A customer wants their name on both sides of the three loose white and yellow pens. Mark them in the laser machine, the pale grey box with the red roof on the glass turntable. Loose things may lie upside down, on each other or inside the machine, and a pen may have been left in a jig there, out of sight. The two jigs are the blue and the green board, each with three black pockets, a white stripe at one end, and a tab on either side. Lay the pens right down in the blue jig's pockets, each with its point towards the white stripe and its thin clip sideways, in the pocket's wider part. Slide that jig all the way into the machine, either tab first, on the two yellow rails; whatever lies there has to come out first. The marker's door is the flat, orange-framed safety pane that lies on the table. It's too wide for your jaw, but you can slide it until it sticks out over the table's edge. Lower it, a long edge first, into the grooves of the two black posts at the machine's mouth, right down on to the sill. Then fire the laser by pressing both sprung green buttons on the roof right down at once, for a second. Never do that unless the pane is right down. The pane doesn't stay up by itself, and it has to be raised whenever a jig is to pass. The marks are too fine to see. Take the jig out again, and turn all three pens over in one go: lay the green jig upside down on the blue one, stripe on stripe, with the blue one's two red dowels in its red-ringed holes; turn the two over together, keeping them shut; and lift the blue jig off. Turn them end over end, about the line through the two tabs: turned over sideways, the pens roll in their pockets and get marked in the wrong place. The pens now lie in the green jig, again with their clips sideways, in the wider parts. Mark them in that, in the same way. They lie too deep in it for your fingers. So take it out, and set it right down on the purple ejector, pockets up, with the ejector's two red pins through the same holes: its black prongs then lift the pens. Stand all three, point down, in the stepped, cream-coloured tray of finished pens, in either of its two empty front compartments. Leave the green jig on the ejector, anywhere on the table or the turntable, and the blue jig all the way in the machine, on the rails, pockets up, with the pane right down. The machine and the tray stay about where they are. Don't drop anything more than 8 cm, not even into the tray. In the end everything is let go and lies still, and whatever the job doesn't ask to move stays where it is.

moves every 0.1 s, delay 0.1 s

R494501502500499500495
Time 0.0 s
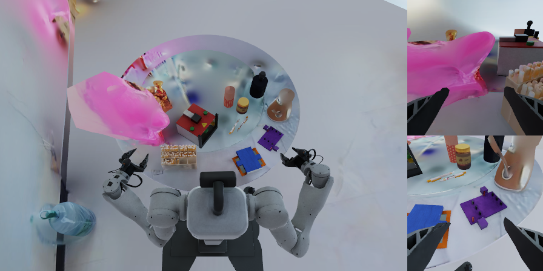C562 R615801383470559575593501536082e597780266 L412798383537527589592503461083e450792276

R489502504500498500495
R486502505501498501500
R486502505501498501500
R485502505500498500500
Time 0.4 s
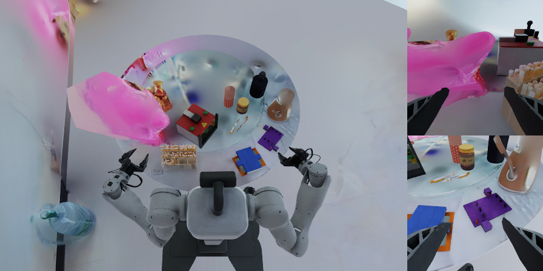C562 R611801384468558575592501539078e597781266 L412798383537527589592503461083e450792276

R485501505500497500500
R485502505
R486502505501498500500
R486502505501498501500
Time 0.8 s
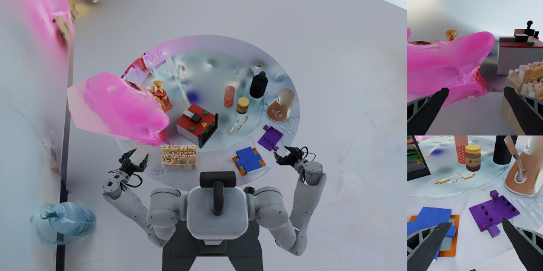C562 R604802386465558574591501542078e596782267 L412798383537527589592503461083e450792276

R486501505501497501500
R486501505
R486502505501498500500
R485502505501497500500
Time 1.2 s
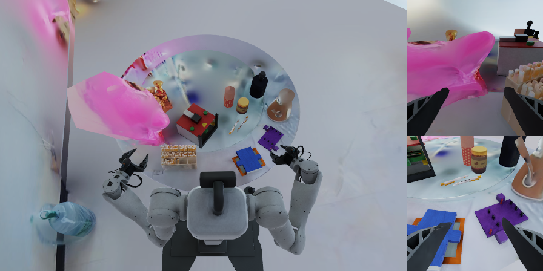C562 R599803388462557573589501545078e595783268 L412798383537527589592503461083e450792276

R485502505
R485502505500498501500
R486502504500498501500
R487501505501498500492
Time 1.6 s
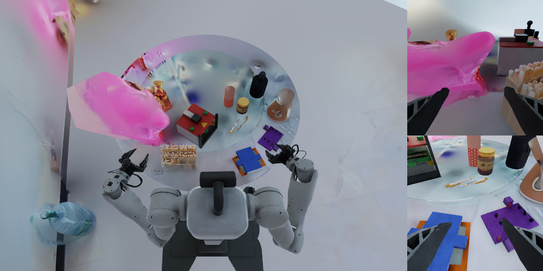C562 R593804390460556572588502548078e594784269 L412798383537527589592503461083e450792276

R486501505501497500492
R485501505500497501495
R486502505
R486502505501498500500
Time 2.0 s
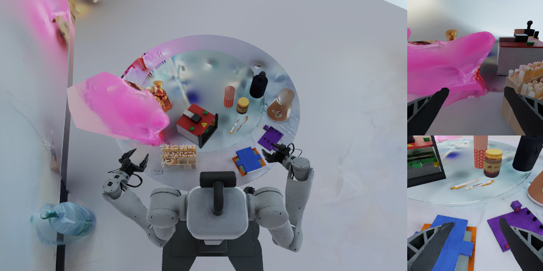C562 R588805391457556571586502550070e593784270 L412798383537527589592503461083e450792276

R485502505
R485502505501498500500
R486501505500497501500
R486501505500497501500
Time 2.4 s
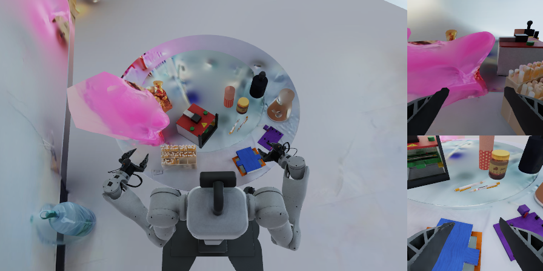C562 R582805393455555570585501553070e592785271 L412798383537527589592503461083e450792276

R486502505
R486503505501498500500
R485502505501497500500
R486502505500498501500
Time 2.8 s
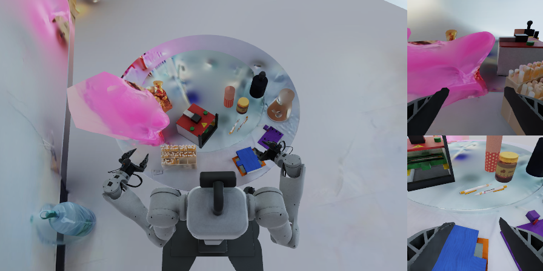C562 R577806395453554569583501556070e592786273 L412798383537527589592503461083e450792276

R486502505500498501500
R486502505501498500500
R487502504501498500500
R486502504500497501491
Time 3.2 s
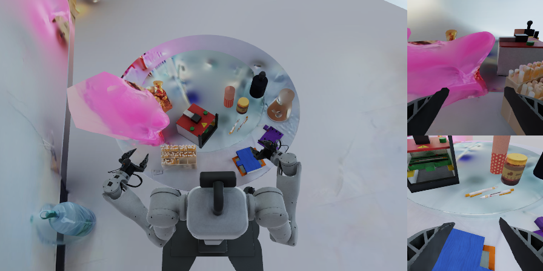C562 R571807397450554568581501558070e591787275 L412798383537527589592503461083e450792276

R486502505500497501491
R486502505
R486502505501498500500
R485502505
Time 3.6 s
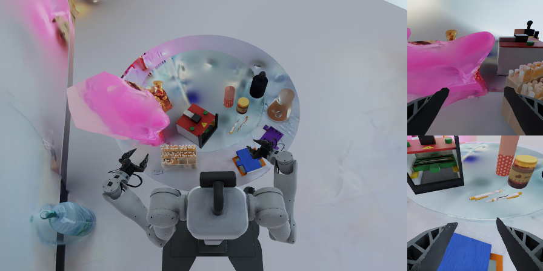C562 R565808399447553566579501561061e590788278 L412798383537527589592503461083e450792276

R486502505500498500500
R486502505500497501500
R487502505
R487502504501498500500
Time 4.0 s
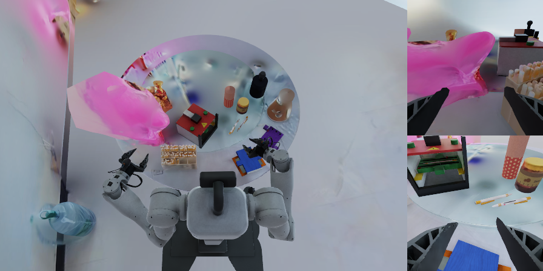C562 R560808400445553565577501564061e589789280 L412798383537527589592503461083e450792276

R485502504501497500500
R485503505
R486502506500498501500
R486502505500497501500
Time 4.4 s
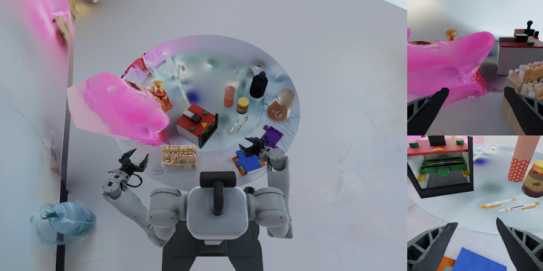C562 R554809402443552564575501566061e588790282 L412798383537527589592503461083e450792276

R486502505
R485502504500498501500
R486502504500498501500
R487502505501498500492
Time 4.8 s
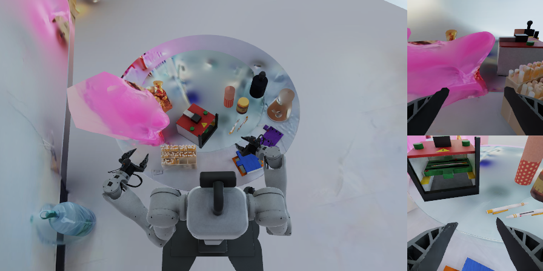C562 R548810404440551562573502569061e587790285 L412798383537527589592503461083e450792276

R486502505501497500492
R485502505500497501495
R485502505
R485502505501498500500
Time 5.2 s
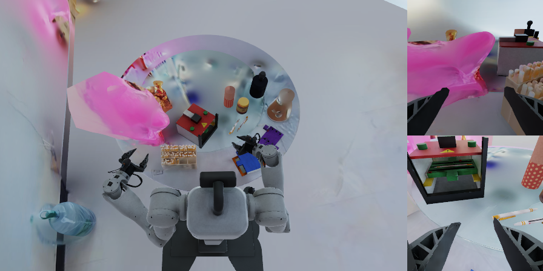C562 R543811406438551560571501571053e586791288 L412798383537527589592503461083e450792276

R485502505501497500500
R486502505
R487502504500498501500
R486502504500497501500
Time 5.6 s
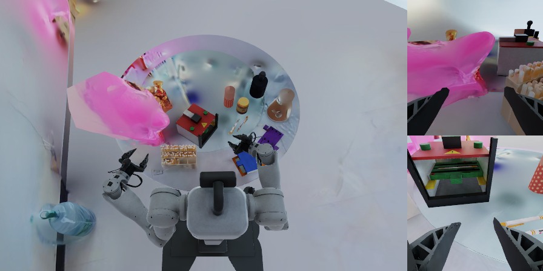C562 R538812408437550559568501573053e584792290 L412798383537527589592503461083e450792276

R486502505
R485502505501498500500
R485502505501497500500
R485502505
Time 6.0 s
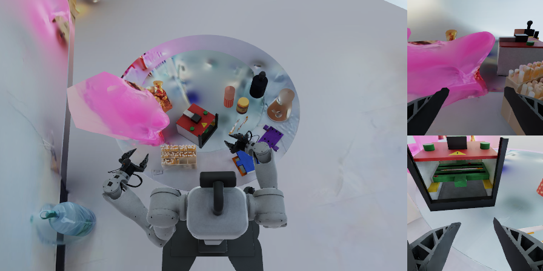C562 R532813409434549557566500575053e583792293 L412798383537527589592503461083e450792276

R485502505500498501500
R485502504500497501500
R487502504
R492501503
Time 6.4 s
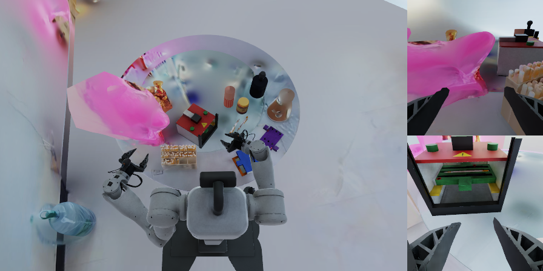C562 R526813411432549555563501578053e581793297 L412798383537527589592503461083e450792276

R493501503501499500495
R491501503501498500495
R489501503
R490501503
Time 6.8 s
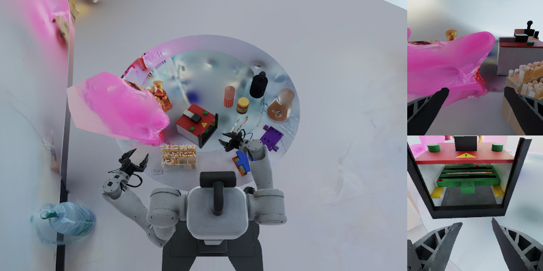C562 R523814412431548554562500579048e580793299 L412798383537527589592503461083e450792276

R492501503500499501500
R493501503500498501500
R493501502
R493501502
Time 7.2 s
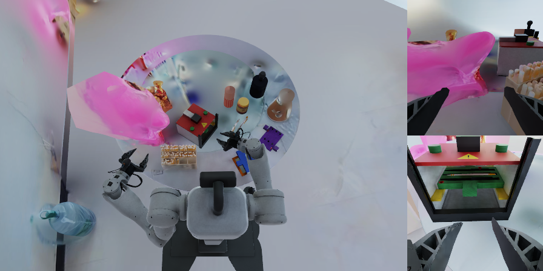C562 R520814413430548553560501580048e578793300 L412798383537527589592503461083e450792276

R493501502500499500500
R494500502
R495500502
R495501502501499500500
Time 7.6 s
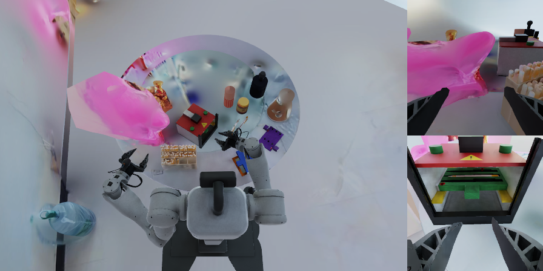C562 R518814414429548552560500580048e578793302 L412798383537527589592503461083e450792276

R495501502
R495501501
R494501501500499500500
R494501502
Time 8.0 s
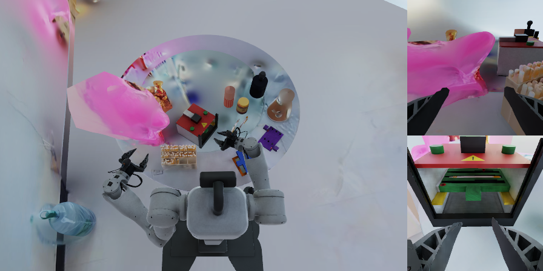C562 R516815414429547552559500581048e577793302 L412798383537527589592503461083e450792276

R495500502
R495500502500499500500
R496501501
R497500500
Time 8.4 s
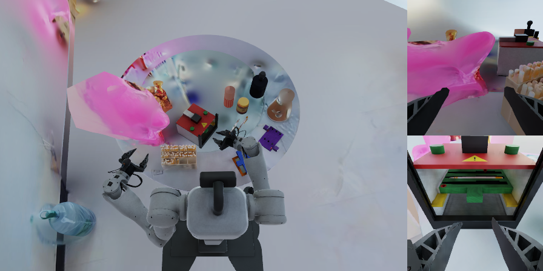C562 R514815415428547551558500581048e576793304 L412798383537527589592503461083e450792276

hold
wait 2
R494500504
R489500507
R487500508
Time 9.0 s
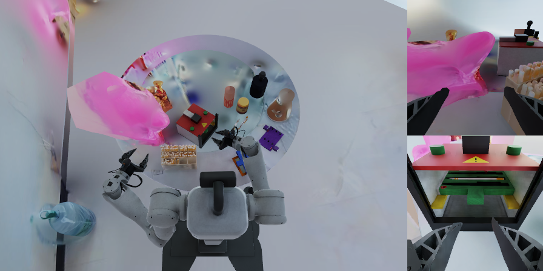C562 R513815416428547551558500582048e575793305 L412798383537527589592503461083e450792276

R489501508
R490500507
R492500506
R492500505
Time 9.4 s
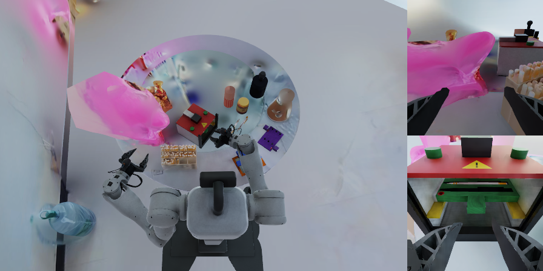C562 R508815419428547551558500582048e573793308 L412798383537527589592503461083e450792276

R493501505
R493500505
R494500505
R494500505
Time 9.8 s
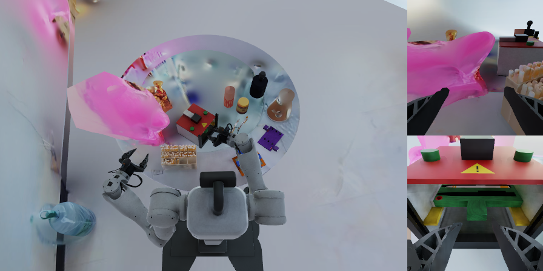C562 R505815421428547551558500582048e570792310 L412798383537527589592503461083e450792276

R494501504
R495500503
R496500503
R497500503
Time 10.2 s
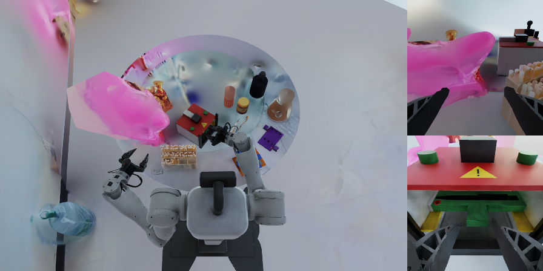C562 R503815422428547551558500582048e569792312 L412798383537527589592503461083e450792276

R496500503
R496500503
R496500503
R496501503
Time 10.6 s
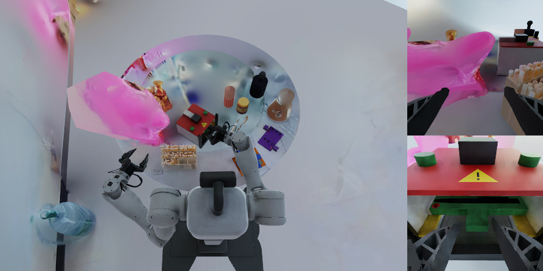C562 R501815424428547551558500582048e568792313 L412798383537527589592503461083e450792276

R496501503
R496500503
R496499503
R496500503
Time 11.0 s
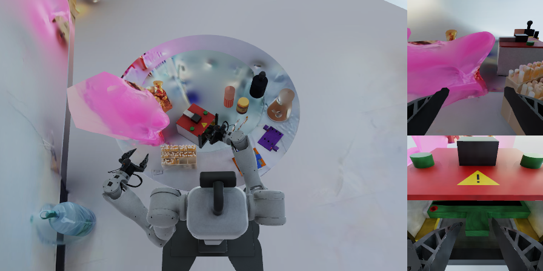C562 R500815425428547551558500582048e567791314 L412798383537527589592503461083e450792276

R497500502
R499500501500500501460
R500500501500500501460
R501500501500500500466
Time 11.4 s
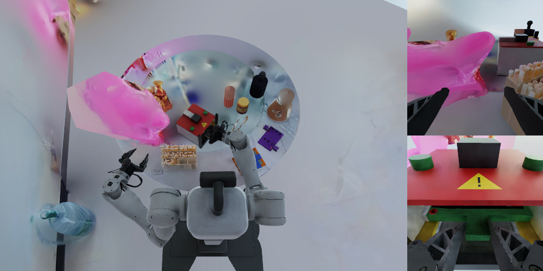C562 R499815425428547551558500582032e567791315 L412798383537527589592503461083e450792276

R500501500500500500470
R500501500500500500470
R500500500500500500470
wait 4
R505500497
R510499493
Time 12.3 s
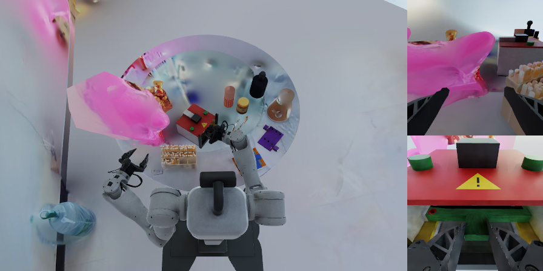C562 R499815425428547551558500582030e567791314 L412798383537527589592503461083e450792276

R513498492
R508498495
R508498495
R511499493
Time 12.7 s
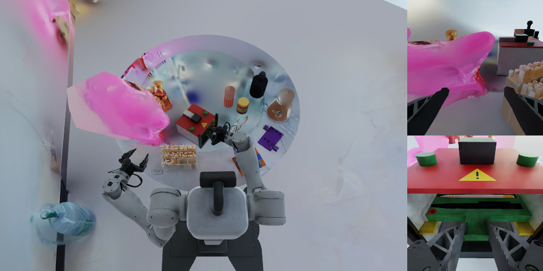C562 R503815422428547551558500582030e569792312 L412798383537527589592503461083e450792276

R513500492
R513499491
R513499491
R513500492
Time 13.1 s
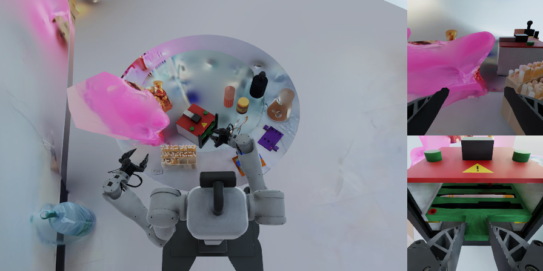C562 R507815419428547551558500582030e572793308 L412798383537527589592503461083e450792276

R508499495
R508499495
R510499493
R513499492
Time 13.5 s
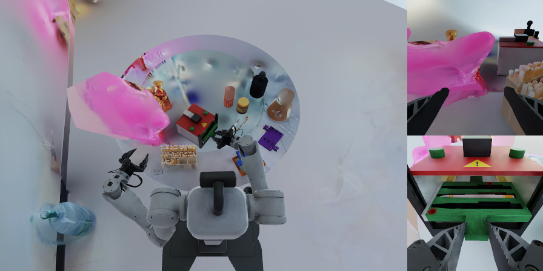C562 R512815416428547551558500582030e575793305 L412798383537527589592503461083e450792276

R513499492
R513499492
R512499491
R508499495
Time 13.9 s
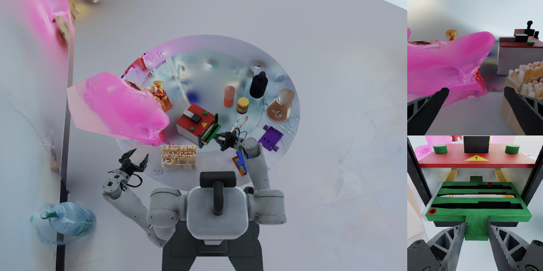C562 R516815413428547551558500582030e577793302 L412798383537527589592503461083e450792276

R508499495
R510498493
R513499492
R513499492
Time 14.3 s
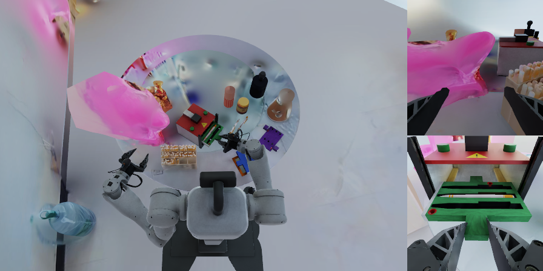C562 R520815410428547551558500582030e579793299 L412798383537527589592503461083e450792276

R513499491
R512499492
R512499492
R512499492
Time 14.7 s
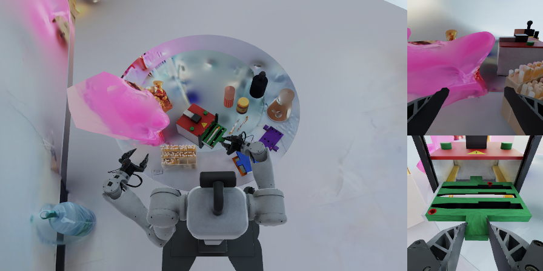C562 R525815407428547551558500582030e582792294 L412798383537527589592503461083e450792276

R513500492
R513499491
R513499491
R512499492
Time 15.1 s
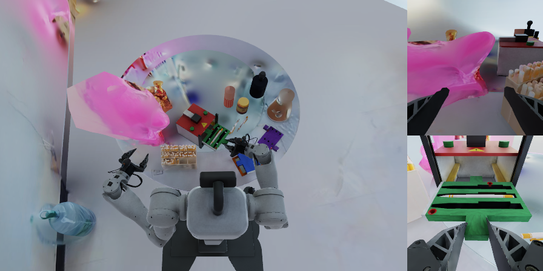C562 R529815404428547551558500582030e584792291 L412798383537527589592503461083e450792276

R509499494
R506499492
R505499488
R506500486500501500490
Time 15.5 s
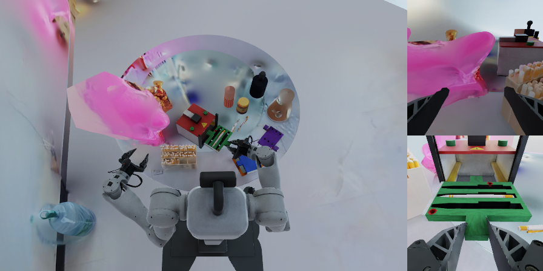C562 R533815400428547551558500582030e586791288 L412798383537527589592503461083e450792276

R506500486500502500490
R505499486
R505499486500502500490
R504499491
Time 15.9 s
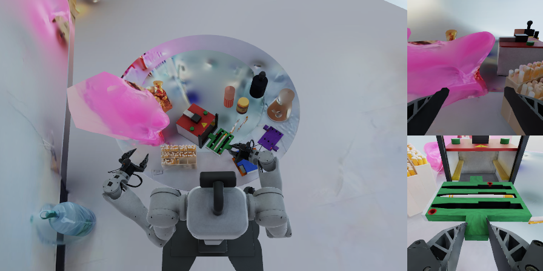C562 R535815394429547553560500580030e586790280 L412798383537527589592503461083e450792276

R499500491
R496499489501501501490
R495500486501502501490
R495501486
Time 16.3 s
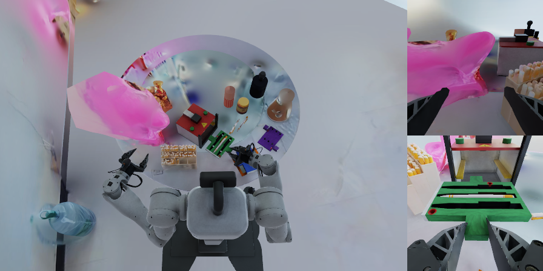C562 R534815390430547554561500579030e585789276 L412798383537527589592503461083e450792276

R495501486500501500490
R495500487500502500490
R495500487
R496500490
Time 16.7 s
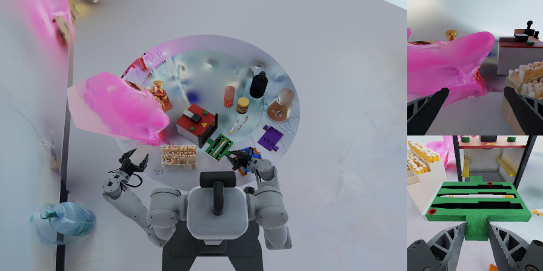C562 R532816384431547556563500578030e583788268 L412798383537527589592503461083e450792276

R496501490500501500490
R496501488
R494502486500501500490
R494502486
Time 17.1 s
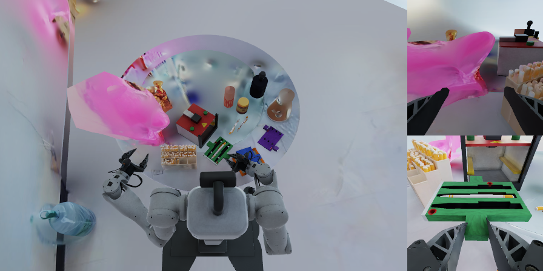C562 R531817380432547556564500577030e582787264 L412798383537527589592503461083e450792276

R493502486500501501490
R494502486
R494502486500501500490
R495501489
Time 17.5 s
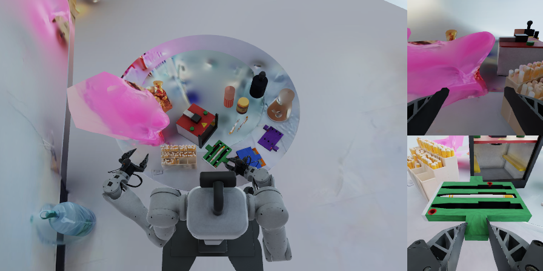C562 R529818375433547558565500576030e579784257 L412798383537527589592503461083e450792276

R494502489501501501490
R495504488501502500490
R494506486
R494504486
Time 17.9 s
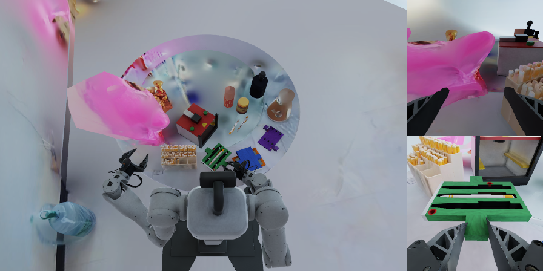C562 R527820370435547559567499574030e577781252 L412798383537527589592503461083e450792276

R494504487500501501490
R494504487
R494505486500501501490
R495504489
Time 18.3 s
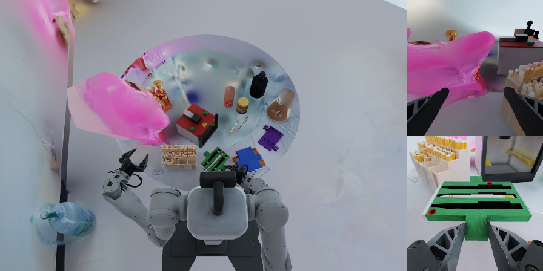C562 R525822365435547560568500573030e576778247 L412798383537527589592503461083e450792276

R495506490499501500490
R496507491500502500490
R495508490
R495510489500501500490
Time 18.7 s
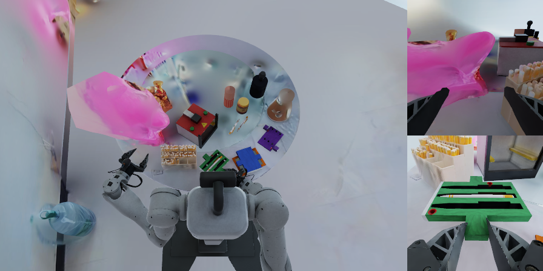C562 R523825360437547562570500572030e573775243 L412798383537527589592503461083e450792276

R496510489500502500490
R496509489
R496509490
R496508492499501501490
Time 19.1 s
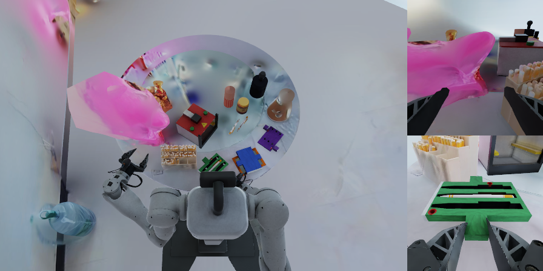C562 R522829357438547563571499571030e572773240 L412798383537527589592503461083e450792276

R497505495
R498505497
R499506498
R499507497
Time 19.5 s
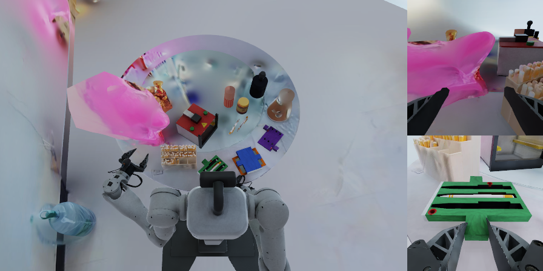C562 R521832355438547563571500570030e571772239 L412798383537527589592503461083e450792276

R499506498
R499505499
R498504499501501500490
R498504499
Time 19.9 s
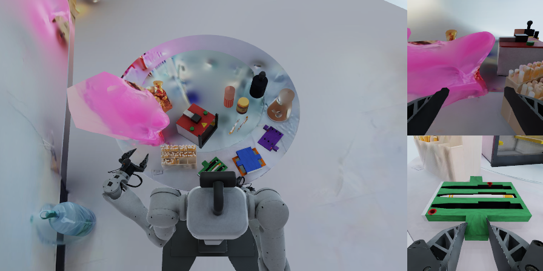C562 R521834354439547564572500569030e571772239 L412798383537527589592503461083e450792276

R498504498
R499504498
R499504499
R499504499
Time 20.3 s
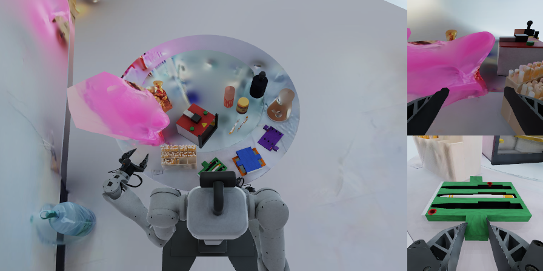C562 R521836353439547564572500569030e570772239 L412798383537527589592503461083e450792276

R499504500
R499503500
R499502500
R499503501
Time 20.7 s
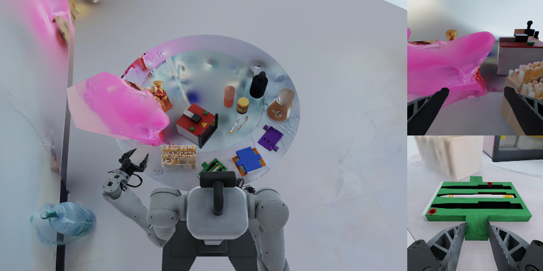C562 R521838353439547564572500569030e570772240 L412798383537527589592503461083e450792276

R500503501
R500502501
hold
hold
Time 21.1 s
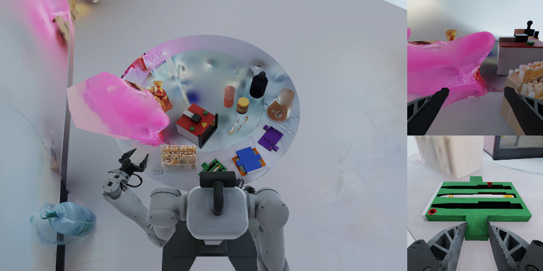C562 R521839353439547564572500569030e570773240 L412798383537527589592503461083e450792276

R500500501500501500518
R500500501500501500518
R499500500500500500515
hold
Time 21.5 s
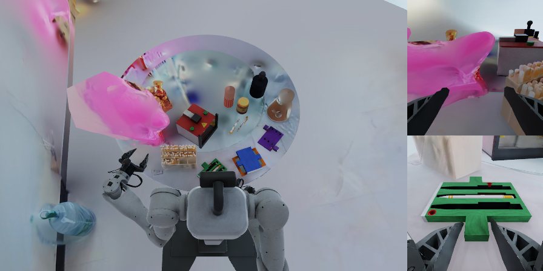C562 R521839353439547564572500569046e570773240 L412798383537527589592503461083e450792276

hold
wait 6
R504488498500499498500
R507476496500497497500
R507480502501494493500
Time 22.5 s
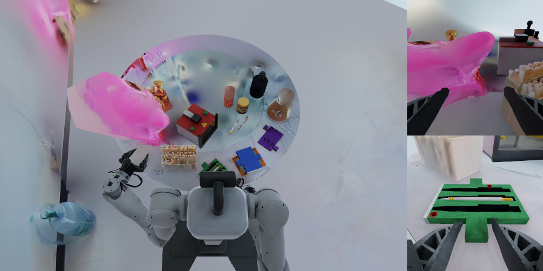C562 R522834353439548563571498570047e572772240 L412798383537527589592503461083e450792276

R505489509501491489500
R503492511502492491500
R502492512502493493500
R503495512501493492500
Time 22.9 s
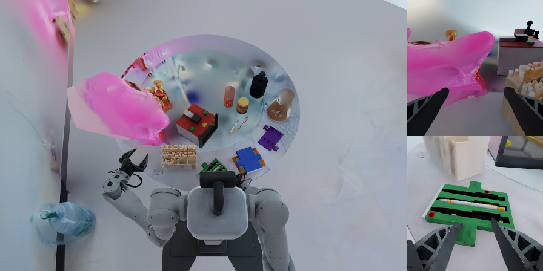C562 R523832355439555557563490577047e577774242 L412798383537527589592503461083e450792276

R504493515502492491500
R502495510502494494500
R502495510502495495495
R503497511501494493495
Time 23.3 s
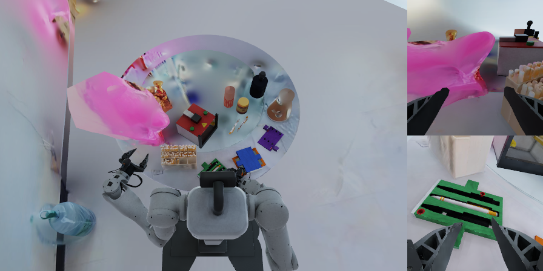C562 R525830360440562552553482583045e583778250 L412798383537527589592503461083e450792276

R504495515501494492500
R503495514501494493500
R503495514502494493500
R504497514501494493500
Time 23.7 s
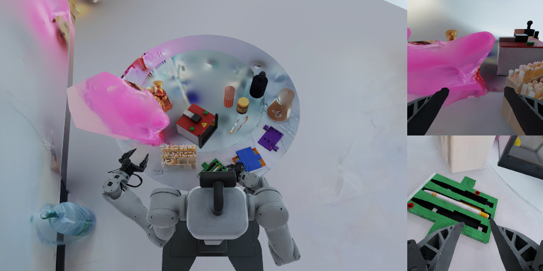C562 R526829365443567548544476586043e587781257 L412798383537527589592503461083e450792276

R503497514501494494500
R504497515501494494500
R503498511501495495500
R504498512501496495495
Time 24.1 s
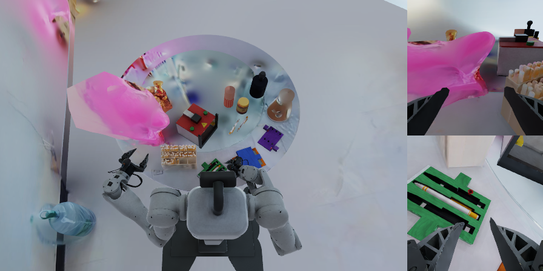C562 R528828370445571544534471589043e591784267 L412798383537527589592503461083e450792276

R504499512500495494495
R505498515501495493500
R504498515501495494500
R504498514501495494500
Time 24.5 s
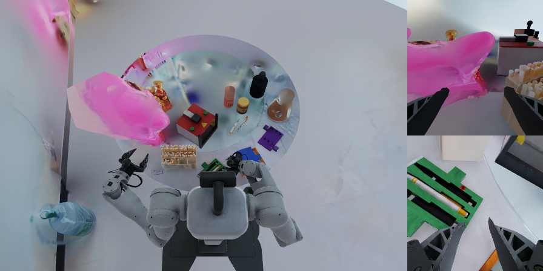C562 R529827375449576541526468591038e594786276 L412798383537527589592503461083e450792276

R505499514501495494500
R504499514501495494500
R504499514501495494500
R504498514501495495500
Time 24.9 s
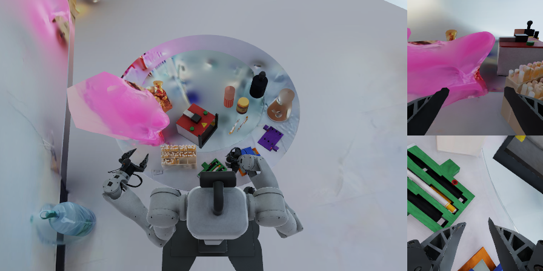C562 R531827381453580538515465592038e597786286 L412798383537527589592503461083e450792276

R505498515501495494500
R504499510500497496500
R503499510500497496500
R504500512500495495500
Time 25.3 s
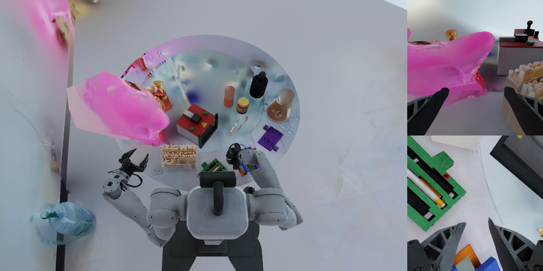C562 R532826386456582536508464593038e598786293 L412798383537527589592503461083e450792276

R505498515501495495500
R505499515501495494500
R505499514501495494500e509491523
R504499511501497496500e511490519
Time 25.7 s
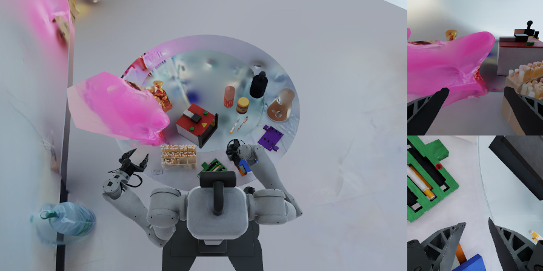C562 R534826392461586533497463593038e599784302 L412798383537527589592503461083e450792276

R505500511500497495495
R504500512500495495495
R504498515501495495500
R504499514501496494500
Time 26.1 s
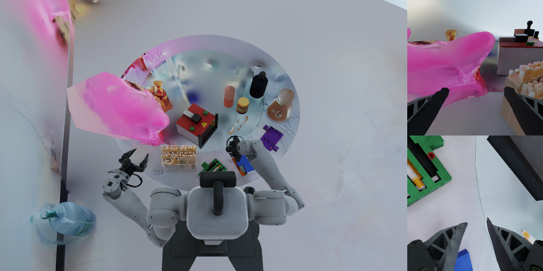C562 R536826396465588532491462592034e601781309 L412798383537527589592503461083e450792276

R504499514501495494500e505488522
R503499510500496496500e508487518
R506499512500497495500
R504500513500496495500
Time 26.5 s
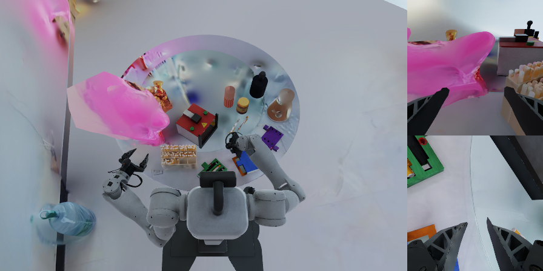C562 R537826401469590531482463591034e602777316 L412798383537527589592503461083e450792276

R503499514501495495500
R504499514501495494500e502488519
R504499514500495494500e503485520
R505499511500497495500
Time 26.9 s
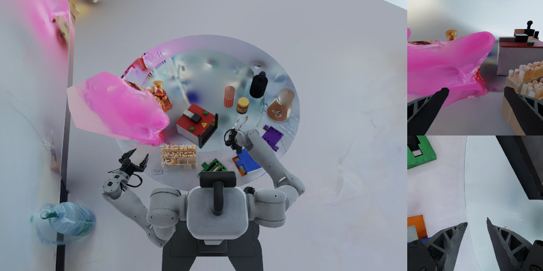C562 R538825407474592530473464589034e601774323 L412798383537527589592503461083e450792276

R504500510501497496500
R503500512501495495500
R504499514500495494500e499487518
R504499514500495494500e500485519
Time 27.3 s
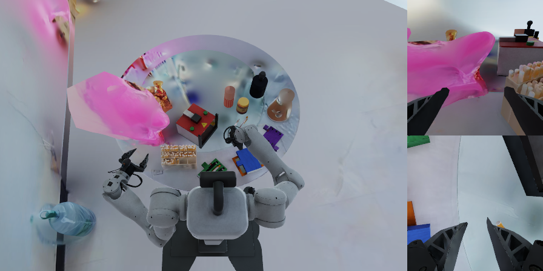C562 R540825411479593529465465587034e601771328 L412798383537527589592503461083e450792276

R507499515501495494500
R504500509500497496500
R502500509500497496494
R503500512501495495494
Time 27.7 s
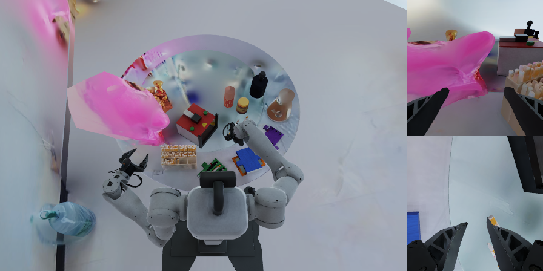C562 R542825417485595529457468584031e599766335 L412798383537527589592503461083e450792276

R504499514501495494500e497485516
R505499514500495493500e497483517
R507499514500495493500
R504499513500495494500
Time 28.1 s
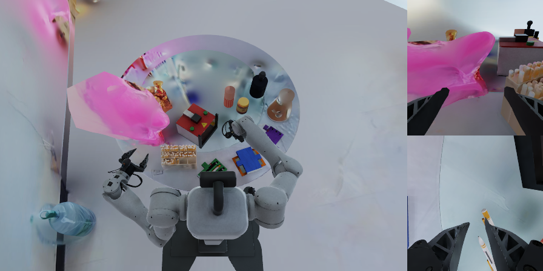C562 R544825423492595529448472580028e597762340 L412798383537527589592503461083e450792276

R504500513501495494500
R504500514501494493500
R504500513500494493500e493486514
R503499509500496495500e497486511
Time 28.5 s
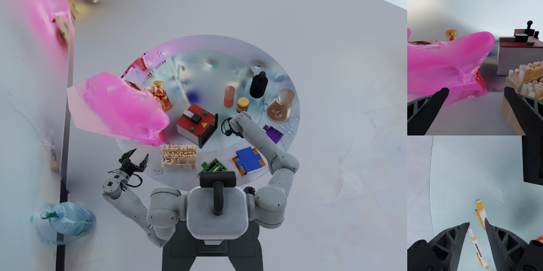C562 R545825428498596529439476575028e594759345 L412798383537527589592503461083e450792276

R505498510501496494500
R503500510501495494500
R502500510500495494500
R503500509500495495500
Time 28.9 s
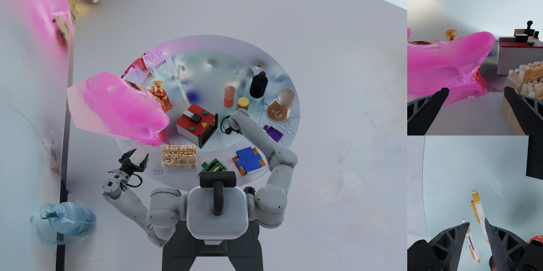C562 R547825432505595530432481571028e591756349 L412798383537527589592503461083e450792276

R502500509501496495500
R502500506500498497500e497490507
R500500504500497497494e497489507
R505498507501496495494
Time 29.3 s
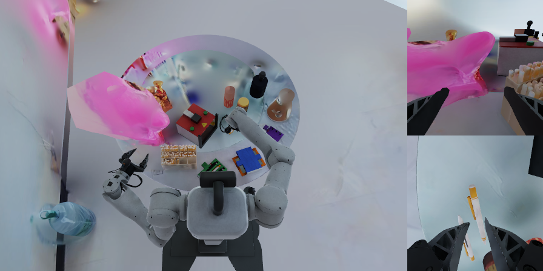C562 R547825434508595531428484568027e589753351 L412798383537527589592503461083e450792276

R503500506500496495500
R501500506500497496500
R501500505500497496500
R502500504500497496500
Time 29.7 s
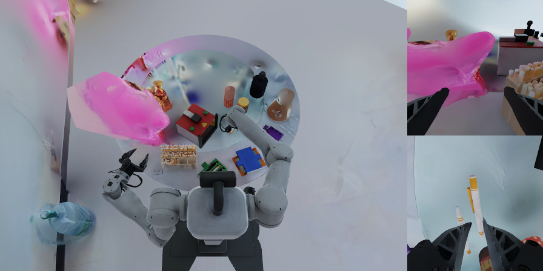C562 R548825437512594532424488564023e587751353 L412798383537527589592503461083e450792276

R501500504501497497500
R501500504500498497500e498492504
R501500504500497496500e496491505
R502498506501496495500
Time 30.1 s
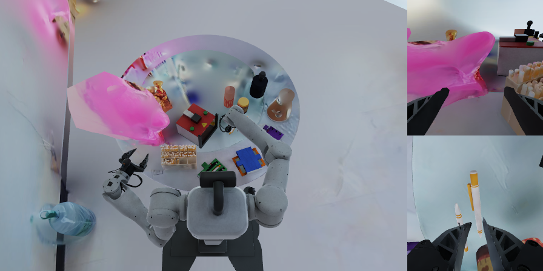C562 R549825438516593533421492561023e585750354 L412798383537527589592503461083e450792276

R502500504500496496500
R501500504500496496500
R501500505501496495500
R500500505501496495500
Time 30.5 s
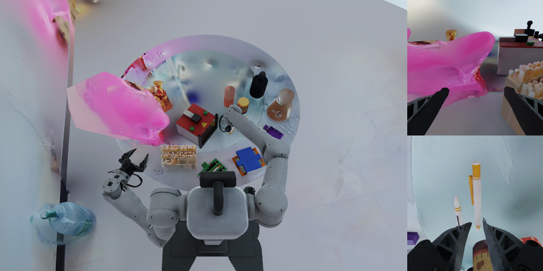C562 R550825441521591535417498555023e583748356 L412798383537527589592503461083e450792276

R501500503500497497500
hold
Re499495502
Re499495502
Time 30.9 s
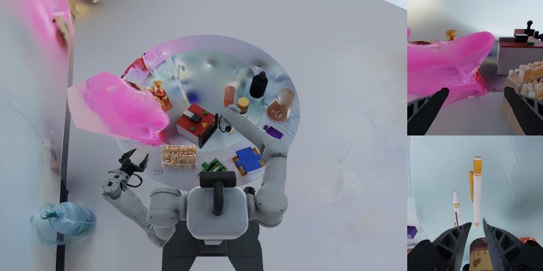C562 R550825441522591536415499553023e582748356 L412798383537527589592503461083e450792276

hold
hold
hold
R501504500
R501506501
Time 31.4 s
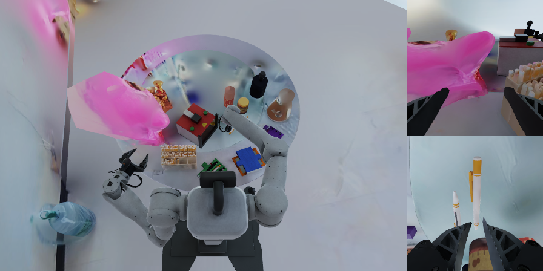C562 R550825442522591536415500553023e582747356 L412798383537527589592503461083e450792276

R500508500
R499508500
R500508500
R500507500
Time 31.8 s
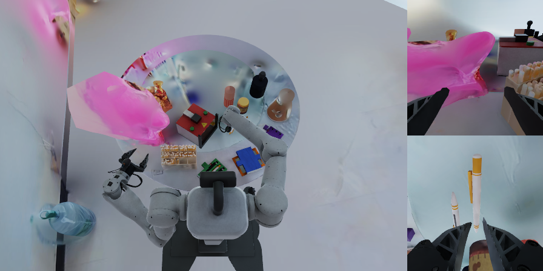C562 R550827442522591536416499553023e581747356 L412798383537527589592503461083e450792276

R499506499
R499505499
R499506499
R499506499
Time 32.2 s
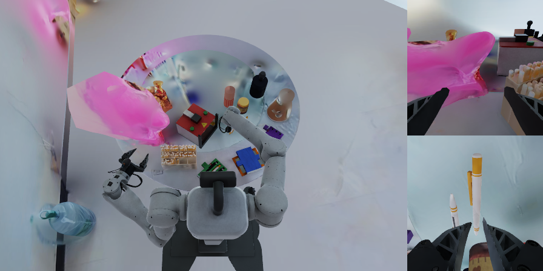C562 R551829443522591536416499554023e580748356 L412798383537527589592503461083e450792276

R499506499
R499506499
R499507498
R499507498
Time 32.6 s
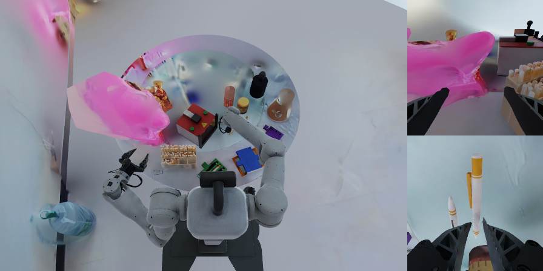C562 R551830443522591536416499553023e579749356 L412798383537527589592503461083e450792276

R499507499
R499506499
R499504499499499499477
R499502499499499499477
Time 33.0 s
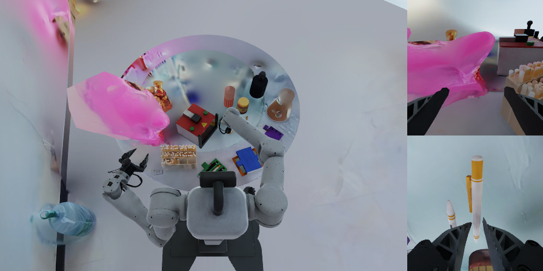C562 R551832443522591536415500553016e578749356 L412798383537527589592503461083e450792276

R499501499500500500491
R499501499500500500491
R500501499500500500491
hold
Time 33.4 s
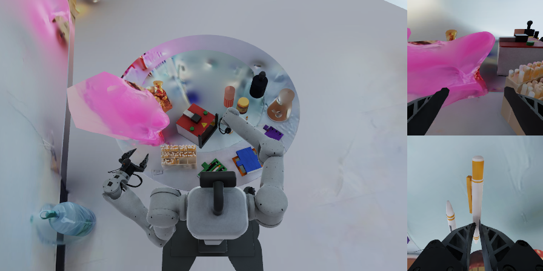C562 R550832443523591536415500553009e579749356 L412798383537527589592503461083e450792276

hold
R500501499
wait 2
R499489498500497500491
R499476497500495500491
R496480496500488500491
R493492493500482501491
R494499488500481500491
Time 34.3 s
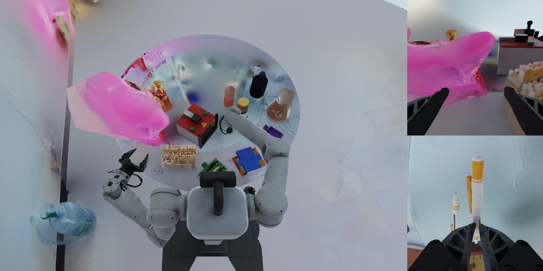C562 R549827441518591538409500542009e585747355 L412798383537527589592503461083e450792276

R494498488500481500491
R495498492500488500491
R497499492500490500491
R493499489500486500491
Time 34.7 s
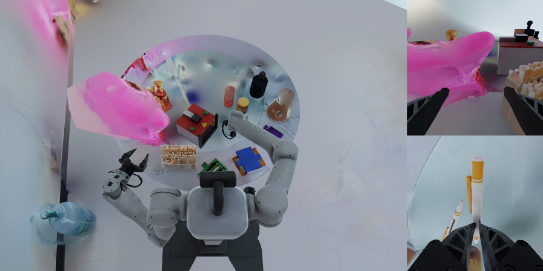C562 R547827436507591541402500518009e593745352 L412798383537527589592503461083e450792276

R496499490500488500491
R494498490500489500491
R494498488501487500491
R494499487501487500491
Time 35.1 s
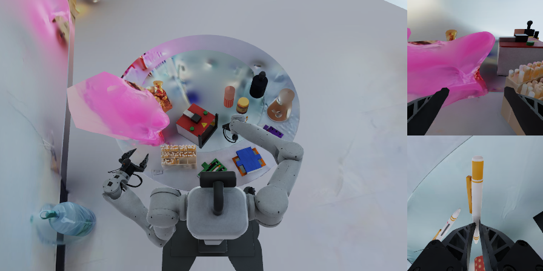C562 R545827432501591542400500502009e598744350 L412798383537527589592503461083e450792276

R495500487500488500491
R493499487500488500491
R494499487500488500491e509502493
R495499490500491500491e506503494
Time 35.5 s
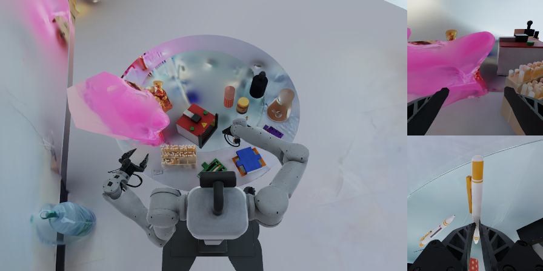C562 R543827427493590542401500483009e603743347 L412798383537527589592503461083e450792276

R495500490499492500491
R493499488500490500491
R494499487500490500491
R495500489500491500491
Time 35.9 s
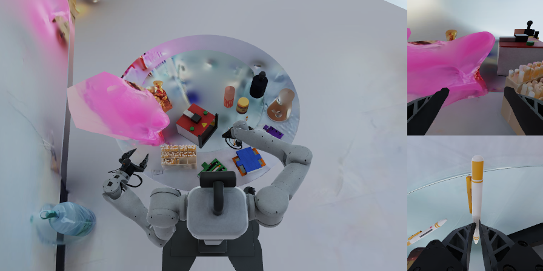C562 R541827422488591540405500470009e606743345 L412798383537527589592503461083e450792276

R496499490500491500491
R495499487500490500491
R494499487500490500491
R495500487500491500491
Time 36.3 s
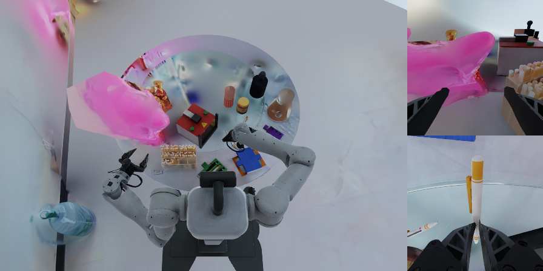C562 R538827416481591538411500455009e609742343 L412798383537527589592503461083e450792276

R495499488500491500491
R495499487500490499491
R494499488500490499491
R494500487500490500491e503489500
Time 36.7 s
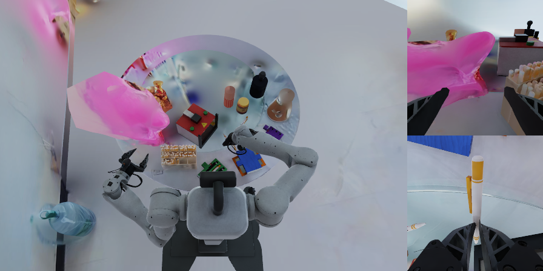C562 R536827411476591535418501443009e610740342 L412798383537527589592503461083e450792276

R495500487500491500491e503488500
R496499488500491500491
R495499487500490500491
R495499487500490499491
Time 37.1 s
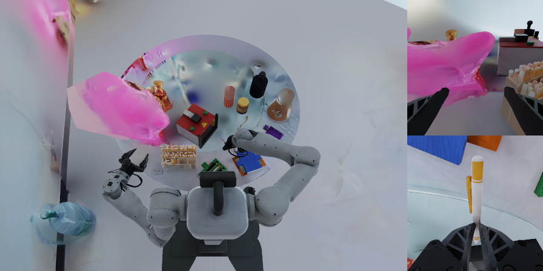C562 R534827406472591532426500433009e612737341 L412798383537527589592503461083e450792276

R497499492500494500491
R497499493500495500491
R496500490500492500491
R494500487500490500491e500489502
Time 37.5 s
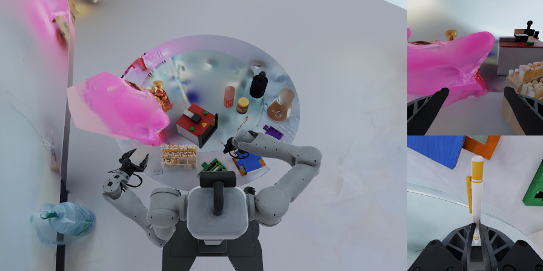C562 R531827400468591528435500424009e612735341 L412798383537527589592503461083e450792276

R495500487500491500491e500489503
R497499492500494499491
R496499492500494500491
R494499489500491500491
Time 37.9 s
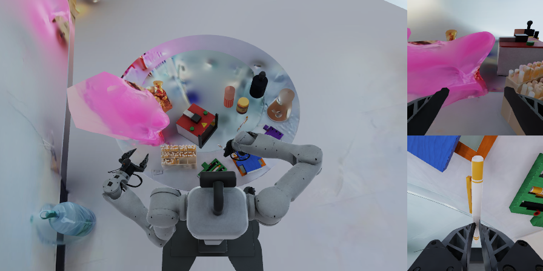C562 R530828396466591524443500418009e613733341 L412798383537527589592503461083e450792276

R494500487500491500491
R494499488500491500491
R497499492500494500491
R497499493501494500491
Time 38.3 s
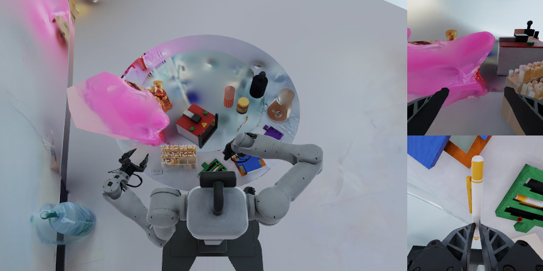C562 R528828391463591519453500412009e613732342 L412798383537527589592503461083e450792276

R495500489500491500491
R494500487500490500491
R494499488501491500491
R496499492500495500491
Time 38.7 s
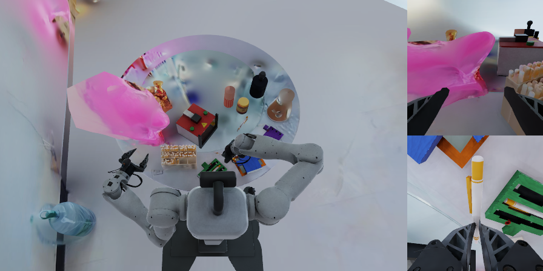C562 R526828387460591515465500406009e613730342 L412798383537527589592503461083e450792276

R496500493500494500491
R494500490500491500491
R494500487500490500491
R494500488500490500491
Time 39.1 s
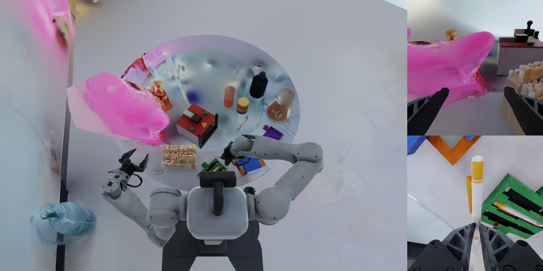C562 R524828382459591511475500403009e612729343 L412798383537527589592503461083e450792276

R494500488500490499491
R494500488500489499491
R493500487500489500491
R495500489500491500491
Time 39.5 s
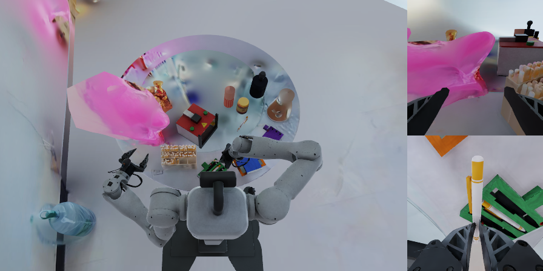C562 R522828376458591503492500400009e610727344 L412798383537527589592503461083e450792276

R495500489500491500491
R494500488501489500491
R494501487500488500491
R496500490500491500491
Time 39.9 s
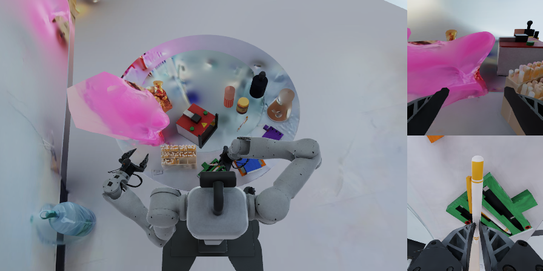C562 R520829372458591498506500400009e609726346 L412798383537527589592503461083e450792276

R496500492501491500491
R495501489500489500491
R494501487500488500491
R497501494500492499491
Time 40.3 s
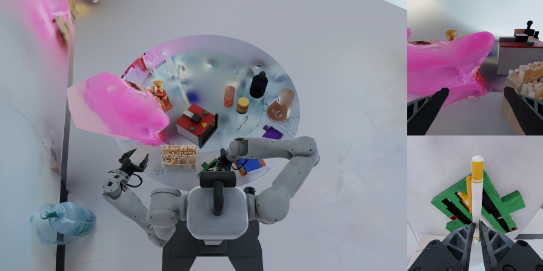C562 R518829367458590491521500402009e606725348 L412798383537527589592503461083e450792276

R497501494500492499491
R496501492501489500491
R496501490500488500491
R498500495500493500491
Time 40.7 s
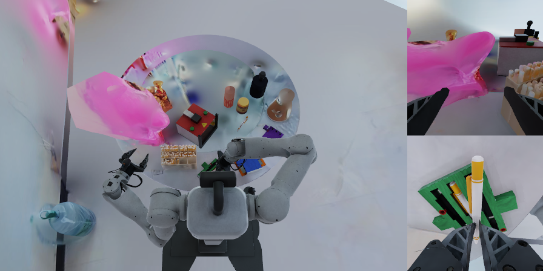C562 R516830362461591484537500407009e603724350 L412798383537527589592503461083e450792276

R498501496501493500491
R497501494500490500491
R497501494500490499491
R498501496501492499491
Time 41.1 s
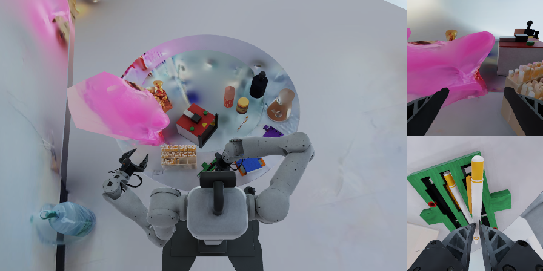C562 R515830359463591480548500412009e600723352 L412798383537527589592503461083e450792276

R499500498500495500491
R499501498500494500491
R499501498501492500491
R498501497501492500491
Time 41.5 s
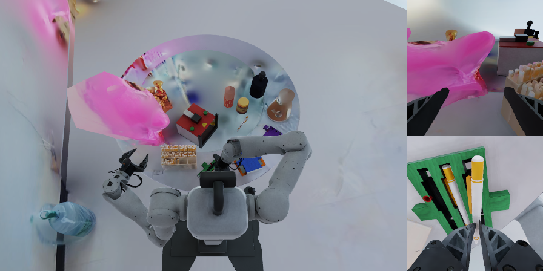C562 R515831358465590476556500417009e598723354 L412798383537527589592503461083e450792276

R498501497500493499492
R498501497500493499491
R499502500501495500492
R500504501
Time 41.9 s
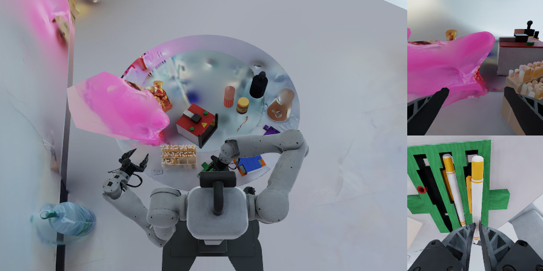C562 R514831356468591473565500424009e595723355 L412798383537527589592503461083e450792276

R500505500500498500491
R500505499500497500492
R500505499
R499505499500498500491
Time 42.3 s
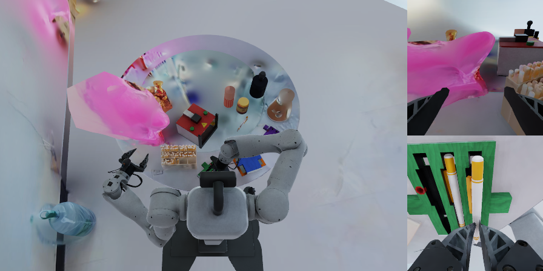C562 R514833356468591472567501425009e594723356 L412798383537527589592503461083e450792276

R499505499500497500491
R500504499
R500502500
hold
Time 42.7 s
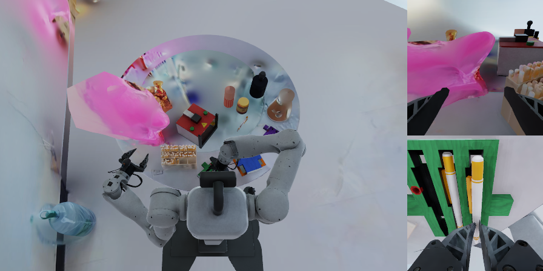C562 R514834355469591472568501427009e593724356 L412798383537527589592503461083e450792276

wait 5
R500502499
R500504499500499500492
R500505500
R500505501
R500505500
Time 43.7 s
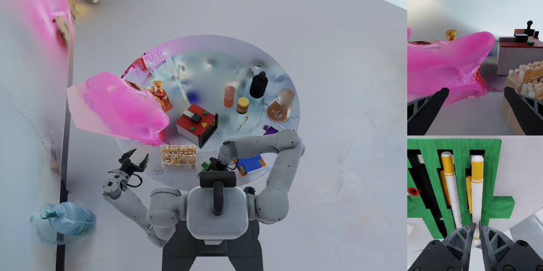C562 R513836355469591471569501428009e592725357 L412798383537527589592503461083e450792276

R500503500
hold
hold
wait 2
R501501500500500500514
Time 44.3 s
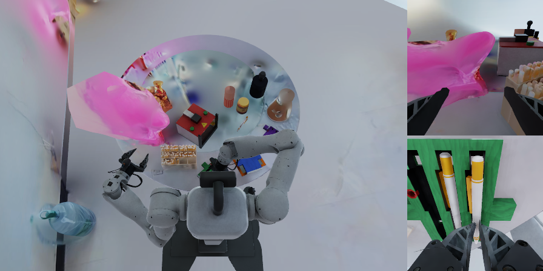C562 R513837355469591471569501428009e592726357 L412798383537527589592503461083e450792276

R501500500500500500509
R500500500500500499505
hold
hold
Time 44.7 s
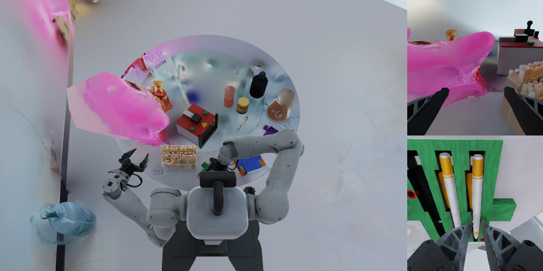C562 R513837355470591471569500428017e592725357 L412798383537527589592503461083e450792276

hold
R505490503500502500500
R510479506500503499500
R513484509501504498511
R512493509501504498511
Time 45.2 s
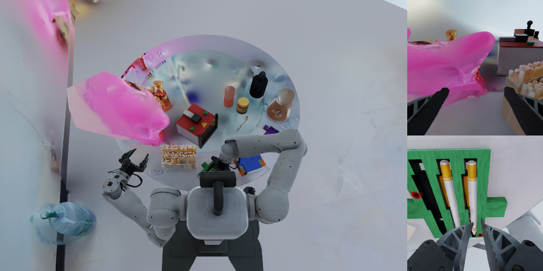C562 R516833356470591472567499426019e594723356 L412798383537527589592503461083e450792276

R513497507500504498506
R513498507500503498500
R514498507501503498500
R514498508501504499500
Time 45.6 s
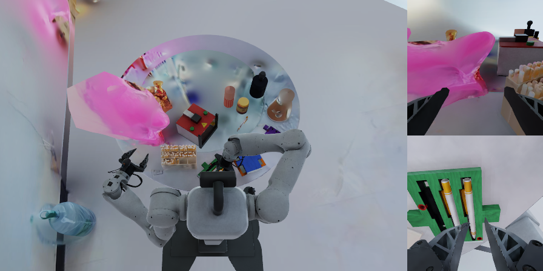C562 R522831360472592474563498422027e598720354 L412798383537527589592503461083e450792276

R513498508501504499500
R513498507500504498510
R513498507500504498510
R513498508501504498505
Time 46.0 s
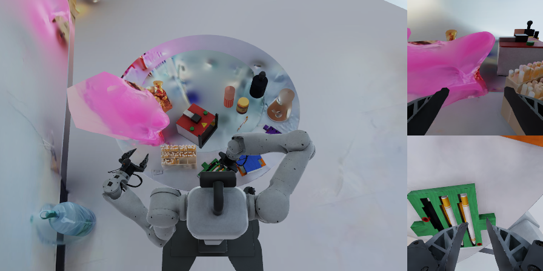C562 R526831362472593476559497420034e600719352 L412798383537527589592503461083e450792276

R514498509501504498500
R514498508500504498500
R514499508500504498500
R513499508501504498500
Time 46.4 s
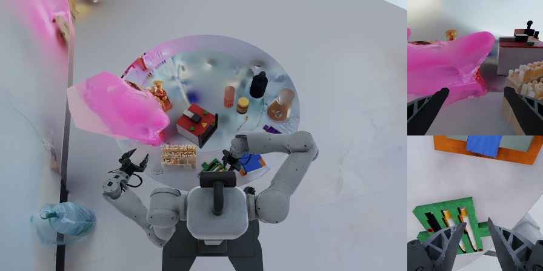C562 R532831365473594478555496417037e603718350 L412798383537527589592503461083e450792276

R513498508501504498509
R513498507501504498509
R514498508501504498505
R514498508500504499500
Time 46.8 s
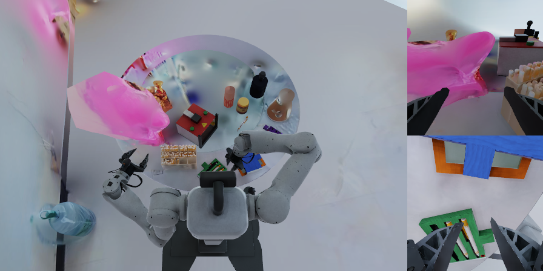C562 R537830368475595480550495414045e605717349 L412798383537527589592503461083e450792276

R514498508500504498500
R513498507501504498500
R511498507501503499500
R508499505
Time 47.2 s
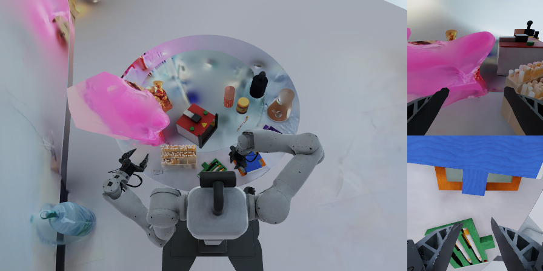C562 R542830371476595482545494411046e607716347 L412798383537527589592503461083e450792276

R508499505500502499500
R509498505500503498500
R509498505501503499500
R508498505501502499500
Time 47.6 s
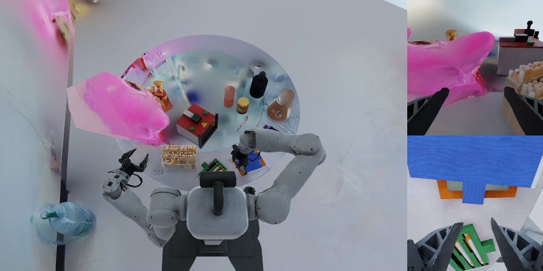C562 R545829372477596483543494410046e608716346 L412798383537527589592503461083e450792276

R507499504500502499500
R506499504
R506499504500502499500
R506499504
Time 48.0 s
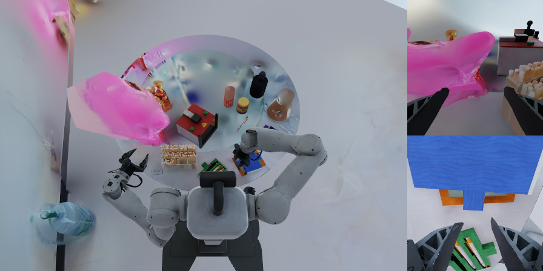C562 R548829374478596483541493409046e609716345 L412798383537527589592503461083e450792276

R506499503501502499500e505503496
R505499503e505503496
R503498501500502500500
R504499502
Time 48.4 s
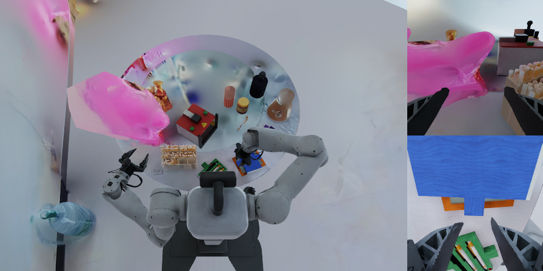C562 R550829375479596485539494408046e610716344 L412798383537527589592503461083e450792276

R504499503
R504499503500501500500
R505499503500502499500
R505498503
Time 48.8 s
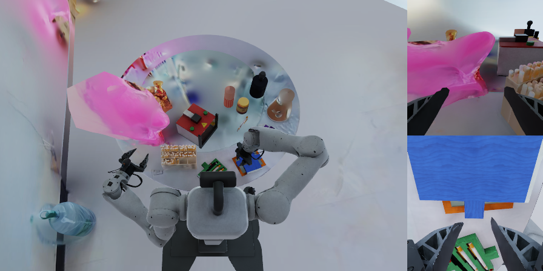C562 R551829376479597485537493407046e611716344 L412798383537527589592503461083e450792276

R505498503
R504499503
R503499502
hold
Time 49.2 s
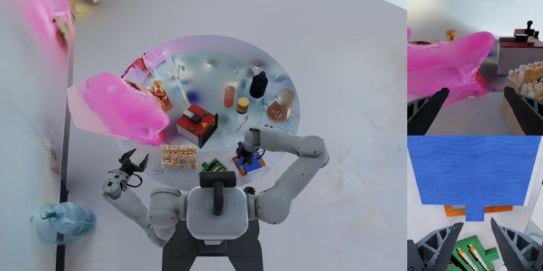C562 R552829376479597485537493407046e611716343 L412798383537527589592503461083e450792276

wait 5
R499503500500501500500
R499506500
R499508499
R498507499
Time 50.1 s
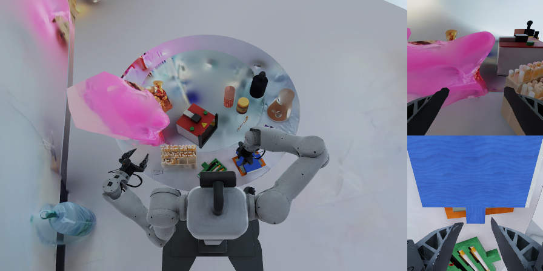C562 R553830377479597485535493407046e611717344 L412798383537527589592503461083e450792276

R498506499
R498506499
R499504499
R499504499
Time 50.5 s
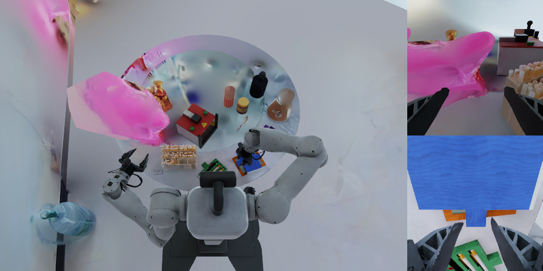C562 R552832377479597485535493407046e610718344 L412798383537527589592503461083e450792276

R499505500
R498506499
R498506499
R499506499
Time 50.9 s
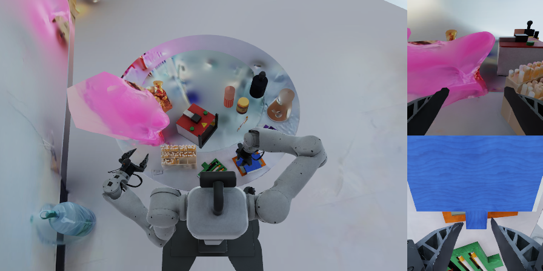C562 R552834376479597485535493407046e610718345 L412798383537527589592503461083e450792276

R499506500
R499506499500500499500
R498505499
R499503499500500500460
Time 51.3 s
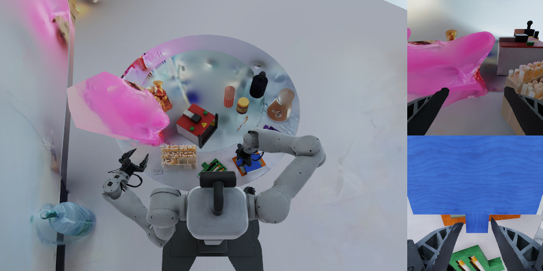C562 R552836376480597485535493407046e609719346 L412798383537527589592503461083e450792276

R500502500500501500460
R500501500500501500469
R500501500500500500470
R500501499500500500470
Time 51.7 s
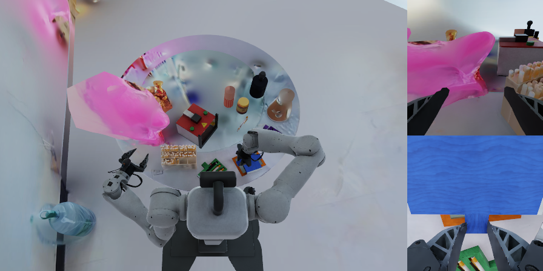C562 R552836376480597486535493407030e609719345 L412798383537527589592503461083e450792276

R499501499500500500470
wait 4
R499491500
R498481500500501500490
R492484502501505500490
R486492502501508500490
R484496500500508500490
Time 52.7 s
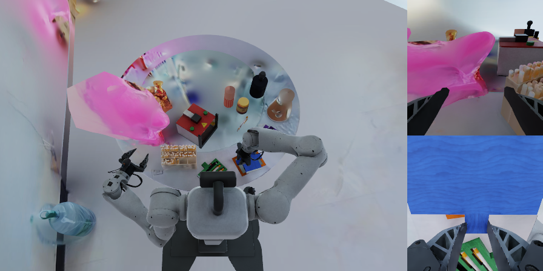C562 R549831377479597487528493404030e610718345 L412798383537527589592503461083e450792276

R486497499500506500490
R486498499500506500490
R485499499501508499490
R484500499501508499490
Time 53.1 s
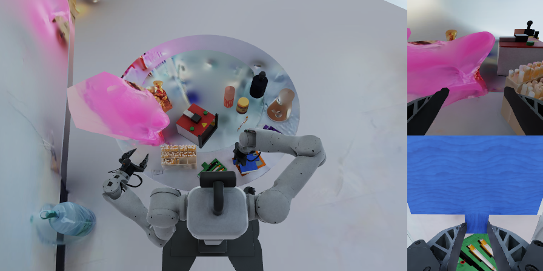C562 R545830377479597490519494402030e609718345 L412798383537527589592503461083e450792276

R483499499500508500490
R489499499500505500490
R488500499500505500490
R486500500500508500490
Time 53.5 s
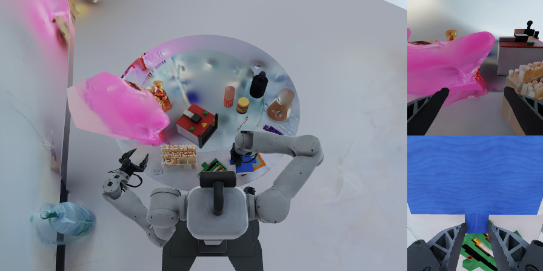C562 R540830377479598493506494400030e608720347 L412798383537527589592503461083e450792276

R483499499500508500490
R483499499500508500490
R488499498500504500490
R489500498500504500490
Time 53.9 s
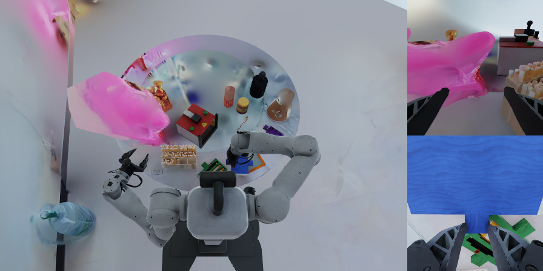C562 R534830376479598495496494400030e606723348 L412798383537527589592503461083e450792276

R486500500501508500490
R483500499501508500490
R483499498500508500490e491503507
R488499498500505500490e491496507
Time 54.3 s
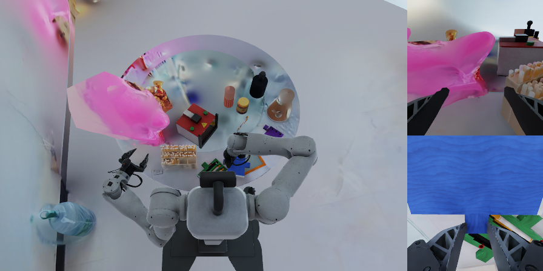C562 R529830376479598499485495401030e605726349 L412798383537527589592503461083e450792276

R491499500500504499490
R488499500500507499490
R484500500501508500490
R483500499500508500490e488499508
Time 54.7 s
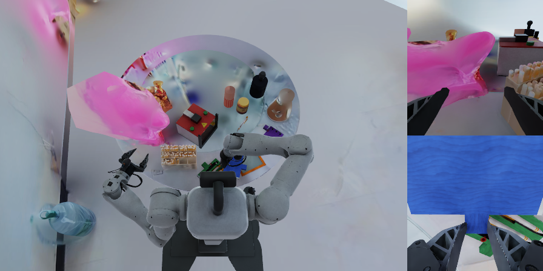C562 R524830377481598502473497404030e602727351 L412798383537527589592503461083e450792276

R488499498500505500490e487489509
R492499502501505499490
R489500500500507499490
R484499499500508500490e486497508
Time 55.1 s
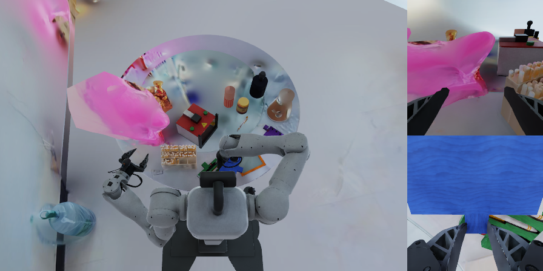C562 R520830376482598503465497406030e598726353 L412798383537527589592503461083e450792276

R483499500501508500490e483492510
R492499502501504499490
R491500501500505499490
R488500502501508499490e484493507
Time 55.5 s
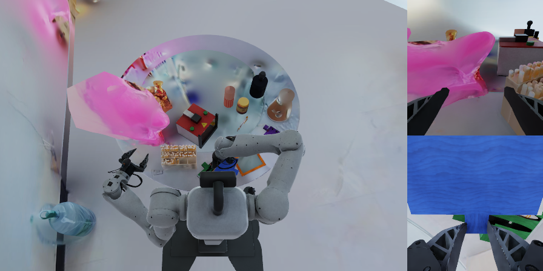C562 R515830376483598506454497411030e592725357 L412798383537527589592503461083e450792276

R483499499501507500490e481491508
R488499501501507499490
R491499501501505500490
R490499501500505500490
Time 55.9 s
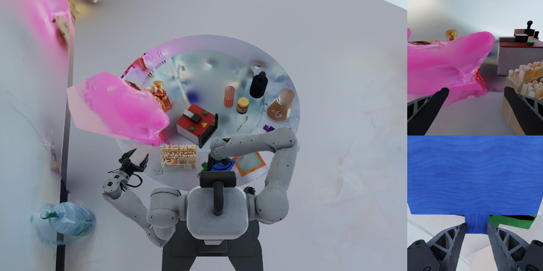C562 R510830376484598508446498416030e587724359 L412798383537527589592503461083e450792276

R489500500500506500490e487496505
R489499500501505500490e487496505
R493499501501504499490
R492499501500504500490
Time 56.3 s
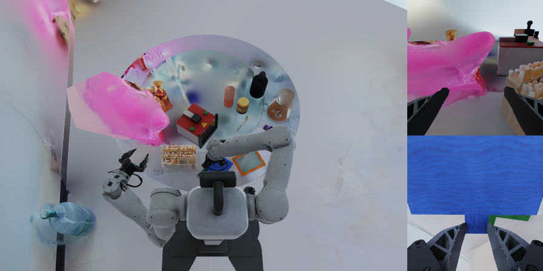C562 R507830376486598510439499421030e583724360 L412798383537527589592503461083e450792276

R491499501500504500490
R492500500500503500490
R493500500500503500490
R495499500
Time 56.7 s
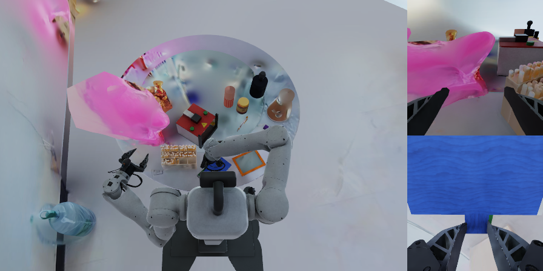C562 R504830376487599510435499424030e580724361 L412798383537527589592503461083e450792276

R495500500500502500490
R494501500
R493501499500502501490
R494501500500503501490
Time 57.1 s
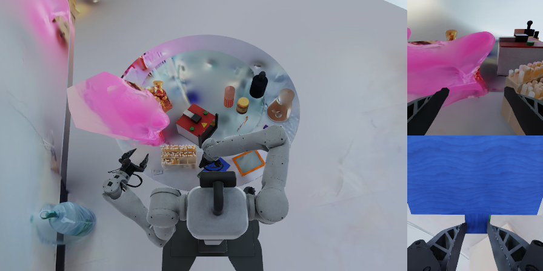C562 R503831376487599511433499426030e578725361 L412798383537527589592503461083e450792276

R494501500500503500490
R494501500501503500490
R493501499500503500490
R494501498
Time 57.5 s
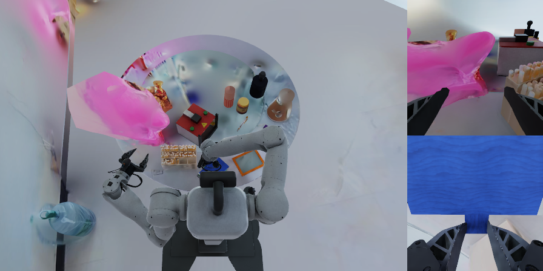C562 R501831376488599512429500430030e576726362 L412798383537527589592503461083e450792276

R493501500500502500490
R496501500
R497500500
hold
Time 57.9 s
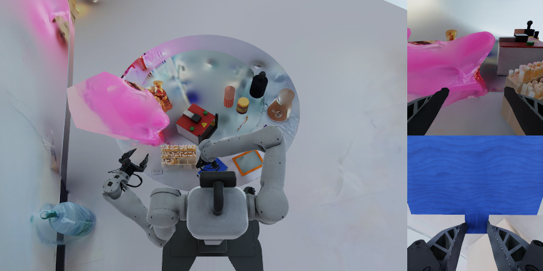C562 R499832376489599512428500431030e575726362 L412798383537527589592503461083e450792276

R498499500
R498499499
R498499499
hold
R498499499
R498499499
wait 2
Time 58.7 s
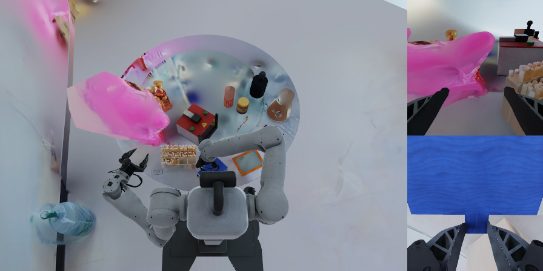C562 R499832376488599512428500431030e575726362 L412798383537527589592503461083e450792276

hold
R500502500
R500504500
R500506500
R501505501
R501505501
R501505500
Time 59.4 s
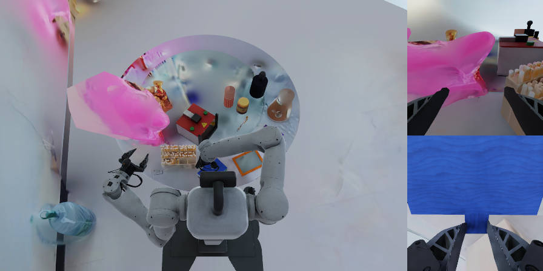C562 R499833376488599512428500431030e574727362 L412798383537527589592503461083e450792276

R501506500
R501505500
R502505500
R500500500
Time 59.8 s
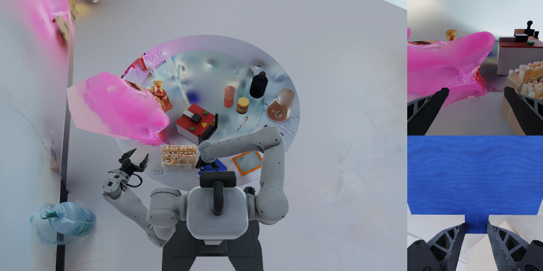C562 R499835376488599512428500431030e574728362 L412798383537527589592503461083e450792276

R500500500
hold
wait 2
R501495501
R502490501501499500490
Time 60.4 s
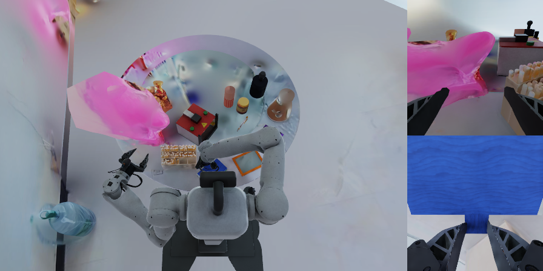C562 R499835376488599512428500431030e574728362 L412798383537527589592503461083e450792276

R502492502
R501497501
hold
hold
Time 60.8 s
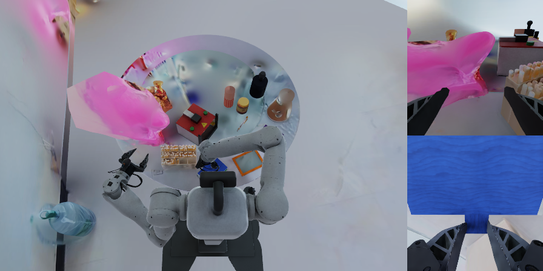C562 R499833376488598513428500430030e575727362 L412798383537527589592503461083e450792276

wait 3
R501501501
R500503500
R500505500500501501490
R500505499
R501505499
R501505500
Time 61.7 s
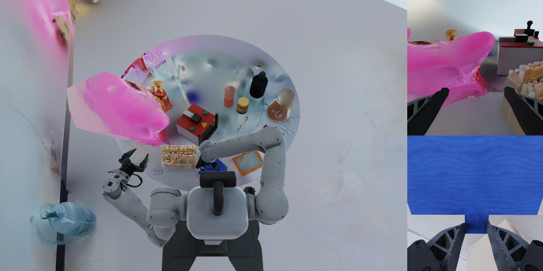C562 R499833376487598513428500431030e575728362 L412798383537527589592503461083e450792276

R501506499
R500505499
R500506500
R500506500
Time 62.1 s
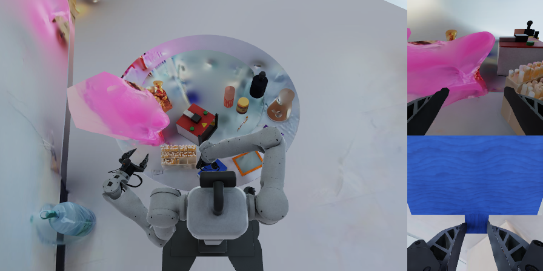C562 R499835376487598513428500431030e575729362 L412798383537527589592503461083e450792276

R501506500
R500505499
R500503499
R500502499
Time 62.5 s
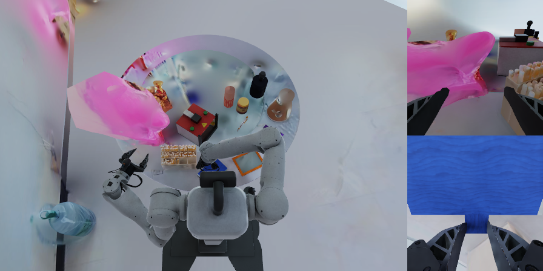C562 R499836376487598513428500431030e575729362 L412798383537527589592503461083e450792276

R500502499
R500502499
R500502499
hold
R500500500
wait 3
R500500500500500500514
R500500500500500500514
R500500500500500500512
hold
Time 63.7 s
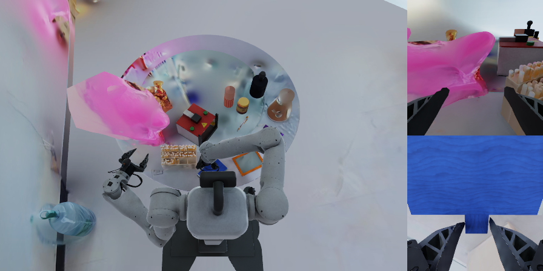C562 R499836376487598513428500431042e575729362 L412798383537527589592503461083e450792276

hold
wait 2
R503487500
R505474500501501500500
R509479505502502501506
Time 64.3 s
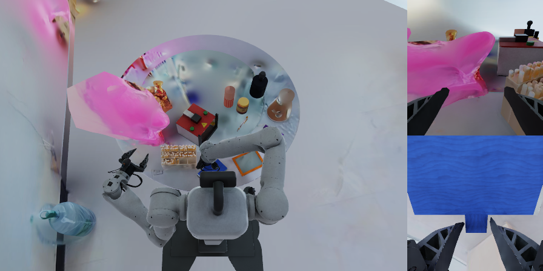C562 R500833376488598513427500431043e576728362 L412798383537527589592503461083e450792276

R511491506502502502506
R514496506502503501500
R514496505502503501500
R514496505502502501500
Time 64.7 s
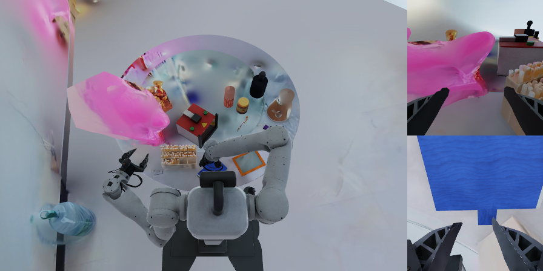C562 R505829378486598517425501434049e582724360 L412798383537527589592503461083e450792276

R514497505501502501500
R511497505501502501500e515503495
R512497505501502501500e515504494
R512498503501502501500
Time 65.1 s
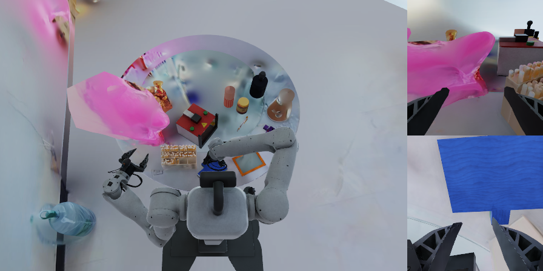C562 R510828381485597519423501436049e587724359 L412798383537527589592503461083e450792276

R513498504
R514498505501502501500
R515498506
R514498505501502501500
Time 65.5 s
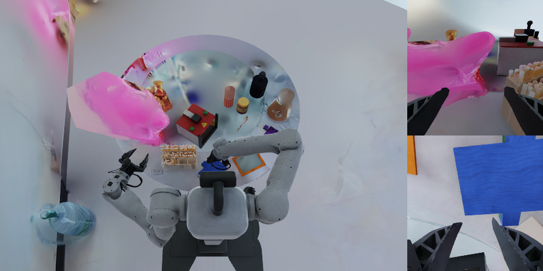C562 R515827382484597520422501438049e593724356 L412798383537527589592503461083e450792276

R514498505
R514498505501502500507
R514498505502502500507
R514497505
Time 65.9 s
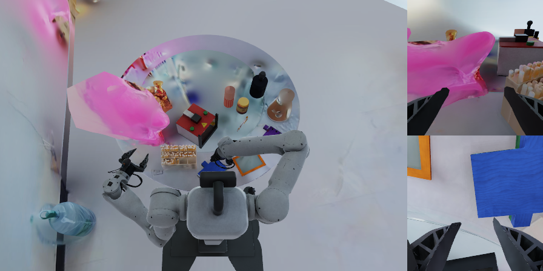C562 R521826385484596523420501440055e598723353 L412798383537527589592503461083e450792276

R514498505501502501500
R514498506e514503491
R514498505501502501500
R513498504
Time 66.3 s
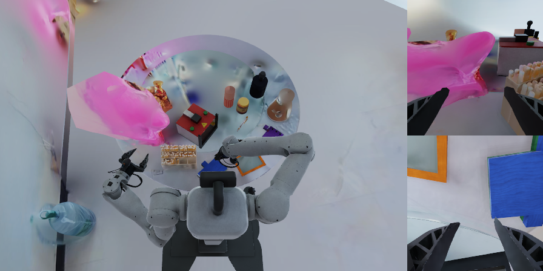C562 R526826387484596525419501442055e602723351 L412798383537527589592503461083e450792276

R508499502
R509499503501501500500
R512498504501502501500
R514498505
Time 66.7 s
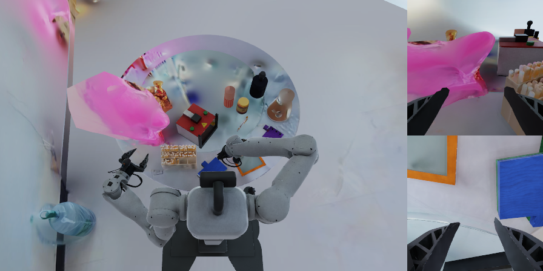C562 R531825389483595526417501444055e606723348 L412798383537527589592503461083e450792276

R514498506501502500500
R515498506
R515498506501502501500
R514497506
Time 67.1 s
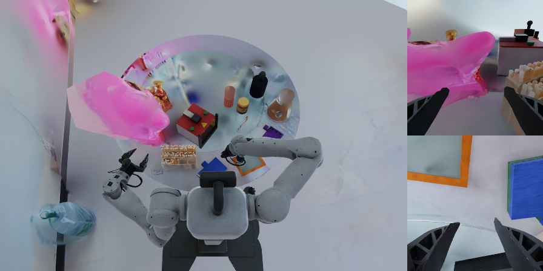C562 R536825391483595527416501445055e610722345 L412798383537527589592503461083e450792276

R509498503
R509498504502501500508
R513498505502502500508
R514498505
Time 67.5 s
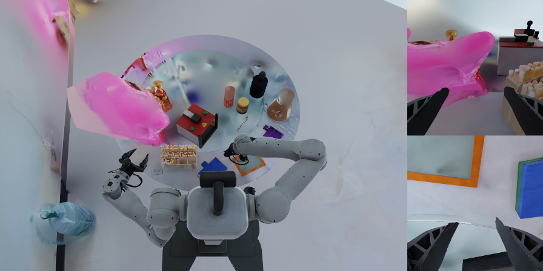C562 R540824392483594529415501447061e613722342 L412798383537527589592503461083e450792276

R514498505501502501500e510504489
R515498506e511505488
R514499504501502501500
R513498506
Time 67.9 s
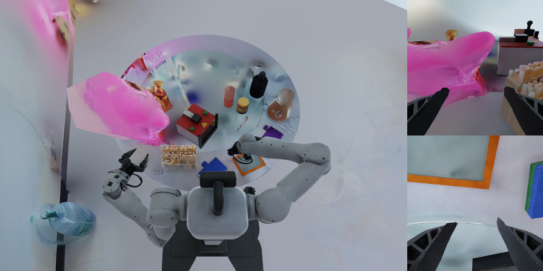C562 R545823395483593531414501448063e616723338 L412798383537527589592503461083e450792276

R513501505501502501500
R515503506502503501500
R515505505501503501500
R514506503501503501500
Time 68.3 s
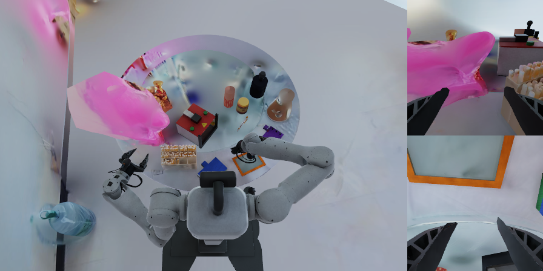C562 R551824397482592533413500451063e619723335 L412798383537527589592503461083e450792276

R514505504
R512505503501502501500
R508503503
R506506500
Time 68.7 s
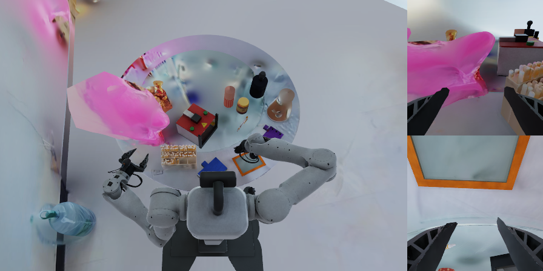C562 R555825399481592536412500453063e621724333 L412798383537527589592503461083e450792276

R505508501
R505509500500502500500
R504508501
R503508500
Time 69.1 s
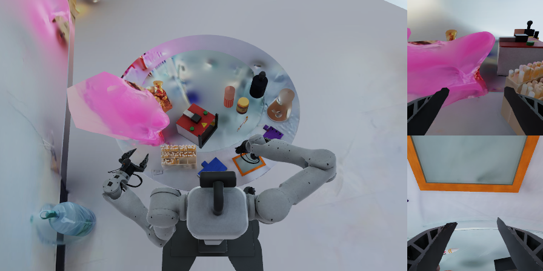C562 R557828399482591537411500455063e621725333 L412798383537527589592503461083e450792276

R503507500
R503506500
R503506500
R502505500501501500500
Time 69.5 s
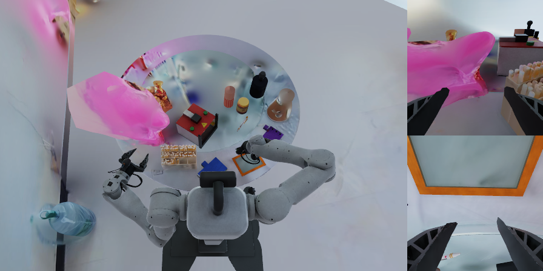C562 R558830400482591537411500455063e621726333 L412798383537527589592503461083e450792276

R502505500
R502505500
R503505500
R503505500
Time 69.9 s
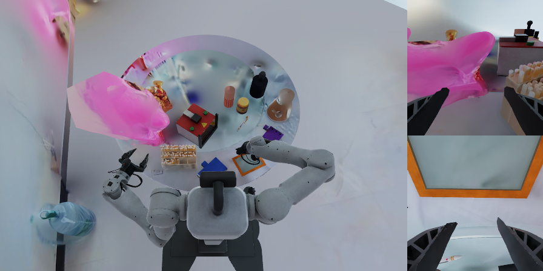C562 R558832400482591538410500456063e620727333 L412798383537527589592503461083e450792276

R503506500500501501500
R502506500
R503506500
R503505500
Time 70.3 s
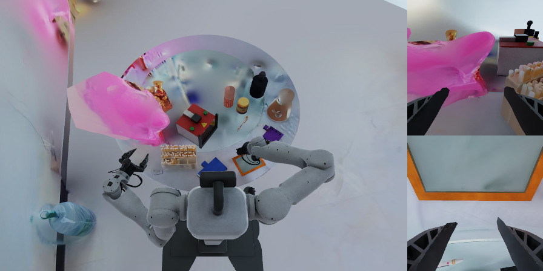C562 R559834400481591538410500456063e620728333 L412798383537527589592503461083e450792276

R502503500
hold
Re501505498
Re501505498
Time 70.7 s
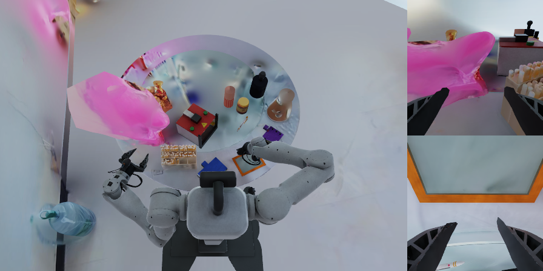C562 R559835400481591538410500456063e620728333 L412798383537527589592503461083e450792276

hold
hold
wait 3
R500503500
R500505500
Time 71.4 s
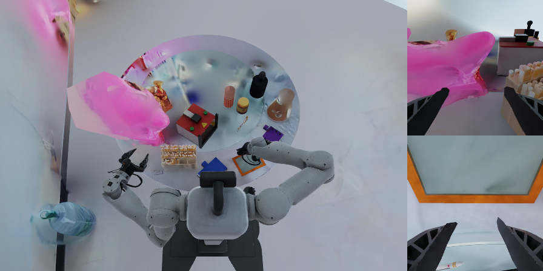C562 R560835400482591538410500457063e620729333 L412798383537527589592503461083e450792276

R499505500
R498505499
R498505499
R499506499500501500500
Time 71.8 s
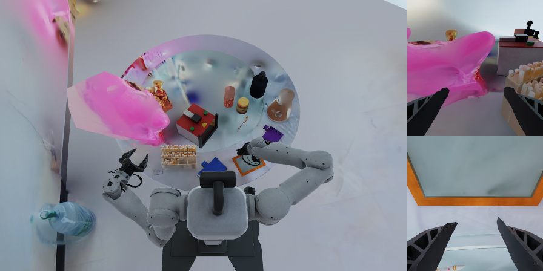C562 R560837400482591538410500457063e620730333 L412798383537527589592503461083e450792276

R499506499
R499506498
R499505499
R499505499
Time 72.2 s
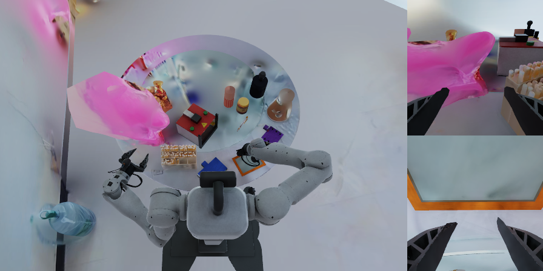C562 R560839400482591538409500458063e620731334 L412798383537527589592503461083e450792276

R498505499
R499506499
R499504499
R499502499
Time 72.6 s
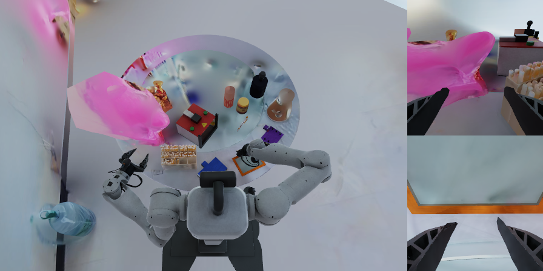C562 R560841400482591538409500458063e619731334 L412798383537527589592503461083e450792276

R498501499
R498501499
hold
hold
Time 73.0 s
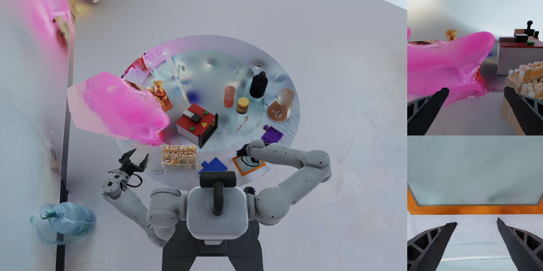C562 R560841400482591538409500458063e619731334 L412798383537527589592503461083e450792276

R501500494
R503500490
R506500487
R507500486
R507500486
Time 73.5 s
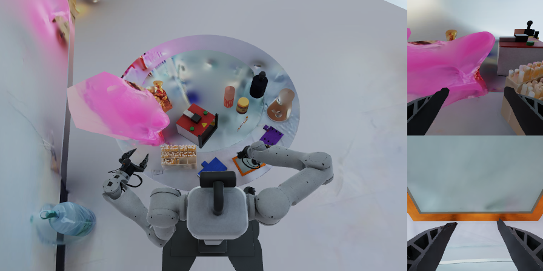C562 R561841397482591538410500457063e621731332 L412798383537527589592503461083e450792276

R505500490
R505500490
R507500487
R506500489
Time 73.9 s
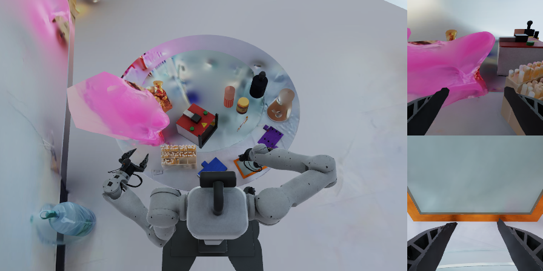C562 R563841391482591538410500457063e623731328 L412798383537527589592503461083e450792276

R505500490
R505500489
R506500489
R505500491
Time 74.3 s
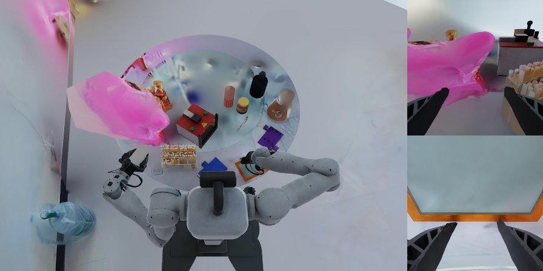C562 R565841388482591538410500457063e625730325 L412798383537527589592503461083e450792276

R504500492
R504500492
R504500492
R504500492
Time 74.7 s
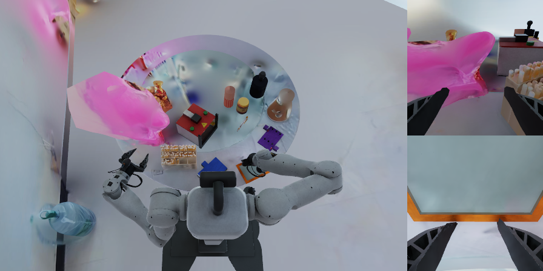C562 R567841385482591538410500457063e627730322 L412798383537527589592503461083e450792276

R503500493
R503500494
R502500495
R502500495
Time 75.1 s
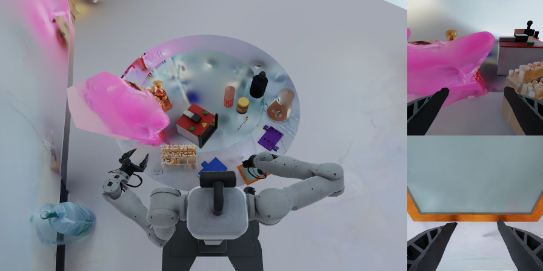C562 R568841383482591538410500457063e628730320 L412798383537527589592503461083e450792276

R503500495
R503500495
R503500495
R502500494
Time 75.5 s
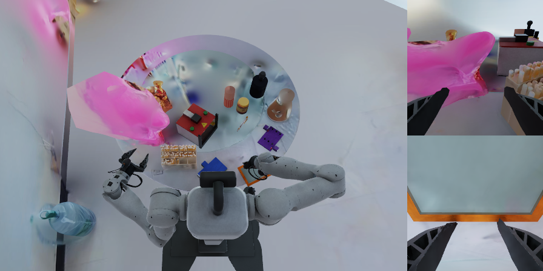C562 R569841381482591538410500457063e628730318 L412798383537527589592503461083e450792276

R502500494
R503500495
R503500495
R503500495
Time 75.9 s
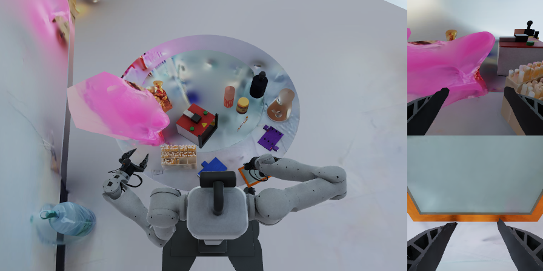C562 R569841379482591538410500457063e629730316 L412798383537527589592503461083e450792276

R502500496
R501500497
R501500498
hold
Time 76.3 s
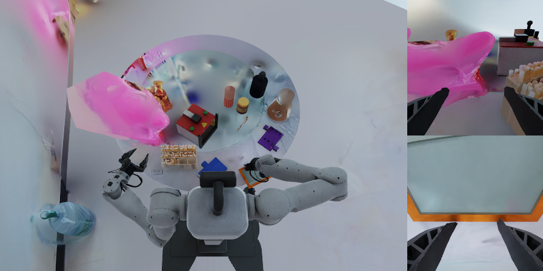C562 R570841378482591538410500457063e630729315 L412798383537527589592503461083e450792276

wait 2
R500483499500500501500
R500466500500501503500
R499453502502505510500
R500447500503507515500
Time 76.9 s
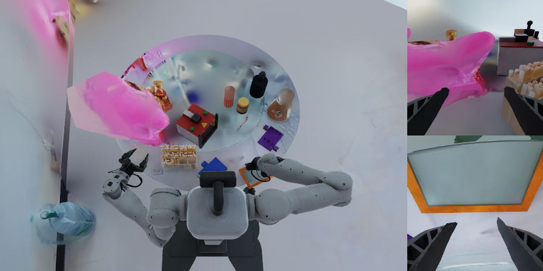C562 R570832376479590537409496459063e631728307 L412798383537527589592503461083e450792276

R503450497502508517500
R504453496502508517500
R506458494503508516493
R506462493503508516493
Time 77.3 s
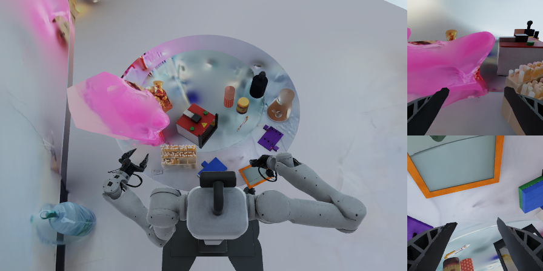C562 R571813373462583541409473469062e633727284 L412798383537527589592503461083e450792276

R507468491502508516493e491494460
R508472491502508516500e490491465
R510480487500508515495
R510483487501509515500
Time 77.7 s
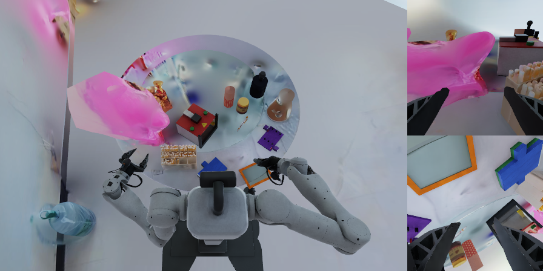C562 R573801369447570548415452478053e629726266 L412798383537527589592503461083e450792276

R510489488501508514495
R509495488500507513500
R508497491500506510500
R507500490500505510500
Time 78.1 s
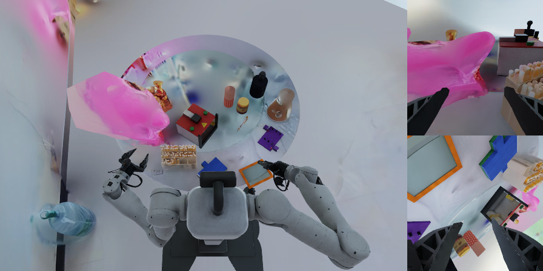C562 R576796363439557555426434487048e624725255 L412798383537527589592503461083e450792276

R507502489501506512500e496492493
R508504490500506510500e497492495
R507508489499505509494
R507508491500505510494
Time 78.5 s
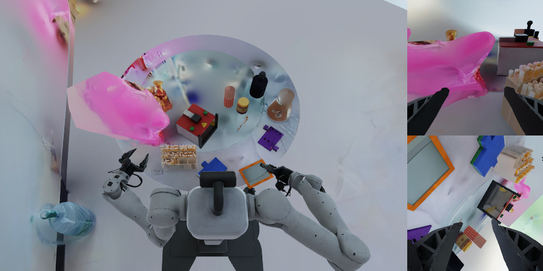C562 R578797359435548559436424490046e622724253 L412798383537527589592503461083e450792276

R507510490500505510500
R505506494500504506500
R504507495500503505500
R504508495501504507500
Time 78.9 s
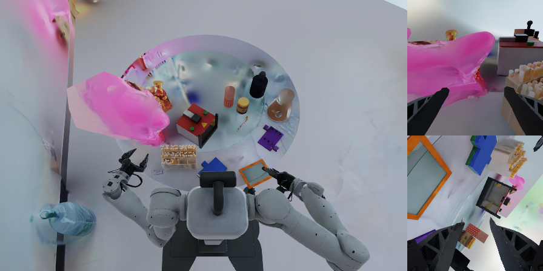C562 R580800356433540563445417494042e622724252 L412798383537527589592503461083e450792276

R505512494500504508500
R505512494500504508500e506502510
R505513495501504507494e507502511
R503515493500503506494
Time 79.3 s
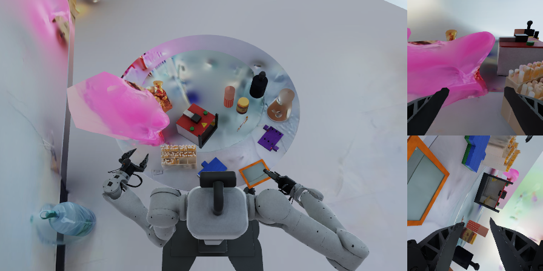C562 R582804353433530568456410496039e624726255 L412798383537527589592503461083e450792276

R504514495500503506500
R504513496500503506500
R504513496500503506500
R503513497500503506500
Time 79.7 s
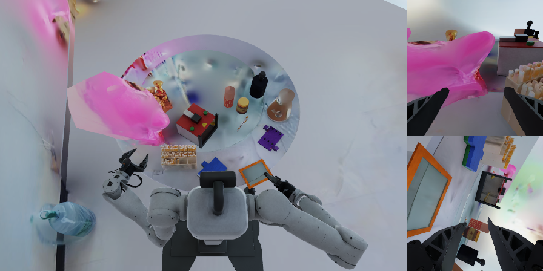C562 R583810350433524571465406498036e626729259 L412798383537527589592503461083e450792276

R502514497500502505500
R502514498501502505500e506509516
R503514498501502505500e506510516
R502515497500502504500
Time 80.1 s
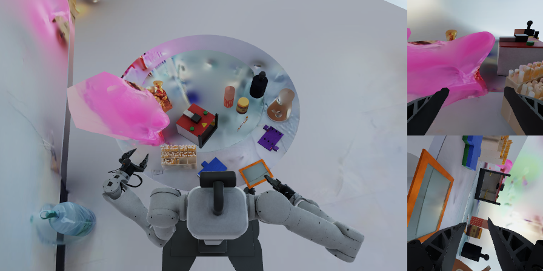C562 R584815349434518573473404499036e627733264 L412798383537527589592503461083e450792276

R503514498500503504500
R502508500500502503500
R502509500501502503493
R502511500501502504493
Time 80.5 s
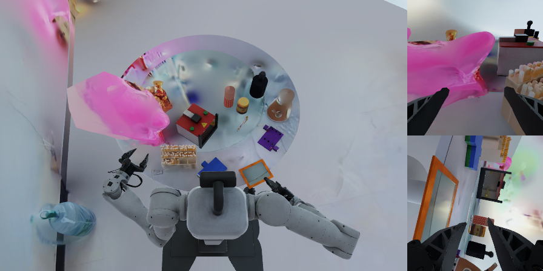C562 R585820348436514575478402500033e627739265 L412798383537527589592503461083e450792276

R502514499500502504500
R503513500501502504500
R503514500501502504500
R503514500501503504500
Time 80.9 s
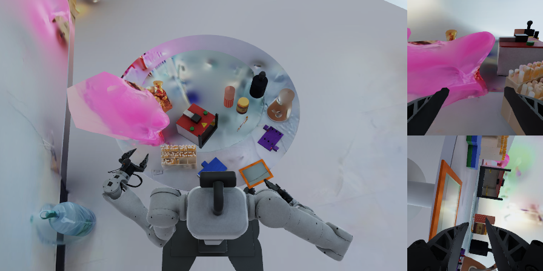C562 R585825347436510576484401500030e624746264 L412798383537527589592503461083e450792276

R502512501501503504500
R502510501500502503500
R502508501500501502500
R502509500501501502500
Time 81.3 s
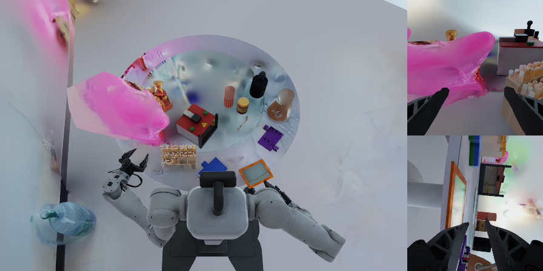C562 R585830346438507578489401501030e620754263 L412798383537527589592503461083e450792276

R502509501501501502500
R502508501500502502500
R501507501500502502500
R501506500
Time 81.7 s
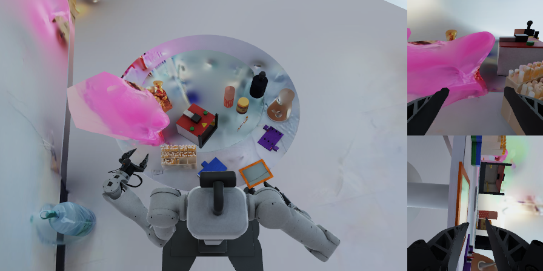C562 R586833346439505579493400500030e618758263 L412798383537527589592503461083e450792276

R501505501501501501500
R501505501501501502500
R501505501
R502505502
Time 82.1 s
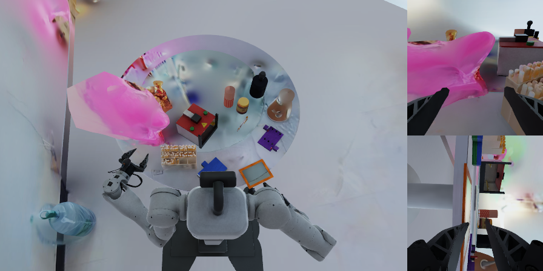C562 R586836346440503580495400500030e616762263 L412798383537527589592503461083e450792276

R501504501500501501500
R501504501
R501504501500501502500
R501504501e492510499
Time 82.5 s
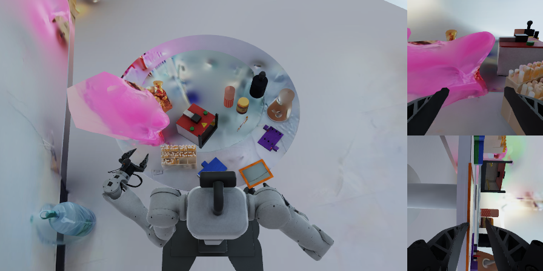C562 R586838346441502581497400501030e614764264 L412798383537527589592503461083e450792276

R501505500e491509499
R504503502501501501500
R503503502
R501504502501501501500
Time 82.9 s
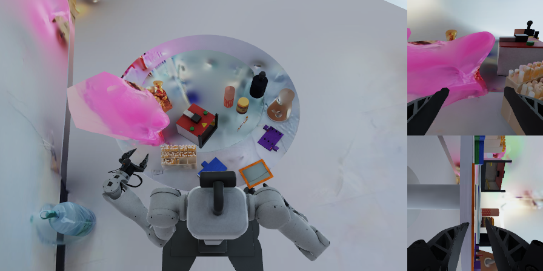C562 R586839345441501581499400500030e612767263 L412798383537527589592503461083e450792276

R501502501
hold
hold
hold
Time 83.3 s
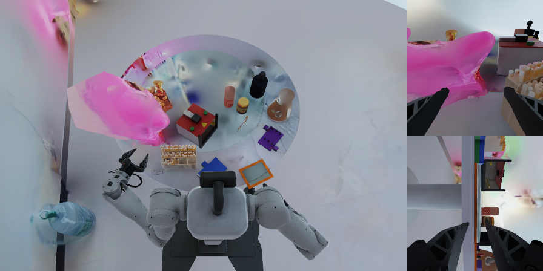C562 R586840345442500581500400500030e611768264 L412798383537527589592503461083e450792276

R499500504
R497500506
R496500506
R497500506
R497500505
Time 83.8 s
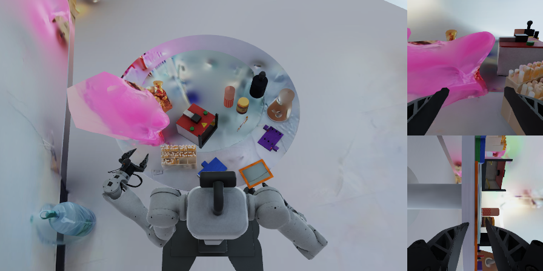C562 R585841347442500581500400500030e611769264 L412798383537527589592503461083e450792276

R497500505
R498500504
R498499504
R497500504
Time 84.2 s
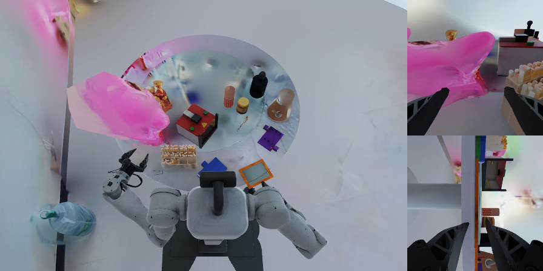C562 R584841349442500581500400500030e610769265 L412798383537527589592503461083e450792276

R497500505
R497500505
R497499505
R497500505e496502496
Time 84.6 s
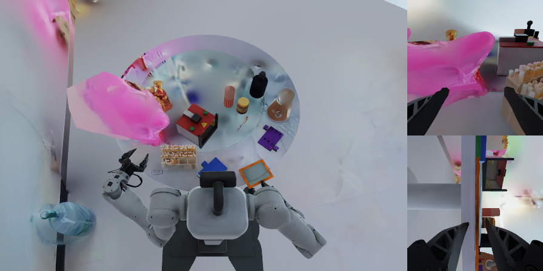C562 R583841350442500581500400500030e610770265 L412798383537527589592503461083e450792276

R497500505e495503496
R499499505
R500499503500501500470
R500499502500501500470
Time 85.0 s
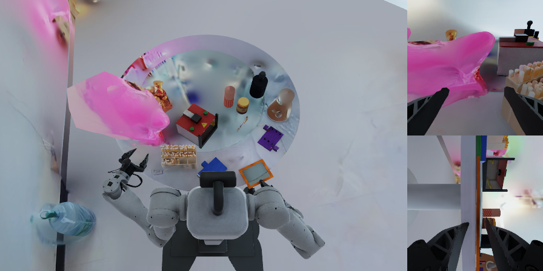C562 R582841352442500581500400500015e609771264 L412798383537527589592503461083e450792276

R500499501500501500485
hold
hold
hold
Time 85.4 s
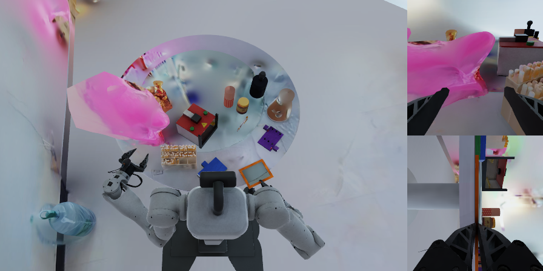C562 R582841352442500582500400500004e609770264 L412798383537527589592503461083e449792276

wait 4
R501495500 L505499503499502501489
R501490500 L511498505498505502489
R500486500501499499496 L514497507499507503494e481493490
R499484501 L513497508499506503500e478491488
R500484501 L513502504497506503500
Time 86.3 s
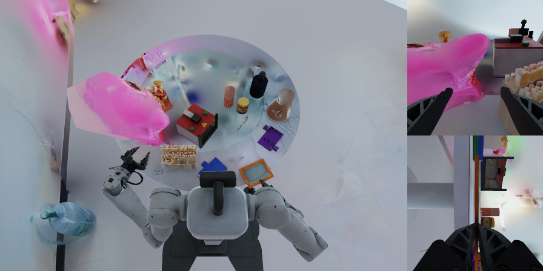C562 R582838352442501582499400501004e611767262 L416797385542529586589504455073e445791275

R500487501 L511500504498505502500
R498487501502497499496 L510498504498505502490e484493495
R497485502503496498496 L511497506498505502490e481491494
R498483503504496498496 L512500504498506503494
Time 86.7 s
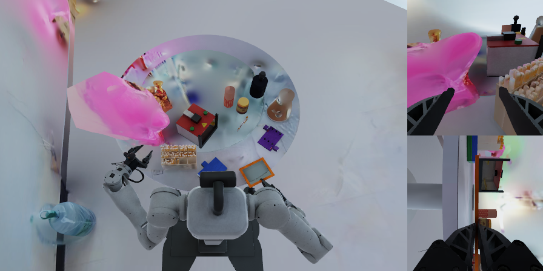C562 R582833352441501580497400499004e613764261 L421796388547533582586505449066e440788273

R498483502504496497496 L512500505498506502500
R498482502504496497496 L512498506498506502500
R497483502503495498496 L512497507498505503500e483492500
R497489502502497499496 L507498504499503502500e484491496
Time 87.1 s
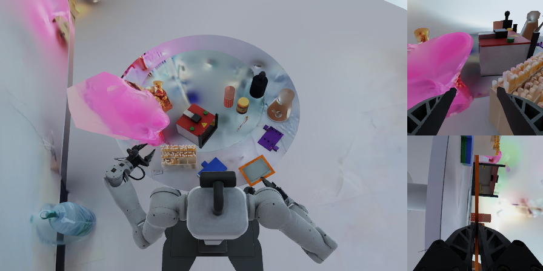C562 R581827352436500577493400495004e616760261 L426796390552536577581506442062e434786274

R497488503502497498496 L508501502499504502490
R497486503503496497496 L511501504498505502490
R497483504504495497496 L512498506498506502495
R496483503504495497496 L512497507499506502500
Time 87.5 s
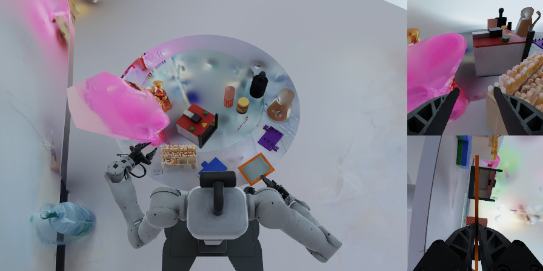C562 R580822354432500573489401491004e619756262 L430795392556540572577507436053e428783275

R496483503504495497496 L511498507498505502500e483491506
R496485502504495497496 L511498507498505502500e482489505
R496485503504495497496 L511500505498506503489
R495484504504495497496 L512499506498506503489
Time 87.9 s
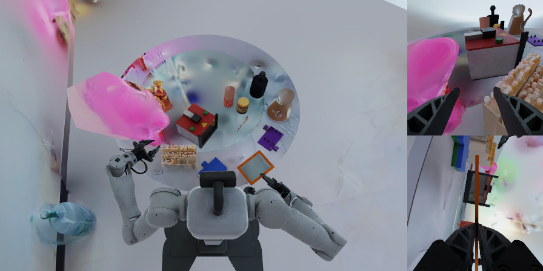C562 R579816354427501569485402485004e622751264 L435795394561543567571508430048e423781278

R495483504504494497496 L512497507498506503494
R495484503504494497496 L512497508499506503500
R495484504504495497496e504493502 L512497508499506502500
R495487503503496497496e502495501 L510498506499505502500e486489508
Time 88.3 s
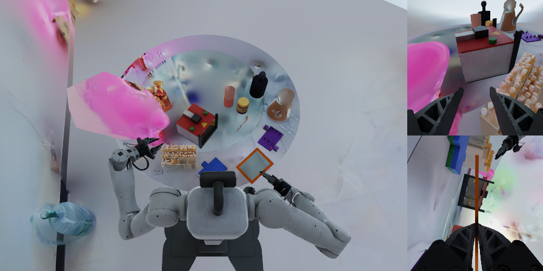C562 R577811356423501564482404480004e624748266 L440794397564547561565509425042e419779282

R496487503503496497496 L510498506498505502490e484488508
R495486504504495497496 L511499505497505503490
R494485505504494497496 L512497507498506503494
R494485504504494497496 L512497507499506502500
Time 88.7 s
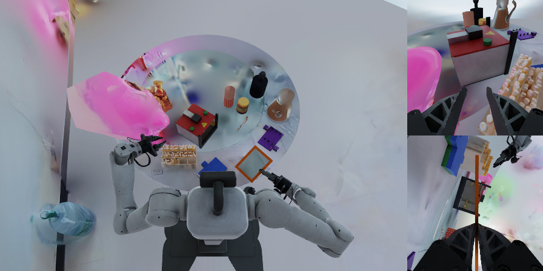C562 R575806357419503558478406474004e626745267 L445793399567551554558508419032e414775287

R494485504504494497496 L512497508499506502500
R495488503503496498496 L510497506499505502500e489489512
R495488504503496498496 L509496507499504502490e488487512
R494488504503495497496 L510498506498505503490
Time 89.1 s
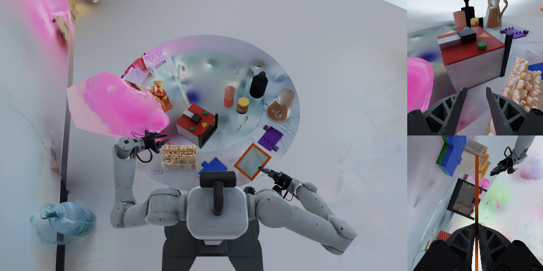C562 R574802359416504554476408469004e627743269 L449793401570553548553508415030e411772292

R493486505504494496496 L512497507498506503495
R493486504504494497496 L512496508499506503500
R493486504504494497496 L511496509499506503500
R495489503503495498496 L509497507499504502500e493489515
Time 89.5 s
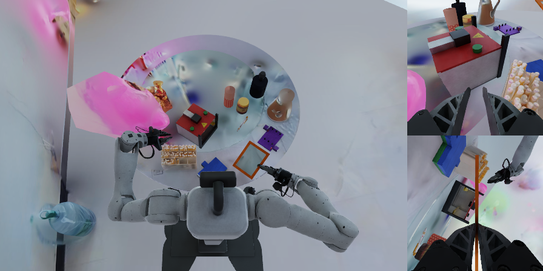C562 R571797361412506547473412462004e629740271 L455792404572558540544507410023e408769300

R495489504503496498496 L509496507499504502489e493488514
R493488504503495497496 L510498506498506503489
R492487505504494496496e505491510 L511496508499506502494
R493488505504494497496e505491511 L511495509499505502500
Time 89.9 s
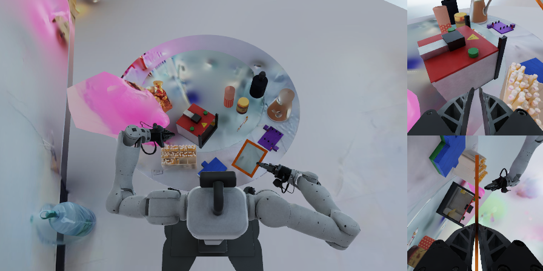C562 R569793362410509542471415456004e630738273 L459792406573561533537506407012e407765307

R493488505504495497496 L513496509499506502500e498489520
R494490504503496498496 L510496507499505502500e497487516
R494489505503495498496 L507496507499504503494
R493489505503494497496 L511495508499505502494
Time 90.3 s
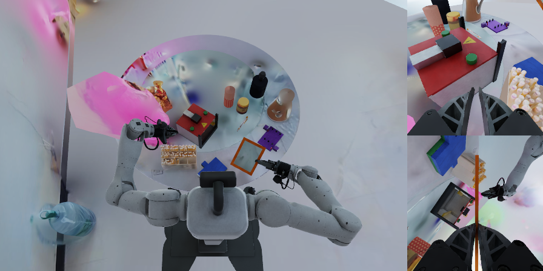C562 R567790364408512536471418452004e631736276 L463791409573564526530505405007e407762315

R492487506504494497496 L513495509499506502500
R492487505504495497496 L513495509499506502500e502488521
R493488506504495496496 L513495509499505502500e501486520
R494490505504496497496 L508496507499504503500
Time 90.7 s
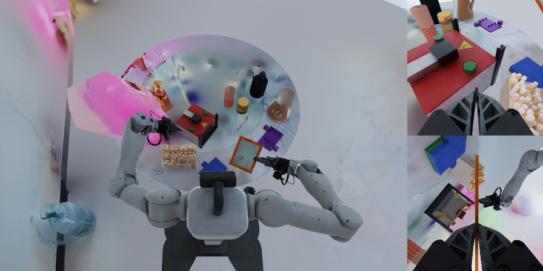C562 R565787366406515531470421446004e632735279 L469790411573566519522503403002e409760322

R494490505504495498496 L510495507499505502496
R493490505504494497496e503491514 L512496507499505502500
R492489506504494497496 L513495508499506502500e506487520
R492490505503495497496 L513496508499506502500e505483520
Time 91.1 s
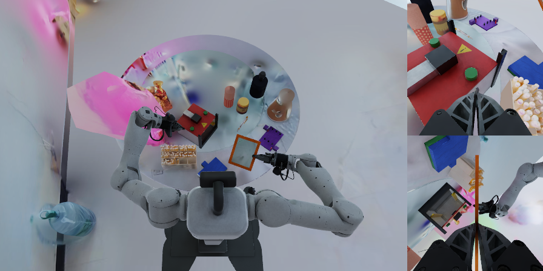C562 R563784368405518526470426440004e633733283 L473790413572569512515501401000e412757329

R492490505503495497496 L511495510499505503500
R494491505503495497496 L510495508499504502500
R493490506504495497496 L506496504
R492489507505494496496 L502498501e496489502
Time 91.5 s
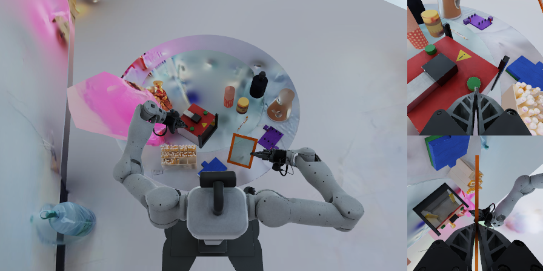C562 R560781370404521520470429436004e633730288 L477788416570571506509500400000e414752335

R491489508505493496496 Le493487500
R491488508505493496496 L497500501
R493490506503495497496 L499499501
R493491506503495497496
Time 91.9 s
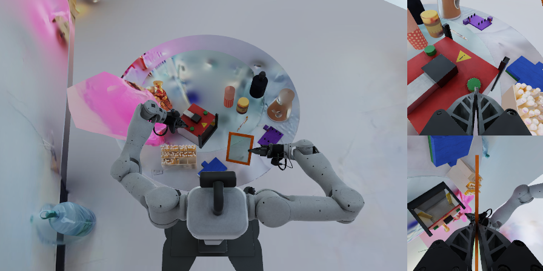C562 R556777373404527513472436429004e634726295 L477788416570571505508499400000e413749336

R492491508504494496496
R491489509505493495496 Le495489500
R491489508505493495496 Le494488500
R493491506504495497496 L496499501
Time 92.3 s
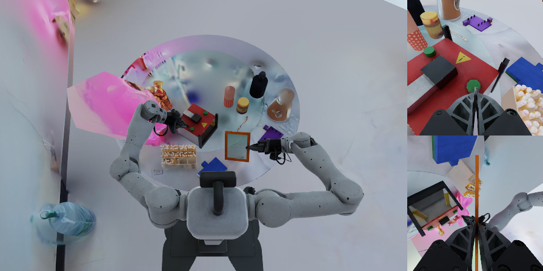C562 R553774376406533506474442423004e633722302 L477789416571571505508499400000e412747336

R493492506504495497496 L499498501
R491491507504494496496
R490490509505493496496
R491490509505493496496 Le497492500
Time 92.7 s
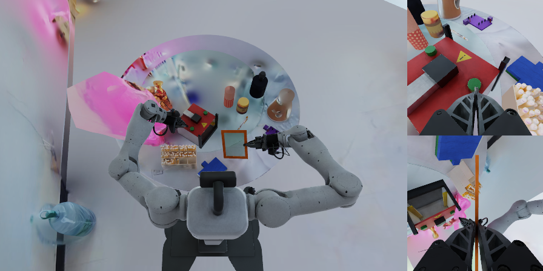C562 R550772379407538501478447418004e632718308 L477788416570571506508500400000e411746336

R494493506503496497496e497496510 Le496490500
R493494506503495497496e497497510 L497500501
R491494507504494496496
R489492508505493495496
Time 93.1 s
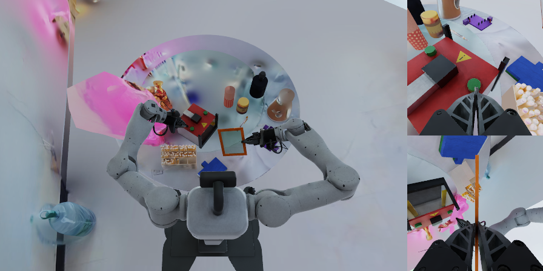C562 R547770382409542497480452414004e630715313 L477788416570571506508500400000e411744336

R490492508505493495496
R494493506503495497496
R494494507503496497496 Le498493500
R492494508504494496496 Le497492500
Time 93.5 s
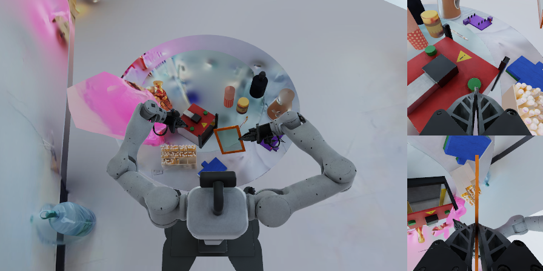C562 R544768385413549492485458410004e626711320 L478788416571570505508499400000e411743336

R489492509505493496496
R490492510505493495496
R494494506503495497496
R493494506503496497496
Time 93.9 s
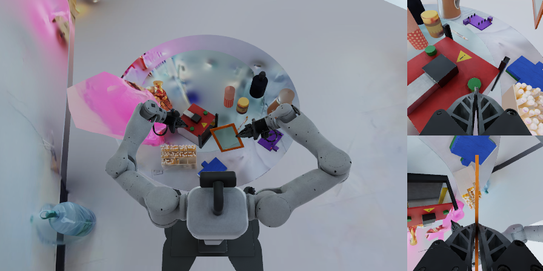C562 R540766388417554488490464407004e623707326 L477788416570571506508500400000e410742336

R492495508504494496496
R490492509505492495496
R490493510505493495496 Le498493500
R490494509505493495496 Le498492501
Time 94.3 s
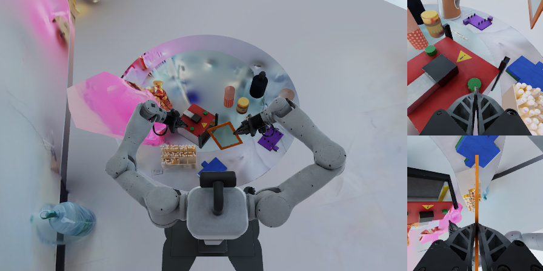C562 R537764392422561484497470405004e617704332 L477788416571570506508499400000e410741336

R490494509505493495496
R489493510505493495496
R490493510505493495496
R490494509505493495496
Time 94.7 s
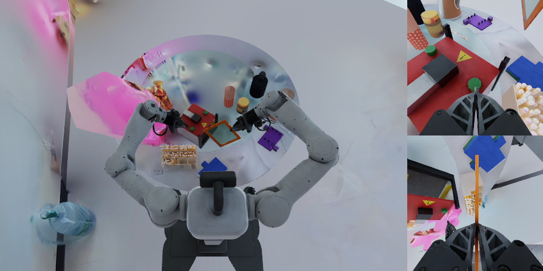C562 R533763395428567481504476403004e612700338 L477788416570571506508500400000e410740336

R490494510505493495496
R490494510505493495496
R491495509505494495496
R491495508505493495496
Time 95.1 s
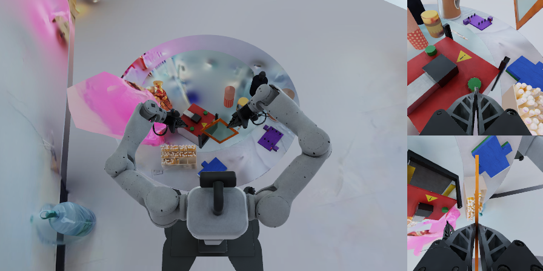C562 R529762399436574479512483402004e604697343 L477788416570571506508500400000e409739336

R490494509505492495496 Le499494501
R489494511506492495496 Le498493501
R492496509504494495496
R492497507504494495496
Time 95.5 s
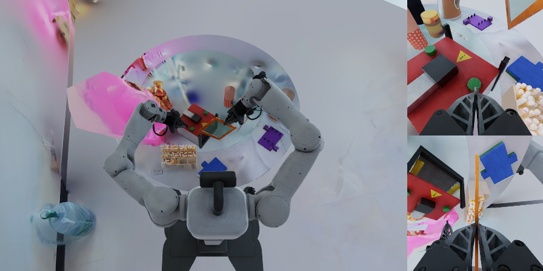C562 R526761402443580478521488403004e597695347 L477788416570571506508500400000e409738337

R491497509505493495496
R489496510505492494496
R492497508504494495496
R492497507505494496496
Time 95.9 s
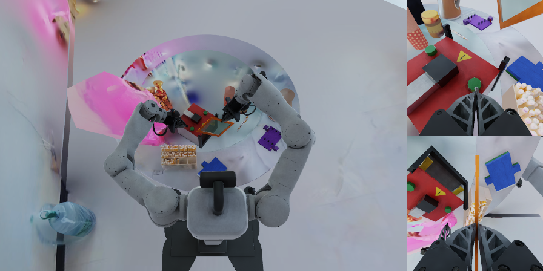C562 R522760406453586479531493405004e587692351 L477788416570571506508500400000e409738337

R491498509505492494496e476491505
R489497509506491493496e470490506
R495497507504495495496
R496497507504495495496
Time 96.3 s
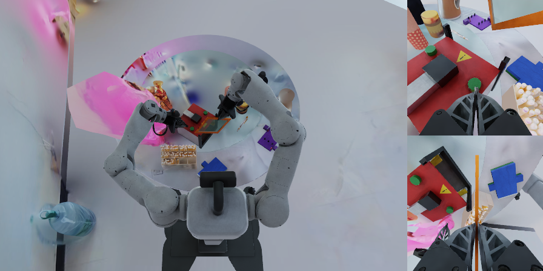C562 R518759409461590480540497408004e578690353 L477788416570571506508500400000e409738337

R493498509506492494496 Le499494501
R490498509506491494496 Le499493501
R491498510506492493496
R490498509506491493496e472495501
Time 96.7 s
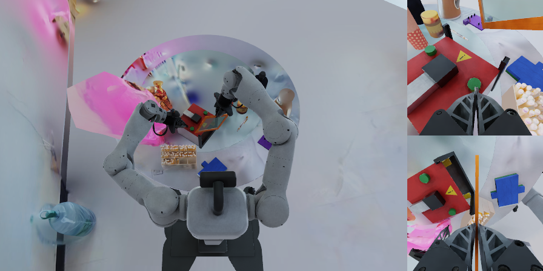C562 R515759413471594484549500413004e572690354 L477788416570571506508500400000e409736337

R491498508506492493496e473495500
R496497509506493492496
R496497508506492493496
R494498507505493494496
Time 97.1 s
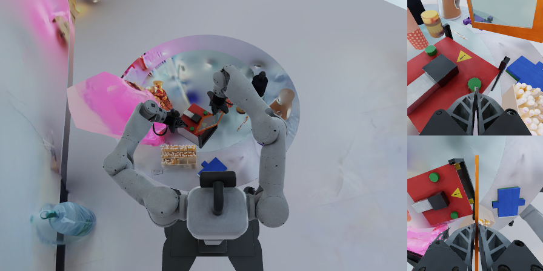C562 R512759416483598490561502421004e561689354 L477788416570571506508500400000e409736337

R496498505504495496496
R497499505504495496496
R497499505505494495496e483495496
R495498505505494495496e482494495
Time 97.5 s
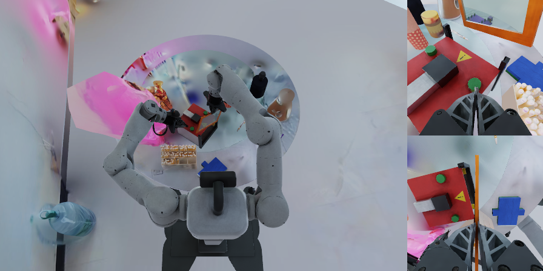C562 R509759418489599494568503427004e556689354 L477788416570571506508500400000e409736337

R500497505504495494496
R499497505503496496496
R498498504504496496496
R499499504504495495496
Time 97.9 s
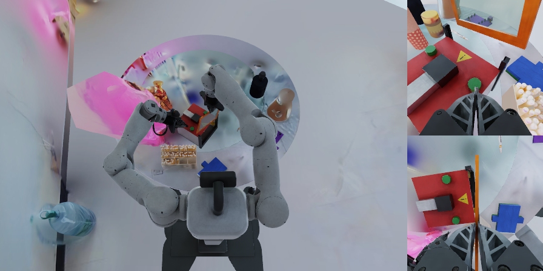C562 R508759420495600498573503431004e551688353 L477788416570571506508500400000e409736337

R498498503504494495496 Le499494501
R498498504505494495496 Le499494501
R498498503504495496496e488494494
R499500502502497496496e489496495
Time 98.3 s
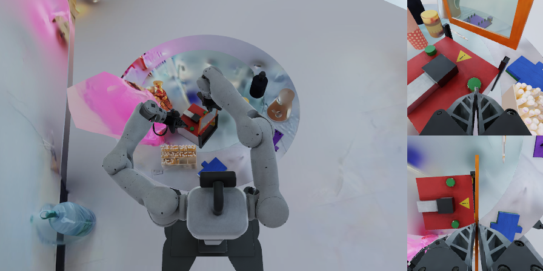C562 R506759421500600504579502439004e548687352 L477788416570571506508500400000e409735337

R503501503503498496496
R501502503503498497496
R500502501502497497496
R500501501502497498496
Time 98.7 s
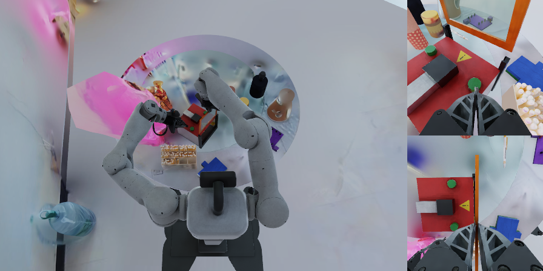C562 R507760421504600507581501441004e546686351 L477788416570571506508500400000e409735337

hold
R502498501
R502498502
R502498501
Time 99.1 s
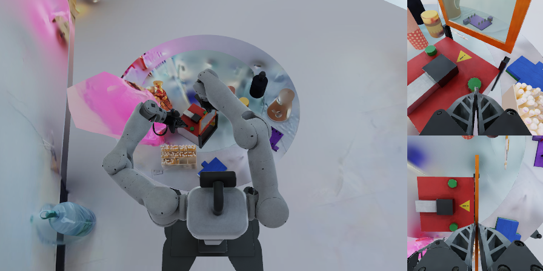C562 R506761421505600508582501443004e545686350 L477788416570571506508500400000e409735337

R502498501
R502498501
R502498502
R502498502
R502498501
R502499500
R502499501
R502498501
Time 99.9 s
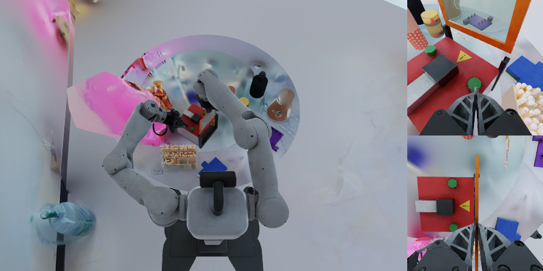C562 R506761421505600508582501443004e545686350 L477788416570571506508500400000e409735337

R502498501
R502498501
R502498501
R502498501
R502498501
R502497502
R502497502
R501498501
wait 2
R501501501
R501503501500501499496
R500504501
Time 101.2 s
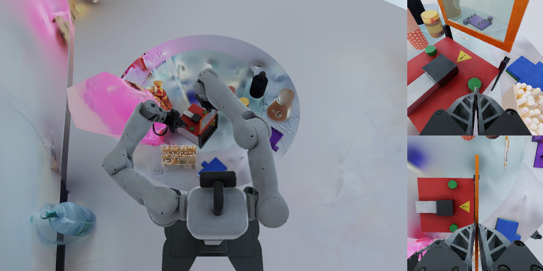C562 R507761422505600508582500443004e545686350 L477788416570571506508500400000e409735337

R500504500500501499496
R500504500
R500505500
R500506500
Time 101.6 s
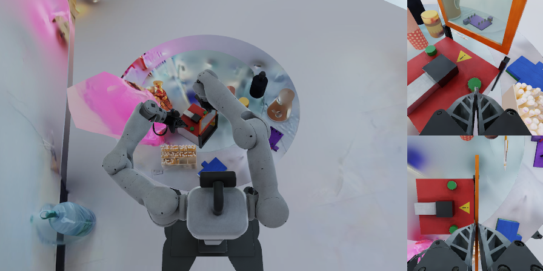C562 R507762422506599508581500442004e545687351 L477788416570571506508500400000e409735337

R501504500
R502503501
R503502503
R502501503
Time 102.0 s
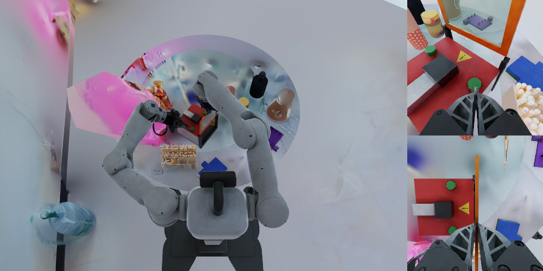C562 R507764422506599508581500442004e545687351 L477788416570571506508500400000e409735337

R500501501502500499496
R500503499503500498496
R500500500500500500496
R500500500500500500496
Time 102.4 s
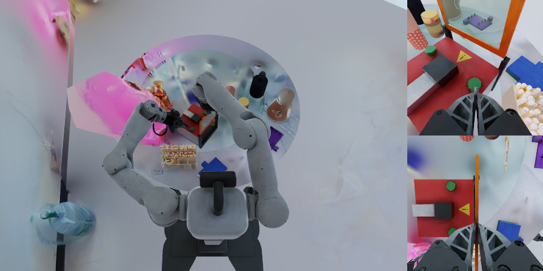C562 R507764422507599509581500442004e544686350 L477788416570571506508500400000e409735337

hold
hold
hold
R500494500
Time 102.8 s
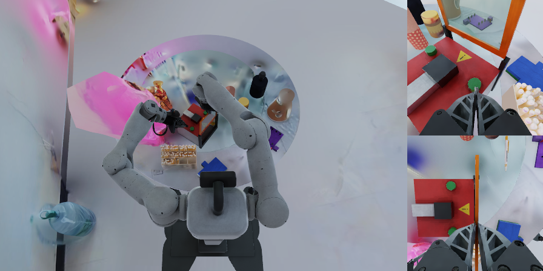C562 R507765422507599510581500442004e544686350 L477788416570571506508500400000e409735337

R500490500
R499488500
R498488500499500501496
R498492499
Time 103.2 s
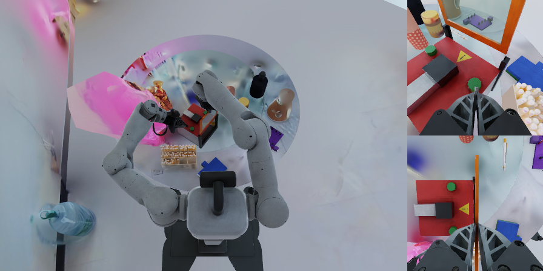C562 R507760422507599509581500442004e544686350 L477788416570571506508500400000e409735337

R498498500
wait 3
R499502499
R499504499
R499506499
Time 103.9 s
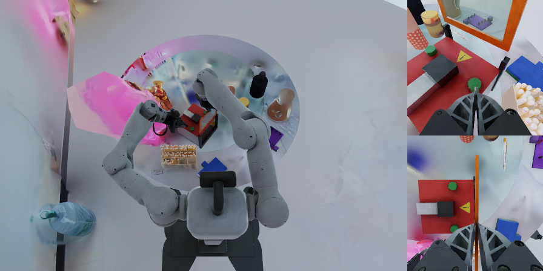C562 R507760422506599509581500442004e544686350 L477788416570571506508500400000e409735337

R500506500
R501505500
R501505500
R501506500
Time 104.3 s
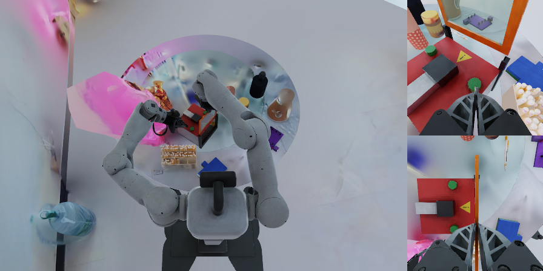C562 R506762422506599509581500442004e544686350 L477788416570571506508500400000e409735337

R501506500
R502504501
R503503503
R503502503
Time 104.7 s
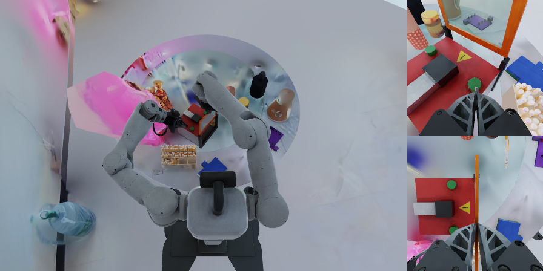C562 R506763422506599509581500442004e544687351 L477788416570571506508500400000e409735337

R502502501500499499496
R500503500501499498496
R499503499502500498496
R499503498503500498496
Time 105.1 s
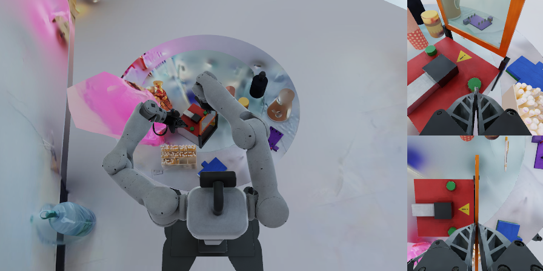C562 R507765422508599510582499442004e544687351 L477788416570571506508500400000e409735337

R499501498503500498496
R499502499
R499503499502500499496
R499503499
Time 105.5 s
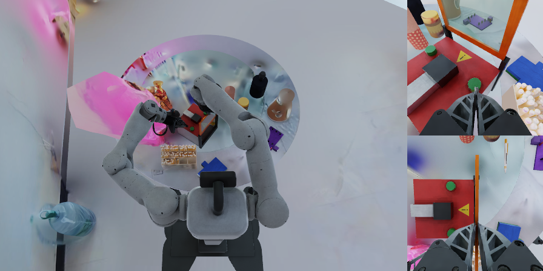C562 R506766421510599513582499442004e543685349 L477788416570571506508500400000e409735337

R500502499
R500503500
R500504500
R500504500
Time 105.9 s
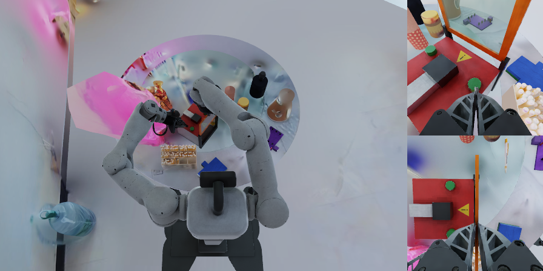C562 R506767421510599514582500442004e543685349 L477788416570571506508500400000e409735337

R500503500
hold
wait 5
R500506500
R500512500
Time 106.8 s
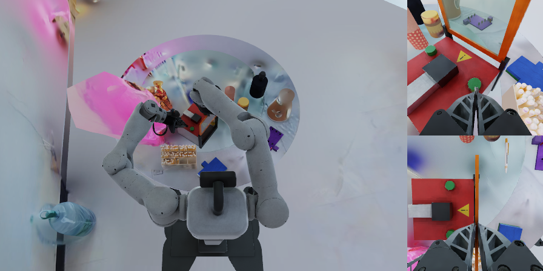C562 R506769421510599514582500442004e543685349 L477788416570571506508500400000e409735337

R499515499
R499514499
R500514499
R500515500
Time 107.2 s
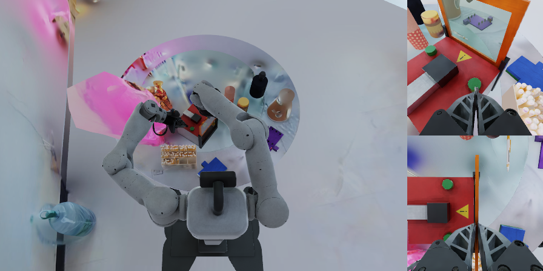C562 R506774421510599514582500442004e543687350 L477788416570571506508500400000e409735337

R500515500e505509507
R499514499e506509507
R499514499
R499514499
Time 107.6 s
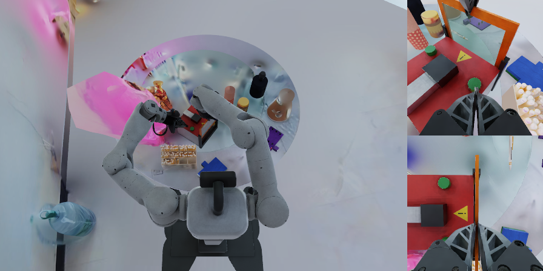C562 R506780421510598514582500442004e544689352 L477788416570571506508500400000e409735337

R500515500500500500496
R500514500
R499508499
R499507499e506507505
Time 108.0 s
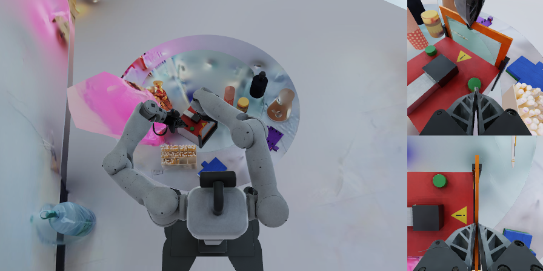C562 R506785421510598514582500442004e544692353 L477788416570571506508500400000e409735337

R500509500e507509506
R499511499
R499509499
R499508500
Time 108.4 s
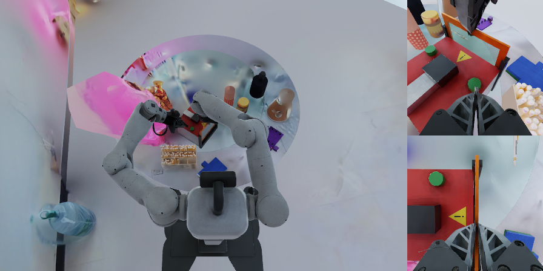C562 R506789421511598514582499442004e545694355 L477788416570571506508500400000e409735337

R500508500
R500505500
R499504500
R499505500e505506504
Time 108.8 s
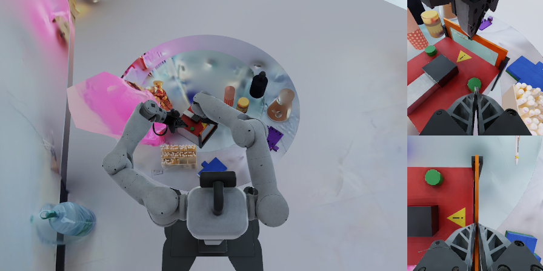C562 R506792421511598514582500442004e545696356 L477788416570571506508500400000e409735337

R499506500e505507504
R499505499
R500504500
R500504500
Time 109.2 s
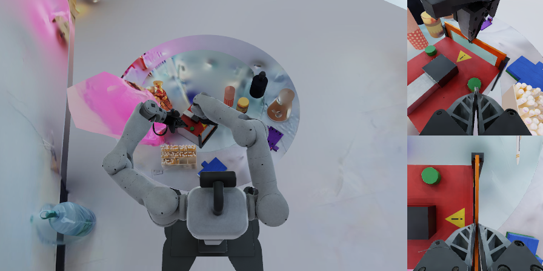C562 R506794421511598514582499442004e546698357 L477788416570571506508500400000e409735337

R499504500
R499504500
R500505500
R499503500
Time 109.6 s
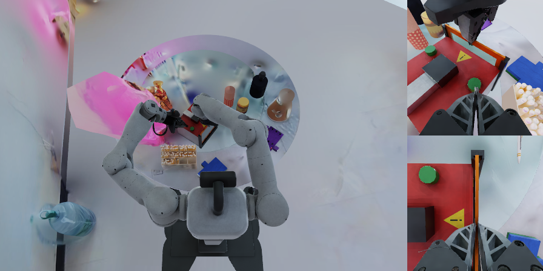C562 R506796421511598514582500442004e546699357 L477788416570571506508500400000e409735337

R499503500e504506503
R499504500e505506503
R499504499
R499503500
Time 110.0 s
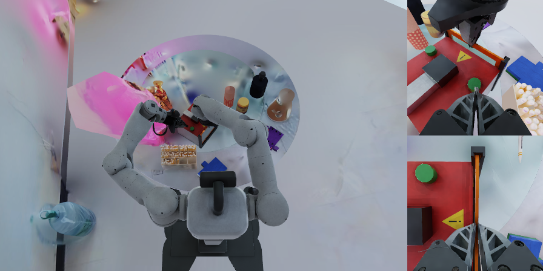C562 R506797421511598514582499443004e547700358 L477788416570571506508500400000e409735337

R499501500500501500514
R500500500500501500514
R500500499500500500510
hold
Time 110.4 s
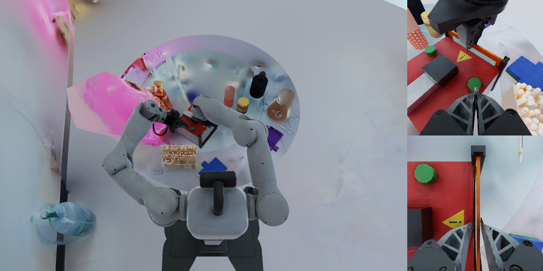C562 R506798421511598514581500442017e547701358 L477788416570571506508500400000e409735337

hold
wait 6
R501485500
R502470499500501501500
R506475498500503503500
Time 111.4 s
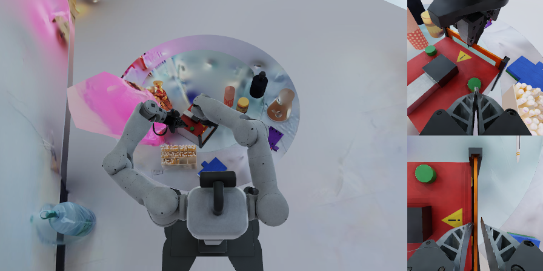C562 R506794420511598514581499442017e548699358 L477788416570571506508500400000e409735337

R510489495500504504500
R512496494500505504500
R511495494500505504500
R511495494499505504500
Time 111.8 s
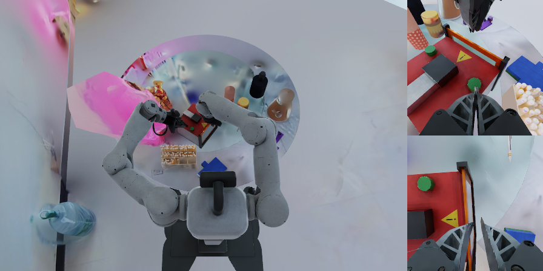C562 R511789419506599514576504436017e556692356 L477788416570571506508500400000e409735337

R511495493499504504500
R511495493500505504506
R511495493500505504506
R511496493500505504500
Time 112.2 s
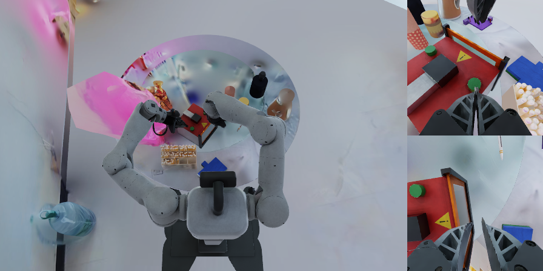C562 R516787416501599513571508430022e564689354 L477788416570571506508500400000e409735337

R511496493500506505500
R511496493499505505500
R509497494499504503500
R509497494500505503500
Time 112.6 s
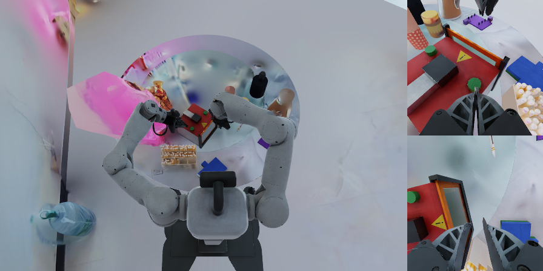C562 R520785414496599512566512426022e571686352 L477788416570571506508500400000e409735337

R510497492500506504500
R512497492499506505500
R512497492499506505500
R511498493500506505500
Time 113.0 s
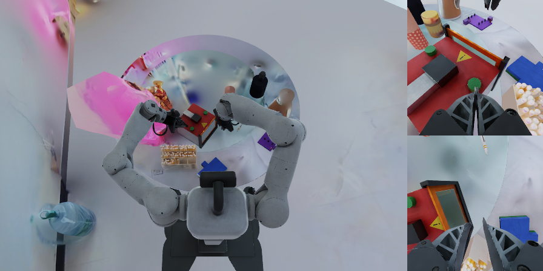C562 R524783410490599512557516419022e579684349 L477788416570571506508500400000e409735337

R510498491500506505505
R511498490499507505505
R511498490499507505500
R511499490500507505500
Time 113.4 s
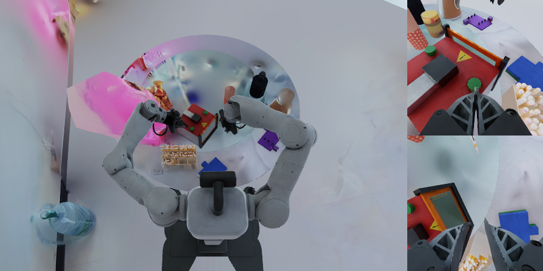C562 R529782407484598513548519414027e587684346 L477788416570571506508500400000e409735337

R508499493500505504500
R507500492499505504500e518505493
R508500490499507506500
R507501488499508507500
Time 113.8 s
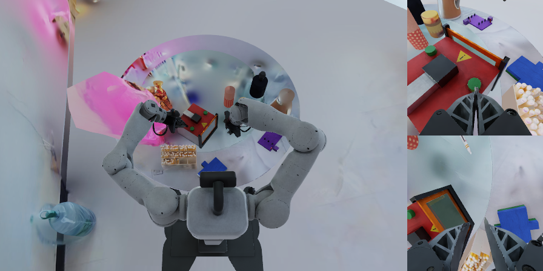C562 R532782404479597514540522411027e594684342 L477788416570571506508500400000e409735337

R508501489500507506500
R508502488500507506505
R507503487499508506505
R507503487499509506500
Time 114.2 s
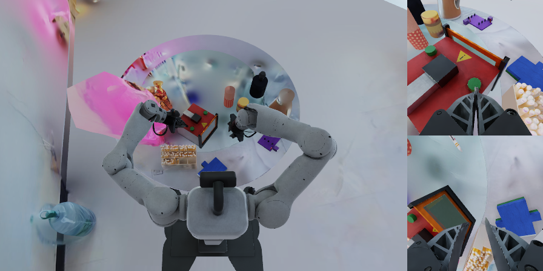C562 R535782399471594517525525406031e604687336 L477788416570571506508500400000e409735337

R506502489499507505500
R504504488499507506500
R504505488500508506500
R504506485499508506500
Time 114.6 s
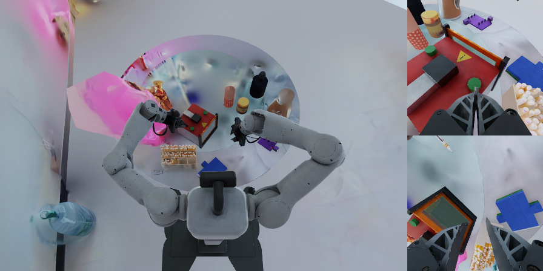C562 R537784394465592521512526404031e612690331 L477788416570571506508500400000e409735337

R503505487499507506500
R502507488499507506505
R502508488499507506505
R501508486499507506500
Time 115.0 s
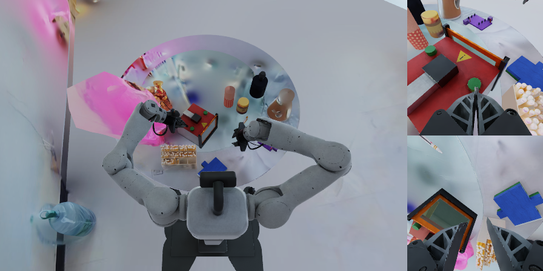C562 R538785390460589524501526403035e618695326 L477788416570571506508500400000e409735337

R501509486499507506500
R501506490499504503500
R500507491499504503500
R499508490499506505500
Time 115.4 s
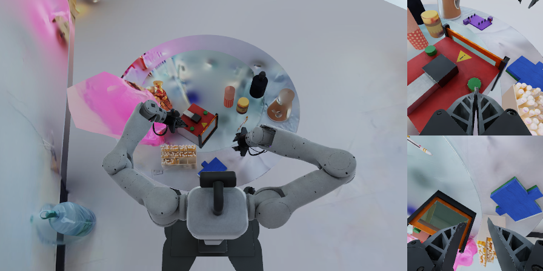C562 R539788386457586527491525404036e623700321 L477788416570571506508500400000e409735337

R499511486498507505500
R499511487499507505500
R498510488499505504500
R498511488498505504505
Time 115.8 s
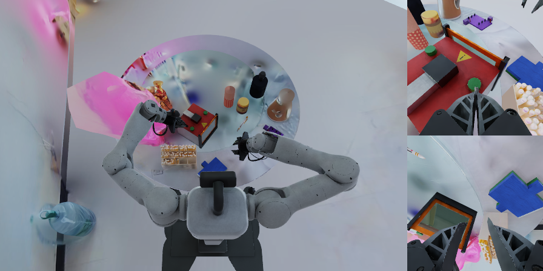C562 R538791382453583531479524405036e627706316 L477788416570571506508500400000e409735337

R498512488499505505505e507516491
R498513487499505505500
R496512487498506504500
R496512488498506504500
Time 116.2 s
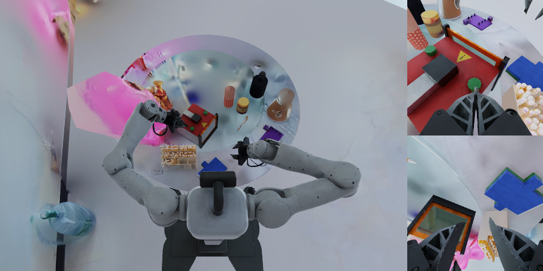C562 R537795378451580534471522407041e629710313 L477788416570571506508500400000e409735337

R498510489499504504500
R497510489499504504500
R496511490499504504500
R496513488499504504500
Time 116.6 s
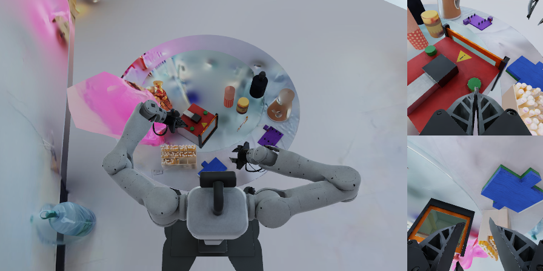C562 R536799374448577538463520409041e631715310 L477788416570571506508500400000e409735337

R496513489499505503500
R495513488498505504500
R495513488498504504500e502510497
R497511490499503503500
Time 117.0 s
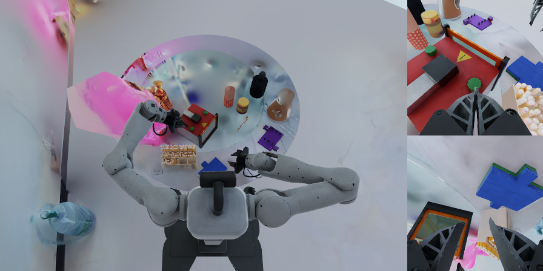C562 R534803371447575541456517412041e631718310 L477788416570571506508500400000e409735337

R496510491499503503505
R496512490499504503505
R495514488499504503500
R495514488498504503500
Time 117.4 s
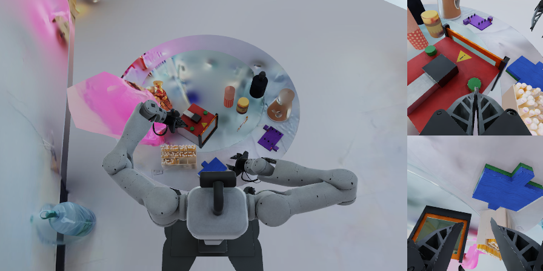C562 R533807369446572544451515414045e631720310 L477788416570571506508500400000e409735337

R495513488498504503500
R495513488499503503500
R495514488499503503500
R497512490498503503500
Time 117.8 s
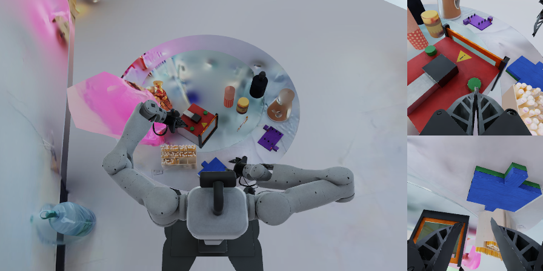C562 R531811365446570547445513417045e630722313 L477788416570571506508500400000e409735337

R497513490498503502500
R496513492499504502500
R495514490499503503500
R495514490499503503500
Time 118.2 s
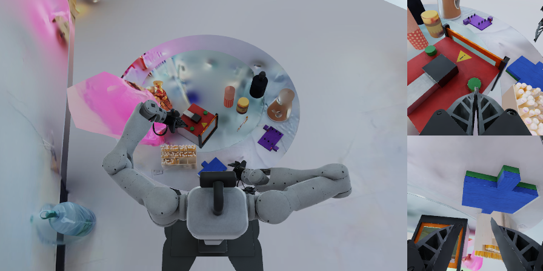C562 R529815362445568549440510420045e629724317 L477788416570571506508500400000e409735337

R496514490499503502500
R495514490499503502500
R495514491499503502500
R495513491499503502500
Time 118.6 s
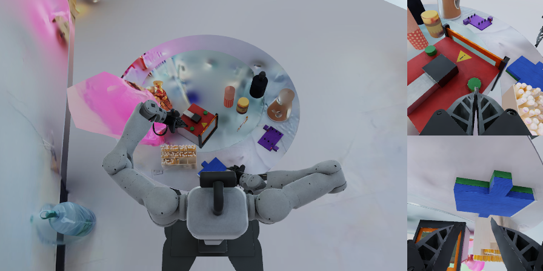C562 R527821359445566552436507424045e626728323 L477788416570571506508500400000e409735337

R496511492499503502500
R496511492499502502500
R496510494499502502500
R497509494
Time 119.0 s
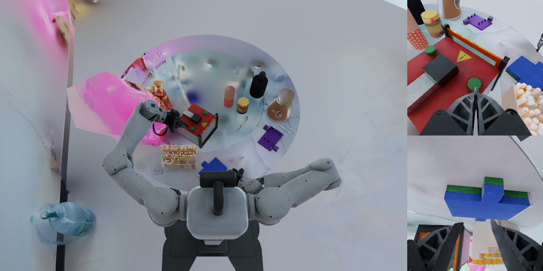C562 R526824356445564553433505426045e624732326 L477788416570571506508500400000e409735337

R497508495500502501500
R497507496500502502500
R497507495e499509499
R499506496499501501500
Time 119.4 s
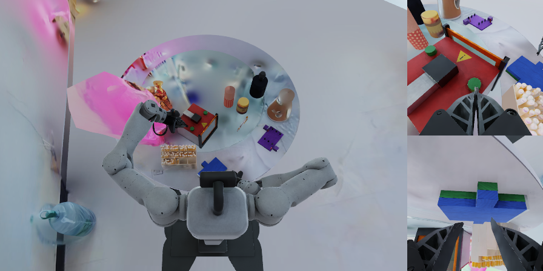C562 R524826355445563555431503427045e622735328 L477788416570571506508500400000e409735337

R499506496
R499506497500502501500
R498505497
R498505496
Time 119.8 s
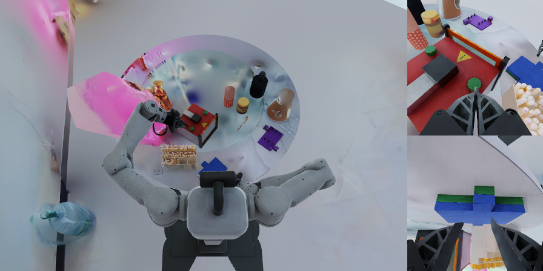C562 R524829353445563556430502429045e622738329 L477788416570571506508500400000e409735337

R498505497500501501500
R498505497
R499505497
R498504497499501501500
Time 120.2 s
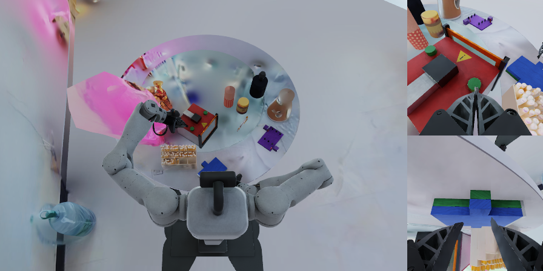C562 R523830353445562556429501429045e620741329 L477788416570571506508500400000e409735337

R498505497
R498505497500501501500
R499504498
R500503498
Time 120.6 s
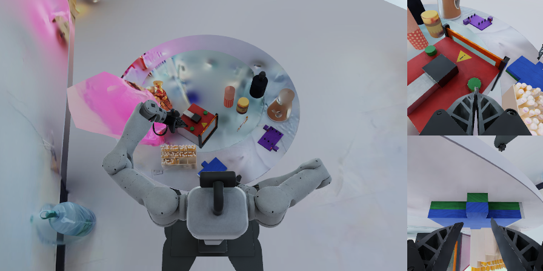C562 R522831352445561557428500430045e620742330 L477788416570571506508500400000e409735337

hold
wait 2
R499504500
R499507500
R499507501
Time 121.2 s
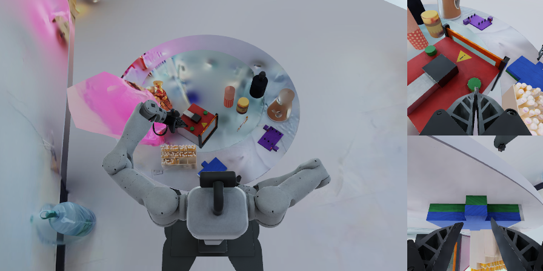C562 R522833352445561557428500430045e619743330 L477788416570571506508500400000e409735337

R499506501
R499506501
R499506501
R500504501
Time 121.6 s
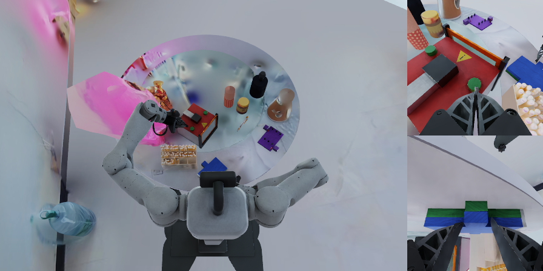C562 R522835352445561557428500430045e618744331 L477788416570571506508500400000e409735337

R500503501499501500500
R499504501
R498505501
R499505501
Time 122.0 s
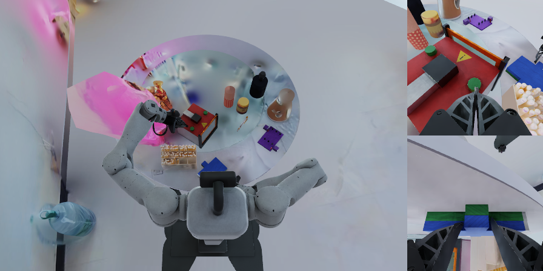C562 R521836353446562557428500431045e617745332 L477788416570571506508500400000e409735337

R499505500
R499505500
R500505501
R500505501
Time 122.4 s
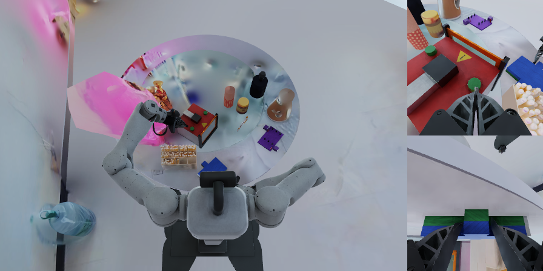C562 R521838353446562557428500431045e616747333 L477788416570571506508500400000e409735337

R499504500
R499502500500500500460
R500501500500500500460
R500500500500500500469
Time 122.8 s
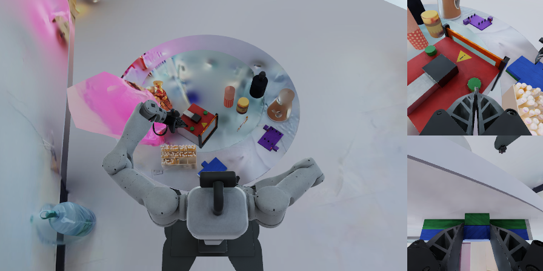C562 R521839353446562557428500431030e615747333 L477788416570571506508500400000e409735337

R500500500500500500470
R500500500500500500470
R500500500500500500470
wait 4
R504488500
R508476501
R510480503501501501490
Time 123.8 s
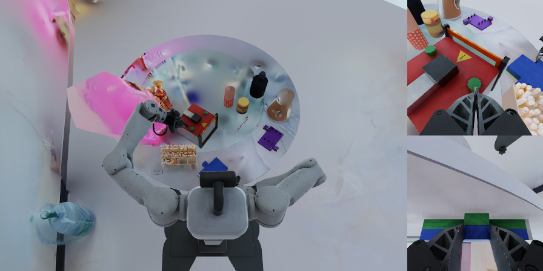C562 R523835353446562556428500431030e618745331 L477788416570571506508500400000e409735337

R512492504501502501490
R514499503
R513498503
R514498504
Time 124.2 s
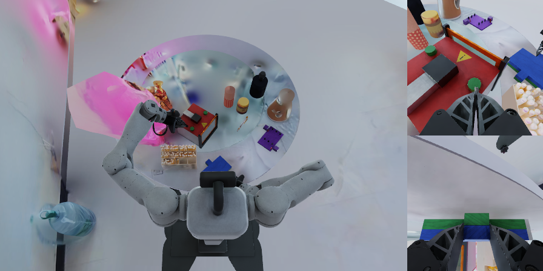C562 R528834354446562557427500432030e622740327 L477788416570571506508500400000e409735337

R515498504500502500490
R515498504
R512498503
R513498504
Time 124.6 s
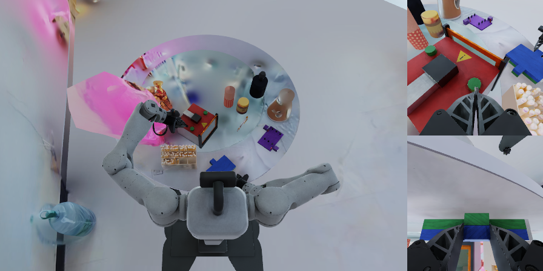C562 R534834355447562558426499433030e625737322 L477788416570571506508500400000e409735337

R514499504501501500490e509495482
R515499504e508496481
R514499503500502500490
R515499504
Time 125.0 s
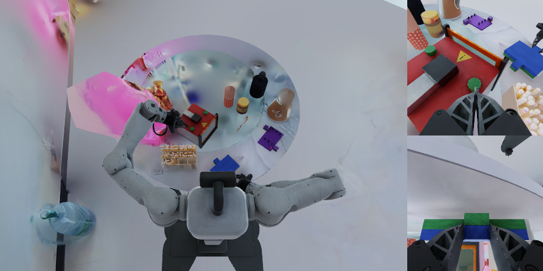C562 R539834355448562559425500434030e628735316 L477788416570571506508500400000e409735337

R514499504
R515498505501501500490
R514498505
R514499504501502501490
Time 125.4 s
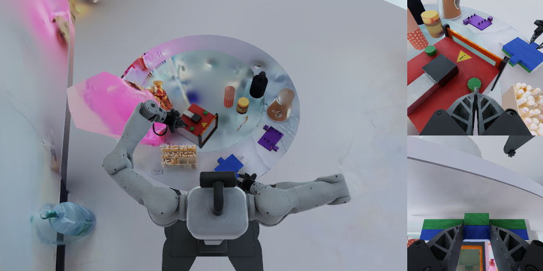C562 R546834357449563559424500435030e631732309 L477788416570571506508500400000e409735337

R514498504
R514499503
R515499504501501500490
R515498504
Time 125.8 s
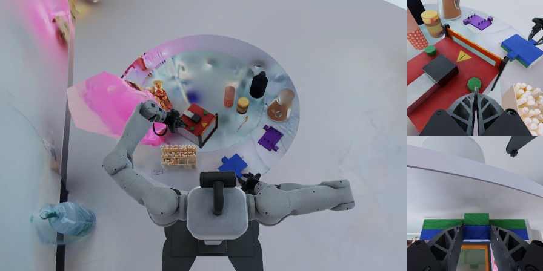C562 R551834357449562560423499436030e632731304 L477788416570571506508500400000e409735337

R515498504500502500490
R515499505
R514499504
R515499504
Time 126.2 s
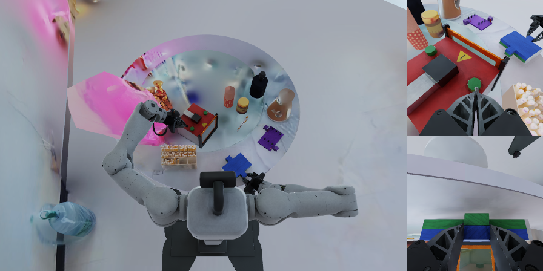C562 R558834358450562560422499437030e633729297 L477788416570571506508500400000e409735337

R515498505501502500490
R515498506
R514498505
R515498505
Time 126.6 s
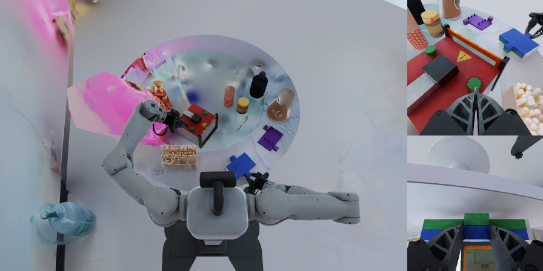C562 R563834359451562561421499438030e634728292 L477788416570571506508500400000e409735337

R515498505501502500490
R515498505
R514497505
R514497506
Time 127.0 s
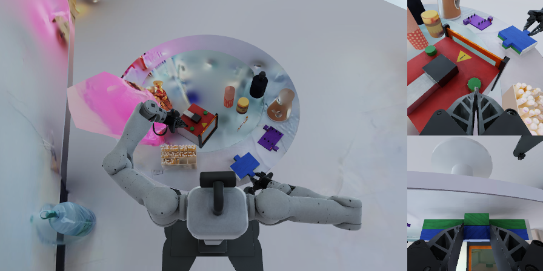C562 R570834360452562562421499439030e633727287 L477788416570571506508500400000e409735337

R515498506501502500490e500497497
R515498505e500496498
R514500502
R515499503
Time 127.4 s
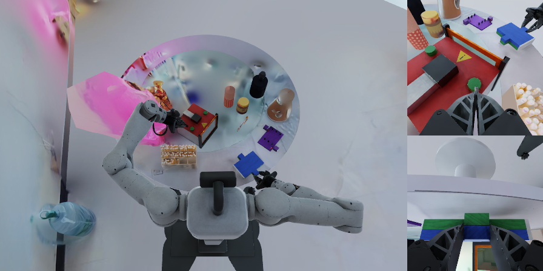C562 R575834361453562562420499440030e633727285 L477788416570571506508500400000e409735337

R515499504501502500490
R515498504
R514498504
R515498505
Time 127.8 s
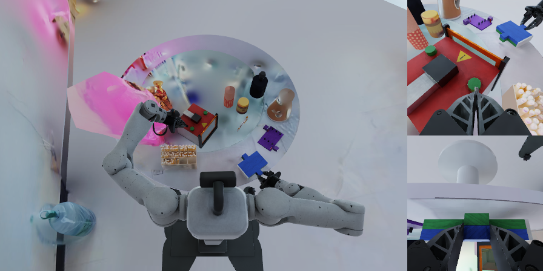C562 R581835361454562563419499441030e633726283 L477788416570571506508500400000e409735337

R515497506501502500490
R516498505
R515498505
R515498505
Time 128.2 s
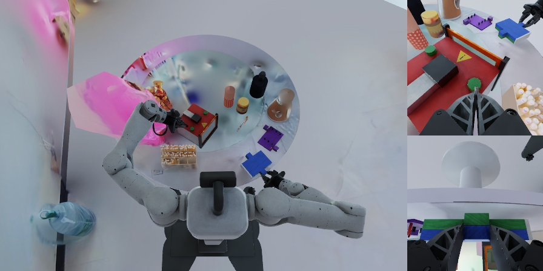C562 R587835362455563563418499442030e633726281 L477788416570571506508500400000e409735337

R514497505501501500490
R512497505
R511497505501502500490
R510497505
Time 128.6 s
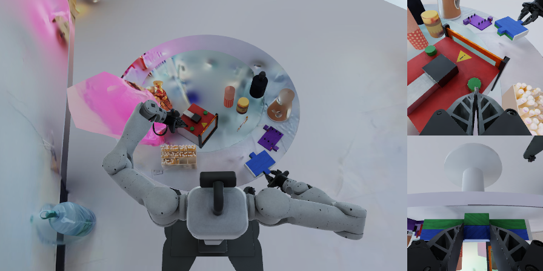C562 R592835363455563564418499443030e633726280 L477788416570571506508500400000e409735337

R506498503
R505499504
R506501503
R505502503
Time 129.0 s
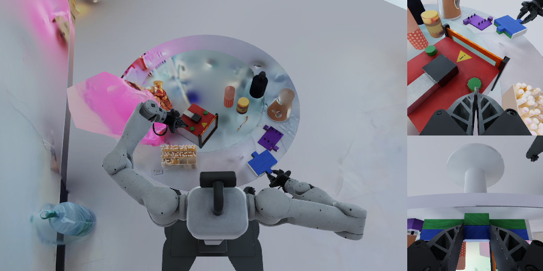C562 R595835364456562565417500444030e633726280 L477788416570571506508500400000e409735337

R504503502
R503502502
R504502502
R504501502
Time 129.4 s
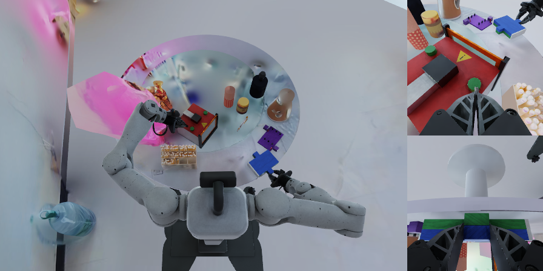C562 R597836364456562565417500444030e633726282 L477788416570571506508500400000e409735337

R503501502
R503501502501501500490
R503502502
R503502502
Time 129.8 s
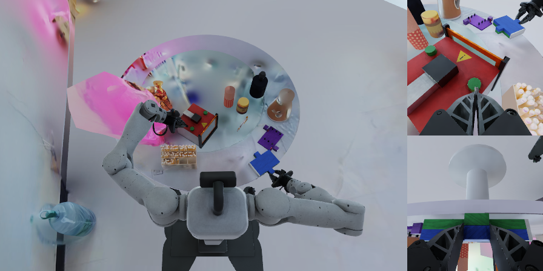C562 R598837365457562565417500445030e633726283 L477788416570571506508500400000e409735337

R502501501
R500502501
R499503501
R500504500
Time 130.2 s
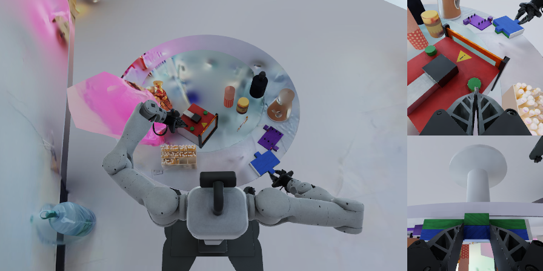C562 R599838365457562565417500445030e633727285 L477788416570571506508500400000e409735337

R500503500
hold
hold
R500500500500500500516
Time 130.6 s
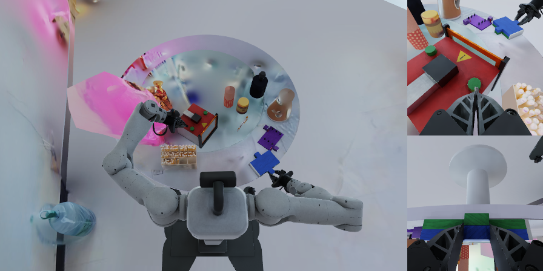C562 R599839365457562566417500445030e634727287 L477788416570571506508500400000e409735337

R500500500500500500516
R500500500500500500513
hold
hold
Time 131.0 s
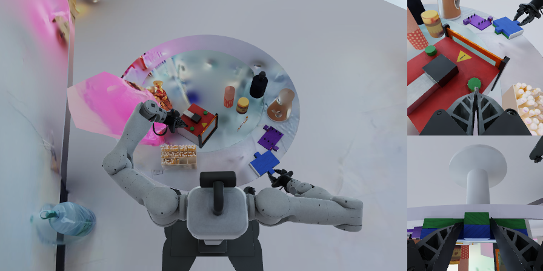C562 R599839365457562566417500445045e634727288 L477788416570571506508500400000e409735337

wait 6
R500499500507500505500
R500499500513500509500
R503505493512500509500
R503505493513500509500
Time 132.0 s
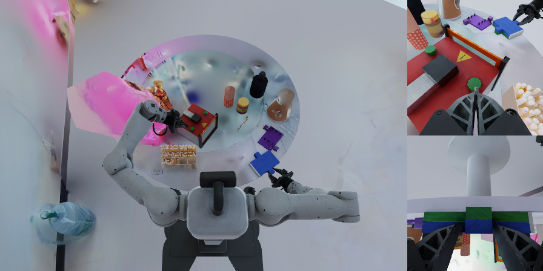C562 R599837367451544575416500446045e633731295 L477788416570571506508500400000e409735337

R502506492512499508500
R506506492512500507500
R504501495511501507500e492540451
R510499493515502509500e483554435
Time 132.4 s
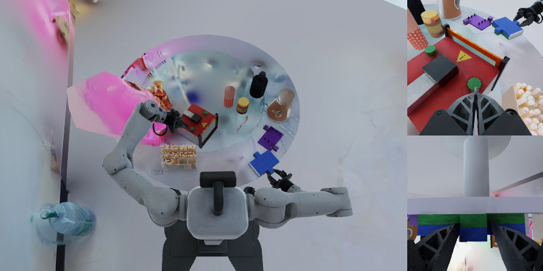C562 R595838367445533577418498442045e631741297 L477788416570571506508500400000e409735337

R517498491519504511500e468572418
R526498489523506513500e452586416
R540499484525510513500e437594421
R556502477519514509460e444574430
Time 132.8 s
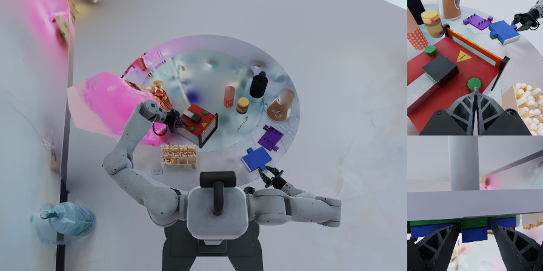C562 R584836372435514575424496435045e626754291 L477788416570571506508500400000e409735337

R564507469511516504460e456549443
R556511468504514500467e471526459
R533510480500509499470e487509481
R512508492498503499470
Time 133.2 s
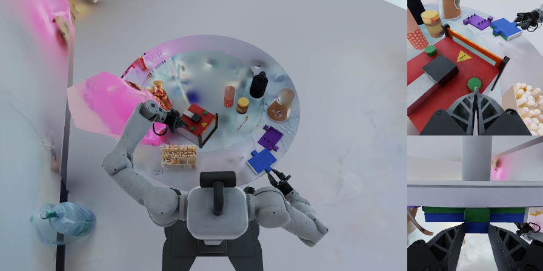C562 R597835367444498582417500444030e615769276 L477788416570571506508500400000e409735337

R504508495497501499470
R503508495
R503508495
R503508495
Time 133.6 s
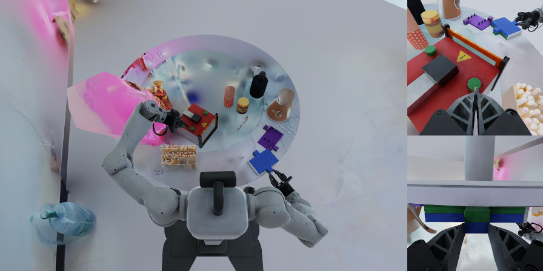C562 R598835367445498583417501445030e614770275 L477788416570571506508500400000e409735337

R503508495
R503508495
R503508495
R503508495
R503508495
R503508495497500500518
R503508495497500500518
R502505497498500500515
hold
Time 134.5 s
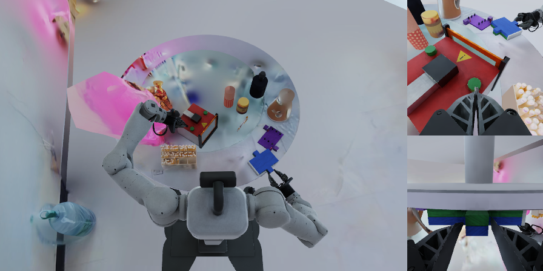C562 R599837365445500584416500445047e614770275 L477788416570571506508500400000e409735337

hold
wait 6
Re490508492
Re479516485
R504499501e474519485
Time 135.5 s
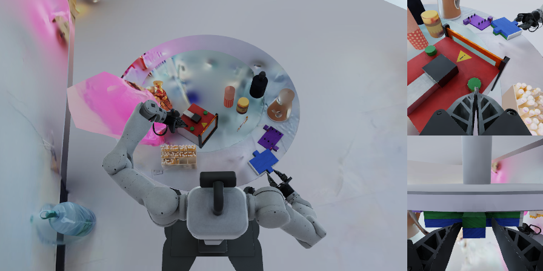C562 R598838365443501582418499443047e611772274 L477788416570571506508500400000e409735337

R506497501e473519489
R506498501e472519492
R505497501e473518497
R505497503
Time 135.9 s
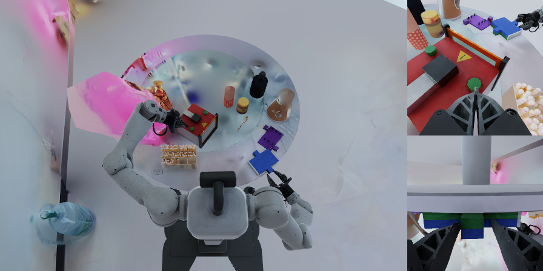C562 R598838365443501582418499443047e601780269 L477788416570571506508500400000e409735337

R505497503
R502499501
hold
hold
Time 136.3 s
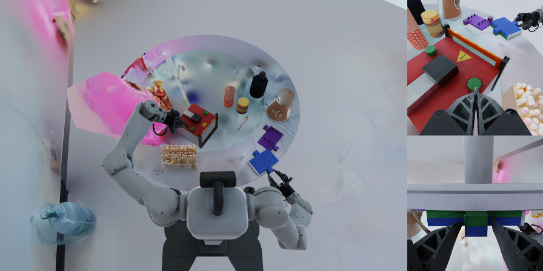C562 R599837365445500583417499445047e598782269 L477788416570571506508500400000e409735337

R500500502
R499500503
R497499504
R496499504
R496500504
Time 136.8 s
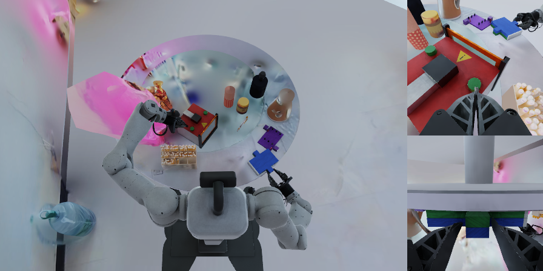C562 R598837367445500583417499445047e598782269 L477788416570571506508500400000e409735337

R497501504
R498500504
R499500502500500499460
R499500500500500499460
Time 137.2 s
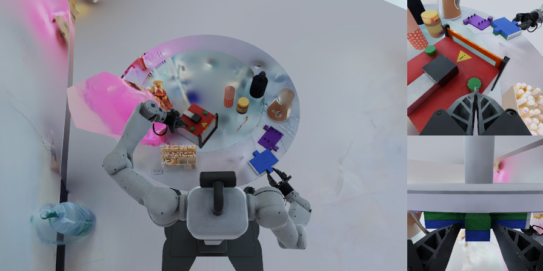C562 R597837368445500583417500445040e597782270 L477788416570571506508500400000e409735337

R499500499500500500467
R500500499500500500470
R500500500500500500470
R500500500500500500470
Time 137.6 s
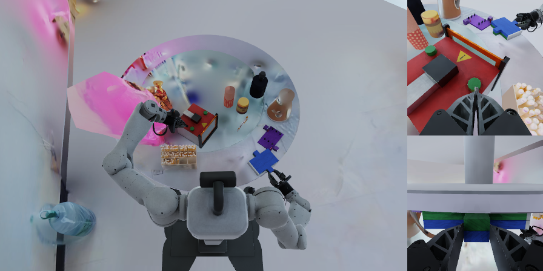C562 R597837368445500583417500445030e597781268 L477788416570571506508500400000e409735337

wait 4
R500484500500503500490
R500467500500507500490
R500458498501511500490
R499457498501513500490
R499457498501513500490
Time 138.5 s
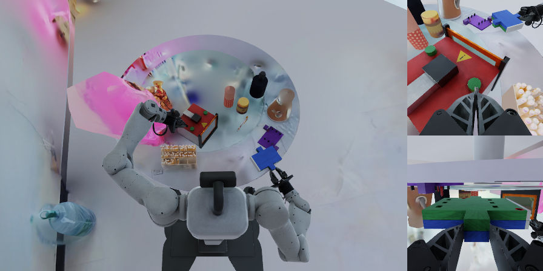C562 R598823369459501591409499459030e594776254 L477788416570571506508500400000e409735337

R499456499502513499490
R499473499497508513490
R499490499492502528490
R499499499490499532490
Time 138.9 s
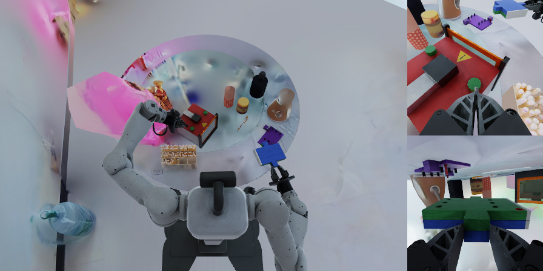C562 R598813368470500596406483471030e589771244 L477788416570571506508500400000e409735337

R498498500491499532490
R499499500490500531490
R499499500490500532490
R499498500491500532490
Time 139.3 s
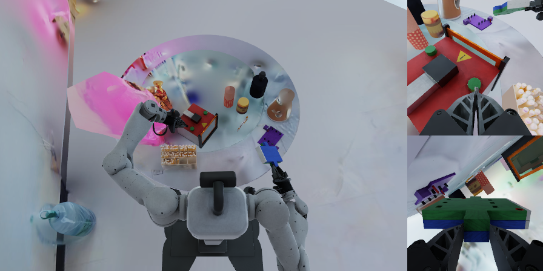C562 R598813368470501595426436478030e591769244 L477788416570571506508500400000e409735337

R499498500491499532490
R500499500491500532490
R500499501491500531490
R499499501490500532490
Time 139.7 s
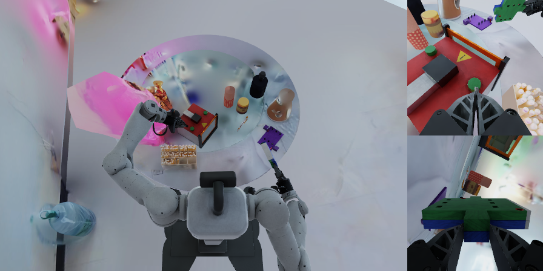C562 R598813368470500595467406490030e591769244 L477788416570571506508500400000e409735337

R500498501490500532490
R500496501491500532490
R501497501492500532490
R500497501492500531490
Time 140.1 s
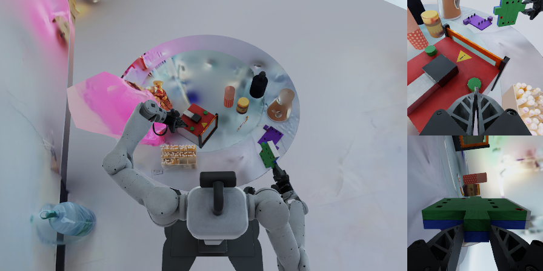C562 R598813368470500595522403507030e592769244 L477788416570571506508500400000e409735337

R499498501490500531490
R498498500490499532490
R497499499491499532490e533478505
R498501499490499532490e537475508
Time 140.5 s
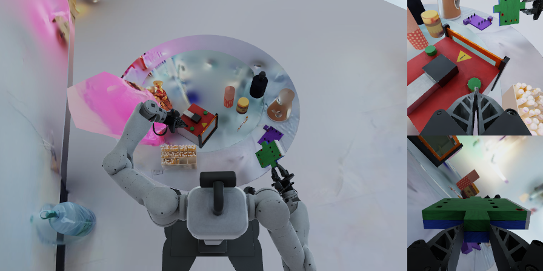C562 R598812369471500596561423518030e597765245 L477788416570571506508500400000e409735337

R496503498489498532490
R496501498490499532490
R496501498490499531490
R495500499490498532490
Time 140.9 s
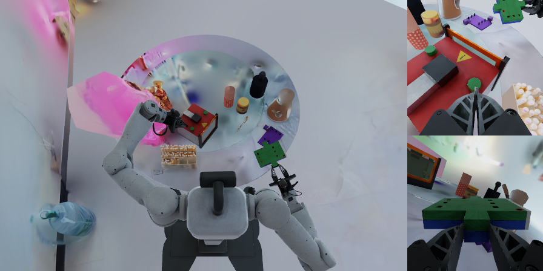C562 R599812369471500596590465527030e611756250 L477788416570571506508500400000e409735337

R496500499490498532490
R496500499489498536490e514489512
R496500498488498541490e503497502
R498498499487500544490
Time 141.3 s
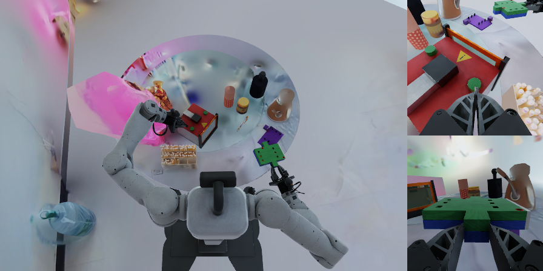C562 R598813368470501595593520529030e619750257 L477788416570571506508500400000e409735337

R499498500487500545490
R497497500489499538490e493505493
R499497501491500533490e491507491
R501494502497501518490
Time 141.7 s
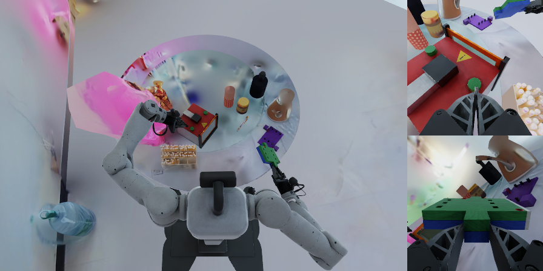C562 R598814368469502595562576518030e618750256 L477788416570571506508500400000e409735337

R500495502501500504490
R500497502507500479490
R500497502514500458490
R499496501515499456490e496504497
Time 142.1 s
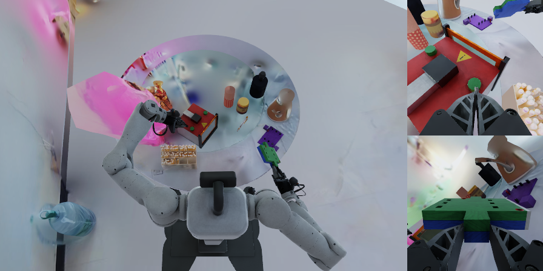C562 R598813368470501595572566522030e617751255 L477788416570571506508500400000e409735337

R500498501513499459490e491507492
R504496502512501464490
R503495502511501469490
R501501501507498484490e486515494
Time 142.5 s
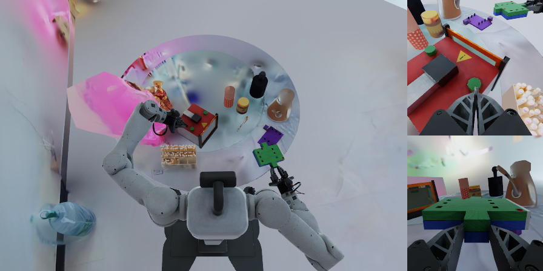C562 R597814368469502595595509530030e615753253 L477788416570571506508500400000e409735337

R502507501503495498490e489519500
R505511501502495500490
R504512501501496500490
R502513500501495500490
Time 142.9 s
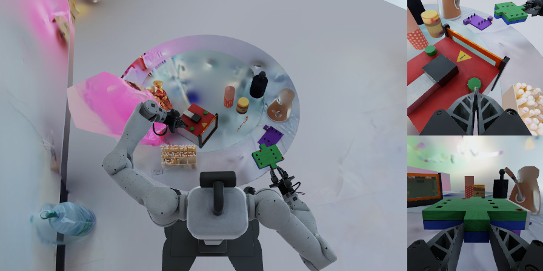C562 R598818367462501593593501538030e611759254 L477788416570571506508500400000e409735337

R501512500501494499490e491518507
R502506501501497499490e487516500
R505505502501499500490
R503509501501496500490
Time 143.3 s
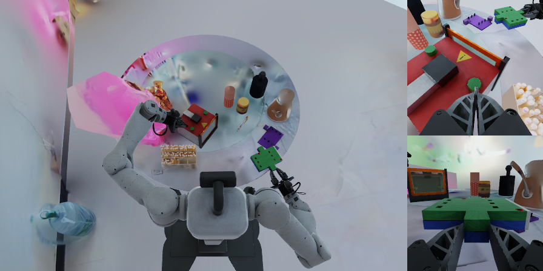C562 R598822366457501590590500543030e609764256 L477788416570571506508500400000e409735337

R502511500501495500490
R502510501501496500490e490517509
R502509501501496500490e488518507
R504507502501497500490
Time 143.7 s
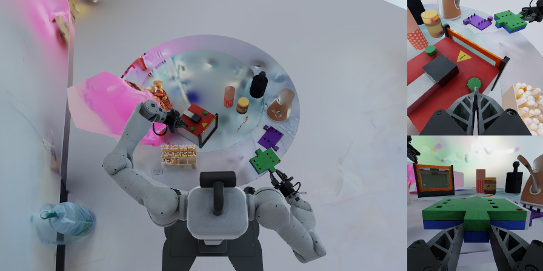C562 R597828365449500586586501551030e608769260 L477788416570571506508500400000e409735337

R504506503
R502505501501498500490
R501505501e490512506
R501505502e488513505
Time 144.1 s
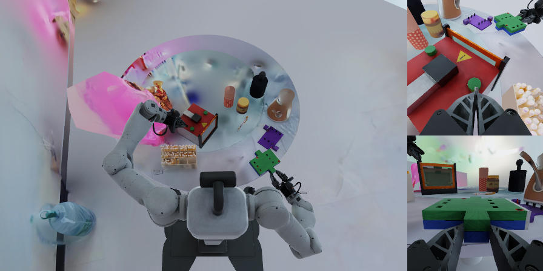C562 R598831365447500585585501553030e606772263 L477788416570571506508500400000e409735337

R503503503501500500490
R503503502
R502503502
R500503502e491509504
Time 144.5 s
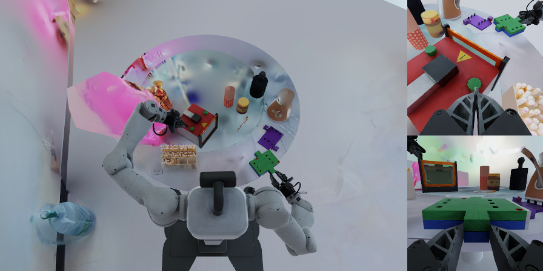C562 R599833365446500584584500554030e603776265 L477788416570571506508500400000e409735337

R500503501e490510504
R503501502501500500490
R503502502
R502503502
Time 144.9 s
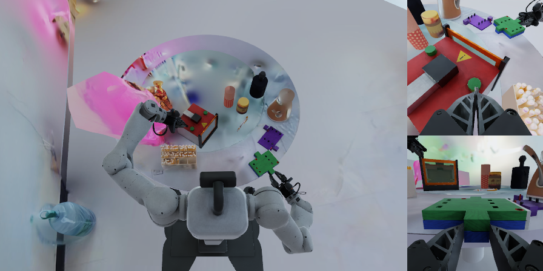C562 R598835365445500584584501555030e601778266 L477788416570571506508500400000e409735337

R501502502
R500502502
R500503501e493507506
R500503501e493507506
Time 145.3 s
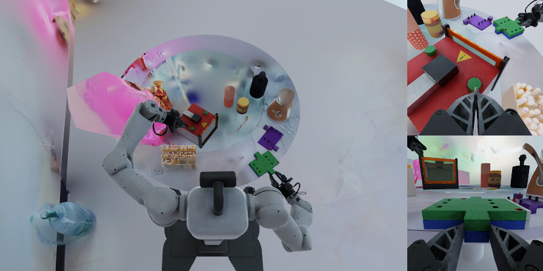C562 R598837365445501583583500555030e601779268 L477788416570571506508500400000e409735337

R502501502
R502501502
R501500501
R501500500500500500514
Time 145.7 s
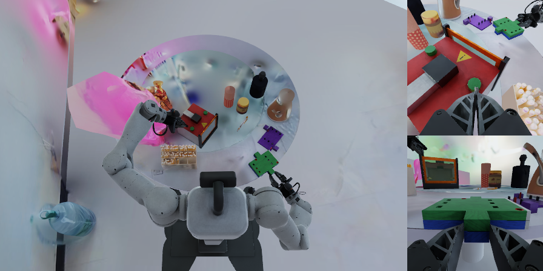C562 R598837365445500583583500555030e599781269 L477788416570571506508500400000e409735337

R501500500500500500512
R501500500500500500510
hold
hold
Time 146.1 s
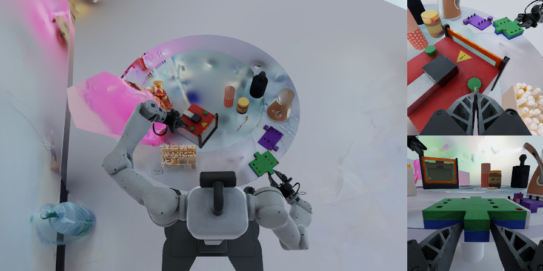C562 R599837365445500583583500555041e599780269 L477788416570571506508500400000e409735337

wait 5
R500495499
R501490498
R500493497500500500460
R500498498500500500460
R500500499500500500470
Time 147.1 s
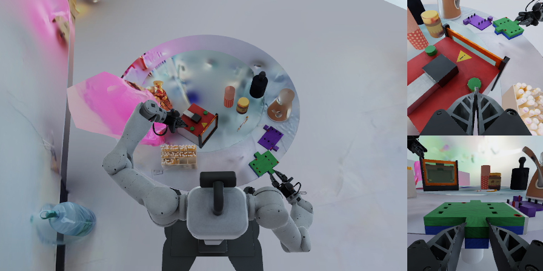C562 R599835365445500583583500555030e600779267 L477788416570571506508500400000e409735337

R500500500500500500470
R500500500500500500470
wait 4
R500495500
R500490500
R496482497
R492478495
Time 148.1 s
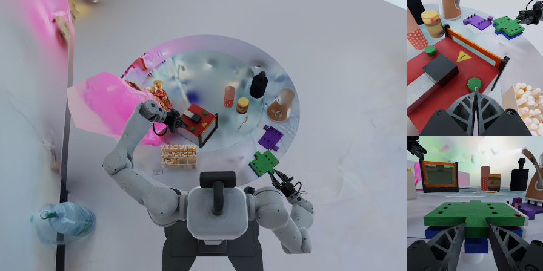C562 R599832365445500584584500555030e600778264 L477788416570571506508500400000e409735337

R489486493
R487496493500501500490e488500486
R486500492e484503487
R487499493
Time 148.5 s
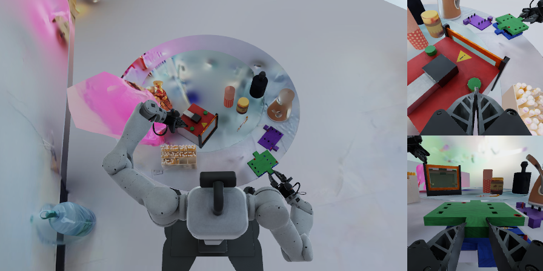C562 R594828362445500584584500555030e598775257 L477788416570571506508500400000e409735337

R488499494
R487500493
R487500493
R487500493500501500490
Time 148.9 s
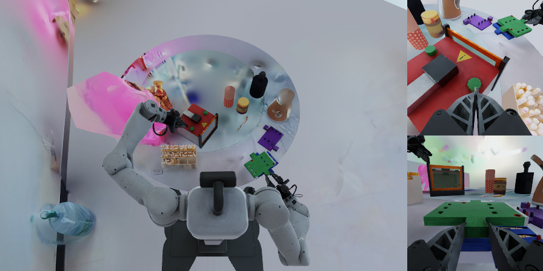C562 R589828359446500584584500554030e593775253 L477788416570571506508500400000e409735337

R486500493e484501490
R485500492e483502490
R488499493
R488500493500501500490
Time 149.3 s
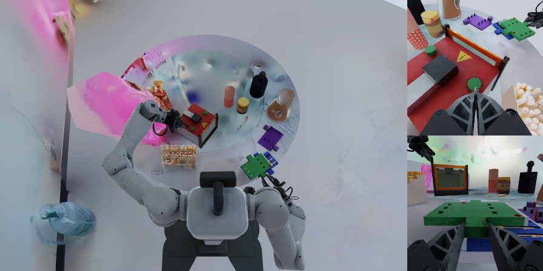C562 R584828357446500584584500554030e589775250 L477788416570571506508500400000e409735337

R487500493
R486500493
R491499496
R491500495501501501490e486502496
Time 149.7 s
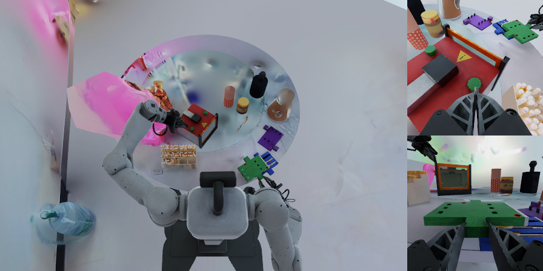C562 R579828354447501585585500553030e585775247 L477788416570571506508500400000e409735337

R488501494e483502494
R487501494
R488499494
R486500493
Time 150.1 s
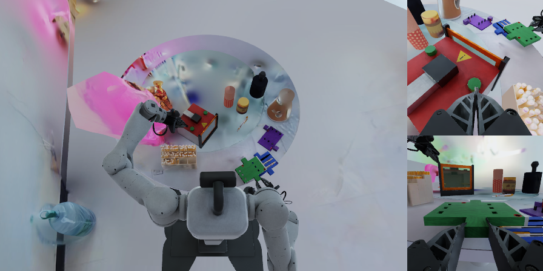C562 R575829352448500585585500552030e581775245 L477788416570571506508500400000e409735337

R486501493500501500490
R486501493e482500494
R491500495e485501497
R493501497
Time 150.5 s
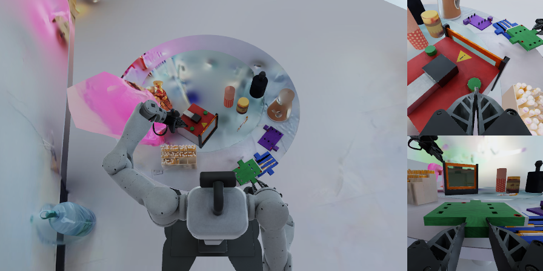C562 R570829349448500586586500552030e576775243 L477788416570571506508500400000e409735337

R490502495
R487502494500501500490
R488503494
R489502494500501501490
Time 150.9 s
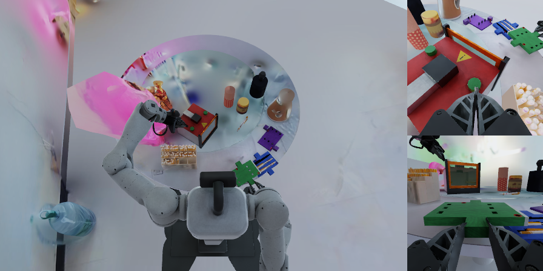C562 R566831347449501586586499551030e571775242 L477788416570571506508500400000e409735337

R490502495e484501499
R490502495e483502500
R493501498
R494501498
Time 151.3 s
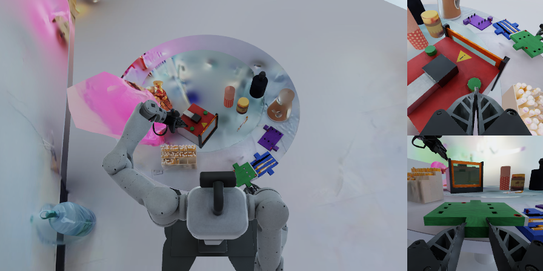C562 R562832345450501586586500550030e567775241 L477788416570571506508500400000e409735337

R496502499501501500490
R496504499
R496505499
R497504500e490504504
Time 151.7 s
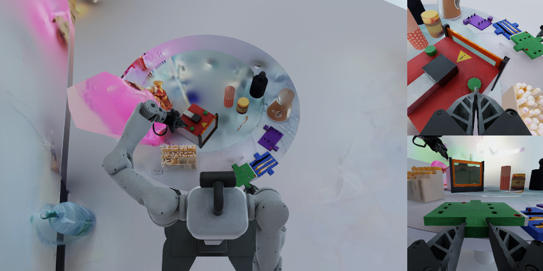C562 R561833344450500587587500550030e565775242 L477788416570571506508500400000e409735337

R497504500e489505504
R499503501
R498504500
R498504499
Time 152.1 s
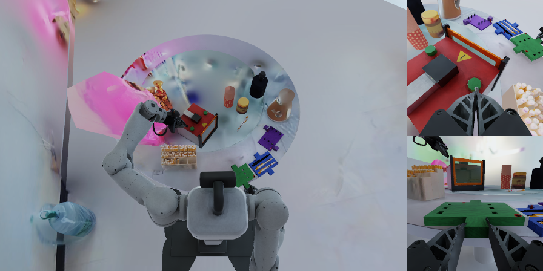C562 R560835344450500587587500550030e563776243 L477788416570571506508500400000e409735337

R497504499
R497503500e490504504
R497502501e489504504
R501502502
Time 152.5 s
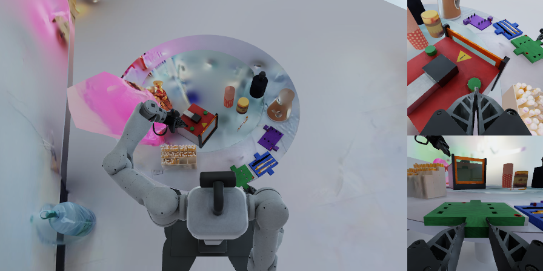C562 R559837343450500586586500550030e561778244 L477788416570571506508500400000e409735337

R500504501
R499504500
R500502500
hold
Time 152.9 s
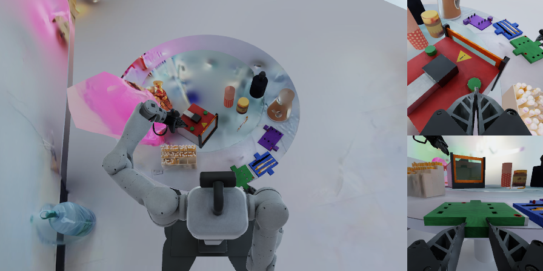C562 R559838343450500587587500550030e560779245 L477788416570571506508500400000e409735337

Re494501502
R499500501500501500518e494501502
R500500501500501500518
R499500500500500500515
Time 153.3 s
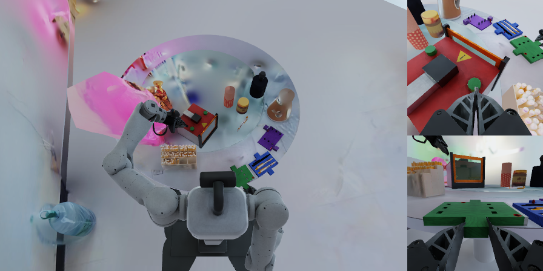C562 R560838343451500587587500549045e559779246 L477788416570571506508500400000e409735337

hold
hold
hold
hold
hold
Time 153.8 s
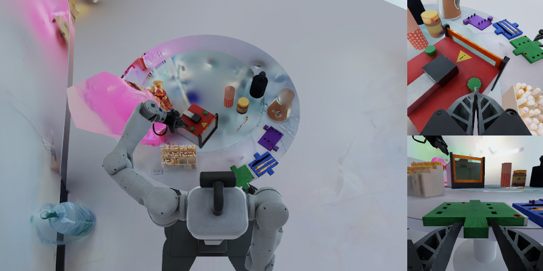C562 R559838343451500587587500549047e559779246 L477788416570571506508500400000e409735337

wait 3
R503499495
R506499490
R508500487
R509501487
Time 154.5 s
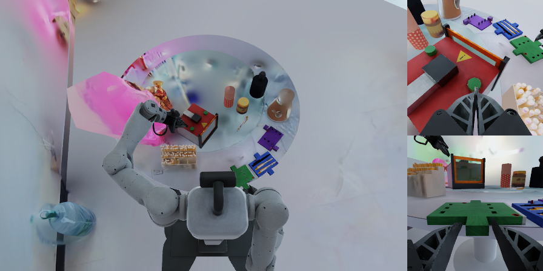C562 R561838340451499587587500549047e560778244 L477788416570571506508500400000e409735337

R508501489
R507492505493501499500
R506482521487502498500
R505472533486503497500
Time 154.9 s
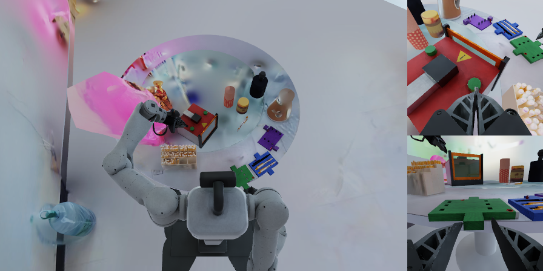C562 R563836342452510587588505548047e560775241 L477788416570571506508500400000e409735337

R503470539484503498500
R502476530490501499495
R500483518496500499495
R501492513495501499500
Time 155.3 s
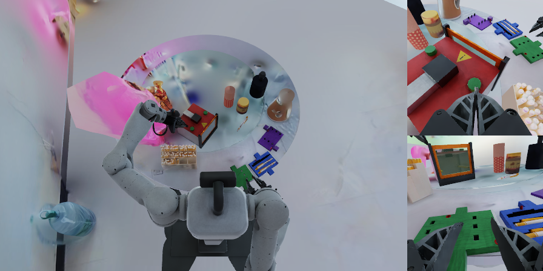C562 R564828353455525586589511544044e557772239 L477788416570571506508500400000e409735337

R500491513496501500500
R500491513496501500500
R500491514496500500500
R500491514496500500500
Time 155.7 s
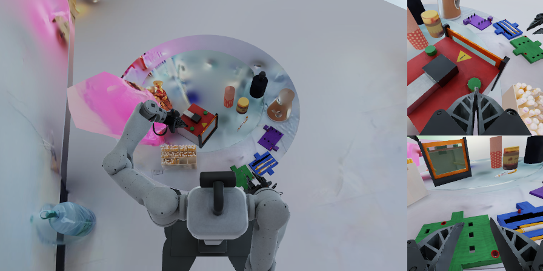C562 R564825359456532584590514542043e558773239 L477788416570571506508500400000e409735337

R500493510
R500493511498501500500
R501494513496501500500
R500492515496501500500
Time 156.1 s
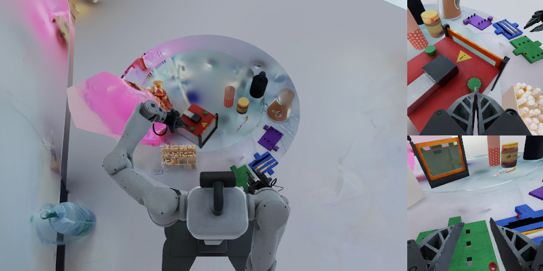C562 R565822363457537583590517539043e559774241 L477788416570571506508500400000e409735337

R500492515496501500500
R499491515497501501500
R500491515497501500500
R500492514496500500500
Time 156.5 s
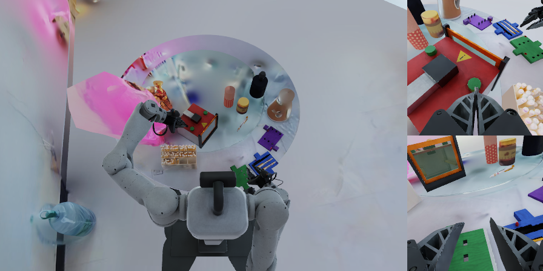C562 R565820368459542581591520536043e560777244 L477788416570571506508500400000e409735337

R500493511
R500494512498501500494
R500495514496502501494
R500492516497501501500
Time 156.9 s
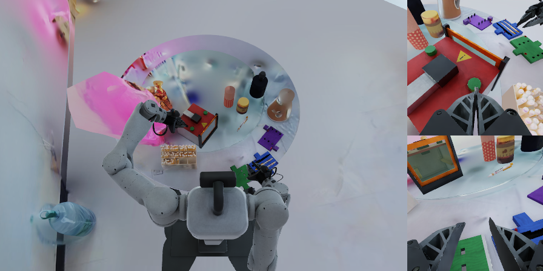C562 R565818373459546579591523534038e562780247 L477788416570571506508500400000e409735337

R500493515497501501500
R500493515497502501500
R500493516497502500500
R500493516497501500500
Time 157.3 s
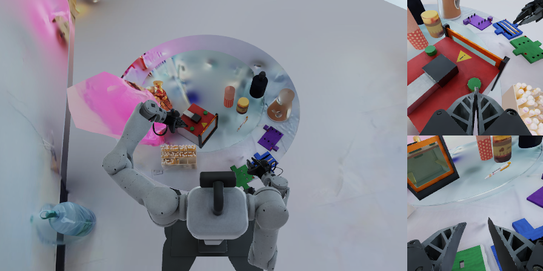C562 R565817378461550577592526530037e564783252 L477788416570571506508500400000e409735337

R500493512498500501500
R500494513498501501500
R500496514497502501500
R499496516497502501500
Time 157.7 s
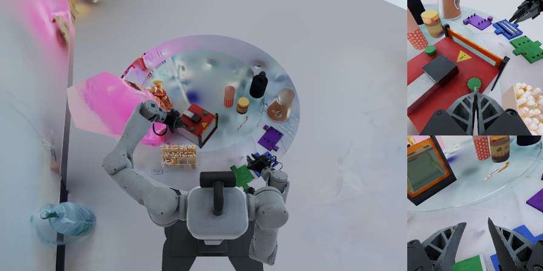C562 R565815384462553576592528527037e566787259 L477788416570571506508500400000e409735337

R500496516497502501500
R500495516497502501500
R500496515497502501500
R500495515497502501500
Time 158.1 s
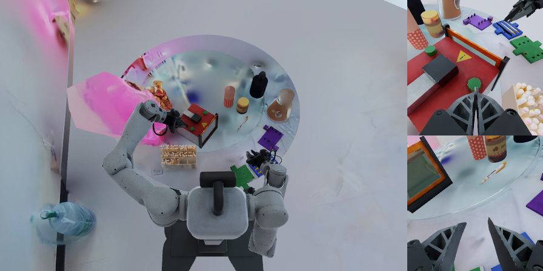C562 R565814389463557574592531522037e566790266 L477788416570571506508500400000e409735337

R500496512497502501500
R500497513498502500494
R499499515497503500494
R498498516497503501500
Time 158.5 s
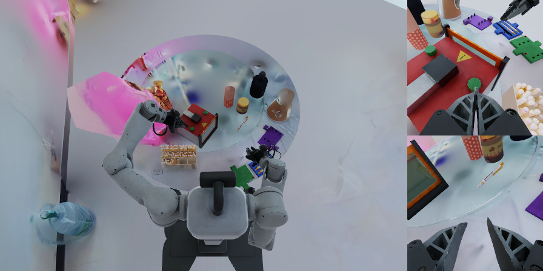C562 R565813394466559573593532518033e568792271 L477788416570571506508500400000e409735337

R498498515495503502500e579486505
R499498515493503501500e589483508
R500504512490503500500e579483515
R498507512490503500500e557486522
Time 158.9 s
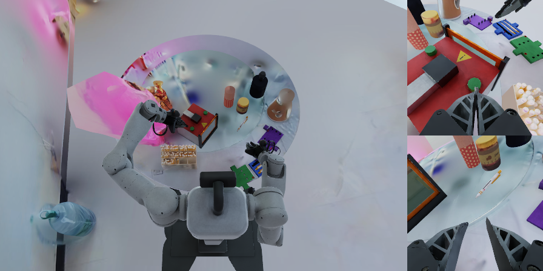C562 R564810400468559574593535513032e578791275 L477788416570571506508500400000e409735337

R499506510493502499500e535491520
R499502511496502499500
R499501514496503500500
R499500516497503500500e507499522
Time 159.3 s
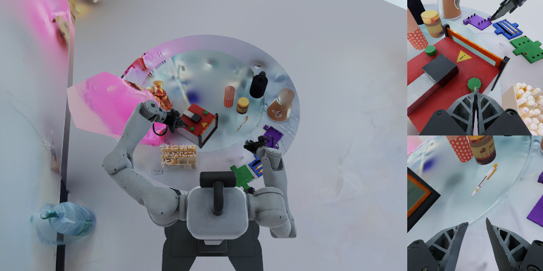C562 R564812405471566569593536505032e591788282 L477788416570571506508500400000e409735337

R500500516497504499500
R499500515497504499500
R497499515497503500500e502499522
R499500512497503500500e507497518
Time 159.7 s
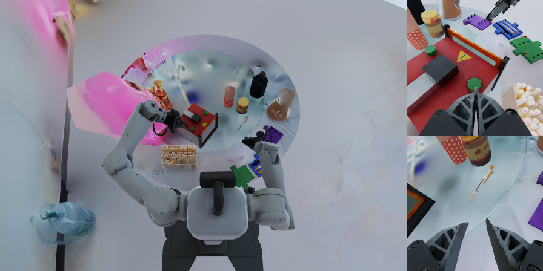C562 R564813411475570567594535498032e591789291 L477788416570571506508500400000e409735337

R500500513497504499495
R499501514496504499495
R497501516497504500500e498499522
R499501516497505499500e503496522
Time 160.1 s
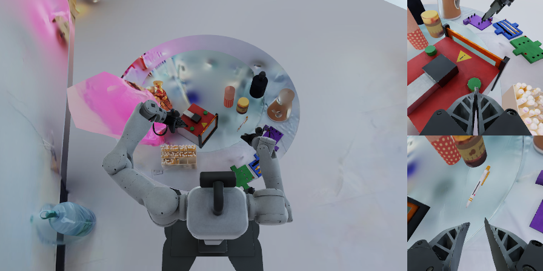C562 R563814417480574565593534489027e589789300 L477788416570571506508500400000e409735337

R500502515496505498500
R498500512497503499500
R497501512497503499500e504494518
R499503513496505498500e506492522
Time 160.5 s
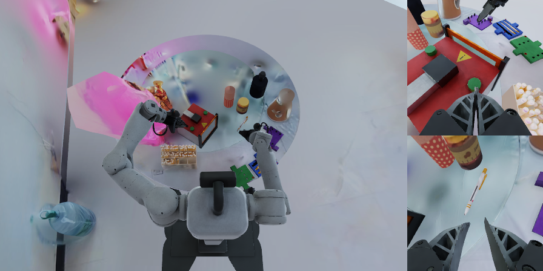C562 R563815421486578562593532481027e588788308 L477788416570571506508500400000e409735337

R501503515496505497500
R498503515496505498500
R497502513496505498500e501492522
R497502513496505498500e505488523
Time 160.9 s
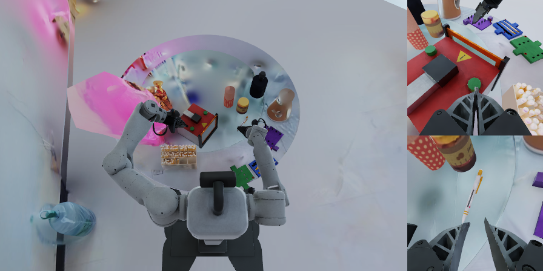C562 R562817427494582557592527471027e587786316 L477788416570571506508500400000e409735337

R502503514496505496500
R499504515496506496500
R498504514496506497500
R498502510497504498500e501489518
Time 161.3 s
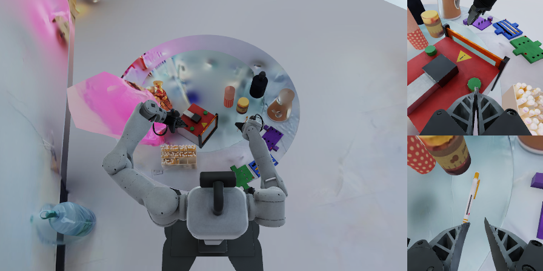C562 R562819431502585553591520463027e585783324 L477788416570571506508500400000e409735337

R499502509497504498495e504488518
R502502510496504496495
R499502510497504497500
R498502509497503498500
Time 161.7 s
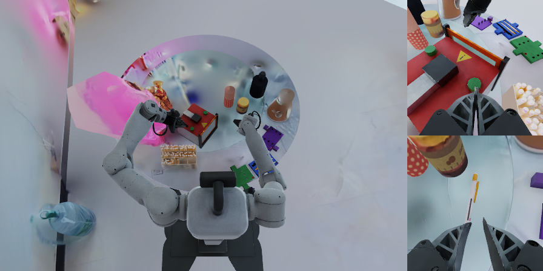C562 R562821435509587548589515456023e583779331 L477788416570571506508500400000e409735337

R499503508497503498500
R499502508498503498500
R500501506498503498500e498492511
R500501505498502498500e499491511
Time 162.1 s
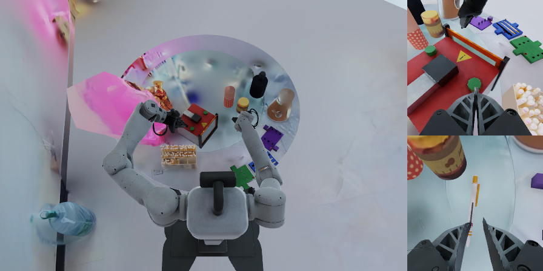C562 R561822438514589543587510451022e579777336 L477788416570571506508500400000e409735337

R501501506498502498500
R500501505498503498500
R500500505499502498500
R500501505499502499500
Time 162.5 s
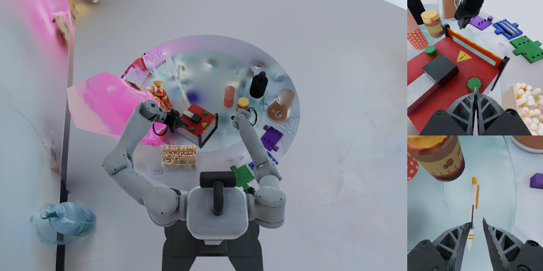C562 R561823439517590541586507449022e577775339 L477788416570571506508500400000e409735337

R500501505498502499500
R499501505498502498500
R499501505499502498500
R499501505499502499500
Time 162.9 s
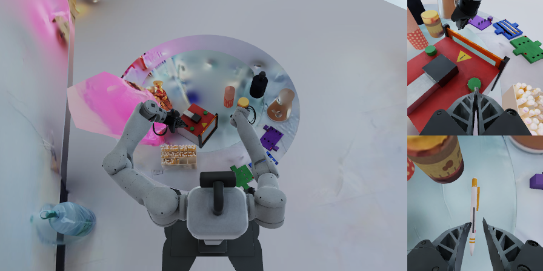C562 R561824441521590538584503446022e574772343 L477788416570571506508500400000e409735337

R500501505498502499500
R500501505498502498500
R500500504
R500499502
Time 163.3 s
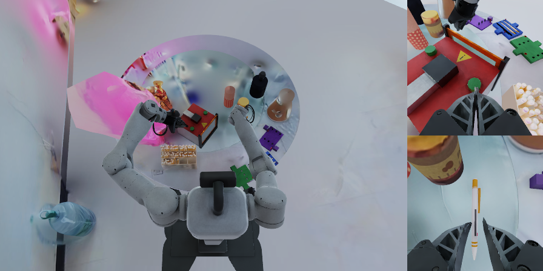C562 R561825442524591535583500444022e572770345 L477788416570571506508500400000e409735337

R500499502
hold
hold
hold
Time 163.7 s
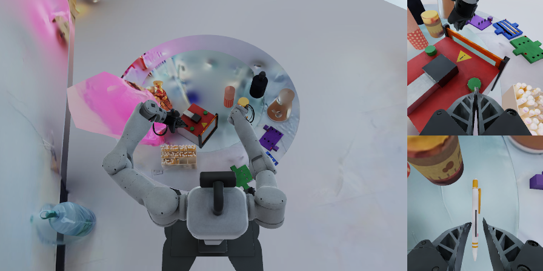C562 R561825443524591535583500444022e571770345 L477788416570571506508500400000e409735337

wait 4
R500503501
R500506501
R501507500
R501506501
R501506501
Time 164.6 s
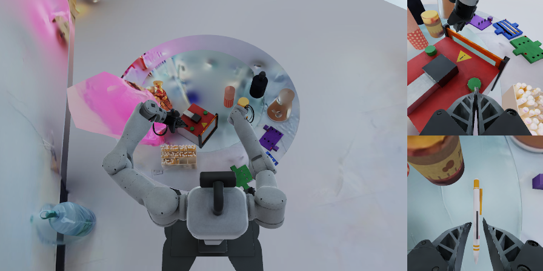C562 R561827443524591535583500444022e571770346 L477788416570571506508500400000e409735337

R500505501
R500504500
R500503500
R501504500
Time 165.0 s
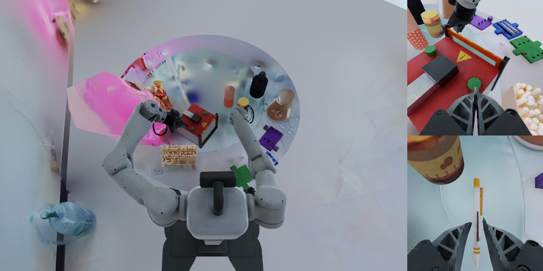C562 R561829444524591535583500444022e571769346 L477788416570571506508500400000e409735337

R501505500
R500505500
R500505500
R500504500
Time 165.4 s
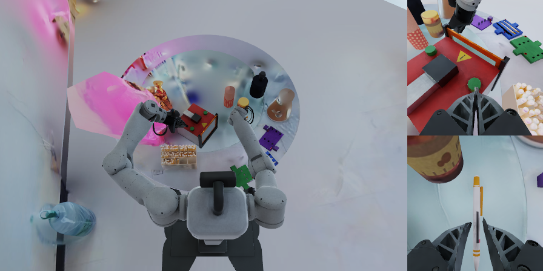C562 R561831444524591535583500444022e570770346 L477788416570571506508500400000e409735337

R501504500
R500505500
R500504500
R500502500500500500477
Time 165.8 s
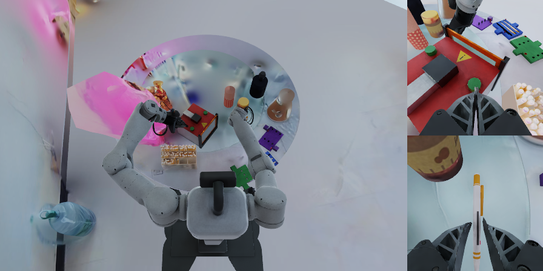C562 R561832444524591535583500444022e570770346 L477788416570571506508500400000e409735337

R500500500500500500477
R500500500500500500491
R500500500500500500491
R500500500500500500491
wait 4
R500488499500498500491
R501475498500496500491
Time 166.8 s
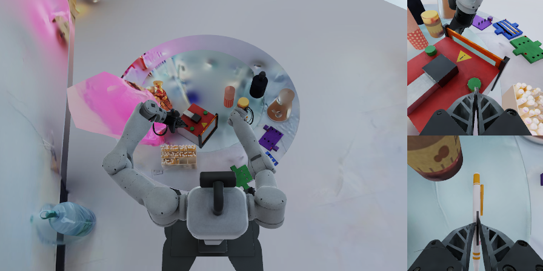C562 R561831444524591535583500445009e572770345 L477788416570571506508500400000e409735337

R503482497500489500491
R504495495500484500491
R506502490500482500491
R505501489500482500491
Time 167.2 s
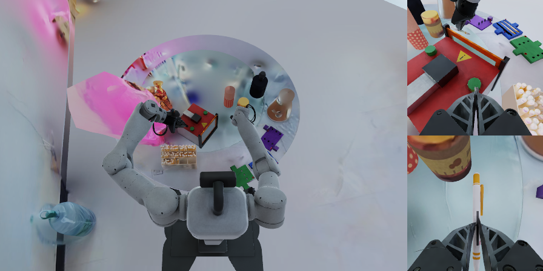C562 R562826442515591540593500464009e579771342 L477788416570571506508500400000e409735337

R507502488500482500491
R506501487500481500491
R508501486500482499491e538489488
R507501486500483499491e539483490
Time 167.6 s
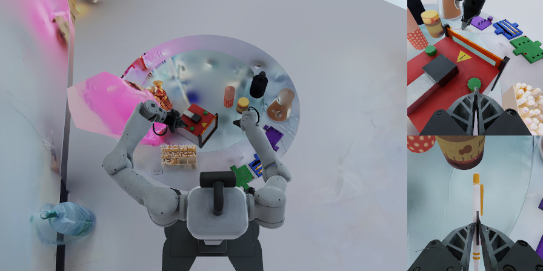C562 R563826438504591542599501487009e589772337 L477788416570571506508500400000e409735337

R508500491500489498491
R506499491500490499491
R504499489500486500491
R507501490500489499491e525480495
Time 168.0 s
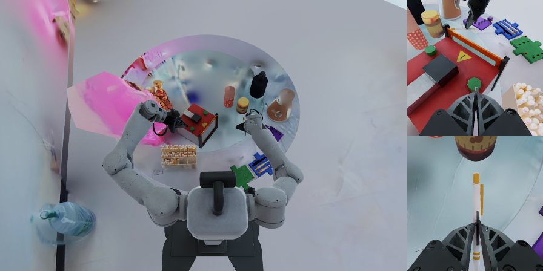C562 R565826434496590542600501507009e601766334 L477788416570571506508500400000e409735337

R507501489500489499491e524478496
R508499488500486499491
R508500489500489499491
R506500489500489499491
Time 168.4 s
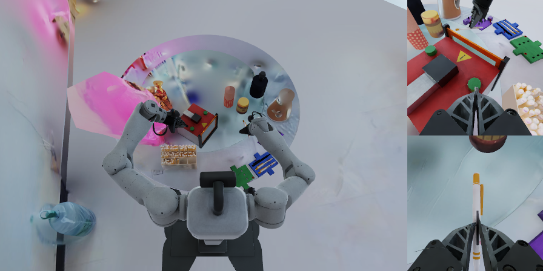C562 R567826429489590541597501524009e610759331 L477788416570571506508500400000e409735337

R506500487500487499491e519475496
R508499488500489499491e518473497
R509499488500488499491
R507500487500487499491
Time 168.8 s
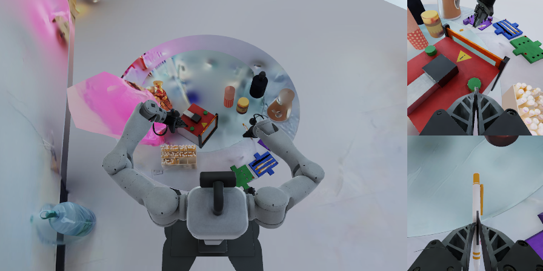C562 R569826423481590538590501544009e617750329 L477788416570571506508500400000e409735337

R509501488500489499491
R507500488500489500491
R508500487500488500491
R508500487500488499491e508483496
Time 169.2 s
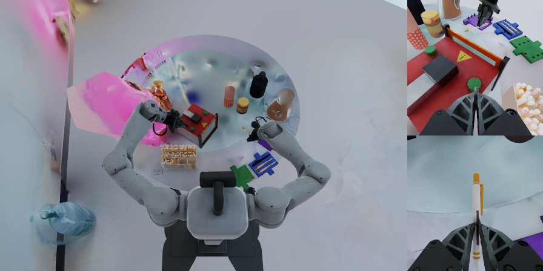C562 R572827419475590535582500557009e621745327 L477788416570571506508500400000e409735337

R507500487500488499491e507484497
R508500487500488499491
R508501487500488500491
R508501487500488500491
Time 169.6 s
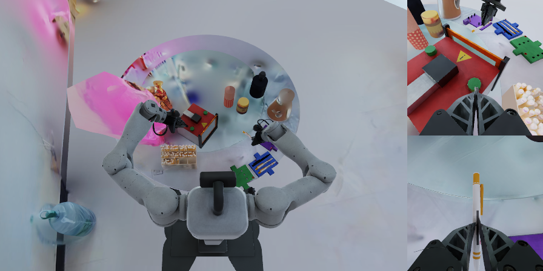C562 R574827413469590530569500572009e623740325 L477788416570571506508500400000e409735337

R509501487499489499491
R508500487499489499491
R508500488500488500491
R509501488500488500491
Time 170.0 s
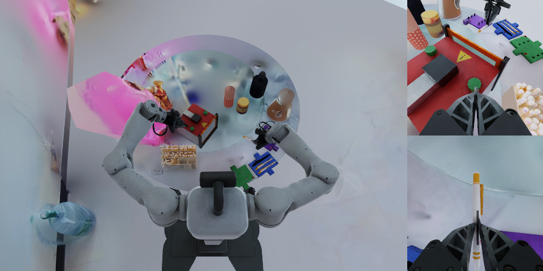C562 R576827408464591523555500584009e625738323 L477788416570571506508500400000e409735337

R509501488500489500491
R508501488500489500491
R508501488500488500491
R507501489500489500491
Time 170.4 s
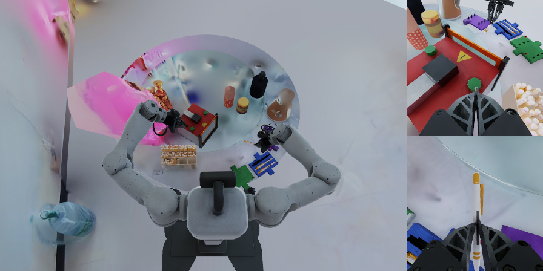C562 R579828402460590516538500593009e626736322 L477788416570571506508500400000e409735337

R508501489500489499491
R508501487500487499491
R507501489500489500491
R507501490500489500491
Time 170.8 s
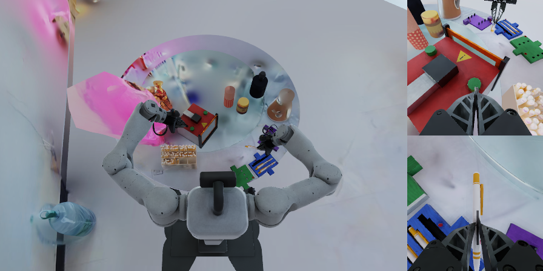C562 R581828397458591508518500598009e626735322 L477788416570571506508500400000e409735337

R508501488500486500491
R506501491500489500491e500505498
R505502491500489500491e499505499
R504502489500487500491
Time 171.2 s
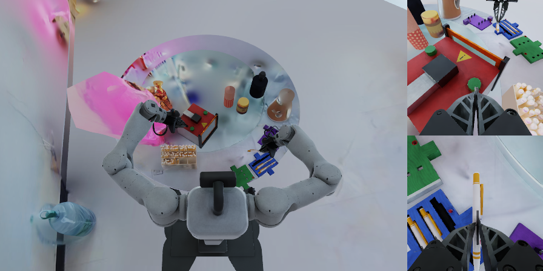C562 R584828393458591501501500600009e626736322 L477788416570571506508500400000e409735337

R505502492500490500491
R503501493500490500491
R504502492500488500491
R504502493500488500491
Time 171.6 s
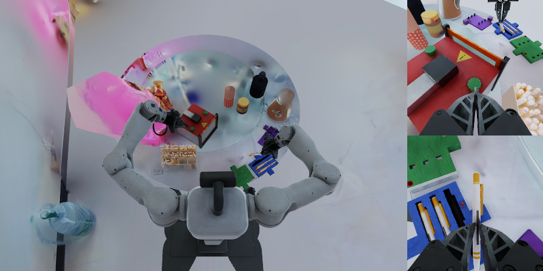C562 R585829389458591493483500599009e625736322 L477788416570571506508500400000e409735337

R504502494500489500491
R503502494500489500491
R503502494500490500491
R502501496500493500491
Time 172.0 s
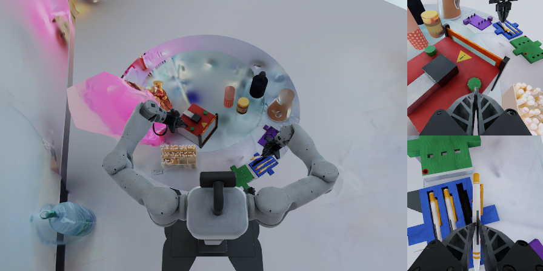C562 R587830386460590486466500594009e624737324 L477788416570571506508500400000e409735337

R502501497500493500491
R502501497500491500491
R502502496500491500491
R502502497500492500491
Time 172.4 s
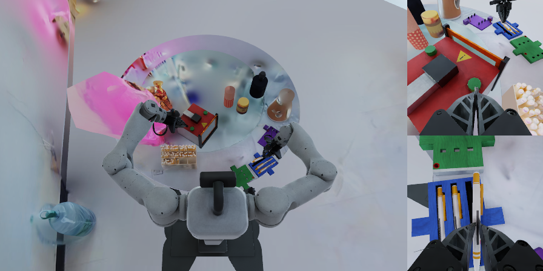C562 R588830384462590481455500589009e623737326 L477788416570571506508500400000e409735337

R501503498500495499491
R500504499500497500491
R500504499
R501505499500499500491
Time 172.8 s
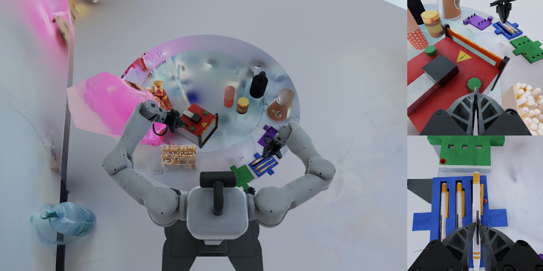C562 R588832384464591478448500586009e622738327 L477788416570571506508500400000e409735337

R500506498500498500491
R500506498500498500491
R500506498500498500491
R500504499e498497505
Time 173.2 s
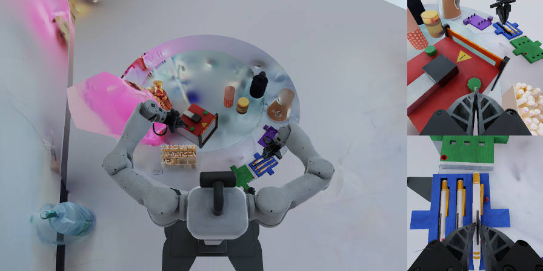C562 R589833383464591478446500584009e622738328 L477788416570571506508500400000e409735337

R500503499e498496505
hold
hold
hold
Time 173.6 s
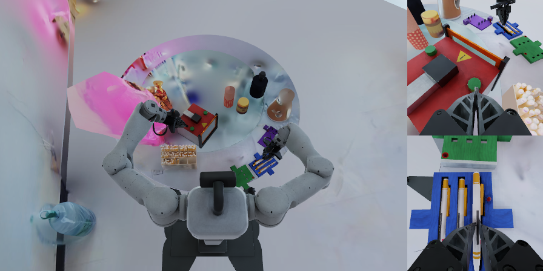C562 R589835383465591477445500584009e622738329 L477788416570571506508500400000e409735337

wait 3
R499501501
R499503501500499500491
R500504501
R501506500
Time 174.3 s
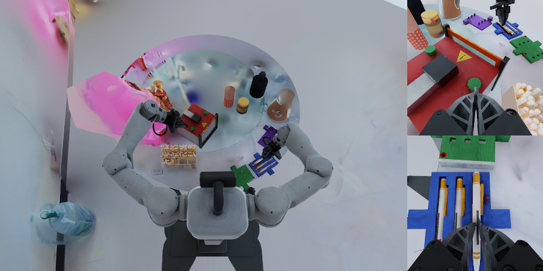C562 R588835384464591477445499583009e621738329 L477788416570571506508500400000e409735337

R501506499
R500504498
R500502498
R500502498
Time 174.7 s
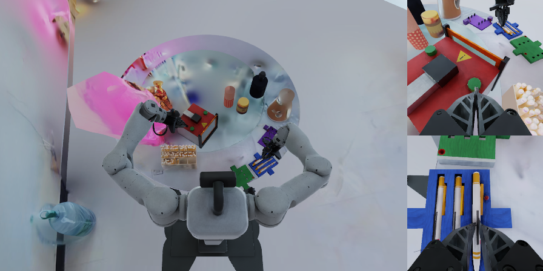C562 R588836384464591477445499583009e621738330 L477788416570571506508500400000e408735336

R501502498
R501501498
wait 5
R500501499499500500514 L506500501500493501514
R500501500499500500509 L512500502499486502507
R500494500500501501506 L514500499499488501505
R500488499500503501500 L513500499500490501500
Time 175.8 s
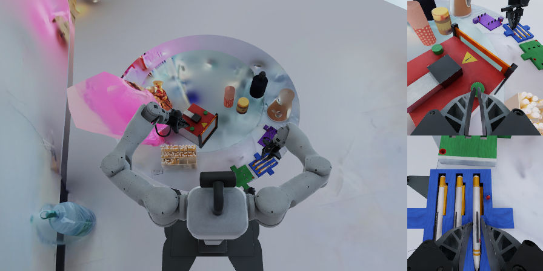C562 R588836383464590476445500583018e621738330 L480788418568572515522499402008e407735335

R501485500501504501500 L512501500499491501500
R499488501 L509501499499494500500
R500494500501505503500 L510501500500494500500
R501498498501508504500 L513501501499492501500
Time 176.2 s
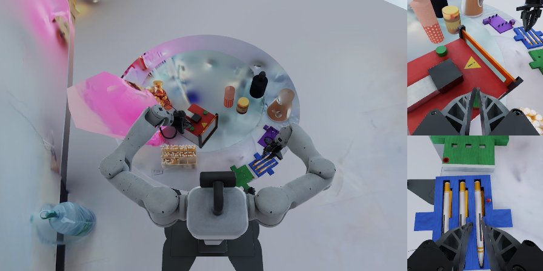C562 R588832382460589479450498586018e623737326 L484788419564573524536499407007e406736333

R504500495501509504500 L516501500499492501500
R501500497501507504500 L514500499500494500500
R501500497501508503505 L514501499499494500507
R501500497501509504505 L514501500499492501507
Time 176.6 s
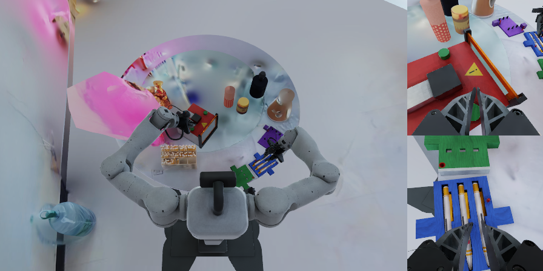C562 R590832381455588485459495591019e626736322 L489788419560574530545499411009e406738333

R502500495501509504500 L517501500499492501500
R502500496501508503500 L516501499499493501500
R502500496501508504500 L516501499499493500505
R501500497501508505500 L517501500499492500505
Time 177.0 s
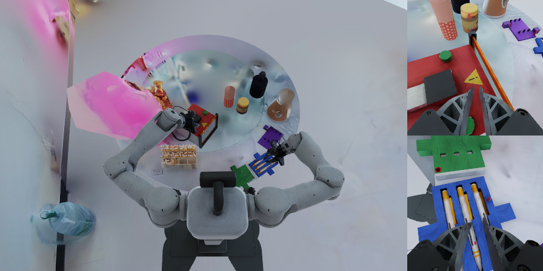C562 R590832379448585492472492596022e628735317 L494789420554576536556499417015e409741335

R502500495500509504500 L517502500499492501500
R502500496500507503500 L516502498499494500500e506501507
R503500495501508504506 L515502499499493500500e506500507
R502500495501511505506 L513501502500490502500
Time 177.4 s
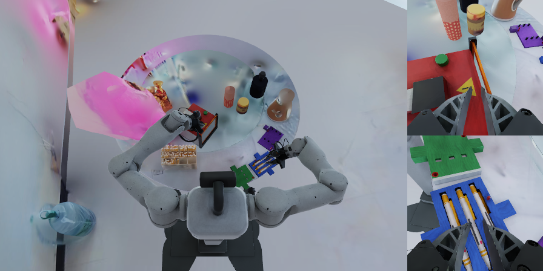C562 R591832378442581501486489598025e630734311 L500790421547577543568499427018e413745338

R503502493500511505500 L517499500500490501500
R503502492501513506500 L518504498498489501500e515509511
R504501491501515507500 L517505499498486501500e517504513
R505502489501516507506 L512501499500492501500
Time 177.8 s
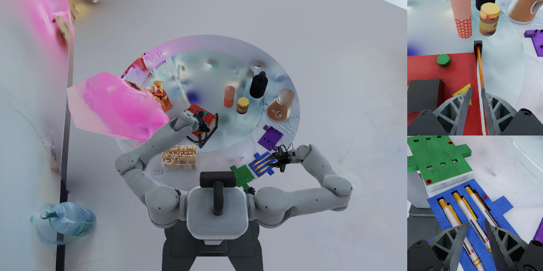C562 R593832376436576514507487599028e632732304 L505791423536579550581500442018e417748341

R504502490501516507506 L508499498
R505502488501516508506 L501499500e496486503
R504501489501516508500 Le495481504
R505502489500516507500 L497497502
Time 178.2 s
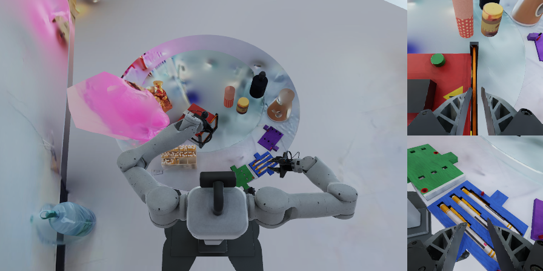C562 R595832372434567533533487594036e633730297 L507791422535579550582500443018e419746343

R504502490501515507500 L499497501
R502502492500508504500
R502502492500508504506 Le497484503
R503500496501511505506 Le497481504
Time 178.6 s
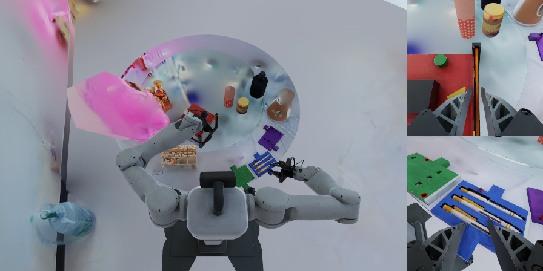C562 R596832370435562543547488587038e634728294 L507791422536579550582500443018e418743344

R503503491500510505500 L498497502
R502501494501509505500 L500498501
R502501494500509504500
R502501494500508504500 Le499488502
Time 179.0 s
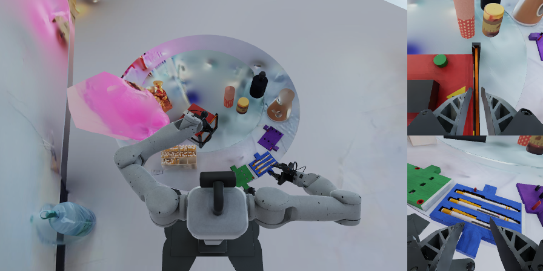C562 R597832368438557554560491579042e634727292 L506791422535579551582500442018e417739344

R502501495500507503500 Le498486503
R503502495500507503505 L498497501
R502500496501507504505 L500498501
R502501495500508503500
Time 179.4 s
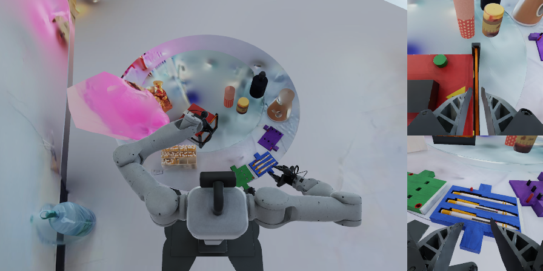C562 R598832366442553562570494571046e634726291 L507791422535579551582500442018e417735345

R502501495500508503500
R501501496500505503500 Le499489502
R501501496500505503500 Le499487502
R501500496501507503500 L498498501
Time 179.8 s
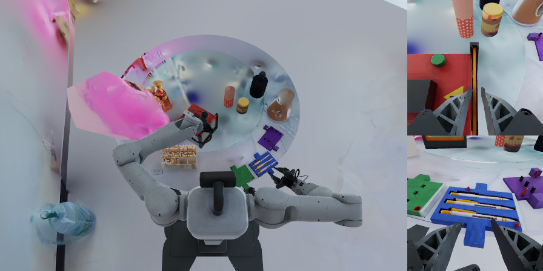C562 R599832365445550567576497565046e634726290 L507791422536579550582500442018e417734345

R501502495501508504500 L498498501
R502502495500508504500
R500502496500504502500
R499500498
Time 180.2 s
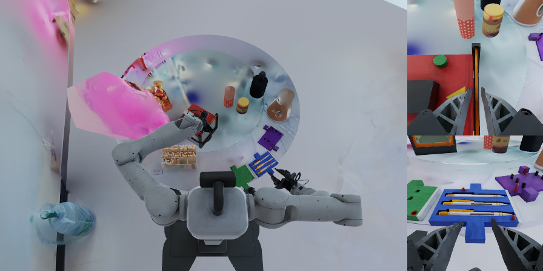C562 R600832364450547573583500556046e634726290 L507790422535579551582500442018e417732346

Le500494501
Le500494501
hold
hold
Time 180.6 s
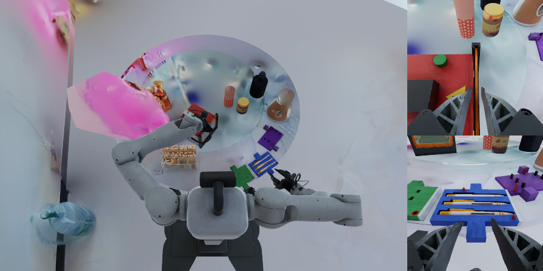C562 R600832363451547573583500556046e634727290 L506790422535579551582500442018e417731346

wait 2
R499503501 L501503500
R499505501 L502506500
R500506501 L502509499
R500505501 L501509499
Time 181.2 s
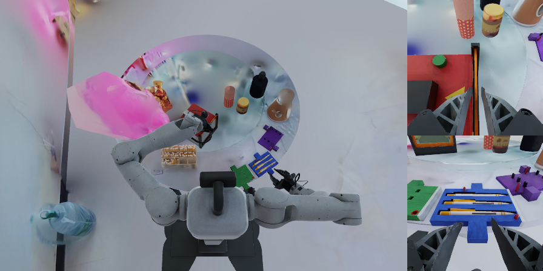C562 R599834364450546573583500556046e634728291 L507792422536578551582500442018e417731346

R500505501 L500508499
R501503501 L500505500
R501503501 L500506500
R501503501 L500506500
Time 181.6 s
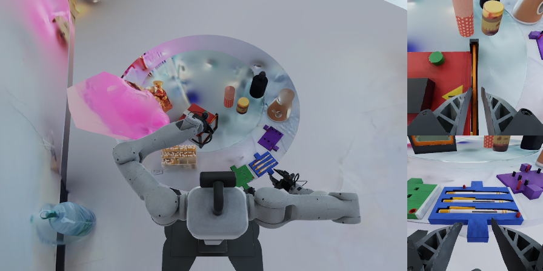C562 R599835364450547573583500556046e634729292 L507793422536578551582500442018e417732346

R500504501 L500507500e501497501
R501504501 L500507500e501496501
R501504501 L499505501
R501504501 L499504501
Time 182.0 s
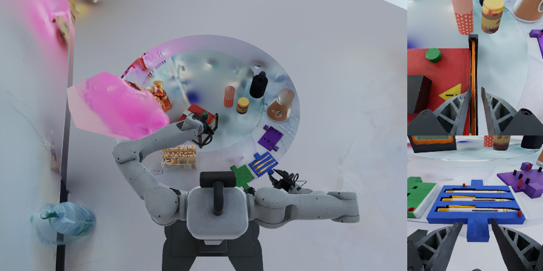C562 R599836365450546573583500556046e633730293 L507796421536579550582500442018e417732346

R500504501 L499504501
R500504501 L500504501
R501505501 L500503501
R501505501 L500502500
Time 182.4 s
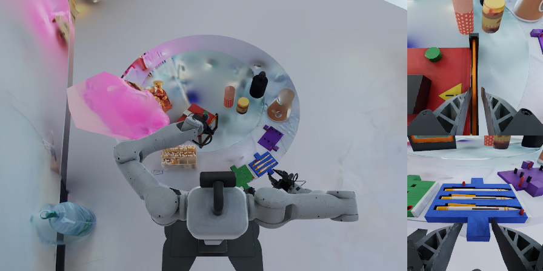C562 R598838365450546573583500556046e633731295 L507797422536579551582500442018e418732346

R501504501 L499502500
R501502501499501500460 L499502500499501500482
R501501500499501500460 L499502500499501500482
R500500500500500500468 L498501501500500500494
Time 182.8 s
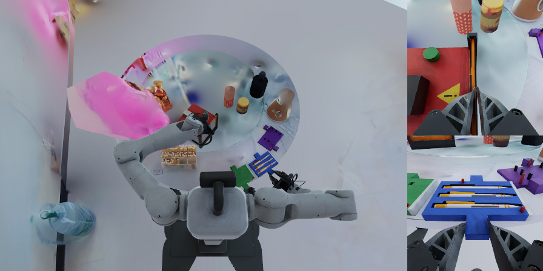C562 R598839365451547573583501556030e633732295 L507797422536579550581500442004e418732346

R501500500500500500470
R501500500500500500470
R501500500500500500470
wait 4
L500491500500500500505
L500480500
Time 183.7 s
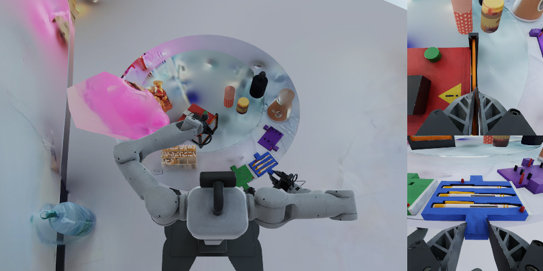C562 R599839365451547573583501556030e633732295 L507797422536579550581499442004e417731346

L501471501
L501467503
L501467503
L501467503
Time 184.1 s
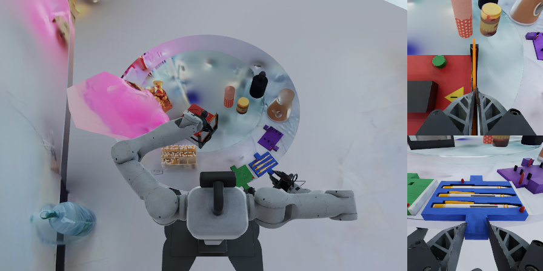C562 R599839365451547573583501556030e633732295 L507788421536580549581499441004e417728346

L502468503
L502468503
L502478503
L501488503
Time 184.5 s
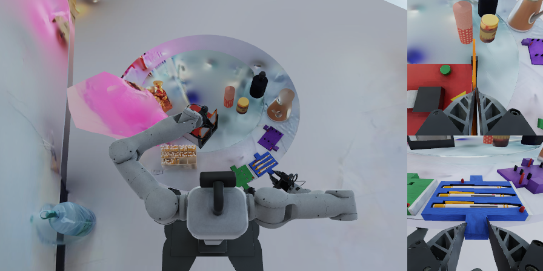C562 R599839365451547573583501556030e633732295 L507777421536579549581499441004e416724346

L501494502
L501494502
L501495502
L501495502
L501495502
L501495502
L501495502
L501495502
L501496501
L501497501
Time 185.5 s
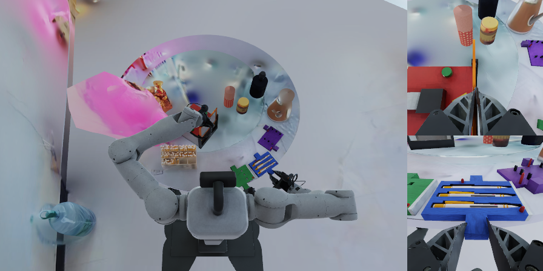C562 R599839365451547573583501556030e633732295 L507776422536579549581499441004e416724346

hold
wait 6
R488481507500497500490
R477463513500494500490
R466456522503493501490
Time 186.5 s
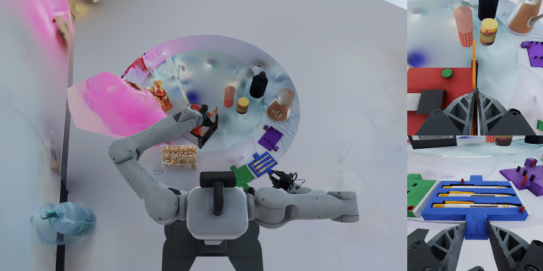C562 R596836366449549571581501558030e633729293 L507776422536579550581500441004e416724346

R461461526503493501490
R469474519502495501490
R481484513502497501490
R487492508
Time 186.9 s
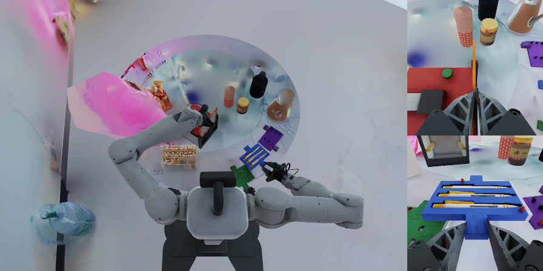C562 R584824373443548567577501564030e634725289 L507776422536579550581500441004e416724346

R487491509501498500490
R485491509
R485491509501498501490
R485491508501497501490
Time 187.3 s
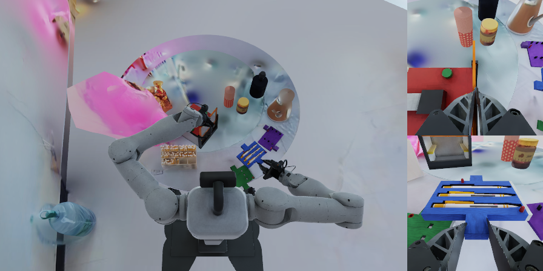C562 R579822375442548566575501566030e634725289 L507776422536579550581500441004e416724346

R488492507
R488493508
R486494508501498500490
R485493509501497500490
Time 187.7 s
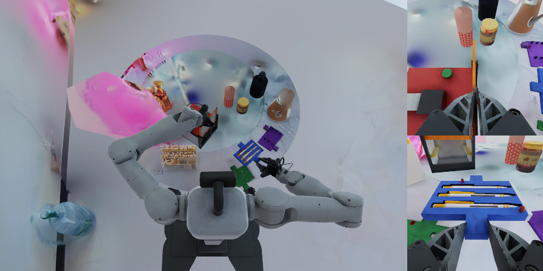C562 R575820378441548565574501567030e634726290 L507776422536579550581500441004e416724346

R485493509
R485492509501498501490
R485493509501497501490
R485493509
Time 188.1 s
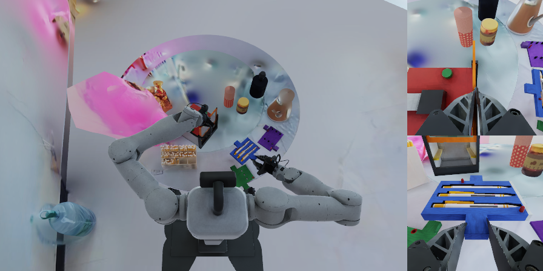C562 R569818381439548563572501570030e634727293 L507776422536579550581500441004e416724346

R488494508
R487494508501498500490
R486494508
R485493509502498501490
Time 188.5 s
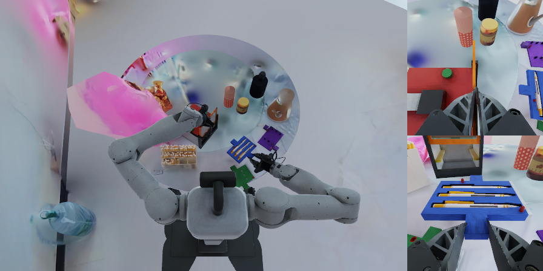C562 R565818383438548562571501571030e634728295 L507776422536579550581500441004e416724346

R485494509501497501490
R486495509
R486494509501498500490
R485494509
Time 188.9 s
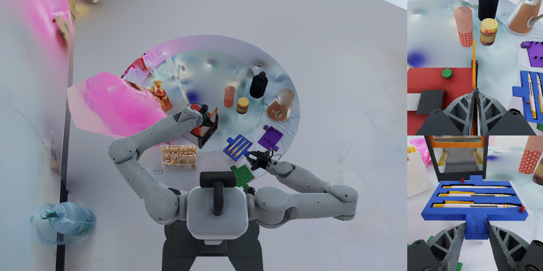C562 R560817386436548560569501572030e633730298 L507776422536579550581500441004e416724346

R488494508502498501490
R488495507
R487496508501498500490
R485495509501497500490
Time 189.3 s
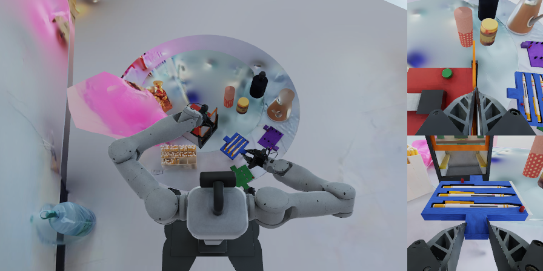C562 R554816389435548559567501574030e633732301 L507776422536579550581500441004e416724346

R486495510
R486496509501498500490
R486496509501497500490
R486495510e497509506
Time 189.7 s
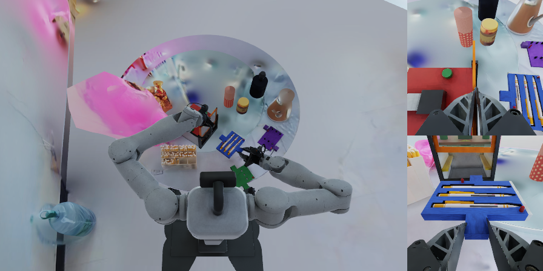C562 R550816391433548557565500576030e632734304 L507776422536579550581500441004e416724346

R489495508e498508503
R489497505500498501490
R487498506500497501490
R486497509501497500490
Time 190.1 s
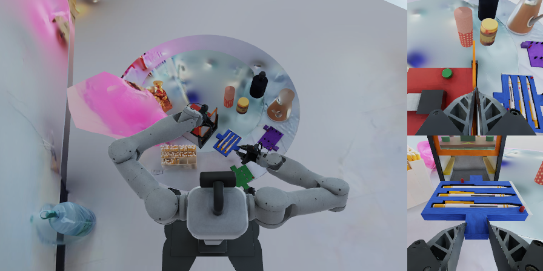C562 R544815394431548555563501578030e631737307 L507776422536579550581500441004e416724346

R487497509501497500490
R488496508501497500490
R490497508
R490496507501498501490
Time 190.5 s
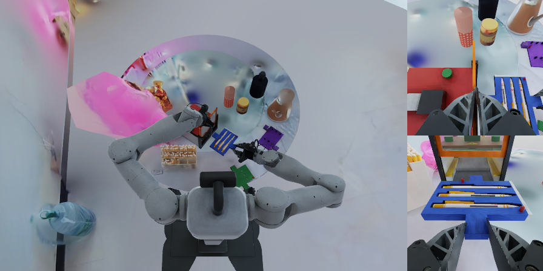C562 R540815396430548552560501580030e629739311 L507776422536579550581500441004e416724346

R491497506
R492496506501498500490
R495496505
R496496505
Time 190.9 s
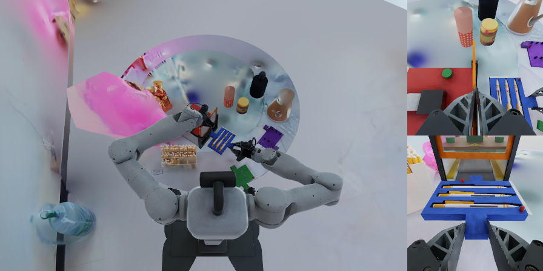C562 R537815398428548551558501581030e628740313 L507776422536579550581500441004e416724346

R495498505
R493498505
R494497505
R495497505
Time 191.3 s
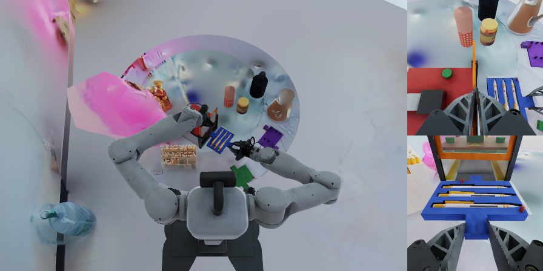C562 R536815399428548551558501582030e627741315 L507776422536579550581500441004e416724346

R495497505
R495497505
R495497505
R495497505
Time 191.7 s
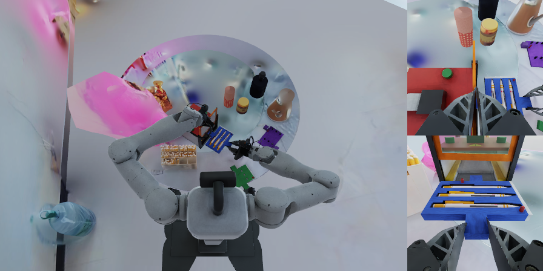C562 R534816400428548551558501582030e627742316 L507776422536579550581500441004e416724346

R495497505
R495497505
R495497505
R495497505
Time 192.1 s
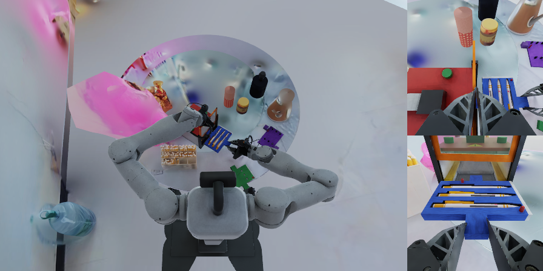C562 R533816401428548551558501582030e626743317 L507776422536579550581500441004e416724346

R496497504
R498496503
R499496502
R499496502
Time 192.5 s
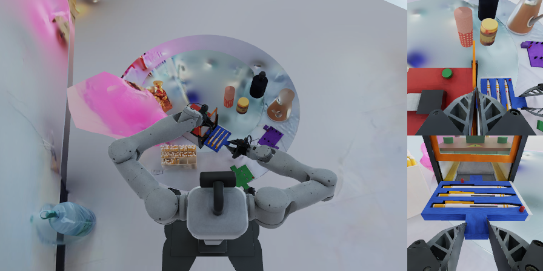C562 R532816402428548551558501582030e625743318 L507776422536579550581500441004e416724346

R499497502
R499497502
R499498501
R499498501
R499498501
R499498501
R499498501
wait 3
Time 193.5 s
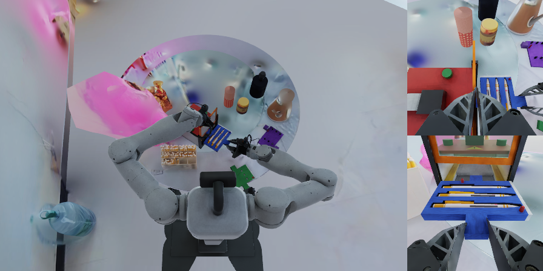C562 R532815403428547551558500582030e625743318 L507776422536579550581500441004e416724346

hold
R498500499
R496500499
R495500499
R497500499500501500490
R497500500
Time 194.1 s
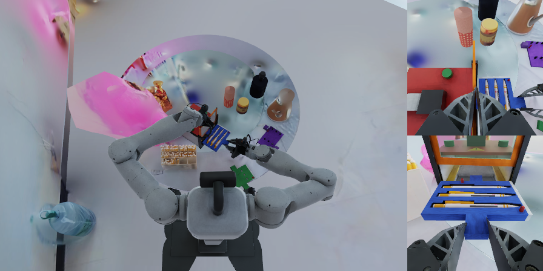C562 R530815403428547551558500581030e625744319 L507776422536579550581500441004e416724346

R496501500
R496502501
R497502502
R498502502
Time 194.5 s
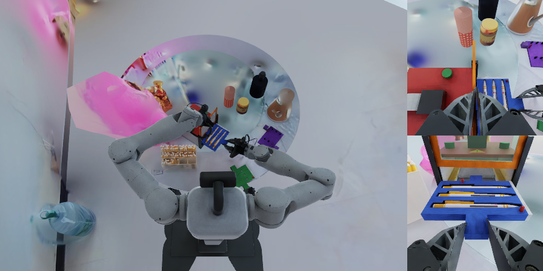C562 R528814403428547552558500581030e625744320 L507776422536579550581500441004e416724346

R498502503
R498501503
R498501503
R500501502
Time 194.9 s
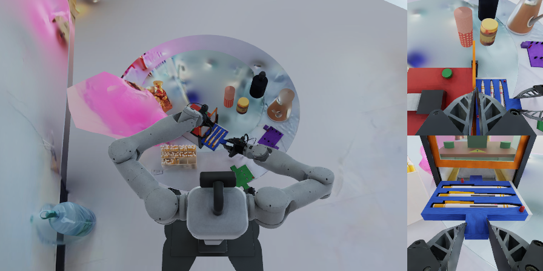C562 R527815404428547552558500581030e624745321 L507776422536579550581500441004e416724346

hold
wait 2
R496501504
R491500507
R488499509
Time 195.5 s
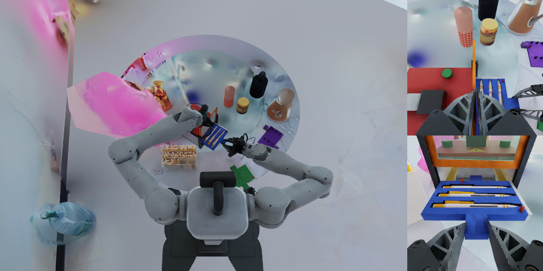C562 R526815405428547552559500581030e623746322 L507776422536579550581500441004e416724346

R489500509
R489500509
R489500508
R489500509
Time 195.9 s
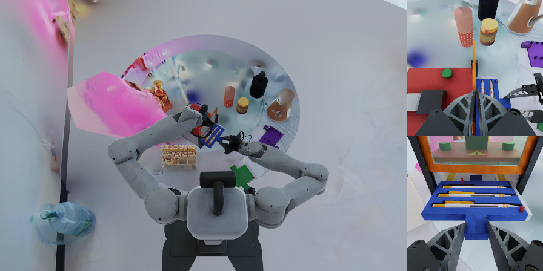C562 R521815409428547552559500581030e620748326 L507776422536579550581500441004e416724346

R489500509
R488500509
R488500509
R489500509
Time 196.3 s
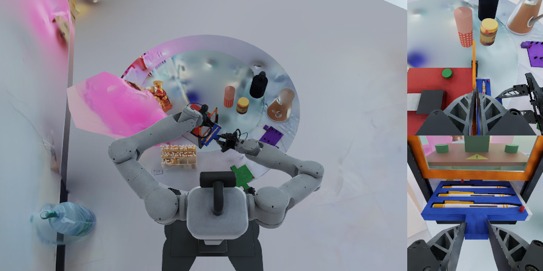C562 R516815412428547552559500581030e617749330 L507776422536579550581500441004e416724346

R489500509
R489500509
R489500509e491509505
R489500508e491509505
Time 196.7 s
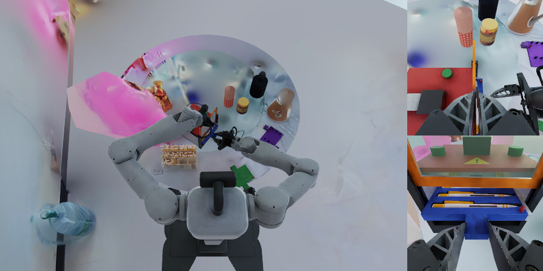C562 R511815416428547552558500581030e613751333 L507776422536579550581500441004e416724346

R489501507
R491502507
R492501507
R493500506
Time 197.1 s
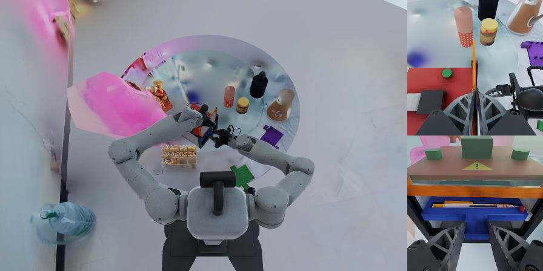C562 R507815419428547552558500581030e609754336 L507776422536579550581500441004e416724346

R493500505
R494500505
R494500505
R495500505
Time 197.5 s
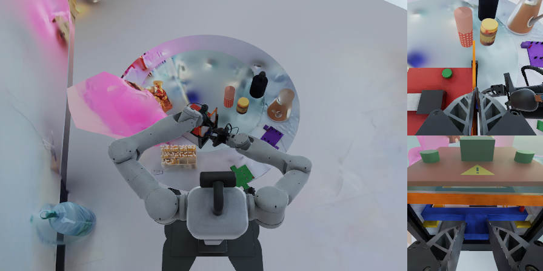C562 R504815421428547552558500581030e607754338 L507776422536579550581500441004e416724346

R495500504
R496500503
R496500503
R496500503
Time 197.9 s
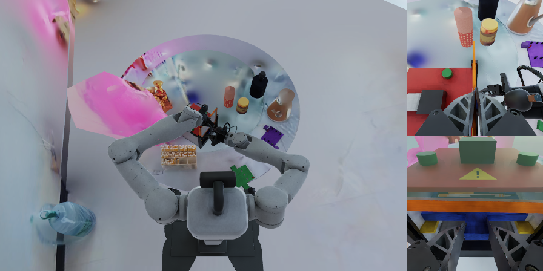C562 R502815422428547552558500581030e605755339 L507776422536579550581500441004e416724346

R496500503
R497500503
R497500503
R497500502
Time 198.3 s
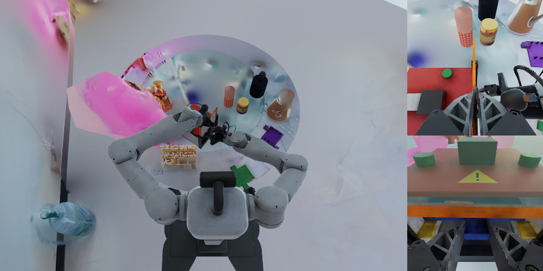C562 R501815423428547552559500581030e604755340 L507776422536579550581500441004e416724346

R497501502
R497501503
R496501503
R496501503
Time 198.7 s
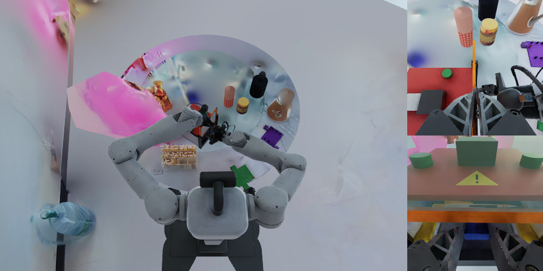C562 R500815424429547552559500581030e603756341 L507776422536579550581500441004e416724346

R497500502
hold
hold
hold
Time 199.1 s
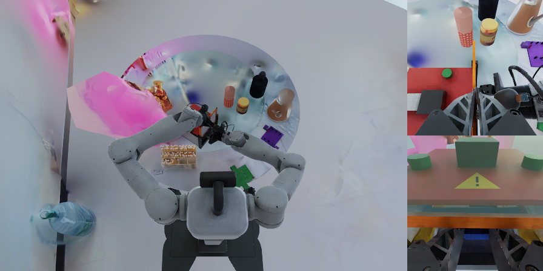C562 R499815425428547552559500581030e602756341 L507776422536579550581500441004e416724346

hold
R500500500500500500516 L500500500500500500490
R500500500500500500516
R500501500500500500513
R500502499
R500502499
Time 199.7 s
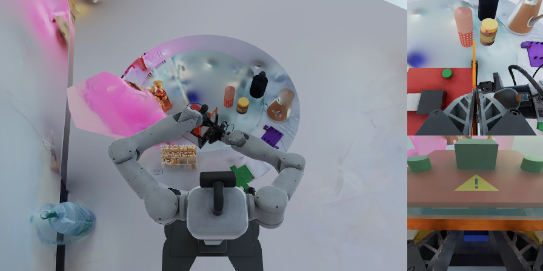C562 R499815425428547552559500581045e602756341 L507776422536579550581500441004e416724346

R500502499
R501502499
R506502495
R510502492
R513503490
R512503489
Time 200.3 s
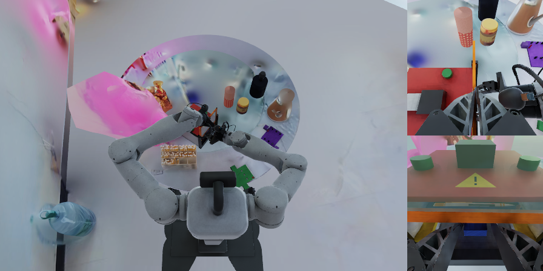C562 R501815424428546552559500581045e604755340 L507776422536579550581500441004e416723346

R513503489 Le500489500
R512503489 Le500487500
R512503489
R511503489
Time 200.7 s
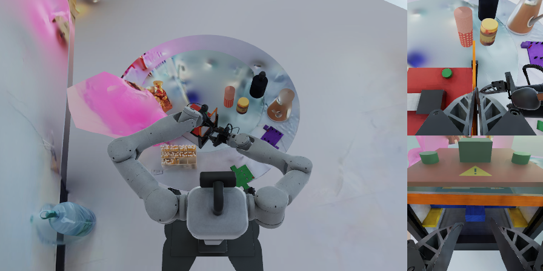C562 R506815420428546552559500581045e609754337 L507776422536579550581500441004e416721346

R511500490
R510496491
R510494491
R510493492 Le501491500
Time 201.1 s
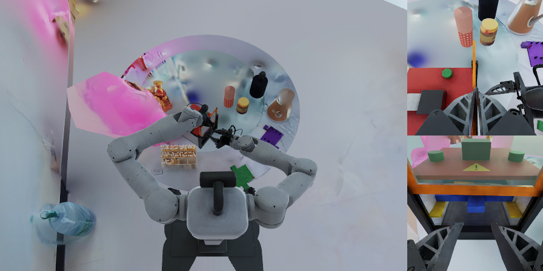C562 R511813416428547552559500581045e613752333 L507776422536579550581500441004e417720346

R507496495 Le501489500
R504494497e504501494 L499505500
R503491497 L500511500
R504490497 L500516500
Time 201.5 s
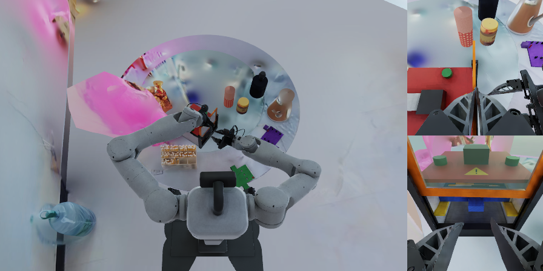C562 R513810415428547552559500581045e615751331 L507778422537578550581500441004e417718346

R504491496 L500517499
R503492498 L499514499
R502496499 L499514499
L499516499
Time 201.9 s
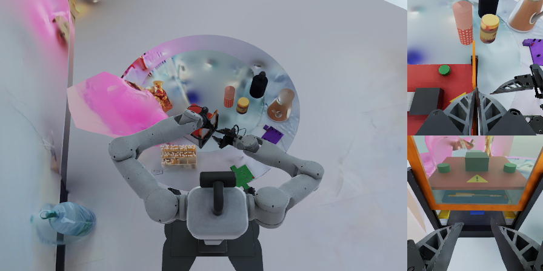C562 R513807414428547552559500581045e617750330 L508782422537578550581500441004e417720346

L499518499
L499519499
L499516499
L498516499
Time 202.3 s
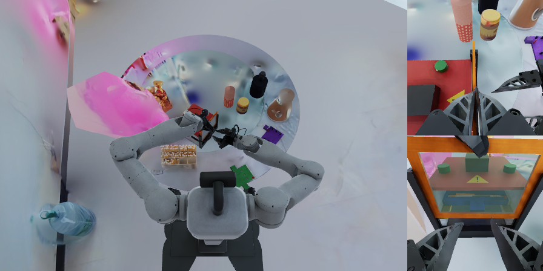C562 R514807414428547552559500581045e617750329 L508787422537578550581500441004e417722347

L498517499
L498519499
L499519499
L499514499
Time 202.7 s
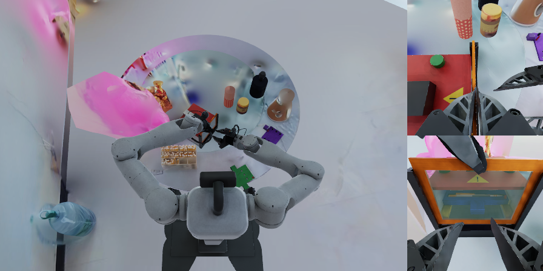C562 R514807414428547552559500581045e617750329 L508793422537578550581500441004e418724347

L498511499
L498511499
L498510499
L498506499
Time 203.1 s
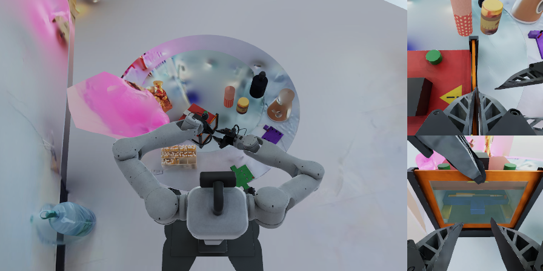C562 R514807414428547552559500581045e617749329 L508796422537578550581500441004e418726347

R501494499 L498504499499500501517
R503489498 L498504499499500501517
R504485498 L499503499500500501512
R503488498 L499503498
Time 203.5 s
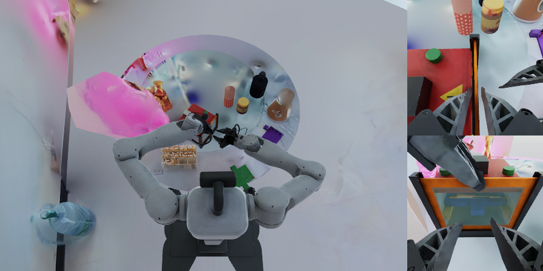C562 R515804413429547552559500581045e618748329 L507796422536578550581500442019e418726348

R502485499 L499489498
R503481498 L498476498
R501471505499502498492 L483468497503498498491e480497483
R499466510497503496492 L467471494506496496491e468502469
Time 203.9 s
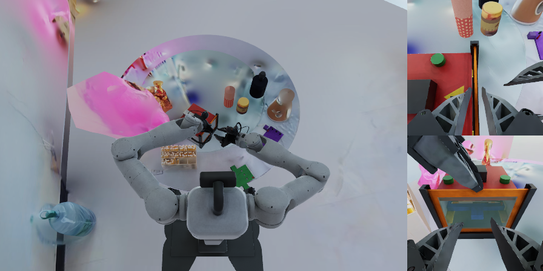C562 R516798413429549552559501581043e620746327 L506790422536578551581500442018e416724346

R494471514499502497478e494500509 L469489493504497497490
R492485514500502498482e491506510 L480501494501498498494
R493494512498502499491 L486505494
R494495512498502499500 L486505495501499500500
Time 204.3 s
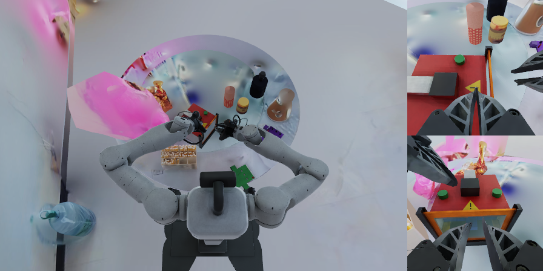C562 R514789417433553552562500578021e618745331 L497783420538573557583500445003e408724337

R494493514499502498500 L486505495
R494494513499502498500 L486507493500499499500
R494492514499502498500 L486506494
R495494511 L488506494500499500500
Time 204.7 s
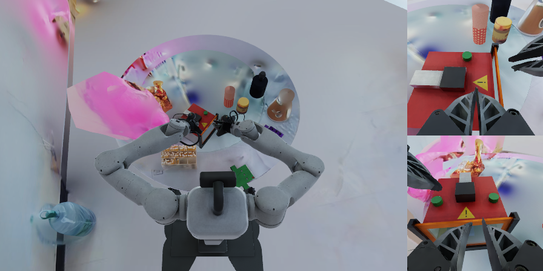C562 R512787422437557552564501577020e614745336 L491784419538571559584500446003e404725332

R494496512499501499487 L490508496501499499496
R494500513498502498487 L490512495
R493498515499502498494 L489515494500499500500
R494499514499502498500 L490513495
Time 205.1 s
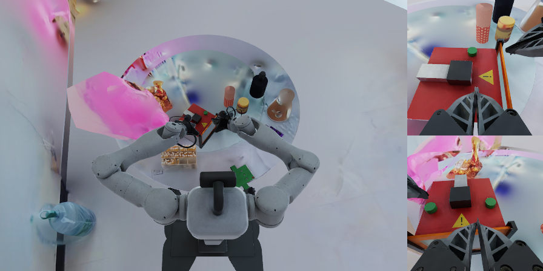C562 R509786428439560552566501575005e609745341 L487786419538569562585501447000e401726328

R494499514498502498500 L490514494500500499500
R493499514498502498500 L489513495501499499500
R494498515 L489515494
R495499513499502499500 L491513494500499499500
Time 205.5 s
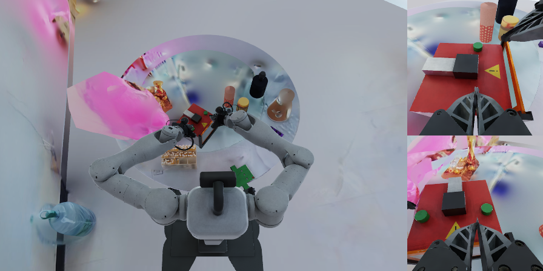C562 R507786433442563552568501574005e604744345 L483789418538567564586501448000e400727325

R496503511499502498495 L494509495e497506493
R495504509499501498495 L497507495
R496505509498501498500 L500504497
R496504508499502498500 L500504497
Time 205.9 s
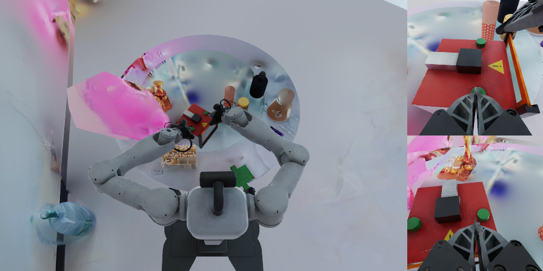C562 R505787436445565552569501572000e601744348 L481790417538566565586500449000e399728323

R497504507 L500504497
R497504505499501499500 L500504497
R497504506e494493506 L500504497
R497503505499501499500e494491506 L500504497
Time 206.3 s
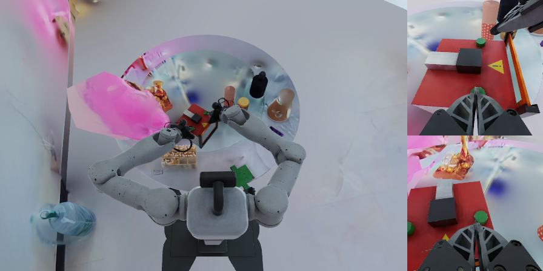C562 R504789439447567552570501571000e598744350 L481791417538566564586500449000e399728323

R499503505 L500503498
R498502504499501499500
R498503504
R498502505499500499500
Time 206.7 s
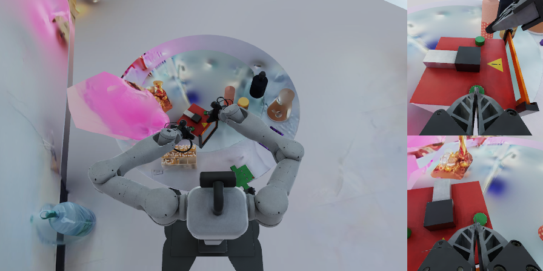C562 R503790441448568552571501570000e595742352 L481791416538567564586500449000e399728323

R498503505499500498500
R498503505
R497503504500501499500
R498503504e495492505
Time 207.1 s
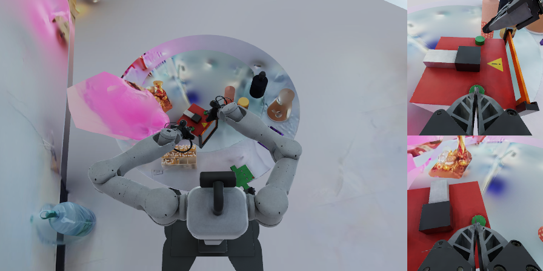C562 R503790442450570551572500570000e593741354 L481791416538567564586500449000e399728323

R497503503499501499500e495490505
R500502505
R498501503
R500502502
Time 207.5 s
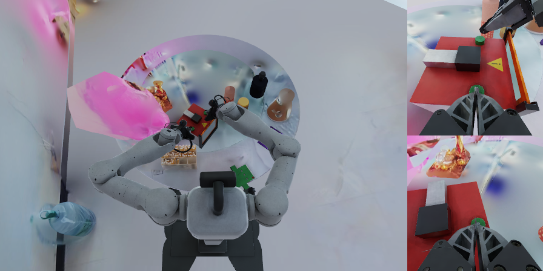C562 R502791444451570551572500569000e592739355 L481791416538567564586500449000e399728323

hold
hold
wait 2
R499503500 L501503500
R499506501 L502506500
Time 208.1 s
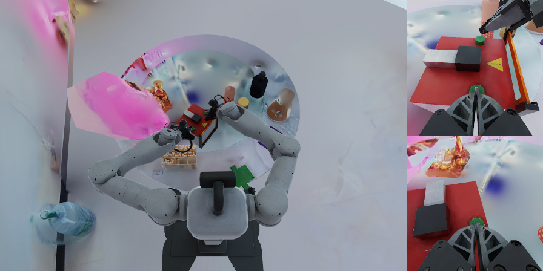C562 R502791444451570552572500569000e591739355 L482792416538567564586500449000e399728323

R500508500 L503507501
R500509500499499500500 L501506502
R500507500 L501504501
R501506500 L500504501500499500500
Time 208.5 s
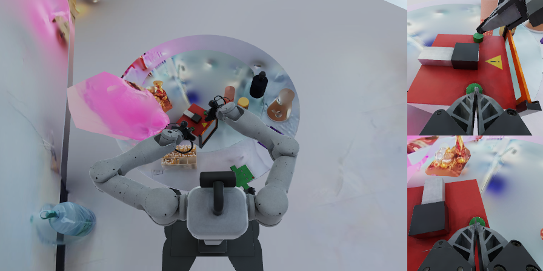C562 R502794444451571551572500570000e591740355 L483794416538567564586500449000e399729324

R500506500 L500504501
R500507499 L500504501
R500506499 L499504501
R500506499e499497501 L499504501
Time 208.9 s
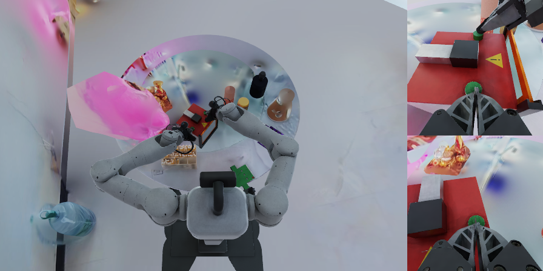C562 R502796445450571551572500570000e591740355 L483795416538567564586500449000e400729324

R500505500e499496501 L499504501
R501506500 L499505501
R501507499 L499506500
R501508499 L499506499
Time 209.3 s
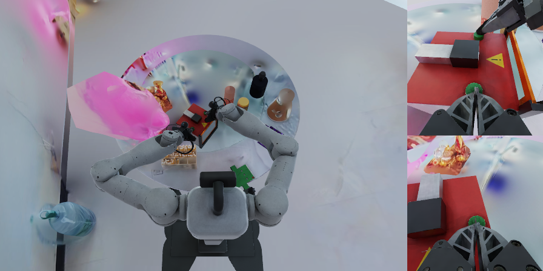C562 R501797445450570551572500570000e590739355 L483796417538566565586500449000e400730325

R501509498 L499507499
R501509498 L499507499
R501509498 L499506499
R502508498 L499506499
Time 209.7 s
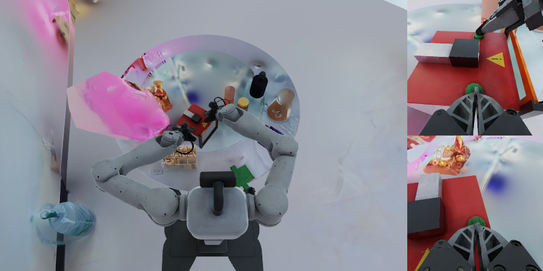C562 R501797445450570551572500570000e590740355 L483797417538566565586500449000e400730325

R502508497 L499506499
R502508497 L498506498
R502508497 L498506498
R502508497 L498506498
R502508497 L498506498
R502508497 L498506498
R502508497 L498506498
R502508497 L498506498
R502508497 L498506498
R502508497 L498506498
R502508497 L498506498
R502508497 L498506498
R502508497 L498506498
R502508497 L498506498
R502508497 L498506498
R502508497 L498506498
R502508497 L498506498
R502508497 L498506498
R502508497 L498506498
R502494497 L498498498
R502479497 L498491498
R507480497500499499514 L499489499
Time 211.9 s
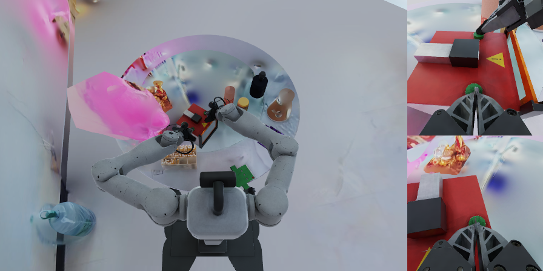C562 R501796444450571550572501570000e591739355 L483796417538566564586500449000e400730325

R511488497501499500508 L499491500
R514494495 L500491501
R512493495 L500491502
R512493495 L500491502
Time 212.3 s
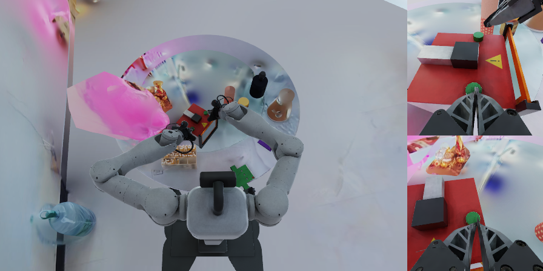C562 R506791443450571550571500570006e595737354 L483794416538567564586500449000e399729324

R512493495501500501500 L500491502
R511494496 L500492502
R511495496 L500494502
R512496495 L500496502
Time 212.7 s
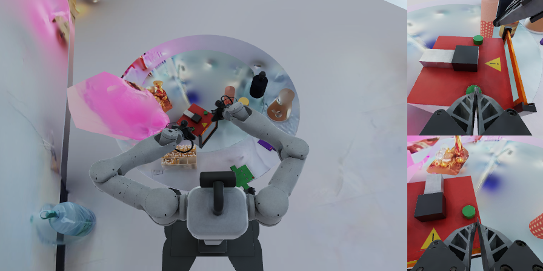C562 R510789441450570551571500570006e600736351 L483792416538567564586500449000e399728324

R514497495 L500497501
R514497495500499500500 L500497501
R514497495 L500498501
R514498495 L500498501
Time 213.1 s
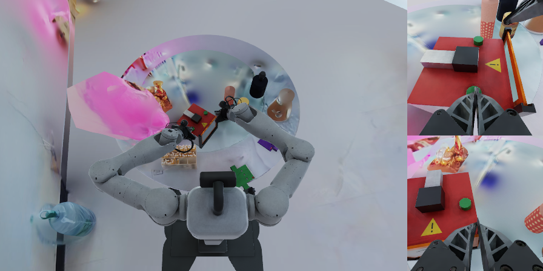C562 R517788439449570550570500571006e605735348 L483791416538567564586500449000e399728324

R513498495501500501500
R511498496
R512500495500499500508
R513501494500499500508
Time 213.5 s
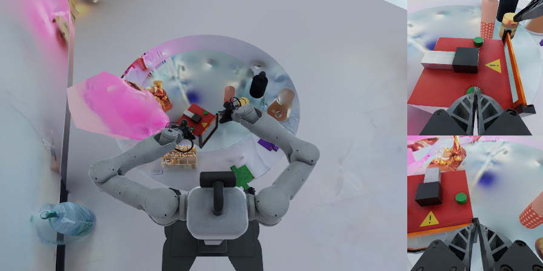C562 R521787437448569551570500571008e609734345 L483791416538567564586500449000e399728324

R515500495500500500505
R513500494
R513499495
R514499495
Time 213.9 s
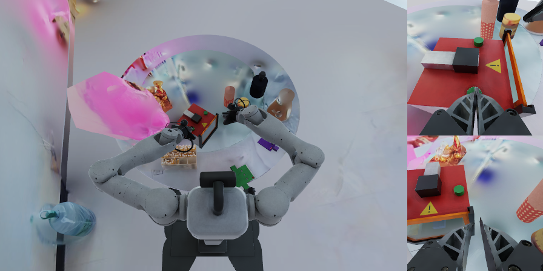C562 R526787435448569550570500572014e612733342 L483791416538567564586500449000e399728324

R514499495
R512500495
R512500495
R513500495501499500500
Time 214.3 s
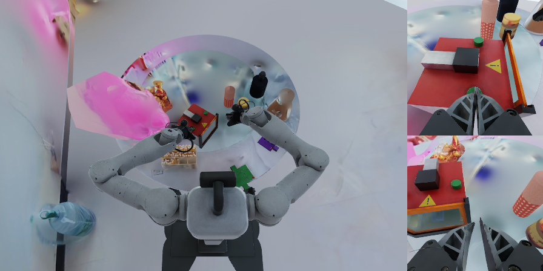C562 R532787433448569550570500572014e616733338 L483791416538567564586500449000e399728324

R514501495
R514501494
R514501494
R514501495
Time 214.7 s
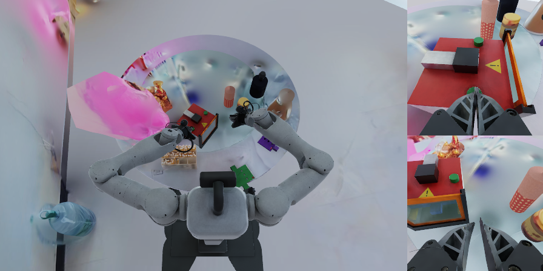C562 R538787430448569550569500572014e619732334 L483791416538567564586500449000e399728324

R514501495
R512500495
R512501495500500501507
R513501495501500501507
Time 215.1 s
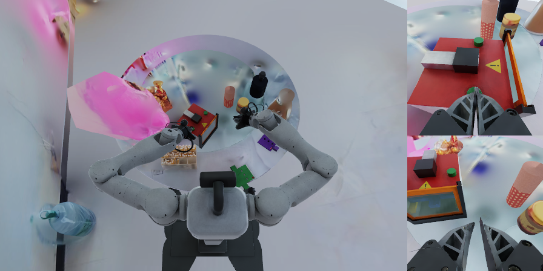C562 R542787429447569550569500572016e622731330 L483791416538567564586500449000e399728324

R515503495
R513504493
R513503493
R514503494
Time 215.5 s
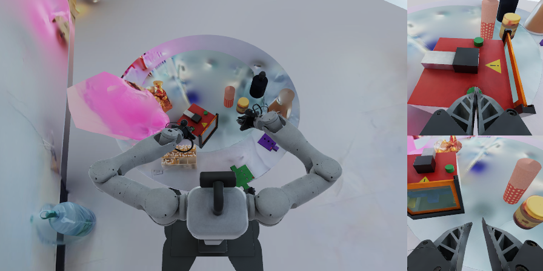C562 R548788427447568551569500572021e624731326 L483791416538567564586500449000e399728324

R514504494
R513504494
R512504494500499500500
R513504494
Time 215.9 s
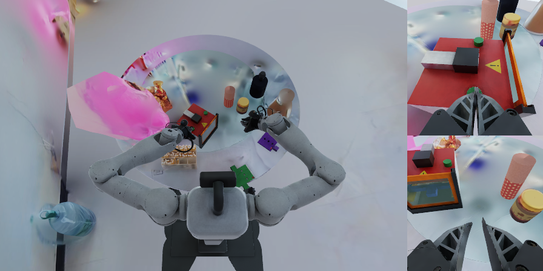C562 R553789425447568551569499573021e626730322 L483791416538567564586500449000e399728324

R515504495
R515504495e504504490
R514504495e504505490
R514504494
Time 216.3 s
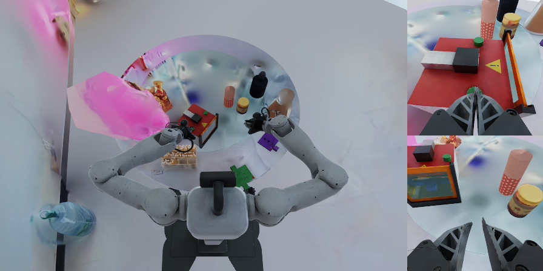C562 R559790423446568550568499573021e628730319 L483791416538567564586500449000e399728324

R514504495
R513503495
R513504495500500501507
R514505495500500501507
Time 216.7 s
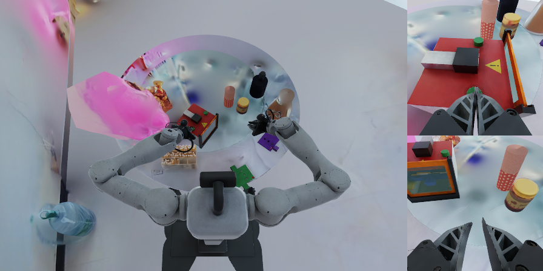C562 R564791420445567551568500574024e629730315 L483791416538567564586500449000e399728324

R516507495
R515506494
R514506494
R514506494
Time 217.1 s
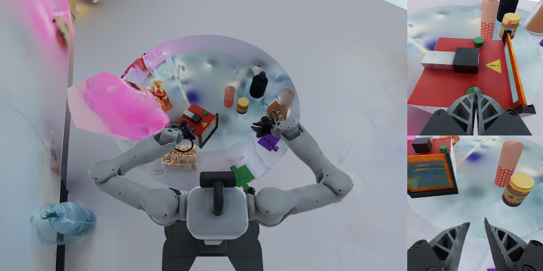C562 R569792419445567551568500573027e630730312 L483791416538567564586500449000e399728324

R514506494
R514506495
R513506495500500500500
R514507495
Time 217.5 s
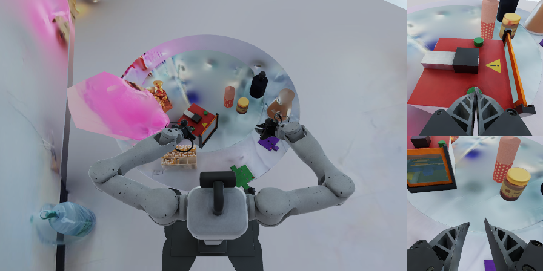C562 R574794417445567551568500574027e631730309 L483791416538567564586500449000e399728324

R514508495
R514507495
R514507494
R515507494500500500500
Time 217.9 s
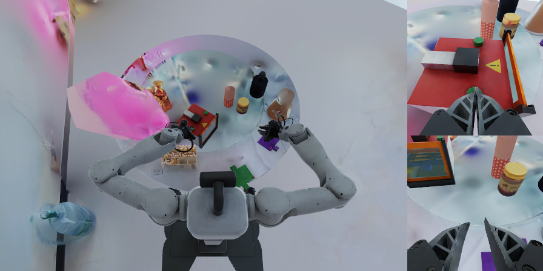C562 R579796415445566551567500574027e632729307 L483791416538567564586500449000e399728324

R514508494
R513507495
R512507495499500500507
R513508495500500500507
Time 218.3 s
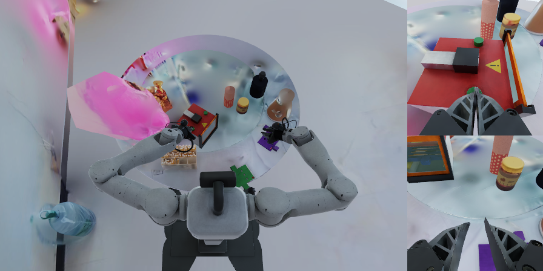C562 R584799413445566550567500574029e632729305 L483791416538567564586500449000e399728324

R514509495
R514510494
R513509494
R514509494
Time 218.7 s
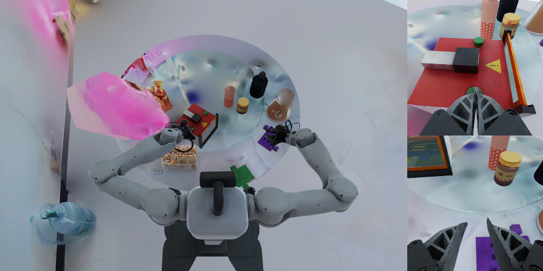C562 R589802411444566551567499574034e632729304 L483791416538567564586500449000e399728324

R514509495500500500500
R512508495
R512510495
R512510495
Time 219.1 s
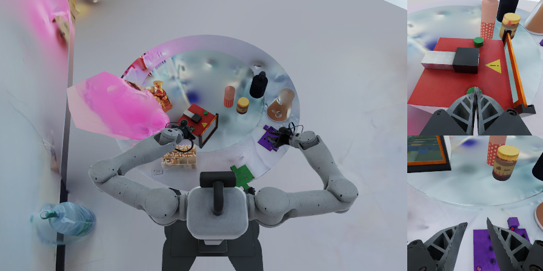C562 R594805409444565551567499575034e633729303 L483791417538567564586500449000e399728324

R512511495499500500500
R511511495
R511512495
R511511495
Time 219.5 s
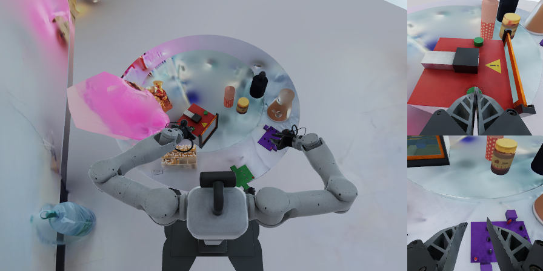C562 R598808408444566550566500575034e632730303 L483791417538567564586500449000e399728324

R511511495500500501500
R509510495
R509512495499500500508
R508512496500499500508
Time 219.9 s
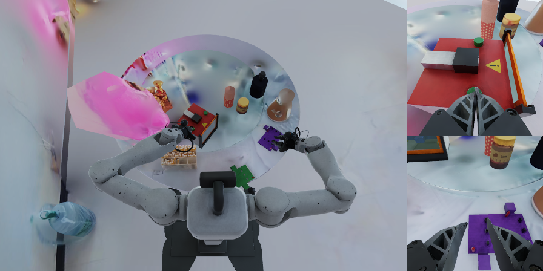C562 R603813406443565550566500575037e632731304 L483791417538567564586500449000e399728324

R509513496
R509514496
R508513496
R508513496
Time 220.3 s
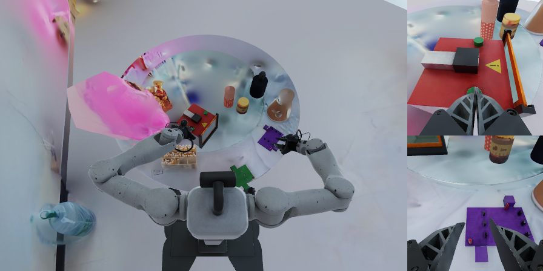C562 R606817405443565550566499576041e632732305 L483791417538567564586500449000e399728324

R509513496
R508512496
R506511496
R504511497e498509501
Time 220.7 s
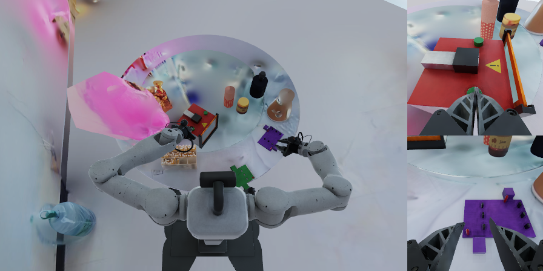C562 R609821404443565550566499575041e631734307 L483791417538567564586500449000e399728324

R504511497e498510501
R504509498
R504508498
R503507499
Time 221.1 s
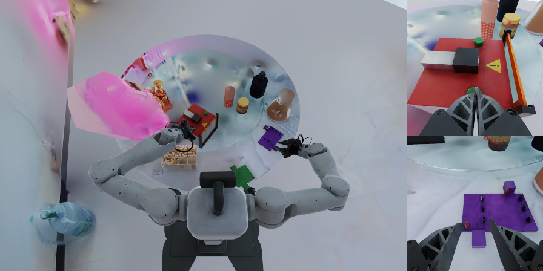C562 R610825403443565550566500575041e631736307 L483791417538567564586500449000e399728324

R502507499
R502507498
R502506498
R502505499500499501500
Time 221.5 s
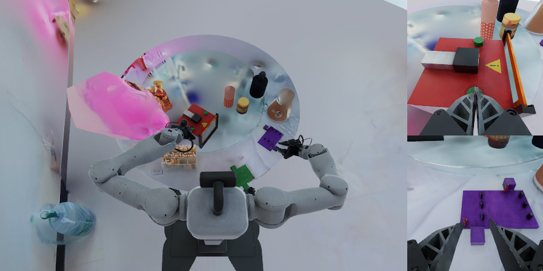C562 R611827403443565550566499575041e630738308 L483791417538567564586500449000e399728324

R502505499
R503506499
R502506498
R501506498
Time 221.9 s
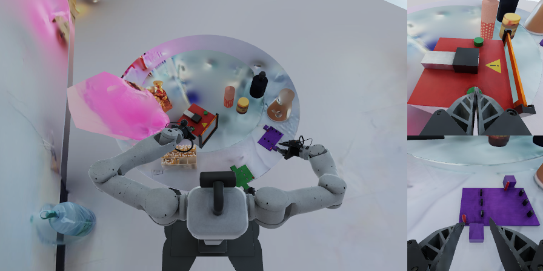C562 R612829403442564550565500576041e630739310 L483791417538567564586500449000e399728324

R502506498
R502505498
R502505498
R502505498
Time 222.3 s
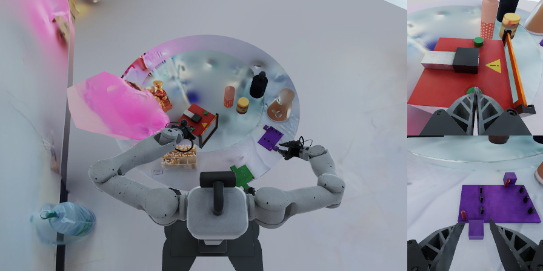C562 R613831402442564550565500576041e629740310 L483791417538567564586500449000e399728324

R501505499
R500503499
hold
hold
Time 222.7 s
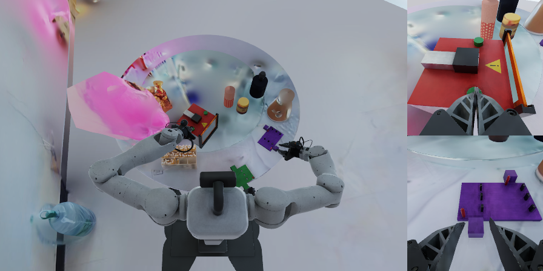C562 R613832402442564550565500576041e629741311 L483791417538567564586500449000e399728324

hold
R500504500
R499506501
R498507501
R499506501
R500506500
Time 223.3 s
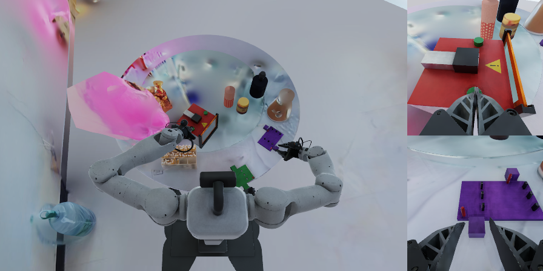C562 R613834402442564550565500576041e628742312 L483791417538567564586500449000e399728324

R499505500
R499504501
R499504501
R499505501
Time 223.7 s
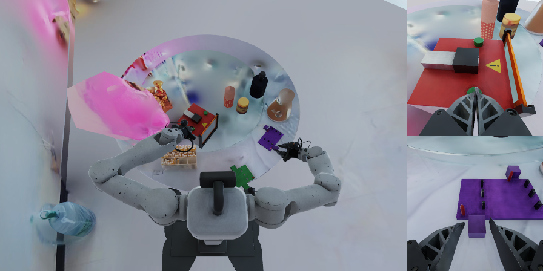C562 R612836403442564550565500576041e628743313 L483791417538567564586500449000e399728324

R499505500
R499505501
R500505501
R499505501
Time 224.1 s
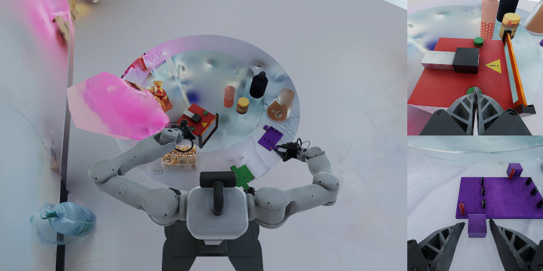C562 R612838403442564550565500576041e627744314 L483791417538567564586500449000e399728324

R499505500
R499506500
R500504500
R500502500500500500460
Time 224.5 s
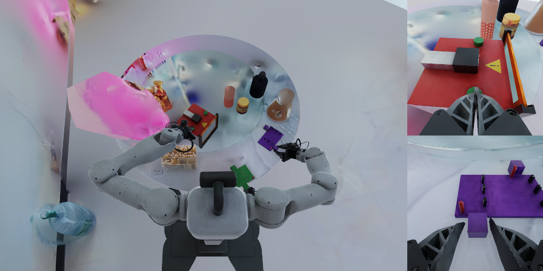C562 R611839403442564550565500576041e626745315 L483791417538567564586500449000e399728324

R501500500500500500460
R500500500500500500473
R500500500500500500477
R500500500500500500476
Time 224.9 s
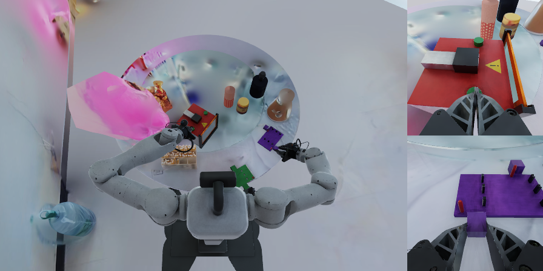C562 R612839403442564550565500576024e627744313 L483791417538567564586500449000e399728324

R500500500500500500476
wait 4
R498486499
R496472498
R482463492501499500490
R466462486502497501490
R468474487502497502490
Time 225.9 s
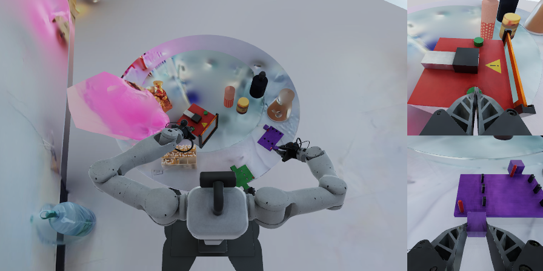C562 R607830399442566548564500576024e630738308 L483791417538567564586500449000e399728324

R480485494
R488491496
R488492496501499500490
R488492495
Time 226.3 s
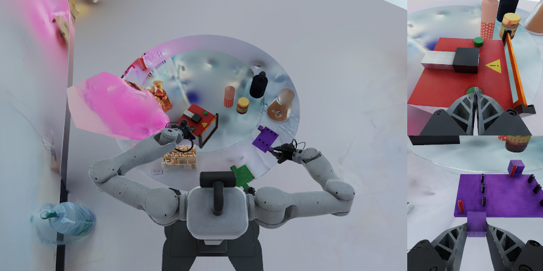C562 R599825394441565548563500578024e632733301 L483791417538567564586500449000e399728324

R488491496
R488492496
R490493497
R490494496501499500490
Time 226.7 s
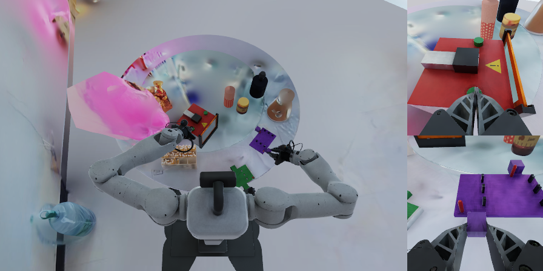C562 R594823391440565547562500578024e633730298 L483791417538567564586500449000e399728324

R489494495
R487494494
R487495494
R487495494500499501490
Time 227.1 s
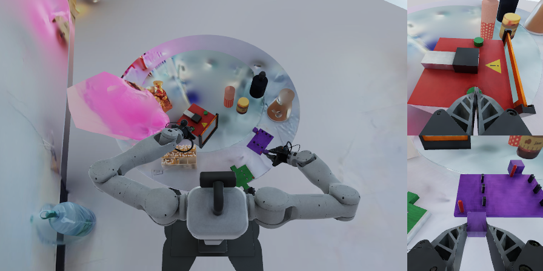C562 R590822389440565547562500578024e633729296 L483791417538567564586500449000e399728324

R487495494
R488495494
R490496495
R489496495
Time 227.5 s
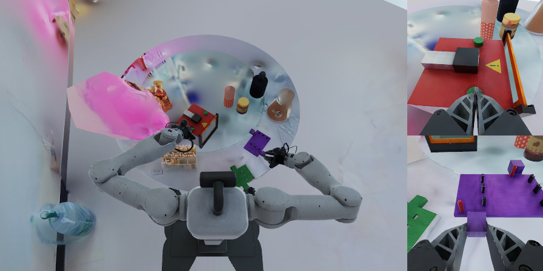C562 R585821386439565546561501579024e634727294 L483791417538567564586500449000e399728324

R488496494501499500490
R487496493
R487497494
R487497494
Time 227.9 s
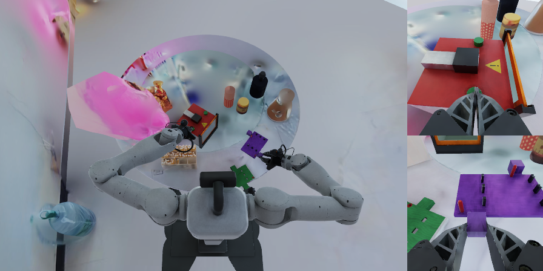C562 R580820383439565546561500579024e634726293 L483791417538567564586500449000e399728324

R487496493
R487496493500499500490
R489497495
R489497496
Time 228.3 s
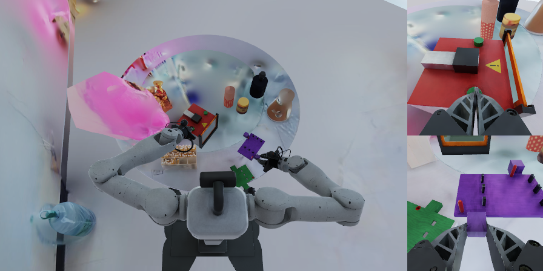C562 R575819380439565545560501580024e634725292 L483791417538567564586500449000e399728324

R489498494
R487498493
R487498493
R487497493501499501490
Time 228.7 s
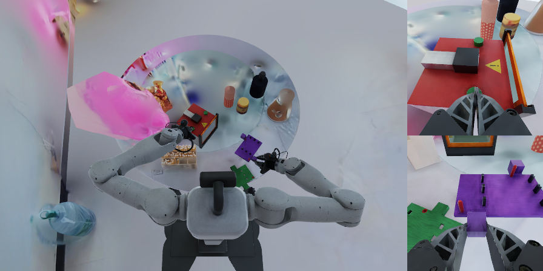C562 R571819377439565546560500580024e634725291 L483791417538567564586500449000e399728324

R487497493
R487497494
R489498495
R489498494500499500490
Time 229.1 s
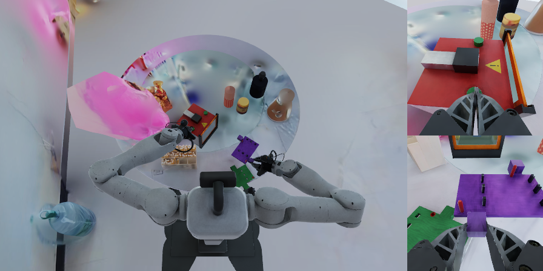C562 R565819374438564545559500580024e634724290 L483791417538567564586500449000e399728324

R488498494
R486498493
R486499493
R486499493
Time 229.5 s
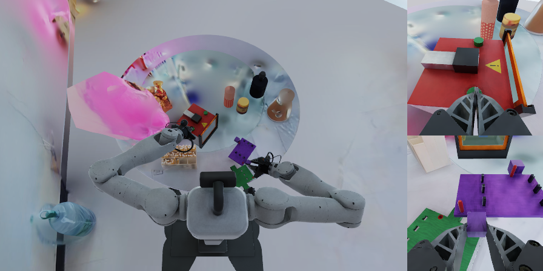C562 R561819371438565545559500581024e634724290 L483791417538567564586500449000e399728324

R486499493501499500490
R486499493
R488498494
R487499494
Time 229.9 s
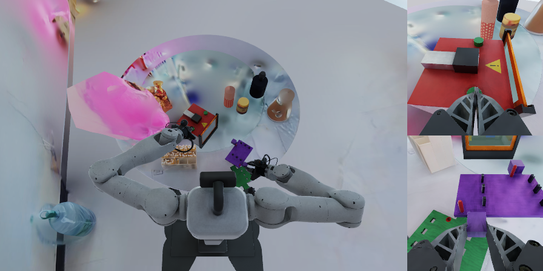C562 R556819368438565545559500581024e634724291 L483791417538567564586500449000e399728324

R486499494500499501490
R485499493
R486499494
R485500492
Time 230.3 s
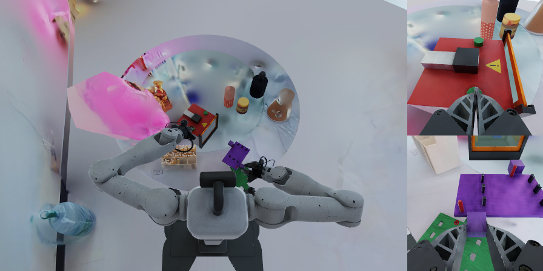C562 R551820365438565544558500581024e634725291 L483791417538567564586500449000e399728324

R485500492501498500490
R485500492
R488499495
R488499494
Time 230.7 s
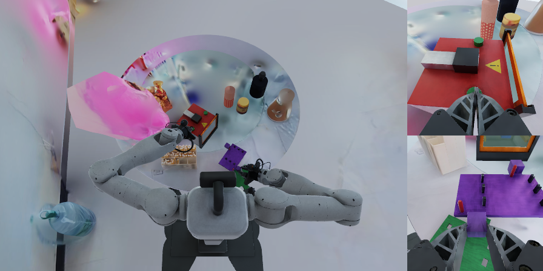C562 R547820362438565544557500582024e634727293 L483791417538567564586500449000e399728324

R487500494
R485501492
R485501492
R485501493500499501490
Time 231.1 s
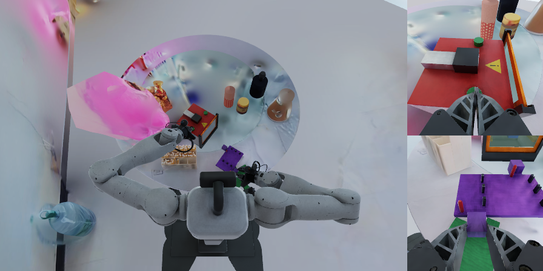C562 R543821359438565544557499582024e634728294 L483791417538567564586500449000e399728324

R485500493
R486500493
R487500494
R487501494500498501490
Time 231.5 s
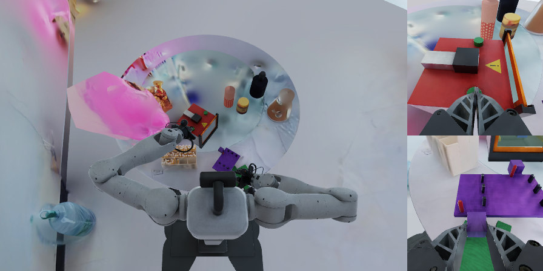C562 R538822357437565543557500582024e633731296 L483791417538567564586500449000e399728324

R487502493
R487502493
R486502493
R485502493
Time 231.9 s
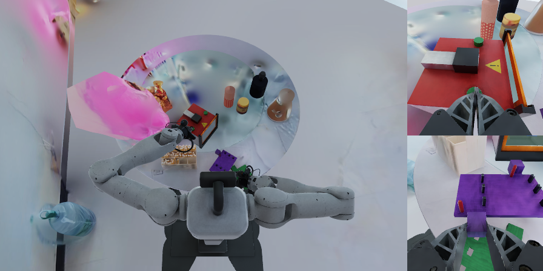C562 R533824354437565542556500583024e633734298 L483791417538567564586500449000e399728324

R486502492e498513500
R486502492500498501490e498513499
R488501495
R489502496
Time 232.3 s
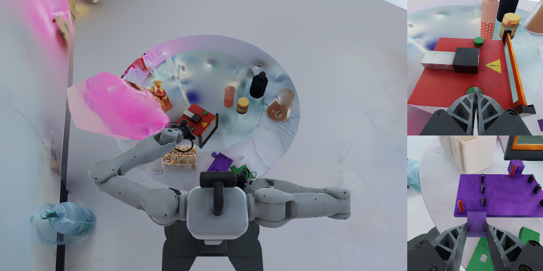C562 R528826350436565541554501584024e632739299 L483791417538567564586500449000e399728324

R489504496
R488506494
R488506494
R488506494501499500490
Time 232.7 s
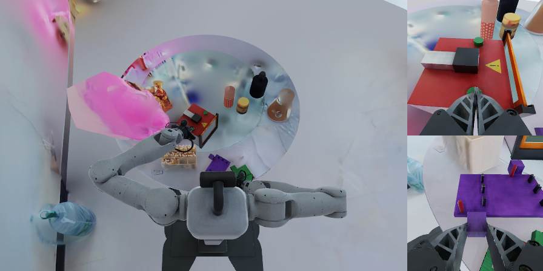C562 R524828348436565541554501584024e631742300 L483791417538567564586500449000e399728324

R489506494
R490505495
R491504496
R493502498
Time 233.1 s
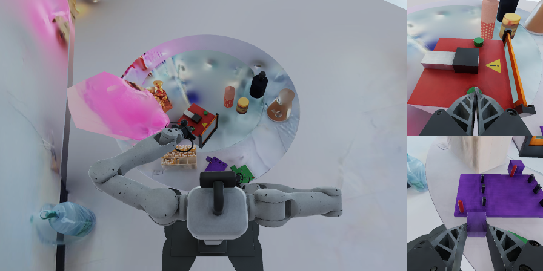C562 R520831346436565541554500584024e629747302 L483791417538567564586500449000e399728324

R495504499500499500490
R496505499
R496505499
R496505500
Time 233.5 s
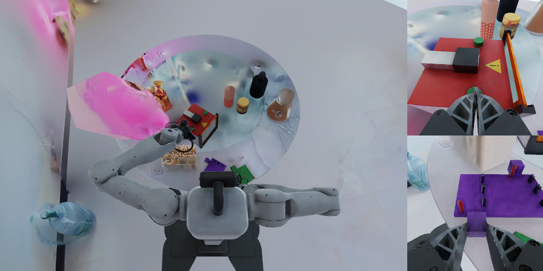C562 R519833344436565540553500585024e628749303 L483791417538567564586500449000e399728324

R496504500
R496503500
R496502500
R497502501
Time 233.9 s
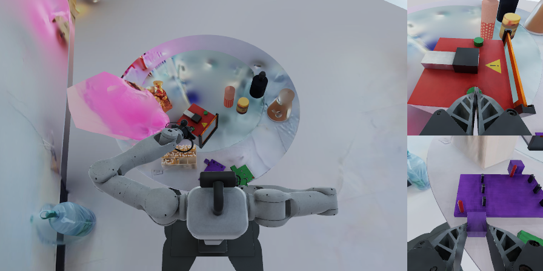C562 R518836344436565540553500585024e627751303 L483791417538567564586500449000e399728324

R497502500
R497502500501499501490
R496502500
R497503501
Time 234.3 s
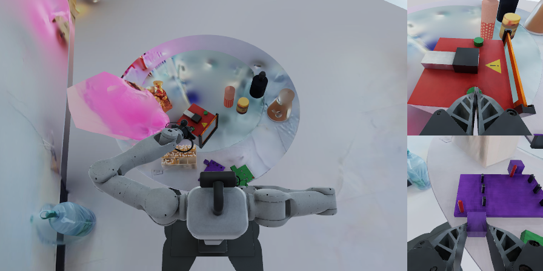C562 R517837343435565540553500585024e626752304 L483791417538567564586500449000e399728324

R497501501
R498501501
R498502501
R498503501
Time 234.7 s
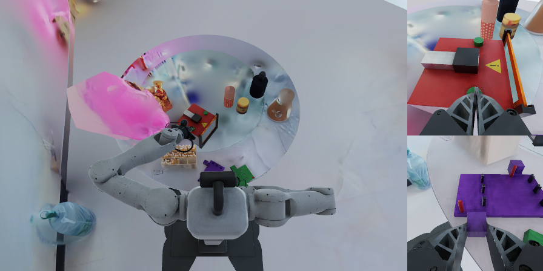C562 R517839343435565540552500585024e626754304 L483791417538567564586500449000e399728324

R498502501
hold
hold
R500500500500500500518
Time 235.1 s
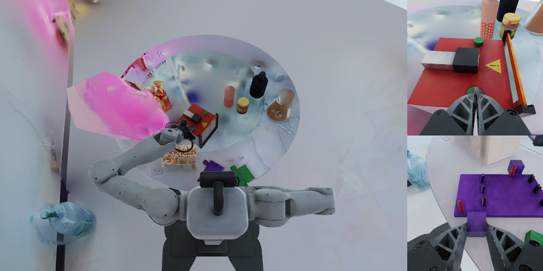C562 R516839344435564540552500585024e626754304 L483791417538567564586500449000e399728324

R500500500500500500518
R500500500500500500515
hold
hold
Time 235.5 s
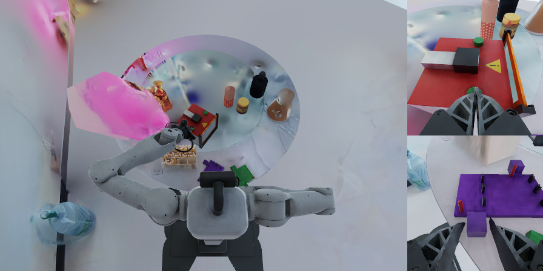C562 R516839344435564540552500585041e626753304 L483791417538567564586500449000e400728325

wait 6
R502488501 L515489503497501502514
R505476501 L530478507494503504511
R504480508501500501500 L531477510497504502517
R501490514 L520489507500502501510
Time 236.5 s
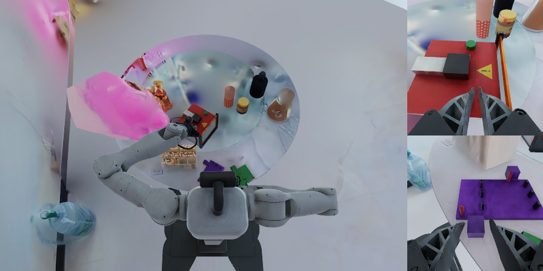C562 R517834344435564540552500585042e627751303 L489787417537572559585500447013e403727330

R500495517501501501500 L513498504499501502506
R500496517 L513499503
R500495516502500501500 L513497505499501501500
R500495516 L513498503498501501500
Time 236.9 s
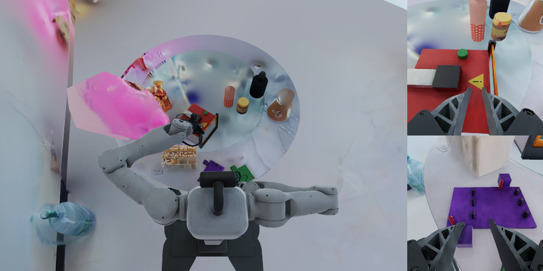C562 R517831350434563541553500585042e627750304 L496786419536574556584500446021e407726337

R500496515 L513497504499501501500
R499496515501501501500 L512501504498501501500e509505510
R500496516 L512505503498501501500e510506510
R500496516 L512508502498501501500
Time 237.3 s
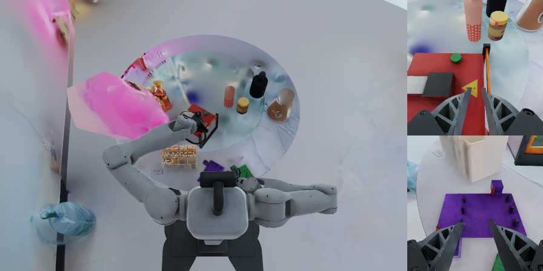C562 R517830355433562542553500585042e627750306 L500786421536576555583501445021e411727341

R500496517501500501500 L512509501498502501500
R499496517 L511509502498502501500
R500496517502501501500 L511510502497501502500
R500495516e498504500 L511509502497501502500
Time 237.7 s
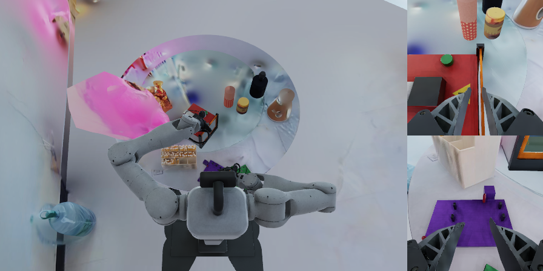C562 R517829362432560543554500584042e626751307 L505789422535578551582500443021e415728345

R500497510 L508505501
R500498510 L503503500
R499498512500500501500 L500502499
R500496516
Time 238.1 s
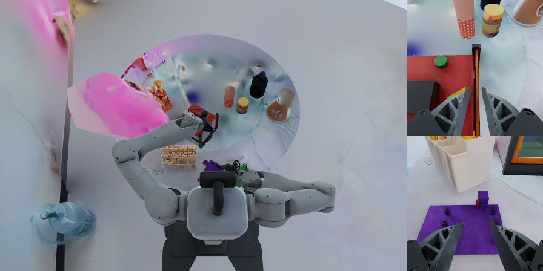C562 R516828365432559543554500584042e626752308 L507790422535579550582500442021e417728347

R500496516502501501500
R500495517
R499495516
R500495517501500501500
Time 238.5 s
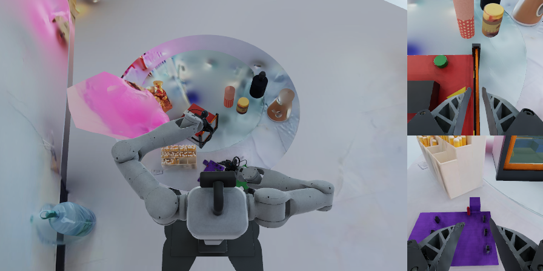C562 R516826372432558544555500584042e625753310 L507790422535579550582500442021e417728347

R500497511 Le500494500
R500497511 Le500493501
R499496513501501501500 L500497502
R500496517 L501497502
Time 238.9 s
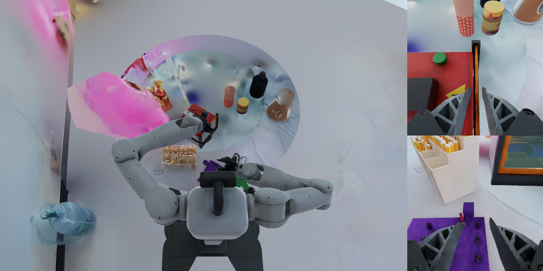C562 R516825375431557545555500584042e624753311 L507791422535580550582500442021e417727347

R500496516 L501498501
R500495516501500501500 L501498501
R500495516 L501498501
R500496517501501501500 L501498501
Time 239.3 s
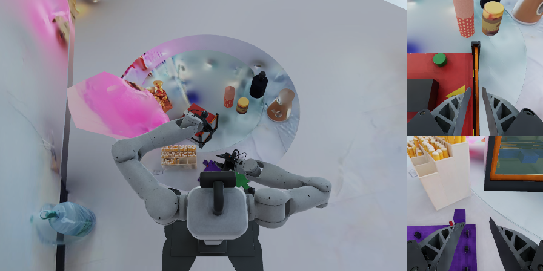C562 R515824381430556545555500584042e623754313 L507791422535579550582500442021e417727347

R500497511e497505500
R500497510501500501505e498505499
R500498512501500501505
R500496516
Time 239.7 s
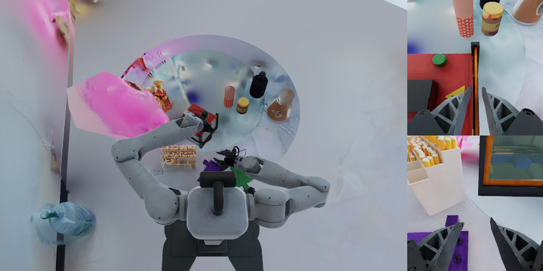C562 R515823386430554546555500583045e622756314 L507791422535579550582500442021e417727347

R499495516
R500495516501501501500
R500495516
R500495516501501501500
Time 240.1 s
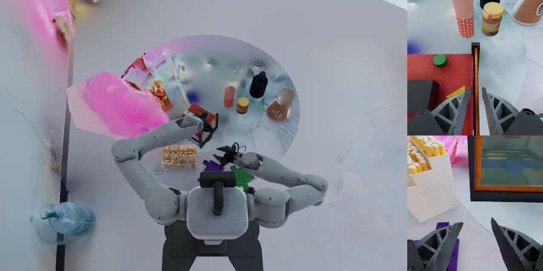C562 R515821392430553547556500583046e621757316 L507791422535579550582500442021e417727347

R500496511
R500497510
R499496513501500501500
R500495517
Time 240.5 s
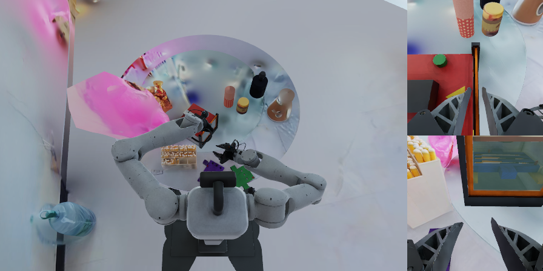C562 R514820397429552548556500583046e619757318 L507791422535579550582500442021e417726347

R500495516501501501500
R500495516 Le500495500
R500496515501500501500 Le500494500
R500495515
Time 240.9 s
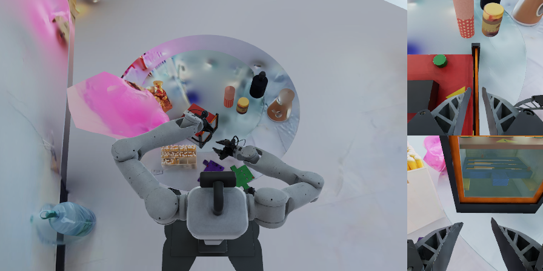C562 R514819402429550549556500583046e618758321 L507790422535579550582500443021e418726347

R500496511
R500496510501501501500e496505500
R500497510e496506500
R500499509
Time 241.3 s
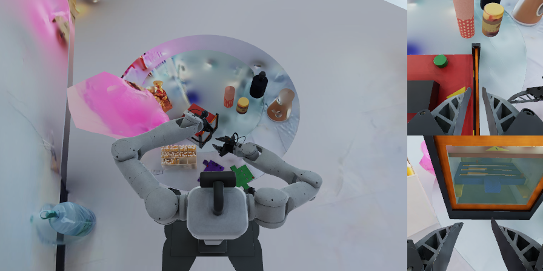C562 R514817406428549550557500582046e616759322 L507790422535579550582500442021e418725347

R500498509
R501497509
R501497508501500501500
R500498507
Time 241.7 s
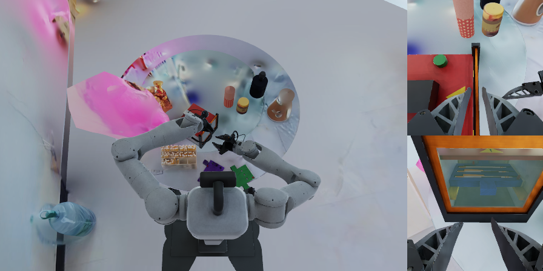C562 R514817409428549550557500582046e615760323 L507790422535579550582500442021e418725347

R500498507
R500497507
R500497507
R500497506
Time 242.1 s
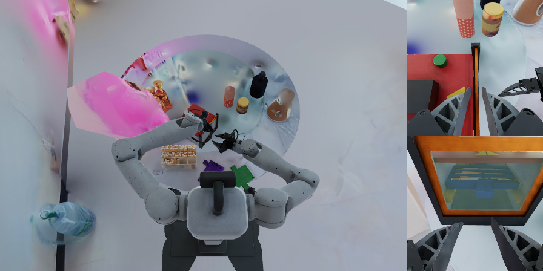C562 R513817411428548550557500582046e614760324 L507790422535579550582500442021e418725347

R500497506501501501500
R501498506
R501499506
R500498506
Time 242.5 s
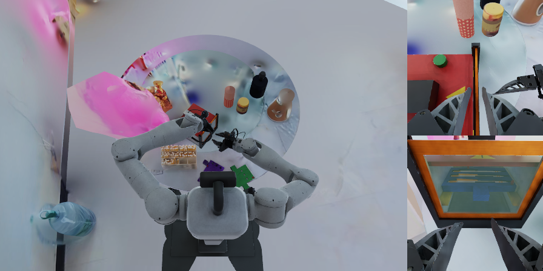C562 R513816413428547551557500582046e614761325 L507790422535579550582500442021e418725347

R500497506
R500497506
R500498505
R500498503
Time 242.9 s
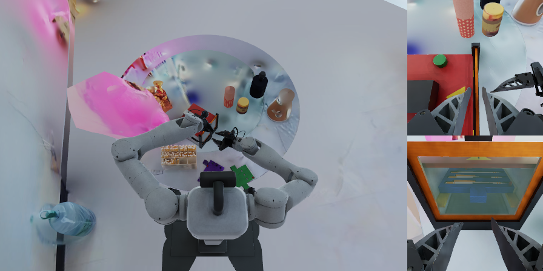C562 R513816415428547551557500582046e613761325 L507790422535579550582500442021e418725347

R501499502
hold
R500499501
R500498501
R500498501
hold
R500498501
R500499501
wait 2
Re496512492
Re491524484
Re488528480
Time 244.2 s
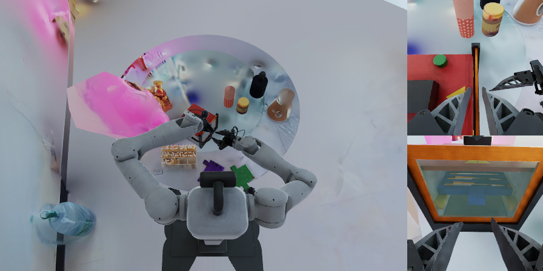C562 R513815416428547551557499582046e611765323 L507790422535579550582500442021e418725347

Re485527481
Re483527481
Re481526482
Re479524483
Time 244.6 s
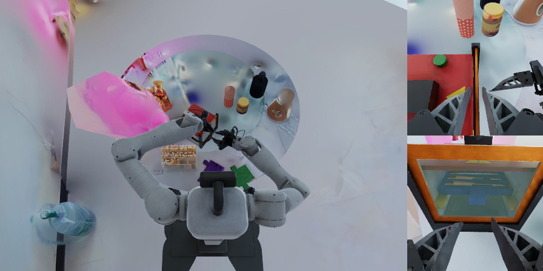C562 R513815415428547551557499582046e604776316 L507790422535579550582500442021e418725347

Re477523484
Re475521485
Re473520486
Re471518487
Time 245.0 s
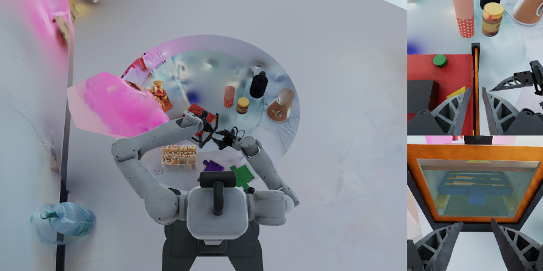C562 R513815415428548551557499582046e593785310 L507790422535579550582500442021e418725347

Re470516488
Re469514490
Re468512491
hold
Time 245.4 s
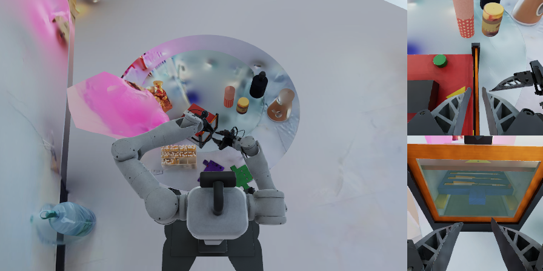C562 R513815415428548551557499582046e583790306 L507790422535579550582500442021e418725347

hold
hold
hold
hold
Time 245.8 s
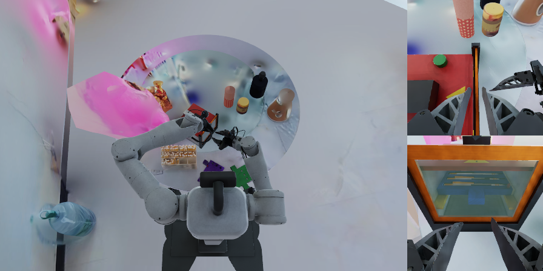C562 R513815416428547551558500582046e579792305 L507790422535579550582500442021e418725347

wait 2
L501506499
L501510499
L501512498
L500508499
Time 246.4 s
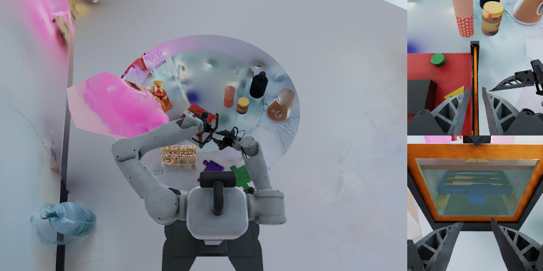C562 R513815415428547551558500582046e579792305 L507792422535579550582500442021e418726347

L500507499
L500507500
L500508500
L499507500
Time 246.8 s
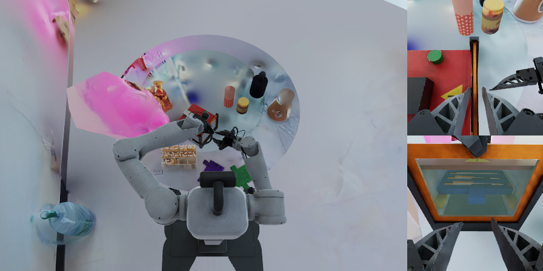C562 R513815415428547551558500582046e579792305 L508795422535579550582500442021e418727348

L499507499
L499506499
L499504500
L500502500
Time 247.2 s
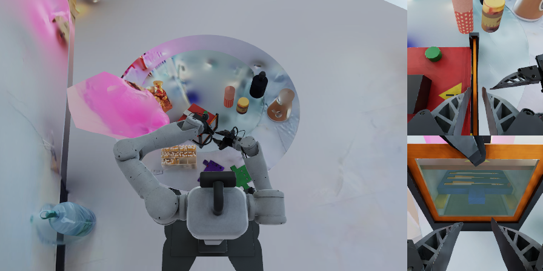C562 R513815415428547551558500582046e579792305 L507797422535579550582500442021e418728348

L500501500500500500479
L500501500500500500479
L499501500500500500492
hold
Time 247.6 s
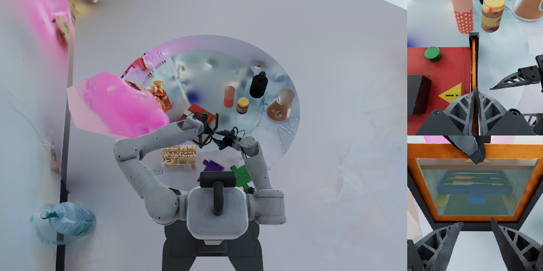C562 R513815415428547551558500582046e579792305 L508797422535579550582500442004e418728348

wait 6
L500491500500500500505
L500480500
L500471501
L501468502
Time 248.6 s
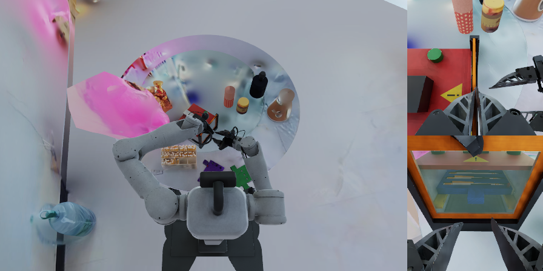C562 R513815415428547551558500582046e579792305 L507793421535580549582500442004e418726347

L501468502
L501467503
L501467503
L501467503
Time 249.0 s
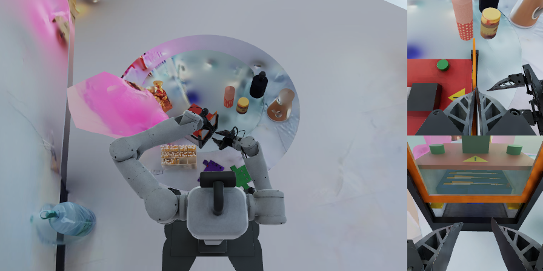C562 R513815415428547551558500582046e579792305 L507783421535580549582499442004e417722347

L501478503
L501488503
L501494502
L501494502
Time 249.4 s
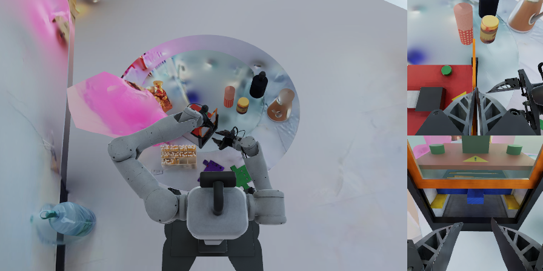C562 R513815415428547551558500582046e579792305 L507777421535580549582500442004e417720346

L501496502
L501496502
L501496502
L501496502
L501496502
L501496502
L500497501
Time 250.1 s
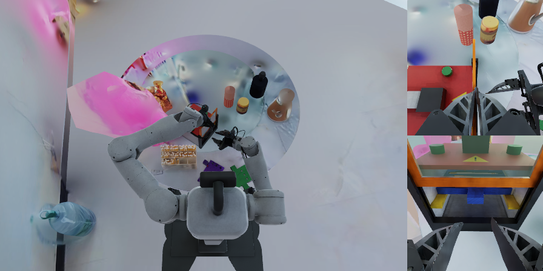C562 R513815415428547551558500582046e579792305 L507777421535580549582500442004e417720346

L500498501
hold
hold
R495500504
R490500507
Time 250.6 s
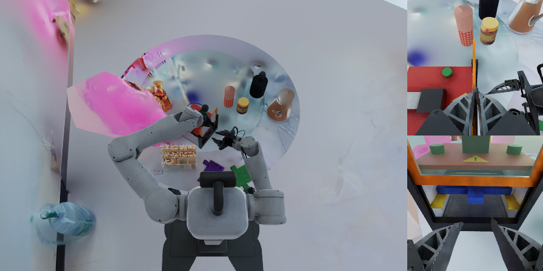C562 R513816416428547551558500582046e579792305 L508776421535579550582500442004e417719347

R487498508
R488499508
R490499507
R492499506500501501500
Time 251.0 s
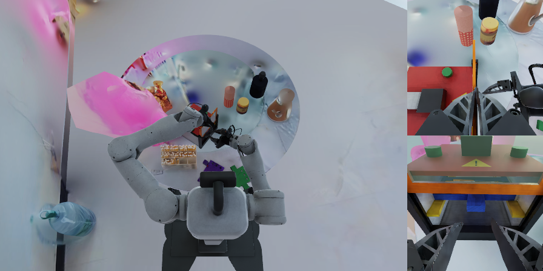C562 R508816419428547551558500582046e576792308 L508776421535579550582500442004e417719347

R492499506
R492500505
R493499505
R493499505
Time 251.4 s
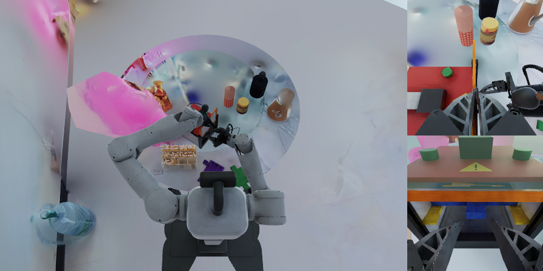C562 R505816420428547551558501581046e574792310 L508776422535579550582500442004e417719347

R494499505
R494499504
R495499504
R495499503
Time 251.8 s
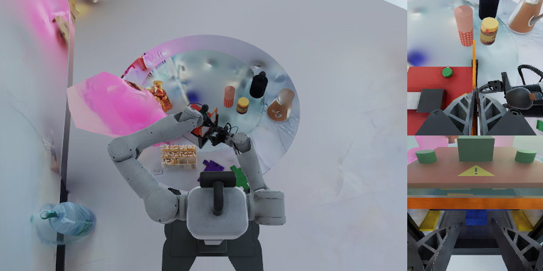C562 R503816422428547551558501581046e572792312 L508776422535579550582500442004e417719346

R497499503
R496499503
R496499503
R495500503
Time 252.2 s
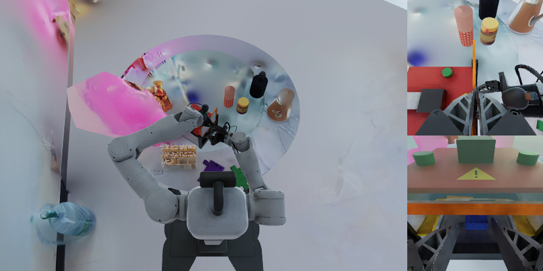C562 R501815423428546551558501581046e571791313 L508776422535579550582500442004e417719346

R496500503
R496499503
R496499504
R495499504
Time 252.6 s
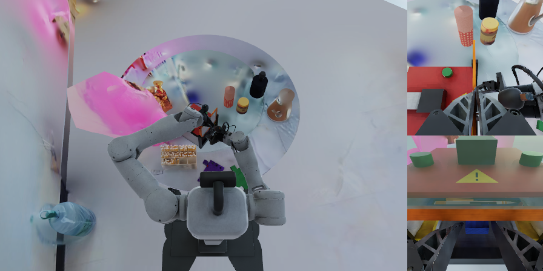C562 R500816424428547551558501581046e570791314 L508776422535579550582500442004e417719346

R495499504
R497499502
R499499501501500499460
R500499501501500499460
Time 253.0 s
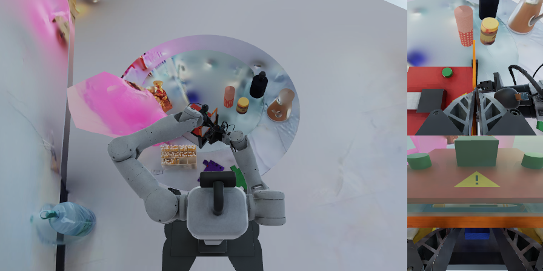C562 R499816425428547552559500581032e569791315 L508776422535579550582500442004e417719346

R499498500500500500468
R499498500500500500470
R499499501500500500470
R499499501500500500470
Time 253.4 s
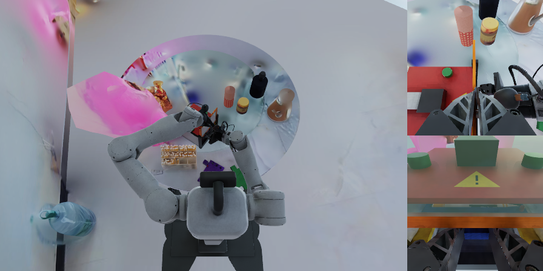C562 R499816425428547552559500581030e570791314 L508776422535579550582500442004e417719346

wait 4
R504498496
R509498493
R513498491
R509498494
R509499494
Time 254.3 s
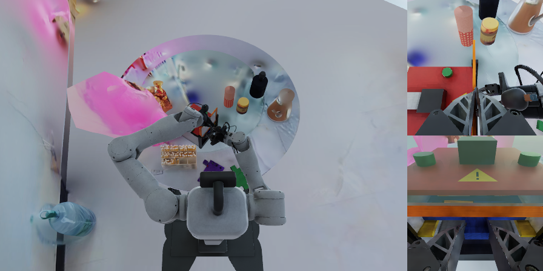C562 R502815423428547552559500581030e572791312 L508776422535579550582500442004e417719346

R511499492
R513500491
R513499491
R513499491
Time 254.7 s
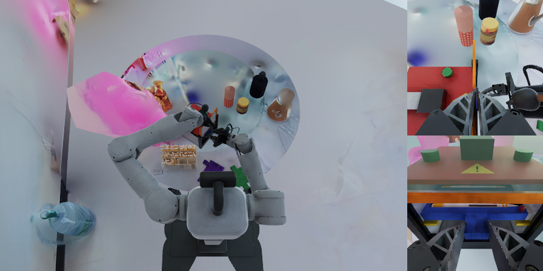C562 R507815419428547551559500581030e575792309 L508776422535579550582500442004e417719346

R513499491
R509499494
R509499494
R511499492
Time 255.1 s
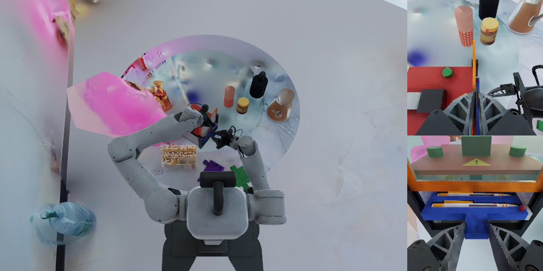C562 R510815417429547552559500581030e577792306 L508776422535579550582500442004e417719346

R513499491
R513499491
R513499491
R513499491
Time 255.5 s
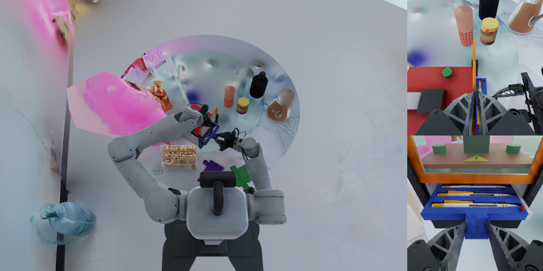C562 R515815413428547551559500581030e580792302 L508776422535579550582500442004e417719346

R509499494
R509499494
R511499492
R513499491
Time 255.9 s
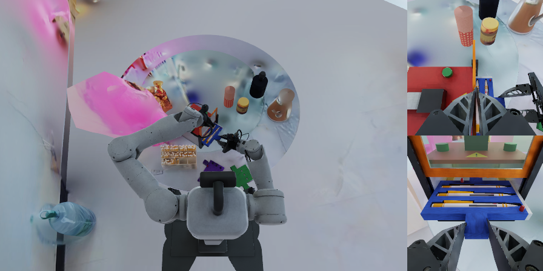C562 R519815410428547551559500581030e583792299 L508776422535579550582500442004e417719346

R512499491
R512499491
R513499491
R508499495
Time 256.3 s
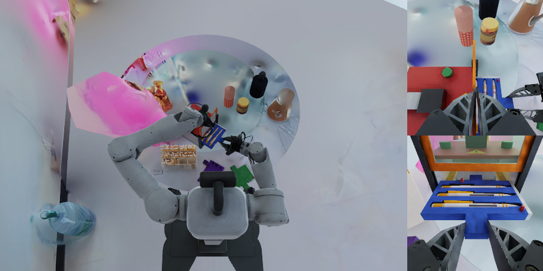C562 R524815406428547551559501581030e586791294 L508776422535579550582500442004e417719346

R508499495
R510498492
R513499491
R513499491
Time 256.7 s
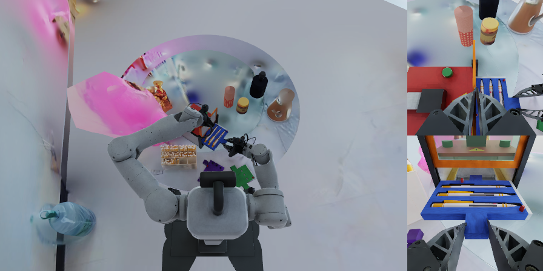C562 R528815404428547551559501581030e588790291 L508776422535579550582500442004e417719346

R513499491
R512499491
R511499492
R512500493
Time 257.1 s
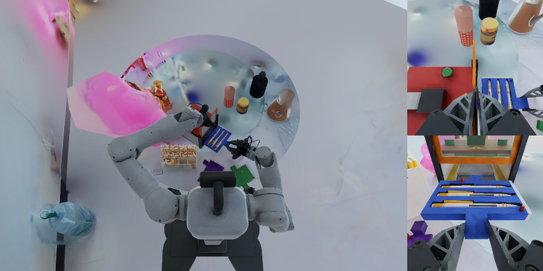C562 R533815400428547552559501581030e590789287 L508776422535579550582500442004e417719346

R513501493500501500490
R513502492
R513502492501501500490
R513502492501502500490
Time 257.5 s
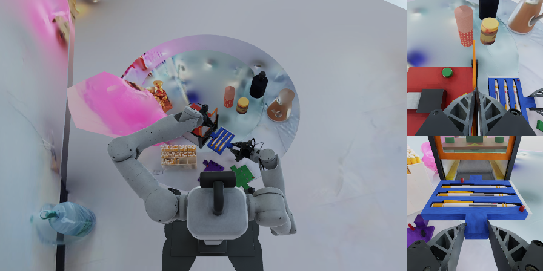C562 R538816397429547553560500580030e592788283 L508776422535579550582500442004e417719346

R513502492
R513501492
R513501493500501500490
R513502493500502500490
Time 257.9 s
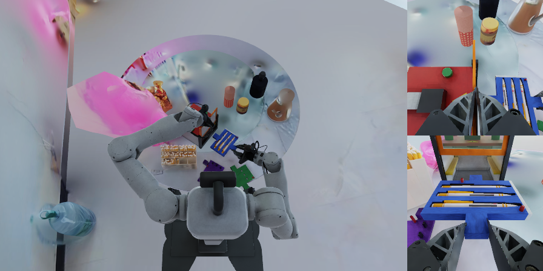C562 R543817394430547554561501579030e593787279 L508776422535579550582500442004e417719346

R513502493
R513503493500502499490
R513503493500503499490
R513503493
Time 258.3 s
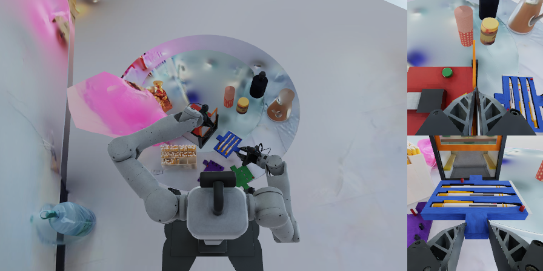C562 R547818392432547556563501577030e593786276 L508776422535579550582500442004e417719346

R513502493501502500490
R513503493
R512503493500502500490
R513503494
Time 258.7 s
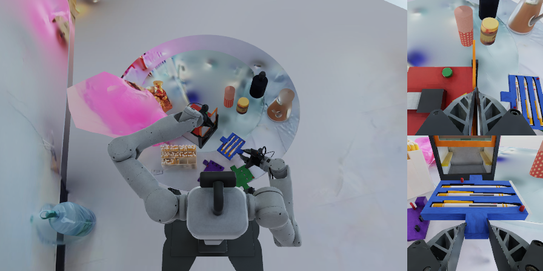C562 R553820389434547558566500575030e593785271 L508776422535579550582500442004e417719346

R513503493500502500490
R514504493500503500490
R513504493
R513503493500502500490
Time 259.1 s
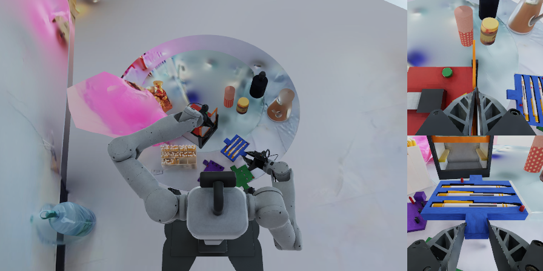C562 R558822386435547560568500573030e594783268 L508776422535579550582500442004e417719346

R513503493500502500490
R513503493500502500490
R513503493500502500490
R513503493500502500490
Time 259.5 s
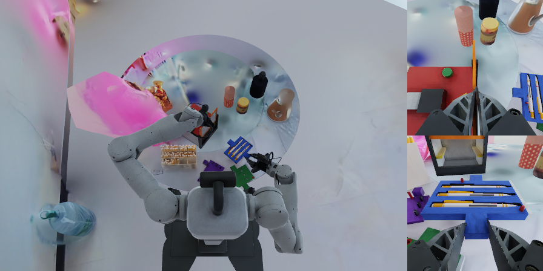C562 R563823384437547562570500571030e594782265 L508776422535579550582500442004e417719346

R513504493500502500490
R513504493500502500490
R513503493500502500490
R513503493501502500490
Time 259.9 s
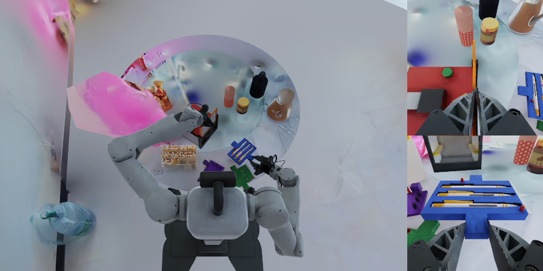C562 R568825381439547564572500569030e593781262 L508776422535579550582500442004e417719346

R513504493501502500490
R513504492500503500490
R512503493
R512503493500502500490
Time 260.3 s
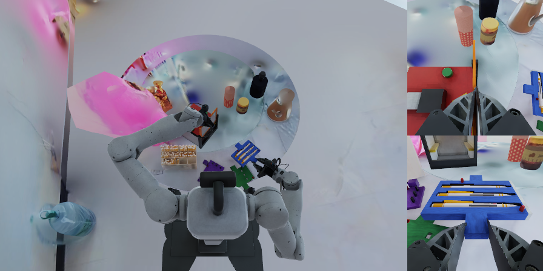C562 R573826379441547566574500567030e593780260 L508776422535579550582500442004e417719346

R513503493
R513503493500502500490
R514503493
R514503493500502500490
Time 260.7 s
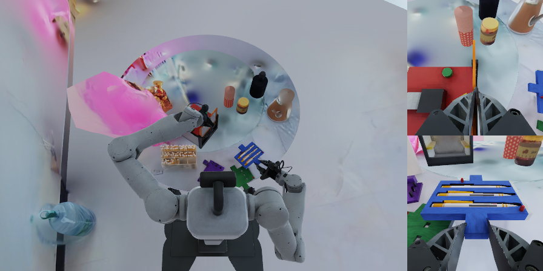C562 R578827376442547567576500565030e593779258 L508776422535579550582500442004e417719346

R514504493500503500490
R513503493
R512503493500502500490
R513503493
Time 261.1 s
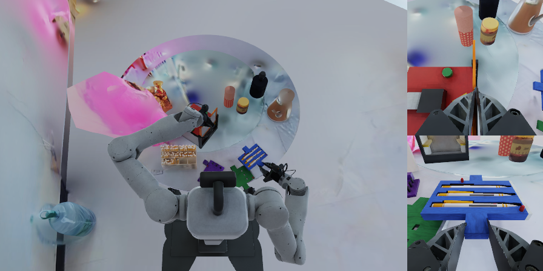C562 R583829374444547569578500563030e592778256 L508776422535579550582500442004e417719346

R513503493500502500490
R514504493500503500490
R513503493
R513503493500502500490
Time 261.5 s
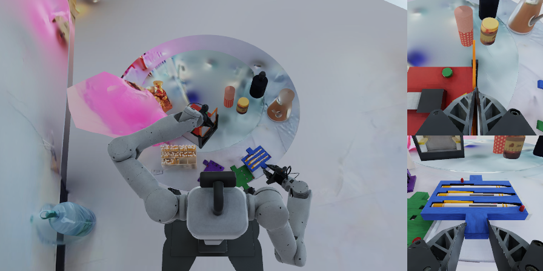C562 R589831370447547571580500560030e592777255 L508776422535579550582500442004e417719346

R513503494
R512503494500502500490
R511502494
R509501495500502499490
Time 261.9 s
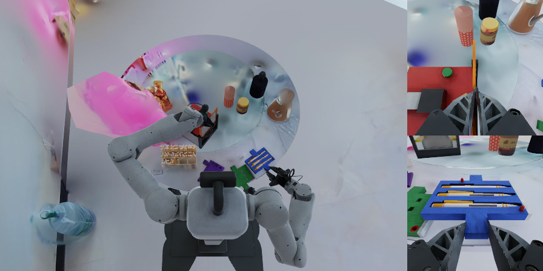C562 R593832368448547572581500558030e592777254 L508776422535579550582500442004e417719346

R507503496
R506504497
R506505497
R505503498501501500490
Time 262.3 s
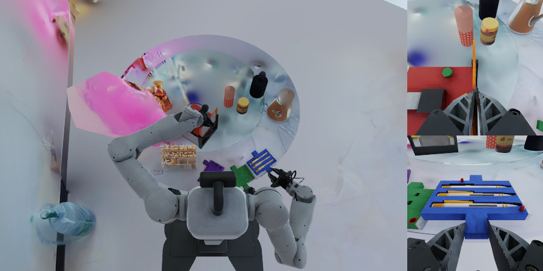C562 R595834367450547572582500557030e592777253 L508776422535579550582500442004e417719346

R505502499
R504502499
R504502500
R504501500
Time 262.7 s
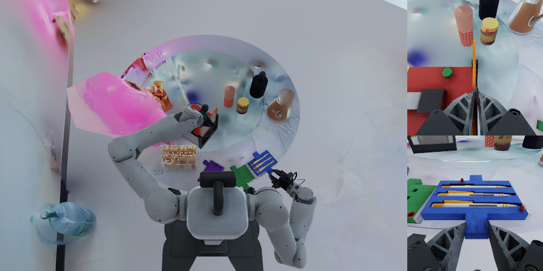C562 R597836366450547573583500556030e592777254 L508776422535579550582500442004e417719346

R504501500
R504501500500501500490
R504502499
R504502499
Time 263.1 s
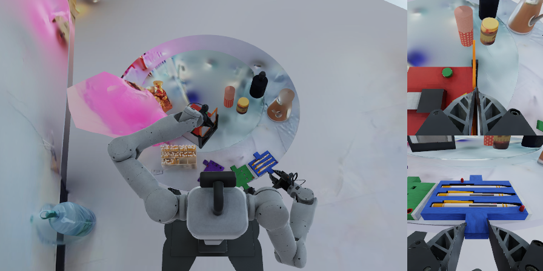C562 R598837365451547573583500556030e592777254 L508776422535579550582500442004e417719346

R503502500
R501502501
R500503501
R500503501
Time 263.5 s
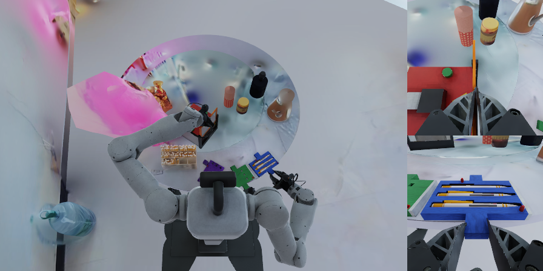C562 R599839365451547573583500555030e592777255 L508776422535579550582500442004e417719346

hold
hold
R500499501501500500518
R500499501501500500518
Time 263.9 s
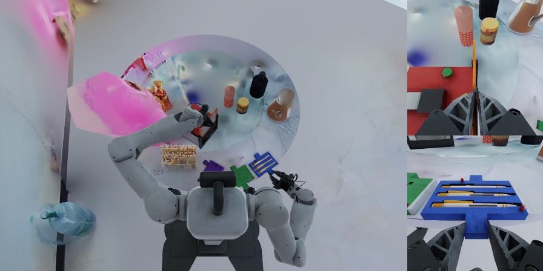C562 R599839365451547574583500555032e592778255 L508776422535579550582500442004e417719346

R500500500500500500515
hold
hold
hold
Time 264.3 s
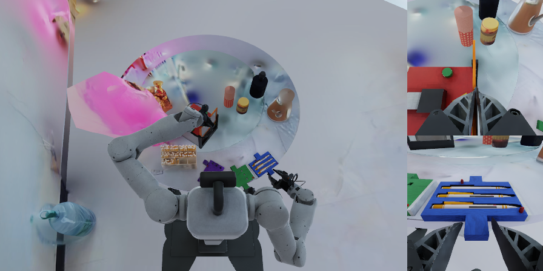C562 R599839365451547574583500555047e592777254 L508776422535579550582500442004e417719346

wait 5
R501487495
R501475490502500501500
R497480490504501501500
R492490491504501502500
R490493491504500503500
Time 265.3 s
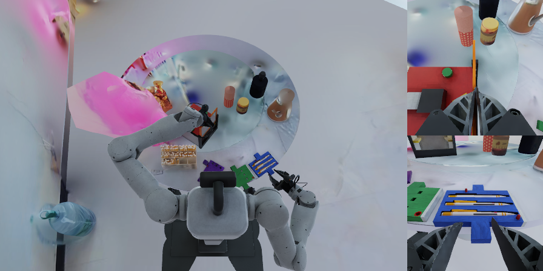C562 R598832362451544575584500555047e590775250 L508776422535579550582500442004e417719346

R491493491504500502500
R490493492504501502500
R490492492504501503500
R493495494503501502500
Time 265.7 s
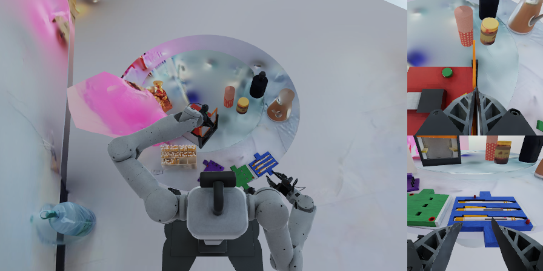C562 R594830359450537578584500554047e585775247 L508776422535579550582500442004e417719346

R493497494502501501500
R490497492503500501500
R489498491503500502500
R488499491503500502500
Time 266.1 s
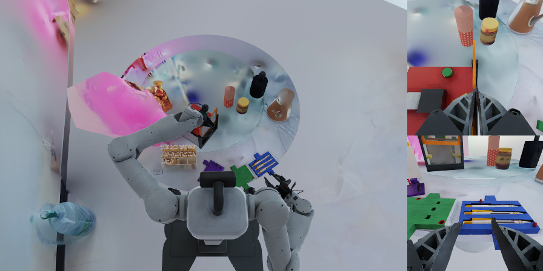C562 R590828356450532580585499553047e581774244 L508776422535579550582500442004e417719346

R488498491503500502500
R488498490503501502500
R489498492503501502500
R489500492503500502500
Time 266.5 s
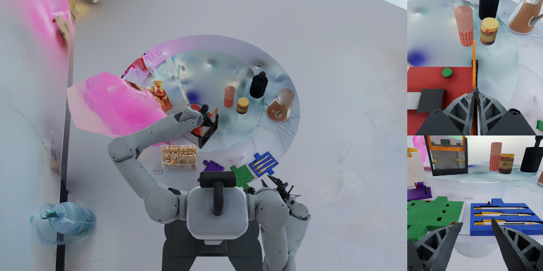C562 R585828352450527582585499553047e576773242 L508776422535579550582500442004e417719346

R488500492503500502500
R488502491502501502500
R488502490502500502500
R488502490503500502500
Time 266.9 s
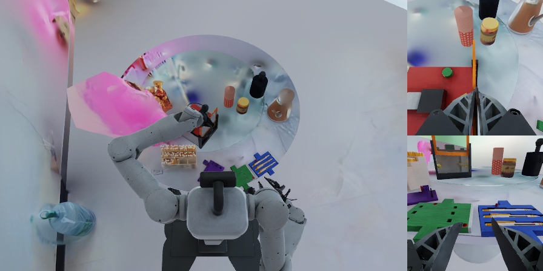C562 R581828349449523583585499552047e573773240 L508776422535579550582500442004e417719346

R489502491503501502500
R490502492502501502500
R490503492502500502500
R489504491503500502500
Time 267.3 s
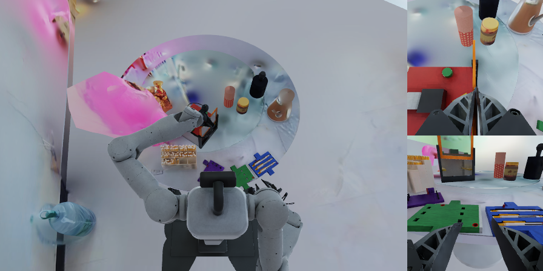C562 R576828346449518584585499552047e569772239 L508776422535579550582500442004e417719346

R489505491503501502500
R489506491503501502500
R489506491503500502500
R490505492502500502500
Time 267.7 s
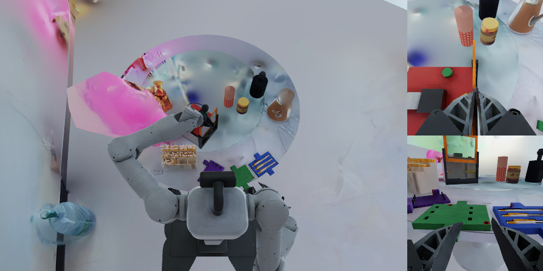C562 R572831342449513585586499552047e566772239 L508776422535579550582500442004e417719346

R491504494502501502500
R495502497
R496504497502500502500
R495505497
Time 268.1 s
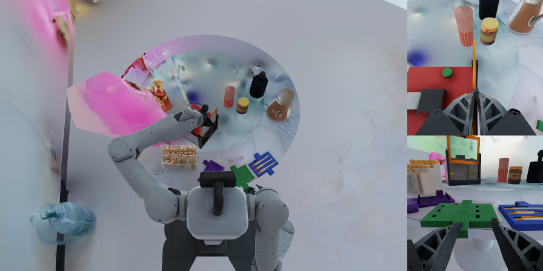C562 R569832340450510586586499551047e564772239 L508776422535579550582500442004e417719346

R494506497502500501500
R495505497
R496505497502501502500
R496504498
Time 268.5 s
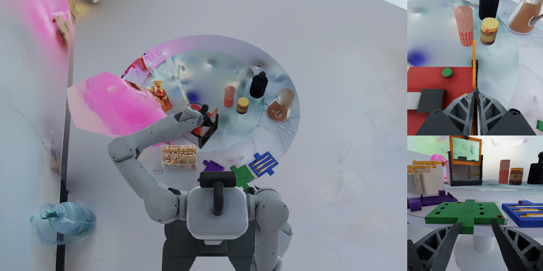C562 R567834339450507586586499551047e564774240 L508776422535579550582500442004e417719346

R496504498
R496503498502500501500
R496503498
R497503499
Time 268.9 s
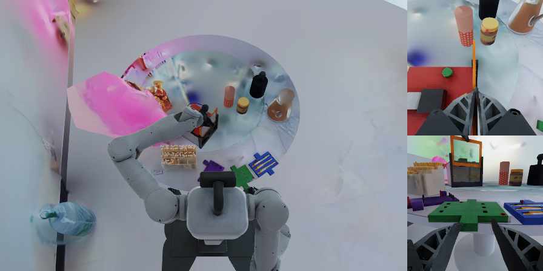C562 R566835337450504586587500550047e563774241 L508776422535579550582500442004e417719346

R497503499501500501500
R497503499
R497503498502500501500
R497502498
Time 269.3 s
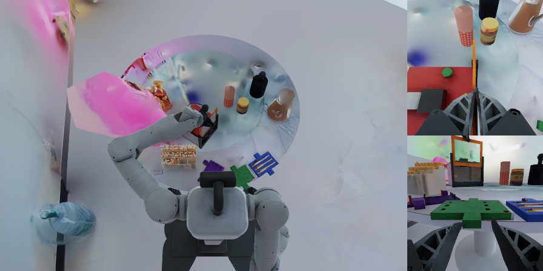C562 R565837337450502587587500550047e563775242 L508776422535579550582500442004e417719346

R497504499
R497503499502500500500
R497503498
R498502499
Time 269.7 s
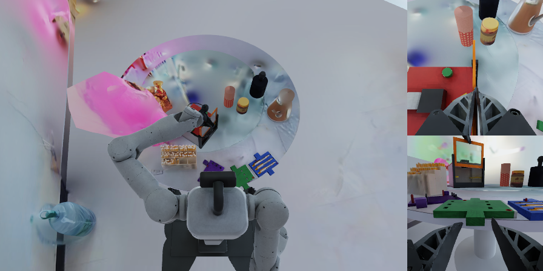C562 R564838336450501587587500550047e563776243 L508776422535579550582500442004e417719346

hold
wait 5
R498500503
R497500506
R497499507
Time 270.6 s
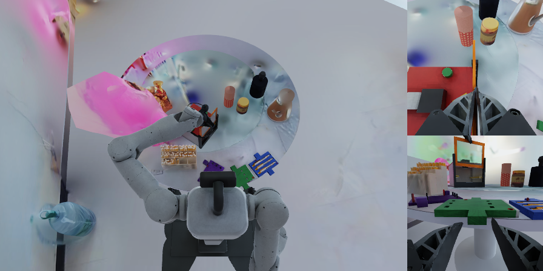C562 R563839337450500587587499550047e563777243 L508776422535579550582500442004e417719346

R497499506
R497500506
R498500506
R498499505
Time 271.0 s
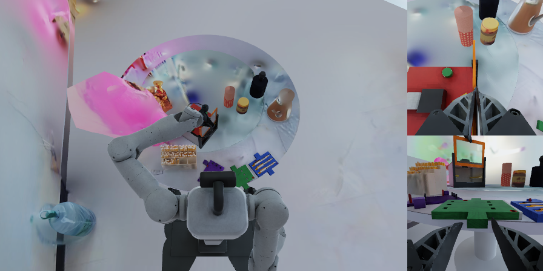C562 R562839339450500587587499550047e562777244 L508776422535579550582500442004e417719346

R498499505
R498499505
R498499504
R498500504
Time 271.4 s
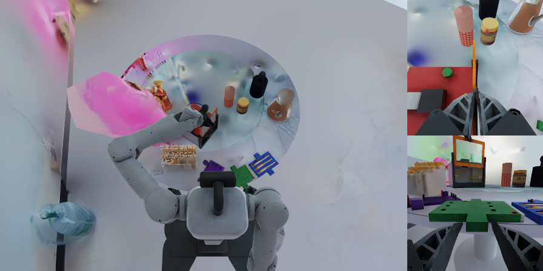C562 R561838340450500587587499550047e561778244 L508776422535579550582500442004e417719346

R498500505500500501500
R498499505
R498500504e493503504
R498500504e492503504
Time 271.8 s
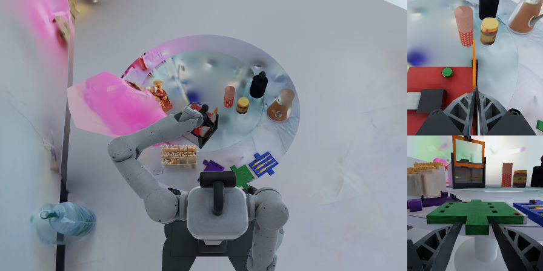C562 R559838342450500586586500550047e561778245 L508776422535579550582500442004e417719346

R500499505
R501499503500501500460
R501500502500501500460
R501500500500500500467
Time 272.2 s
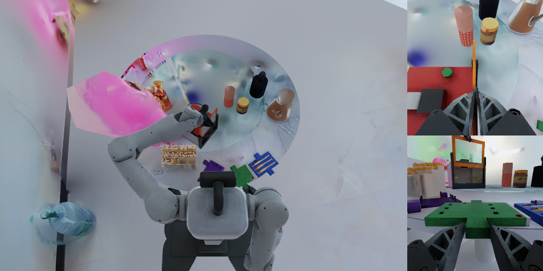C562 R559838343450500587587500550030e559779246 L508776422535579550582500442004e417719346

R501500500500500500470
R501500500500500500470
R501500500500500500470
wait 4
R501493500
R501487500
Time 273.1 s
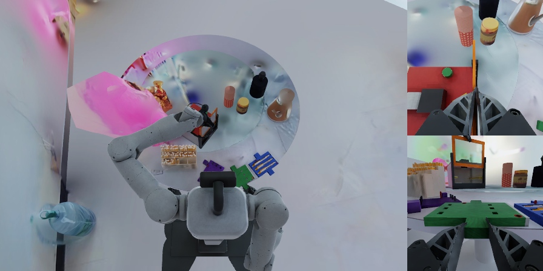C562 R559838343450500587587500550030e558779246 L508776422535579550582500442004e417719346

R501483500
R500483499
R501484500
R503486500
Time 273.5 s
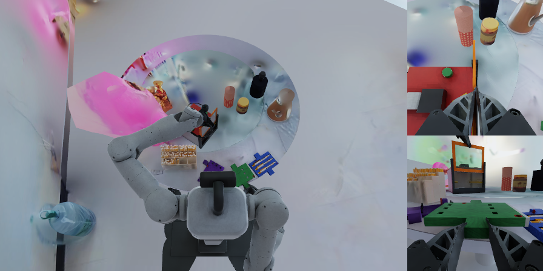C562 R559831344450499587587501550030e558776243 L508776422535579550582500442004e417719346

R508491503
R512496505
R513498507
R513499507
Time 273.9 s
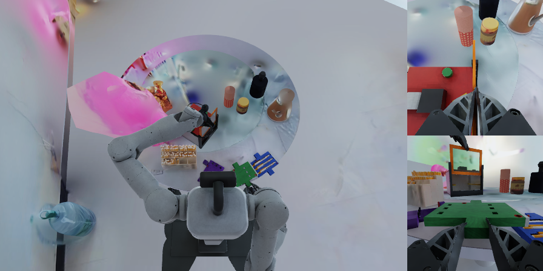C562 R563829345450500587587501550030e559776242 L508776422535579550582500442004e417719346

R513499507500499499490
R513498507
R512498507
R512499507
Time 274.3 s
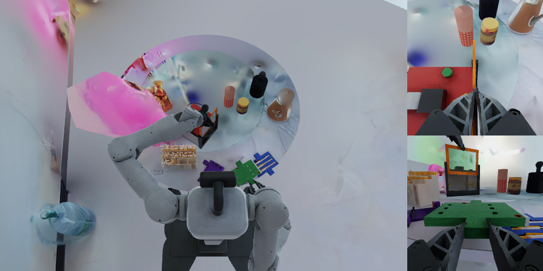C562 R567828348449500586586500551030e563777244 L508776422535579550582500442004e417719346

R513500507
R513500507501499500490
R513500507e518502505
R513500507e518501504
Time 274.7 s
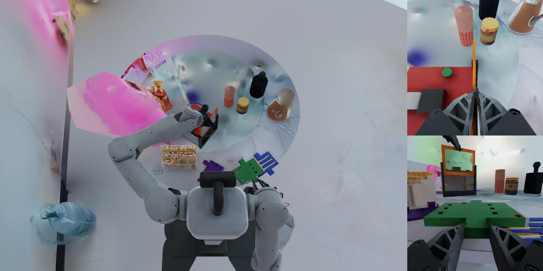C562 R572828351449499586586500551030e567779246 L508776422535579550582500442004e417719346

R511500506
R512500507500499500490
R512500507
R512500507
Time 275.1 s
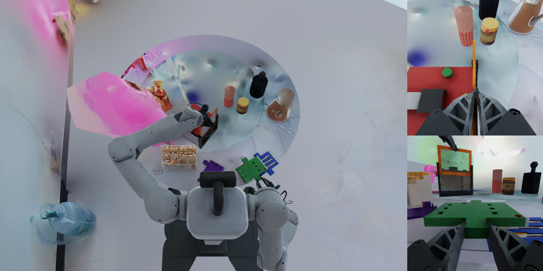C562 R577828353448499585585500552030e573780248 L508776422535579550582500442004e417719346

R512500507
R514499508
R514499508500499500490e518500506
R513499507e519499506
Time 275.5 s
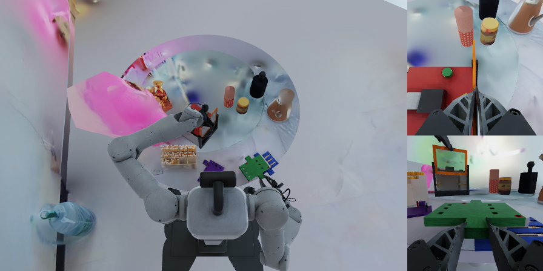C562 R584828357447499585585500553030e578781252 L508776422535579550582500442004e417719346

R511501506
R512501507
R511500507
R511499506500499500490
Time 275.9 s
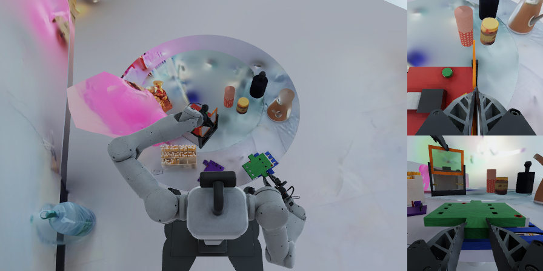C562 R588829359447500585585500553030e584781254 L508776422535579550582500442004e417719346

R510499506e515498506
R510499506e515497505
R506501503
R506500504
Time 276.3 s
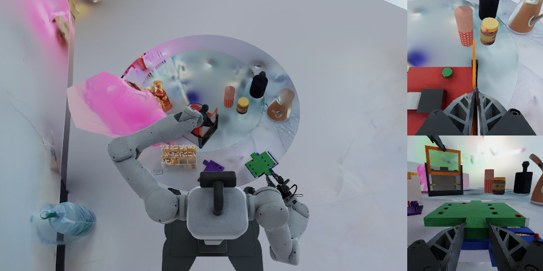C562 R592828361446500584584500554030e588781257 L508776422535579550582500442004e417719346

R506500504
R506500504
R505500503e510497504
R504499503501499500490e511496504
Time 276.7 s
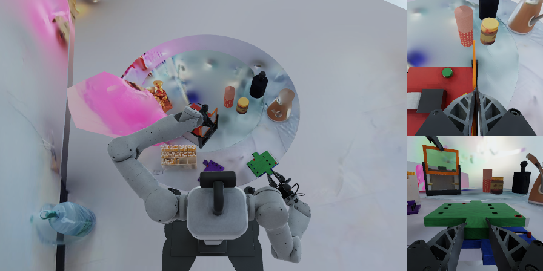C562 R595828363446499584584500554030e590781259 L508776422535579550582500442004e417719346

R503501501
R503501502
R504499503
R504499503
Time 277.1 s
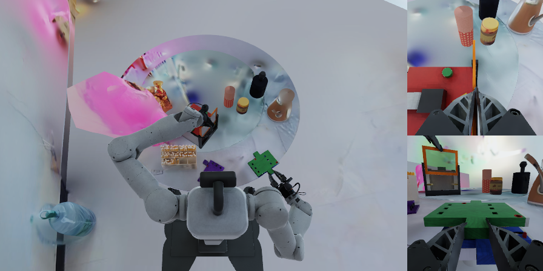C562 R596829363446499584584500554030e593780260 L508776422535579550582500442004e417719346

R504499503
R504499502
R504500502e509496503
R504500503e510496503
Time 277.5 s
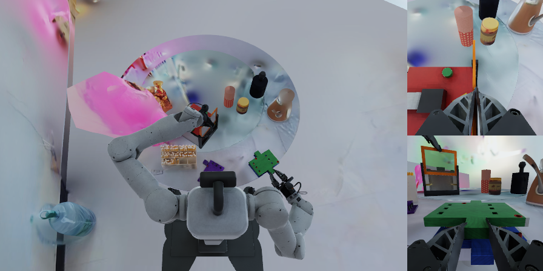C562 R598828364446499584584500554030e594780261 L508776422535579550582500442004e417719346

R503501501
R502500501
hold
hold
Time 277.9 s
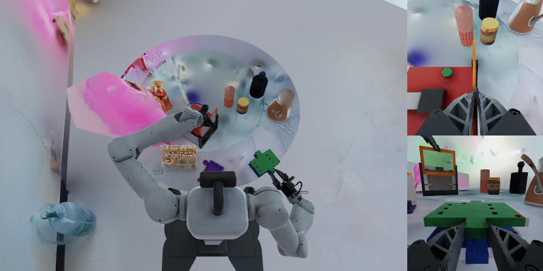C562 R599829365445499584584500555030e596779262 L508776422535579550582500442004e417719346

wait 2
R500502500500499500490
R500504500
R500505500
R500505500
R500505500
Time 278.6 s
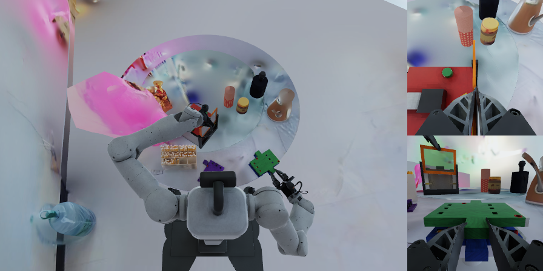C562 R599830365445499583583500555030e596780264 L508776422535579550582500442004e417719346

R500504500
R500502500e504498501
Re504497500
R499502499
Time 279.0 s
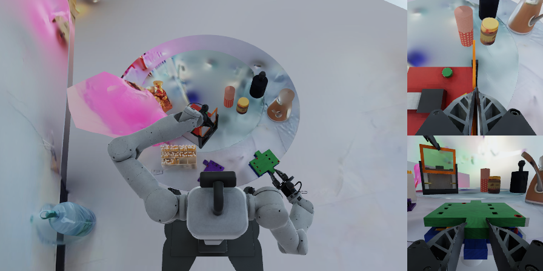C562 R599831366445499583583500555030e597780265 L508776422535579550582500442004e417719346

R499502498
hold
hold
R500503499
R500504499499500500490
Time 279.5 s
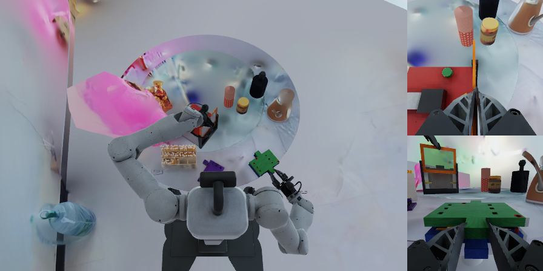C562 R599832365445499583583500555030e597780265 L508776422535579550582500442004e417719346

R500505499
R500504500
R500504500
R500504500
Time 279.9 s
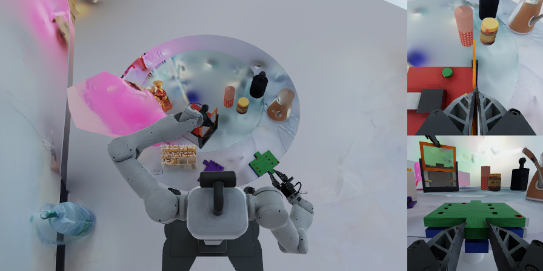C562 R599833365445500583583500555030e597780266 L508776422535579550582500442004e417719346

R500505500
R499504500
R499502500
hold
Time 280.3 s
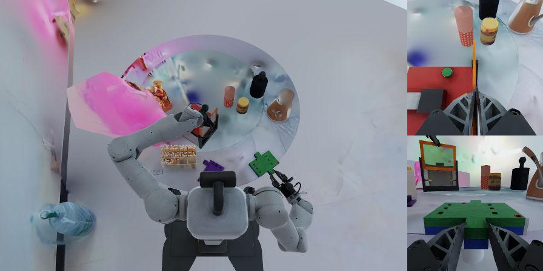C562 R599834365445500583583500555030e597781267 L508776422535579550582500442004e417719346

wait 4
R500500500
hold
hold
hold
R500500500500500500514
R500500500500500500512
R500500500500500500510
hold
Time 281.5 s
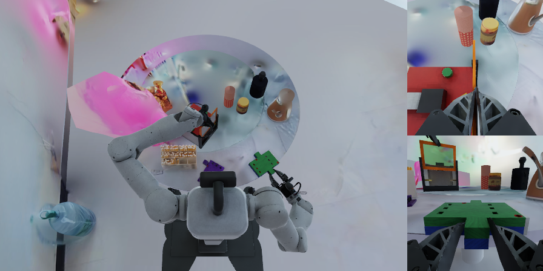C562 R599835365445500583583500555041e597781267 L508776422535579550582500442004e417719346

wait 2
R500502500
R500504500
R499504501
R499504501
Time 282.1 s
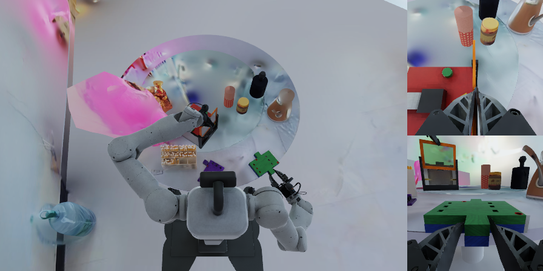C562 R599836365445500583583500555041e597781268 L508776422535579550582500442004e417719346

R499504501
R499504501
R500502501500500499460
R500501500500500499460
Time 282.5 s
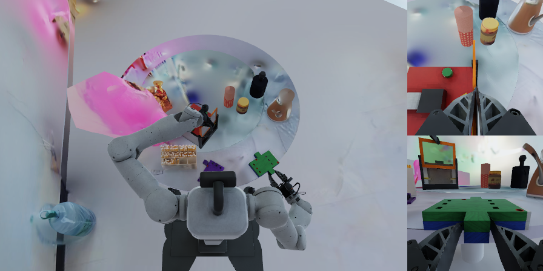C562 R599837365445500583583500555035e597782269 L508776422535579550582500442004e417719346

R500500500500500500471
R500500499500500500470
R500500499500500500470
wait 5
R500482500500504500490
R500464501500508500490
R500455499501511499490
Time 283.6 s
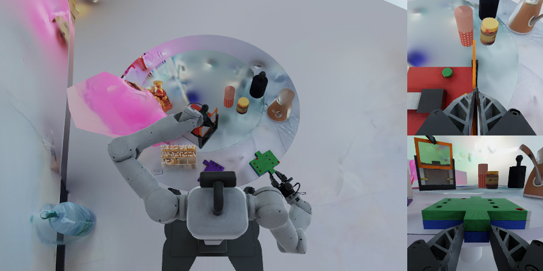C562 R599833366449501586586501551030e595780263 L508776422535579550582500442004e417719346

R500455499501514499490
R499455499501515500490
R499454500502514500490
R500454500502514500490
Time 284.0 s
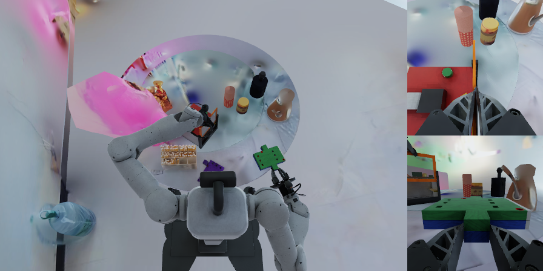C562 R599814366471501596596500529030e587771245 L508776422535579550582500442004e417719346

R501454500501515500490
R499471500504508485490
R498487500506501470490e481505499
R502495501507501467490e481511504
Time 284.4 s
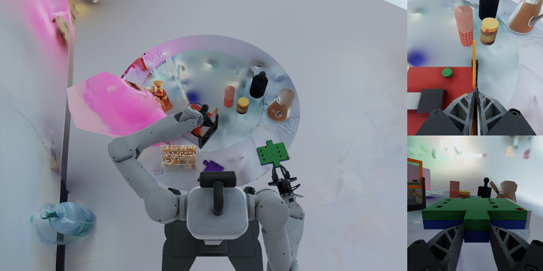C562 R599804365482502598597484518030e578768237 L508776422535579550582500442004e417719346

R504493503508501467490
R503495502507500467490
R504495502507501467490
R504495502508501467490
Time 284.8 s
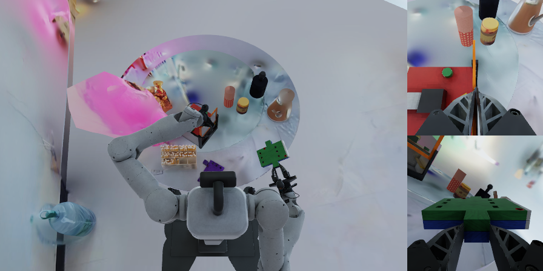C562 R599804365482502598576437515030e569772240 L508776422535579550582500442004e417719346

R503493502508501467490
R504494503507501467490
R504492503508501467490e483511514
R504491503509501468490e494505507
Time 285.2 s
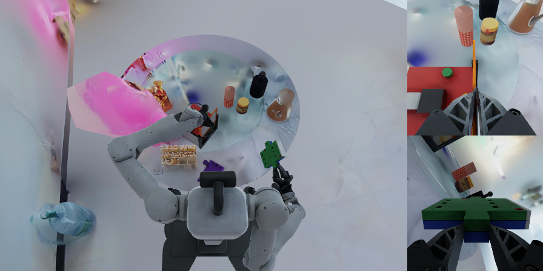C562 R599804365483503598534406509030e558779246 L508776422535579550582500442004e417719346

R501494501507500467490
R502495502507500467490
R502494502508500467490e519491487
R499495501507499467490e523488484
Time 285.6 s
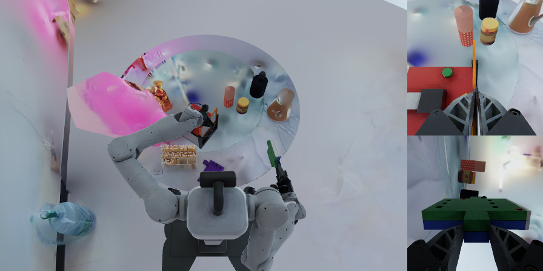C562 R601803366485500599477403497030e558779246 L508776422535579550582500442004e417719346

R496500499505498467490
R498497501506499467490
R499496501506500467490
R498496501507499467490
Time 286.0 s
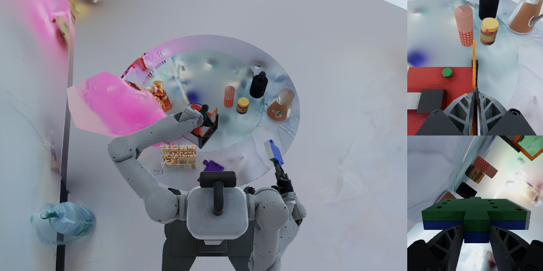C562 R600804366485502599432427491030e564776242 L508776422535579550582500442004e417719346

R498496501507499467490e510495495
R499497501506499467490e510495495
R498498500505499467490
R499497501506499467490
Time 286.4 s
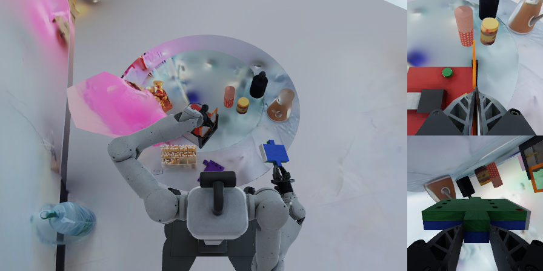C562 R600803366484501599406471485030e566775241 L508776422535579550582500442004e417719346

R499497501507500467490
R496500499504499482490
R493503497502498496490e503497497
R490506495501497499490e504496496
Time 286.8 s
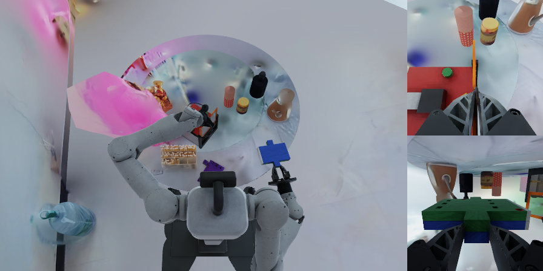C562 R598804365482500598402500482030e565774241 L508776422535579550582500442004e417719346

R490508494
R490507495501498500490
R489507495501497500490
R489507495
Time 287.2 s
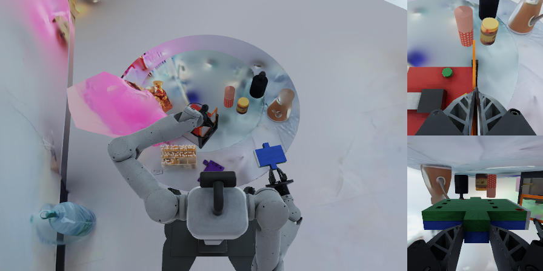C562 R594807363479500598402500479030e565773240 L508776422535579550582500442004e417719346

R491506496500498500490
R491506496500497501490
R491506495
R490507495501498500490
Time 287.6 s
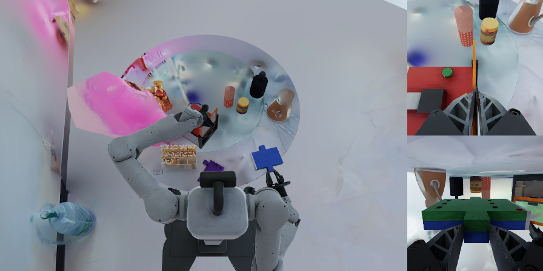C562 R590811360476501597403500476030e565773240 L508776422535579550582500442004e417719346

R489507495501497500490
R490507495
R490507495500498500490
R489507495500497500490e503498499
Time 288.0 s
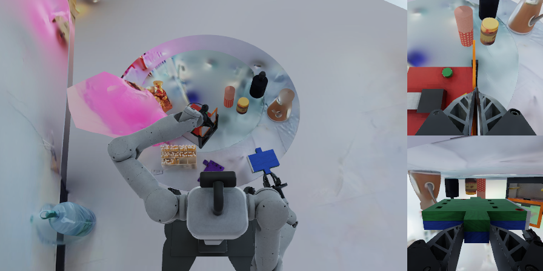C562 R586814358473500596404500473030e564773239 L508776422535579550582500442004e417719346

R491506496
R491506496501498500490
R490506495501497500490
R490507495501497500490
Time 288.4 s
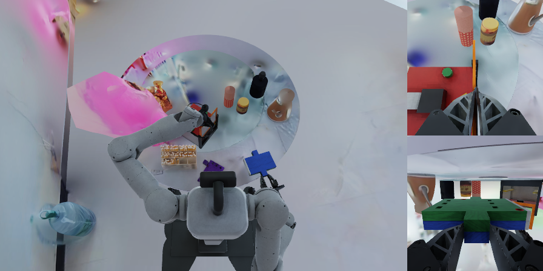C562 R582817356470500595405500470030e564773239 L508776422535579550582500442004e417719346

R490507496501497500490
R490507496
R490507496501498499490
R489507496500497500490
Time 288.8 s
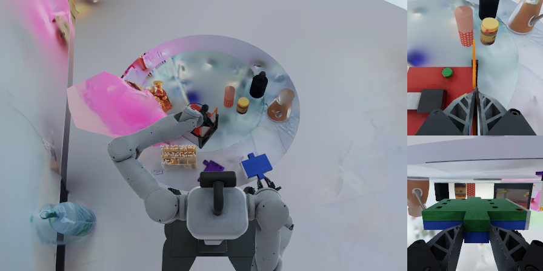C562 R578821353466500594406500466030e564773239 L508776422535579550582500442004e417719346

R491505497
R491505497501498500490
R490506496501497500490
R490507496
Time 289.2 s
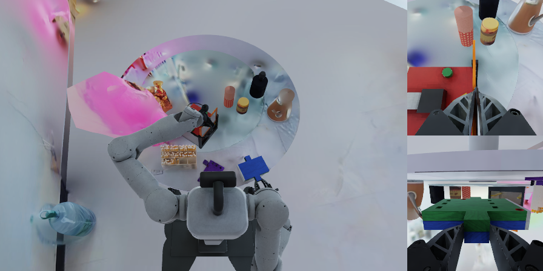C562 R574825351463501593407499463030e564773240 L508776422535579550582500442004e417719346

R490507497501498500490
R489506497501497500490
R490505497
R492505497501498500490
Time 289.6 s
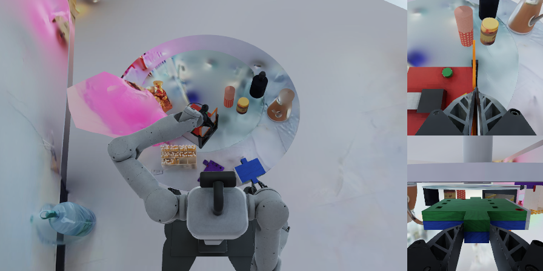C562 R570828349460501592408500460030e564774240 L508776422535579550582500442004e417719346

R492505497
R494503499501498500490
R496504500
R497504501
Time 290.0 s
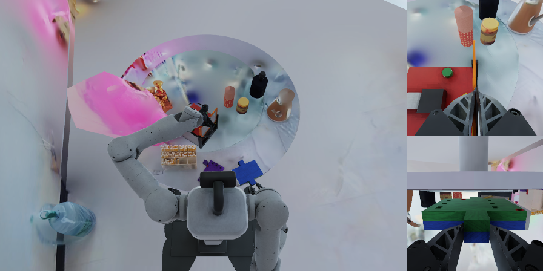C562 R567830347458501591409499458030e563774241 L508776422535579550582500442004e417719346

R497504500
R497504500
R497504501501499500490
R497503501
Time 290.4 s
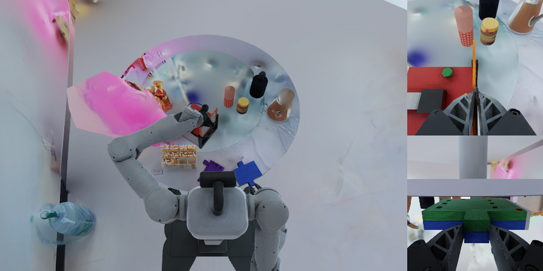C562 R566833346457501590410499457030e563775242 L508776422535579550582500442004e417719346

R498502501
R498502501e494504505
R497502501e493505505
R499502501501500500490
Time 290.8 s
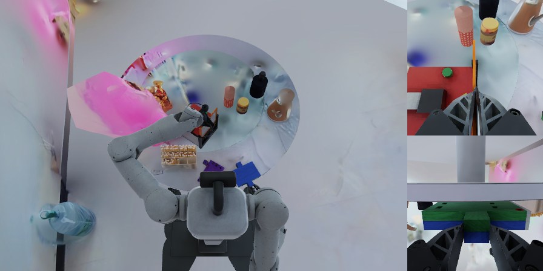C562 R565834346456501590410499456030e563776243 L508776422535579550582500442004e417719346

R500503501
R500502501
R499502502
R499503502
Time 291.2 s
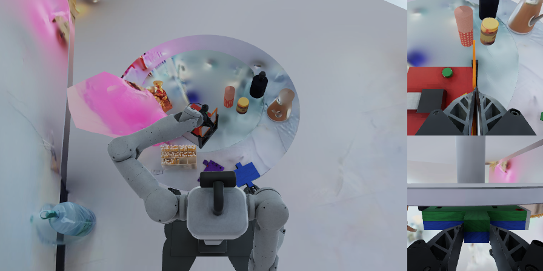C562 R565836345457501590410499457030e562777244 L508776422535579550582500442004e417719346

R500503502
R500502502e495505506
R500499502e494504505
R501499502
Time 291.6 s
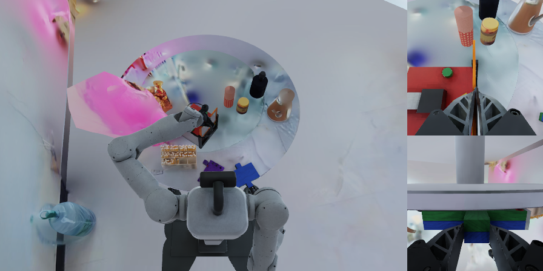C562 R564837345456500590410500456030e561778245 L508776422535579550582500442004e417719346

R501499502500499499514
R501499502500499499512
R501499502501500500510
hold
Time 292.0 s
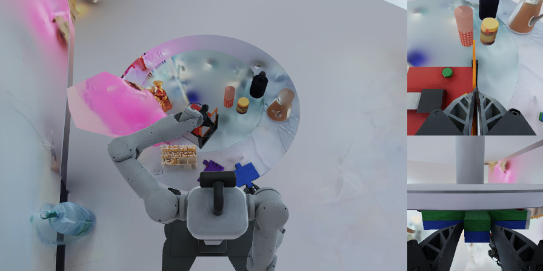C562 R564837346456500590410500456041e561778245 L508776422535579550582500442004e417719346

hold
hold
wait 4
R500495498
R500490496
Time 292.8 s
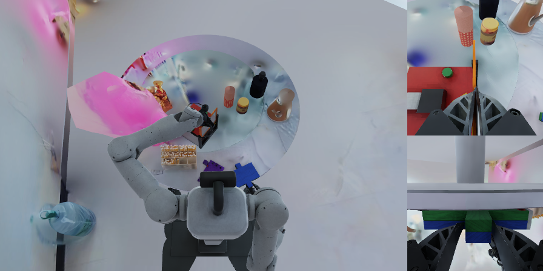C562 R565837346456500590410500456041e561778245 L508776422535579550582500442004e417719346

R500493496499500500460
R501498498499500500460
R501500499500500500470
R501500499500501500470
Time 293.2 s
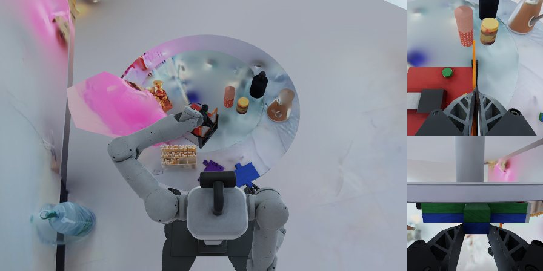C562 R565835345455500590410500455030e560777244 L508776422535579550582500442004e417719346

R500500499500501500470
hold
hold
hold
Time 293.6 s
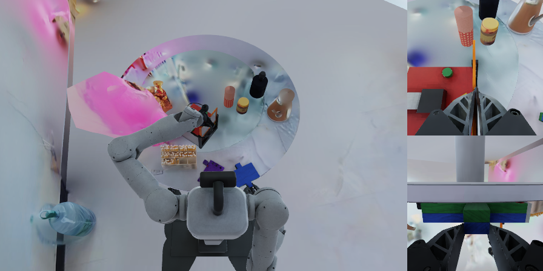C562 R565835345456500590410500456030e560777243 L508776422535579550582500442004e417719346

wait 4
R501495500
R501490500
R500478501500502500490
R500468501500505500490
R500460500500510500490
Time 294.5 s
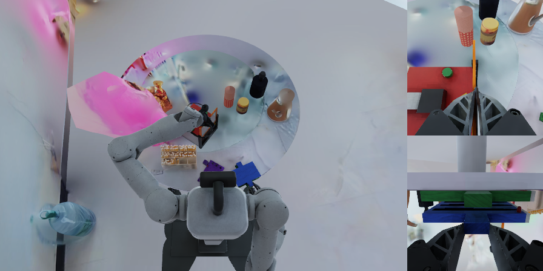C562 R565828345458500591409500458030e556773240 L508776422535579550582500442004e417719346

R501457499500514500490
R500455499500515500490
R500455500500515500490e473459482
R499473500497508517490e511469478
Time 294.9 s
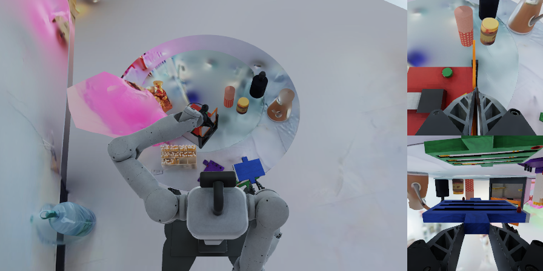C562 R566811345478501598402500478030e543762234 L508776422535579550582500442004e417719346

R495492499494500536490
R495501499493498540490
R495500500494499540490
R496501500493499540490e525495494
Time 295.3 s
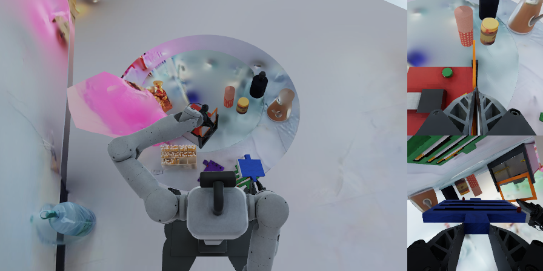C562 R566806345483500599414451485030e550754228 L508776422535579550582500442004e417719346

R496501500493499540490e525495494
R495501499493498540490
R496500500494499540490
R498500500494499540490
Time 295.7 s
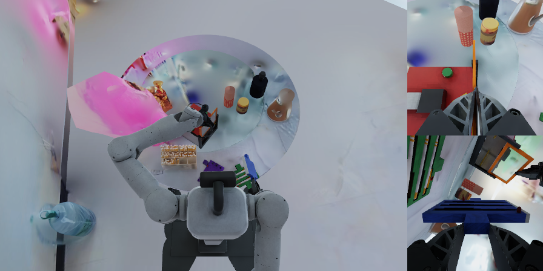C562 R566807345483500599459409493030e557753226 L508776422535579550582500442004e417719346

R498500499493499540490
R498500499493499540490
R497499500494499540490
R497499501494499540490
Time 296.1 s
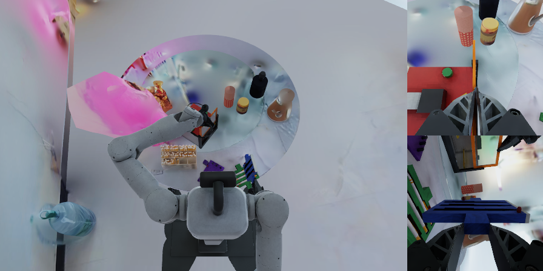C562 R566807345483500599519402504030e560752226 L508776422535579550582500442004e417719346

R497499500494499540490
R497499500494499540490
R497500500493499540490e535493499
R496500499494499539490e546492501
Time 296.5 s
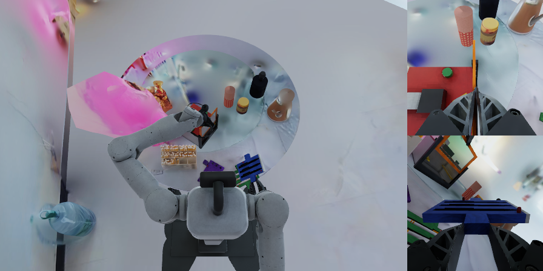C562 R567807345484500599578438512030e568751226 L508776422535579550582500442004e417719346

R494500499494498540490
R494501499493498541490
R494500499493498540490
R498502502497496522490
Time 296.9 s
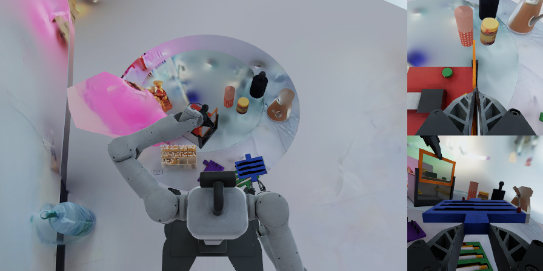C562 R567807345484500599599496516030e586748229 L508776422535579550582500442004e417719346

R503505504500495504490
R510506507500497500490e509506507
R510505508501497500490e507507507
R511506508501497499490
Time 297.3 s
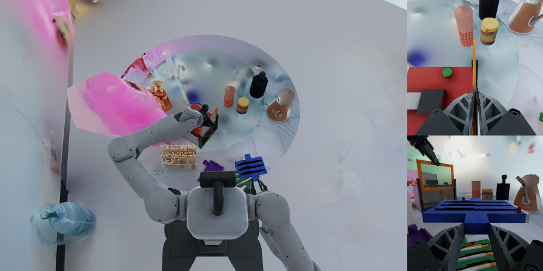C562 R568809347479500598598500521030e595749233 L508776422535579550582500442004e417719346

R511506507501497500490
R511506507501497500490
R507504505
R507503506501498499490e500506503
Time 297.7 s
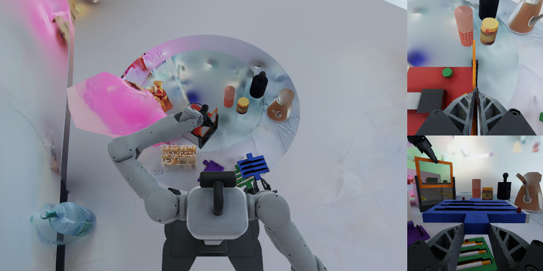C562 R573812349475500597597500525030e599751236 L508776422535579550582500442004e417719346

R509504507501497500490e501507504
R513505508501498500490
R511505508501497499490
R510506508500497500490
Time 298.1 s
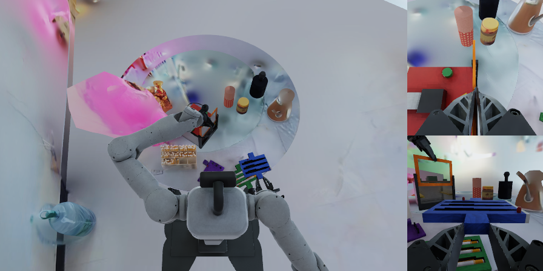C562 R576814352472500596596500528030e601753239 L508776422535579550582500442004e417719346

R511506508500497500490e503508507
R510506507501496500490e499510505
R510503506
R509503506501499499490
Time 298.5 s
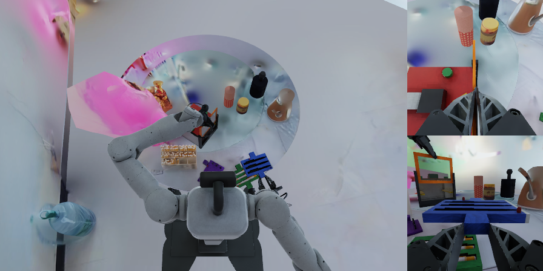C562 R581818354467500595595501533030e603756242 L508776422535579550582500442004e417719346

R509504507501498499490
R510506508501497500490e500511507
R510506508501497500490e497512506
R514506509501498499490
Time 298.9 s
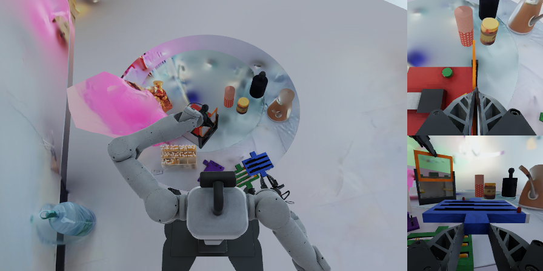C562 R583820356464500593593500536030e604758245 L508776422535579550582500442004e417719346

R513506509500497500490
R511506508500497500490e498511508
R506503505e490512501
R510502507501500500490
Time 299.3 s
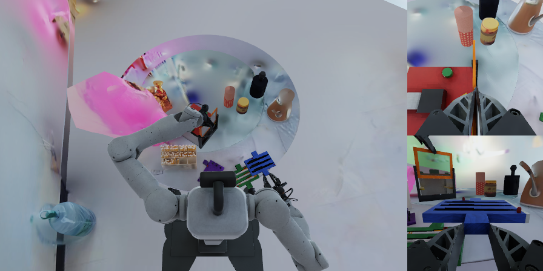C562 R588823359460501592592500540030e605762249 L508776422535579550582500442004e417719346

R511504508501498500490
R512506508501497499490
R511507508501497499490e495514510
R511506508501497500490e492516509
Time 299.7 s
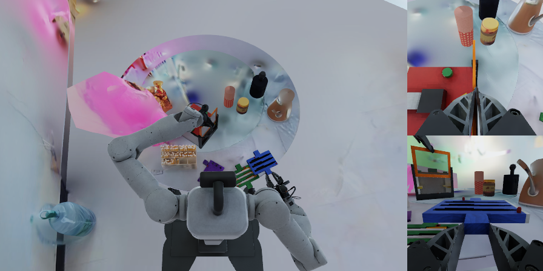C562 R591826361455501589589500545030e605766253 L508776422535579550582500442004e417719346

R514505510501499500490
R514505510501498499490
R508504506
R508504506500498500490e495511509
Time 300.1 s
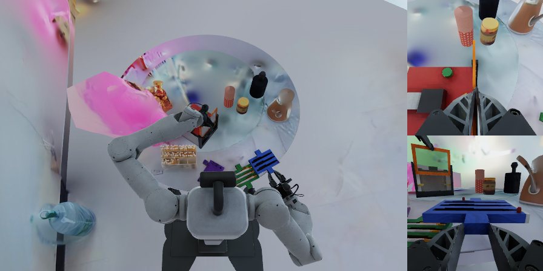C562 R596828364453500588588500547030e604770257 L508776422535579550582500442004e417719346

R509505507e494513512
R515504510501499500490
R512505509501498500490
R511506508501498499490
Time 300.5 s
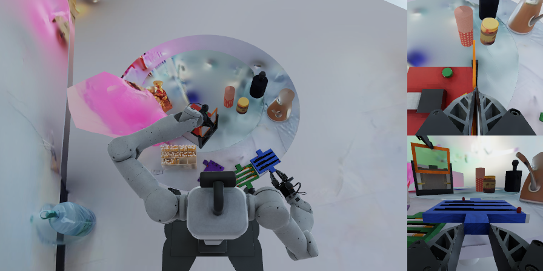C562 R599830366450500587587501550030e603774261 L508776422535579550582500442004e417719346

R509505507501498499490
R509504507500498499490e496510514
R508503506e495510513
R509501507501500500490
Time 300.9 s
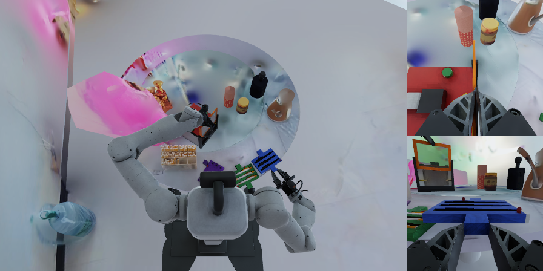C562 R603833368447501585585500553030e603777268 L508776422535579550582500442004e417719346

R506503505
R504504504
R503504503
R503504503501499500490
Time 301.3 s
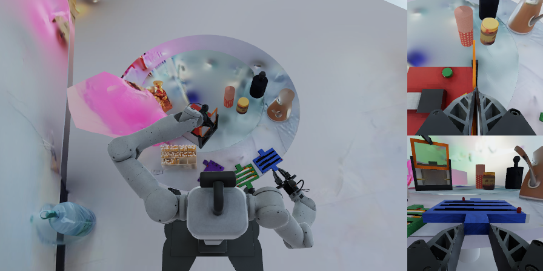C562 R604835369446501584584500554030e603779271 L508776422535579550582500442004e417719346

R503504503
R503503504
R502503503
R502503502
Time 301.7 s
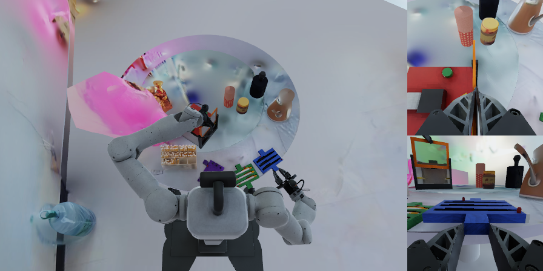C562 R605836370446501584584500554030e603780274 L508776422535579550582500442004e417719346

R502504502
R502504503500499500490
R502503503
R502502503
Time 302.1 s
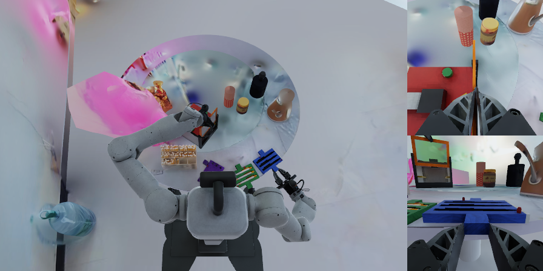C562 R606838370445501583583500555030e602781277 L508776422535579550582500442004e417719346

R502503502
R501504502
R500502502
hold
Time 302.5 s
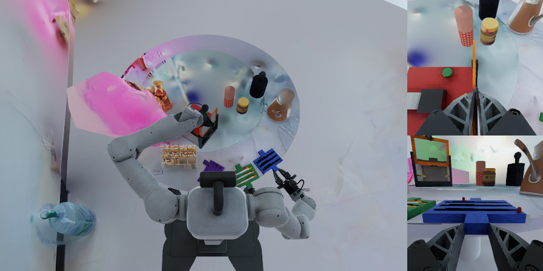C562 R606840370445501583583500555030e602782280 L508776422535579550582500442004e417719346

hold
R500500501501500500518
R500500501501500500518
R500500501500500500515
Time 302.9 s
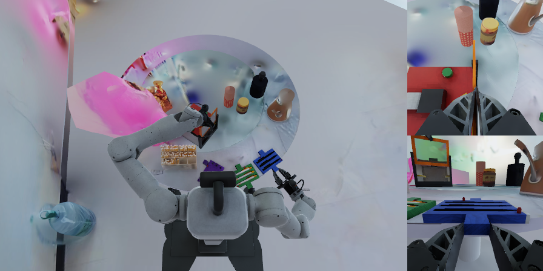C562 R606840371445500583583500555045e602782280 L508776422535579550582500442004e417719346

hold
hold
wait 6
R504500495
R507500490
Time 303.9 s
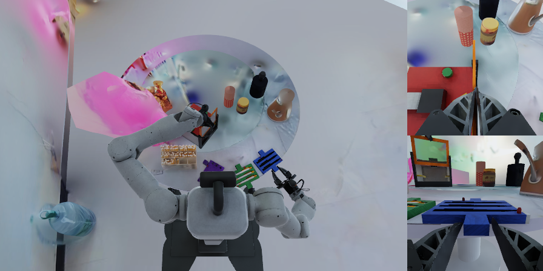C562 R606840370444500583583500556047e602782280 L508776422535579550582500442004e417719346

R509500487
R509499487
R509499488
R495486487496502498500
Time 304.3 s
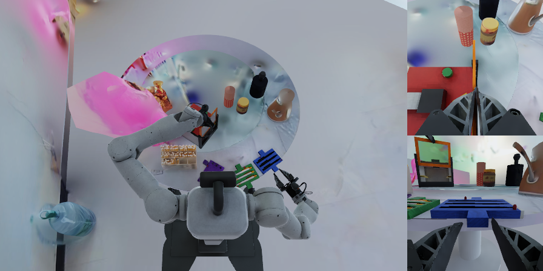C562 R609839365444500583583500556047e603780277 L508776422535579550582500442004e417719346

R481472484493504496500
R473475481494500496500e504467440
R477485486497499498500e499480466
R486491493499500499500
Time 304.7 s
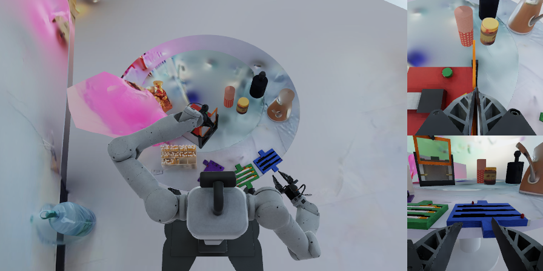C562 R603832360448509585585500553047e604771258 L508776422535579550582500442004e417719346

R488493494498501499500
R488493494
R487493494498501499500
R488494494
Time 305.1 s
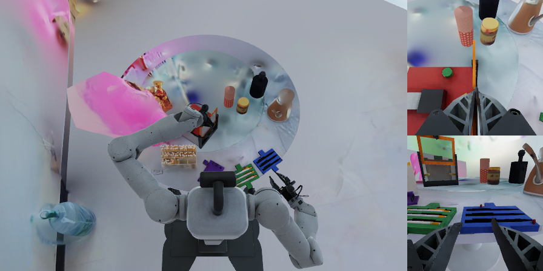C562 R598830358449512585586500552047e604767253 L508776422535579550582500442004e417719346

R490494495499500499500
R491496495498501499500
R489496495498501499500
R487497494498501499500e489496487
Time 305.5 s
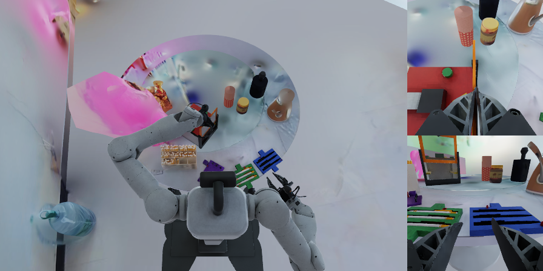C562 R593828356450516585586500551047e602764247 L508776422535579550582500442004e417719346

R488497494e489497488
R488496494499501499500
R488497494498501499500
R487497494498501499500
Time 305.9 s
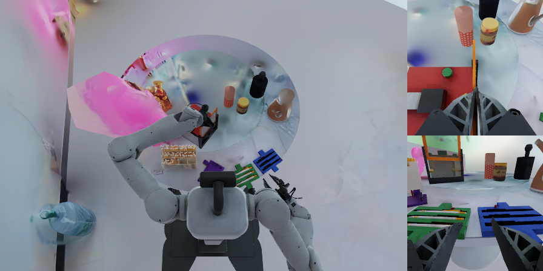C562 R588827353451519585587500550047e598761243 L508776422535579550582500442004e417719346

R490498495
R490498496498501499500
R489500495
R487499494498501499500
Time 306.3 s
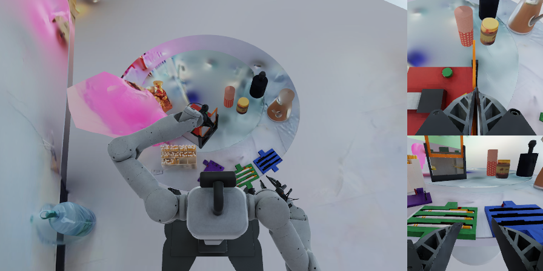C562 R584827351452522585587500549047e596759239 L508776422535579550582500442004e417719346

R487501494
R486500494498501499500
R487501494
R487500494498501500500
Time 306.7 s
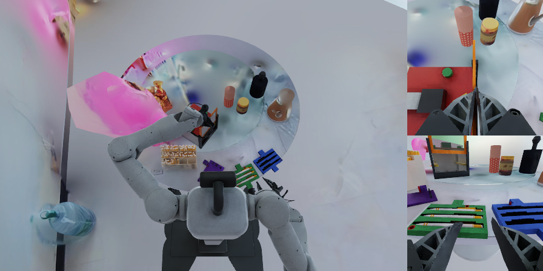C562 R578828349454526585588500548047e593757236 L508776422535579550582500442004e417719346

R489500495
R490501496498501499500
R491503496
R492503496498501499500
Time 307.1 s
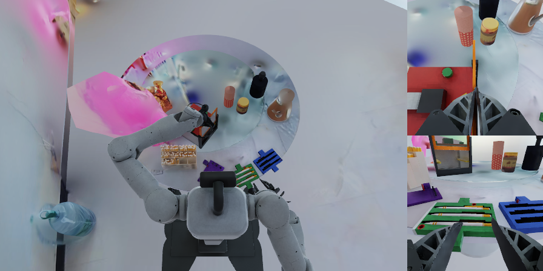C562 R574828347455529584588500547047e590756234 L508776422535579550582500442004e417719346

R493504497
R493502498499501499500
R494502498
R495502498499501500500
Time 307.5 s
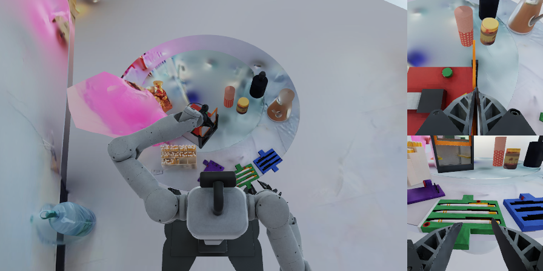C562 R571830346456532584589500546047e588755232 L508776422535579550582500442004e417719346

R496502498
R495502498499501500500
R496502498498501499500
R496501498
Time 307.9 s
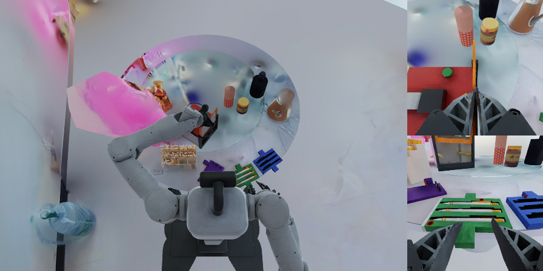C562 R569831345458534584589500545047e587755232 L508776422535579550582500442004e417719346

R496501498
R496502498e491502498
R496502498499501500500e491502497
R498501500
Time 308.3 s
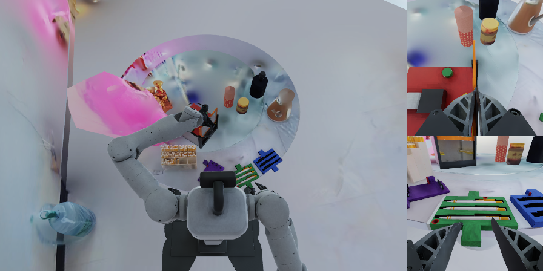C562 R567832344458536584589500545047e585755231 L508776422535579550582500442004e417719346

R497501500499500499500
R496502498
R496501498499501500500
R498501499
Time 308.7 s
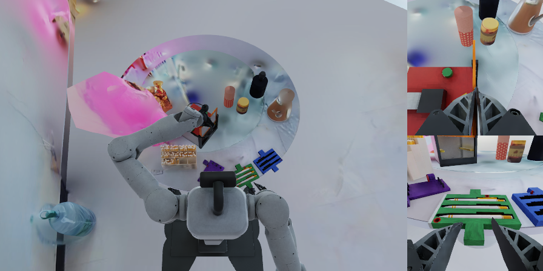C562 R566832343459537583589500545047e584755230 L508776422535579550582500442004e417719346

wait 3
R500502501
R499505501
R499506502
R499505502
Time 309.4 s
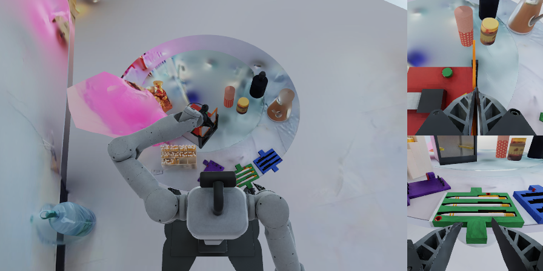C562 R565834343459538583590500544047e583755231 L508776422535579550582500442004e417719346

R500504502
R500504502
R500502502
R500502502
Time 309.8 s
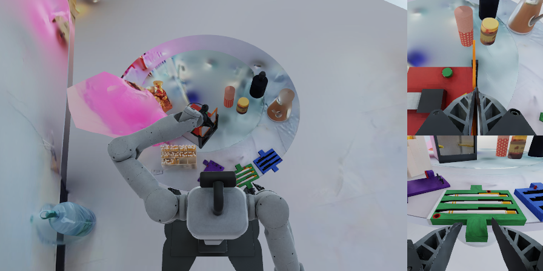C562 R565836344459538583590500544047e583757231 L508776422535579550582500442004e417719346

R499504502
R499504502
R499504502
R500504502
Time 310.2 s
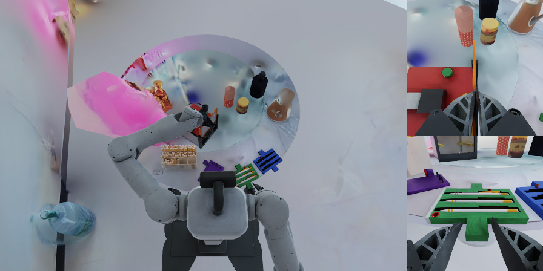C562 R565837344459538583590500544047e583758232 L508776422535579550582500442004e417719346

R500504502
R500504502
R500502502501501500460
R500501501501501500460
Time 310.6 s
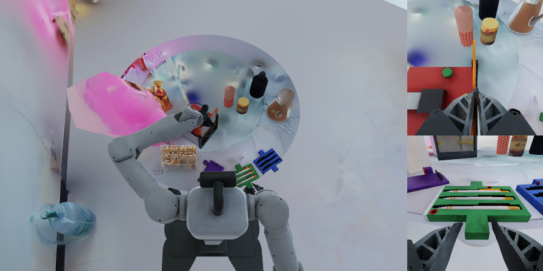C562 R565839345459537583590500544040e582759233 L508776422535579550582500442004e417719346

R499500500500500500467
R500500500500500500470
R500500500500500500470
R500500500500500500470
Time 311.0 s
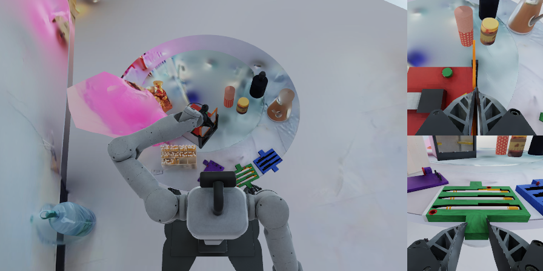C562 R565839345460537584590500543030e582759232 L508776422535579550582500442004e417719346

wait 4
R499488502
R498476504
R497478509501498500490
R495488512501496500490
R494492514501496500490
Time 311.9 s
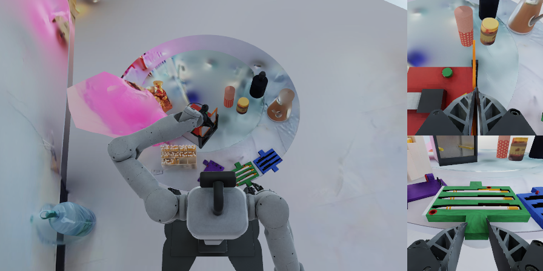C562 R563833346458538583589500545030e583757231 L508776422535579550582500442004e417719346

R494492515501497500490
R493492514501497500490
R493491514501496500490
R494492514501496500490
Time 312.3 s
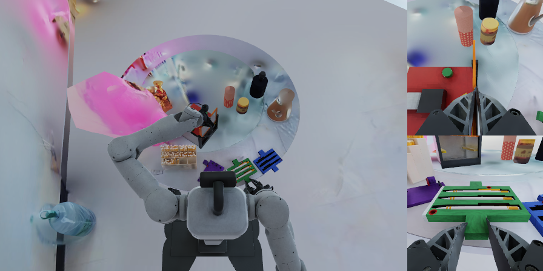C562 R561831352454539580587500550030e586760234 L508776422535579550582500442004e417719346

R494492514502497500490
R493493514501497500490
R492493514501496500490
R493492515502496501490
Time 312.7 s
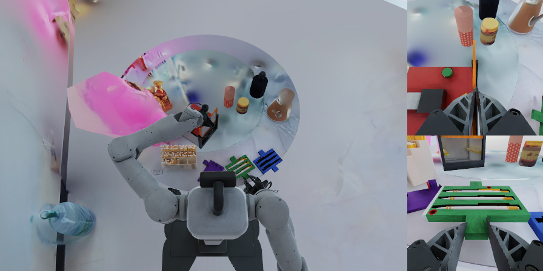C562 R559829356451538578585500553030e588762237 L508776422535579550582500442004e417719346

R493492514501497501490
R493493514500497500490
R492492514501496500490
R495494510502497500490
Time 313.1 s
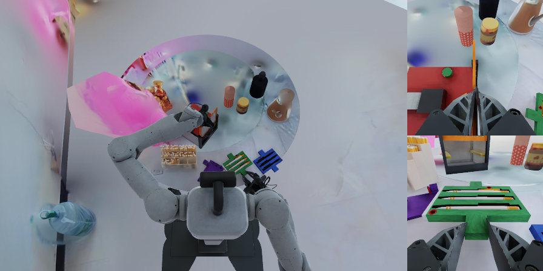C562 R555827362447538576582500557030e591765241 L508776422535579550582500442004e417719346

R496495510501498500490
R495495511500497500490
R493492514501496501490
R493492515502496501490
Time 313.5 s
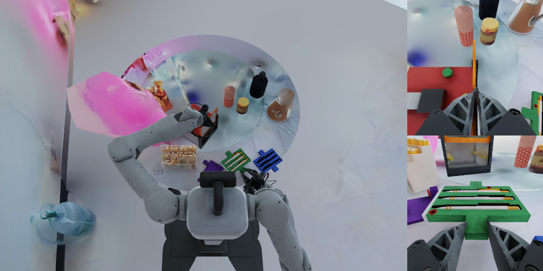C562 R554826365444538574580500560030e593768244 L508776422535579550582500442004e417719346

R493493514501497500490
R493493514500497500490
R493492514501496500490
R496494509502497500490
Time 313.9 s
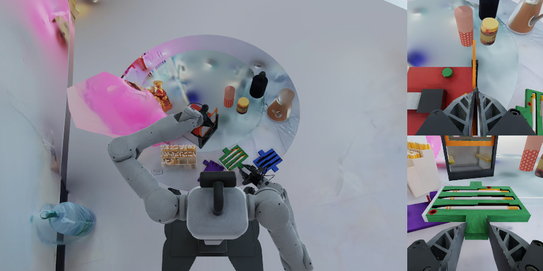C562 R551824370441538571577500564030e595771248 L508776422535579550582500442004e417719346

R496495509501498500490
R494494511500497500490
R493492514501496500490
R493493514501497500490
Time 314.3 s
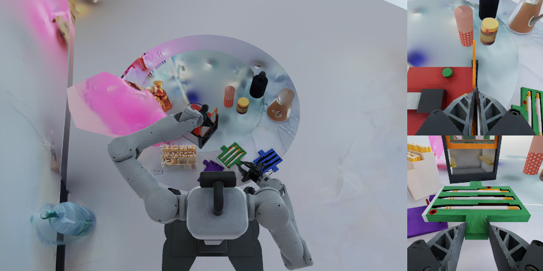C562 R549822375438538568574500567030e597774254 L508776422535579550582500442004e417719346

R494494514501497501490
R493493514501496501490
R494493514501496500490
R496494509
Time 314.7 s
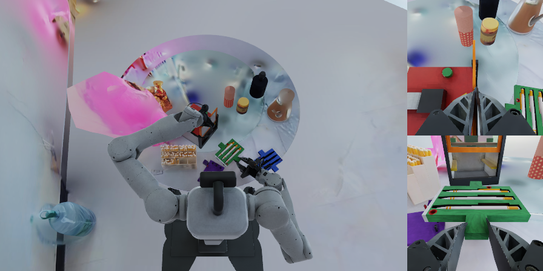C562 R546820380434538565571500571030e598776259 L508776422535579550582500442004e417719346

R497495509
R495495511500497500490
R493493514501496500490
R494493515501497500490
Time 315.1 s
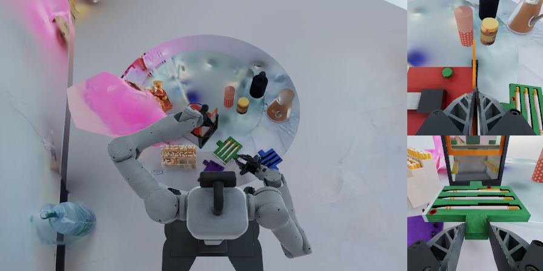C562 R544819384432538563568500573030e599778264 L508776422535579550582500442004e417719346

R493493513500497500490
R494493513501496500490
R494493514501496500490
R497495510
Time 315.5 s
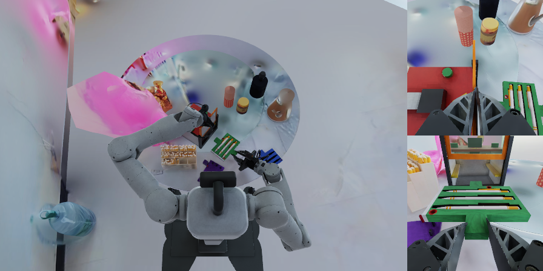C562 R542817389430538560565500576030e600780271 L508776422535579550582500442004e417719346

R496495509501498501490
R494496510500497501490
R493494513
R493494512501498500490
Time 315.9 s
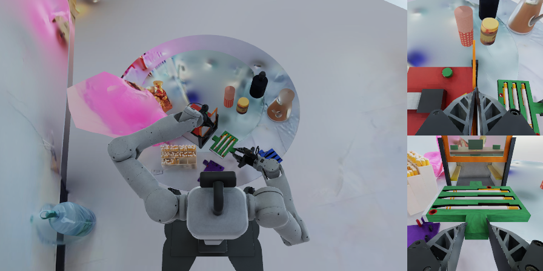C562 R539816392428538558563501578030e601782276 L508776422535579550582500442004e417719346

R494495510501497500490
R495495510
R496495509501498500490
R496496508
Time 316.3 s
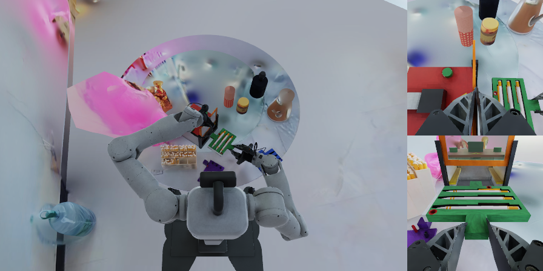C562 R537815396426538555560500580030e600783281 L508776422535579550582500442004e417719346

R497497506
R496497505
R495498505
R495498505
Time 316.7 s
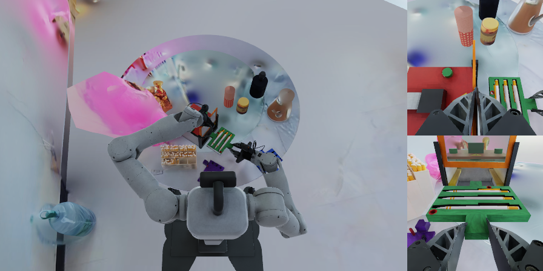C562 R536815397426538555559500580030e600784283 L508776422535579550582500442004e417719346

R496499504
R496498504
R496498505
R496498505
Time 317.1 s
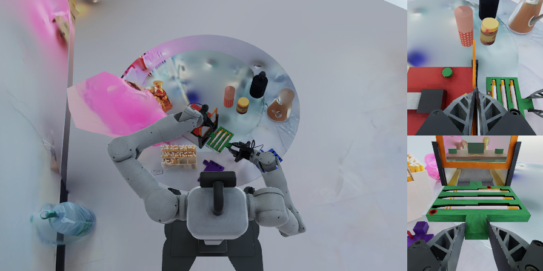C562 R534815399426538555559500580030e599784284 L508776422535579550582500442004e417719346

R497499504
R497498504
R496498504
R496498505
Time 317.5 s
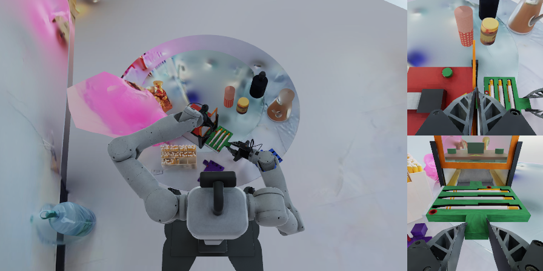C562 R533815400426538555559500580030e598785286 L508776422535579550582500442004e417719346

R496498504
R496498504
R497498503
R499498502
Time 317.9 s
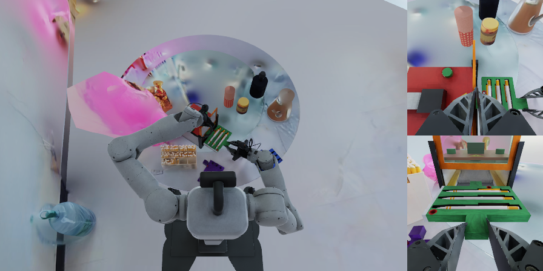C562 R531815401425538555559500580030e598786287 L508776422535579550582500442004e417719346

R500498502
R500498502
hold
hold
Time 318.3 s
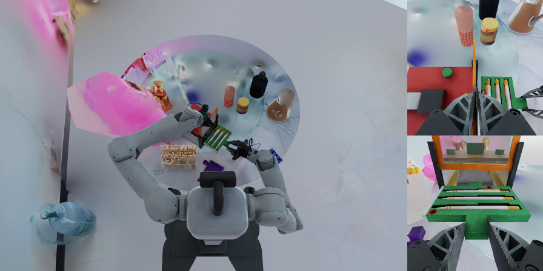C562 R531815401426537555560500580030e598786287 L508776422535579550582500442004e417719346

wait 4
R499499501500499500490
R498499503
R497499503500498500490
R497500502
R498500502
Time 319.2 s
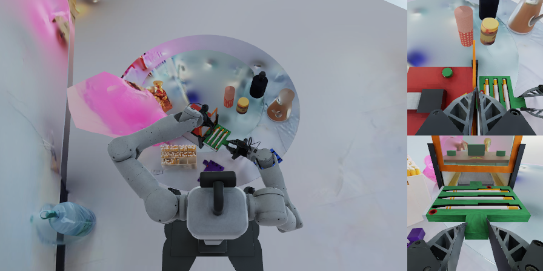C562 R530814403424537554558500582030e597786289 L508776422535579550582500442004e417719346

R497500502
R496501503
R497501502
R498500502
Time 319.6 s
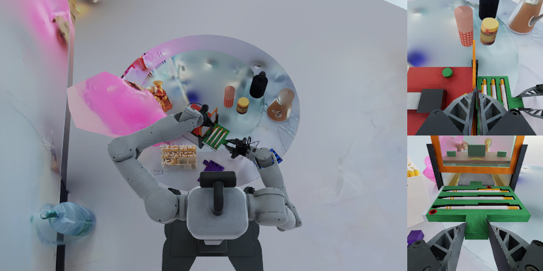C562 R529814403424537554558500582030e597786290 L508776422535579550582500442004e417719346

R497500503
R496501503
R497501502
hold
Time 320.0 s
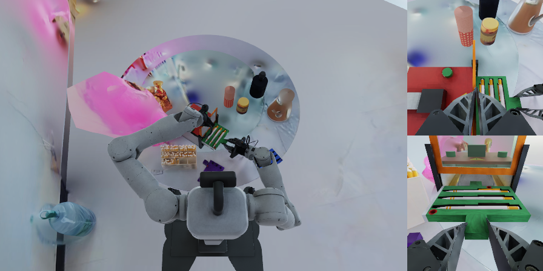C562 R527814404424537554558500582030e596787291 L508776422535579550582500442004e417719346

hold
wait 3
R496500503
R491500507
R488500509
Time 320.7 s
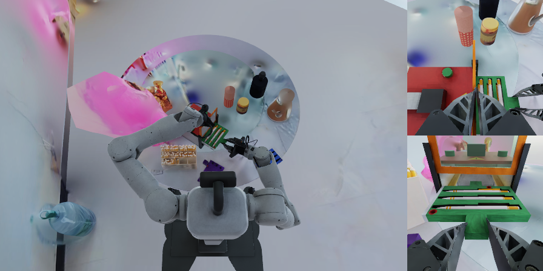C562 R526814406424537554558500582030e595787293 L508776422535579550582500442004e417719346

R488500509
R488499508
R489499508
R489500508
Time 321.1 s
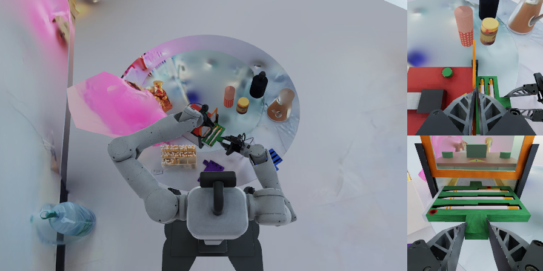C562 R521814409424537554558500582030e592789297 L508776422535579550582500442004e417719346

R489500508
R488499508
R488499509
R488500509
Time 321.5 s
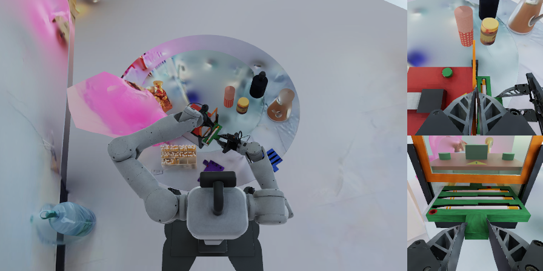C562 R517814412424537554558500582030e589789300 L508776422535579550582500442004e417719346

R489500508
R489500508
R488500509
R488499508
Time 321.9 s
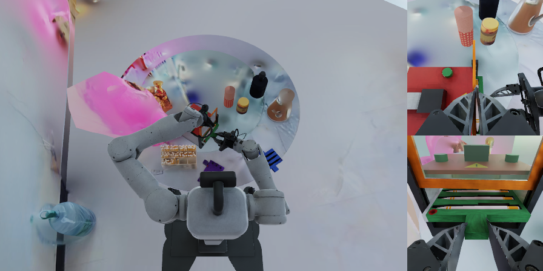C562 R511815416424537554558500582030e585790305 L508776422535579550582500442004e417719346

R489499508
R490500507
R491500506
R493500506
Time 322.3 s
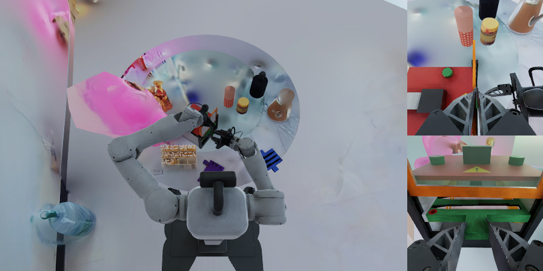C562 R507815419424537554558500582030e582790308 L508776422535579550582500442004e417719346

R493500505
R493500505
R494500504
R495500504
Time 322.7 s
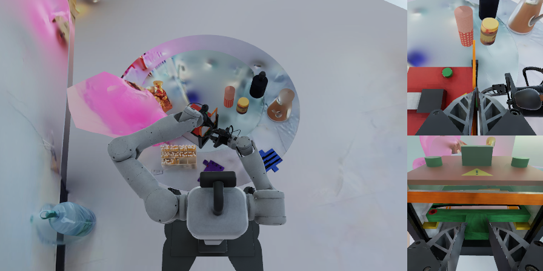C562 R504815421424537554558500582030e580790310 L508776422535579550582500442004e417719346

R495500503
R496500503
R496500503
R496500503
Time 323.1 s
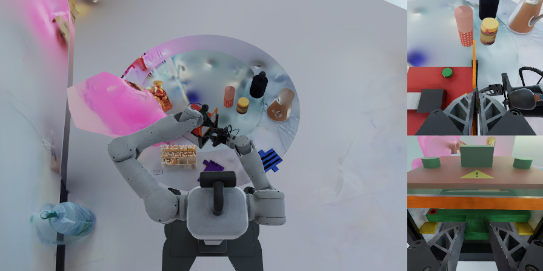C562 R503815422424537554558500582030e579790312 L508776422535579550582500442004e417719346

R496499503
R496499503
R496500503
R497500502
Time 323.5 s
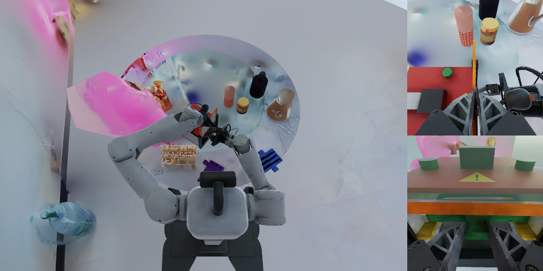C562 R501815423424537554558500582030e578790313 L508776422535579550582500442004e417719346

R498500502
R497500502
R496500503
R496500503
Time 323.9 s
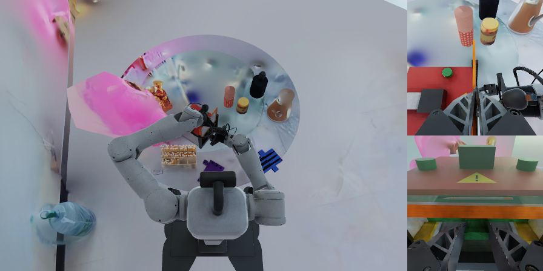C562 R500815424424537554558500582030e577790314 L508776422535579550582500442004e417719346

R498500502
hold
hold
hold
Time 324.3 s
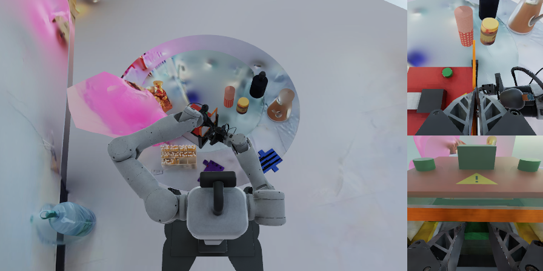C562 R499815425424537554558500582030e576790315 L508776422535579550582500442004e417719346

hold
R500500500500501500516 L500500500500500500490
R500500500500501500516
R500500499500500500513
R501502499
R501502499
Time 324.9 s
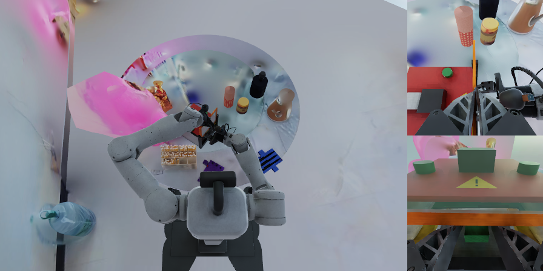C562 R499814425425537554558500581045e577790314 L508776422535579550582500442004e417719346

R501502499
R501503499
R506503495
R510502492
R513502491
R513502491
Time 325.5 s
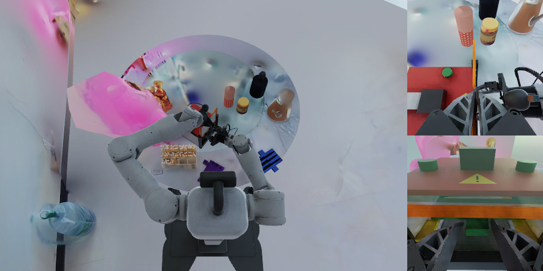C562 R501814423424537554558499581045e578790312 L508776422535579550582500442004e417719346

R514502491
R514502490 Le500492500
R513502490 Le501490500
R512502491
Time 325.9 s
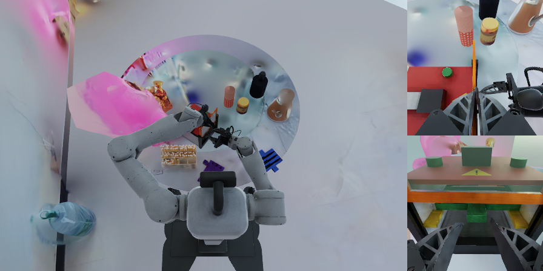C562 R506814420424537554558500581045e582790309 L508776422536579550582500442004e417718346

R512498492
R512494492
R511493492
R510493492
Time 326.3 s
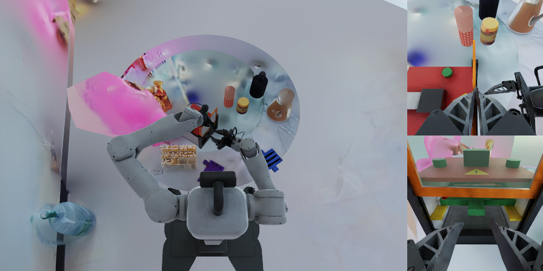C562 R511812417424537554558499581045e585790305 L508776422535579550582500442004e417717346

R507497495
R505495497 L500505500
R504492497 L500511500e501499501
R505490497 L500516500e501501501
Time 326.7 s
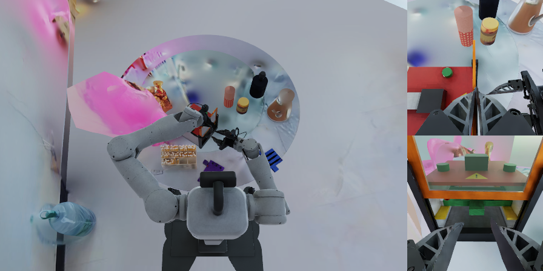C562 R513810415424537554558500581045e587790303 L508777422536579550582500442004e417717347

R505490497 L500517499
R504493497 L500513499
R502498498 L499515499
R501501499 L500516499
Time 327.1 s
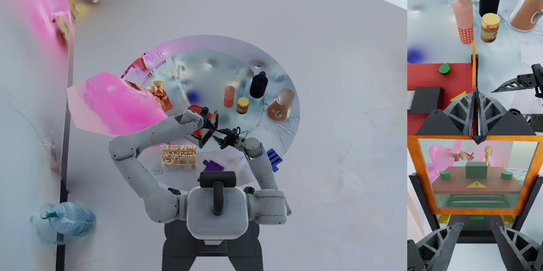C562 R514806414424537554558499581045e588789303 L508782422536579550582500442004e418718347

R501502499 L500519499
R501502499 L500519499
L500515499
L499515498
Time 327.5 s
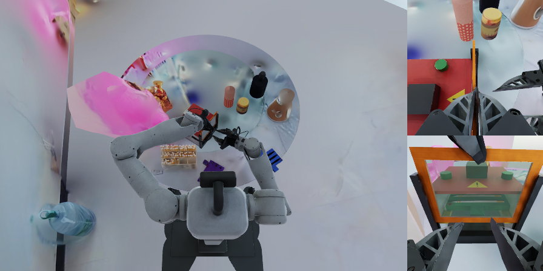C562 R514806414424537554558499581045e588789303 L508788422536579550582500442004e418720347

R501501499 L499516498
L499518498
L500519499
L500514499
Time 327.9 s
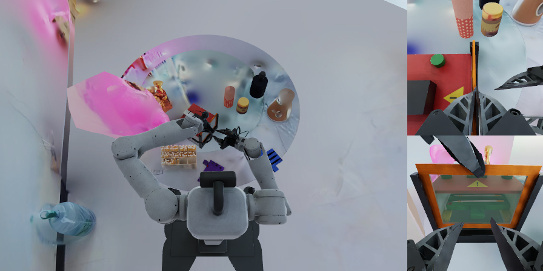C562 R514806414425537554558500581045e588789303 L508793422536579551582500442004e418722348

L500511498
L500511498e499510499
L500509498e499509499
L500506498
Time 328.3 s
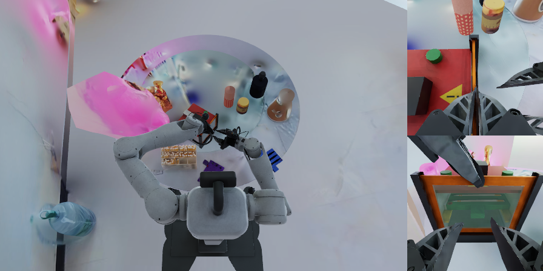C562 R514806414425537554558500581045e588789303 L508796422535579551582500442004e419725348

R502495499 L499504498499500500517
R503489498 L499504498499500500517
R504486498 L500504498499500500512
R503488498 L502504497
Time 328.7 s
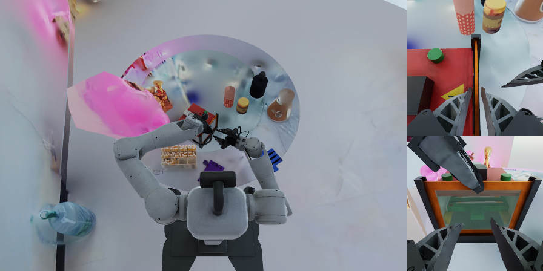C562 R515802413425537554558500581045e589789303 L507796423535579551582501443020e418725348

R504486498500500499500 L501490496
R504482498 L500476495
R501471505498502497491 L486468495503499497491
R498464512496504495491 L471471492506498495491
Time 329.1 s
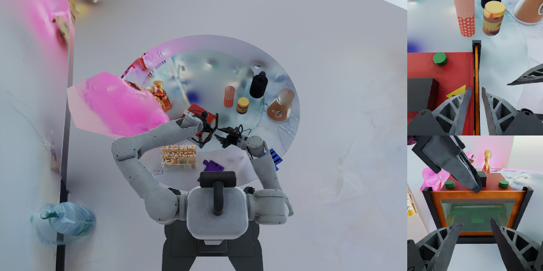C562 R517797413426540554559501581043e590788304 L506790422535578551582500443018e417723346

R494470515498502496480 L472487491504498497490
R491485514499501497484 L483498493502499498494
R492494513498502497492 L490503493e490508488
R492494512498502497500 L489505493500500499500e490509488
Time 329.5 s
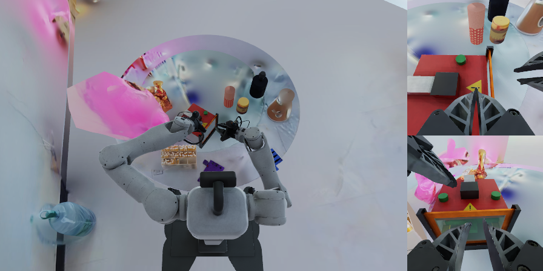C562 R515789418431548554562501578022e588786314 L495783421537573558584501445002e407722337

R493493513499501497500 L490506492500499498500
R492493513499501498500 L490506492
R493494513498502497500 L490506492500500499500
R493494512498502497500 L491506493
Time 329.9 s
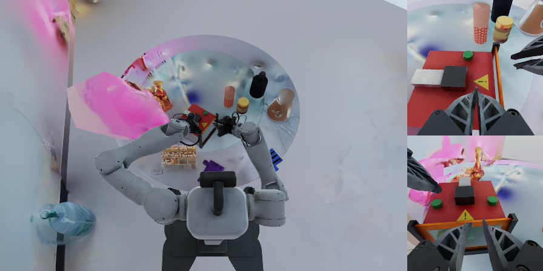C562 R513787423434551555564501577022e586785320 L491784420537571560585501447002e404724333

R493495513499501498486 L492510492500500499496
R492499513498501498486 L492511493
R493500513498502497494 L492514492499500499500
R492499514498502497500 L493513493500499498500
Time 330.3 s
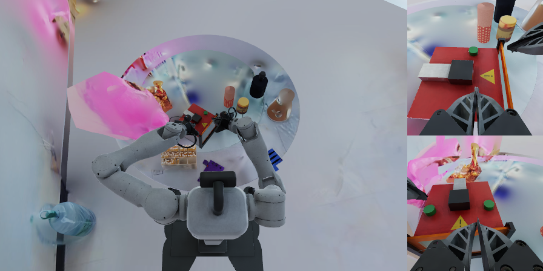C562 R510786427437556554566501575006e583782327 L487785419537569562585501448000e402725328

R492499514498501497500e502487519 L493514492500500498500
R492499514498501497500 L493515492500500499500
R496501514498502496500 L493514493
R496501512499501496500 L494513492500500499500
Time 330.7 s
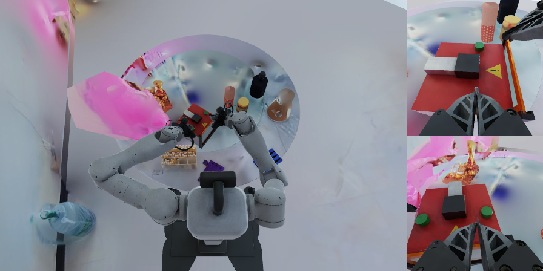C562 R507786433440559554568502573006e585776334 L483789418537567564586501449000e400726325

R497501508 L497509494
R497502507499501498494e503488510 L500508494
R495504507498502498494e503486512 L503504495
R498504509499502496500 L503504495
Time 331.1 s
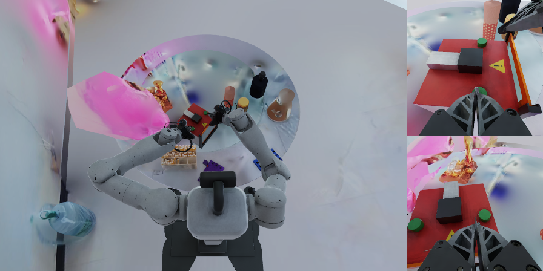C562 R505787436443562553569502572000e587771339 L481791417537566565586501450000e399727323

R497504508499501497500 L503504495
R496502507499501498500 L503504496
R497502506499501498500 L503504496
R497502505499500498500 L502503497
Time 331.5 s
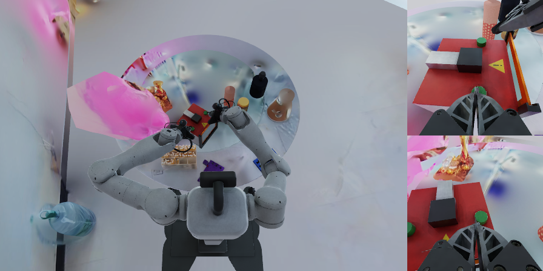C562 R504788439446566553571500571000e586767343 L481791417537566565586501450000e399727323

R497503505499500498500 L502503497
R497502505 L502503497
R497502504499501499500 L502503497
R497501504e502489508 L502503497
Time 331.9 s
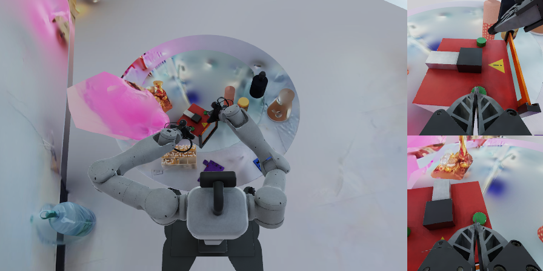C562 R504790440448567552571500570000e585765345 L481791417537566565586501450000e399727323

R497501504499501498500e502488508 L502502497
R500502506500501497500 L502502498
R498502505
R497502504499501499500
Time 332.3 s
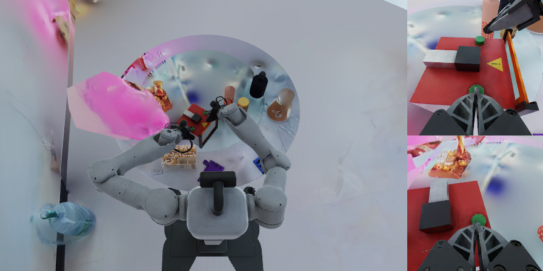C562 R503791442450569552572500570000e585761348 L482791416538566564586500449000e399727323

R497501504e500489508
R497500505499500499500e502486508
R502502506500501497500
R499501503
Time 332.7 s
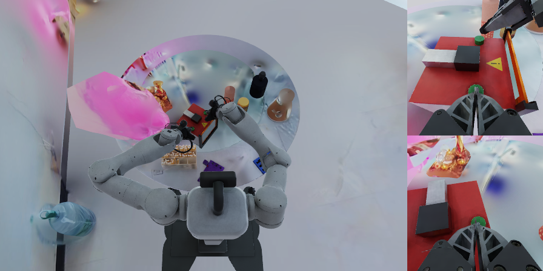C562 R502791443451571551573500569000e585758350 L482792416538567564586500449000e399727323

R498500500e501495502
Re503495502
R501499502
R499499501
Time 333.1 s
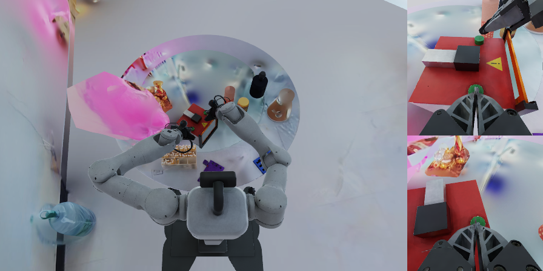C562 R502792443452571551573500568000e585757350 L482792416538567564586500449000e399727323

R500499501
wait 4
R500502502 L501503500
R500505502500499500500 L501505501
R500507502 L501506501
R501507502e505490503 L501506501
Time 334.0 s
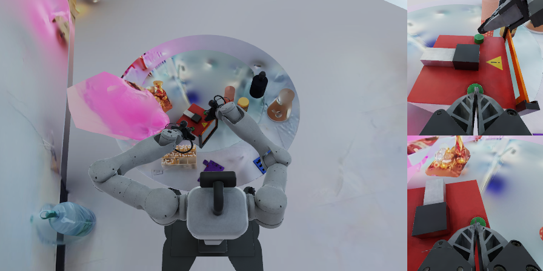C562 R501793444451571551572500569000e585757351 L482793416538567564586500449000e399727324

R500505502e507488504 L502505501500499500500
R503505502501499499500 L501504501
R501505501 L501504500
R502506501 L500504500
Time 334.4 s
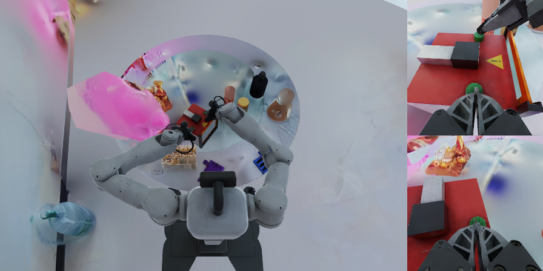C562 R501795444450570551572500570000e587754352 L483795417537567564587500450000e400728325

R500505500 L500504500
R500506499e503492502 L499504500
R500505499e504490503 L499504499
R503505500 L499505499
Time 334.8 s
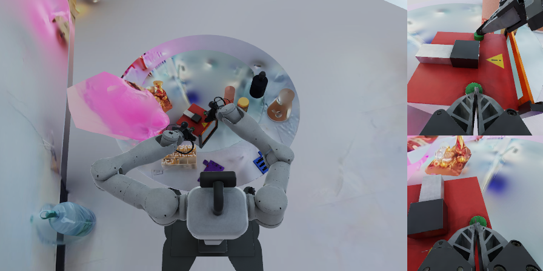C562 R501796444450570551571501570000e588752352 L483796417538566565587500450000e400728325

R502507500 L499506499
R502508500 L499506499
R502509500 L499506499
R502510499e501494502 L499507499
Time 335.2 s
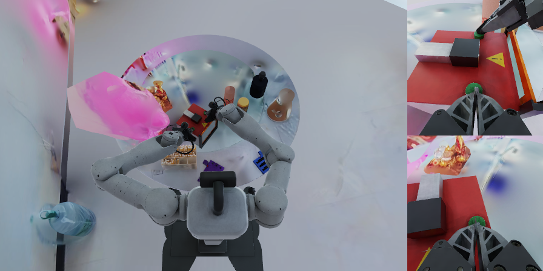C562 R501797445450570551571500570000e588751352 L483797417538566565587500450000e400729325

R501509499e502492503 L499506499
R503508498 L498506498
R503508498 L498506497
R503508498 L498506497
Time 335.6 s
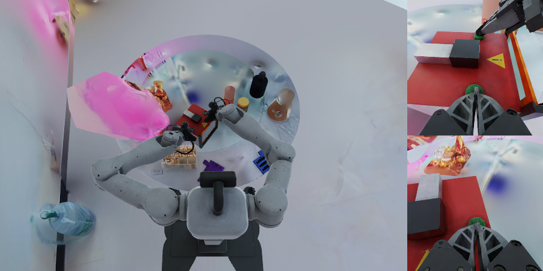C562 R501797445449569552571500570000e589749353 L483797417538565565587500450000e400729326

R503508498 L498506497
R503508498 L498506497
R503508498 L498506497
R503508498 L498506497
R503508498 L498506497
R503508498 L498506497
R503508498 L498506497
R503508498 L498506497
R503508498 L498506497
R503508498 L498506497
R503508498 L498506497
R503508498 L498506497
R503508498 L498506497
R503508498 L498506497
R503508498 L498506497
R503508498 L498506497
R503508498 L498506497
R503502498 L498506497
R503496498 L498506497
R502490498 L498506497
R501488499 L498506497
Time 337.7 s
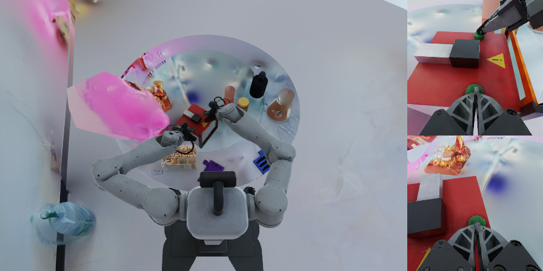C562 R501796445450570551571500570000e589748353 L483797417538565565587500450000e400729326

R501488500 L498506497
R501486499501500500514e507486502 L498506497
R502485497501499501510e510485501 L498506497
R503485496502498501505 L498506497
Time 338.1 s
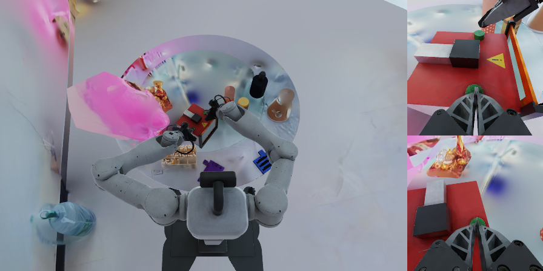C562 R502791444450570551571501570007e591745353 L483797417538565565587500450000e400729326

R502486496 L498506497
R501486495502499501500 L498506497
R501484496502499502500 L498506497
R501488496e508488499 L498506497
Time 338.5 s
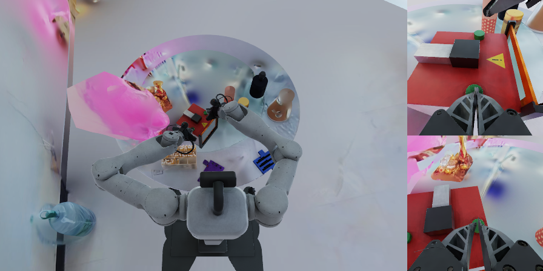C562 R503786442448568551570500571009e594743353 L483797417538565565587500450000e400729326

R502490494502498502515e511487497 L498502497
R505493491503497501515 L498499497
R506494488502498501508 L498495497
R504493487502498502500 L499492499
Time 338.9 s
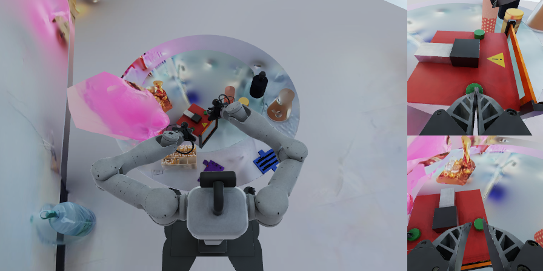C562 R504782439445565552568500573023e599740351 L483797417538566565587500450000e400728325

R503494487502498503500 L500491500
R504495487502498503500 L500490500
R504494487502498502500 L500488501
R504500488502498502513e512497491 L504487502500501500514
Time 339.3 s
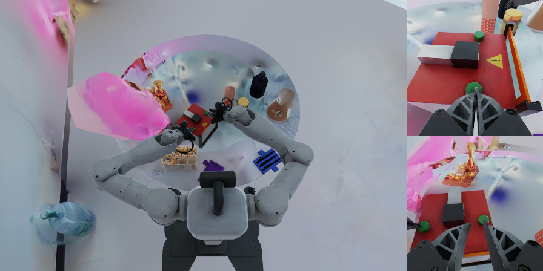C562 R506779434441562552566500575023e605740347 L483794416537567564587500450000e400728325

R503505488502498502513e511499491 L508487503499501501510
R505510488501498501507 L510486504499501501506
R504509488501498502500 L510487504
R505511487501498502500 L509487505500501501500
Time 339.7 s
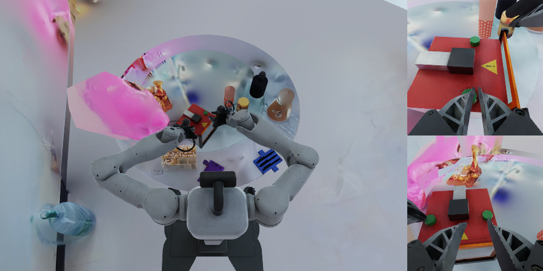C562 R508780430438558552564500576036e609740343 L485790417537569562586499449011e401726327

R504511487 L509487504499502502500
R504510488501498501500 L509486505
R503511490501498502508 L511490505500501501510
R503515491500499501508 L513494504499501501510
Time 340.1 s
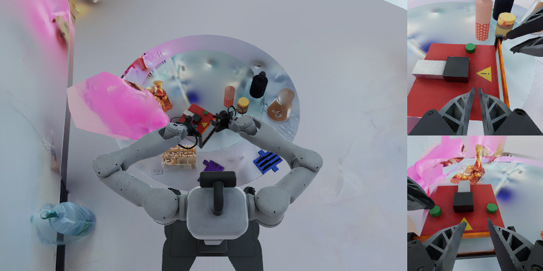C562 R510784425435555552563500578037e613741339 L489787418537571560585500448013e403725330

R502516492501499501505 L514495505499501501506
R502514492 L513495505499501501500e508504511
R503515492500499501500 L513495504499501501500e508505511
R502514493 L514498503498501501500
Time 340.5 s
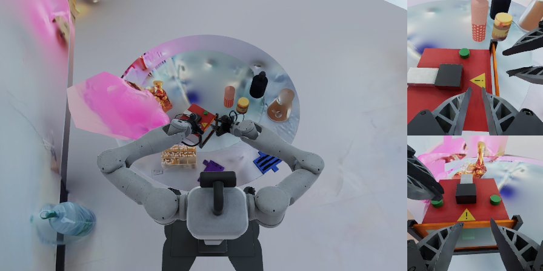C562 R511789422433553552561500579044e615743336 L495785419536573557584500446020e407726336

R503516492500499501500 L514499503
R501511494 L510497503
R501512495500499500500 L509499503499501501500
R501513496501499501500 L510503504499502501500
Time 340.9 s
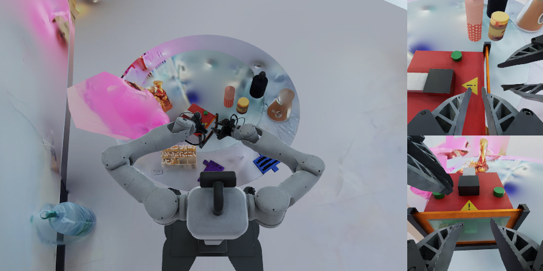C562 R512793420432552552560500580044e616744334 L499786420536575555584500446020e410726339

R503517496 L512503504499502501500
R503517496500499500500 L511505503498501502500
R502516496 L511506503
R502516496500500501500e500510495 L512506503499501501500
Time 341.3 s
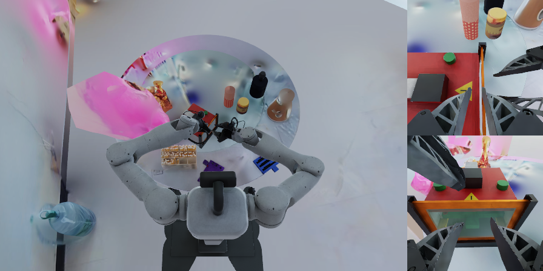C562 R512800419431551551559500581044e616746333 L504788421536577553583500444020e414726344

R502515495e500510494 L511507502498502501500
R501512496500499501500 L508506501
R501511498 L504503501
R501512499
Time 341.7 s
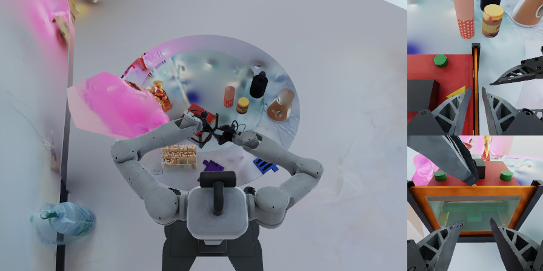C562 R513804417430549551559500581044e616749332 L507790422536578551582500443020e417727346

R500511497500500501500
R499510497
R500511498
R500509498500499500500
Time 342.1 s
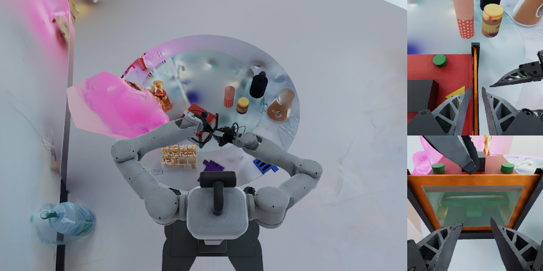C562 R513808417429548551559500581044e615750331 L507791422536578551582500443020e417727346

R500507498
R500507498
R499507498
R499507498501499500500
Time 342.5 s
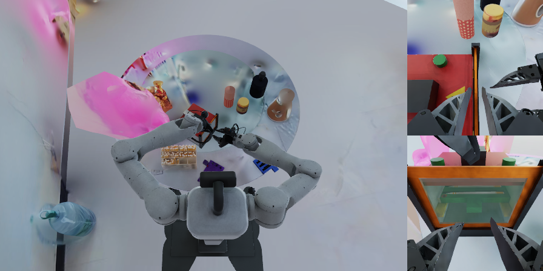C562 R514810417429548551558500581044e615751331 L507791422536578551582500443020e417727346

R499506498
R499507498
R499506498
R499506498
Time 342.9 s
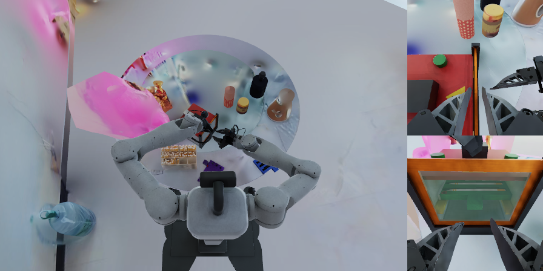C562 R514812416428548551558499582044e615752331 L507791422536578551582500443020e417727346

R499506499500500501500
R499506499
R500507498
R499506498
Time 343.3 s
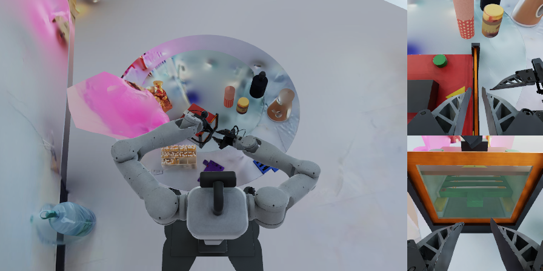C562 R514814416428547551558499581044e614753331 L507791422536578551582500443020e417727346

R499505498
R499502499 Le501495501
R499501499 Le501495501
L499498500
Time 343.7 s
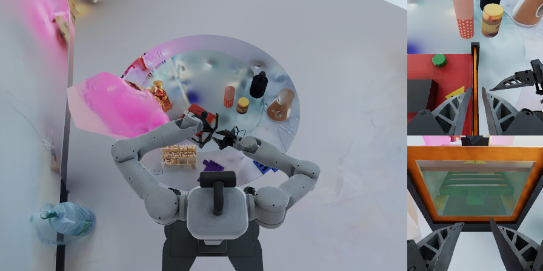C562 R514815416428547551558499582044e614753331 L507791422536578551582500443020e417726347

L500498500
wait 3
L501504500
L502509500499500501500
L501511499
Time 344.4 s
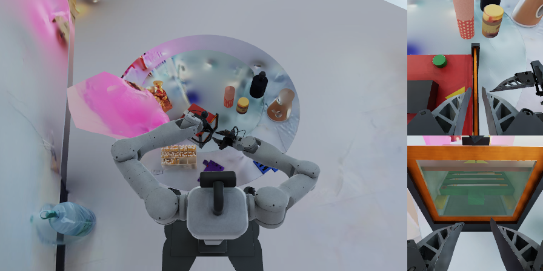C562 R514815416428547551558500582044e614753331 L507792422536579551582500443020e417726347

L501508499
L500507500
L500507500
L499508499
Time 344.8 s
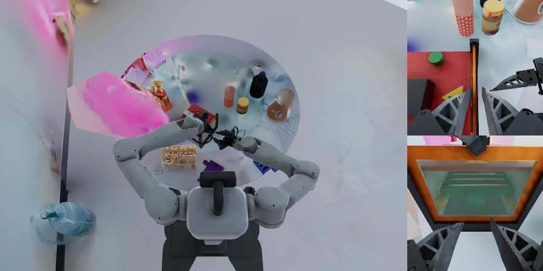C562 R514815416428547551558500582044e614753331 L508794422535579550582500443020e418727348

L500508499
L500508500
L500506500
L499504499
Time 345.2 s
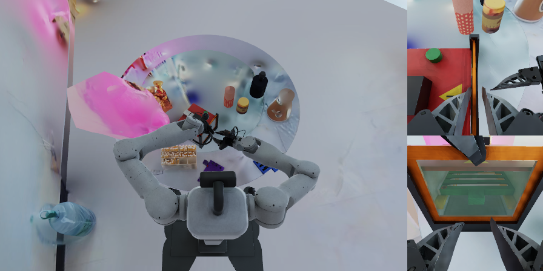C562 R514815416428547551558500582044e614753331 L508797422535579550582500443020e418728348

L500502499
L500502499500500500480
L500501499500500500480
L500501499500501500493
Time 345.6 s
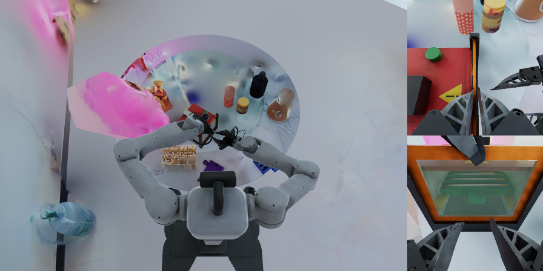C562 R514815416428547551558500582044e614753331 L508797422535579550582500443006e418728348

L499502499
L499502500
hold
hold
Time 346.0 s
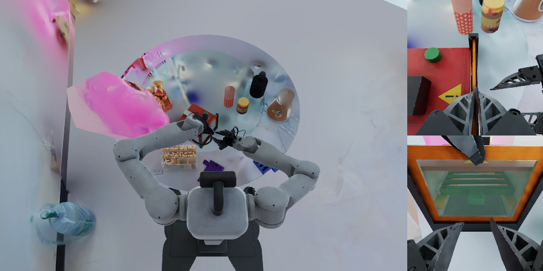C562 R514815416428547551558500582044e614753331 L508797422536579550581500442004e418728347

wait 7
L499491499500499500505
L499480499
L500471501
L501467503
L501467503
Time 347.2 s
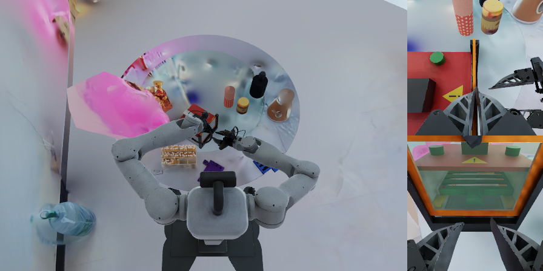C562 R514815416428547551558500582044e614753331 L507790421535580549582499443004e418725347

L501466503
L501466503
L502466503
L502478503
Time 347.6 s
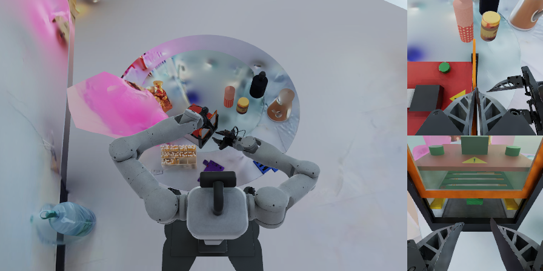C562 R514815416428547551558500582044e614753331 L507779421535580549582499443004e417721347

L501488503
L501494502
L501494502
L501494502
L501494502
L501494502
L501495502
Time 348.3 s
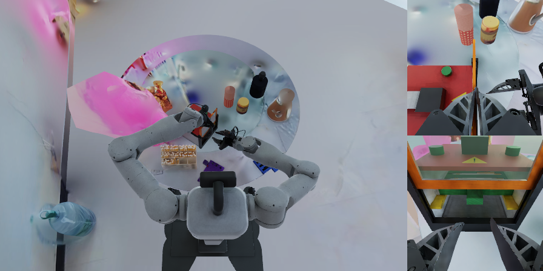C562 R514815416428547551558500582044e614753331 L507777421535579550582500443004e417720347

L501496501
L500497501
L500498501
hold
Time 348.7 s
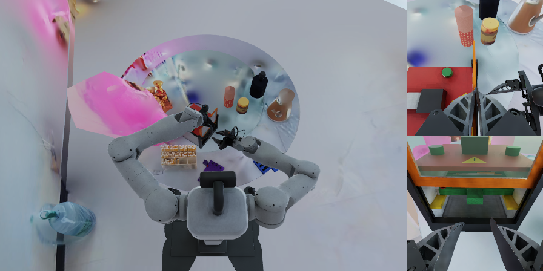C562 R514815416428547551558500582044e614753331 L508776422535579550582500442004e417720347

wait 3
R495500503
R490501506
R488500508
R489498509
R490498509
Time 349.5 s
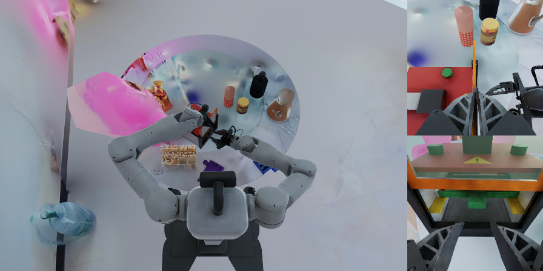C562 R509816418428547551557500582044e611755334 L508776422535579550582500442004e417720347

R493498508
R494498507
R494498507
R493498506
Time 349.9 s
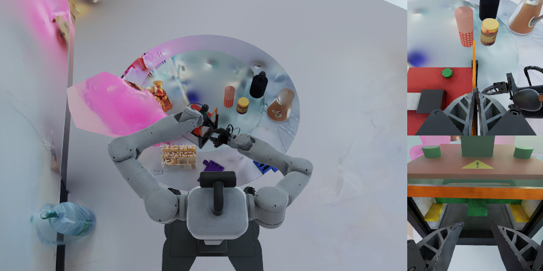C562 R506816420428547551557500582044e608756336 L508776422535579550582500443004e417720347

R494498506
R495498506
R496498506
R496498505
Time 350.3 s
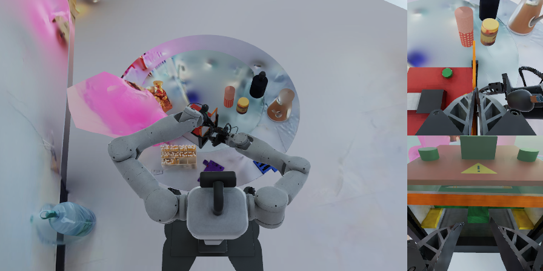C562 R503816421428547551557500582044e606756338 L508776422535579550582500443004e417720347

R496498504
R497498504
R497498504
R497498505
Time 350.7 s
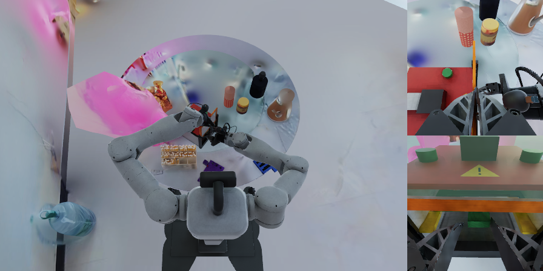C562 R502816422428547551557500582044e605757339 L508776422535579550582500443004e417720347

R497498505
R497497505
R496497504
R496498504
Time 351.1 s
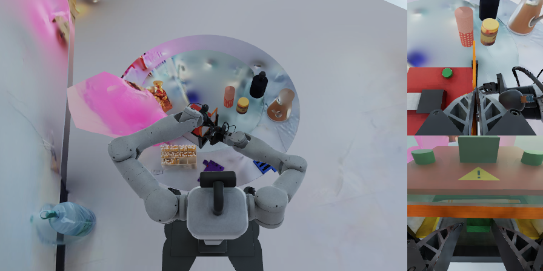C562 R500816424428547551557500582044e603757340 L508776422535579550582500443004e417720347

R497498505
R497498505
R498498504
R499498502500500501460
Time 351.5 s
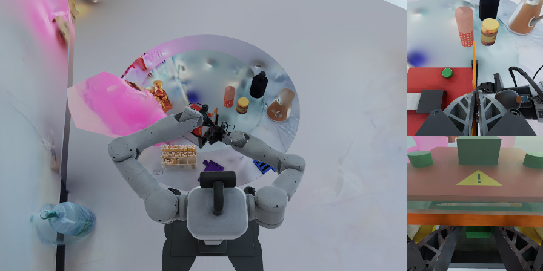C562 R499816425428547551558500582044e602757340 L508776422535579550582500443004e417720347

R500498502500500501460
R500498501500500500470
R500498501500500500470
R500498501500500500470
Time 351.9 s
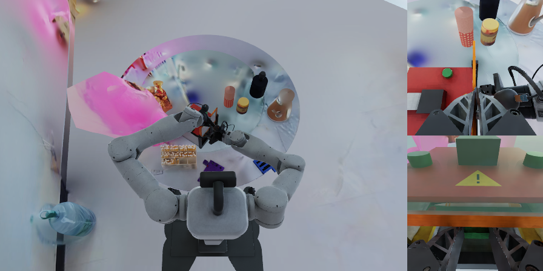C562 R499816425428547551557500582030e602757340 L508776422535579550582500443004e417720347

R500498501
R500498501
R500498501
R500498501
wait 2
R505498497
R510498494
R511499492
R511500491
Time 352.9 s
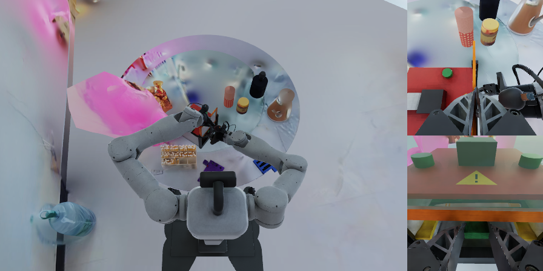C562 R501815423428547550557500582030e604756339 L508776422535579550582500443004e417720347

R512501491
R512501491
R512501491
R512501491
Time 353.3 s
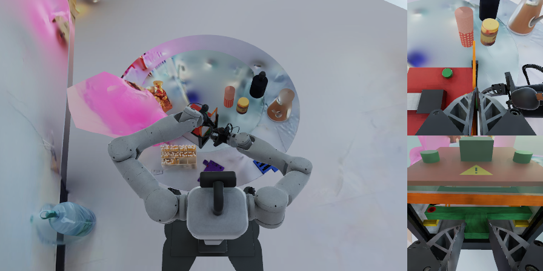C562 R506815420428547551557500582030e608755336 L508776422535579550582500443004e417720347

R511501491
R511501491
R512501490
R512502490
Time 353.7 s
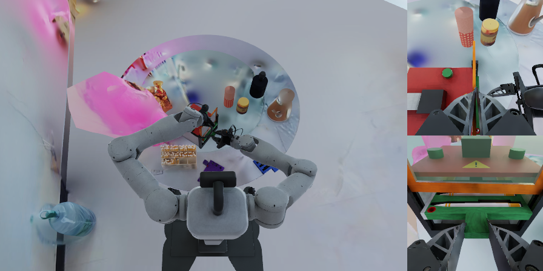C562 R511815417428547551557500582030e612754333 L508776422536579550582500443004e417720347

R512502490
R512501490
R511501491
R511501491
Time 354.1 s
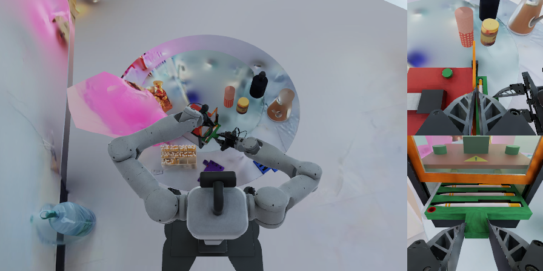C562 R516815413428547551557500582030e616752329 L508776422536579550582500443004e417720347

R511501490
R512502490
R512502490
R512501490
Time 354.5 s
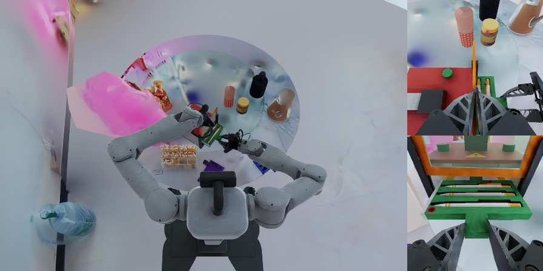C562 R521815410428547551557500582030e620750325 L508776422536579550582500443004e417720347

R510501491
R510501491e506500488
R511501490e507499487
R512501490
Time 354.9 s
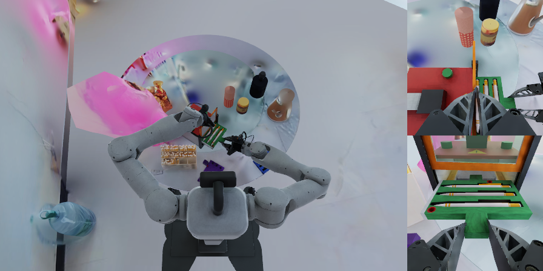C562 R525815406428547551557500582030e622749321 L508776422536579550582500443004e417720347

R511500491
R511500491
R511501490
R509502488
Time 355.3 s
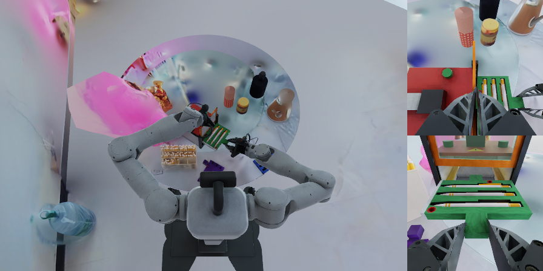C562 R531815403428547551558500582030e625746316 L508776422536579550582500443004e417720347

R508503486
R507503486
R507503486
R507503486
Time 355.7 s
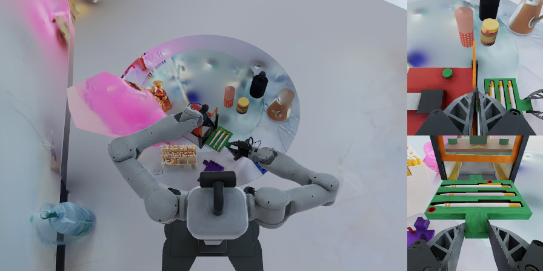C562 R534815398428547551557500582030e627744313 L508776422536579550582500443004e417720347

R507503486
R504502491
R499503490
R496504487
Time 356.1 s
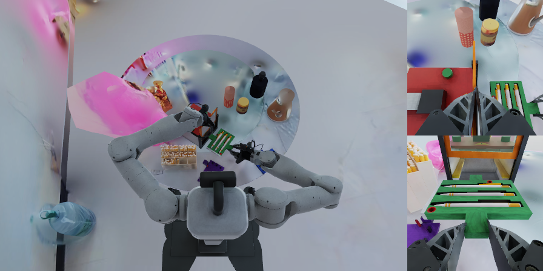C562 R536816394428547551558500582030e629743310 L508776422536579550582500443004e417720347

R495505484500499500490
R495505485
R495505486
R495505485499499500490
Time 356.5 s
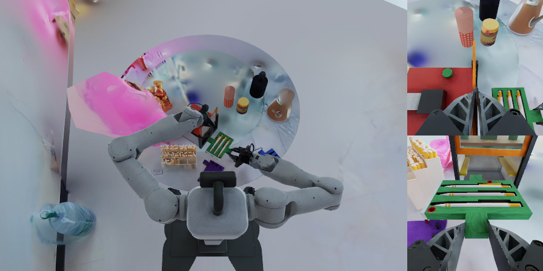C562 R534818389428547551557499582030e629742309 L508776422536579550582500443004e417720347

R495504485
R496504488
R495504488
R495504486
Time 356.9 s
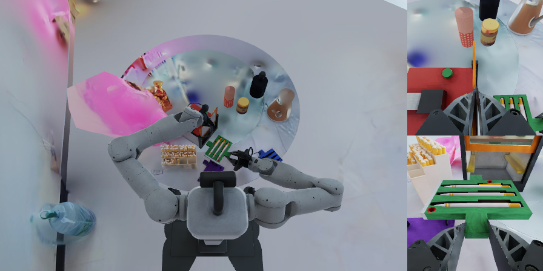C562 R532819384427548550556500583030e629742308 L508776422535579550582500443004e417720347

R495504484500499501490
R495505485
R495506485
R495505485499499500490
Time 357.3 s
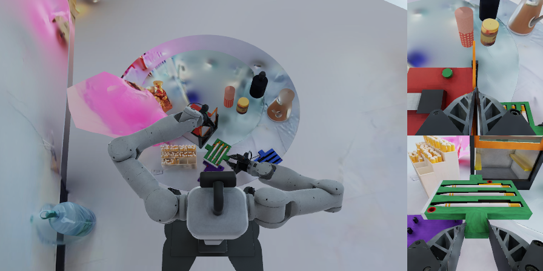C562 R530821379427547550556499583030e629743307 L508776422535579550582500443004e417720347

R495504484
R496503488
R495504487
R495504487
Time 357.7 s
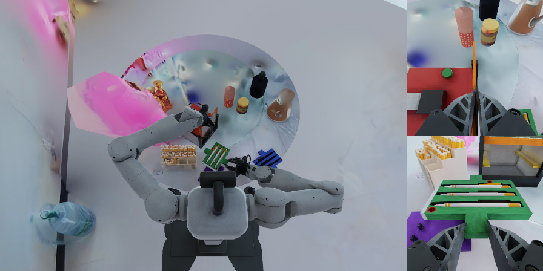C562 R529822374427547549555500583030e630743306 L508776422535579550582500443004e417720347

R494505484500499500490
R494504484
R495504484
R495504485
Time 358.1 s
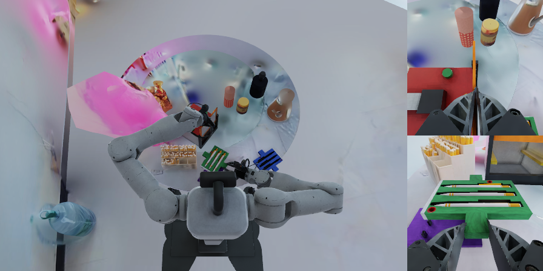C562 R527824369426547548555499584030e630743305 L508776422535579550582500443004e417720347

R495505486499499501490
R495503488
R495503488
R495503488
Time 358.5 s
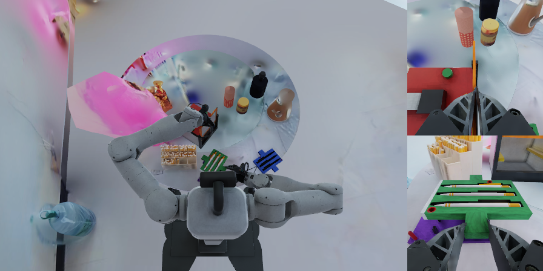C562 R525825364426547548554500584030e630744304 L508776422535579550582500443004e417720347

R495503489
R496502490500499500490
R496502491
R496502492
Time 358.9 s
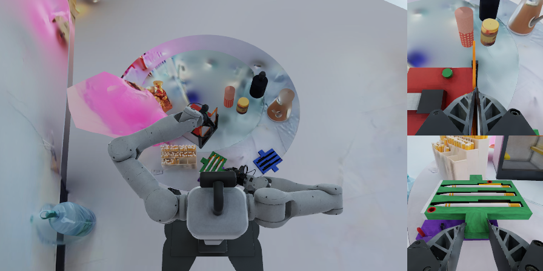C562 R524826361426547547554499584030e629745304 L508776422535579550582500443004e417720347

R496501492
R496501492
R497501493
R497501493
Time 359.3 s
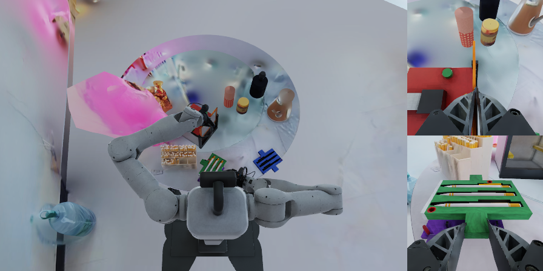C562 R523827358426548547554499584030e629745304 L508776422535579550582500443004e417720347

R497501494
R496501493
R496501493e500504495
R497501493
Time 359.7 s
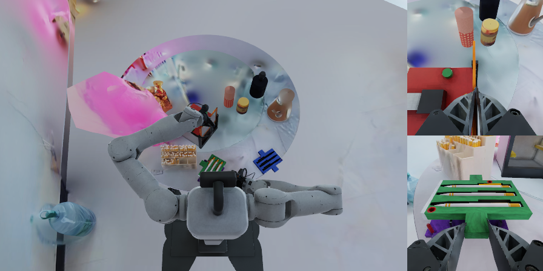C562 R523827357426548547554499584030e629746303 L508776422535579550582500443004e417720347

R497501494
R497501495500499501490
R497501494
R498502494
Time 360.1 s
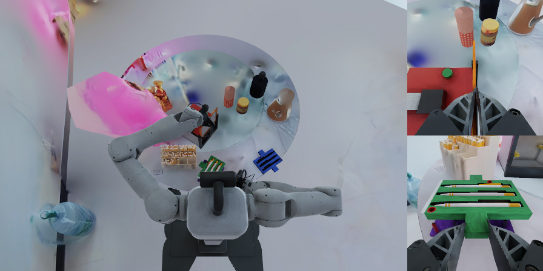C562 R522828355425547547553500585030e629746302 L508776422535579550582500443004e417720347

R498501496
R498500498
R499500498
R499500498
R499500498
R499500498
R499500498
hold
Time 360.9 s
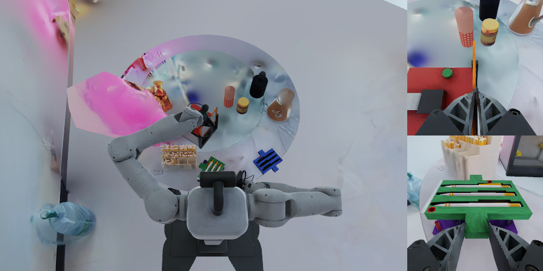C562 R522828354425547547553500585030e629747302 L508776422535579550582500443004e417720347

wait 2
R500502500
R500504500
R501505500
R501505500
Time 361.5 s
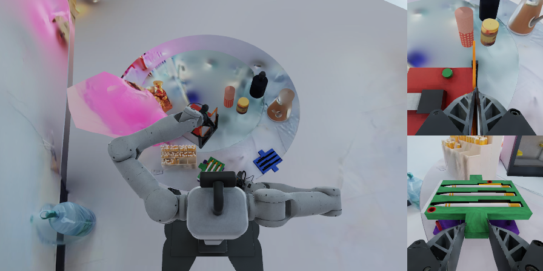C562 R521829354425547547553500585030e629747302 L508776422535579550582500443004e417720347

R501504500
R501504500
R501505500
R501506500
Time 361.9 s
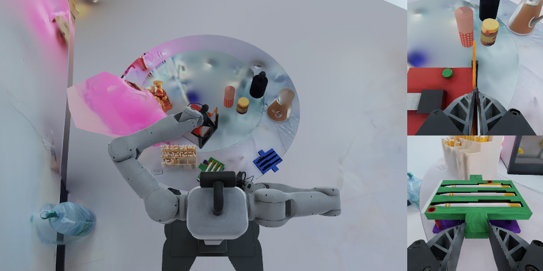C562 R521830353425547547553500585030e628748302 L508776422535579550582500443004e417720347

R501506500
R501504501
R501504501
R501505500
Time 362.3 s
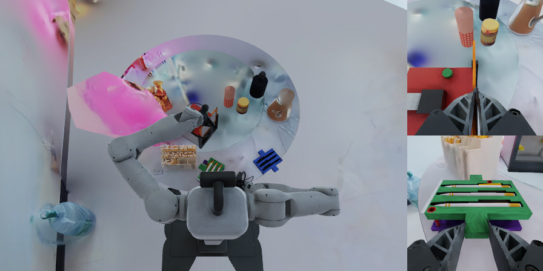C562 R521832353425547547553500585030e628749303 L508776422535579550582500443004e417720347

R501506500
R501506500
R500504500
R500504500
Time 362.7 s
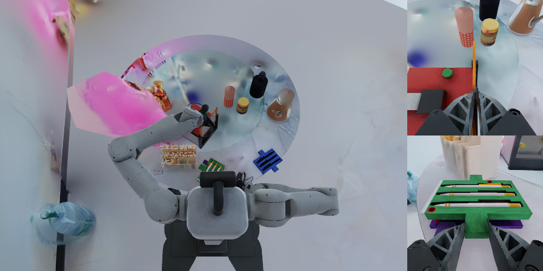C562 R521834353425547547553500585030e627750303 L508776422535579550582500443004e417720347

R501505500
R501506500
R501506500
R501504500
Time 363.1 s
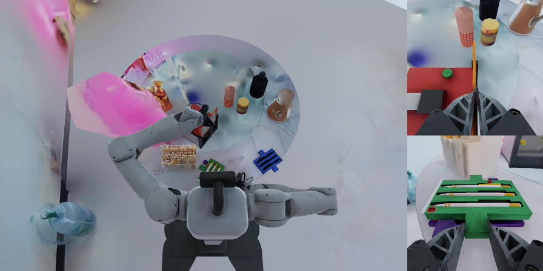C562 R521835354425547547553500585030e627751304 L508776422535579550582500443004e417720347

R501504500
R501505500
R501506500
R501506500
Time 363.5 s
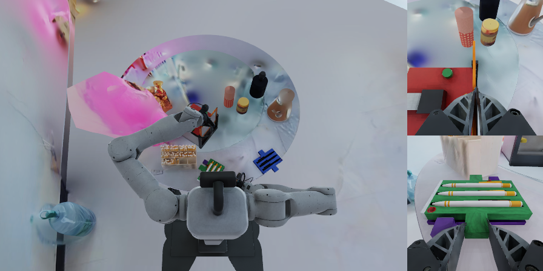C562 R521837353425547547553500585030e627752304 L508776422535579550582500443004e417720347

R501504500
R501502500
hold
hold
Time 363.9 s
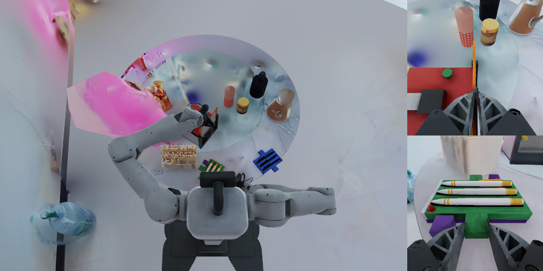C562 R521838353425547547553500585030e626753304 L508776422535579550582500443004e417720347

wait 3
R501501500500500500514
R501501500500500500510
R500501500500500500508
hold
hold
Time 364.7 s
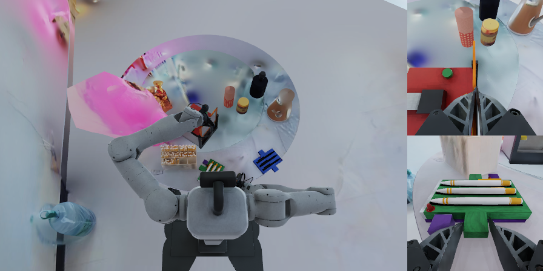C562 R522838354425547547553500585039e627752304 L508776422535579550582500443004e417720347

hold
R509489495
R518477490
R519484494
R515494500500502500500
R515499504
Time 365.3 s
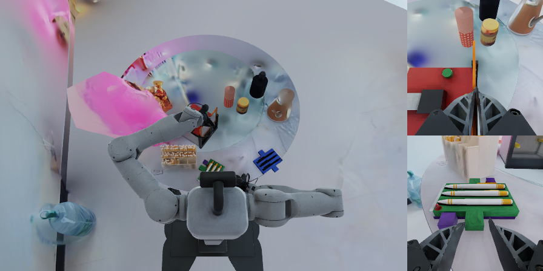C562 R528833351425546547553500585039e630746300 L508776422535579550582500443004e417720347

R515499503500502500500
R515500503500502500500
R515500503500502499500
R516500503500503499500
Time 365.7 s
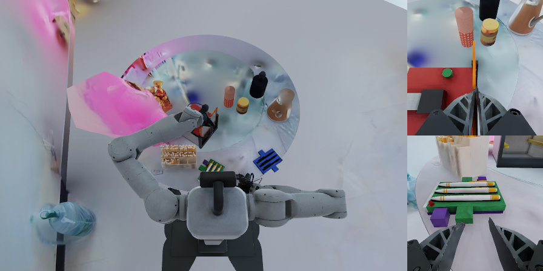C562 R534832353427547550556500583039e631742299 L508776422535579550582500443004e417720347

R513500503
R513501503500502500500
R515500503
R516500503500502500500
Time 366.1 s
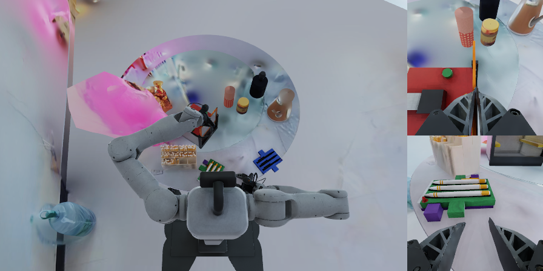C562 R538832354428546551558500581039e631740298 L508776422535579550582500443004e417720347

R516500504501503500500
R515501503
R516501503500502499500
R516501503500503499500
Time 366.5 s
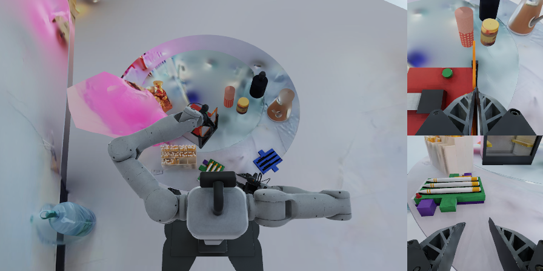C562 R544832355429545554560500580039e632738297 L508776422535579550582500443004e417720347

R515500503
R515501503500502500500
R516500504500503500500
R516500503
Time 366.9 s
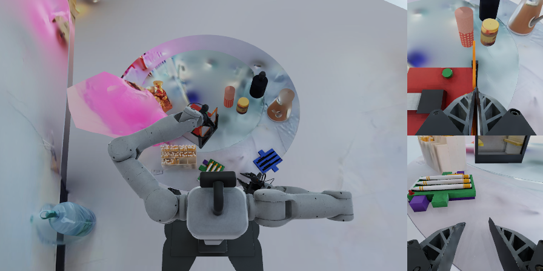C562 R550832356431545556563500578039e633736296 L508776422535579550582500443004e417720347

R515501503500502500500
R516501504
R516500503500502499500
R516500504500503499500
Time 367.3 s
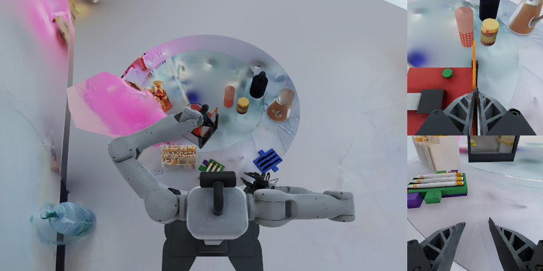C562 R556832357432545558565500576039e633734295 L508776422535579550582500443004e417720347

R514499504
R515500503500502500505
R516500504500503500505
R515500503
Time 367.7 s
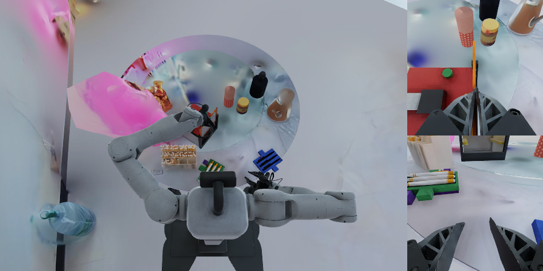C562 R563832359435545561568500573044e633732294 L508776422535579550582500443004e417720347

R515500503500502499500
R516500504501503499500
R516500504
R516501503500502500500
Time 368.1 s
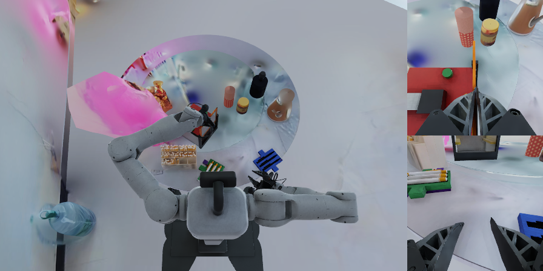C562 R568832360436545563570500572044e633731294 L508776422535579550582500443004e417720347

R515500503
R515500503500502500500
R516500504500503500500
R516500504
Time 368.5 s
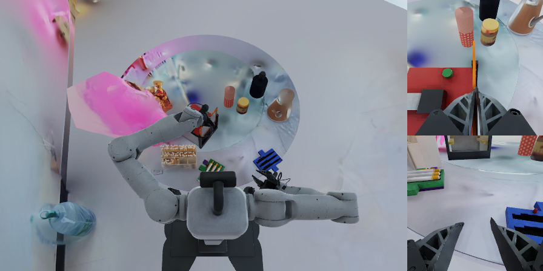C562 R573832361438545564572500569044e633730293 L508776422535579550582500443004e417720347

R516500503500502499500
R516499504501503499500
R515499504
R516500503500502500500
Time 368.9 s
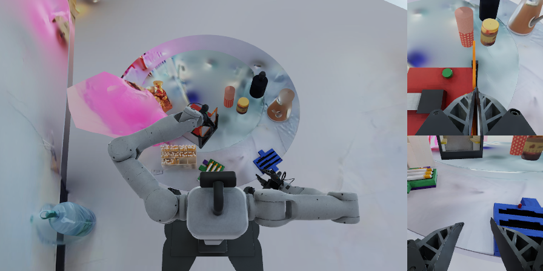C562 R580832363440544566574500567044e633729293 L508776422535579550582500443004e417720347

R516500503500503500500
R515500503
R515500503500502500500
R516500504
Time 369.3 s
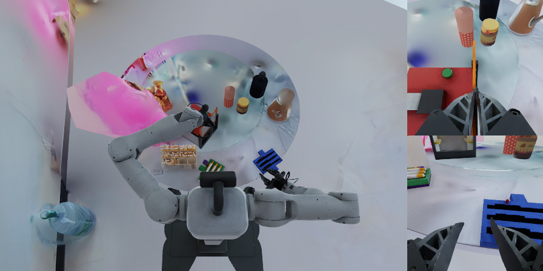C562 R586833364442544569576500564044e634729293 L508776422535579550582500443004e417720347

R515500503500502499500
R516499504500503499500
R516499504
R516499504501502500500
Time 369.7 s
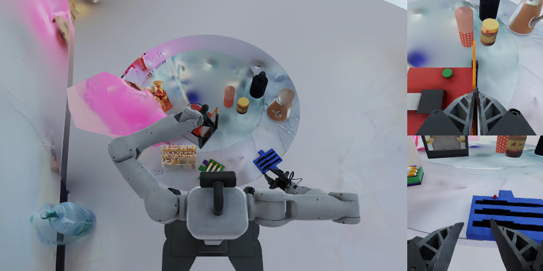C562 R591833365444545570578500563044e634729292 L508776422535579550582500443004e417720347

R515499505
R507500502
R507499502500502500500
R509499503
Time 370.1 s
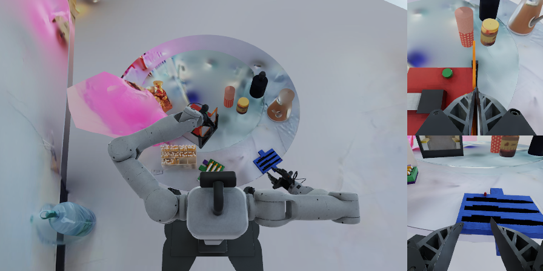C562 R596833366446544571579500561044e634729293 L508776422535579550582500443004e417720347

R510500502
R510499503500502500500
R508499503
R507499502
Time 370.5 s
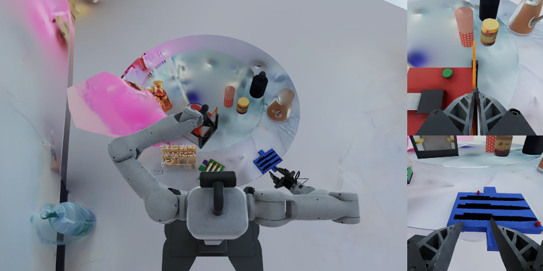C562 R600833367447544573581501559044e634729293 L508776422535579550582500443004e417720347

R508499502
R506499503501501500500
R505499504
R505500502
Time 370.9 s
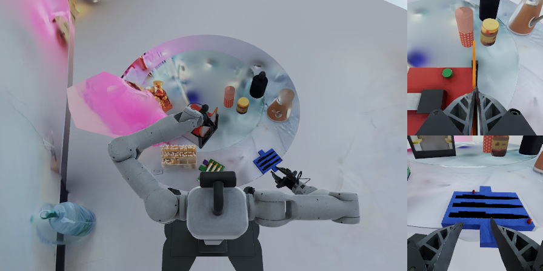C562 R602833367448544573581500558044e634729293 L508776422535579550582500443004e417720347

R505499502500501500500
R505499502
R505499502
R506499502500501499500
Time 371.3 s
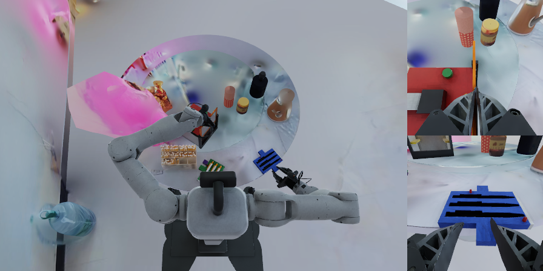C562 R604833367448544573582501557044e634729293 L508776422535579550582500443004e417720347

R505499503
R505499503
R506499503501501500500
R505498503
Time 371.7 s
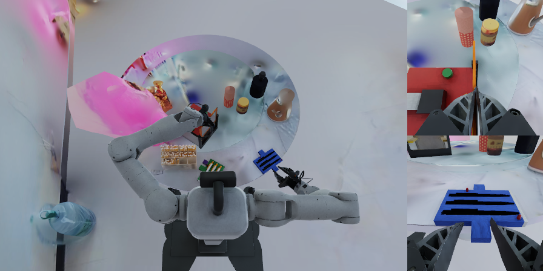C562 R606833368450544574583500556044e634729293 L508776422535579550582500443004e417720347

R503499501
R502500501
hold
hold
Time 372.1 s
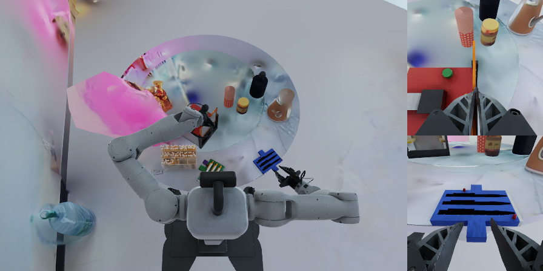C562 R607833368450544575583500556044e633730293 L508776422535579550582500443004e417720347

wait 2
R499502501
R499504502
R499505502
R500505502
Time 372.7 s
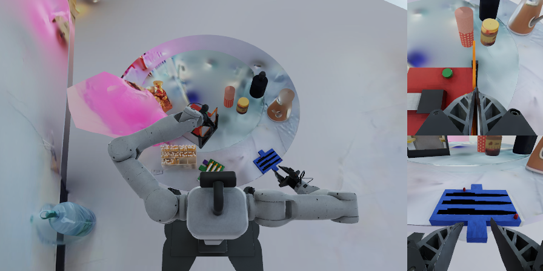C562 R607834369450544575583500556044e633731293 L508776422535579550582500443004e417720347

R500505501
R500504501
R500503500
R500504500
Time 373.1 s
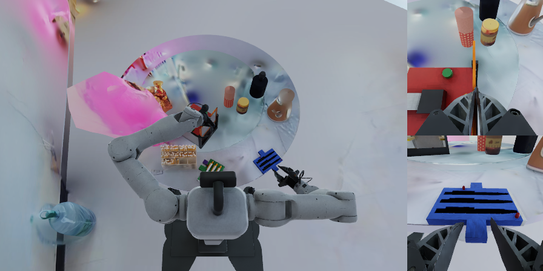C562 R607835370449543575583500556044e633733294 L508776422535579550582500443004e417720347

R499505500499501500500
R499505500
R499505500
R500506500
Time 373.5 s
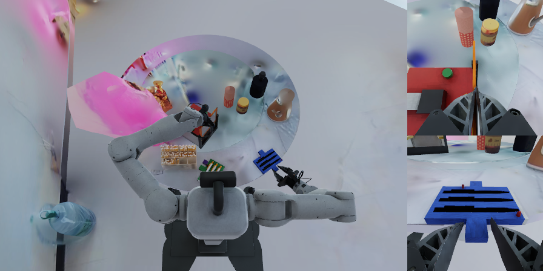C562 R606837370450544575583500556044e633734295 L508776422535579550582500443004e417720347

R500506500
R499505500
R500503500
R500502499500500500460
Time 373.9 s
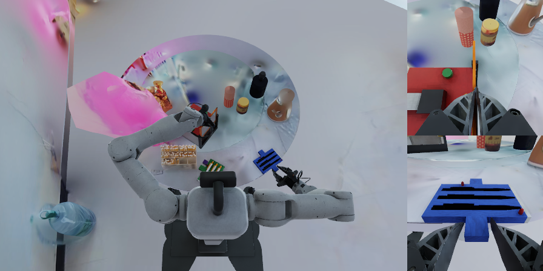C562 R606839371450544575583500556044e633735295 L508776422535579550582500443004e417720347

R500501499500500500460
R500501499500500500470
R500501499500500500471
R500501499500500500470
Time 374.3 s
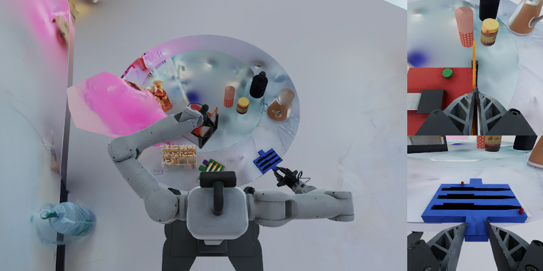C562 R606839371450543575583500556030e633735295 L508776422535579550582500443004e417720347

hold
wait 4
R498489500
R496476501
R492477506501499500490
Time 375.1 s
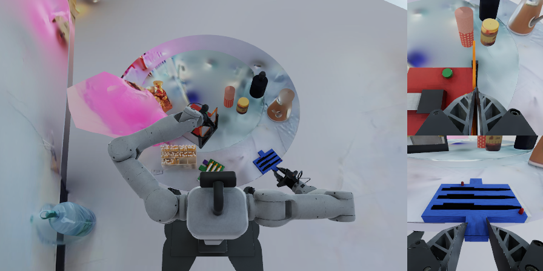C562 R605835370450545574583500556030e633733294 L508776422535579550582500443004e417720347

R487487509
R486492508501498501490
R487492508501498500490
R488492509501498500490
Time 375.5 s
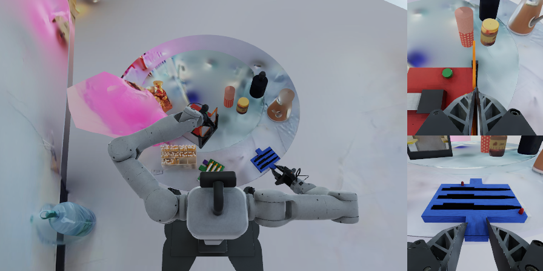C562 R600833372448545573582500558030e633730293 L508776422535579550582500443004e417720347

R487491509501498501490
R487491509501498500490
R492493507
R492493507501499500490
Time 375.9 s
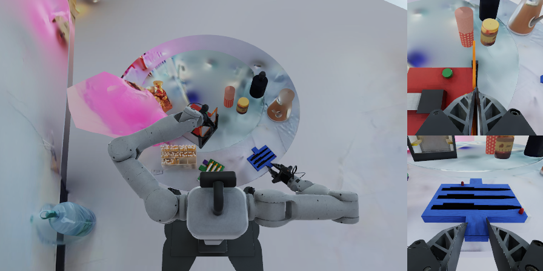C562 R595831374446544572580501560030e633729293 L508776422535579550582500443004e417720347

R490493507501498500490
R487491509502498501490
R487493509501498500490
R485493509501498500490
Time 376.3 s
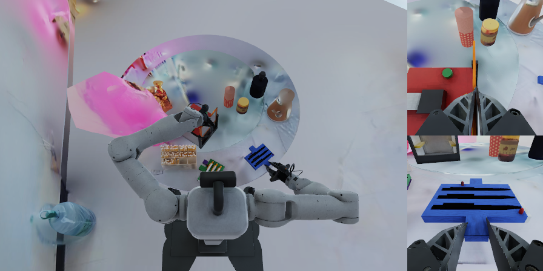C562 R591830375445545570579500562030e633729293 L508776422535579550582500443004e417720347

R485491509502498501490
R486492508501498501490
R490494507
R490493508501498500490
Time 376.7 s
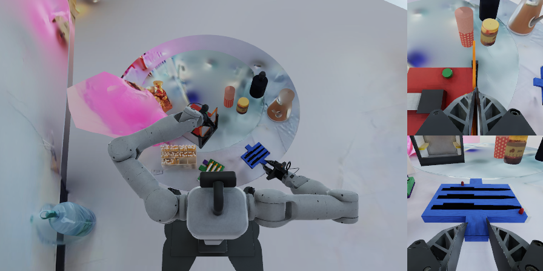C562 R586828377443545569577501563030e633730294 L508776422535579550582500443004e417720347

R487493508
R485492509502498501490
R485492508502497501490
R486492508
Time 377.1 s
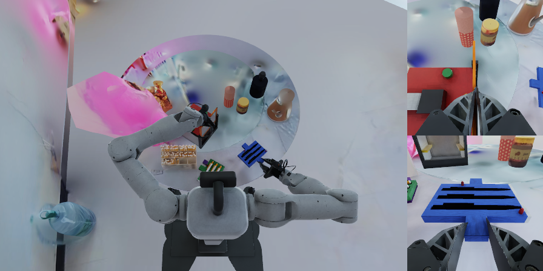C562 R581827380441544567575500566030e633730295 L508776422535579550582500443004e417720347

R486492508501498500490
R485492508501497501490
R489493507
R490493507
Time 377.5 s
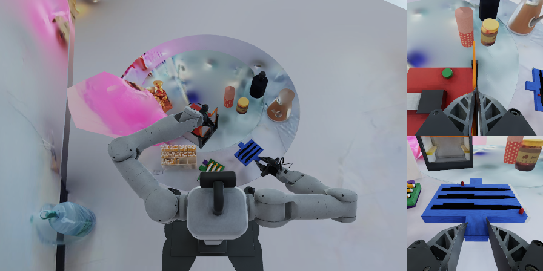C562 R576825381439544566573501568030e633731295 L508776422535579550582500443004e417720347

R488493508501498500490
R485491509
R485491508501498500490
R485492508501498500490
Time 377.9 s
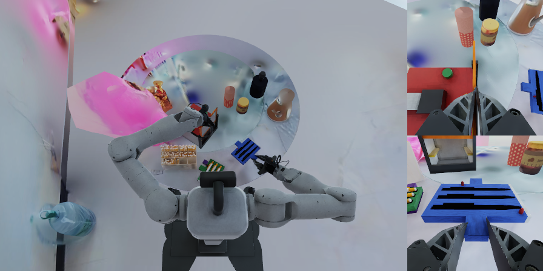C562 R572824383438545564572501569030e633732296 L508776422535579550582500443004e417720347

R486492509502498501490
R486492508501497501490
R490493506
R490492507
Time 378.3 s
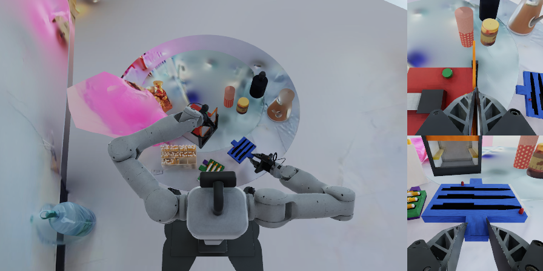C562 R567823385436545562570501571030e633733298 L508776422535579550582500443004e417720347

R487493508501498500490
R485492508502497500490
R486491508
R486492508501498501490
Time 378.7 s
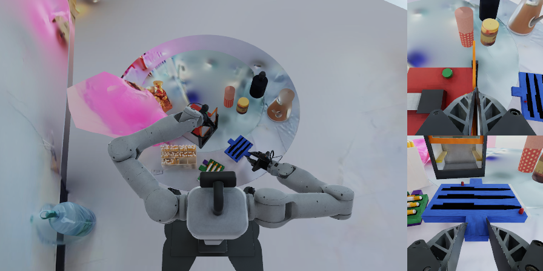C562 R561821387435545561568500573030e632735299 L508776422535579550582500443004e417720347

R485491508
R486491509501498500490
R490493507
R489492507502498501490
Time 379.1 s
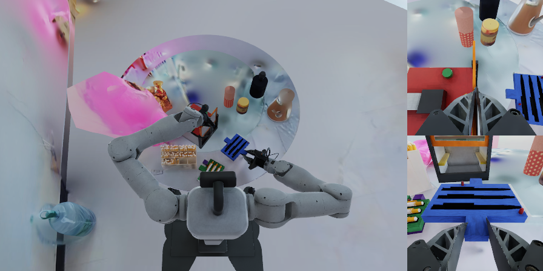C562 R556820389433545559566500575030e632737301 L508776422535579550582500443004e417720347

R487493507
R486492508501498500490
R486492508501497500490
R486491508
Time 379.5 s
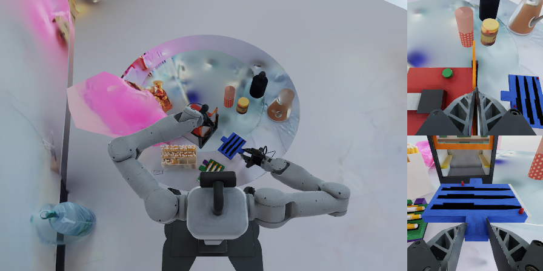C562 R552819391431545558564500576030e631738302 L508776422535579550582500443004e417720347

R487492508501498501490
R486491508
R490493507
R490493506501498500490
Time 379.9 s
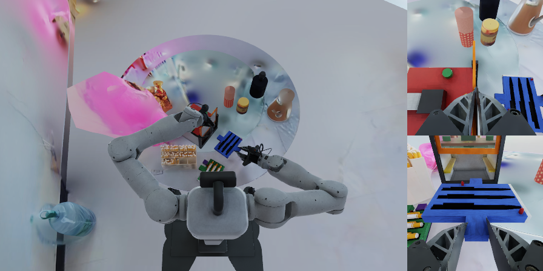C562 R546817393430544556563501578030e630741305 L508776422535579550582500443004e417720347

R488493507
R487492509502498501490e497509503
R487492508e497509503
R489495506500499500490
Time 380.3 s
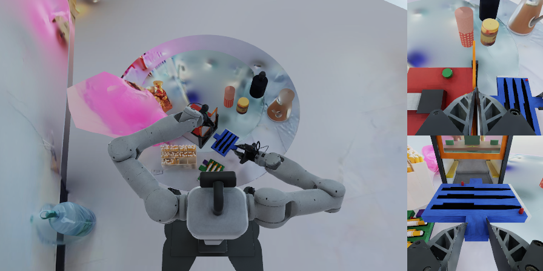C562 R542816395428544554561500580030e629743307 L508776422535579550582500443004e417720347

R490495506
R490493507501498501490
R492493506
R494494506
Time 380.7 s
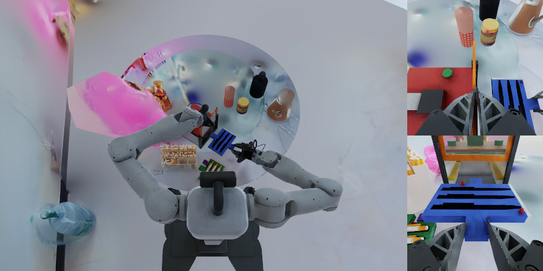C562 R538815397427544552559501581030e628745309 L508776422535579550582500443004e417720347

R494495506
R494496506
R495496506
R496496506
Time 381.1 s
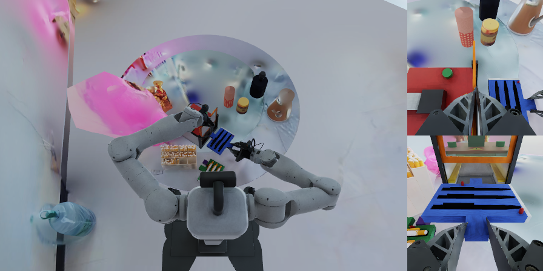C562 R536815398427544552559501581030e628746310 L508776422535579550582500443004e417720347

R496496506
R497497506
R497496506
R497496506
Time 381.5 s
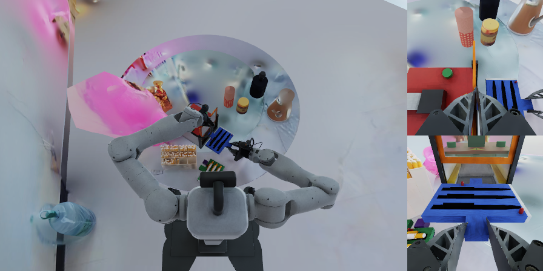C562 R534815399427544552559501581030e627747311 L508776422535579550582500443004e417720347

R496496506
R496497505
R496496505
R496496506
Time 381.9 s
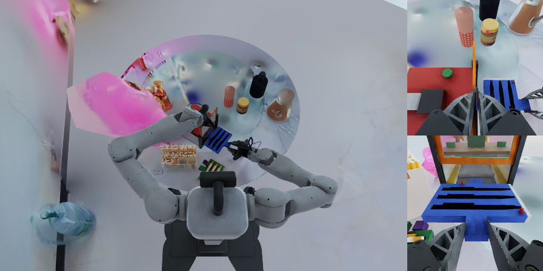C562 R532815400427544552559501581030e626748312 L508776422535579550582500443004e417720347

R496496506
R498496505
R499496504
R500496503
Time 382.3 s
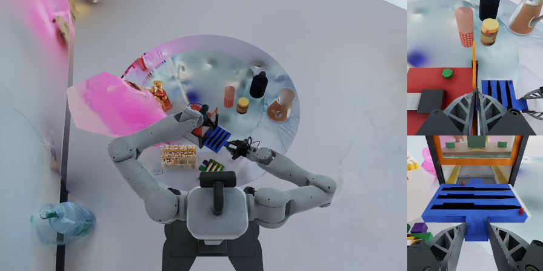C562 R531816401427544552559501581030e625749313 L508776422535579550582500443004e417720347

R500496503
R500496503
R500496503
R500496503
R500496503
R500497502
hold
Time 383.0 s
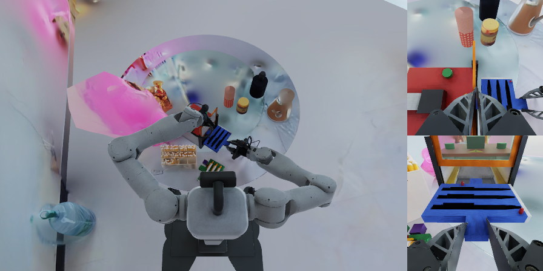C562 R531815402427544553559501581030e625749313 L508776422535579550582500443004e417720347

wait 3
R499499501
R497499502500499499490
R496499503
R497499503
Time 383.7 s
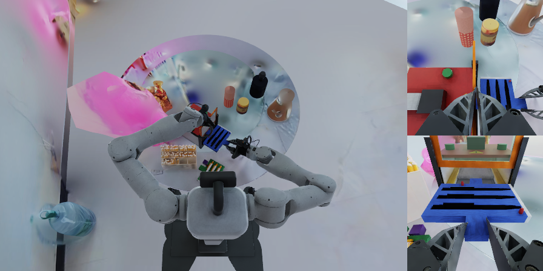C562 R530814402427544552558500581030e625749314 L508776422535579550582500443004e417720347

R498500502
R497501503
R496500503
R497500502
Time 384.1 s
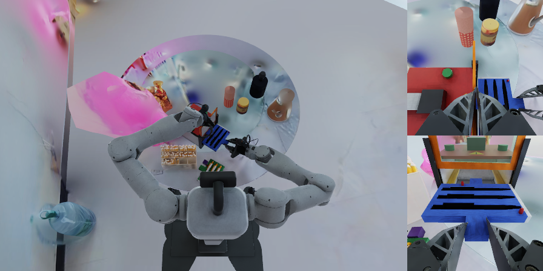C562 R529814403427544552558500581030e624750315 L508776422535579550582500443004e417720347

R497500503
R497501503
R497500503
R498500503
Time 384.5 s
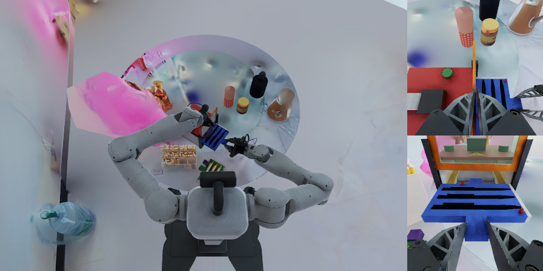C562 R528814404427544552558500581030e624751316 L508776422535579550582500443004e417720347

R499500502
hold
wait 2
R495501503
R490501507
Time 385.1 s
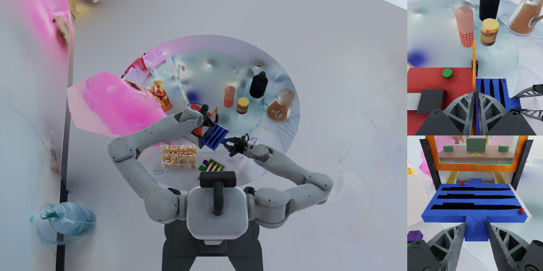C562 R527814405427544552558500581030e623751317 L508776422535579550582500443004e417720347

R488499508
R489499509
R488500509
R489500509
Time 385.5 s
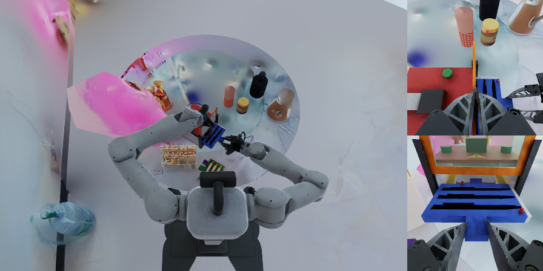C562 R522814408427544552558500581030e620754320 L508776422535579550582500443004e417720347

R489499509
R489499509
R488499509
R489500509
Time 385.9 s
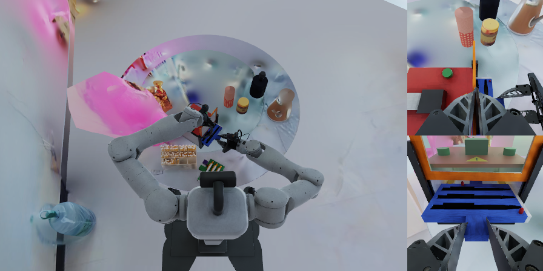C562 R517814412427544552558500581030e617756324 L508776422535579550582500443004e417720347

R489500509
R489500508
R489499508
R489499509
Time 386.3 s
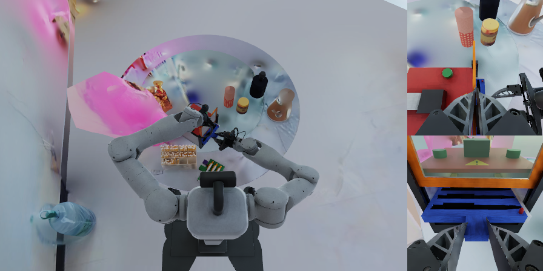C562 R512814415427544552558500581030e613759328 L508776422535579550582500443004e417720347

R489500509
R489500508
R490500507
R492500507
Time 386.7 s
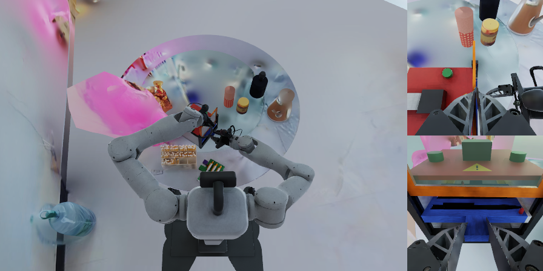C562 R508814418427544552558500581030e610760331 L508776422535579550582500443004e417720347

R493500506
R493500505
R493500504
R494500504
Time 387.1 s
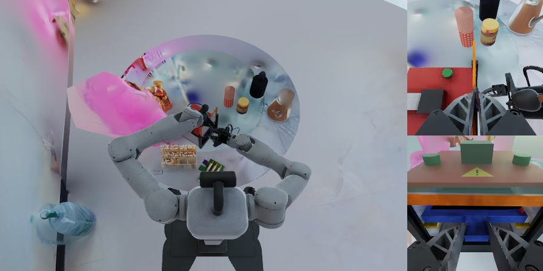C562 R505814421427544552558500581030e607761333 L508776422535579550582500443004e417720347

R495500504
R496501504e495506500
R496501503e495506500
R496501502
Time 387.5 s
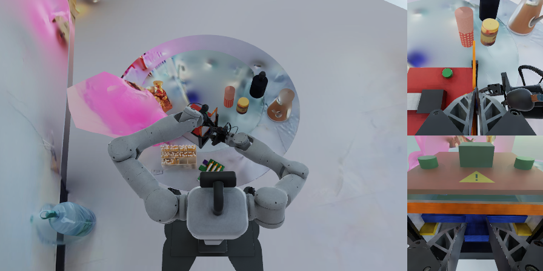C562 R503814423427544552558500581030e605762334 L508776422535579550582500443004e417720347

R496501502
R496501502
R496500503
R497500503
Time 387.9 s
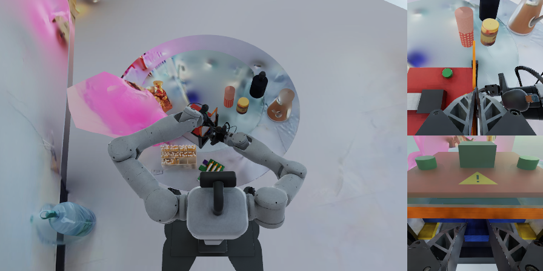C562 R501814424427544552558500581030e603763335 L508776422535579550582500443004e417720347

R498500502
R497501502
R496501502
R496501502
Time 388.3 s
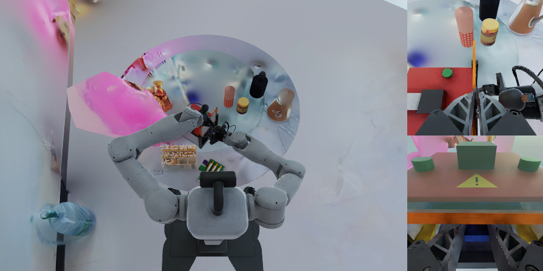C562 R499814425427544552558500581030e602764336 L508776422535579550582500443004e417720347

R497501502
R498501501
hold
hold
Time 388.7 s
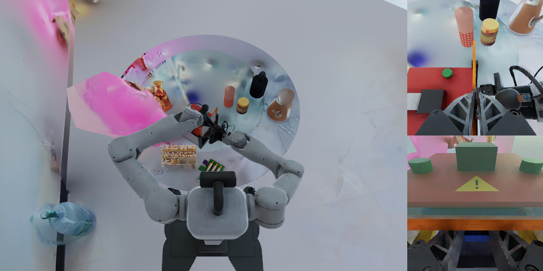C562 R499815425427544552558500581030e601764336 L508776422535579550582500443004e417720347

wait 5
R500500500500500500516 L500500500500500500490
R500500500500500500516
R500500500500500500514
hold
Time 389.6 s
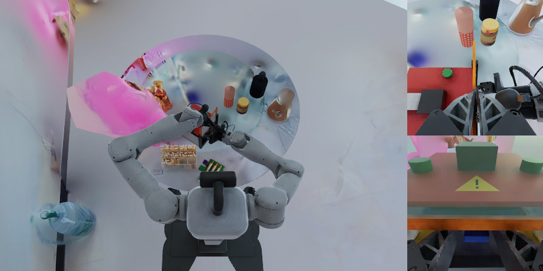C562 R499815425427544552558500581045e601764336 L508776422535579550582500443004e417720347

hold
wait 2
R505501496
R509501493
R513502491
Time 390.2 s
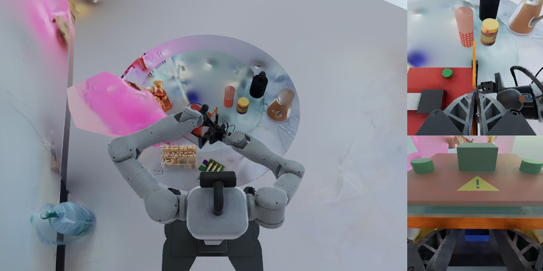C562 R500814425427544552558500581046e602763336 L508776422535579550582500443004e417720347

R512501491
R512501491 Le501492500
R512500491 Le501491500
R513500491
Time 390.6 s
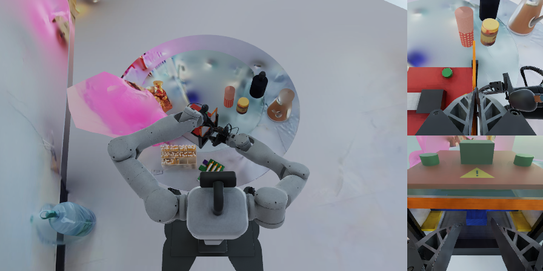C562 R505815421427544552558500581046e607762332 L508776422536579550582500443004e417719346

R511500492
R510499492
R511498491
R512498491
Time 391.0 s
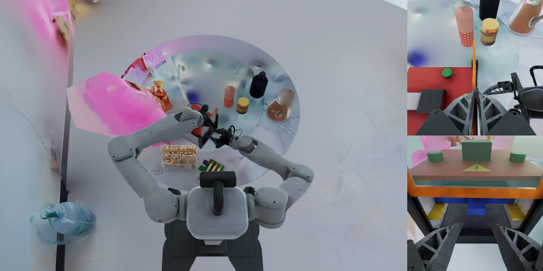C562 R509814418427544552558500581046e610761329 L508776422535579550582500443004e417718347

R512498491
R511497492 Le501492500
R509497493 L500505500e501494500
R508497494500499500500 L500511500
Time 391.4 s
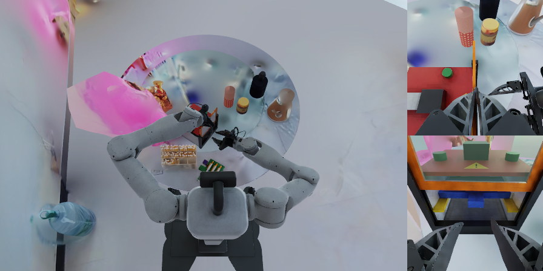C562 R514813415427544552558500581046e614759326 L508776422536579550582500443004e417717346

R507496494 L500516500
R508496495 L500518499
R506497495 L500515499
R504500494500496499500 L500515499
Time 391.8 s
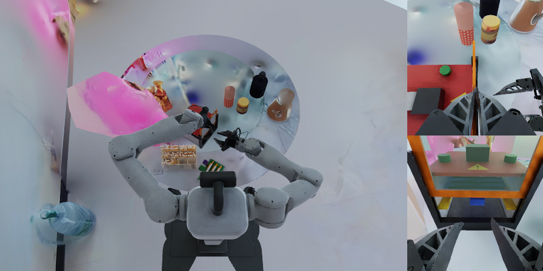C562 R516812412427544552557499582046e617757324 L508781422536578551582500443004e418718347

R502502492501493498500 L500516499
R505502494501493497500 L500518499
R505503493500493497500 L500518499
R504502497500495498500 L500515499
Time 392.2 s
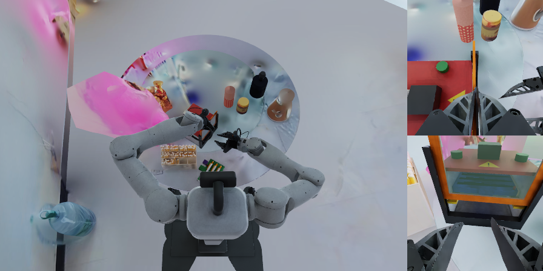C562 R517812409423546544549498587046e618755324 L508786422536578551582500443004e418720347

R503503496501494498495 L500515499
R503503494501493497495 L500517499
R503503493500492497500 L500518499
R503503493500492497500 L500518498
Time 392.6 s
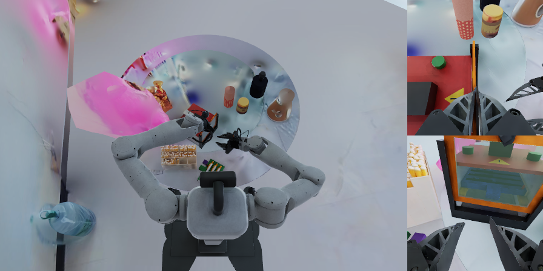C562 R517813406420548536539495592041e618754324 L508791422536578551582500443004e418722348

R503503497501496498500e499502500 L499513498
R502504494501492498500e498502501 L500511498
R501505488500487496500 L500511499
R503503493501490496500 L500509499e500509500
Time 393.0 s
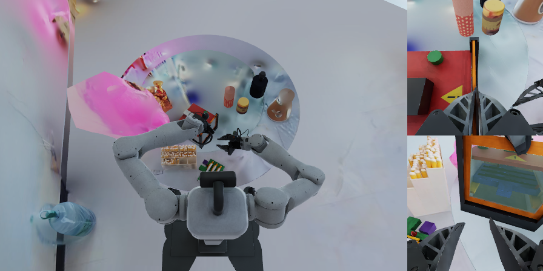C562 R518815402418551526526494596041e617754326 L508795422535578551582500443004e419724348

R502503493501490497495 L500505498e499508499
R502506488501487496495 L500504498
R502504492501490497500 L500504498
R502504492501490497500 L500504498499501500517
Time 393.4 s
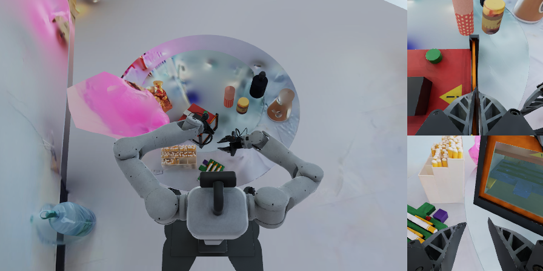C562 R519816398418555512509491599037e616752329 L508796422536578551582500443004e419725348

R502505489501486495500 L500504498499501500517
R502504492500490496500 L500504498499500500512
R502502496501493498495 L500498497
R502503494501492498495 L500492497
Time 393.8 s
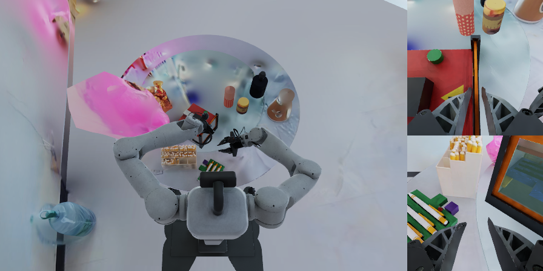C562 R519818394420559500493490599036e614752332 L507796423535579551582500443020e419725348

R501503494500492497500 L501487497
R501503494500493497500 L502486497
R501502496501495498500 L502490497
R501502496501495499500 L496495498500500499500
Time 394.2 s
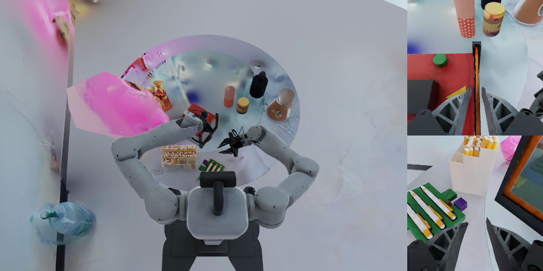C562 R520819391423563491481490598032e612751335 L507790423535579551582500443020e417723347

R501502495500495499500 L490498497501499499500
R501502496500495498500 L487499498
R501502496500495498500 L487500497501499499500
R501502496500495498500 L487500497
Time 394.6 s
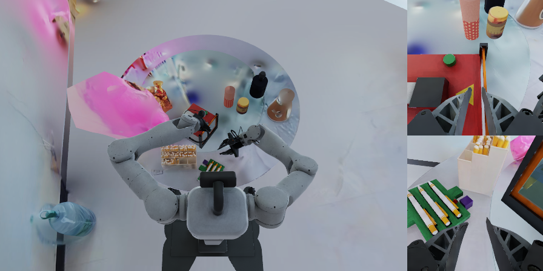C562 R520820389425564485473490596032e611751336 L501789423535577554583501445020e414723344

R502503496501495498500 L487501497500499499500
R501502497501495499500 L489500498501499499500e491507490
R501502496500495499495 L489500497501499499500e491507490
R501502496500495498495 L489503495500499498500
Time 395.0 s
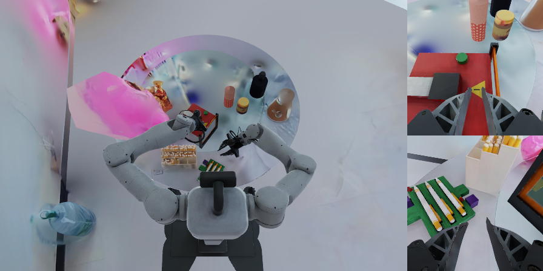C562 R521821387428566480465490593030e610751338 L496787424534575556584502446020e410724340

R501502496500495498500 L488503496
R501502496500495498500 L487502497500499499500
R501502496501495498500 L487502497501499499500
R501502496501495499500e497503501 L488502496501499499500
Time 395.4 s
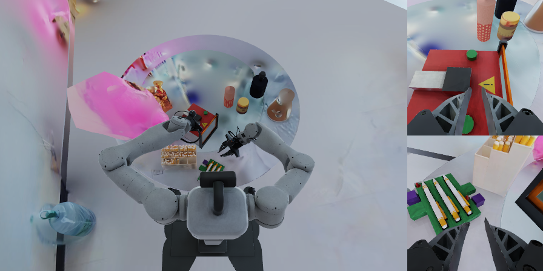C562 R521821385431568475458491590028e608751339 L490786424535573559585502448020e407724336

R501502496500495499500e496504501 L487503496500499499500
R500502496500496499500 L488503496500499498500
R500502496500496499500 L487503497501499499500
R501502495500495498500 L488503496500499499500
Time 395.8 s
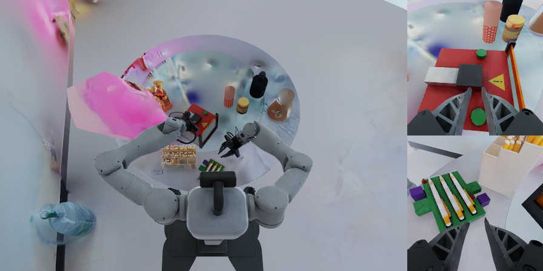C562 R521822383434569470451491587028e606751340 L484786424534571562587502450020e403724331

R501502496501495498500 L488503496500499498500
R501501496501495499500 L488502497501499499500
R501502495500495498500 L487503496500499499500
R501502496500495498500 L488502496500499499500
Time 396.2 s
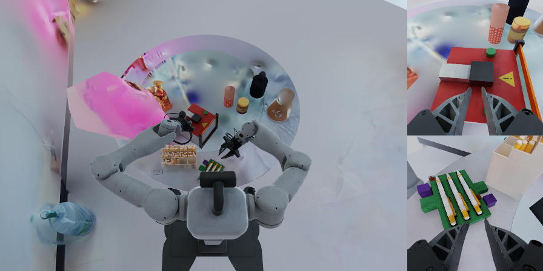C562 R522823381438571466445492583028e605751342 L479785424534569564588502452020e401724327

R500501498500497499500 L493503497
R501502498500497499495e498493505 L495503496500500499500e496506493
R501502496500496499495e497492507 L492503496500500498500e495506490
R502502496501495498500 L487504496500499498500
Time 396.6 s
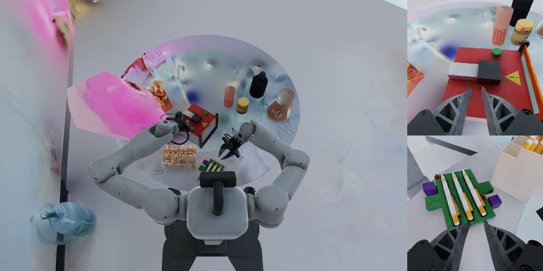C562 R522823380441572463441493580024e604750343 L474784424533568566588502453020e399725324

R501502496501495498500 L487503497
R501502496500495498500 L488502497501499499500
R501502496500495498500 L488502498
R501502496500495499500 L488503496500499499500
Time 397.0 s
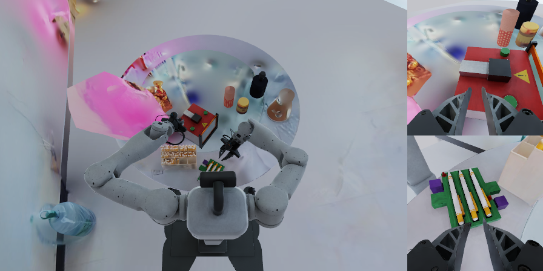C562 R522824378446574459435494575023e602749345 L468783425533566568589502455020e397725320

R501501497500497499500e498492505 L493503497
R501502498500497499500e498490506 L493504497500499499500
R502502497501495498500 L491503497
R501502496501495498500 L488503496500499499500
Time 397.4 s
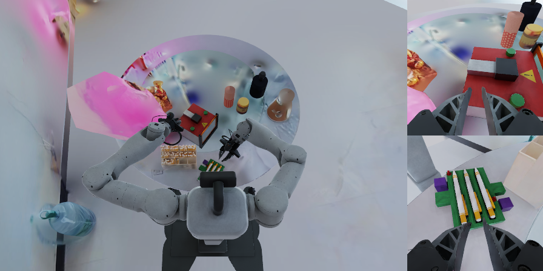C562 R523825377451575456429495571023e600747347 L463783425532564570590501457020e396725316

R501501495500495499500 L487502498501498498500
R501502495500495499500 L487503497
R501502496500495498500e495491507 L488504496500499499500
R501502496500495498500e495489507 L488503498
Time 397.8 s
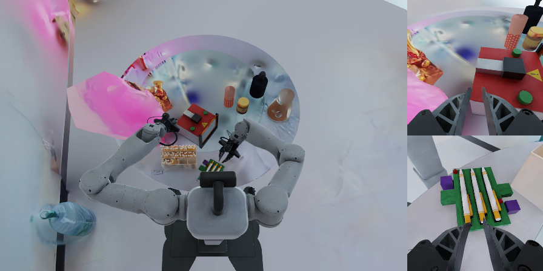C562 R523826374455576452424497565023e599746349 L457782425531562572591501460020e394725312

R502501499501497498500 L493504497
R501501498501498499500 L493504498500499499500
R500501497500497499500 L493503498
R500502497500497499500 L493504497
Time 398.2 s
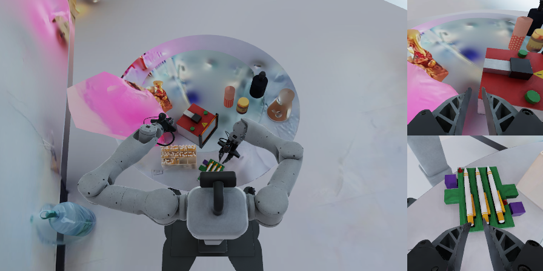C562 R523826373459577451422497562023e597743351 L454781425531560573592501461020e394725310

R501501498500497499500e496491505 L493503497500500499500
R501501498e496489506 L494503498
R502501499501498499500 L494504497500499499500
R502501498501498499500 L495504498
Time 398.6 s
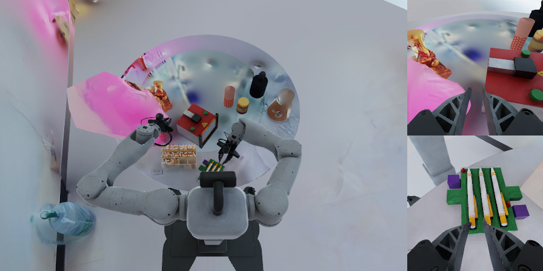C562 R524826372462578450419498559023e596741352 L451781425531559574592501461020e393725308

R500501498500498500500 L497505497
R500501498500498500500 L498504497
R500501498e496492505 L497504497
R501501498500498499500e495491505 L496503498500500500500
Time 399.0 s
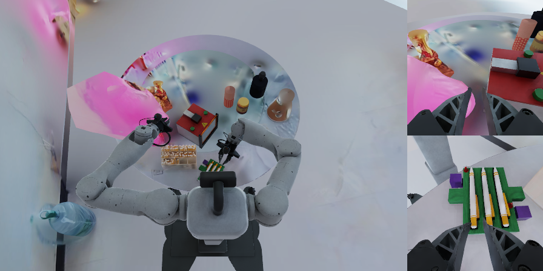C562 R524827372463578449418498557023e595740353 L449781425531559575592500462020e393725307

R502501499500497498500 L496503498
R501501499 L497504497499500499500
R500501499500499500500 L497504498
R501501498500498500500 L497504498500499499500
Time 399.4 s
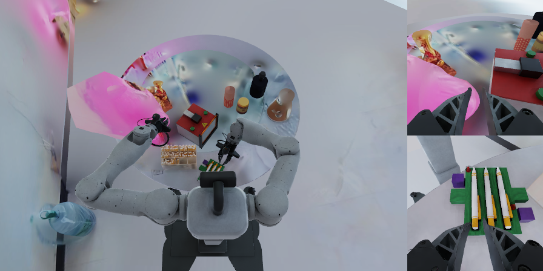C562 R524827371466578448416499555023e594738354 L447780425530558576593501463020e393724305

R501501498e496492504 L497504498
R501501498500499499500e495491504 L498505496
R502500500 L500504497
L500504497
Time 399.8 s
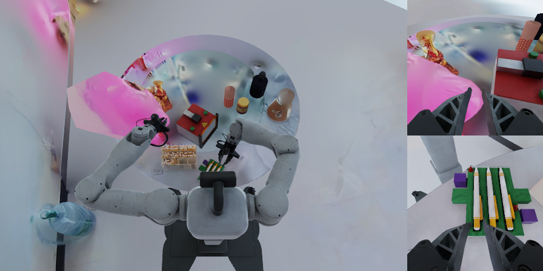C562 R524827371467579448415500553023e593736355 L445780425529557577593501464020e393724305

L501504497
L502504498
L503504498
L502504498
L502504497
L502504497
L503504498
L503504498
L503504497
L502504497
L503504497
L503504498
L503504498
L503504497
L502504497
L502504497
L503504497
L503504498
L503504498
L503504497
L503504497
L503504497
L503504497
L503504497
L502503498
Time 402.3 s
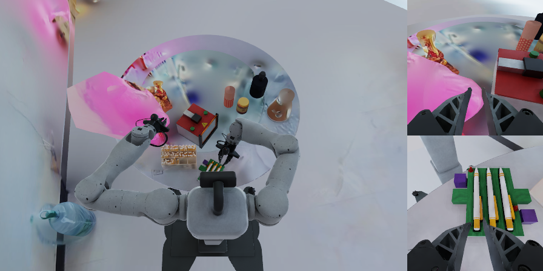C562 R524827371467579448415500553023e593736355 L445781425529557576593501464020e393724304

L501502499
hold
hold
R500503499
R499506498
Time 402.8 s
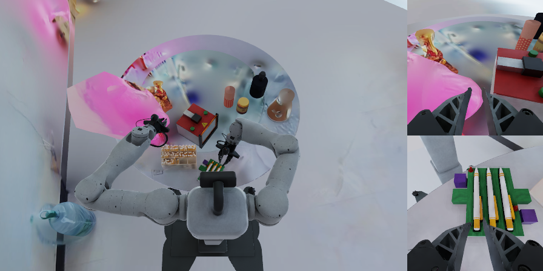C562 R524827371467579448415500553023e592736355 L445781425530558576593500463020e393724304

R499508497
R500507498
R500506498
R500506498
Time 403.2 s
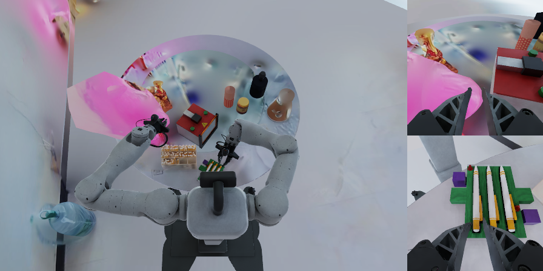C562 R523829370467579448415500553023e592737355 L445781425530558576593500463020e393724304

R500506498e496498503
R500504499e496497503
R501504500
R500504501
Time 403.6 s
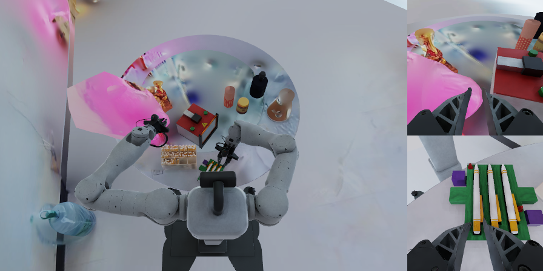C562 R523831369467579448415500553023e591737356 L445781425530558576593500463020e393724304

R501505500
R501506499
R501506498
R500506499
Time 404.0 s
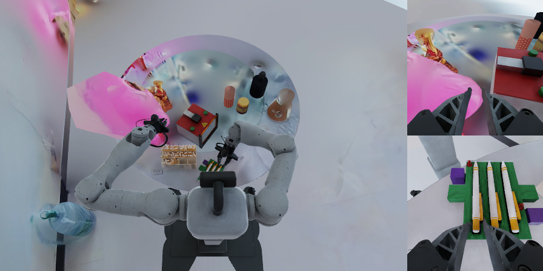C562 R523833369467579448415500553023e590738356 L445781425530558576593500463020e393724304

R500506499
R501504499
R501502499500499500477
R501502500500499500477
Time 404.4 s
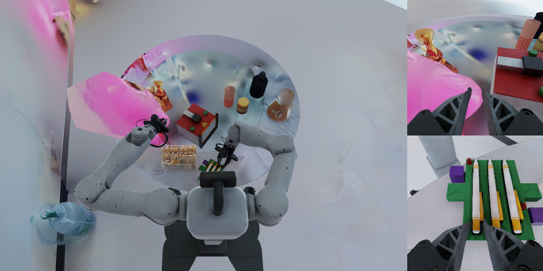C562 R523834369467579448415500553016e590738356 L445781425530558576593500463020e393724304

R501502500500500500491
R501501499500500500491
R501501499500500500491
hold
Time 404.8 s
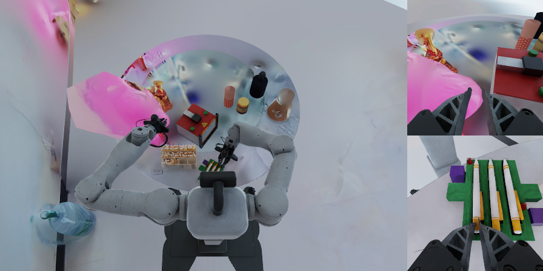C562 R523834369467579448415499552009e590738356 L445781425530558576593500463020e393724304

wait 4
R498486500502499500491
R496471501503497500491
R487468503509492503491
R480473504513489505491
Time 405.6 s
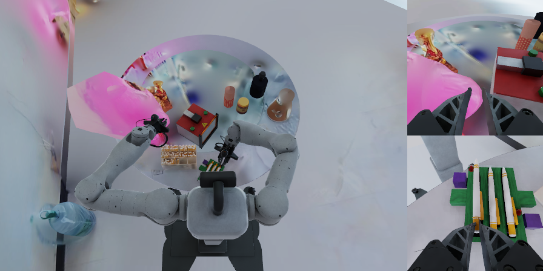C562 R522828369469581450413497549009e591734356 L445781425530558576593500463020e393724304

R478475501514488505491
R479476503514488505491
R480476502514488505491
R480477502514488505491
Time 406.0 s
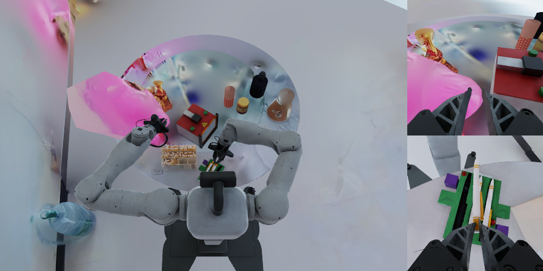C562 R513818370471589464406481529009e593727356 L445781425530558576593500463020e393724304

R480478501514488505491
R480478502514488504491
R481478502514488504491
R481479501514487505491e501495499
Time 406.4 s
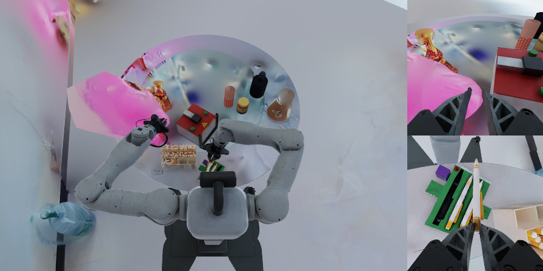C562 R507811371471593476404473510009e593722356 L445781425530558576593500463020e393724304

R482480500514487505491e502497499
R482481500513488505491
R483481500514488505491
R483481501514488504491
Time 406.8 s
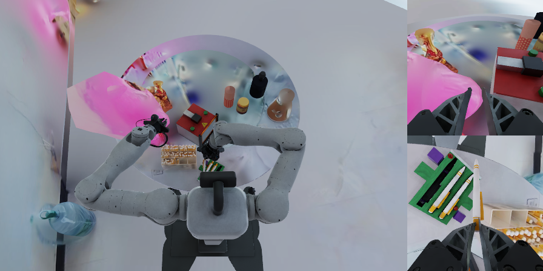C562 R499803372467594492407466483009e593719356 L445781425530558576593500463020e393724304

R484482500514488504491
R484482500514488505491
R485483499513488505491
R486484501514488504491
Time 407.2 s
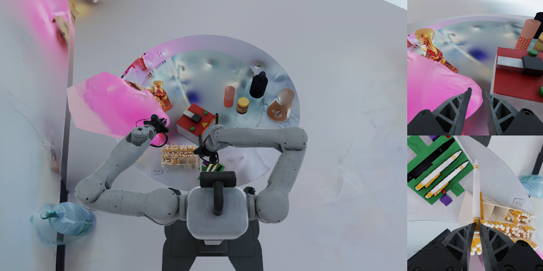C562 R493798373462593504413466463009e594717356 L445781425530558576593500463020e393724304

R487484500514488504491
R487485499513488504491
R488486500513488504491
R488486500514488504491e505505498
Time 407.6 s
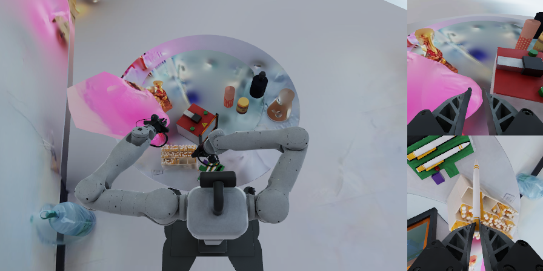C562 R488792373455588515424471442009e594716355 L445781425530558576593500463020e393724304

R489486499514488504491e505506498
R488488497513488505491
R489489499513488504491
R491490498513488504491
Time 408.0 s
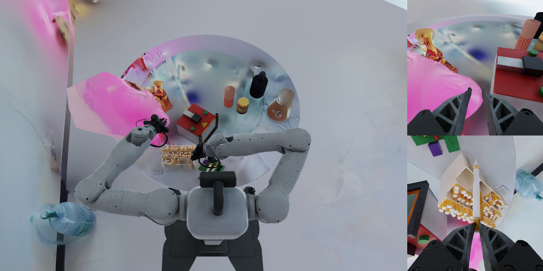C562 R483786374446580525437481424009e596717354 L445781425530558576593500463020e393724304

R492491498513488504491
R492492498513488503491
R493494499513489503491
R493496499512489504491
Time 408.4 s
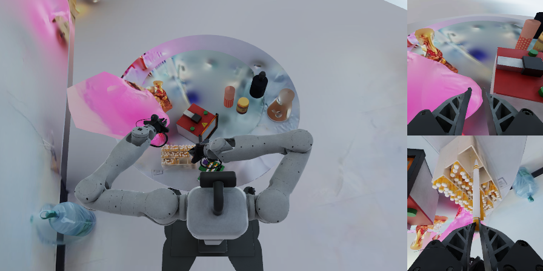C562 R478782374435569531455498411009e599718353 L445781425530558576593500463020e393724304

R497506498506494502491
R500514499
R500515499500499500491
R499515500
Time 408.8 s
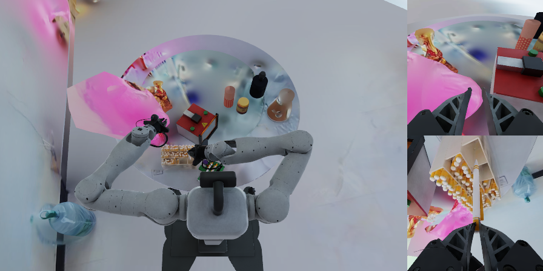C562 R477785374432566531460502408009e599720353 L445781425530558576593500463020e393724304

R500516499500499500491
R499515499
R500511499
R500510499
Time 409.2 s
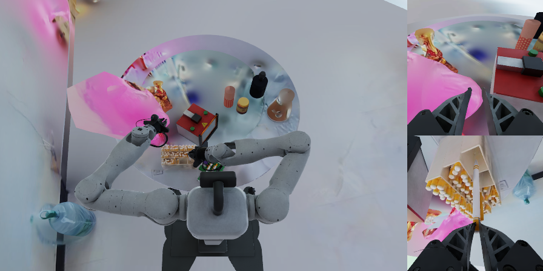C562 R477790374431566531461502408009e599723353 L445781425530558576593500463020e393724304

R499512500
R499514499e498511501
R500513499e499511500
R500511500
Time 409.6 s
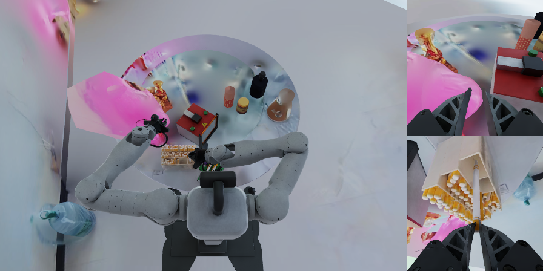C562 R477795374431566531461502408009e598726353 L445781425530558576593500463020e393724304

R500510501
R499509499
R499508499
R500507500
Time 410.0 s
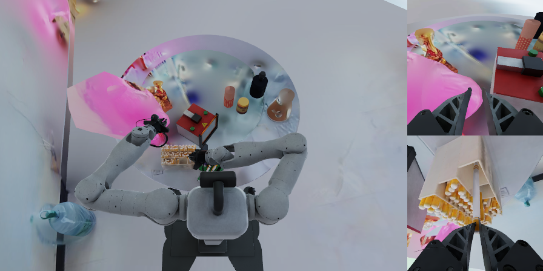C562 R477799374431566531461502408009e598728354 L445781425530558576593500463020e393724304

R500507500
R500507500
R499506500
R499505500
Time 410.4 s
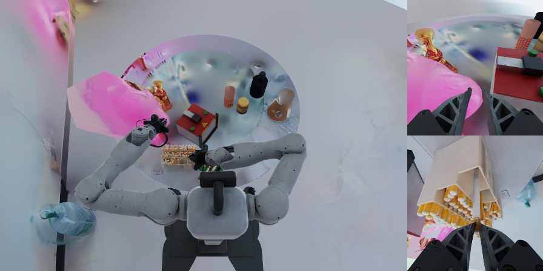C562 R477801374431566531461502408009e597730354 L445781425530558576593500463020e393724304

R499504499
R500504499
R500505500
R500505500
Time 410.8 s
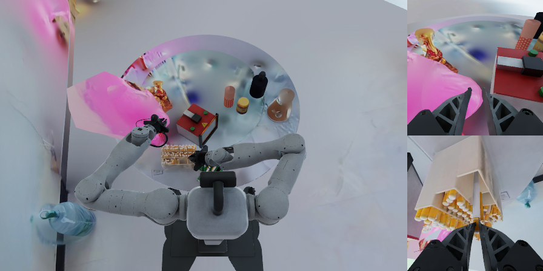C562 R477803374431566531461502408009e597730354 L445781425530558576593500463020e393724304

R499505500
R499505500
R499505500
R499505499
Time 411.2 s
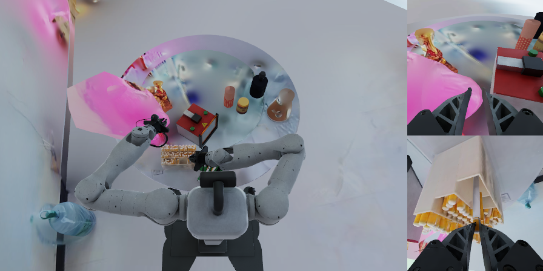C562 R477805374431566531461502408009e596731354 L445781425530558576593500463020e393724304

R500504499
hold
hold
hold
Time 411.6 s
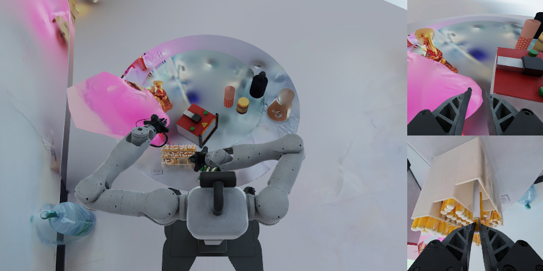C562 R477806374431566531461502408009e596732354 L445781425530558576593500463020e393724304

hold
R499500500501500500514
R499500500501500500506
hold
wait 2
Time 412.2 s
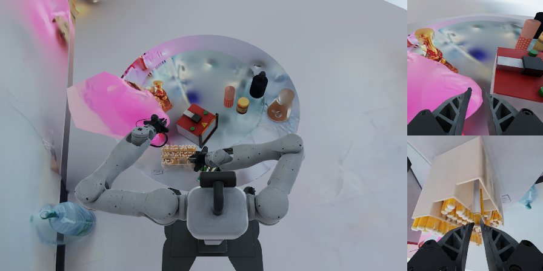C562 R477806374431566531461503408015e597732354 L445781425530558576593500463020e393724304

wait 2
R505488498499501500500
R510477496
R512483501496504499500
R513497503491508497500
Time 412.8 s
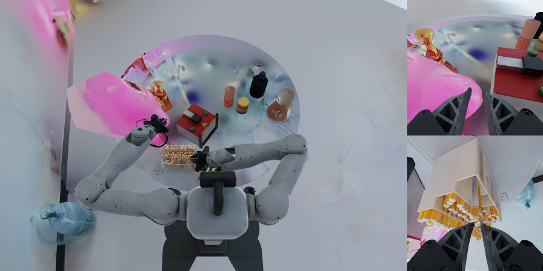C562 R481802373433568530458499409015e599730353 L445781425530558576593500463020e393724304

R512502503492508497500
R512502503492508498500
R513504503490509497500
R511503503492507497500
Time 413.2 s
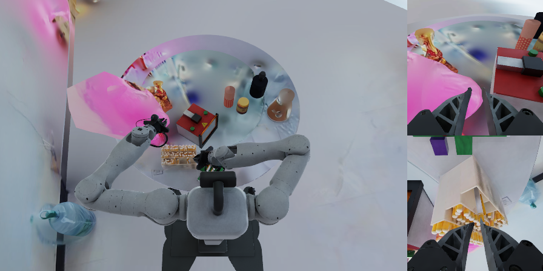C562 R485804373439574528448490415015e601729352 L445781425530558576593500463020e393724304

R510503504491508497500
R513505504489510497500
R509503504493507498500
R510504504492508497500
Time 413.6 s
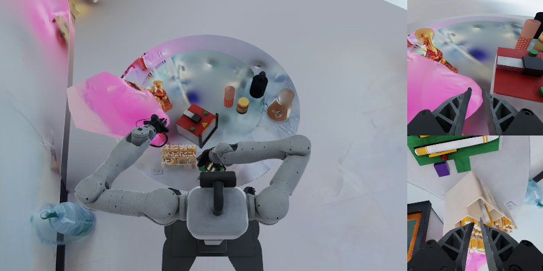C562 R490806373446581524438481424015e601729351 L445781425530558576593500463020e393724304

R512505502489510497500
R508503503492507498500
R509504504492508497500
R511506503489510496500
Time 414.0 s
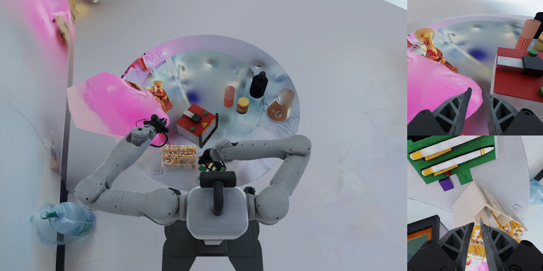C562 R495809373453587518427473437015e601729351 L445781425530558576593500463020e393724304

R507503503492507498500
R508503504492508498500
R511505503488510496500
R507503504493507498500
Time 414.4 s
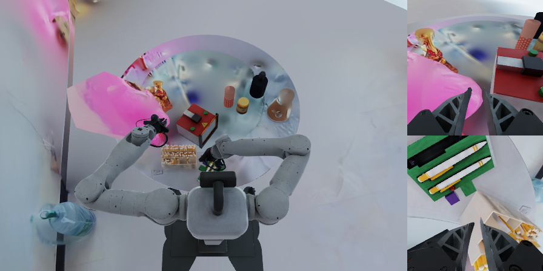C562 R499811373459591508418468452015e600729352 L445781425530558576593500463020e393724304

R506503505493507498500e499505500
R510506502488511496500
R506504503493507498500
R506504503493507498500
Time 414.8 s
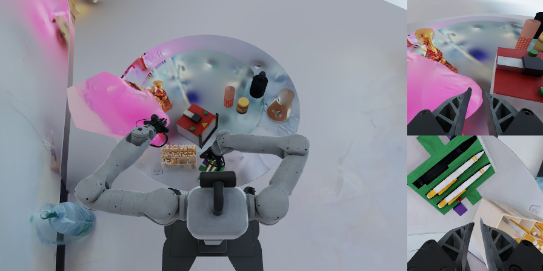C562 R502813374463593502413467464015e599730352 L445781425530558576593500463020e393724304

R509506501488511497500
R511507504486512496500
R511508504486512496500
R511509503487512496500
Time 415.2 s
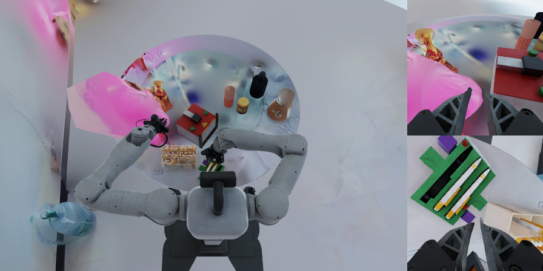C562 R506816374468594489407467487015e597730354 L445781425530558576593500463020e393724304

R511509502486512495500
R511509503486512495504
R510509503488512496500
R507506502492508498500
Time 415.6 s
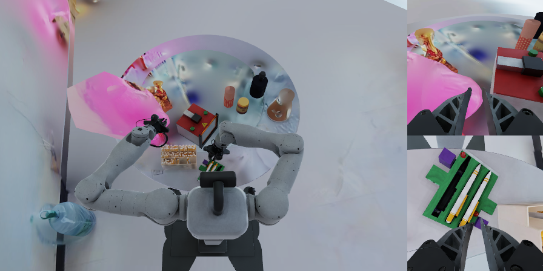C562 R510819374471593477404472507017e595731355 L445781425530558576593500463020e393724304

R505505502493507498500
R506505501491508497500
R507506502491507497500
R506506502492507497500
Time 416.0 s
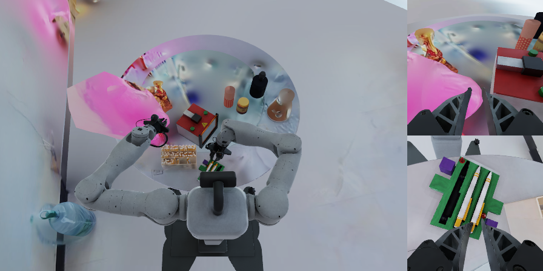C562 R512821374471590468405477521018e593733355 L445781425530558576593500463020e393724304

R505505501492507498500
R505505501493507498500e497509500
R505505502494506498500
R502503502494505499500
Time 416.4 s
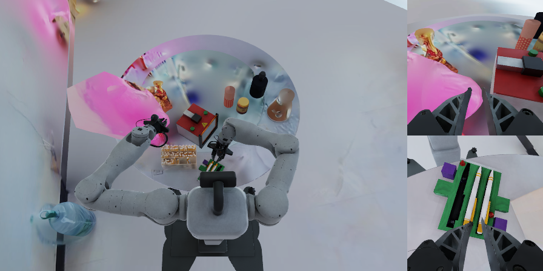C562 R515824374471587460407485534018e592736356 L445781425530558576593500463020e393724304

R502502502495505499500
R503503502495505499500
R503503501495505498500
R503503501495504498500
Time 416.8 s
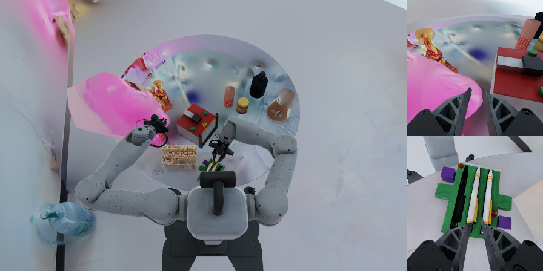C562 R516825374470584455409490541018e590737356 L445781425530558576593500463020e393724304

R502502501496503499500
R503503501496504499500e496496503
R503503501495505499500e495495503
R505503503496504498500
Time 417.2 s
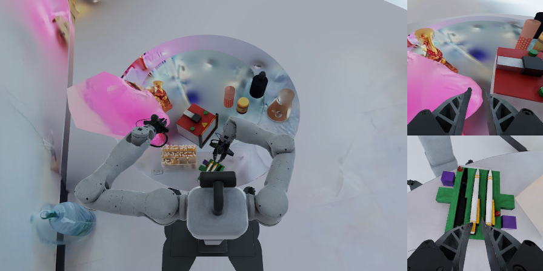C562 R517826374469581451412495547018e588738357 L445781425530558576593500463020e393724304

R504503503496504498500
R503503502495505499500
R503503501496504499500
R502501501
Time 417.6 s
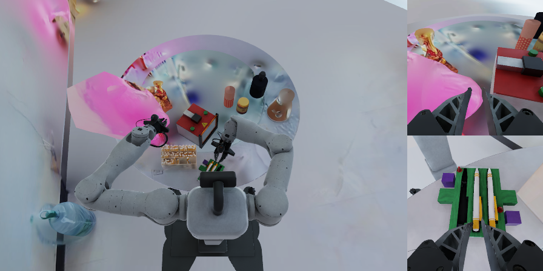C562 R518827374468579448414499551018e587738357 L445781425530558576593500463020e393724304

Re497495502
Re497495502
R500499502
R499499502
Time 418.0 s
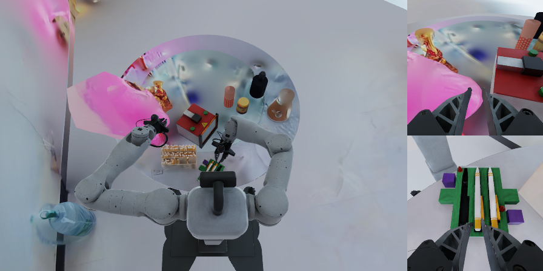C562 R518828374468579447415501552018e586738358 L445781425530558576593500463020e393724304

R499499502
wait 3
R499502500
R499505499
R499507498
R499507498
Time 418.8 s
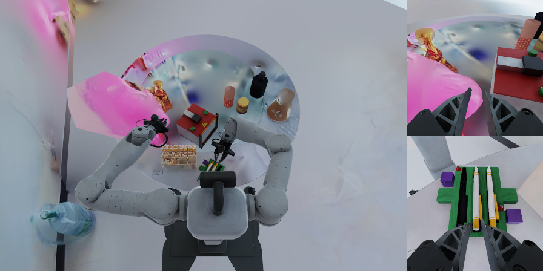C562 R518829374468579448415500552018e586738358 L445781425530558576593500463020e393724304

R499506498
R500505498e496497502
R500505498e496496502
R501503500
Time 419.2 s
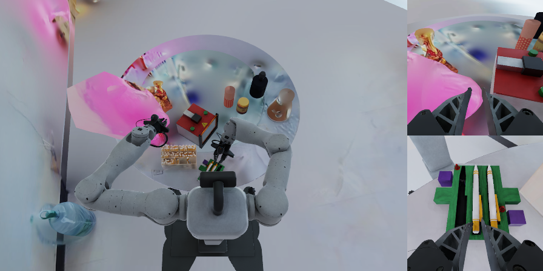C562 R517831373468579448415500552018e585738358 L445781425530558576593500463020e393724304

R500503500
R500504500
R500506499
R500506499
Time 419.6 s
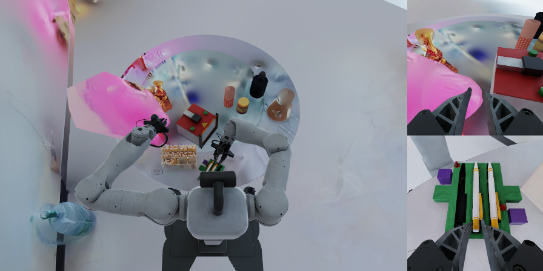C562 R517832373468579448415500552018e584738358 L445781425530558576593500463020e393724304

R500506499
R500506499
R500506498
R500503499
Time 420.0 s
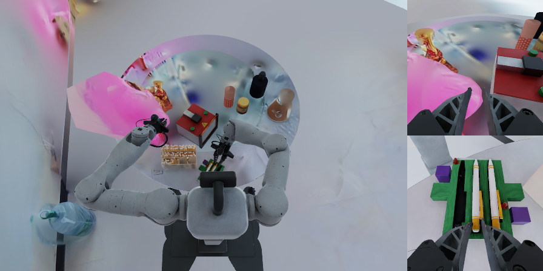C562 R517834373468579448415500552018e583740358 L445781425530558576593500463020e393724304

R500501499500501500481
R500501499500501500481
R501501500500500500491e498496502
R501501500500500500491e497496502
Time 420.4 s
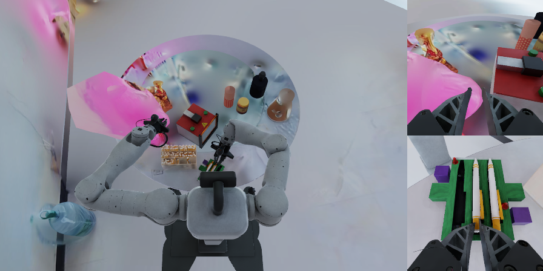C562 R517835373467579448415500553010e583740358 L445781425530558576593500463020e393724304

R502500501500500499491
hold
hold
hold
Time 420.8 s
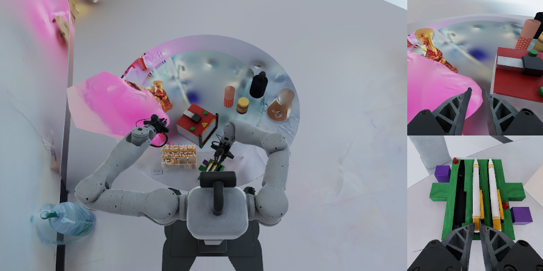C562 R517835373467579448415500553010e583738359 L445781425530558576593500463020e393724304

hold
R499486500502498501491
R497471500503497501491
R493468502509493503491
R489474501513489505491
R487476499513488505491
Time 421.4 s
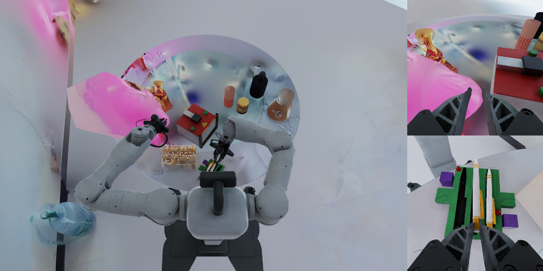C562 R516825373470583453411493546010e586731358 L445781425530558576593500463020e393724304

R487477499514488505491
R488478500514488505491
R488478499514488505491
R487478499514488505491
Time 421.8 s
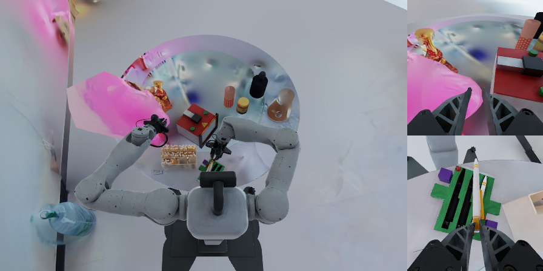C562 R511817374471589466406480527010e590724358 L445781425530558576593500463020e393724304

R487479499514488504491
R487480500514488504491e508494496
R487480499513488505491e509496496
R487481498513488506491
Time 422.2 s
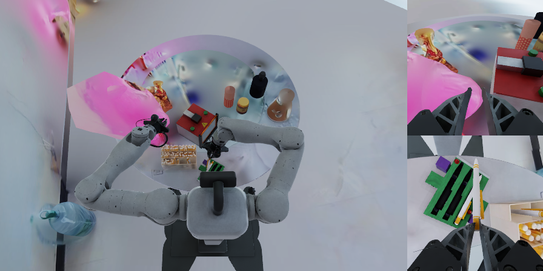C562 R506809374471594480404471504010e592719356 L445781425530558576593500463020e393724304

R487481499514487505491
R487481498514488505491
R487482498513488505491
R488483499513488504491
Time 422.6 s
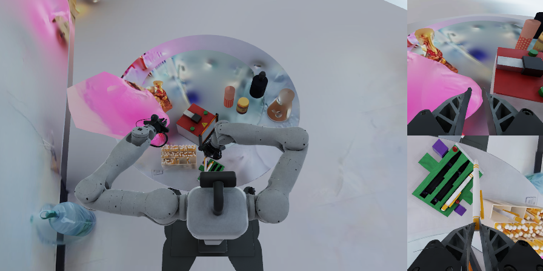C562 R501801374466594495409466478010e595716355 L445781425530558576593500463020e393724304

R488483499514488504491
R488483498514488505491
R488484498513488505491
R488485498513488505491
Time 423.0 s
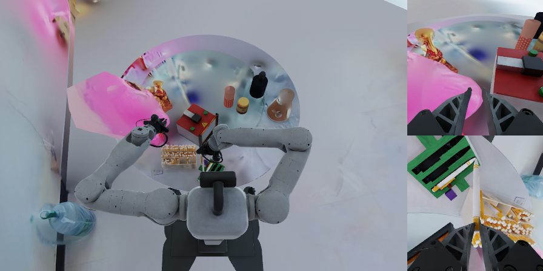C562 R496796374461592507415467458010e597714354 L445781425530558576593500463020e393724304

R488485498514487504491
R488486498514488504491
R487486498513488505491e506507497
R488487498513488505491e507509497
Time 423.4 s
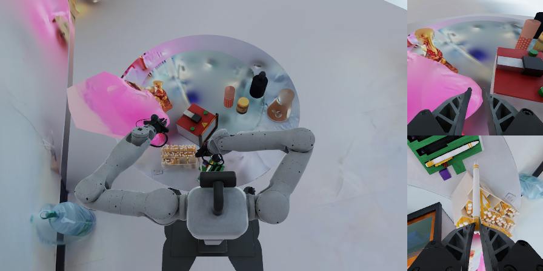C562 R491789375452586520429475435010e599714352 L445781425530558576593500463020e393724304

R488489497513488505491
R488490496513488504491
R489490497513488504491
R489491497513488504491
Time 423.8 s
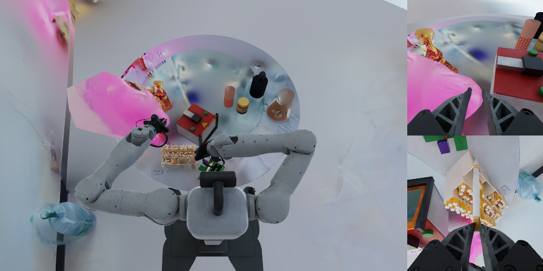C562 R486785375444578527441485420010e601716351 L445781425530558576593500463020e393724304

R489492497512488504491
R489495497512488504491
R491497498512489504491
R495506497506494502491
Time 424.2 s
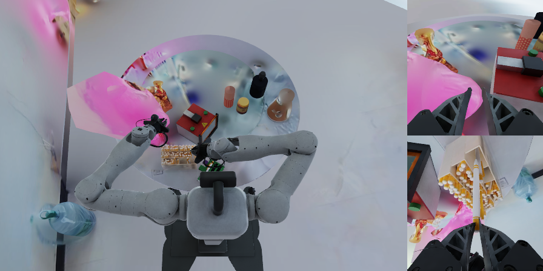C562 R481781375434568531457499410010e602717351 L445781425530558576593500463020e393724304

R499514497
R500516498500499500491
R500516499
R499516499
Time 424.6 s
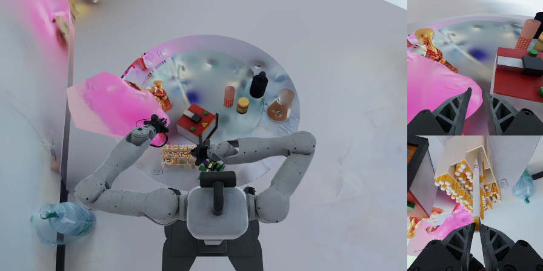C562 R480786375432566531461503408010e602720351 L445781425530558576593500463020e393724304

R499515498500499500491
R500510498e500510500
R500511498e500511500
R500513500
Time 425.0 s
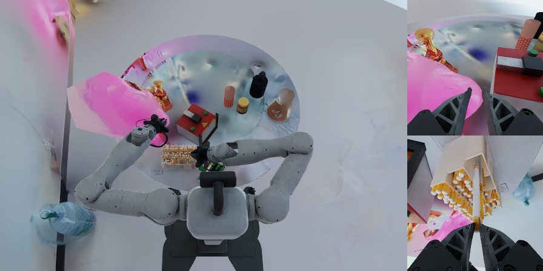C562 R480791374432566531462503408010e601722352 L445781425530558576593500463020e393724304

R500514499
R500513498
R500512499
R500511499
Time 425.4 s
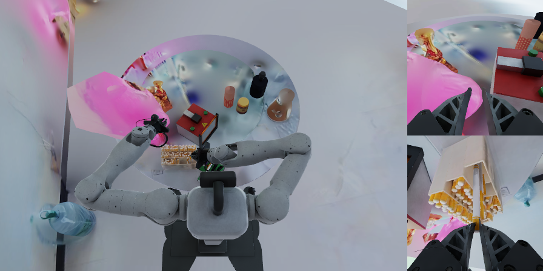C562 R480796375431566531461503408010e600725352 L445781425530558576593500463020e393724304

R500510498
R499509498
R499508499
R500507499
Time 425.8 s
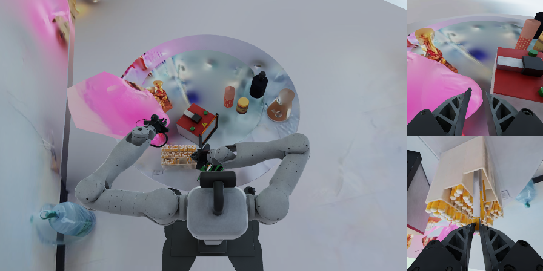C562 R480799375432566531461503408010e600727352 L445781425530558576593500463020e393724304

R500506498
R500506498
R500505499
R500505499
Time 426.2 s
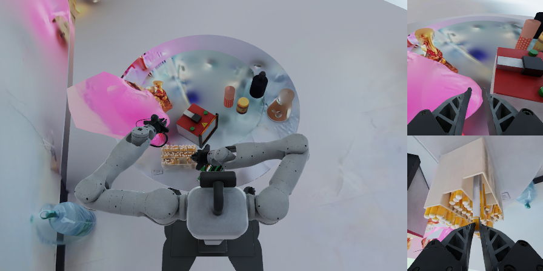C562 R480802375432566531461503408010e599728353 L445781425530558576593500463020e393724304

R499505499
R499506498
R500506498
R500505499
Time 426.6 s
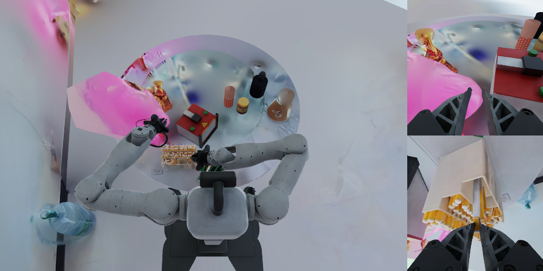C562 R480803374432566531461503408010e599729353 L445781425530558576593500463020e393724304

R500505499
R499505499
R499506498
R500504499
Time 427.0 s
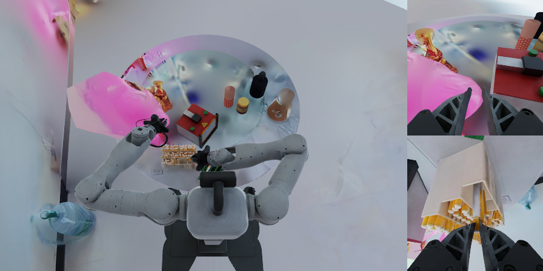C562 R480805375432566531461503408010e599730353 L445781425530558576593500463020e393724304

R500502499
hold
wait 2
R500501499500500500514
R500500499500500500506
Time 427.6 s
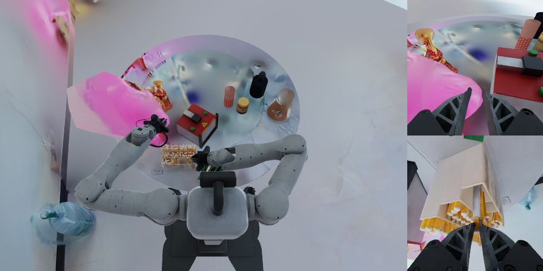C562 R480806374432566531461503408011e598730353 L445781425530558576593500463020e393724304

hold
hold
hold
hold
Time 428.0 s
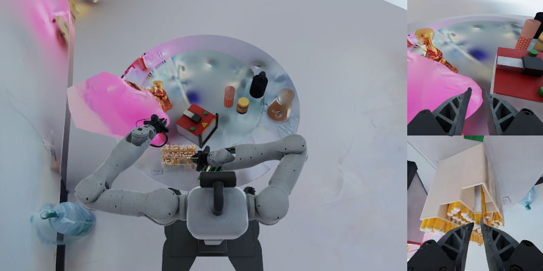C562 R480806374432566531461503408016e599730353 L445781425530558576593500463020e393724304

hold
R504489498
R509478497499501500500
R512485501494506499500
R513498503490510497500
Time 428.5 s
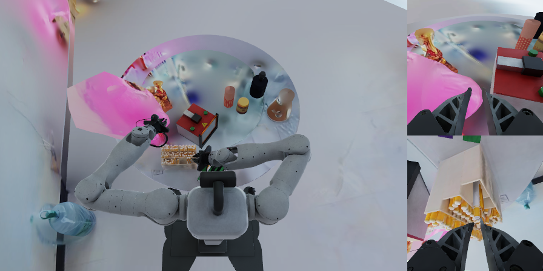C562 R484802373434569530458498409016e601728351 L445781425530558576593500463020e393724304

R508501503493507498500
R507502503493507498500
R511506504489510496500
R507504504492507498500
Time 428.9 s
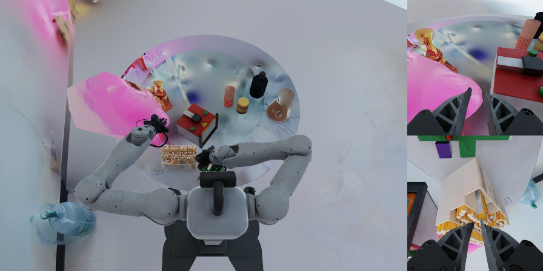C562 R487803374440575528448489415016e602728351 L445781425530558576593500463020e393724304

R506504504492507498500
R510507503488511496500
R511506504487512496500
R510507504487511496500
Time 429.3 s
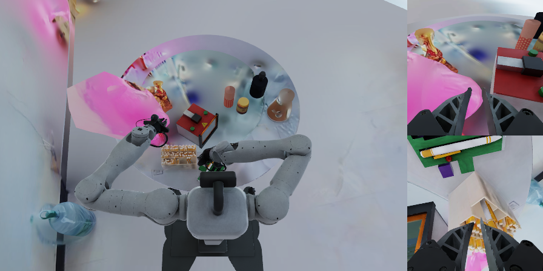C562 R491806374447582523436479426016e601728351 L445781425530558576593500463020e393724304

R510508505487512496500
R509507504486512496500
R509508504486512496500
R509507505487512496500
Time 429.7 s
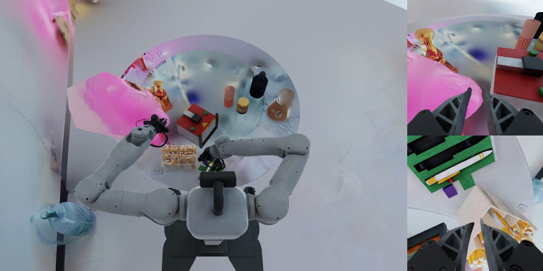C562 R496810375456589513422470445016e599728352 L445781425530558576593500463020e393724304

R509508504487512496500
R509508505487512496500e494506503
R509508504487512496500
R508508504486512496500
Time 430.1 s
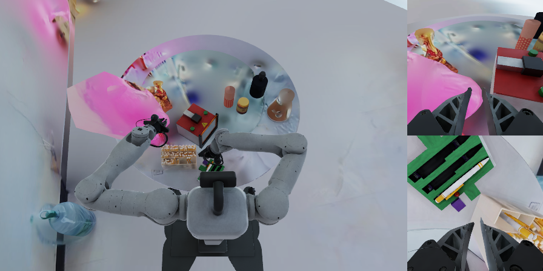C562 R500813376463593501412466467016e597729354 L445781425530558576593500463020e393724304

R508508504486512496500
R508509505487512496500
R508510504487512495500
R508510503486512495500
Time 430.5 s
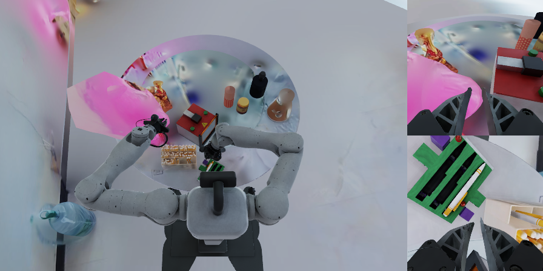C562 R504817376469594485406468493016e593730356 L445781425530558576593500463020e393724304

R508510503486512496500
R509510503487511496500
R506507503493507497500
R504506503493507497500
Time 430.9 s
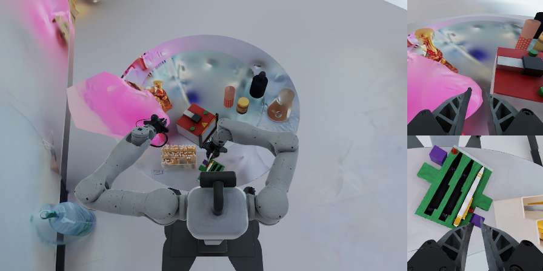C562 R506820377471592474404473511016e590732357 L445781425530558576593500463020e393724304

R505506501490508497500
R506507502492508497500
R505506502493507497500
R504506501492507498500
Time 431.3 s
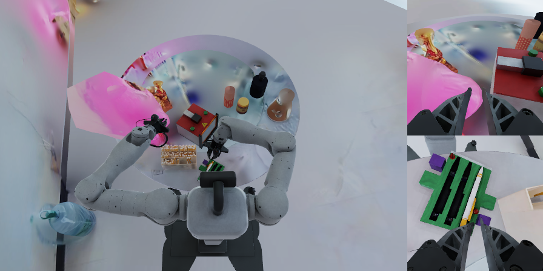C562 R508822377471590466405479525016e588734358 L445781425530558576593500463020e393724304

R504506502493507498500e495510500
R504506501494505498500
R501504501494505498504
R502504502494505498500
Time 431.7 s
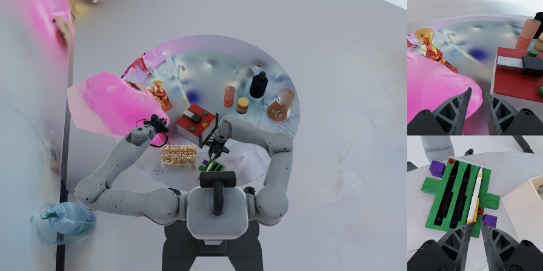C562 R510824377471587459407485535016e586737358 L445781425530558576593500463020e393724304

R503504502495505498500
R503504501495505498500
R502504501494505498500
R503505501494505498500
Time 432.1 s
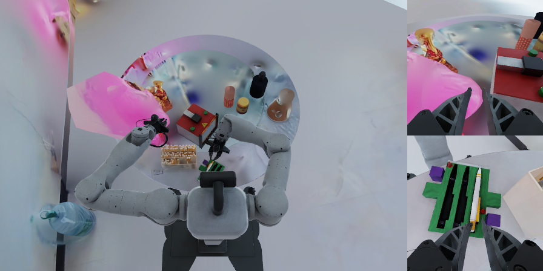C562 R511825377470583454410492543019e583738358 L445781425530558576593500463020e393724304

R503505502495506498500e493497503
R503505501494506498500e492496503
R505504503495505498500
R504504503495504498500
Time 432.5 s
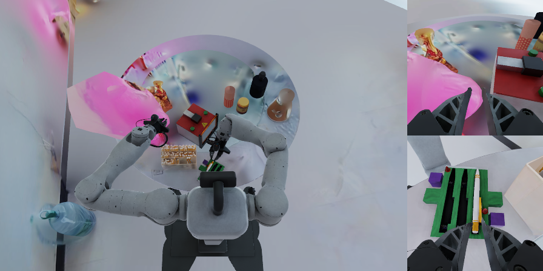C562 R512826378468580449414498551019e581739359 L445781425530558576593500463020e393724304

R502503501497502499500
hold
hold
hold
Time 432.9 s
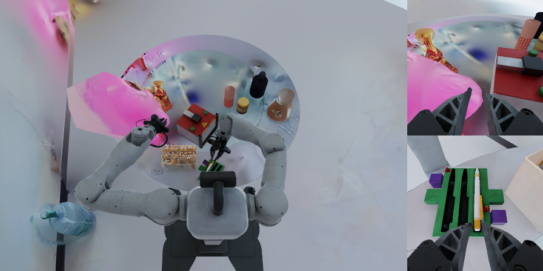C562 R512827378468579447415500552019e579740359 L445781425530558576593500463020e393724304

R500503500
R499506499
R499507499
R499507498
R499506499e496496502
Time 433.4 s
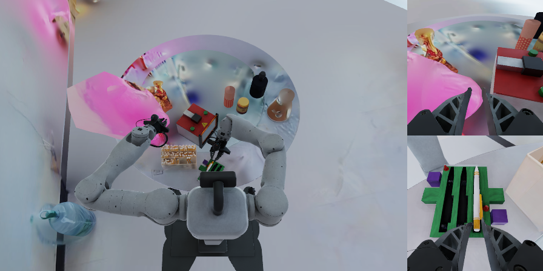C562 R512829377468579448415500552019e579741359 L445781425530558576593500463020e393724304

R499505499e495494503
R501504500
R500503500
R500503500
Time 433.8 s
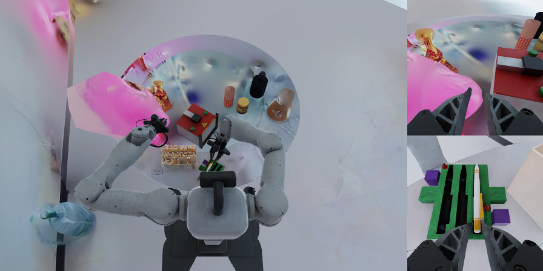C562 R511831377468579447415500552019e577740360 L445781425530558576593500463020e393724304

R500505500
R500506500
R499505499
R499505499e496497502
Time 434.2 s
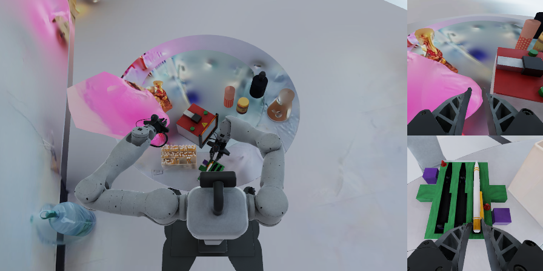C562 R511833377468579447415500552019e577741360 L445781425530558576593500463020e393724304

R500505499e495496502
R502505501
R501503502
R499501501500501500481
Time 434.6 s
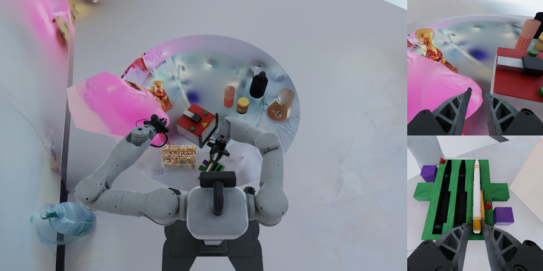C562 R511835377468579448415500552019e575740360 L445781425530558576593500463020e393724304

R500500500500501500481
R500500499500500499491
R500500500500500499491
R500500500500500500491
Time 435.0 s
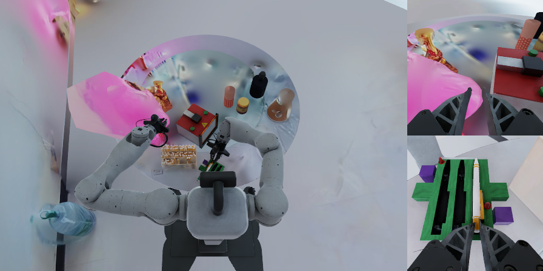C562 R511835376467579448415500553010e576740360 L445781425530558576593500463020e393724304

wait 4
R500485500502498500491
R499470500504497501491
R494469502509493503491
R492475501513489504491
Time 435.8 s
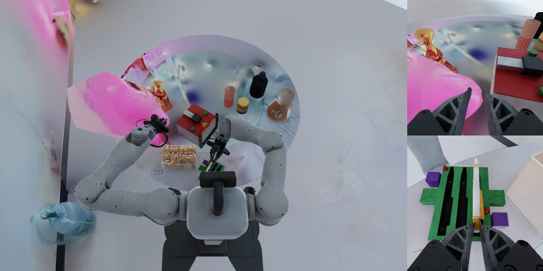C562 R510827377469582451412495548010e579734360 L445781425530558576593500463020e393724304

R490476499514488504491
R491476499514488504491
R490477499514487504491
R490478499514488504491
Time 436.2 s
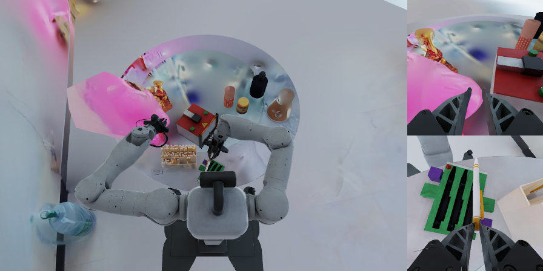C562 R507818376472589464406482529010e584725360 L445781425530558576593500463020e393724304

R490478499514488505491
R491479499514488505491
R491480498514488504491
R491480498514488504491e511492495
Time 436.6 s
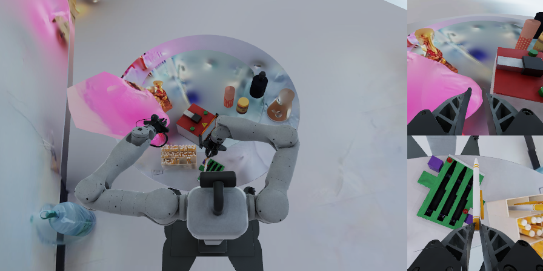C562 R503810376471593478404472507010e588718358 L445781425530558576593500463020e393724304

R490480499514488505491e511495495
R489481499514488505491
R490482498514488504491
R490482498514488504491
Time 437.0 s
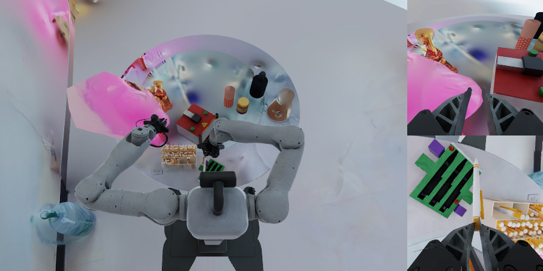C562 R500803376468594492407467483010e592715356 L445781425530558576593500463020e393724304

R490482499514488505491
R490483499514488505491
R491484498514488504491
R491484498514488504491
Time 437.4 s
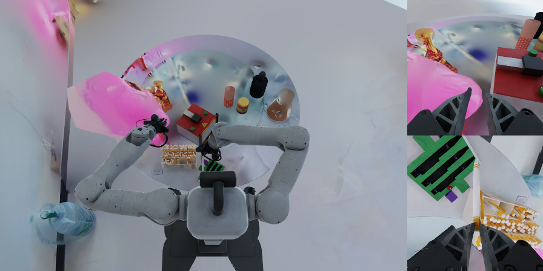C562 R496798376462593504413466463010e595713355 L445781425530558576593500463020e393724304

R490484498514489505491
R490485498514489505491
R491486498514488504491
R491486498514488504491e508505496
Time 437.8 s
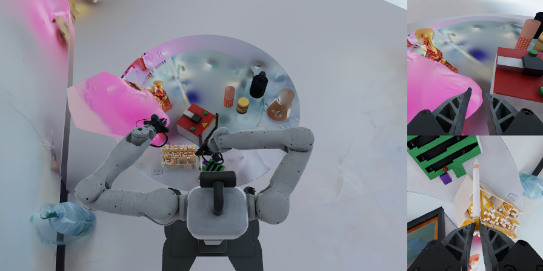C562 R493792376455588516424471442010e598712353 L445781425530558576593500463020e393724304

R491487498513488504491e508507496
R490488496513488504491
R490489497513488504491
R490489497513488505491
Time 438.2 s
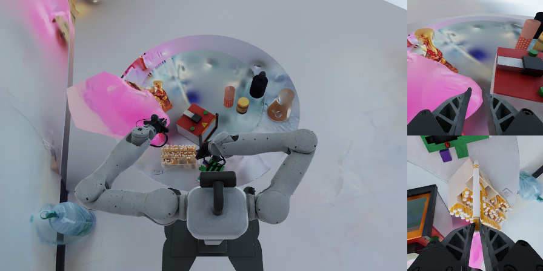C562 R488786375445579525440483422010e601714351 L445781425530558576593500463020e393724304

R492491498513489505491
R492492497513489504491
R492494497513489504491
R492496497513489504491
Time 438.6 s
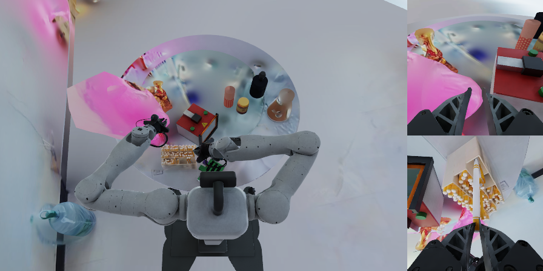C562 R485782375436571530453495412010e604715349 L445781425530558576593500463020e393724304

R496506497507494502491
R499513497
R499515498
R499515500500499500491
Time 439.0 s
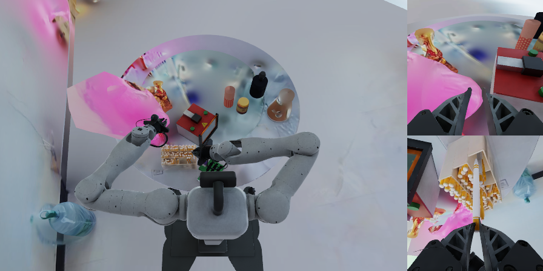C562 R483784374432566531460502408010e604717349 L445781425530558576593500463020e393724304

R499515500
R499515500501499500491
R499510500e500510501
R500511499e500510500
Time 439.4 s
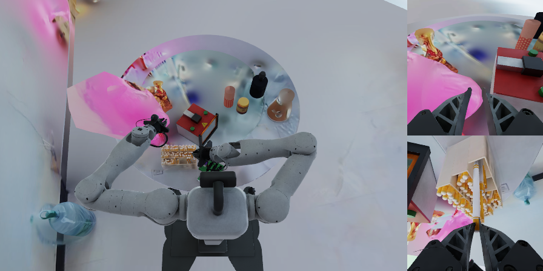C562 R483790374431566531461503408010e603720350 L445781425530558576593500463020e393724304

R500512500
R500514500
R499513500
R499511500
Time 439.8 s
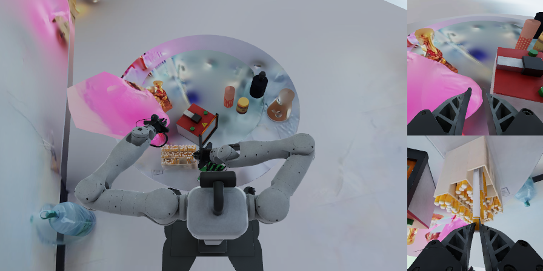C562 R483795374431566531461503408010e603724350 L445781425530558576593500463020e393724304

R499510499
R499509499
R500508500
R500507500
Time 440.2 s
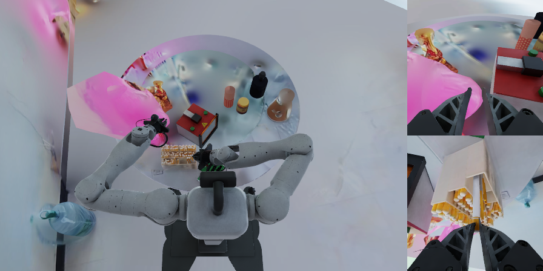C562 R483799374431566531461503408010e602725351 L445781425530558576593500463020e393724304

R499507500
R499506500
R499505500
R499505499
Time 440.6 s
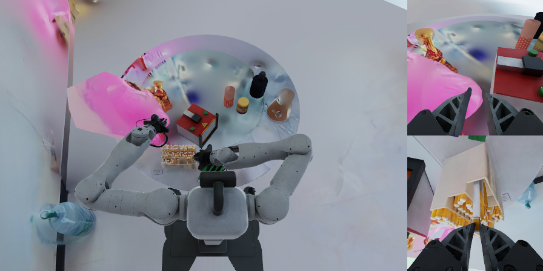C562 R483801374431566531461503408010e602726351 L445781425530558576593500463020e393724304

R499505499
R499505500
R499504500
R499504500
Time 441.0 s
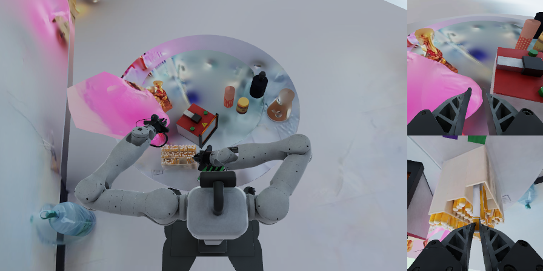C562 R483803374431566531461503408010e601727351 L445781425530558576593500463020e393724304

R499505500
R499505500
R499505499
R499505500
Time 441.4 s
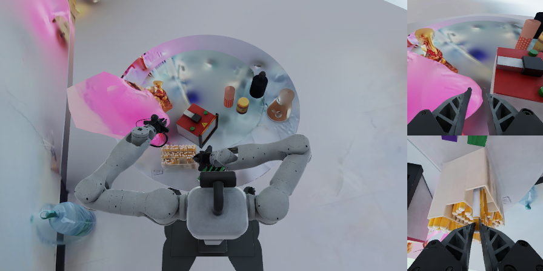C562 R483805374431566531461503408010e601728352 L445781425530558576593500463020e393724304

R499504500
hold
hold
hold
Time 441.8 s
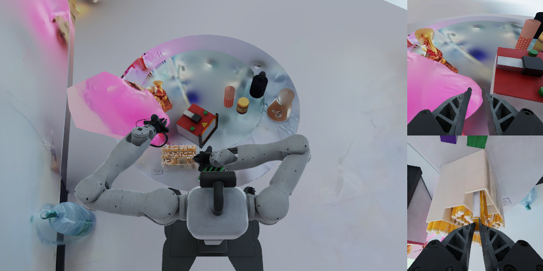C562 R483806374431566531461503408010e601729352 L445781425530558576593500463020e393724304

hold
hold
hold
R500500500500500500514
R500500500500500500506
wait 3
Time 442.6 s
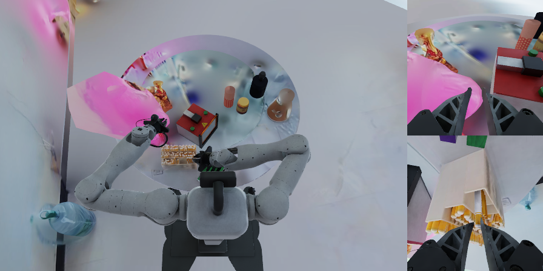C562 R483806374431566531461503408016e600729352 L445781425530558576593500463020e393724304

hold
hold
R504488498
R508477496
R516464494
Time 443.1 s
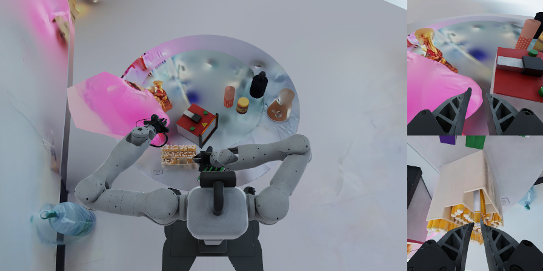C562 R484804373432566531461502408015e603727350 L445781425530558576593500463020e393724304

R521457491
R523454490
R523454490
R514472495
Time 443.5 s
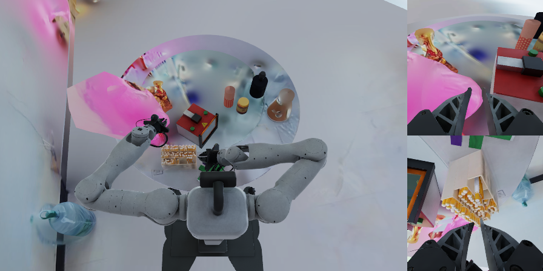C562 R495786369432566530461502408015e613719342 L445781425530558576593500463020e393724304

R503489500
hold
hold
hold
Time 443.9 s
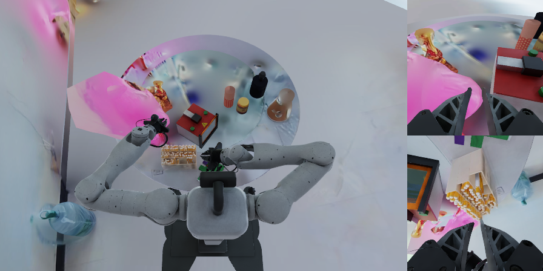C562 R495783369431566531461503408015e616717338 L445781425530558576593500463020e393724304

hold
hold
hold
hold
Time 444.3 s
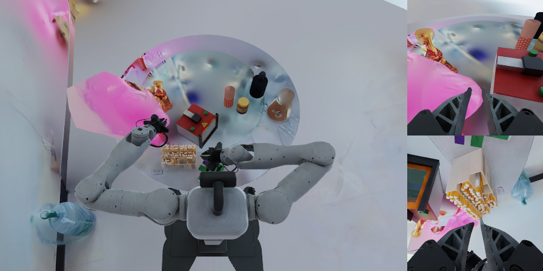C562 R495783369431566531461503408015e616717338 L445781425530558576593500463020e393724304

hold
hold
hold
hold
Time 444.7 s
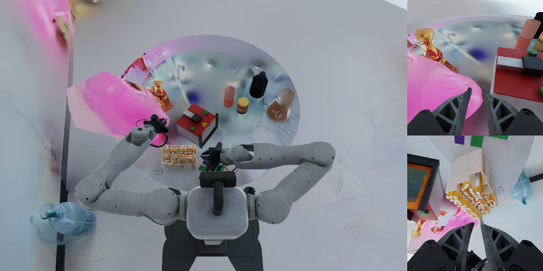C562 R495783369431566531461503408015e616717338 L445781425530558576593500463020e393724304

hold
hold
hold
hold
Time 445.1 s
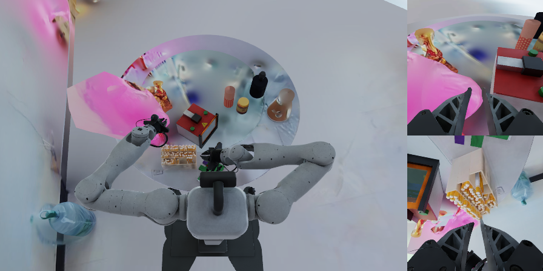C562 R495783369431566531461503408015e616717338 L445781425530558576593500463020e393724304

done
